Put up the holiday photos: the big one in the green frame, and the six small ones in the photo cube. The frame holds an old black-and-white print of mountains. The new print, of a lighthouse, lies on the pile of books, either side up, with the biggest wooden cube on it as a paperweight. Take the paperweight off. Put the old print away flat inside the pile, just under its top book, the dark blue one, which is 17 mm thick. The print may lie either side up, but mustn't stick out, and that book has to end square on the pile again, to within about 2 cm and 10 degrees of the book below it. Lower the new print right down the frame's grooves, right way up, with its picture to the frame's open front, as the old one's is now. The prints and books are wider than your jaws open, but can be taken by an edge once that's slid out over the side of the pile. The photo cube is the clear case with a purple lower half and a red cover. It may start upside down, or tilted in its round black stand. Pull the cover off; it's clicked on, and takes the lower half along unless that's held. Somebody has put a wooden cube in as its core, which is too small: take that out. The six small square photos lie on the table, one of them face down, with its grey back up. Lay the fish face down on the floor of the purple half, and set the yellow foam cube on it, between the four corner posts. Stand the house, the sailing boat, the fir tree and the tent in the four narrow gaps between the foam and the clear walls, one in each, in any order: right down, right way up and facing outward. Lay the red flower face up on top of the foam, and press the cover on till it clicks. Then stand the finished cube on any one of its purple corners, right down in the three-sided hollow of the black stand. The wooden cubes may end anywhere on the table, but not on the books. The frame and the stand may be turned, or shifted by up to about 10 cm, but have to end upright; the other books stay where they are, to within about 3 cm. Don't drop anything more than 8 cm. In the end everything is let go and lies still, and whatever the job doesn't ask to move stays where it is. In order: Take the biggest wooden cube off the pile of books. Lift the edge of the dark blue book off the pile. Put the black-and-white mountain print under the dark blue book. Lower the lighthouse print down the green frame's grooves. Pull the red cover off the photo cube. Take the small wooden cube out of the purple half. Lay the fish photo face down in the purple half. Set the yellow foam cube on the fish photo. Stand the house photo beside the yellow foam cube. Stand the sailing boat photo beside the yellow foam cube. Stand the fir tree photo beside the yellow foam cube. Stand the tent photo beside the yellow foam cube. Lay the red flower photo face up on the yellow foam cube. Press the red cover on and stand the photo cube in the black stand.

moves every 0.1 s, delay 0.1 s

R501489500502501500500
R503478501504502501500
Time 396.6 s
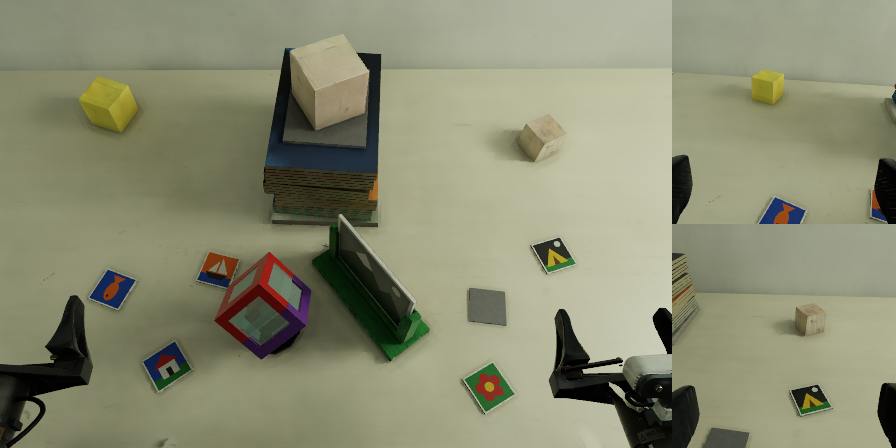C560 R577631300499523597600494502100 L423629298492521598600498509100

R505454500509503502500
R507434500512504502500
R507423500512504502500
R507420501511504503500
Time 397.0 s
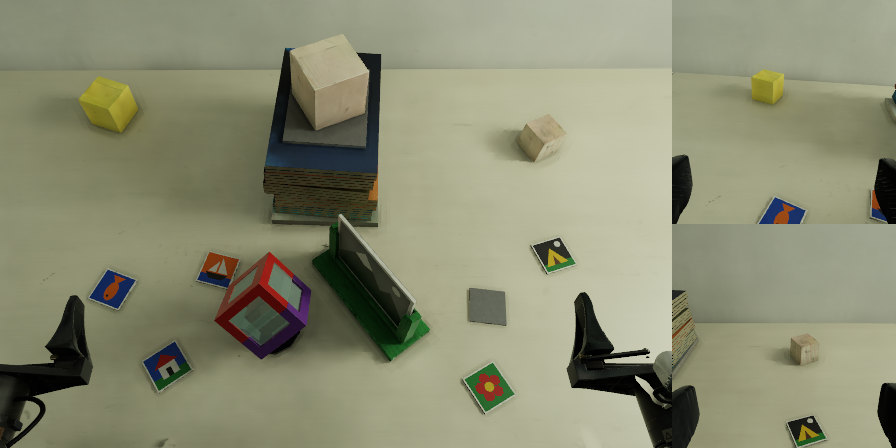C560 R578614300502512599600497499100 L423629298492521597600498509100

R504421505508503502500
R502422509506502502500
R496425519502500501500
R491429528499498501500
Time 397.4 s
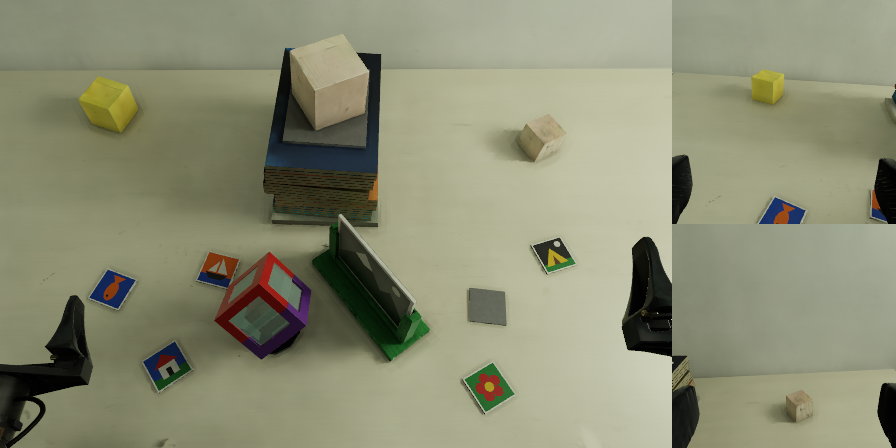C560 R579587303504504600600499496100 L423629298492521597600498509100

R486437540495494501500
R489461530495495500500
R491483517497499500500
R487480524496499500500
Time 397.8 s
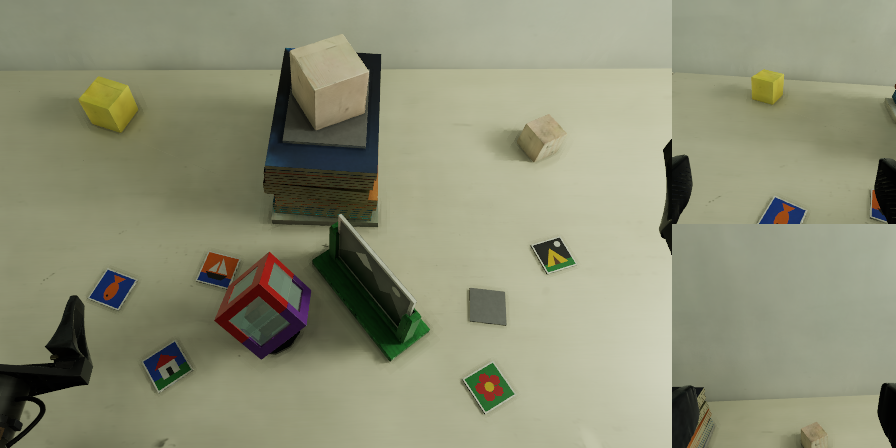C560 R576572312498507600600500502100 L423629298492521597600498509100

R479472541493497500500
R473463556492497500500
R469469562492496498500
R465477564492494499500
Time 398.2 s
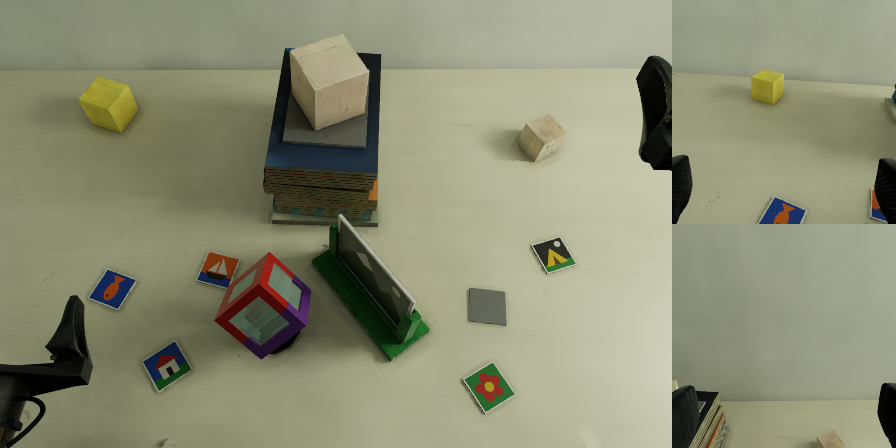C560 R569563325494515599600501506100 L423629298492521597600498509100

R460487564492493499500
R456493564491492499500
R453501562491491498500
R452507560491491498500
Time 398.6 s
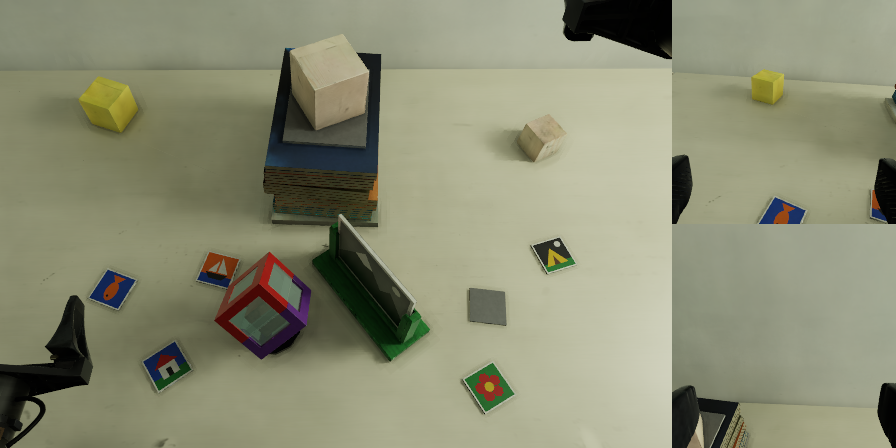C560 R554560350486527595599501514100 L423629298492521597600498509100

R450514555492491498500
R448520553492491498500
R447529547491491497500
R447535542490491497500
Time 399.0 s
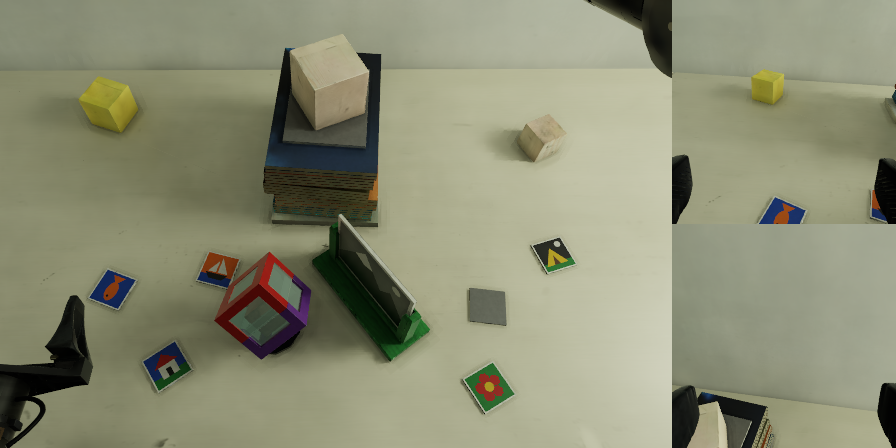C560 R538567368478537590597501523100 L423629298492521597600498509100

R448544533489491497500
R449549527489491496500
R451555517488491495500
R452558510488490494500
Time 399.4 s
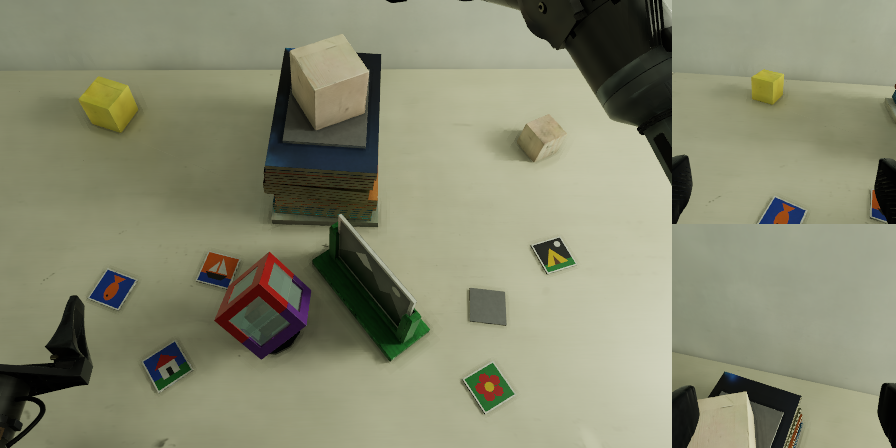C560 R521584378471550582595501533100 L423629298492521597600498509100

R457561501487491494500
R461561495487491493500
R468554490488493494500
R475549487489494494500
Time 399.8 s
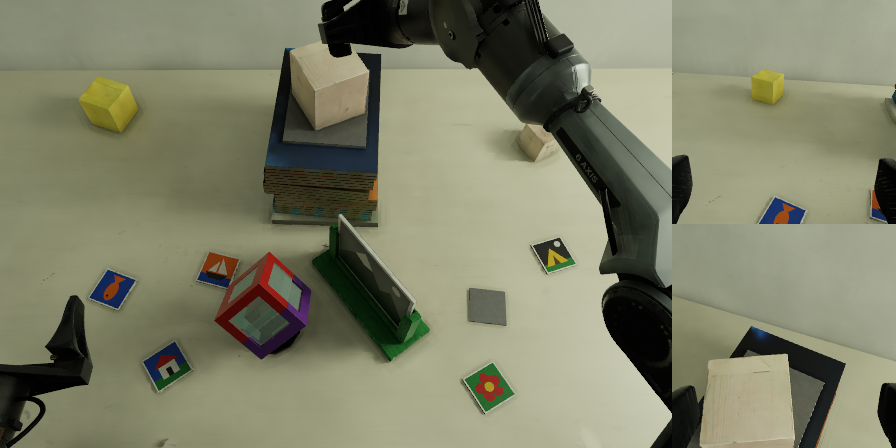C560 R508604377468563571591500541100 L423629298492521597600498509100

R483537489492495495500
R489527491494496496500
R494514495497498498500
R497507497
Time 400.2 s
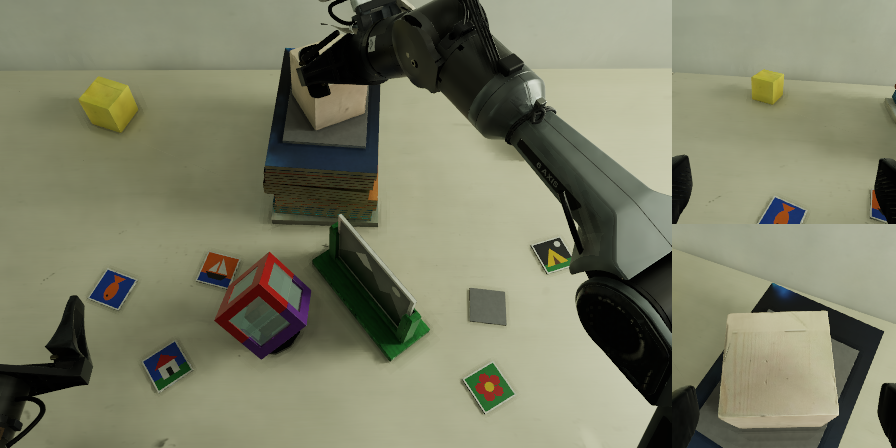C560 R504614374468570564589499545100 L423629298492521597600498509100

R498504498
R498503499
R498502499
R498501499
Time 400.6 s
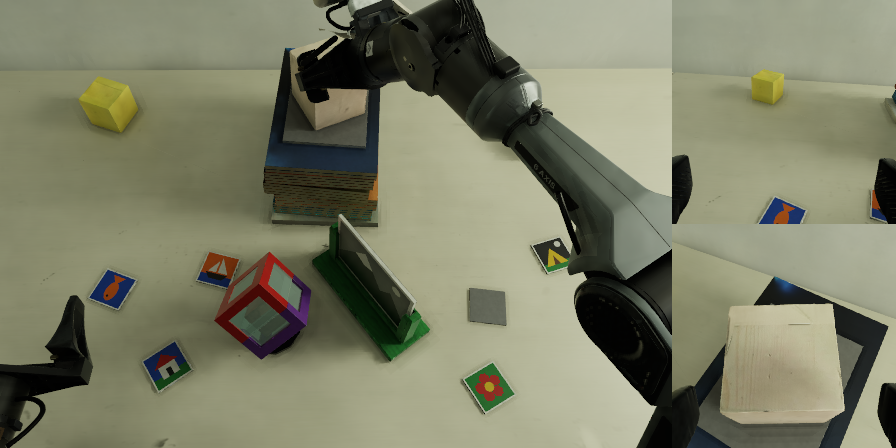C560 R504614373468570564589499545100 L423629298492521597600498509100

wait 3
R497507505
R495513510
R491519516
R489519521501500500500
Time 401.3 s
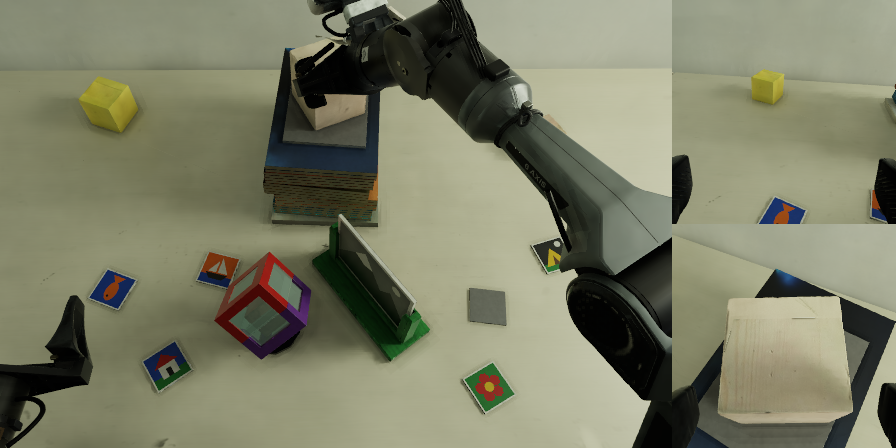C560 R503620375469572562589499545100 L423629298492521597600498509100

R489514522
R491511520
R493505516503500501500
R495502514503500501500
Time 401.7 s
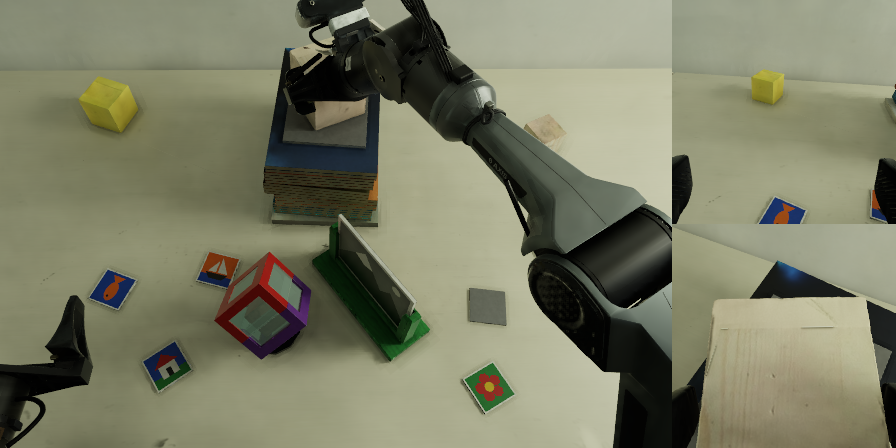C560 R499628380470573561589499546100 L423629298492521597600498509100

R497496510503500501500
R499493507503500501500
R499491505503500501460
R500491505503500501460
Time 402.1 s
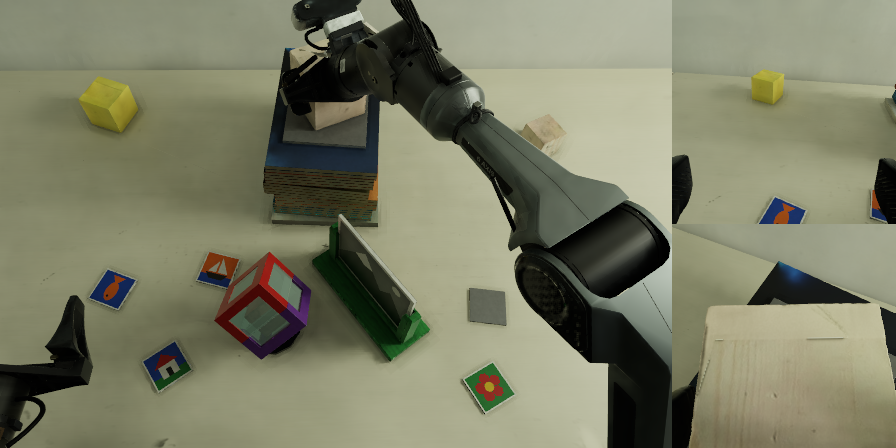C560 R498629381470573561589499546087 L423629298492521597600498509100

R500492504503500501460
R500492504503500501460
R500493504503500501460
R500493503502500501460
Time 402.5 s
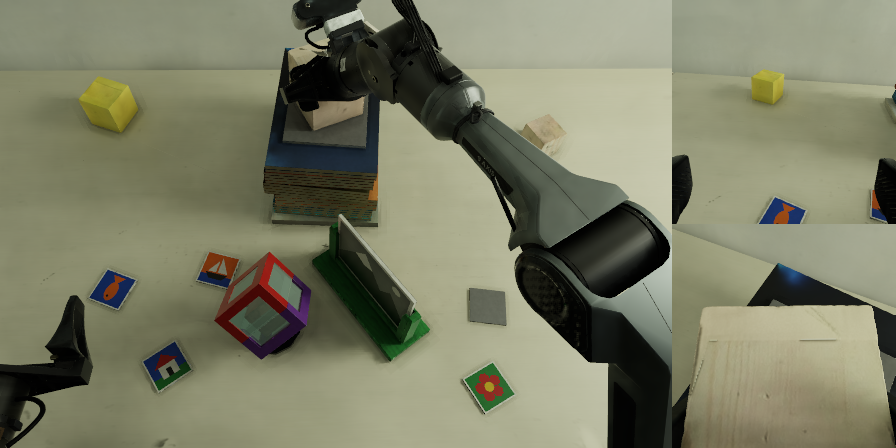C560 R499629381469573561589499546079 L423629298492521597600498509100

R499493503
R500494503
R500494502
R501495501
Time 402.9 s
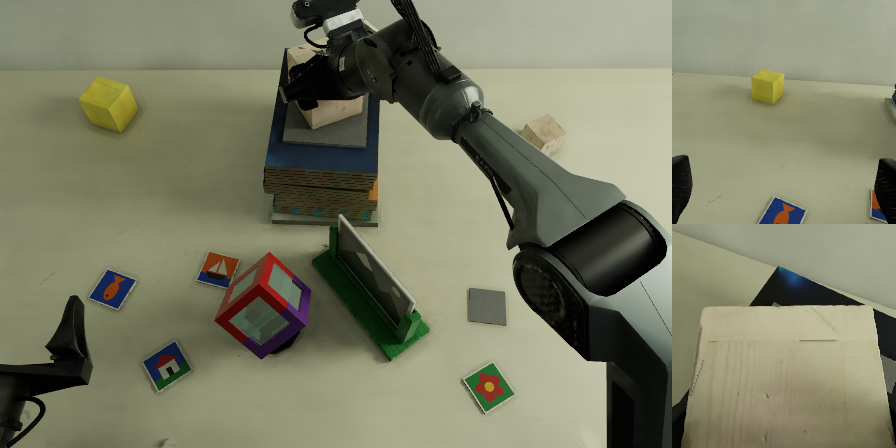C560 R498629382469572562589499546079 L423629298492521597600498509100

R501495501
R500496501
R500496501
R500496500
R500497500
hold
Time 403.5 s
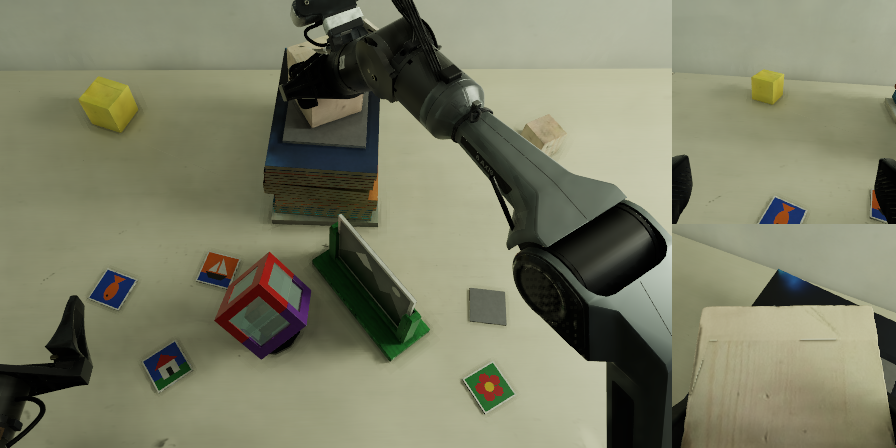C560 R498628382469572562589499546079 L423629298492521597600498509100

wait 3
R501487500
R502476499
R517471497500496498490
R531475494499493496490
R554487491498487494490
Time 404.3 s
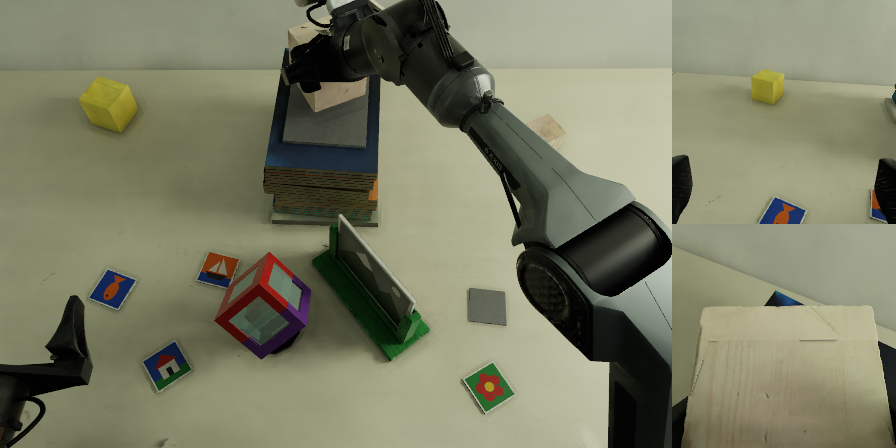C560 R500620383468570564588497548079 L423629298492521597600498509100

R568496488498484493490
R575514487497481493490
R573527488497481495490
R566540490497482498490
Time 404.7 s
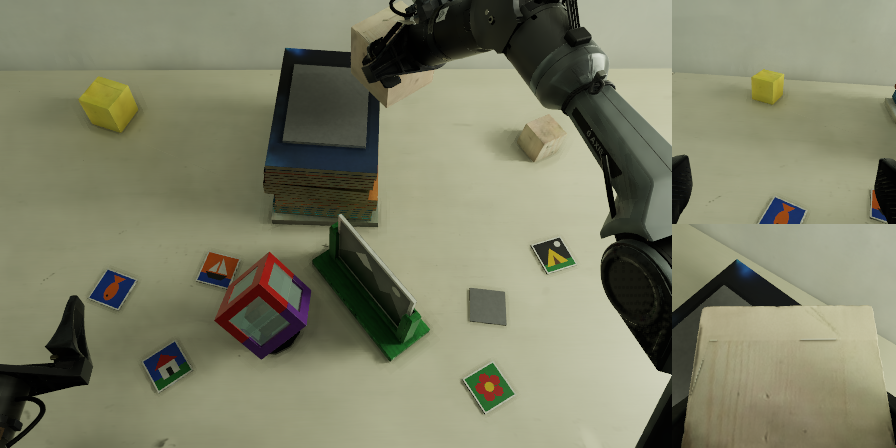C560 R527618381462573557577491563079 L423629298492521597600498509100

R560548491497484500490
R555554493498487502490
R552557495498490504490
R548561495498494505490
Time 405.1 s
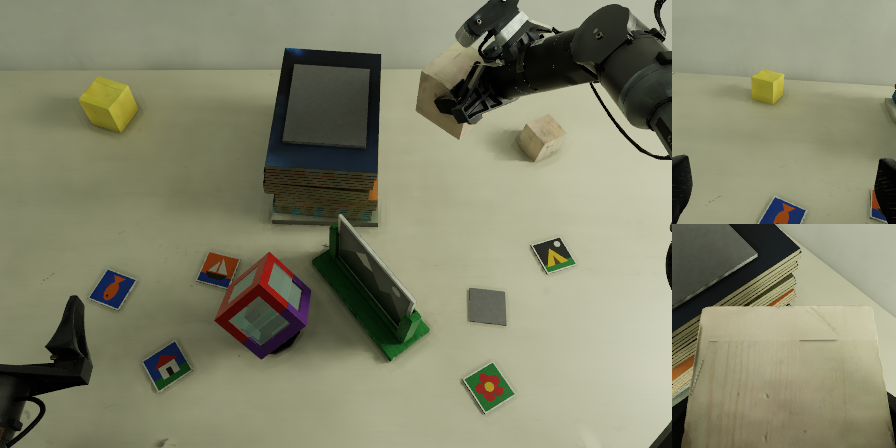C560 R549632379454573550567491574079 L423629298492521597600498509100

R546566495497496506490
R540565492496498507490
R534560491496498507490
R519552491496499507490
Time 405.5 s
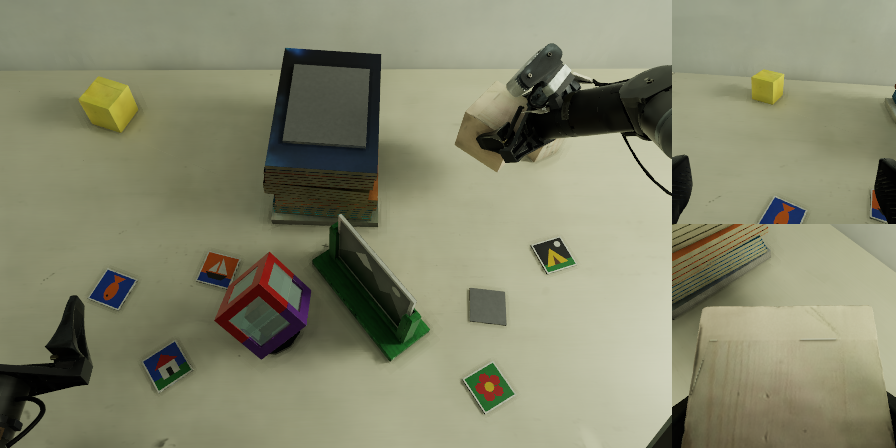C560 R566651378451572549566494575079 L423629298492521597600498509100

R505545493497499506490
R495534493497499505490
R490526493497498505490
R489517492496498505490
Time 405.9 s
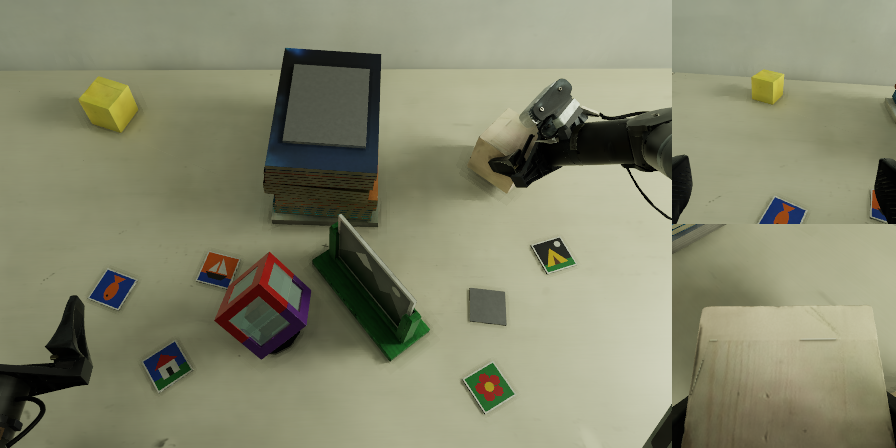C560 R570662378451572550567494574079 L423629298492521597600498509100

R489511493496498505490
R488508492496498506522
R489507492496498506522
R488507492496498505518
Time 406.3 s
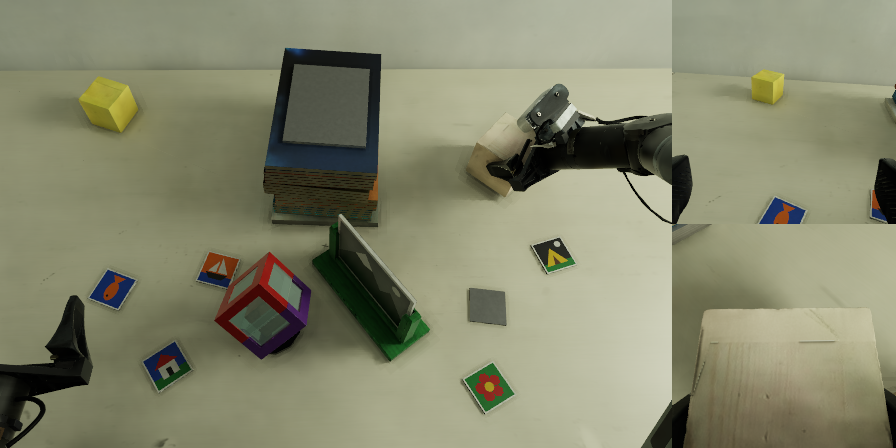C560 R570663378451571550567494574097 L423629298492521597600498509100

R488508491496498505500
R490508491496498504500
R492508492496498504500
R494508493497498502500
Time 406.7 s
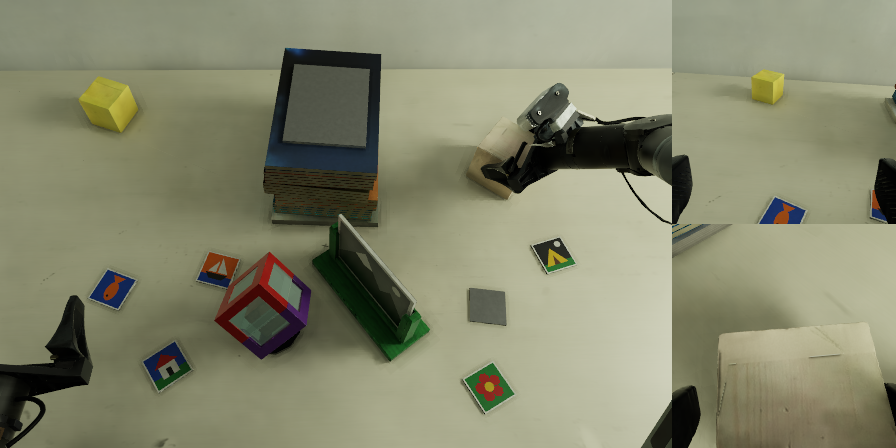C560 R569662378449570550567496574099 L423629298492521597600498509100

R495507494498499501500
R497505496
R498503498
hold
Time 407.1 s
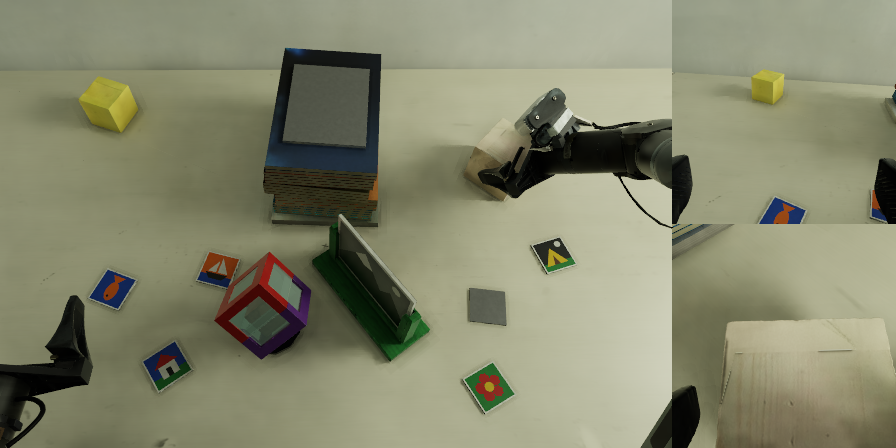C560 R568664376448571548566498575099 L423629298492521597600498509100

hold
hold
R506492495 L501488500502501501500
R512485489 L502476501505501502500
R521473481 L503452501510503504500
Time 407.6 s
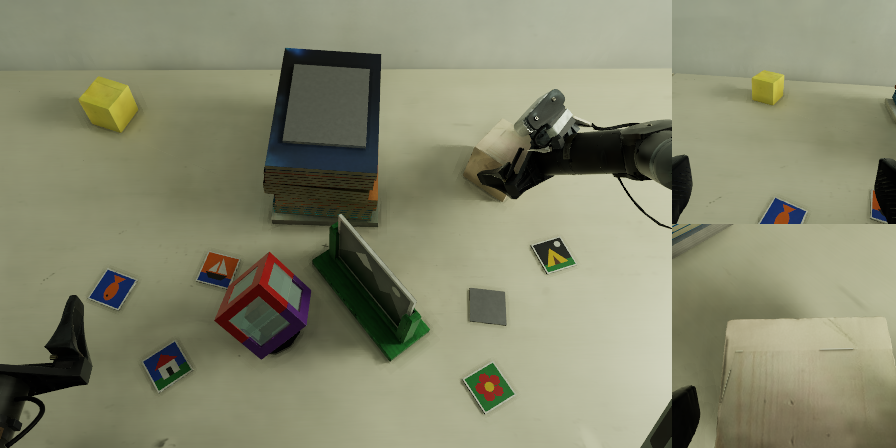C560 R567664375447571547566499575099 L423626298492519598600498509100

R529462476 L505435501514504505500
R528464472499500492488 L506422502516504507500
R522472470497500484488 L506417502517504509500
R514486475499501471467 L507416504516504512500
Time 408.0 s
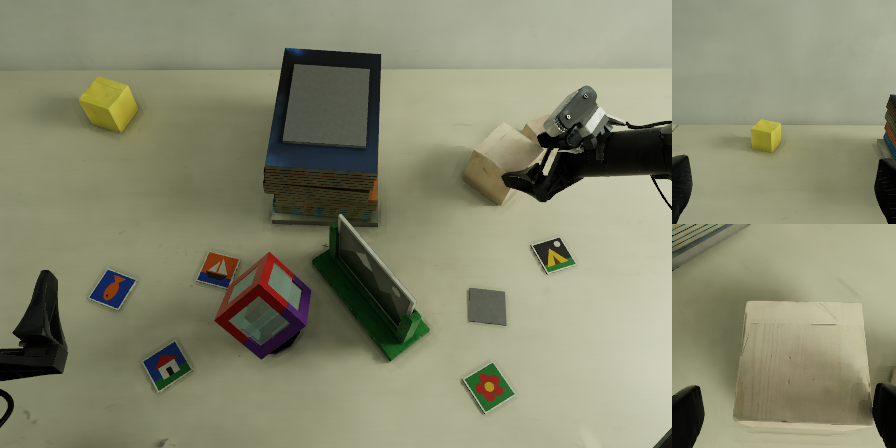C560 R574655368449573546565498576092 L424608298494505600600504506100

R508495482502501461473 L507416506516504514500
R506489501513501456460 L508418513515503519500
R507477517523500457472 L509419519514502522500
R495461533534494465460 L510424531513501527500
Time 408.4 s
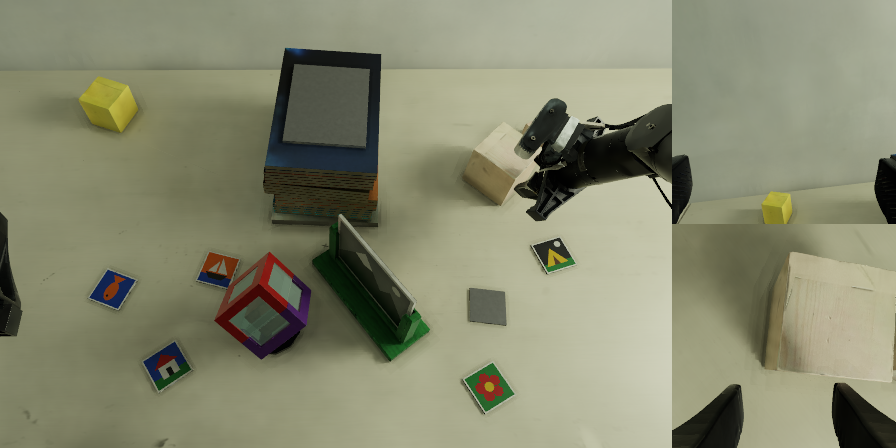C560 R573654361484587547554468578037 L427577301498486599597522505100

R481450543541489473470 L512428539513500530500
R462446547544482482476 L513437550512499532500
R448444547544477489491 L514444557511498534500
R438450543542473494500 L517455564511498534500
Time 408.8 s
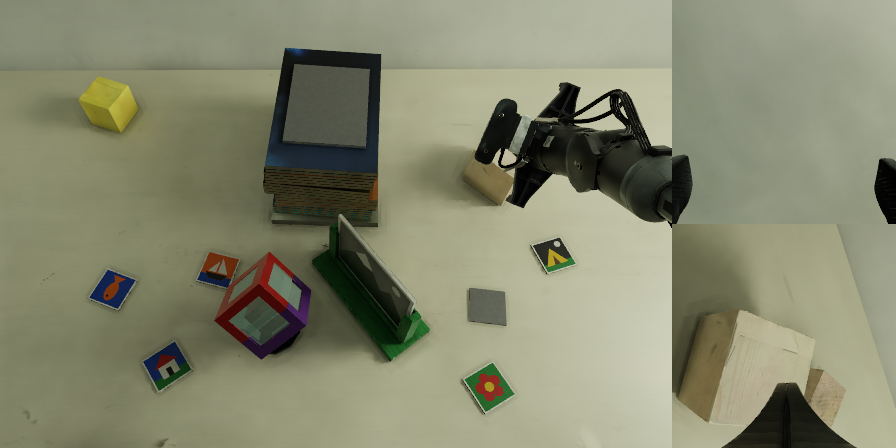C560 R564643373492564576527428564000 L430556316503475597584553511100

R432458540540471498500 L520463568511498534500
R428478527531467503500 L526475570511500534500
R424493515522464507500 L531483570510503532500
R434503504513466510500 L537495568510507531500
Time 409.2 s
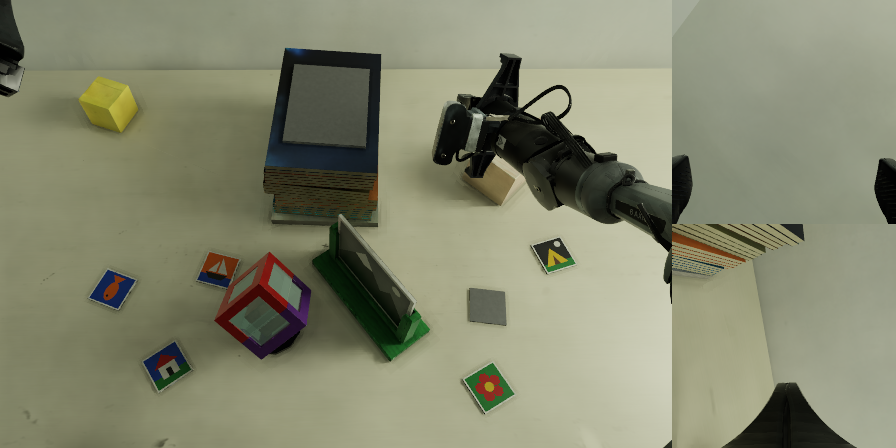C560 R542639383464538585509411544000 L436547340513469594558580518100

R444508497506469511500 L542505566509509531500
R461505495503477510500 L546517561508511530500
R474501495502483508500 L547524558508512528500
R488494499503491506500 L547535553507514526500
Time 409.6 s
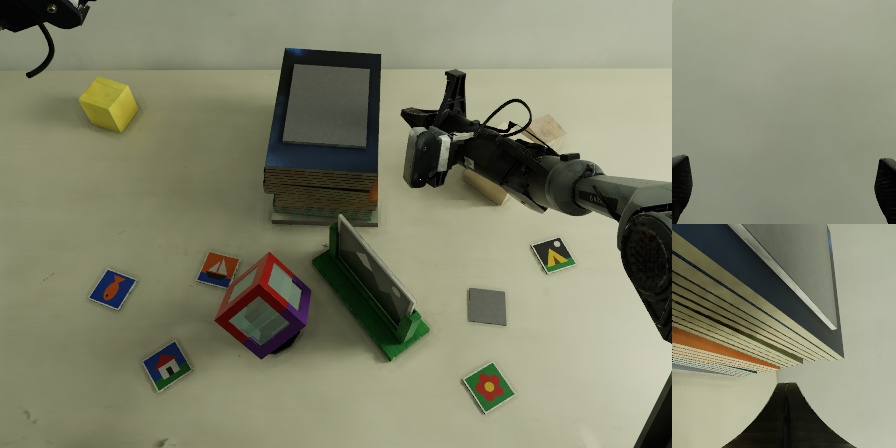C560 R526646380439533572504411545000 L449553363533471590529594520100

R496489502503495504500 L546542548505515524500
R500486504503498503500 L543550541504516522500
R501485504504498503500 L541556536502516521500
R501486504504499503500 L536563529501516519500
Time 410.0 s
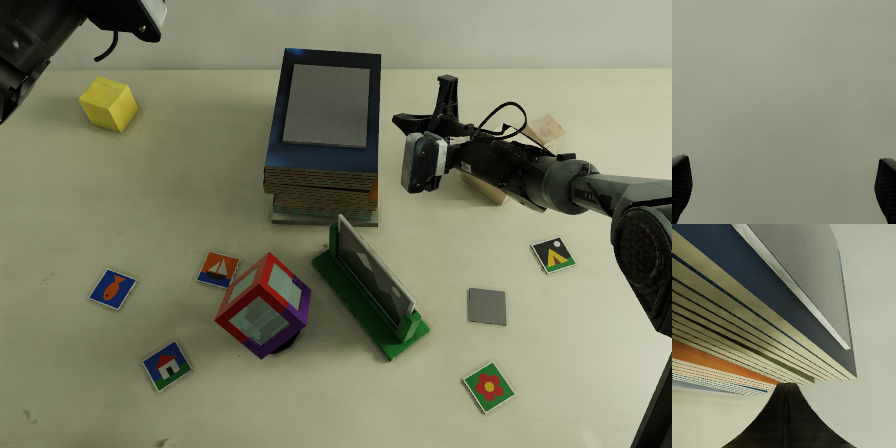C560 R525647380436533570504411546000 L462570379554480582506598520100

R501486504504499503500 L533567524499516517500
R500488503503499503500 L526571516496515514500
R500491502 L521574511494514512500
R500495501 L513576504492513510500
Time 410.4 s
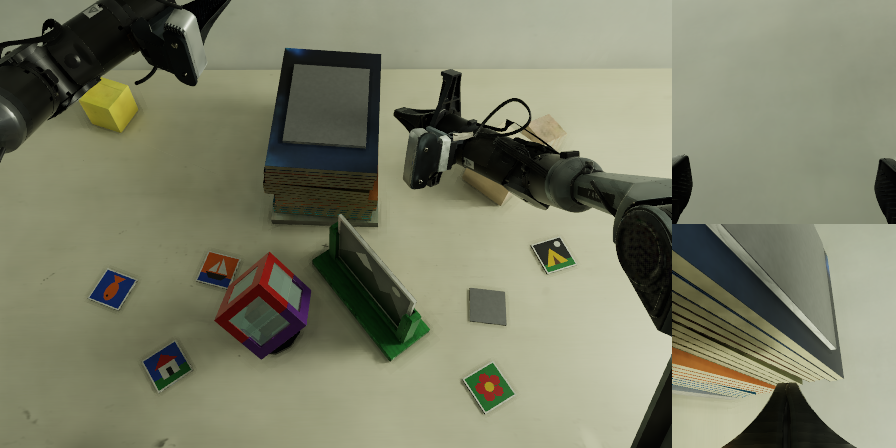C560 R526644381435529570506410543000 L471594385569495572491598515100

R500497500 L508577500490512509500
L500577493488509506500
L494578487485507505500
L491568483485504502500
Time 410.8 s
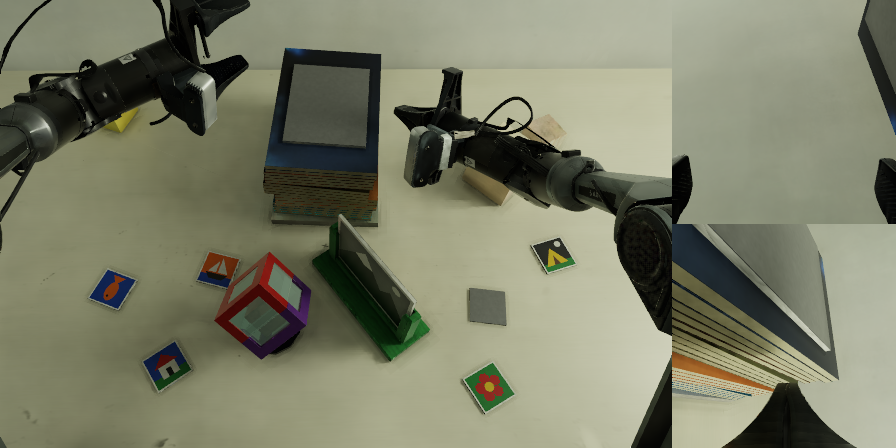C560 R526644381435529570506410543000 L472619384577511563483598504100

L490557482485503501500
L492540485489501500500
L494527488492501499500
L498515493495501499500
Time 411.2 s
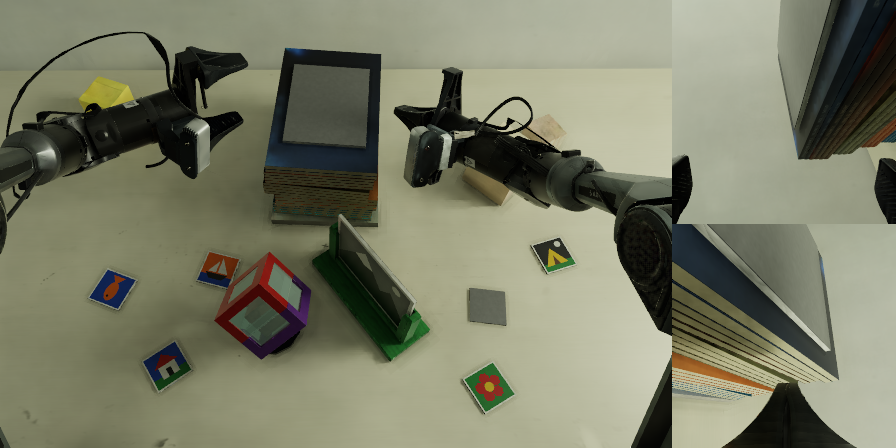C560 R526644381435529570506410543000 L469635379577521560481598491100

L500507496497501499500
L500503498
L500502498
L500502499
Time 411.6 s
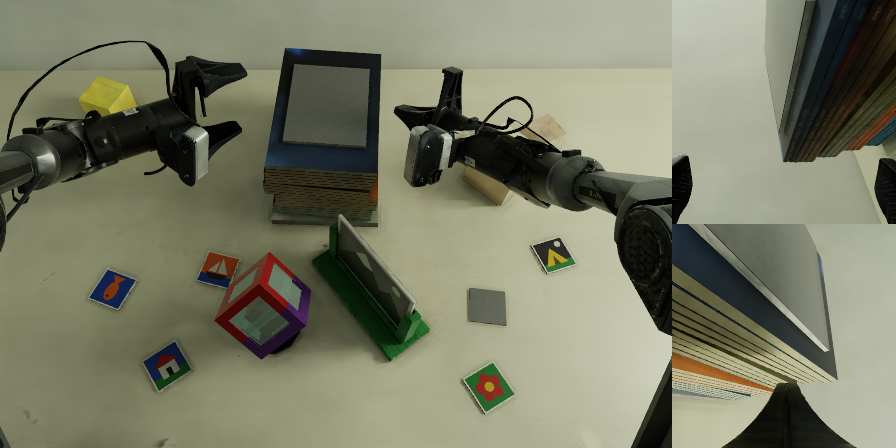C560 R526643381435529570506410543000 L469636378578522559480597491100

hold
hold
hold
hold
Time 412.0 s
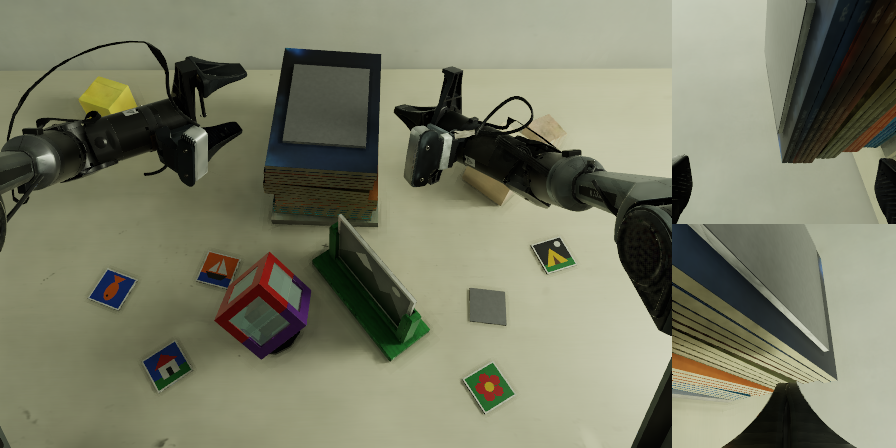C560 R526643381435529570506410543000 L469636378578521559481598490100

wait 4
R495502500
R490504499
R486504500
R483504501
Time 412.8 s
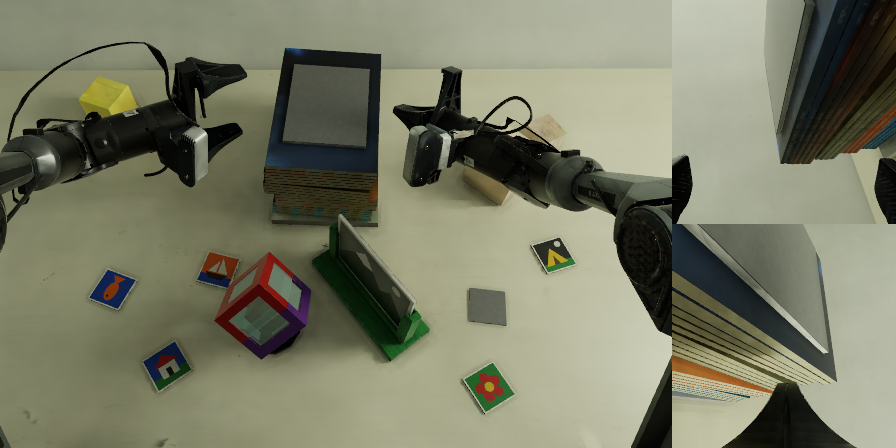C560 R524643381434528570507410542000 L469636378578522559481598489100

R482505502
R483506502
R484507503
R481507501
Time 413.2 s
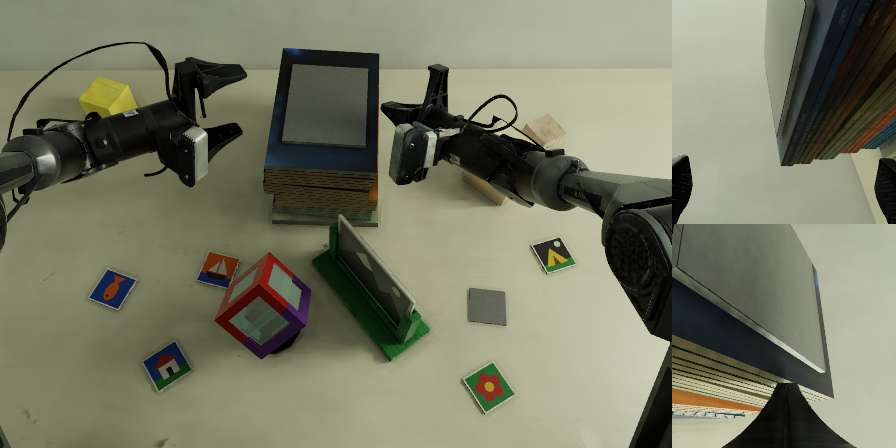C560 R520642382435528571507409542000 L469636378578522559481598489100

R478507500
R478507499
R482507498
R487507497
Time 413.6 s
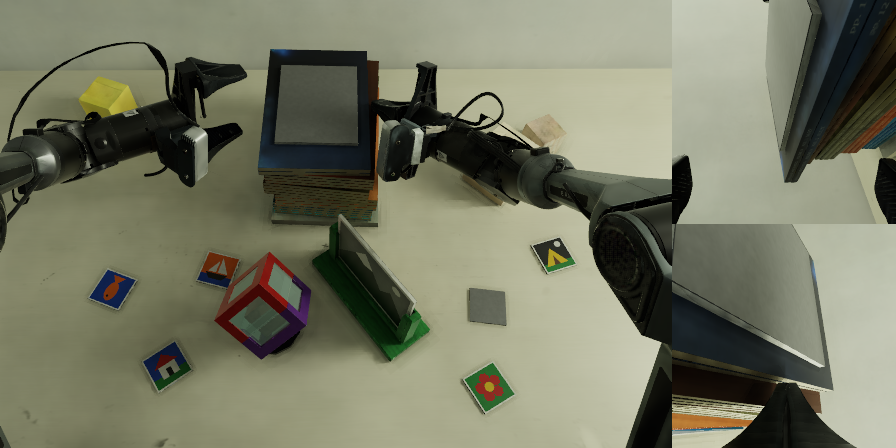C560 R516642382436528571507410542000 L469636378578522559481598489100

R490507497
R491507497
R491507497
R491507497
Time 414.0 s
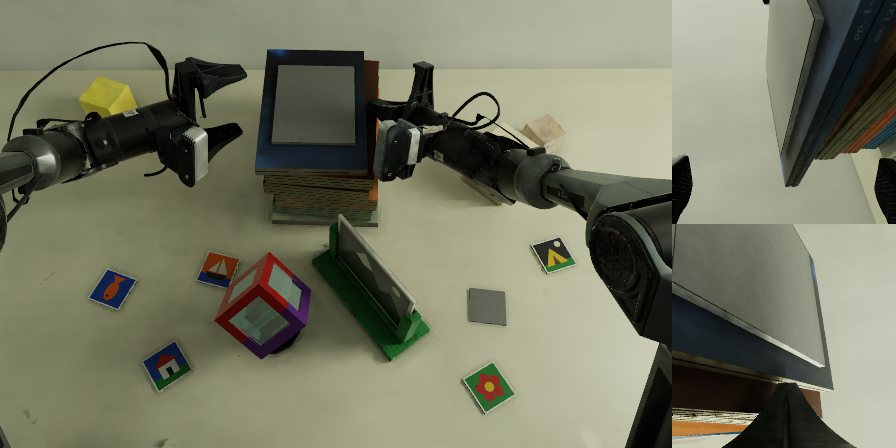C560 R516642382436528571507409542000 L469636378578522558481598489100

R492507497
R494506498
R497504499
R499502500
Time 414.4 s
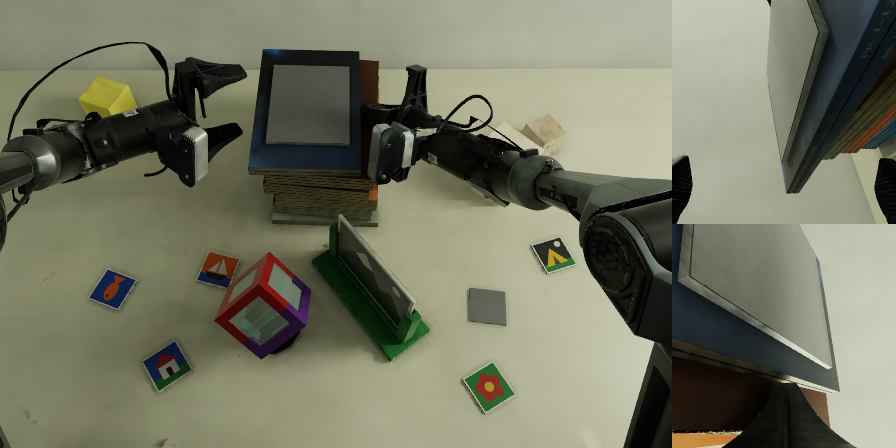C560 R514644382435529570506410542000 L469636378578522558481598489100

hold
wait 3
R505495500 L507500504500498499500
R508491499 L514499507
R510480498500500500514 L520500512501496500500
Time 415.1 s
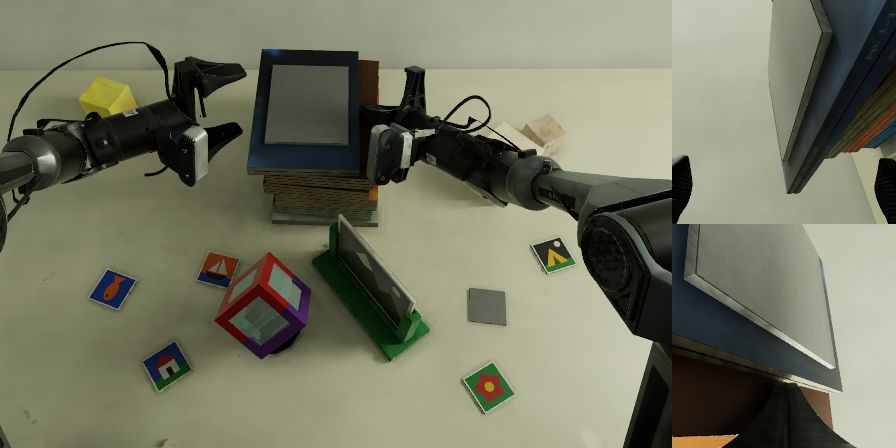C560 R514644381435529570506410543000 L470636378578520560483598488100

R511469496501501500506 L526500515501495501500
R508454487501504503508 L522499515501495501500
R505445479500507506500 L517498513501496501500
R506450471490516511521 L509498509501498501500
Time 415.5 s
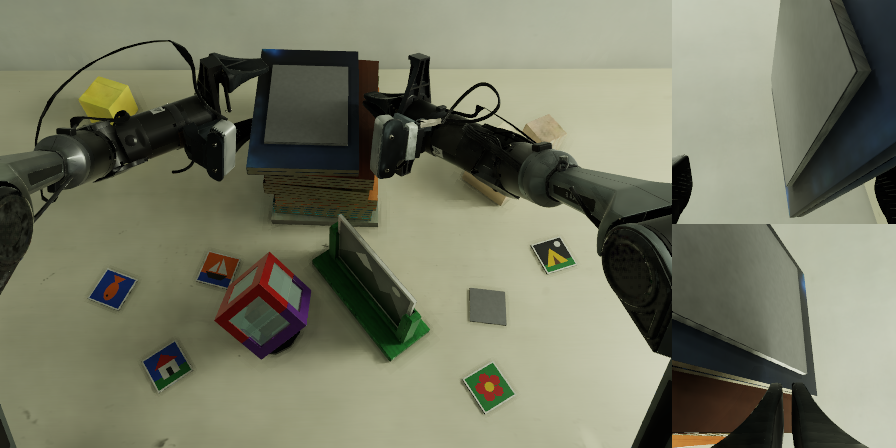C560 R514635379435528570506409542009 L477637381576520562484598487100

R507459466480524515517 L504498506
R510479462470528518521 L502493504501499502460
R511496459465528519513 L502488503501499502460
R513509454462527519511 L502489503501499501460
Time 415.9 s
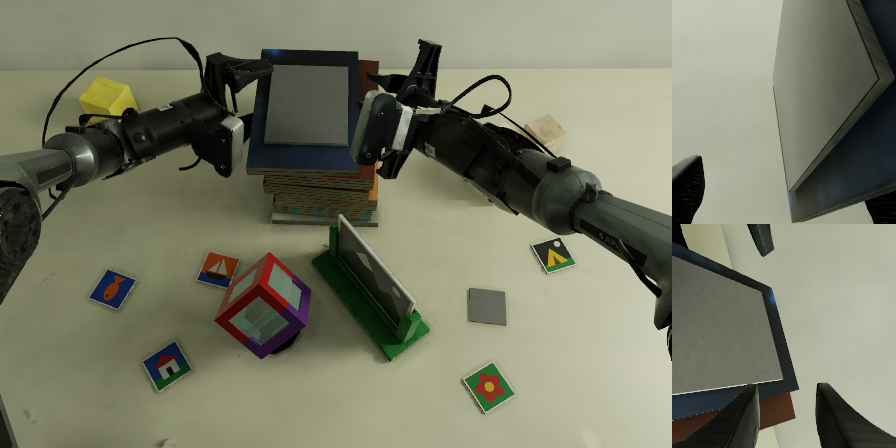C560 R512621366449537578532424557039 L478637383574522563484598486067

R513514450461527518505 L502488502502500501460
R513517442461527517500 L503485501503500500460
R514518437462527515500 L504484501503501499462
R511522435462523511500 L504484501504501499478
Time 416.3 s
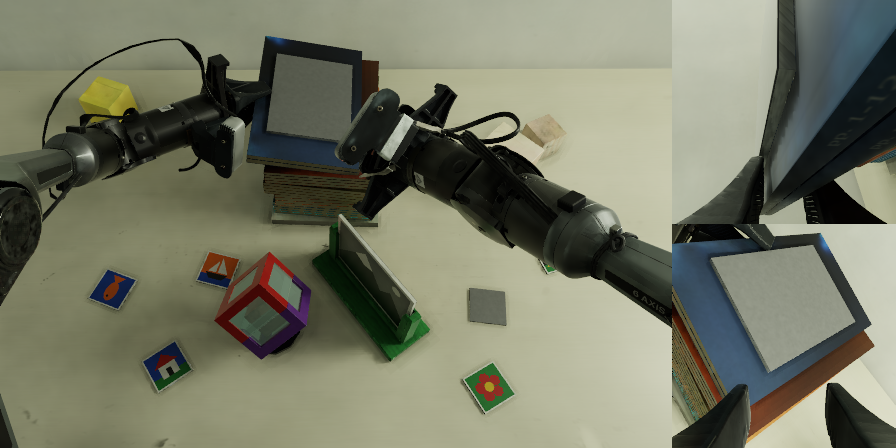C560 R513625347461560570561460568043 L477637383574522564483598486018

R507525434461520510500 L504488500502501500484
R501528446465516507500 L503493500501500500485
R498529459469513504500 L502494500501500500485
R498523479478510501500 L502496500500500500485
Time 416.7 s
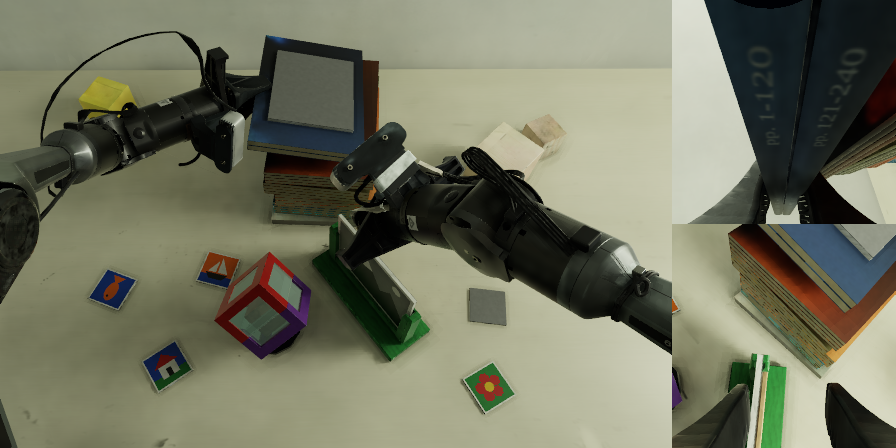C560 R513633328467581549575491565043 L478635383574521564483598488016

R498518494485507499500
R500511501492505499500
R502505502497503500500
R504501502499503501500
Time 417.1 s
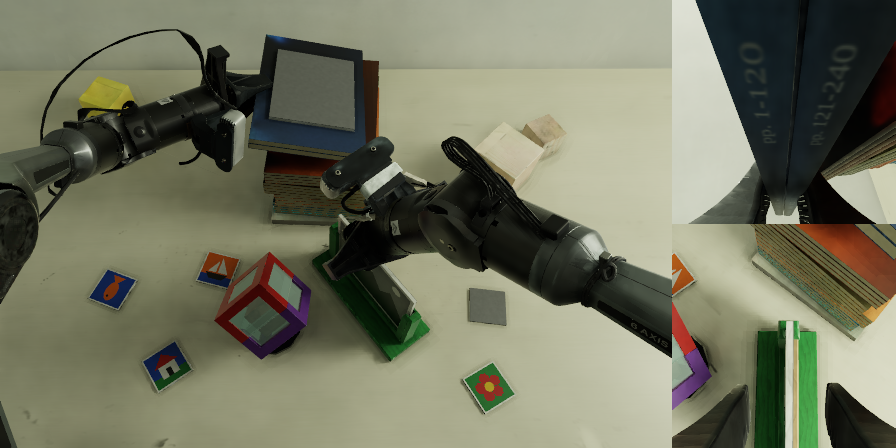C560 R511638326470586540578498563043 L478635383574521564483598487016

R504499502
R504499502
R504499502
R504500502
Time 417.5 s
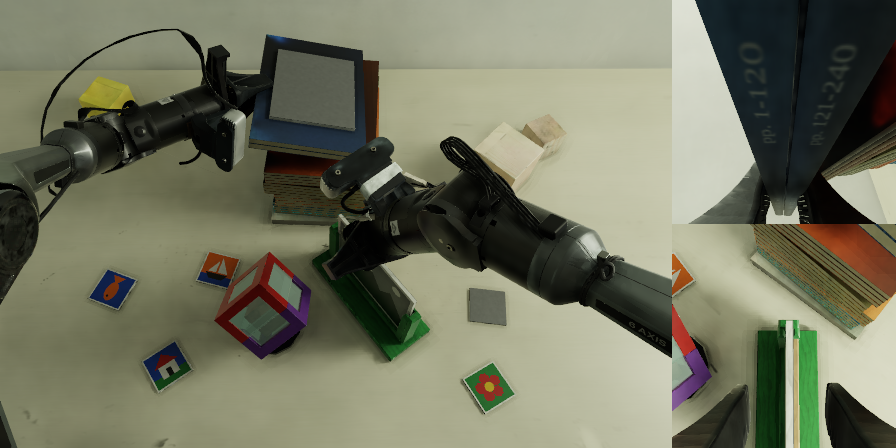C560 R511638326470586540578498562043 L478635383574521564483598487016

R503500501
R503500501
R502500501
hold
hold
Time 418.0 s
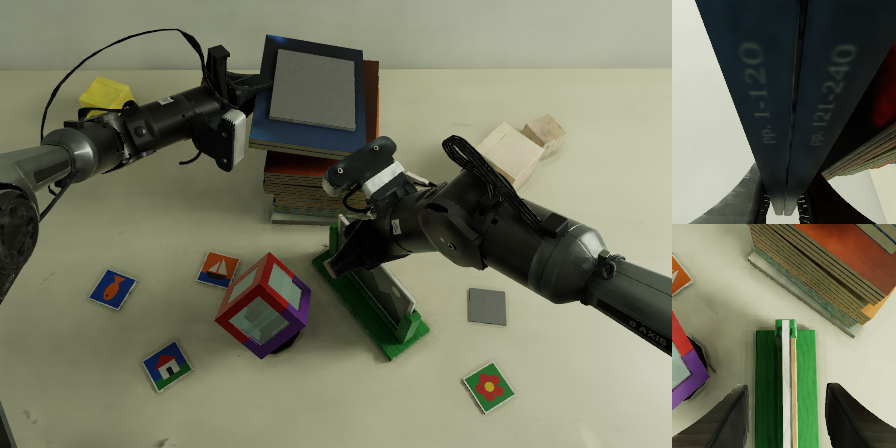C560 R512638327470587540579498561043 L478635383574521564483598487016

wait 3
R497506504 L500493500
R494514507 L500485500
R492521510 L498478500
R491526511 L497472500
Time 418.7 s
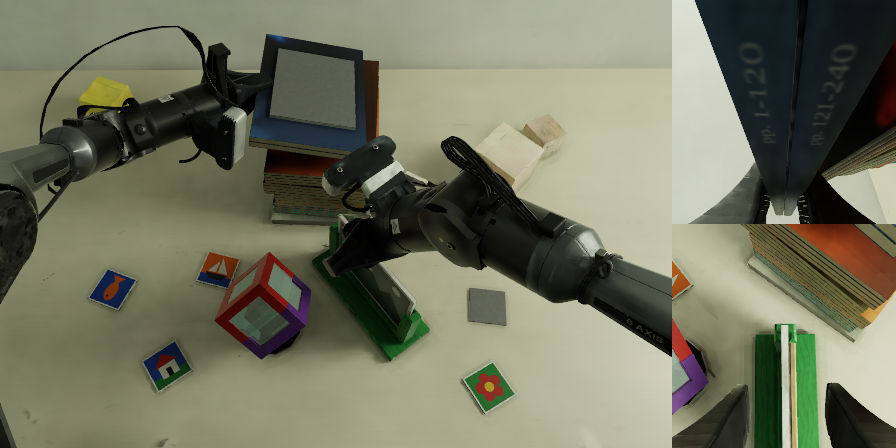C560 R510640328469586541579499561043 L478634383574524563481597486016

R493524509 L488467503503500497490
R494519507 L481463507505500495490
R496512504 L471460511508500493490
R498508503 L464456514509501491490
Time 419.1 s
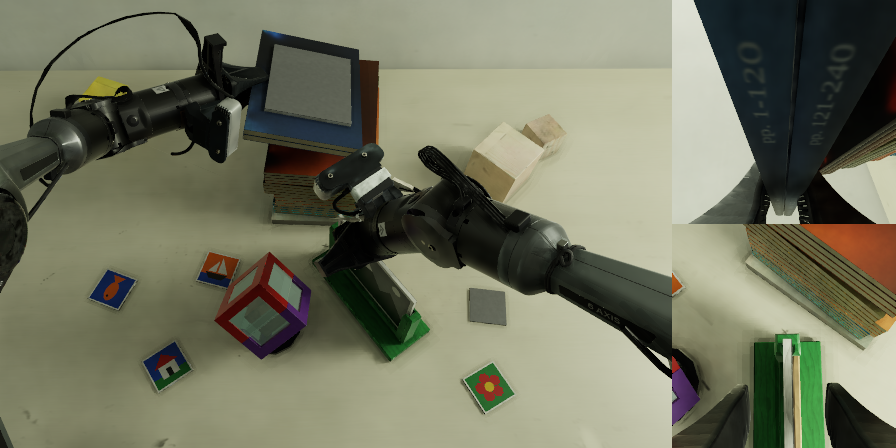C560 R508645330469586541579499561043 L474630385573525563480597485016

R499505502500500499460 L462455514509501489490
R500505501500500498460 L463458513509502489490
R500504501500500498471 L464463512508502490490
R500504501500499498491 L464465512508502490490
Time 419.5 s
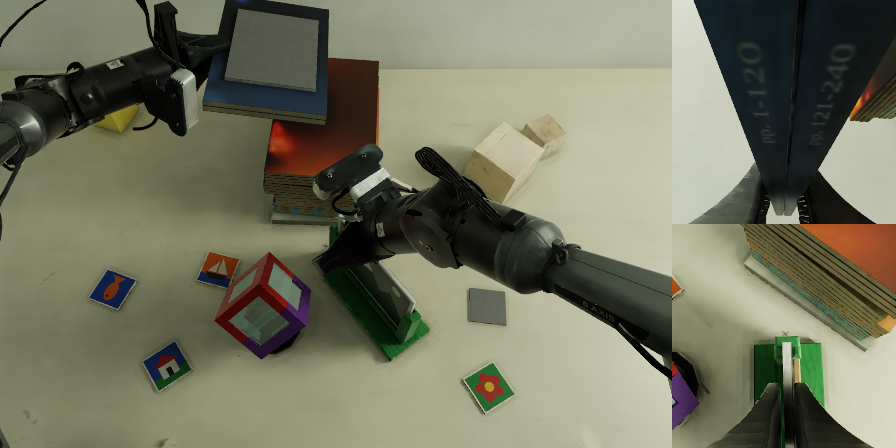C560 R509646331470586541580499560005 L462621390574515565487599492016

R499504500 L465465511507502490490
R499504500 L465465511507502490490
R499504500 L471468508507501491490
R500503500 L478472505506501492490
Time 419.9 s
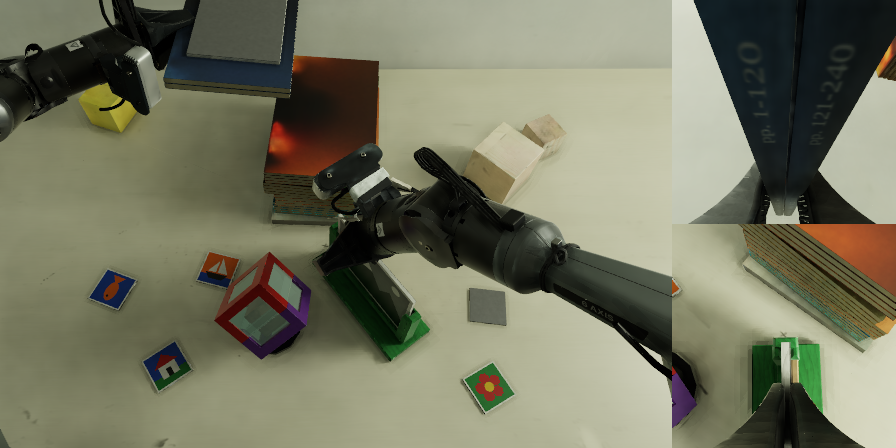C560 R508646331470586541580499560005 L451615395575508565492600497016

R500503500 L487477501505501494490
R500503500 L493481499504501495490
R500503500 L497483498504501495490
R501503500 L498483498504501495490
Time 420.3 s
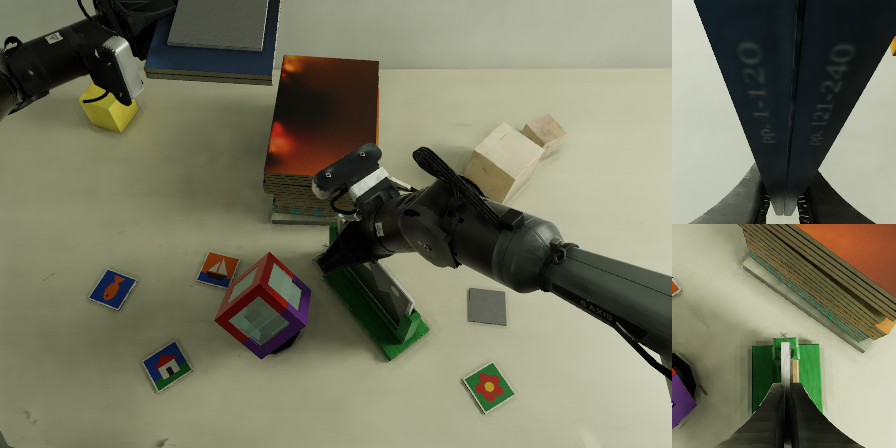C560 R508646331470586541580499560005 L448614396575506566494600498016

R501502500 L498483498504501496490
R501503500 L497484499503501496490
R500503499 L498485499503501496490
R500503499 L498488500502500497490
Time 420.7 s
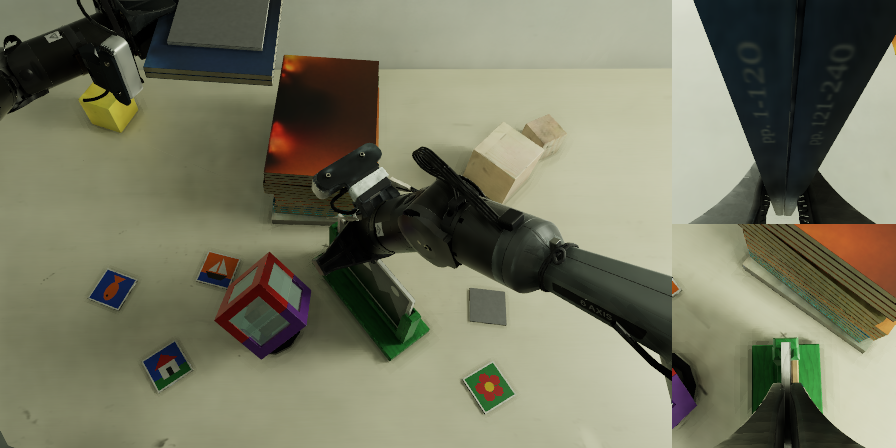C560 R508646331470586541580499561005 L449612395576504564496600500016

R500503499 L497493500
R500503500 L497497501
R500502500 L498499500
R501503500
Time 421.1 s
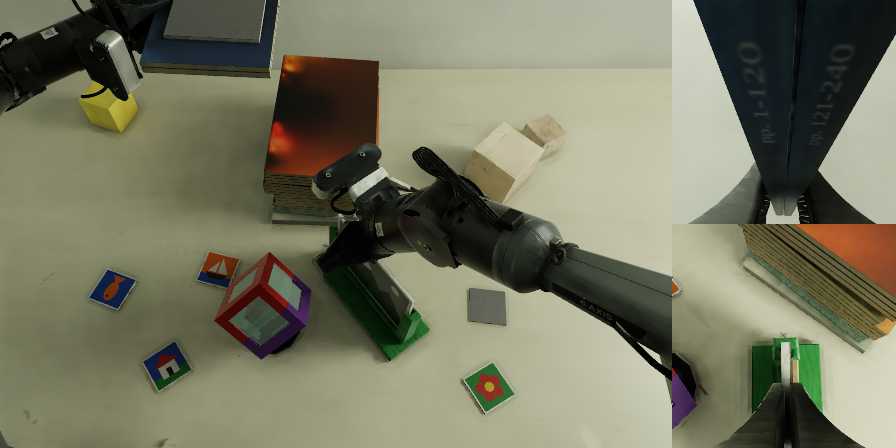C560 R508646331470586541580499561005 L448610395576502565498600500016

R501503499
R500503499
R500497499
R501492499
R501487499
R501481499
R501475499
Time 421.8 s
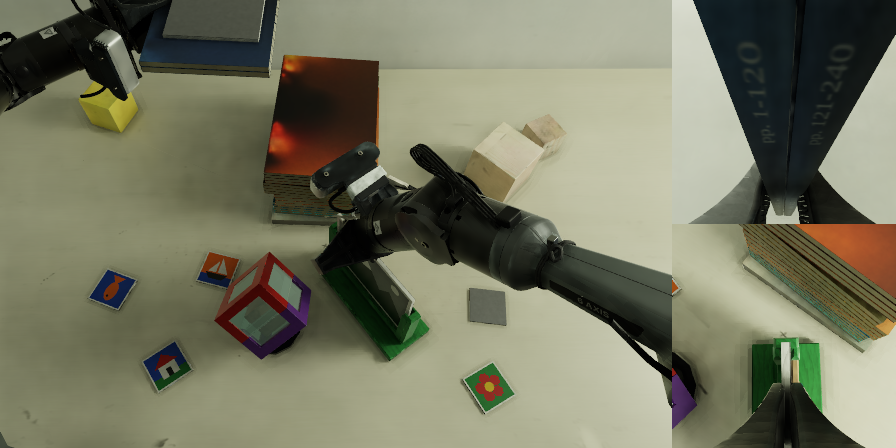C560 R508645331471587540580498561005 L448610395576502565498600501016

R501470499
R501466498
R501463498
R501459497502500503496
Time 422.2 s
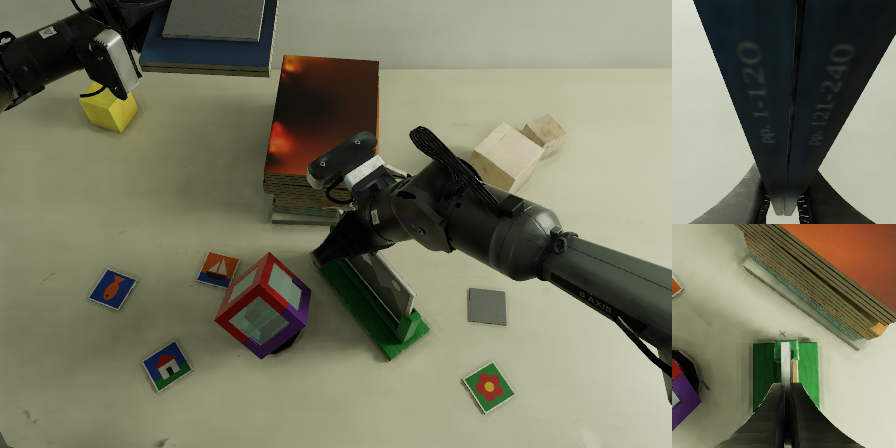C560 R508640331473588539580498561005 L448610395576502565498600500016

R501457498502500503496
R501457498502500503496
R501457497502499503496
R502448497502500503496
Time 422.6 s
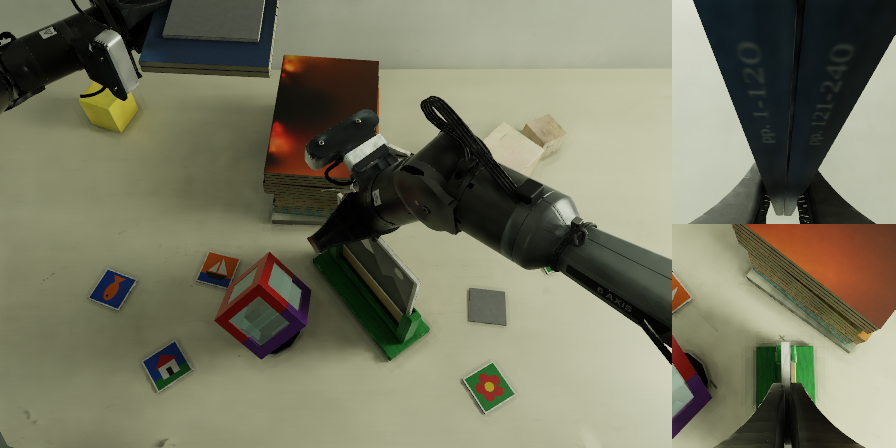C560 R508632331473588539579497561005 L448610395576502565497600500016

R502439497502500503496
R507436507502505510496
R512437517501509516496
R502454536496514527496
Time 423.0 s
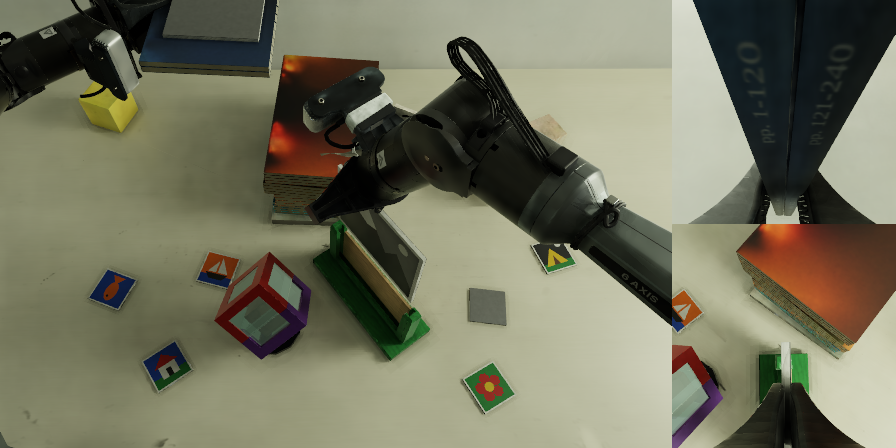C560 R509618335470586541582501557005 L448610395576502565497600500016

R489469550491515536496
R481483561489516540496
R480488568490517542496
R489484572493519540496
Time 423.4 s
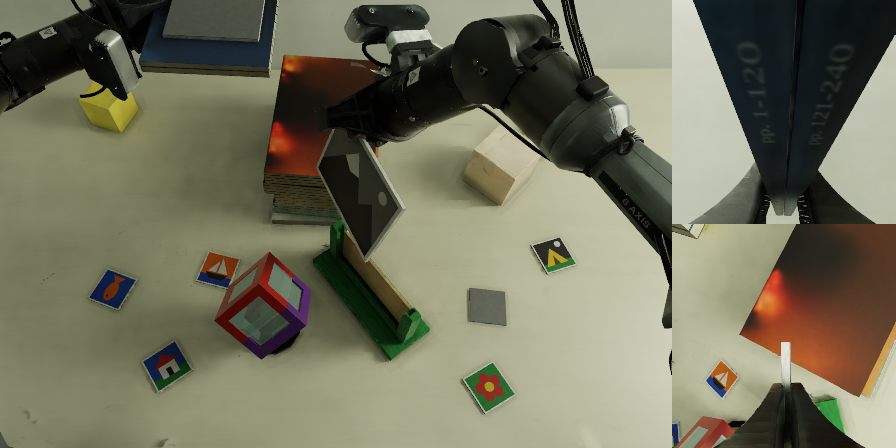C560 R506616354448577537585539536005 L448610395576502565497600500016

R499479574496521539496
R510478574498522536496
R517479573499522535496
R514484556500517527496
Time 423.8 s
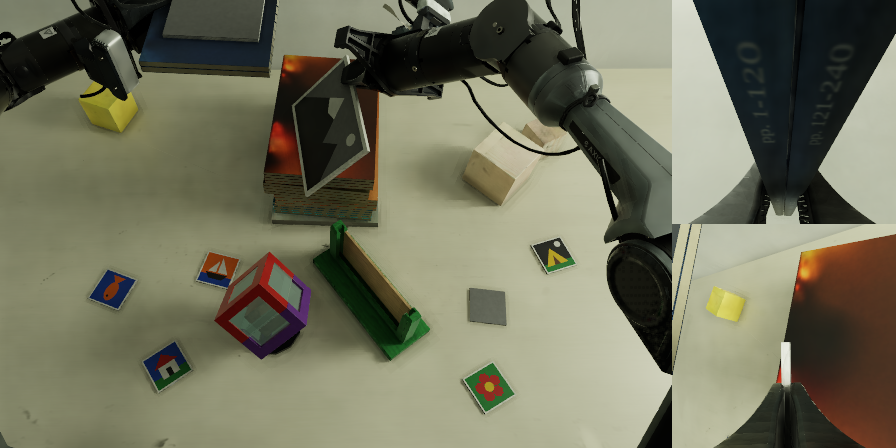C560 R507619379434559547570571511005 L448610395576502565497600500016

R508488540500512520496
R503489528501509516496
R499489524501507514496
R494495517501504511496
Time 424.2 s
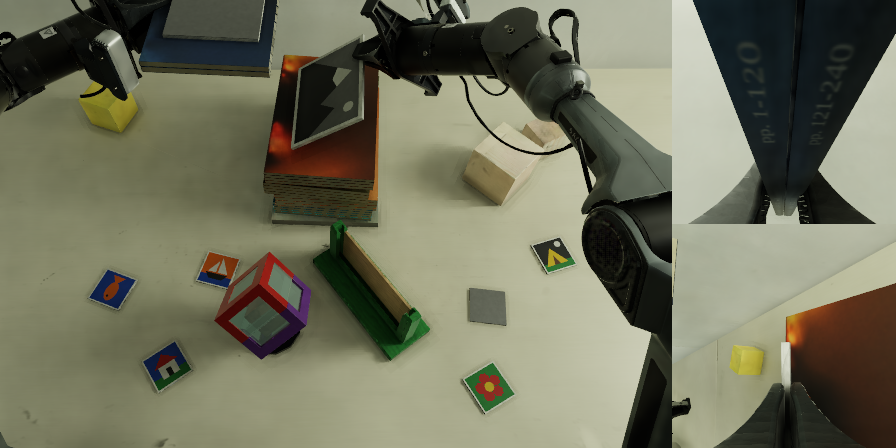C560 R509624391431549553557582498005 L448610395576502565497600500016

R490501511500502509496
R492499505502501506496
R494495502503500504496
R497490500504500503496
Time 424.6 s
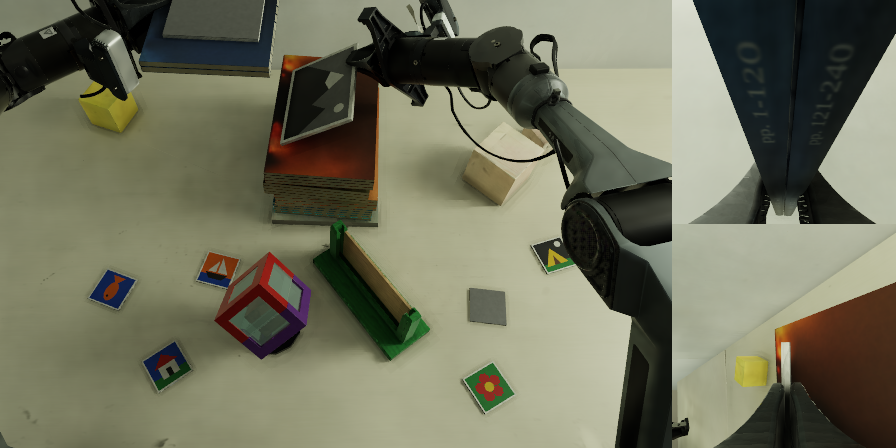C560 R508630394430547553553585494005 L448610395576502565497600500016

R497491499504500502496
R498493498503500502496
R498494498502500502496
R498498498
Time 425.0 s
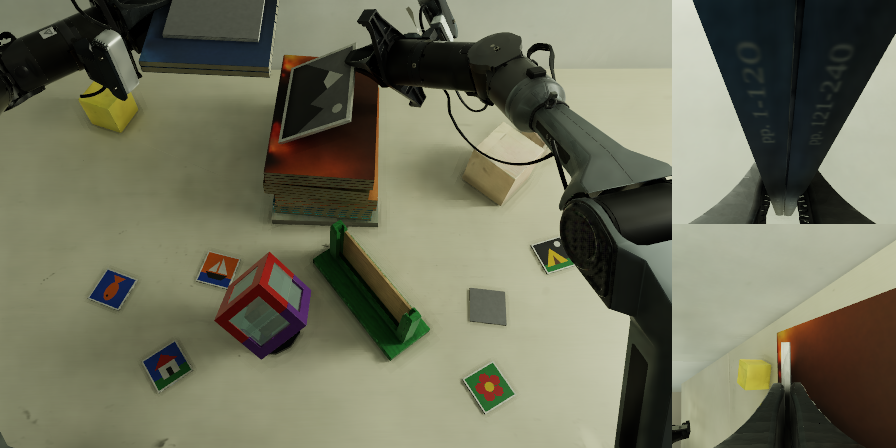C560 R508631395429545555551586496005 L448610395576502565497600500016

R498502498
R498501498
R499500497
R499499497501499500540
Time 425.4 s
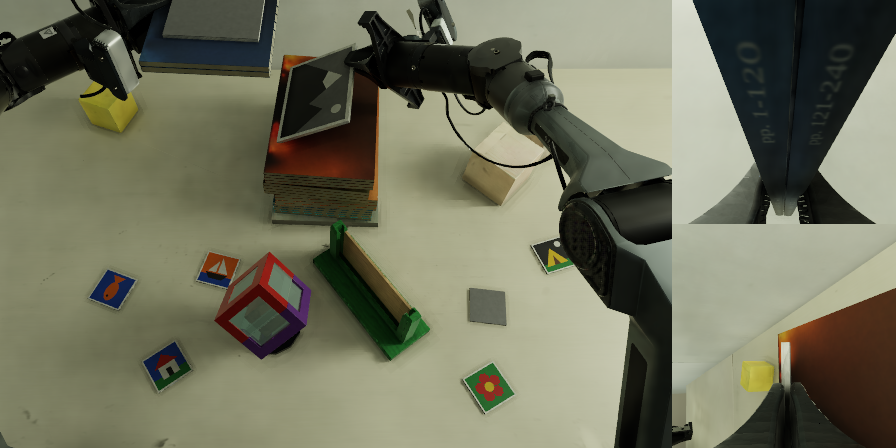C560 R508631395429543555550587496005 L448610395576502565497600500016

R499499497501499499540
R499496497502499499540
R499488498503499500540
R499484498504499501537
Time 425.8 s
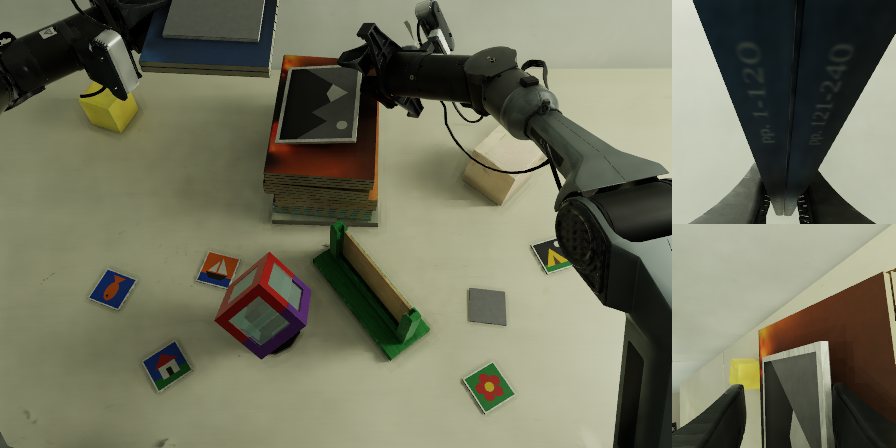C560 R508636394429546554552585495063 L448610395576502565497600500016

R499484499503500501522
R499487499502500501507
R499493499
R499498500
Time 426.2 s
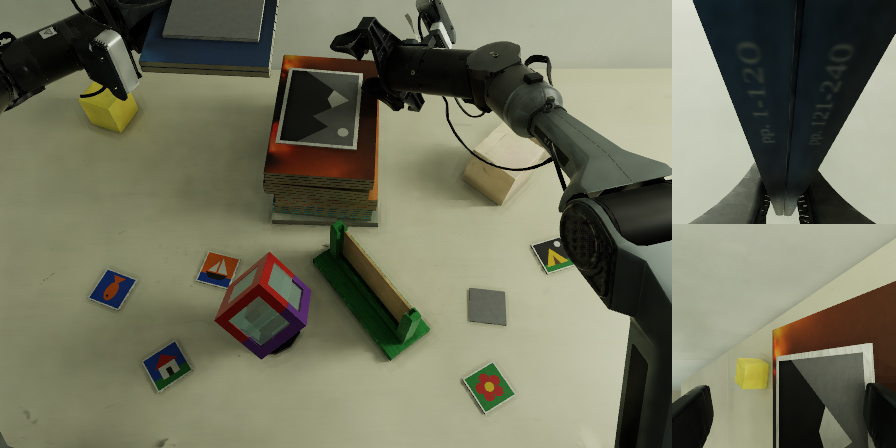C560 R507632394429544555552586498084 L448610395576502565497600500016

hold
R499503501499501497500
R498506501499501493500
R497508501500500490500
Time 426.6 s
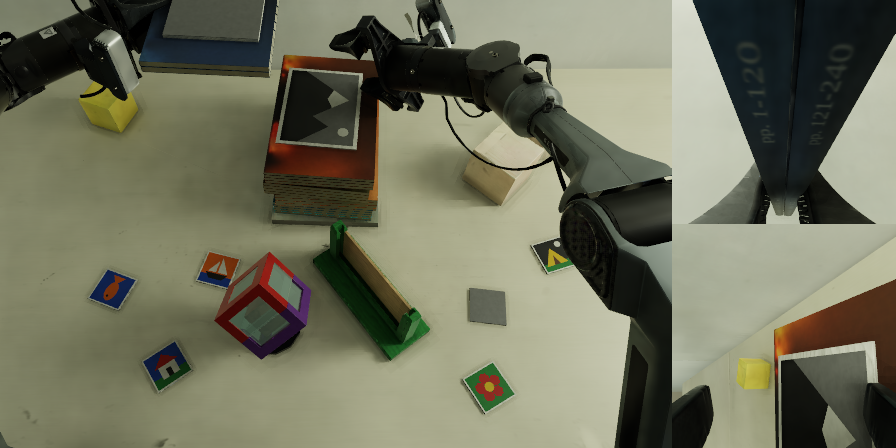C560 R507632394430546555553585496084 L448610395576502565497600500016

R497509501500500489500
R498507502500500492500
R500507503500500496500
R505507501
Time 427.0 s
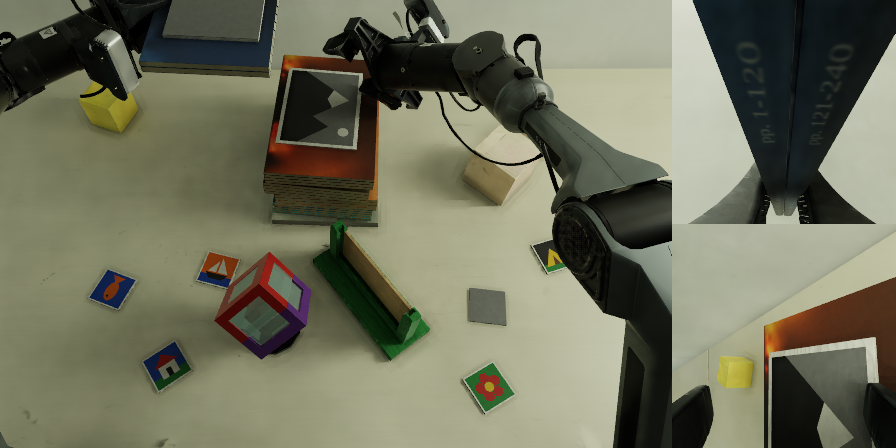C560 R506633393434552554560580497084 L448610395576502565497600500016

R510507500
R513507498
R516505497
R518502497
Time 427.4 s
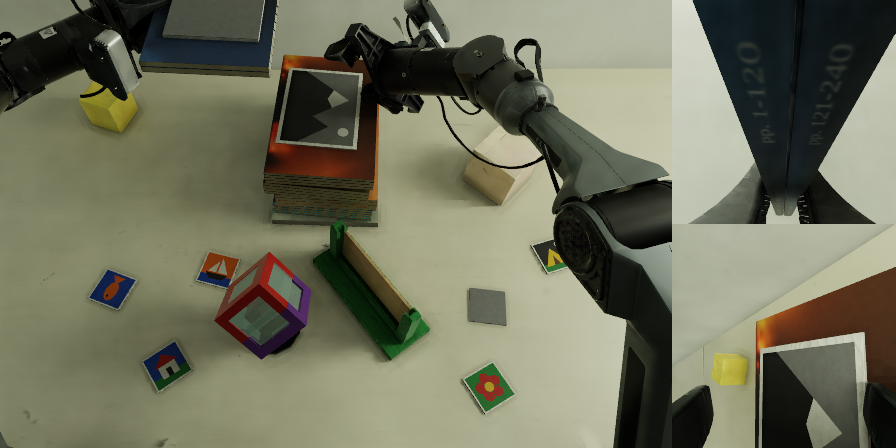C560 R508635392434552554560580497084 L448610395576502565497600500016

R518500497
R521499495
R523498493
R521497492
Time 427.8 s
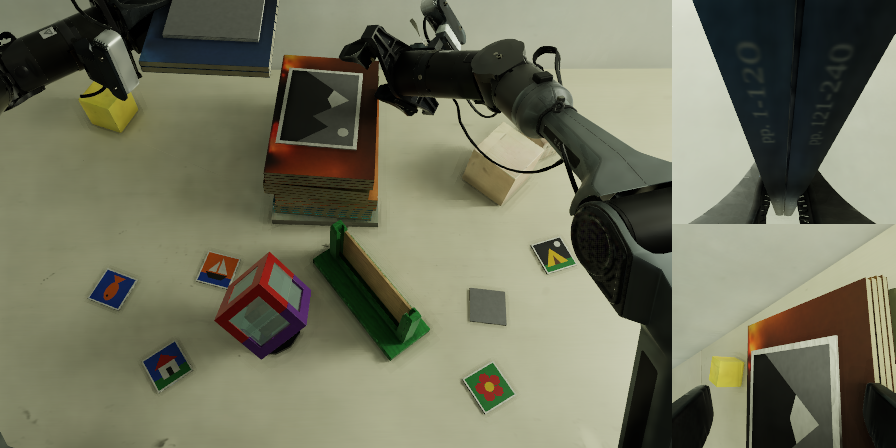C560 R513634392435552555560580497084 L448610395576502565497600500016

R518497493
R510498495
R505500496
R503502497
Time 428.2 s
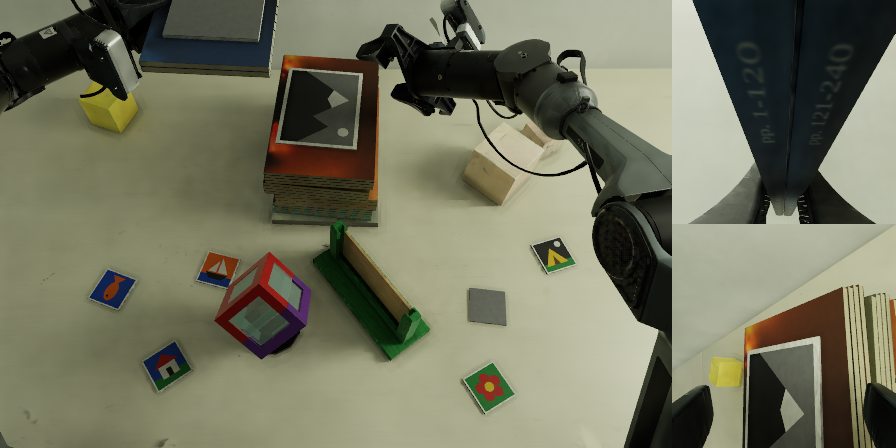C560 R518632390435552556560580497084 L448610395576502565497600500016

R502503497
R502503498
R502502498
R502502499
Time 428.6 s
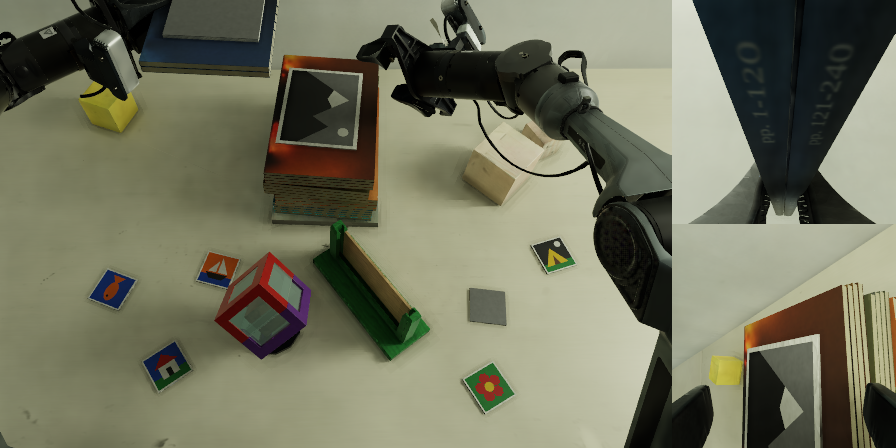C560 R518632390434552555560580497084 L448610395576502565497600500016

R502501499
hold
hold
hold
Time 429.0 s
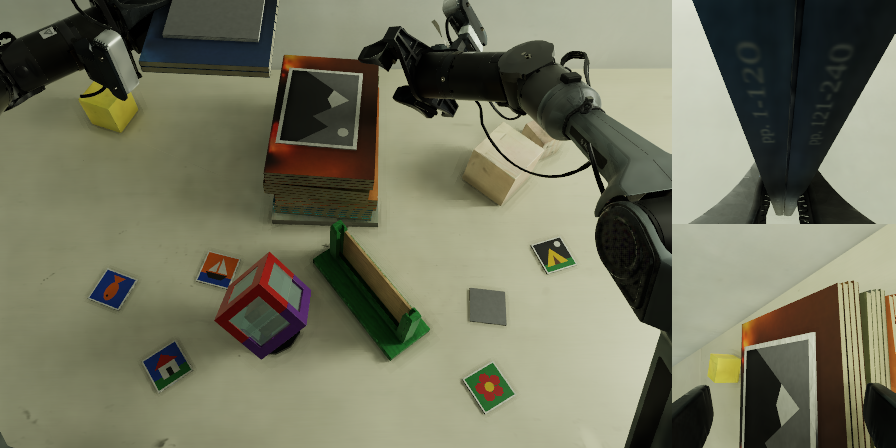C560 R518633389434552554561579497084 L448610395576502565497600500016

hold
R504491493 L509503497500501502490
R508483486500500499500 L519507495500502504490
R513474477 L531511491501502507490
R516469472 L542514488501503509490
R514475475 L547516486501504511490
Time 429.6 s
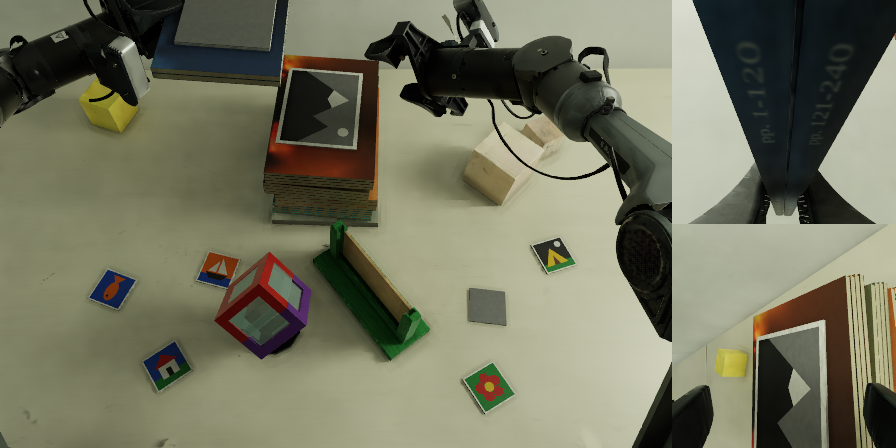C560 R521625383434552555560580498084 L455613393576506564491600501016

R511483481 L548516486501504511490
R506494490 L546516486501504511490
R503501496 L544516486501503511490
R502503499 L543516486501503511490
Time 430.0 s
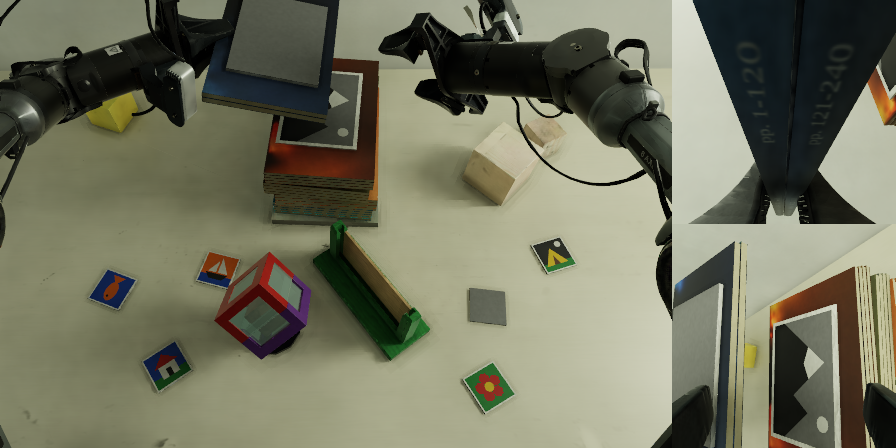C560 R524619379434551555560580498084 L469618389578514561481598502016

R502503500 L543516486501504511490
R502503500 L533520490501503509490
R501503500 L523524493501502506490
R501503500 L512527496501501504490
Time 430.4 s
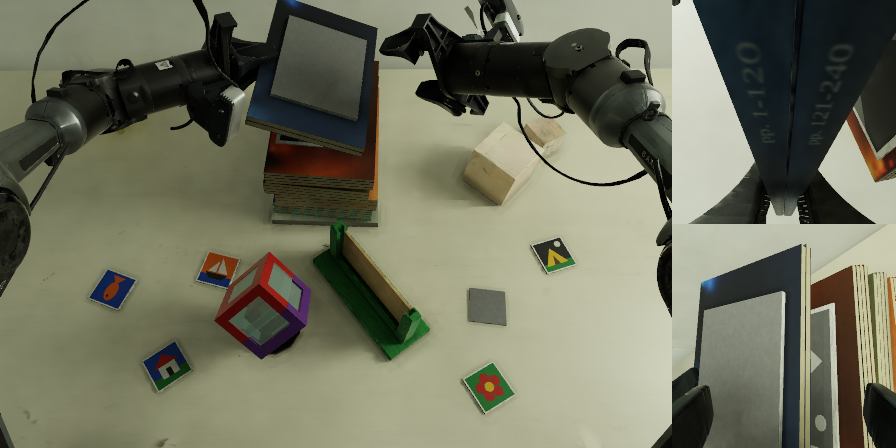C560 R524619379434552555561579498084 L483624384579523557470595504016

R500502500 L504528500
L500525502
L500522502
L501514501
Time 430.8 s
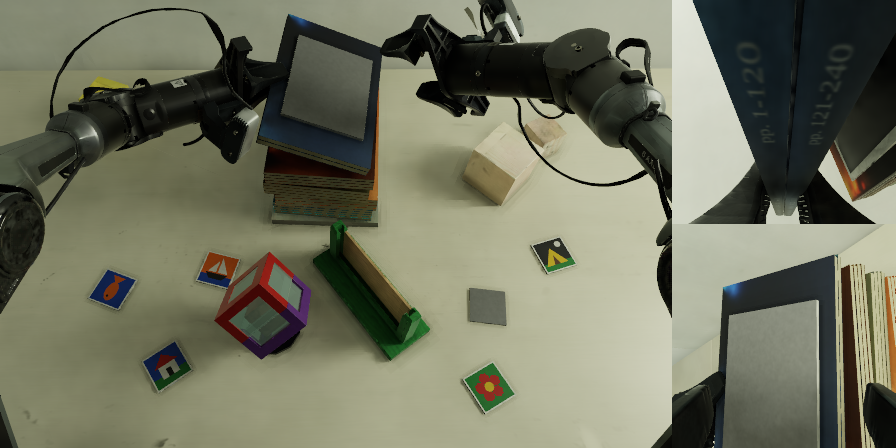C560 R524620379434552555561579497084 L484631384578524558468595504016

L502507500
L502504499500502499540
L502503499500502499540
L502503499500502500540
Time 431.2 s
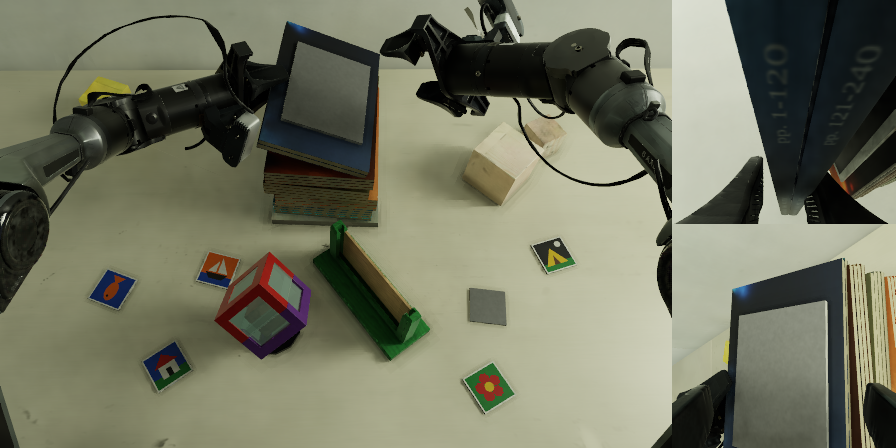C560 R524620379434552555561579497084 L484631384578522559471596504043

L501507498500502502540
L501509498500501503527
L500510499500501503513
L500509499
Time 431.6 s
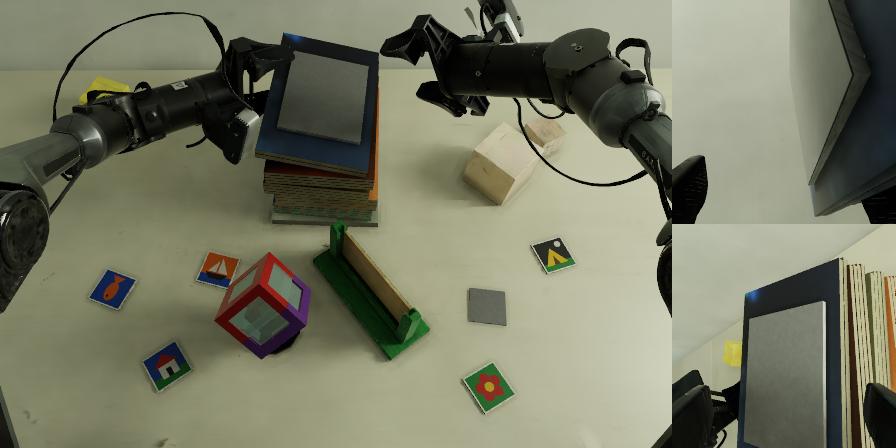C560 R524620379434552555561579497084 L484630384579521558471596505085

L500508499
L500507499
L500506500
L501505500499500504500
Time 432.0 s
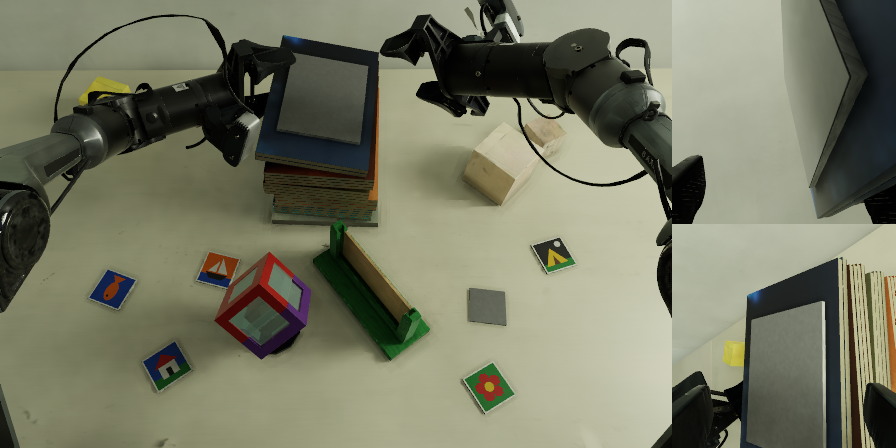C560 R524620379434552555561579497084 L484631384579522558470595505085

L502505500499500507500
L502504500500499510500
L503501501501498511500
L504500501501498512500
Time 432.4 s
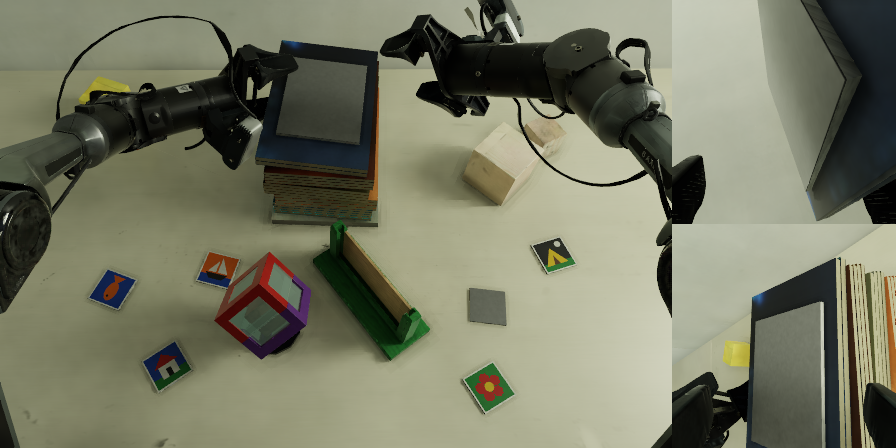C560 R524620379434552555561579497084 L485634384577529557462592505085

L504500501501498513500
L504501501501499511500
L503501501501499510500
L502500501501499506500
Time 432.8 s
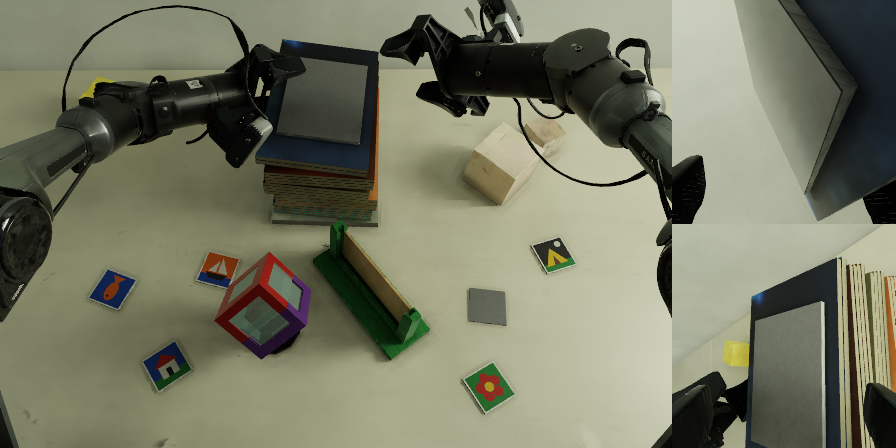C560 R524620379434552555561579497084 L486634384573537558451587506085

L501499501501498504500
L496499500
L492499499
L488500497
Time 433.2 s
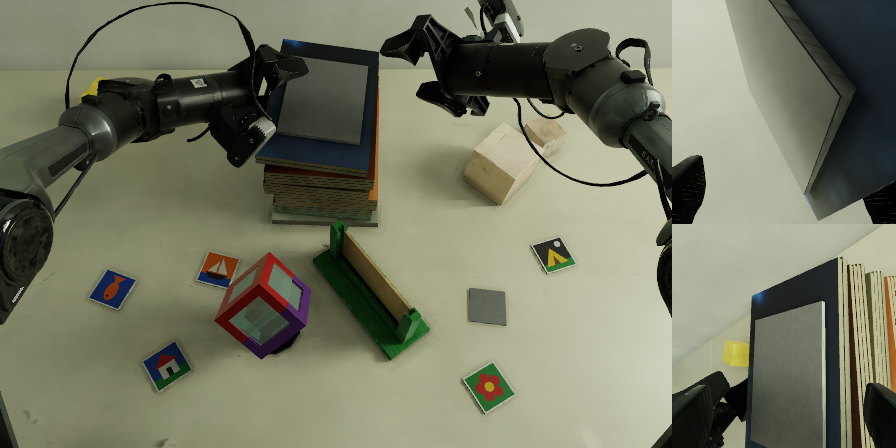C560 R524620379434552555561579497084 L486634384572539558448585507085

L486500496
L483499496
L483495496
L481496495
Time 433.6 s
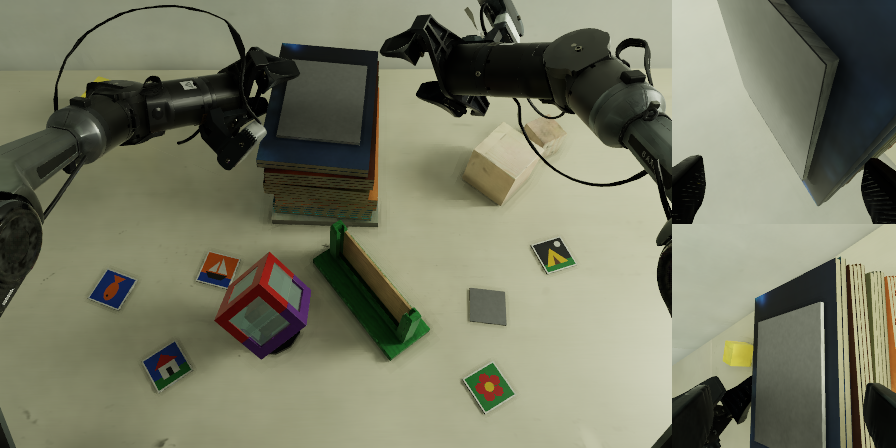C560 R524620379434552555561579497084 L482634383571539559448585508085

L478498494
L479498494
L482499494
L489500495
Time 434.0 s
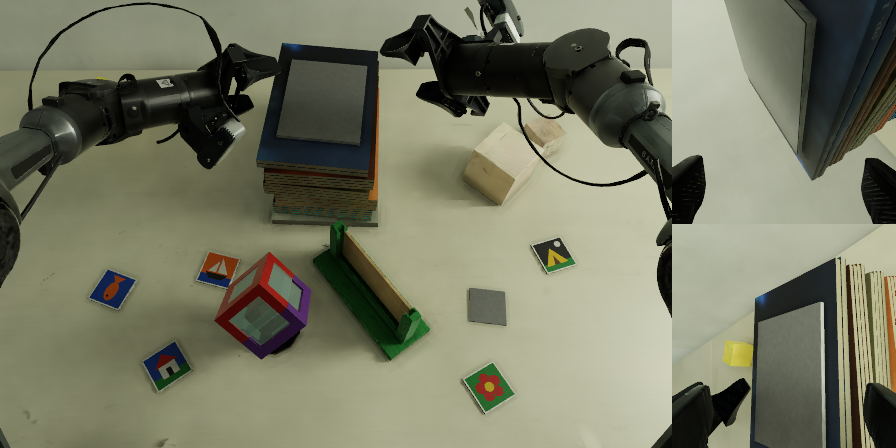C560 R524620379434552555561579497084 L476632381571538559448585508085

L494502496
L497503497
L498503497
L497503498
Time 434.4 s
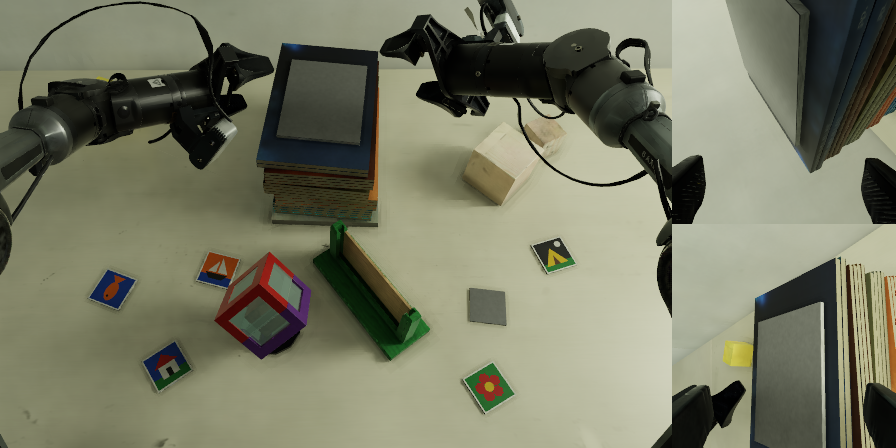C560 R524620379434552555561579497084 L475631381571538559448585508085

L497503498
L498503499
L499502499
hold
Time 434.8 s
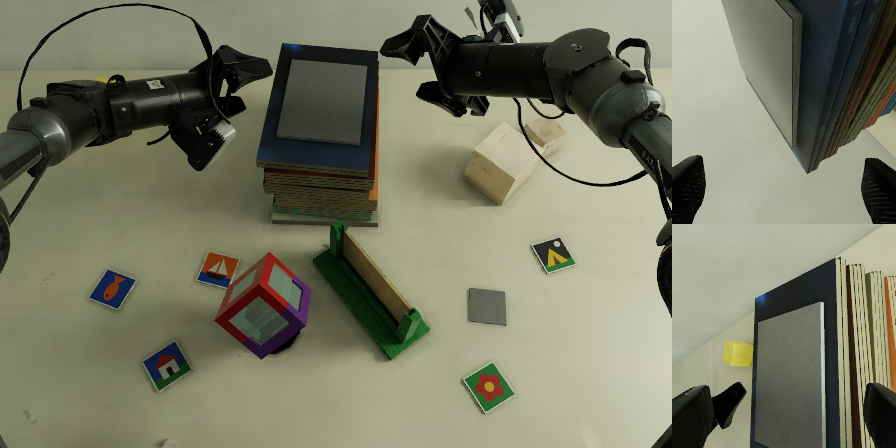C560 R524620379434552555561579497084 L474632380571539559448585507085

hold
hold
hold
R498504500502498495481 L494491498500498498500
R497507501505495490481 L488483495502496496500
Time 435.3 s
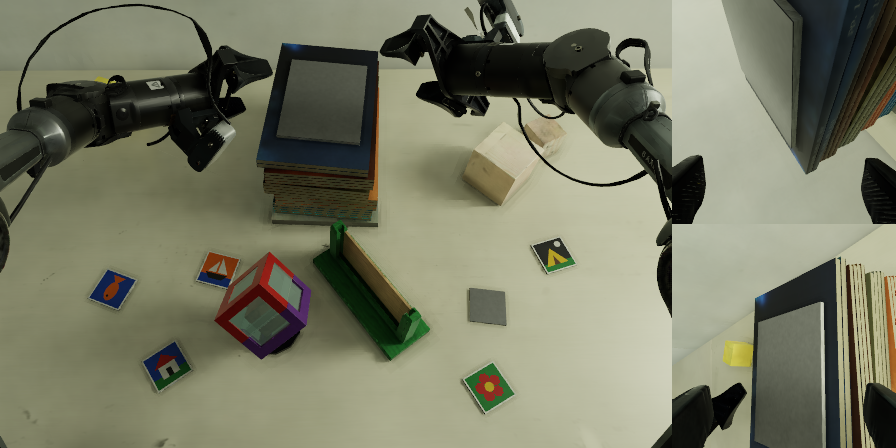C560 R524620379435552555561579497080 L474632380571539559448585507085

R494514503511490479460 L496469486503492485509
R491517505516485471460 L507458478505489474509
R490518507520482466460 L514461476505485468510
R491518509522480464466 L517468478505482467506
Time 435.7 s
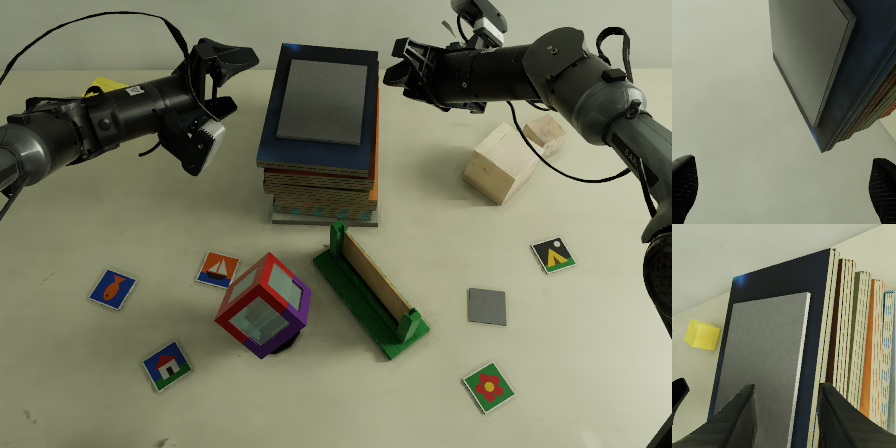C560 R522627378442563551579559517021 L473622374569522568466594503096

R493513510519483470479 L508482484504482475500
R495508510516486476500 L498492489502482482500
R496504510514489481500 L491497492502483487500
R496502510513490483500 L489499493501483489500
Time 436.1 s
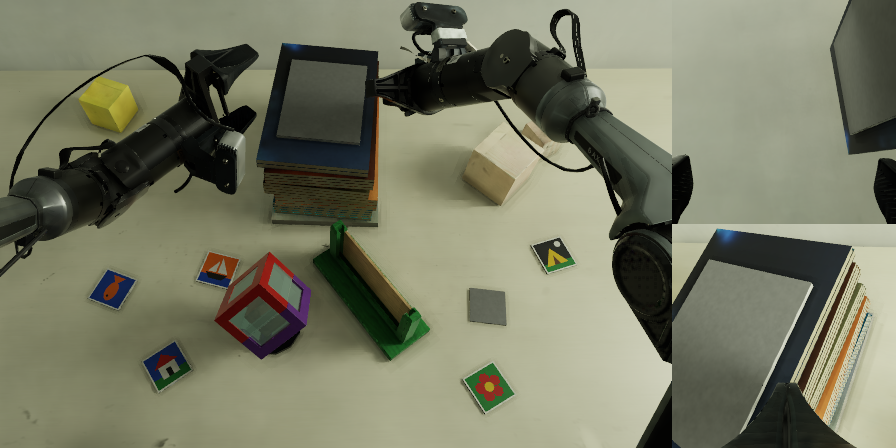C560 R519633379452571551586530541000 L475619368557507582489599500099

R497500509511493487500 L490501493501486493500
R497498508509495491500 L490503494500488496500
R498496507508497494500 L490504494500490498500
R497495507507497495500 L491505494500491498500
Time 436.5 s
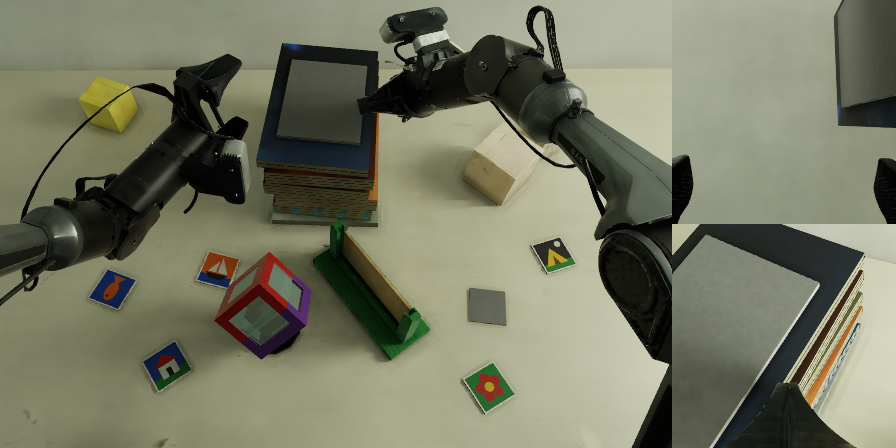C560 R519635379456573552586516549000 L471621366545506589494600497099

R497495507507497495500 L491506494500491498500
R497496507506497495500 L491506494500491498500
R497495507507497495500 L491506495499491498500
R497495507507497495500 L491505495499491499500
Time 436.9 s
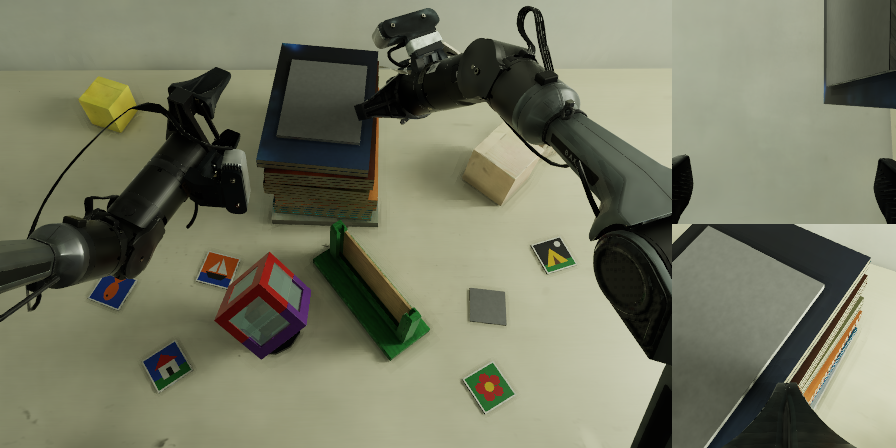C560 R518636379458574553584510553000 L468625364536507593497600494099

R496495507507496494500 L495517492497490501500
R496496508507495494500 L499529489495489502500
R497495507506497496500 L505528492495492503500
R498494506505498498500 L508524496496496503500
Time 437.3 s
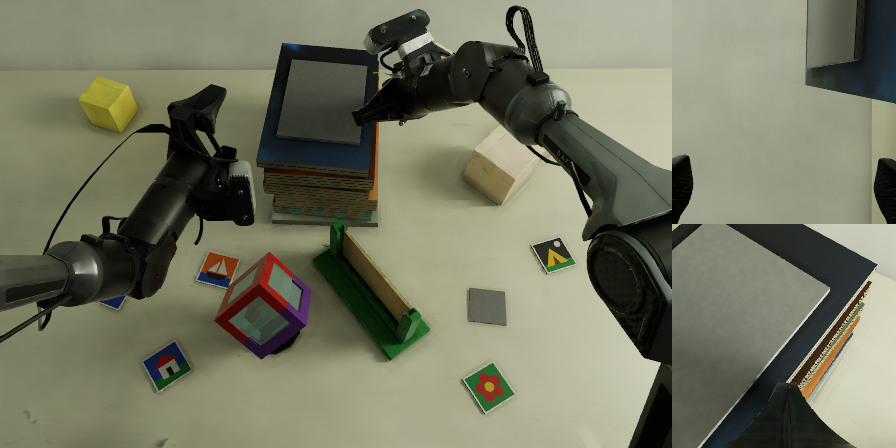C560 R518638380461575553582502558000 L467631360526512596497599488099

R498492506504500499500 L506514499498499502500
R498492506504500500500 L504507500
R498492506504500501500 L502503501
R498493505504500501500 L502503501
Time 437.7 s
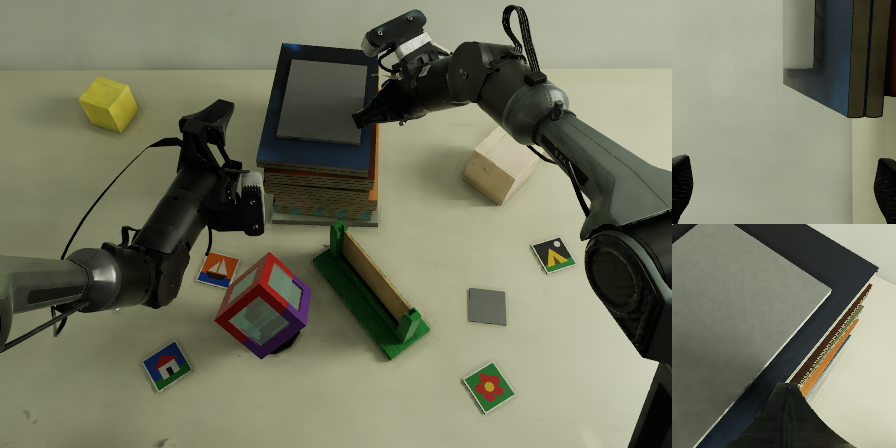C560 R518637380461575554581500558000 L468633360526514596496599486099

R498493504503501501500 L502503501
R498495503 L502503501
R498497501 L502502501
R499498501
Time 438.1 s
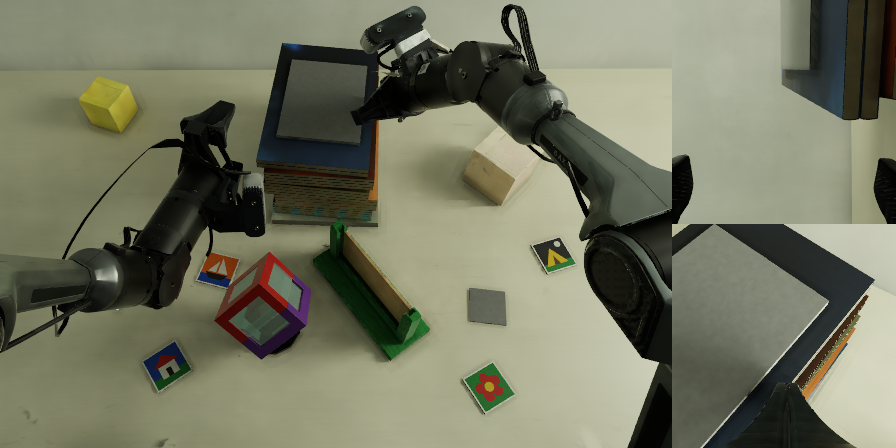C560 R517636381461573556581499558000 L469634360526515596495599486099

hold
hold
hold
hold
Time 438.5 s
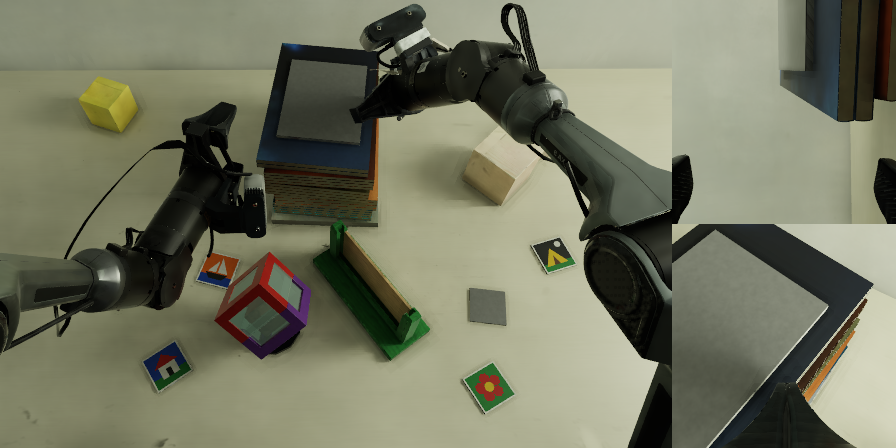C560 R517636381461573556582499558000 L469634360525515596495599486099

R497505498
R493509497
R493514497
R496519497
R499517498
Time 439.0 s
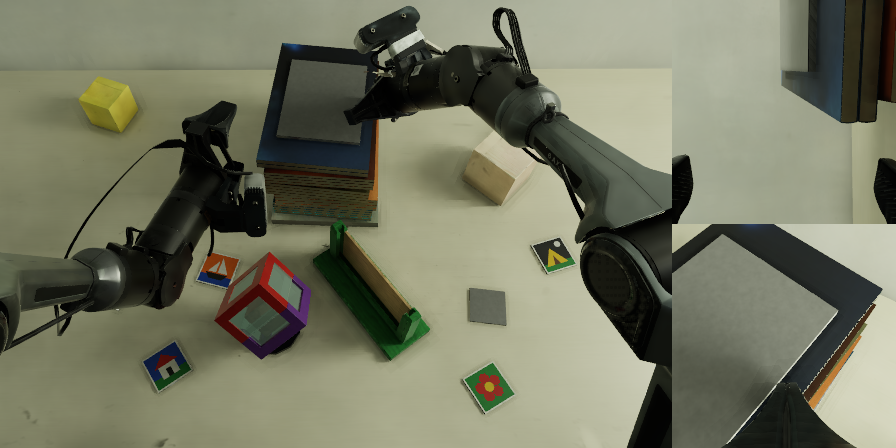C560 R515637381461572557582499558000 L469634360525514596495599487099

R501512499
R496507499
R491505499
R486505499
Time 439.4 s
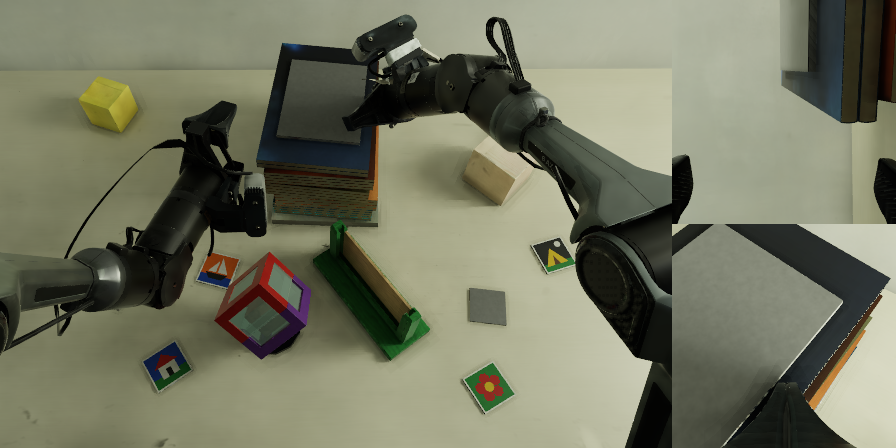C560 R514639381461572557582499558000 L469634360525514596495599487099

R484505499
R483505499
R483505499
R484505499
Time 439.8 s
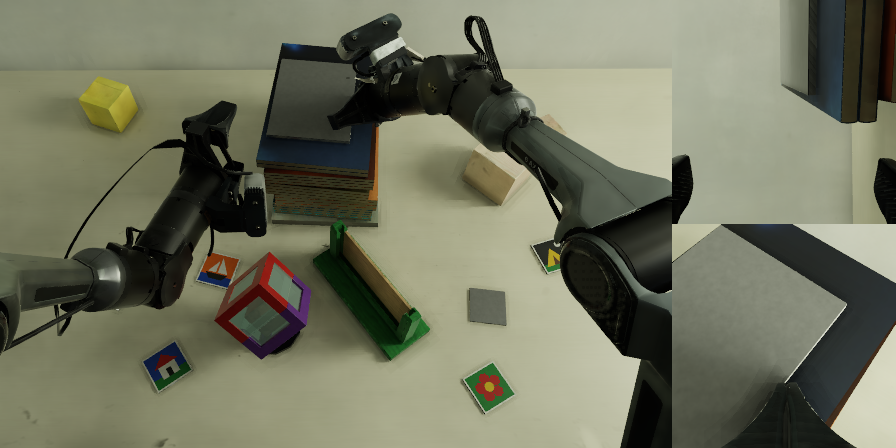C560 R509639382461571558582499557000 L469634360525514596495599487099

R484505499
R484506498497499499500
R484506497497499499500
R485507497497499499500
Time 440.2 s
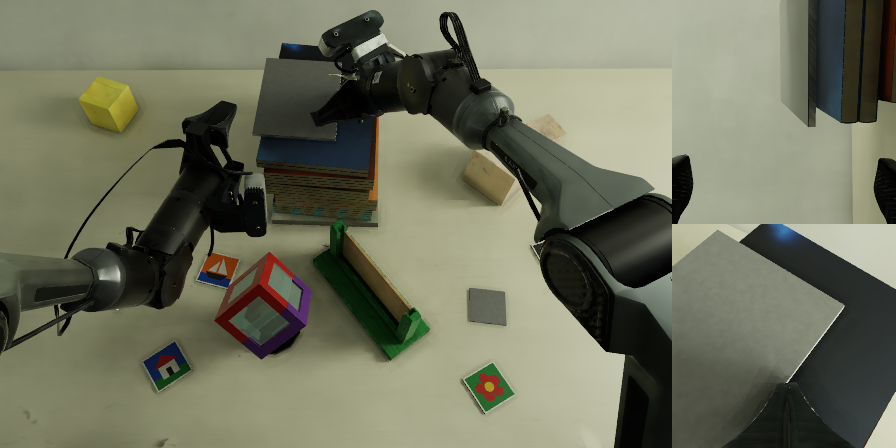C560 R504638383460571558582499557000 L469634360525514596495599487099

R487507497
R492506497
R496507496
R499507496
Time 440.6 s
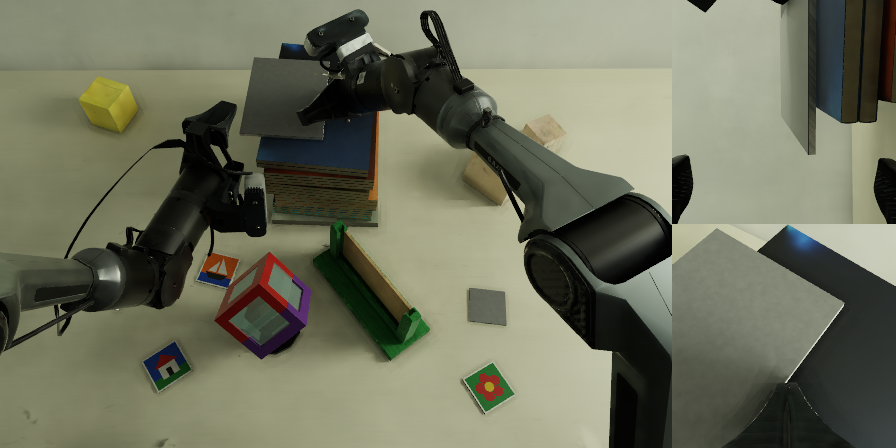C560 R500639383460571558582499558000 L469634360525514596495599487099

R500507497
R500506497
R500506497
R500506497
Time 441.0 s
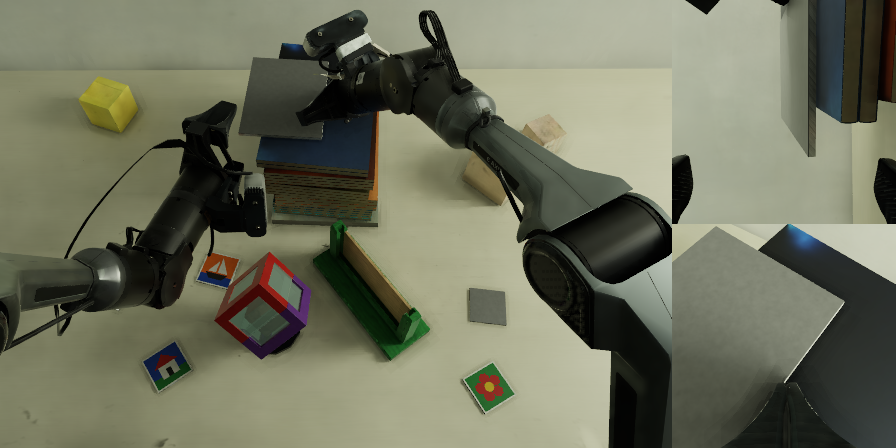C560 R500639383460572557582499558000 L469634360525514596495599487099

R500505497
R500505497
R500504498
R500504498
R500504498
R500504498
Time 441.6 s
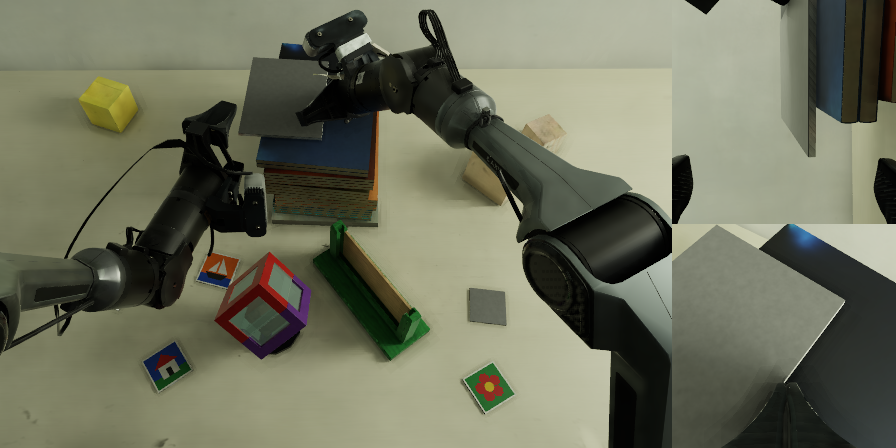C560 R500639383460572557582499558000 L469634360525514596495599487099

R501504498
R500503499
R500503499
R501503499
R501503499
R500503499
R500502499
R500503499
R500502499
R500502499
R500502499
R500502499
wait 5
R502496499 L502500507500499500500
R504490499 L504499515500498500500
R507484499 L507499522500497500500
R509477499 L508501525499497501500
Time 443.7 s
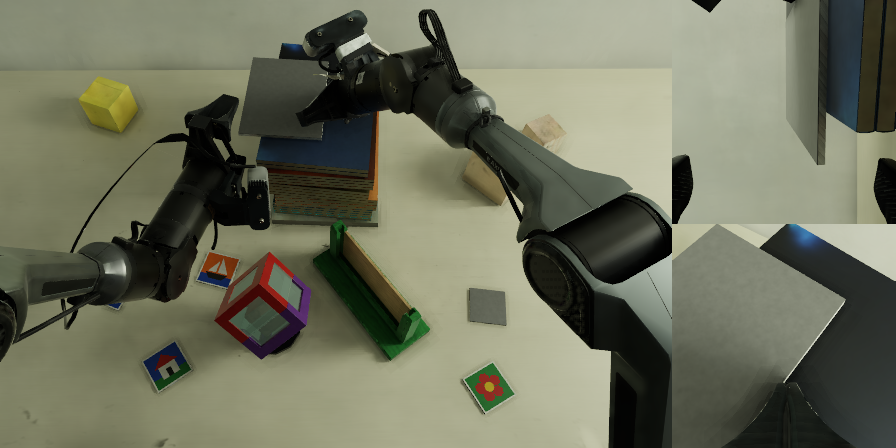C560 R500639382461573556581499558000 L470633363524513596496599488099

R515471495 L507503522499497501500
R520466492 L505504517
R529468482505500502500 L503504509
R536469474506501504500 L501504504
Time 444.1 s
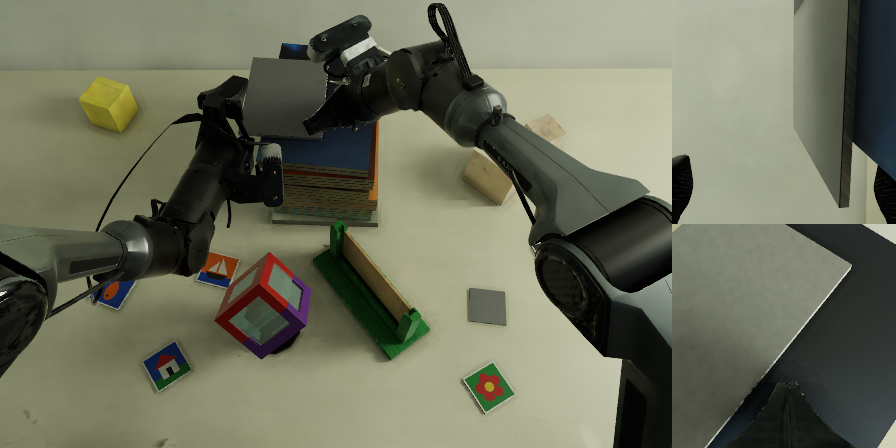C560 R505639375463579549580500560000 L472633371521512597496599489099

R534471475508502505500 L500504501498500501461
R530471481510503505500 L500504500498500501461
R521471492511503505500 L500503500498500501460
R516471499511503505500 L500503500498500500460
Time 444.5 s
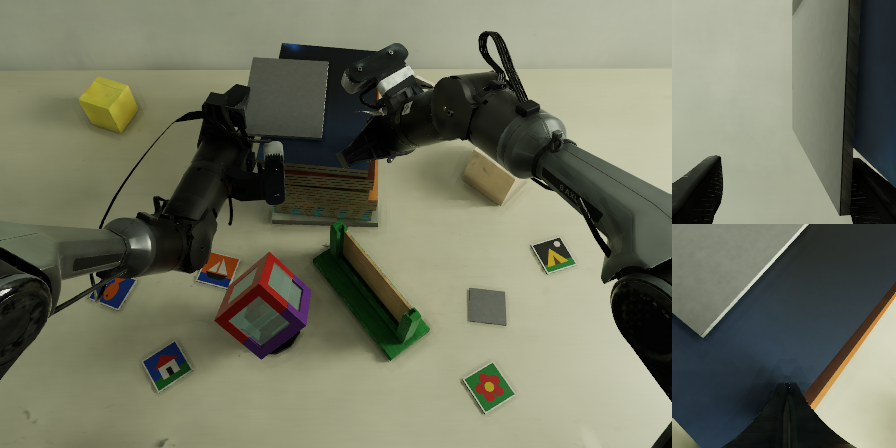C560 R515638362463580548580501560000 L472633371521513597496599488054

R509471508511503505500 L500502500499500500460
R506471512510503505500 L500500500500500500463
R504471515510503505500 L500499500500500500479
R503471515510503505500
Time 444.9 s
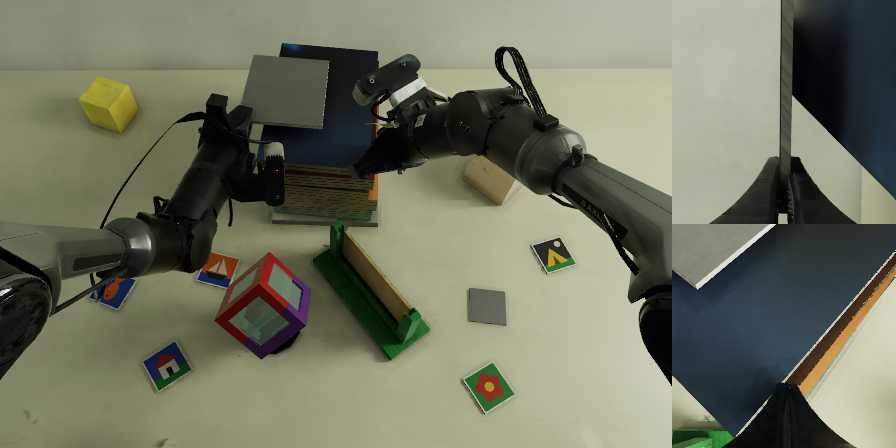C560 R516638360463579548580501561000 L472634371521514597495599487005

R503471515510503505500
R503471516510503505500
R502475513508502504500
R501483509505501502500
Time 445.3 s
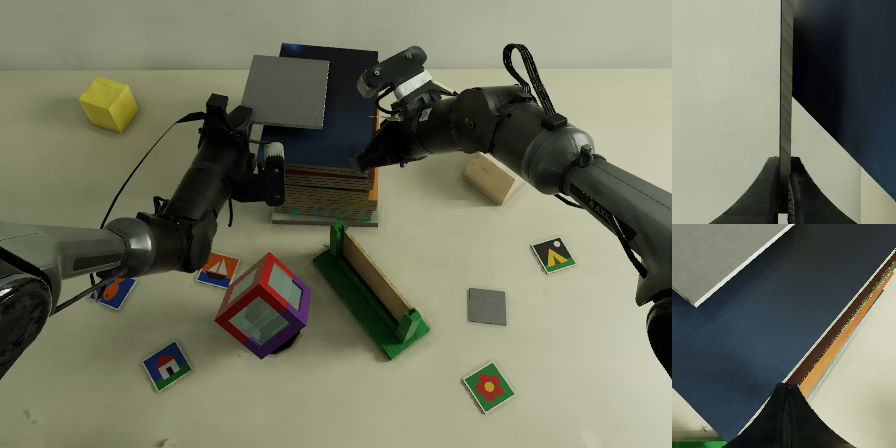C560 R517634362461575553581500559000 L472634371521514597495599486005

R500490505503500501500
R500495503
hold
hold
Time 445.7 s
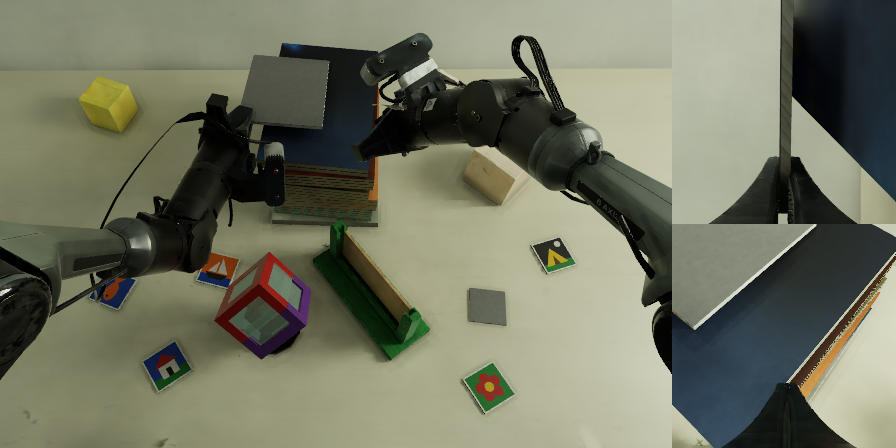C560 R517631364461573555581499559000 L472634371521514597495599486005

hold
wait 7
L500491500
L500483500
L499476498500500498497
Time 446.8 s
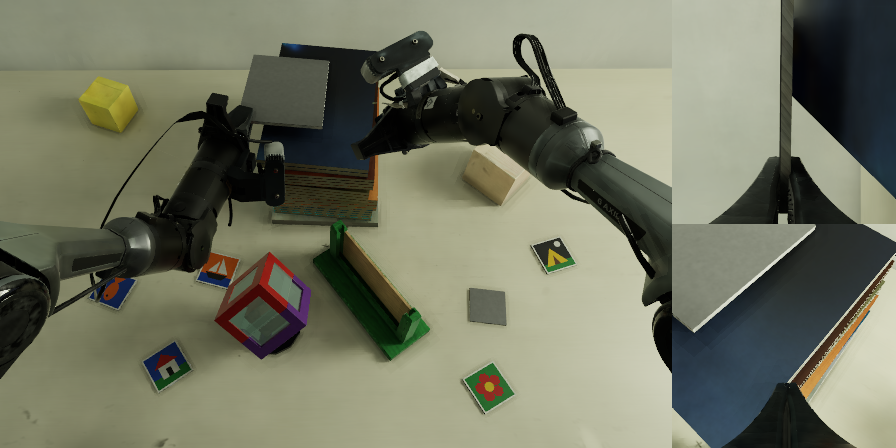C560 R517631364461573556581499559000 L472633371521515597495599486005

L499471495500501496497
L498467482498504487497
L498466471496507478497
L496468454491509469497
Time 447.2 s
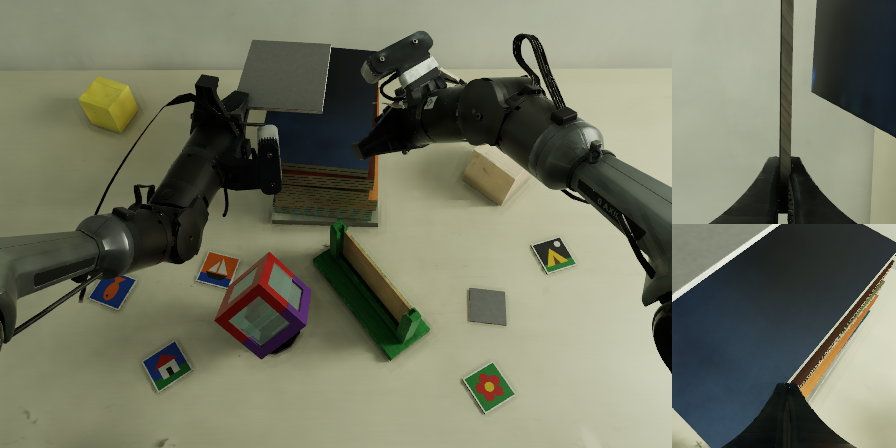C560 R517631364461573556581499559000 L472622367525513596506599485005

L496472443487511465497
L495480434483511464497
L495487431481511464497
L494498431479508467497
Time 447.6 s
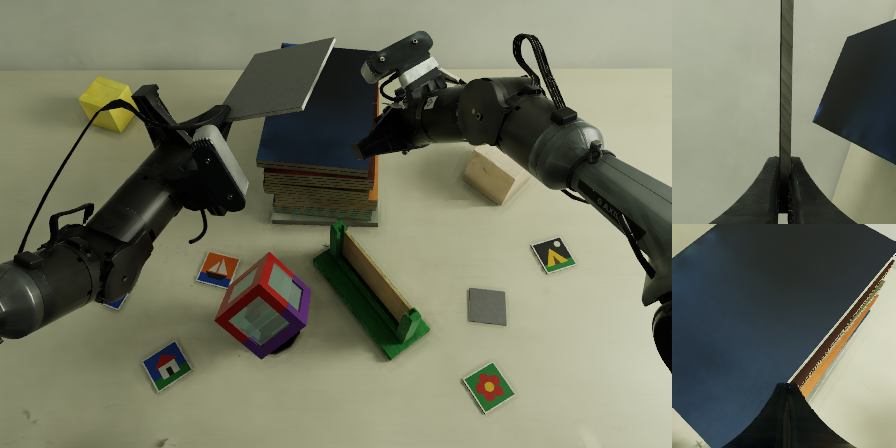C560 R517631364461573556581499559000 L470612347541514590541586468005

L492505433478506469497
L492511443479504474497
L491513453481502479497
L493513467486501486497
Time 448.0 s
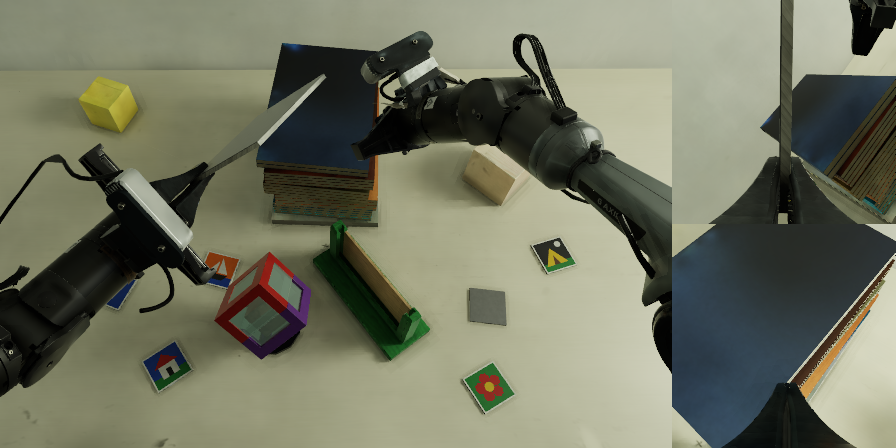C560 R517631364461573556581499559000 L468613327550519584562561450005

L495511477490500490497
L497508488494500495497
L498506494496500497497
L499505498
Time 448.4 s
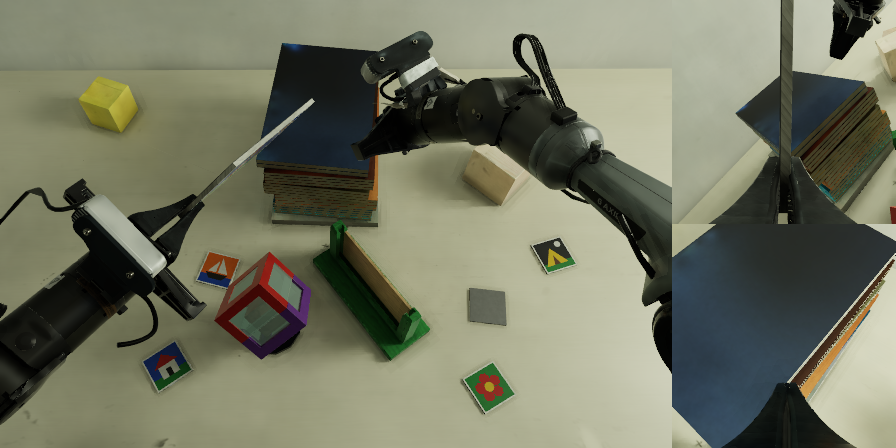C560 R517631364461573556581499559000 L467614321552521583567551446005

L499504499
L499504499
L499504499
L500503499
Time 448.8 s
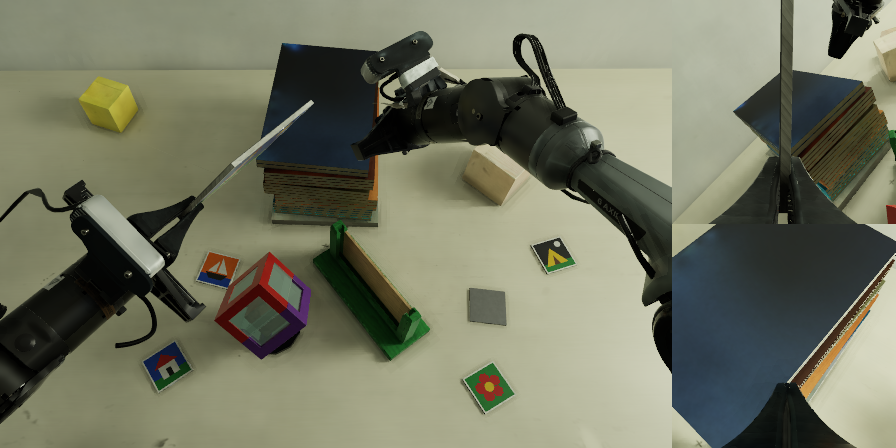C560 R517631364461573556581499559000 L466615321552521583567550445005

hold
hold
hold
R499494491502499500514 L503492498506503503497
R498487483503498500506 L506484497511506507497
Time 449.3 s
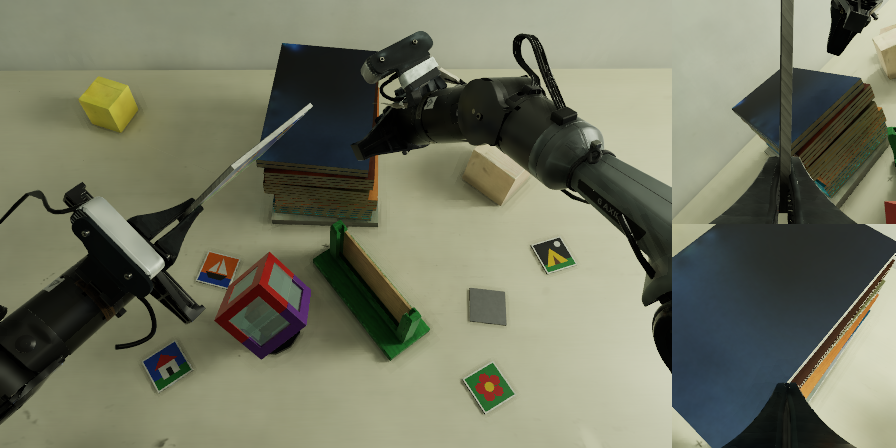C560 R517631364461573556581499559003 L466615321552522583566550445005

R502472466509496499506 L513470492523512514497
R505460454515494498500 L519457488532516519497
R515449453526493494512 L524450484538519523497
R523443458533493492510 L526449481540520525497
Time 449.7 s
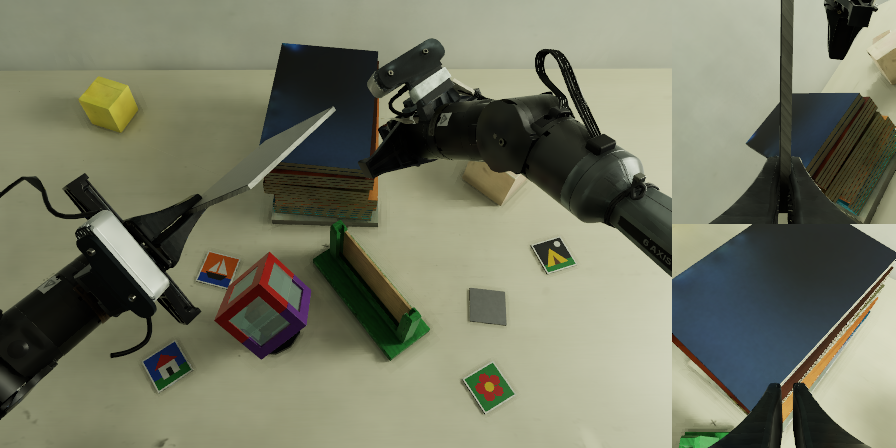C560 R519622353459568560578492562010 L470608319559512579551571451005

R525441467540492491515 L526457479539520526497
R523440473544490491511 L526463478538519526497
R517442474546488490514 L522472480533517524497
R512443472547487489509 L518478482528515521497
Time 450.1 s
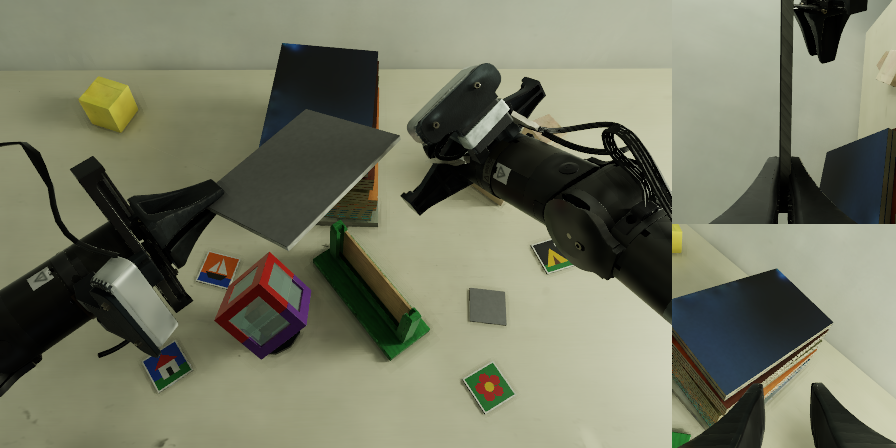C560 R528602341457538582568454557031 L479594312576500565515597482005

R509445466547487487513 L512485487521511515497
R508447462547489487509 L509490491515507511497
R500455450546486487505 L505493496508504506497
R493463441543483488500 L502495500504501503497
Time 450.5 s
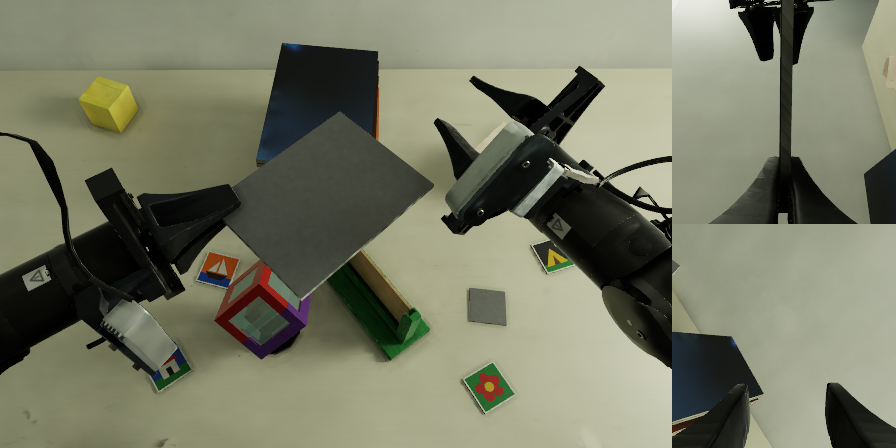C560 R531585330447502585552422534043 L482591308582501557499600500005

R483478430539477487500 L500496501
R476490423535474486500 L500496501
R472506421528471485500 L500496501
R471517421524470484500 L500496502
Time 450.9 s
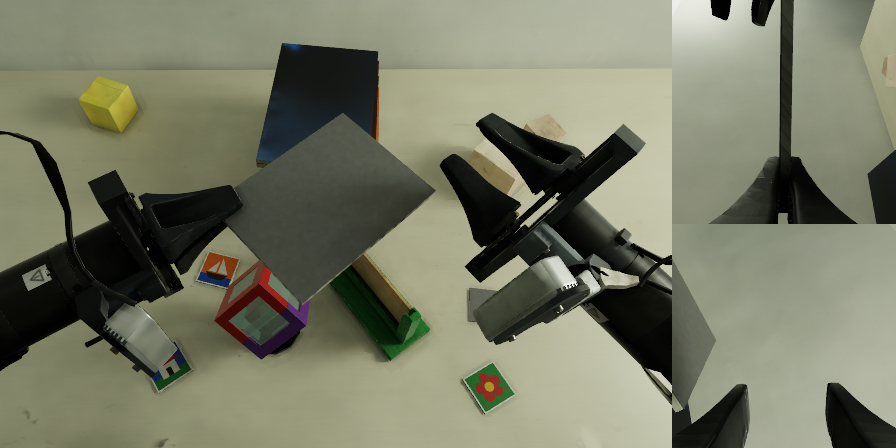C560 R526579311429481568535407511044 L482591308583501556498600501005

R471530428518469481500 L500497501
R472539433514469478500 L500498501
R477533467507476479500
R482526498500483481500
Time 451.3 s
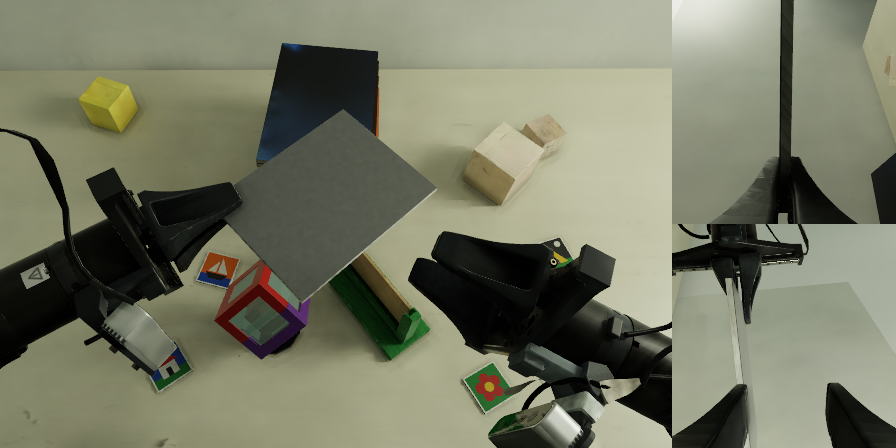C560 R517587288407488534511401495044 L482590308583501556498600502005

R489514515497491488500
R494506518496496493500
R497504509496498497500
R498503503497498499500
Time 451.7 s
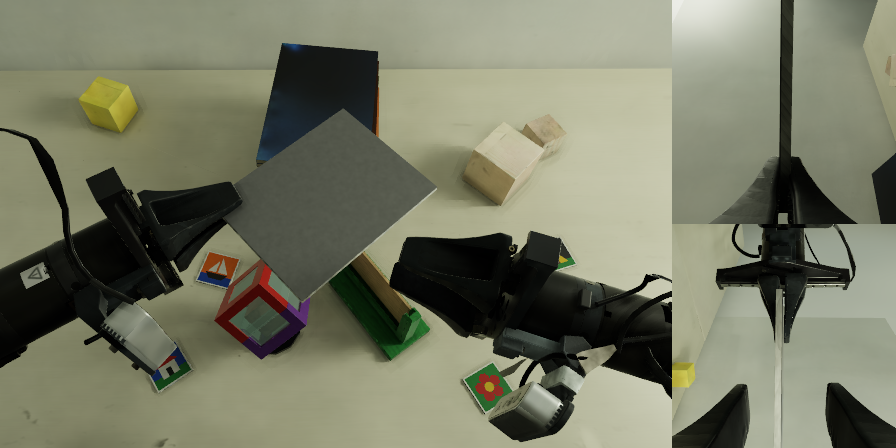C560 R515590294404499529500400496044 L482590308583501556498600502005

R498503499497498500500
R498503499497498500500
R498503499
R498503498
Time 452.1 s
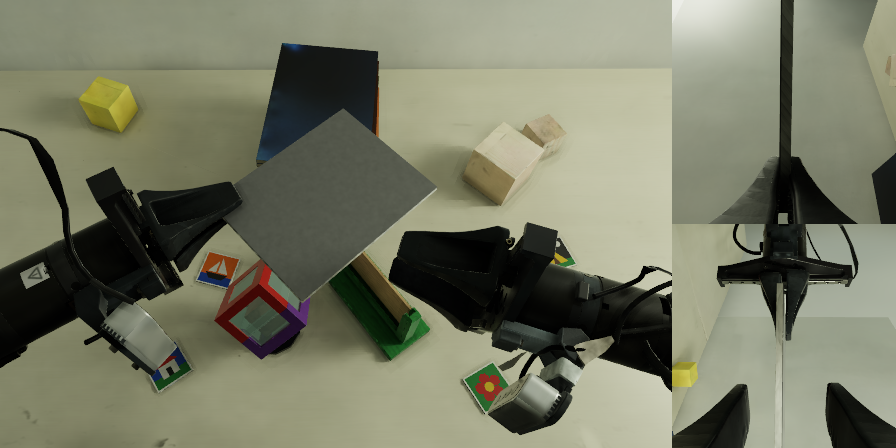C560 R515590294404499529500400497044 L482590308583501556498600502005

R499502498
R499502499
hold
hold
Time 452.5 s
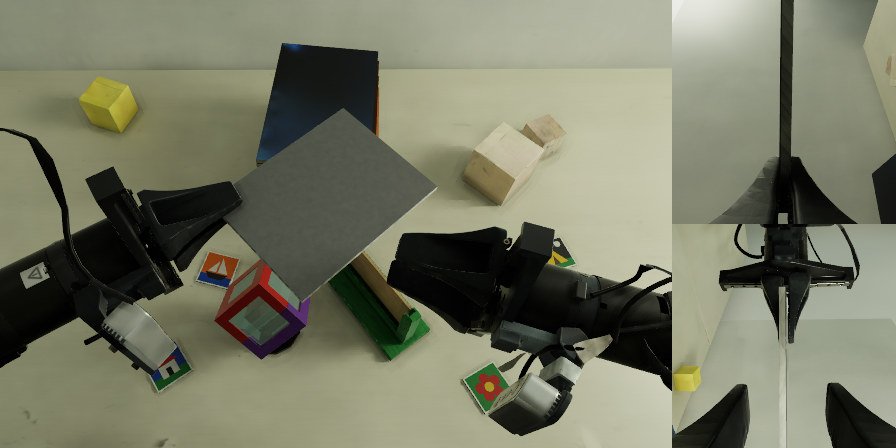C560 R515590294404500527500400499044 L482590308583500556498600502005

hold
hold
R493500501
R485500503501500501500
R478500507
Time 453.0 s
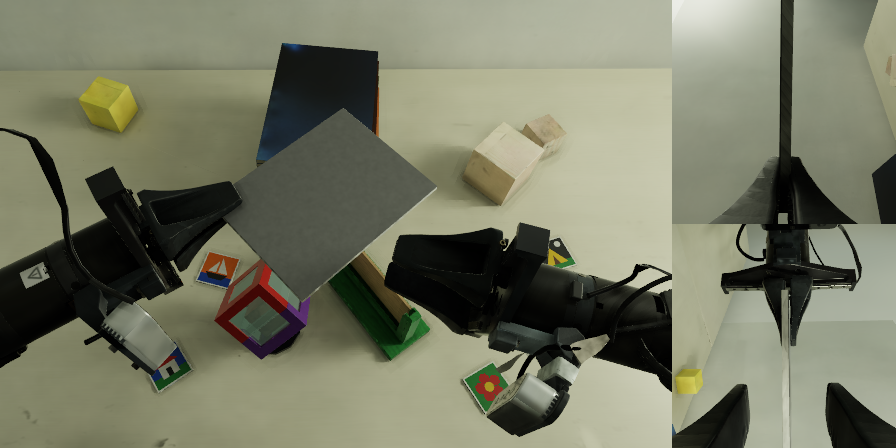C560 R512591293403500525500400500044 L482590308583500556498600502005

R475499512502502501500
R479498512501503501500
R483498511501503501500
R491498508501503501500
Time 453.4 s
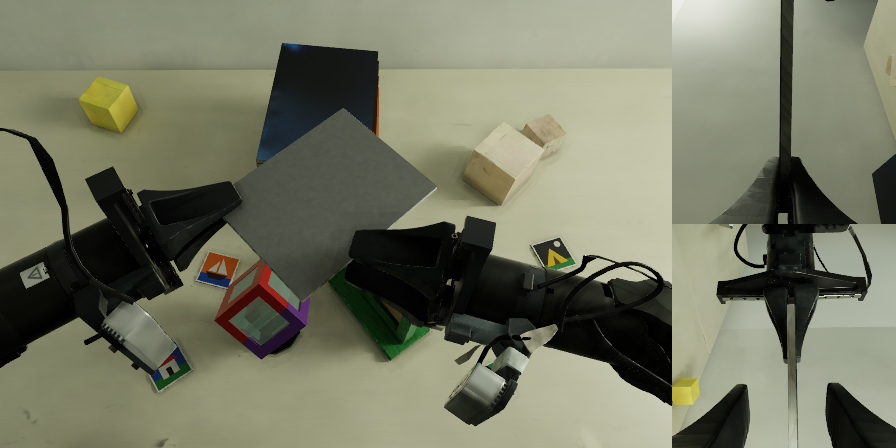C560 R505592296403500525500400500044 L482590308583500556498600502005

R497497505
R500497504501502501460
R500498503501502500460
R500497503501502500471
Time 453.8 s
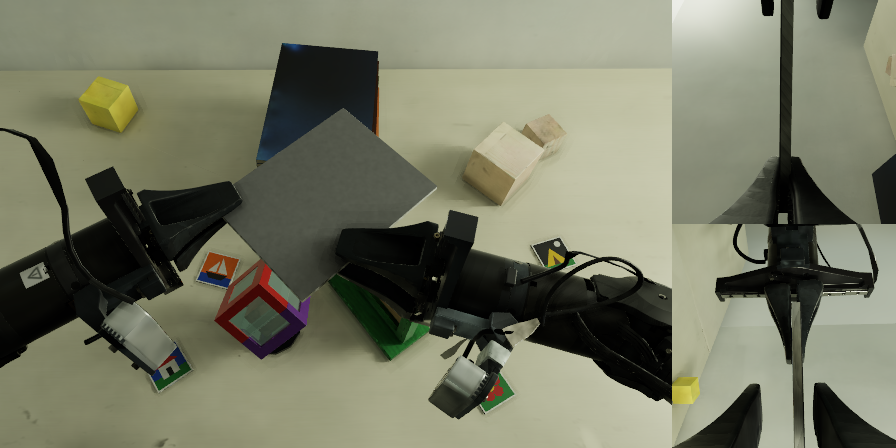C560 R504592296403499526501400499010 L482590308583501556498600502005

R500498503500501500490
R500502502
R501502501
R501502501
R500502501
R500501501
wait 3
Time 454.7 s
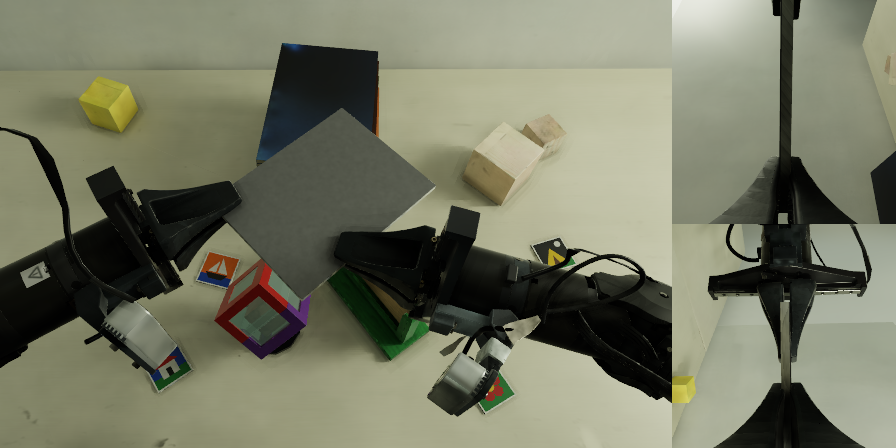C560 R504591297404499527501400499005 L482590309583501556498600501005

L500499500500500500540
L500499500501500500540
L500500500500500500530
R500497497 L500502499500501500510
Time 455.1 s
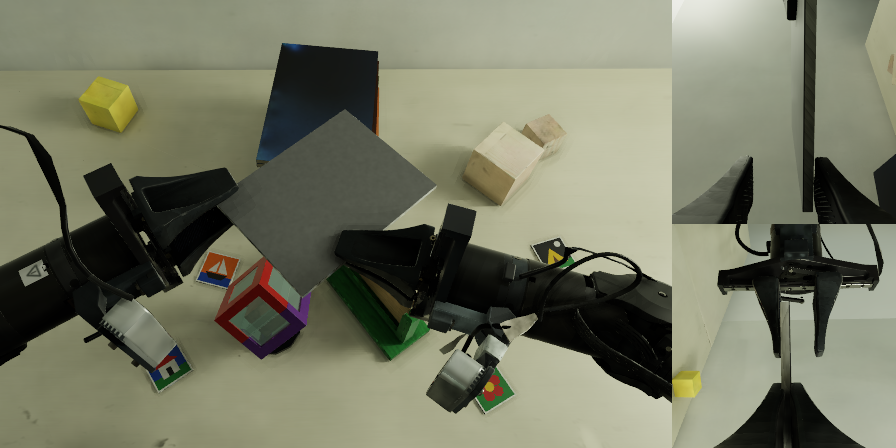C560 R504592298404501528499400500005 L482589309582500557499600502043

R500496497 L500503499
R500497497 L501503499
R499497497 L501503500
R500498498 L500503500
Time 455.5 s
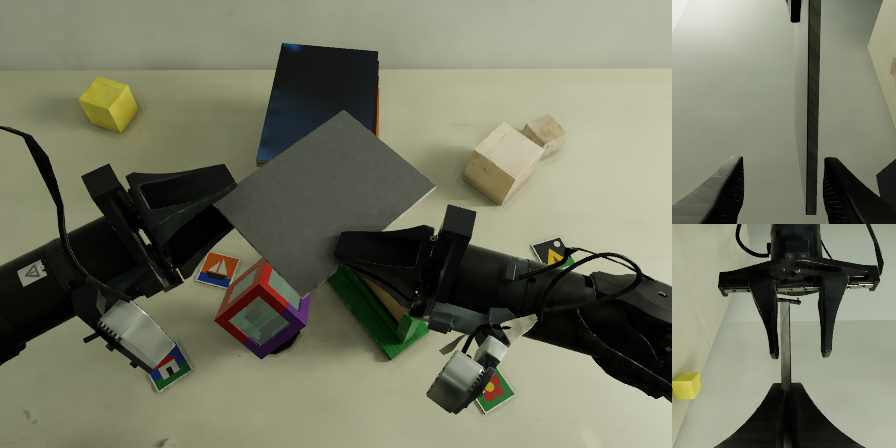C560 R504592297404500527500400499005 L482589308583499556499600502044

R501496504497504503496 L493503495
R502493511493508505496 L487503491
R505492523483517507496 L481503486
R509492533475523509496 L478501481
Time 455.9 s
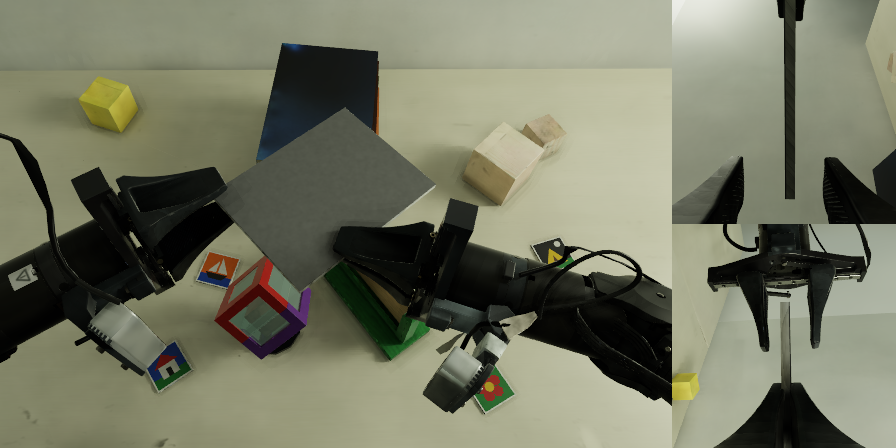C560 R503591299406498533504400506005 L478590307582500557499600502044

R513495538468526510496 L482501482
R515498540465527511496 L487502485
R514506535462525510496 L494502491
R512514530460523509496 L498501494
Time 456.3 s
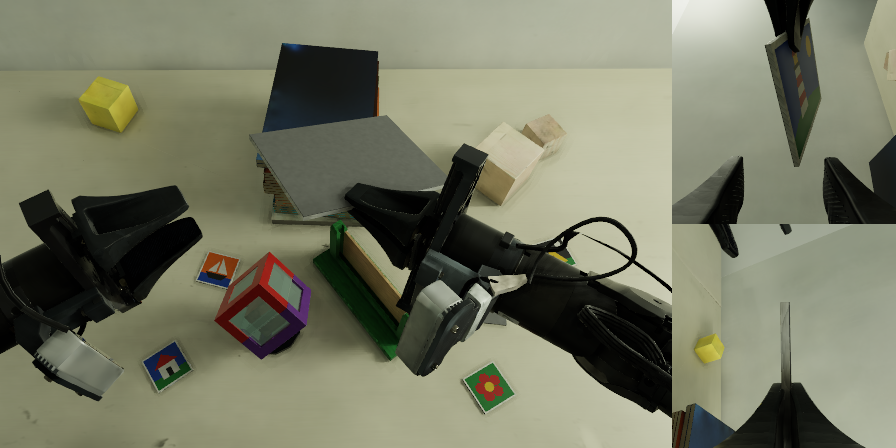C560 R507591311419506558520410538005 L473589303583499556499600502044

R511520527460523508496 L500501497
R511524526460523508496 L500501498
R511525523461525507496 L500501498
R511525521462526507496
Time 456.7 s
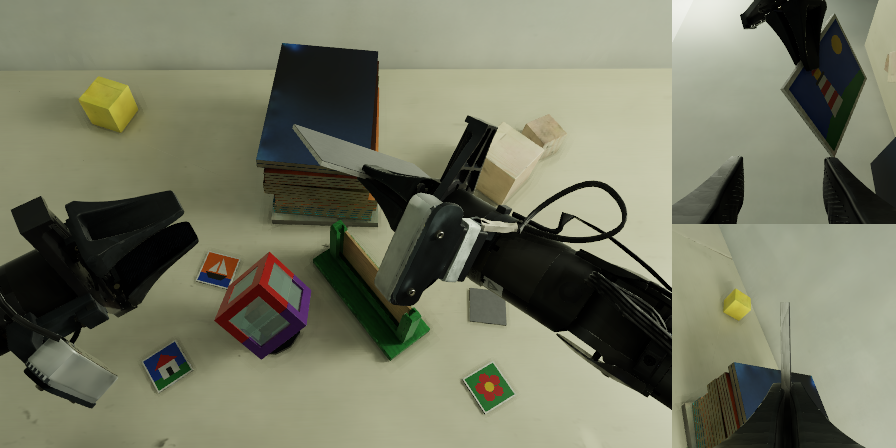C560 R510598320434529570541436565005 L473589302583499556499600503044

R510527517463526506496
R508530512463525504496
R504532504461523504496
R501533499460522503496
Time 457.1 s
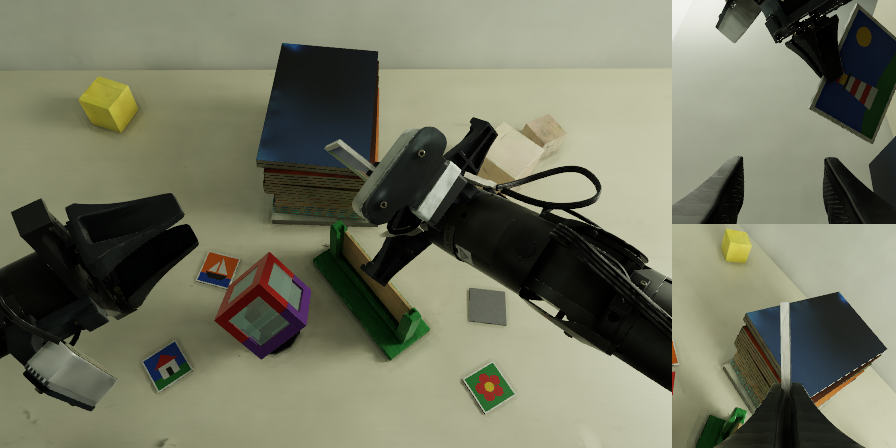C560 R513607325453555569564468570005 L473589302583499556499600502044

R498529494464518502496
R496526492468515502496
R499522495477511501496
R502520497484508500496
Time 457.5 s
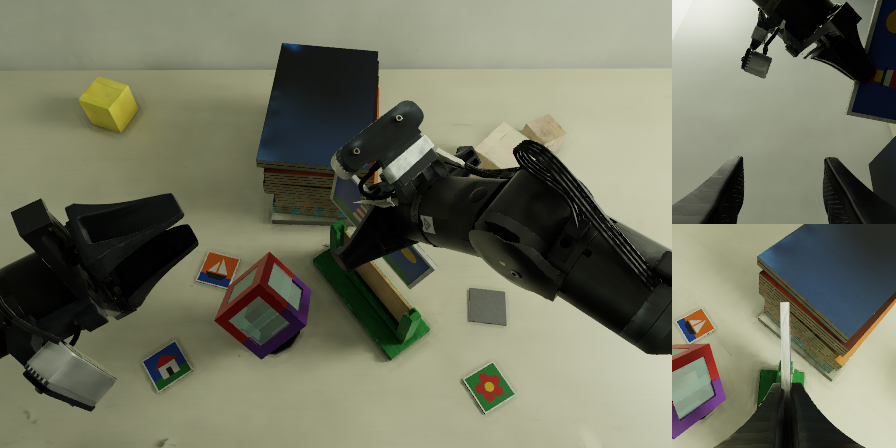C560 R511616323462577552577495564005 L473589302583499556499600502044

R504517500492504500496
R506515503496502500496
R505510502
R503506501
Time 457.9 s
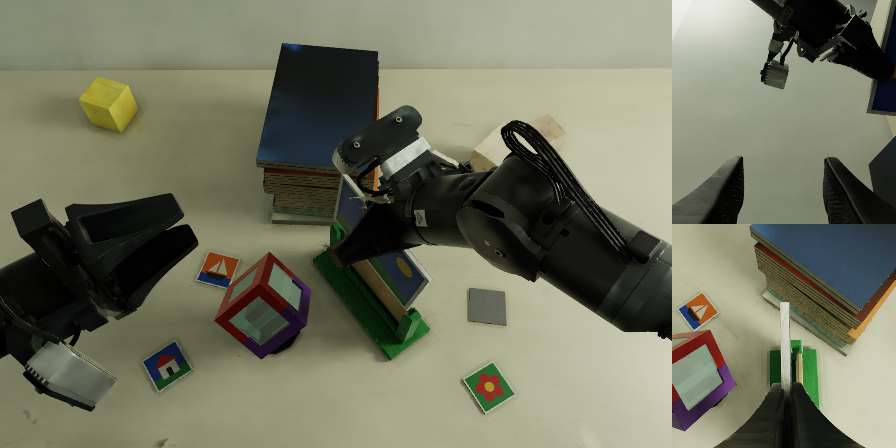C560 R512621323464580548580500560005 L473589302583499556499600502044

R501502500
hold
hold
R502503502
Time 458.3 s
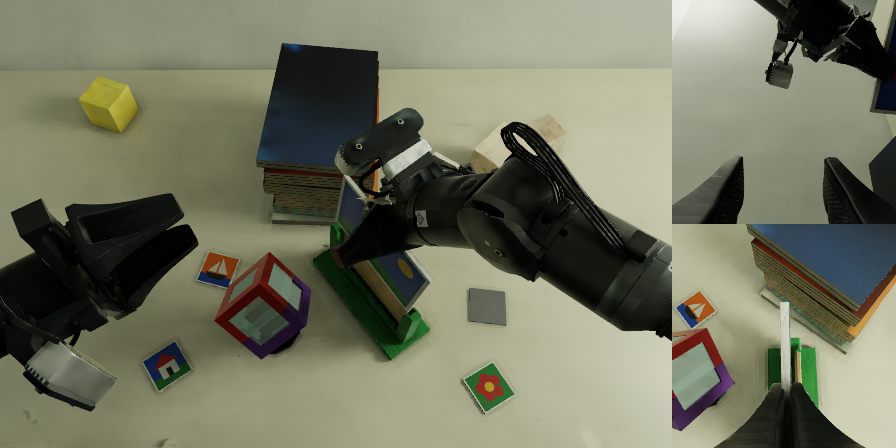C560 R512621323464580548580500560005 L473589302583499556499600502044

R503505503
R504506504
R504507504501500500496
R502505502
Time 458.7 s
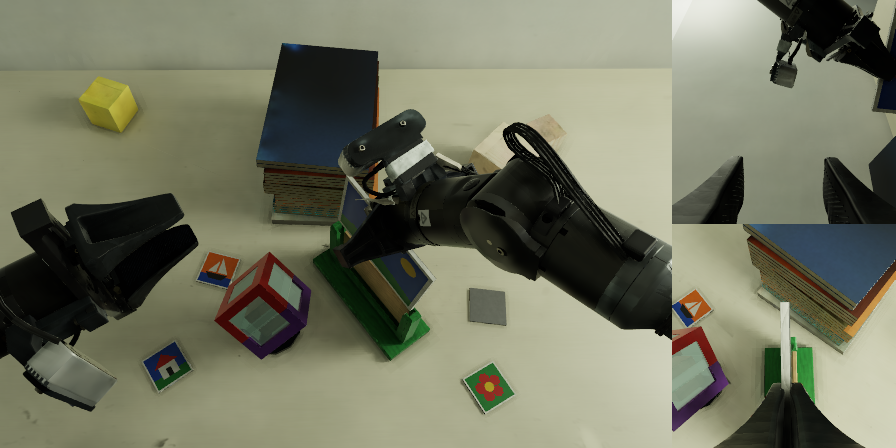C560 R513623324464580548580499561005 L473589302583499556499600502044

R501502501
hold
hold
hold
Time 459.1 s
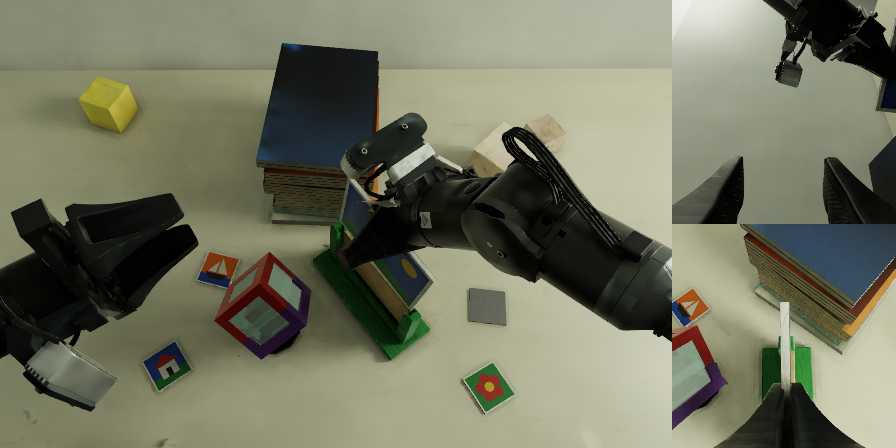C560 R514623325464580548580499561005 L473589302583499556499600502044

R500502501
R499504501501500501496
R499506501
R499508500
R500508499
R501508498
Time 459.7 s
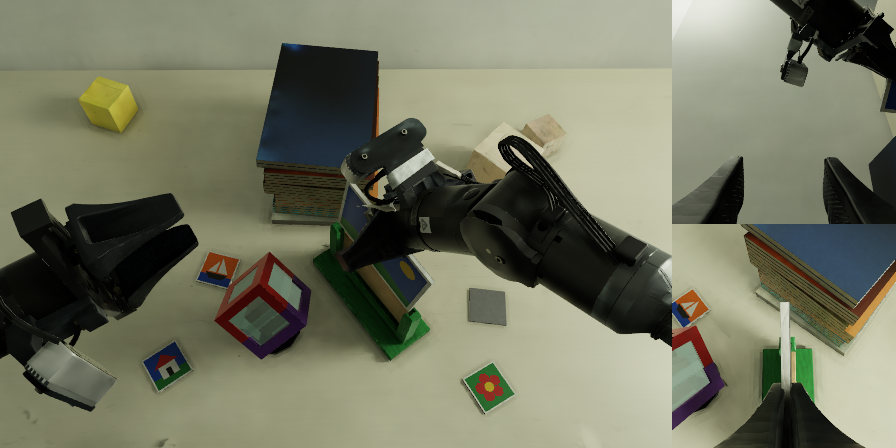C560 R513626325463579549579500561005 L473589302583499556499600502044

R501507498
R501507499
R500507499500500500496
R500508500499500499496
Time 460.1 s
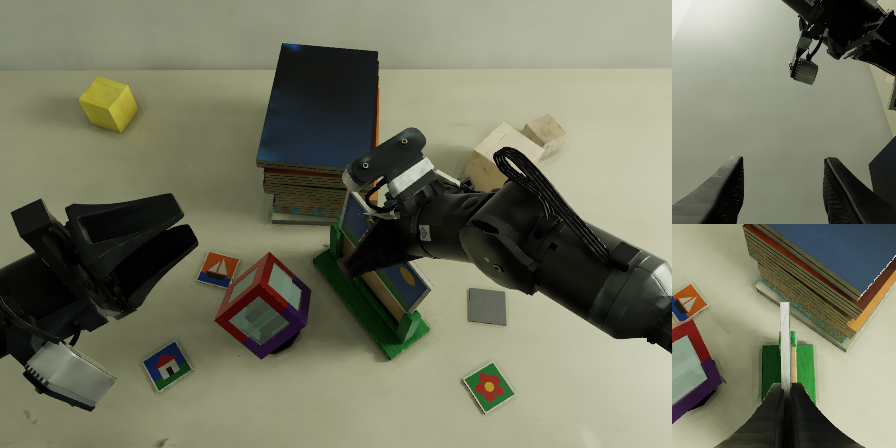C560 R514628324463579548579500561005 L473589302583499556499600502044

R499509500498500498496
R499510501496500497496
R498510502495500497496
R498510502495500496496
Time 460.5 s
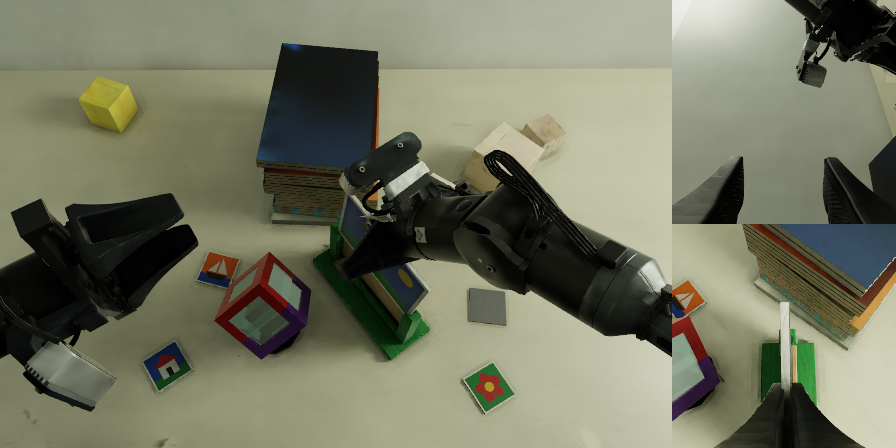C560 R513631325464581547579499561005 L473589302583499556499600502044

R498509502495500496496
R498508503495500496496
R498506503495500496496
R498505504496500497496
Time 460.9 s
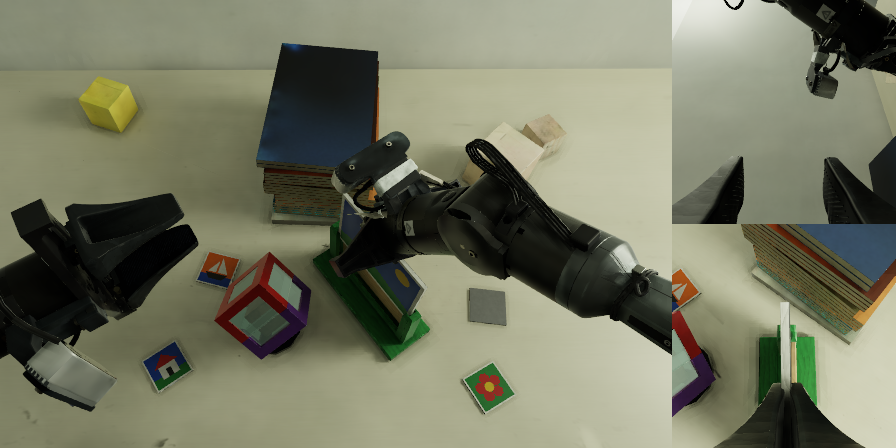C560 R512634326468584543579499561005 L473589302583499556499600502044

R499502502498500498496
hold
hold
hold
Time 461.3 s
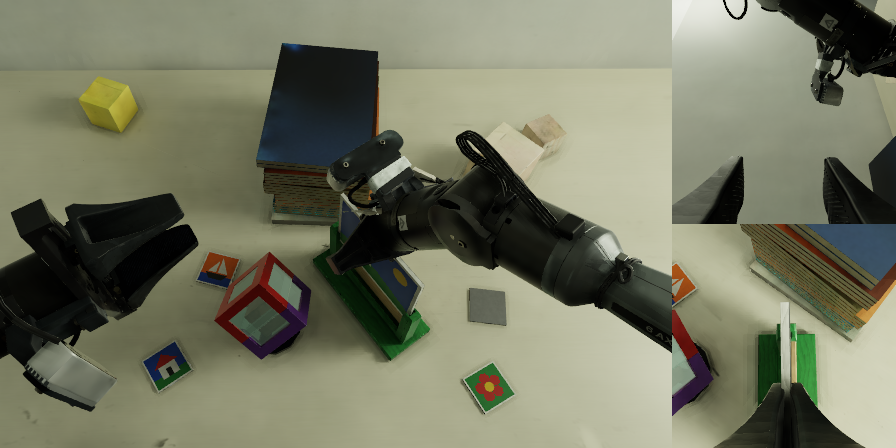C560 R512635327468585542579500561005 L473589302583499556499600502044

R500507500
R500515500
R500524500
R500529500
R500526500
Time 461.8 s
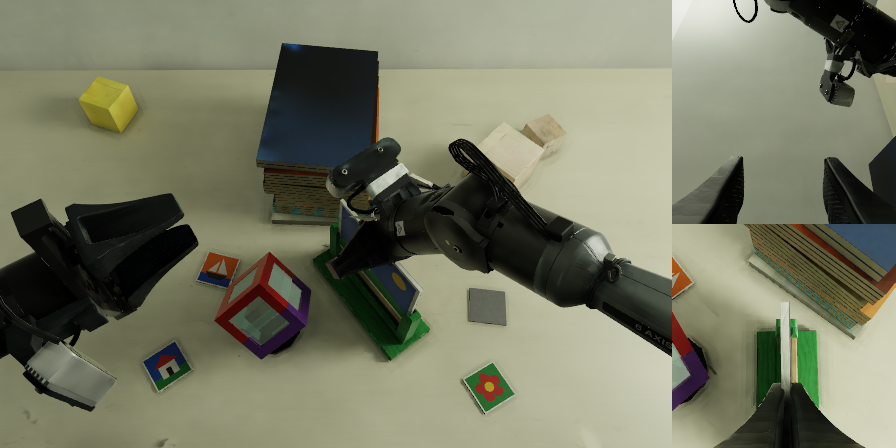C560 R512639326469586541579500561005 L473589302583499556499600502044

R500521500
R500516500
R500513500
R500509500
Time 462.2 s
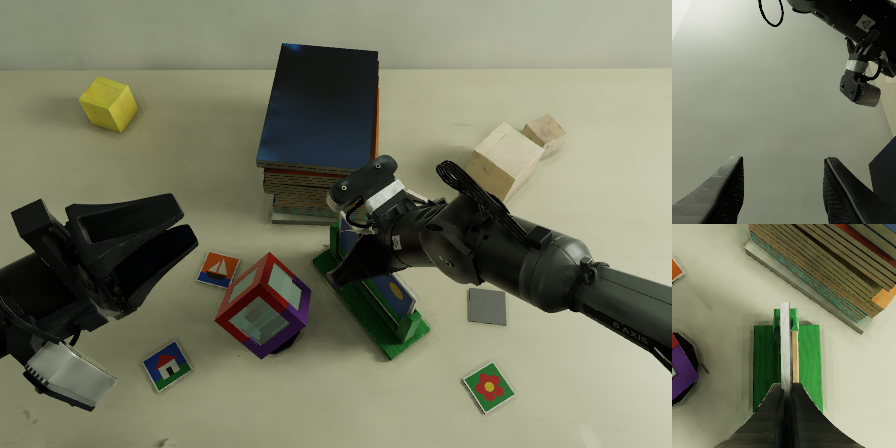C560 R512646326469586541579500561005 L473589302583499556499600502044

R500505500
R500503500500500500540
R500502500500500500540
R500502500500500500530
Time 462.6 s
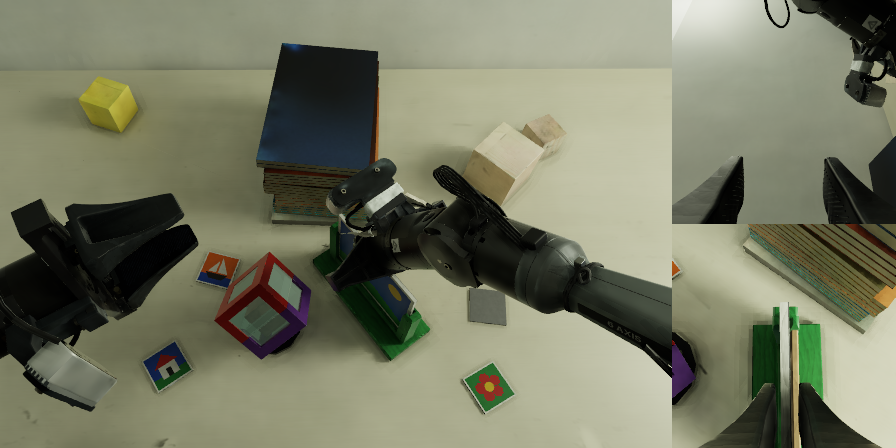C560 R512647327469586541579500561024 L473589302583499556499600502044

R501502499500500500510
R501502499
R501502499
R501502499
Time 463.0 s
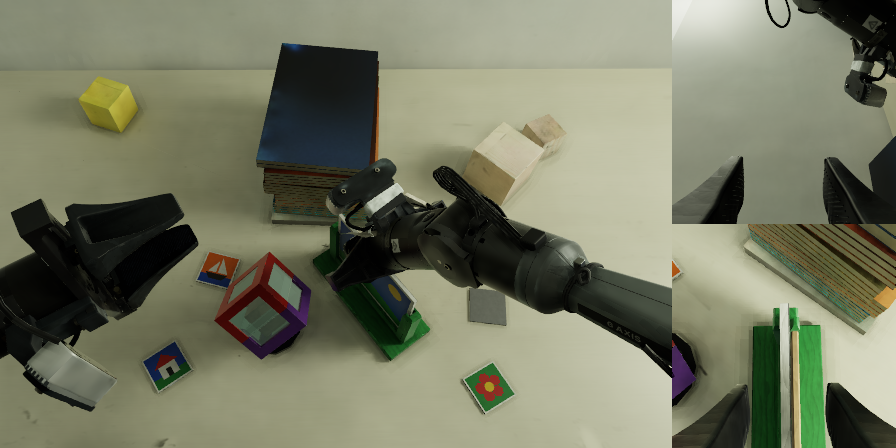C560 R512647327468586541579500561043 L473589302583499556499600502044

hold
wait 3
R503493497 L504500490501501500500
R505486494 L509499480503503499500
R508478490 L511494462505504491514
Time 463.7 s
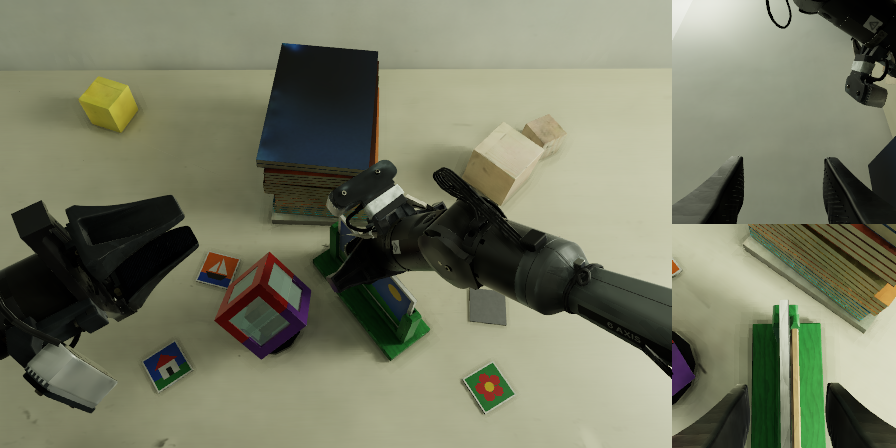C560 R512646326468586541579500561043 L474589299584499554499600503044

R511472486 L510488449507505484514
R509475487 L503486464504502483510
R506479490 L497487484501498486500
R503486494 L474483522487485476518
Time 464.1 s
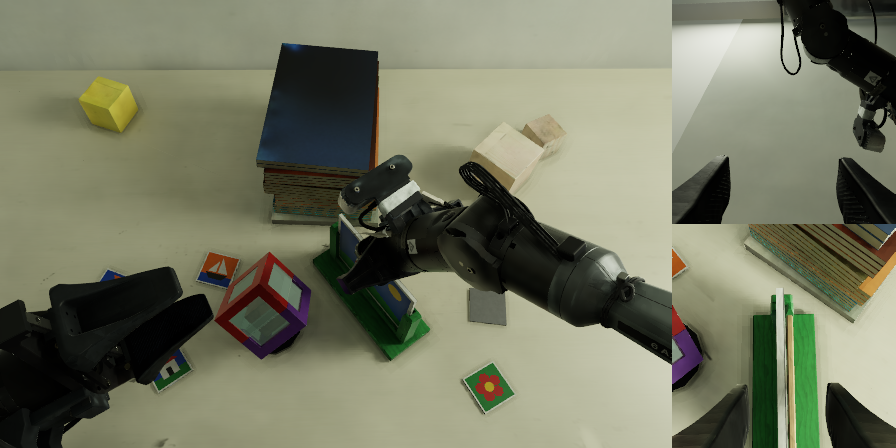C560 R516640323469586541580499561043 L477586285586482548515598511060

R500490497 L453479549475474463516
R499492498 L455484549475476467511
R499493499 L465494539479482476500
R499493499 L469507537477485480509
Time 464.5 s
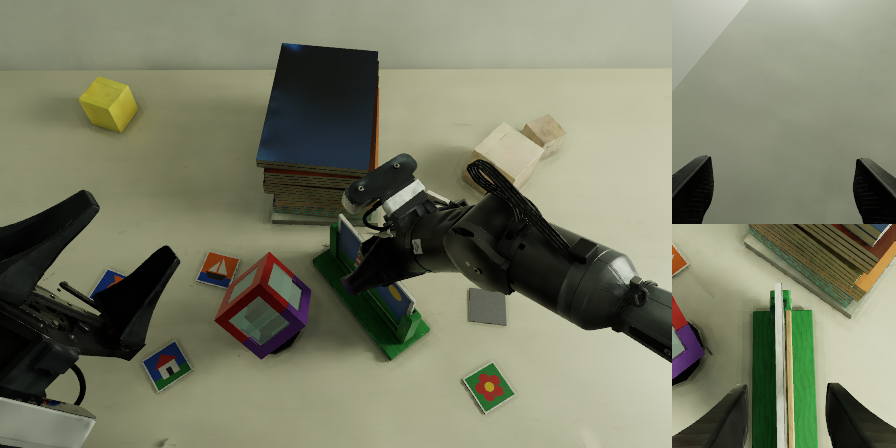C560 R516639322470586541580499561043 L465581298563471572545589496078

R498493499 L467516543472484479507
R498494499 L466529547464482477511
R499496499 L468538545461482477508
R499498499 L476547535458485478511
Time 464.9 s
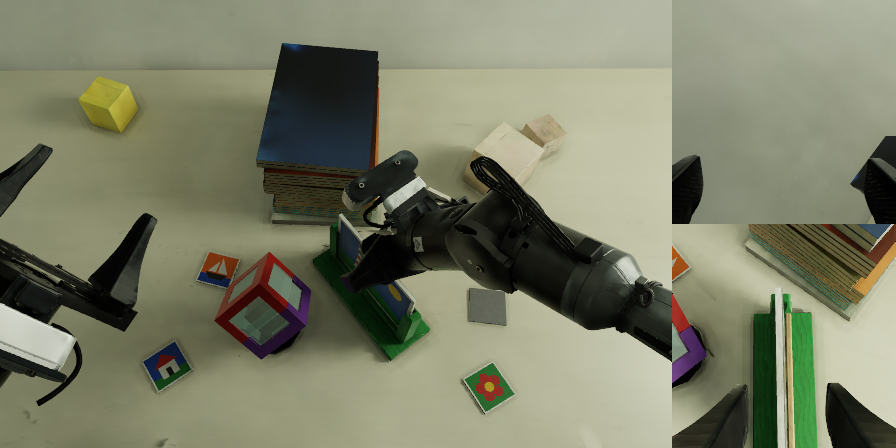C560 R516638323469586541580499561043 L455588310543486589567572479092

L483553528457488478507
L490557518457489478505
L493558512457489479500
L494558504458487480500
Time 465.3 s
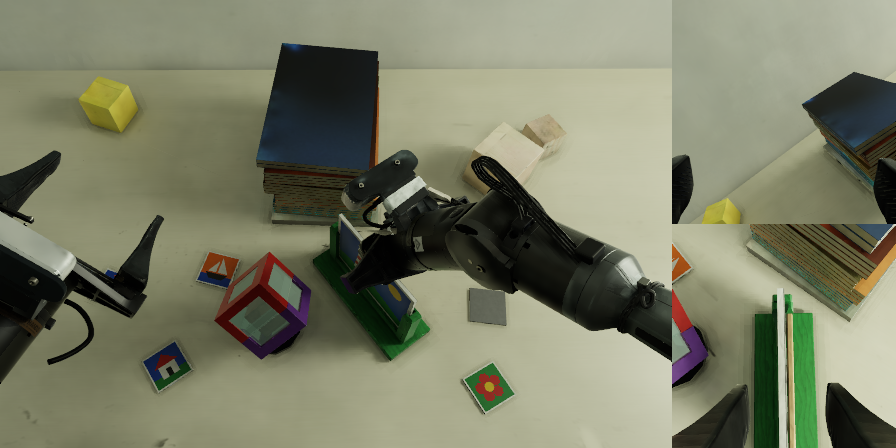C560 R516638322469586541579499561043 L450606317531521593585539463099

L495558498458486481500
L502557488457488481500
L510555481456490481500
L520550472456493481500
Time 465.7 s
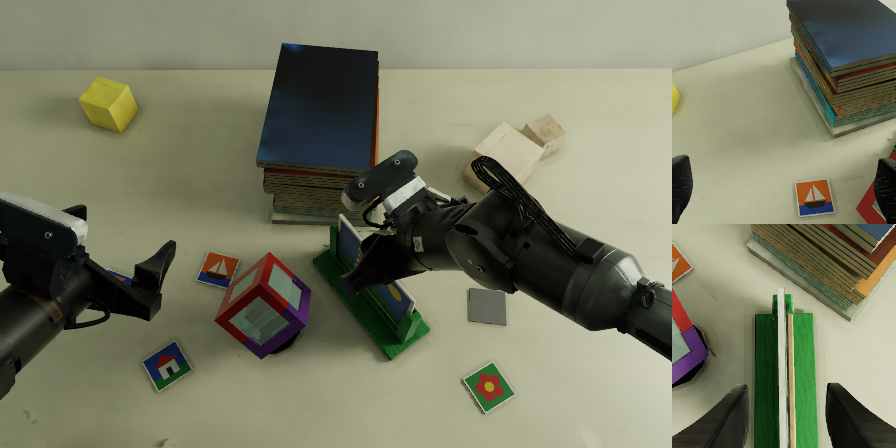C560 R516638322469586541579499561043 L450625314526556579595501468099

L527544467456495481500
L533535463457496481500
L538528462457497480500
L541518468457496479500
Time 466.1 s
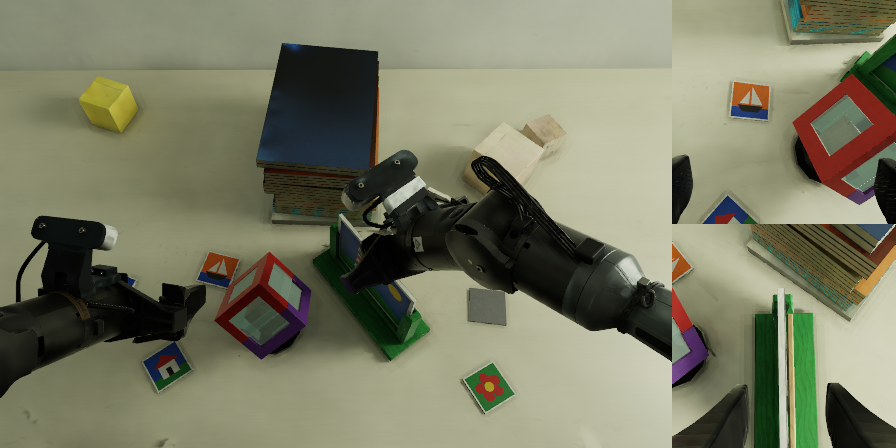C560 R516638322469586541579499561043 L458638303537580547593468482099

L542510474457495478500
L536504496459492478500
L529501514461488479500
L516503530470487484500
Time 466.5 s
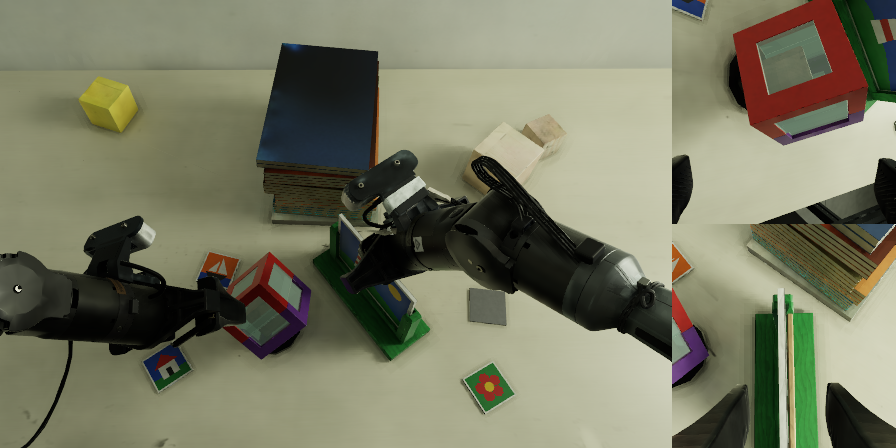C560 R516638322469586541579499561043 L470641300553584513583445513099

L505506537477487488500
L499507531486491492500
L497506522491494495500
L499503510495498497500
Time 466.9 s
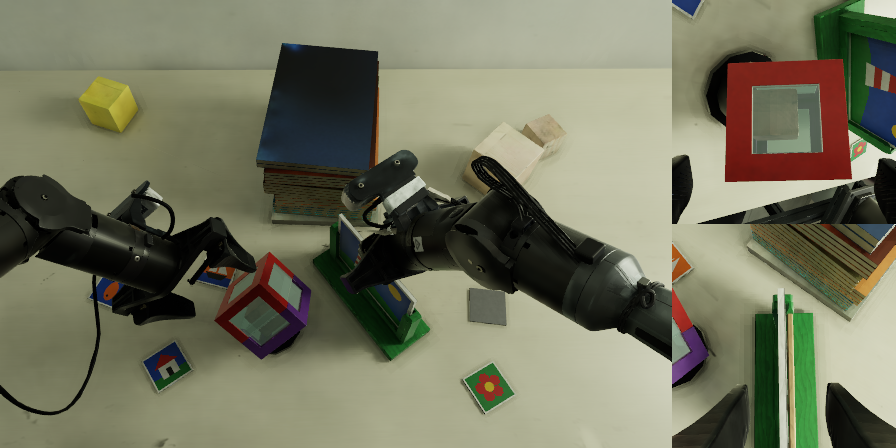C560 R516638322469586541579499561043 L469644312560580506574442536099

L501500503497500498500
L503499499
L503498499
L503499499
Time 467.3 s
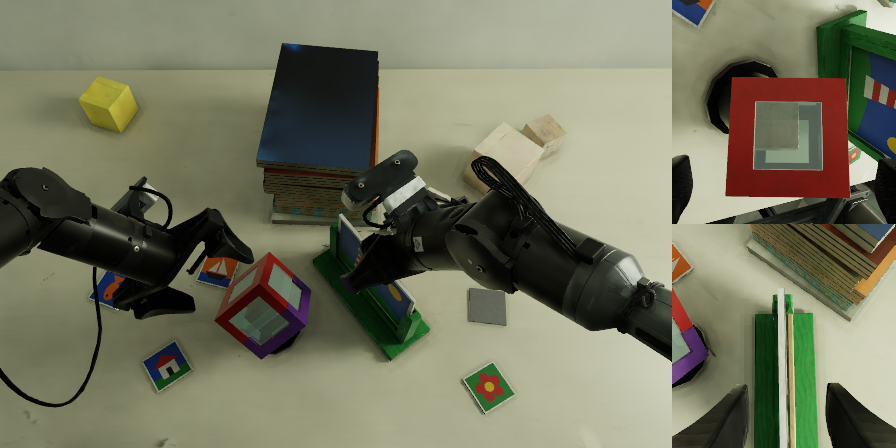C560 R516638322469586541579499561043 L469644313560580505573443537099

L503499499
L502499499
hold
hold
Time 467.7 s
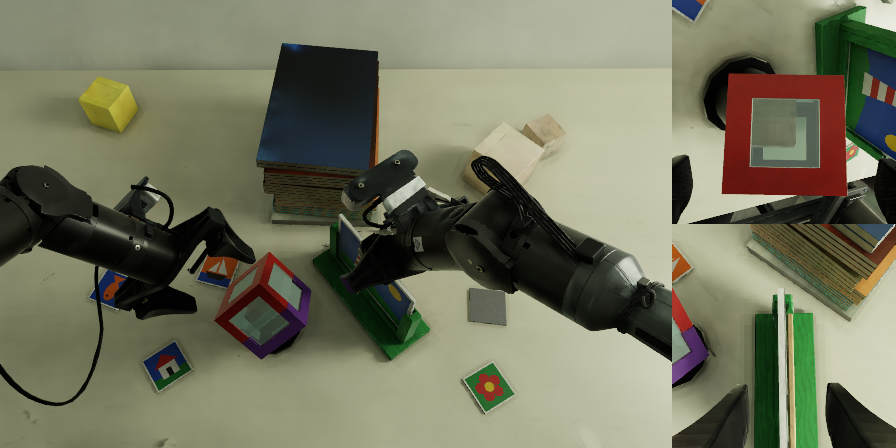C560 R516638322469586541579499561043 L470644313561579504572442538099

hold
L506506500
L511512500
L517520500501499499500
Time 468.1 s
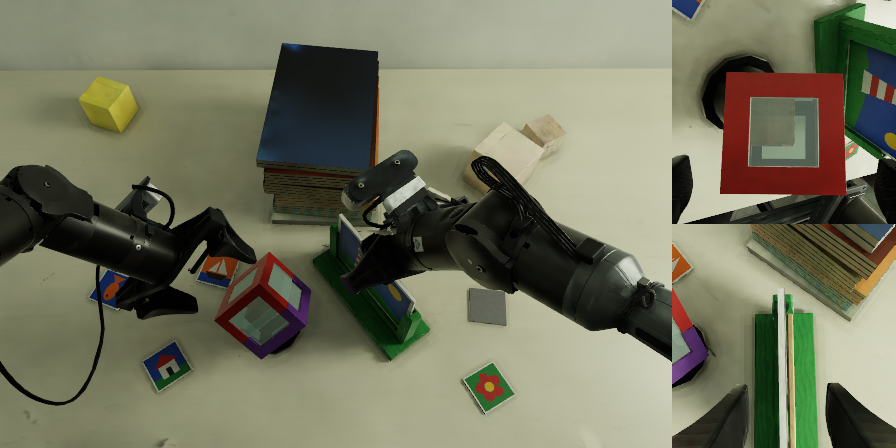C560 R516638322469586541579499561043 L471644312562578502572442537099

L520526499
L519527499
L517524500502498501500
L513519500
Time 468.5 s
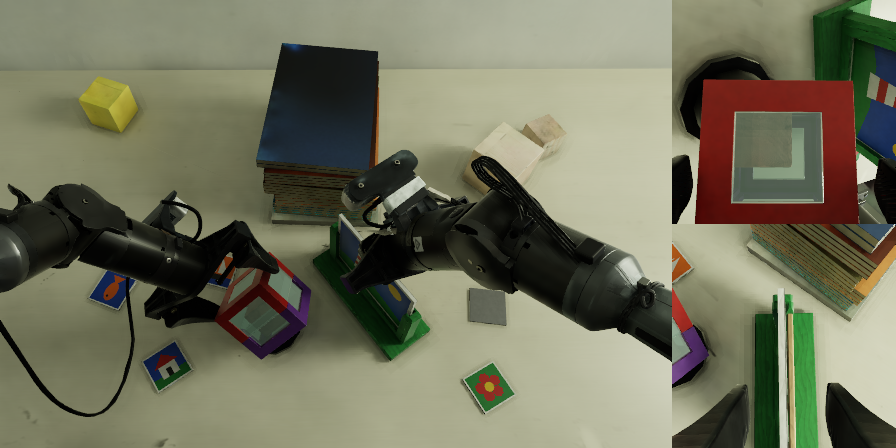C560 R516638322469586541579499561043 L478652312563578504571441538099

L509515500
L504510500
L501506499
L499504499500500501460
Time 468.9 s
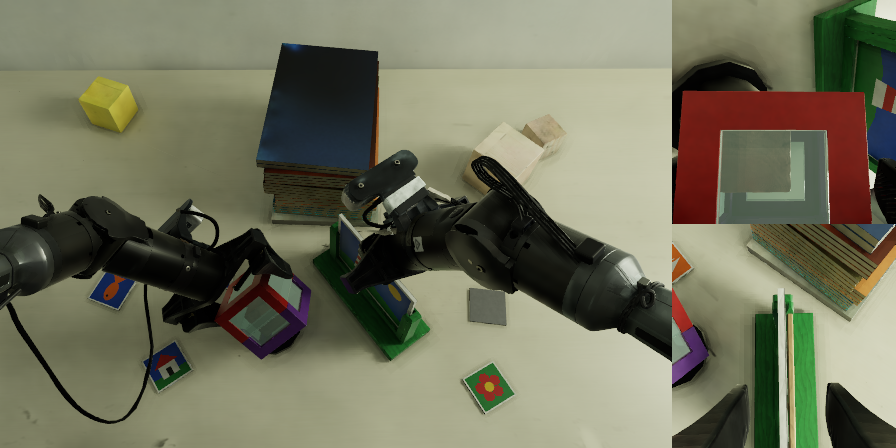C560 R516638322469586541579499561043 L480655313563578505571440538099

L499504498500500501460
L499504498500500501460
L499503498500500501460
L499503499500499501460
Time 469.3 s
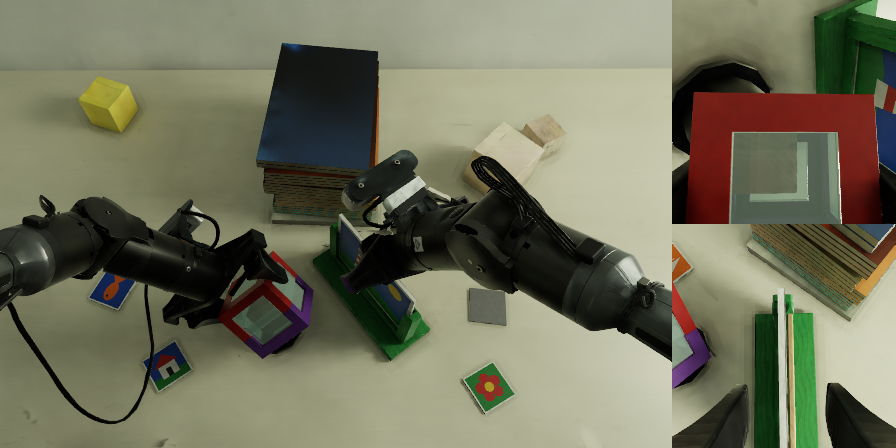C560 R516638322469586541579499561043 L480655313563578505571440537081

L499503499500499501460
L499503498
L500502497
L500502498
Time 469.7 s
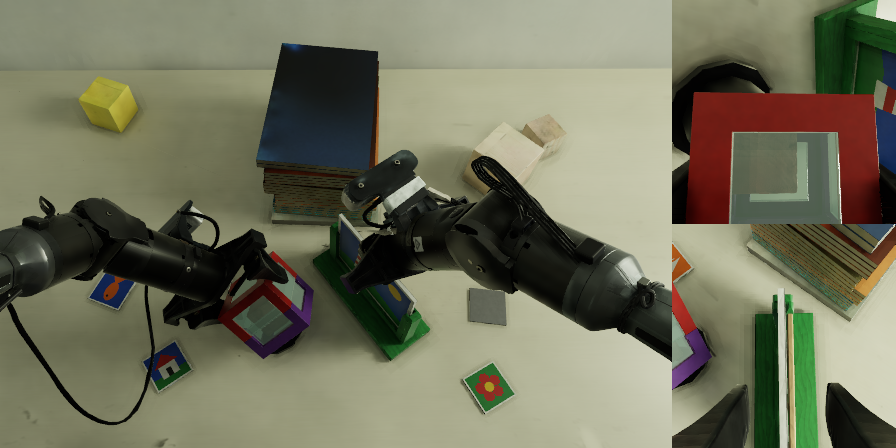C560 R516638322469586541579499561043 L480655313563578506570440538081

L500502498
L499502498
L499502498
L500501499
L500501498
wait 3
R509494503501503500500 L499496499
R517488507503505501500 L499492499
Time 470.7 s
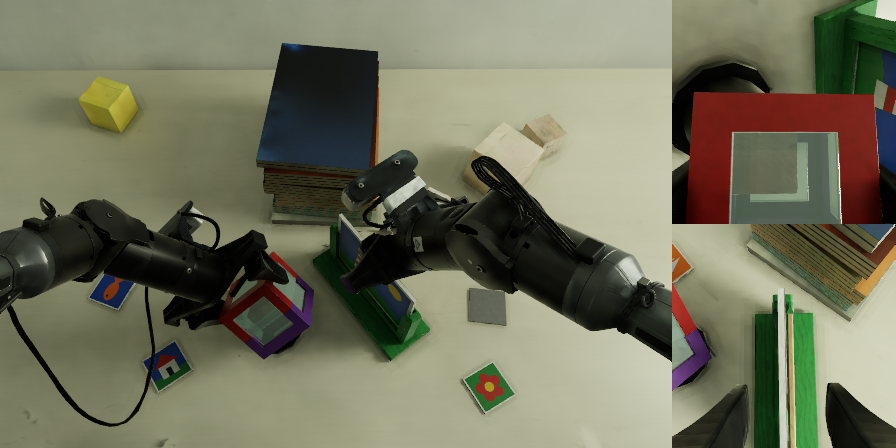C560 R516637322469586541579499561043 L480655312563578506571440538081

R528480510505508502500 L499487500
R537477513506510503500 L500482501
R534483510505509501500 L500476501
R528490506503507500500 L502471503
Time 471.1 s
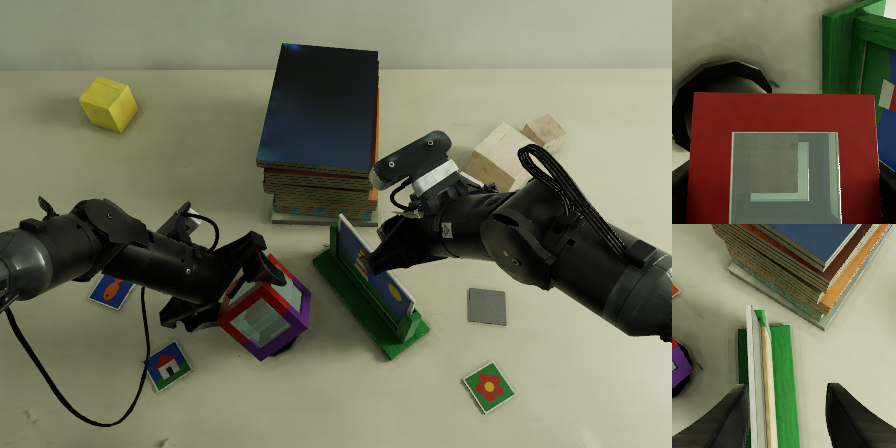C560 R522630326469582548584500555043 L479655311560580505572443539081

R517498502501504499500 L503460504502501497490
R511502500500503498500 L504451506503501496490
R507504499 L506452503508507496490
R506505499 L508456499513513496490
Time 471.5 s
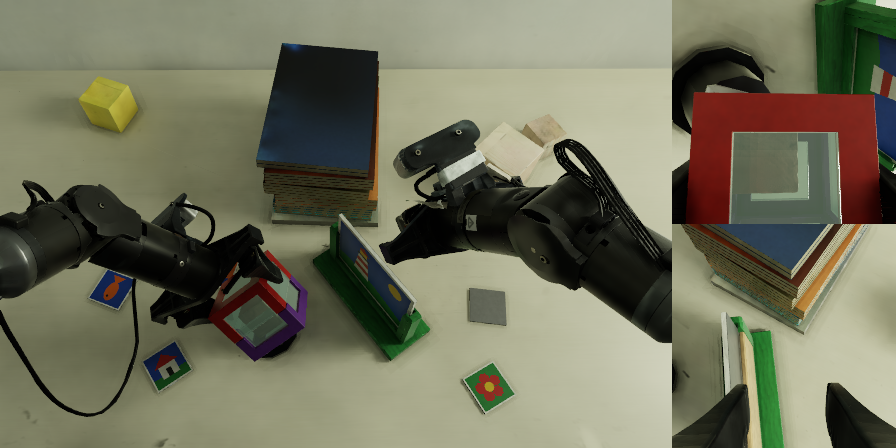C560 R527627327470580552586499551043 L479646310559581503574444538081

R506505499 L512468494519524498490
R505504499 L516476491524533499490
R504503499 L519483490526540499490
R503502499 L519486491526542498490
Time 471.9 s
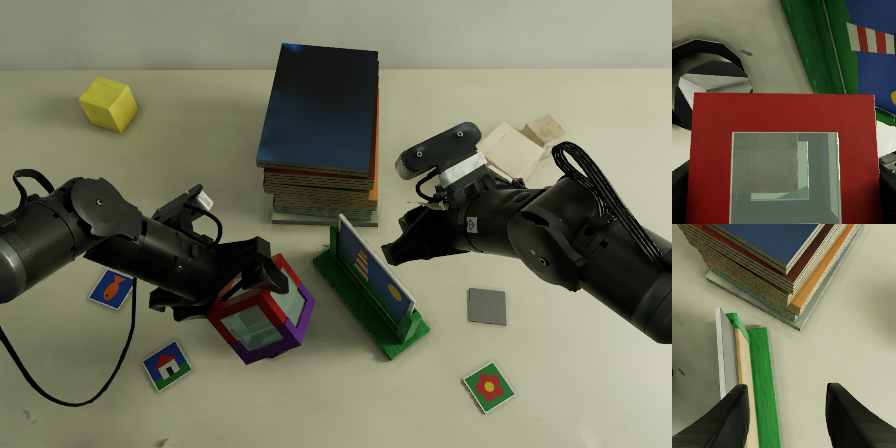C560 R528628327472581552586498551043 L482644306558582499582442502081

R502501500 L520488491526543497490
L520491492525543497490
L520493491524543496490
L520493491523543496490
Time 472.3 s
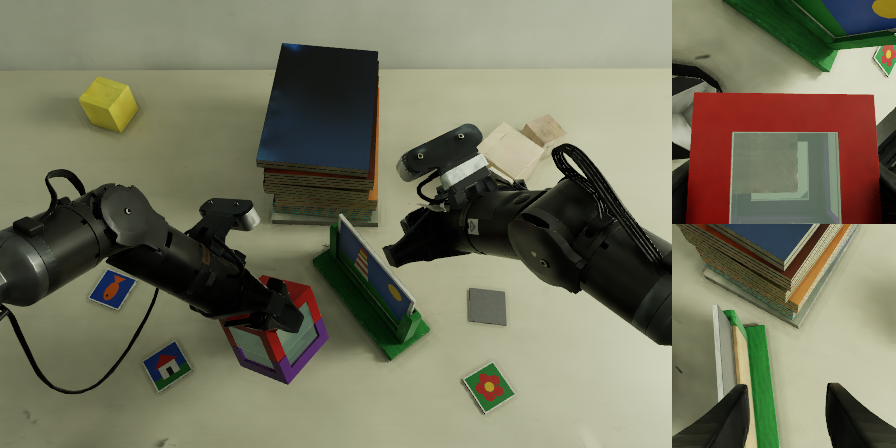C560 R528629327472581552586498550043 L487645301555583491570448451081

L520493490523543495490
L519493490522544494490
L519494490521544493490
L519494489521544492490
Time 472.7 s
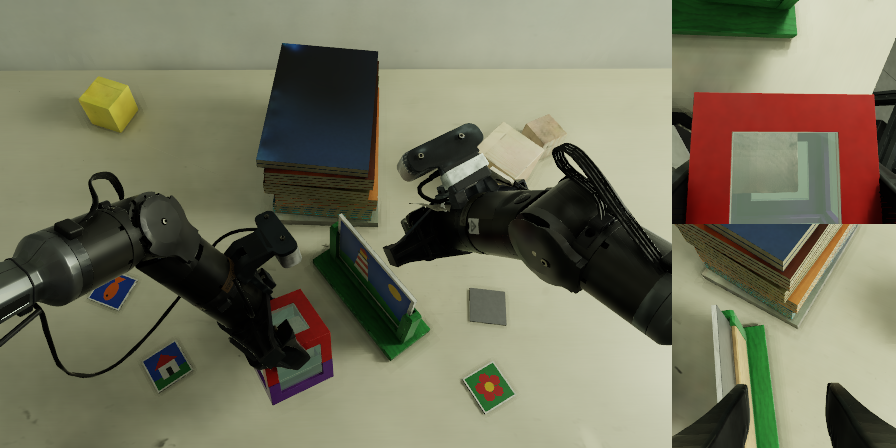C560 R528629327472581552586498550043 L491648296550585483535462414081

L519495488520544492490
L518495488520544491490
L518496488519544490490
L518496487518545490490
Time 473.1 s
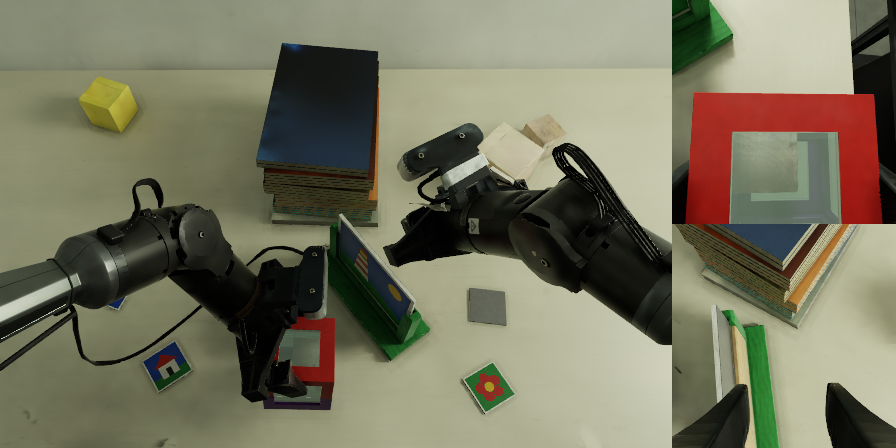C560 R528629327472581552586498550043 L495652290544587476486480403081

L518498487516544490490
L518500488514543490490
L517505491510535491490
L516510494507529493490
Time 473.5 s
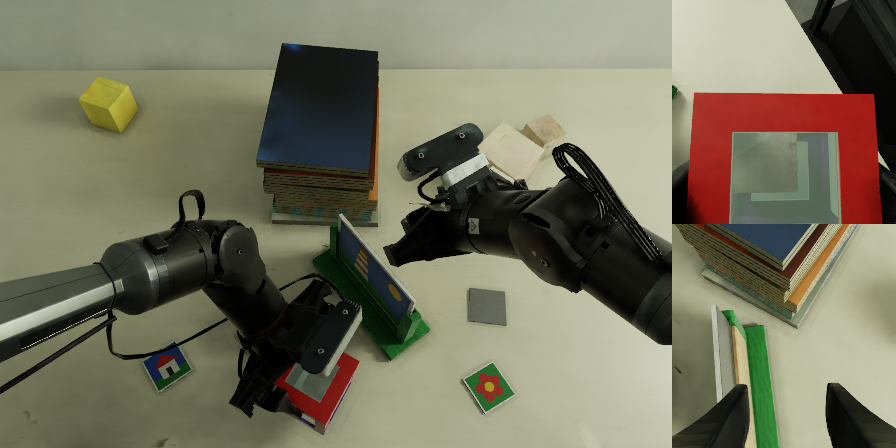C560 R528629327472581552586498550043 L499656285536588469442495419081

L512509499504517494490
L511507504502508495490
L510499507502502495490
L510493507501499495490
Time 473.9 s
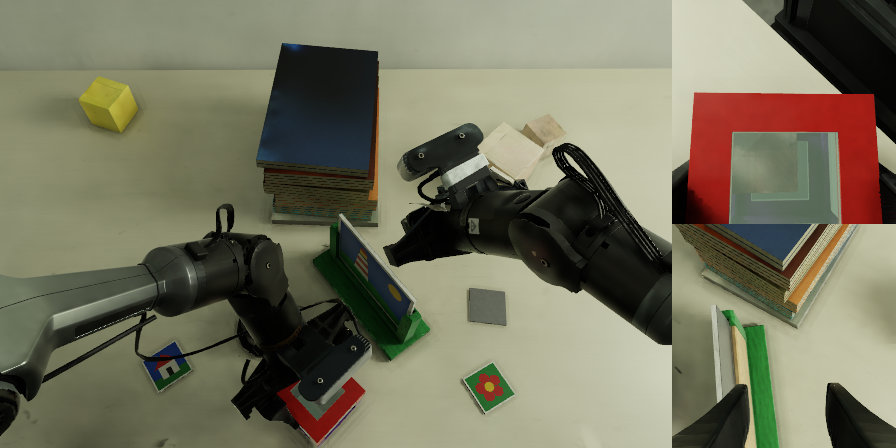C560 R528629327472581552586498550043 L499663283532588465429498429081

L509489505501498495490
L509489504500498495490
L508489504500498495490
L509488505500498495490
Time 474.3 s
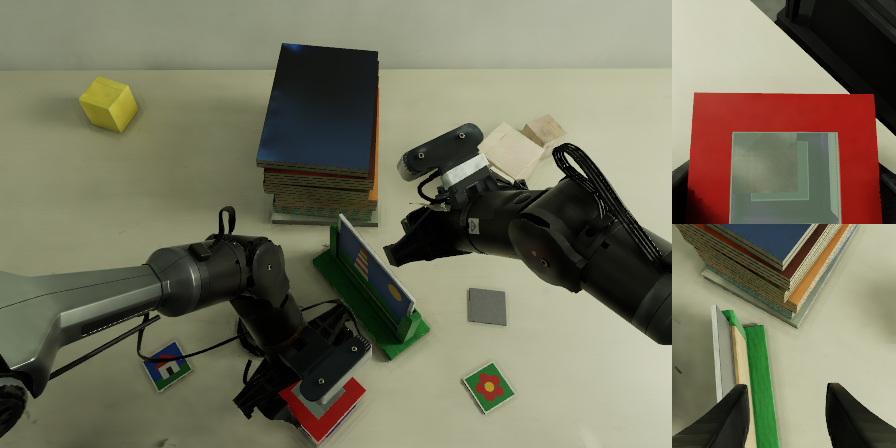C560 R528629327472581552586498550043 L500663284532588466430498429081

L507489505500499496490
L506490504
L503492502
L501495500
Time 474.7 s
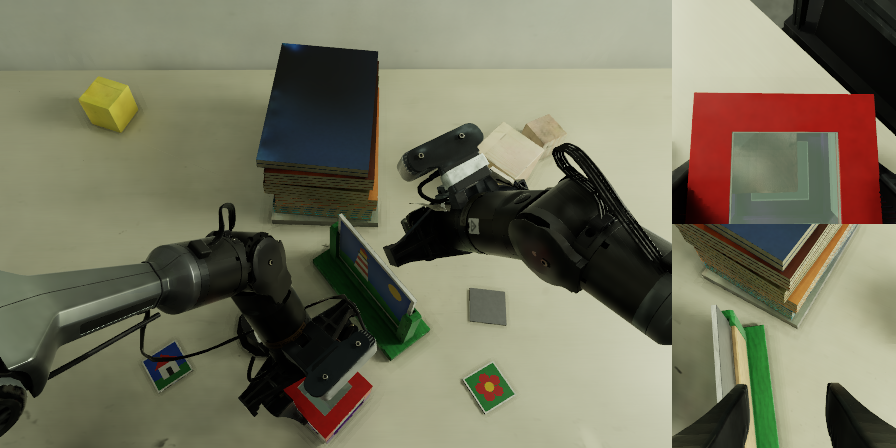C560 R528629327472581552586498550043 L502661285535587466430501428081

L500498500
hold
hold
hold
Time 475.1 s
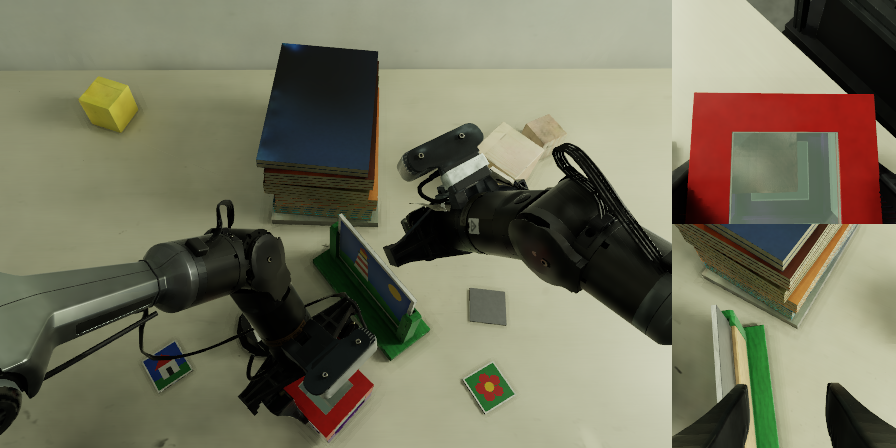C560 R528629327472581552586498550043 L502660284536587466430501429081

hold
R499499488501497501500 L500504500
R497498477502493503500 L500508500499500500490
R495499454505486505500 L500510500
R491500437508480507500 L499512501
R492507433508480510506 L498511501
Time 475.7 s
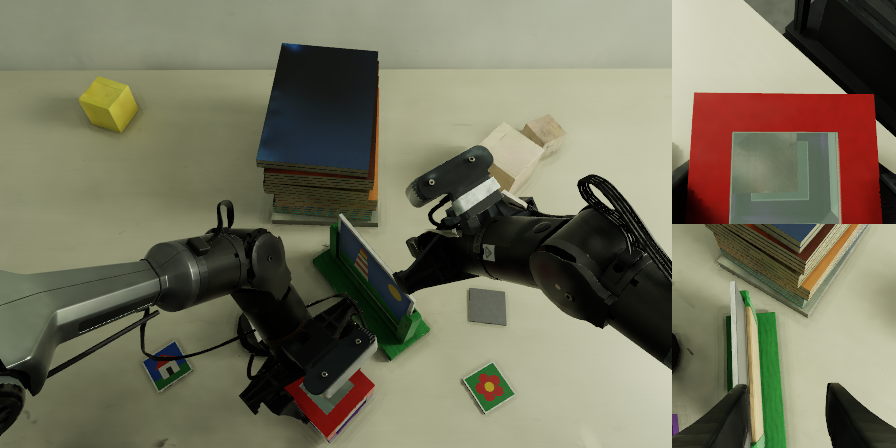C560 R529628317466579551582498557043 L502661284536586465429501429081

R495513438507483512506 L498510501
R486525446500488517527 L498508500
R476533450495492522524 L498508500
R469532461492495520525 L498507500
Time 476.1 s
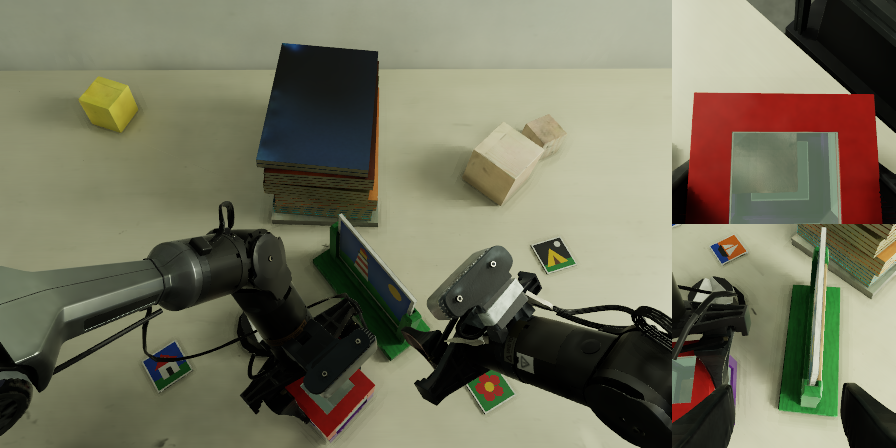C560 R526637294445571545569509572072 L502661285537586465429502429081

R468525471492498517514 L498507500
R469520478493500514517 L498506500
R471522479492500511511 L499504500
R477532474493502508510
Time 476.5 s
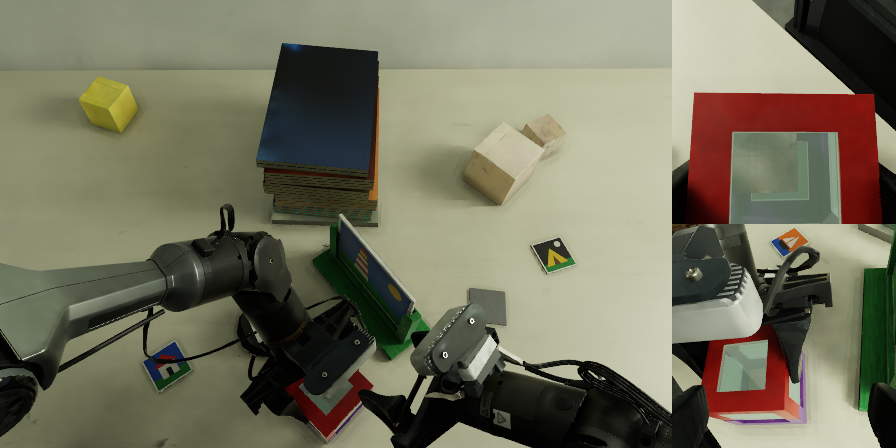C560 R516644285432564537564525573094 L502663285536587465430500429081

R481541470494505506505
R501547483506509497500
R520548499516514490500
R516537503524509486500
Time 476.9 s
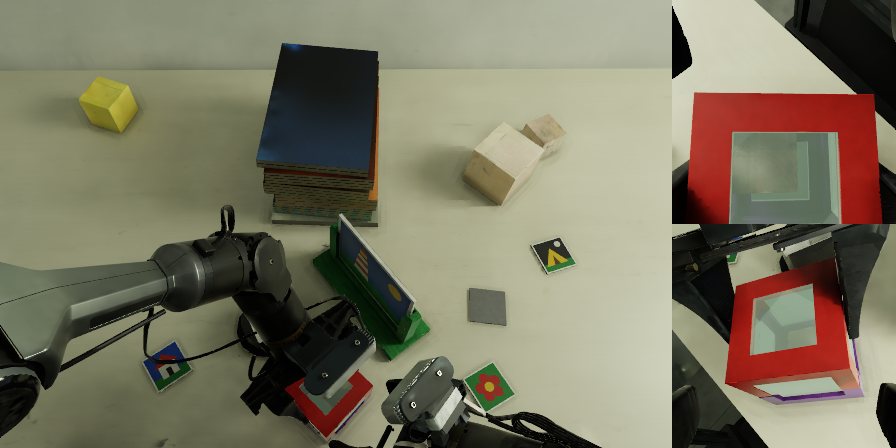C560 R513660276435565539567525569099 L502663285536587465430500429081

R505525500526503486500
R494514495520498491500
R488507492513497495500
R491502495506498499500
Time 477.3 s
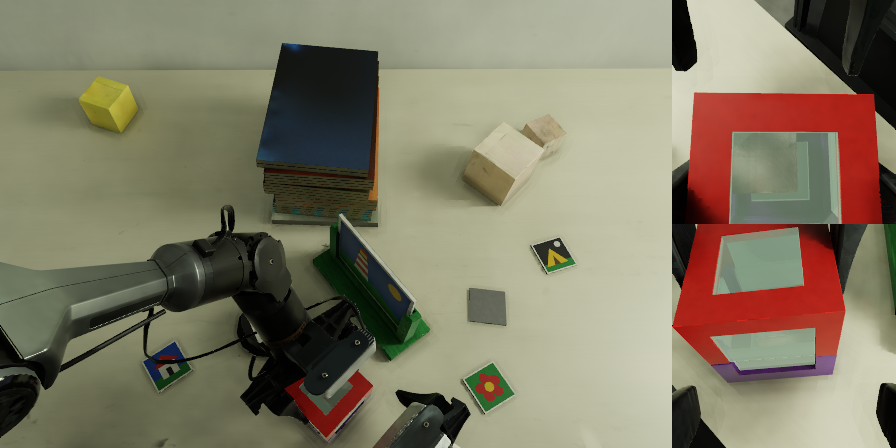C560 R514667274444563554569501572099 L502663285536587465430500429081

R496500499504499500500
hold
R500499502
R500499502
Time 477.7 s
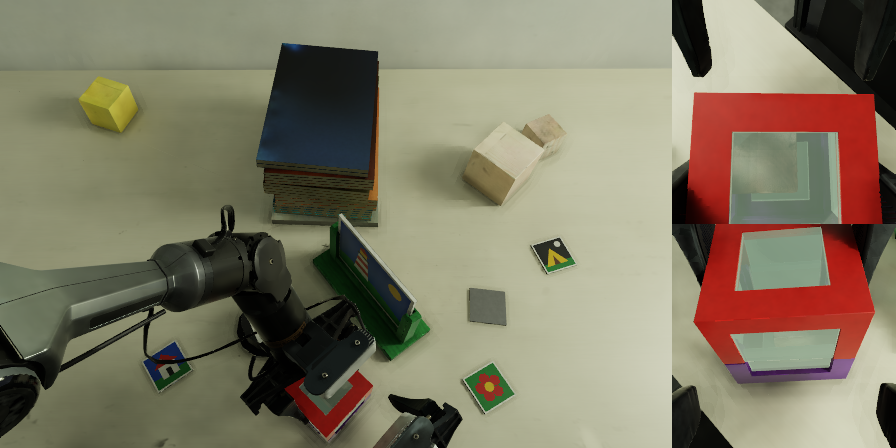C560 R512667274443562554569500573099 L502663285536587465430500429081

R500499502
hold
hold
hold
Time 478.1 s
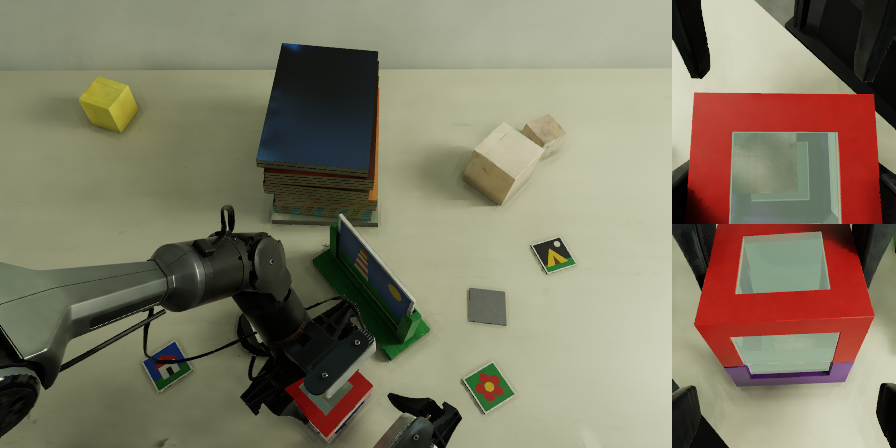C560 R512667274443561555569499573099 L502663285536587465430500429081

R494506506
R488512512
R482515517500499500500
R477515517
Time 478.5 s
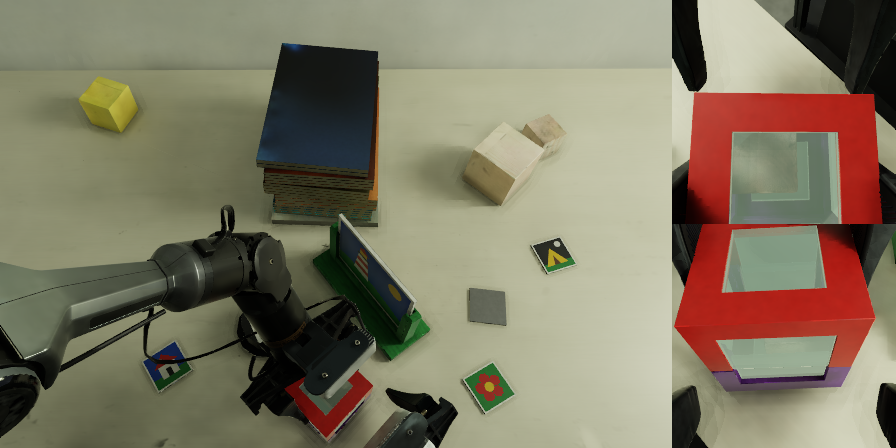C560 R511671277445562556569497572099 L502663285536587465430500429081

R480512513499497502500
R484509509
R490504505
R494501502
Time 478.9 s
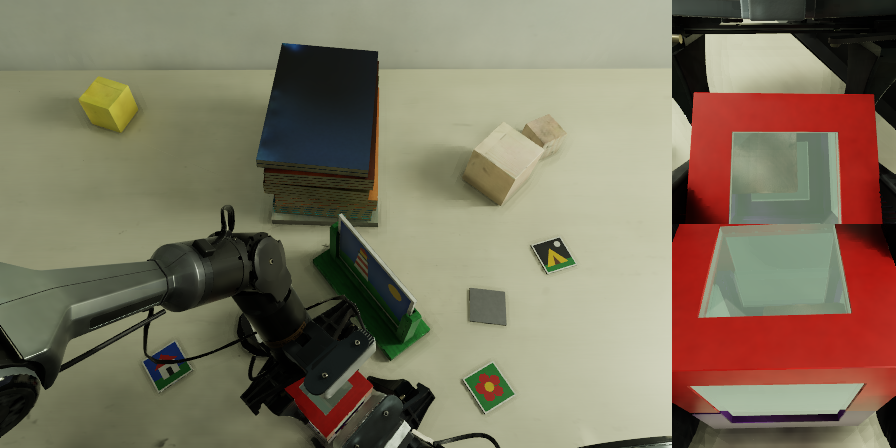C560 R506674281443562554567497574099 L502663285536587465430500429081

R496500501500500501460
R497500501500500501460
R498499500500500501460
R498499500500500501460
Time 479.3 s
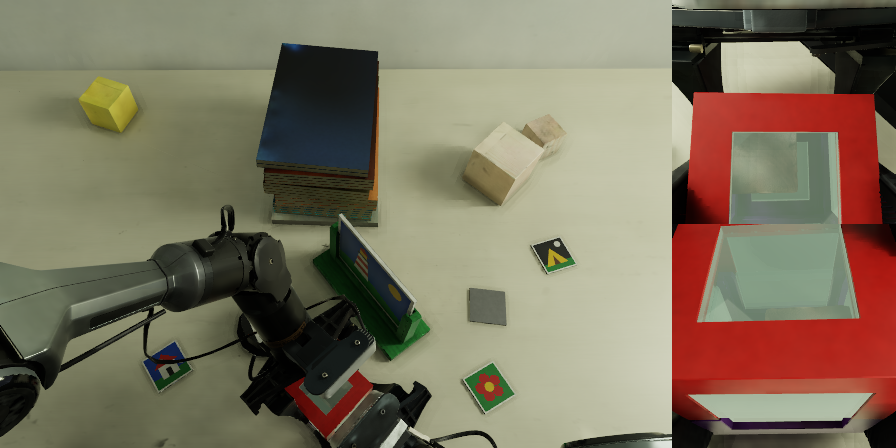C560 R506675281443561554567497574080 L502663285536587465430501429081

R498499500500500501460
R498499500500500501460
R498499500
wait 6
L500497500
L500494500
L500492500
L500489500
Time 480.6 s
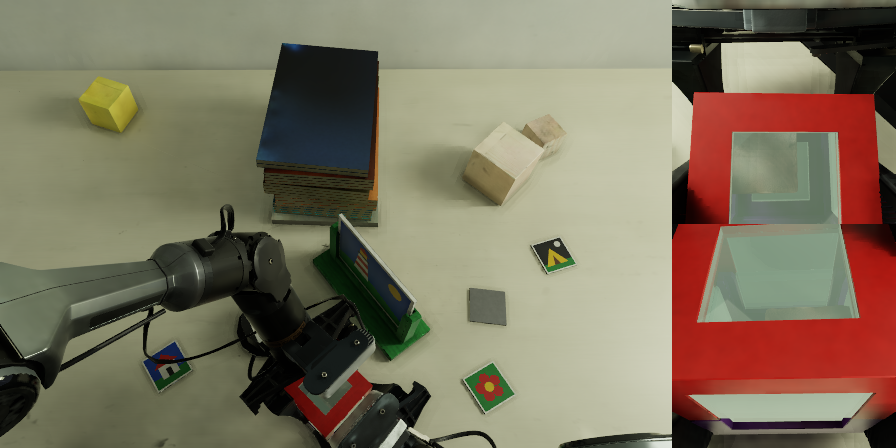C560 R505675281442561554567498574080 L501663285536587465430500429081

L501485500
L501482500
R502501500 L502475500
R503503500 L503468499
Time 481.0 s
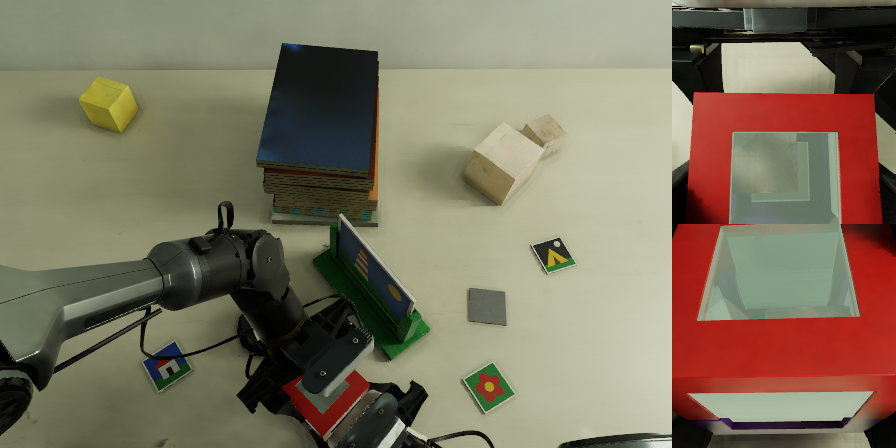C560 R504673281441559555567499574080 L500662285534587465430499429081

R504504499499500497490 L503467499
R503503499 L502473499
L499486499
L498493500
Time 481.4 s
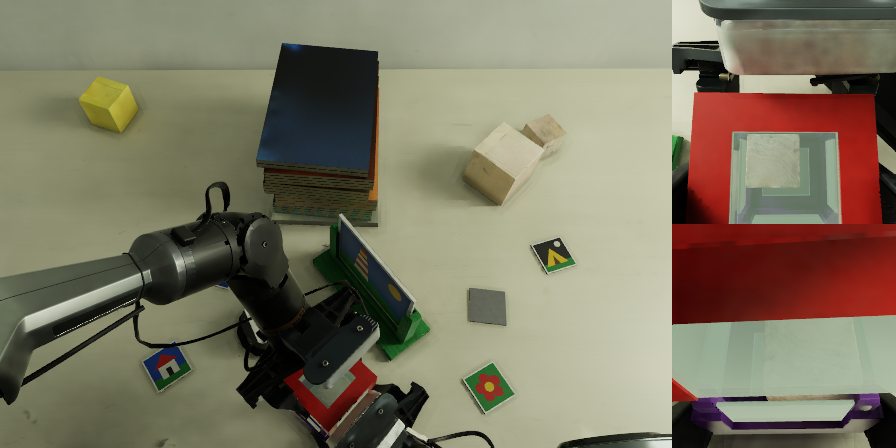C560 R505675281442561554567499574080 L502653285537586465431500428081

L498495500
L498496500
L498496501
L498496501
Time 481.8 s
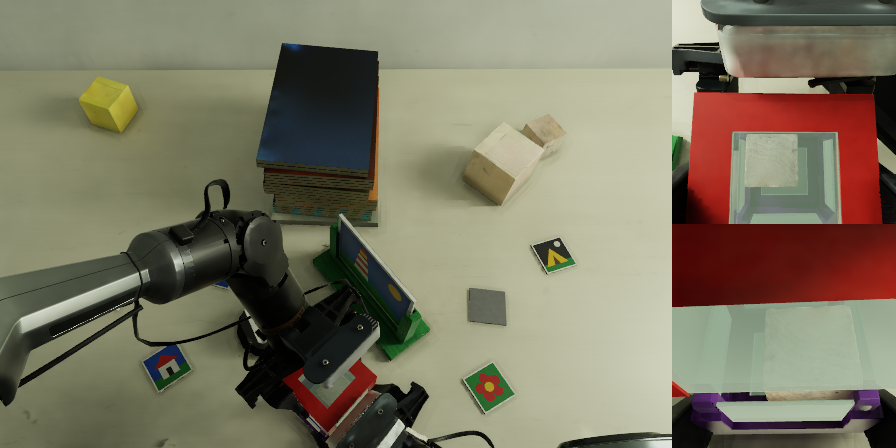C560 R505675281442561554567498574080 L502653285537586465431500428081

L499497500
L499498500
hold
hold
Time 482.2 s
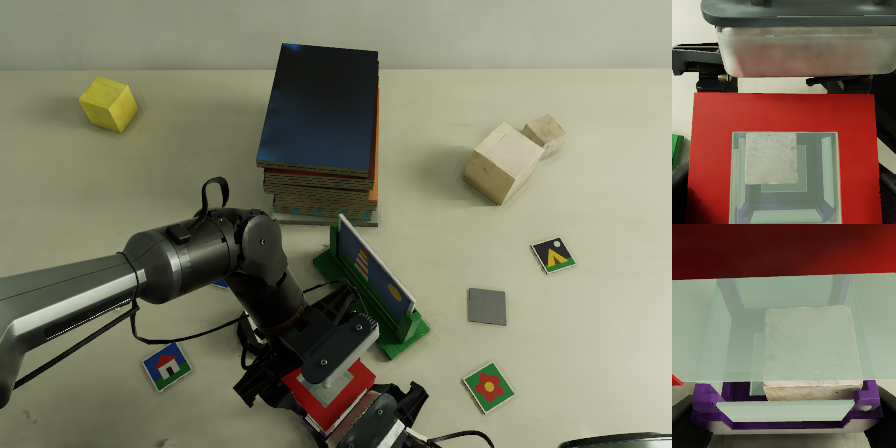C560 R505675281442561554567498574080 L502652285536587465430500428081

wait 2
L495500509500496500490
L489500518500491500490
R500500500499500500521 L476501535500482501490
R500500500499500500521 L466503548499475501490
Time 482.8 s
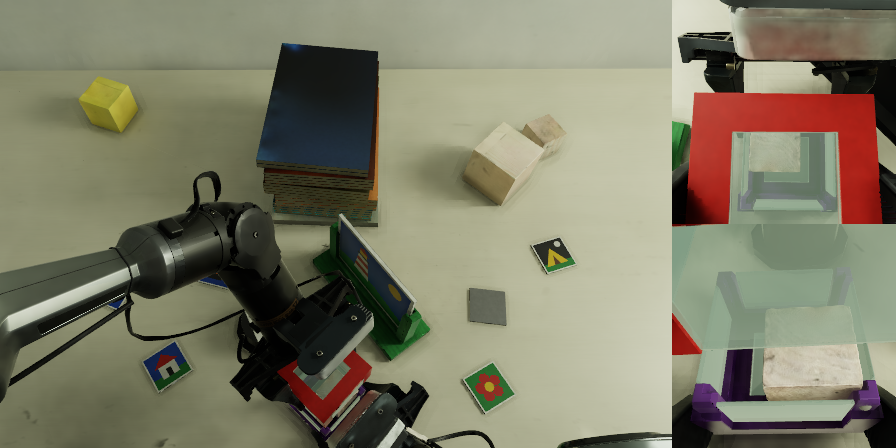C560 R505675281442561554567498574082 L499651290539587468436501423081

R506494494499500500518 L457505556499470501490
R513489489 L454507559499468501490
R522484482496500499500 L452507560500468500490
R529483478493501499500 L451508559500468500490
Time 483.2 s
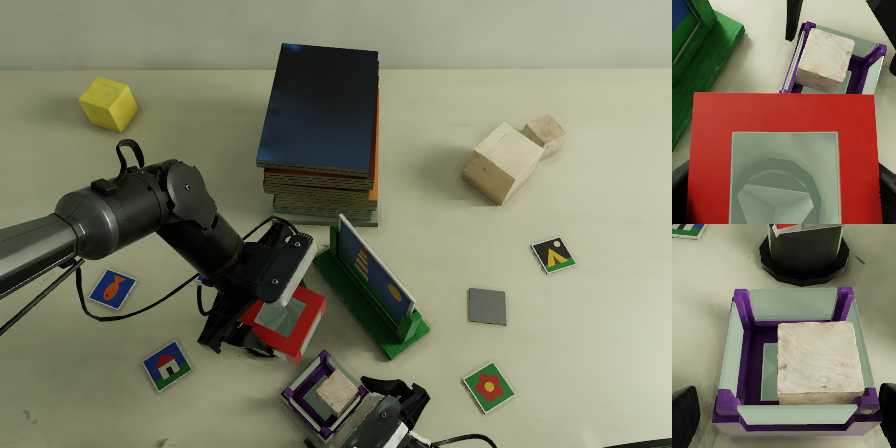C560 R505670279440559554567500574099 L486652306545587480461499408081

R527490476481500501494 L450510558500469500490
R524497476470500502494 L450512557500470500490
R519502470463497498486 L449513557500471499490
R516503463460494493489 L447514557501472499490
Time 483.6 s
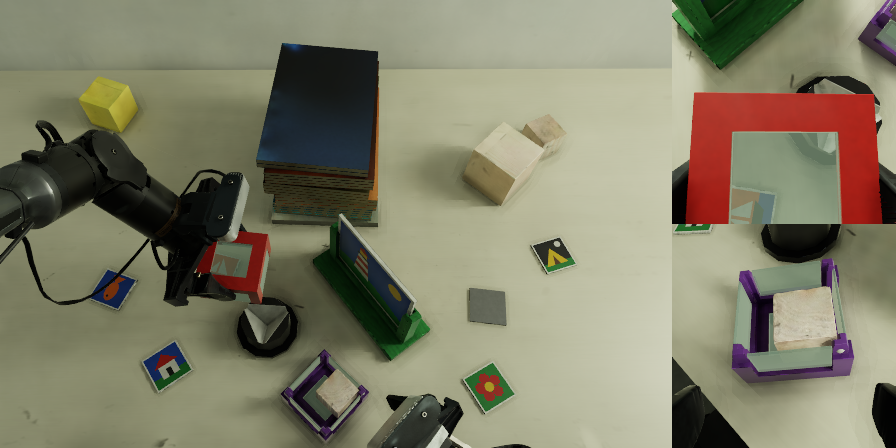C560 R513665272438569538568523570089 L467654326549587498497500400081

R511501464467489483488 L446515556501474499490
R505497469473486477493 L444517554501475500490
R498491489486485468500 L445518550501477500490
R495487508496486461500 L447519547501478500490
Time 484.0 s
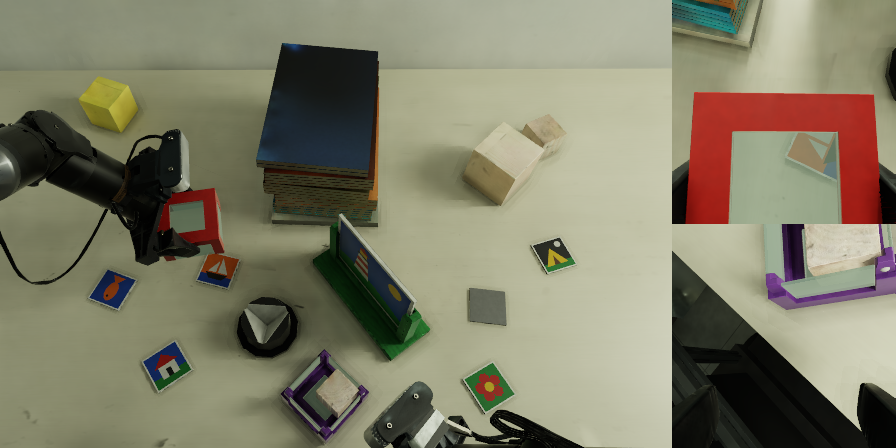C560 R514664262448585507565534568078 L451658341549587510521500402081

R490488534509492457500 L455519538500482500490
R486489550518496457500 L463518531500485500490
R482491551521501465500 L477523520500491499490
R481491546522503472500 L488528512501494499490
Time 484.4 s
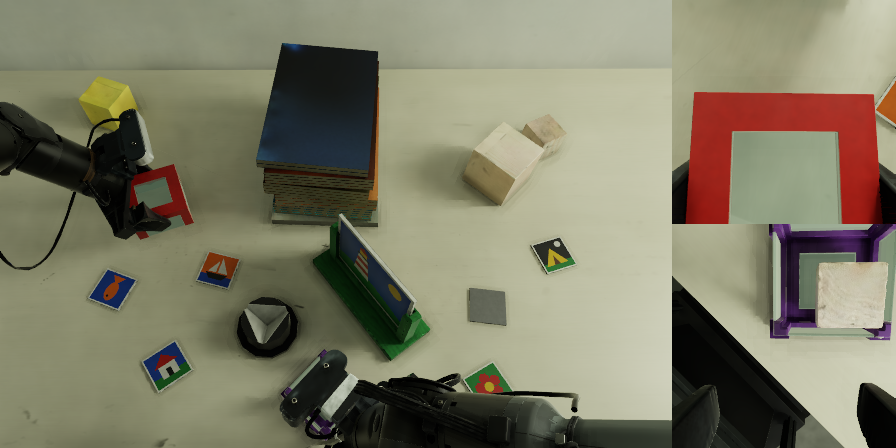C560 R506659274490599513566496575078 L436664353546587519539500408081

R485494532518503481500 L495527507501497500490
R490496523514503486500 L497523504
R497499513508502491500 L498516502
R502501507505501494500 L499511500
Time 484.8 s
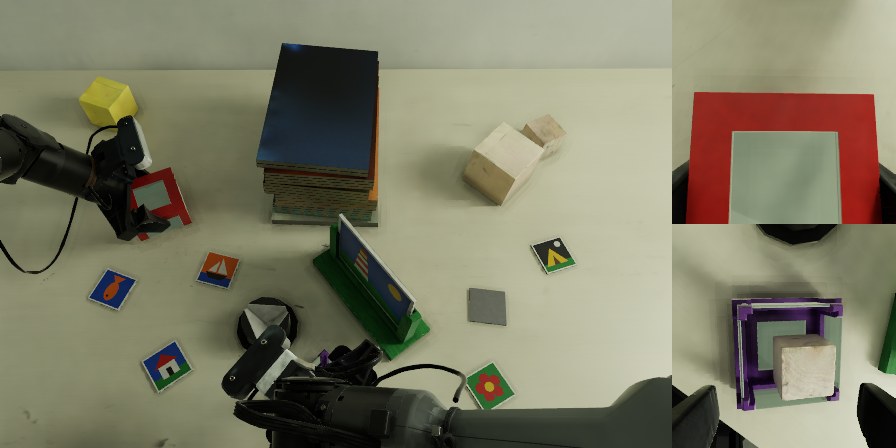C560 R500657282504596528564475572078 L435670354545587521541501409081

R504501504503501496500 L499508500500499500520
R504501503502501497500 L499507500500499500521
R504501503502501497500 L499507499500499500517
R504501503501501497500 L499507499
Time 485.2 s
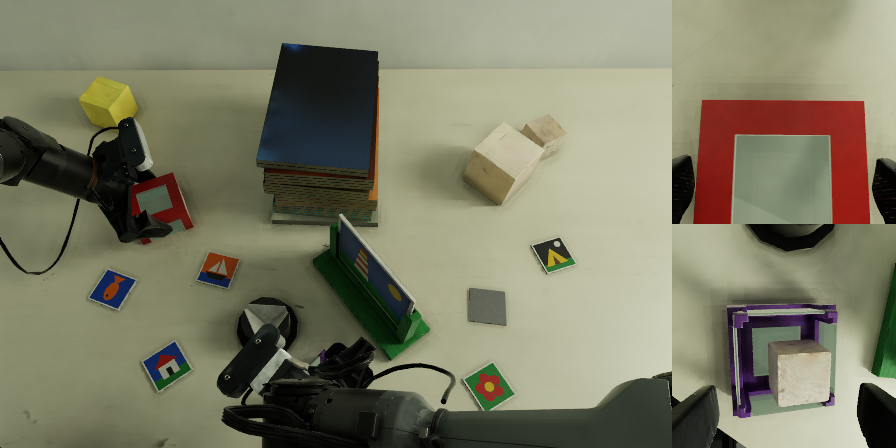C560 R500657282505595530564474572078 L435670355546586522541501409099

R504501503501501497500 L499506499
R502500502 L500505499
L500504499
L500502499
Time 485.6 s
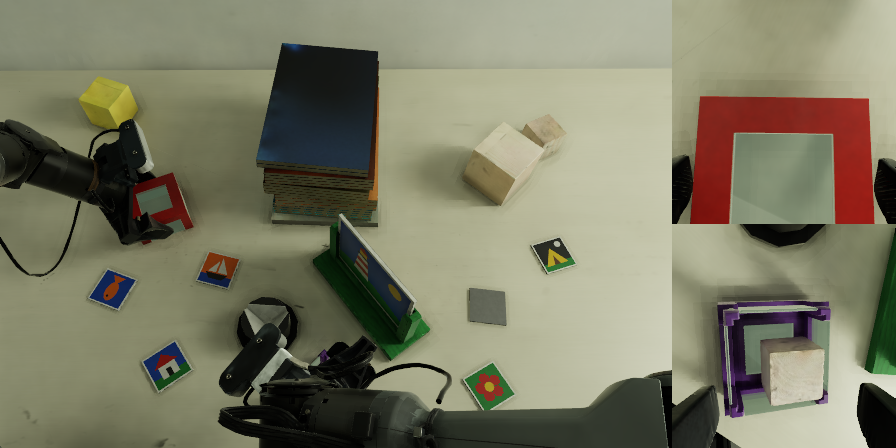C560 R501658282508595530564472571078 L435671354545586522542501409099

hold
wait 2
R500507500 L496491498
R501514500 L491483496
R501520500 L486473492
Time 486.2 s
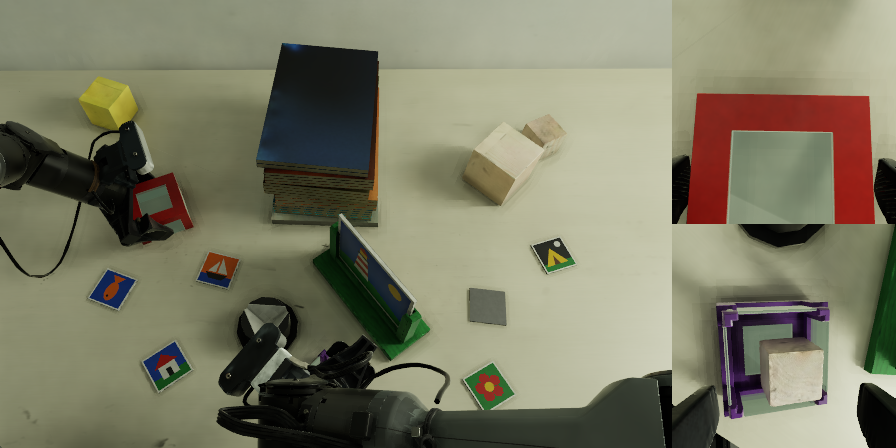C560 R501658283509595531564471571078 L434671354545586522542501409099

R502525500 L482464490
R502523499 L485468491
R501520499500500500500 L489474494
R501513499 L494483496
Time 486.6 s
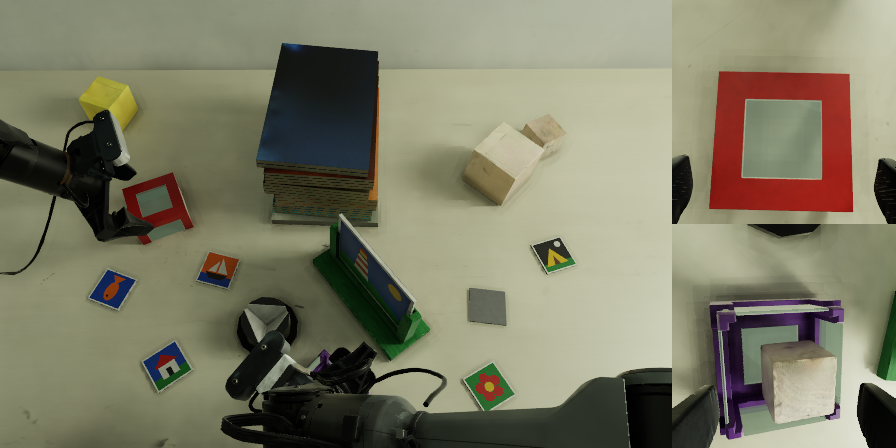C560 R502665283510595531564471571078 L430662352545586522542501409099

R500507499 L497489498
R501504499 L498492499
R501503499 L499493500
R501503499 L499493500
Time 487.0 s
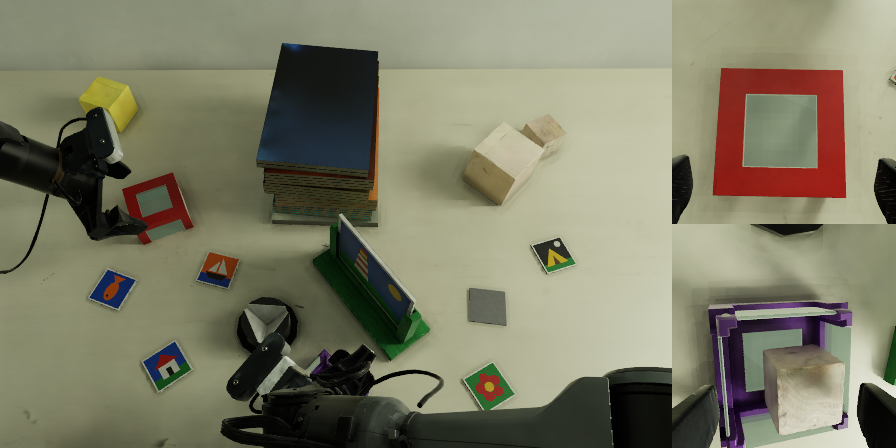C560 R502666283510595531564470570078 L429661351546586522542501409099

R501503499 L499492500
R501503499 L499494500
L499496500
hold
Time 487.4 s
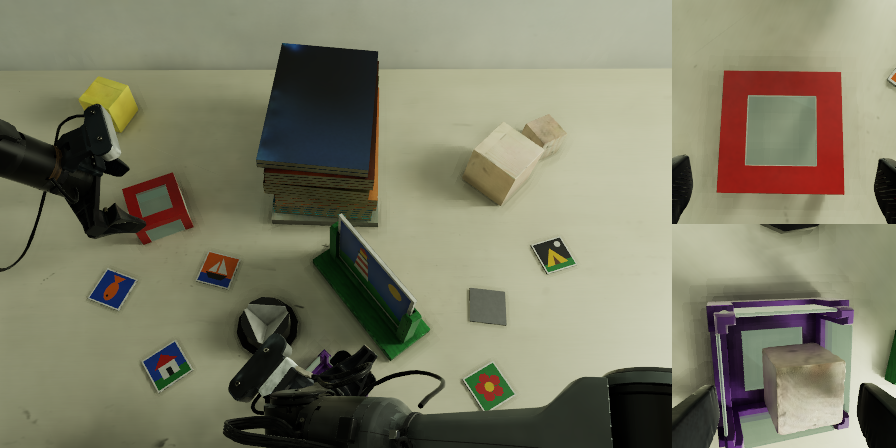C560 R502667283510595531564471571078 L429660351545586522541501409099

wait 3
R500503500
R499506500
R498508499
R498508499500499501500
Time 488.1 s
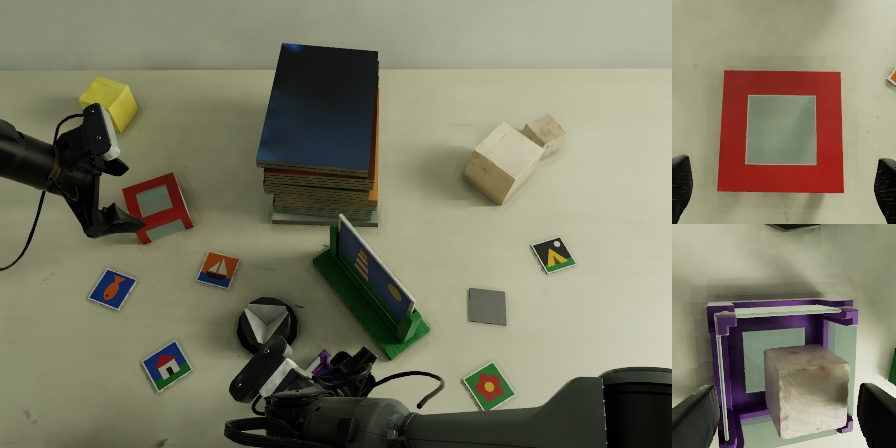C560 R502668283510595531564471571078 L429660351545586522541501409099

R499505499
R499502500
R499501499500500500493
R499501499500500500493
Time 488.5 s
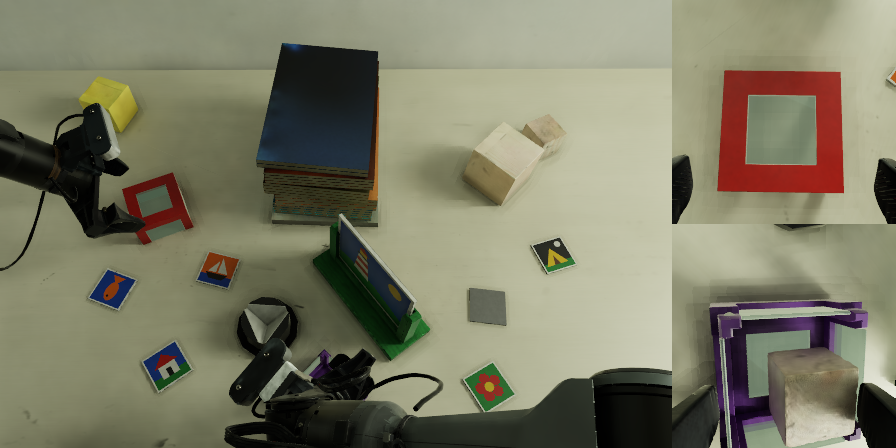C560 R502669283509595531564470571076 L429660351545586522541501409099

R498500499499500500490
R498500498499500500494
R498499498500500500491
R497499498500500501493
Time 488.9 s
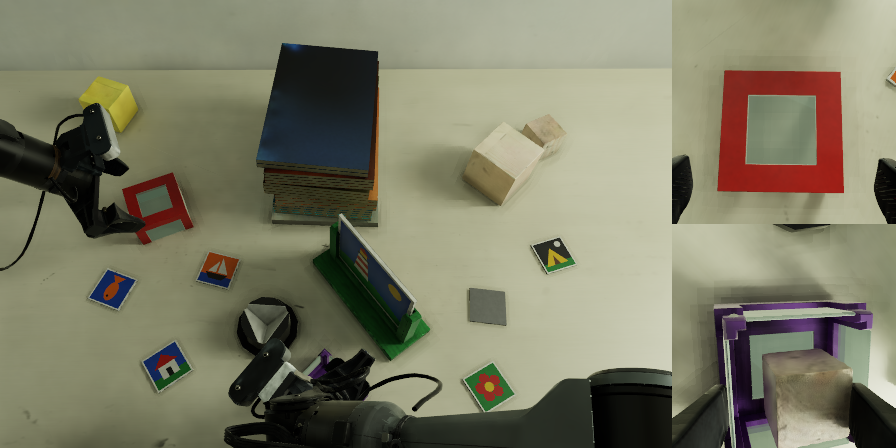C560 R501670282509595531564471571063 L429660351545586522541501409099

R497498498
R498498498
R498498499
R498498499
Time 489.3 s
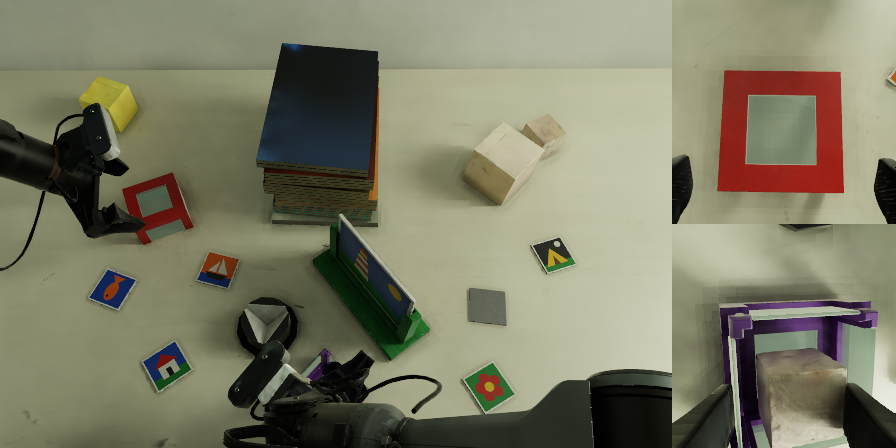C560 R501670282509595531563471572060 L429660351545586522541501409099

R498498499
R498498499
R498498499
R498498499
R498498499
R499499500
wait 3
R500493500497500502500
R500486500495500504500
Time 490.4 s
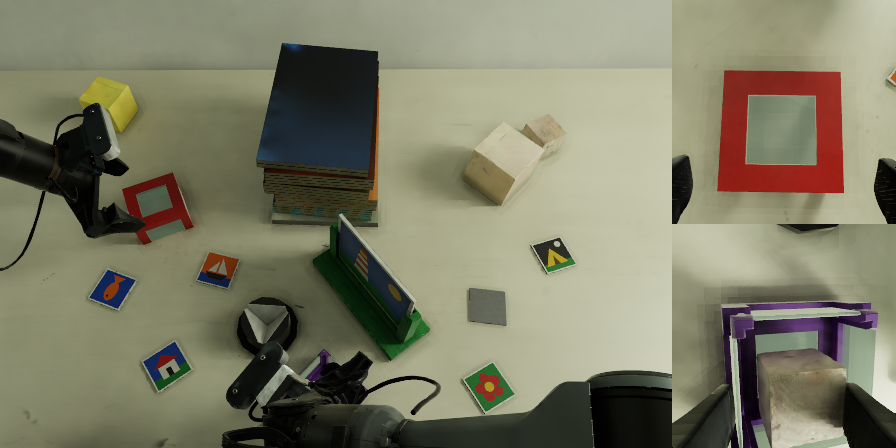C560 R501669282508595531564471572060 L429660351545586522541501409099

R500479500493499506500
R501475501492499507500
R503479503492499507500
R504484504492499507500
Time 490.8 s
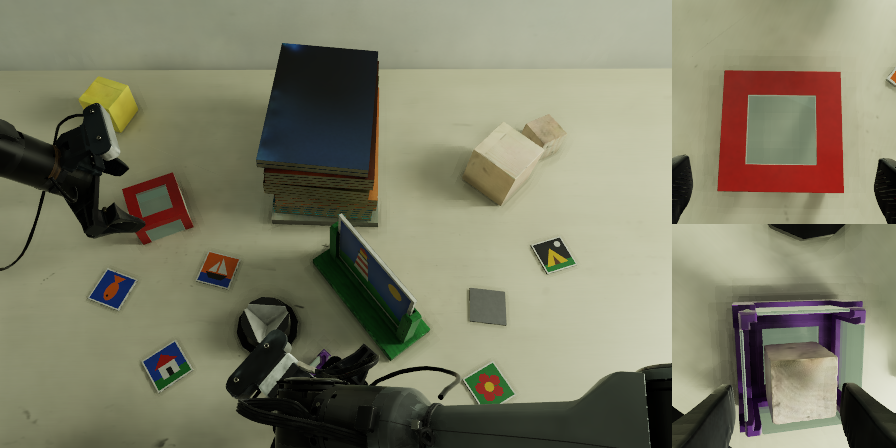C560 R500662281500597523566483573060 L429660351545586522541501409099

R505491504492499506493
R506496504492499506493
R506500504493499505492
R505501504494499506495
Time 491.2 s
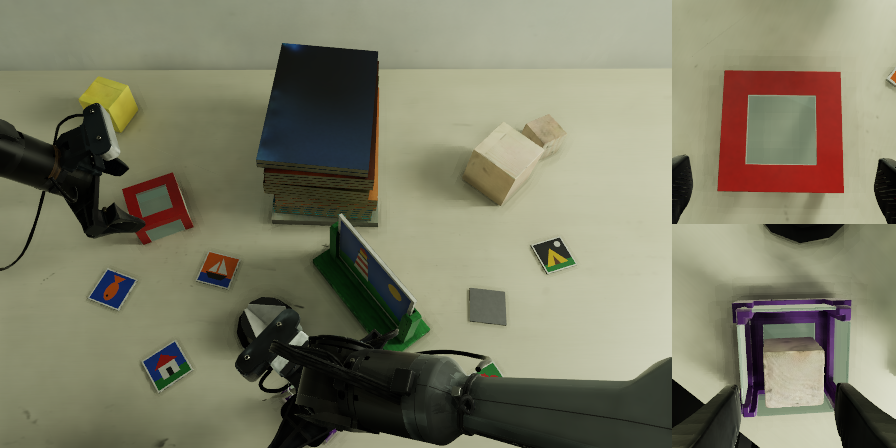C560 R501659282494599514567494574051 L429660351545586522541501409099

R504501503496499504500
R503501502498499502500
R502501501
R502501502
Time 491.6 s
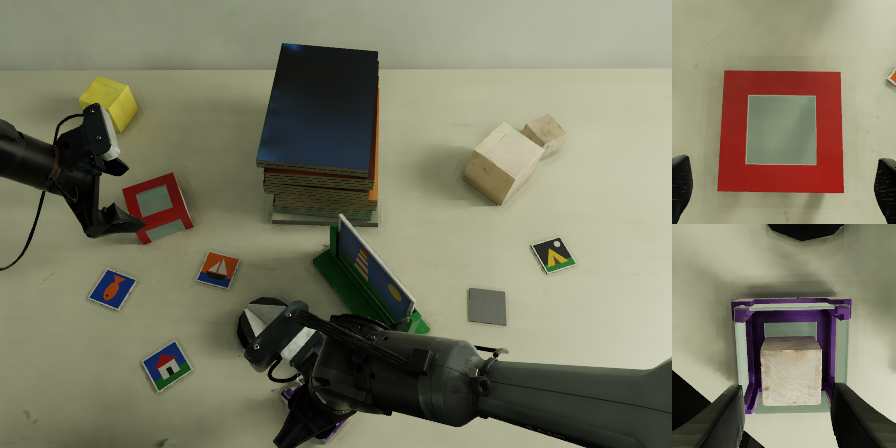C560 R502659283491599510567498575049 L429660351545586522541501409099

R503502502
R502501502
R502501501
hold
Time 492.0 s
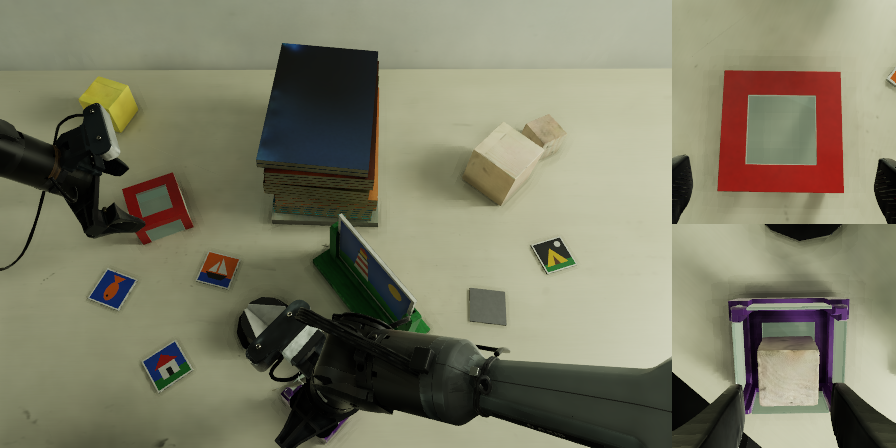C560 R502660283491599510566498575049 L429660351545586522541501409099

hold
hold
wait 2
R500507500
R500513500
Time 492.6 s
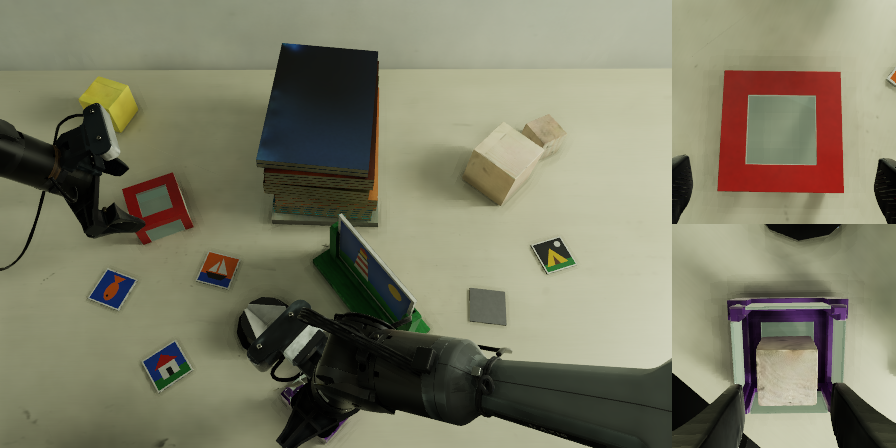C560 R502660283490599510566499575049 L429660351545586522541501409099

R500516500
R500518500
R500514500
R500509500
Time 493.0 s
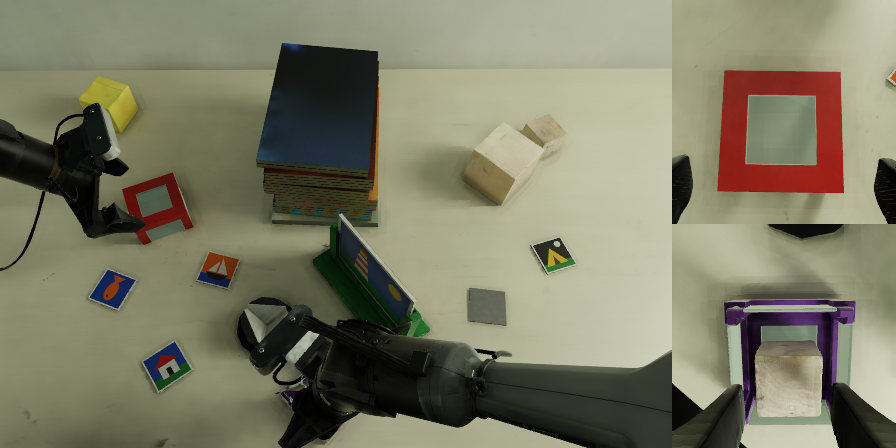C560 R502663283489599510566499575049 L429660351545586522541501409099

R500508500
R501510500
R501512500
R501513500
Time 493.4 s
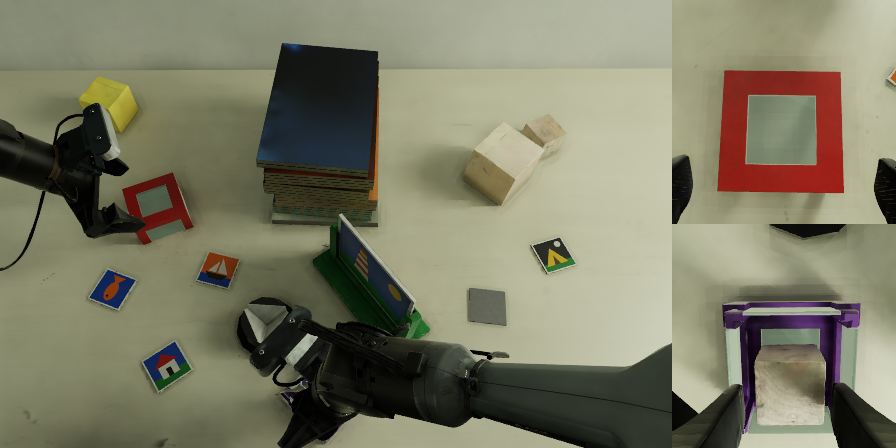C560 R502665283489599510566499575049 L429660351545586522541501409099

R501512500
R501512500
R501509501
R501507500
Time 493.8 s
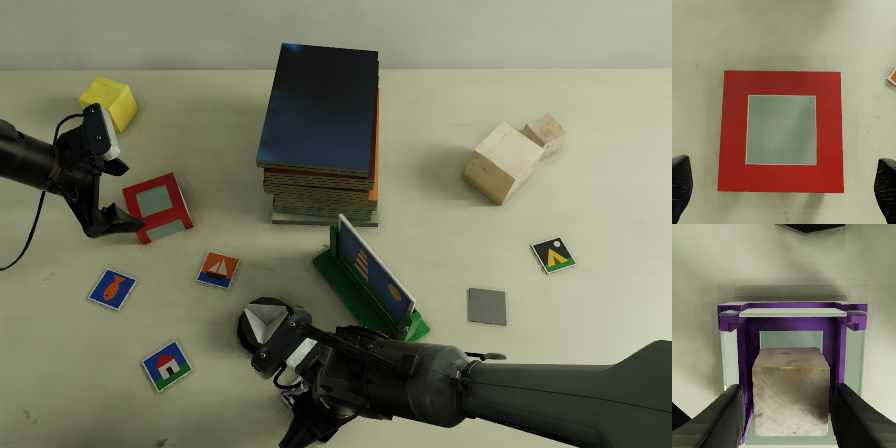C560 R502668283489599510566499575049 L429660351545586522541501409099

R502505500500500499492
R502504500500500499492
R502504500500500499485
R501503501500500499485
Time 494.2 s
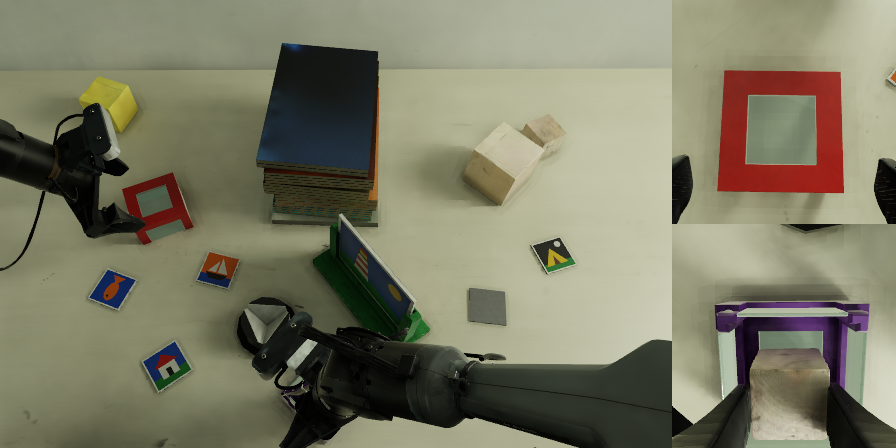C560 R502668283489599510566500575039 L429660351545586522541501409099

R501503500500500499485
R501503500500500499492
R501503500500500499492
R501503500500500499492
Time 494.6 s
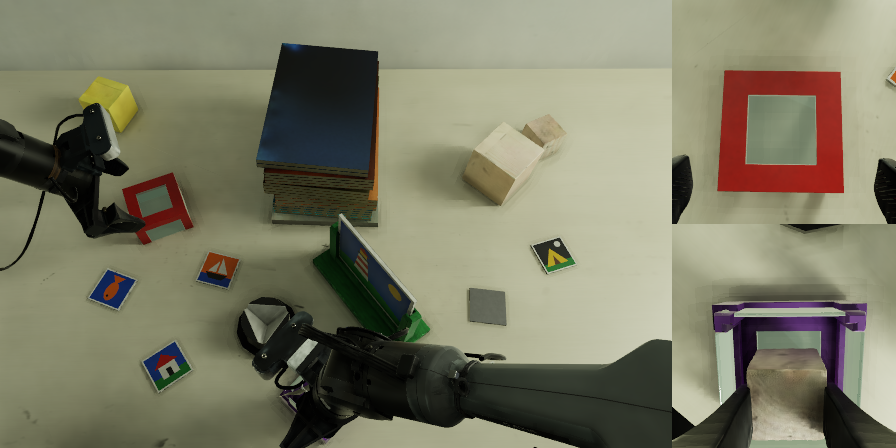C560 R502668283489599510566500575038 L429660351545586522541501409099

R500502500
R500502500
R500502500
R500502500
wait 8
R500492500 L498494496498496502492
R501482500 L496488492497492504492
R501470500 L495494478489483507485
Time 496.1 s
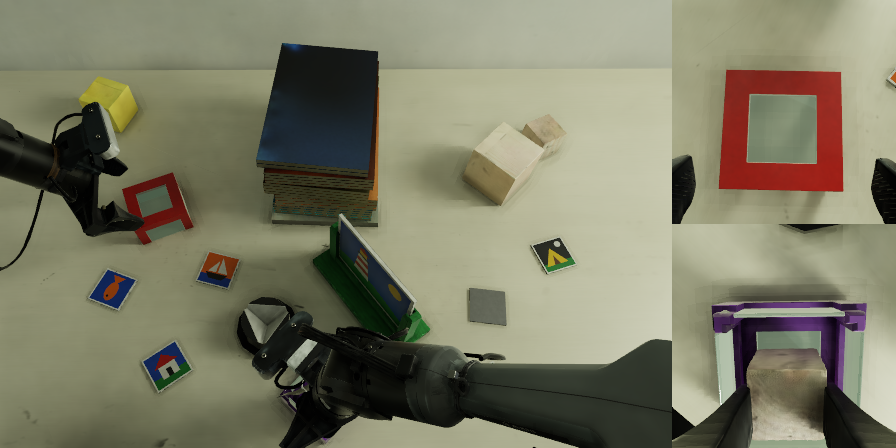C560 R502668283490599510566499575038 L428657351543587523545501410092

R501458500 L495504465482476510489
R502454497501498502490 L494513457478470513487
R504456494501497503490 L492517455478466515492
R522465493501492503490 L488516458482465516500
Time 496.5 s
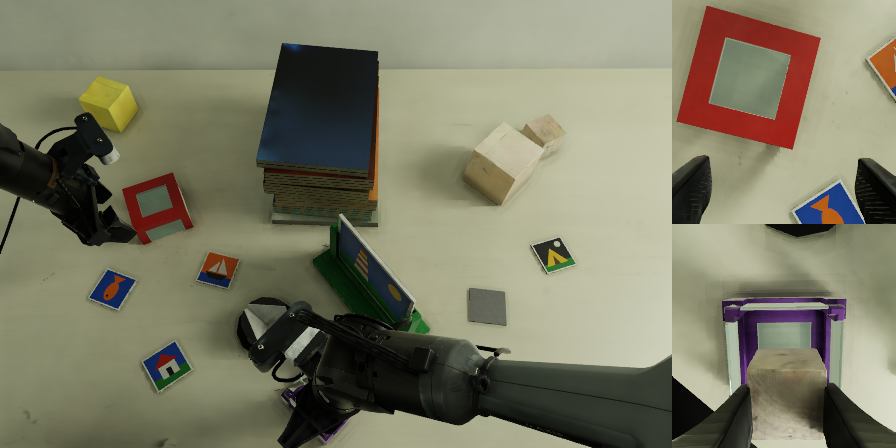C560 R503658283491599510566498575038 L427658338527596512568490428075

R538472494501488503490 L486515461486465518500
R554484507501488502490 L487515468490470516500
R562494521500490500490 L489516473492475515500
R565500529500493500490 L493516482494484510500
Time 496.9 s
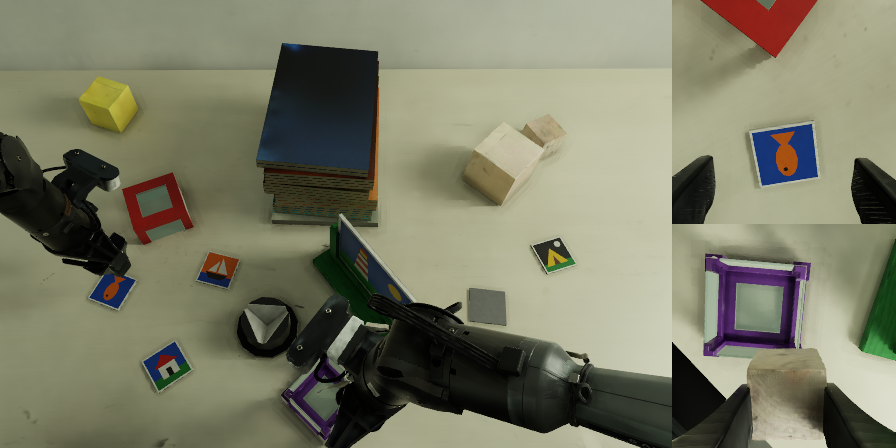C560 R518653285489599511557497582038 L423662326506600503590496457075

R565502530500494500490 L496515488496490507500
R565504524501495501490 L499510495498496503500
R565505521501495501490 L500508498
R565507512502495502490 L501506499
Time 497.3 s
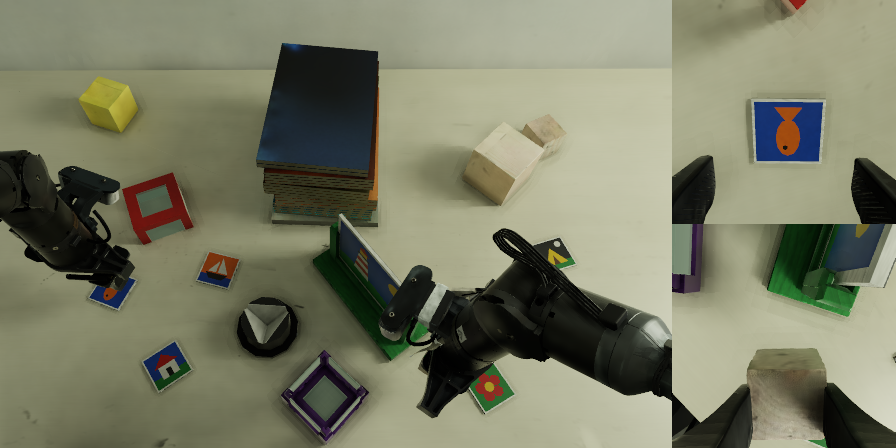C560 R542656294492599508554498584038 L422664323501600500594499465075

R565508506502495502490 L501506499
R562508498503496502490 L501506499
R558508494504497502490 L501506499
R553508496504500503490 L500505499
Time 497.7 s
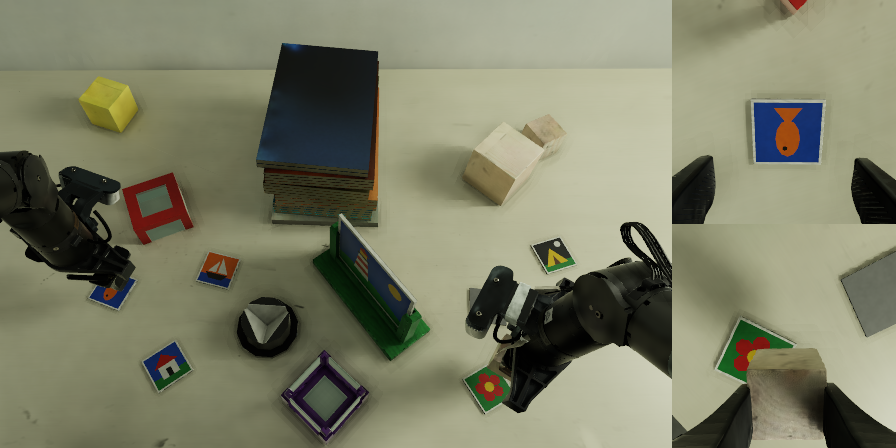C560 R564660294491599507553499585038 L422665323501600500594499465075

R550507500503502503490 L500504499
R542505508502505503490 L500502499
R535504513501507502490
R520511512501505502490
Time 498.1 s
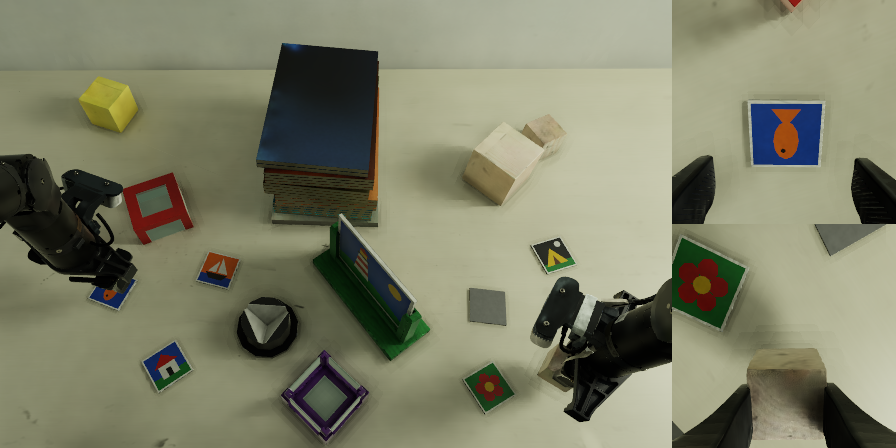C560 R578664293489599507556500583038 L422666323500600500594499465075

R510516511503503501490
R503516509503501501490
R500514505
R498507503
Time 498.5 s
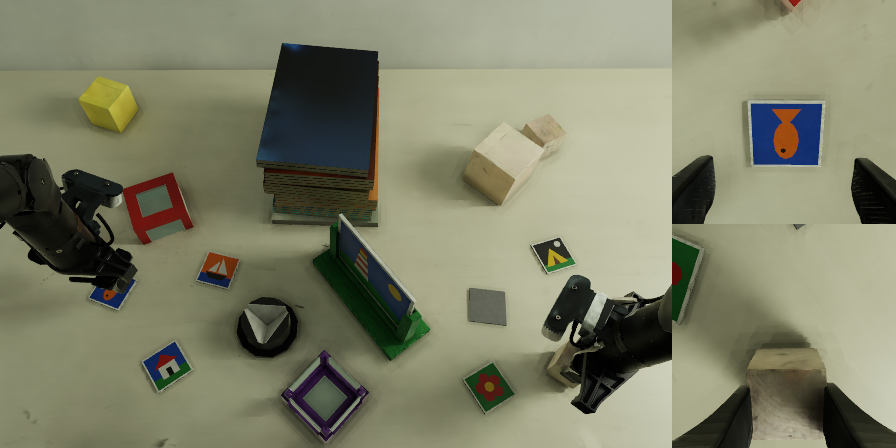C560 R582670296489599507559501581038 L422666323500600500594499465075

R498502502
R498501501502500501529
R498501501502500501529
R498500501501501501519
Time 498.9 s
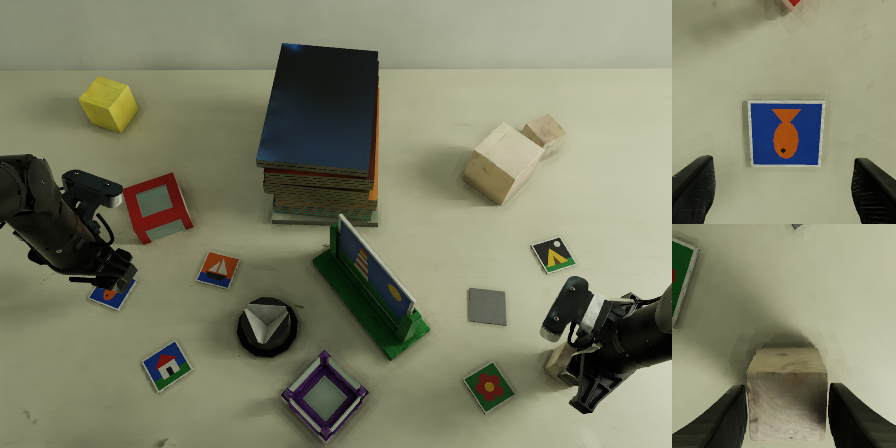C560 R582671296489599508559500581063 L422666323500600500594499465075

R498498502
R498498501
R499498501
hold
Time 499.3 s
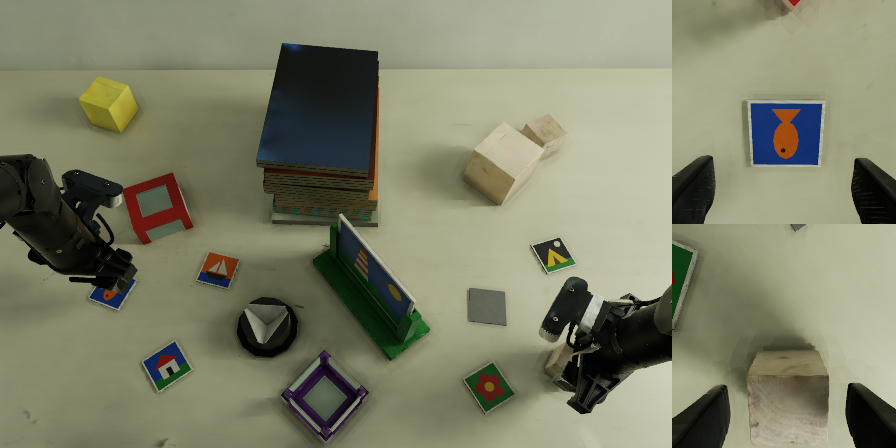C560 R582671296488599508559500580065 L422666323500600500594499465075

hold
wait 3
R501490500 L500509500500499501495
R502480499 L500519499500499501495
R503469497 L500527499
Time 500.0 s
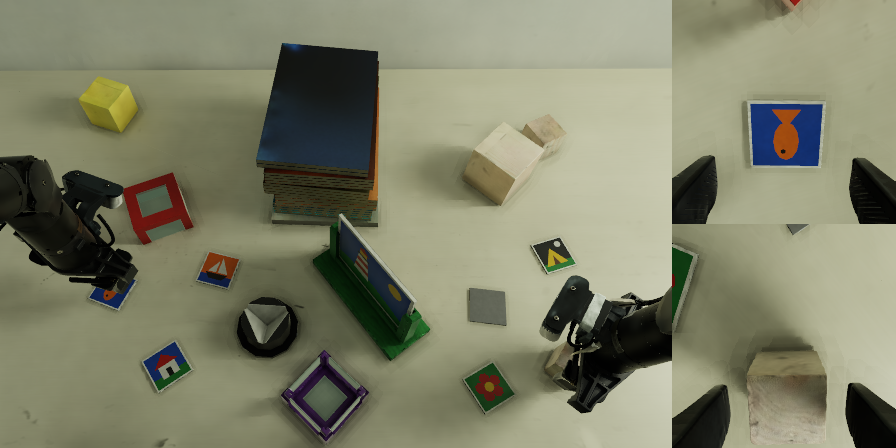C560 R582668297488599510560500580065 L422668322500600499594500465070

R505464495 L500529499501499500500
R505469494 L500523501
R504477495 L500517502
R502488496 L500511502
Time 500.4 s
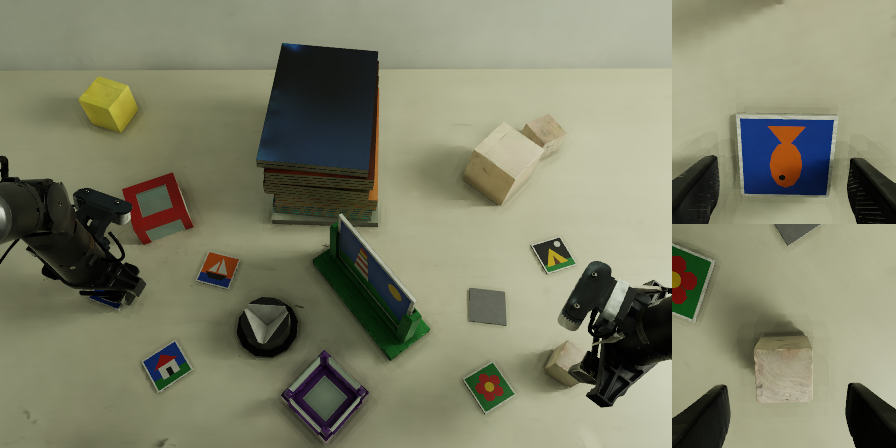C560 R583659297487599510560499580065 L422675322499600500594501466070

R502494497 L500508501
R502498498 L501505501
R502499499 L501503500
R502499499 L501503500500500499495
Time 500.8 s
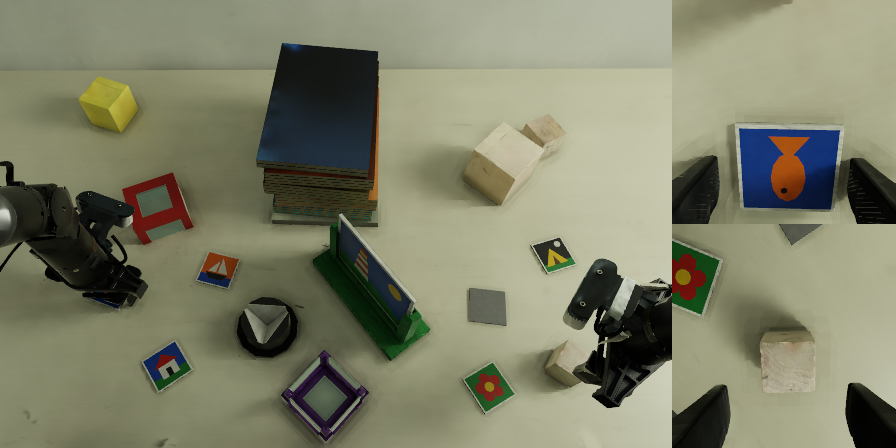C560 R583657296487599510560500580065 L422677322499600500594501466070

R502499500 L501503500500500499495
R502499500 L500503501500500500492
L500503500500500500492
L499503500500500500492
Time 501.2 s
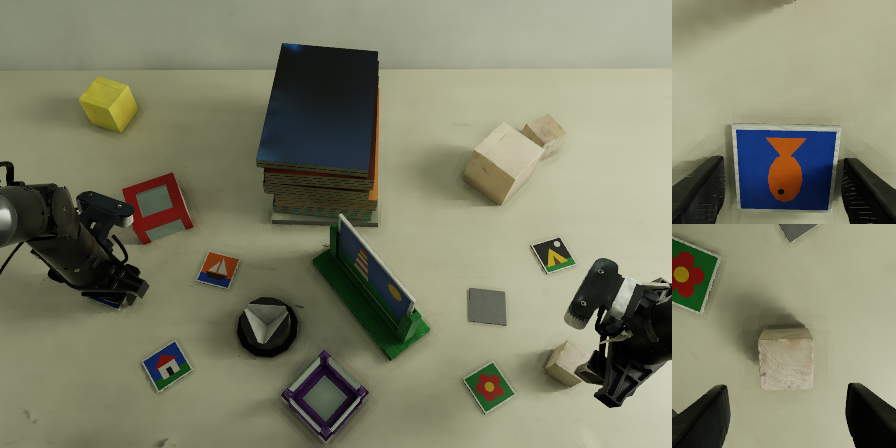C560 R583657296488599509560500580065 L422677322500600500594500466060

L499503501500500500492
L499503501500500500492
L498503500500500500492
L498503500500500500492
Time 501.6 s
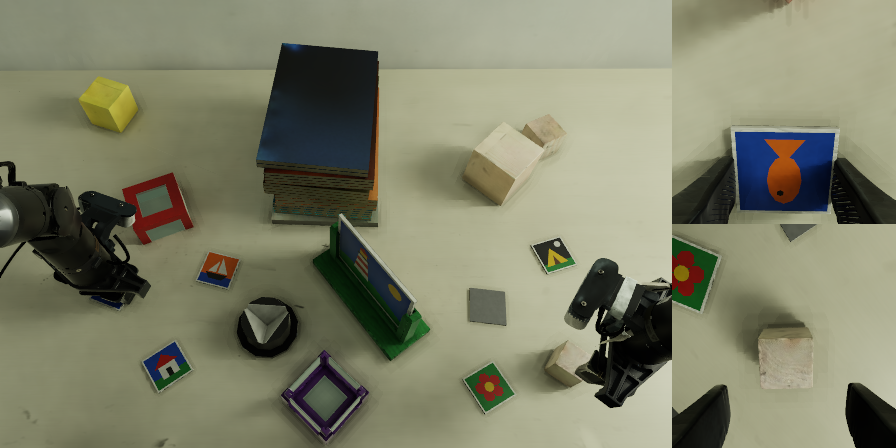C560 R583657296488599509560500580065 L423677322500600500594500466052

L498503500500500500492
L498503500500500500495
L498503500500500500495
L498503500500500500506
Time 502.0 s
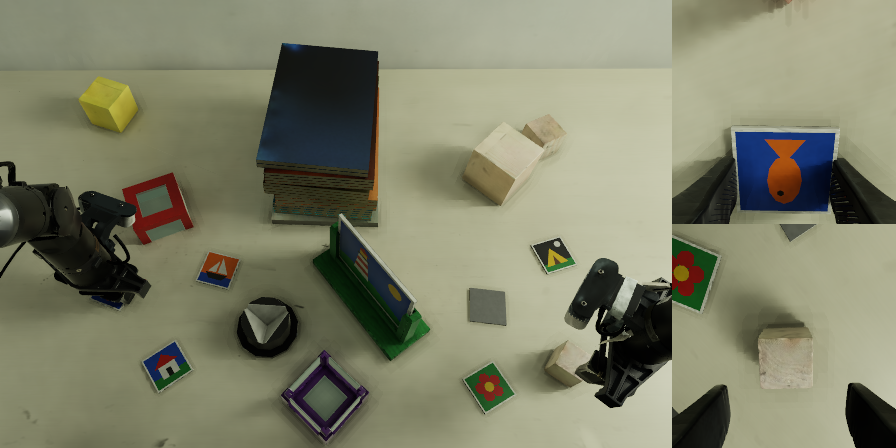C560 R583657296488599509560500580065 L423677322500600500594500466051

L498503500
L498502500
L498502500
L498503500
L498503500
L498503500
L498503500
L498502500
L498503500
L498503500
L498503500
L498502500
R491497505502503502500 L498493500
R483493510503507504500 L498484500
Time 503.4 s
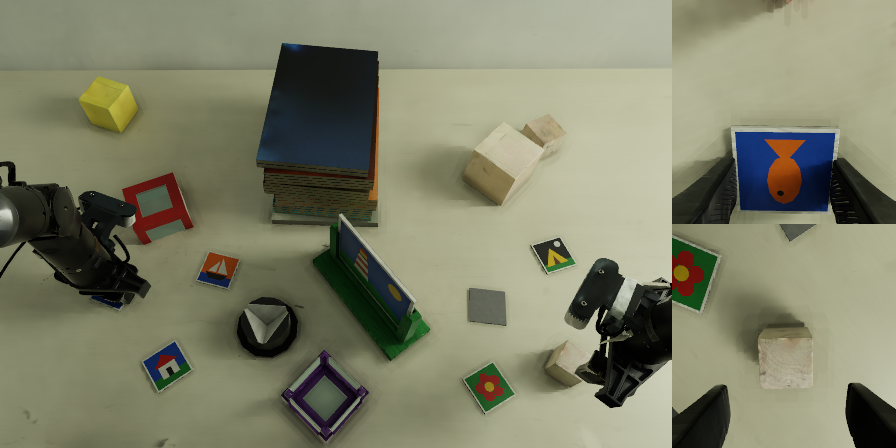C560 R583657296488599509560500580065 L423677322500600500594500465051

R465486519505514509500 L507476501503498498500
R450479527506521514500 L516468503507498497500
R438474529504526519500 L537467504515495491500
R433471529502528523500 L555470504521491486500
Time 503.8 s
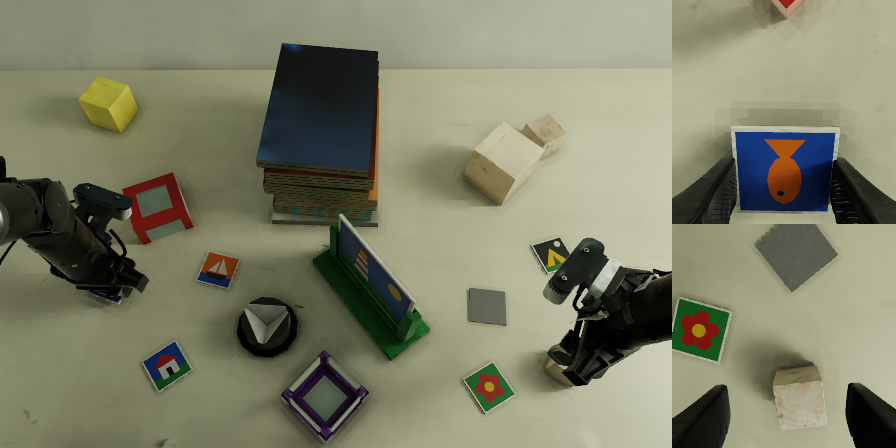C560 R570652302479597515573505568065 L426671323502600507594500467051

R431470525498528525506 L567470504527488482500
R430469523495528526506 L571467509531485479500
R429470521491528526500 L565463509531482478500
R428470519487528526500 L559460508530480477500
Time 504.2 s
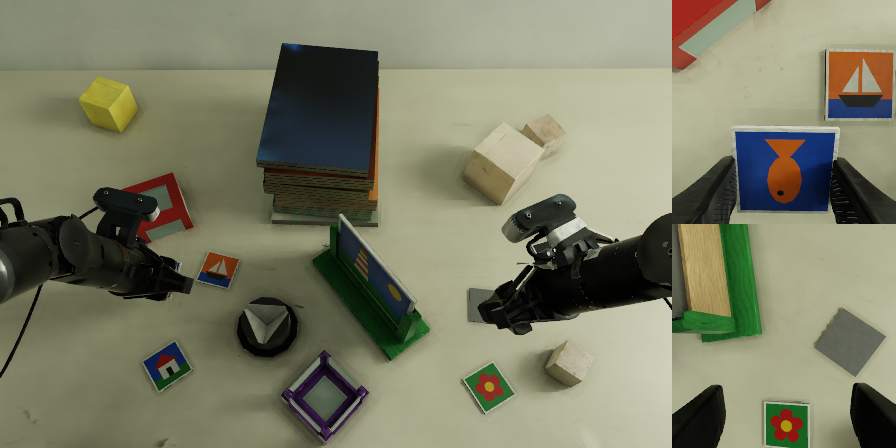C560 R548642310461590520586528543071 L448663323519591537597489478051

R428471517483528526500 L549460507526482477500
R428471515480527526500 L542461505521483480500
R451481510486519518500 L525472504514491484500
R450482509483518517500 L523475503512494484500
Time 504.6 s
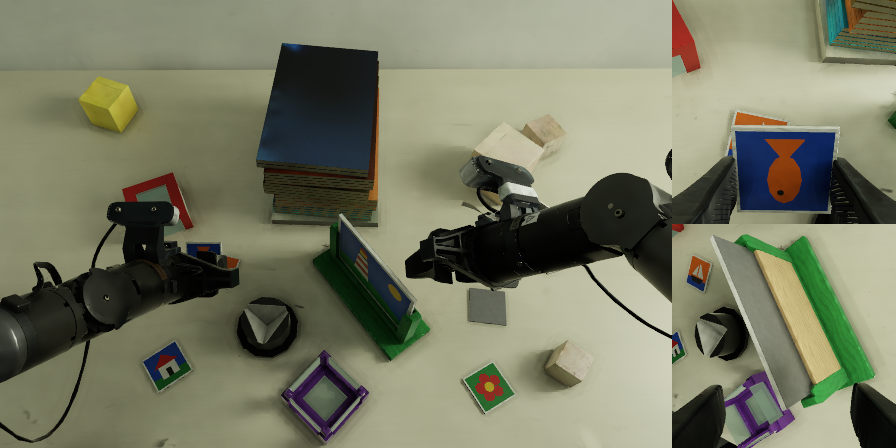C560 R527633314444581517583555510071 L463654324526575561596474491051

R443481510479520518500 L526474501512496482500
R433480512473523520500 L540463498516494475500
R430481512470524520500 L549452496519491470500
R439486510473520517500 L543452495517489471500
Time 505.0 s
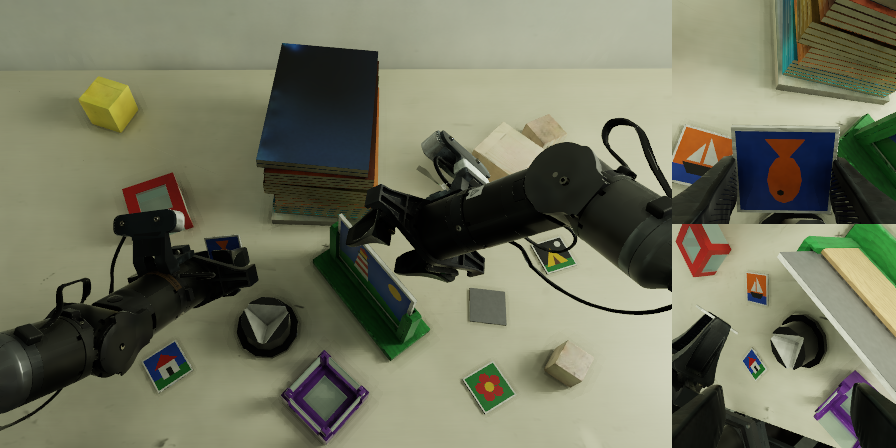C560 R509628318433574510570567476071 L473647323536560572590456491051

R448489509476517514500 L534456495514487473500
R463493507483513509500 L523467495510490480500
R473495505488509507500 L516476495507493486500
R485497503493506504500 L509485498504496492500
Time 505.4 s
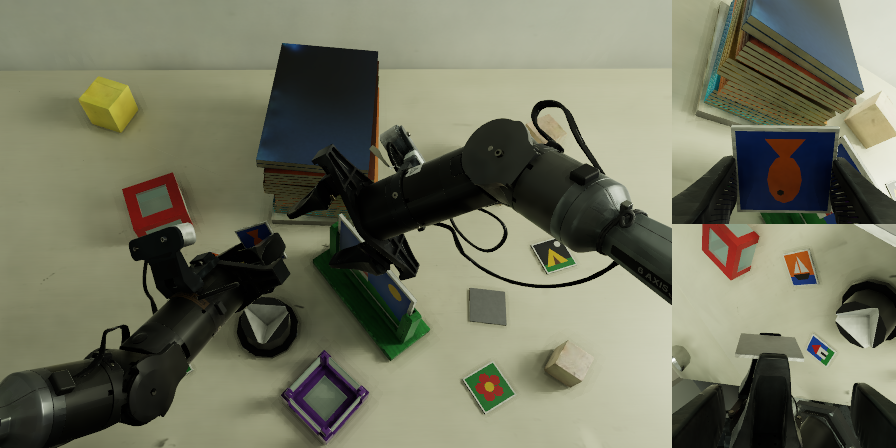C560 R495627320427568505557565450071 L482637321539541583578438494051

R491498502497503503500 L506490499502498495500
R495498502 L505493501501499497500
R496498502 L504493501
R496498502 L504493501
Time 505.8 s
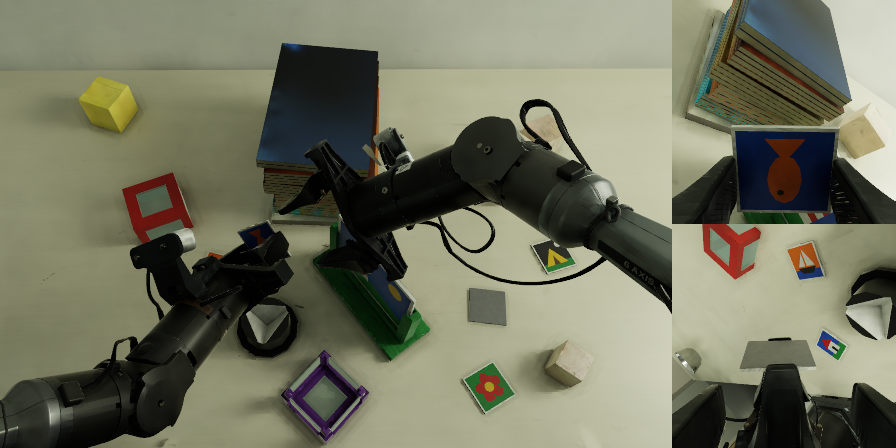C560 R494626320426567504555564447071 L483636321538539584577437495051

R497498502 L505493501
R497499501 L504494500
R498499501 L502496500
L501497500
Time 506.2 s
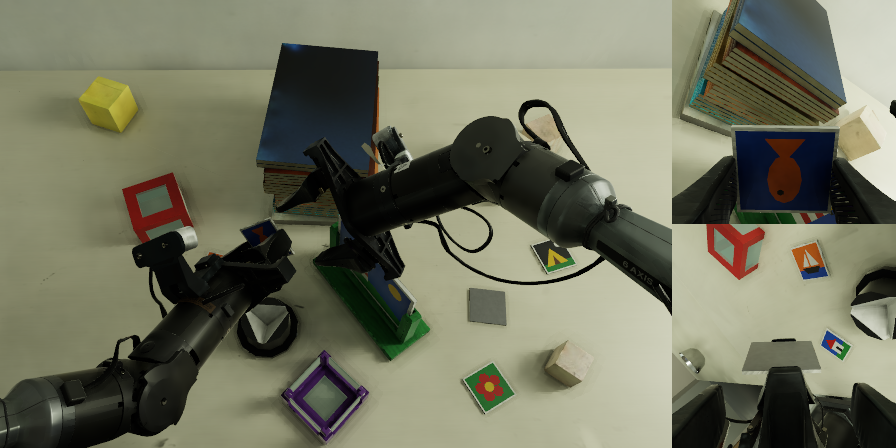C560 R493626321425566505554565447071 L484635321538538584576436495051

L501498500
hold
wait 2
R495504501
R489507501
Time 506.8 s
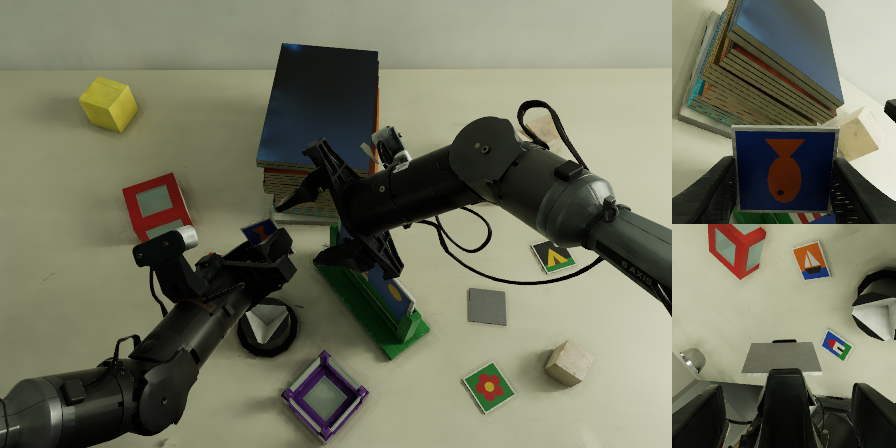C560 R493626321425566505554565447071 L484635321538538584576435494051

R484511502501500500495
R481513503501500500495
R484511503
R488509503
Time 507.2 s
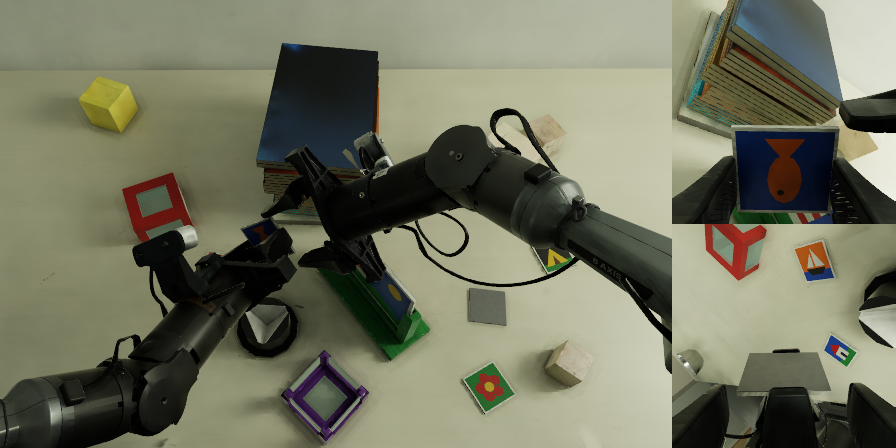C560 R487630321426567505555565448067 L484635321538538584576435494051

R494504502
R497501501
R499500501500500500495
R500500501500500500495
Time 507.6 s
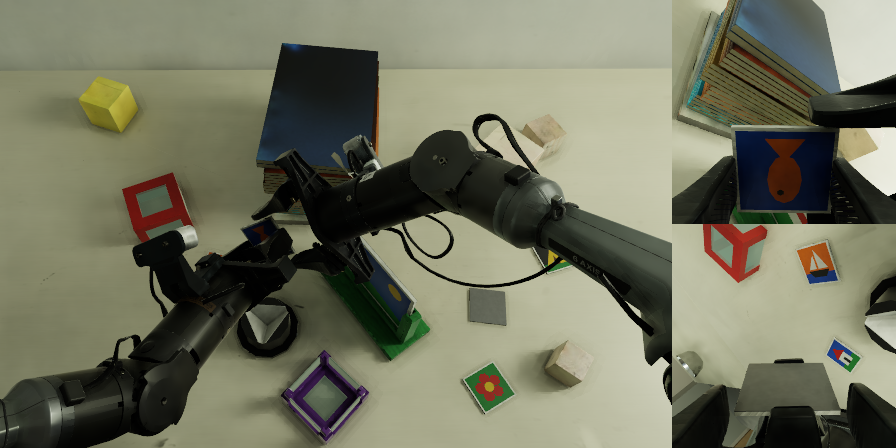C560 R486632322425566505555566448064 L484635321538538584576435494051

R500500500500500500490
R501500500500500500490
R501500500500500500490
R501500500500500500490
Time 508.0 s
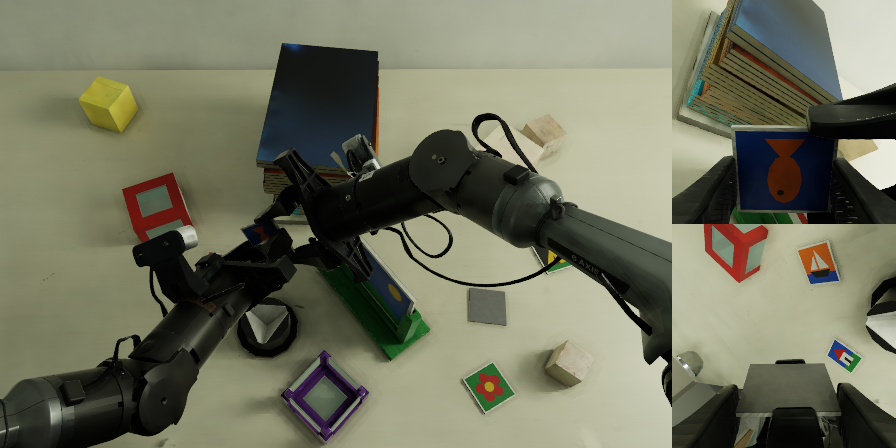C560 R486632322425566505555566448052 L484634322538538584576435495051

R501500500500500500490
R500500500500500500490
R500500499500500500495
R500500499500500500495
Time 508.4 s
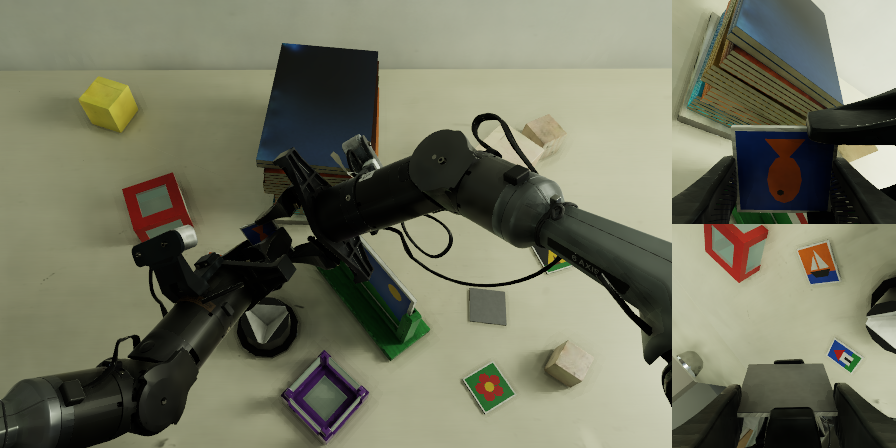C560 R486632322425566505555566448051 L484634322538538584576435495051

R500500500500500500495
R501500500500500500505
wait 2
L500500499499500500516
L500500499499500500516
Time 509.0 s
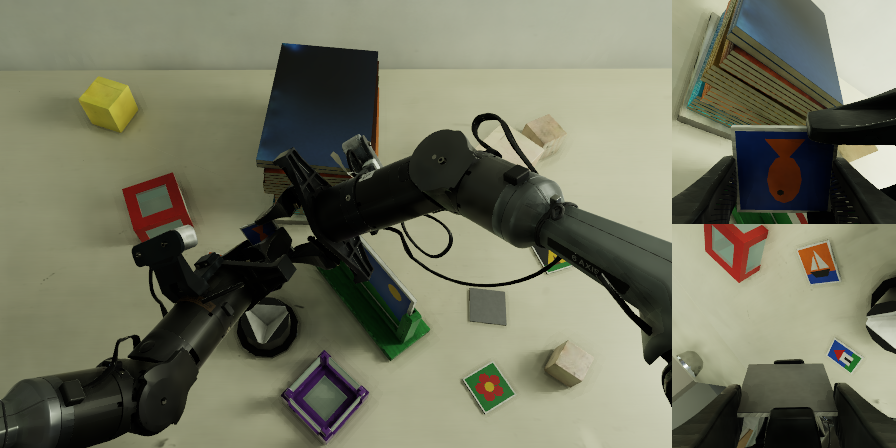C560 R486632322425566505555566448051 L484634321538538584576435494056

L500500500500500500510
hold
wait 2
L495496493
L491493484
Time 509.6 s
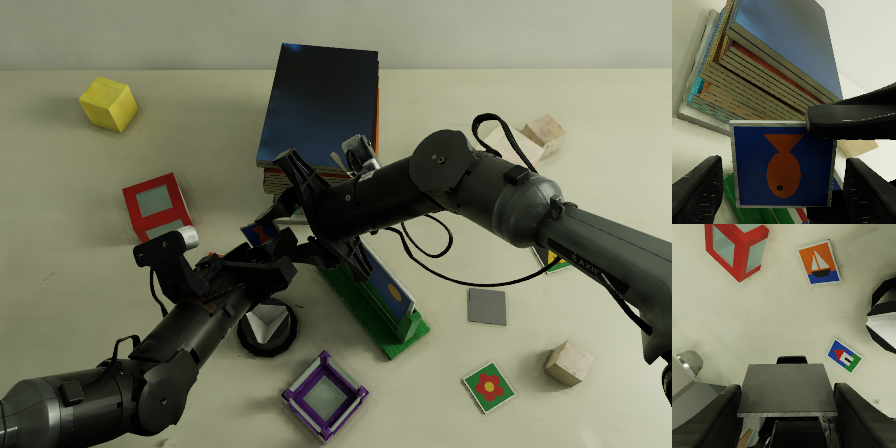C560 R486632322425566505555566448051 L484634321539538584576435494066

R501503493503496497500 L479491481500498500500
R502507486506492493500 L468493483500495501500
R507513474513484486500 L454497501499491506505
R511519465519478481500 L445501517498488510505
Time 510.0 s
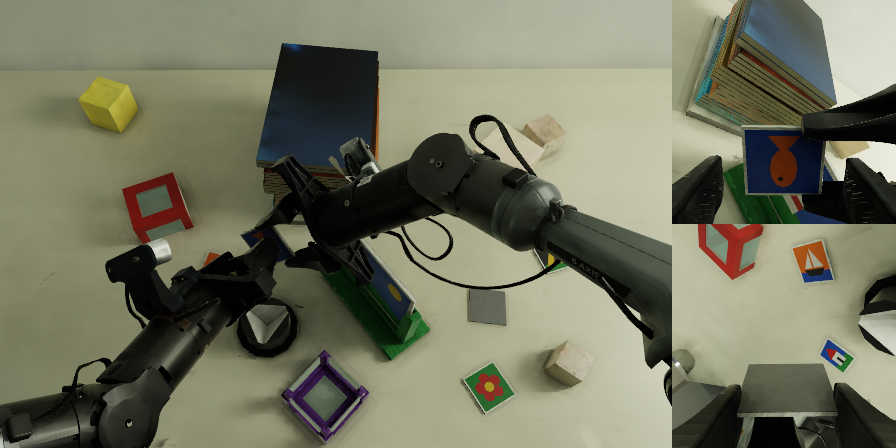C560 R486633318429570503562565455051 L477630316536537586575434497068

R514522461523473477500 L452503539496491517507
R517524461525471476500 L464505552493495522505
R518522465526469477500 L477503563493502522506
R519521468526469478500 L482503568493506522500
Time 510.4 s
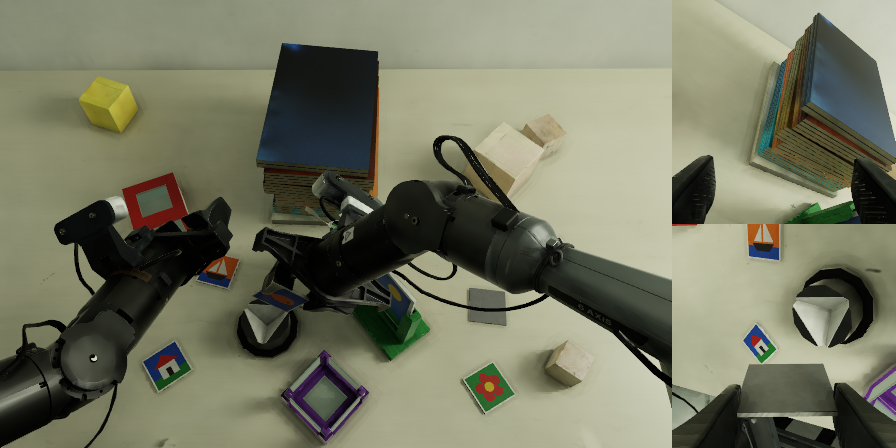C560 R491641304448585502585552495051 L462629332519546587586450508076

R518518472526468480500 L478506568493507519505
R516517474527468481500 L474507566494509519500
R515514476527467482500 L479507547495507513500
R513512478526466484500 L486507528496506509500
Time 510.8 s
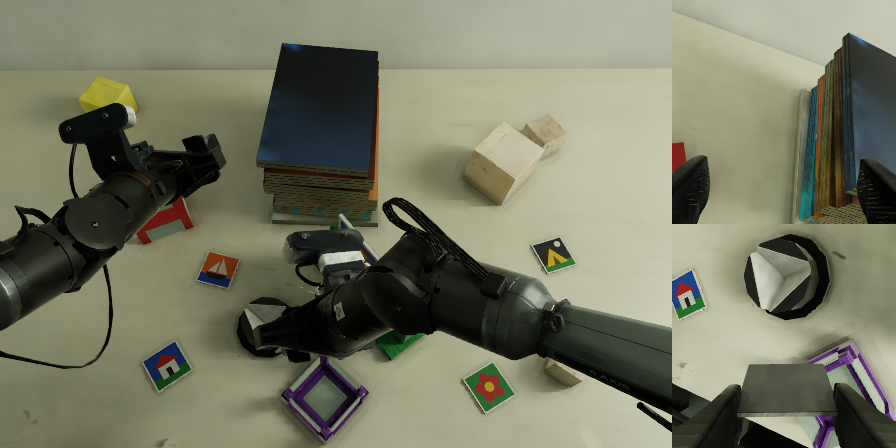C560 R496647292466594509588528539051 L454629354515553583594466505081

R510509482523469487500 L475508534497507509500
R508507485521472489500 L462508546495507512500
R504503493515482493500 L465508540498507509500
R500506497511487496500 L469509530500507507500
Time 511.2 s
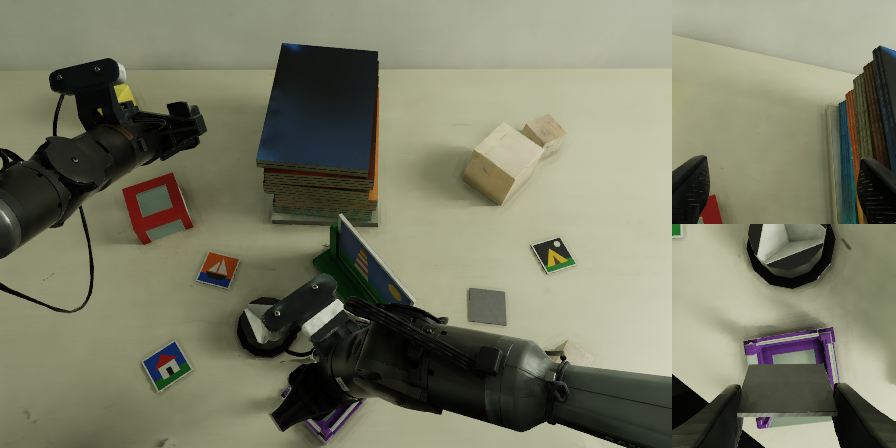C560 R500650285475595520572505569051 L444630367513558581597478501081

R497510500508490498500 L472509525500507505500
R496513502506494499500 L461509532501507506500
R495515503504496499500 L449508537501507508500
R496511504 L441511537501509509500
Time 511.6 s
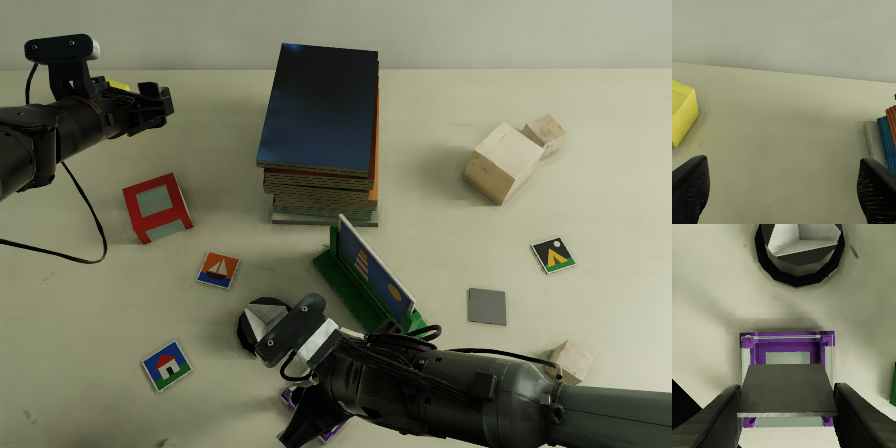C560 R500653285474594524567500574051 L431632377513557581599484496081

R497507503 L439513534502510509500
R498504502 L439519532502512510500
R498503502 L440523531502513510500
R498503502 L452533532502515508500
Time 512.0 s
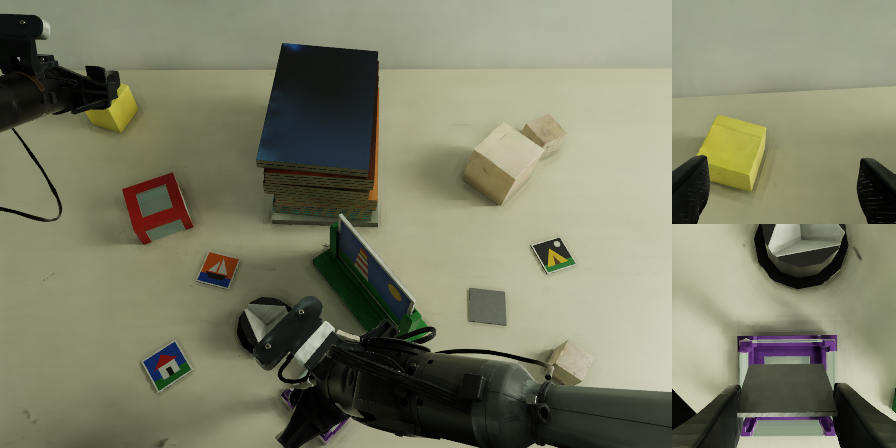C560 R499654286474594524566499575051 L409637389514556581599495486081

R498503502 L464542532502516507500
R499502502 L485545528500515505500
R499500501 L501543523499513502500
L511531516499510500500
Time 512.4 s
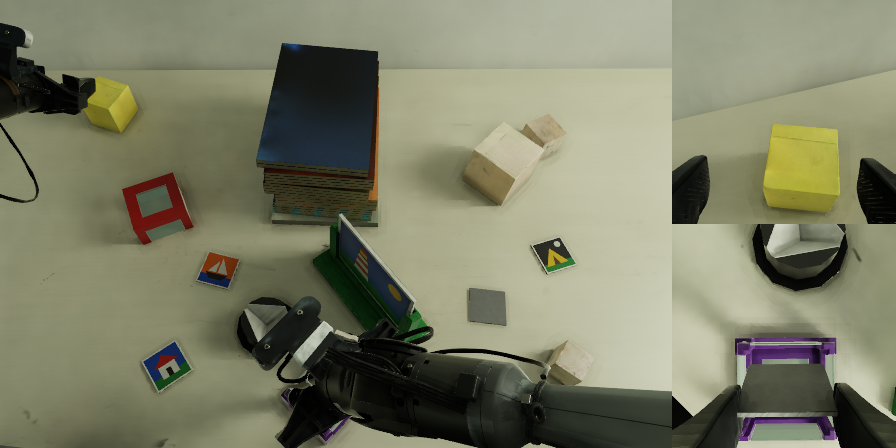C560 R499655286475594524566498575051 L399651399521557579596503472081

L512522510499508499500
L510512505500505499500
L508506502500504499500
L506503500
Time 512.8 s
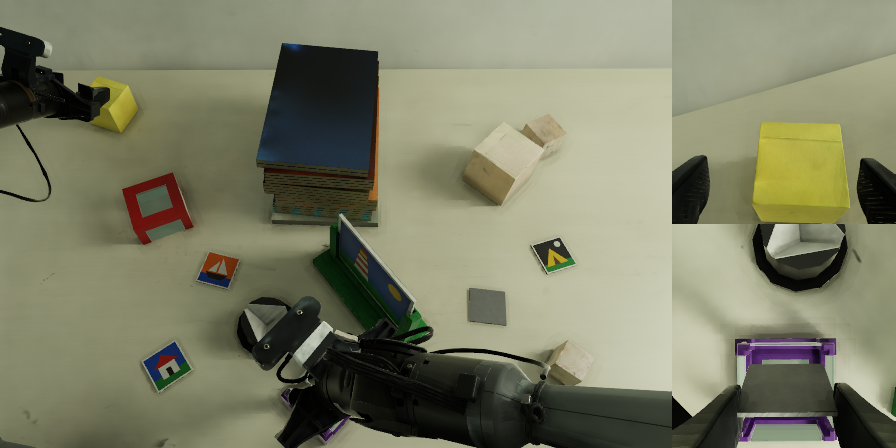C560 R499655286475594524566498575051 L401656402525558578594503467081

L505501500
L505502499
L505502499
L504502499
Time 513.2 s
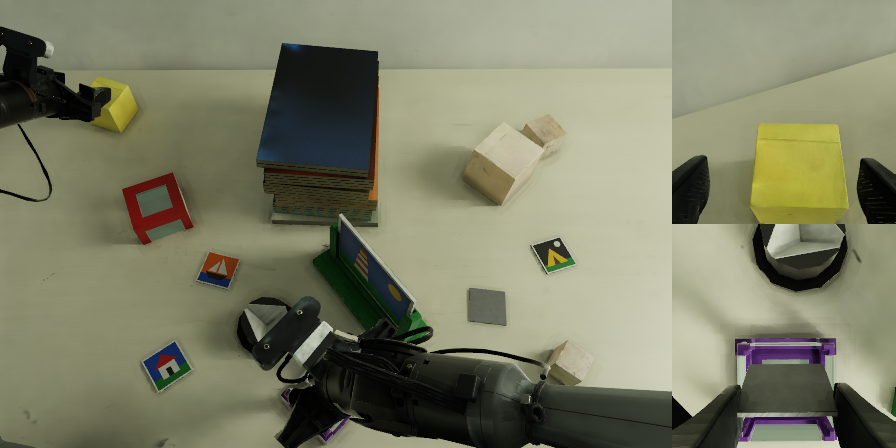C560 R499655286475594524566498575051 L401656402526557578594503466081

L503502500
L501501500
hold
hold
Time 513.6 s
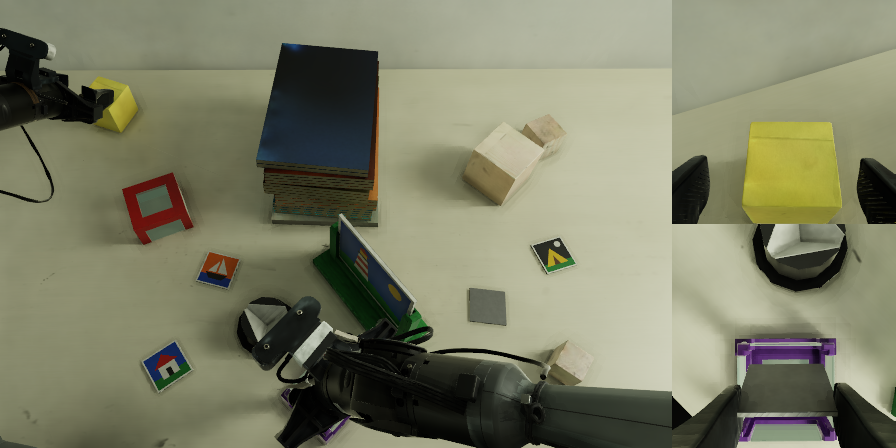C560 R499655286475594524566498575051 L402656401527557577594502465081

hold
R499506500
R498513501
R497518501
R498520501
R499520501
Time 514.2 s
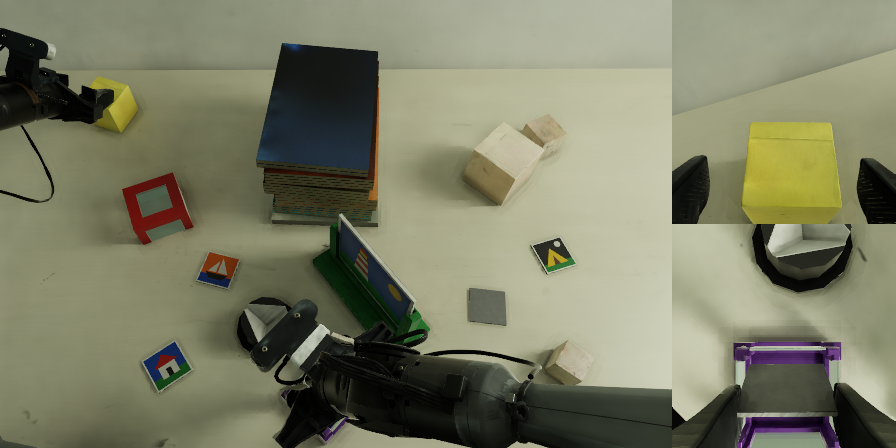C560 R498659286475594525566498575051 L402656401527557577594502465081

R499519501
R500517501
R500516501
R500511501
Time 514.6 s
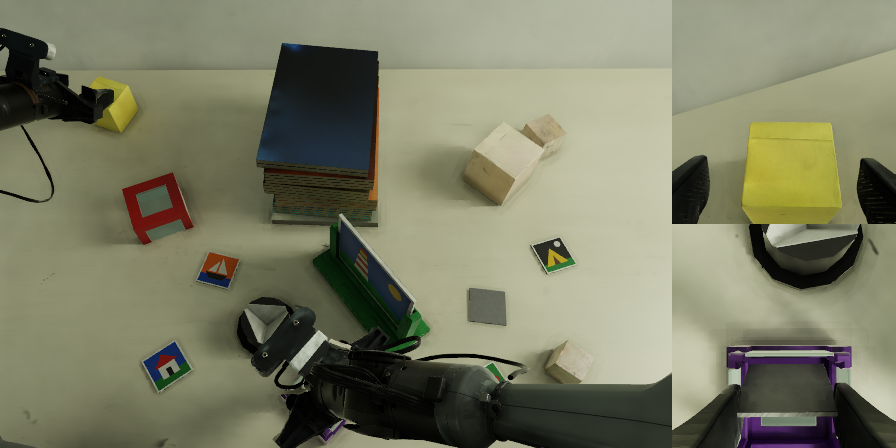C560 R498665287475594525566498575051 L402656401527557577594502465081

R501506501
R501502501500501500514
R502502501500501500507
R502502500
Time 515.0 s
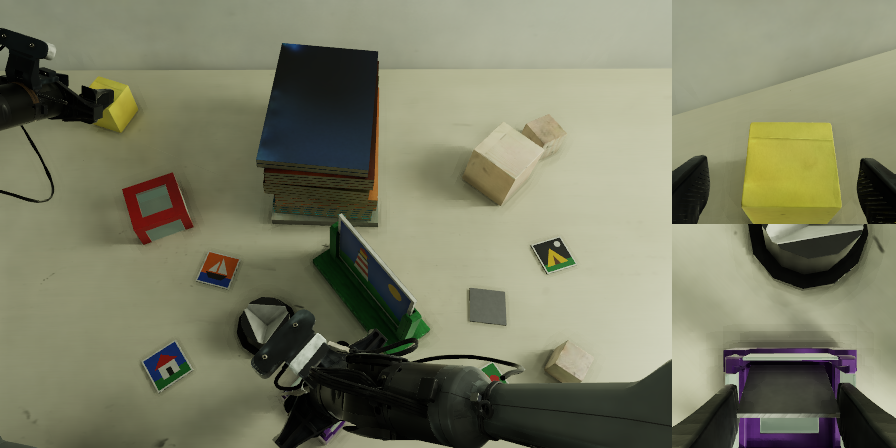C560 R497666287474593525566498575058 L402656401527557577594502465081

R502502500
R502502500
hold
hold
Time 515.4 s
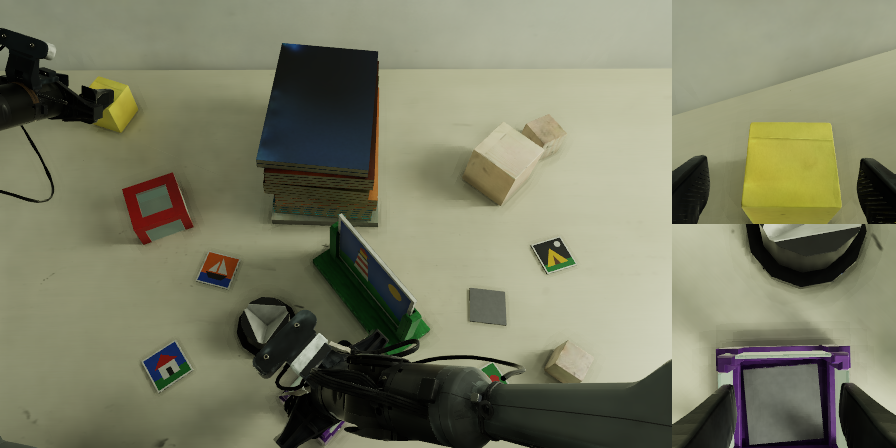C560 R498666287475593525566498575058 L402656401527557577594502465081

hold
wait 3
R501489500 L504505508
R501479500 L508511516
R501474499 L511518522
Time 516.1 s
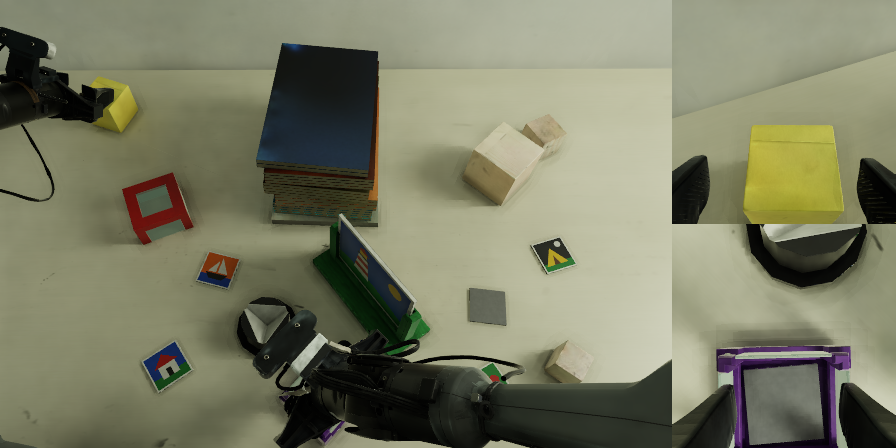C560 R498665287475594525566498575058 L403657404528556578594502465081

R498471500 L513522524
R497478500 L509520520
R497486500 L505515516
R497491500 L501509509
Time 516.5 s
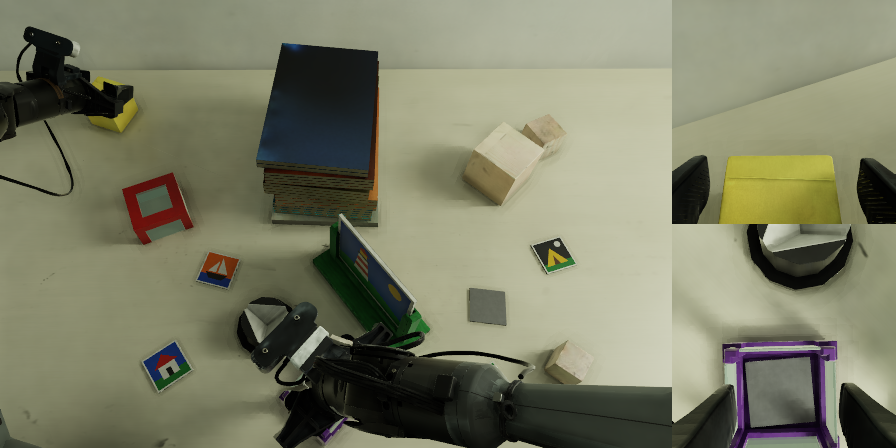C560 R499660287476594525566497575058 L407662410529557577593501464081

R497492500 L498505504
R497492500 L498503501500498501491
R497492500 L497502501500498501491
R497493500 L498502501499498501482
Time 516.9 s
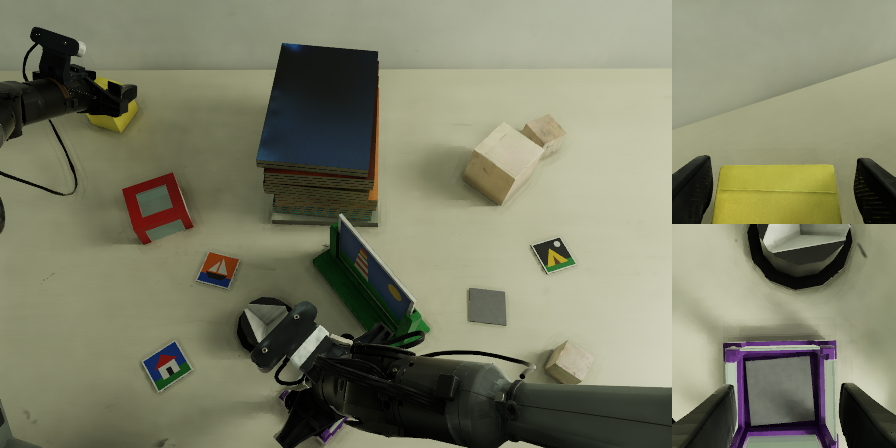C560 R498659287476594525566498575058 L408663411529557577593501464073

R498496500 L498503500499498501482
R499498500 L499502500499499501482
L499502500500500501482
L499502500500500501482
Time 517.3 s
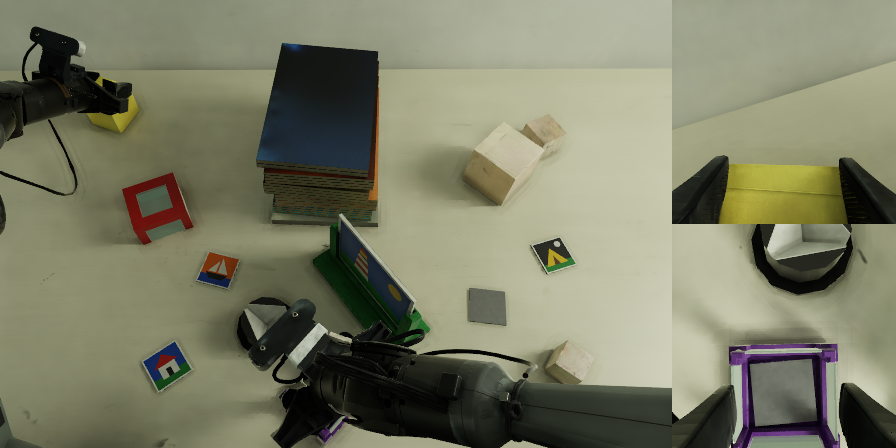C560 R498658287475594525566498575058 L407664411528557577594501465059

L499501500500500501491
L499501500500500501491
L499501500500500501491
hold
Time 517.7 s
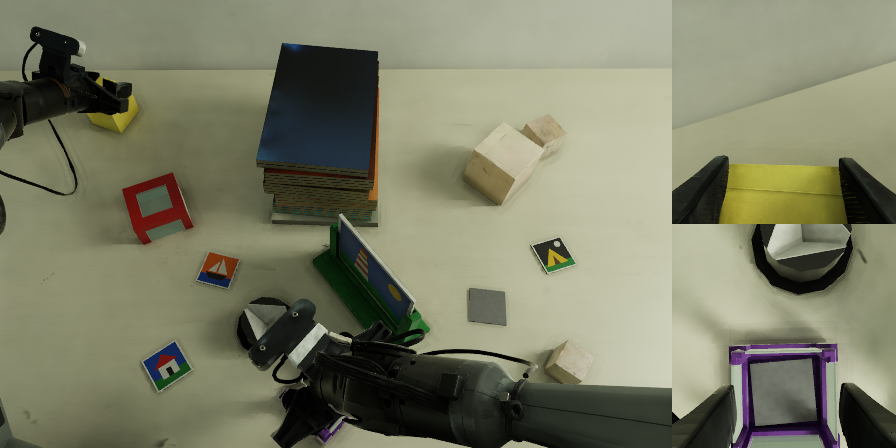C560 R498658287475594525566498575058 L407664411528557577594501465059

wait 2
R509493502501498501500 L500490499
R519487504502497501500 L500479499
R541479508505493500504 L507467494499499499490
R559476510508491499500 L516455491
R572481512510488496508 L535451480499499496490
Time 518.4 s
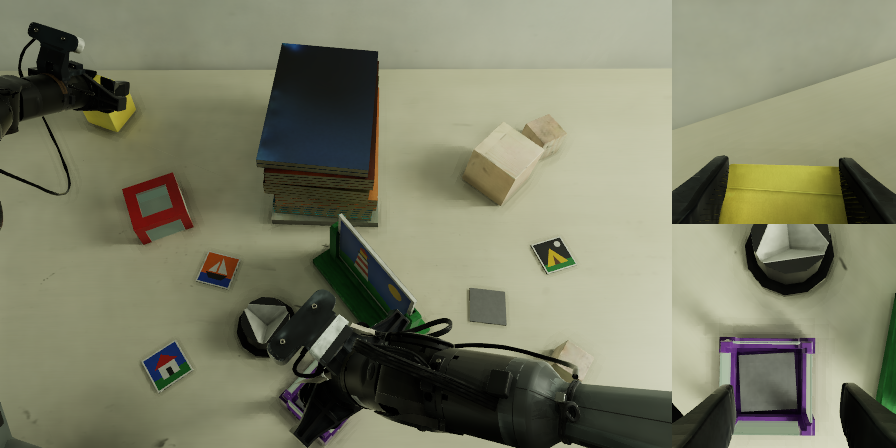C560 R507650289470591528562496579061 L408659410526559576594502466059

R578486512511486493506 L550454470498499495490
R580498515510482487510 L558462460497498495490
R580507517509480481508 L560468454497498495490
R572519527502478475500 L557474450497498495490
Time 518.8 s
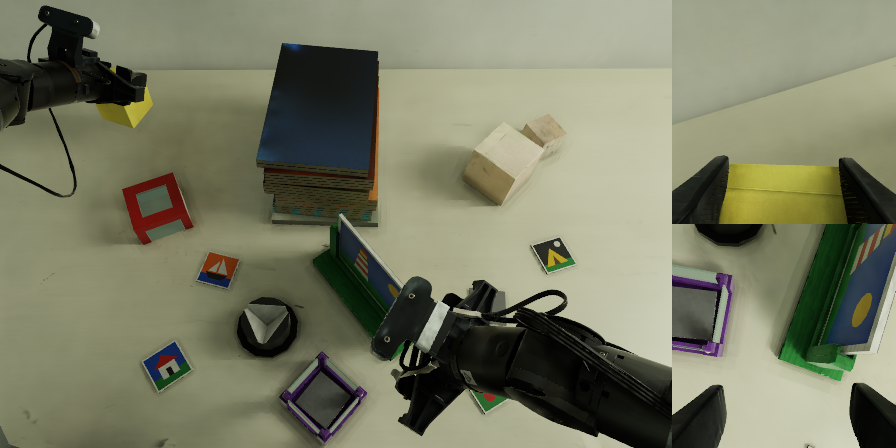C560 R532646295473590534546481587073 L425647398527562574594499466059

R565527535495477472500 L554477447497497494490
R553535543486479475500 L551482444497497495490
R543540547480481480500 L549486442497497495490
R533540541480486487500 L546491439497498496490
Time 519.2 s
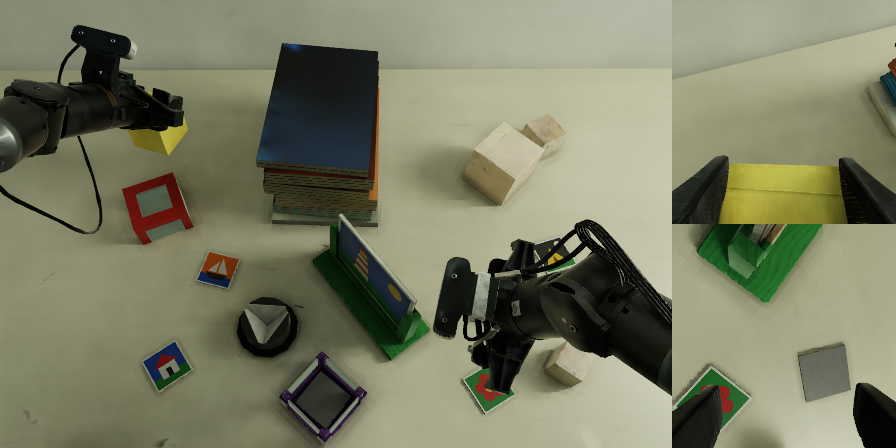C560 R551655308494598520519482596074 L442642379528565571594496467059

R528538534482490492500 L544495437497499496490
R520530521487494496500 L541499435497499497490
R514524512490496498500 L538502434497499498490
R508515504493498499500 L529502446
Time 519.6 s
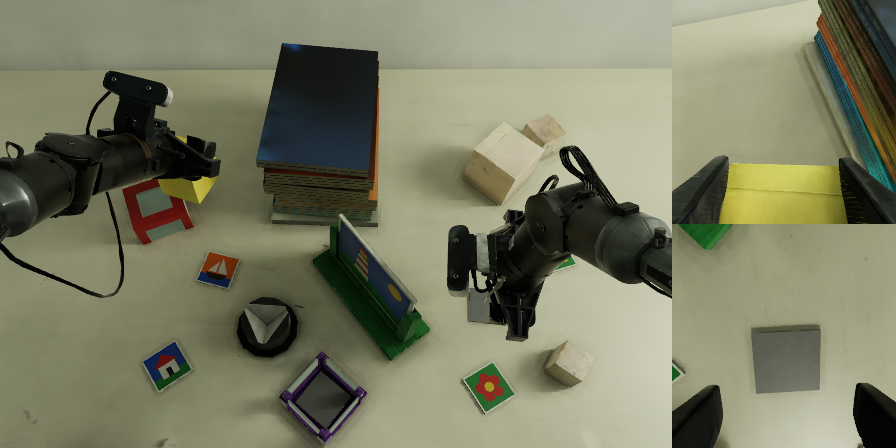C560 R558664317499600506510494599074 L455642360528567568594495467059

R504509500496499499500 L520501460499499498490
R502505498497500499500 L525506447500501498490
R501504497 L533511427500504499490
R501504497 L529510437500504499490
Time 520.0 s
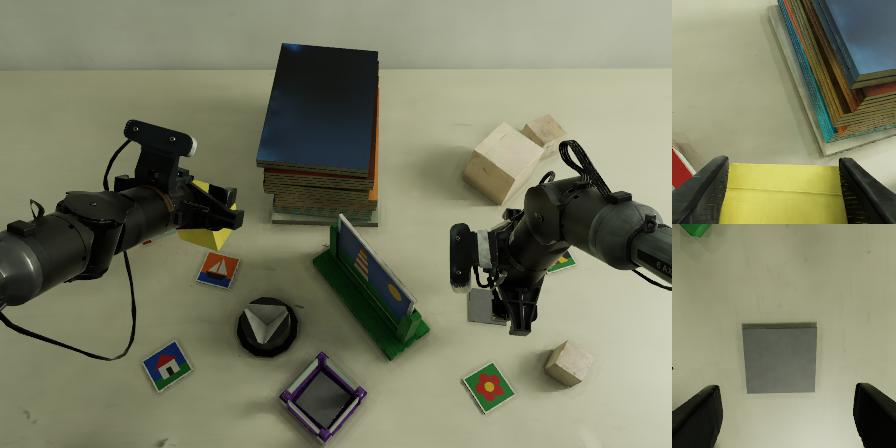C560 R559665319499600503509497600074 L466645338528570566593495465059

R501505497 L519506459501502498490
R501504498 L521504462504504498490
R501502499 L529506450505508498490
L541505441506512498490
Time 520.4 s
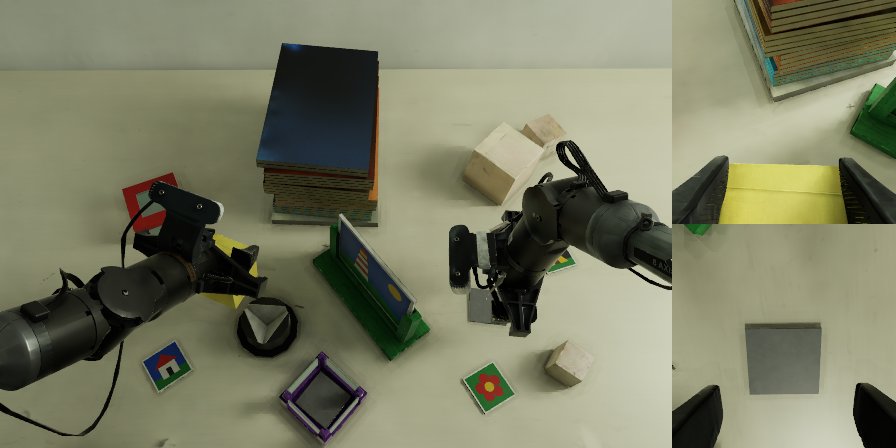C560 R559666318500600501509499600074 L474649322532569565591497458059

L546503442506513498490
L551497447507513497490
L554494450507512495490
L550494456506511495490
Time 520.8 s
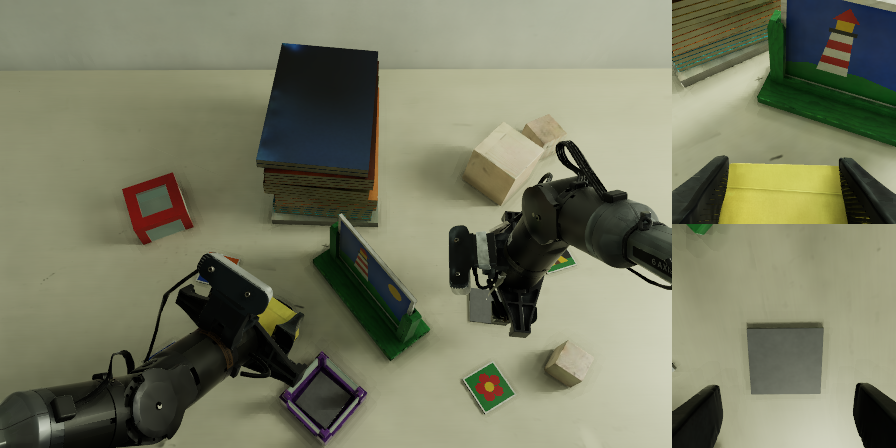C560 R559666318500600501509499600074 L489649305544564564582501443059

L546495461504509495490
L535498471503506496490
L526502479502504497490
L514509489
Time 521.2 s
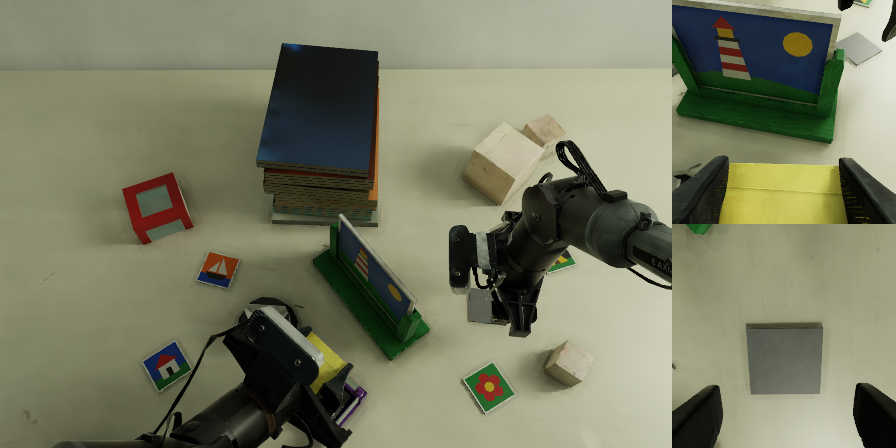C560 R559666318500600501509499600074 L503649291554558561574502433059

L507513496
L504509499
L502505500
L500502500
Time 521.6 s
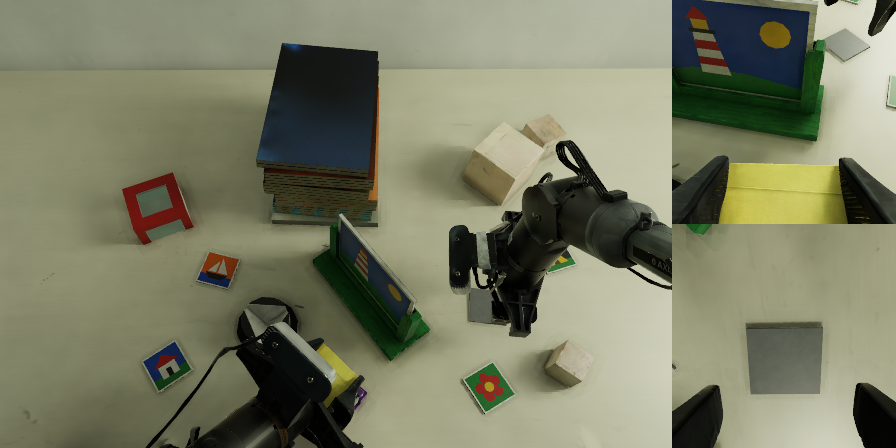C560 R559666318500600501509499600074 L505651290555557561574502433059

hold
hold
hold
hold
hold
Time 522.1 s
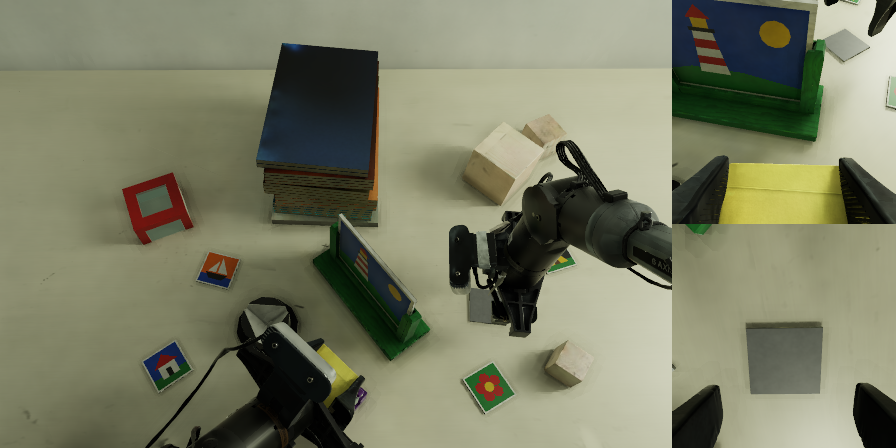C560 R559666318500600501509499600074 L505652290554557561574501433059

hold
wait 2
L495499494
L490498487499499500490
L483496481
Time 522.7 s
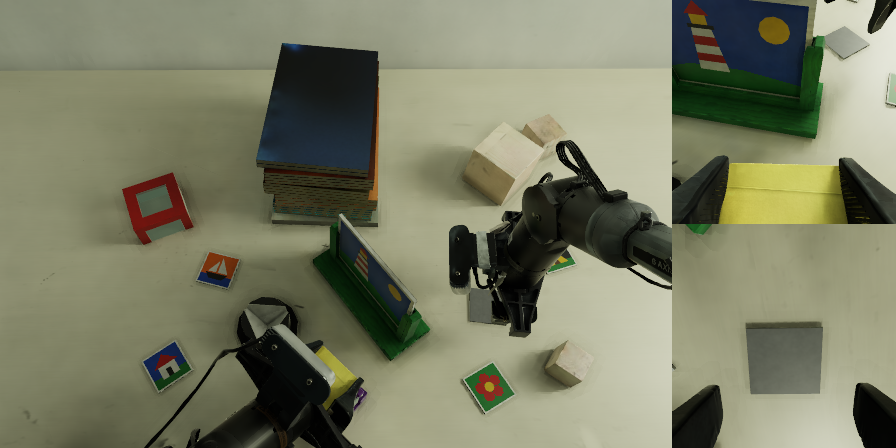C560 R559666318500600501509499600074 L504652288555557561574501432059

L478495477
L481494482
L485495487
L492496494
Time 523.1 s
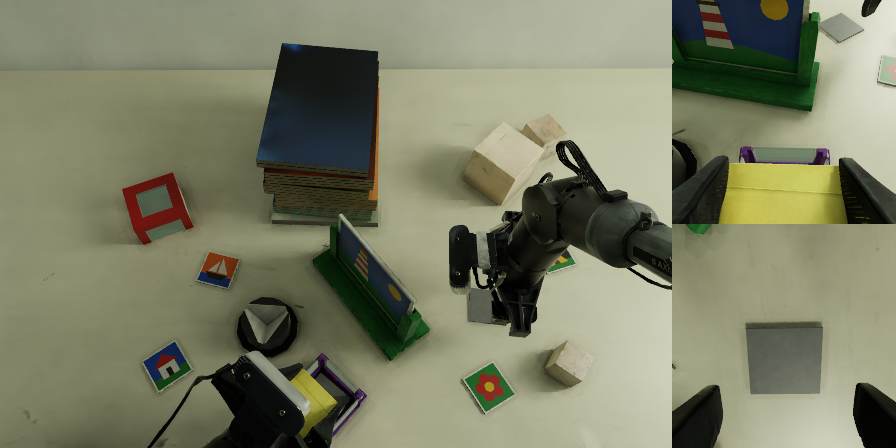C560 R559666318500600501509499600074 L498651282554558561575501433059

L496496497
L499497499
L499497499
L499497500
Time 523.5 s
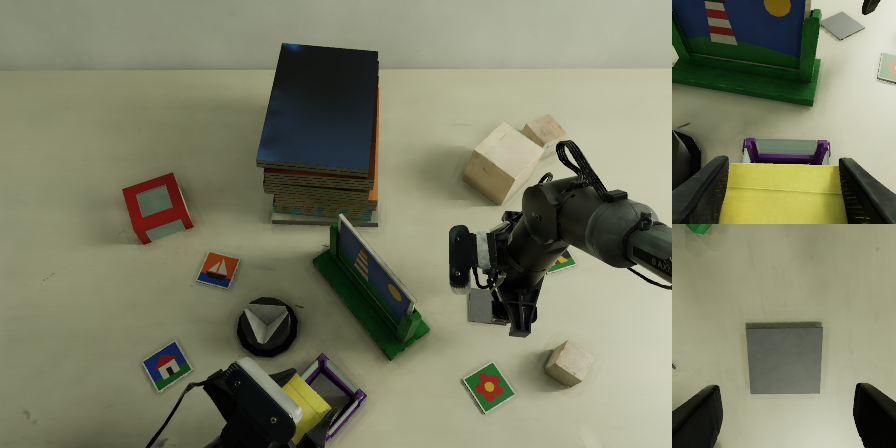C560 R559666318500600501509499600074 L498651281554558561575501434059

L500497500
hold
hold
hold
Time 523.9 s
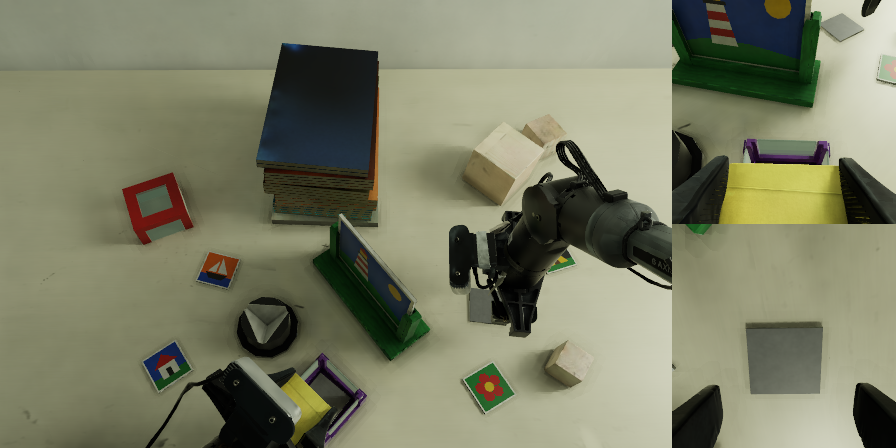C560 R559666318500600501509499600074 L497650281554558561575501434059

hold
L506501506
L511502512
L519504518
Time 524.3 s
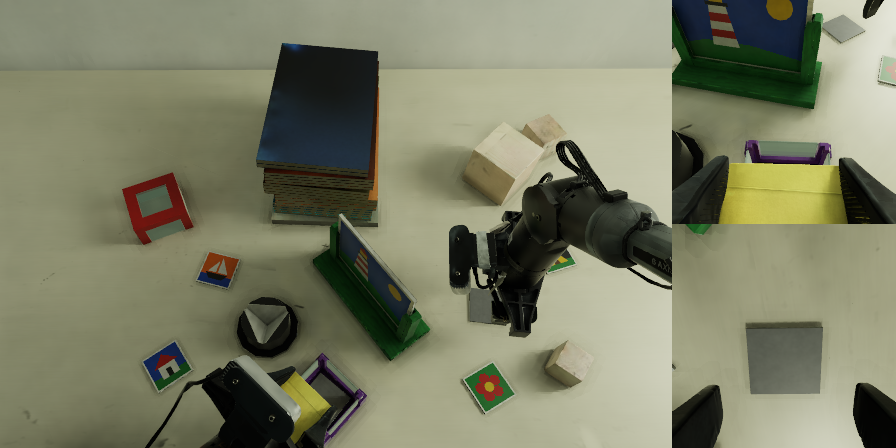C560 R559666318500600501509499600074 L498650283553557562576501434059

L525506520
L522507517
L517506512
L510506505
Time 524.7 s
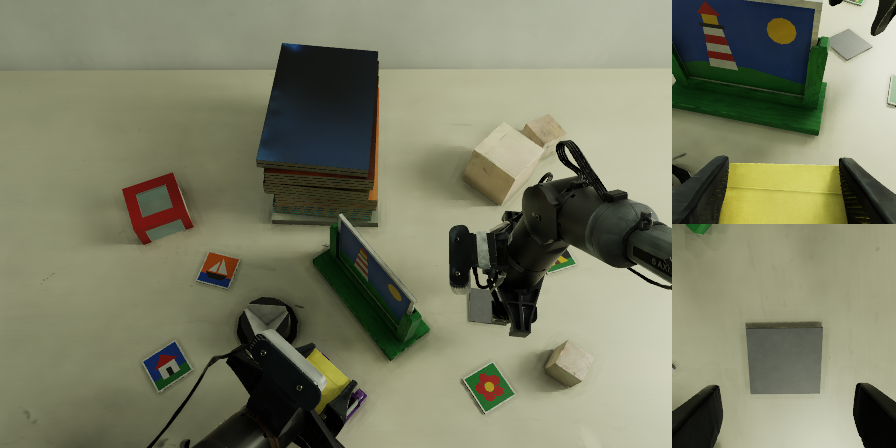C560 R559666318500600501509499600074 L503651289554557562575501434059

L507505501
L504504499
L503504499
L503504499
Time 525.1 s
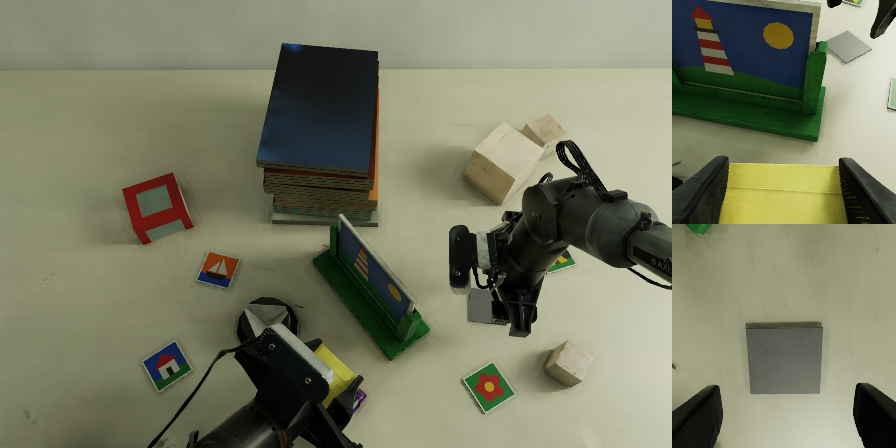C560 R559666318500600501509499600074 L505651290554557562575501434059

L503504499
L503503499
L502502499
hold
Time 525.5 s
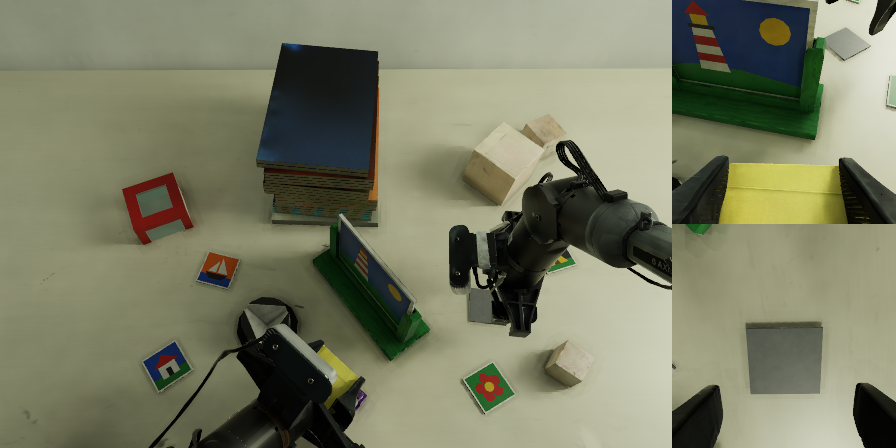C560 R559666318500600501509499600074 L505652290554558561575501433059

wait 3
L499500499
L499500497
L499500497
L499500499
L499503499
L499506499
L498508499
L498510499
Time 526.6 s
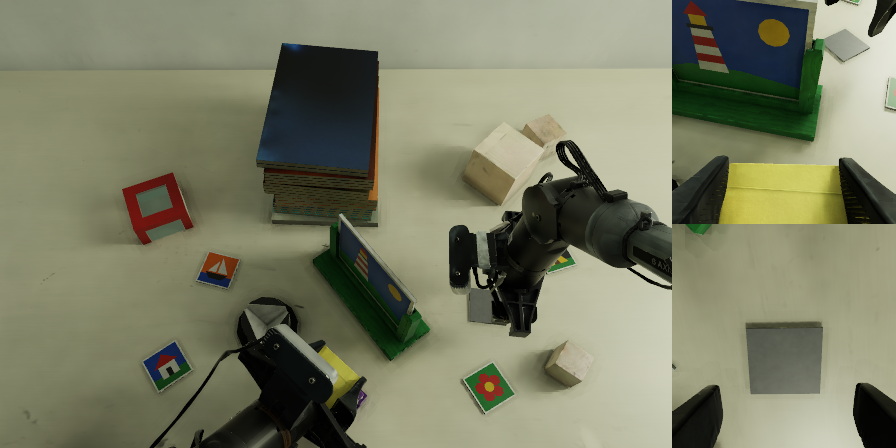C560 R559666318500600501509499600074 L506652290554557562575500434059

L497509498
L496509497
L495509497
L495509497
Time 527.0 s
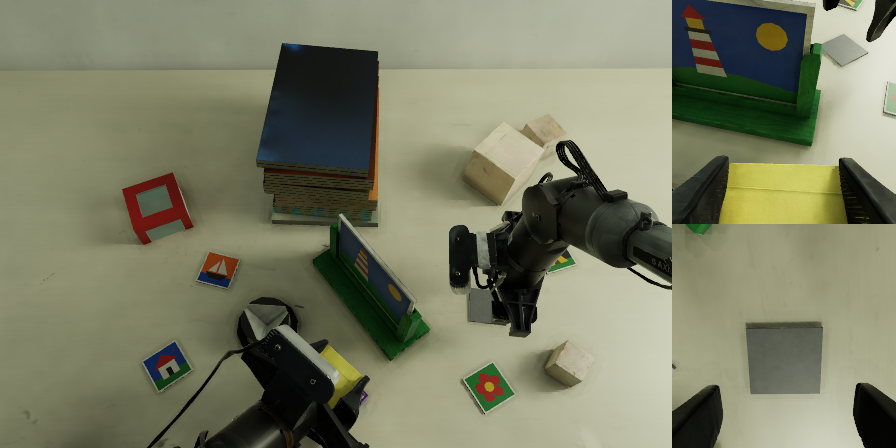C560 R559666318500600501509499600074 L507652290555556562575499434059

L495509497
L495508497
L495508497
L495508498
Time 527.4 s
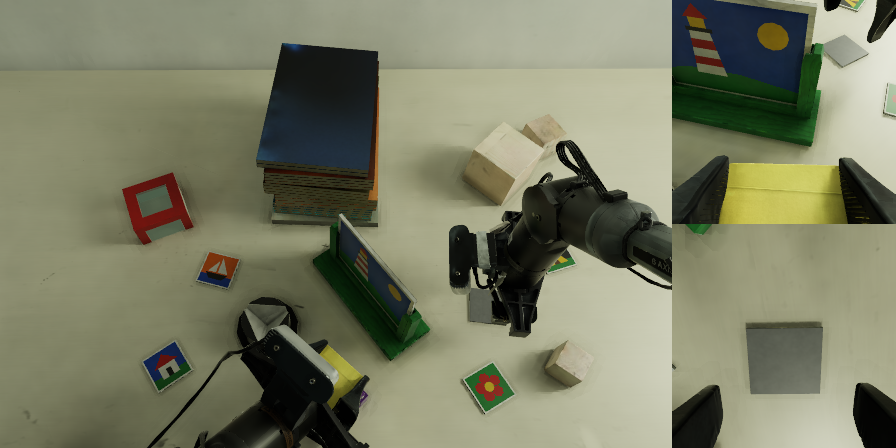C560 R559666318500600501509499600074 L506652290555555562575499434059

L496507498
L496507498
L497506498
L497505498
L498504499
L499503499
L499503499
L499503499
L499503499
L499503499
L499503499
L498503499
L499503499
L499503499
L498500499
L498498499
L498496499
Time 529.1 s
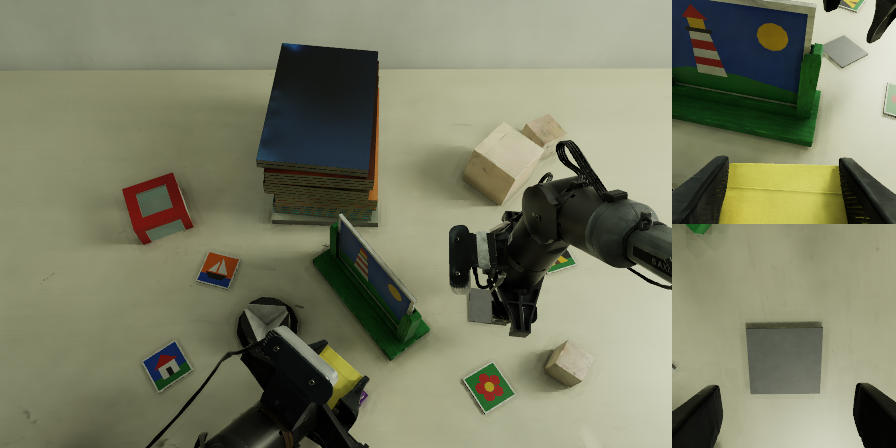C560 R559666318500600501509499600074 L506652290555555563575500434059

L498494499
L498495500
L498496500
L499496500
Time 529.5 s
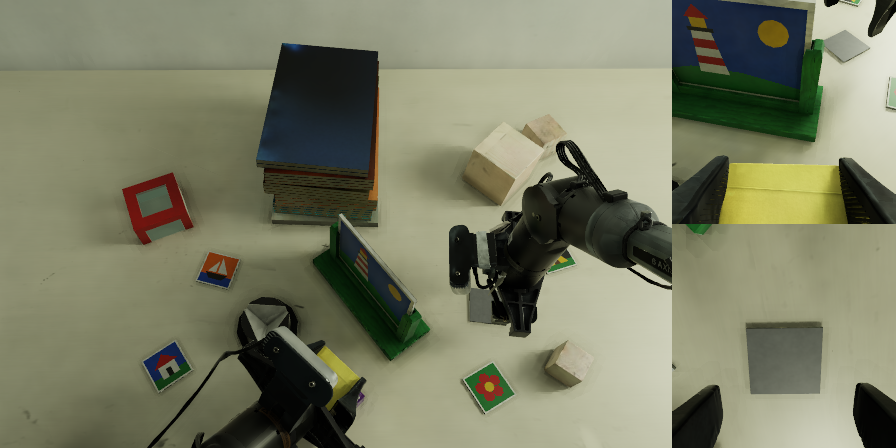C560 R559666318500600501509499600074 L505652290554556562575502433059

L500496500
L500496500
L500496501
L500497501
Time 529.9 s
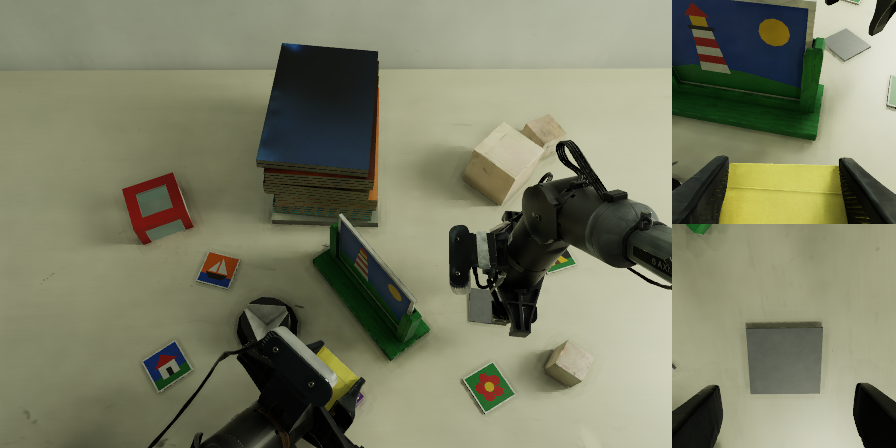C560 R559666318500600501509499600074 L505652290554557562575502434059

L501497500
L502497500
L501497501
L501497501
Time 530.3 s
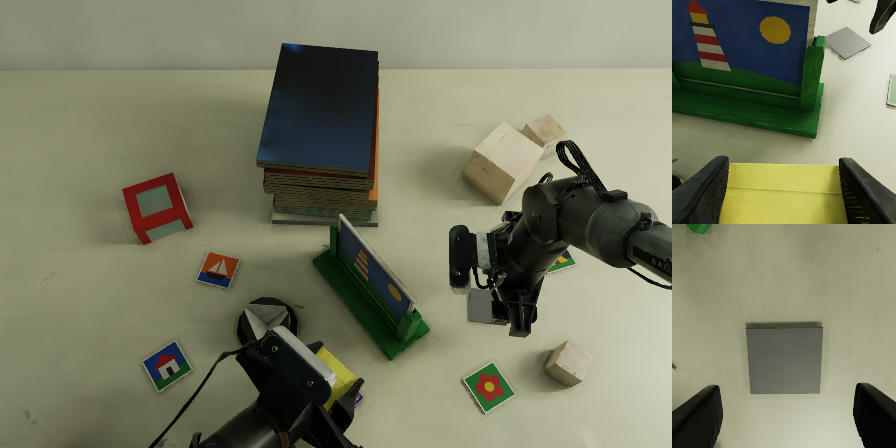C560 R559666318500600501509499600074 L505652290554558562575501434059

L501497501
L501497501
L498493497
L494489492
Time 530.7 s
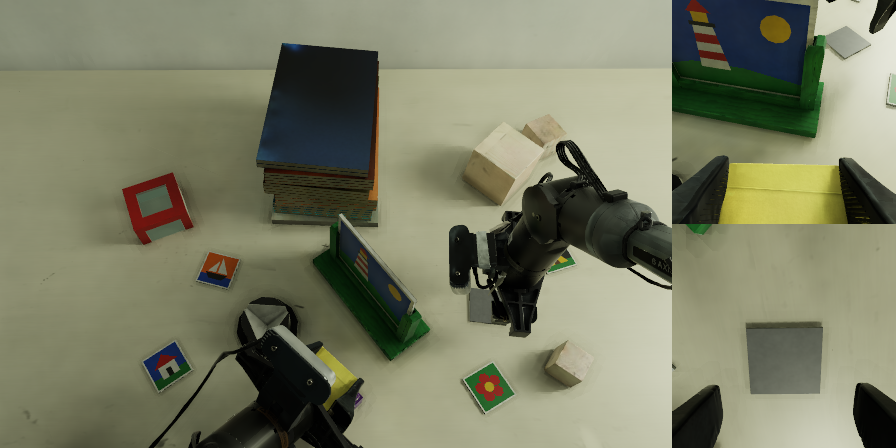C560 R559666318500600501509499600074 L505652289554558561575501434059

L485489482
L479489475
L481489480503499497490
L485488488504497496490
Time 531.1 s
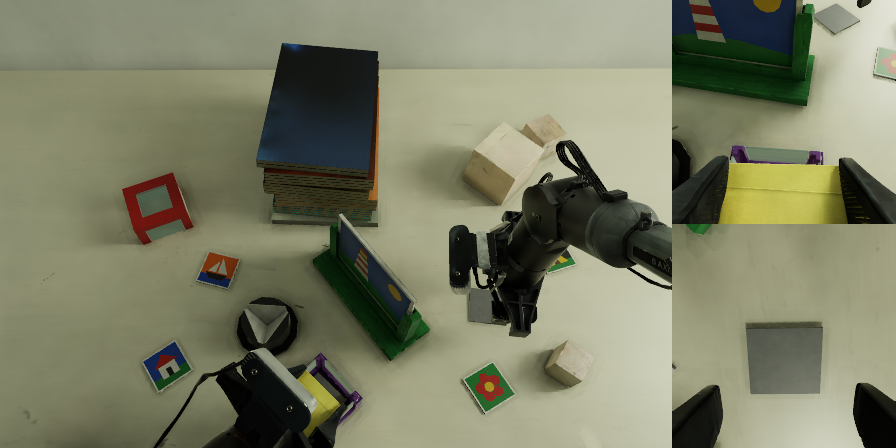C560 R559666318500600501509499600074 L498652280554561558573500432059

L493488498504497496490
L499488502504497496490
L502488505504498496490
L503488506504498496490
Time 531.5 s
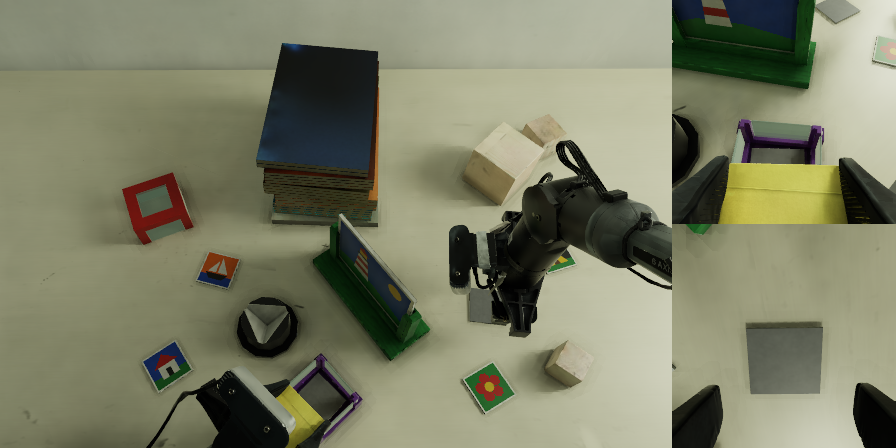C560 R559666318500600501509499600074 L496652278553561558574500432059

L503488506504498496490
L504488506504498496490
L504489505503499497490
L503492503502499498490
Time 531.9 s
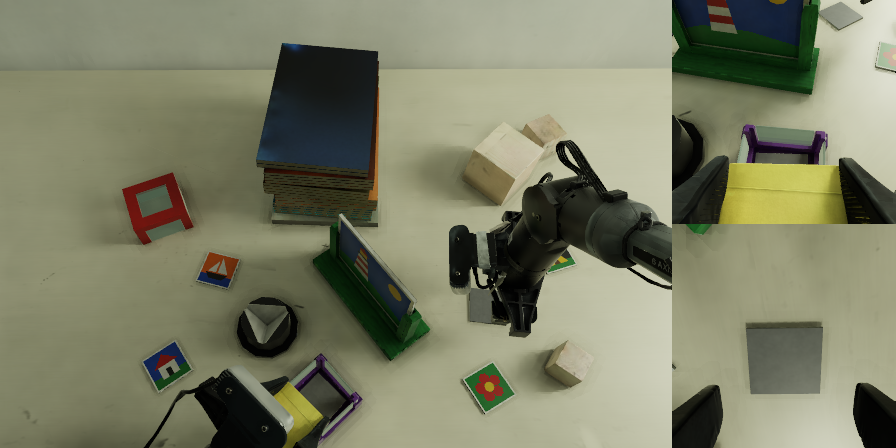C560 R559666318500600501509499600074 L495651279553559561575501434059

L504494501
L503497500
L502499500
hold
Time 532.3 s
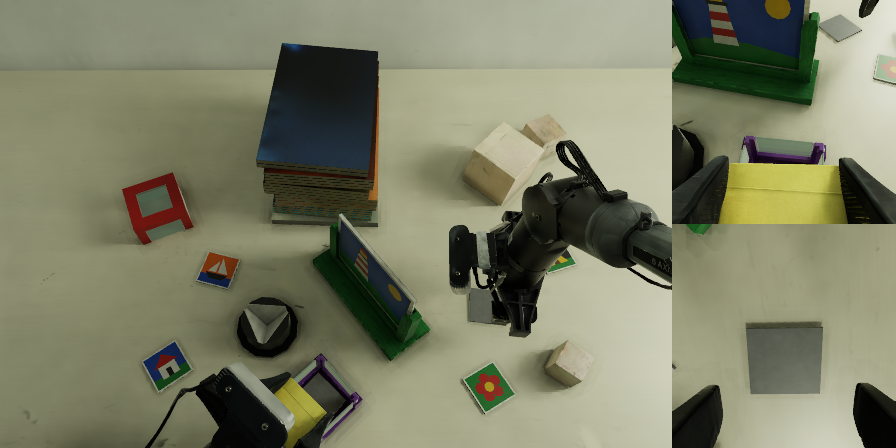C560 R559666318500600501509499600074 L496649280554557562575500434059

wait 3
L504499504504502500490
L509497508509503500490
L521490511518508500490
L530485512523512498490
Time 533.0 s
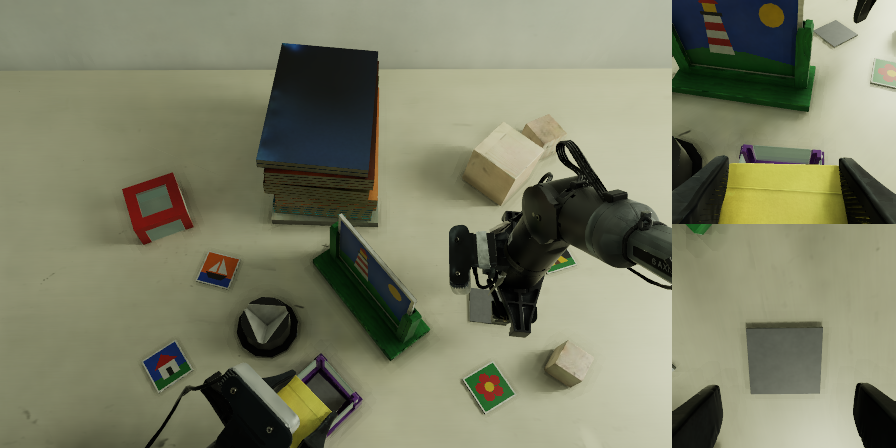C560 R559666318500600501509499600074 L498648281556554563573504432059

L523488512519508499490
L512495511512503500490
L502500508505499500490
L498503506
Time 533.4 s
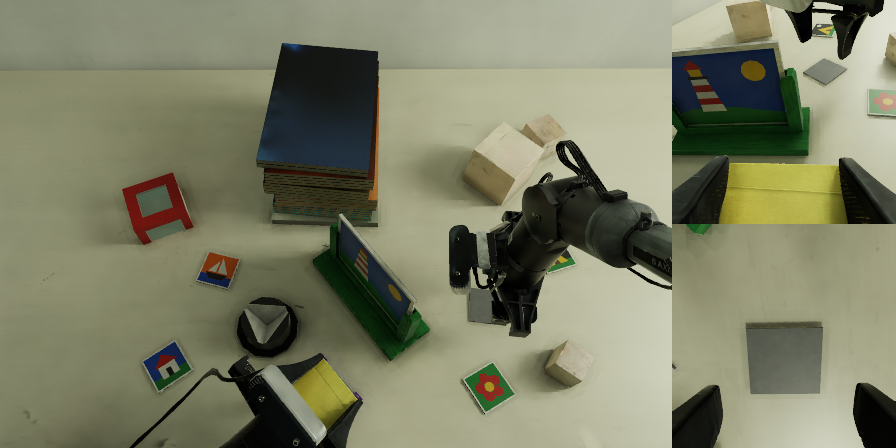C560 R559666318500600501509499600074 L504646285561542568567518428059

L500506503500499499490
L501510501
L499513501
L497514502
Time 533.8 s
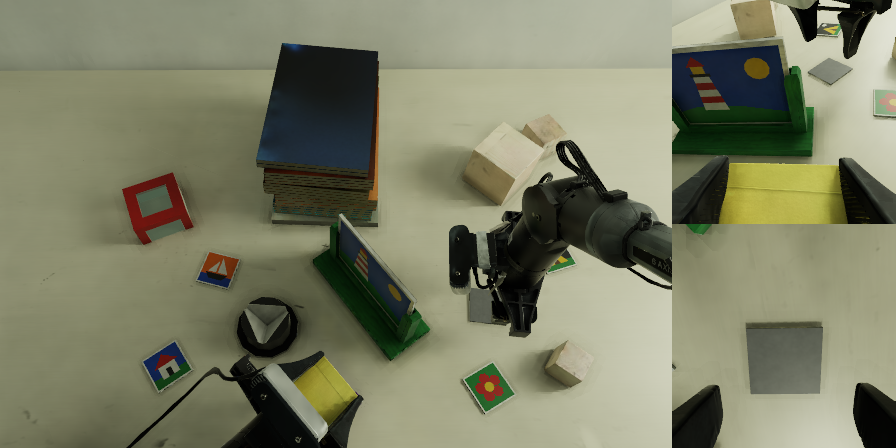C560 R559666318500600501509499600074 L505647285561541568568517429059

L495512503500498501490
L493509504499497502490
L494506500
L495505497
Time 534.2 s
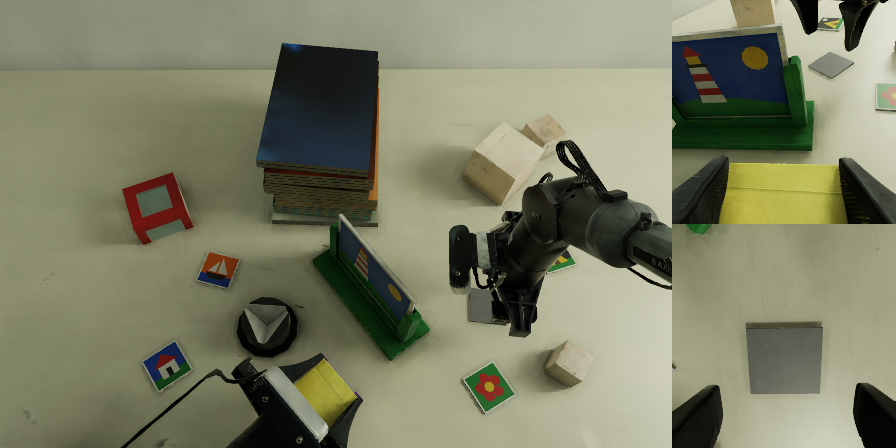C560 R559666318500600501509499600074 L504650285560542569569517430059

L498505496498501501490
L501505495496503501490
L502507497494504502490
L502508498491504502490
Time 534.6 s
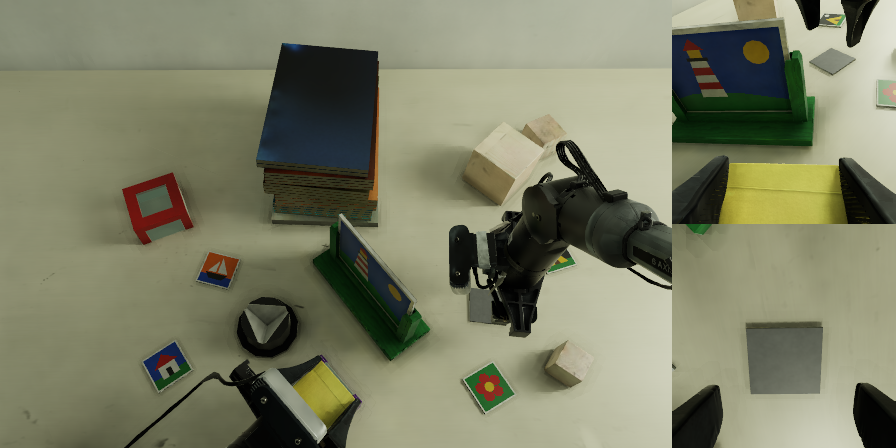C560 R559666318500600501509499600074 L504651284560544567568516429059

L501508500489503501490
L501508500489503501490
L502508501489502501490
L502510501489502501490
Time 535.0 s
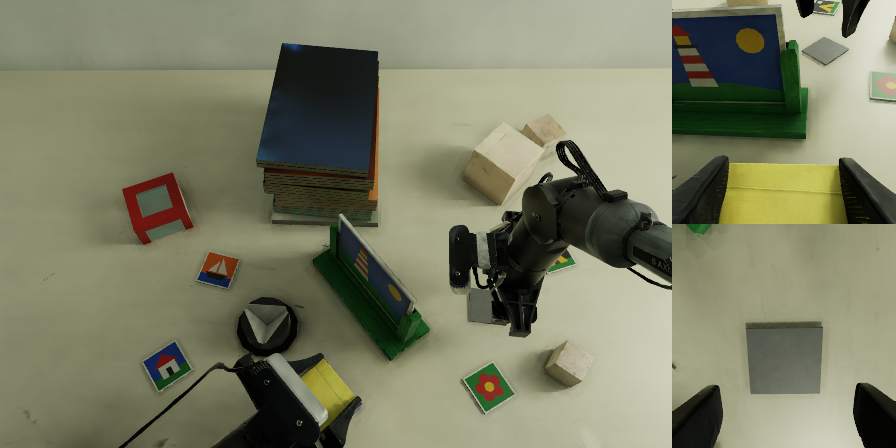C560 R559666318500600501509499600074 L505651286561550562567509427059

L498513503489500501490
L494517505489498502490
L494516503491498502490
L494515500494499504490
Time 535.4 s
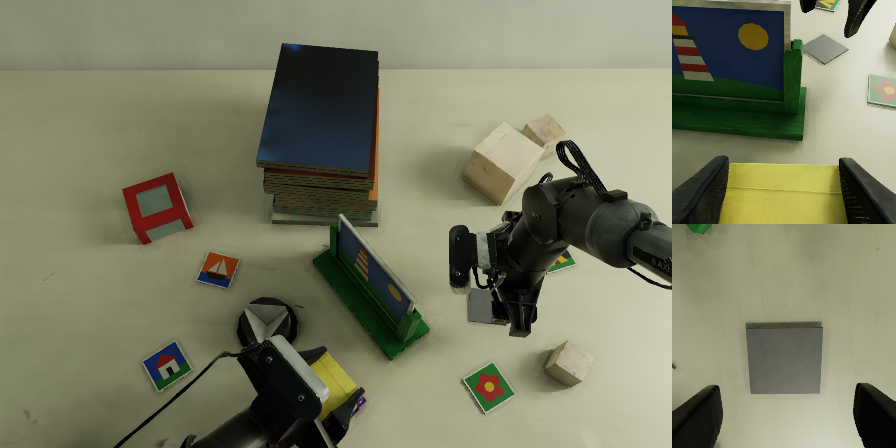C560 R559666318500600501509499600074 L506652288561553559569500428059

L493514497496500505490
L493514497496501505490
L494514496496501505490
L493514497496501505490
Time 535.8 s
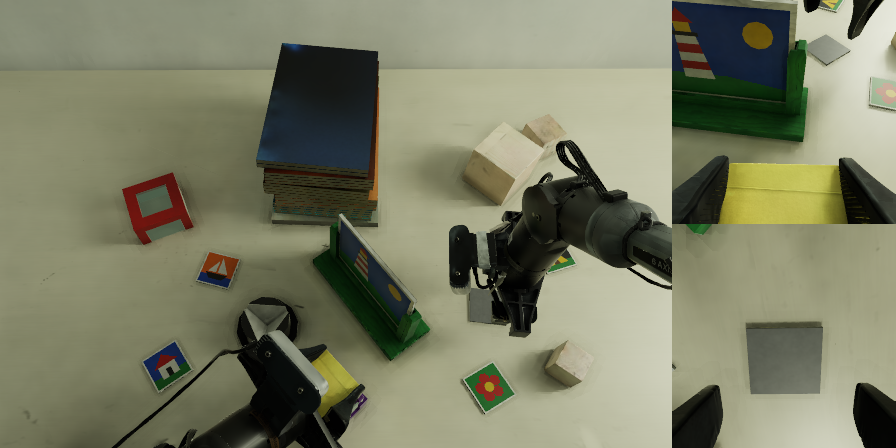C560 R559666318500600501509499600074 L506652289562553559569499428059

L494513497497501505490
L494512497497500505490
L494511497498500504490
L494511497498501504490
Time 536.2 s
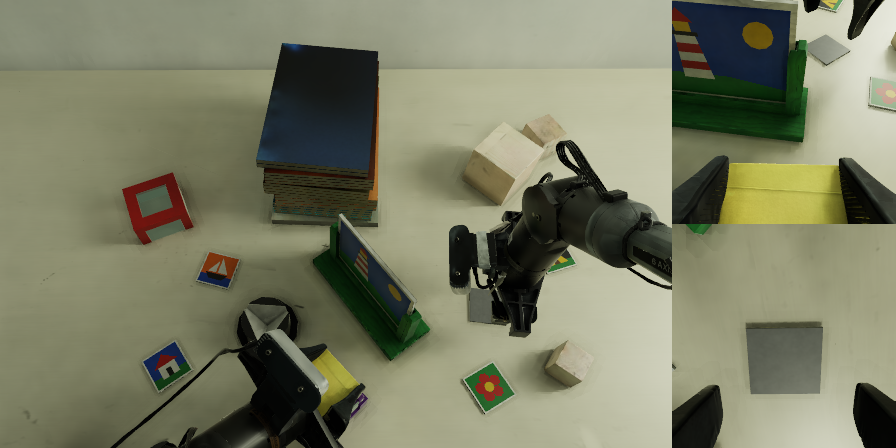C560 R559666318500600501509499600074 L506652289562553558569499428059

L494511497498501504490
L494511497498501504490
L494510497498500504490
L494510497498500504490
L495510497498501504490
L495510497498501504490
L494510497498501504490
L495510497498501504490
L495510497498501504490
L496506498499500503490
L498502499500500501490
L499499500500500500490
L500496501501499499490
L498495501500498499490
L497493502
L496495501499498501490
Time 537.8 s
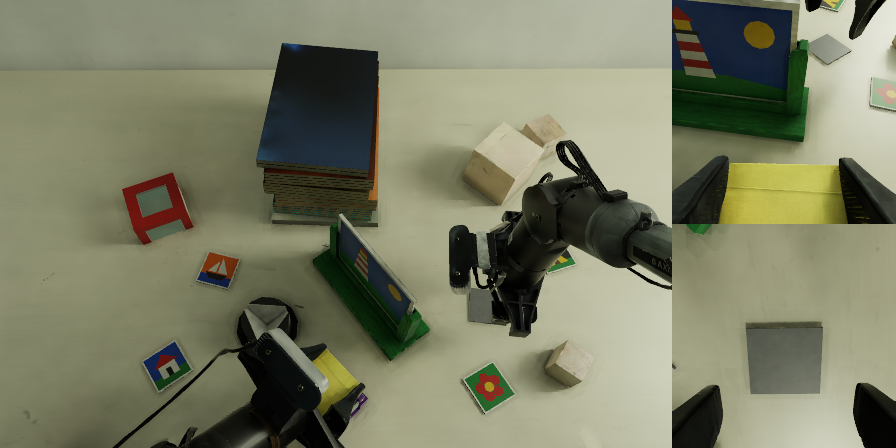C560 R559666318500600501509499600074 L505652289561554558570499429059

L497496500498497502490
L498496500498497502490
L499496499499498501490
L500495498500500500490
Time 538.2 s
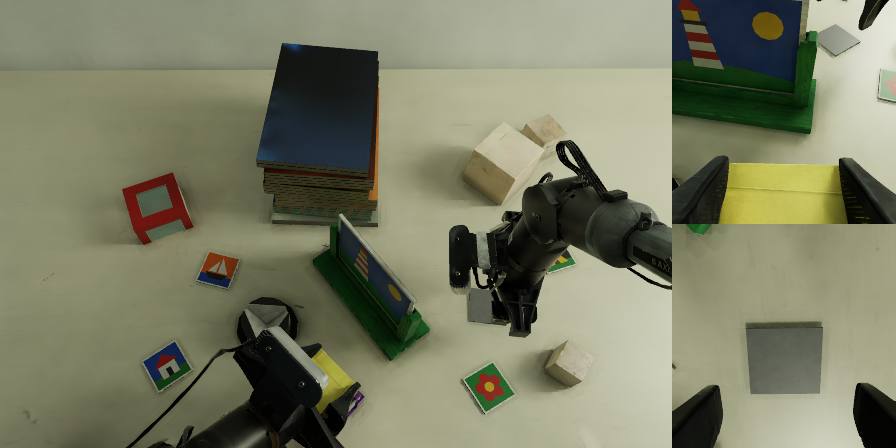C560 R559666318500600501509499600074 L503654288556559558572500430059

L506488499
L507486500503501497490
L507485501503500496490
L507484502503499495490
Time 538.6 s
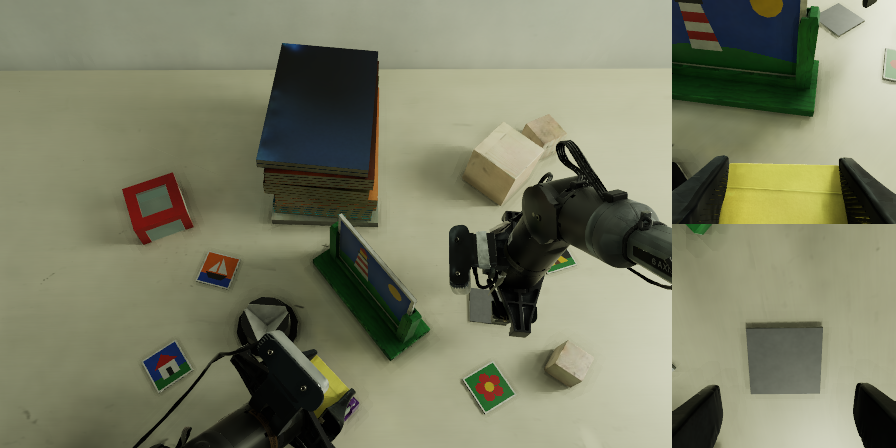C560 R559666318500600501509499600074 L503655287555562557570502429059

L508484503503499494490
L508484503503499494490
L508484503502499494490
L507485503503499494490
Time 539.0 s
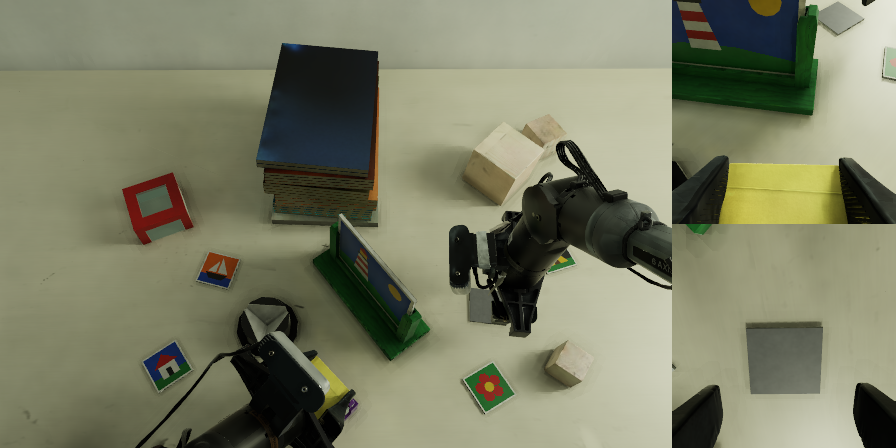C560 R559666318500600501509499600074 L503654287555561557570502429059

L505488503502499496490
L502492503502499497490
L501496502
hold
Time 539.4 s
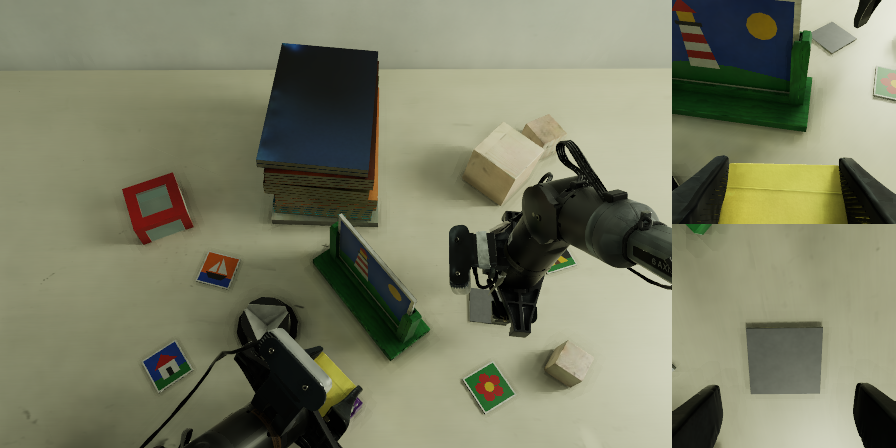C560 R559666318500600501509499600074 L505651288557558558571500430059

hold
hold
hold
hold
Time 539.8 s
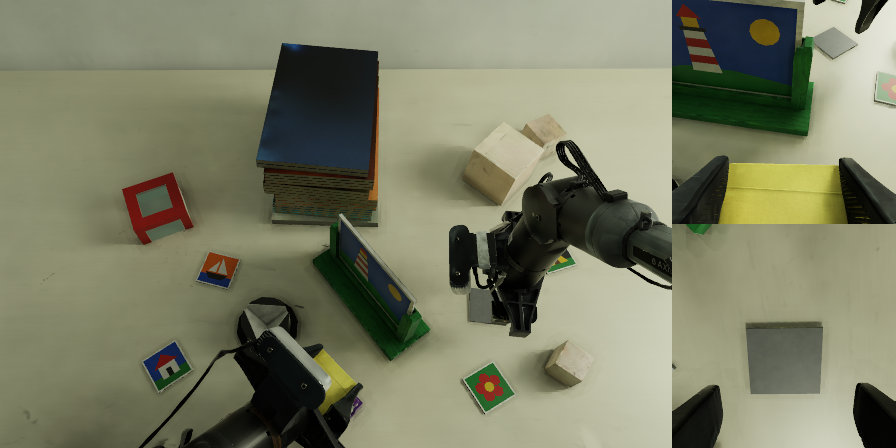C560 R559666318500600501509499600074 L505651288557557559571500430059

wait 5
L498501499500501501490
L496501497500502500490
L496500497500503500490
L496499496500503500490
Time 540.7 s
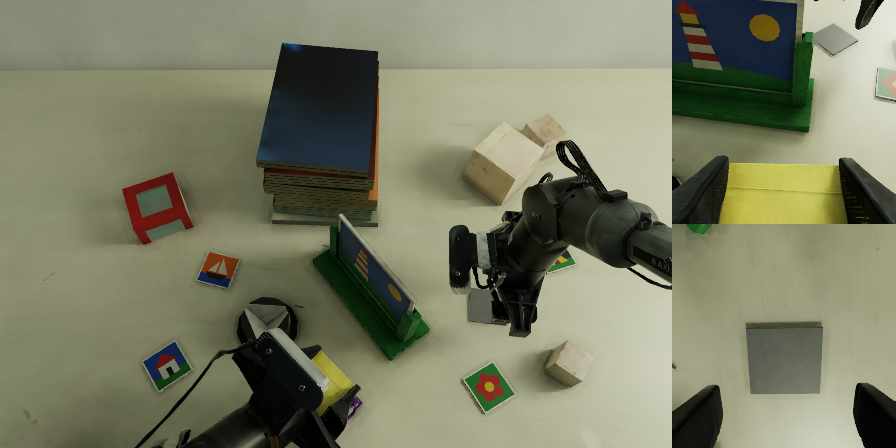C560 R559666318500600501509499600074 L504652288558557558570501429059

L498498497
L499499498
hold
hold
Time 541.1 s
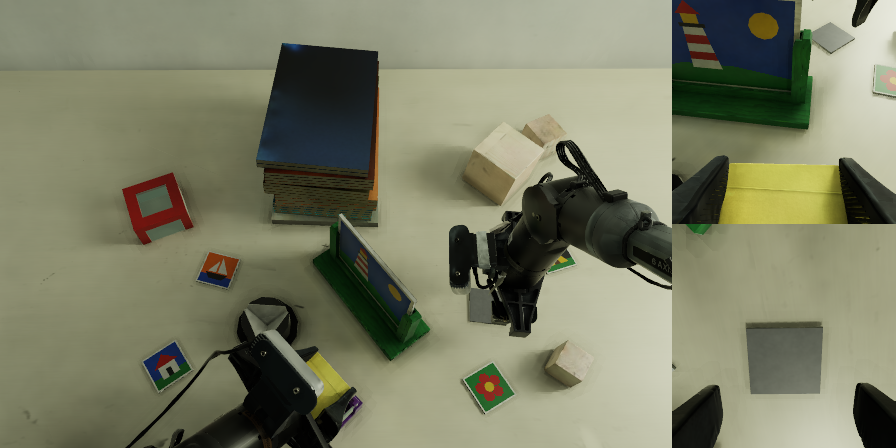C560 R559666318500600501509499600074 L503651287559557557569501428059

hold
hold
hold
hold
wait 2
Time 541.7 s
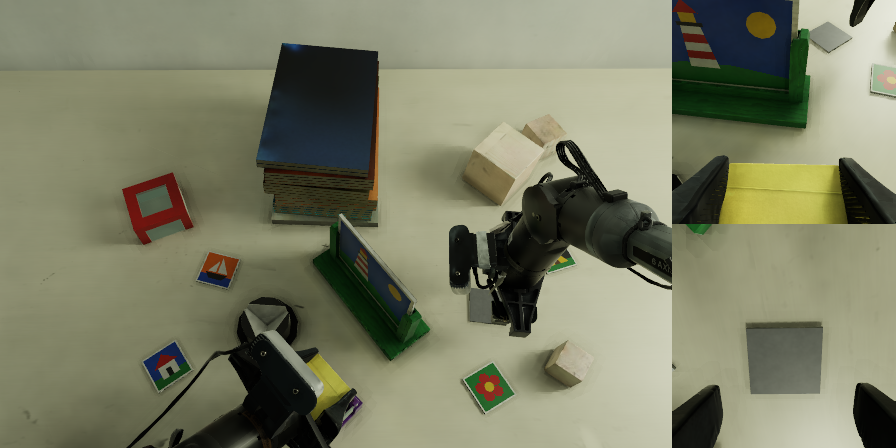C560 R559666318500600501509499600074 L503651287559557557569501428059

hold
L499500501499499500490
L499500501499497500490
L500500501500498500490
L502499500500499499490
L503499501
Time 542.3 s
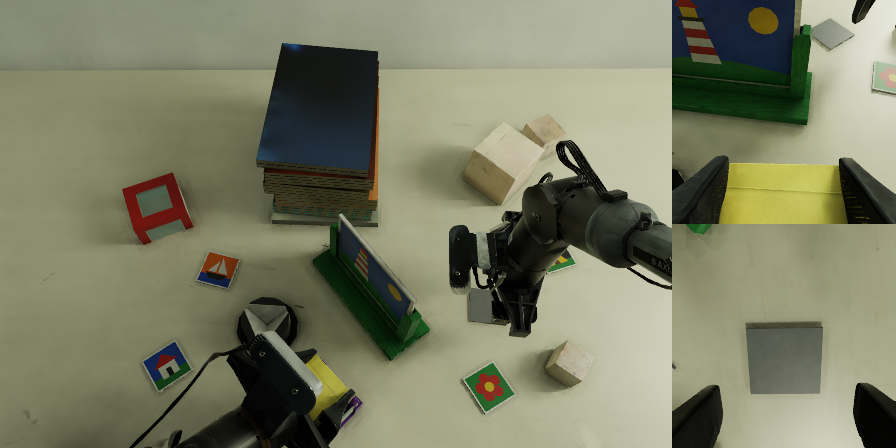C560 R559666318500600501509499600074 L503651287558558557570500428059

L503500501
L503501501
L502502501
L501503502
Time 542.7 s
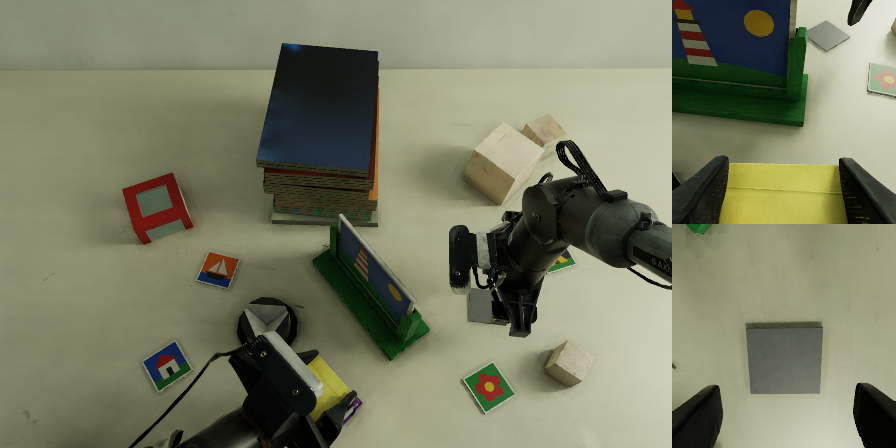C560 R559666318500600501509499600074 L503651286559558556569499428059

L501504502
L501504502
L500504502
L499505502
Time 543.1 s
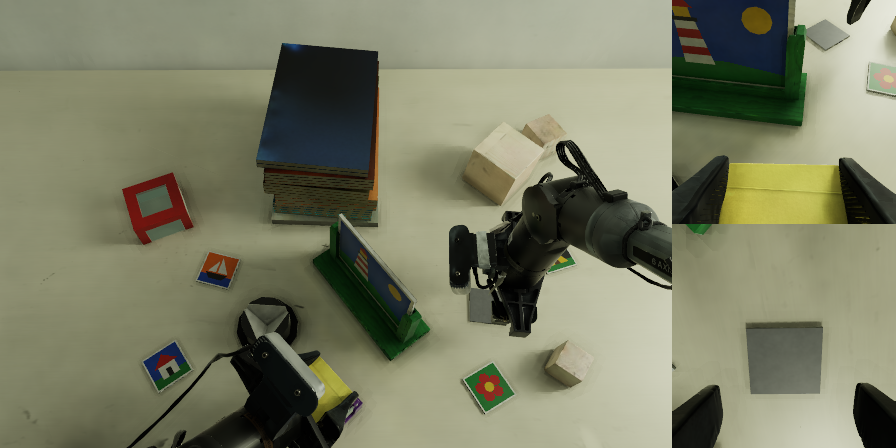C560 R559666318500600501509499600074 L504652286559558556569499428059

L498505502
L499505502
L499505502
L498505502
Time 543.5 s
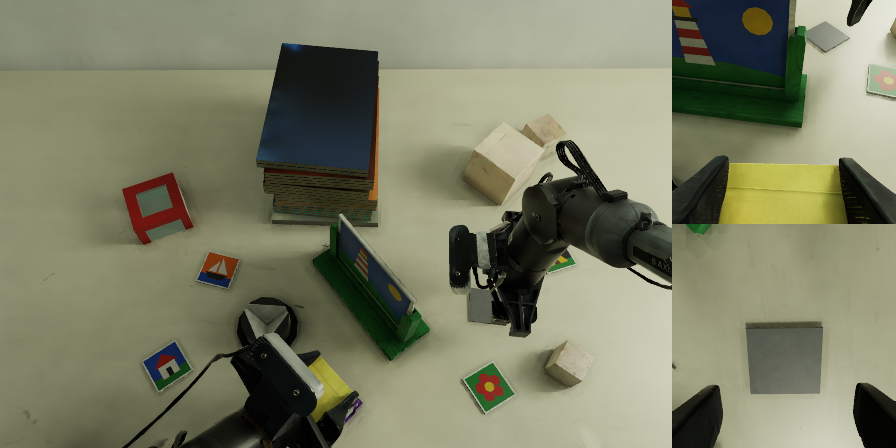C560 R559666318500600501509499600074 L504652287560557556569499428059

L498505502
L498505502
L498505502
L498504501
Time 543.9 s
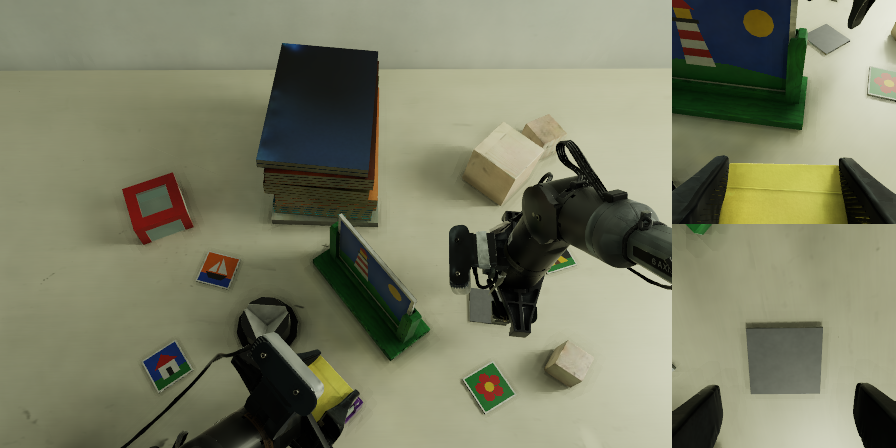C560 R559666318500600501509499600074 L504652287560556557570498428059

L498504500
L498504500
L498504500
L498503499
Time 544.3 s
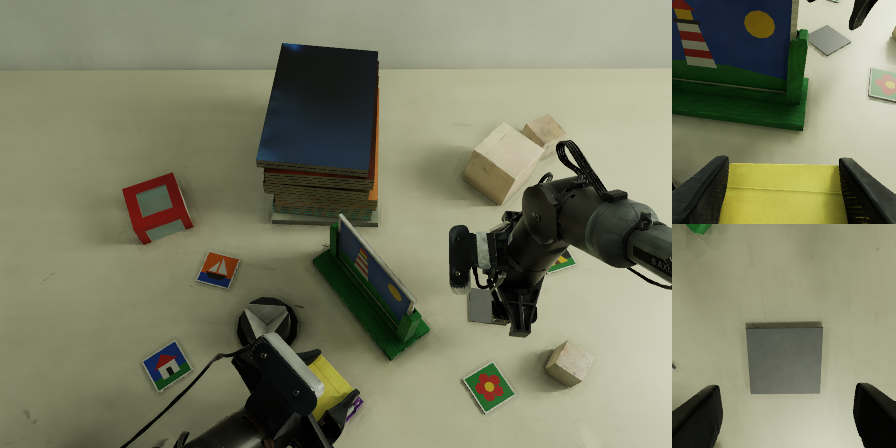C560 R559666318500600501509499600074 L504652287560556557570499428059

L498503499
L498503499
L499503499
L499503499
L499503499
L499503499
L499503499
L499502499
L499502499
R504490497505501501500 L499502499
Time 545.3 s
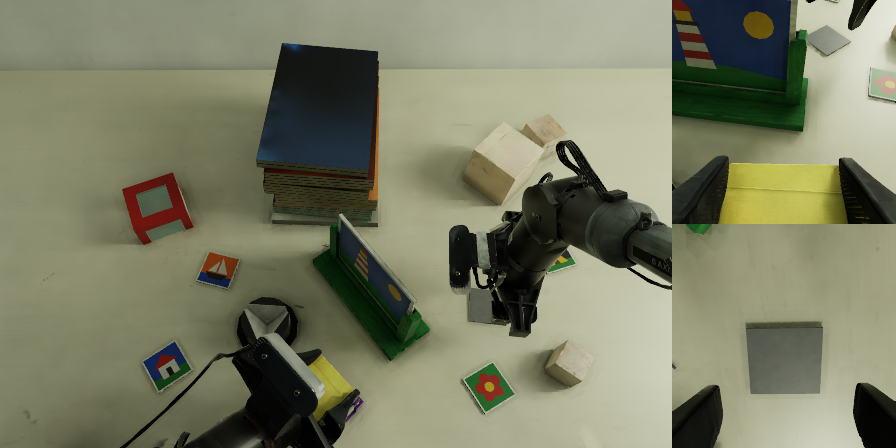C560 R559666318500600501509499600074 L504652287560556557569499428059

R509479495510502501500 L499502499
R523467495524504498500 L499502499
R536461498536507496500 L499502499
R535471514544504496500 L499502499
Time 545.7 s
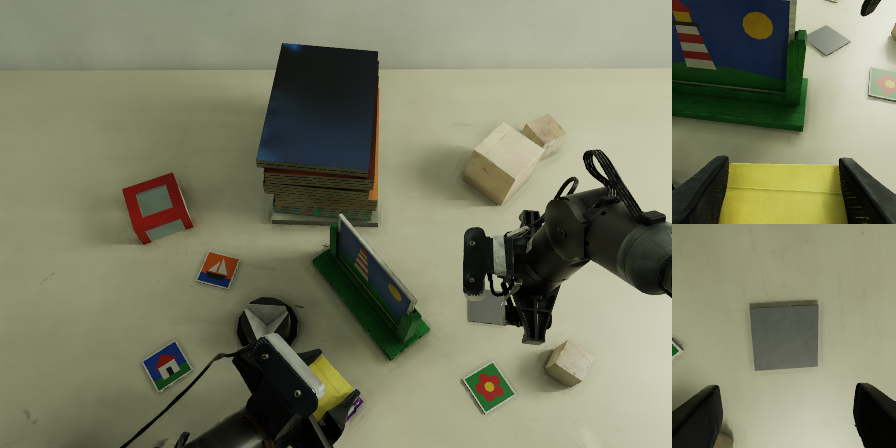C560 R565658316501598520513480597074 L504652287560556557569500428059

R529483528548500497500 L499502500
R495499526541489508500
R462507516534479518500
R437509494522472527500
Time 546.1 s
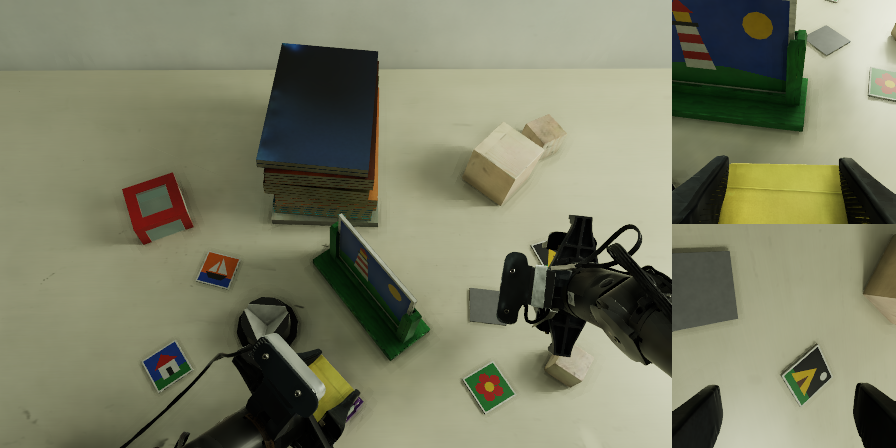C560 R569658322495580560509440580074 L504652287560556557569500428059

R429507477514471531500
R427507457501472533500
R429507444492473533500
R437505435482476533500
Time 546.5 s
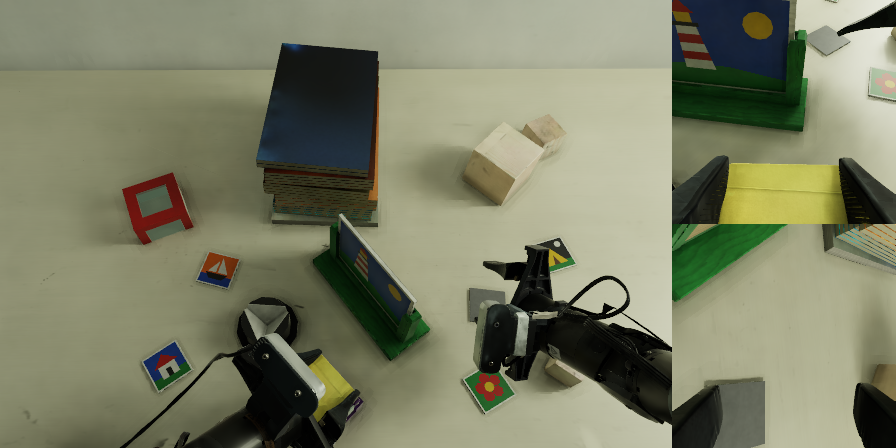C560 R548661312453566558507437577074 L504652287560556557569500428059

R442504430476477532500
R450504431469480530500
R456504434465481528500
R468506451465486522500
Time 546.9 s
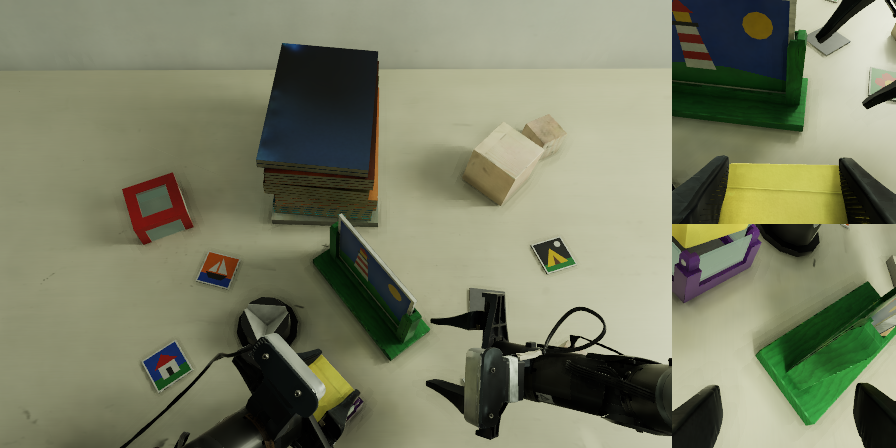C560 R533663294426560530504460592074 L504652287560556557569500428059

R476509465467489517500
R485509482476493511500
R490508491483496508500
R493502495490498506500
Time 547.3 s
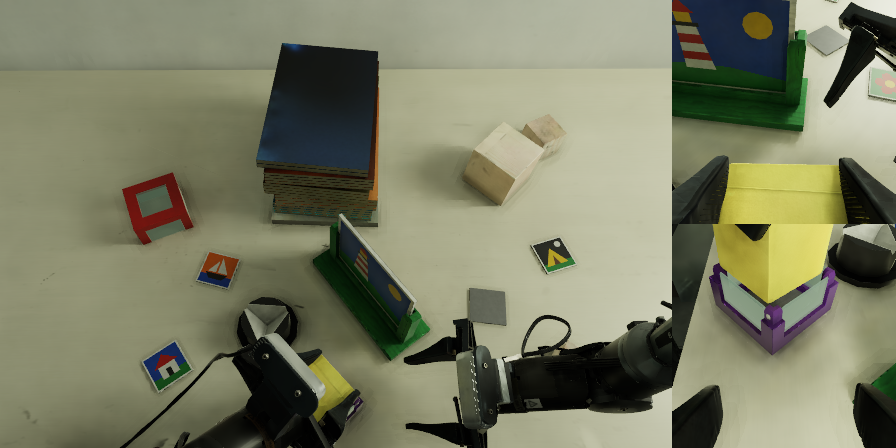C560 R527667284415553501499496600074 L504652287560556557569500428059

R495498496495499504500
R496495497498499504500
R496495497499499503500
R496495497499499503500
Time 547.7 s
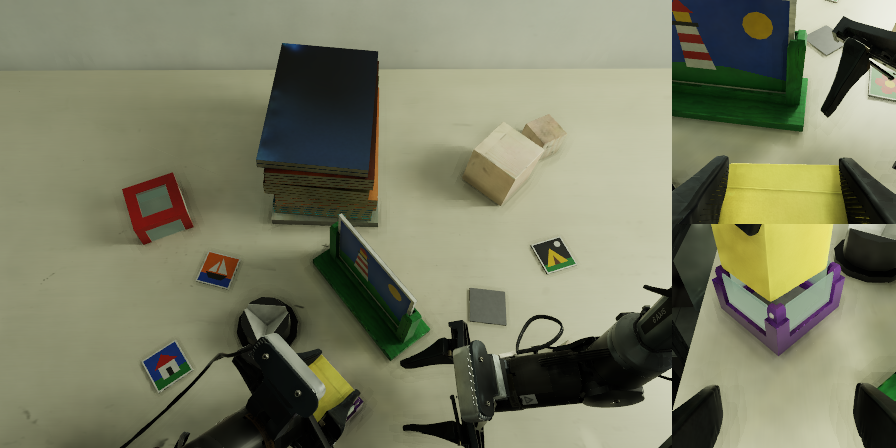C560 R526668284414552499499499600074 L504652287560556557569500428059

R497495497499499503500
R498496498
R498498498
hold
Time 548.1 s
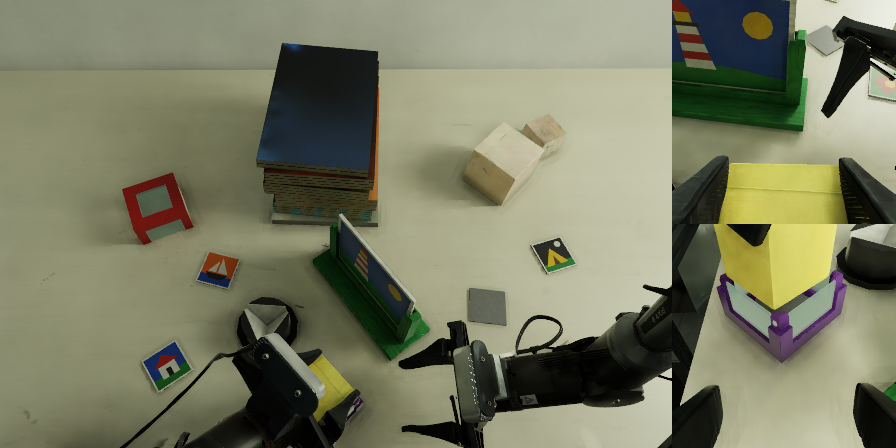C560 R525667283413549498498500600074 L504652287560556557569500428059

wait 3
L499498500
L499495500
L499493500
L499491500
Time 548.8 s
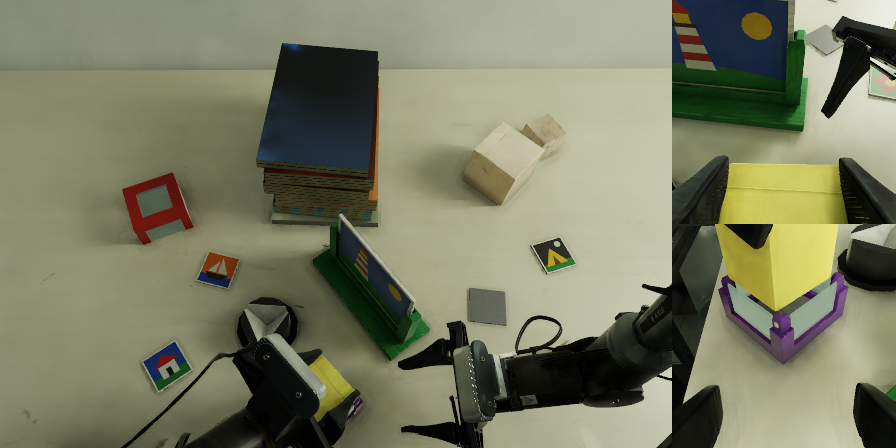C560 R525667283413549498498500600074 L504652287559556558569502428059

L500488502499498499490
L500485504499497498490
L502486504499497496490
L503487504500497495490
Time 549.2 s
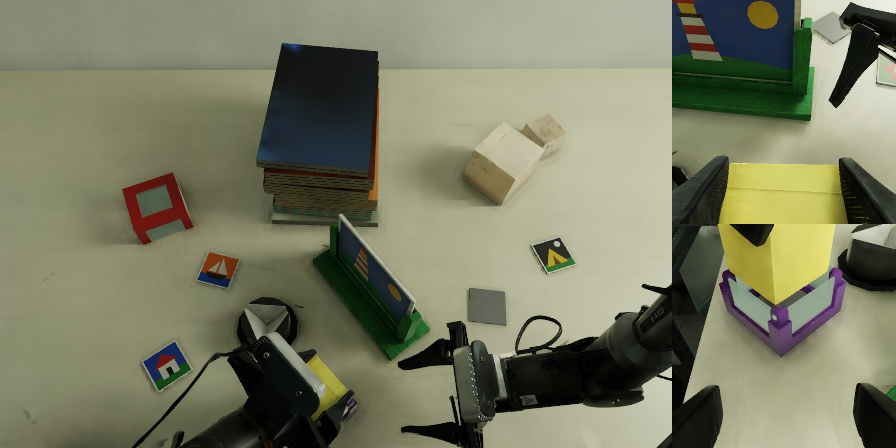C560 R525667283413549498498500600074 L502653287556560557570503428059

L505488504501497494490
L505489503501498494490
L505490503501498494490
L505491504501498494490
L505491504501498494490
L505491504501498495490
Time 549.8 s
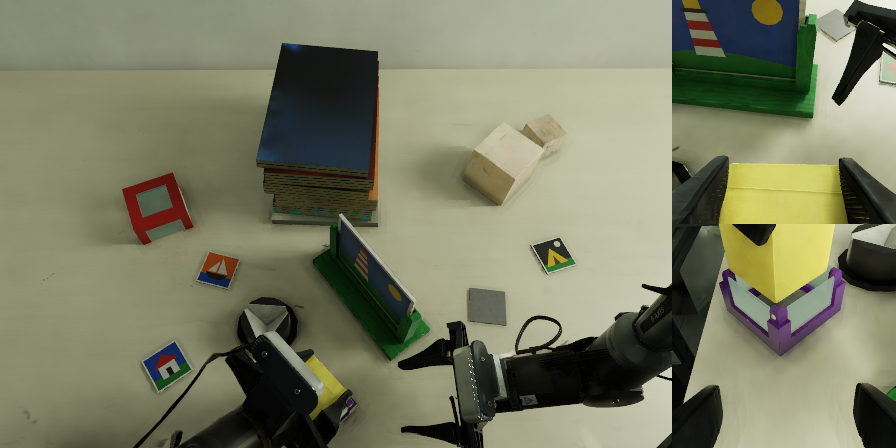C560 R525667283413549498498500600074 L502653287556560557570503429059

L505491503501498495490
L505490503501498495490
L505490503501498495490
L505491503501498495490
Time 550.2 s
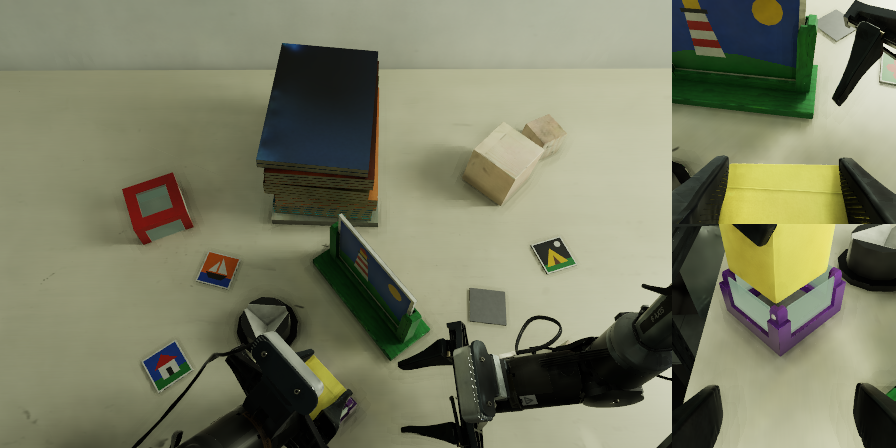C560 R525667283413549498498500600074 L502653287556560557570503429059

L505491503501498496490
L504492503501499496490
L504492502501500497490
L504493502501500497490
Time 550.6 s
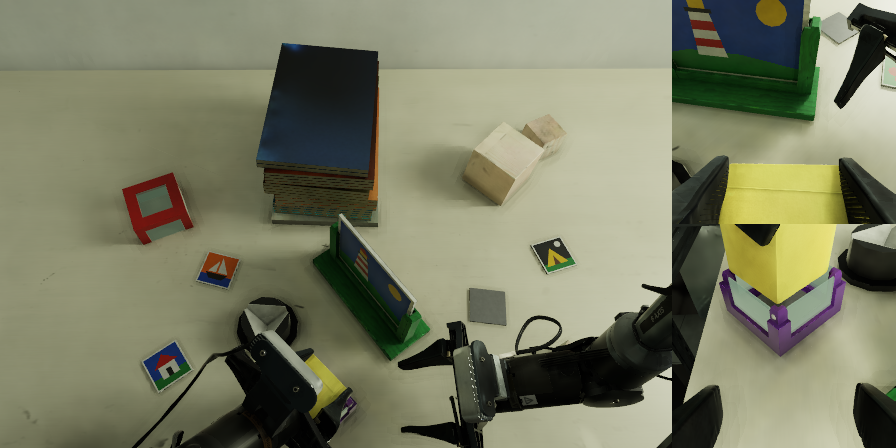C560 R525667283413549498498500600074 L502653287556559558571501430059

L503494501
L503494501
L502496501
L501497501
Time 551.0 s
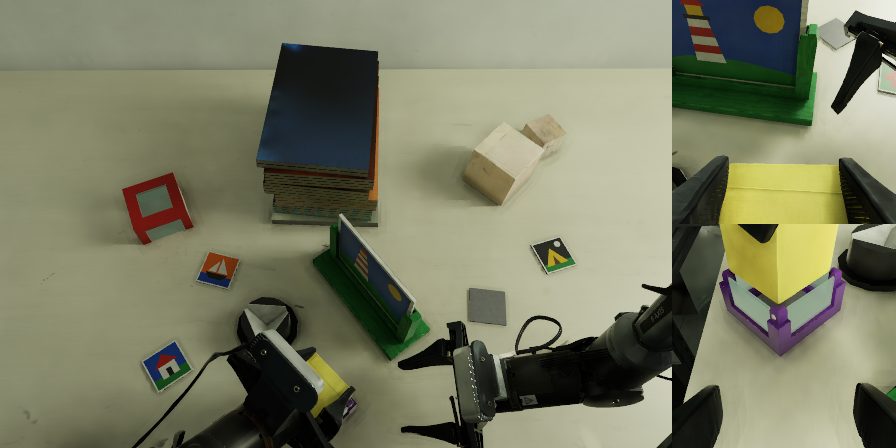C560 R525667283413549498498500600074 L503652288557558558571501430059

L500498500
hold
hold
hold
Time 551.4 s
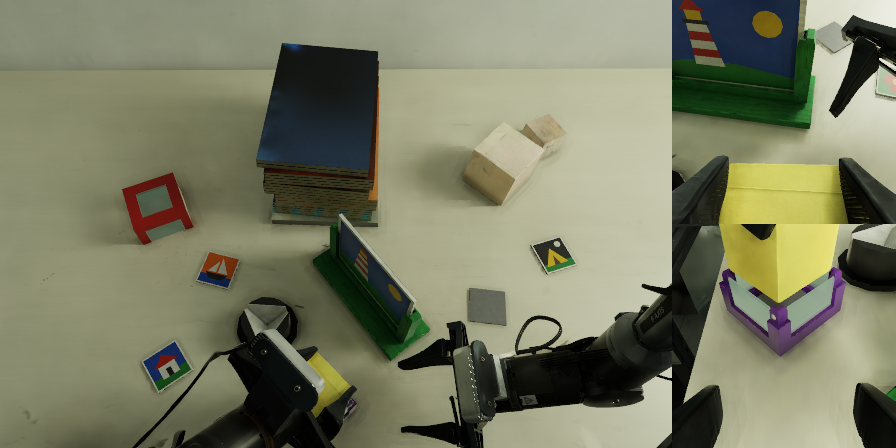C560 R525667283413549498498500600074 L503651288557558558571500429059

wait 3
L498501500500501500490
L497501500
L497502500500502501490
L497503500
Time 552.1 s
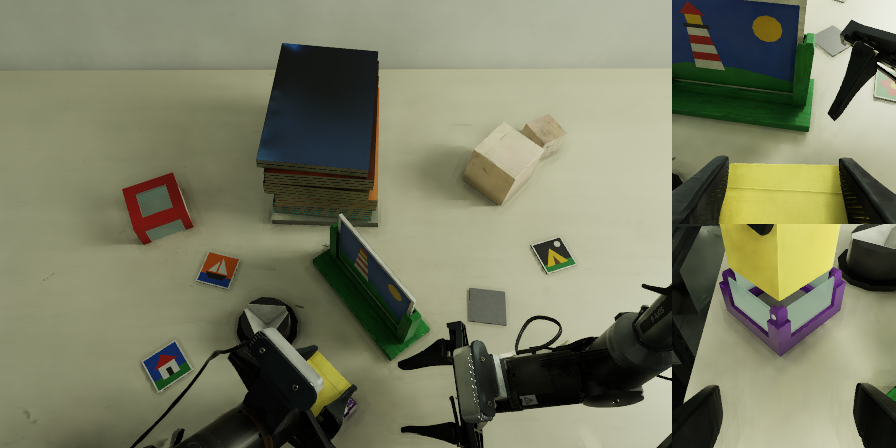C560 R525667283413549498498500600074 L503650288558557558571500429059

L497504499
L497504498
L497505498
L498504498
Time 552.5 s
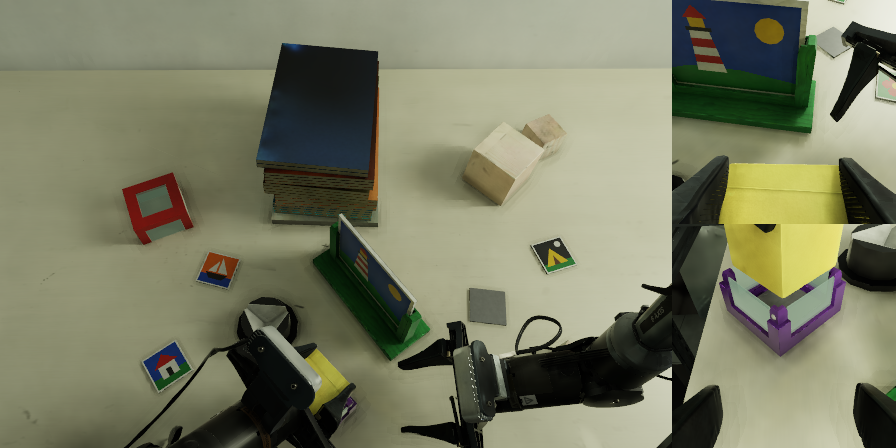C560 R525667283413549498498500600074 L503650288559557558570501429059

L499503499
hold
hold
hold
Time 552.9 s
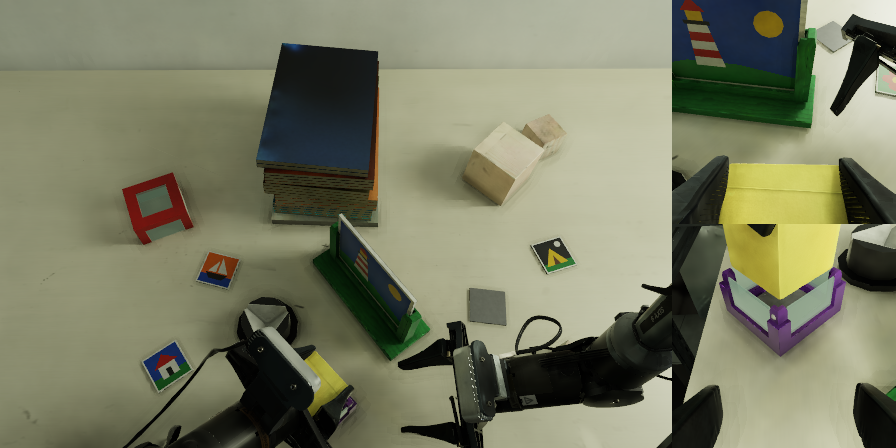C560 R525667283413549498498500600074 L502651288558558557570501428059

hold
L500501500
L500502500
L500503499
L500503499500501500490
L500503500
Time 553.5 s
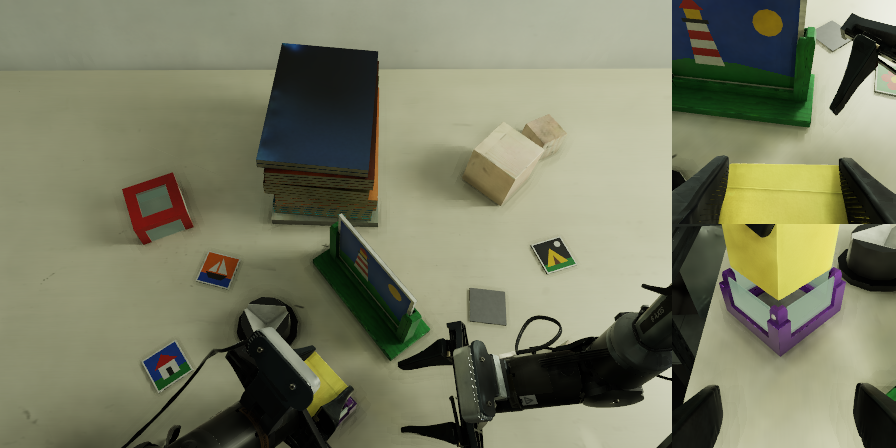C560 R525667283413549498498500600074 L502651288559558557570500428059

L500502500
L500502501
L499502501
L499502501
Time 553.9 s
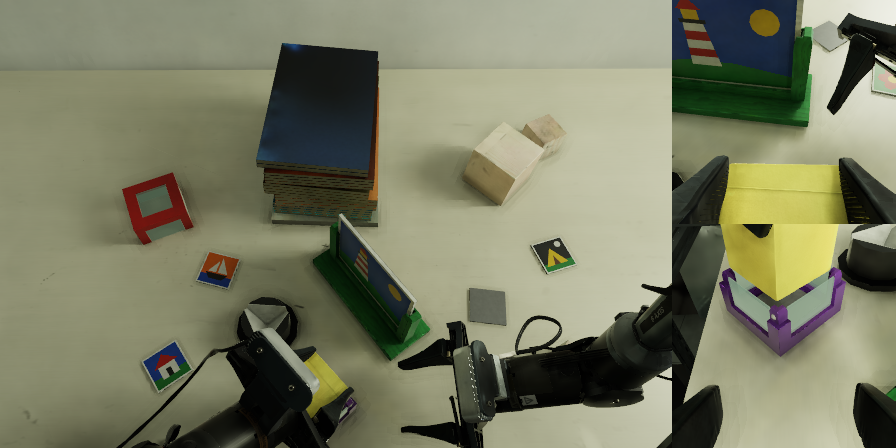C560 R525667283413549498498500600074 L502652287559557556569500427059

L500502501
hold
hold
hold
hold
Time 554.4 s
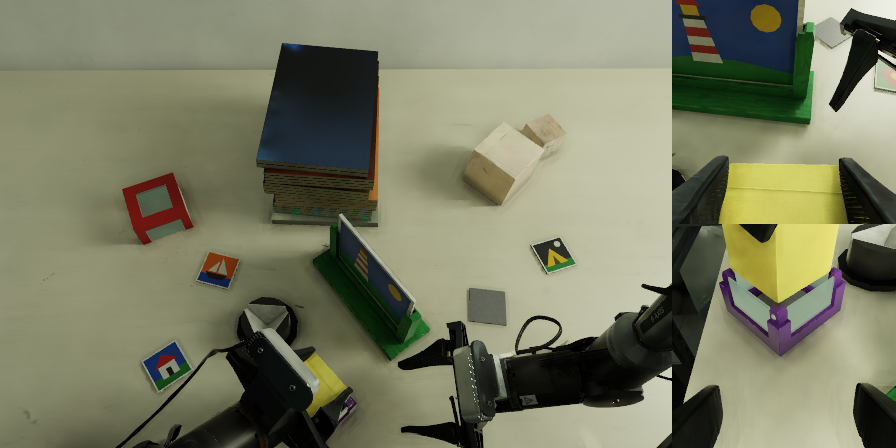C560 R525667283413549498498500600074 L502652288559558556569500428059

hold
L500500500
L500501500
L500502500
L500502500
L499502501
L499503500
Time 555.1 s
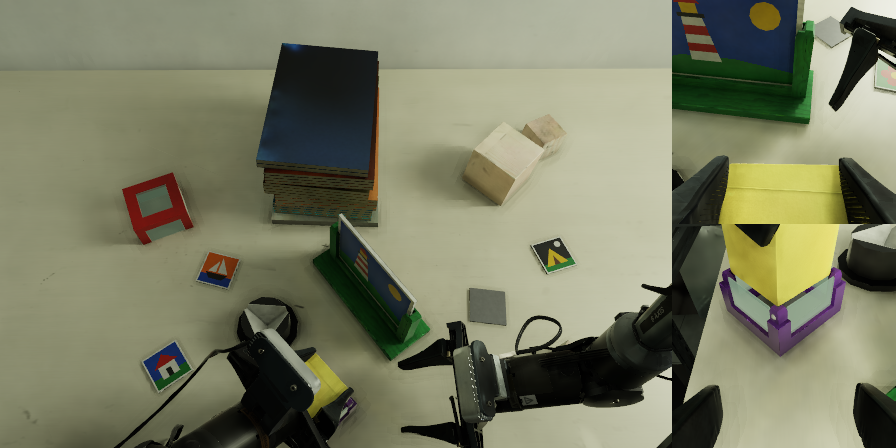C560 R525667283413549498498500600074 L502653288559558556569500428059

L499503500
L499503500
hold
hold
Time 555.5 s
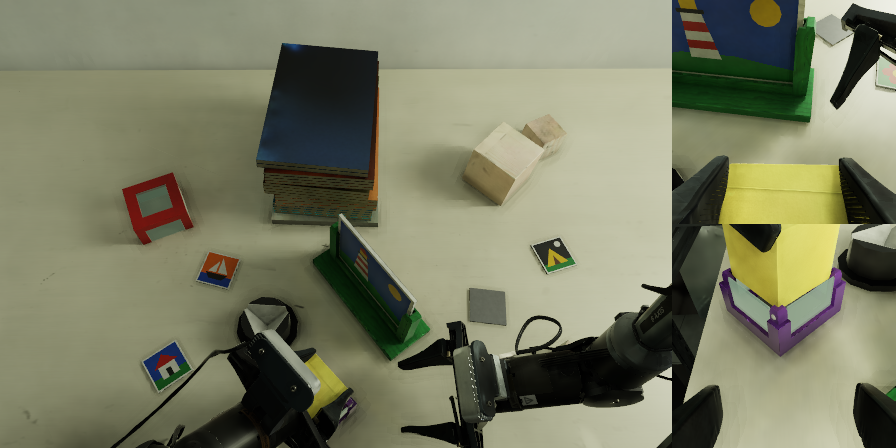C560 R525667283413549498498500600074 L502654288559558556569500428059

hold
hold
hold
hold
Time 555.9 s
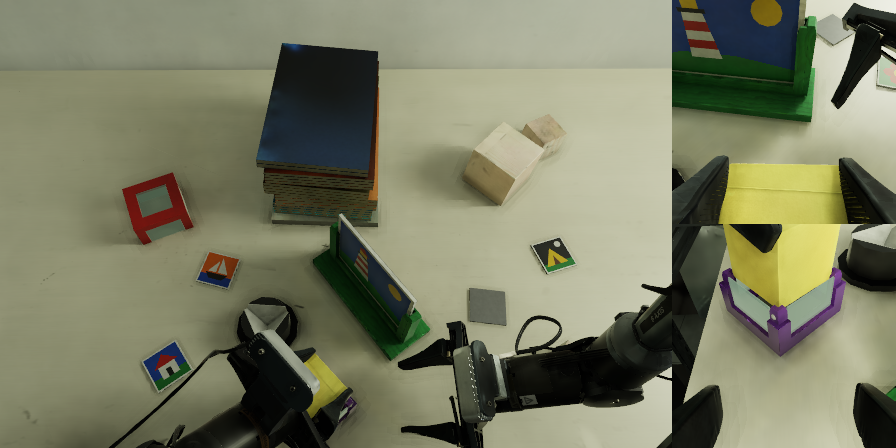C560 R525667283413549498498500600074 L502654288559558557569500428059

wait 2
L502503499501501499490
L505505498501503498490
L504509498501502498490
L503512498
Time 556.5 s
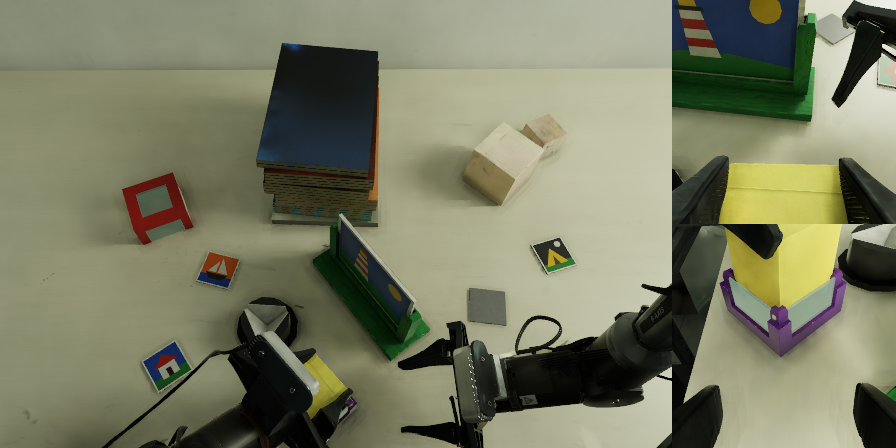C560 R525667283413549498498500600074 L502655288560557556568500427059

L501513499
L500513499499500500490
L499511500499499500490
L497510501499498501490
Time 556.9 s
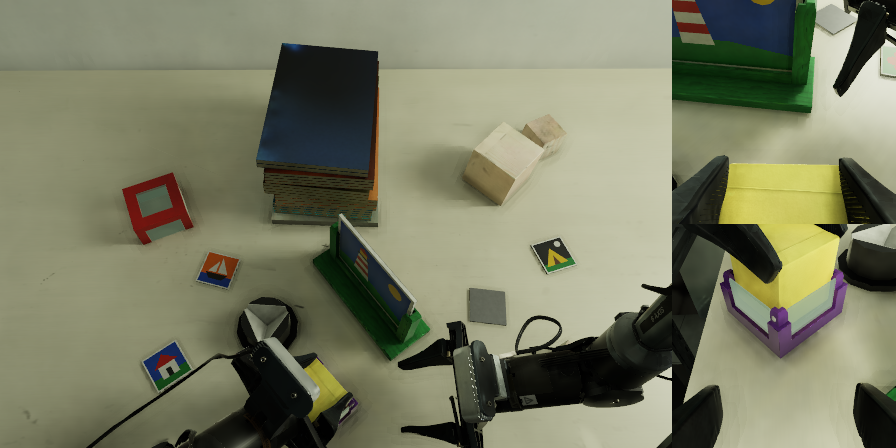C560 R525667283413549498498500600074 L502660288560557556568500427059

L497506501500498501519
L498503500500499501519
L498503500499499501512
L499502500
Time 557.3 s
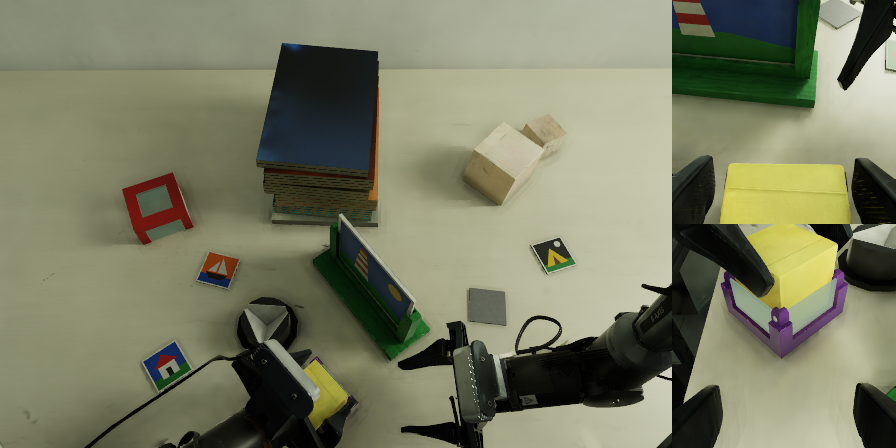C560 R525667283413549498498500600074 L502661288559557557569501427076

L499502500
L499502500
hold
hold
hold
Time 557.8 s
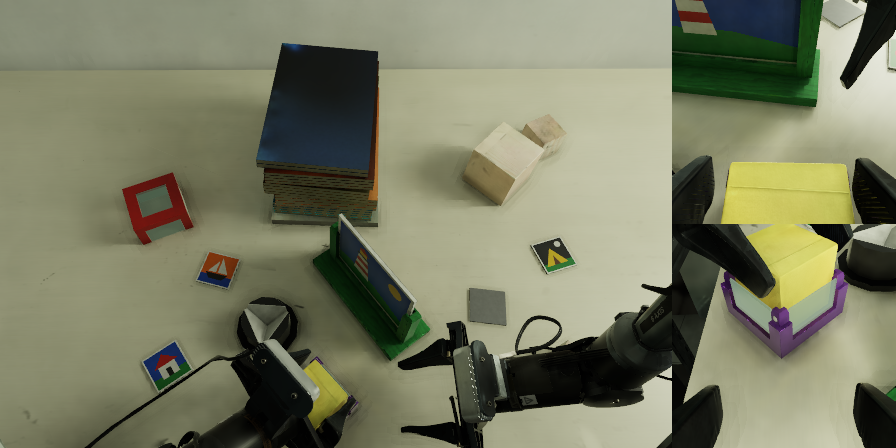C560 R525667283413549498498500600074 L502661288559557557569501428076

hold
hold
L494495493
L488489487
L485479487498502498500
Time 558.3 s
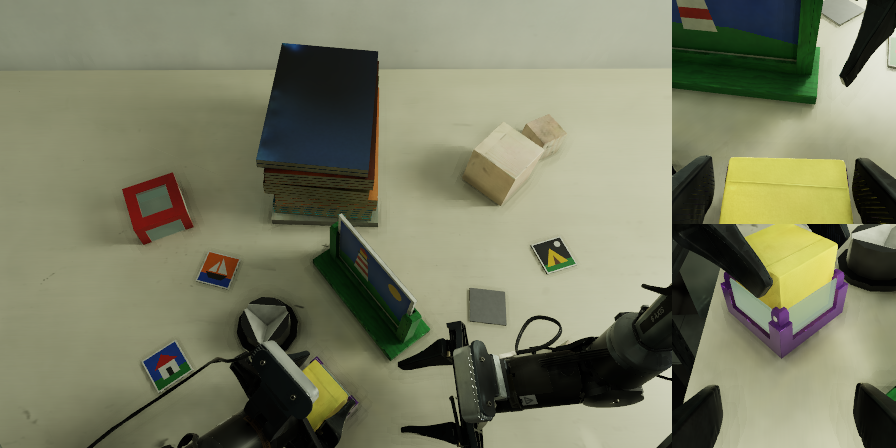C560 R525667283413549498498500600074 L501661286559558557570500428076

L485473491495502496500
L489470503492504495500
L493471514490506496500
L483481523492507504500
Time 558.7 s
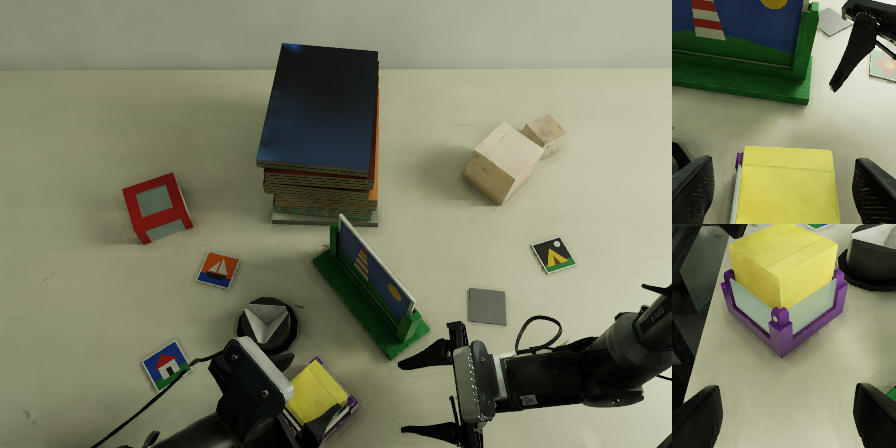C560 R525667283413549498498500600074 L496652287562560551569490428076

L475489526494509511500
L460503524494507523500
L469506515496505519500
L481503507498504512500
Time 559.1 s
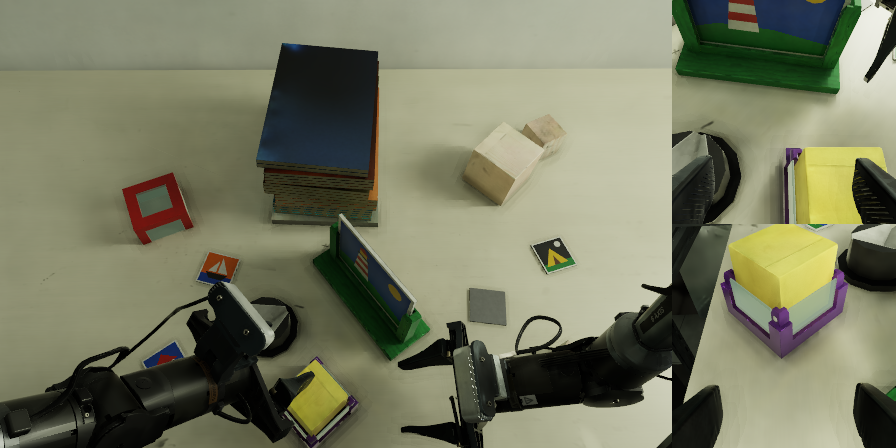C560 R525667283413549498498500600074 L488651293556572542565493425076

L494498503499504501500
L479503511496506508500
L457515513489506518500
L440525511483508527500
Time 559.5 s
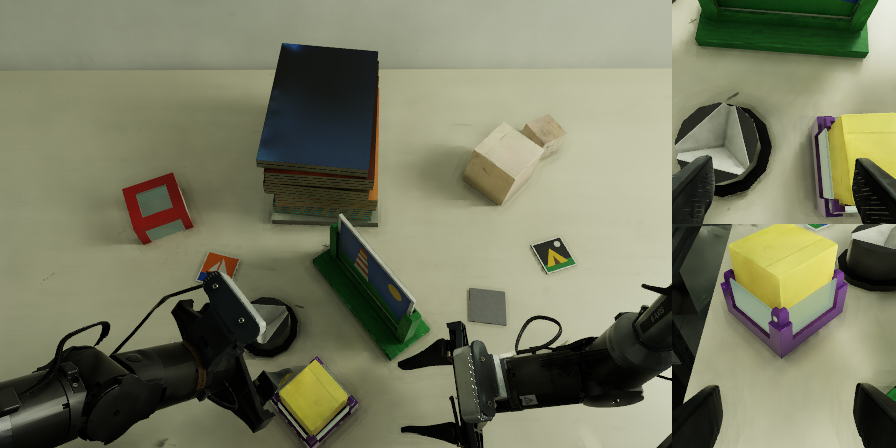C560 R525667283413549498498500600074 L480654296546581536564497423076

L432530502479507532500
L429530497478506533500
L436523495481504529500
L444517495483501524500
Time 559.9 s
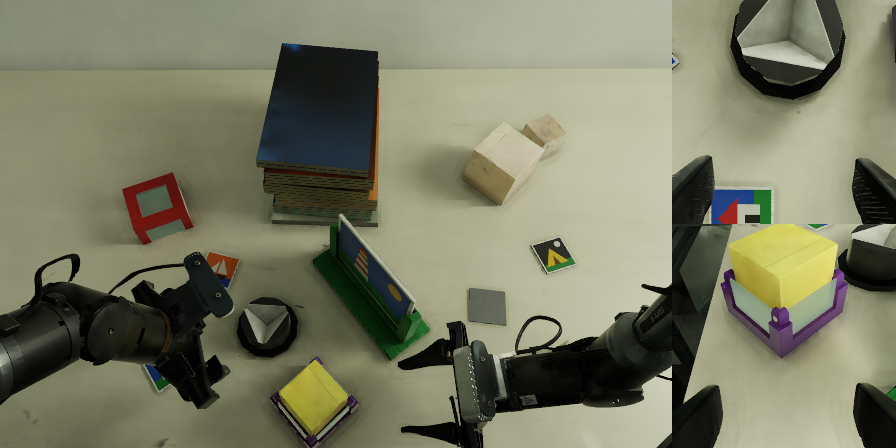C560 R525667283413549498498500600074 L458664297517598512559500419076

L459510495488500517500
L470506497491500513500
L483502499495500507500
L491500501498500504500
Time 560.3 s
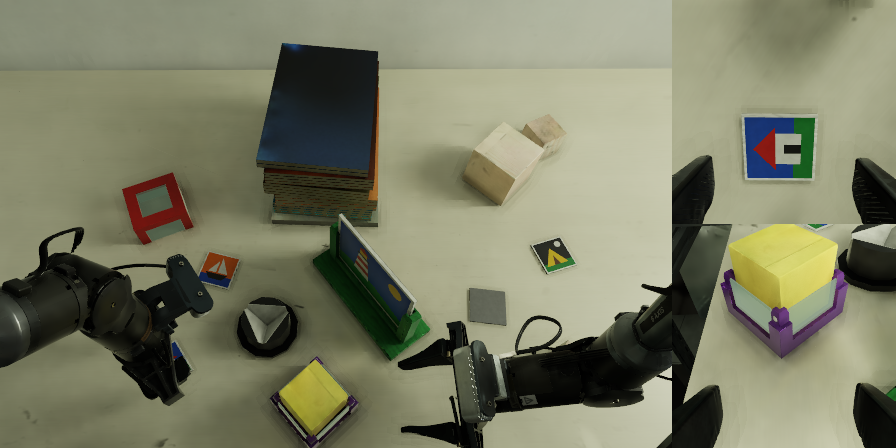C560 R525667283413549498498500600074 L448666296501600501559500419076

L496499500
L497499501
L498499501
L498499501
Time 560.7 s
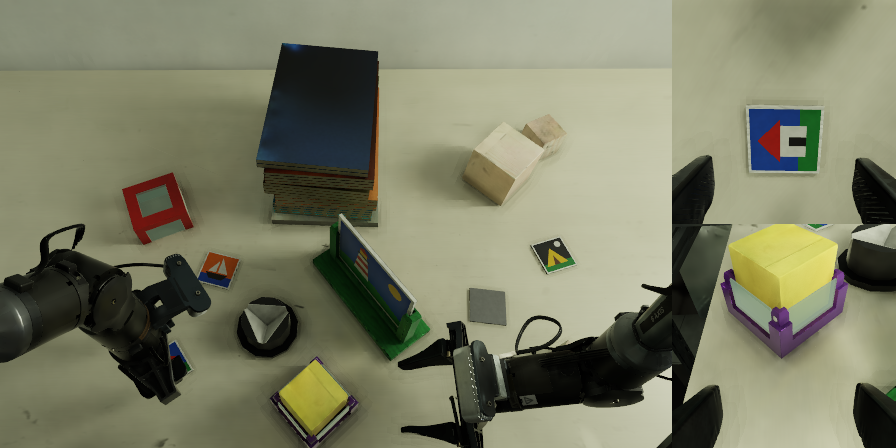C560 R525667283413549498498500600074 L448666296501600500559500420076

L498499501
hold
hold
L499509499500500500495
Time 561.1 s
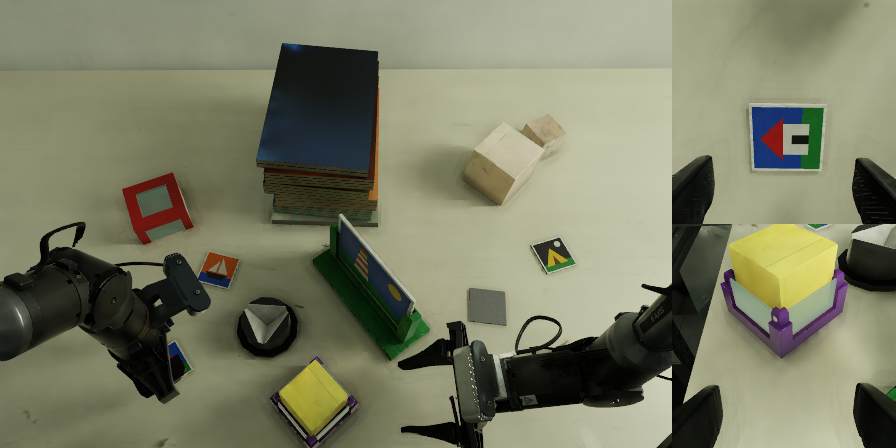C560 R525667283413549498498500600074 L447666296500600500559500419076

L499518498500500500495
L499526497500500499495
L499529497
L500524499
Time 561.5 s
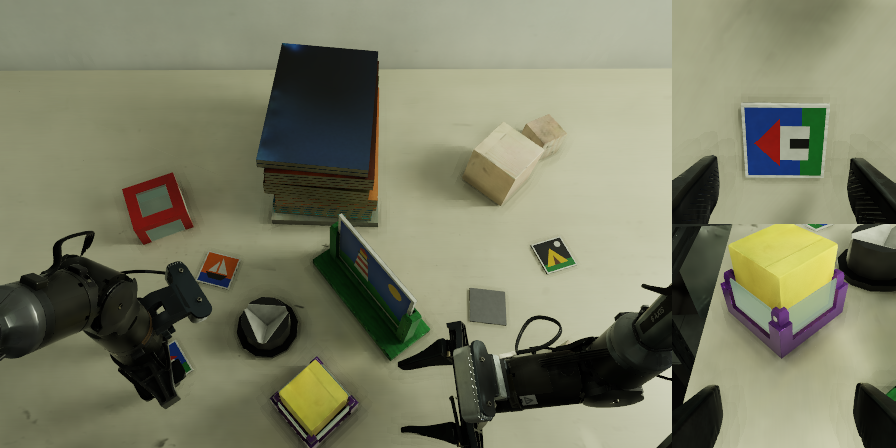C560 R525667283413549498498500600074 L446673294499600498559499419069

L501518500
L502512500
L501509500
L501505499
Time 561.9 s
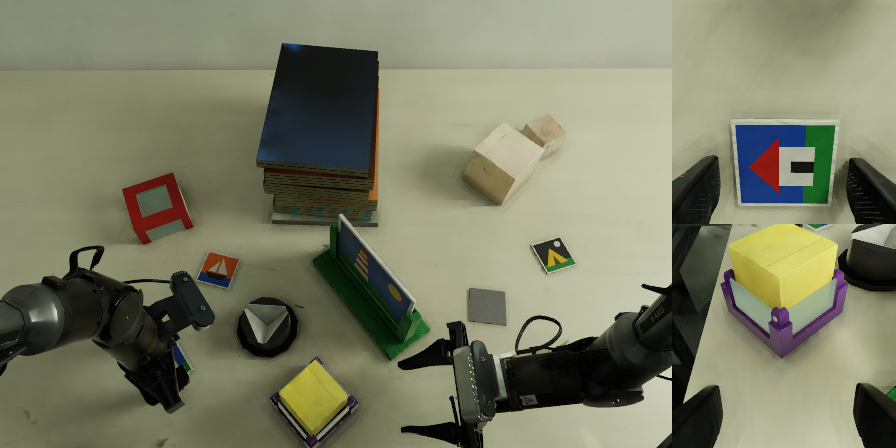C560 R525667283413549498498500600074 L446677294499600499559499419069

L501503499
L501503499501500499495
L501503499501500499495
L501503498501500499492
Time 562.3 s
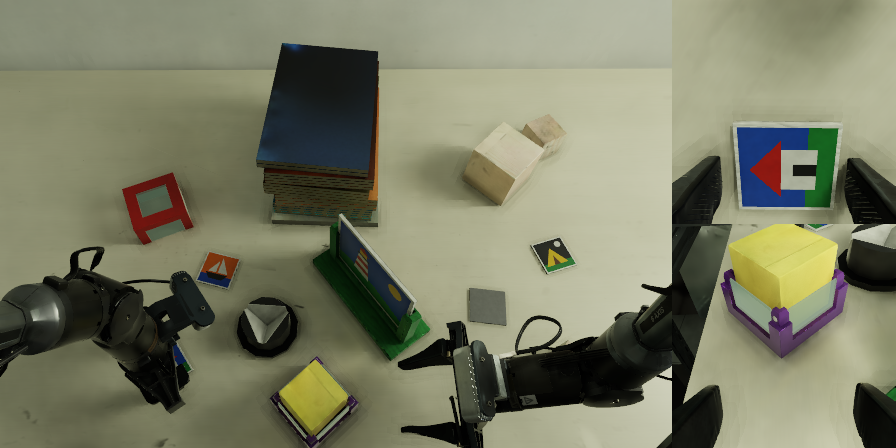C560 R525667283413549498498500600074 L446677295499600499559500420066

L501503497500500500492
L501503497500500500492
L500503498500500500492
L499503498500500500492
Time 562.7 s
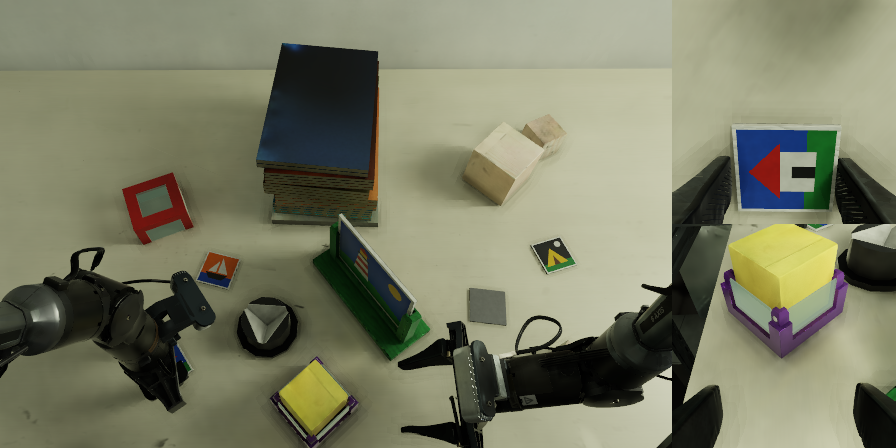C560 R525667283413549498498500600074 L447677295500600499559500420054

L499503499500500500492
L499503499500500500492
L499503499500500500495
L499503498500500500495
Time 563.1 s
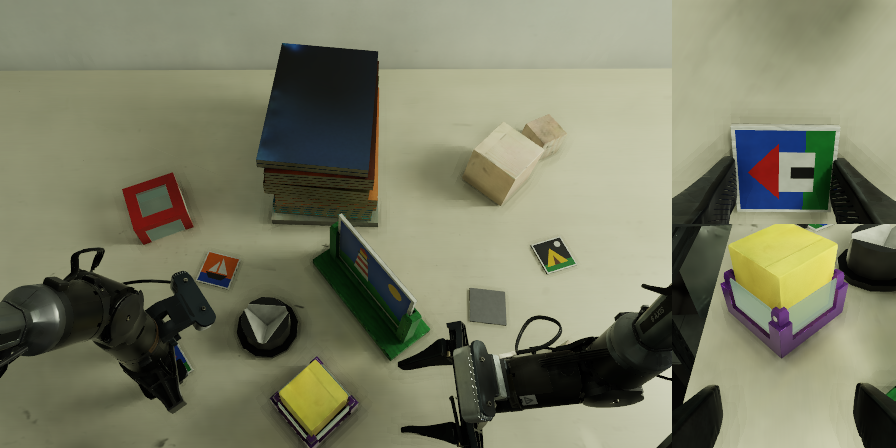C560 R525667283413549498498500600074 L447677295500600499560499420051

L499503498500500500506
L499503498
L499503499
L499503499
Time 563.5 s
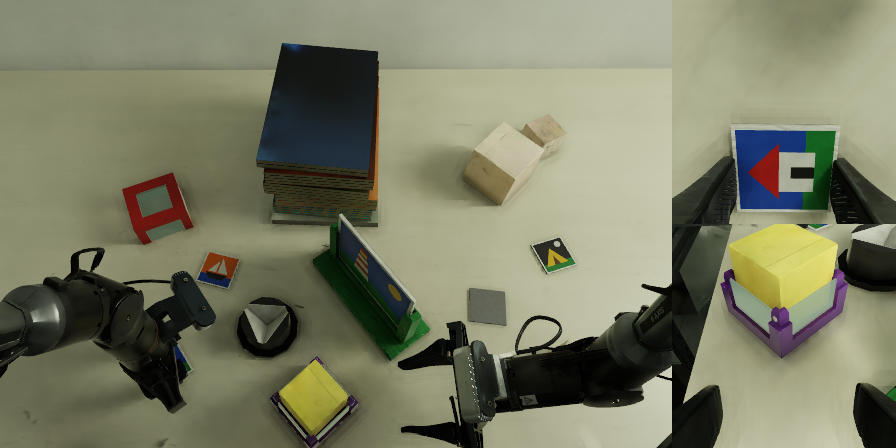C560 R525667283413549498498500600074 L447677295500600499560499420051

L499503498
L499503498
L499503499
L499503499
L499503498
L499503498
L499503498
L499503499
L499503498
R495496491505495499500 L499493498
R489492482510489499500 L499482499
R482486475522482497500 L500476501504506501500
R479484469530478496500 L500473505509512501500
R479482486538483495500 L504477514517522501500
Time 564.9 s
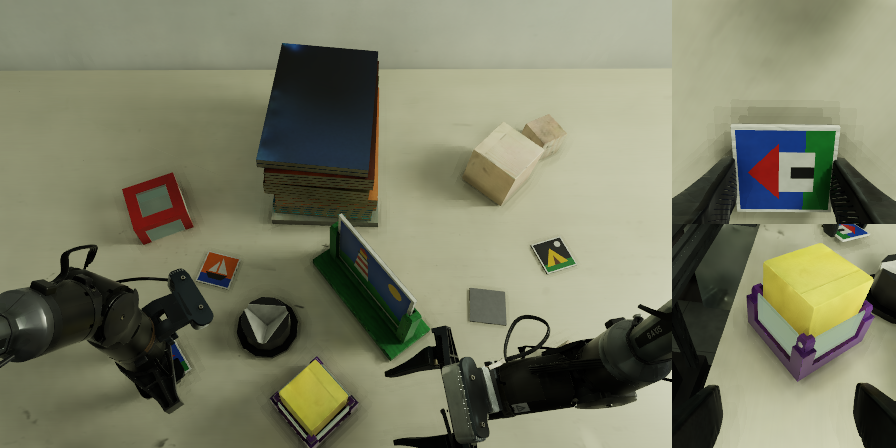C560 R520663277414551492480480596074 L447672295500600503556502417051

R481481506543490495500 L508481520523530501500
R486476535545503494500 L514483521526537501500
R489471556545512494500 L521481525529539500500
R497464568539520492500 L529478523529540499500
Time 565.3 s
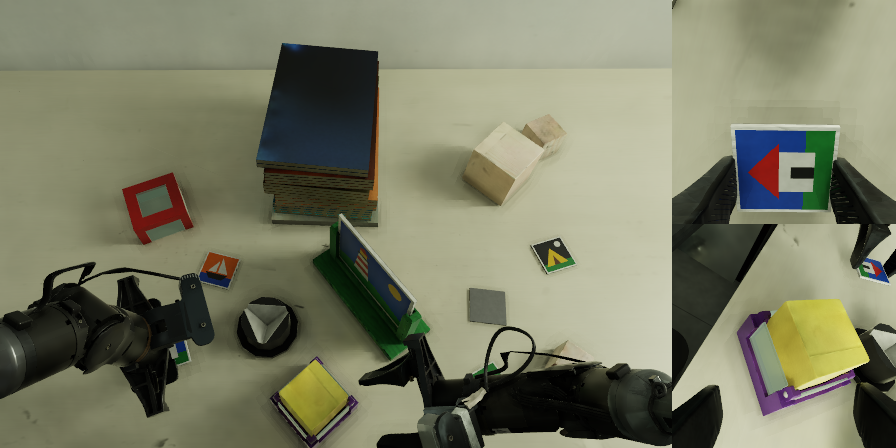C560 R514657282418555513471439574074 L450668300504597526524524406051

R504459571534524491500 L535476521528541497500
R507456549519522491500 L539474516526540496500
R507456527507518491500 L542473512525539496500
R505455493491512492500 L545470509526538495500
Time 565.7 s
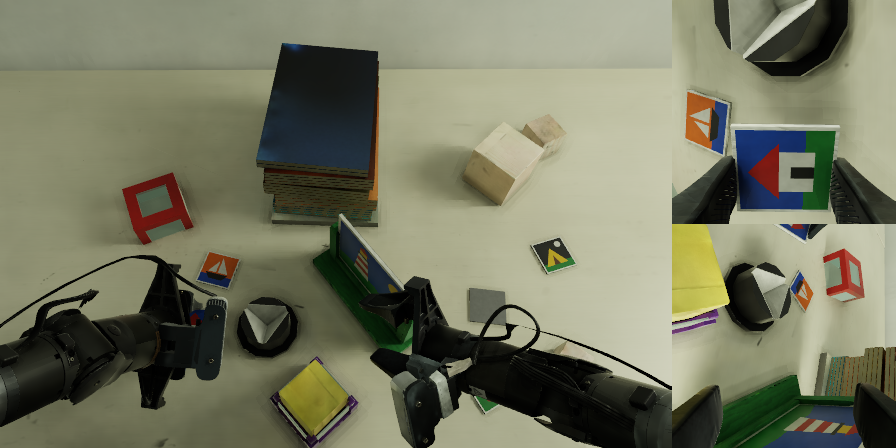C560 R514643300430554547479421558074 L461662305523586545483549415051

R504455470483506493500 L547466508528539495500
R497459448474495496500 L534473506521528495500
R490463434469486500500 L522480504513518496500
R485471462468489503500 L526476502515520496500
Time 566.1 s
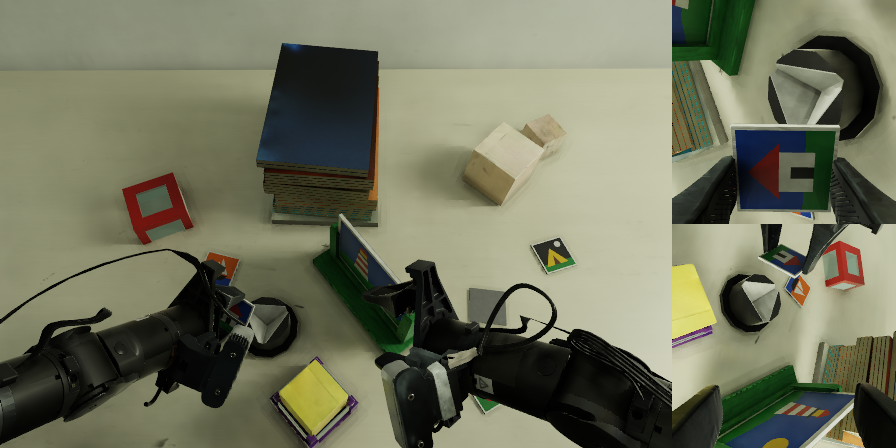C560 R513629289434567535475437574074 L472655307542574553459567439051

R484475497469498505500 L534468504521526496500
R492486528477506503500 L545460503528534494500
R499498539484511501500 L551455500531537493500
R505505532490509499500 L553457495530538493500
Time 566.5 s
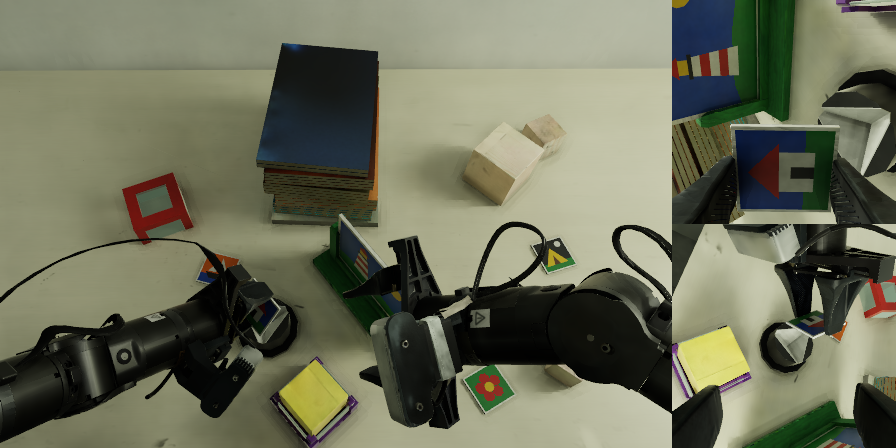C560 R509624293432571518480459589074 L484647307562559551447580471051

R506504524494507499500 L551460491529538493500
R503501512496503500500 L543467491524533494500
R501499504 L536473490520529494500
R500498500 L525480493514521495500
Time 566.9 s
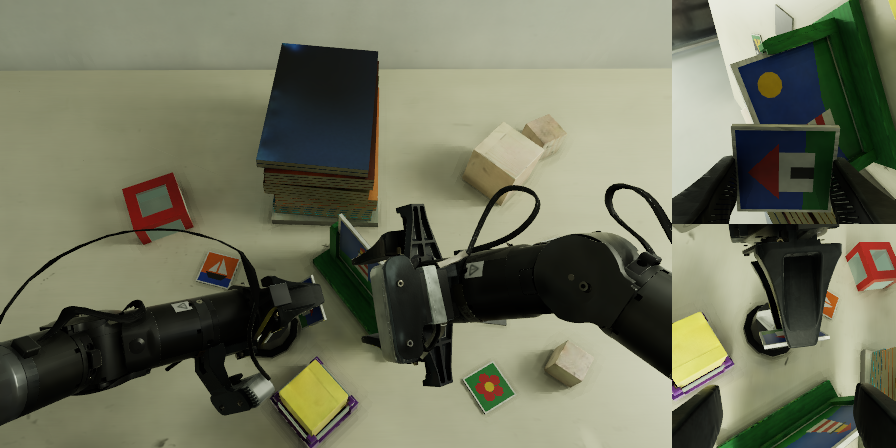C560 R511626299434573519485463592074 L497639305581545539448585509051

R500498499 L517485495510516496500
R500498499 L510489498506509497500
R500498499 L505492500504504498500
L503493501503502499500
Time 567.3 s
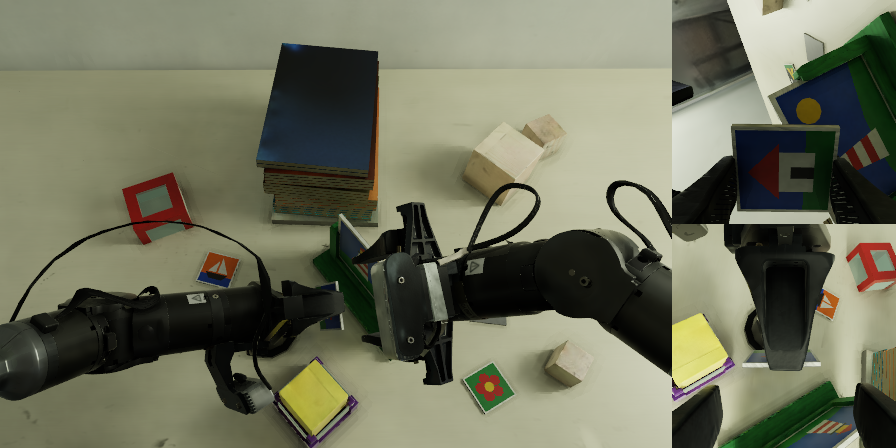C560 R511625299434573518485464592074 L502636303588539529454585525051

L502494502
L502494502
L502493502
L502494502
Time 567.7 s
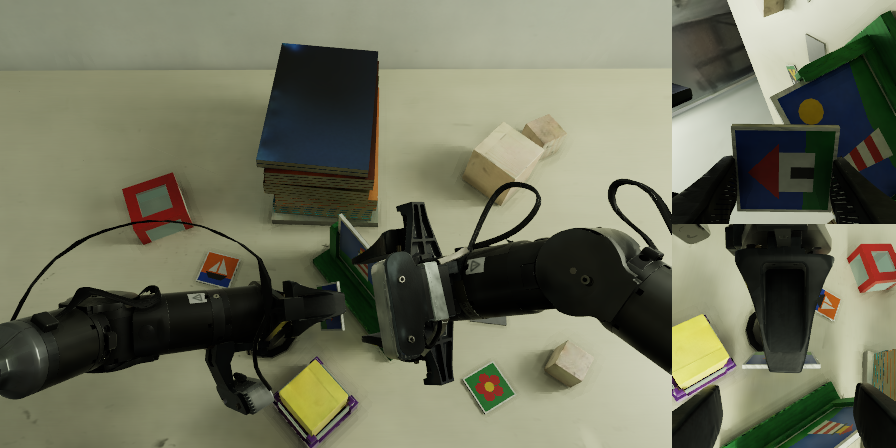C560 R511625299434573517485464592074 L502635303588539528454585527051

L501496501
L500497500
hold
hold
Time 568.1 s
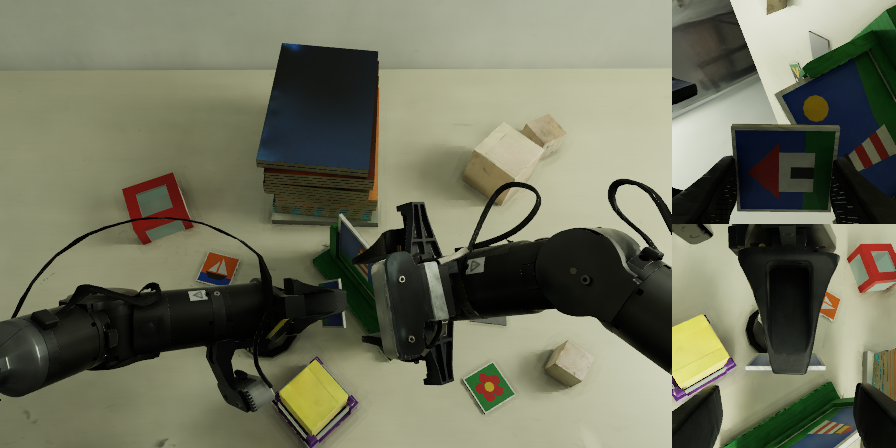C560 R511625299434573517485464592074 L503635303588538528455585528051

R496505501500501500495
R491510502500501500495
R486515503501501501494
R483519504
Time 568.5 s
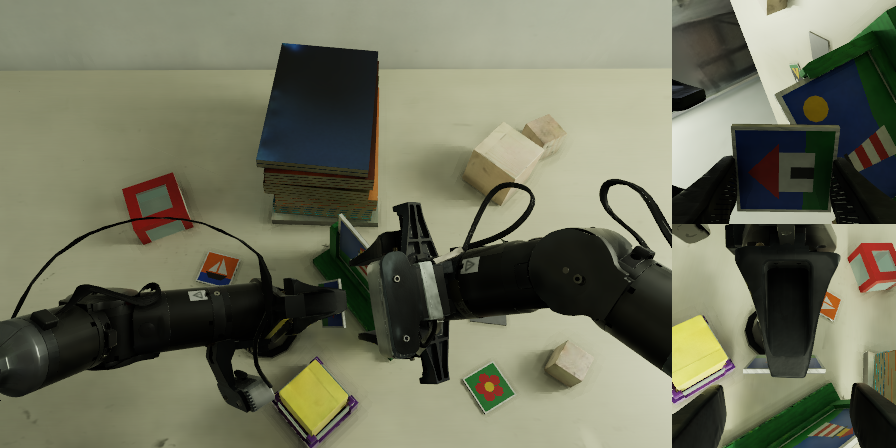C560 R508627300434573518485464592068 L503635303588538528455585528051

R485517503
R489515502501501500500
R494509501
R497506500
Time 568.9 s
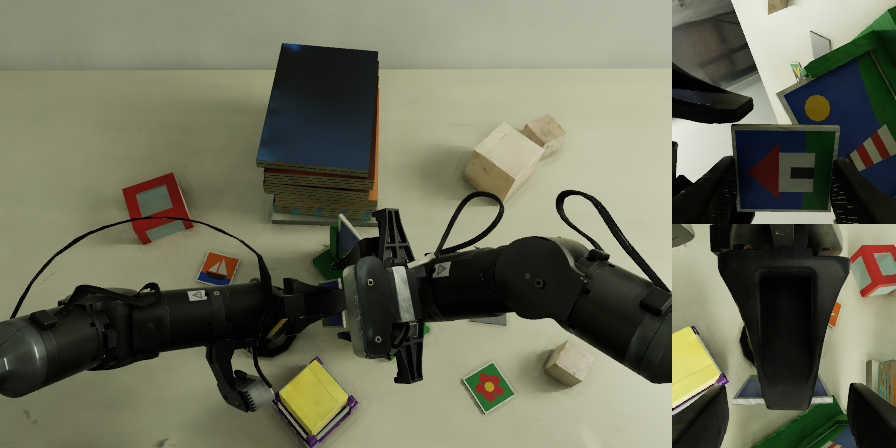C560 R504631301433572519487464592067 L503634303588538528455585528051

R499504499500501500495
R500504499500501500495
R501504499500501499490
R501504499500500499490
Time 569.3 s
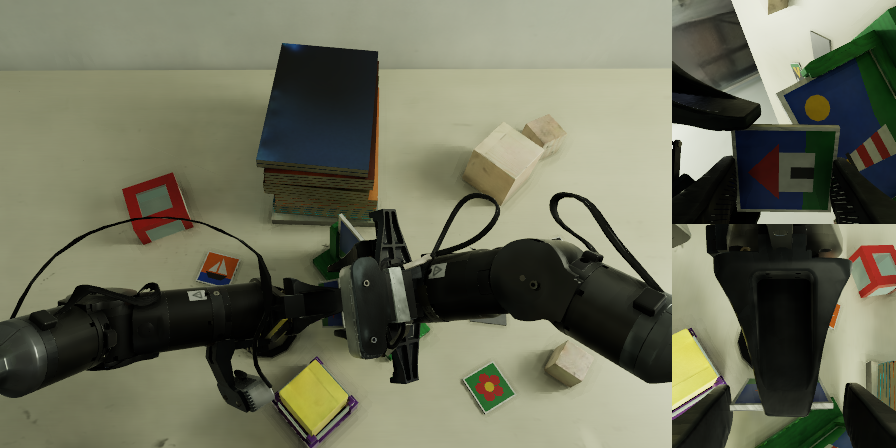C560 R504631301433572519487464592059 L503634303588538528455585528051

R501503499500500499490
R501503500500500499490
R501502500501500500490
R501502500501500500490
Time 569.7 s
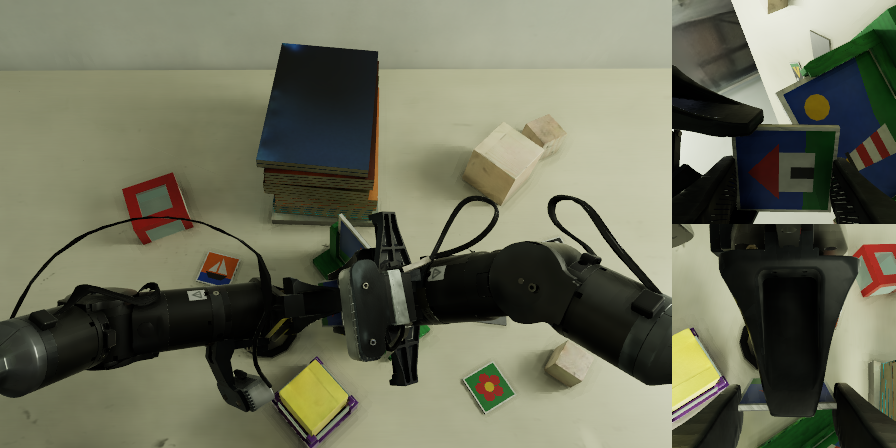C560 R504631300433572519487464592051 L502634303588538528455585528051

R501501500500500500495
R501501500500500500495
R501501500500500499495
R500501500500500500505
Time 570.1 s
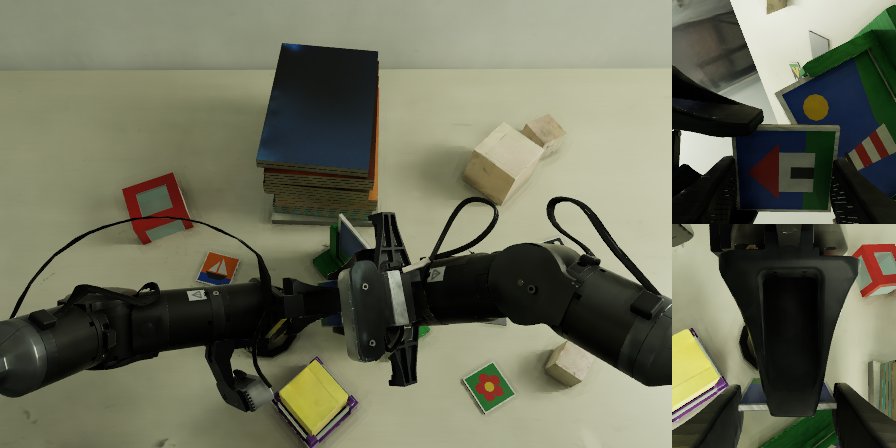C560 R504632300433572519487464592051 L502635303588538528454584528051

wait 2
L501500501499499499516
L501500501499499499516
L500500501500499500510
R499497501
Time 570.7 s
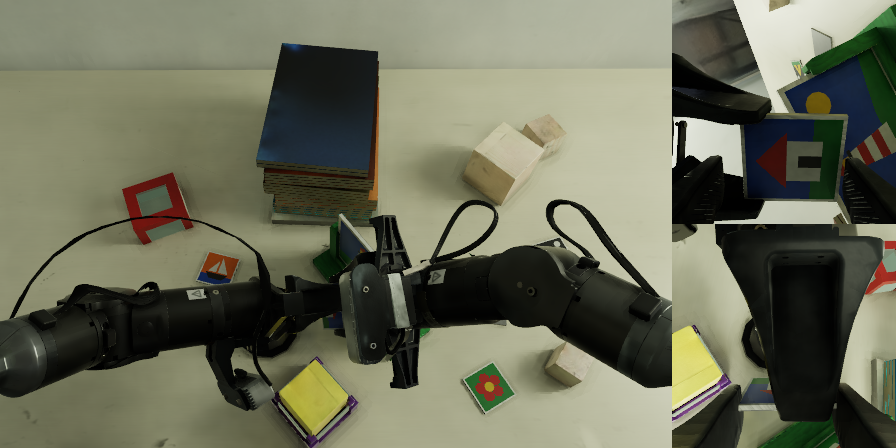C560 R504633300434572519487464592051 L502634304588537529455585527066

R499497501 L500502499
R499497501 L500502499
R499497501 L490498497
R499497501 L480495495
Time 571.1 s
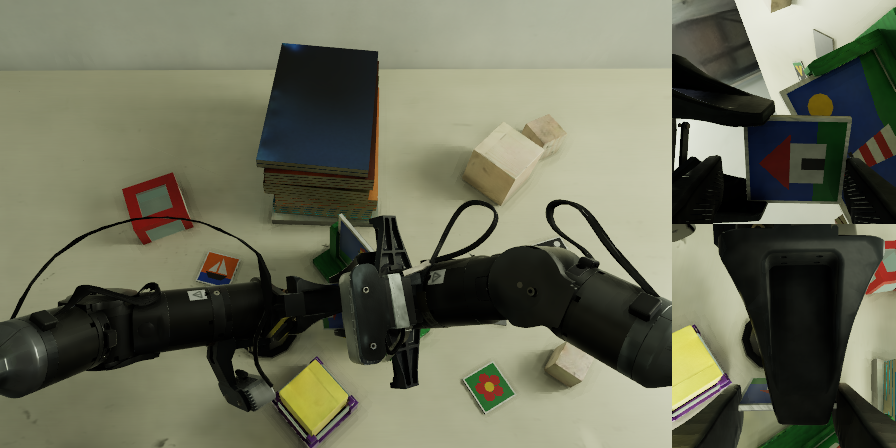C560 R504633300434572519487464592051 L503633303589537529456585528066

R499497501 L472497502500494503500
R499498501 L469501509499489505500
R494499493500496497500 L466511529497477509500
R490501484499492495500 L461522546494467513500
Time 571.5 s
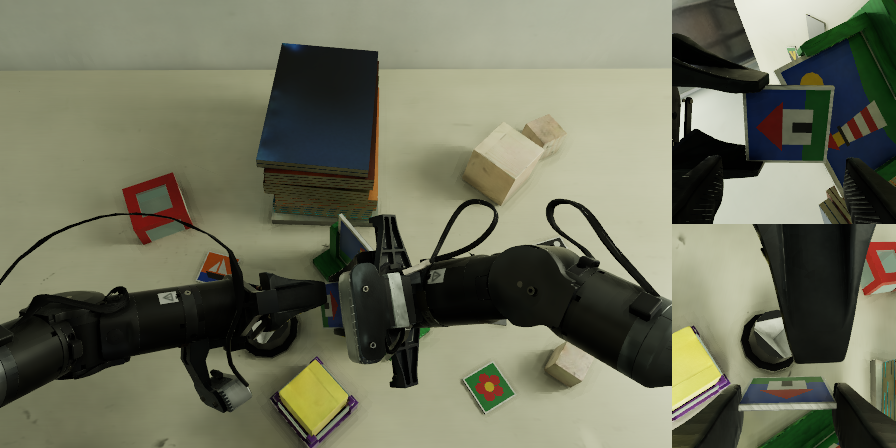C560 R504632300433572519487463592051 L494632306584539538450583524066

R482509468498483488500 L455532551488461517506
R477518453498476481500 L451536549484459519506
R475528447498473475500 L451538542479460519505
R477535447500474471500 L450540536476461518500
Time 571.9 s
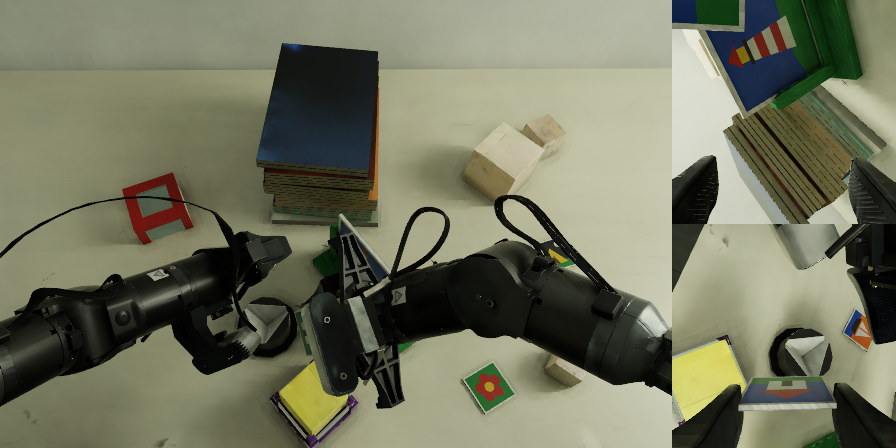C560 R497634291440580507465467588051 L481640320557557560434575492072

R483537456502478472500 L452535530476462515500
R492526473502487481500 L465525518481474511500
R495523478503490484500 L466524515479474510500
R499522486502493488500 L468529511474472509500
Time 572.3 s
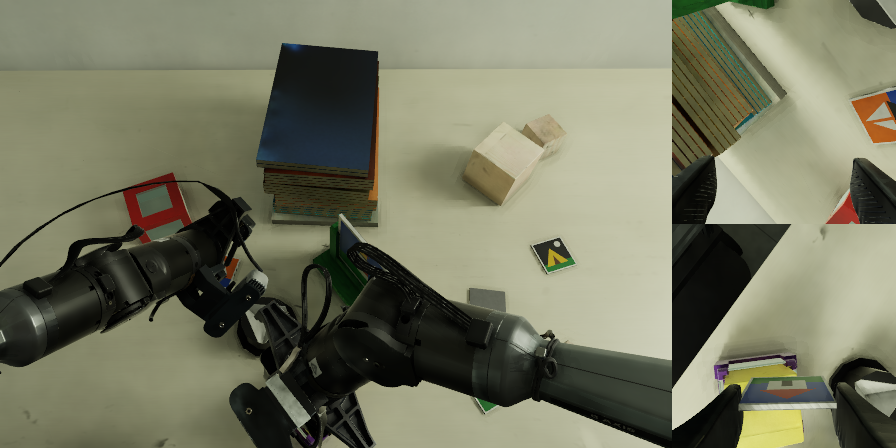C560 R491645277464593496438479575051 L468650329522578559436557448073

R500524489502493490500 L466533509469468510500
R506521496501495493500 L474534502465469507500
R507517501500498497500 L482533497462471503500
R507511502 L492528495466477499500
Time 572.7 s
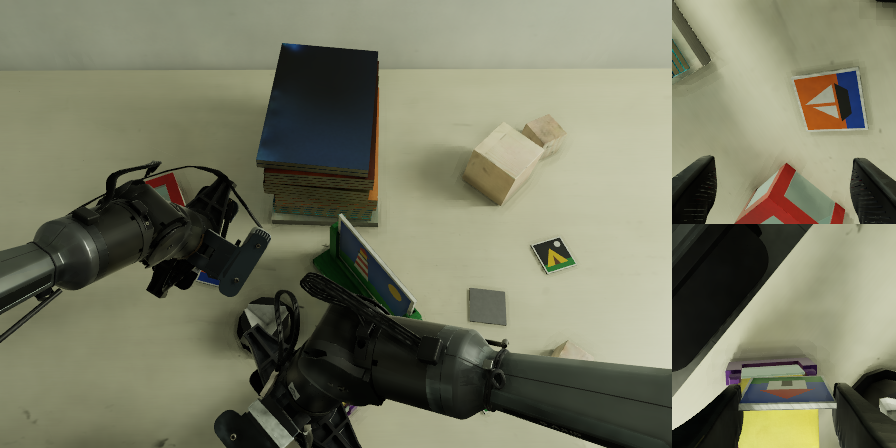C560 R491651275472596495432483571051 L459659333499595532457528414073

R505508502 L498523494469482497500
R503505500 L500517494477488497500
R503503499 L501512496483492497500
R503504499 L499507495490497499500
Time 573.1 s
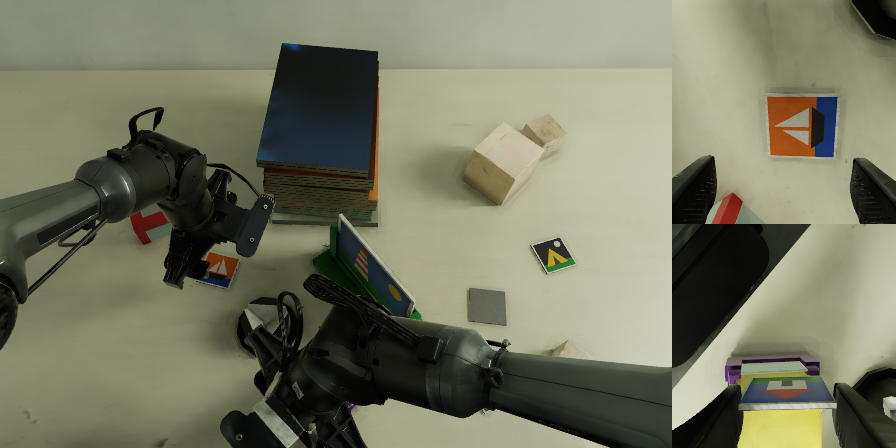C560 R491652276472596496431483571051 L460665333500600506473506404073

R503504499 L498505496494499500500
R503503499 L497503497496500501500
R502502500 L497503498497500501500
L496503497
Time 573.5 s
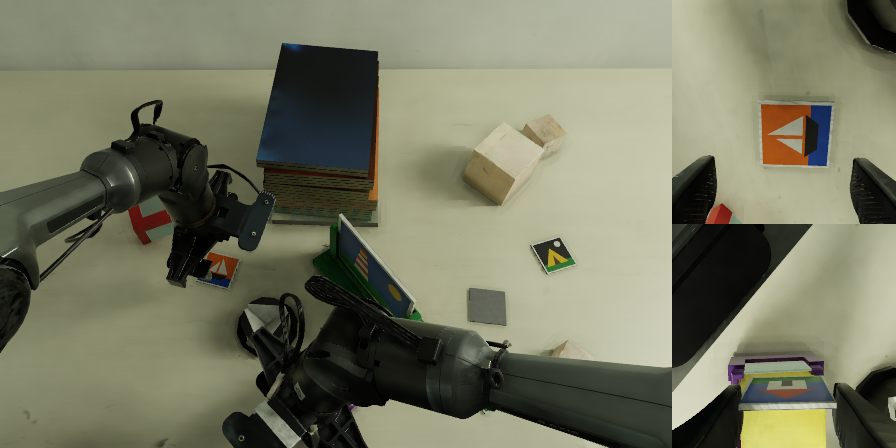C560 R492653275473596495431484571051 L460665333501600503474503403073

L496503497
L497503498
L498502498
hold
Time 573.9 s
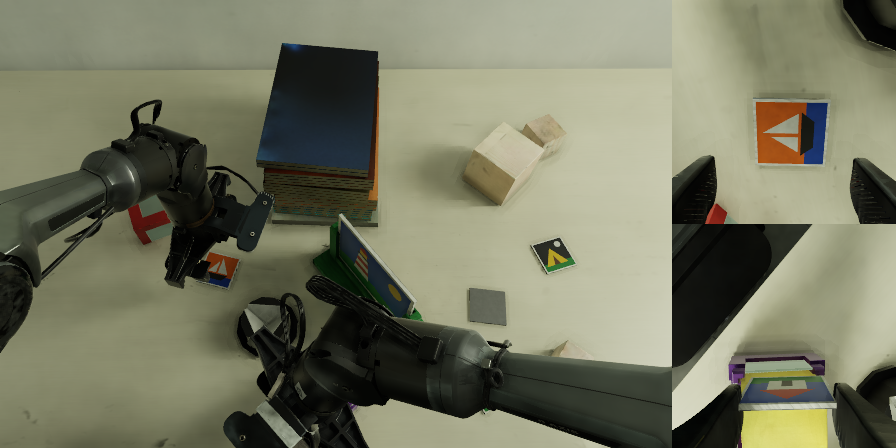C560 R492653275473596495431484571051 L460666332500600501474501403073

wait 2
R501501500
R502502501499500501500
R502501502
R501500502
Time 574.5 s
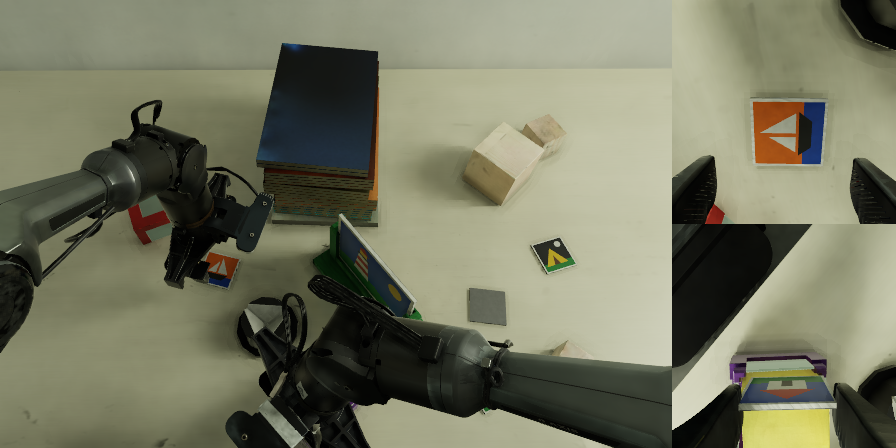C560 R493654276472596495432484571051 L460666332500600501474501403073

R499502501
R499505501
R500508500
R501509498
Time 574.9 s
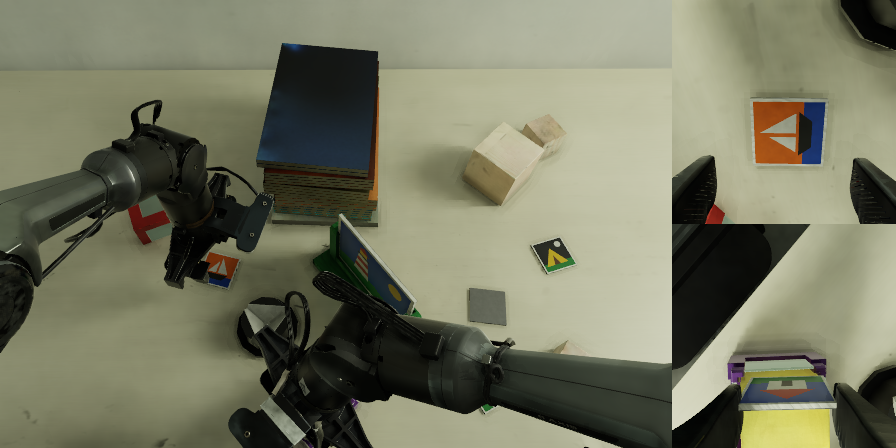C560 R493655276472596495432484571051 L460666332500600501474501403073

R502507497
R502505495499500500500
R502506495497500499500
R501506496496499499500
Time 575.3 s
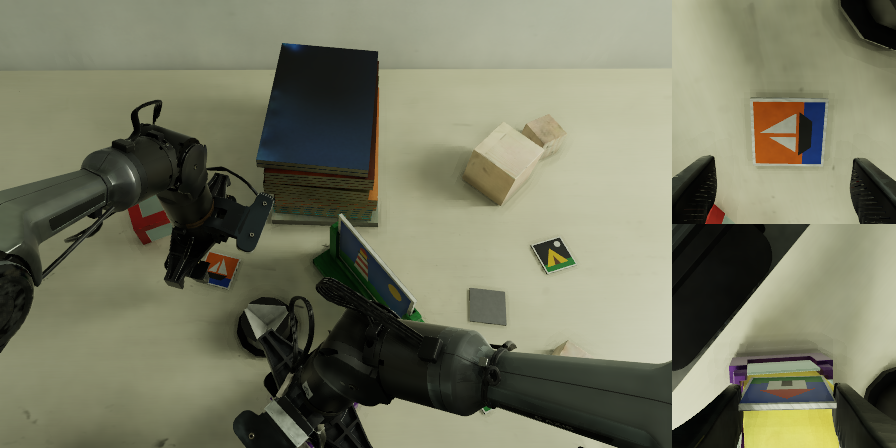C560 R493657275472596494432484572051 L460666332500600501474501403073

R500505498496499498500
R500504499495499497500
R500502500495500496500
R499500501495499496500
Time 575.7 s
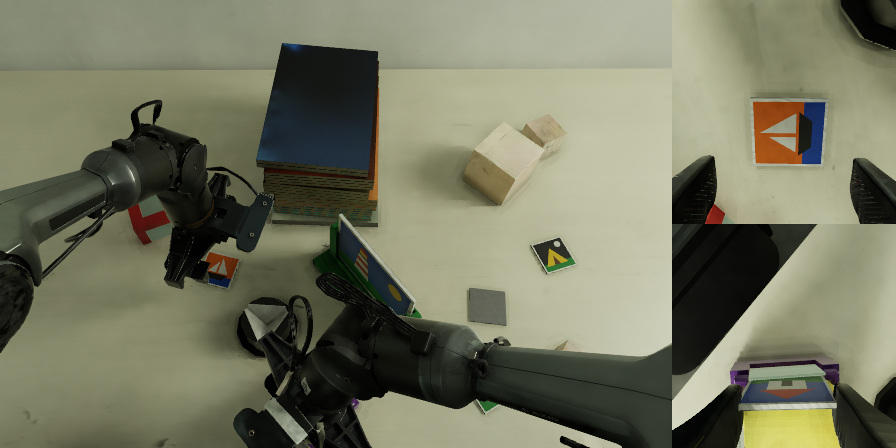C560 R493658275473596490432488572051 L460666332500600501474501403073

R499499502496499496500
R498499503496499497500
R499499502498499498500
R499498501
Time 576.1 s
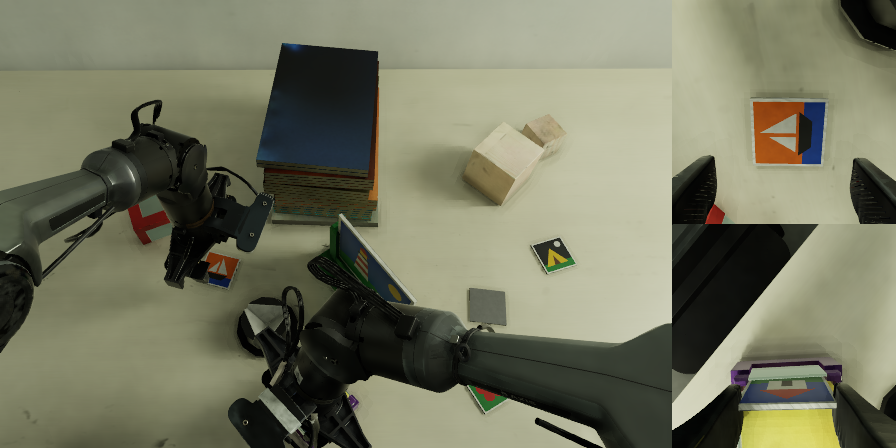C560 R493659276476596486432494573051 L460666332500600501474501403073

hold
hold
hold
hold
hold
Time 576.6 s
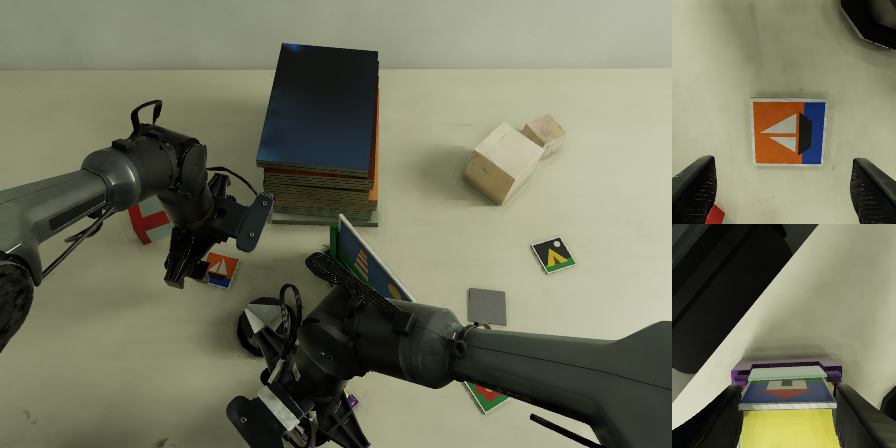C560 R493659276477596485431494573051 L460666332500600501474501403073

hold
hold
hold
R500500500500500499514 L500509499500500500495
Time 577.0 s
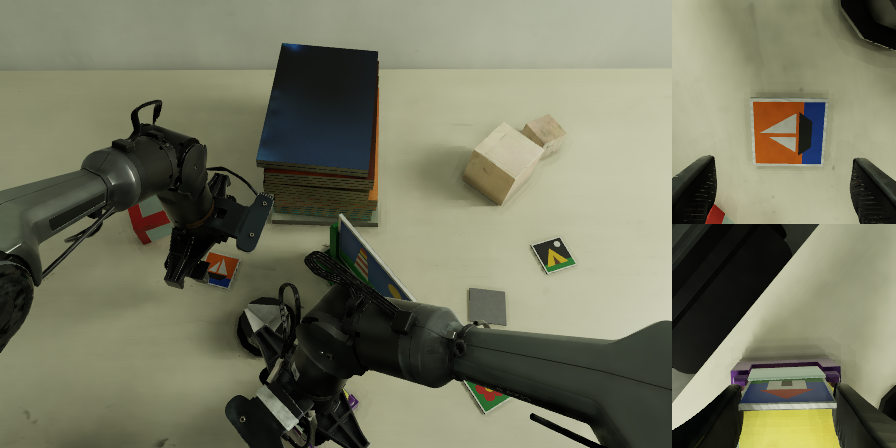C560 R493658276477596485431494572051 L460666332500600501474501403073

R500500500500500499510 L500518499500500500495
R500491500500500500505 L500527498
R501482500 L500532497
R501478499 L501527497
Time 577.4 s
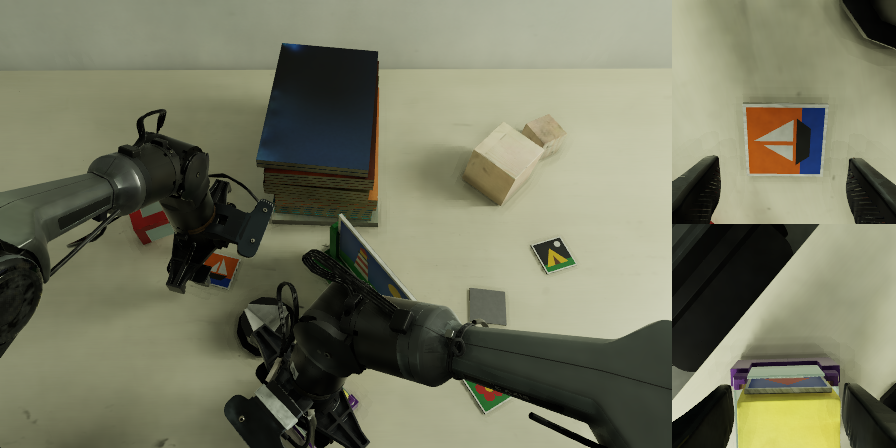C560 R493657276478596485430495572061 L459672331499600500475500403069

R501477500 L502521498
R500484500 L502514499
R500490500 L501511499
R500494501 L501508498
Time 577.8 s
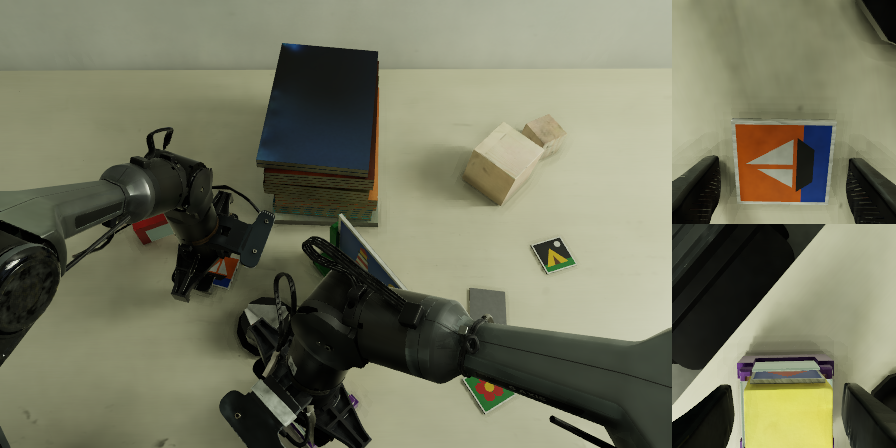C560 R493652276478596485430495572061 L459677331499600500475500403069

R500495501 L501506498
R500496501 L501505498500500500495
R500496501 L501504498500500500495
R500497500 L500504498500500500492
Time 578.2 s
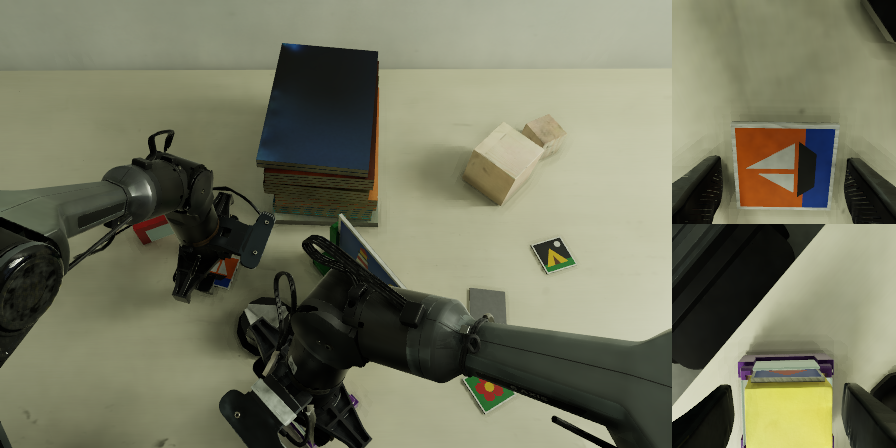C560 R493652276478596485431495572061 L459677331500600500475500403065

R500498500 L500504498500500500492
L501503498500500500492
L501503499500500500492
L501503499500500500492
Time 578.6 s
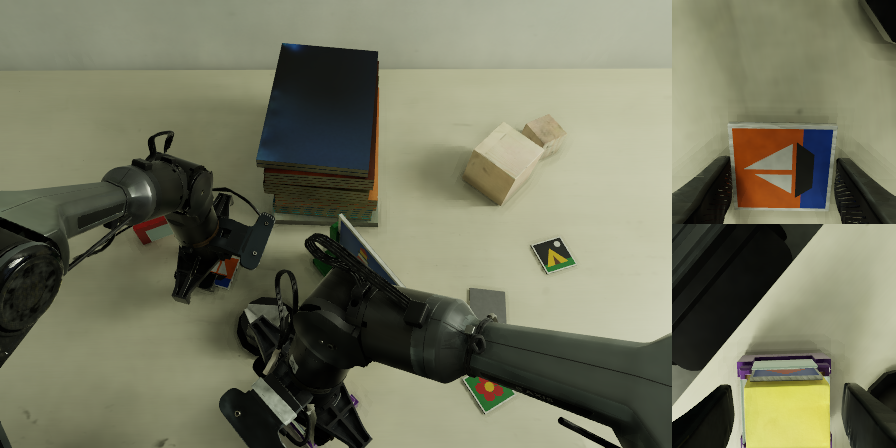C560 R493651276477596485431494572061 L459677331499600500475500403053

L501503499500500500492
L501503500500500500492
L501502500500500500495
L501502500500500500495
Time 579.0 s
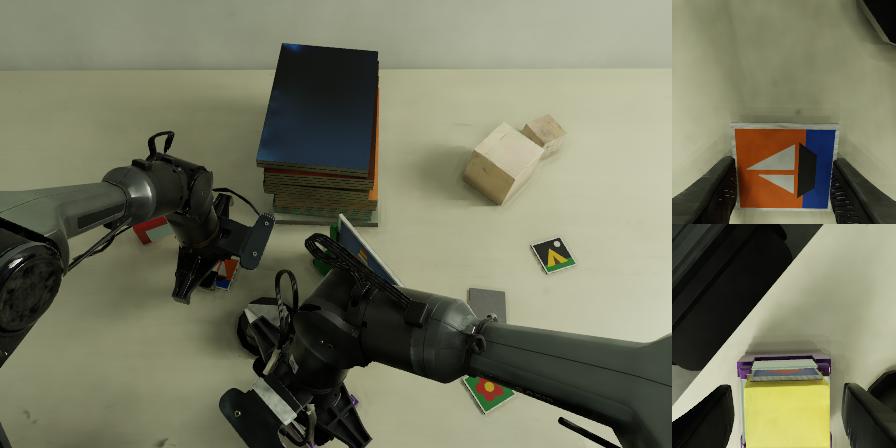C560 R493651276477596485431494572061 L459677331499600500475500403051

L501503500500500500506
L501502500
L501502500
L501502500
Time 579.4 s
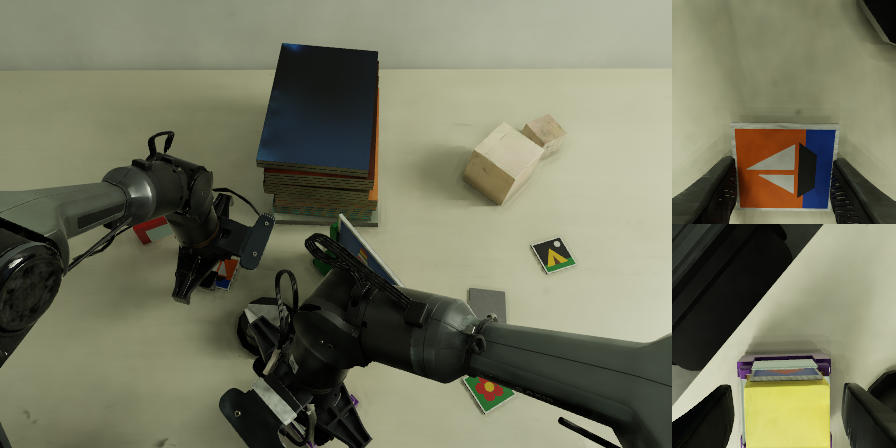C560 R493651276477596485431494572061 L459677331499600500475500403051

L500502500
L500502500
L501502500
L501502500
L501502500
L501502500
L500502500
L501502500
L501502500
R502498502498507500500 L500502500
R503496504496513500500 L501502500
R506493508491526500500 L501502500
R508491511487536501500 L501502500
R509489512484543501504 L501502500
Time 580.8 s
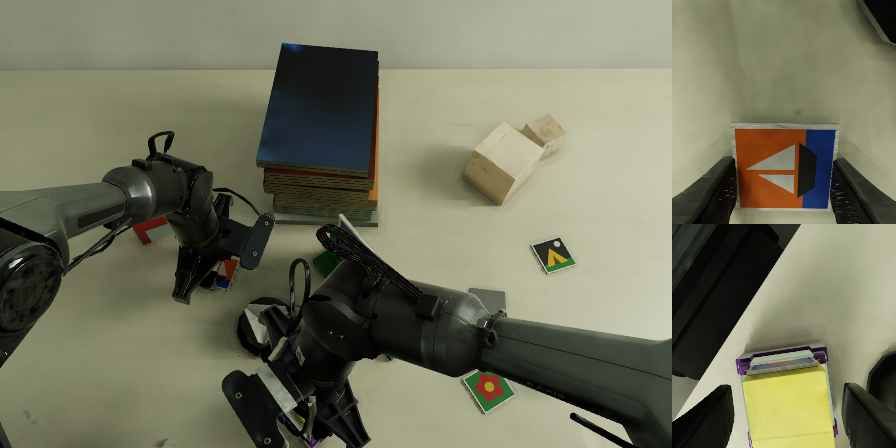C560 R494650278475596486444498583061 L459677331499600500475500403051

R509488512483546502500 L500502500
R509487512482547502505 L501502500
R509487512481547502500 L501502500
R507487513481547503500
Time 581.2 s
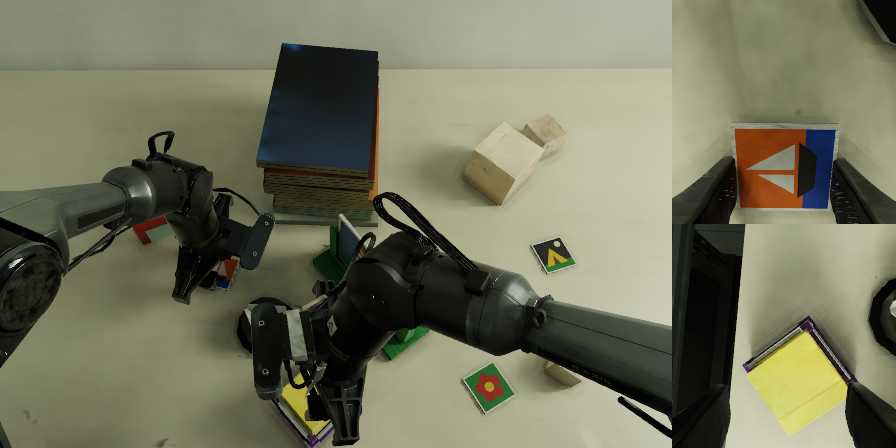C560 R497646282467593484491513599066 L459677331499600500475500403051

R507487514481546503500 L501502500
R506487514480546504505 L500502500
R507487515480546504505 L500502500
R507486515479546505500 L501502500
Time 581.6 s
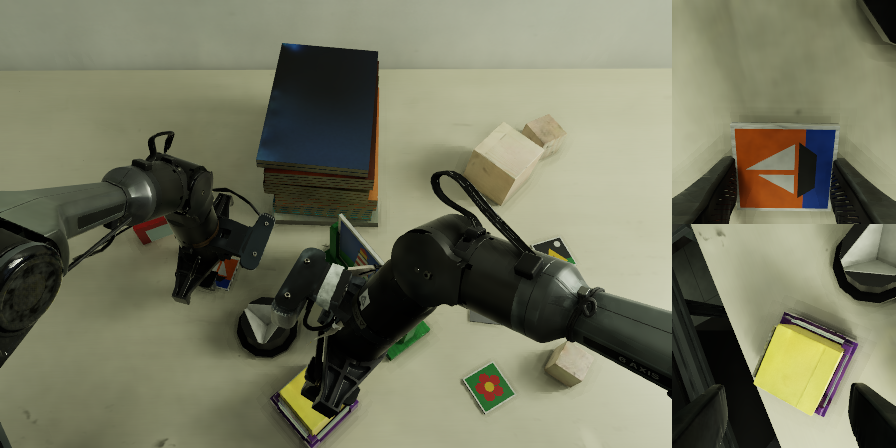C560 R500641287456589486545535582071 L459677331499600500475500403051

R507486515479545505500 L501502500
R507486516478545506500 L500502500
R507486516477544506500 L501502500
R507486516477544507500 L500491499
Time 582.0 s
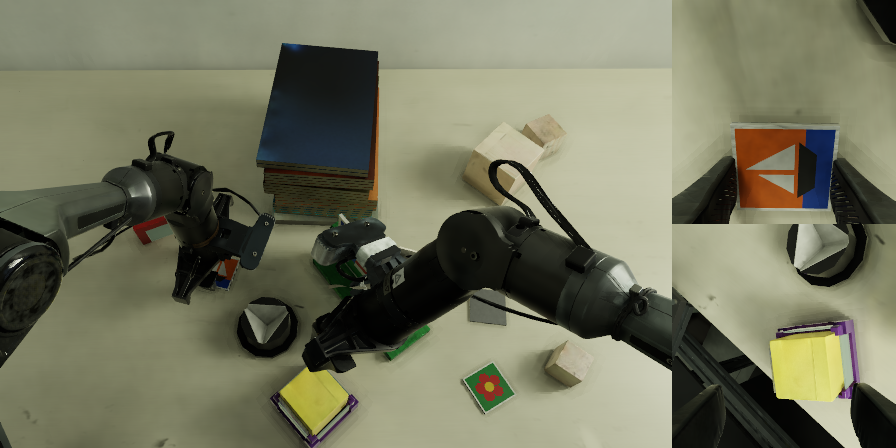C560 R504636292447584491575552541071 L459677331499600500475500403051

R508486516476543507500 L500480499
R508486517476543508500 L507464496504504500500
R509486517475543509500 L513449494508507500500
R509486517475542510500 L522440484517515505500
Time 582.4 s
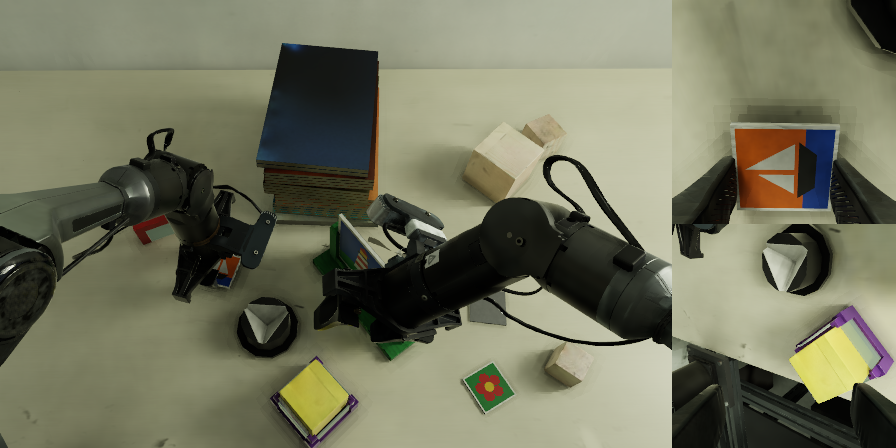C560 R507632297439579497579561488071 L462671331501600505472505404051

R509486517475541510500 L527438475523522511500
R508487515478535509500 L531443471530527514500
R507489513480530509500 L533446474534529513500
R505492510486522507500 L538446476537530507500
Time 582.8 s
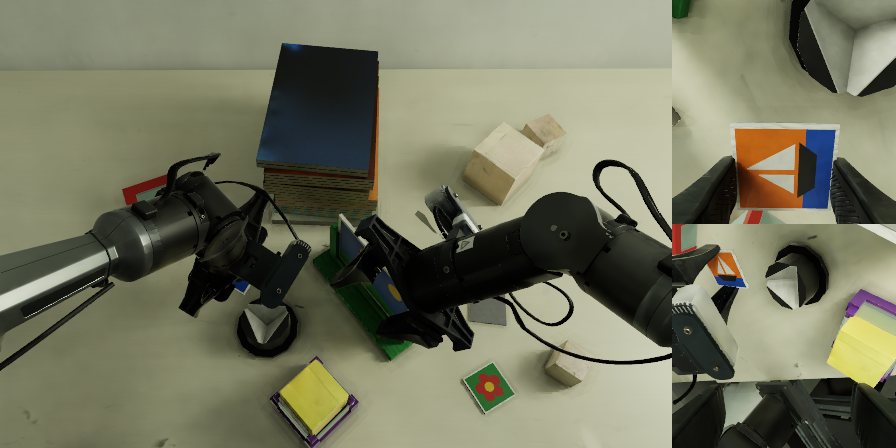C560 R510628301433574504562559448071 L472656322495596528447521418051

R503494508490516505500 L543444477538531502500
R501496506495509503500 L548443474536531495500
R500498504497505502500 L550444470533530491500
R499499504499503502500 L546455471527527490500
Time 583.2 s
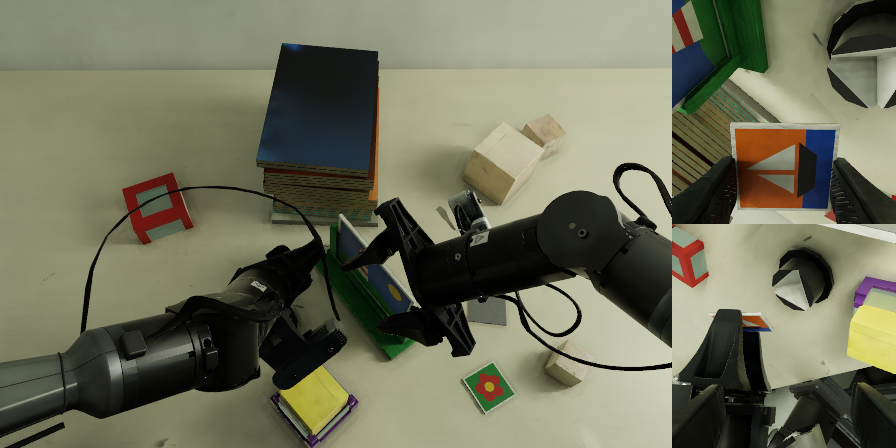C560 R511627303431572507550554433071 L487642312509578561421544456051

R499499503 L541466474522523491500
R499499503 L528482487514514495500
R500499503 L517493498509507499500
R500499503 L507495504506501499500
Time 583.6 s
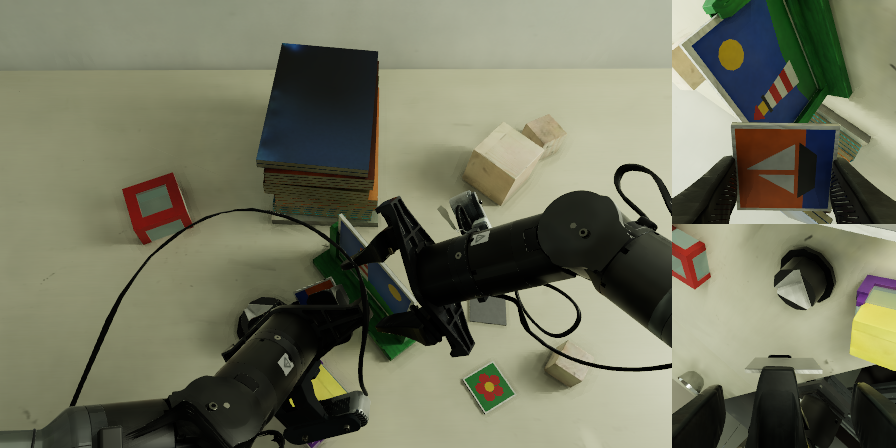C560 R511627303430571507548554431071 L501635303533564570417555489051

L501495506504499500500
L499492506503498499500
L498491506503498499500
L498491506503498499500
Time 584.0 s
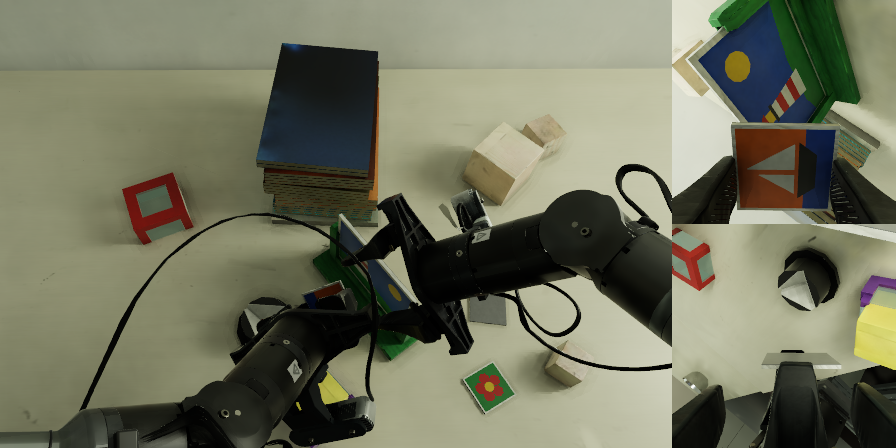C560 R511626304430571508547555431071 L502637303533563570417555490051

L498490506503498499500
L498491505503498499500
L498492504502498499500
L499493503
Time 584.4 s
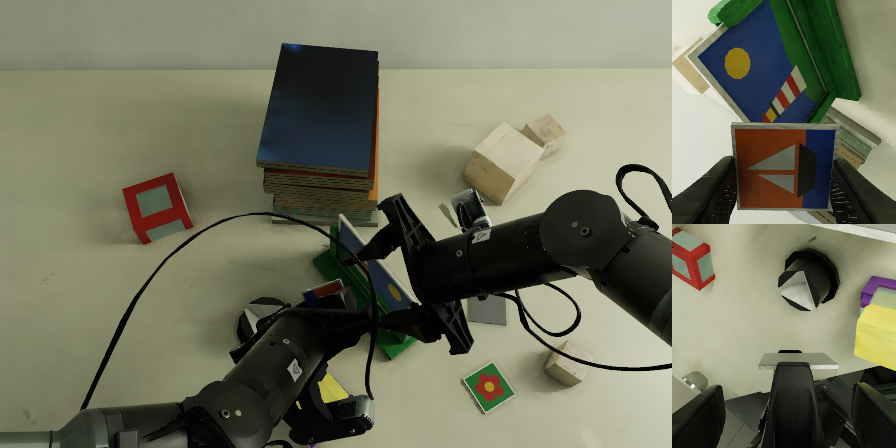C560 R511626304430571508548555431071 L502636304532562571417554491051

L499494502
L500496501
L500498500
hold
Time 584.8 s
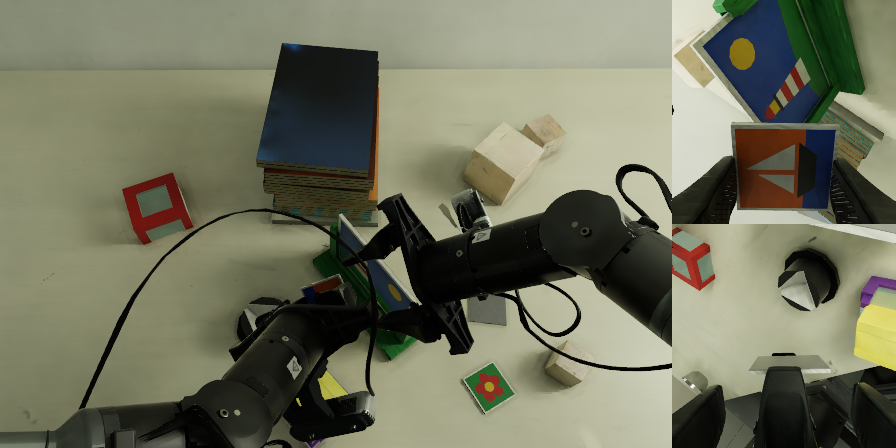C560 R511626304430571508548555431071 L502635304533561572417555490051

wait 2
R495505500
R491509500
R486513500499499500495
R483517500499499500495
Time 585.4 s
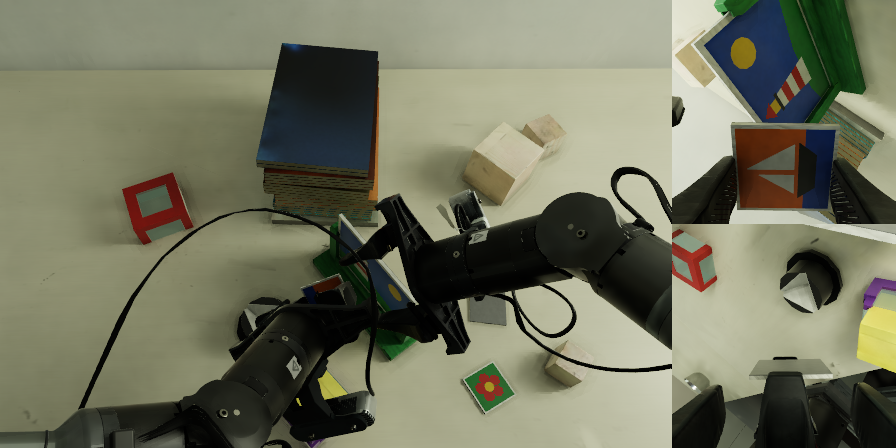C560 R510628304430571509547555431069 L502634304533561572417555490051

R485515500
R488512500
R492507499
R495505499
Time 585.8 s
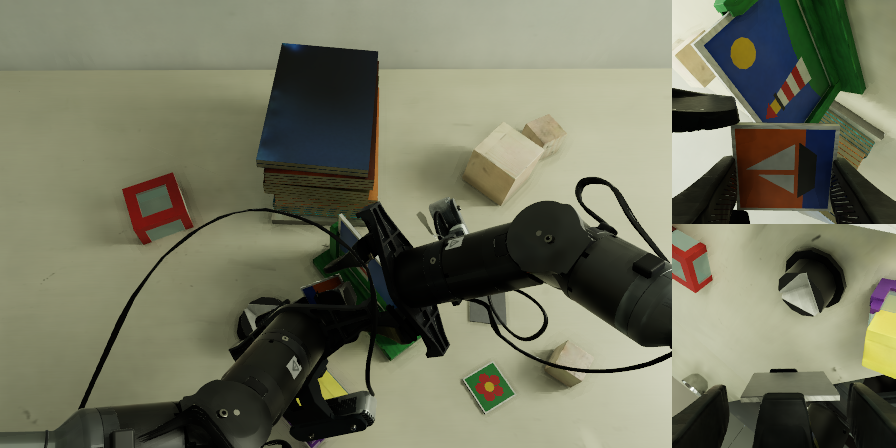C560 R506632305430570509547555431067 L502634304533561572417555491051

R497504499499499500495
R498503498499499500495
R498503498499499499490
R498503498499499499490
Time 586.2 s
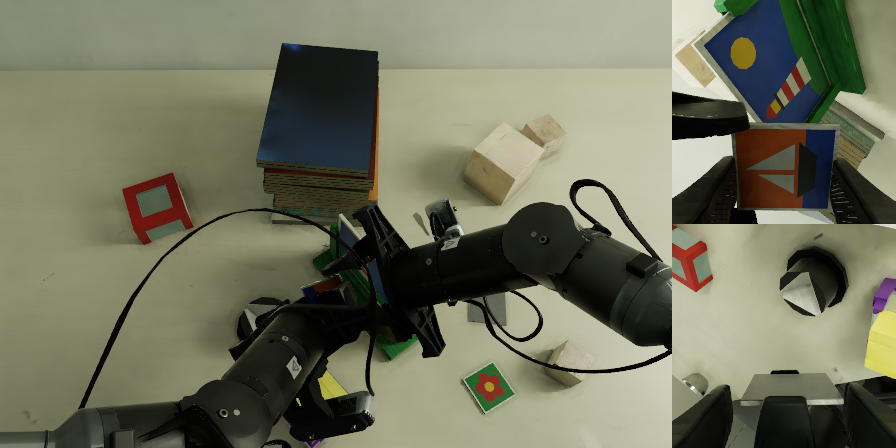C560 R505632305429570508547556432059 L502634304533561572417555491051

R499502499499499499490
R499501499499500500490
R500500500499500500490
R500500500500500500490
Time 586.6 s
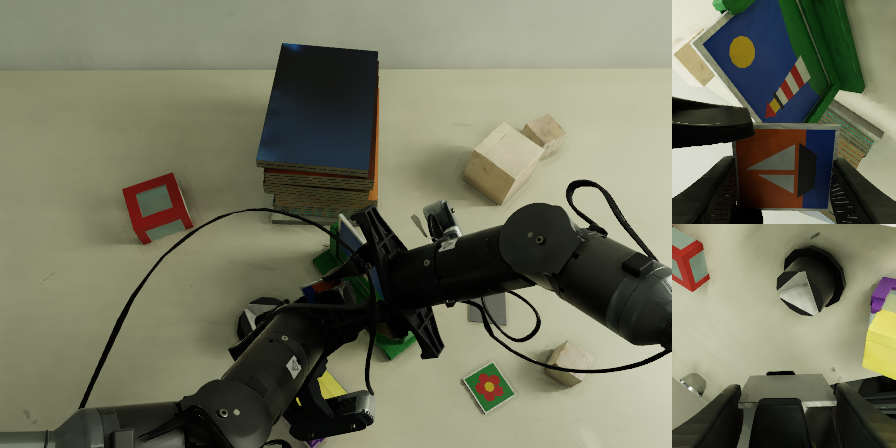C560 R505632304430571508547555431051 L502634304532561572417555490051

R500500500500500500495
R500500500500500500495
R500500500500500500495
R500500500500500500505
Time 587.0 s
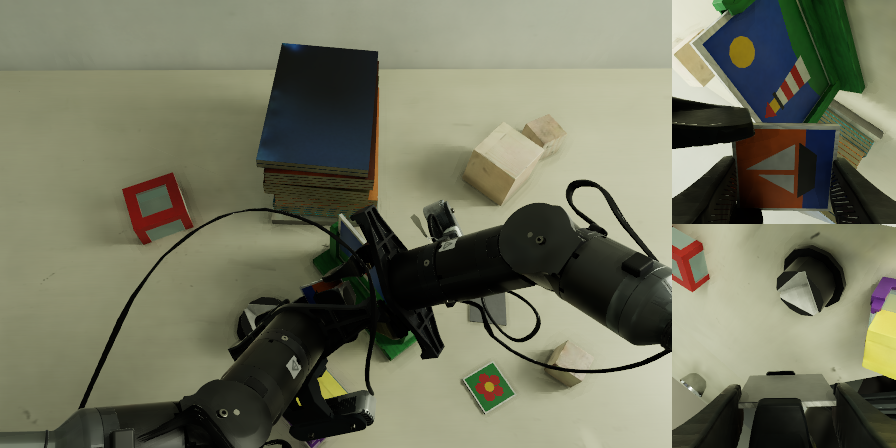C560 R505632304430571508547555431051 L501634304532561572417555490051

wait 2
L500500500500500500516
L500500500500500500516
L500500500500500500510
hold
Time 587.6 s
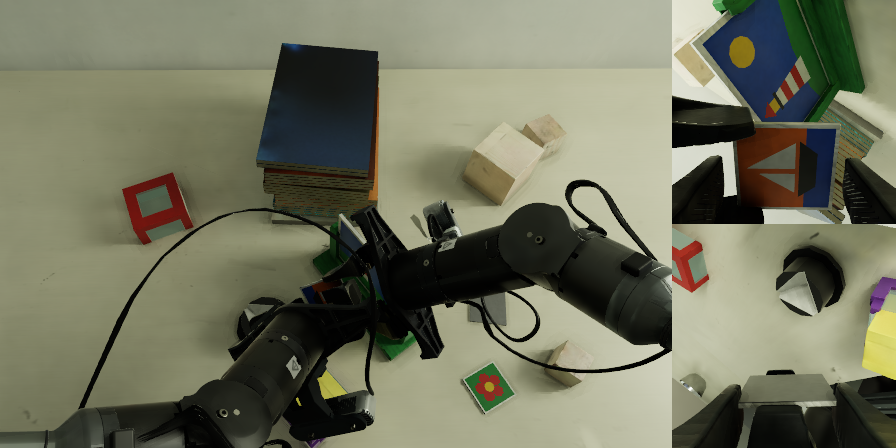C560 R505633304430571508547555431051 L501634304532561572417555490066

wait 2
L497494493
L494488486
L484480481
L476475481
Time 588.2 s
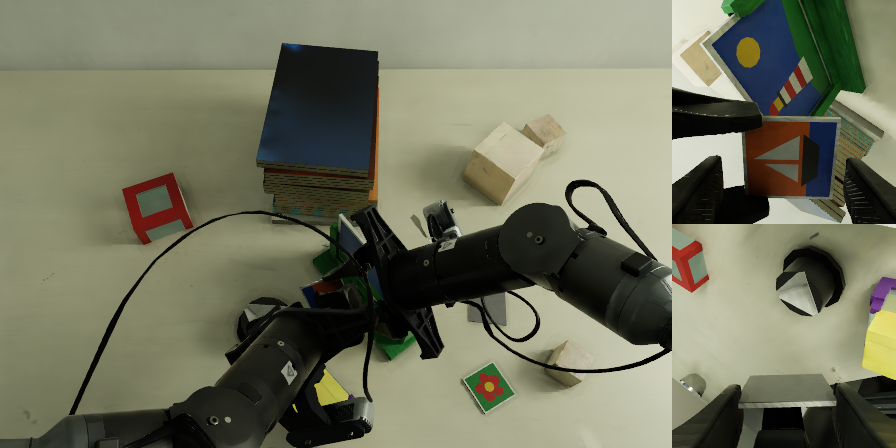C560 R505633304430571508547555431051 L500631301534561572418556491066

R501494498505497499500 L460471486
R502489495509494498500 L448470491
R502494484516484493500 L445477494501499503500
R501500476521476488500 L448484495500499504500
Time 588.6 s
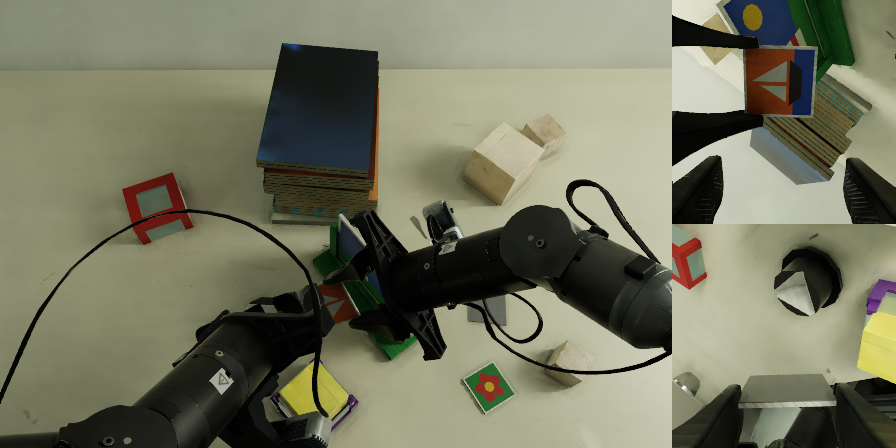C560 R505632302431572508553557438051 L487619297535560572419558491066

R500509470524469485500 L461493496500499504500
R501514469525466483500 L472497497499500504500
R502515471526465483500 L483502498499500503500
R503515473526465484500 L491504499
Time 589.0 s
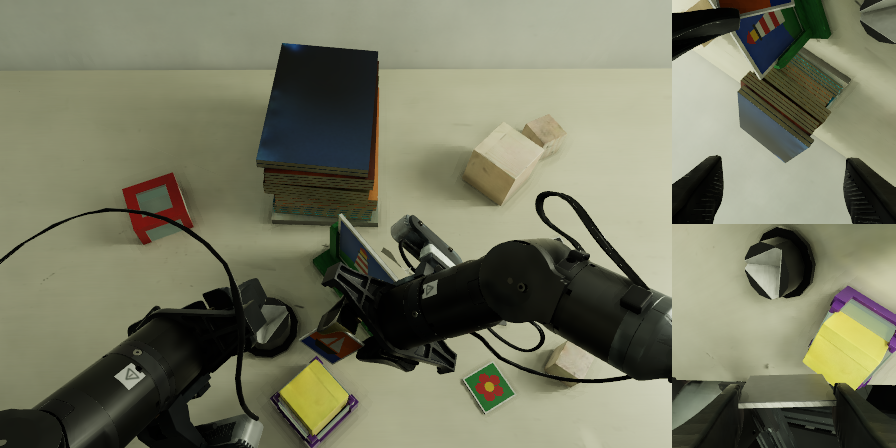C560 R505636291444583502580555477051 L478615295534560572418557491066

R504513477527465486500 L495505500
R504512480527465487500 L496505501
R503511482527465488500 L496504501
R502510484527464488500 L496504501
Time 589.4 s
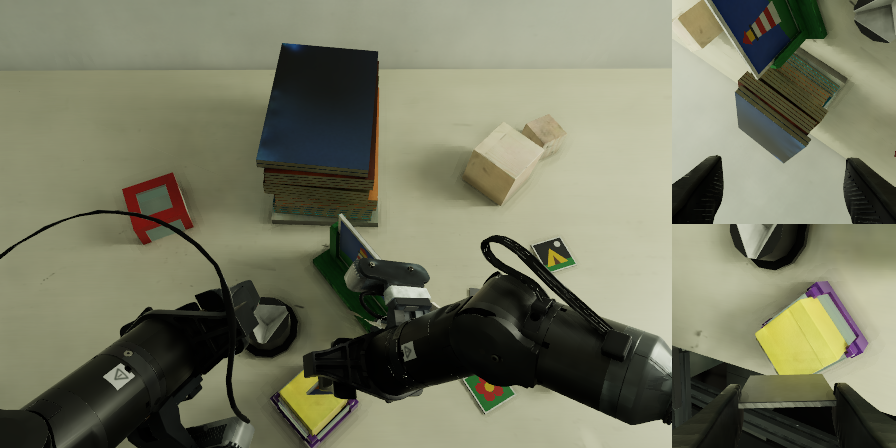C560 R506641283455589505588543519051 L477615295534561572418557491066

R500512485524466489500 L497504501
R499513485521468489500 L498503501
R498519489515476490500
R497525493509482491500
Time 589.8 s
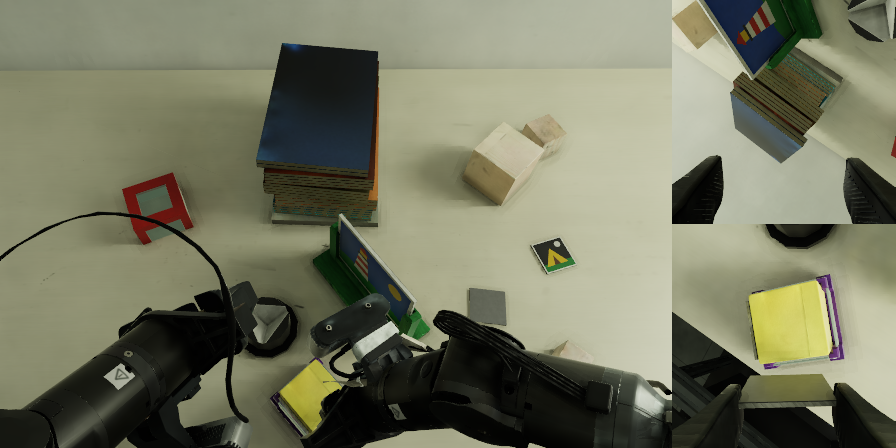C560 R506644276464593511577523559051 L476616295533561572418556491066

R495523499504490494500
R494519504502494497500
R495511504501497499500
R496505503
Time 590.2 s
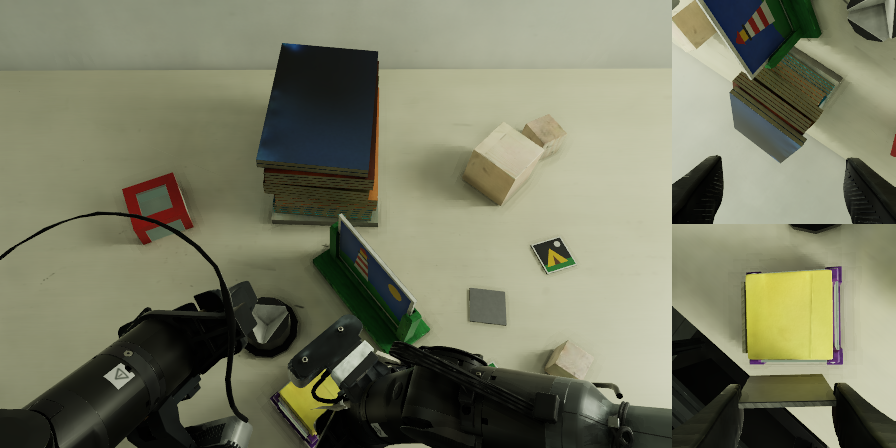C560 R505652276470595511571514569051 L476616295533561572417556491066

R498502502
R498501502
R498500502
R498500502
R499500502
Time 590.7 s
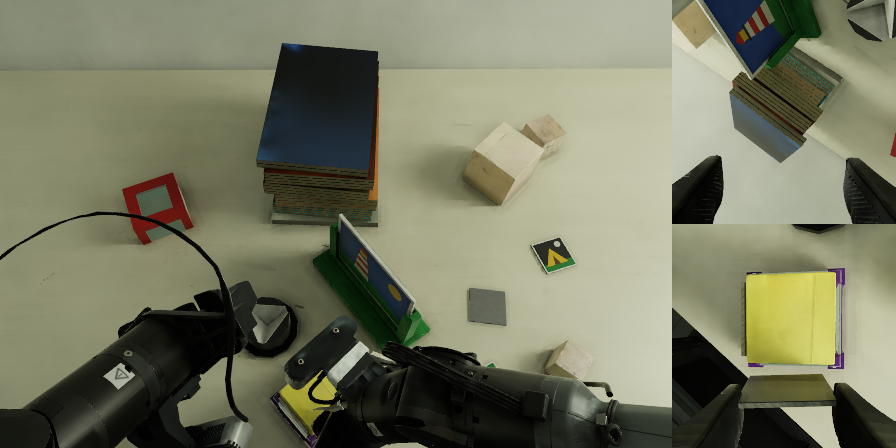C560 R505652276470595511570514570051 L476616295533561572417556491066

hold
hold
hold
hold
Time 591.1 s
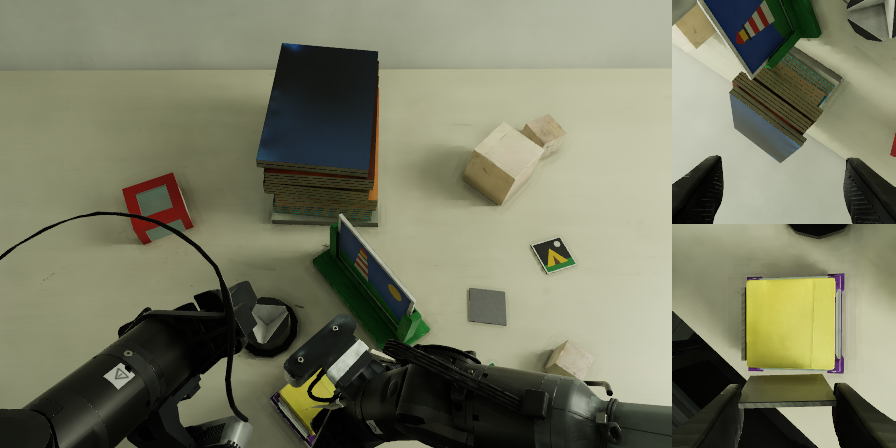C560 R505652276469594512570514570051 L476616295533561572417556491066

hold
R497502502
R494503505500501500500
R494502505
R494499504
R494500502
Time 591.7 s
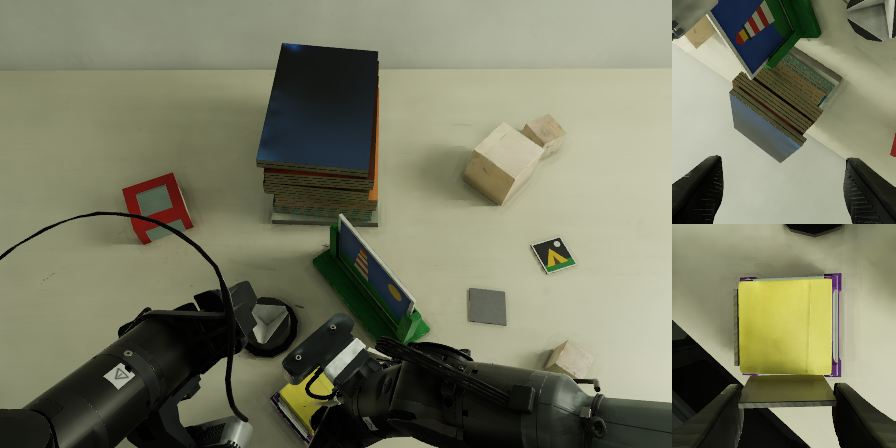C560 R504654277471595512571513569051 L476616295533561572417556491066

R494503501
R496505501
R498506501
R502506503
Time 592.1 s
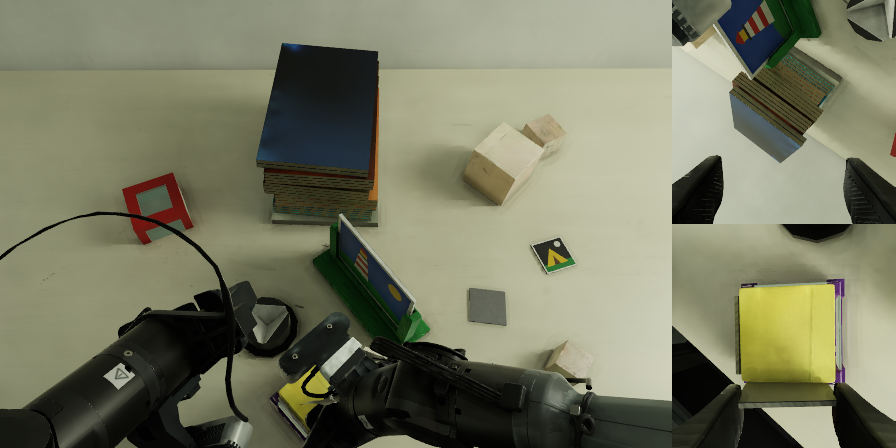C560 R503655278470595512571514570051 L476616295533561572417556491066

R503505504501500500500
R503505504502500498500
R501506503503499497500
R500505502504500496500
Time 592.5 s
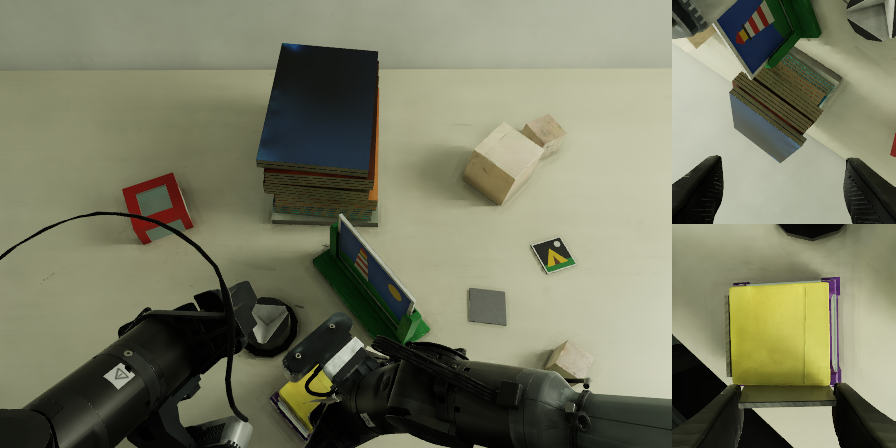C560 R504657279471595513571512570051 L476616295533561572417556491066

R500504502505500495500
R498502500504500495500
R497501499504500495500
R496500497502501496500
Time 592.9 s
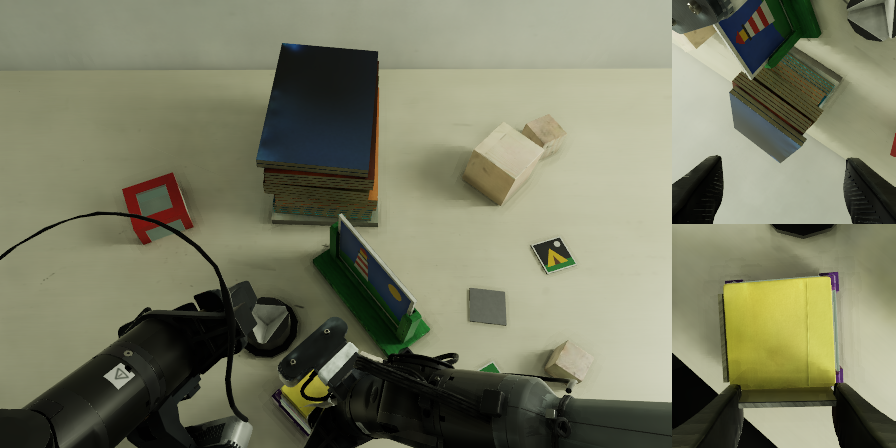C560 R504659279476596517571506570051 L476616295533561572417556491066

R496500495501501496500
R497499496
R498498497
R499498498
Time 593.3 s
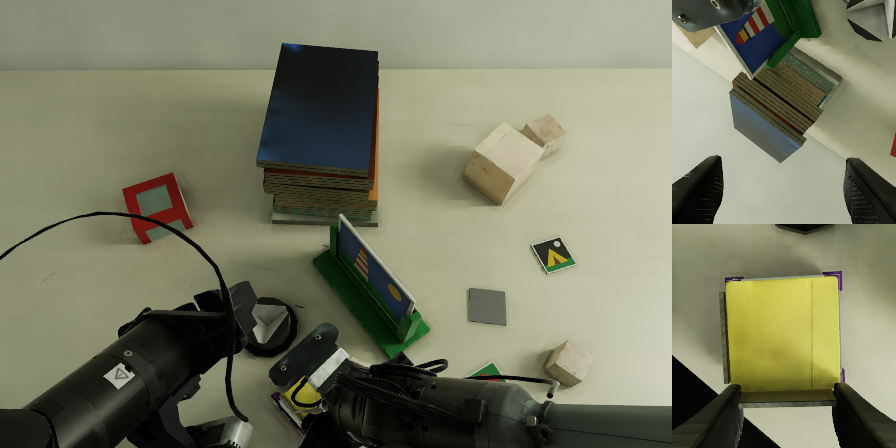C560 R503660278478596517572504569051 L476616295533561572417556491066

R499498498
R499498499
hold
hold
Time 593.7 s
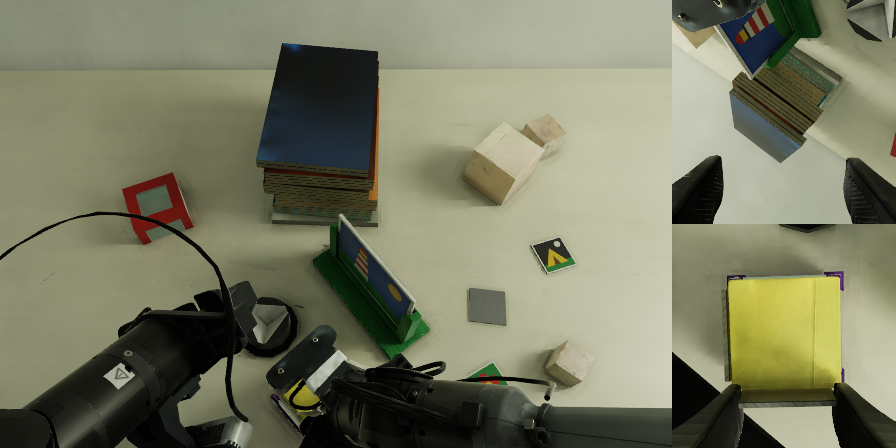C560 R503659278479596518572503570051 L476616295533561572417556491066

hold
hold
R500500500500500501514
R500500500500500500510
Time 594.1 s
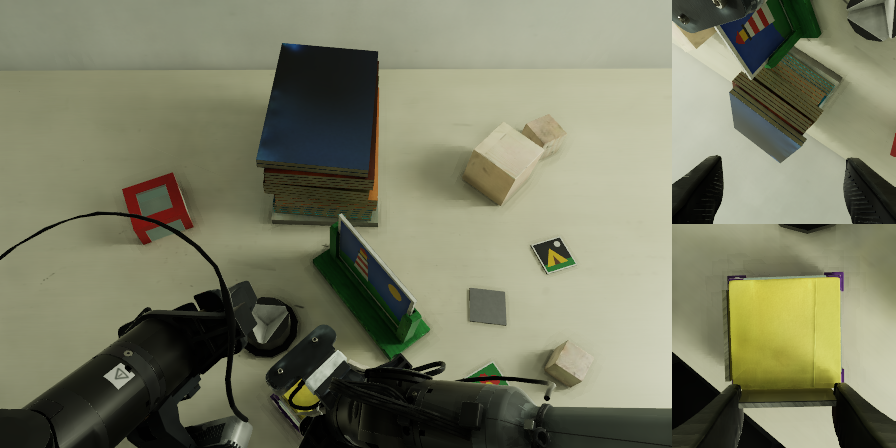C560 R503659278479596518572503570055 L476616295533561572417556491066

R500500500500500500505
hold
hold
hold
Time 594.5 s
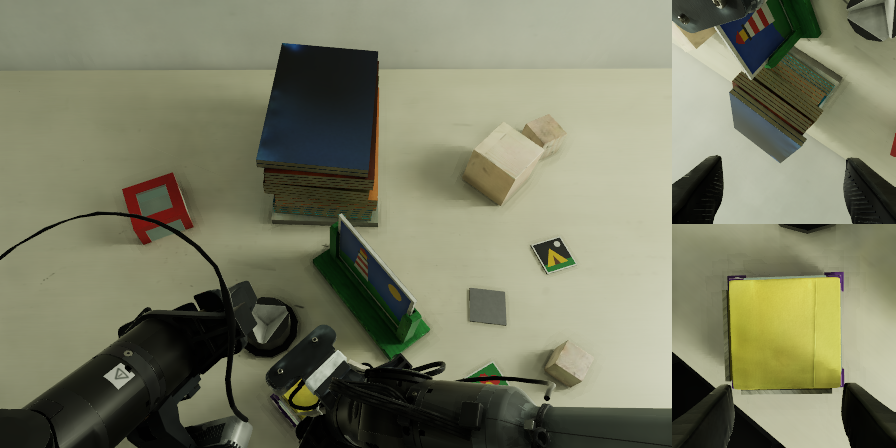C560 R503659278479596518572503570061 L476616295533561572417556491066

R500490500
R500481500
R509478504501498499500
R519479507501496498500
R538491513501491494500
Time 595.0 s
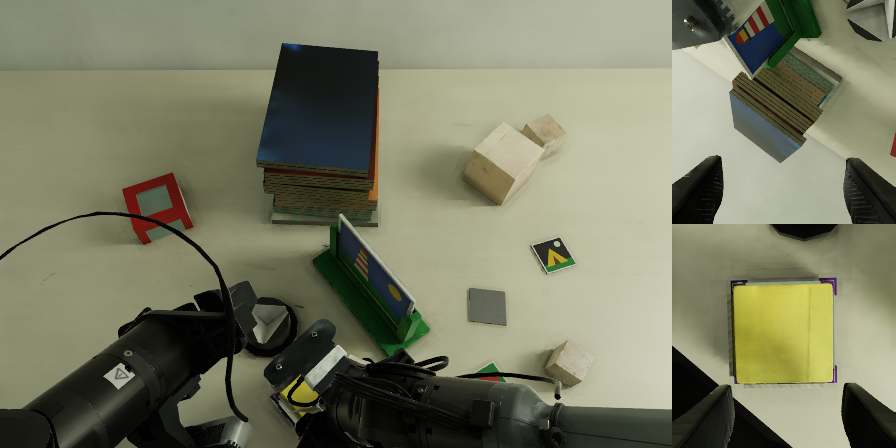C560 R505654279480596519570501571061 L476616295533561572417556491066

R555501519502488491500
R568512521501484488509
R573516522501481486509
R571517524498477486510
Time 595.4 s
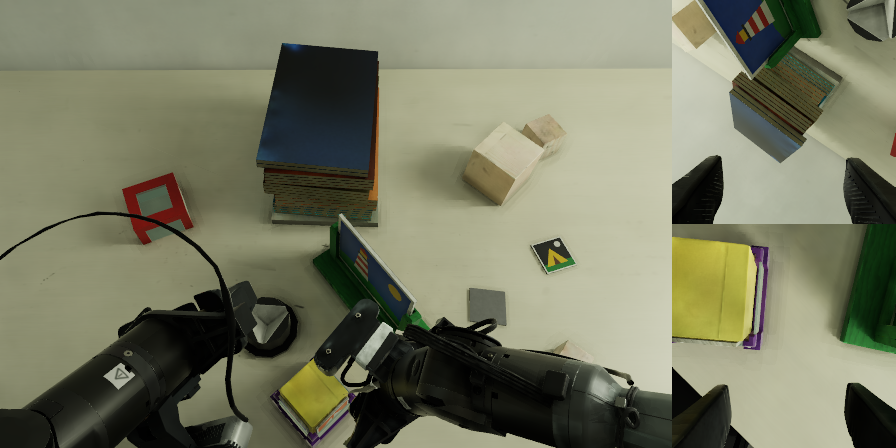C560 R523655286487597519558492581069 L476616295533561572417556491066

R569517527497475486505
R562516534494474487500
R555515541493473489500
R547516546491476492500
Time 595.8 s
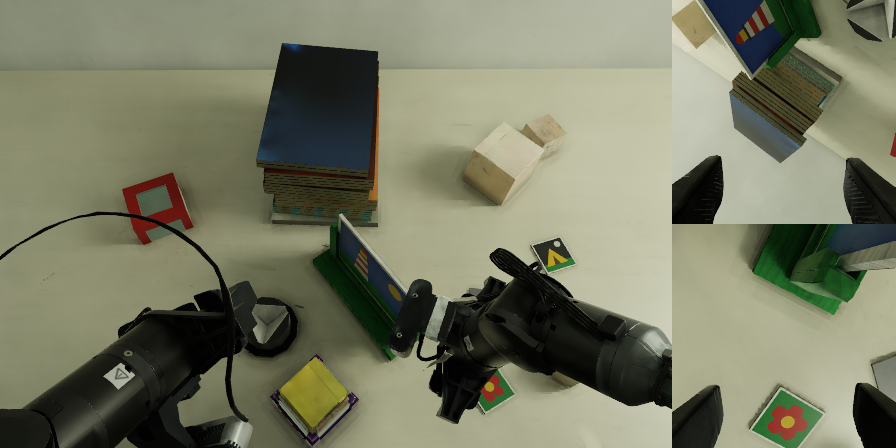C560 R542659296497599513537489592073 L476616295533561572417556491066

R540515550492479495500
R532514545493484498500
R527513538494487500500
R519510526495492500500
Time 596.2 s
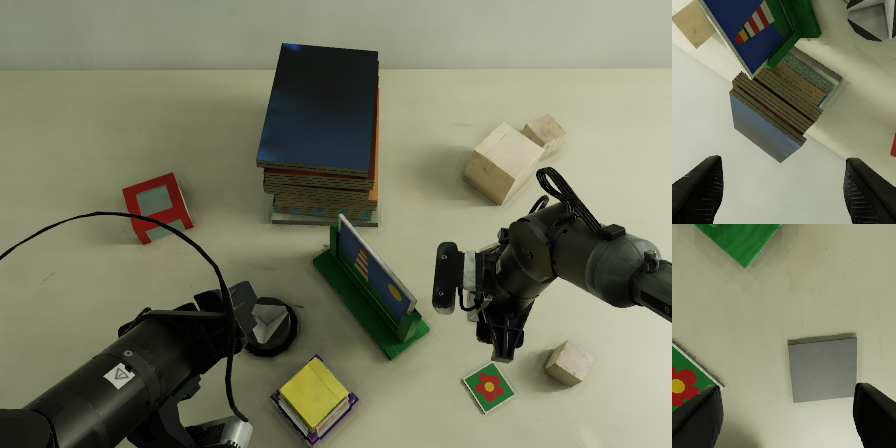C560 R556665314501600504514496599073 L476616295533561572417556491066

R513507517496495501500
R507504507497497501500
R503502501
R501502498
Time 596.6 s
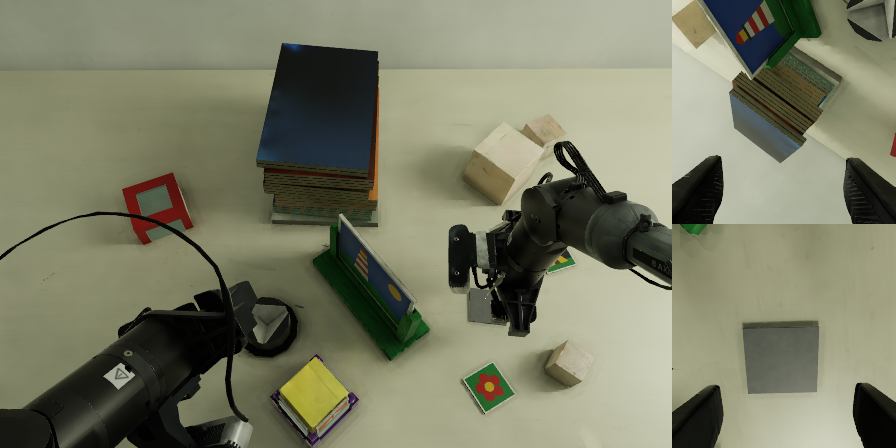C560 R560666319500600502509498600073 L476616295533561572417556491066

R500501497
R500501497
R500501497
R500501498
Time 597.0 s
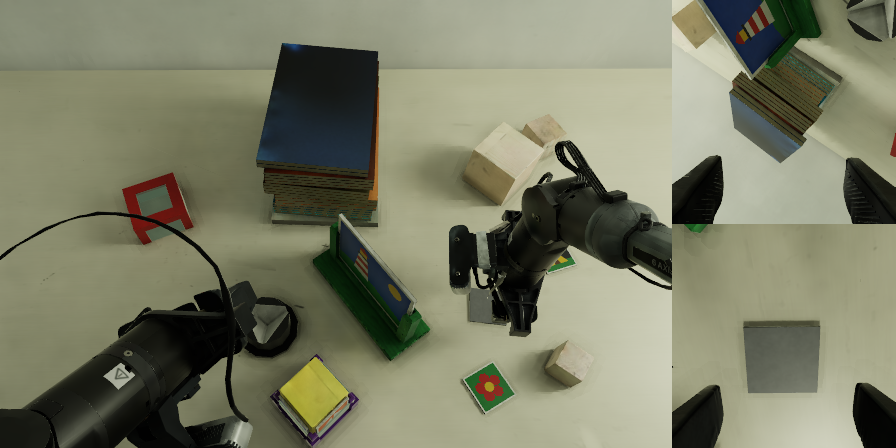C560 R560666318500600502508498600073 L476616295533561572417556491066

hold
hold
R500509499500500500495
R500519499500500500495
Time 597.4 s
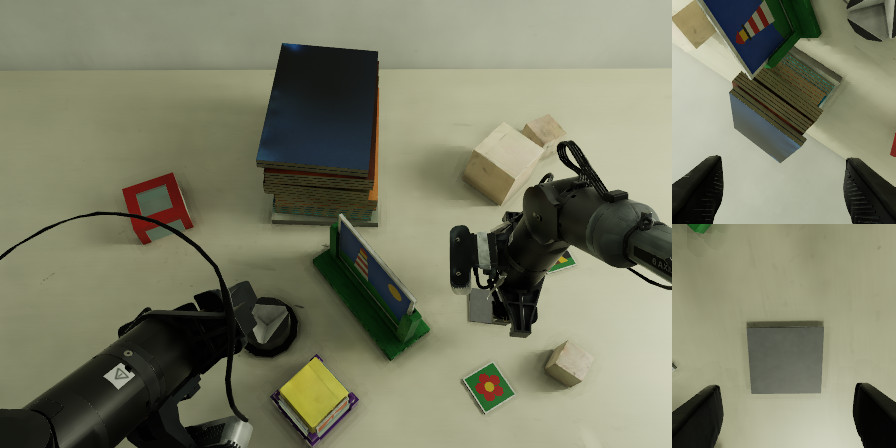C560 R560667318499600500509500600073 L476616295533561572417556491066

R500527499
R500531499
R499525500
R499518500
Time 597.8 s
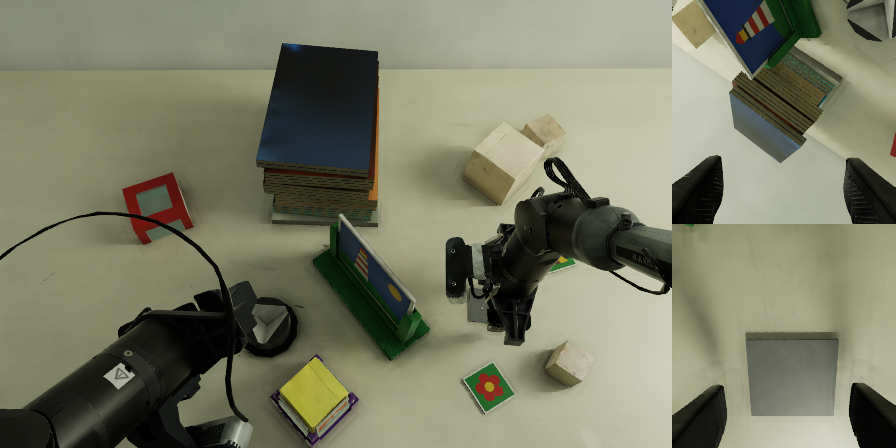C560 R560675317500600499509501600069 L476616295533561572417556491066

R499512501
R499509500
R499506499
R499506499
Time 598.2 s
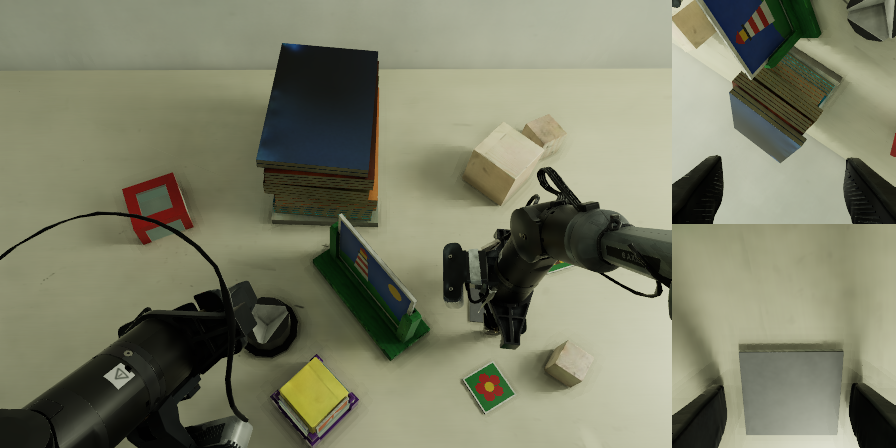C560 R560677317500600499509501600069 L476616295533561572417556491066

R499506500501500501495
R499506500501500501495
R500506500502500501492
R500506501502500500492
R500505502502500500492
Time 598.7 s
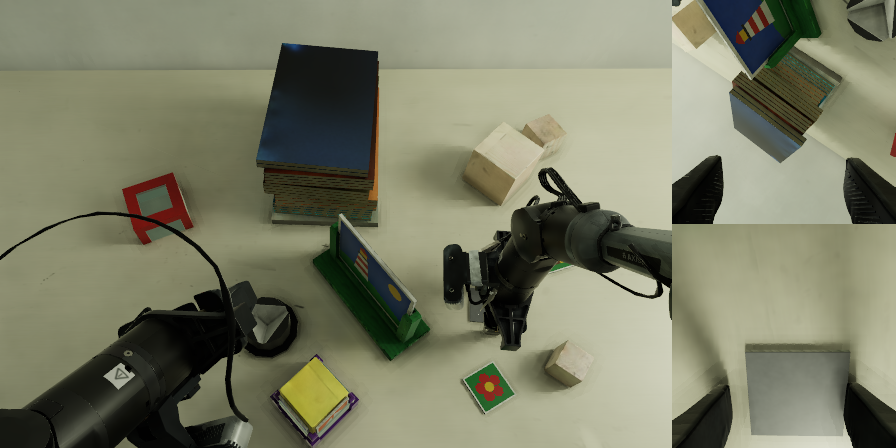C560 R560677316499600498509502600060 L476616295533561572417556491066

R500505504503500500492
R499505504503500500492
R499505504503500500492
R499505504503500500492
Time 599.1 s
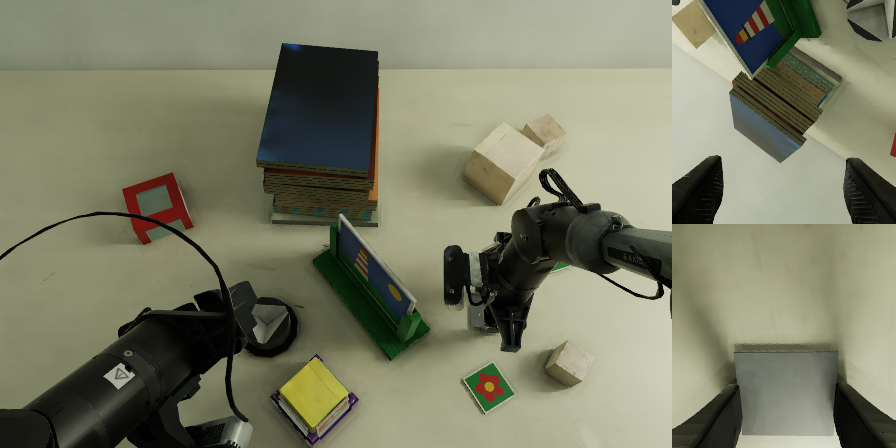C560 R560677316499600498509502600051 L476616295533561572417556491066

R499505504503500500495
R499505504503500500495
R499505505503500500506
R500505504
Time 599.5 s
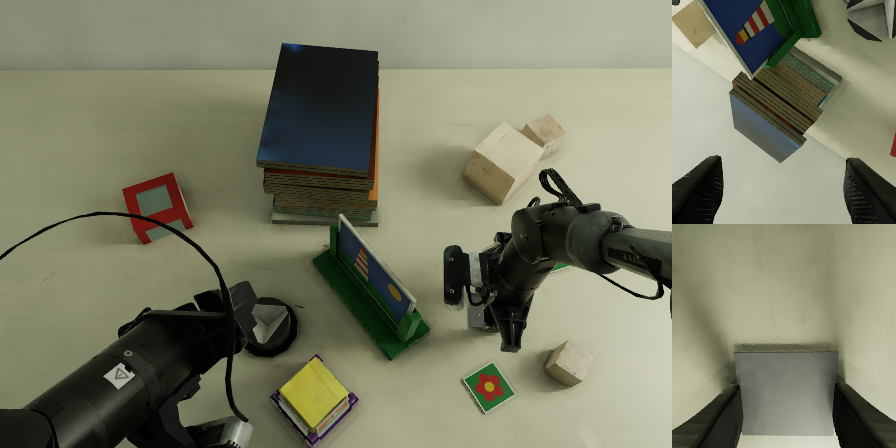C560 R560677316499600498509502600051 L476616295533561572417556491066

R500505504
R499505504
R499505504
R499505504
R499505504
R499505504
R500505504
R500505504
R499505504
R499505504
R499505504
R499494504 L498501500496495497500
R499484504 L496502501493491494500
R497471511511500500500 L494505502485482487500
R493459517518499499500 L493506502480475482500
R483449526530498501500 L493507500476470478500
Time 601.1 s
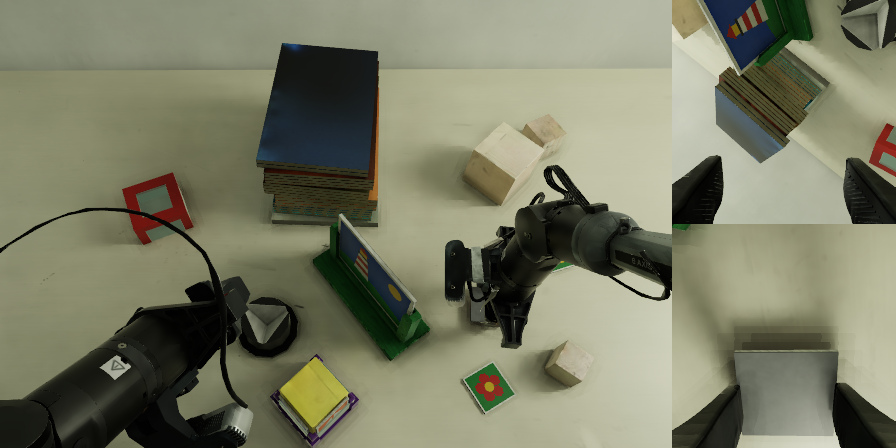C560 R559673318499600504510496599051 L474618296529565570424560476066

R475444531539497503500 L494508498474467476500
R463440530543496511500 L496508497474466476500
R454437527543495517500 L498508496474466476500
R444439515537491523500 L500507495475466476500
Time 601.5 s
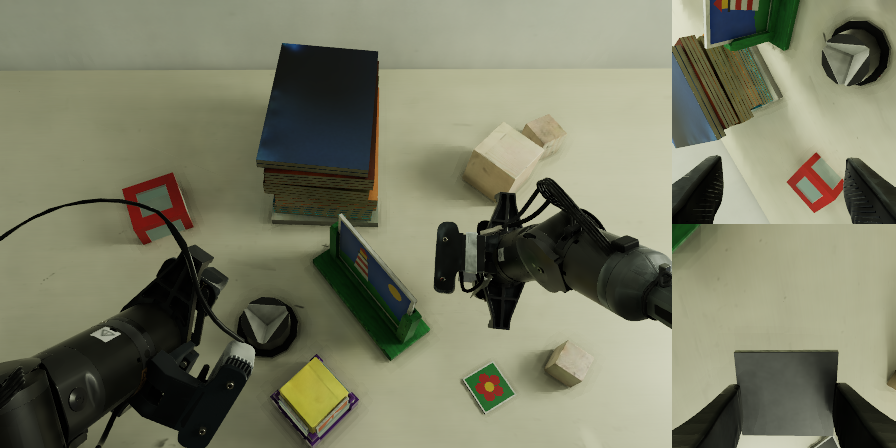C560 R549655328491588547508453588051 L470621296523578558461562432066

R437441504531488528500 L502507494475466476500
R433445491525484531500 L505506494475465476500
R431447482520482533500 L506505494475465476500
R431455472513479535500 L508504494475465476505
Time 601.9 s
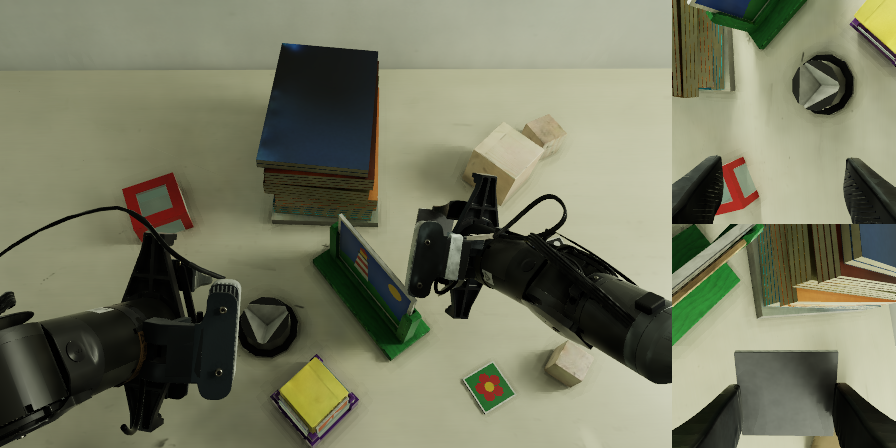C560 R529639328459562566515433573051 L470624294523586545506544411066

R431461464507477536500 L509504494475464477505
R435477452495474534500 L512502495475464477500
R439491444486472530500 L513501495475464477500
R453505446479475522500 L514500496475464478500
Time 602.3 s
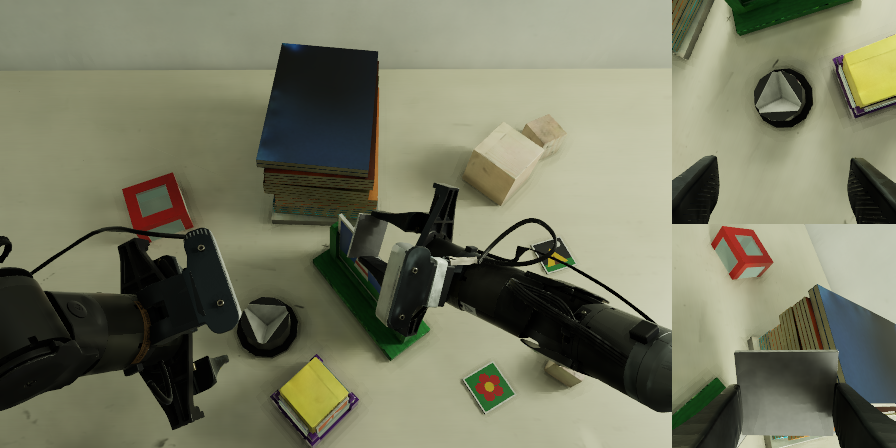C560 R508631317424540552521439577051 L472626292529591530549513414071

R465513449477477515500 L514499497475465478500
R479512462481484509500 L515498498474465479500
R487509472485488506500 L516497499474465479500
R493505483492493503500 L516497500473465479500
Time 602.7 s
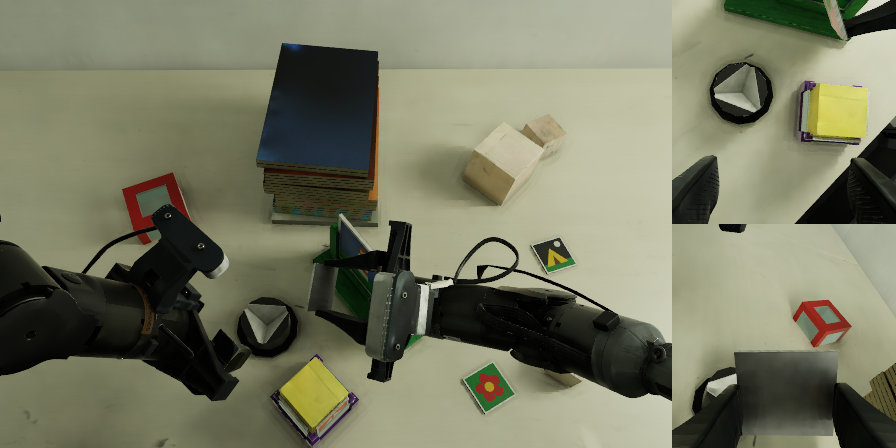C560 R499635304411538527511460591051 L476627291540590518578478441071

R497501491496496502500 L516496501473465480500
R499499495 L515496502472465480500
R499499497 L515497502471465481500
R499499497 L514498503470465481500
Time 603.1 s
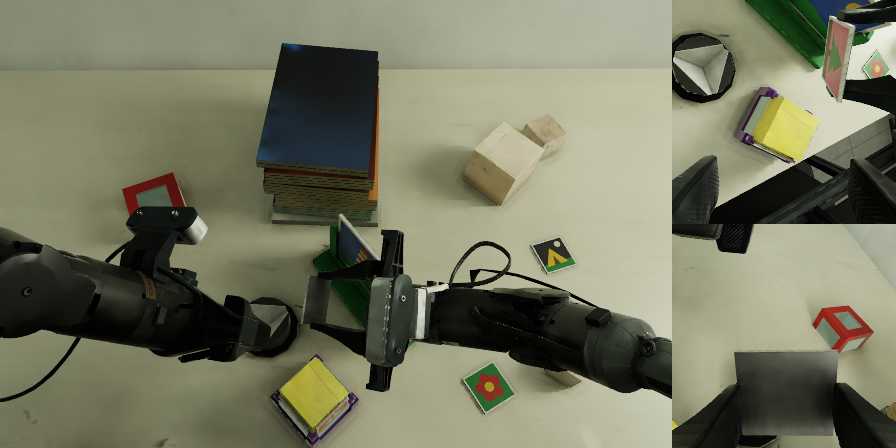C560 R499635302410537524510463592051 L479626291551585512585452479071

R500499497 L514497505470466481500
R500499497 L513497507469466481500
R500499498 L512496509469467481500
L510496511469467481500
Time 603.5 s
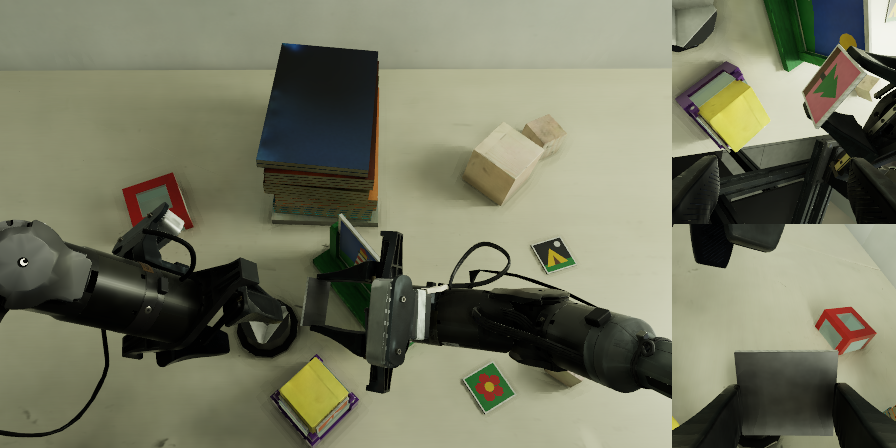C560 R499635302410537523509464593051 L484625293565575506569437536071

L509496512469467481500
L508496513469468481500
L507496514469469482500
L505497514473473484500
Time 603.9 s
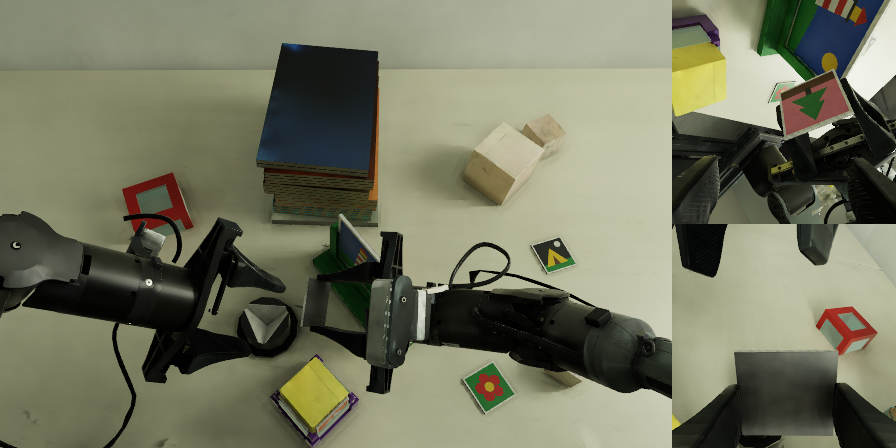C560 R499635302410537523509464593051 L486624295575565507542444571071

L503497514477477486500
L502498511483483490500
L501499509488487493500
L501500507493492496500
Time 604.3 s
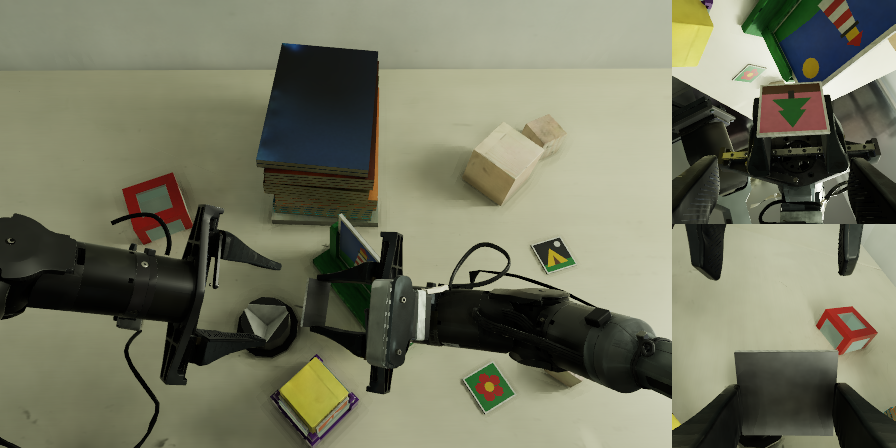C560 R499635302410537523509464593051 L486623299582556512514460591071

L500500505497495498500
L500500504499497499500
L500501504
L500500504
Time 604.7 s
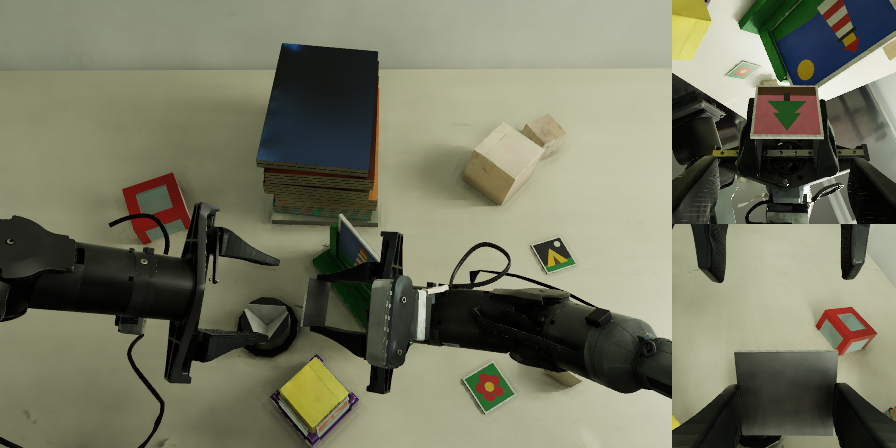C560 R499635302410537523509464593051 L486623299582556512512463592071

L500500504
L500500503
hold
hold
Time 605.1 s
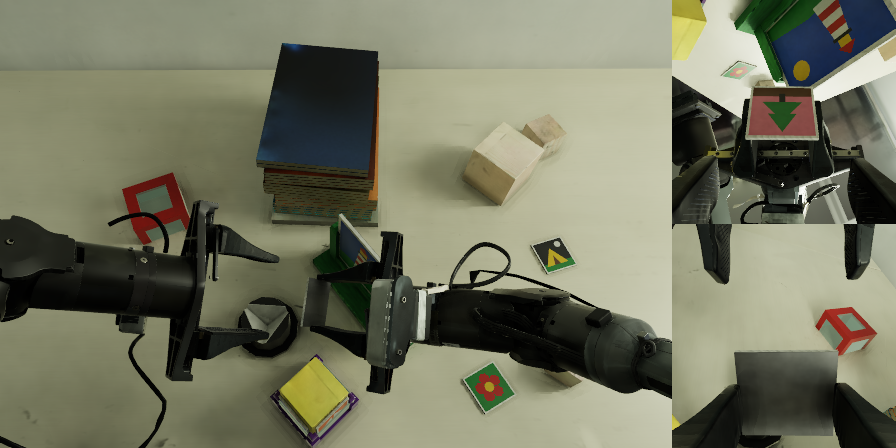C560 R499635302410537523509464593051 L487623300582555514510462592071

hold
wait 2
R499496501502506502500 L503500499499503505500
R498492502503512503500 L505501498499506510500
R499494504503518502500 L508500499502508521500
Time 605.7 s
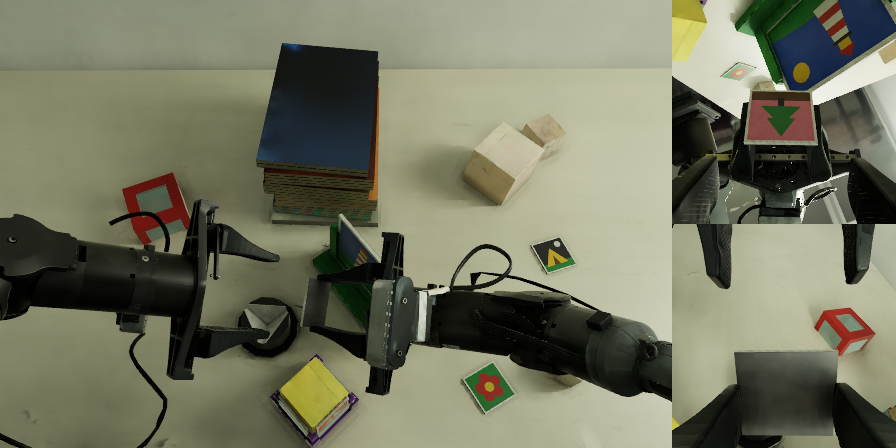C560 R498634301410535527513463592051 L487624300581558512512464593071

R503499507500522500500 L509500500505509530500
R505506507498520498500 L508498503508506531500
R505511505496516496500 L506497507511502528500
R504509503496510496500 L504497508510500520500
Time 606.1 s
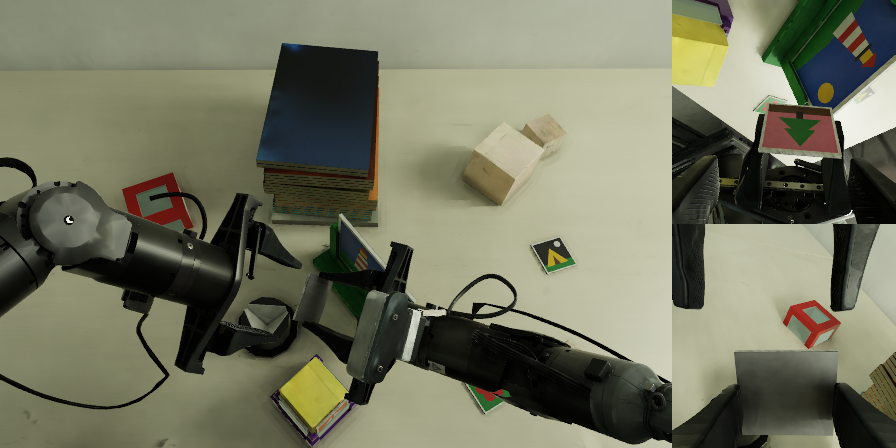C560 R498633302416534543530463588051 L490623299563578507530467589071

R503506501498505497500 L504496508509499513500
R502504500 L502496506507500507500
R500502500 L502496504505500503500
R500502500 L501496503503500501500
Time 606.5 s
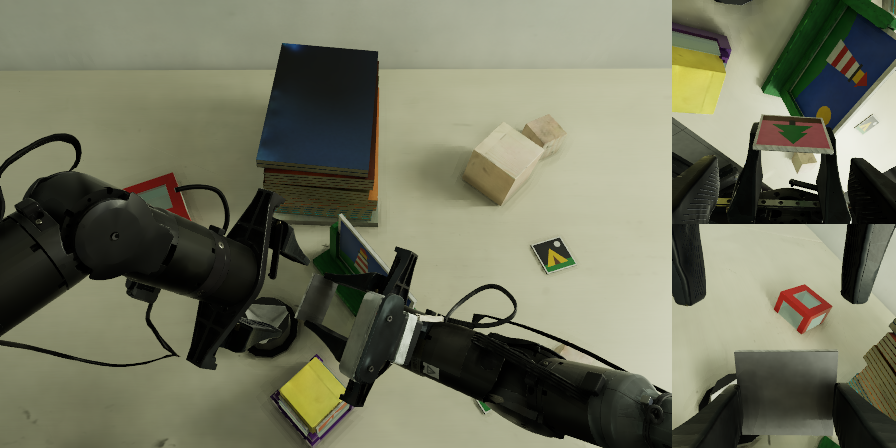C560 R499635303420536548535464586051 L491623301550585513535466587071

L501496503
L501496503
L501496503
L501497502
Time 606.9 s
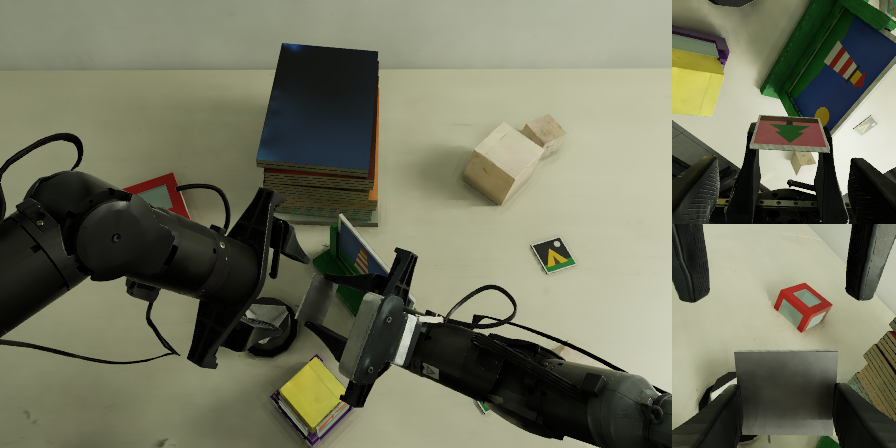C560 R499635302420537548535463586051 L492623301550585514535465587071

L501498501
hold
hold
hold
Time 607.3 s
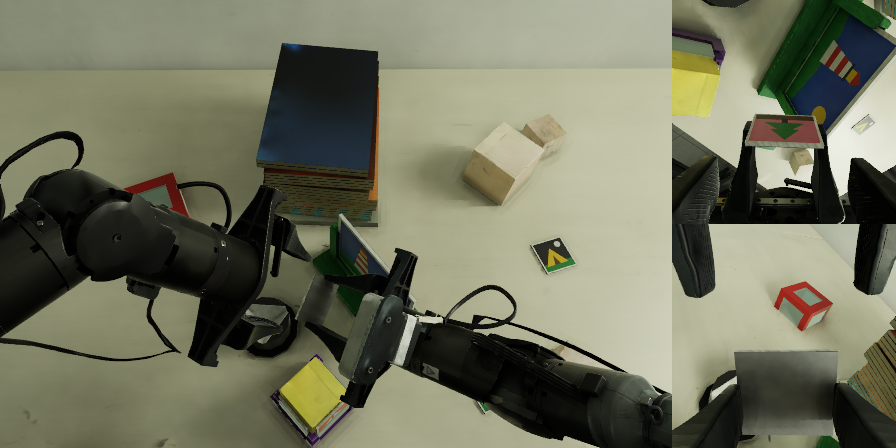C560 R499635302420537548535463586051 L492623301550585515536464586071

L504505501
L508511503501501500500
L511518504501501500496
L513523503
L511521502500501501500
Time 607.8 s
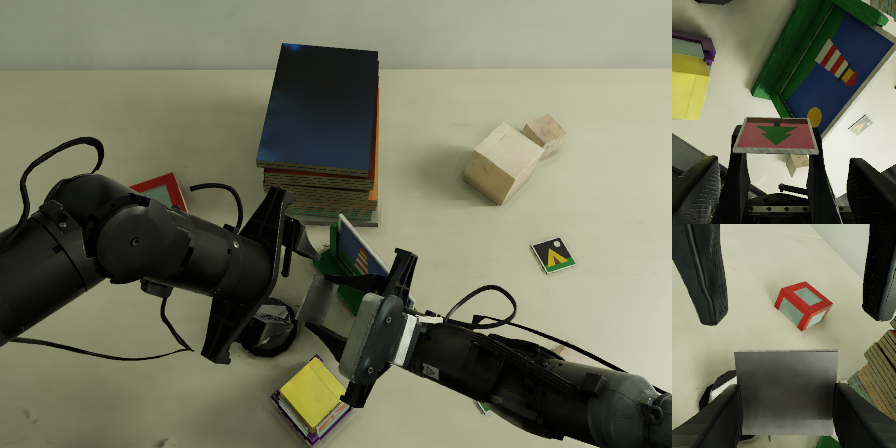C560 R499635302420537548535463586051 L495626303550585516536462586068

L509517500
L505511499
L501507498
L500504498499501500495
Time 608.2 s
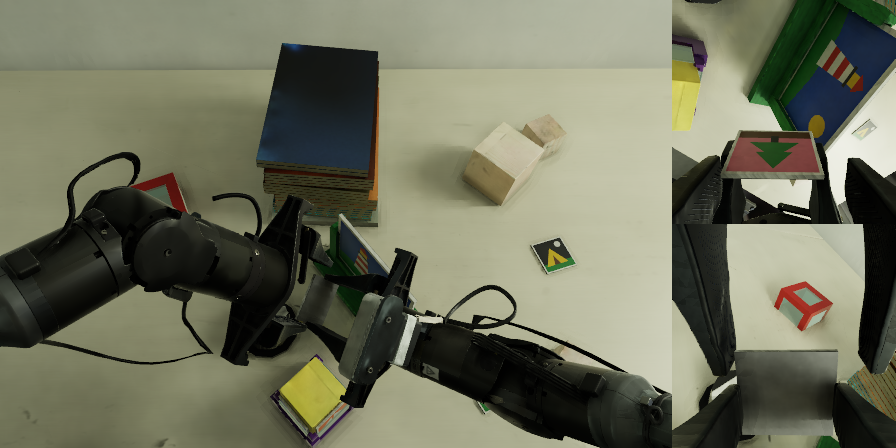C560 R499635302420537548535463586051 L497630304550585517536462585067

L499504497499501500495
L499503497499501500490
L499503498499500500490
L499502499500500500490
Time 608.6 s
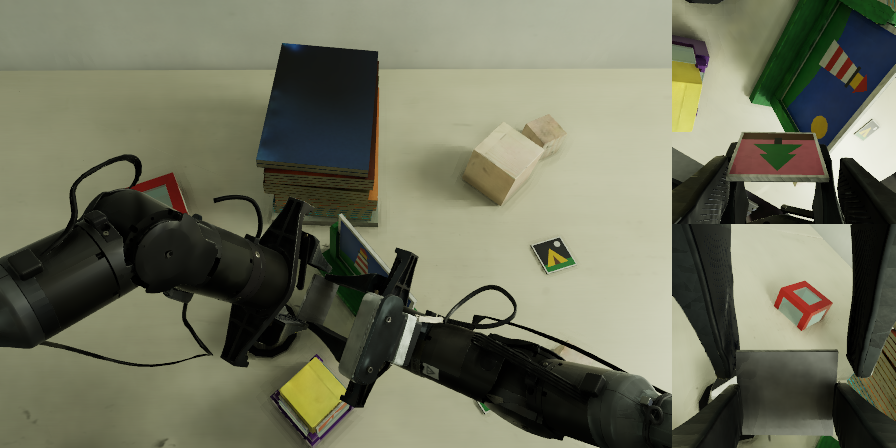C560 R499635303421538548535464586051 L497631303550585516537463585055

L500500500500500500490
L500499500500500500490
L500499501501500500490
L500499501501500500495
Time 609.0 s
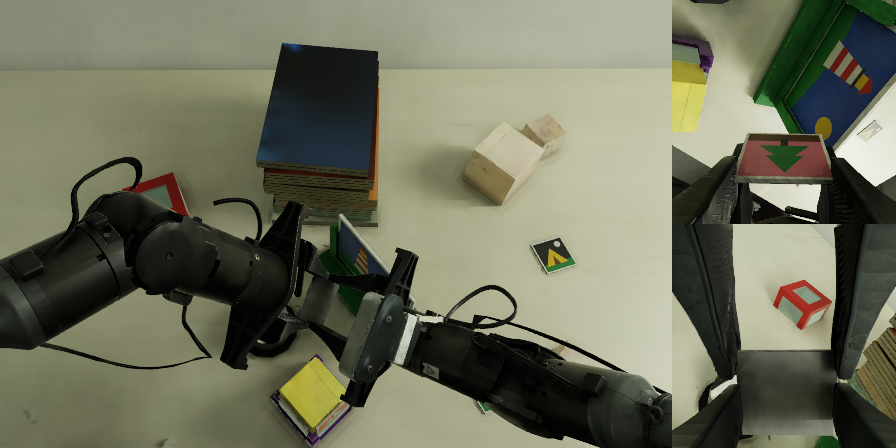C560 R499635303421538548535464586051 L497631303550585515537463585051

L500499501500500500495
L500499501500500500495
L500499500500500500505
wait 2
R500499500500500500515
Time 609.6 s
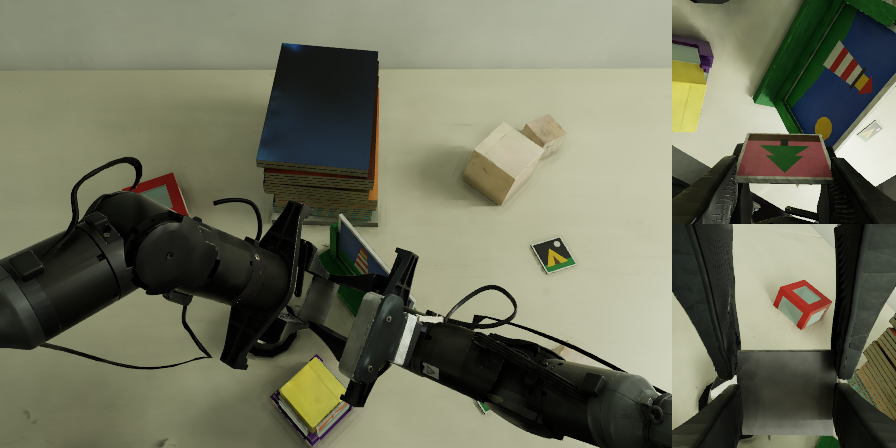C560 R499635303421538548535464586051 L497631303550585515537463585051

R500499500500500500515
R500500500500500500510
hold
hold
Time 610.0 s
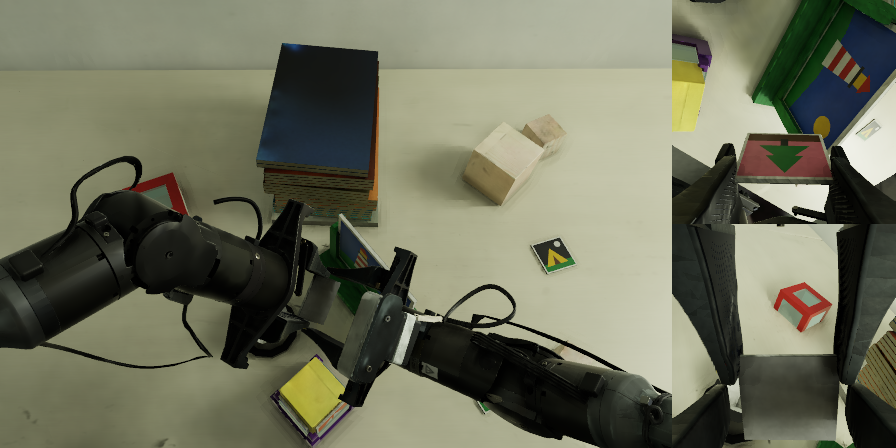C560 R499635303420537548535464586065 L497631303550585516537463585051

hold
R505500498 L497506497500502503500
R509498495 L495511494500504506500
R513496493 L493515491500506509500
R515498492 L491519488499507510500
R525498496498504498500 L483533479499513520500
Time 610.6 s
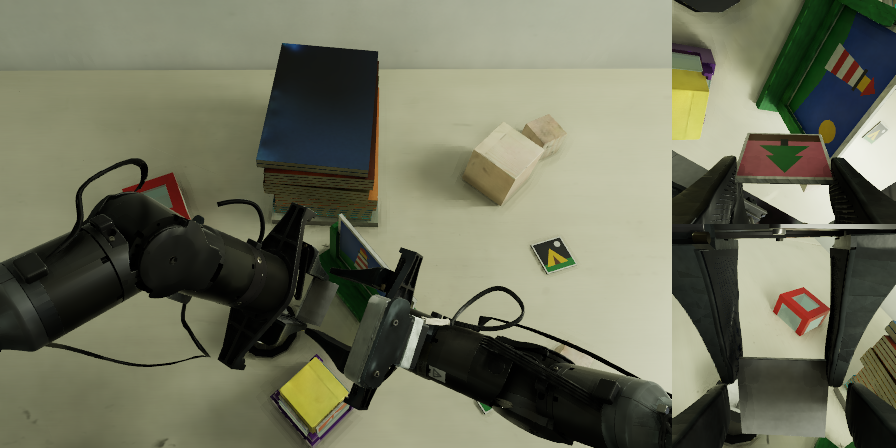C560 R500632301420536547534463586065 L496633302546588515543463583051

R536496501498507496500 L475546471499518529500
R550499518497516493500 L475548471499519531500
R559503532496522490500 L477543475500515527500
R557508533494523489505 L487532482500509517500
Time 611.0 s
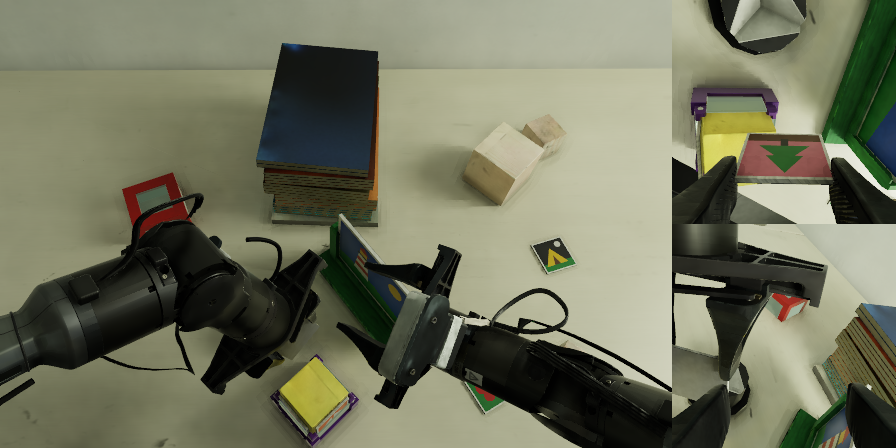C560 R513630305428540557543461581065 L491645294522597509567478571051

R550508529493521490505 L496525486500504510500
R550507529492521489500 L498516491500501505500
R554507532490524489500 L499509495
R553509529489523489500 L498505498
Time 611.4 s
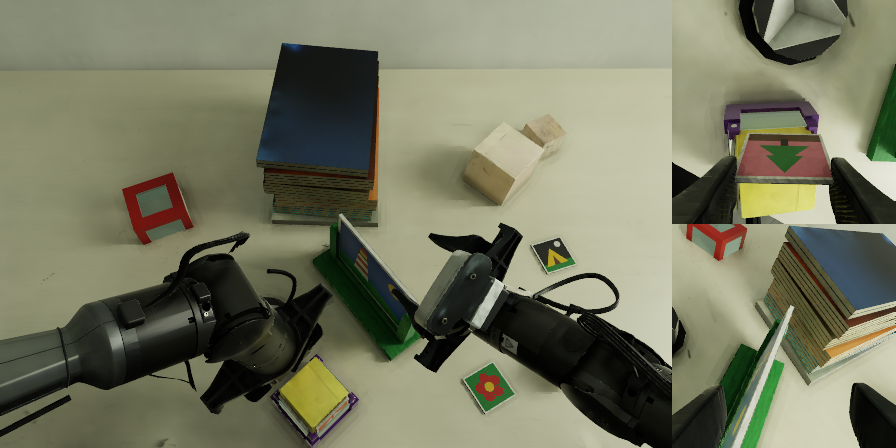C560 R528632314446551567555461574070 L490650291515598509571483569051

R548510524488521490500 L497505498
R554515525484523489500 L497505498
R563521529479526487500 L497504498
R569528529472528488500 L498503499
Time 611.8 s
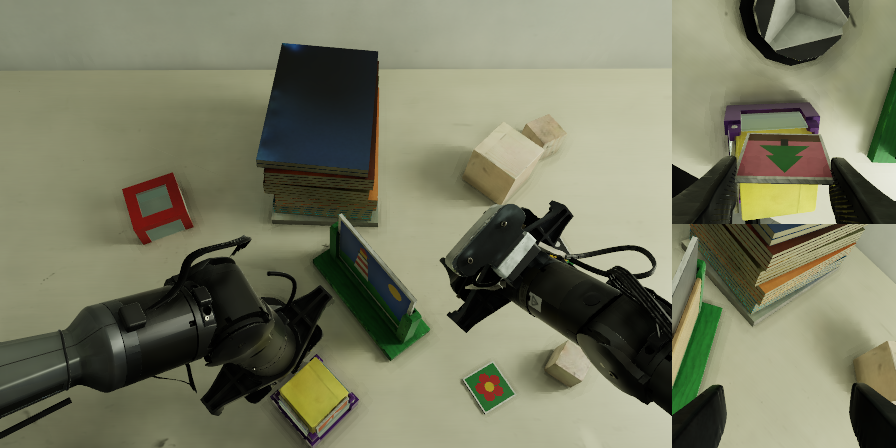C560 R547635325475567570570463561070 L490651291515599509571483569051

R569533526468528490500 L499502499
R565539521465525493500 L499502500
R563543518463524496500
R558548513463521500500
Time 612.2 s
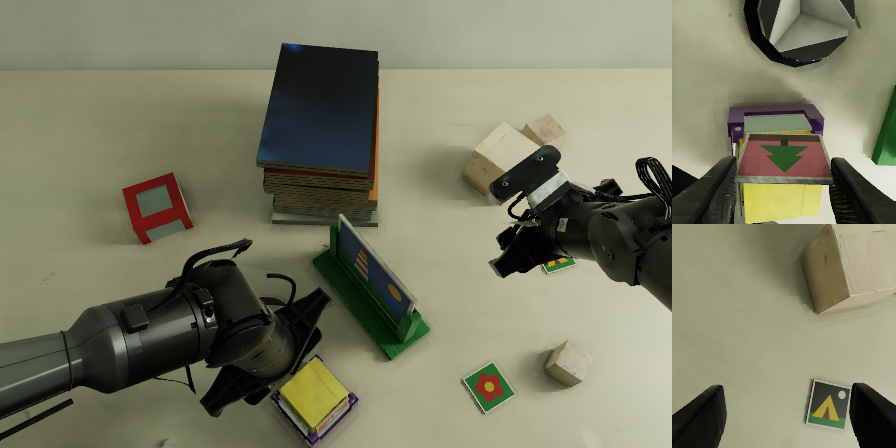C560 R569646335501589545583475549070 L490651290514599509571484569051

R553550509464519503500
R543546504470515505500
R535541500475513505500
R523530497482509505500
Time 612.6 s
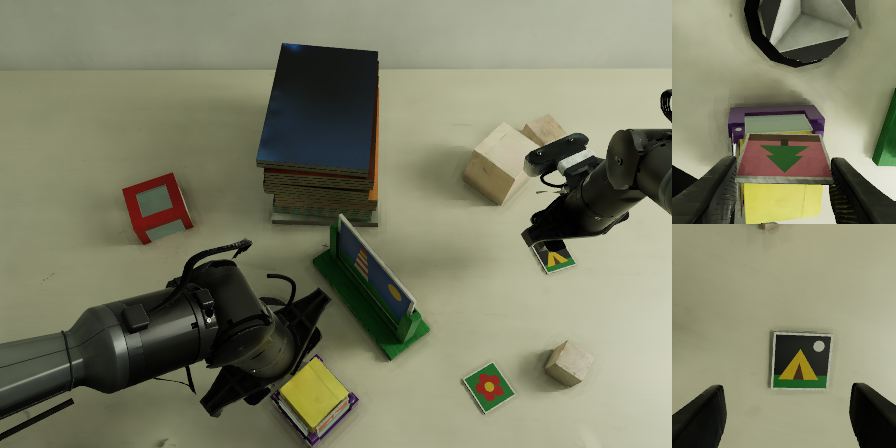C560 R583660339504599515592490539070 L490651290514599509571484569051

R515521496487506504500
R507511495492503503500
R502505495495502502500
R500502495496501502500
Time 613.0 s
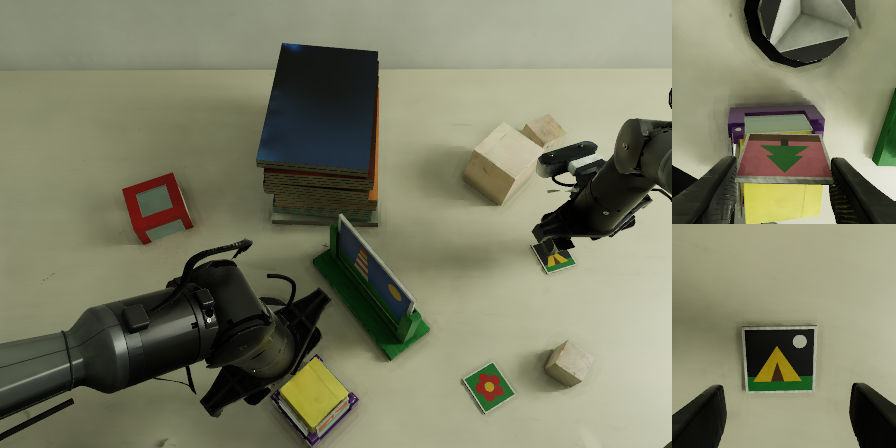C560 R588666340502600503594497534070 L490651290514599509571484569051

R499501495497501501500
R499501495497501501500
R500502495498501501500
R500502496
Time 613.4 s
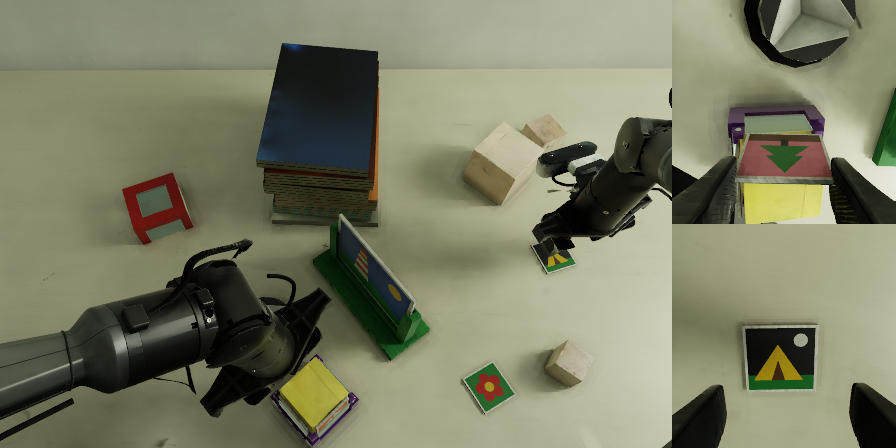C560 R588666339502600502594498534070 L490651290514599509571484569051

R500501497
R500501497
R500501498
hold
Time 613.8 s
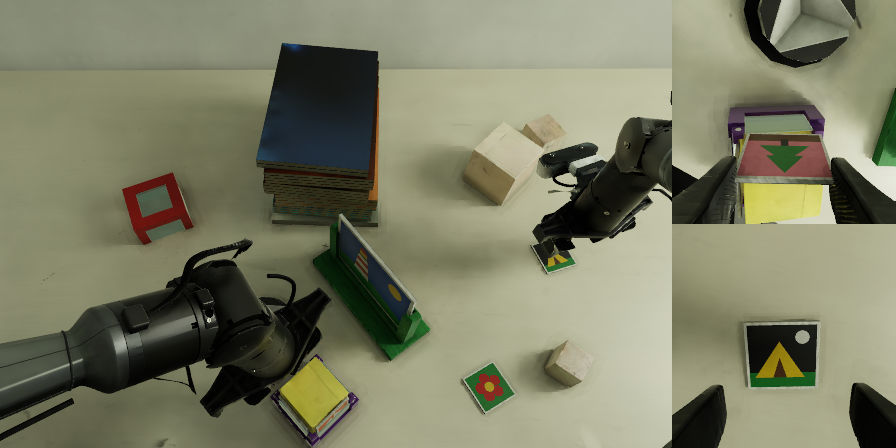C560 R588666339501600502594498534070 L490651290514599509571484569051

hold
L503500498500499501500
L505501497
L507501496
L508500496
L507498498
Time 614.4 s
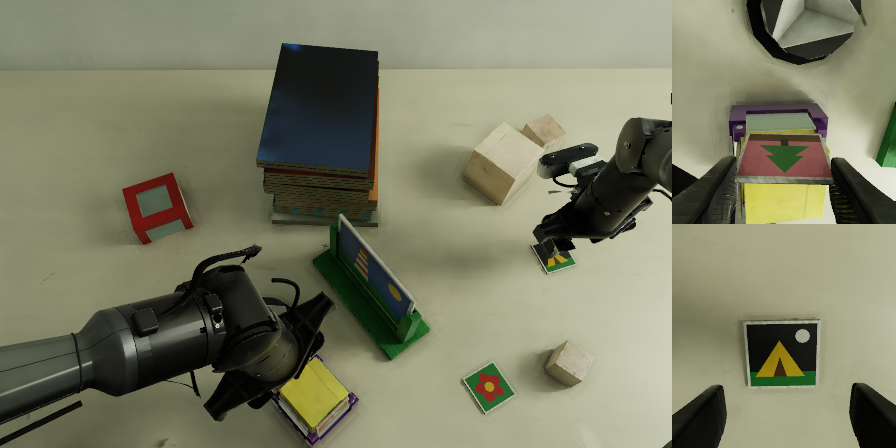C560 R588666339501600501594499533070 L491653289513599508570485570051

L505498499
L504501500
L503504500
L502506500
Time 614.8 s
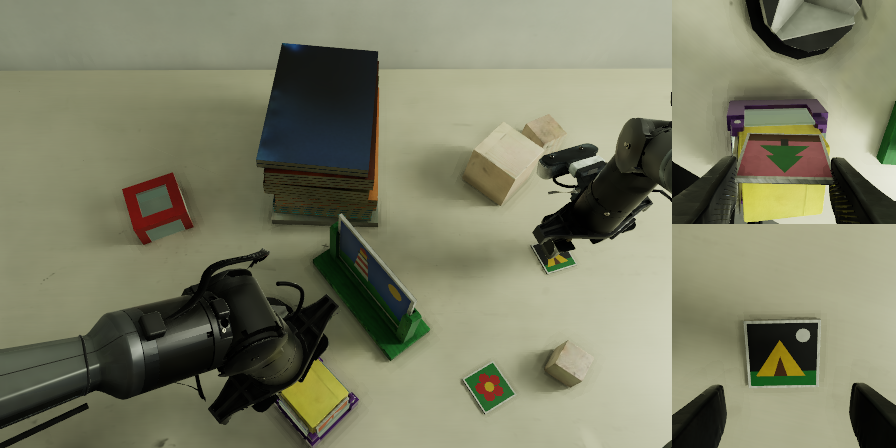C560 R588666339501600501594499533070 L492653289513599509570485570051

L500508499
L498507497
L497506496
L498506497500500502500
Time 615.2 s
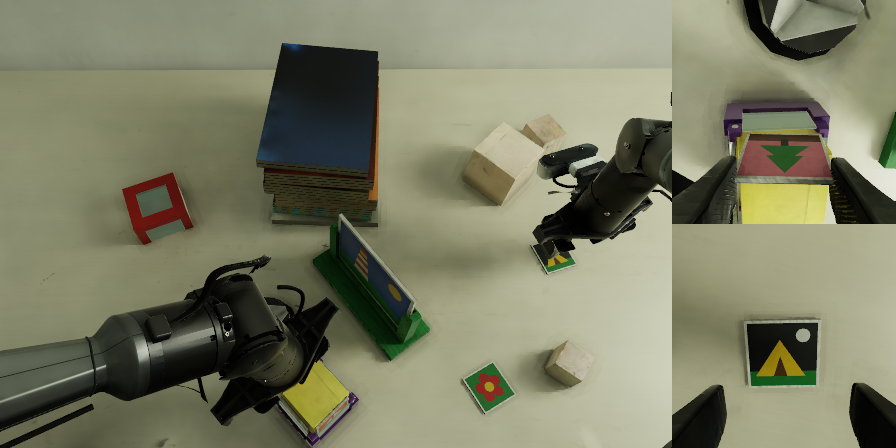C560 R588666339501600501594499534070 L491655289513599509570485570051

L499506498499500503500
L501505499498500504500
L502504499497500505500
L502503500496500505500
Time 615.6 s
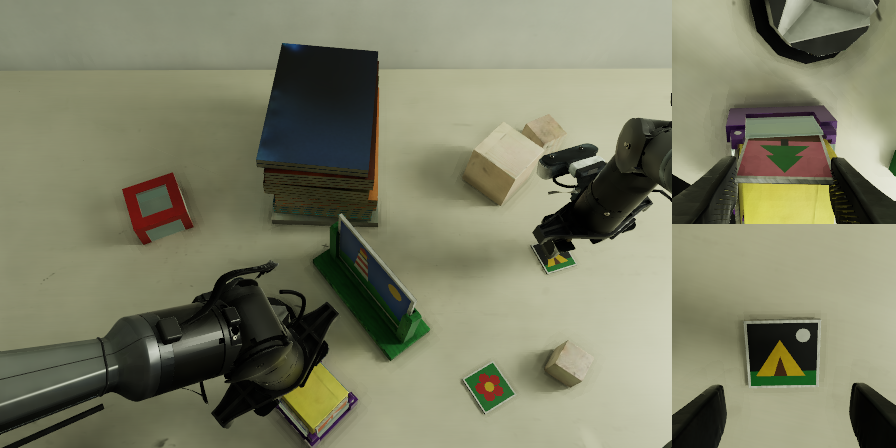C560 R588666339501600501594499534070 L492658289510599508571487570051

L502502500496500505500
L502502501497500505500
L503501501497501504500
L502500500498500503500
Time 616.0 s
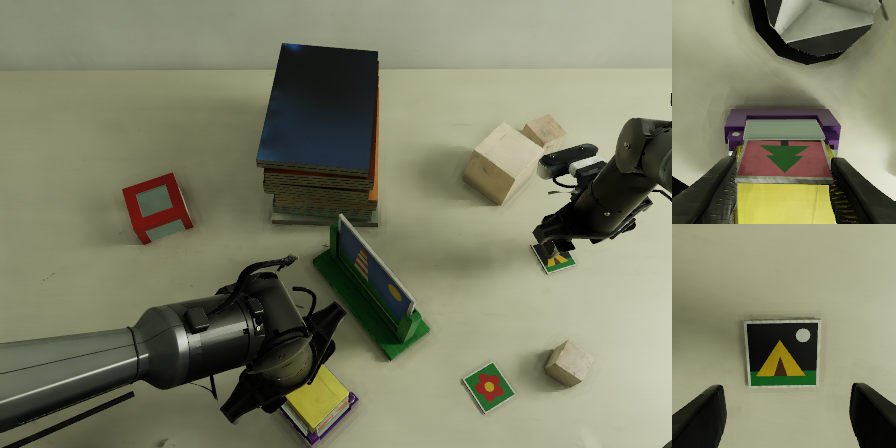C560 R588666339501600501594499534070 L492659289505600505571493570051

hold
L501498499
L500498499
L500498500
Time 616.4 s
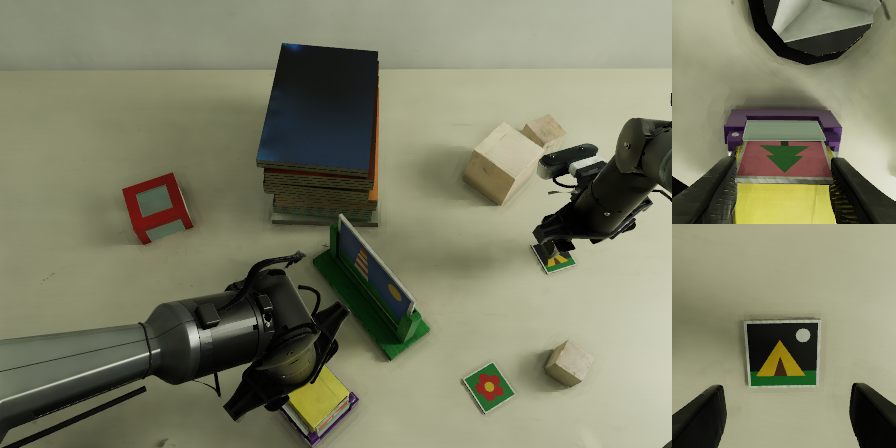C560 R588666339501600501594499534070 L493659289504600504571495570051

hold
hold
hold
hold
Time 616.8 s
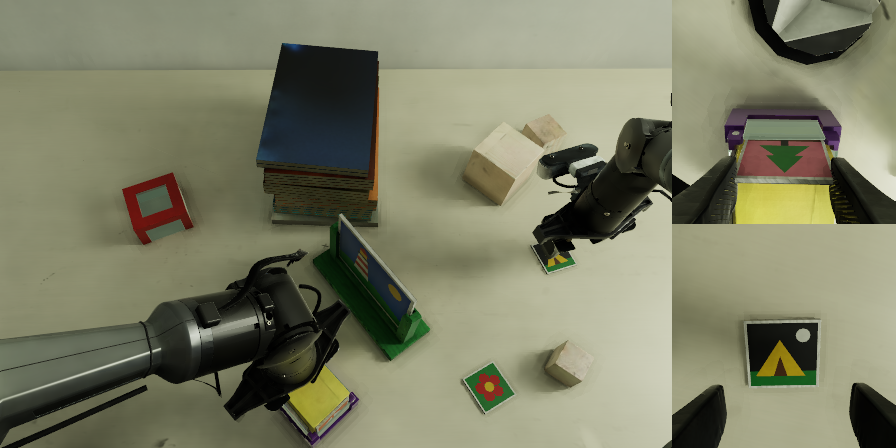C560 R588666339501600501594499534070 L493659289503600504571495570051

hold
R499509499 L500500500500500500514
R498519499 L500500499500500500510
R498526498 L500490499500500500505
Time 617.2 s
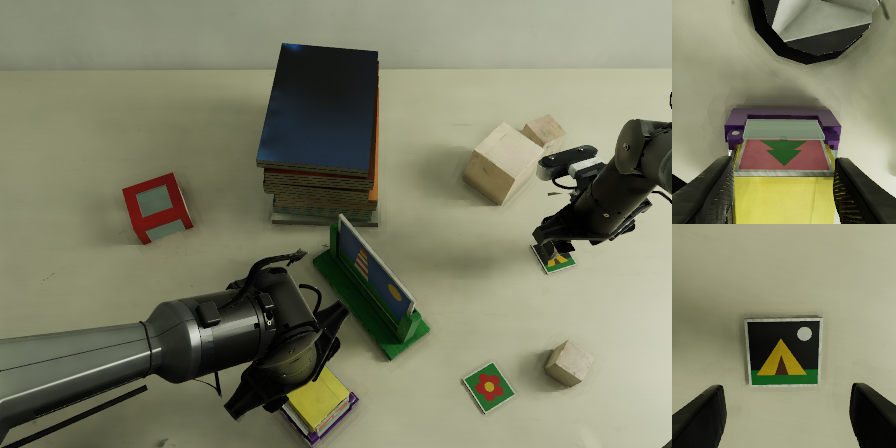C560 R588669338501600500594499534070 L493659289503600504571495570061

R498529501500499500500 L500481500
R498523502 L499477500
R498516503 L499477500
R499510504 L499485499
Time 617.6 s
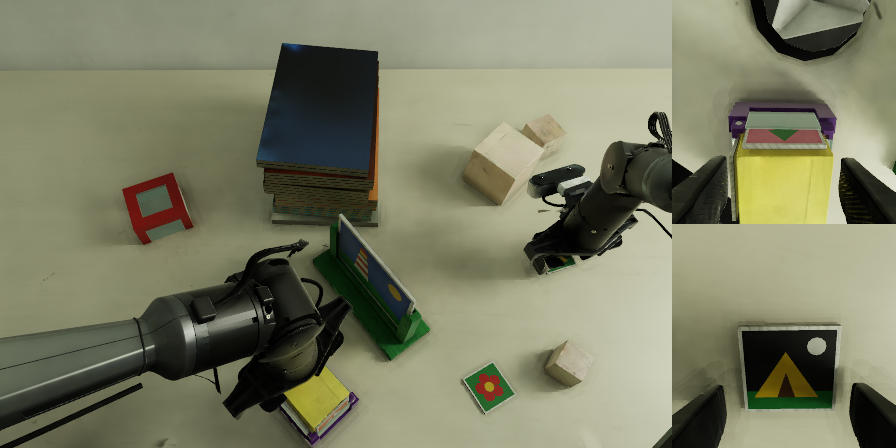C560 R588677337501600498594500534070 L493654289503600503572496570061

R499507504 L499491500
R499505504 L499495500
R499505504 L500496500
R499505504502500500495 L500496500
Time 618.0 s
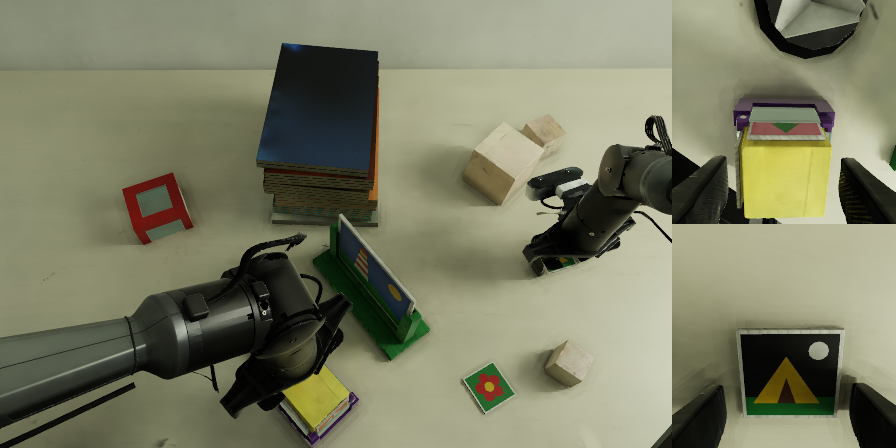C560 R588677337501600499594500534070 L493652289502600503572496570061

R499505504502500500495 L500496500
R499505504502500500492 L500497500
R499505503502500500492
R499505503502500499492
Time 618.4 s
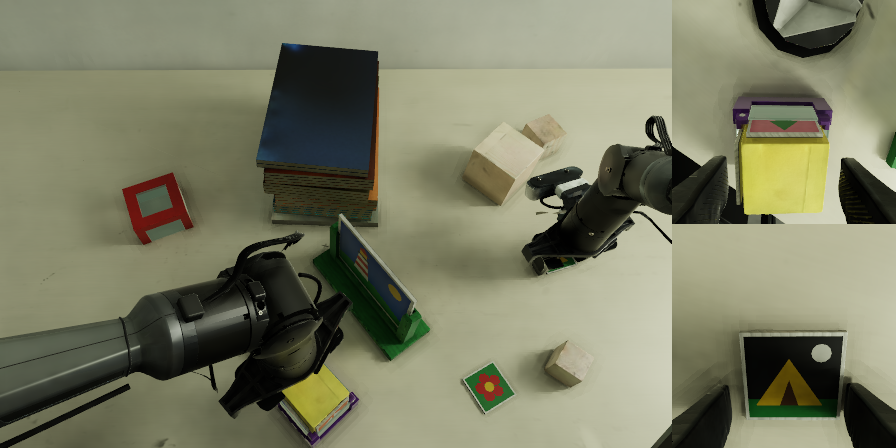C560 R587677337499600499594501534060 L493651289503600503572495570061

R500505503501500499492
R501504503501500499492
R502504503501500499492
R502505503501500499492
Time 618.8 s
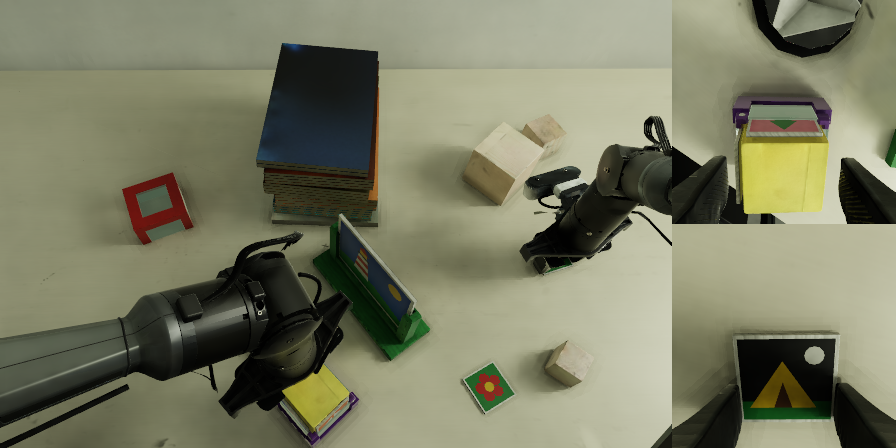C560 R587677337499600499594501534052 L493651289503600504571495570061

R502505503501500499492
R502504503501500499495
R502504502501500499495
R502504502501500499506
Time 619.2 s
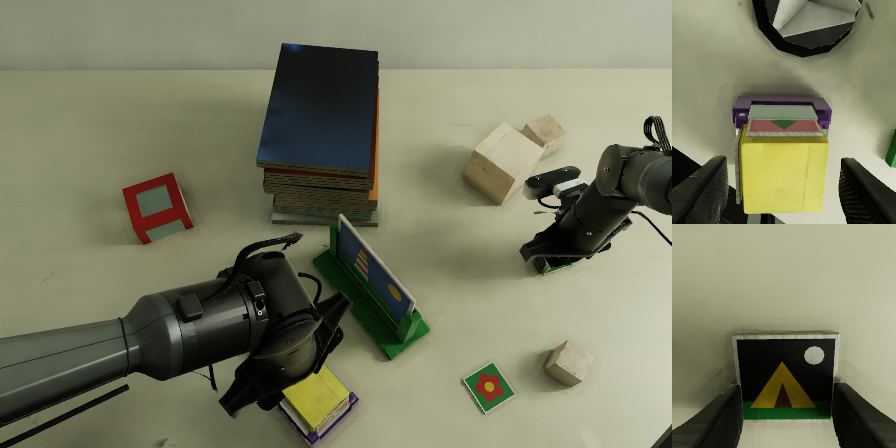C560 R587677337499600499594501534051 L493651289503600504571495570061

R502504502
R502504503
R502504502
R502504502
R502504502
R502504502
R502504502
R502504502
R502504502
R502504502
R502504502
R502504502
R502494502 L500498501500507498500
R502483502 L500495502500513497500
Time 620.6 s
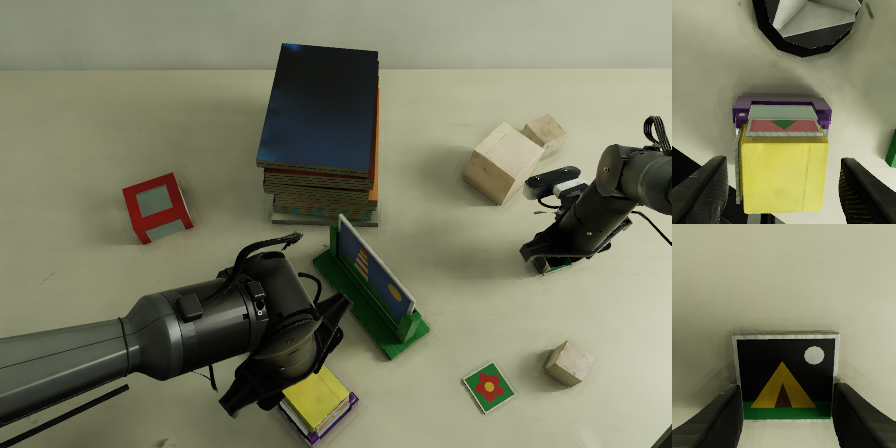C560 R587677337499600499594501534051 L493651289504600504572495569061

R497469506508497495500 L499491503501526493500
R492455509514493492500 L500488504502535490500
R479442515525487488500 L501486504504542488505
R467439519534482486500 L503485505507545487505
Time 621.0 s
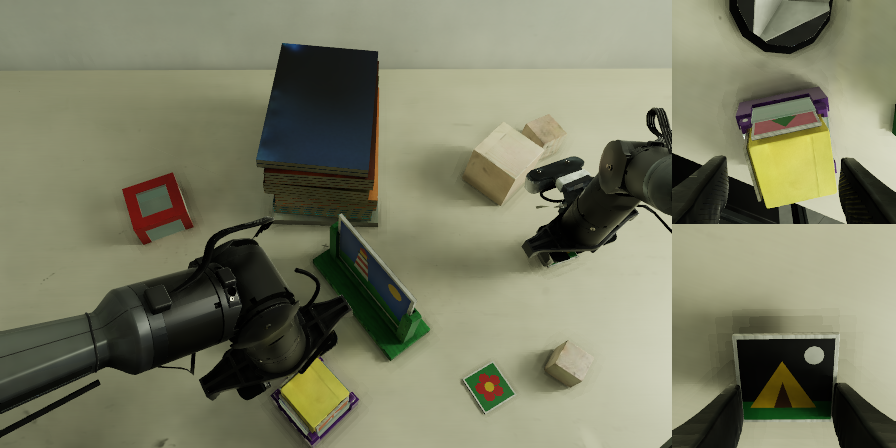C560 R585668339506599511591490539051 L491647290512599501590489542062

R454438520539478489500 L504484506510546487506
R447438519541476494500 L504484507512545487500
R439442513538474500500 L504483508515545487500
R433446506536473504500 L503483508517544487500
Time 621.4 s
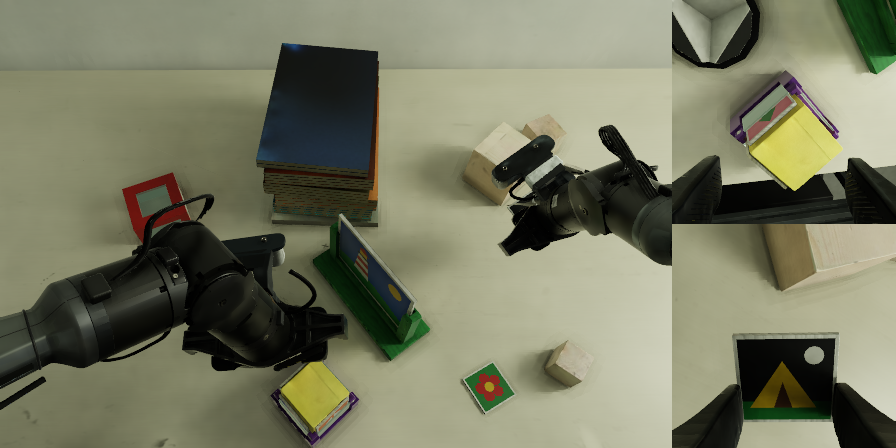C560 R569651344506585552577462552051 L491642291526597501596474492068

R428453497531471507500 L503482508519543488500
R425458489527470510500 L504482509521542488500
R425462481523469512500 L504481509524541489500
R425464475521469513500 L503481510526541489500
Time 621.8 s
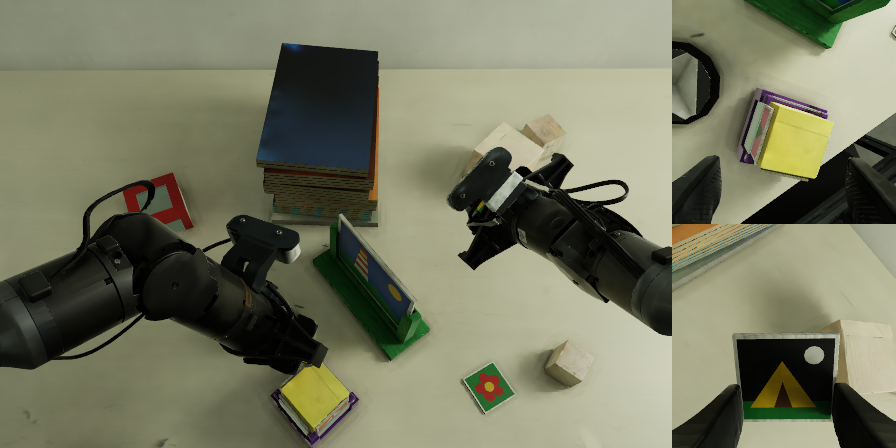C560 R546640341478566572561452563051 L491637293539592504577470443068

R426468468518469514500 L503481510528540490500
R428470464517469514500 L502481510529539491500
R431477457511469516500 L502481511531537492500
R434482451507468516500 L502480511532536493500
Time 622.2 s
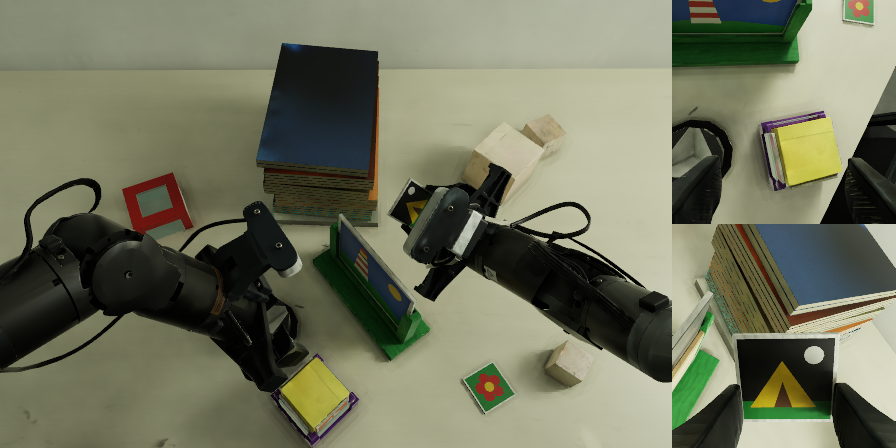C560 R523634330444548567545450574051 L490631295551586509540486410068

R440490445501467514500 L501480511533533495500
R445497441497467513500 L501481511533532496500
R456503445493471510500 L500484510530526497500
R465505449492475508500 L500486509527522497500
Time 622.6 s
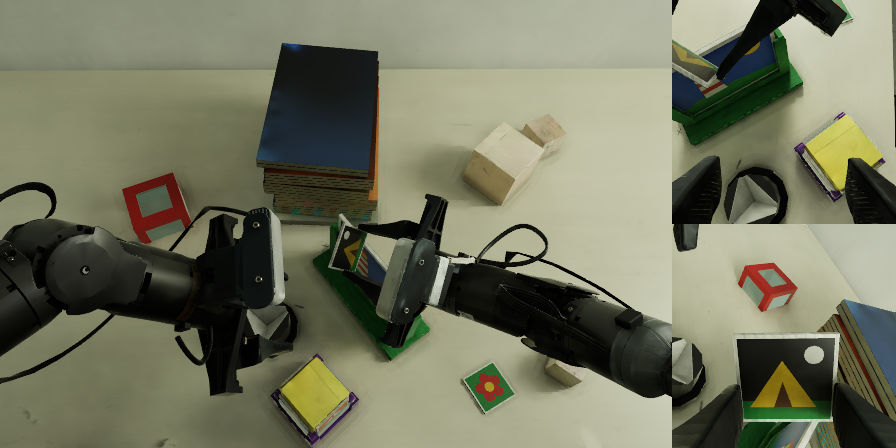C560 R505634312418539541523456587051 L490626297560579516503518402068

R477503463493482505500 L500489508520515498500
R484502473495487504500 L501492507514510498500
R491499486497493502500 L501495506508505498500
R495497493499497501500 L501497505504501498500
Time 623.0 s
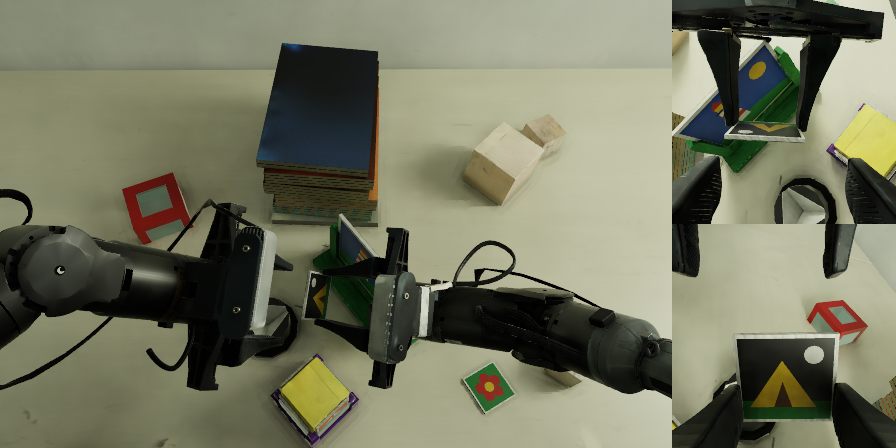C560 R499636302411538524510464593051 L490623298563575519488534407068

R498496498 L501498504
R498496499 L501498504
R498496500 L501498504
R499496500 L502498504
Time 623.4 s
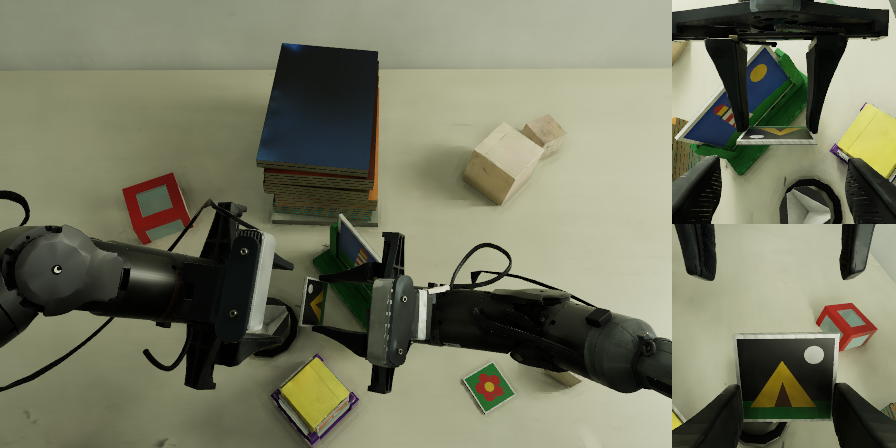C560 R499636302410538523509465593051 L490623298564574520488535407068

R499496501 L501498504
R499496501 L501499502
R499496501
R500497501
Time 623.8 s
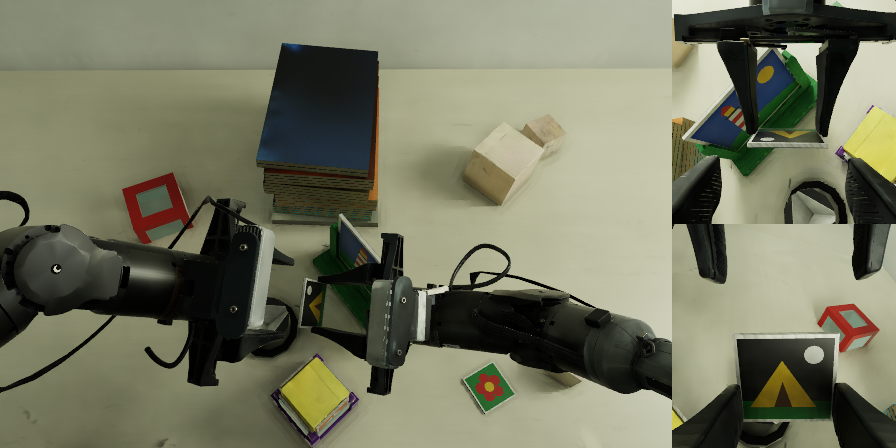C560 R499636301410538523509465593051 L490623299565573521489536407068

R500497502
R500498502
R500499502
hold
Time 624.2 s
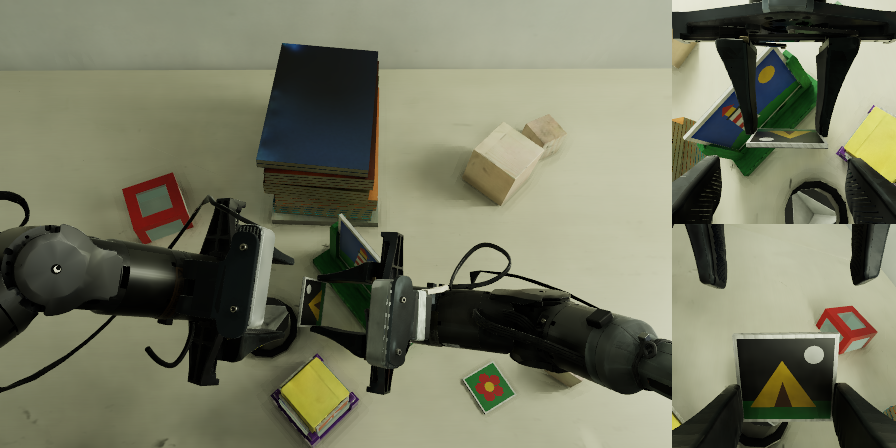C560 R499635302410537523509464593051 L490623299565573521490536407068

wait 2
L506508502
L513515504500500501500
L516519505
L516520505
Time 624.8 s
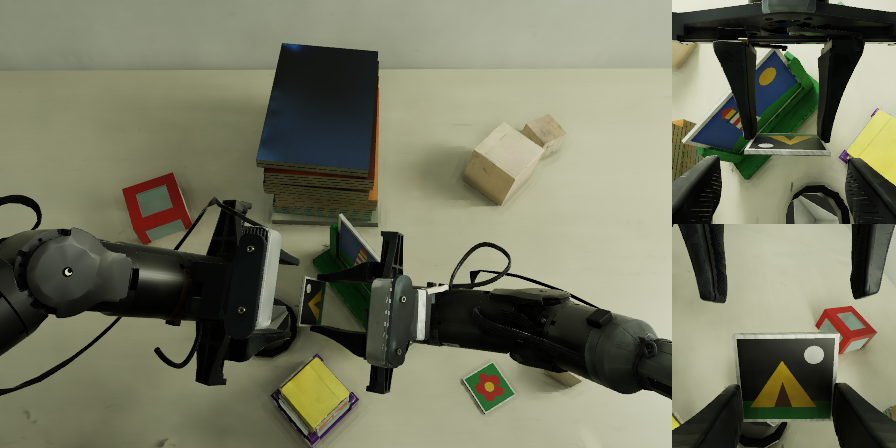C560 R499635302410537523509464593051 L493626300564573522490537407068

L510514503
L506508501
L503505500500501501495
L502504500500501501495
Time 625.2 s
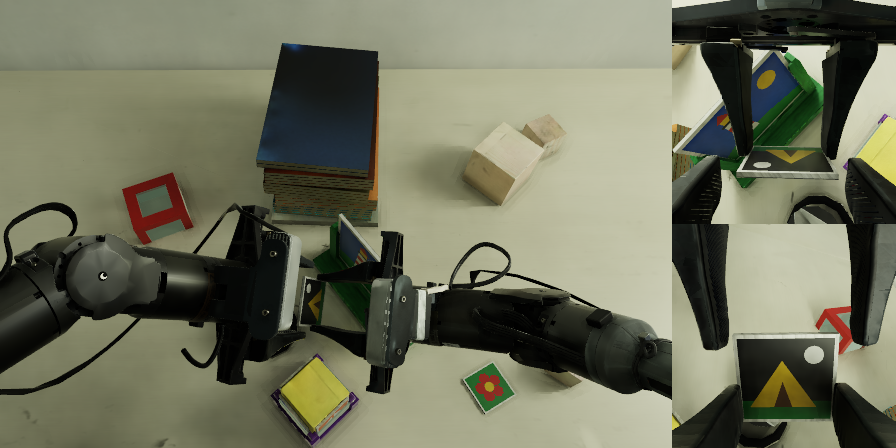C560 R499635302410537523509464593051 L495628301564573522490537408066

L501504500499501501490
L501504500499501501490
L501503499499500501490
L501501499500500501490
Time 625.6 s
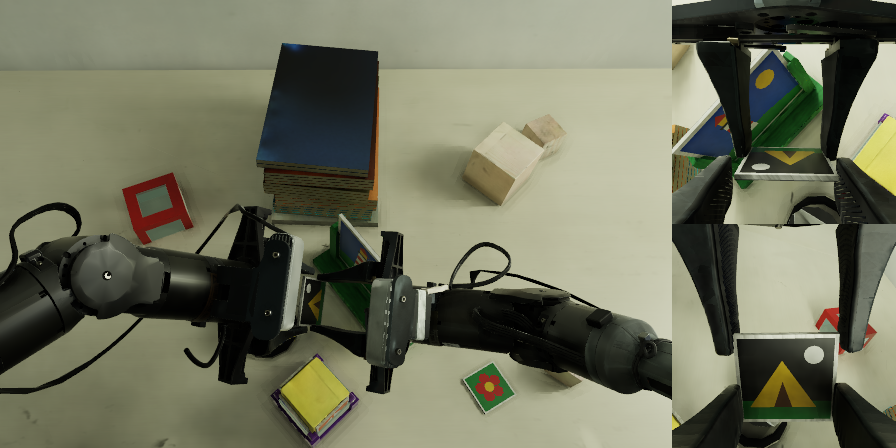C560 R499635302410537523509464593051 L495629301564574522489536407053

L500500500500500500490
L500500500500500500490
L500500500500500500495
L500500500500500500495
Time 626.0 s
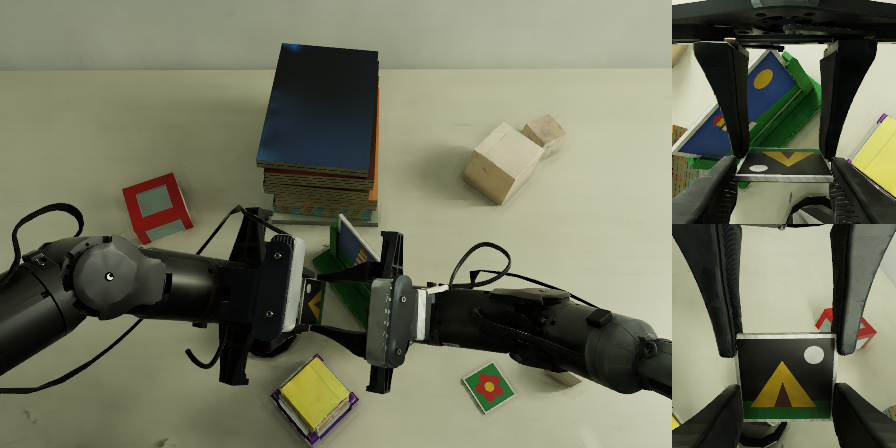C560 R499635302410537523509464593051 L495629301564574522489536407051

L500500500500500500495
L500500500500500500505
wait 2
R500500499500500500516
R500500500500500500516
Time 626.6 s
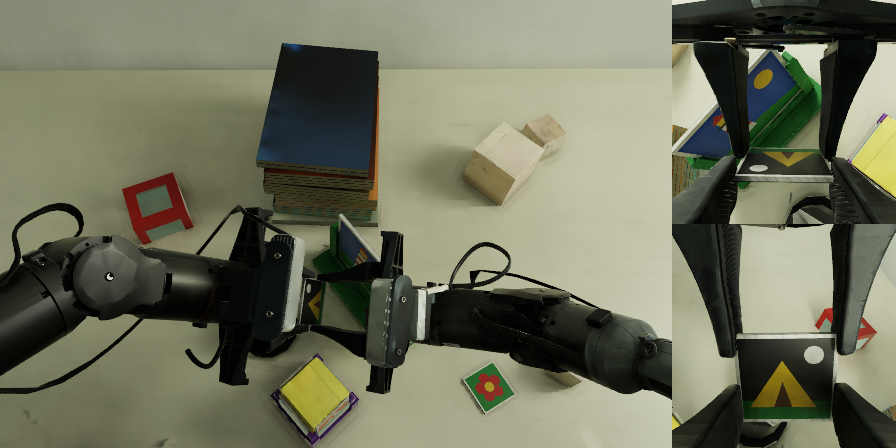C560 R499635302410537523509464593053 L495629301564574522489536407051

R500500500500500500510
hold
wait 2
R510496497
R519492495
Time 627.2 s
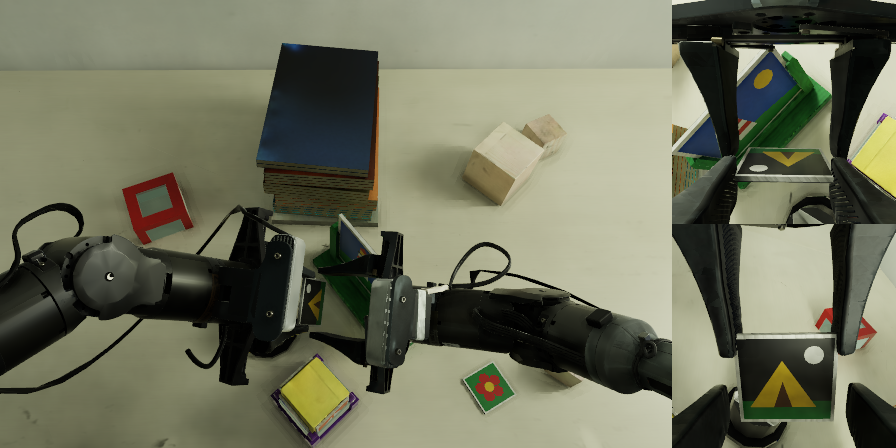C560 R499635302410537523509464593066 L495629301564574522489536407051

R526482497503504502500 L502503498495497501500
R528474499506508503500 L505507497489493502500
R534461509511520505500 L509513494480485504500
R540453520514531506500 L512518491472480506500
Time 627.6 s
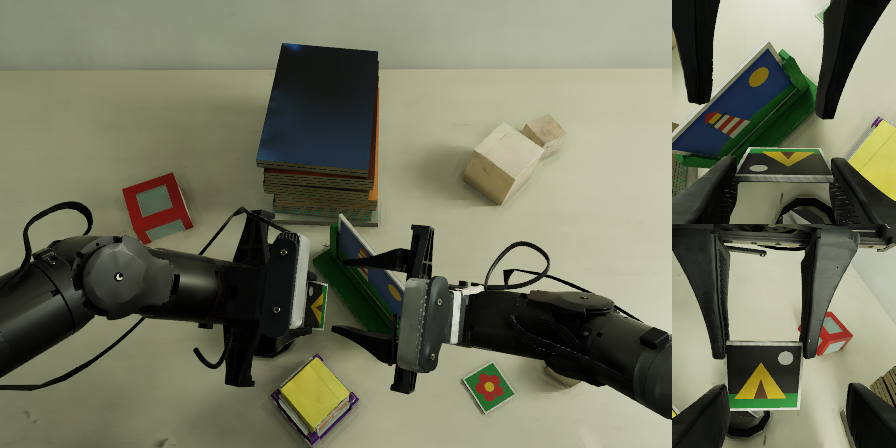C560 R507625302411531533517455588066 L497631300561577519496527404051

R554476526503540502507 L513522488469473509500
R564501526491543499507 L512524487468470512500
R566537517475541493505 L512525488471466514500
R563560508467536489500 L511525489474464516500
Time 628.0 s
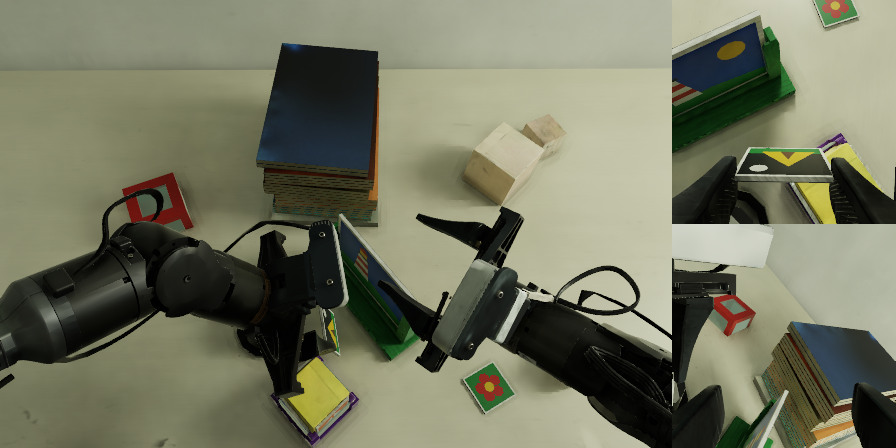C560 R525619311435531569554455571073 L502639296547588507526494404051

R557571499464532488500 L510523491480465515500
R554572494464529487500 L508521492484467515500
R549571484463527487500 L504519493490474511500
R545571474461523485500 L501517493494480508500
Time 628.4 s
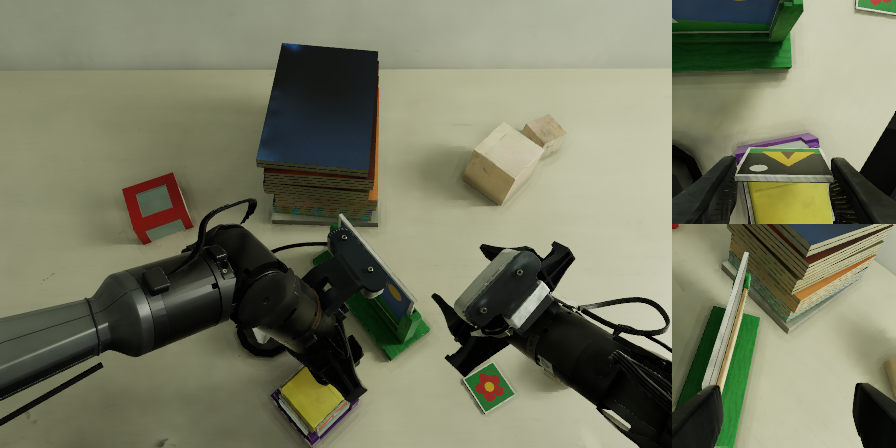C560 R542638310464564568572473564073 L505647293530595503561483422051

R540570462458521486500 L497515494498489504500
R535566454456518487500 L494513495500495502500
R526553453460515490500 L495509498
R519541455465512493500 L497504500
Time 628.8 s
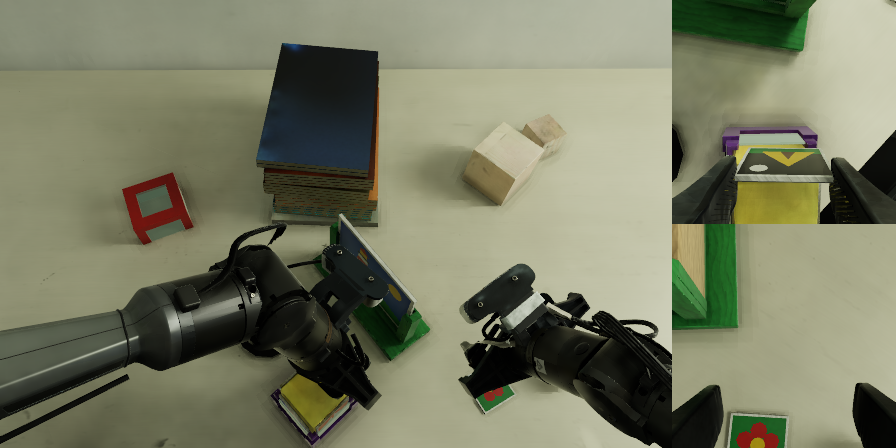C560 R553659298487592536583490555073 L504652290525597503568484429051

R512527466474508496500
R507517475481505497500 L500499502
R504510485489503499500 L500499502
R502505492494502499500 L500499502
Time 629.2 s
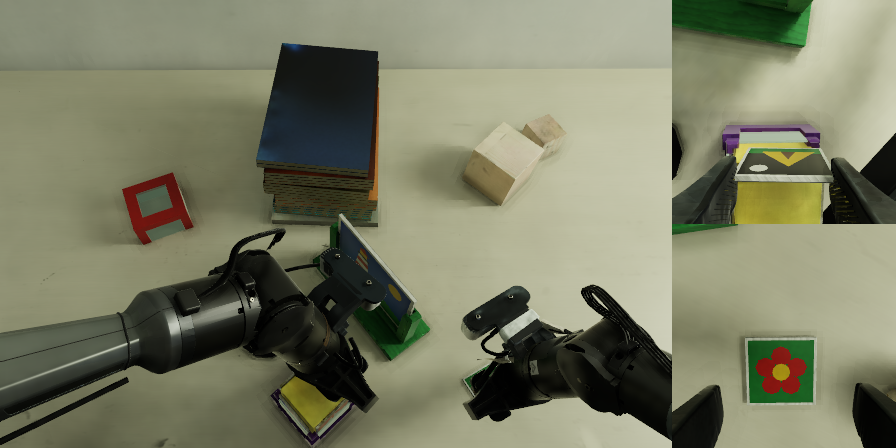C560 R556666290493598516586498551073 L504652290526597503568484429051

R502503496497501499500
R502503496
R502503497
R502502497
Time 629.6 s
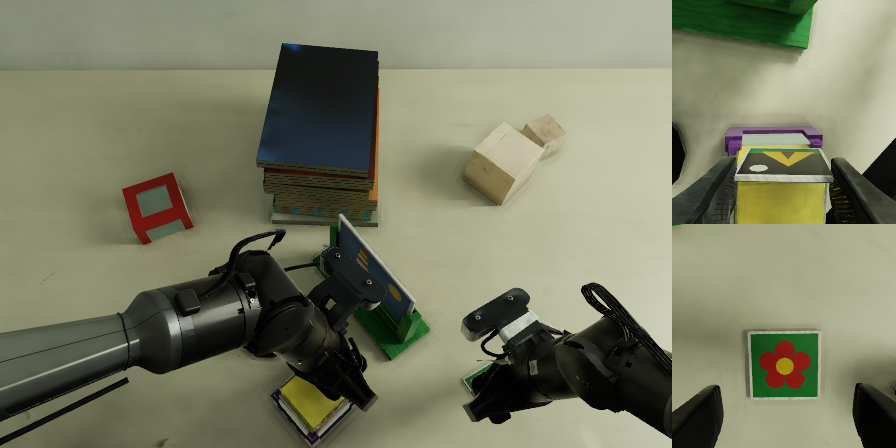C560 R556666289493599514586499550073 L504652291526597504568485429051

R501502497
R501501498
hold
hold
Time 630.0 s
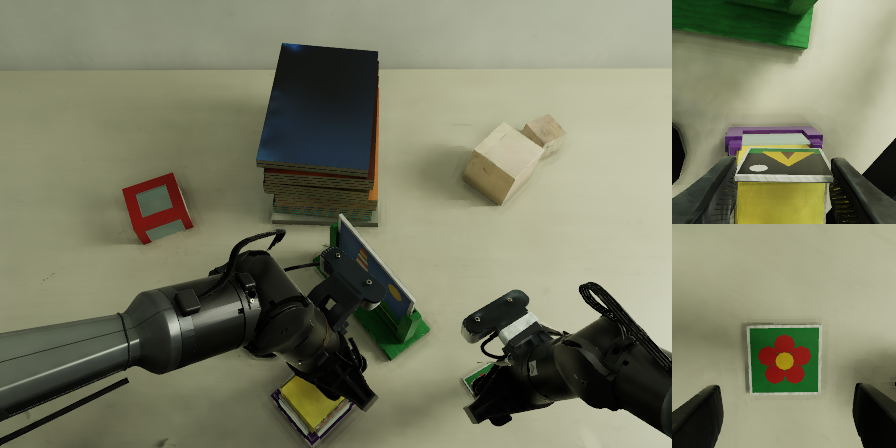C560 R557666288494599513586499550073 L504652291526597504568485429051

hold
L497499499
L495499498501500499500
L496500498
hold
L500503500
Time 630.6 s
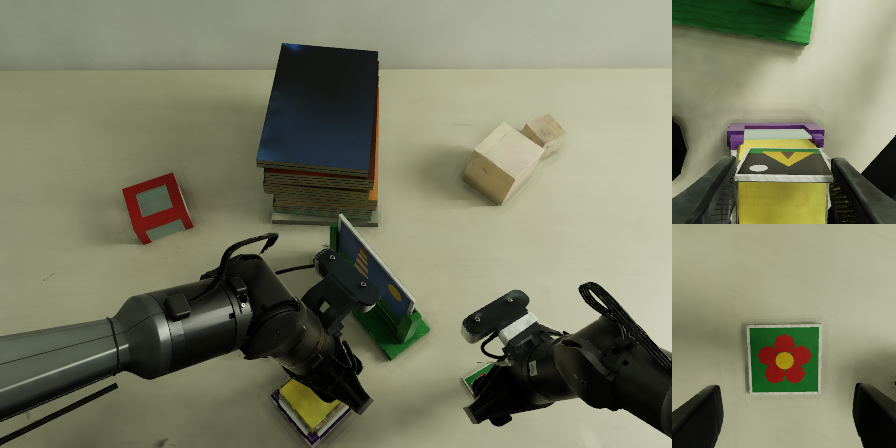C560 R557666288494599513586499550073 L503652290526596505568485429051

L501506500
L500508501
L499510501
L497510503500500501500
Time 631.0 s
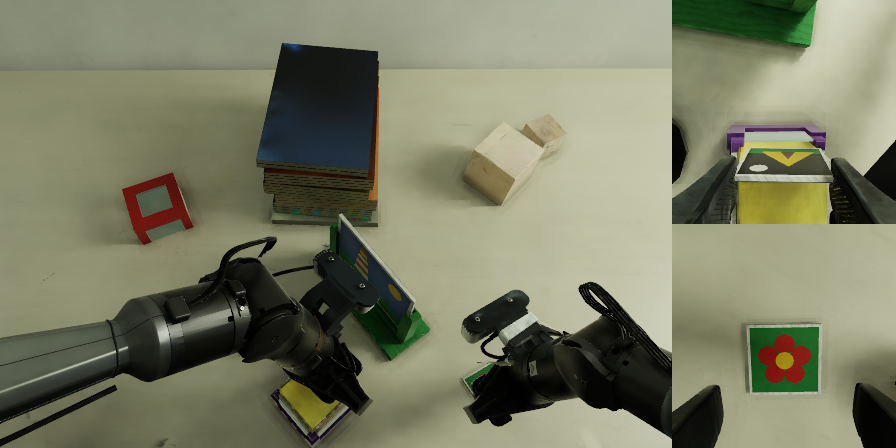C560 R557666288494599513586499550073 L503653290527596506568485429051

L496509505501500502500
L496510504502500503500
L497511504504501503500
L497510504505500504500
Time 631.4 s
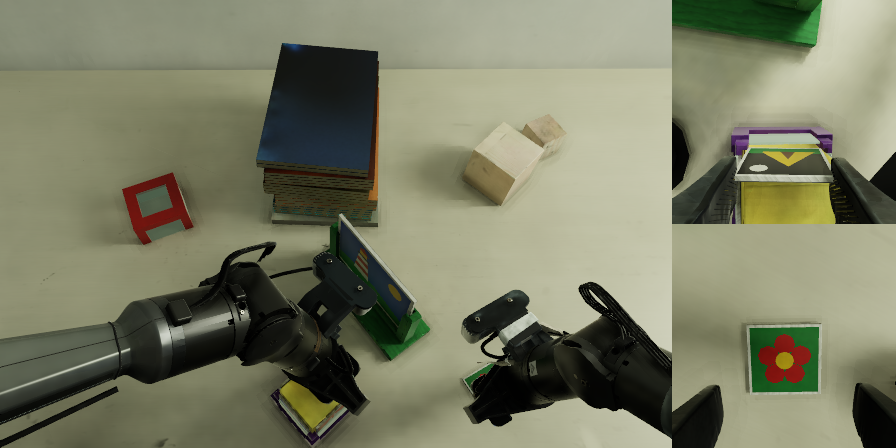C560 R557666288494599513586499550073 L502655291526596508568487428051

L498509502505500505500
L499508501505500505500
L500508500504500505500
L501508497502499504500
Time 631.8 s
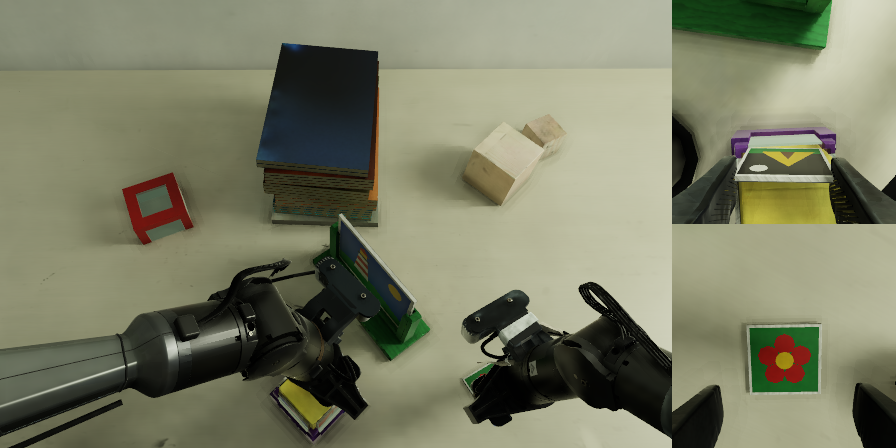C560 R557666288494599513586499550073 L502656291523596514568494427051

L502508494500499503500
L502507495
L501506497
L500505499
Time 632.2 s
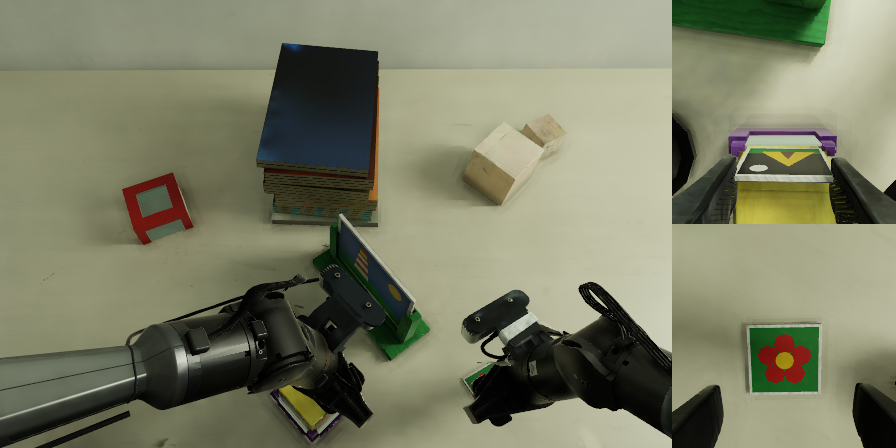C560 R557666288494599513586499550073 L503657290522596515569496428051

L500504499
L500504499
L500504499
L500503499
hold
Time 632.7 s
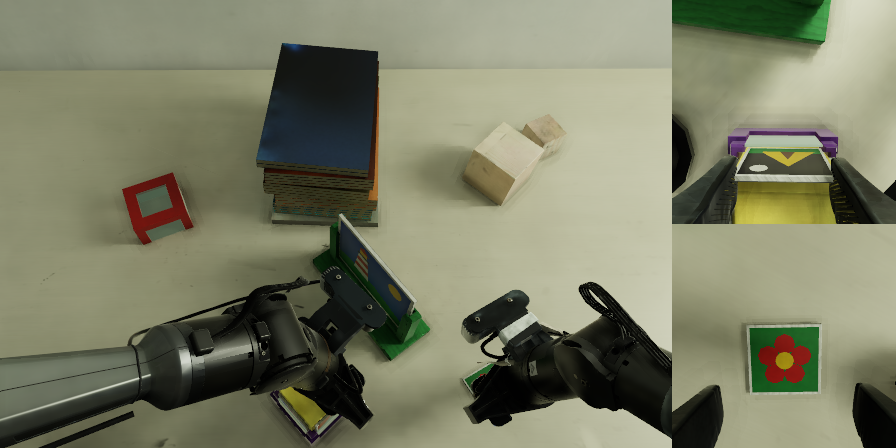C560 R557666288494599513586499550073 L503658290521597514569496428051

hold
hold
hold
R499509501500500500495 L500500500500500500514
R497518502500500500495 L500500500500500500510
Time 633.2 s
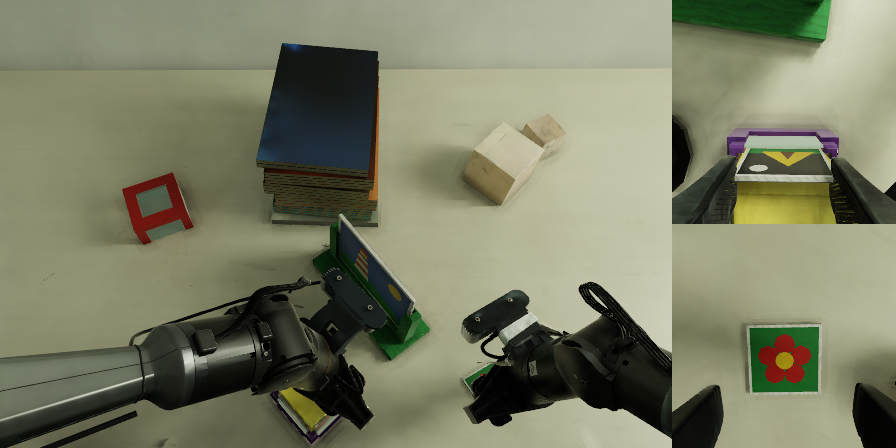C560 R557667288494599512586499550072 L503658290521597514569496428055

R496525503 L500490500500500500505
R496529503 L499481501
R497524502 L499477500
R498518502 L499476500
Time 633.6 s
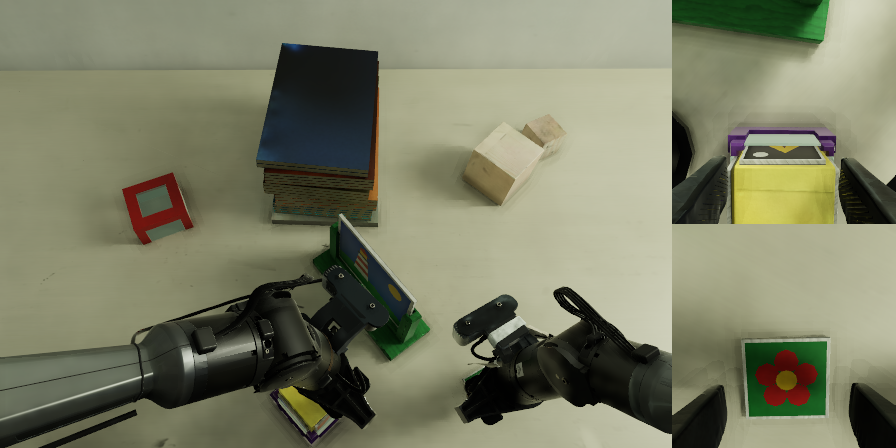C560 R556675289495599512587499550069 L503655290520597514569496428061

R499512500 L498483500
R500510499 L498490500
R500506498 L498495501
R501505498 L499496501
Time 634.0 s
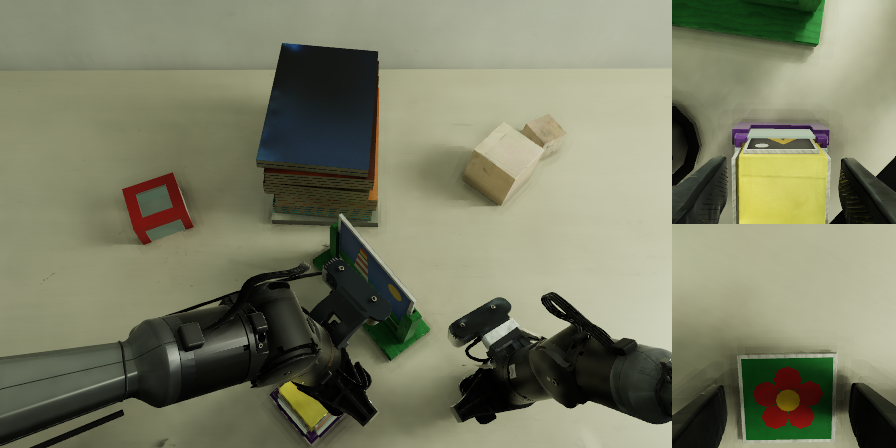C560 R555677290494599512587499550069 L503652290520597514569496428061

R501505498501499501495 L499495501
R501505498501499501495 L499495501
R501505498501499500492 L500496501
R502505497500499500492 L500498501
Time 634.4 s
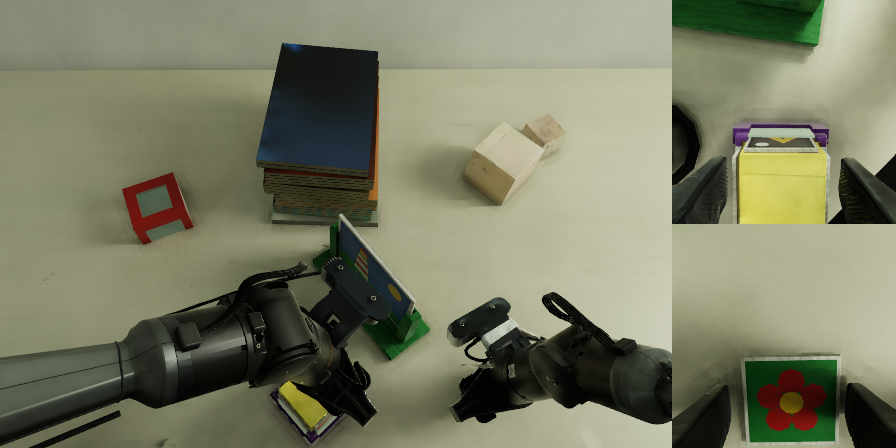C560 R554677290493599513587500550062 L503651290520597514569496428061

R503505497500500500492
R503505497500500499492
R504505497500499499492
R500500500500500500492
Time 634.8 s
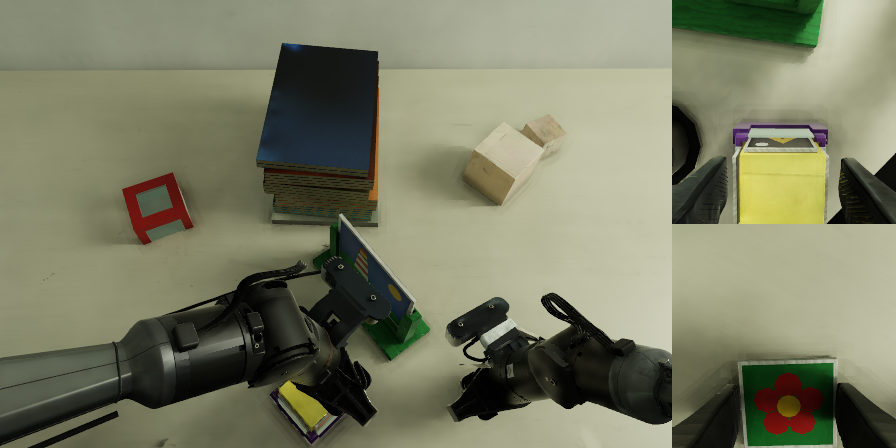C560 R554677290492599513587500549053 L503651290520597514569496428061

R500500500500500500492
R501501500500500500495
R501501500500499500495
R501501500500499500524
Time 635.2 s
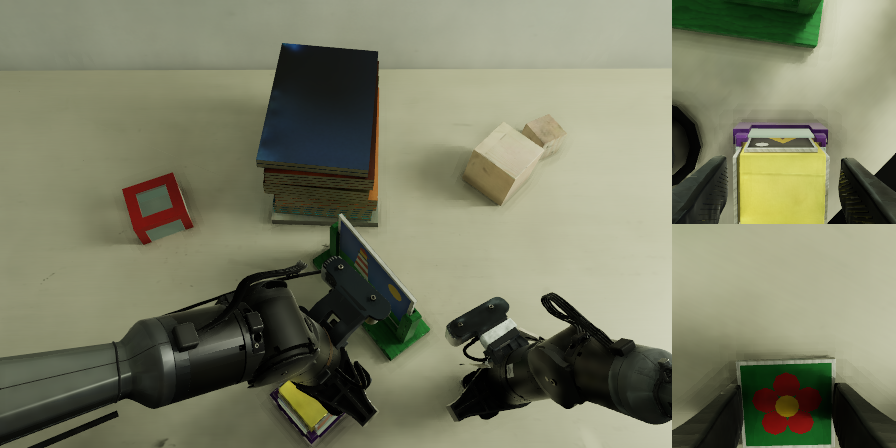C560 R554677290492599513587500549051 L503651290520597514569496428061

R501501500500499500524
R501501499500500500515
R501500499
hold
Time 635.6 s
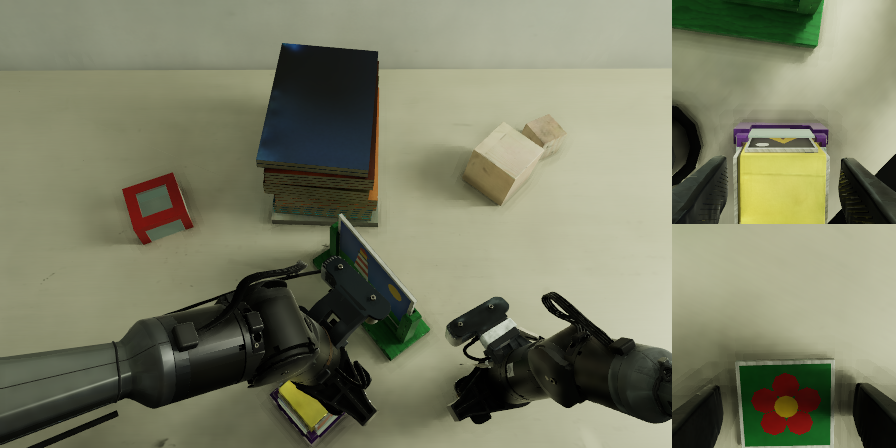C560 R554677290492599513587500550073 L503651290520597514569496428061

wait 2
R502493498
R503487496500499499500
R505479494
R506474493
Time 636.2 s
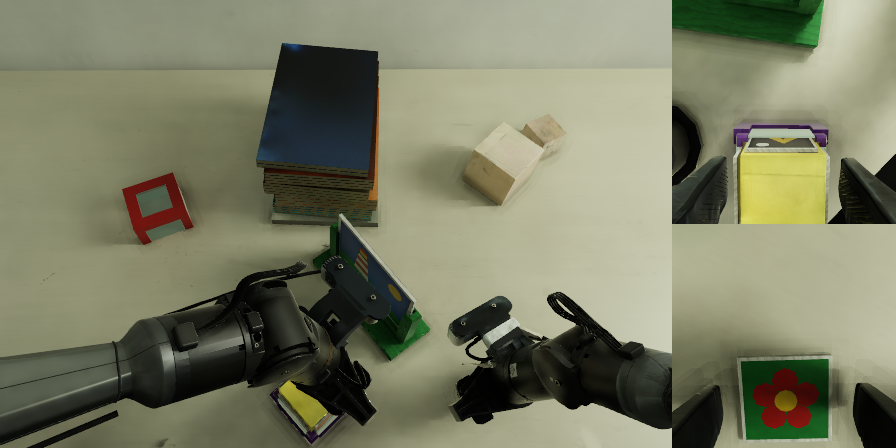C560 R555674289492599513587500550073 L503651290520597514569496428061

R504476496500498498500
R503481498
R502488500
R501493502
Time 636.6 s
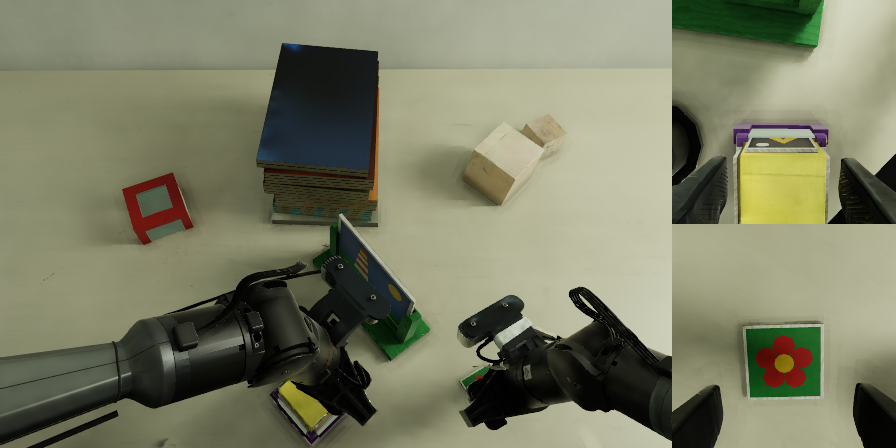C560 R556669287494599511587500550073 L503651290520597514569496428061

R500495503
R499496503
R499496503
R499496503
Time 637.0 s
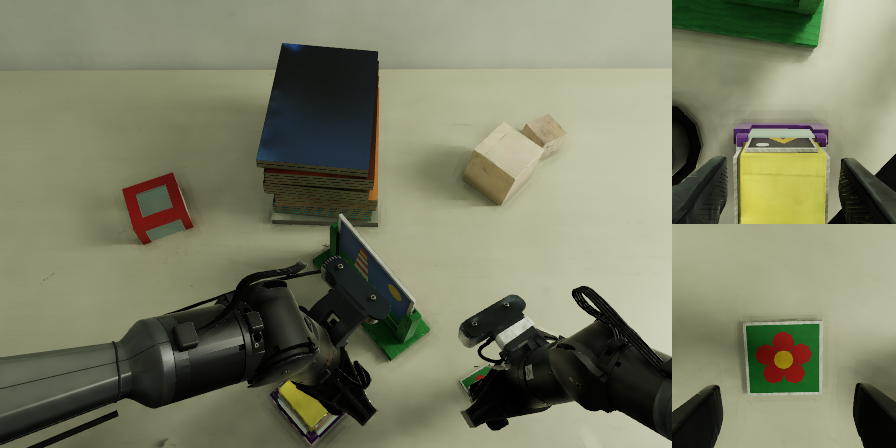C560 R556668287494599511586500550073 L503651290520597514569496428061

R499497503
R500498501
R500499500
hold
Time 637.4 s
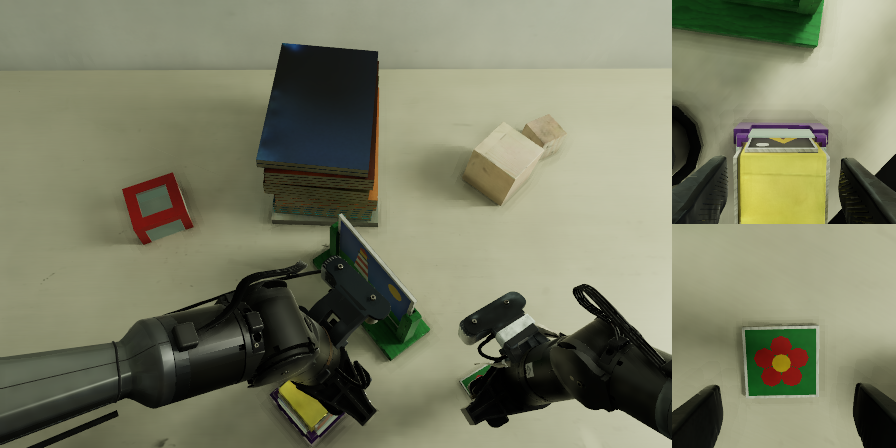C560 R556667288494599512586499551073 L503651290520597514569496428061

hold
R498508501500500500495
R497517501500499500495
R496524502
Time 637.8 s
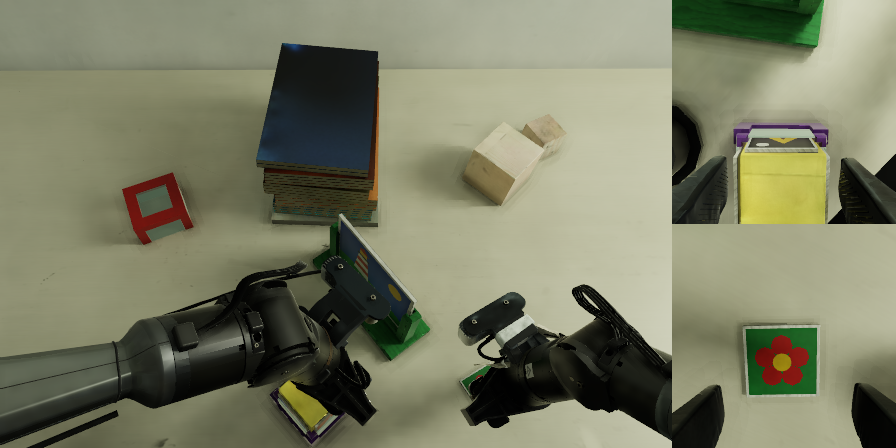C560 R556668288494599512586499551071 L503651290520597514569496428061

R496528501
R497524501
R499519501
R500513499
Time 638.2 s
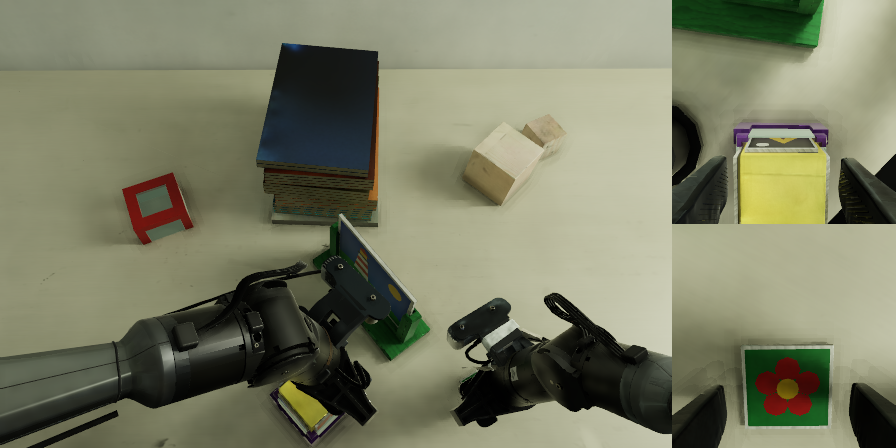C560 R554675289494599513586499552069 L503651290520597514569496428061

R501510498
R502509497
R502508497
R502507497
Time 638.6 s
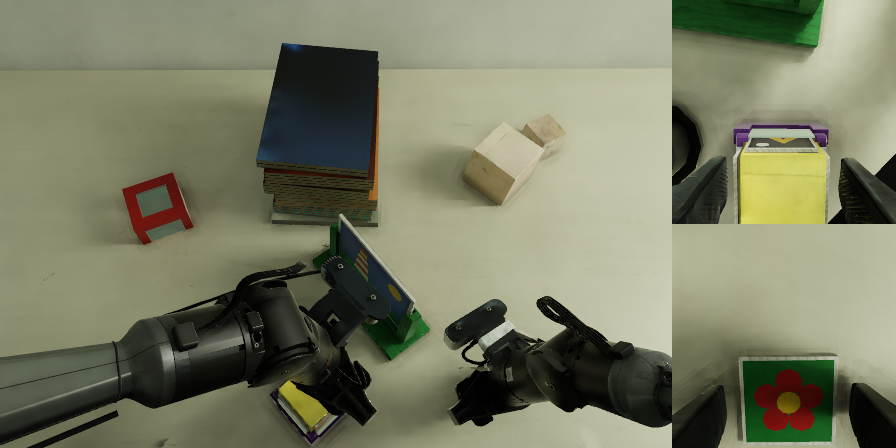C560 R554677290493599513586499552069 L503651290520597514569496428061

R502506497
R502506497500500500495
R502506497500500500495
R503506497500500500492
R504507496499500500492
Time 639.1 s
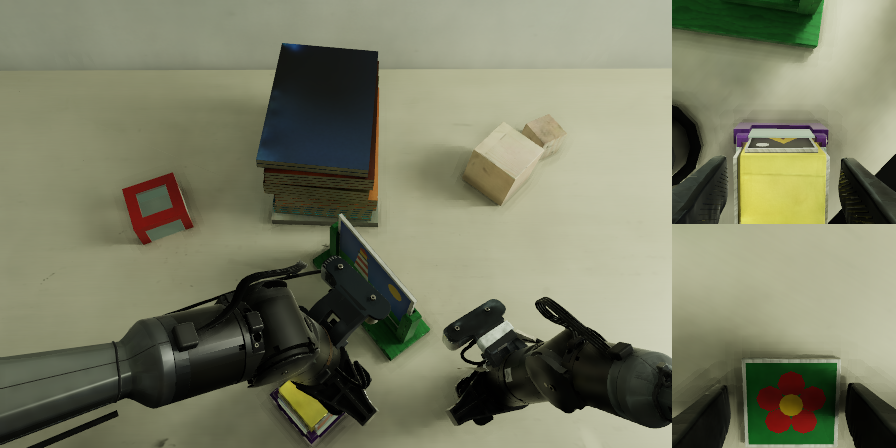C560 R553677290493599514585499552063 L503651290520597514569496428061

R504506496499500499492
R505506495498501499492
R505505495498501499492
R505505495498500499492
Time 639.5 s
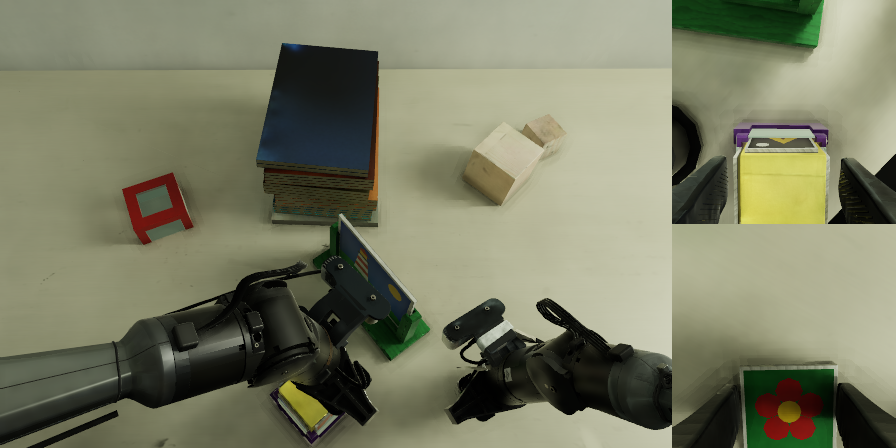C560 R553677291491598516585499552052 L503651290520597514569496428061

R505503494498501499492
R505503494498501498495
R505504494498501498495
R506505493497501498506
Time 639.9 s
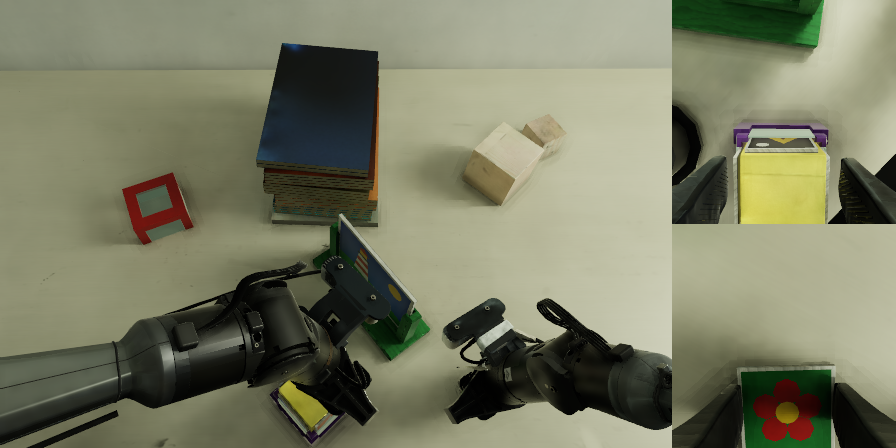C560 R553677291491598516585499552051 L503651290520597514569496428061

R506504493497500498500
R505504494498500498500
R505504494497500498500
R506505493497500498500
R505504494497500498500
R505504494
R505504494
R505504494
R505504494
R505504494
R505504494
R505504494
R505494494 L493501509499495501505
R505484494 L486502517499491501505
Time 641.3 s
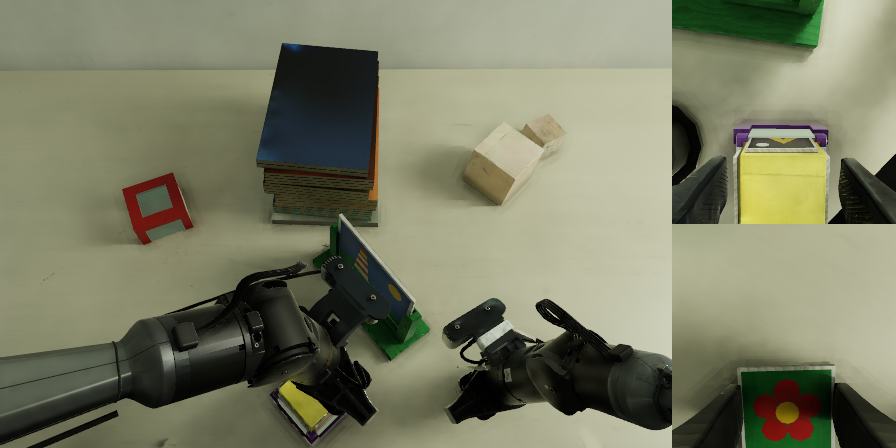C560 R553677291491598516586499552051 L503651290520597514570496428062

R497476494497498498500 L472504534498482503514
R485467500499495499500 L460505546497475504511
R463465504500490500500 L450507553496470505517
R446465504500487501500 L446508556495468505512
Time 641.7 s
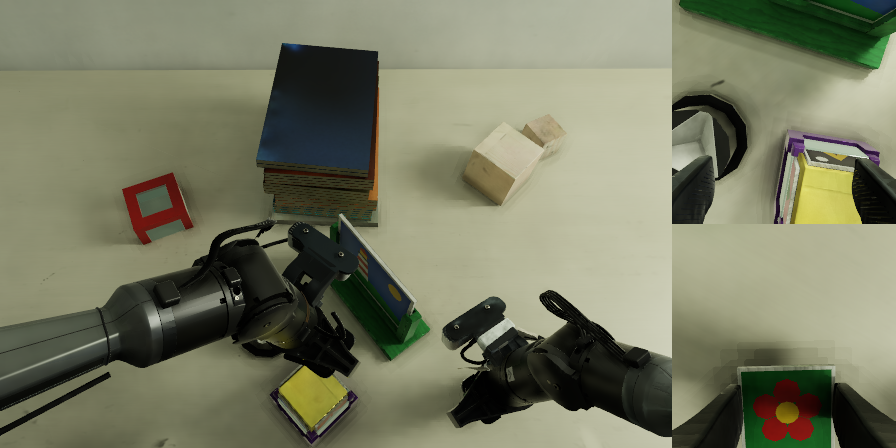C560 R550670289493599512583499556051 L492651304515597517585496447081

R436466500500487501500 L444508555495468504518
R433468495499489500500 L443508554495467504512
R433470491499491499500 L442508552496468503508
R434470489499493499500 L441508551496468503500
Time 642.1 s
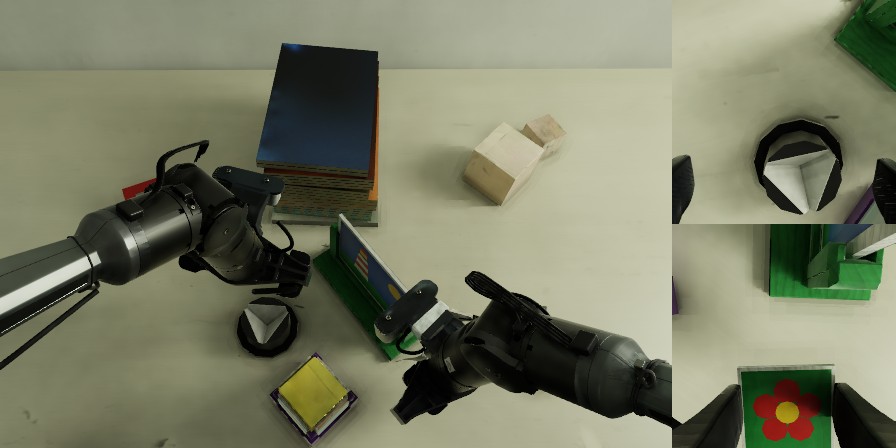C560 R528660289491599511574500568051 L474652323506598517598498481099

R436471487500495499500 L440509549496469502500
R438472486500497500500 L439509548496470502500
R446475487 L439509545497472501500
R454479488 L439510543497473501500
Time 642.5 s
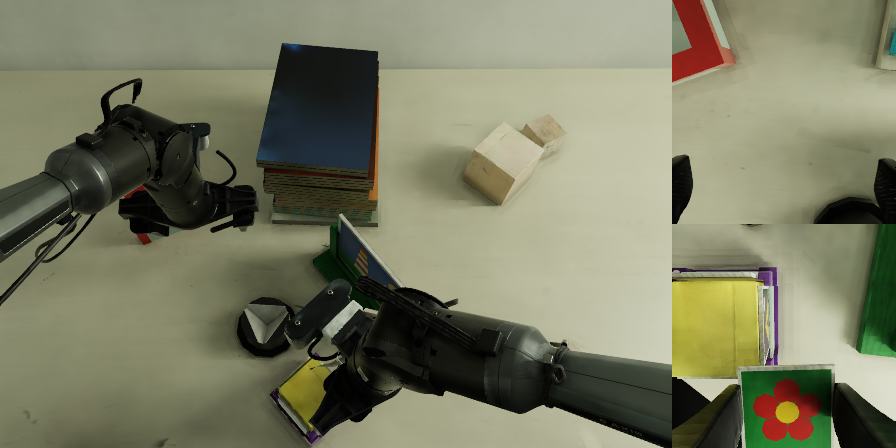C560 R506652285490599510570500571051 L455653340499599516599498516099

R469492491 L446510535498477501500
R479504494 L453510529498480501500
R490510497 L467509518498486501500
R494511499 L477508512498491501500
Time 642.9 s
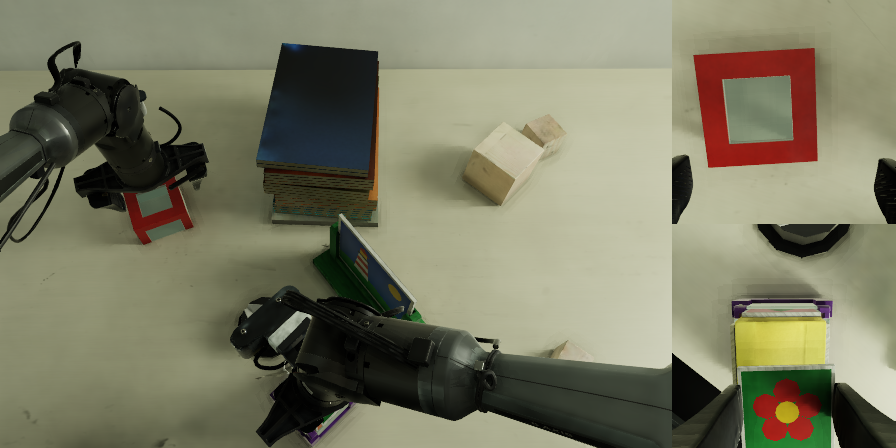C560 R499654283492599510570498571051 L438655352496599515592498538099

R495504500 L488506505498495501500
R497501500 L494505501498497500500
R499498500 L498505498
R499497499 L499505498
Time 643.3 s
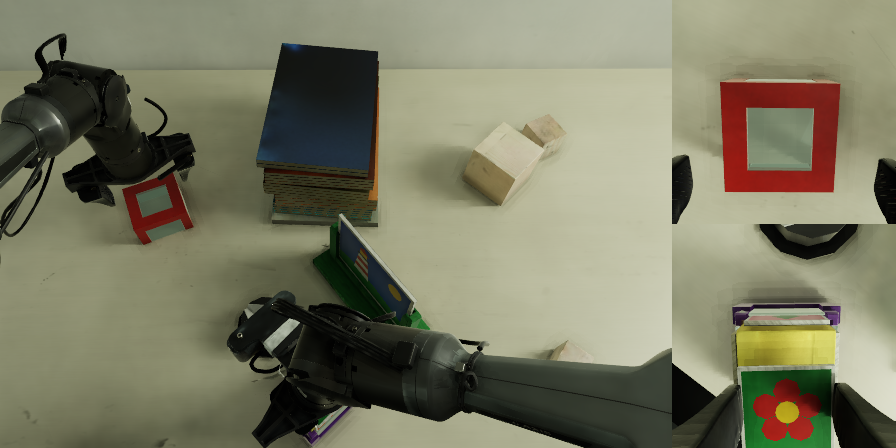C560 R498655283491599510570499571051 L436656354495599515591499542099

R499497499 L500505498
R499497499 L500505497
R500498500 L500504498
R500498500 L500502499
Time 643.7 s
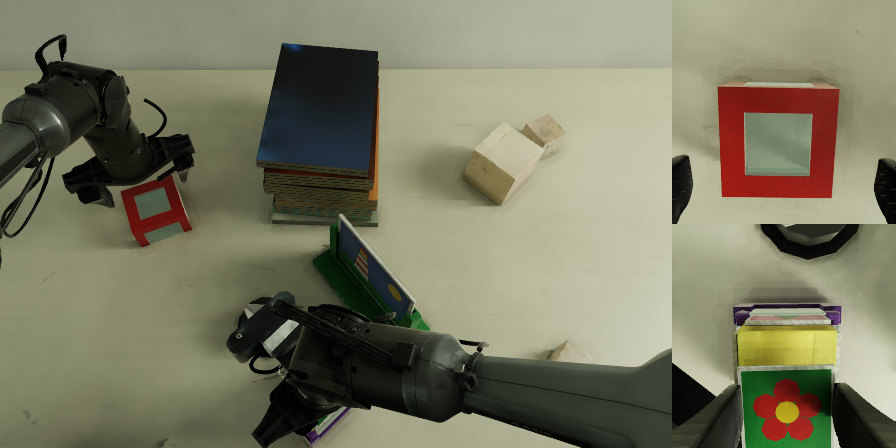C560 R497655283491599510570499571051 L436657353495599514591499542099

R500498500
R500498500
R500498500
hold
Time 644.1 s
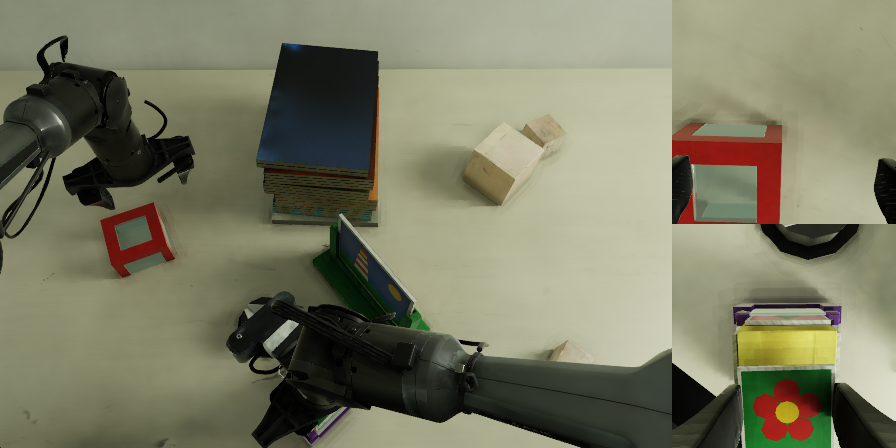C560 R497655283491599510570499571051 L435657353494599513591499542099

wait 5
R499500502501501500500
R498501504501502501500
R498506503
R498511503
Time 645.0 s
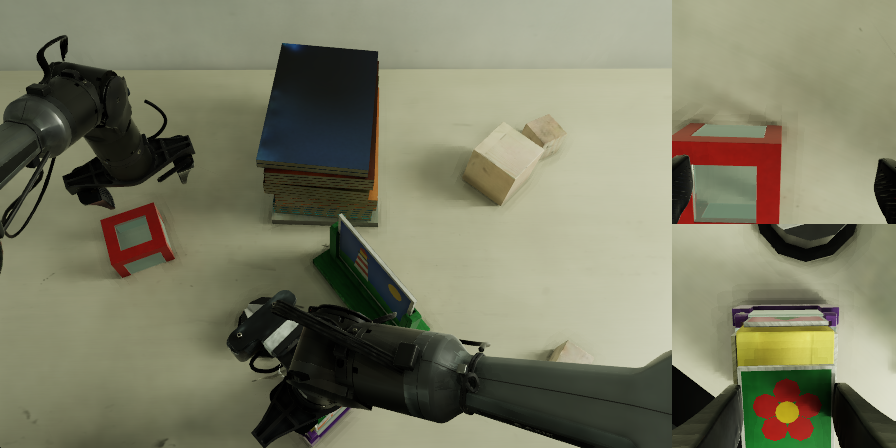C560 R497655283491599511571499570051 L435657353495599513591499542099

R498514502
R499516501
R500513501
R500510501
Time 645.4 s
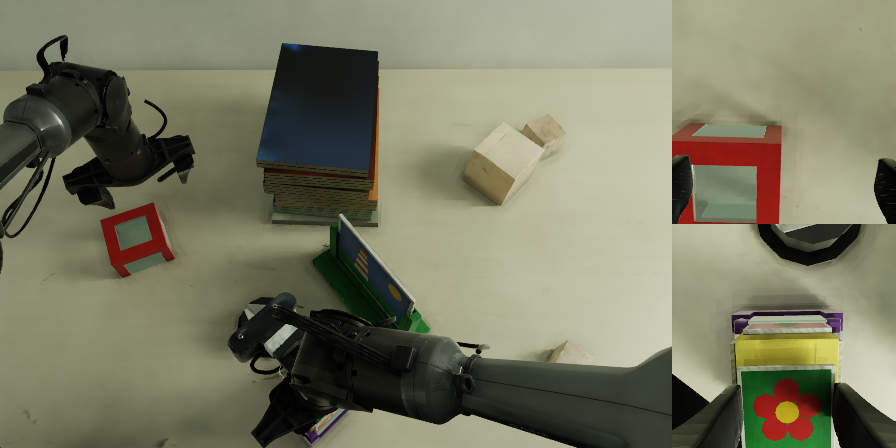C560 R497658284490599512571499570051 L435657353495599513591499542099

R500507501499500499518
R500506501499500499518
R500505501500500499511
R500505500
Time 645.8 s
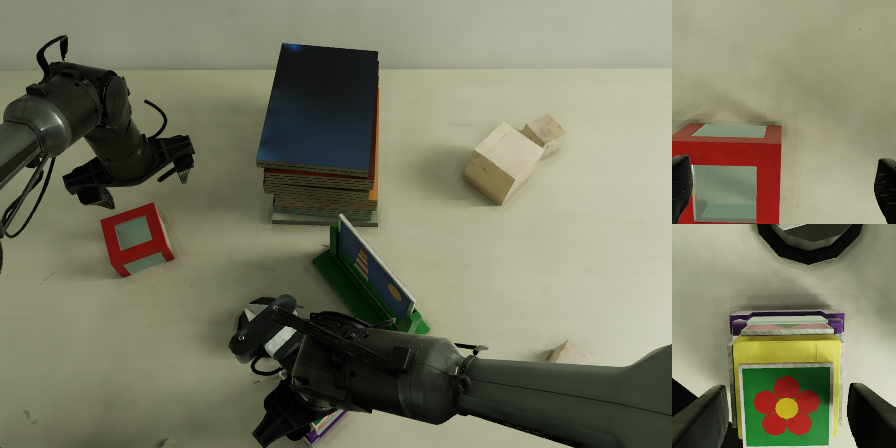C560 R497658284490599512571499570067 L435657353495599513591499542099

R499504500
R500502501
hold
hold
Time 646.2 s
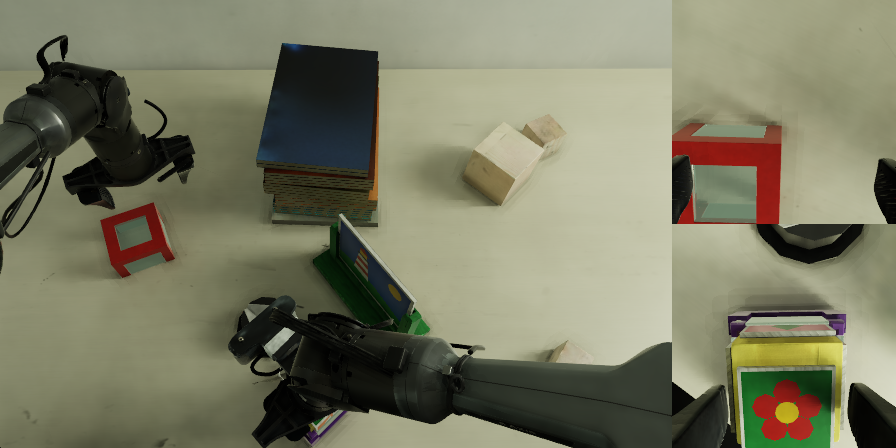C560 R497659284490599511571499570068 L435657353495599513591499542099

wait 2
R499500500500500500495 L496501490500501501500
R499500499500500500495 L493502481
R499500499500500500493 L489504469
L487502466501502500500
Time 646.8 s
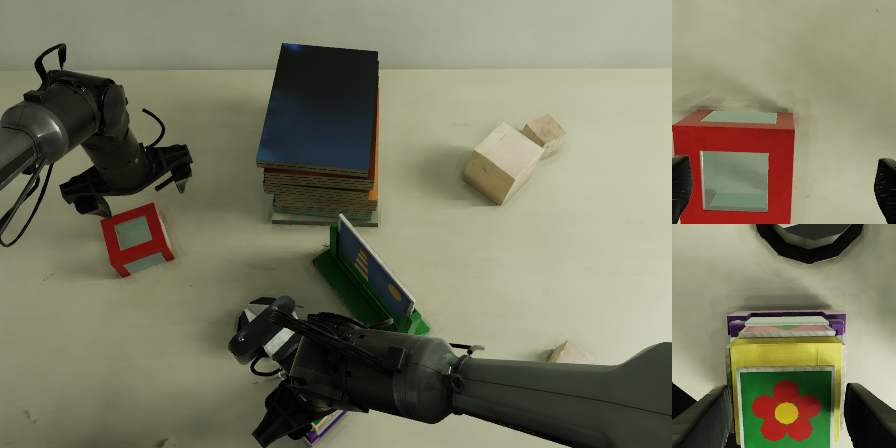C560 R497659284491599512571498570062 L434659347494599510590501543099

R499501500 L489501473503503500500
R499503500 L492500481503503501500
R499503500 L496499492503502500500
L498497498503502500500
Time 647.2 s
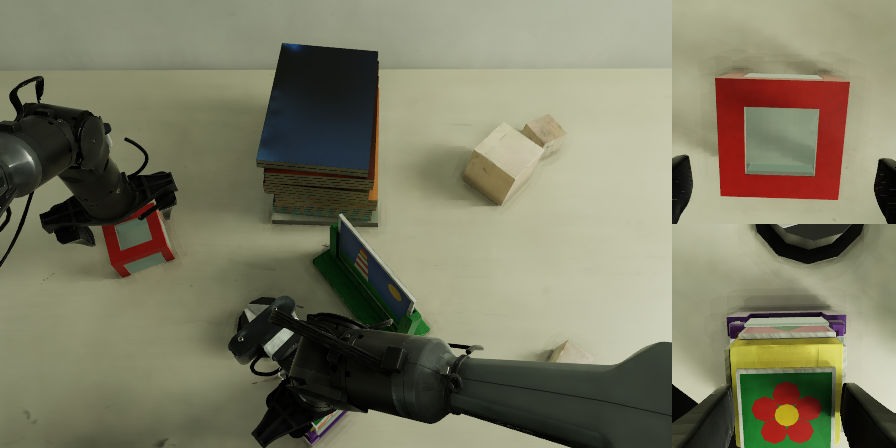C560 R497660284491599512571499570060 L431659339494599510591501542099

R500501500500500500495 L499497501503502500500
R500501500500500500495 L500497501
R500501499499500500492 L500498501
R501501499499500500492 L500498501
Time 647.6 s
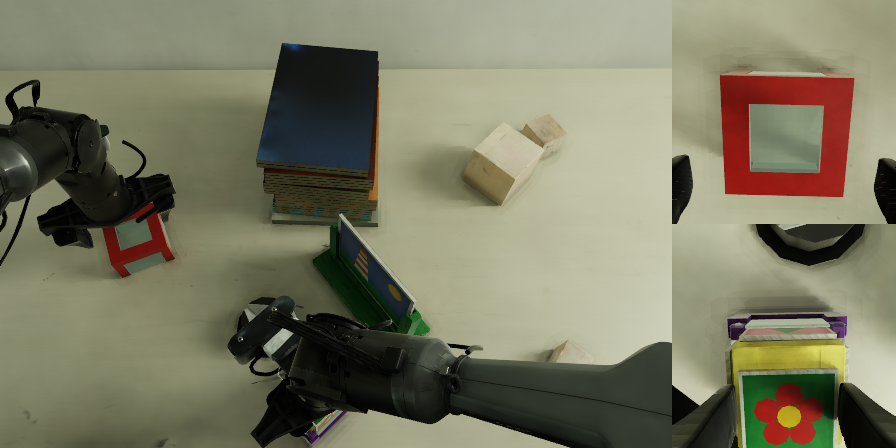C560 R496660284490599512571499570054 L431659339494599511591501541099

R501501500500500500492 L500498501
R501501499499500500492
R501501499499500500495
R501501499500500500495
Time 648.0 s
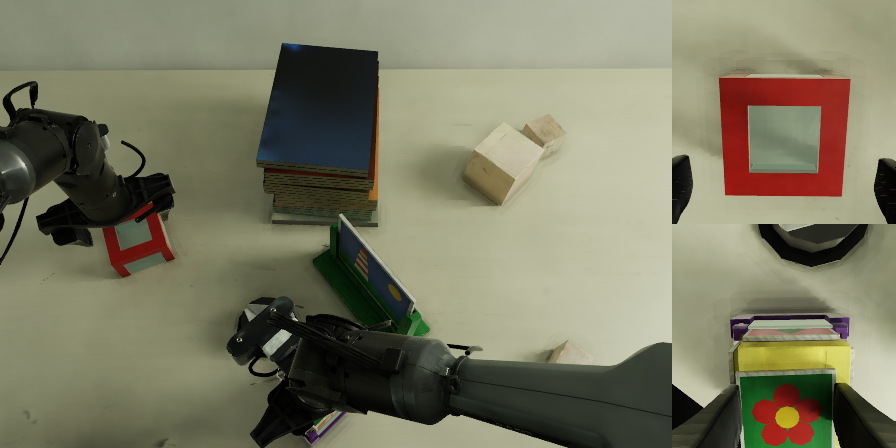C560 R496660284490599512571499570051 L431659339494599513591500541099

R502501500500500500506
hold
hold
hold
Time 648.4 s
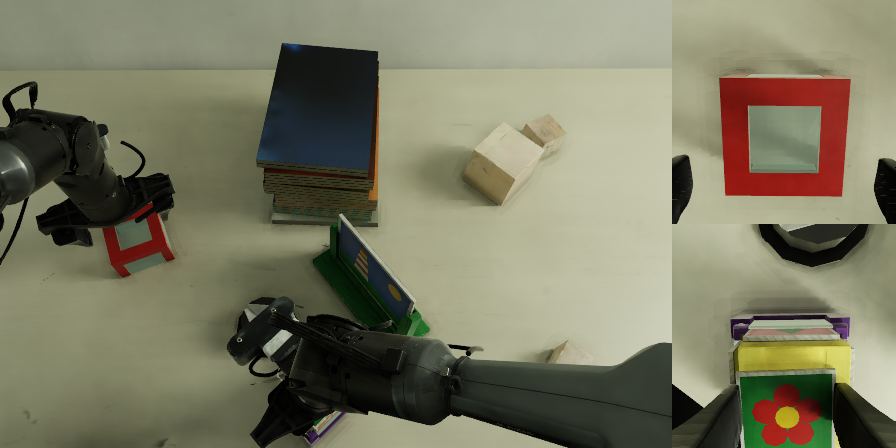C560 R496660284490599512571499570051 L431659339494599513591500541099

hold
R501499501
R500496501
R499496504
R497497507500501499500
R497498508
R496500508
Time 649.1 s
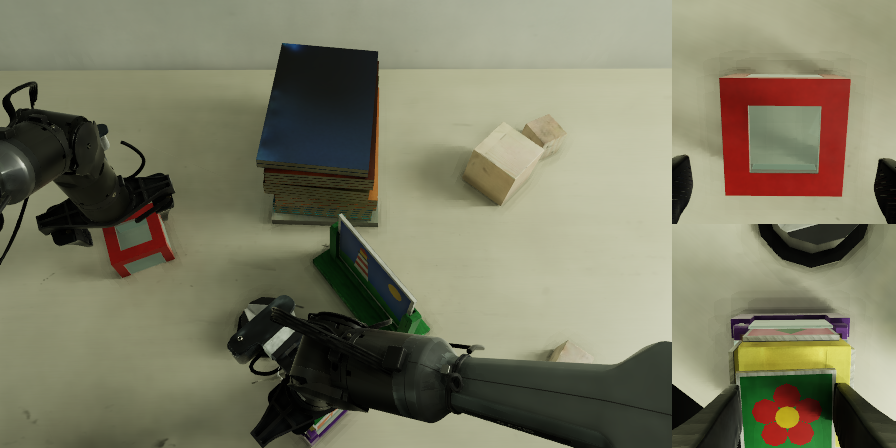C560 R496660284490599511571499570051 L431659339494599513591500541099

R497500506
R497499505
R497499504
R498499504
R498499504
R498499503
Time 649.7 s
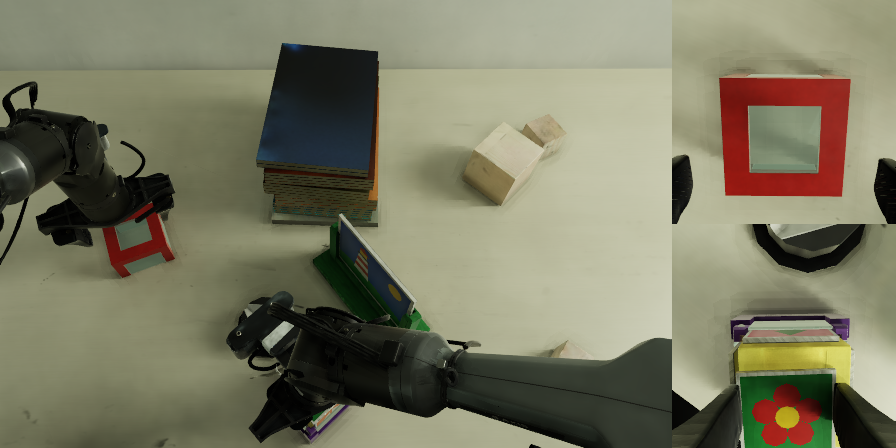C560 R496660285490599511572499570051 L431659339494599513591500541099

R498499503
R498499502
R499499501
hold
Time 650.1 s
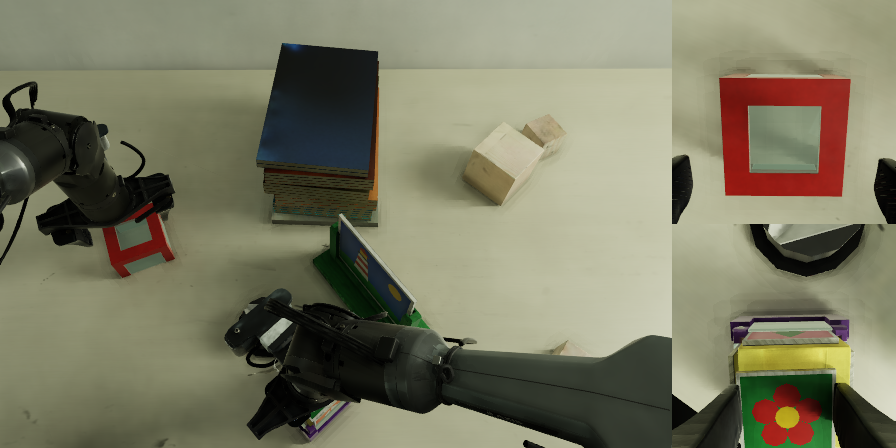C560 R495660286490599511572499570051 L431659339494599513591500541099

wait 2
R500495500
R500491500
R500491500
R499492500
R499494502
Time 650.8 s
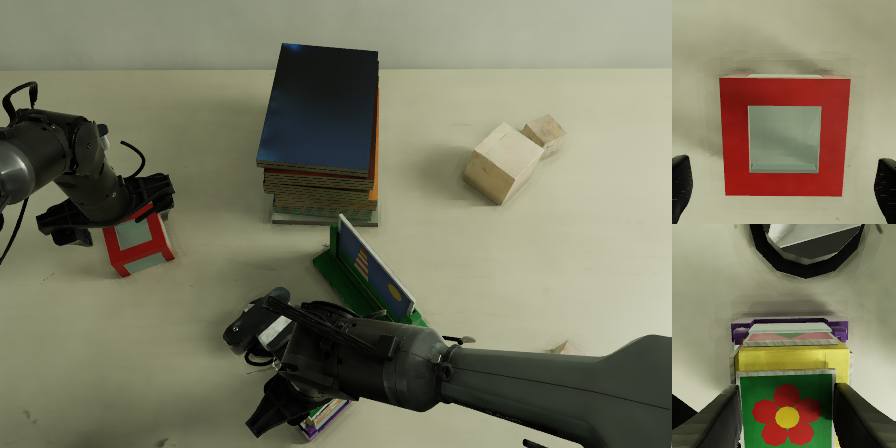C560 R495659286491599511572499570051 L431659339494599513591500541099

R498495504
R497495505
R497496504
R498496502
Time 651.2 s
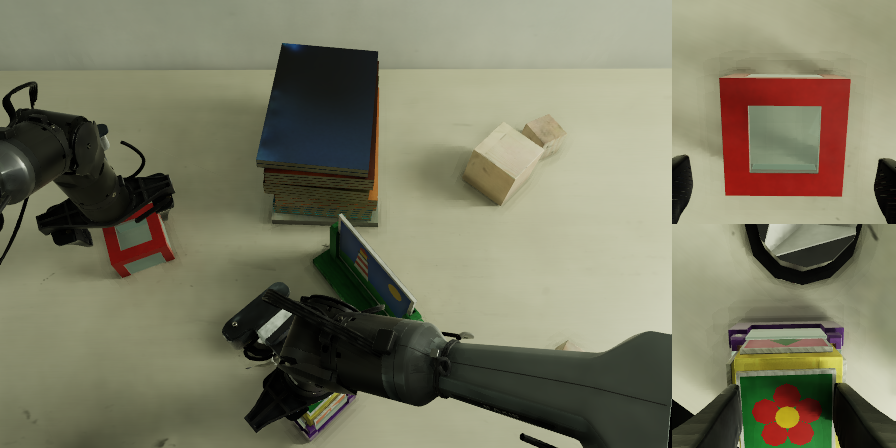C560 R495659288490599512572499570051 L431659339494599513591500541099

R499496500
R499496499
R499496499
R499496499
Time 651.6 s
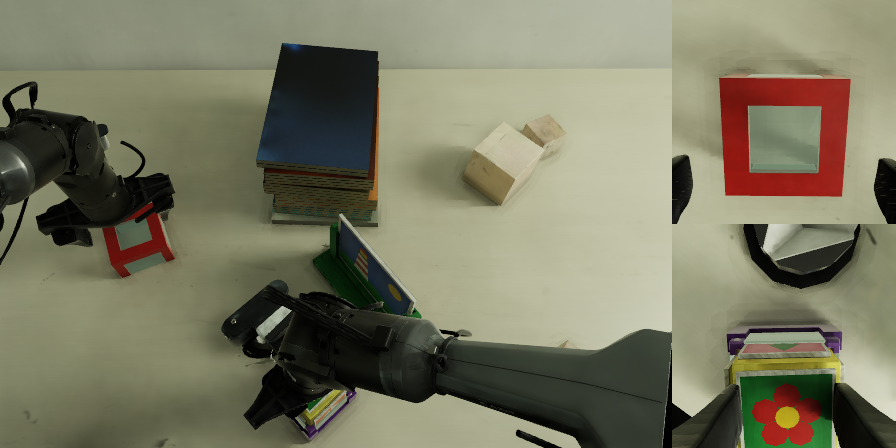C560 R495659288491599512572499570051 L431659339494599513591500541099

R499496499
R499497499
R499497499
R499498499
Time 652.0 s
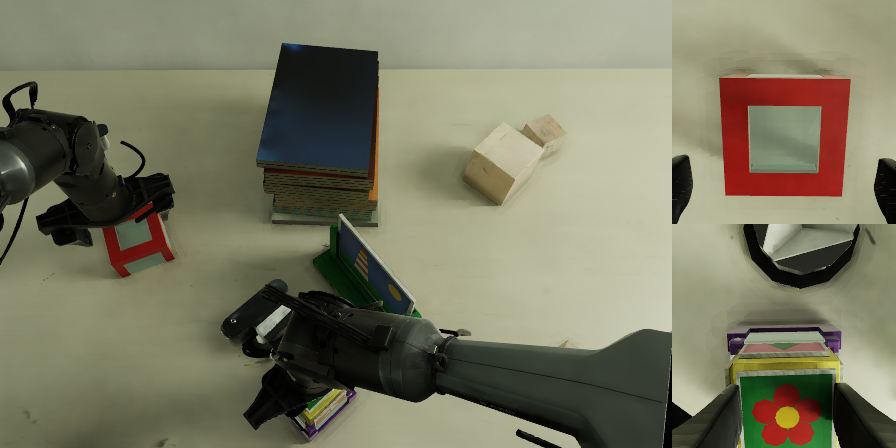C560 R495658288491599512572499570051 L431659339494599513591500541099

R499498500
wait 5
R500502499
R501504499
R501505499
R502506499
R502505499
R502505499
R501505500500501500516
R501505500500501500516
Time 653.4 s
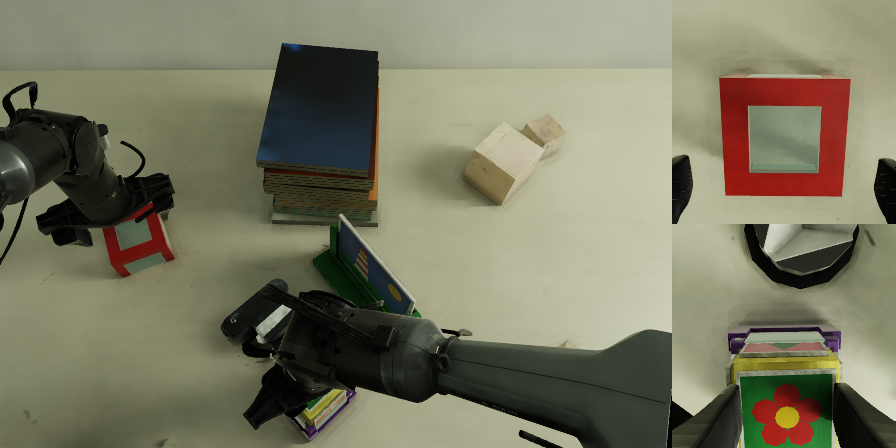C560 R495658288491599512572499570056 L431659339494599513591500541099

R501504500500501500510
R500503500
R500502500
hold
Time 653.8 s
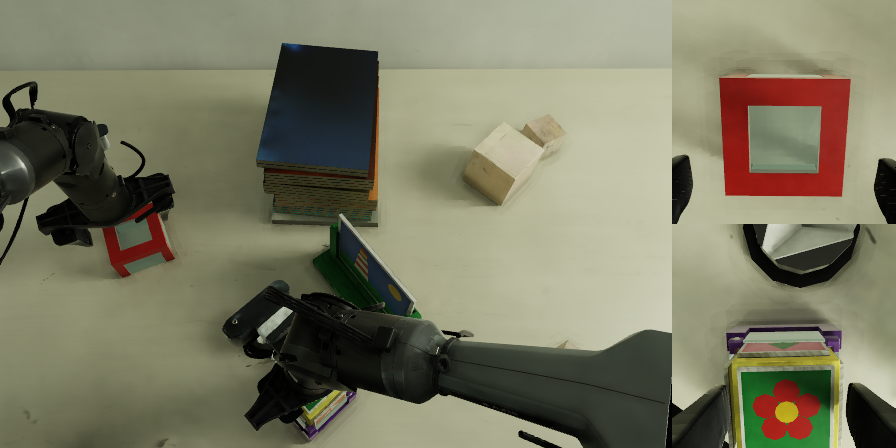C560 R495659288490599512572499569066 L431659339494599513591500541099

hold
hold
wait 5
R500491500 L499510503
R501481500 L498520505
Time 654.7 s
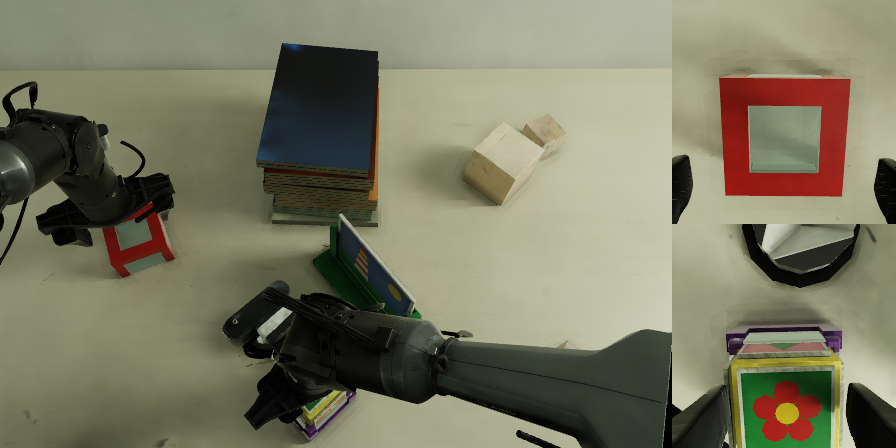C560 R495659288490599512572499569066 L431659339494599513591500541099

R505472500500499501500 L498530507
R508465499500497502500 L497537507
R525467498501493507500 L498532505
R541473497501489511500 L498525504
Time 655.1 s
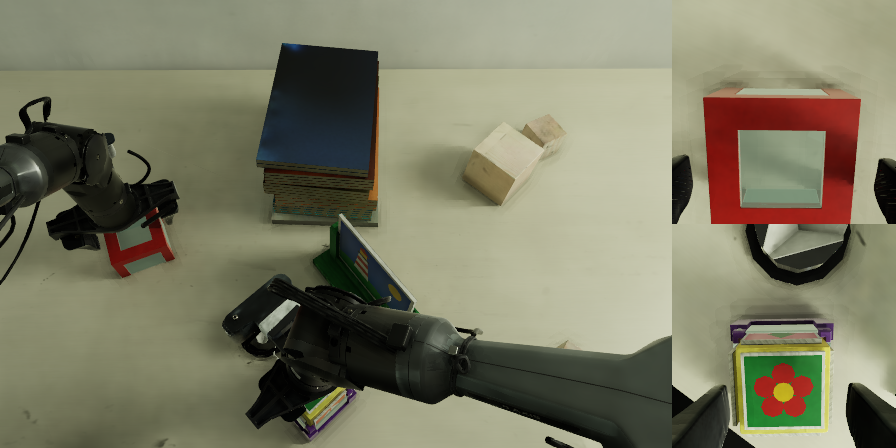C560 R497651287488599512570499572066 L430668341495599513591499541099

R558483496504487514500 L499516502
R564490495507487516500 L499510500
R562498494511488516500 L499506499500500501460
R559504494513490515500 L499505499499500501460
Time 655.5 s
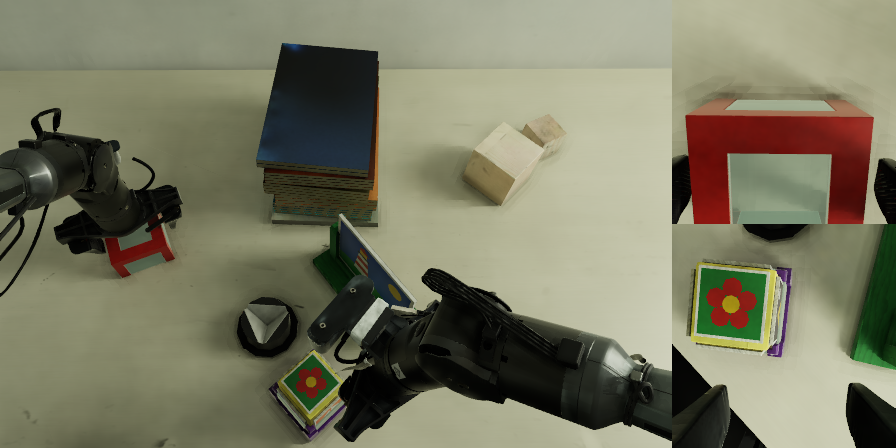C560 R519648285472595515559505580066 L430670342495599514591499541086

R548508495513493512500 L499505499499500501460
R539509496513496510500 L500505499499500500460
R526507498510498508500 L500504499499500500460
R517505499508499506500 L500504499499500501460
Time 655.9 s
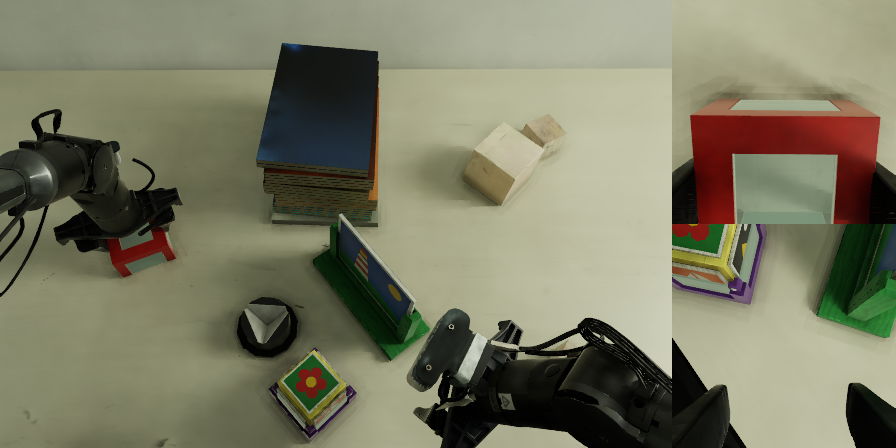C560 R535652283462589524554500584066 L430670342495599514591499541080

R507501501505500504500 L500504499
R501498502503500503500 L500504499
R499496502502501503500 L499503499
R499496502 L499503500
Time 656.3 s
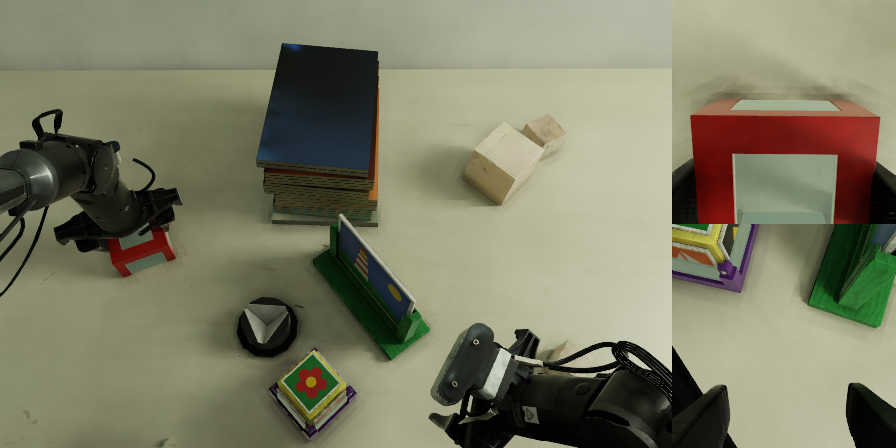C560 R537653282459587527553499585066 L430670342494599514591500541080

R499496502 L499503499
R498497502 L499503499
R498497501 L499503499
R499498501 L499503499
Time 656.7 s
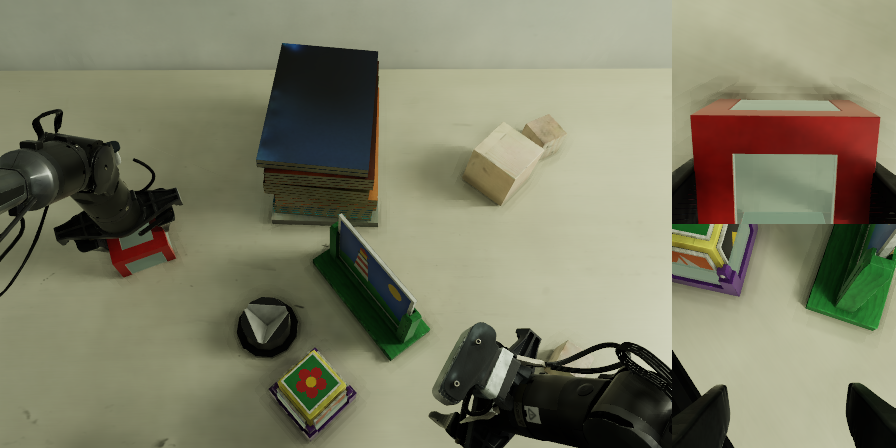C560 R536652283458587528553499585066 L430670342494599514591500541080

L499503500
L499503499
L499503499
L499503499
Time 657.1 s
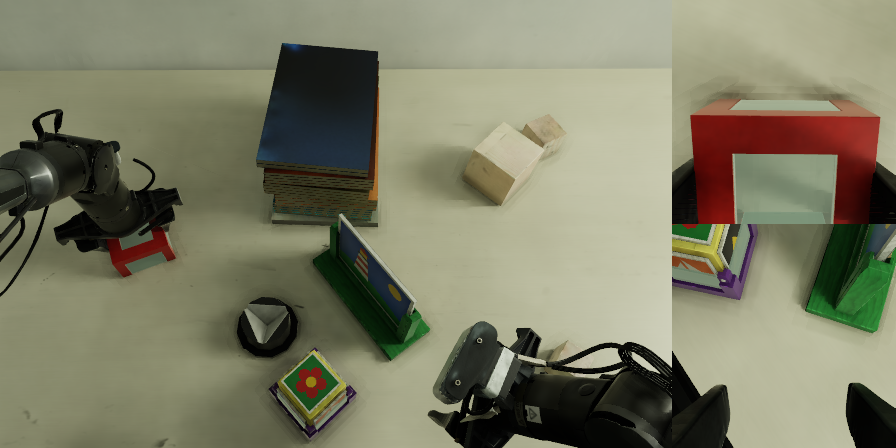C560 R536652283458586528554499584066 L430670342494599514591500541080

L499503499
L499492499
L500481499
L500466495
L502451493500501500490
L513446480502506499490
L523450467503510499490
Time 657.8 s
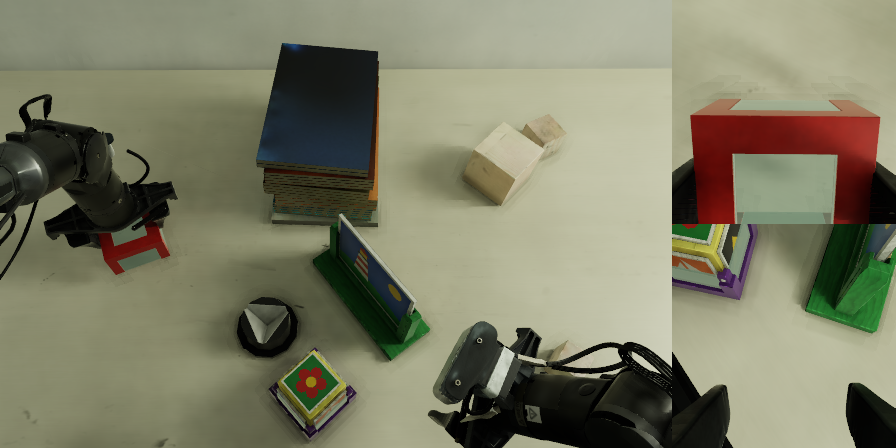C560 R536652283458586528554499584066 L430661339493599513592501540080

L544464458503519499490
L559476453501525499490
L567484452500530499490
L568487451500532499490
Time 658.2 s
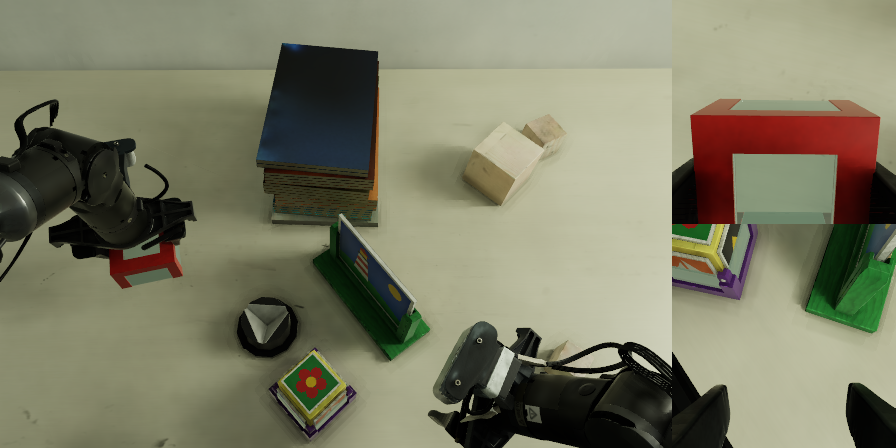C560 R536652283458586528554499584066 L446652326496599515599501516080

L564489446500533499490
L560490442500533498490
L553491435499534498490
L548492431499535498490
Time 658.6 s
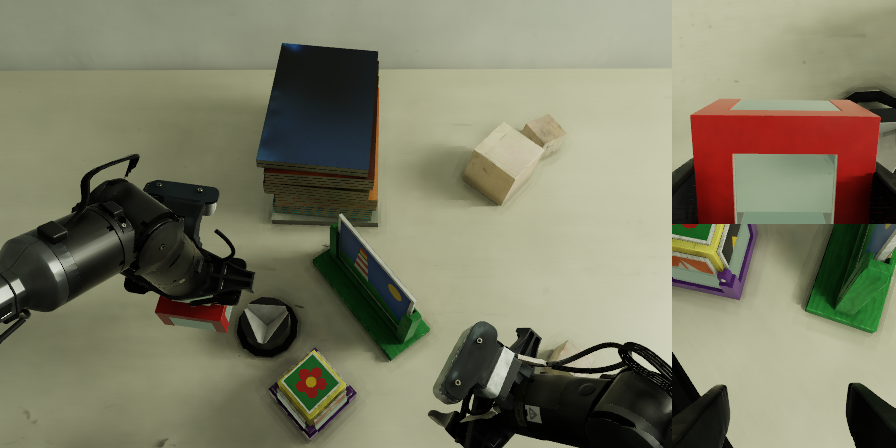C560 R536652283458586528554499584066 L466651308503599516597501478080

L543493428499536499490
L539494428499537499490
L537495439499532500490
L535496451498527500490
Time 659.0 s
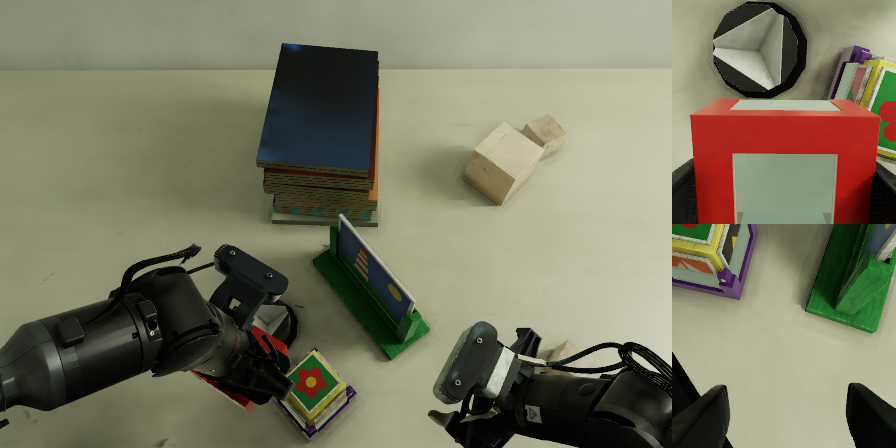C560 R536652283458586528554499584066 L478650289508599513583501444080

L529496468498518500490
L525496481499512500490
L515496490499506500490
L508496494
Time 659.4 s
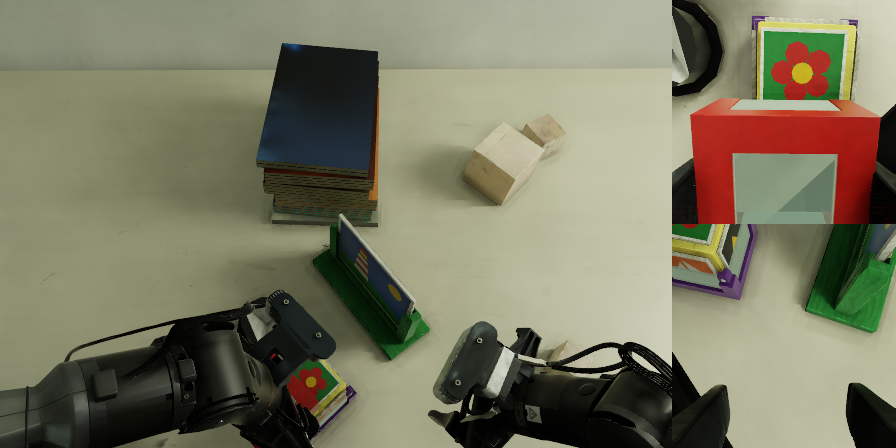C560 R536652283458586528554499584066 L487651279509599511570502428080

L503495496
L502495497
L502495497
L502495497
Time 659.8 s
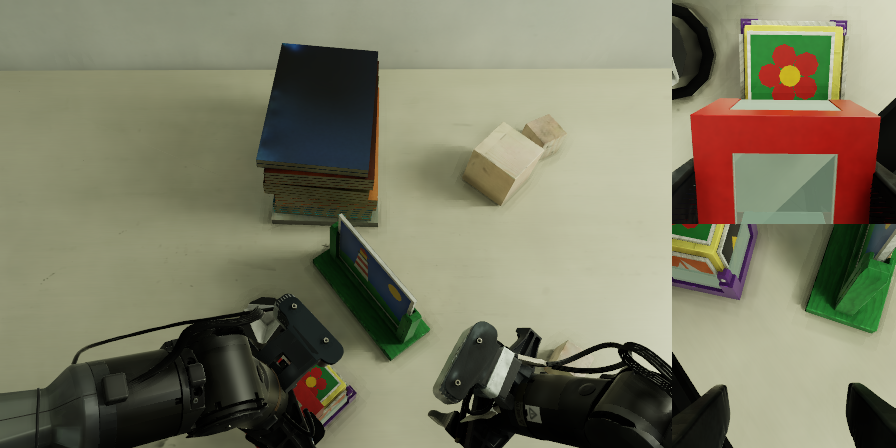C560 R536652283458586528554499584066 L488651278509599511569502428080

L502495498
L501496498
L500498499
L500498499
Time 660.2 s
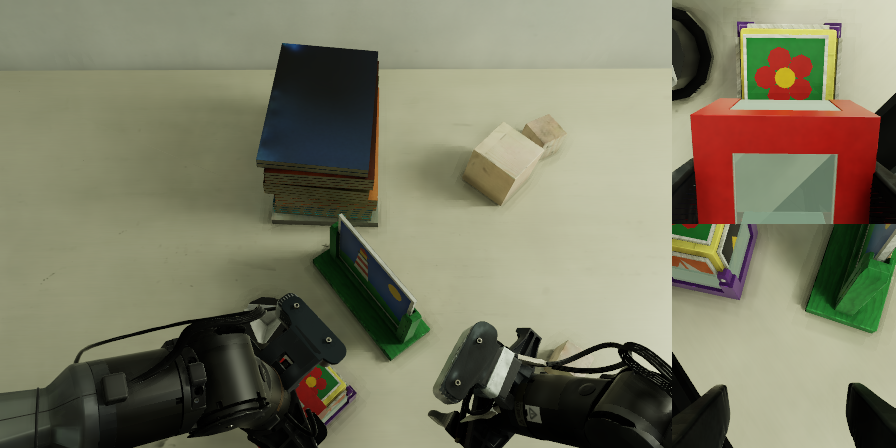C560 R536652283458586528554499584066 L488650278509599510569501427080

hold
hold
hold
hold
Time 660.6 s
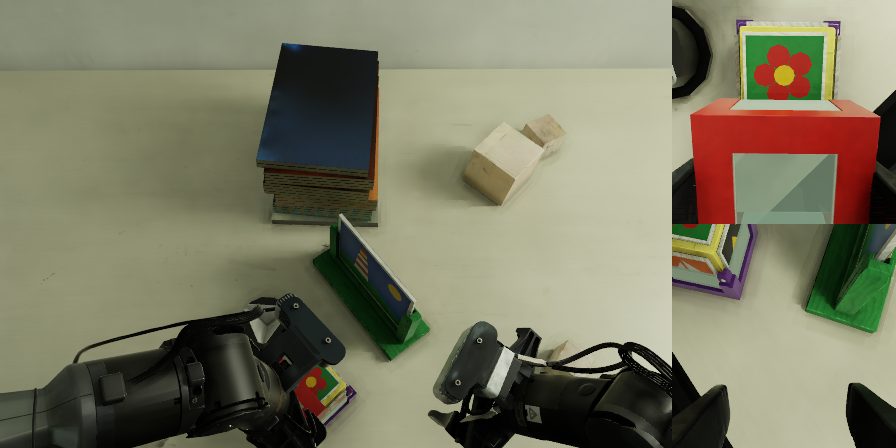C560 R536652283458586528554499584066 L488650278509599510569501427080

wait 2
L507499507497500500490
L513498515495500499490
L521497523493500499490
L524498527491500500490
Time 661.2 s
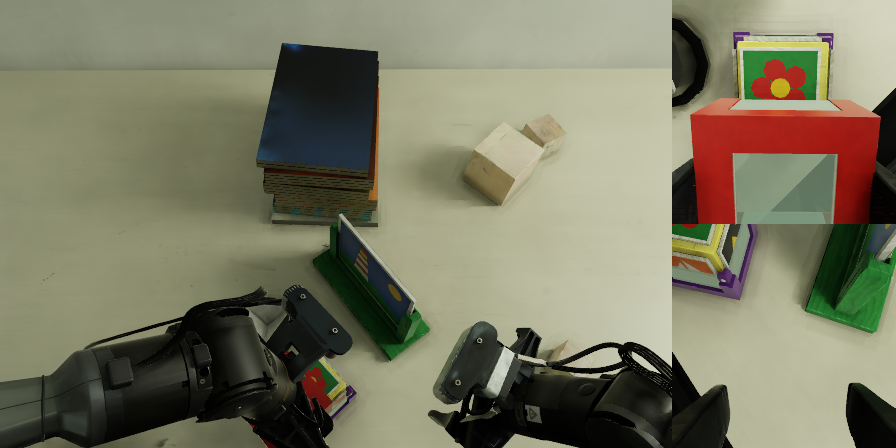C560 R536652283458586528554499584066 L491648280510599507568498427080

L520499523492500501490
L514501518493500501490
L506503509495500501490
L501504504497500502490
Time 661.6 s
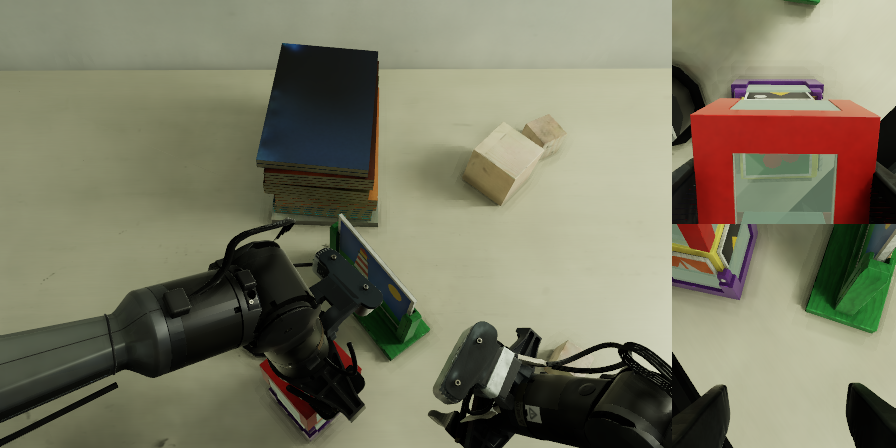C560 R536652283458586528554499584066 L498647288512599500568492427080

L499504501
L499504501
L499504502
L499504502
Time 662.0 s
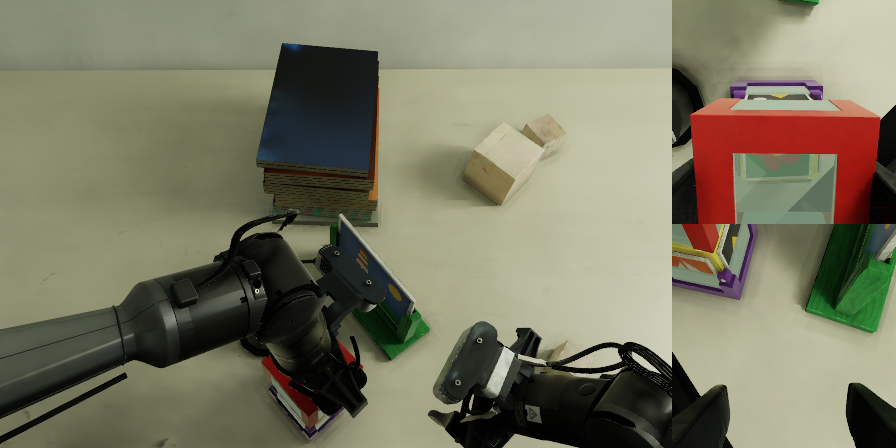C560 R536652283458586528554499584066 L498647288511599498568491427080

L499503501
L499502501
hold
hold
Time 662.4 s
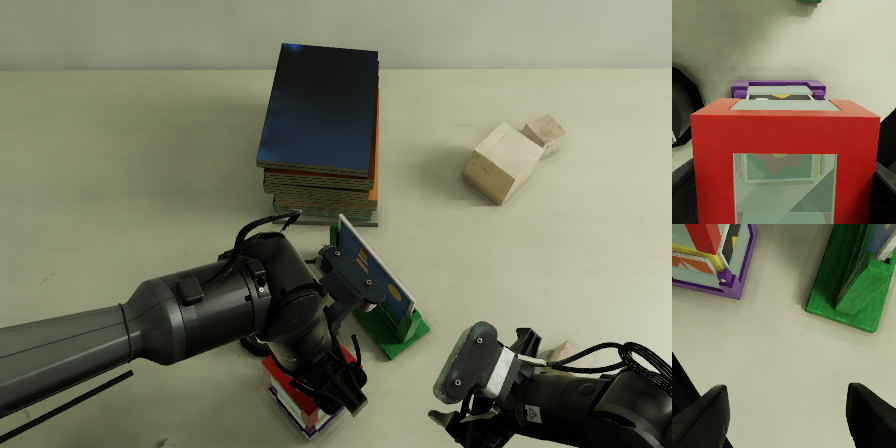C560 R536652283458586528554499584066 L498648288510599498568491428080

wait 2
L501504500
L501507501
L501510501
L500512501
L500513501
L500512501
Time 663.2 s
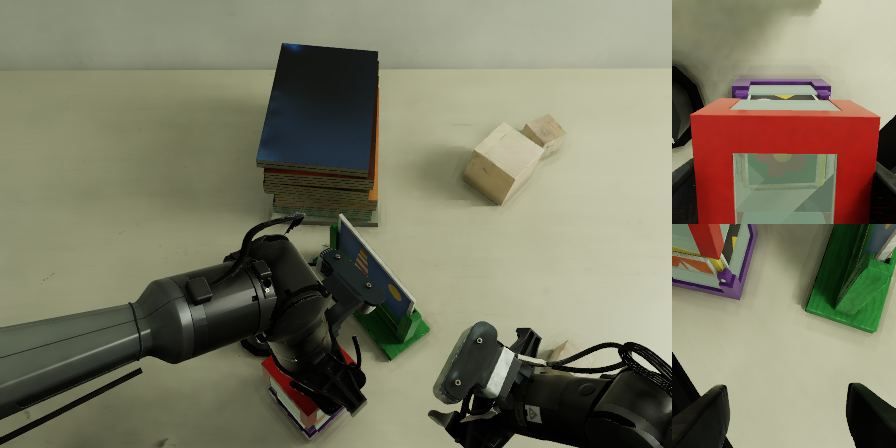C560 R536652283458586528554499584066 L498651288509600497568492428080

L500509500
L500506500
L501503498
L501503496501499499490
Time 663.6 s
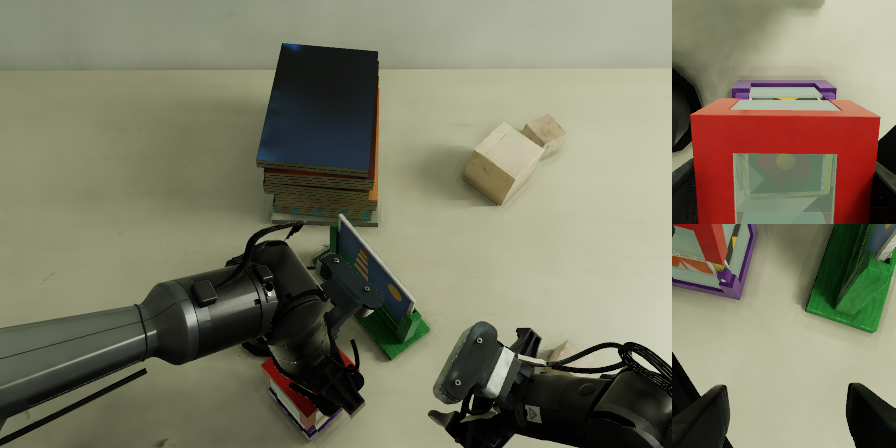C560 R536652283458586528554499584066 L498653288509600497568492427080

L500503496502499500490
L500503496503499500490
L500504498506500499490
L500505501509500499490
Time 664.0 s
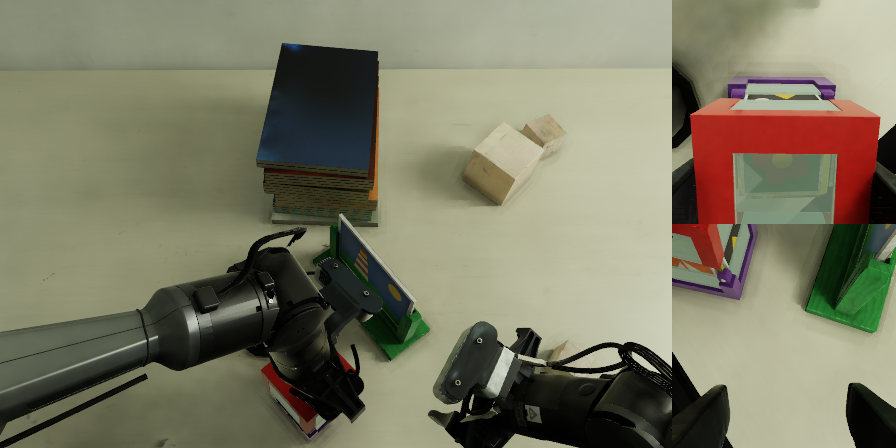C560 R536652283458586528554499584066 L497654287508600498569493428080

L501505501510500499490
L502504500510500498490
L502504497507500497490
L503504495505500497490
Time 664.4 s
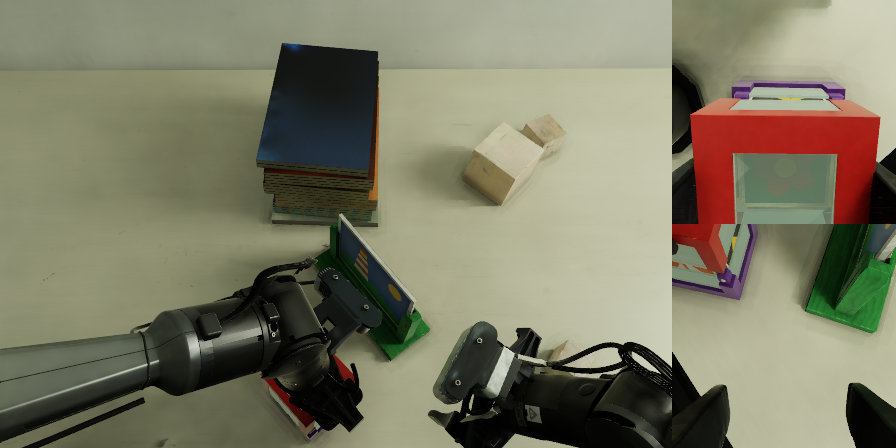C560 R536652283458586528554499584066 L497656287507600506569499428080

L502502496503500497490
L502499498502500498490
L501498499
L501497500
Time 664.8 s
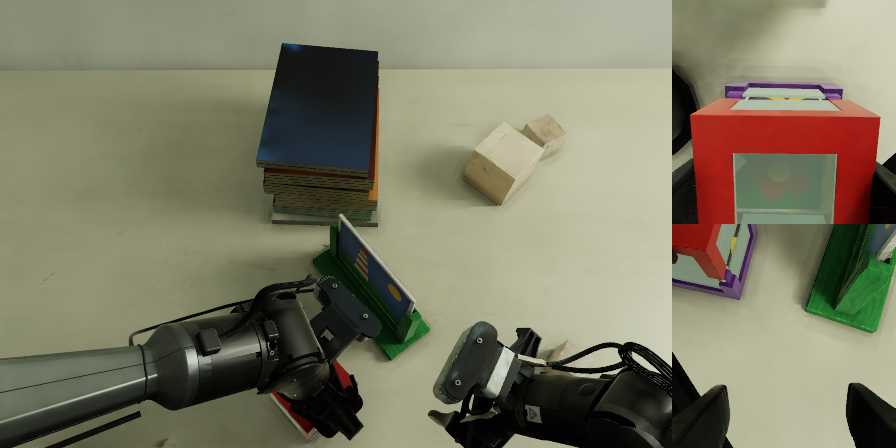C560 R536652283458586528554499584066 L497658286508599508569500428080

L501498500
L501498500
L501498500
hold
hold
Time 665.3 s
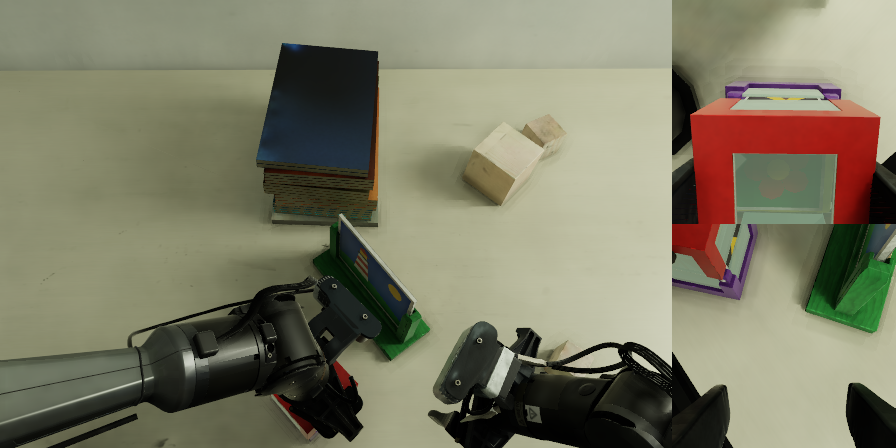C560 R536652283458586528554499584066 L498657286509599509569500428080

hold
hold
L503499501500501503490
L505499502501501507490
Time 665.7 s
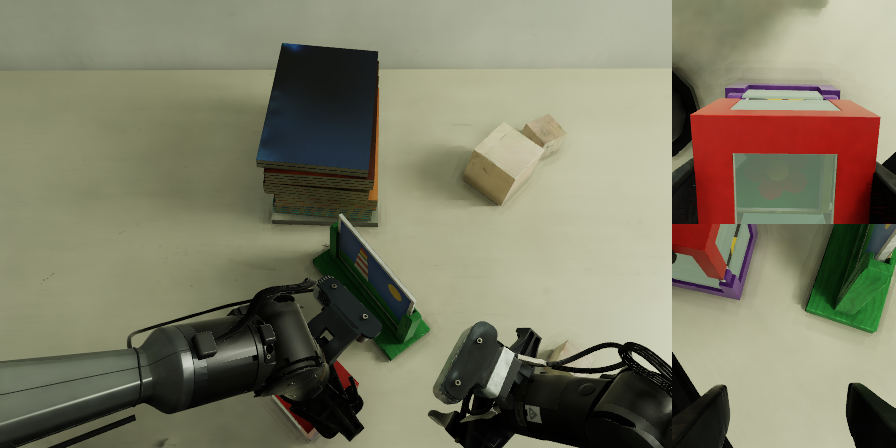C560 R536652283458586528554499584066 L498657286510599509569500428080

L506498503501500509490
L504500503500500510490
L500502502499499508490
L499502501499500505490
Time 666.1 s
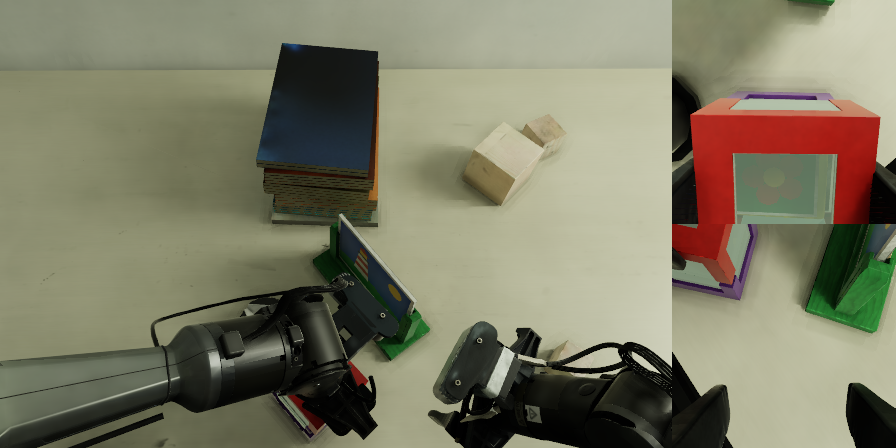C560 R536652283458586528554499584066 L500656287502599511568506427080

L499502500499500503490
L499502500
L499502500
L499502500
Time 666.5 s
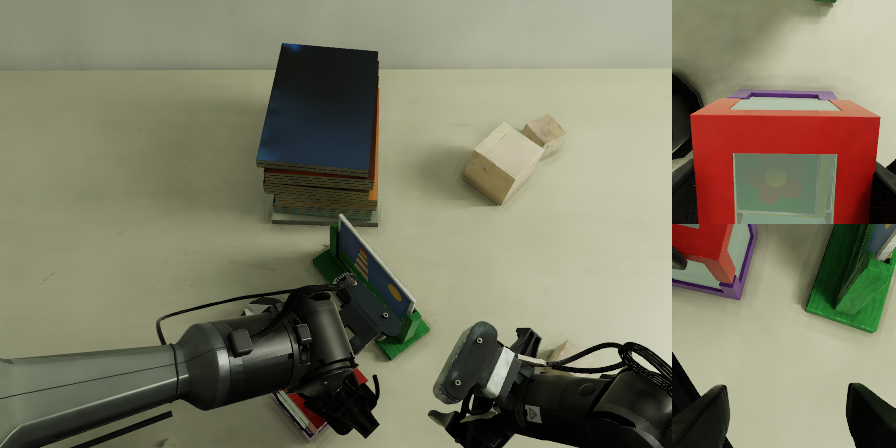C560 R536652283458586528554499584066 L500656287502599510568506427080

hold
hold
hold
hold
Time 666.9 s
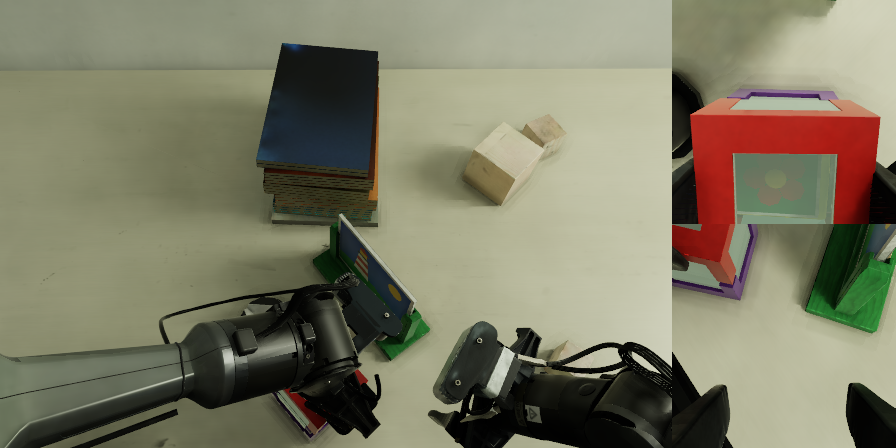C560 R536652283458586528554499584066 L500656287501599510568507427080

hold
L500502500
L499504500
L499506500500500501490
L498506500
L498505500
L498503499
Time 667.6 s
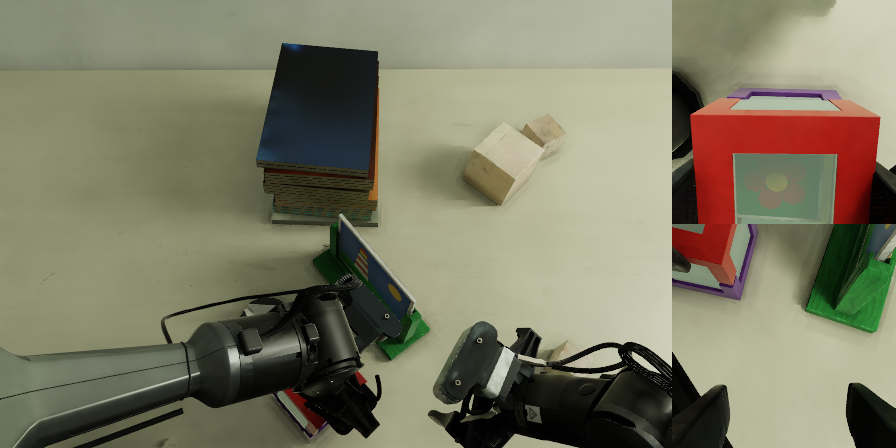C560 R536652283458586528554499584066 L500657287499600510568508427080

L497503499
L495503499499500499490
L495504499499500497490
L496504499499500495490
L498503499500500493490
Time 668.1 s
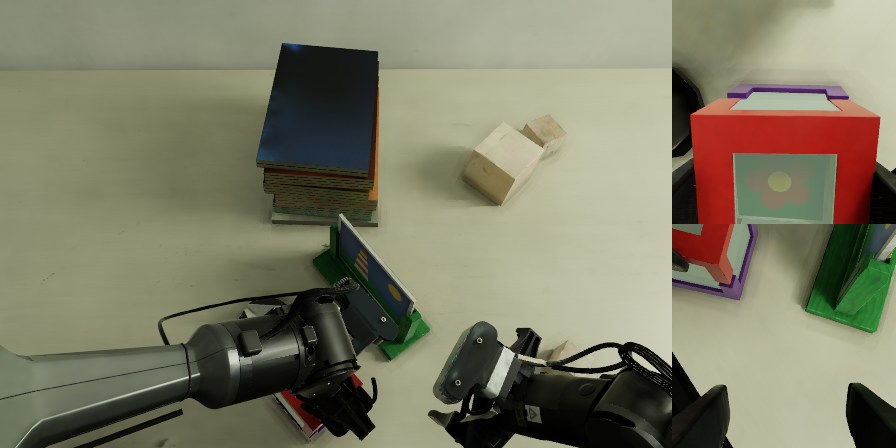C560 R536652283458586528554499584066 L499659287500600509567507427080

L497503499499499491490
L495503500500499492490
L493504501500499493490
L494502500500499496490
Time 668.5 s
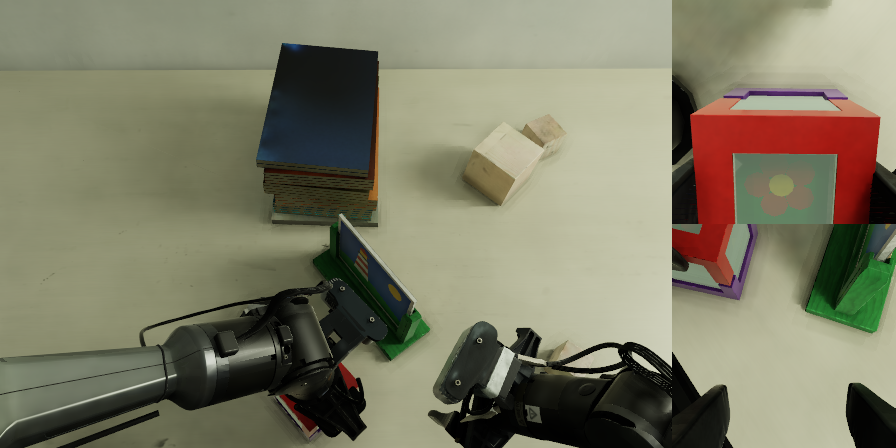C560 R536652283458586528554499584066 L498660287508599510568502426080

L496501500
L497500500
L497500500
L497500500
L497500499
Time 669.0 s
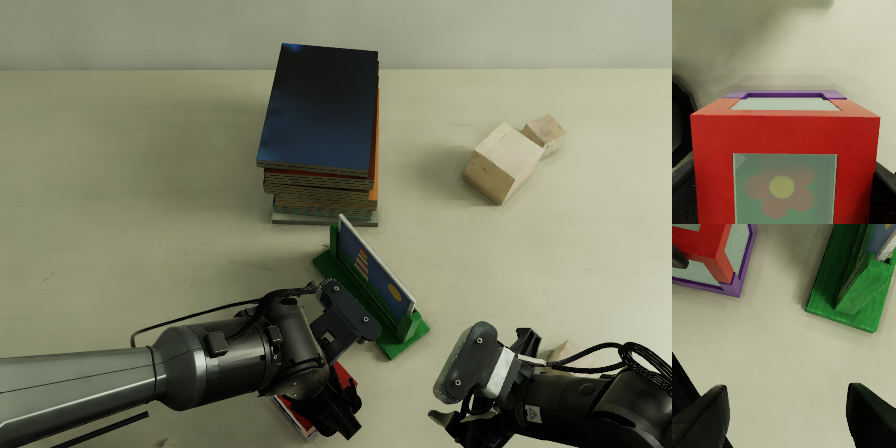C560 R536652283458586528554499584066 L497660287509599510568501426080

L497500499
hold
hold
hold
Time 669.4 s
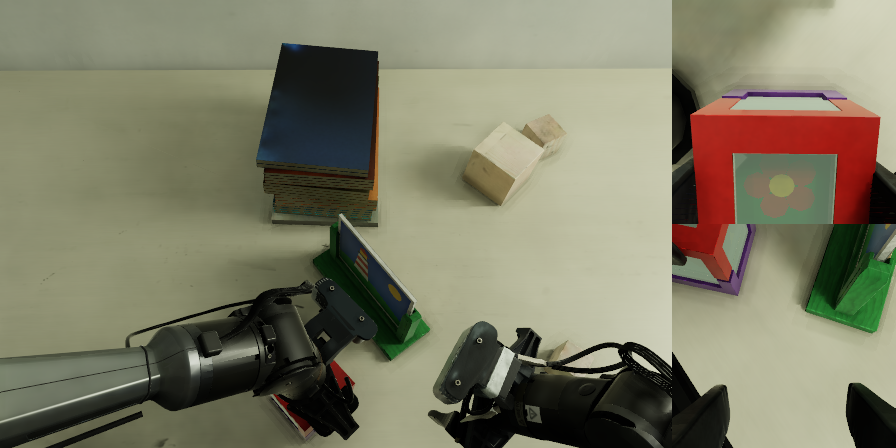C560 R536652283458586528554499584066 L497660287509599509568501427080

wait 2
L500503500
L501507500
L501509500
L500511500
L501510500
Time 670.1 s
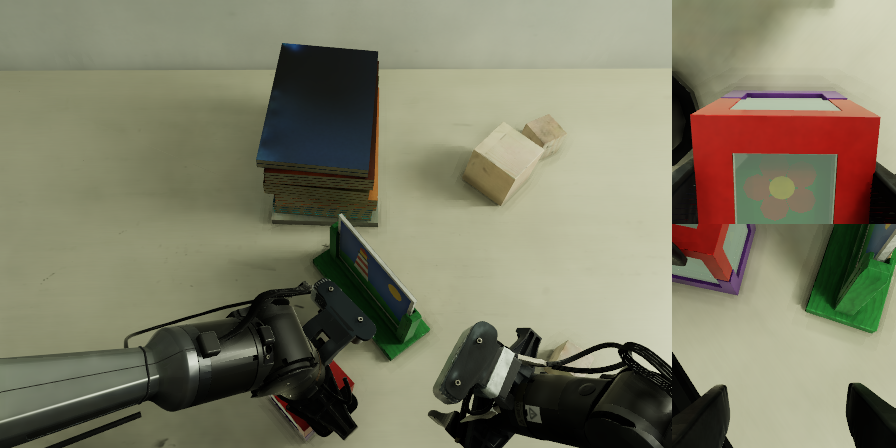C560 R536652283458586528554499584066 L497661287510599510568500427080

L501508500
L500502499
L500496499
L500491499
L500486499
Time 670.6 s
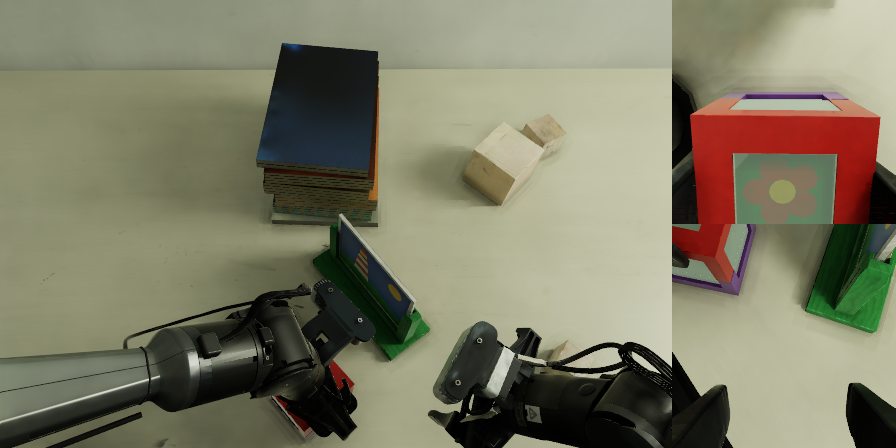C560 R536652283458586528554499584066 L497662287510599510568500427080

L501483500
L503482501
L505485502
L506489502
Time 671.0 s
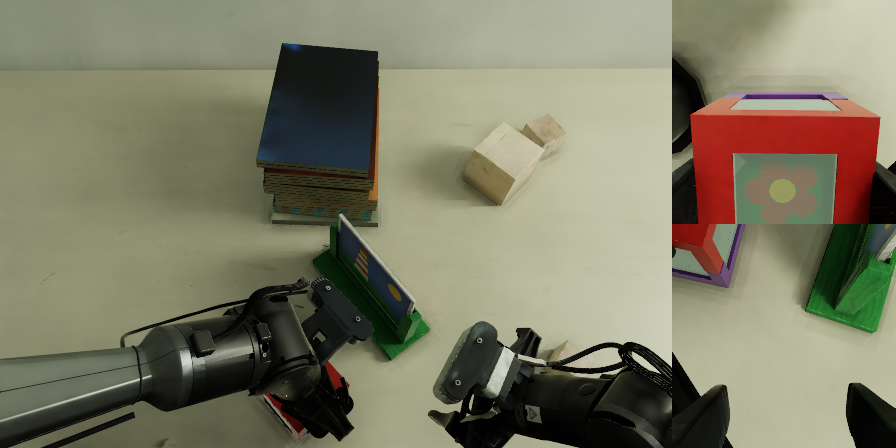C560 R536652283458586528554499584066 L495658286508599508568501427080

L506492502
L505493502
L505493502
L505493502
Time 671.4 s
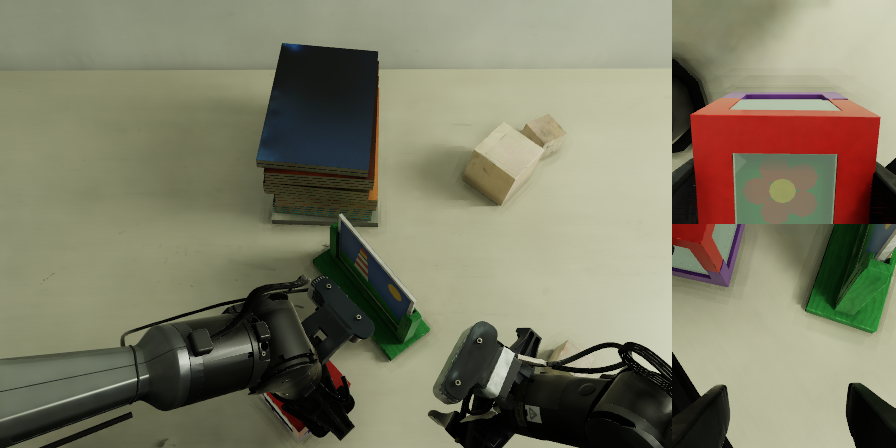C560 R536652283458586528554499584066 L495658286508599509568501427080

L504494502
L503497501
hold
hold
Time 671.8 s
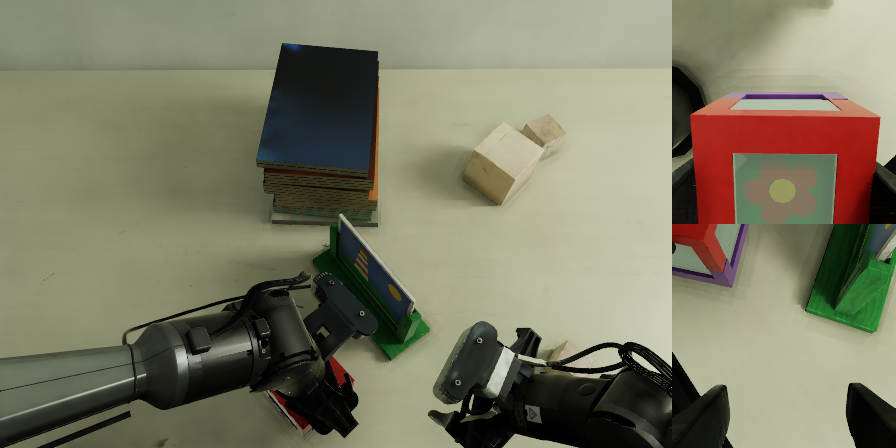C560 R536652283458586528554499584066 L497656287509599509568501427080

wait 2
L501489501504504498490
L503477502507508495490
L495469507516519498490
L487467510523530502490
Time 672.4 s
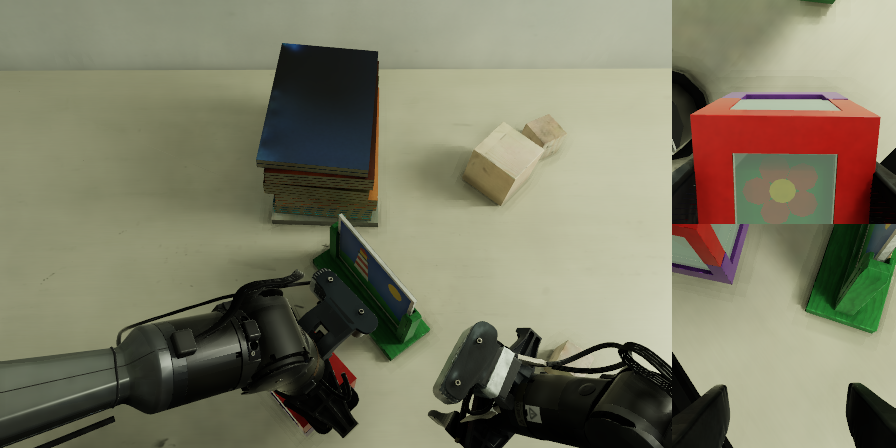C560 R536652283458586528554499584066 L497651287514598514564502423080

L479475514527537509490
L474483517528539515490
L474488519528539519490
L476488519529538521490
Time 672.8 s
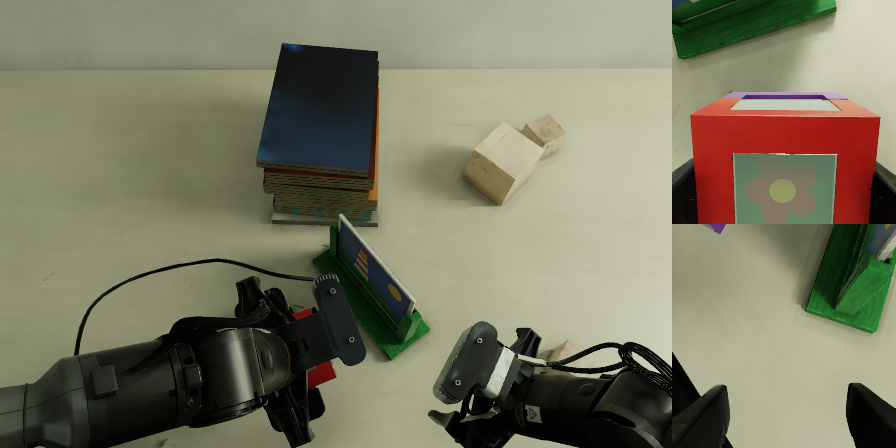C560 R536652283458586528554499584066 L490643292514592536527532409080

L480486520529538522490
L483483520529537523490
L486482519529537524490
L488481518530536524490
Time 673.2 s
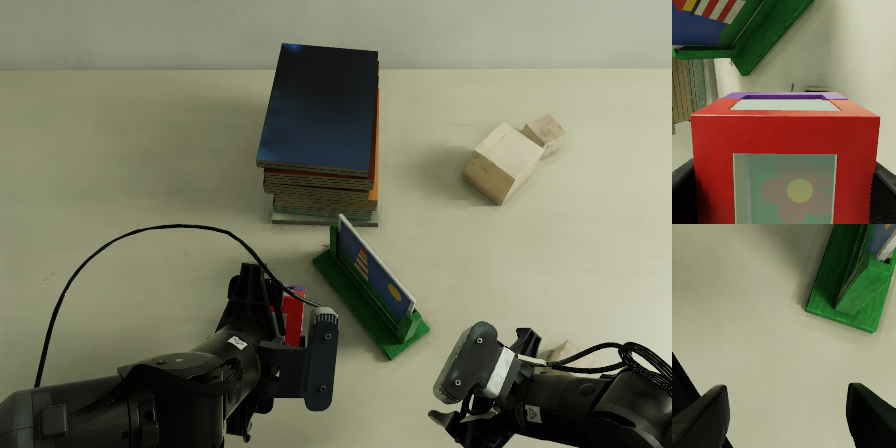C560 R536652283458586528554499584066 L484637298514581557480559421080

L490486517528534526490
L492491516527532528490
L494506513520525528490
L495518510513519526490
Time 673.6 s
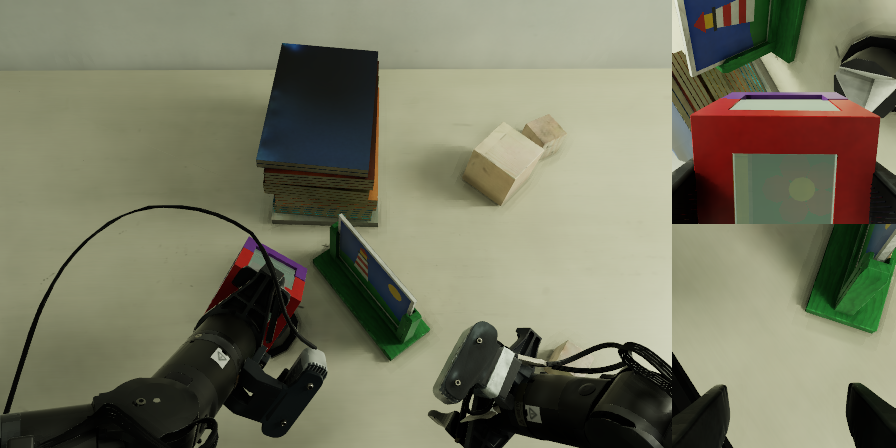C560 R536652283458586528554499584066 L481634303516568572440565453080

L497523507507511518490
L499524503504506511490
L500516502502504505490
L501509501502502503490
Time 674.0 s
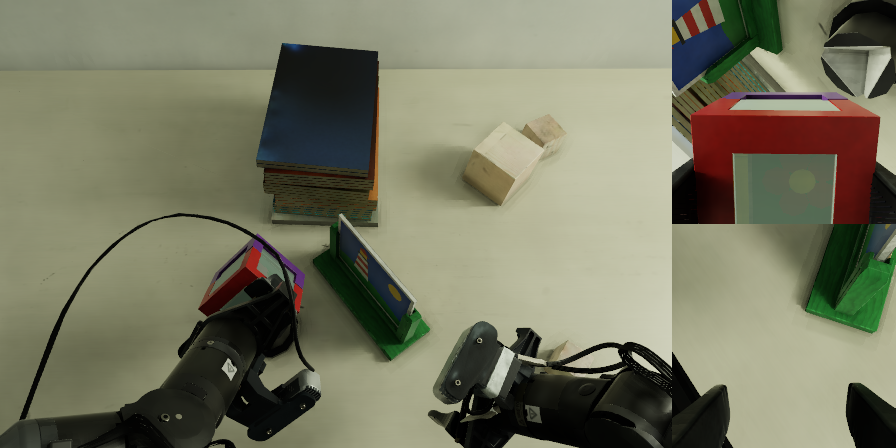C560 R536652283458586528554499584066 L480640304513566574429558461080

L501505501502502502490
L500504502502501503490
L499504502501501503490
L499504501501502503490
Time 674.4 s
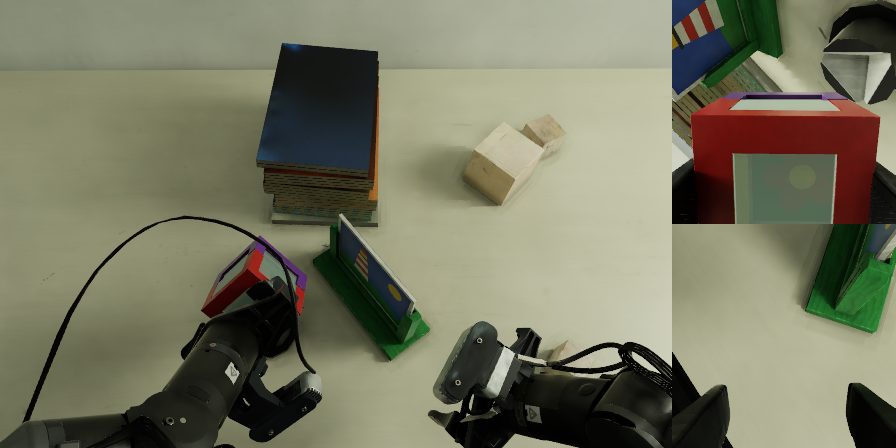C560 R536652283458586528554499584066 L481641304514566574429558461080

L499503501501502502490
L499502501
hold
hold
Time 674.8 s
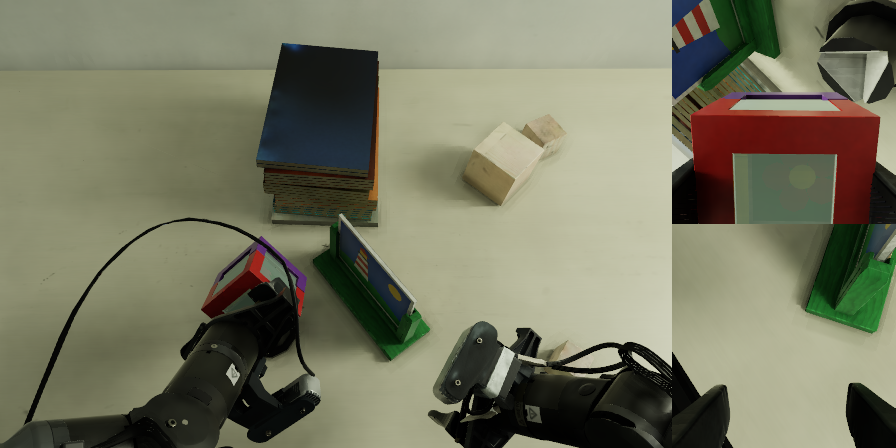C560 R536652283458586528554499584066 L481641304514565574427557463080

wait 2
L499507500
L500514501
L500520501
L500523501
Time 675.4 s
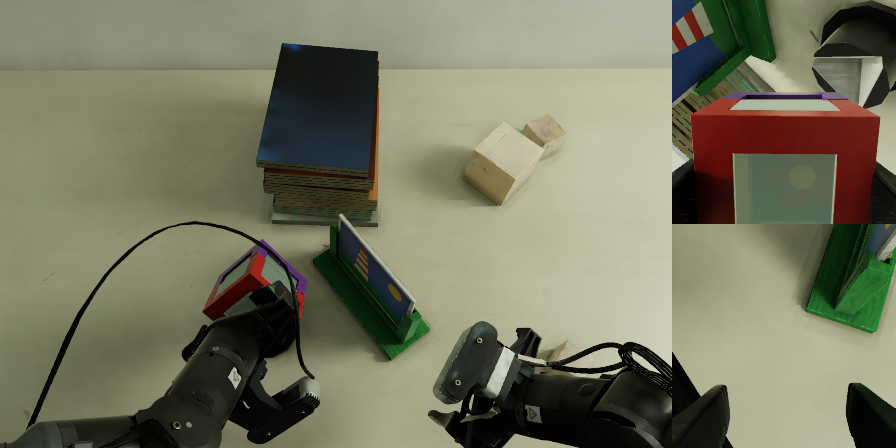C560 R536652283458586528554499584066 L481645304514566574426557464080

L500522501
L499521501
L499517501
L499514501
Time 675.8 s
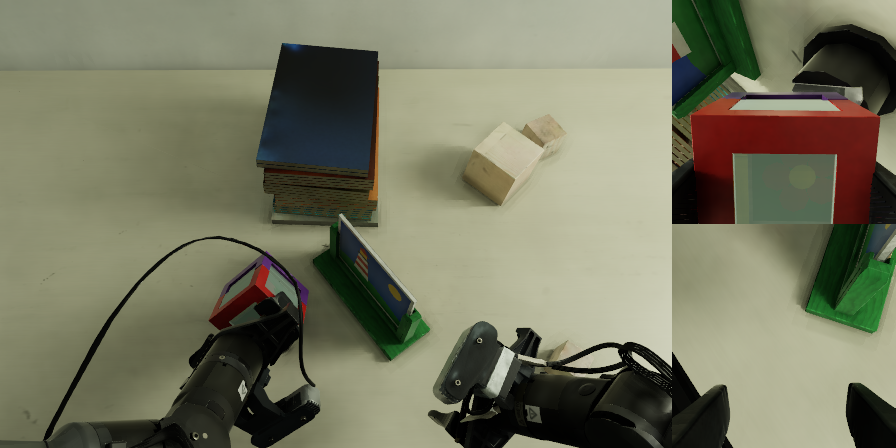C560 R536652283458586528554499584066 L481653304514566574426557464080

L499510502
L499508501
L498506500
L497505500
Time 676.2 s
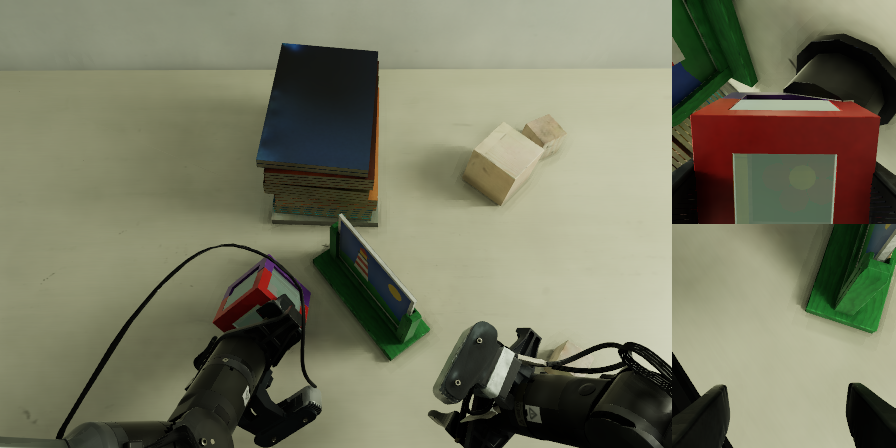C560 R536652283458586528554499584066 L482654305515565575427558465080

L496505499498498501521
L496505499498498502521
L496505499498499502518
L496505499
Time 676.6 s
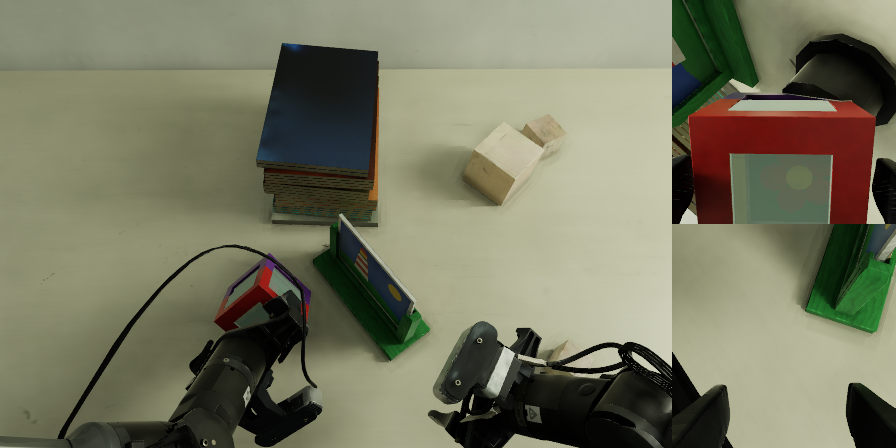C560 R536652283458586528554499584066 L481655305515565575426557465099

L497504499
L498503499
L498502499
hold
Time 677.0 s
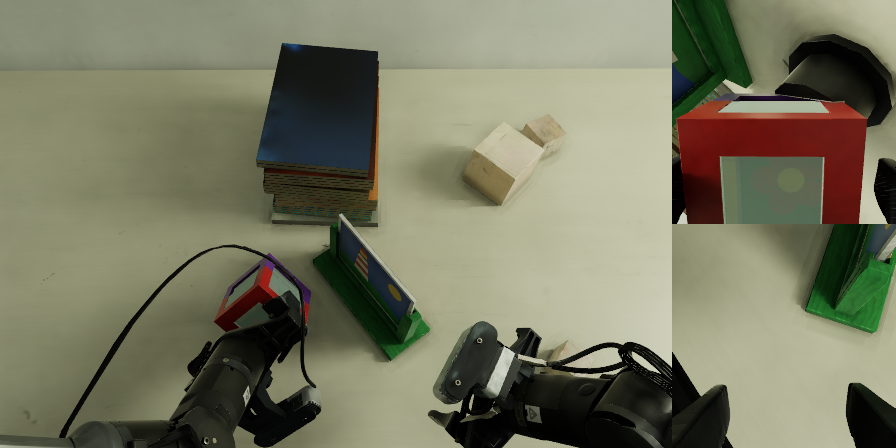C560 R536652283458586528554499584066 L481655304514566574426557464099

hold
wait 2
L500493494
L501486489
L499477480
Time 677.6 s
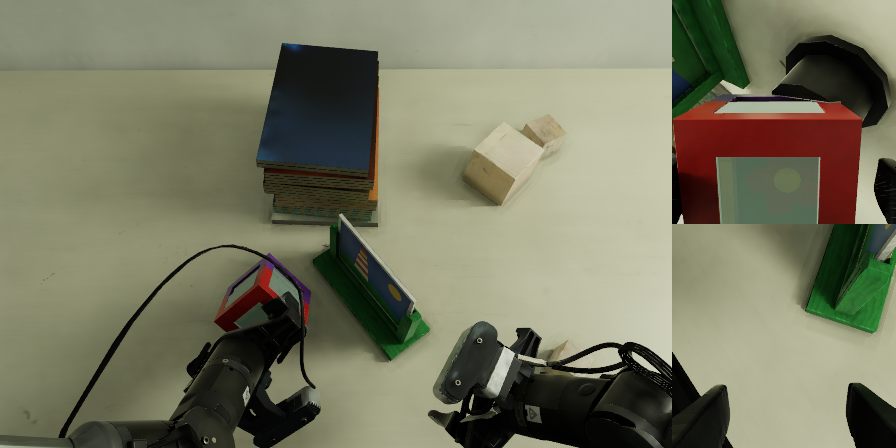C560 R536652283458586528554499584066 L481655303514567573426556463099

L497470474
L496473477
L495478482
L497485491
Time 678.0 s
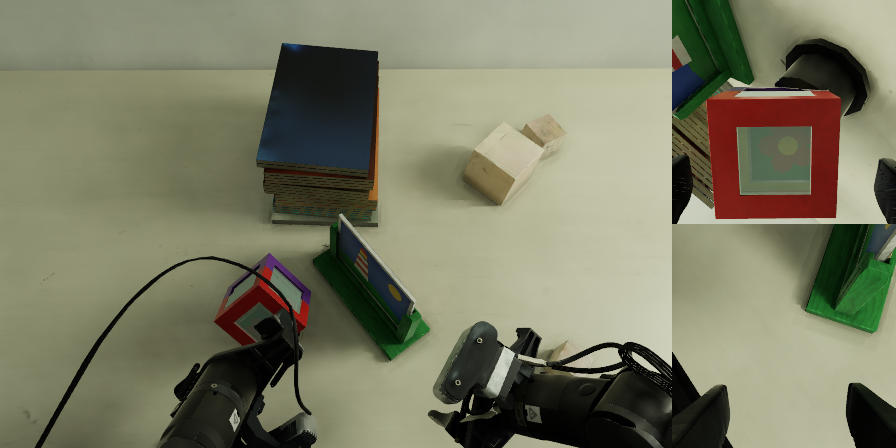C560 R536652283458586528554499584066 L480649296514567573426556463099

L499490496
L500493499
L501494500
L501494501
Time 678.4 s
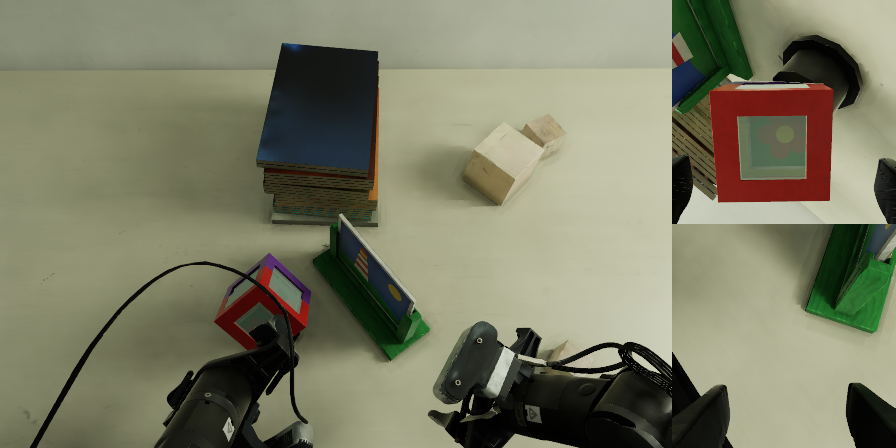C560 R536652283458586528554499584066 L479647294513567573425555463099

L501494501
L501495501
L501496500
L501498500
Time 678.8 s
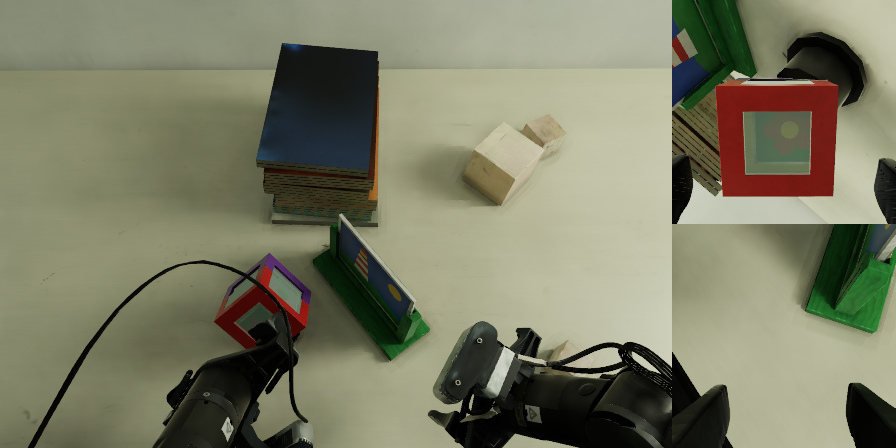C560 R536652283458586528554499584066 L479646294513566574426556463099

hold
hold
hold
hold
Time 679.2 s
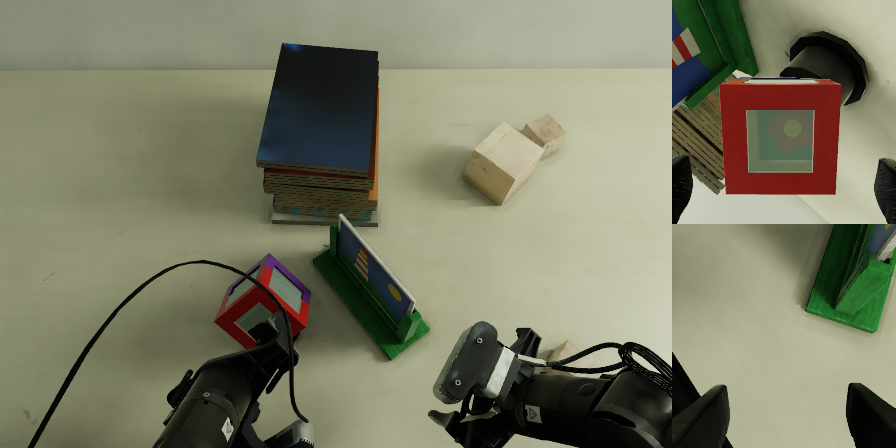C560 R536652283458586528554499584066 L479646294513566574426557463099

hold
hold
hold
hold
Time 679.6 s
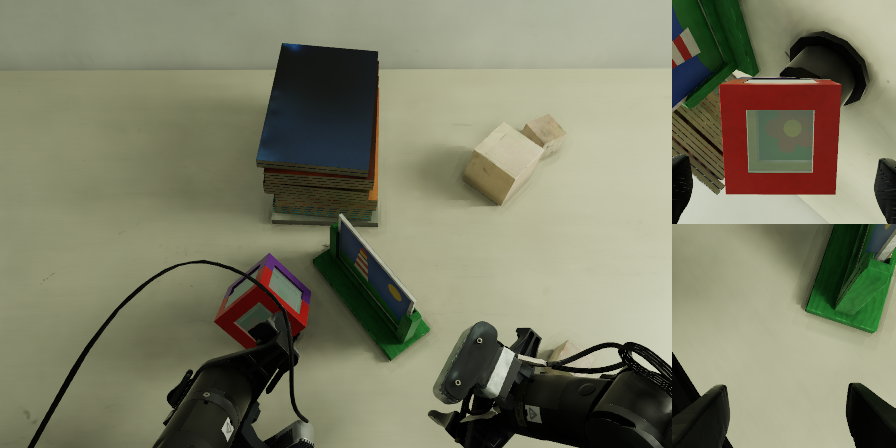C560 R536652283458586528554499584066 L479646294513566574426557463099

hold
hold
hold
hold
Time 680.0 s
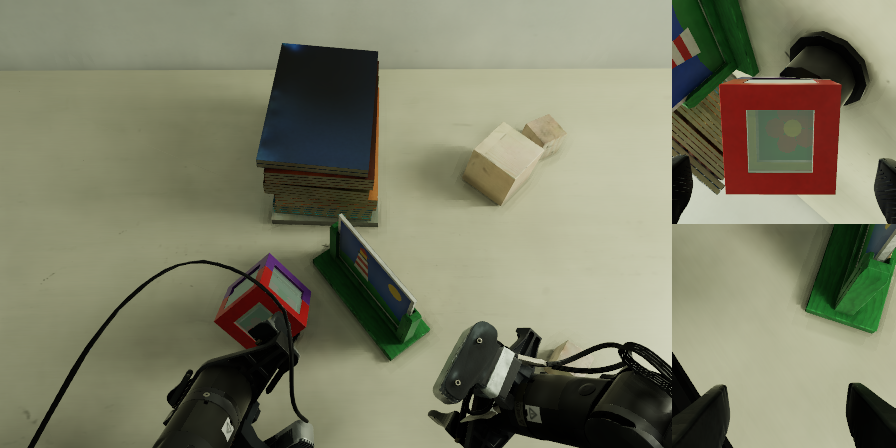C560 R536652283458586528554499584066 L479646294513566574426557463099

hold
hold
hold
hold
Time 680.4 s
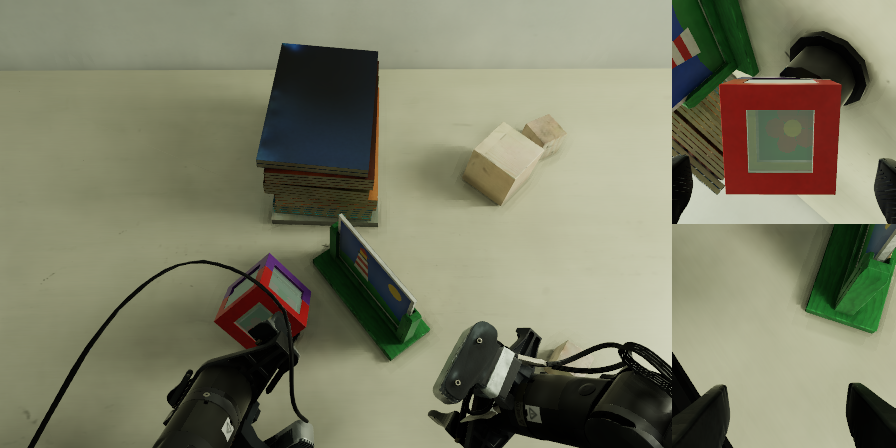C560 R536652283458586528554499584066 L479646294513566574426557463099

done
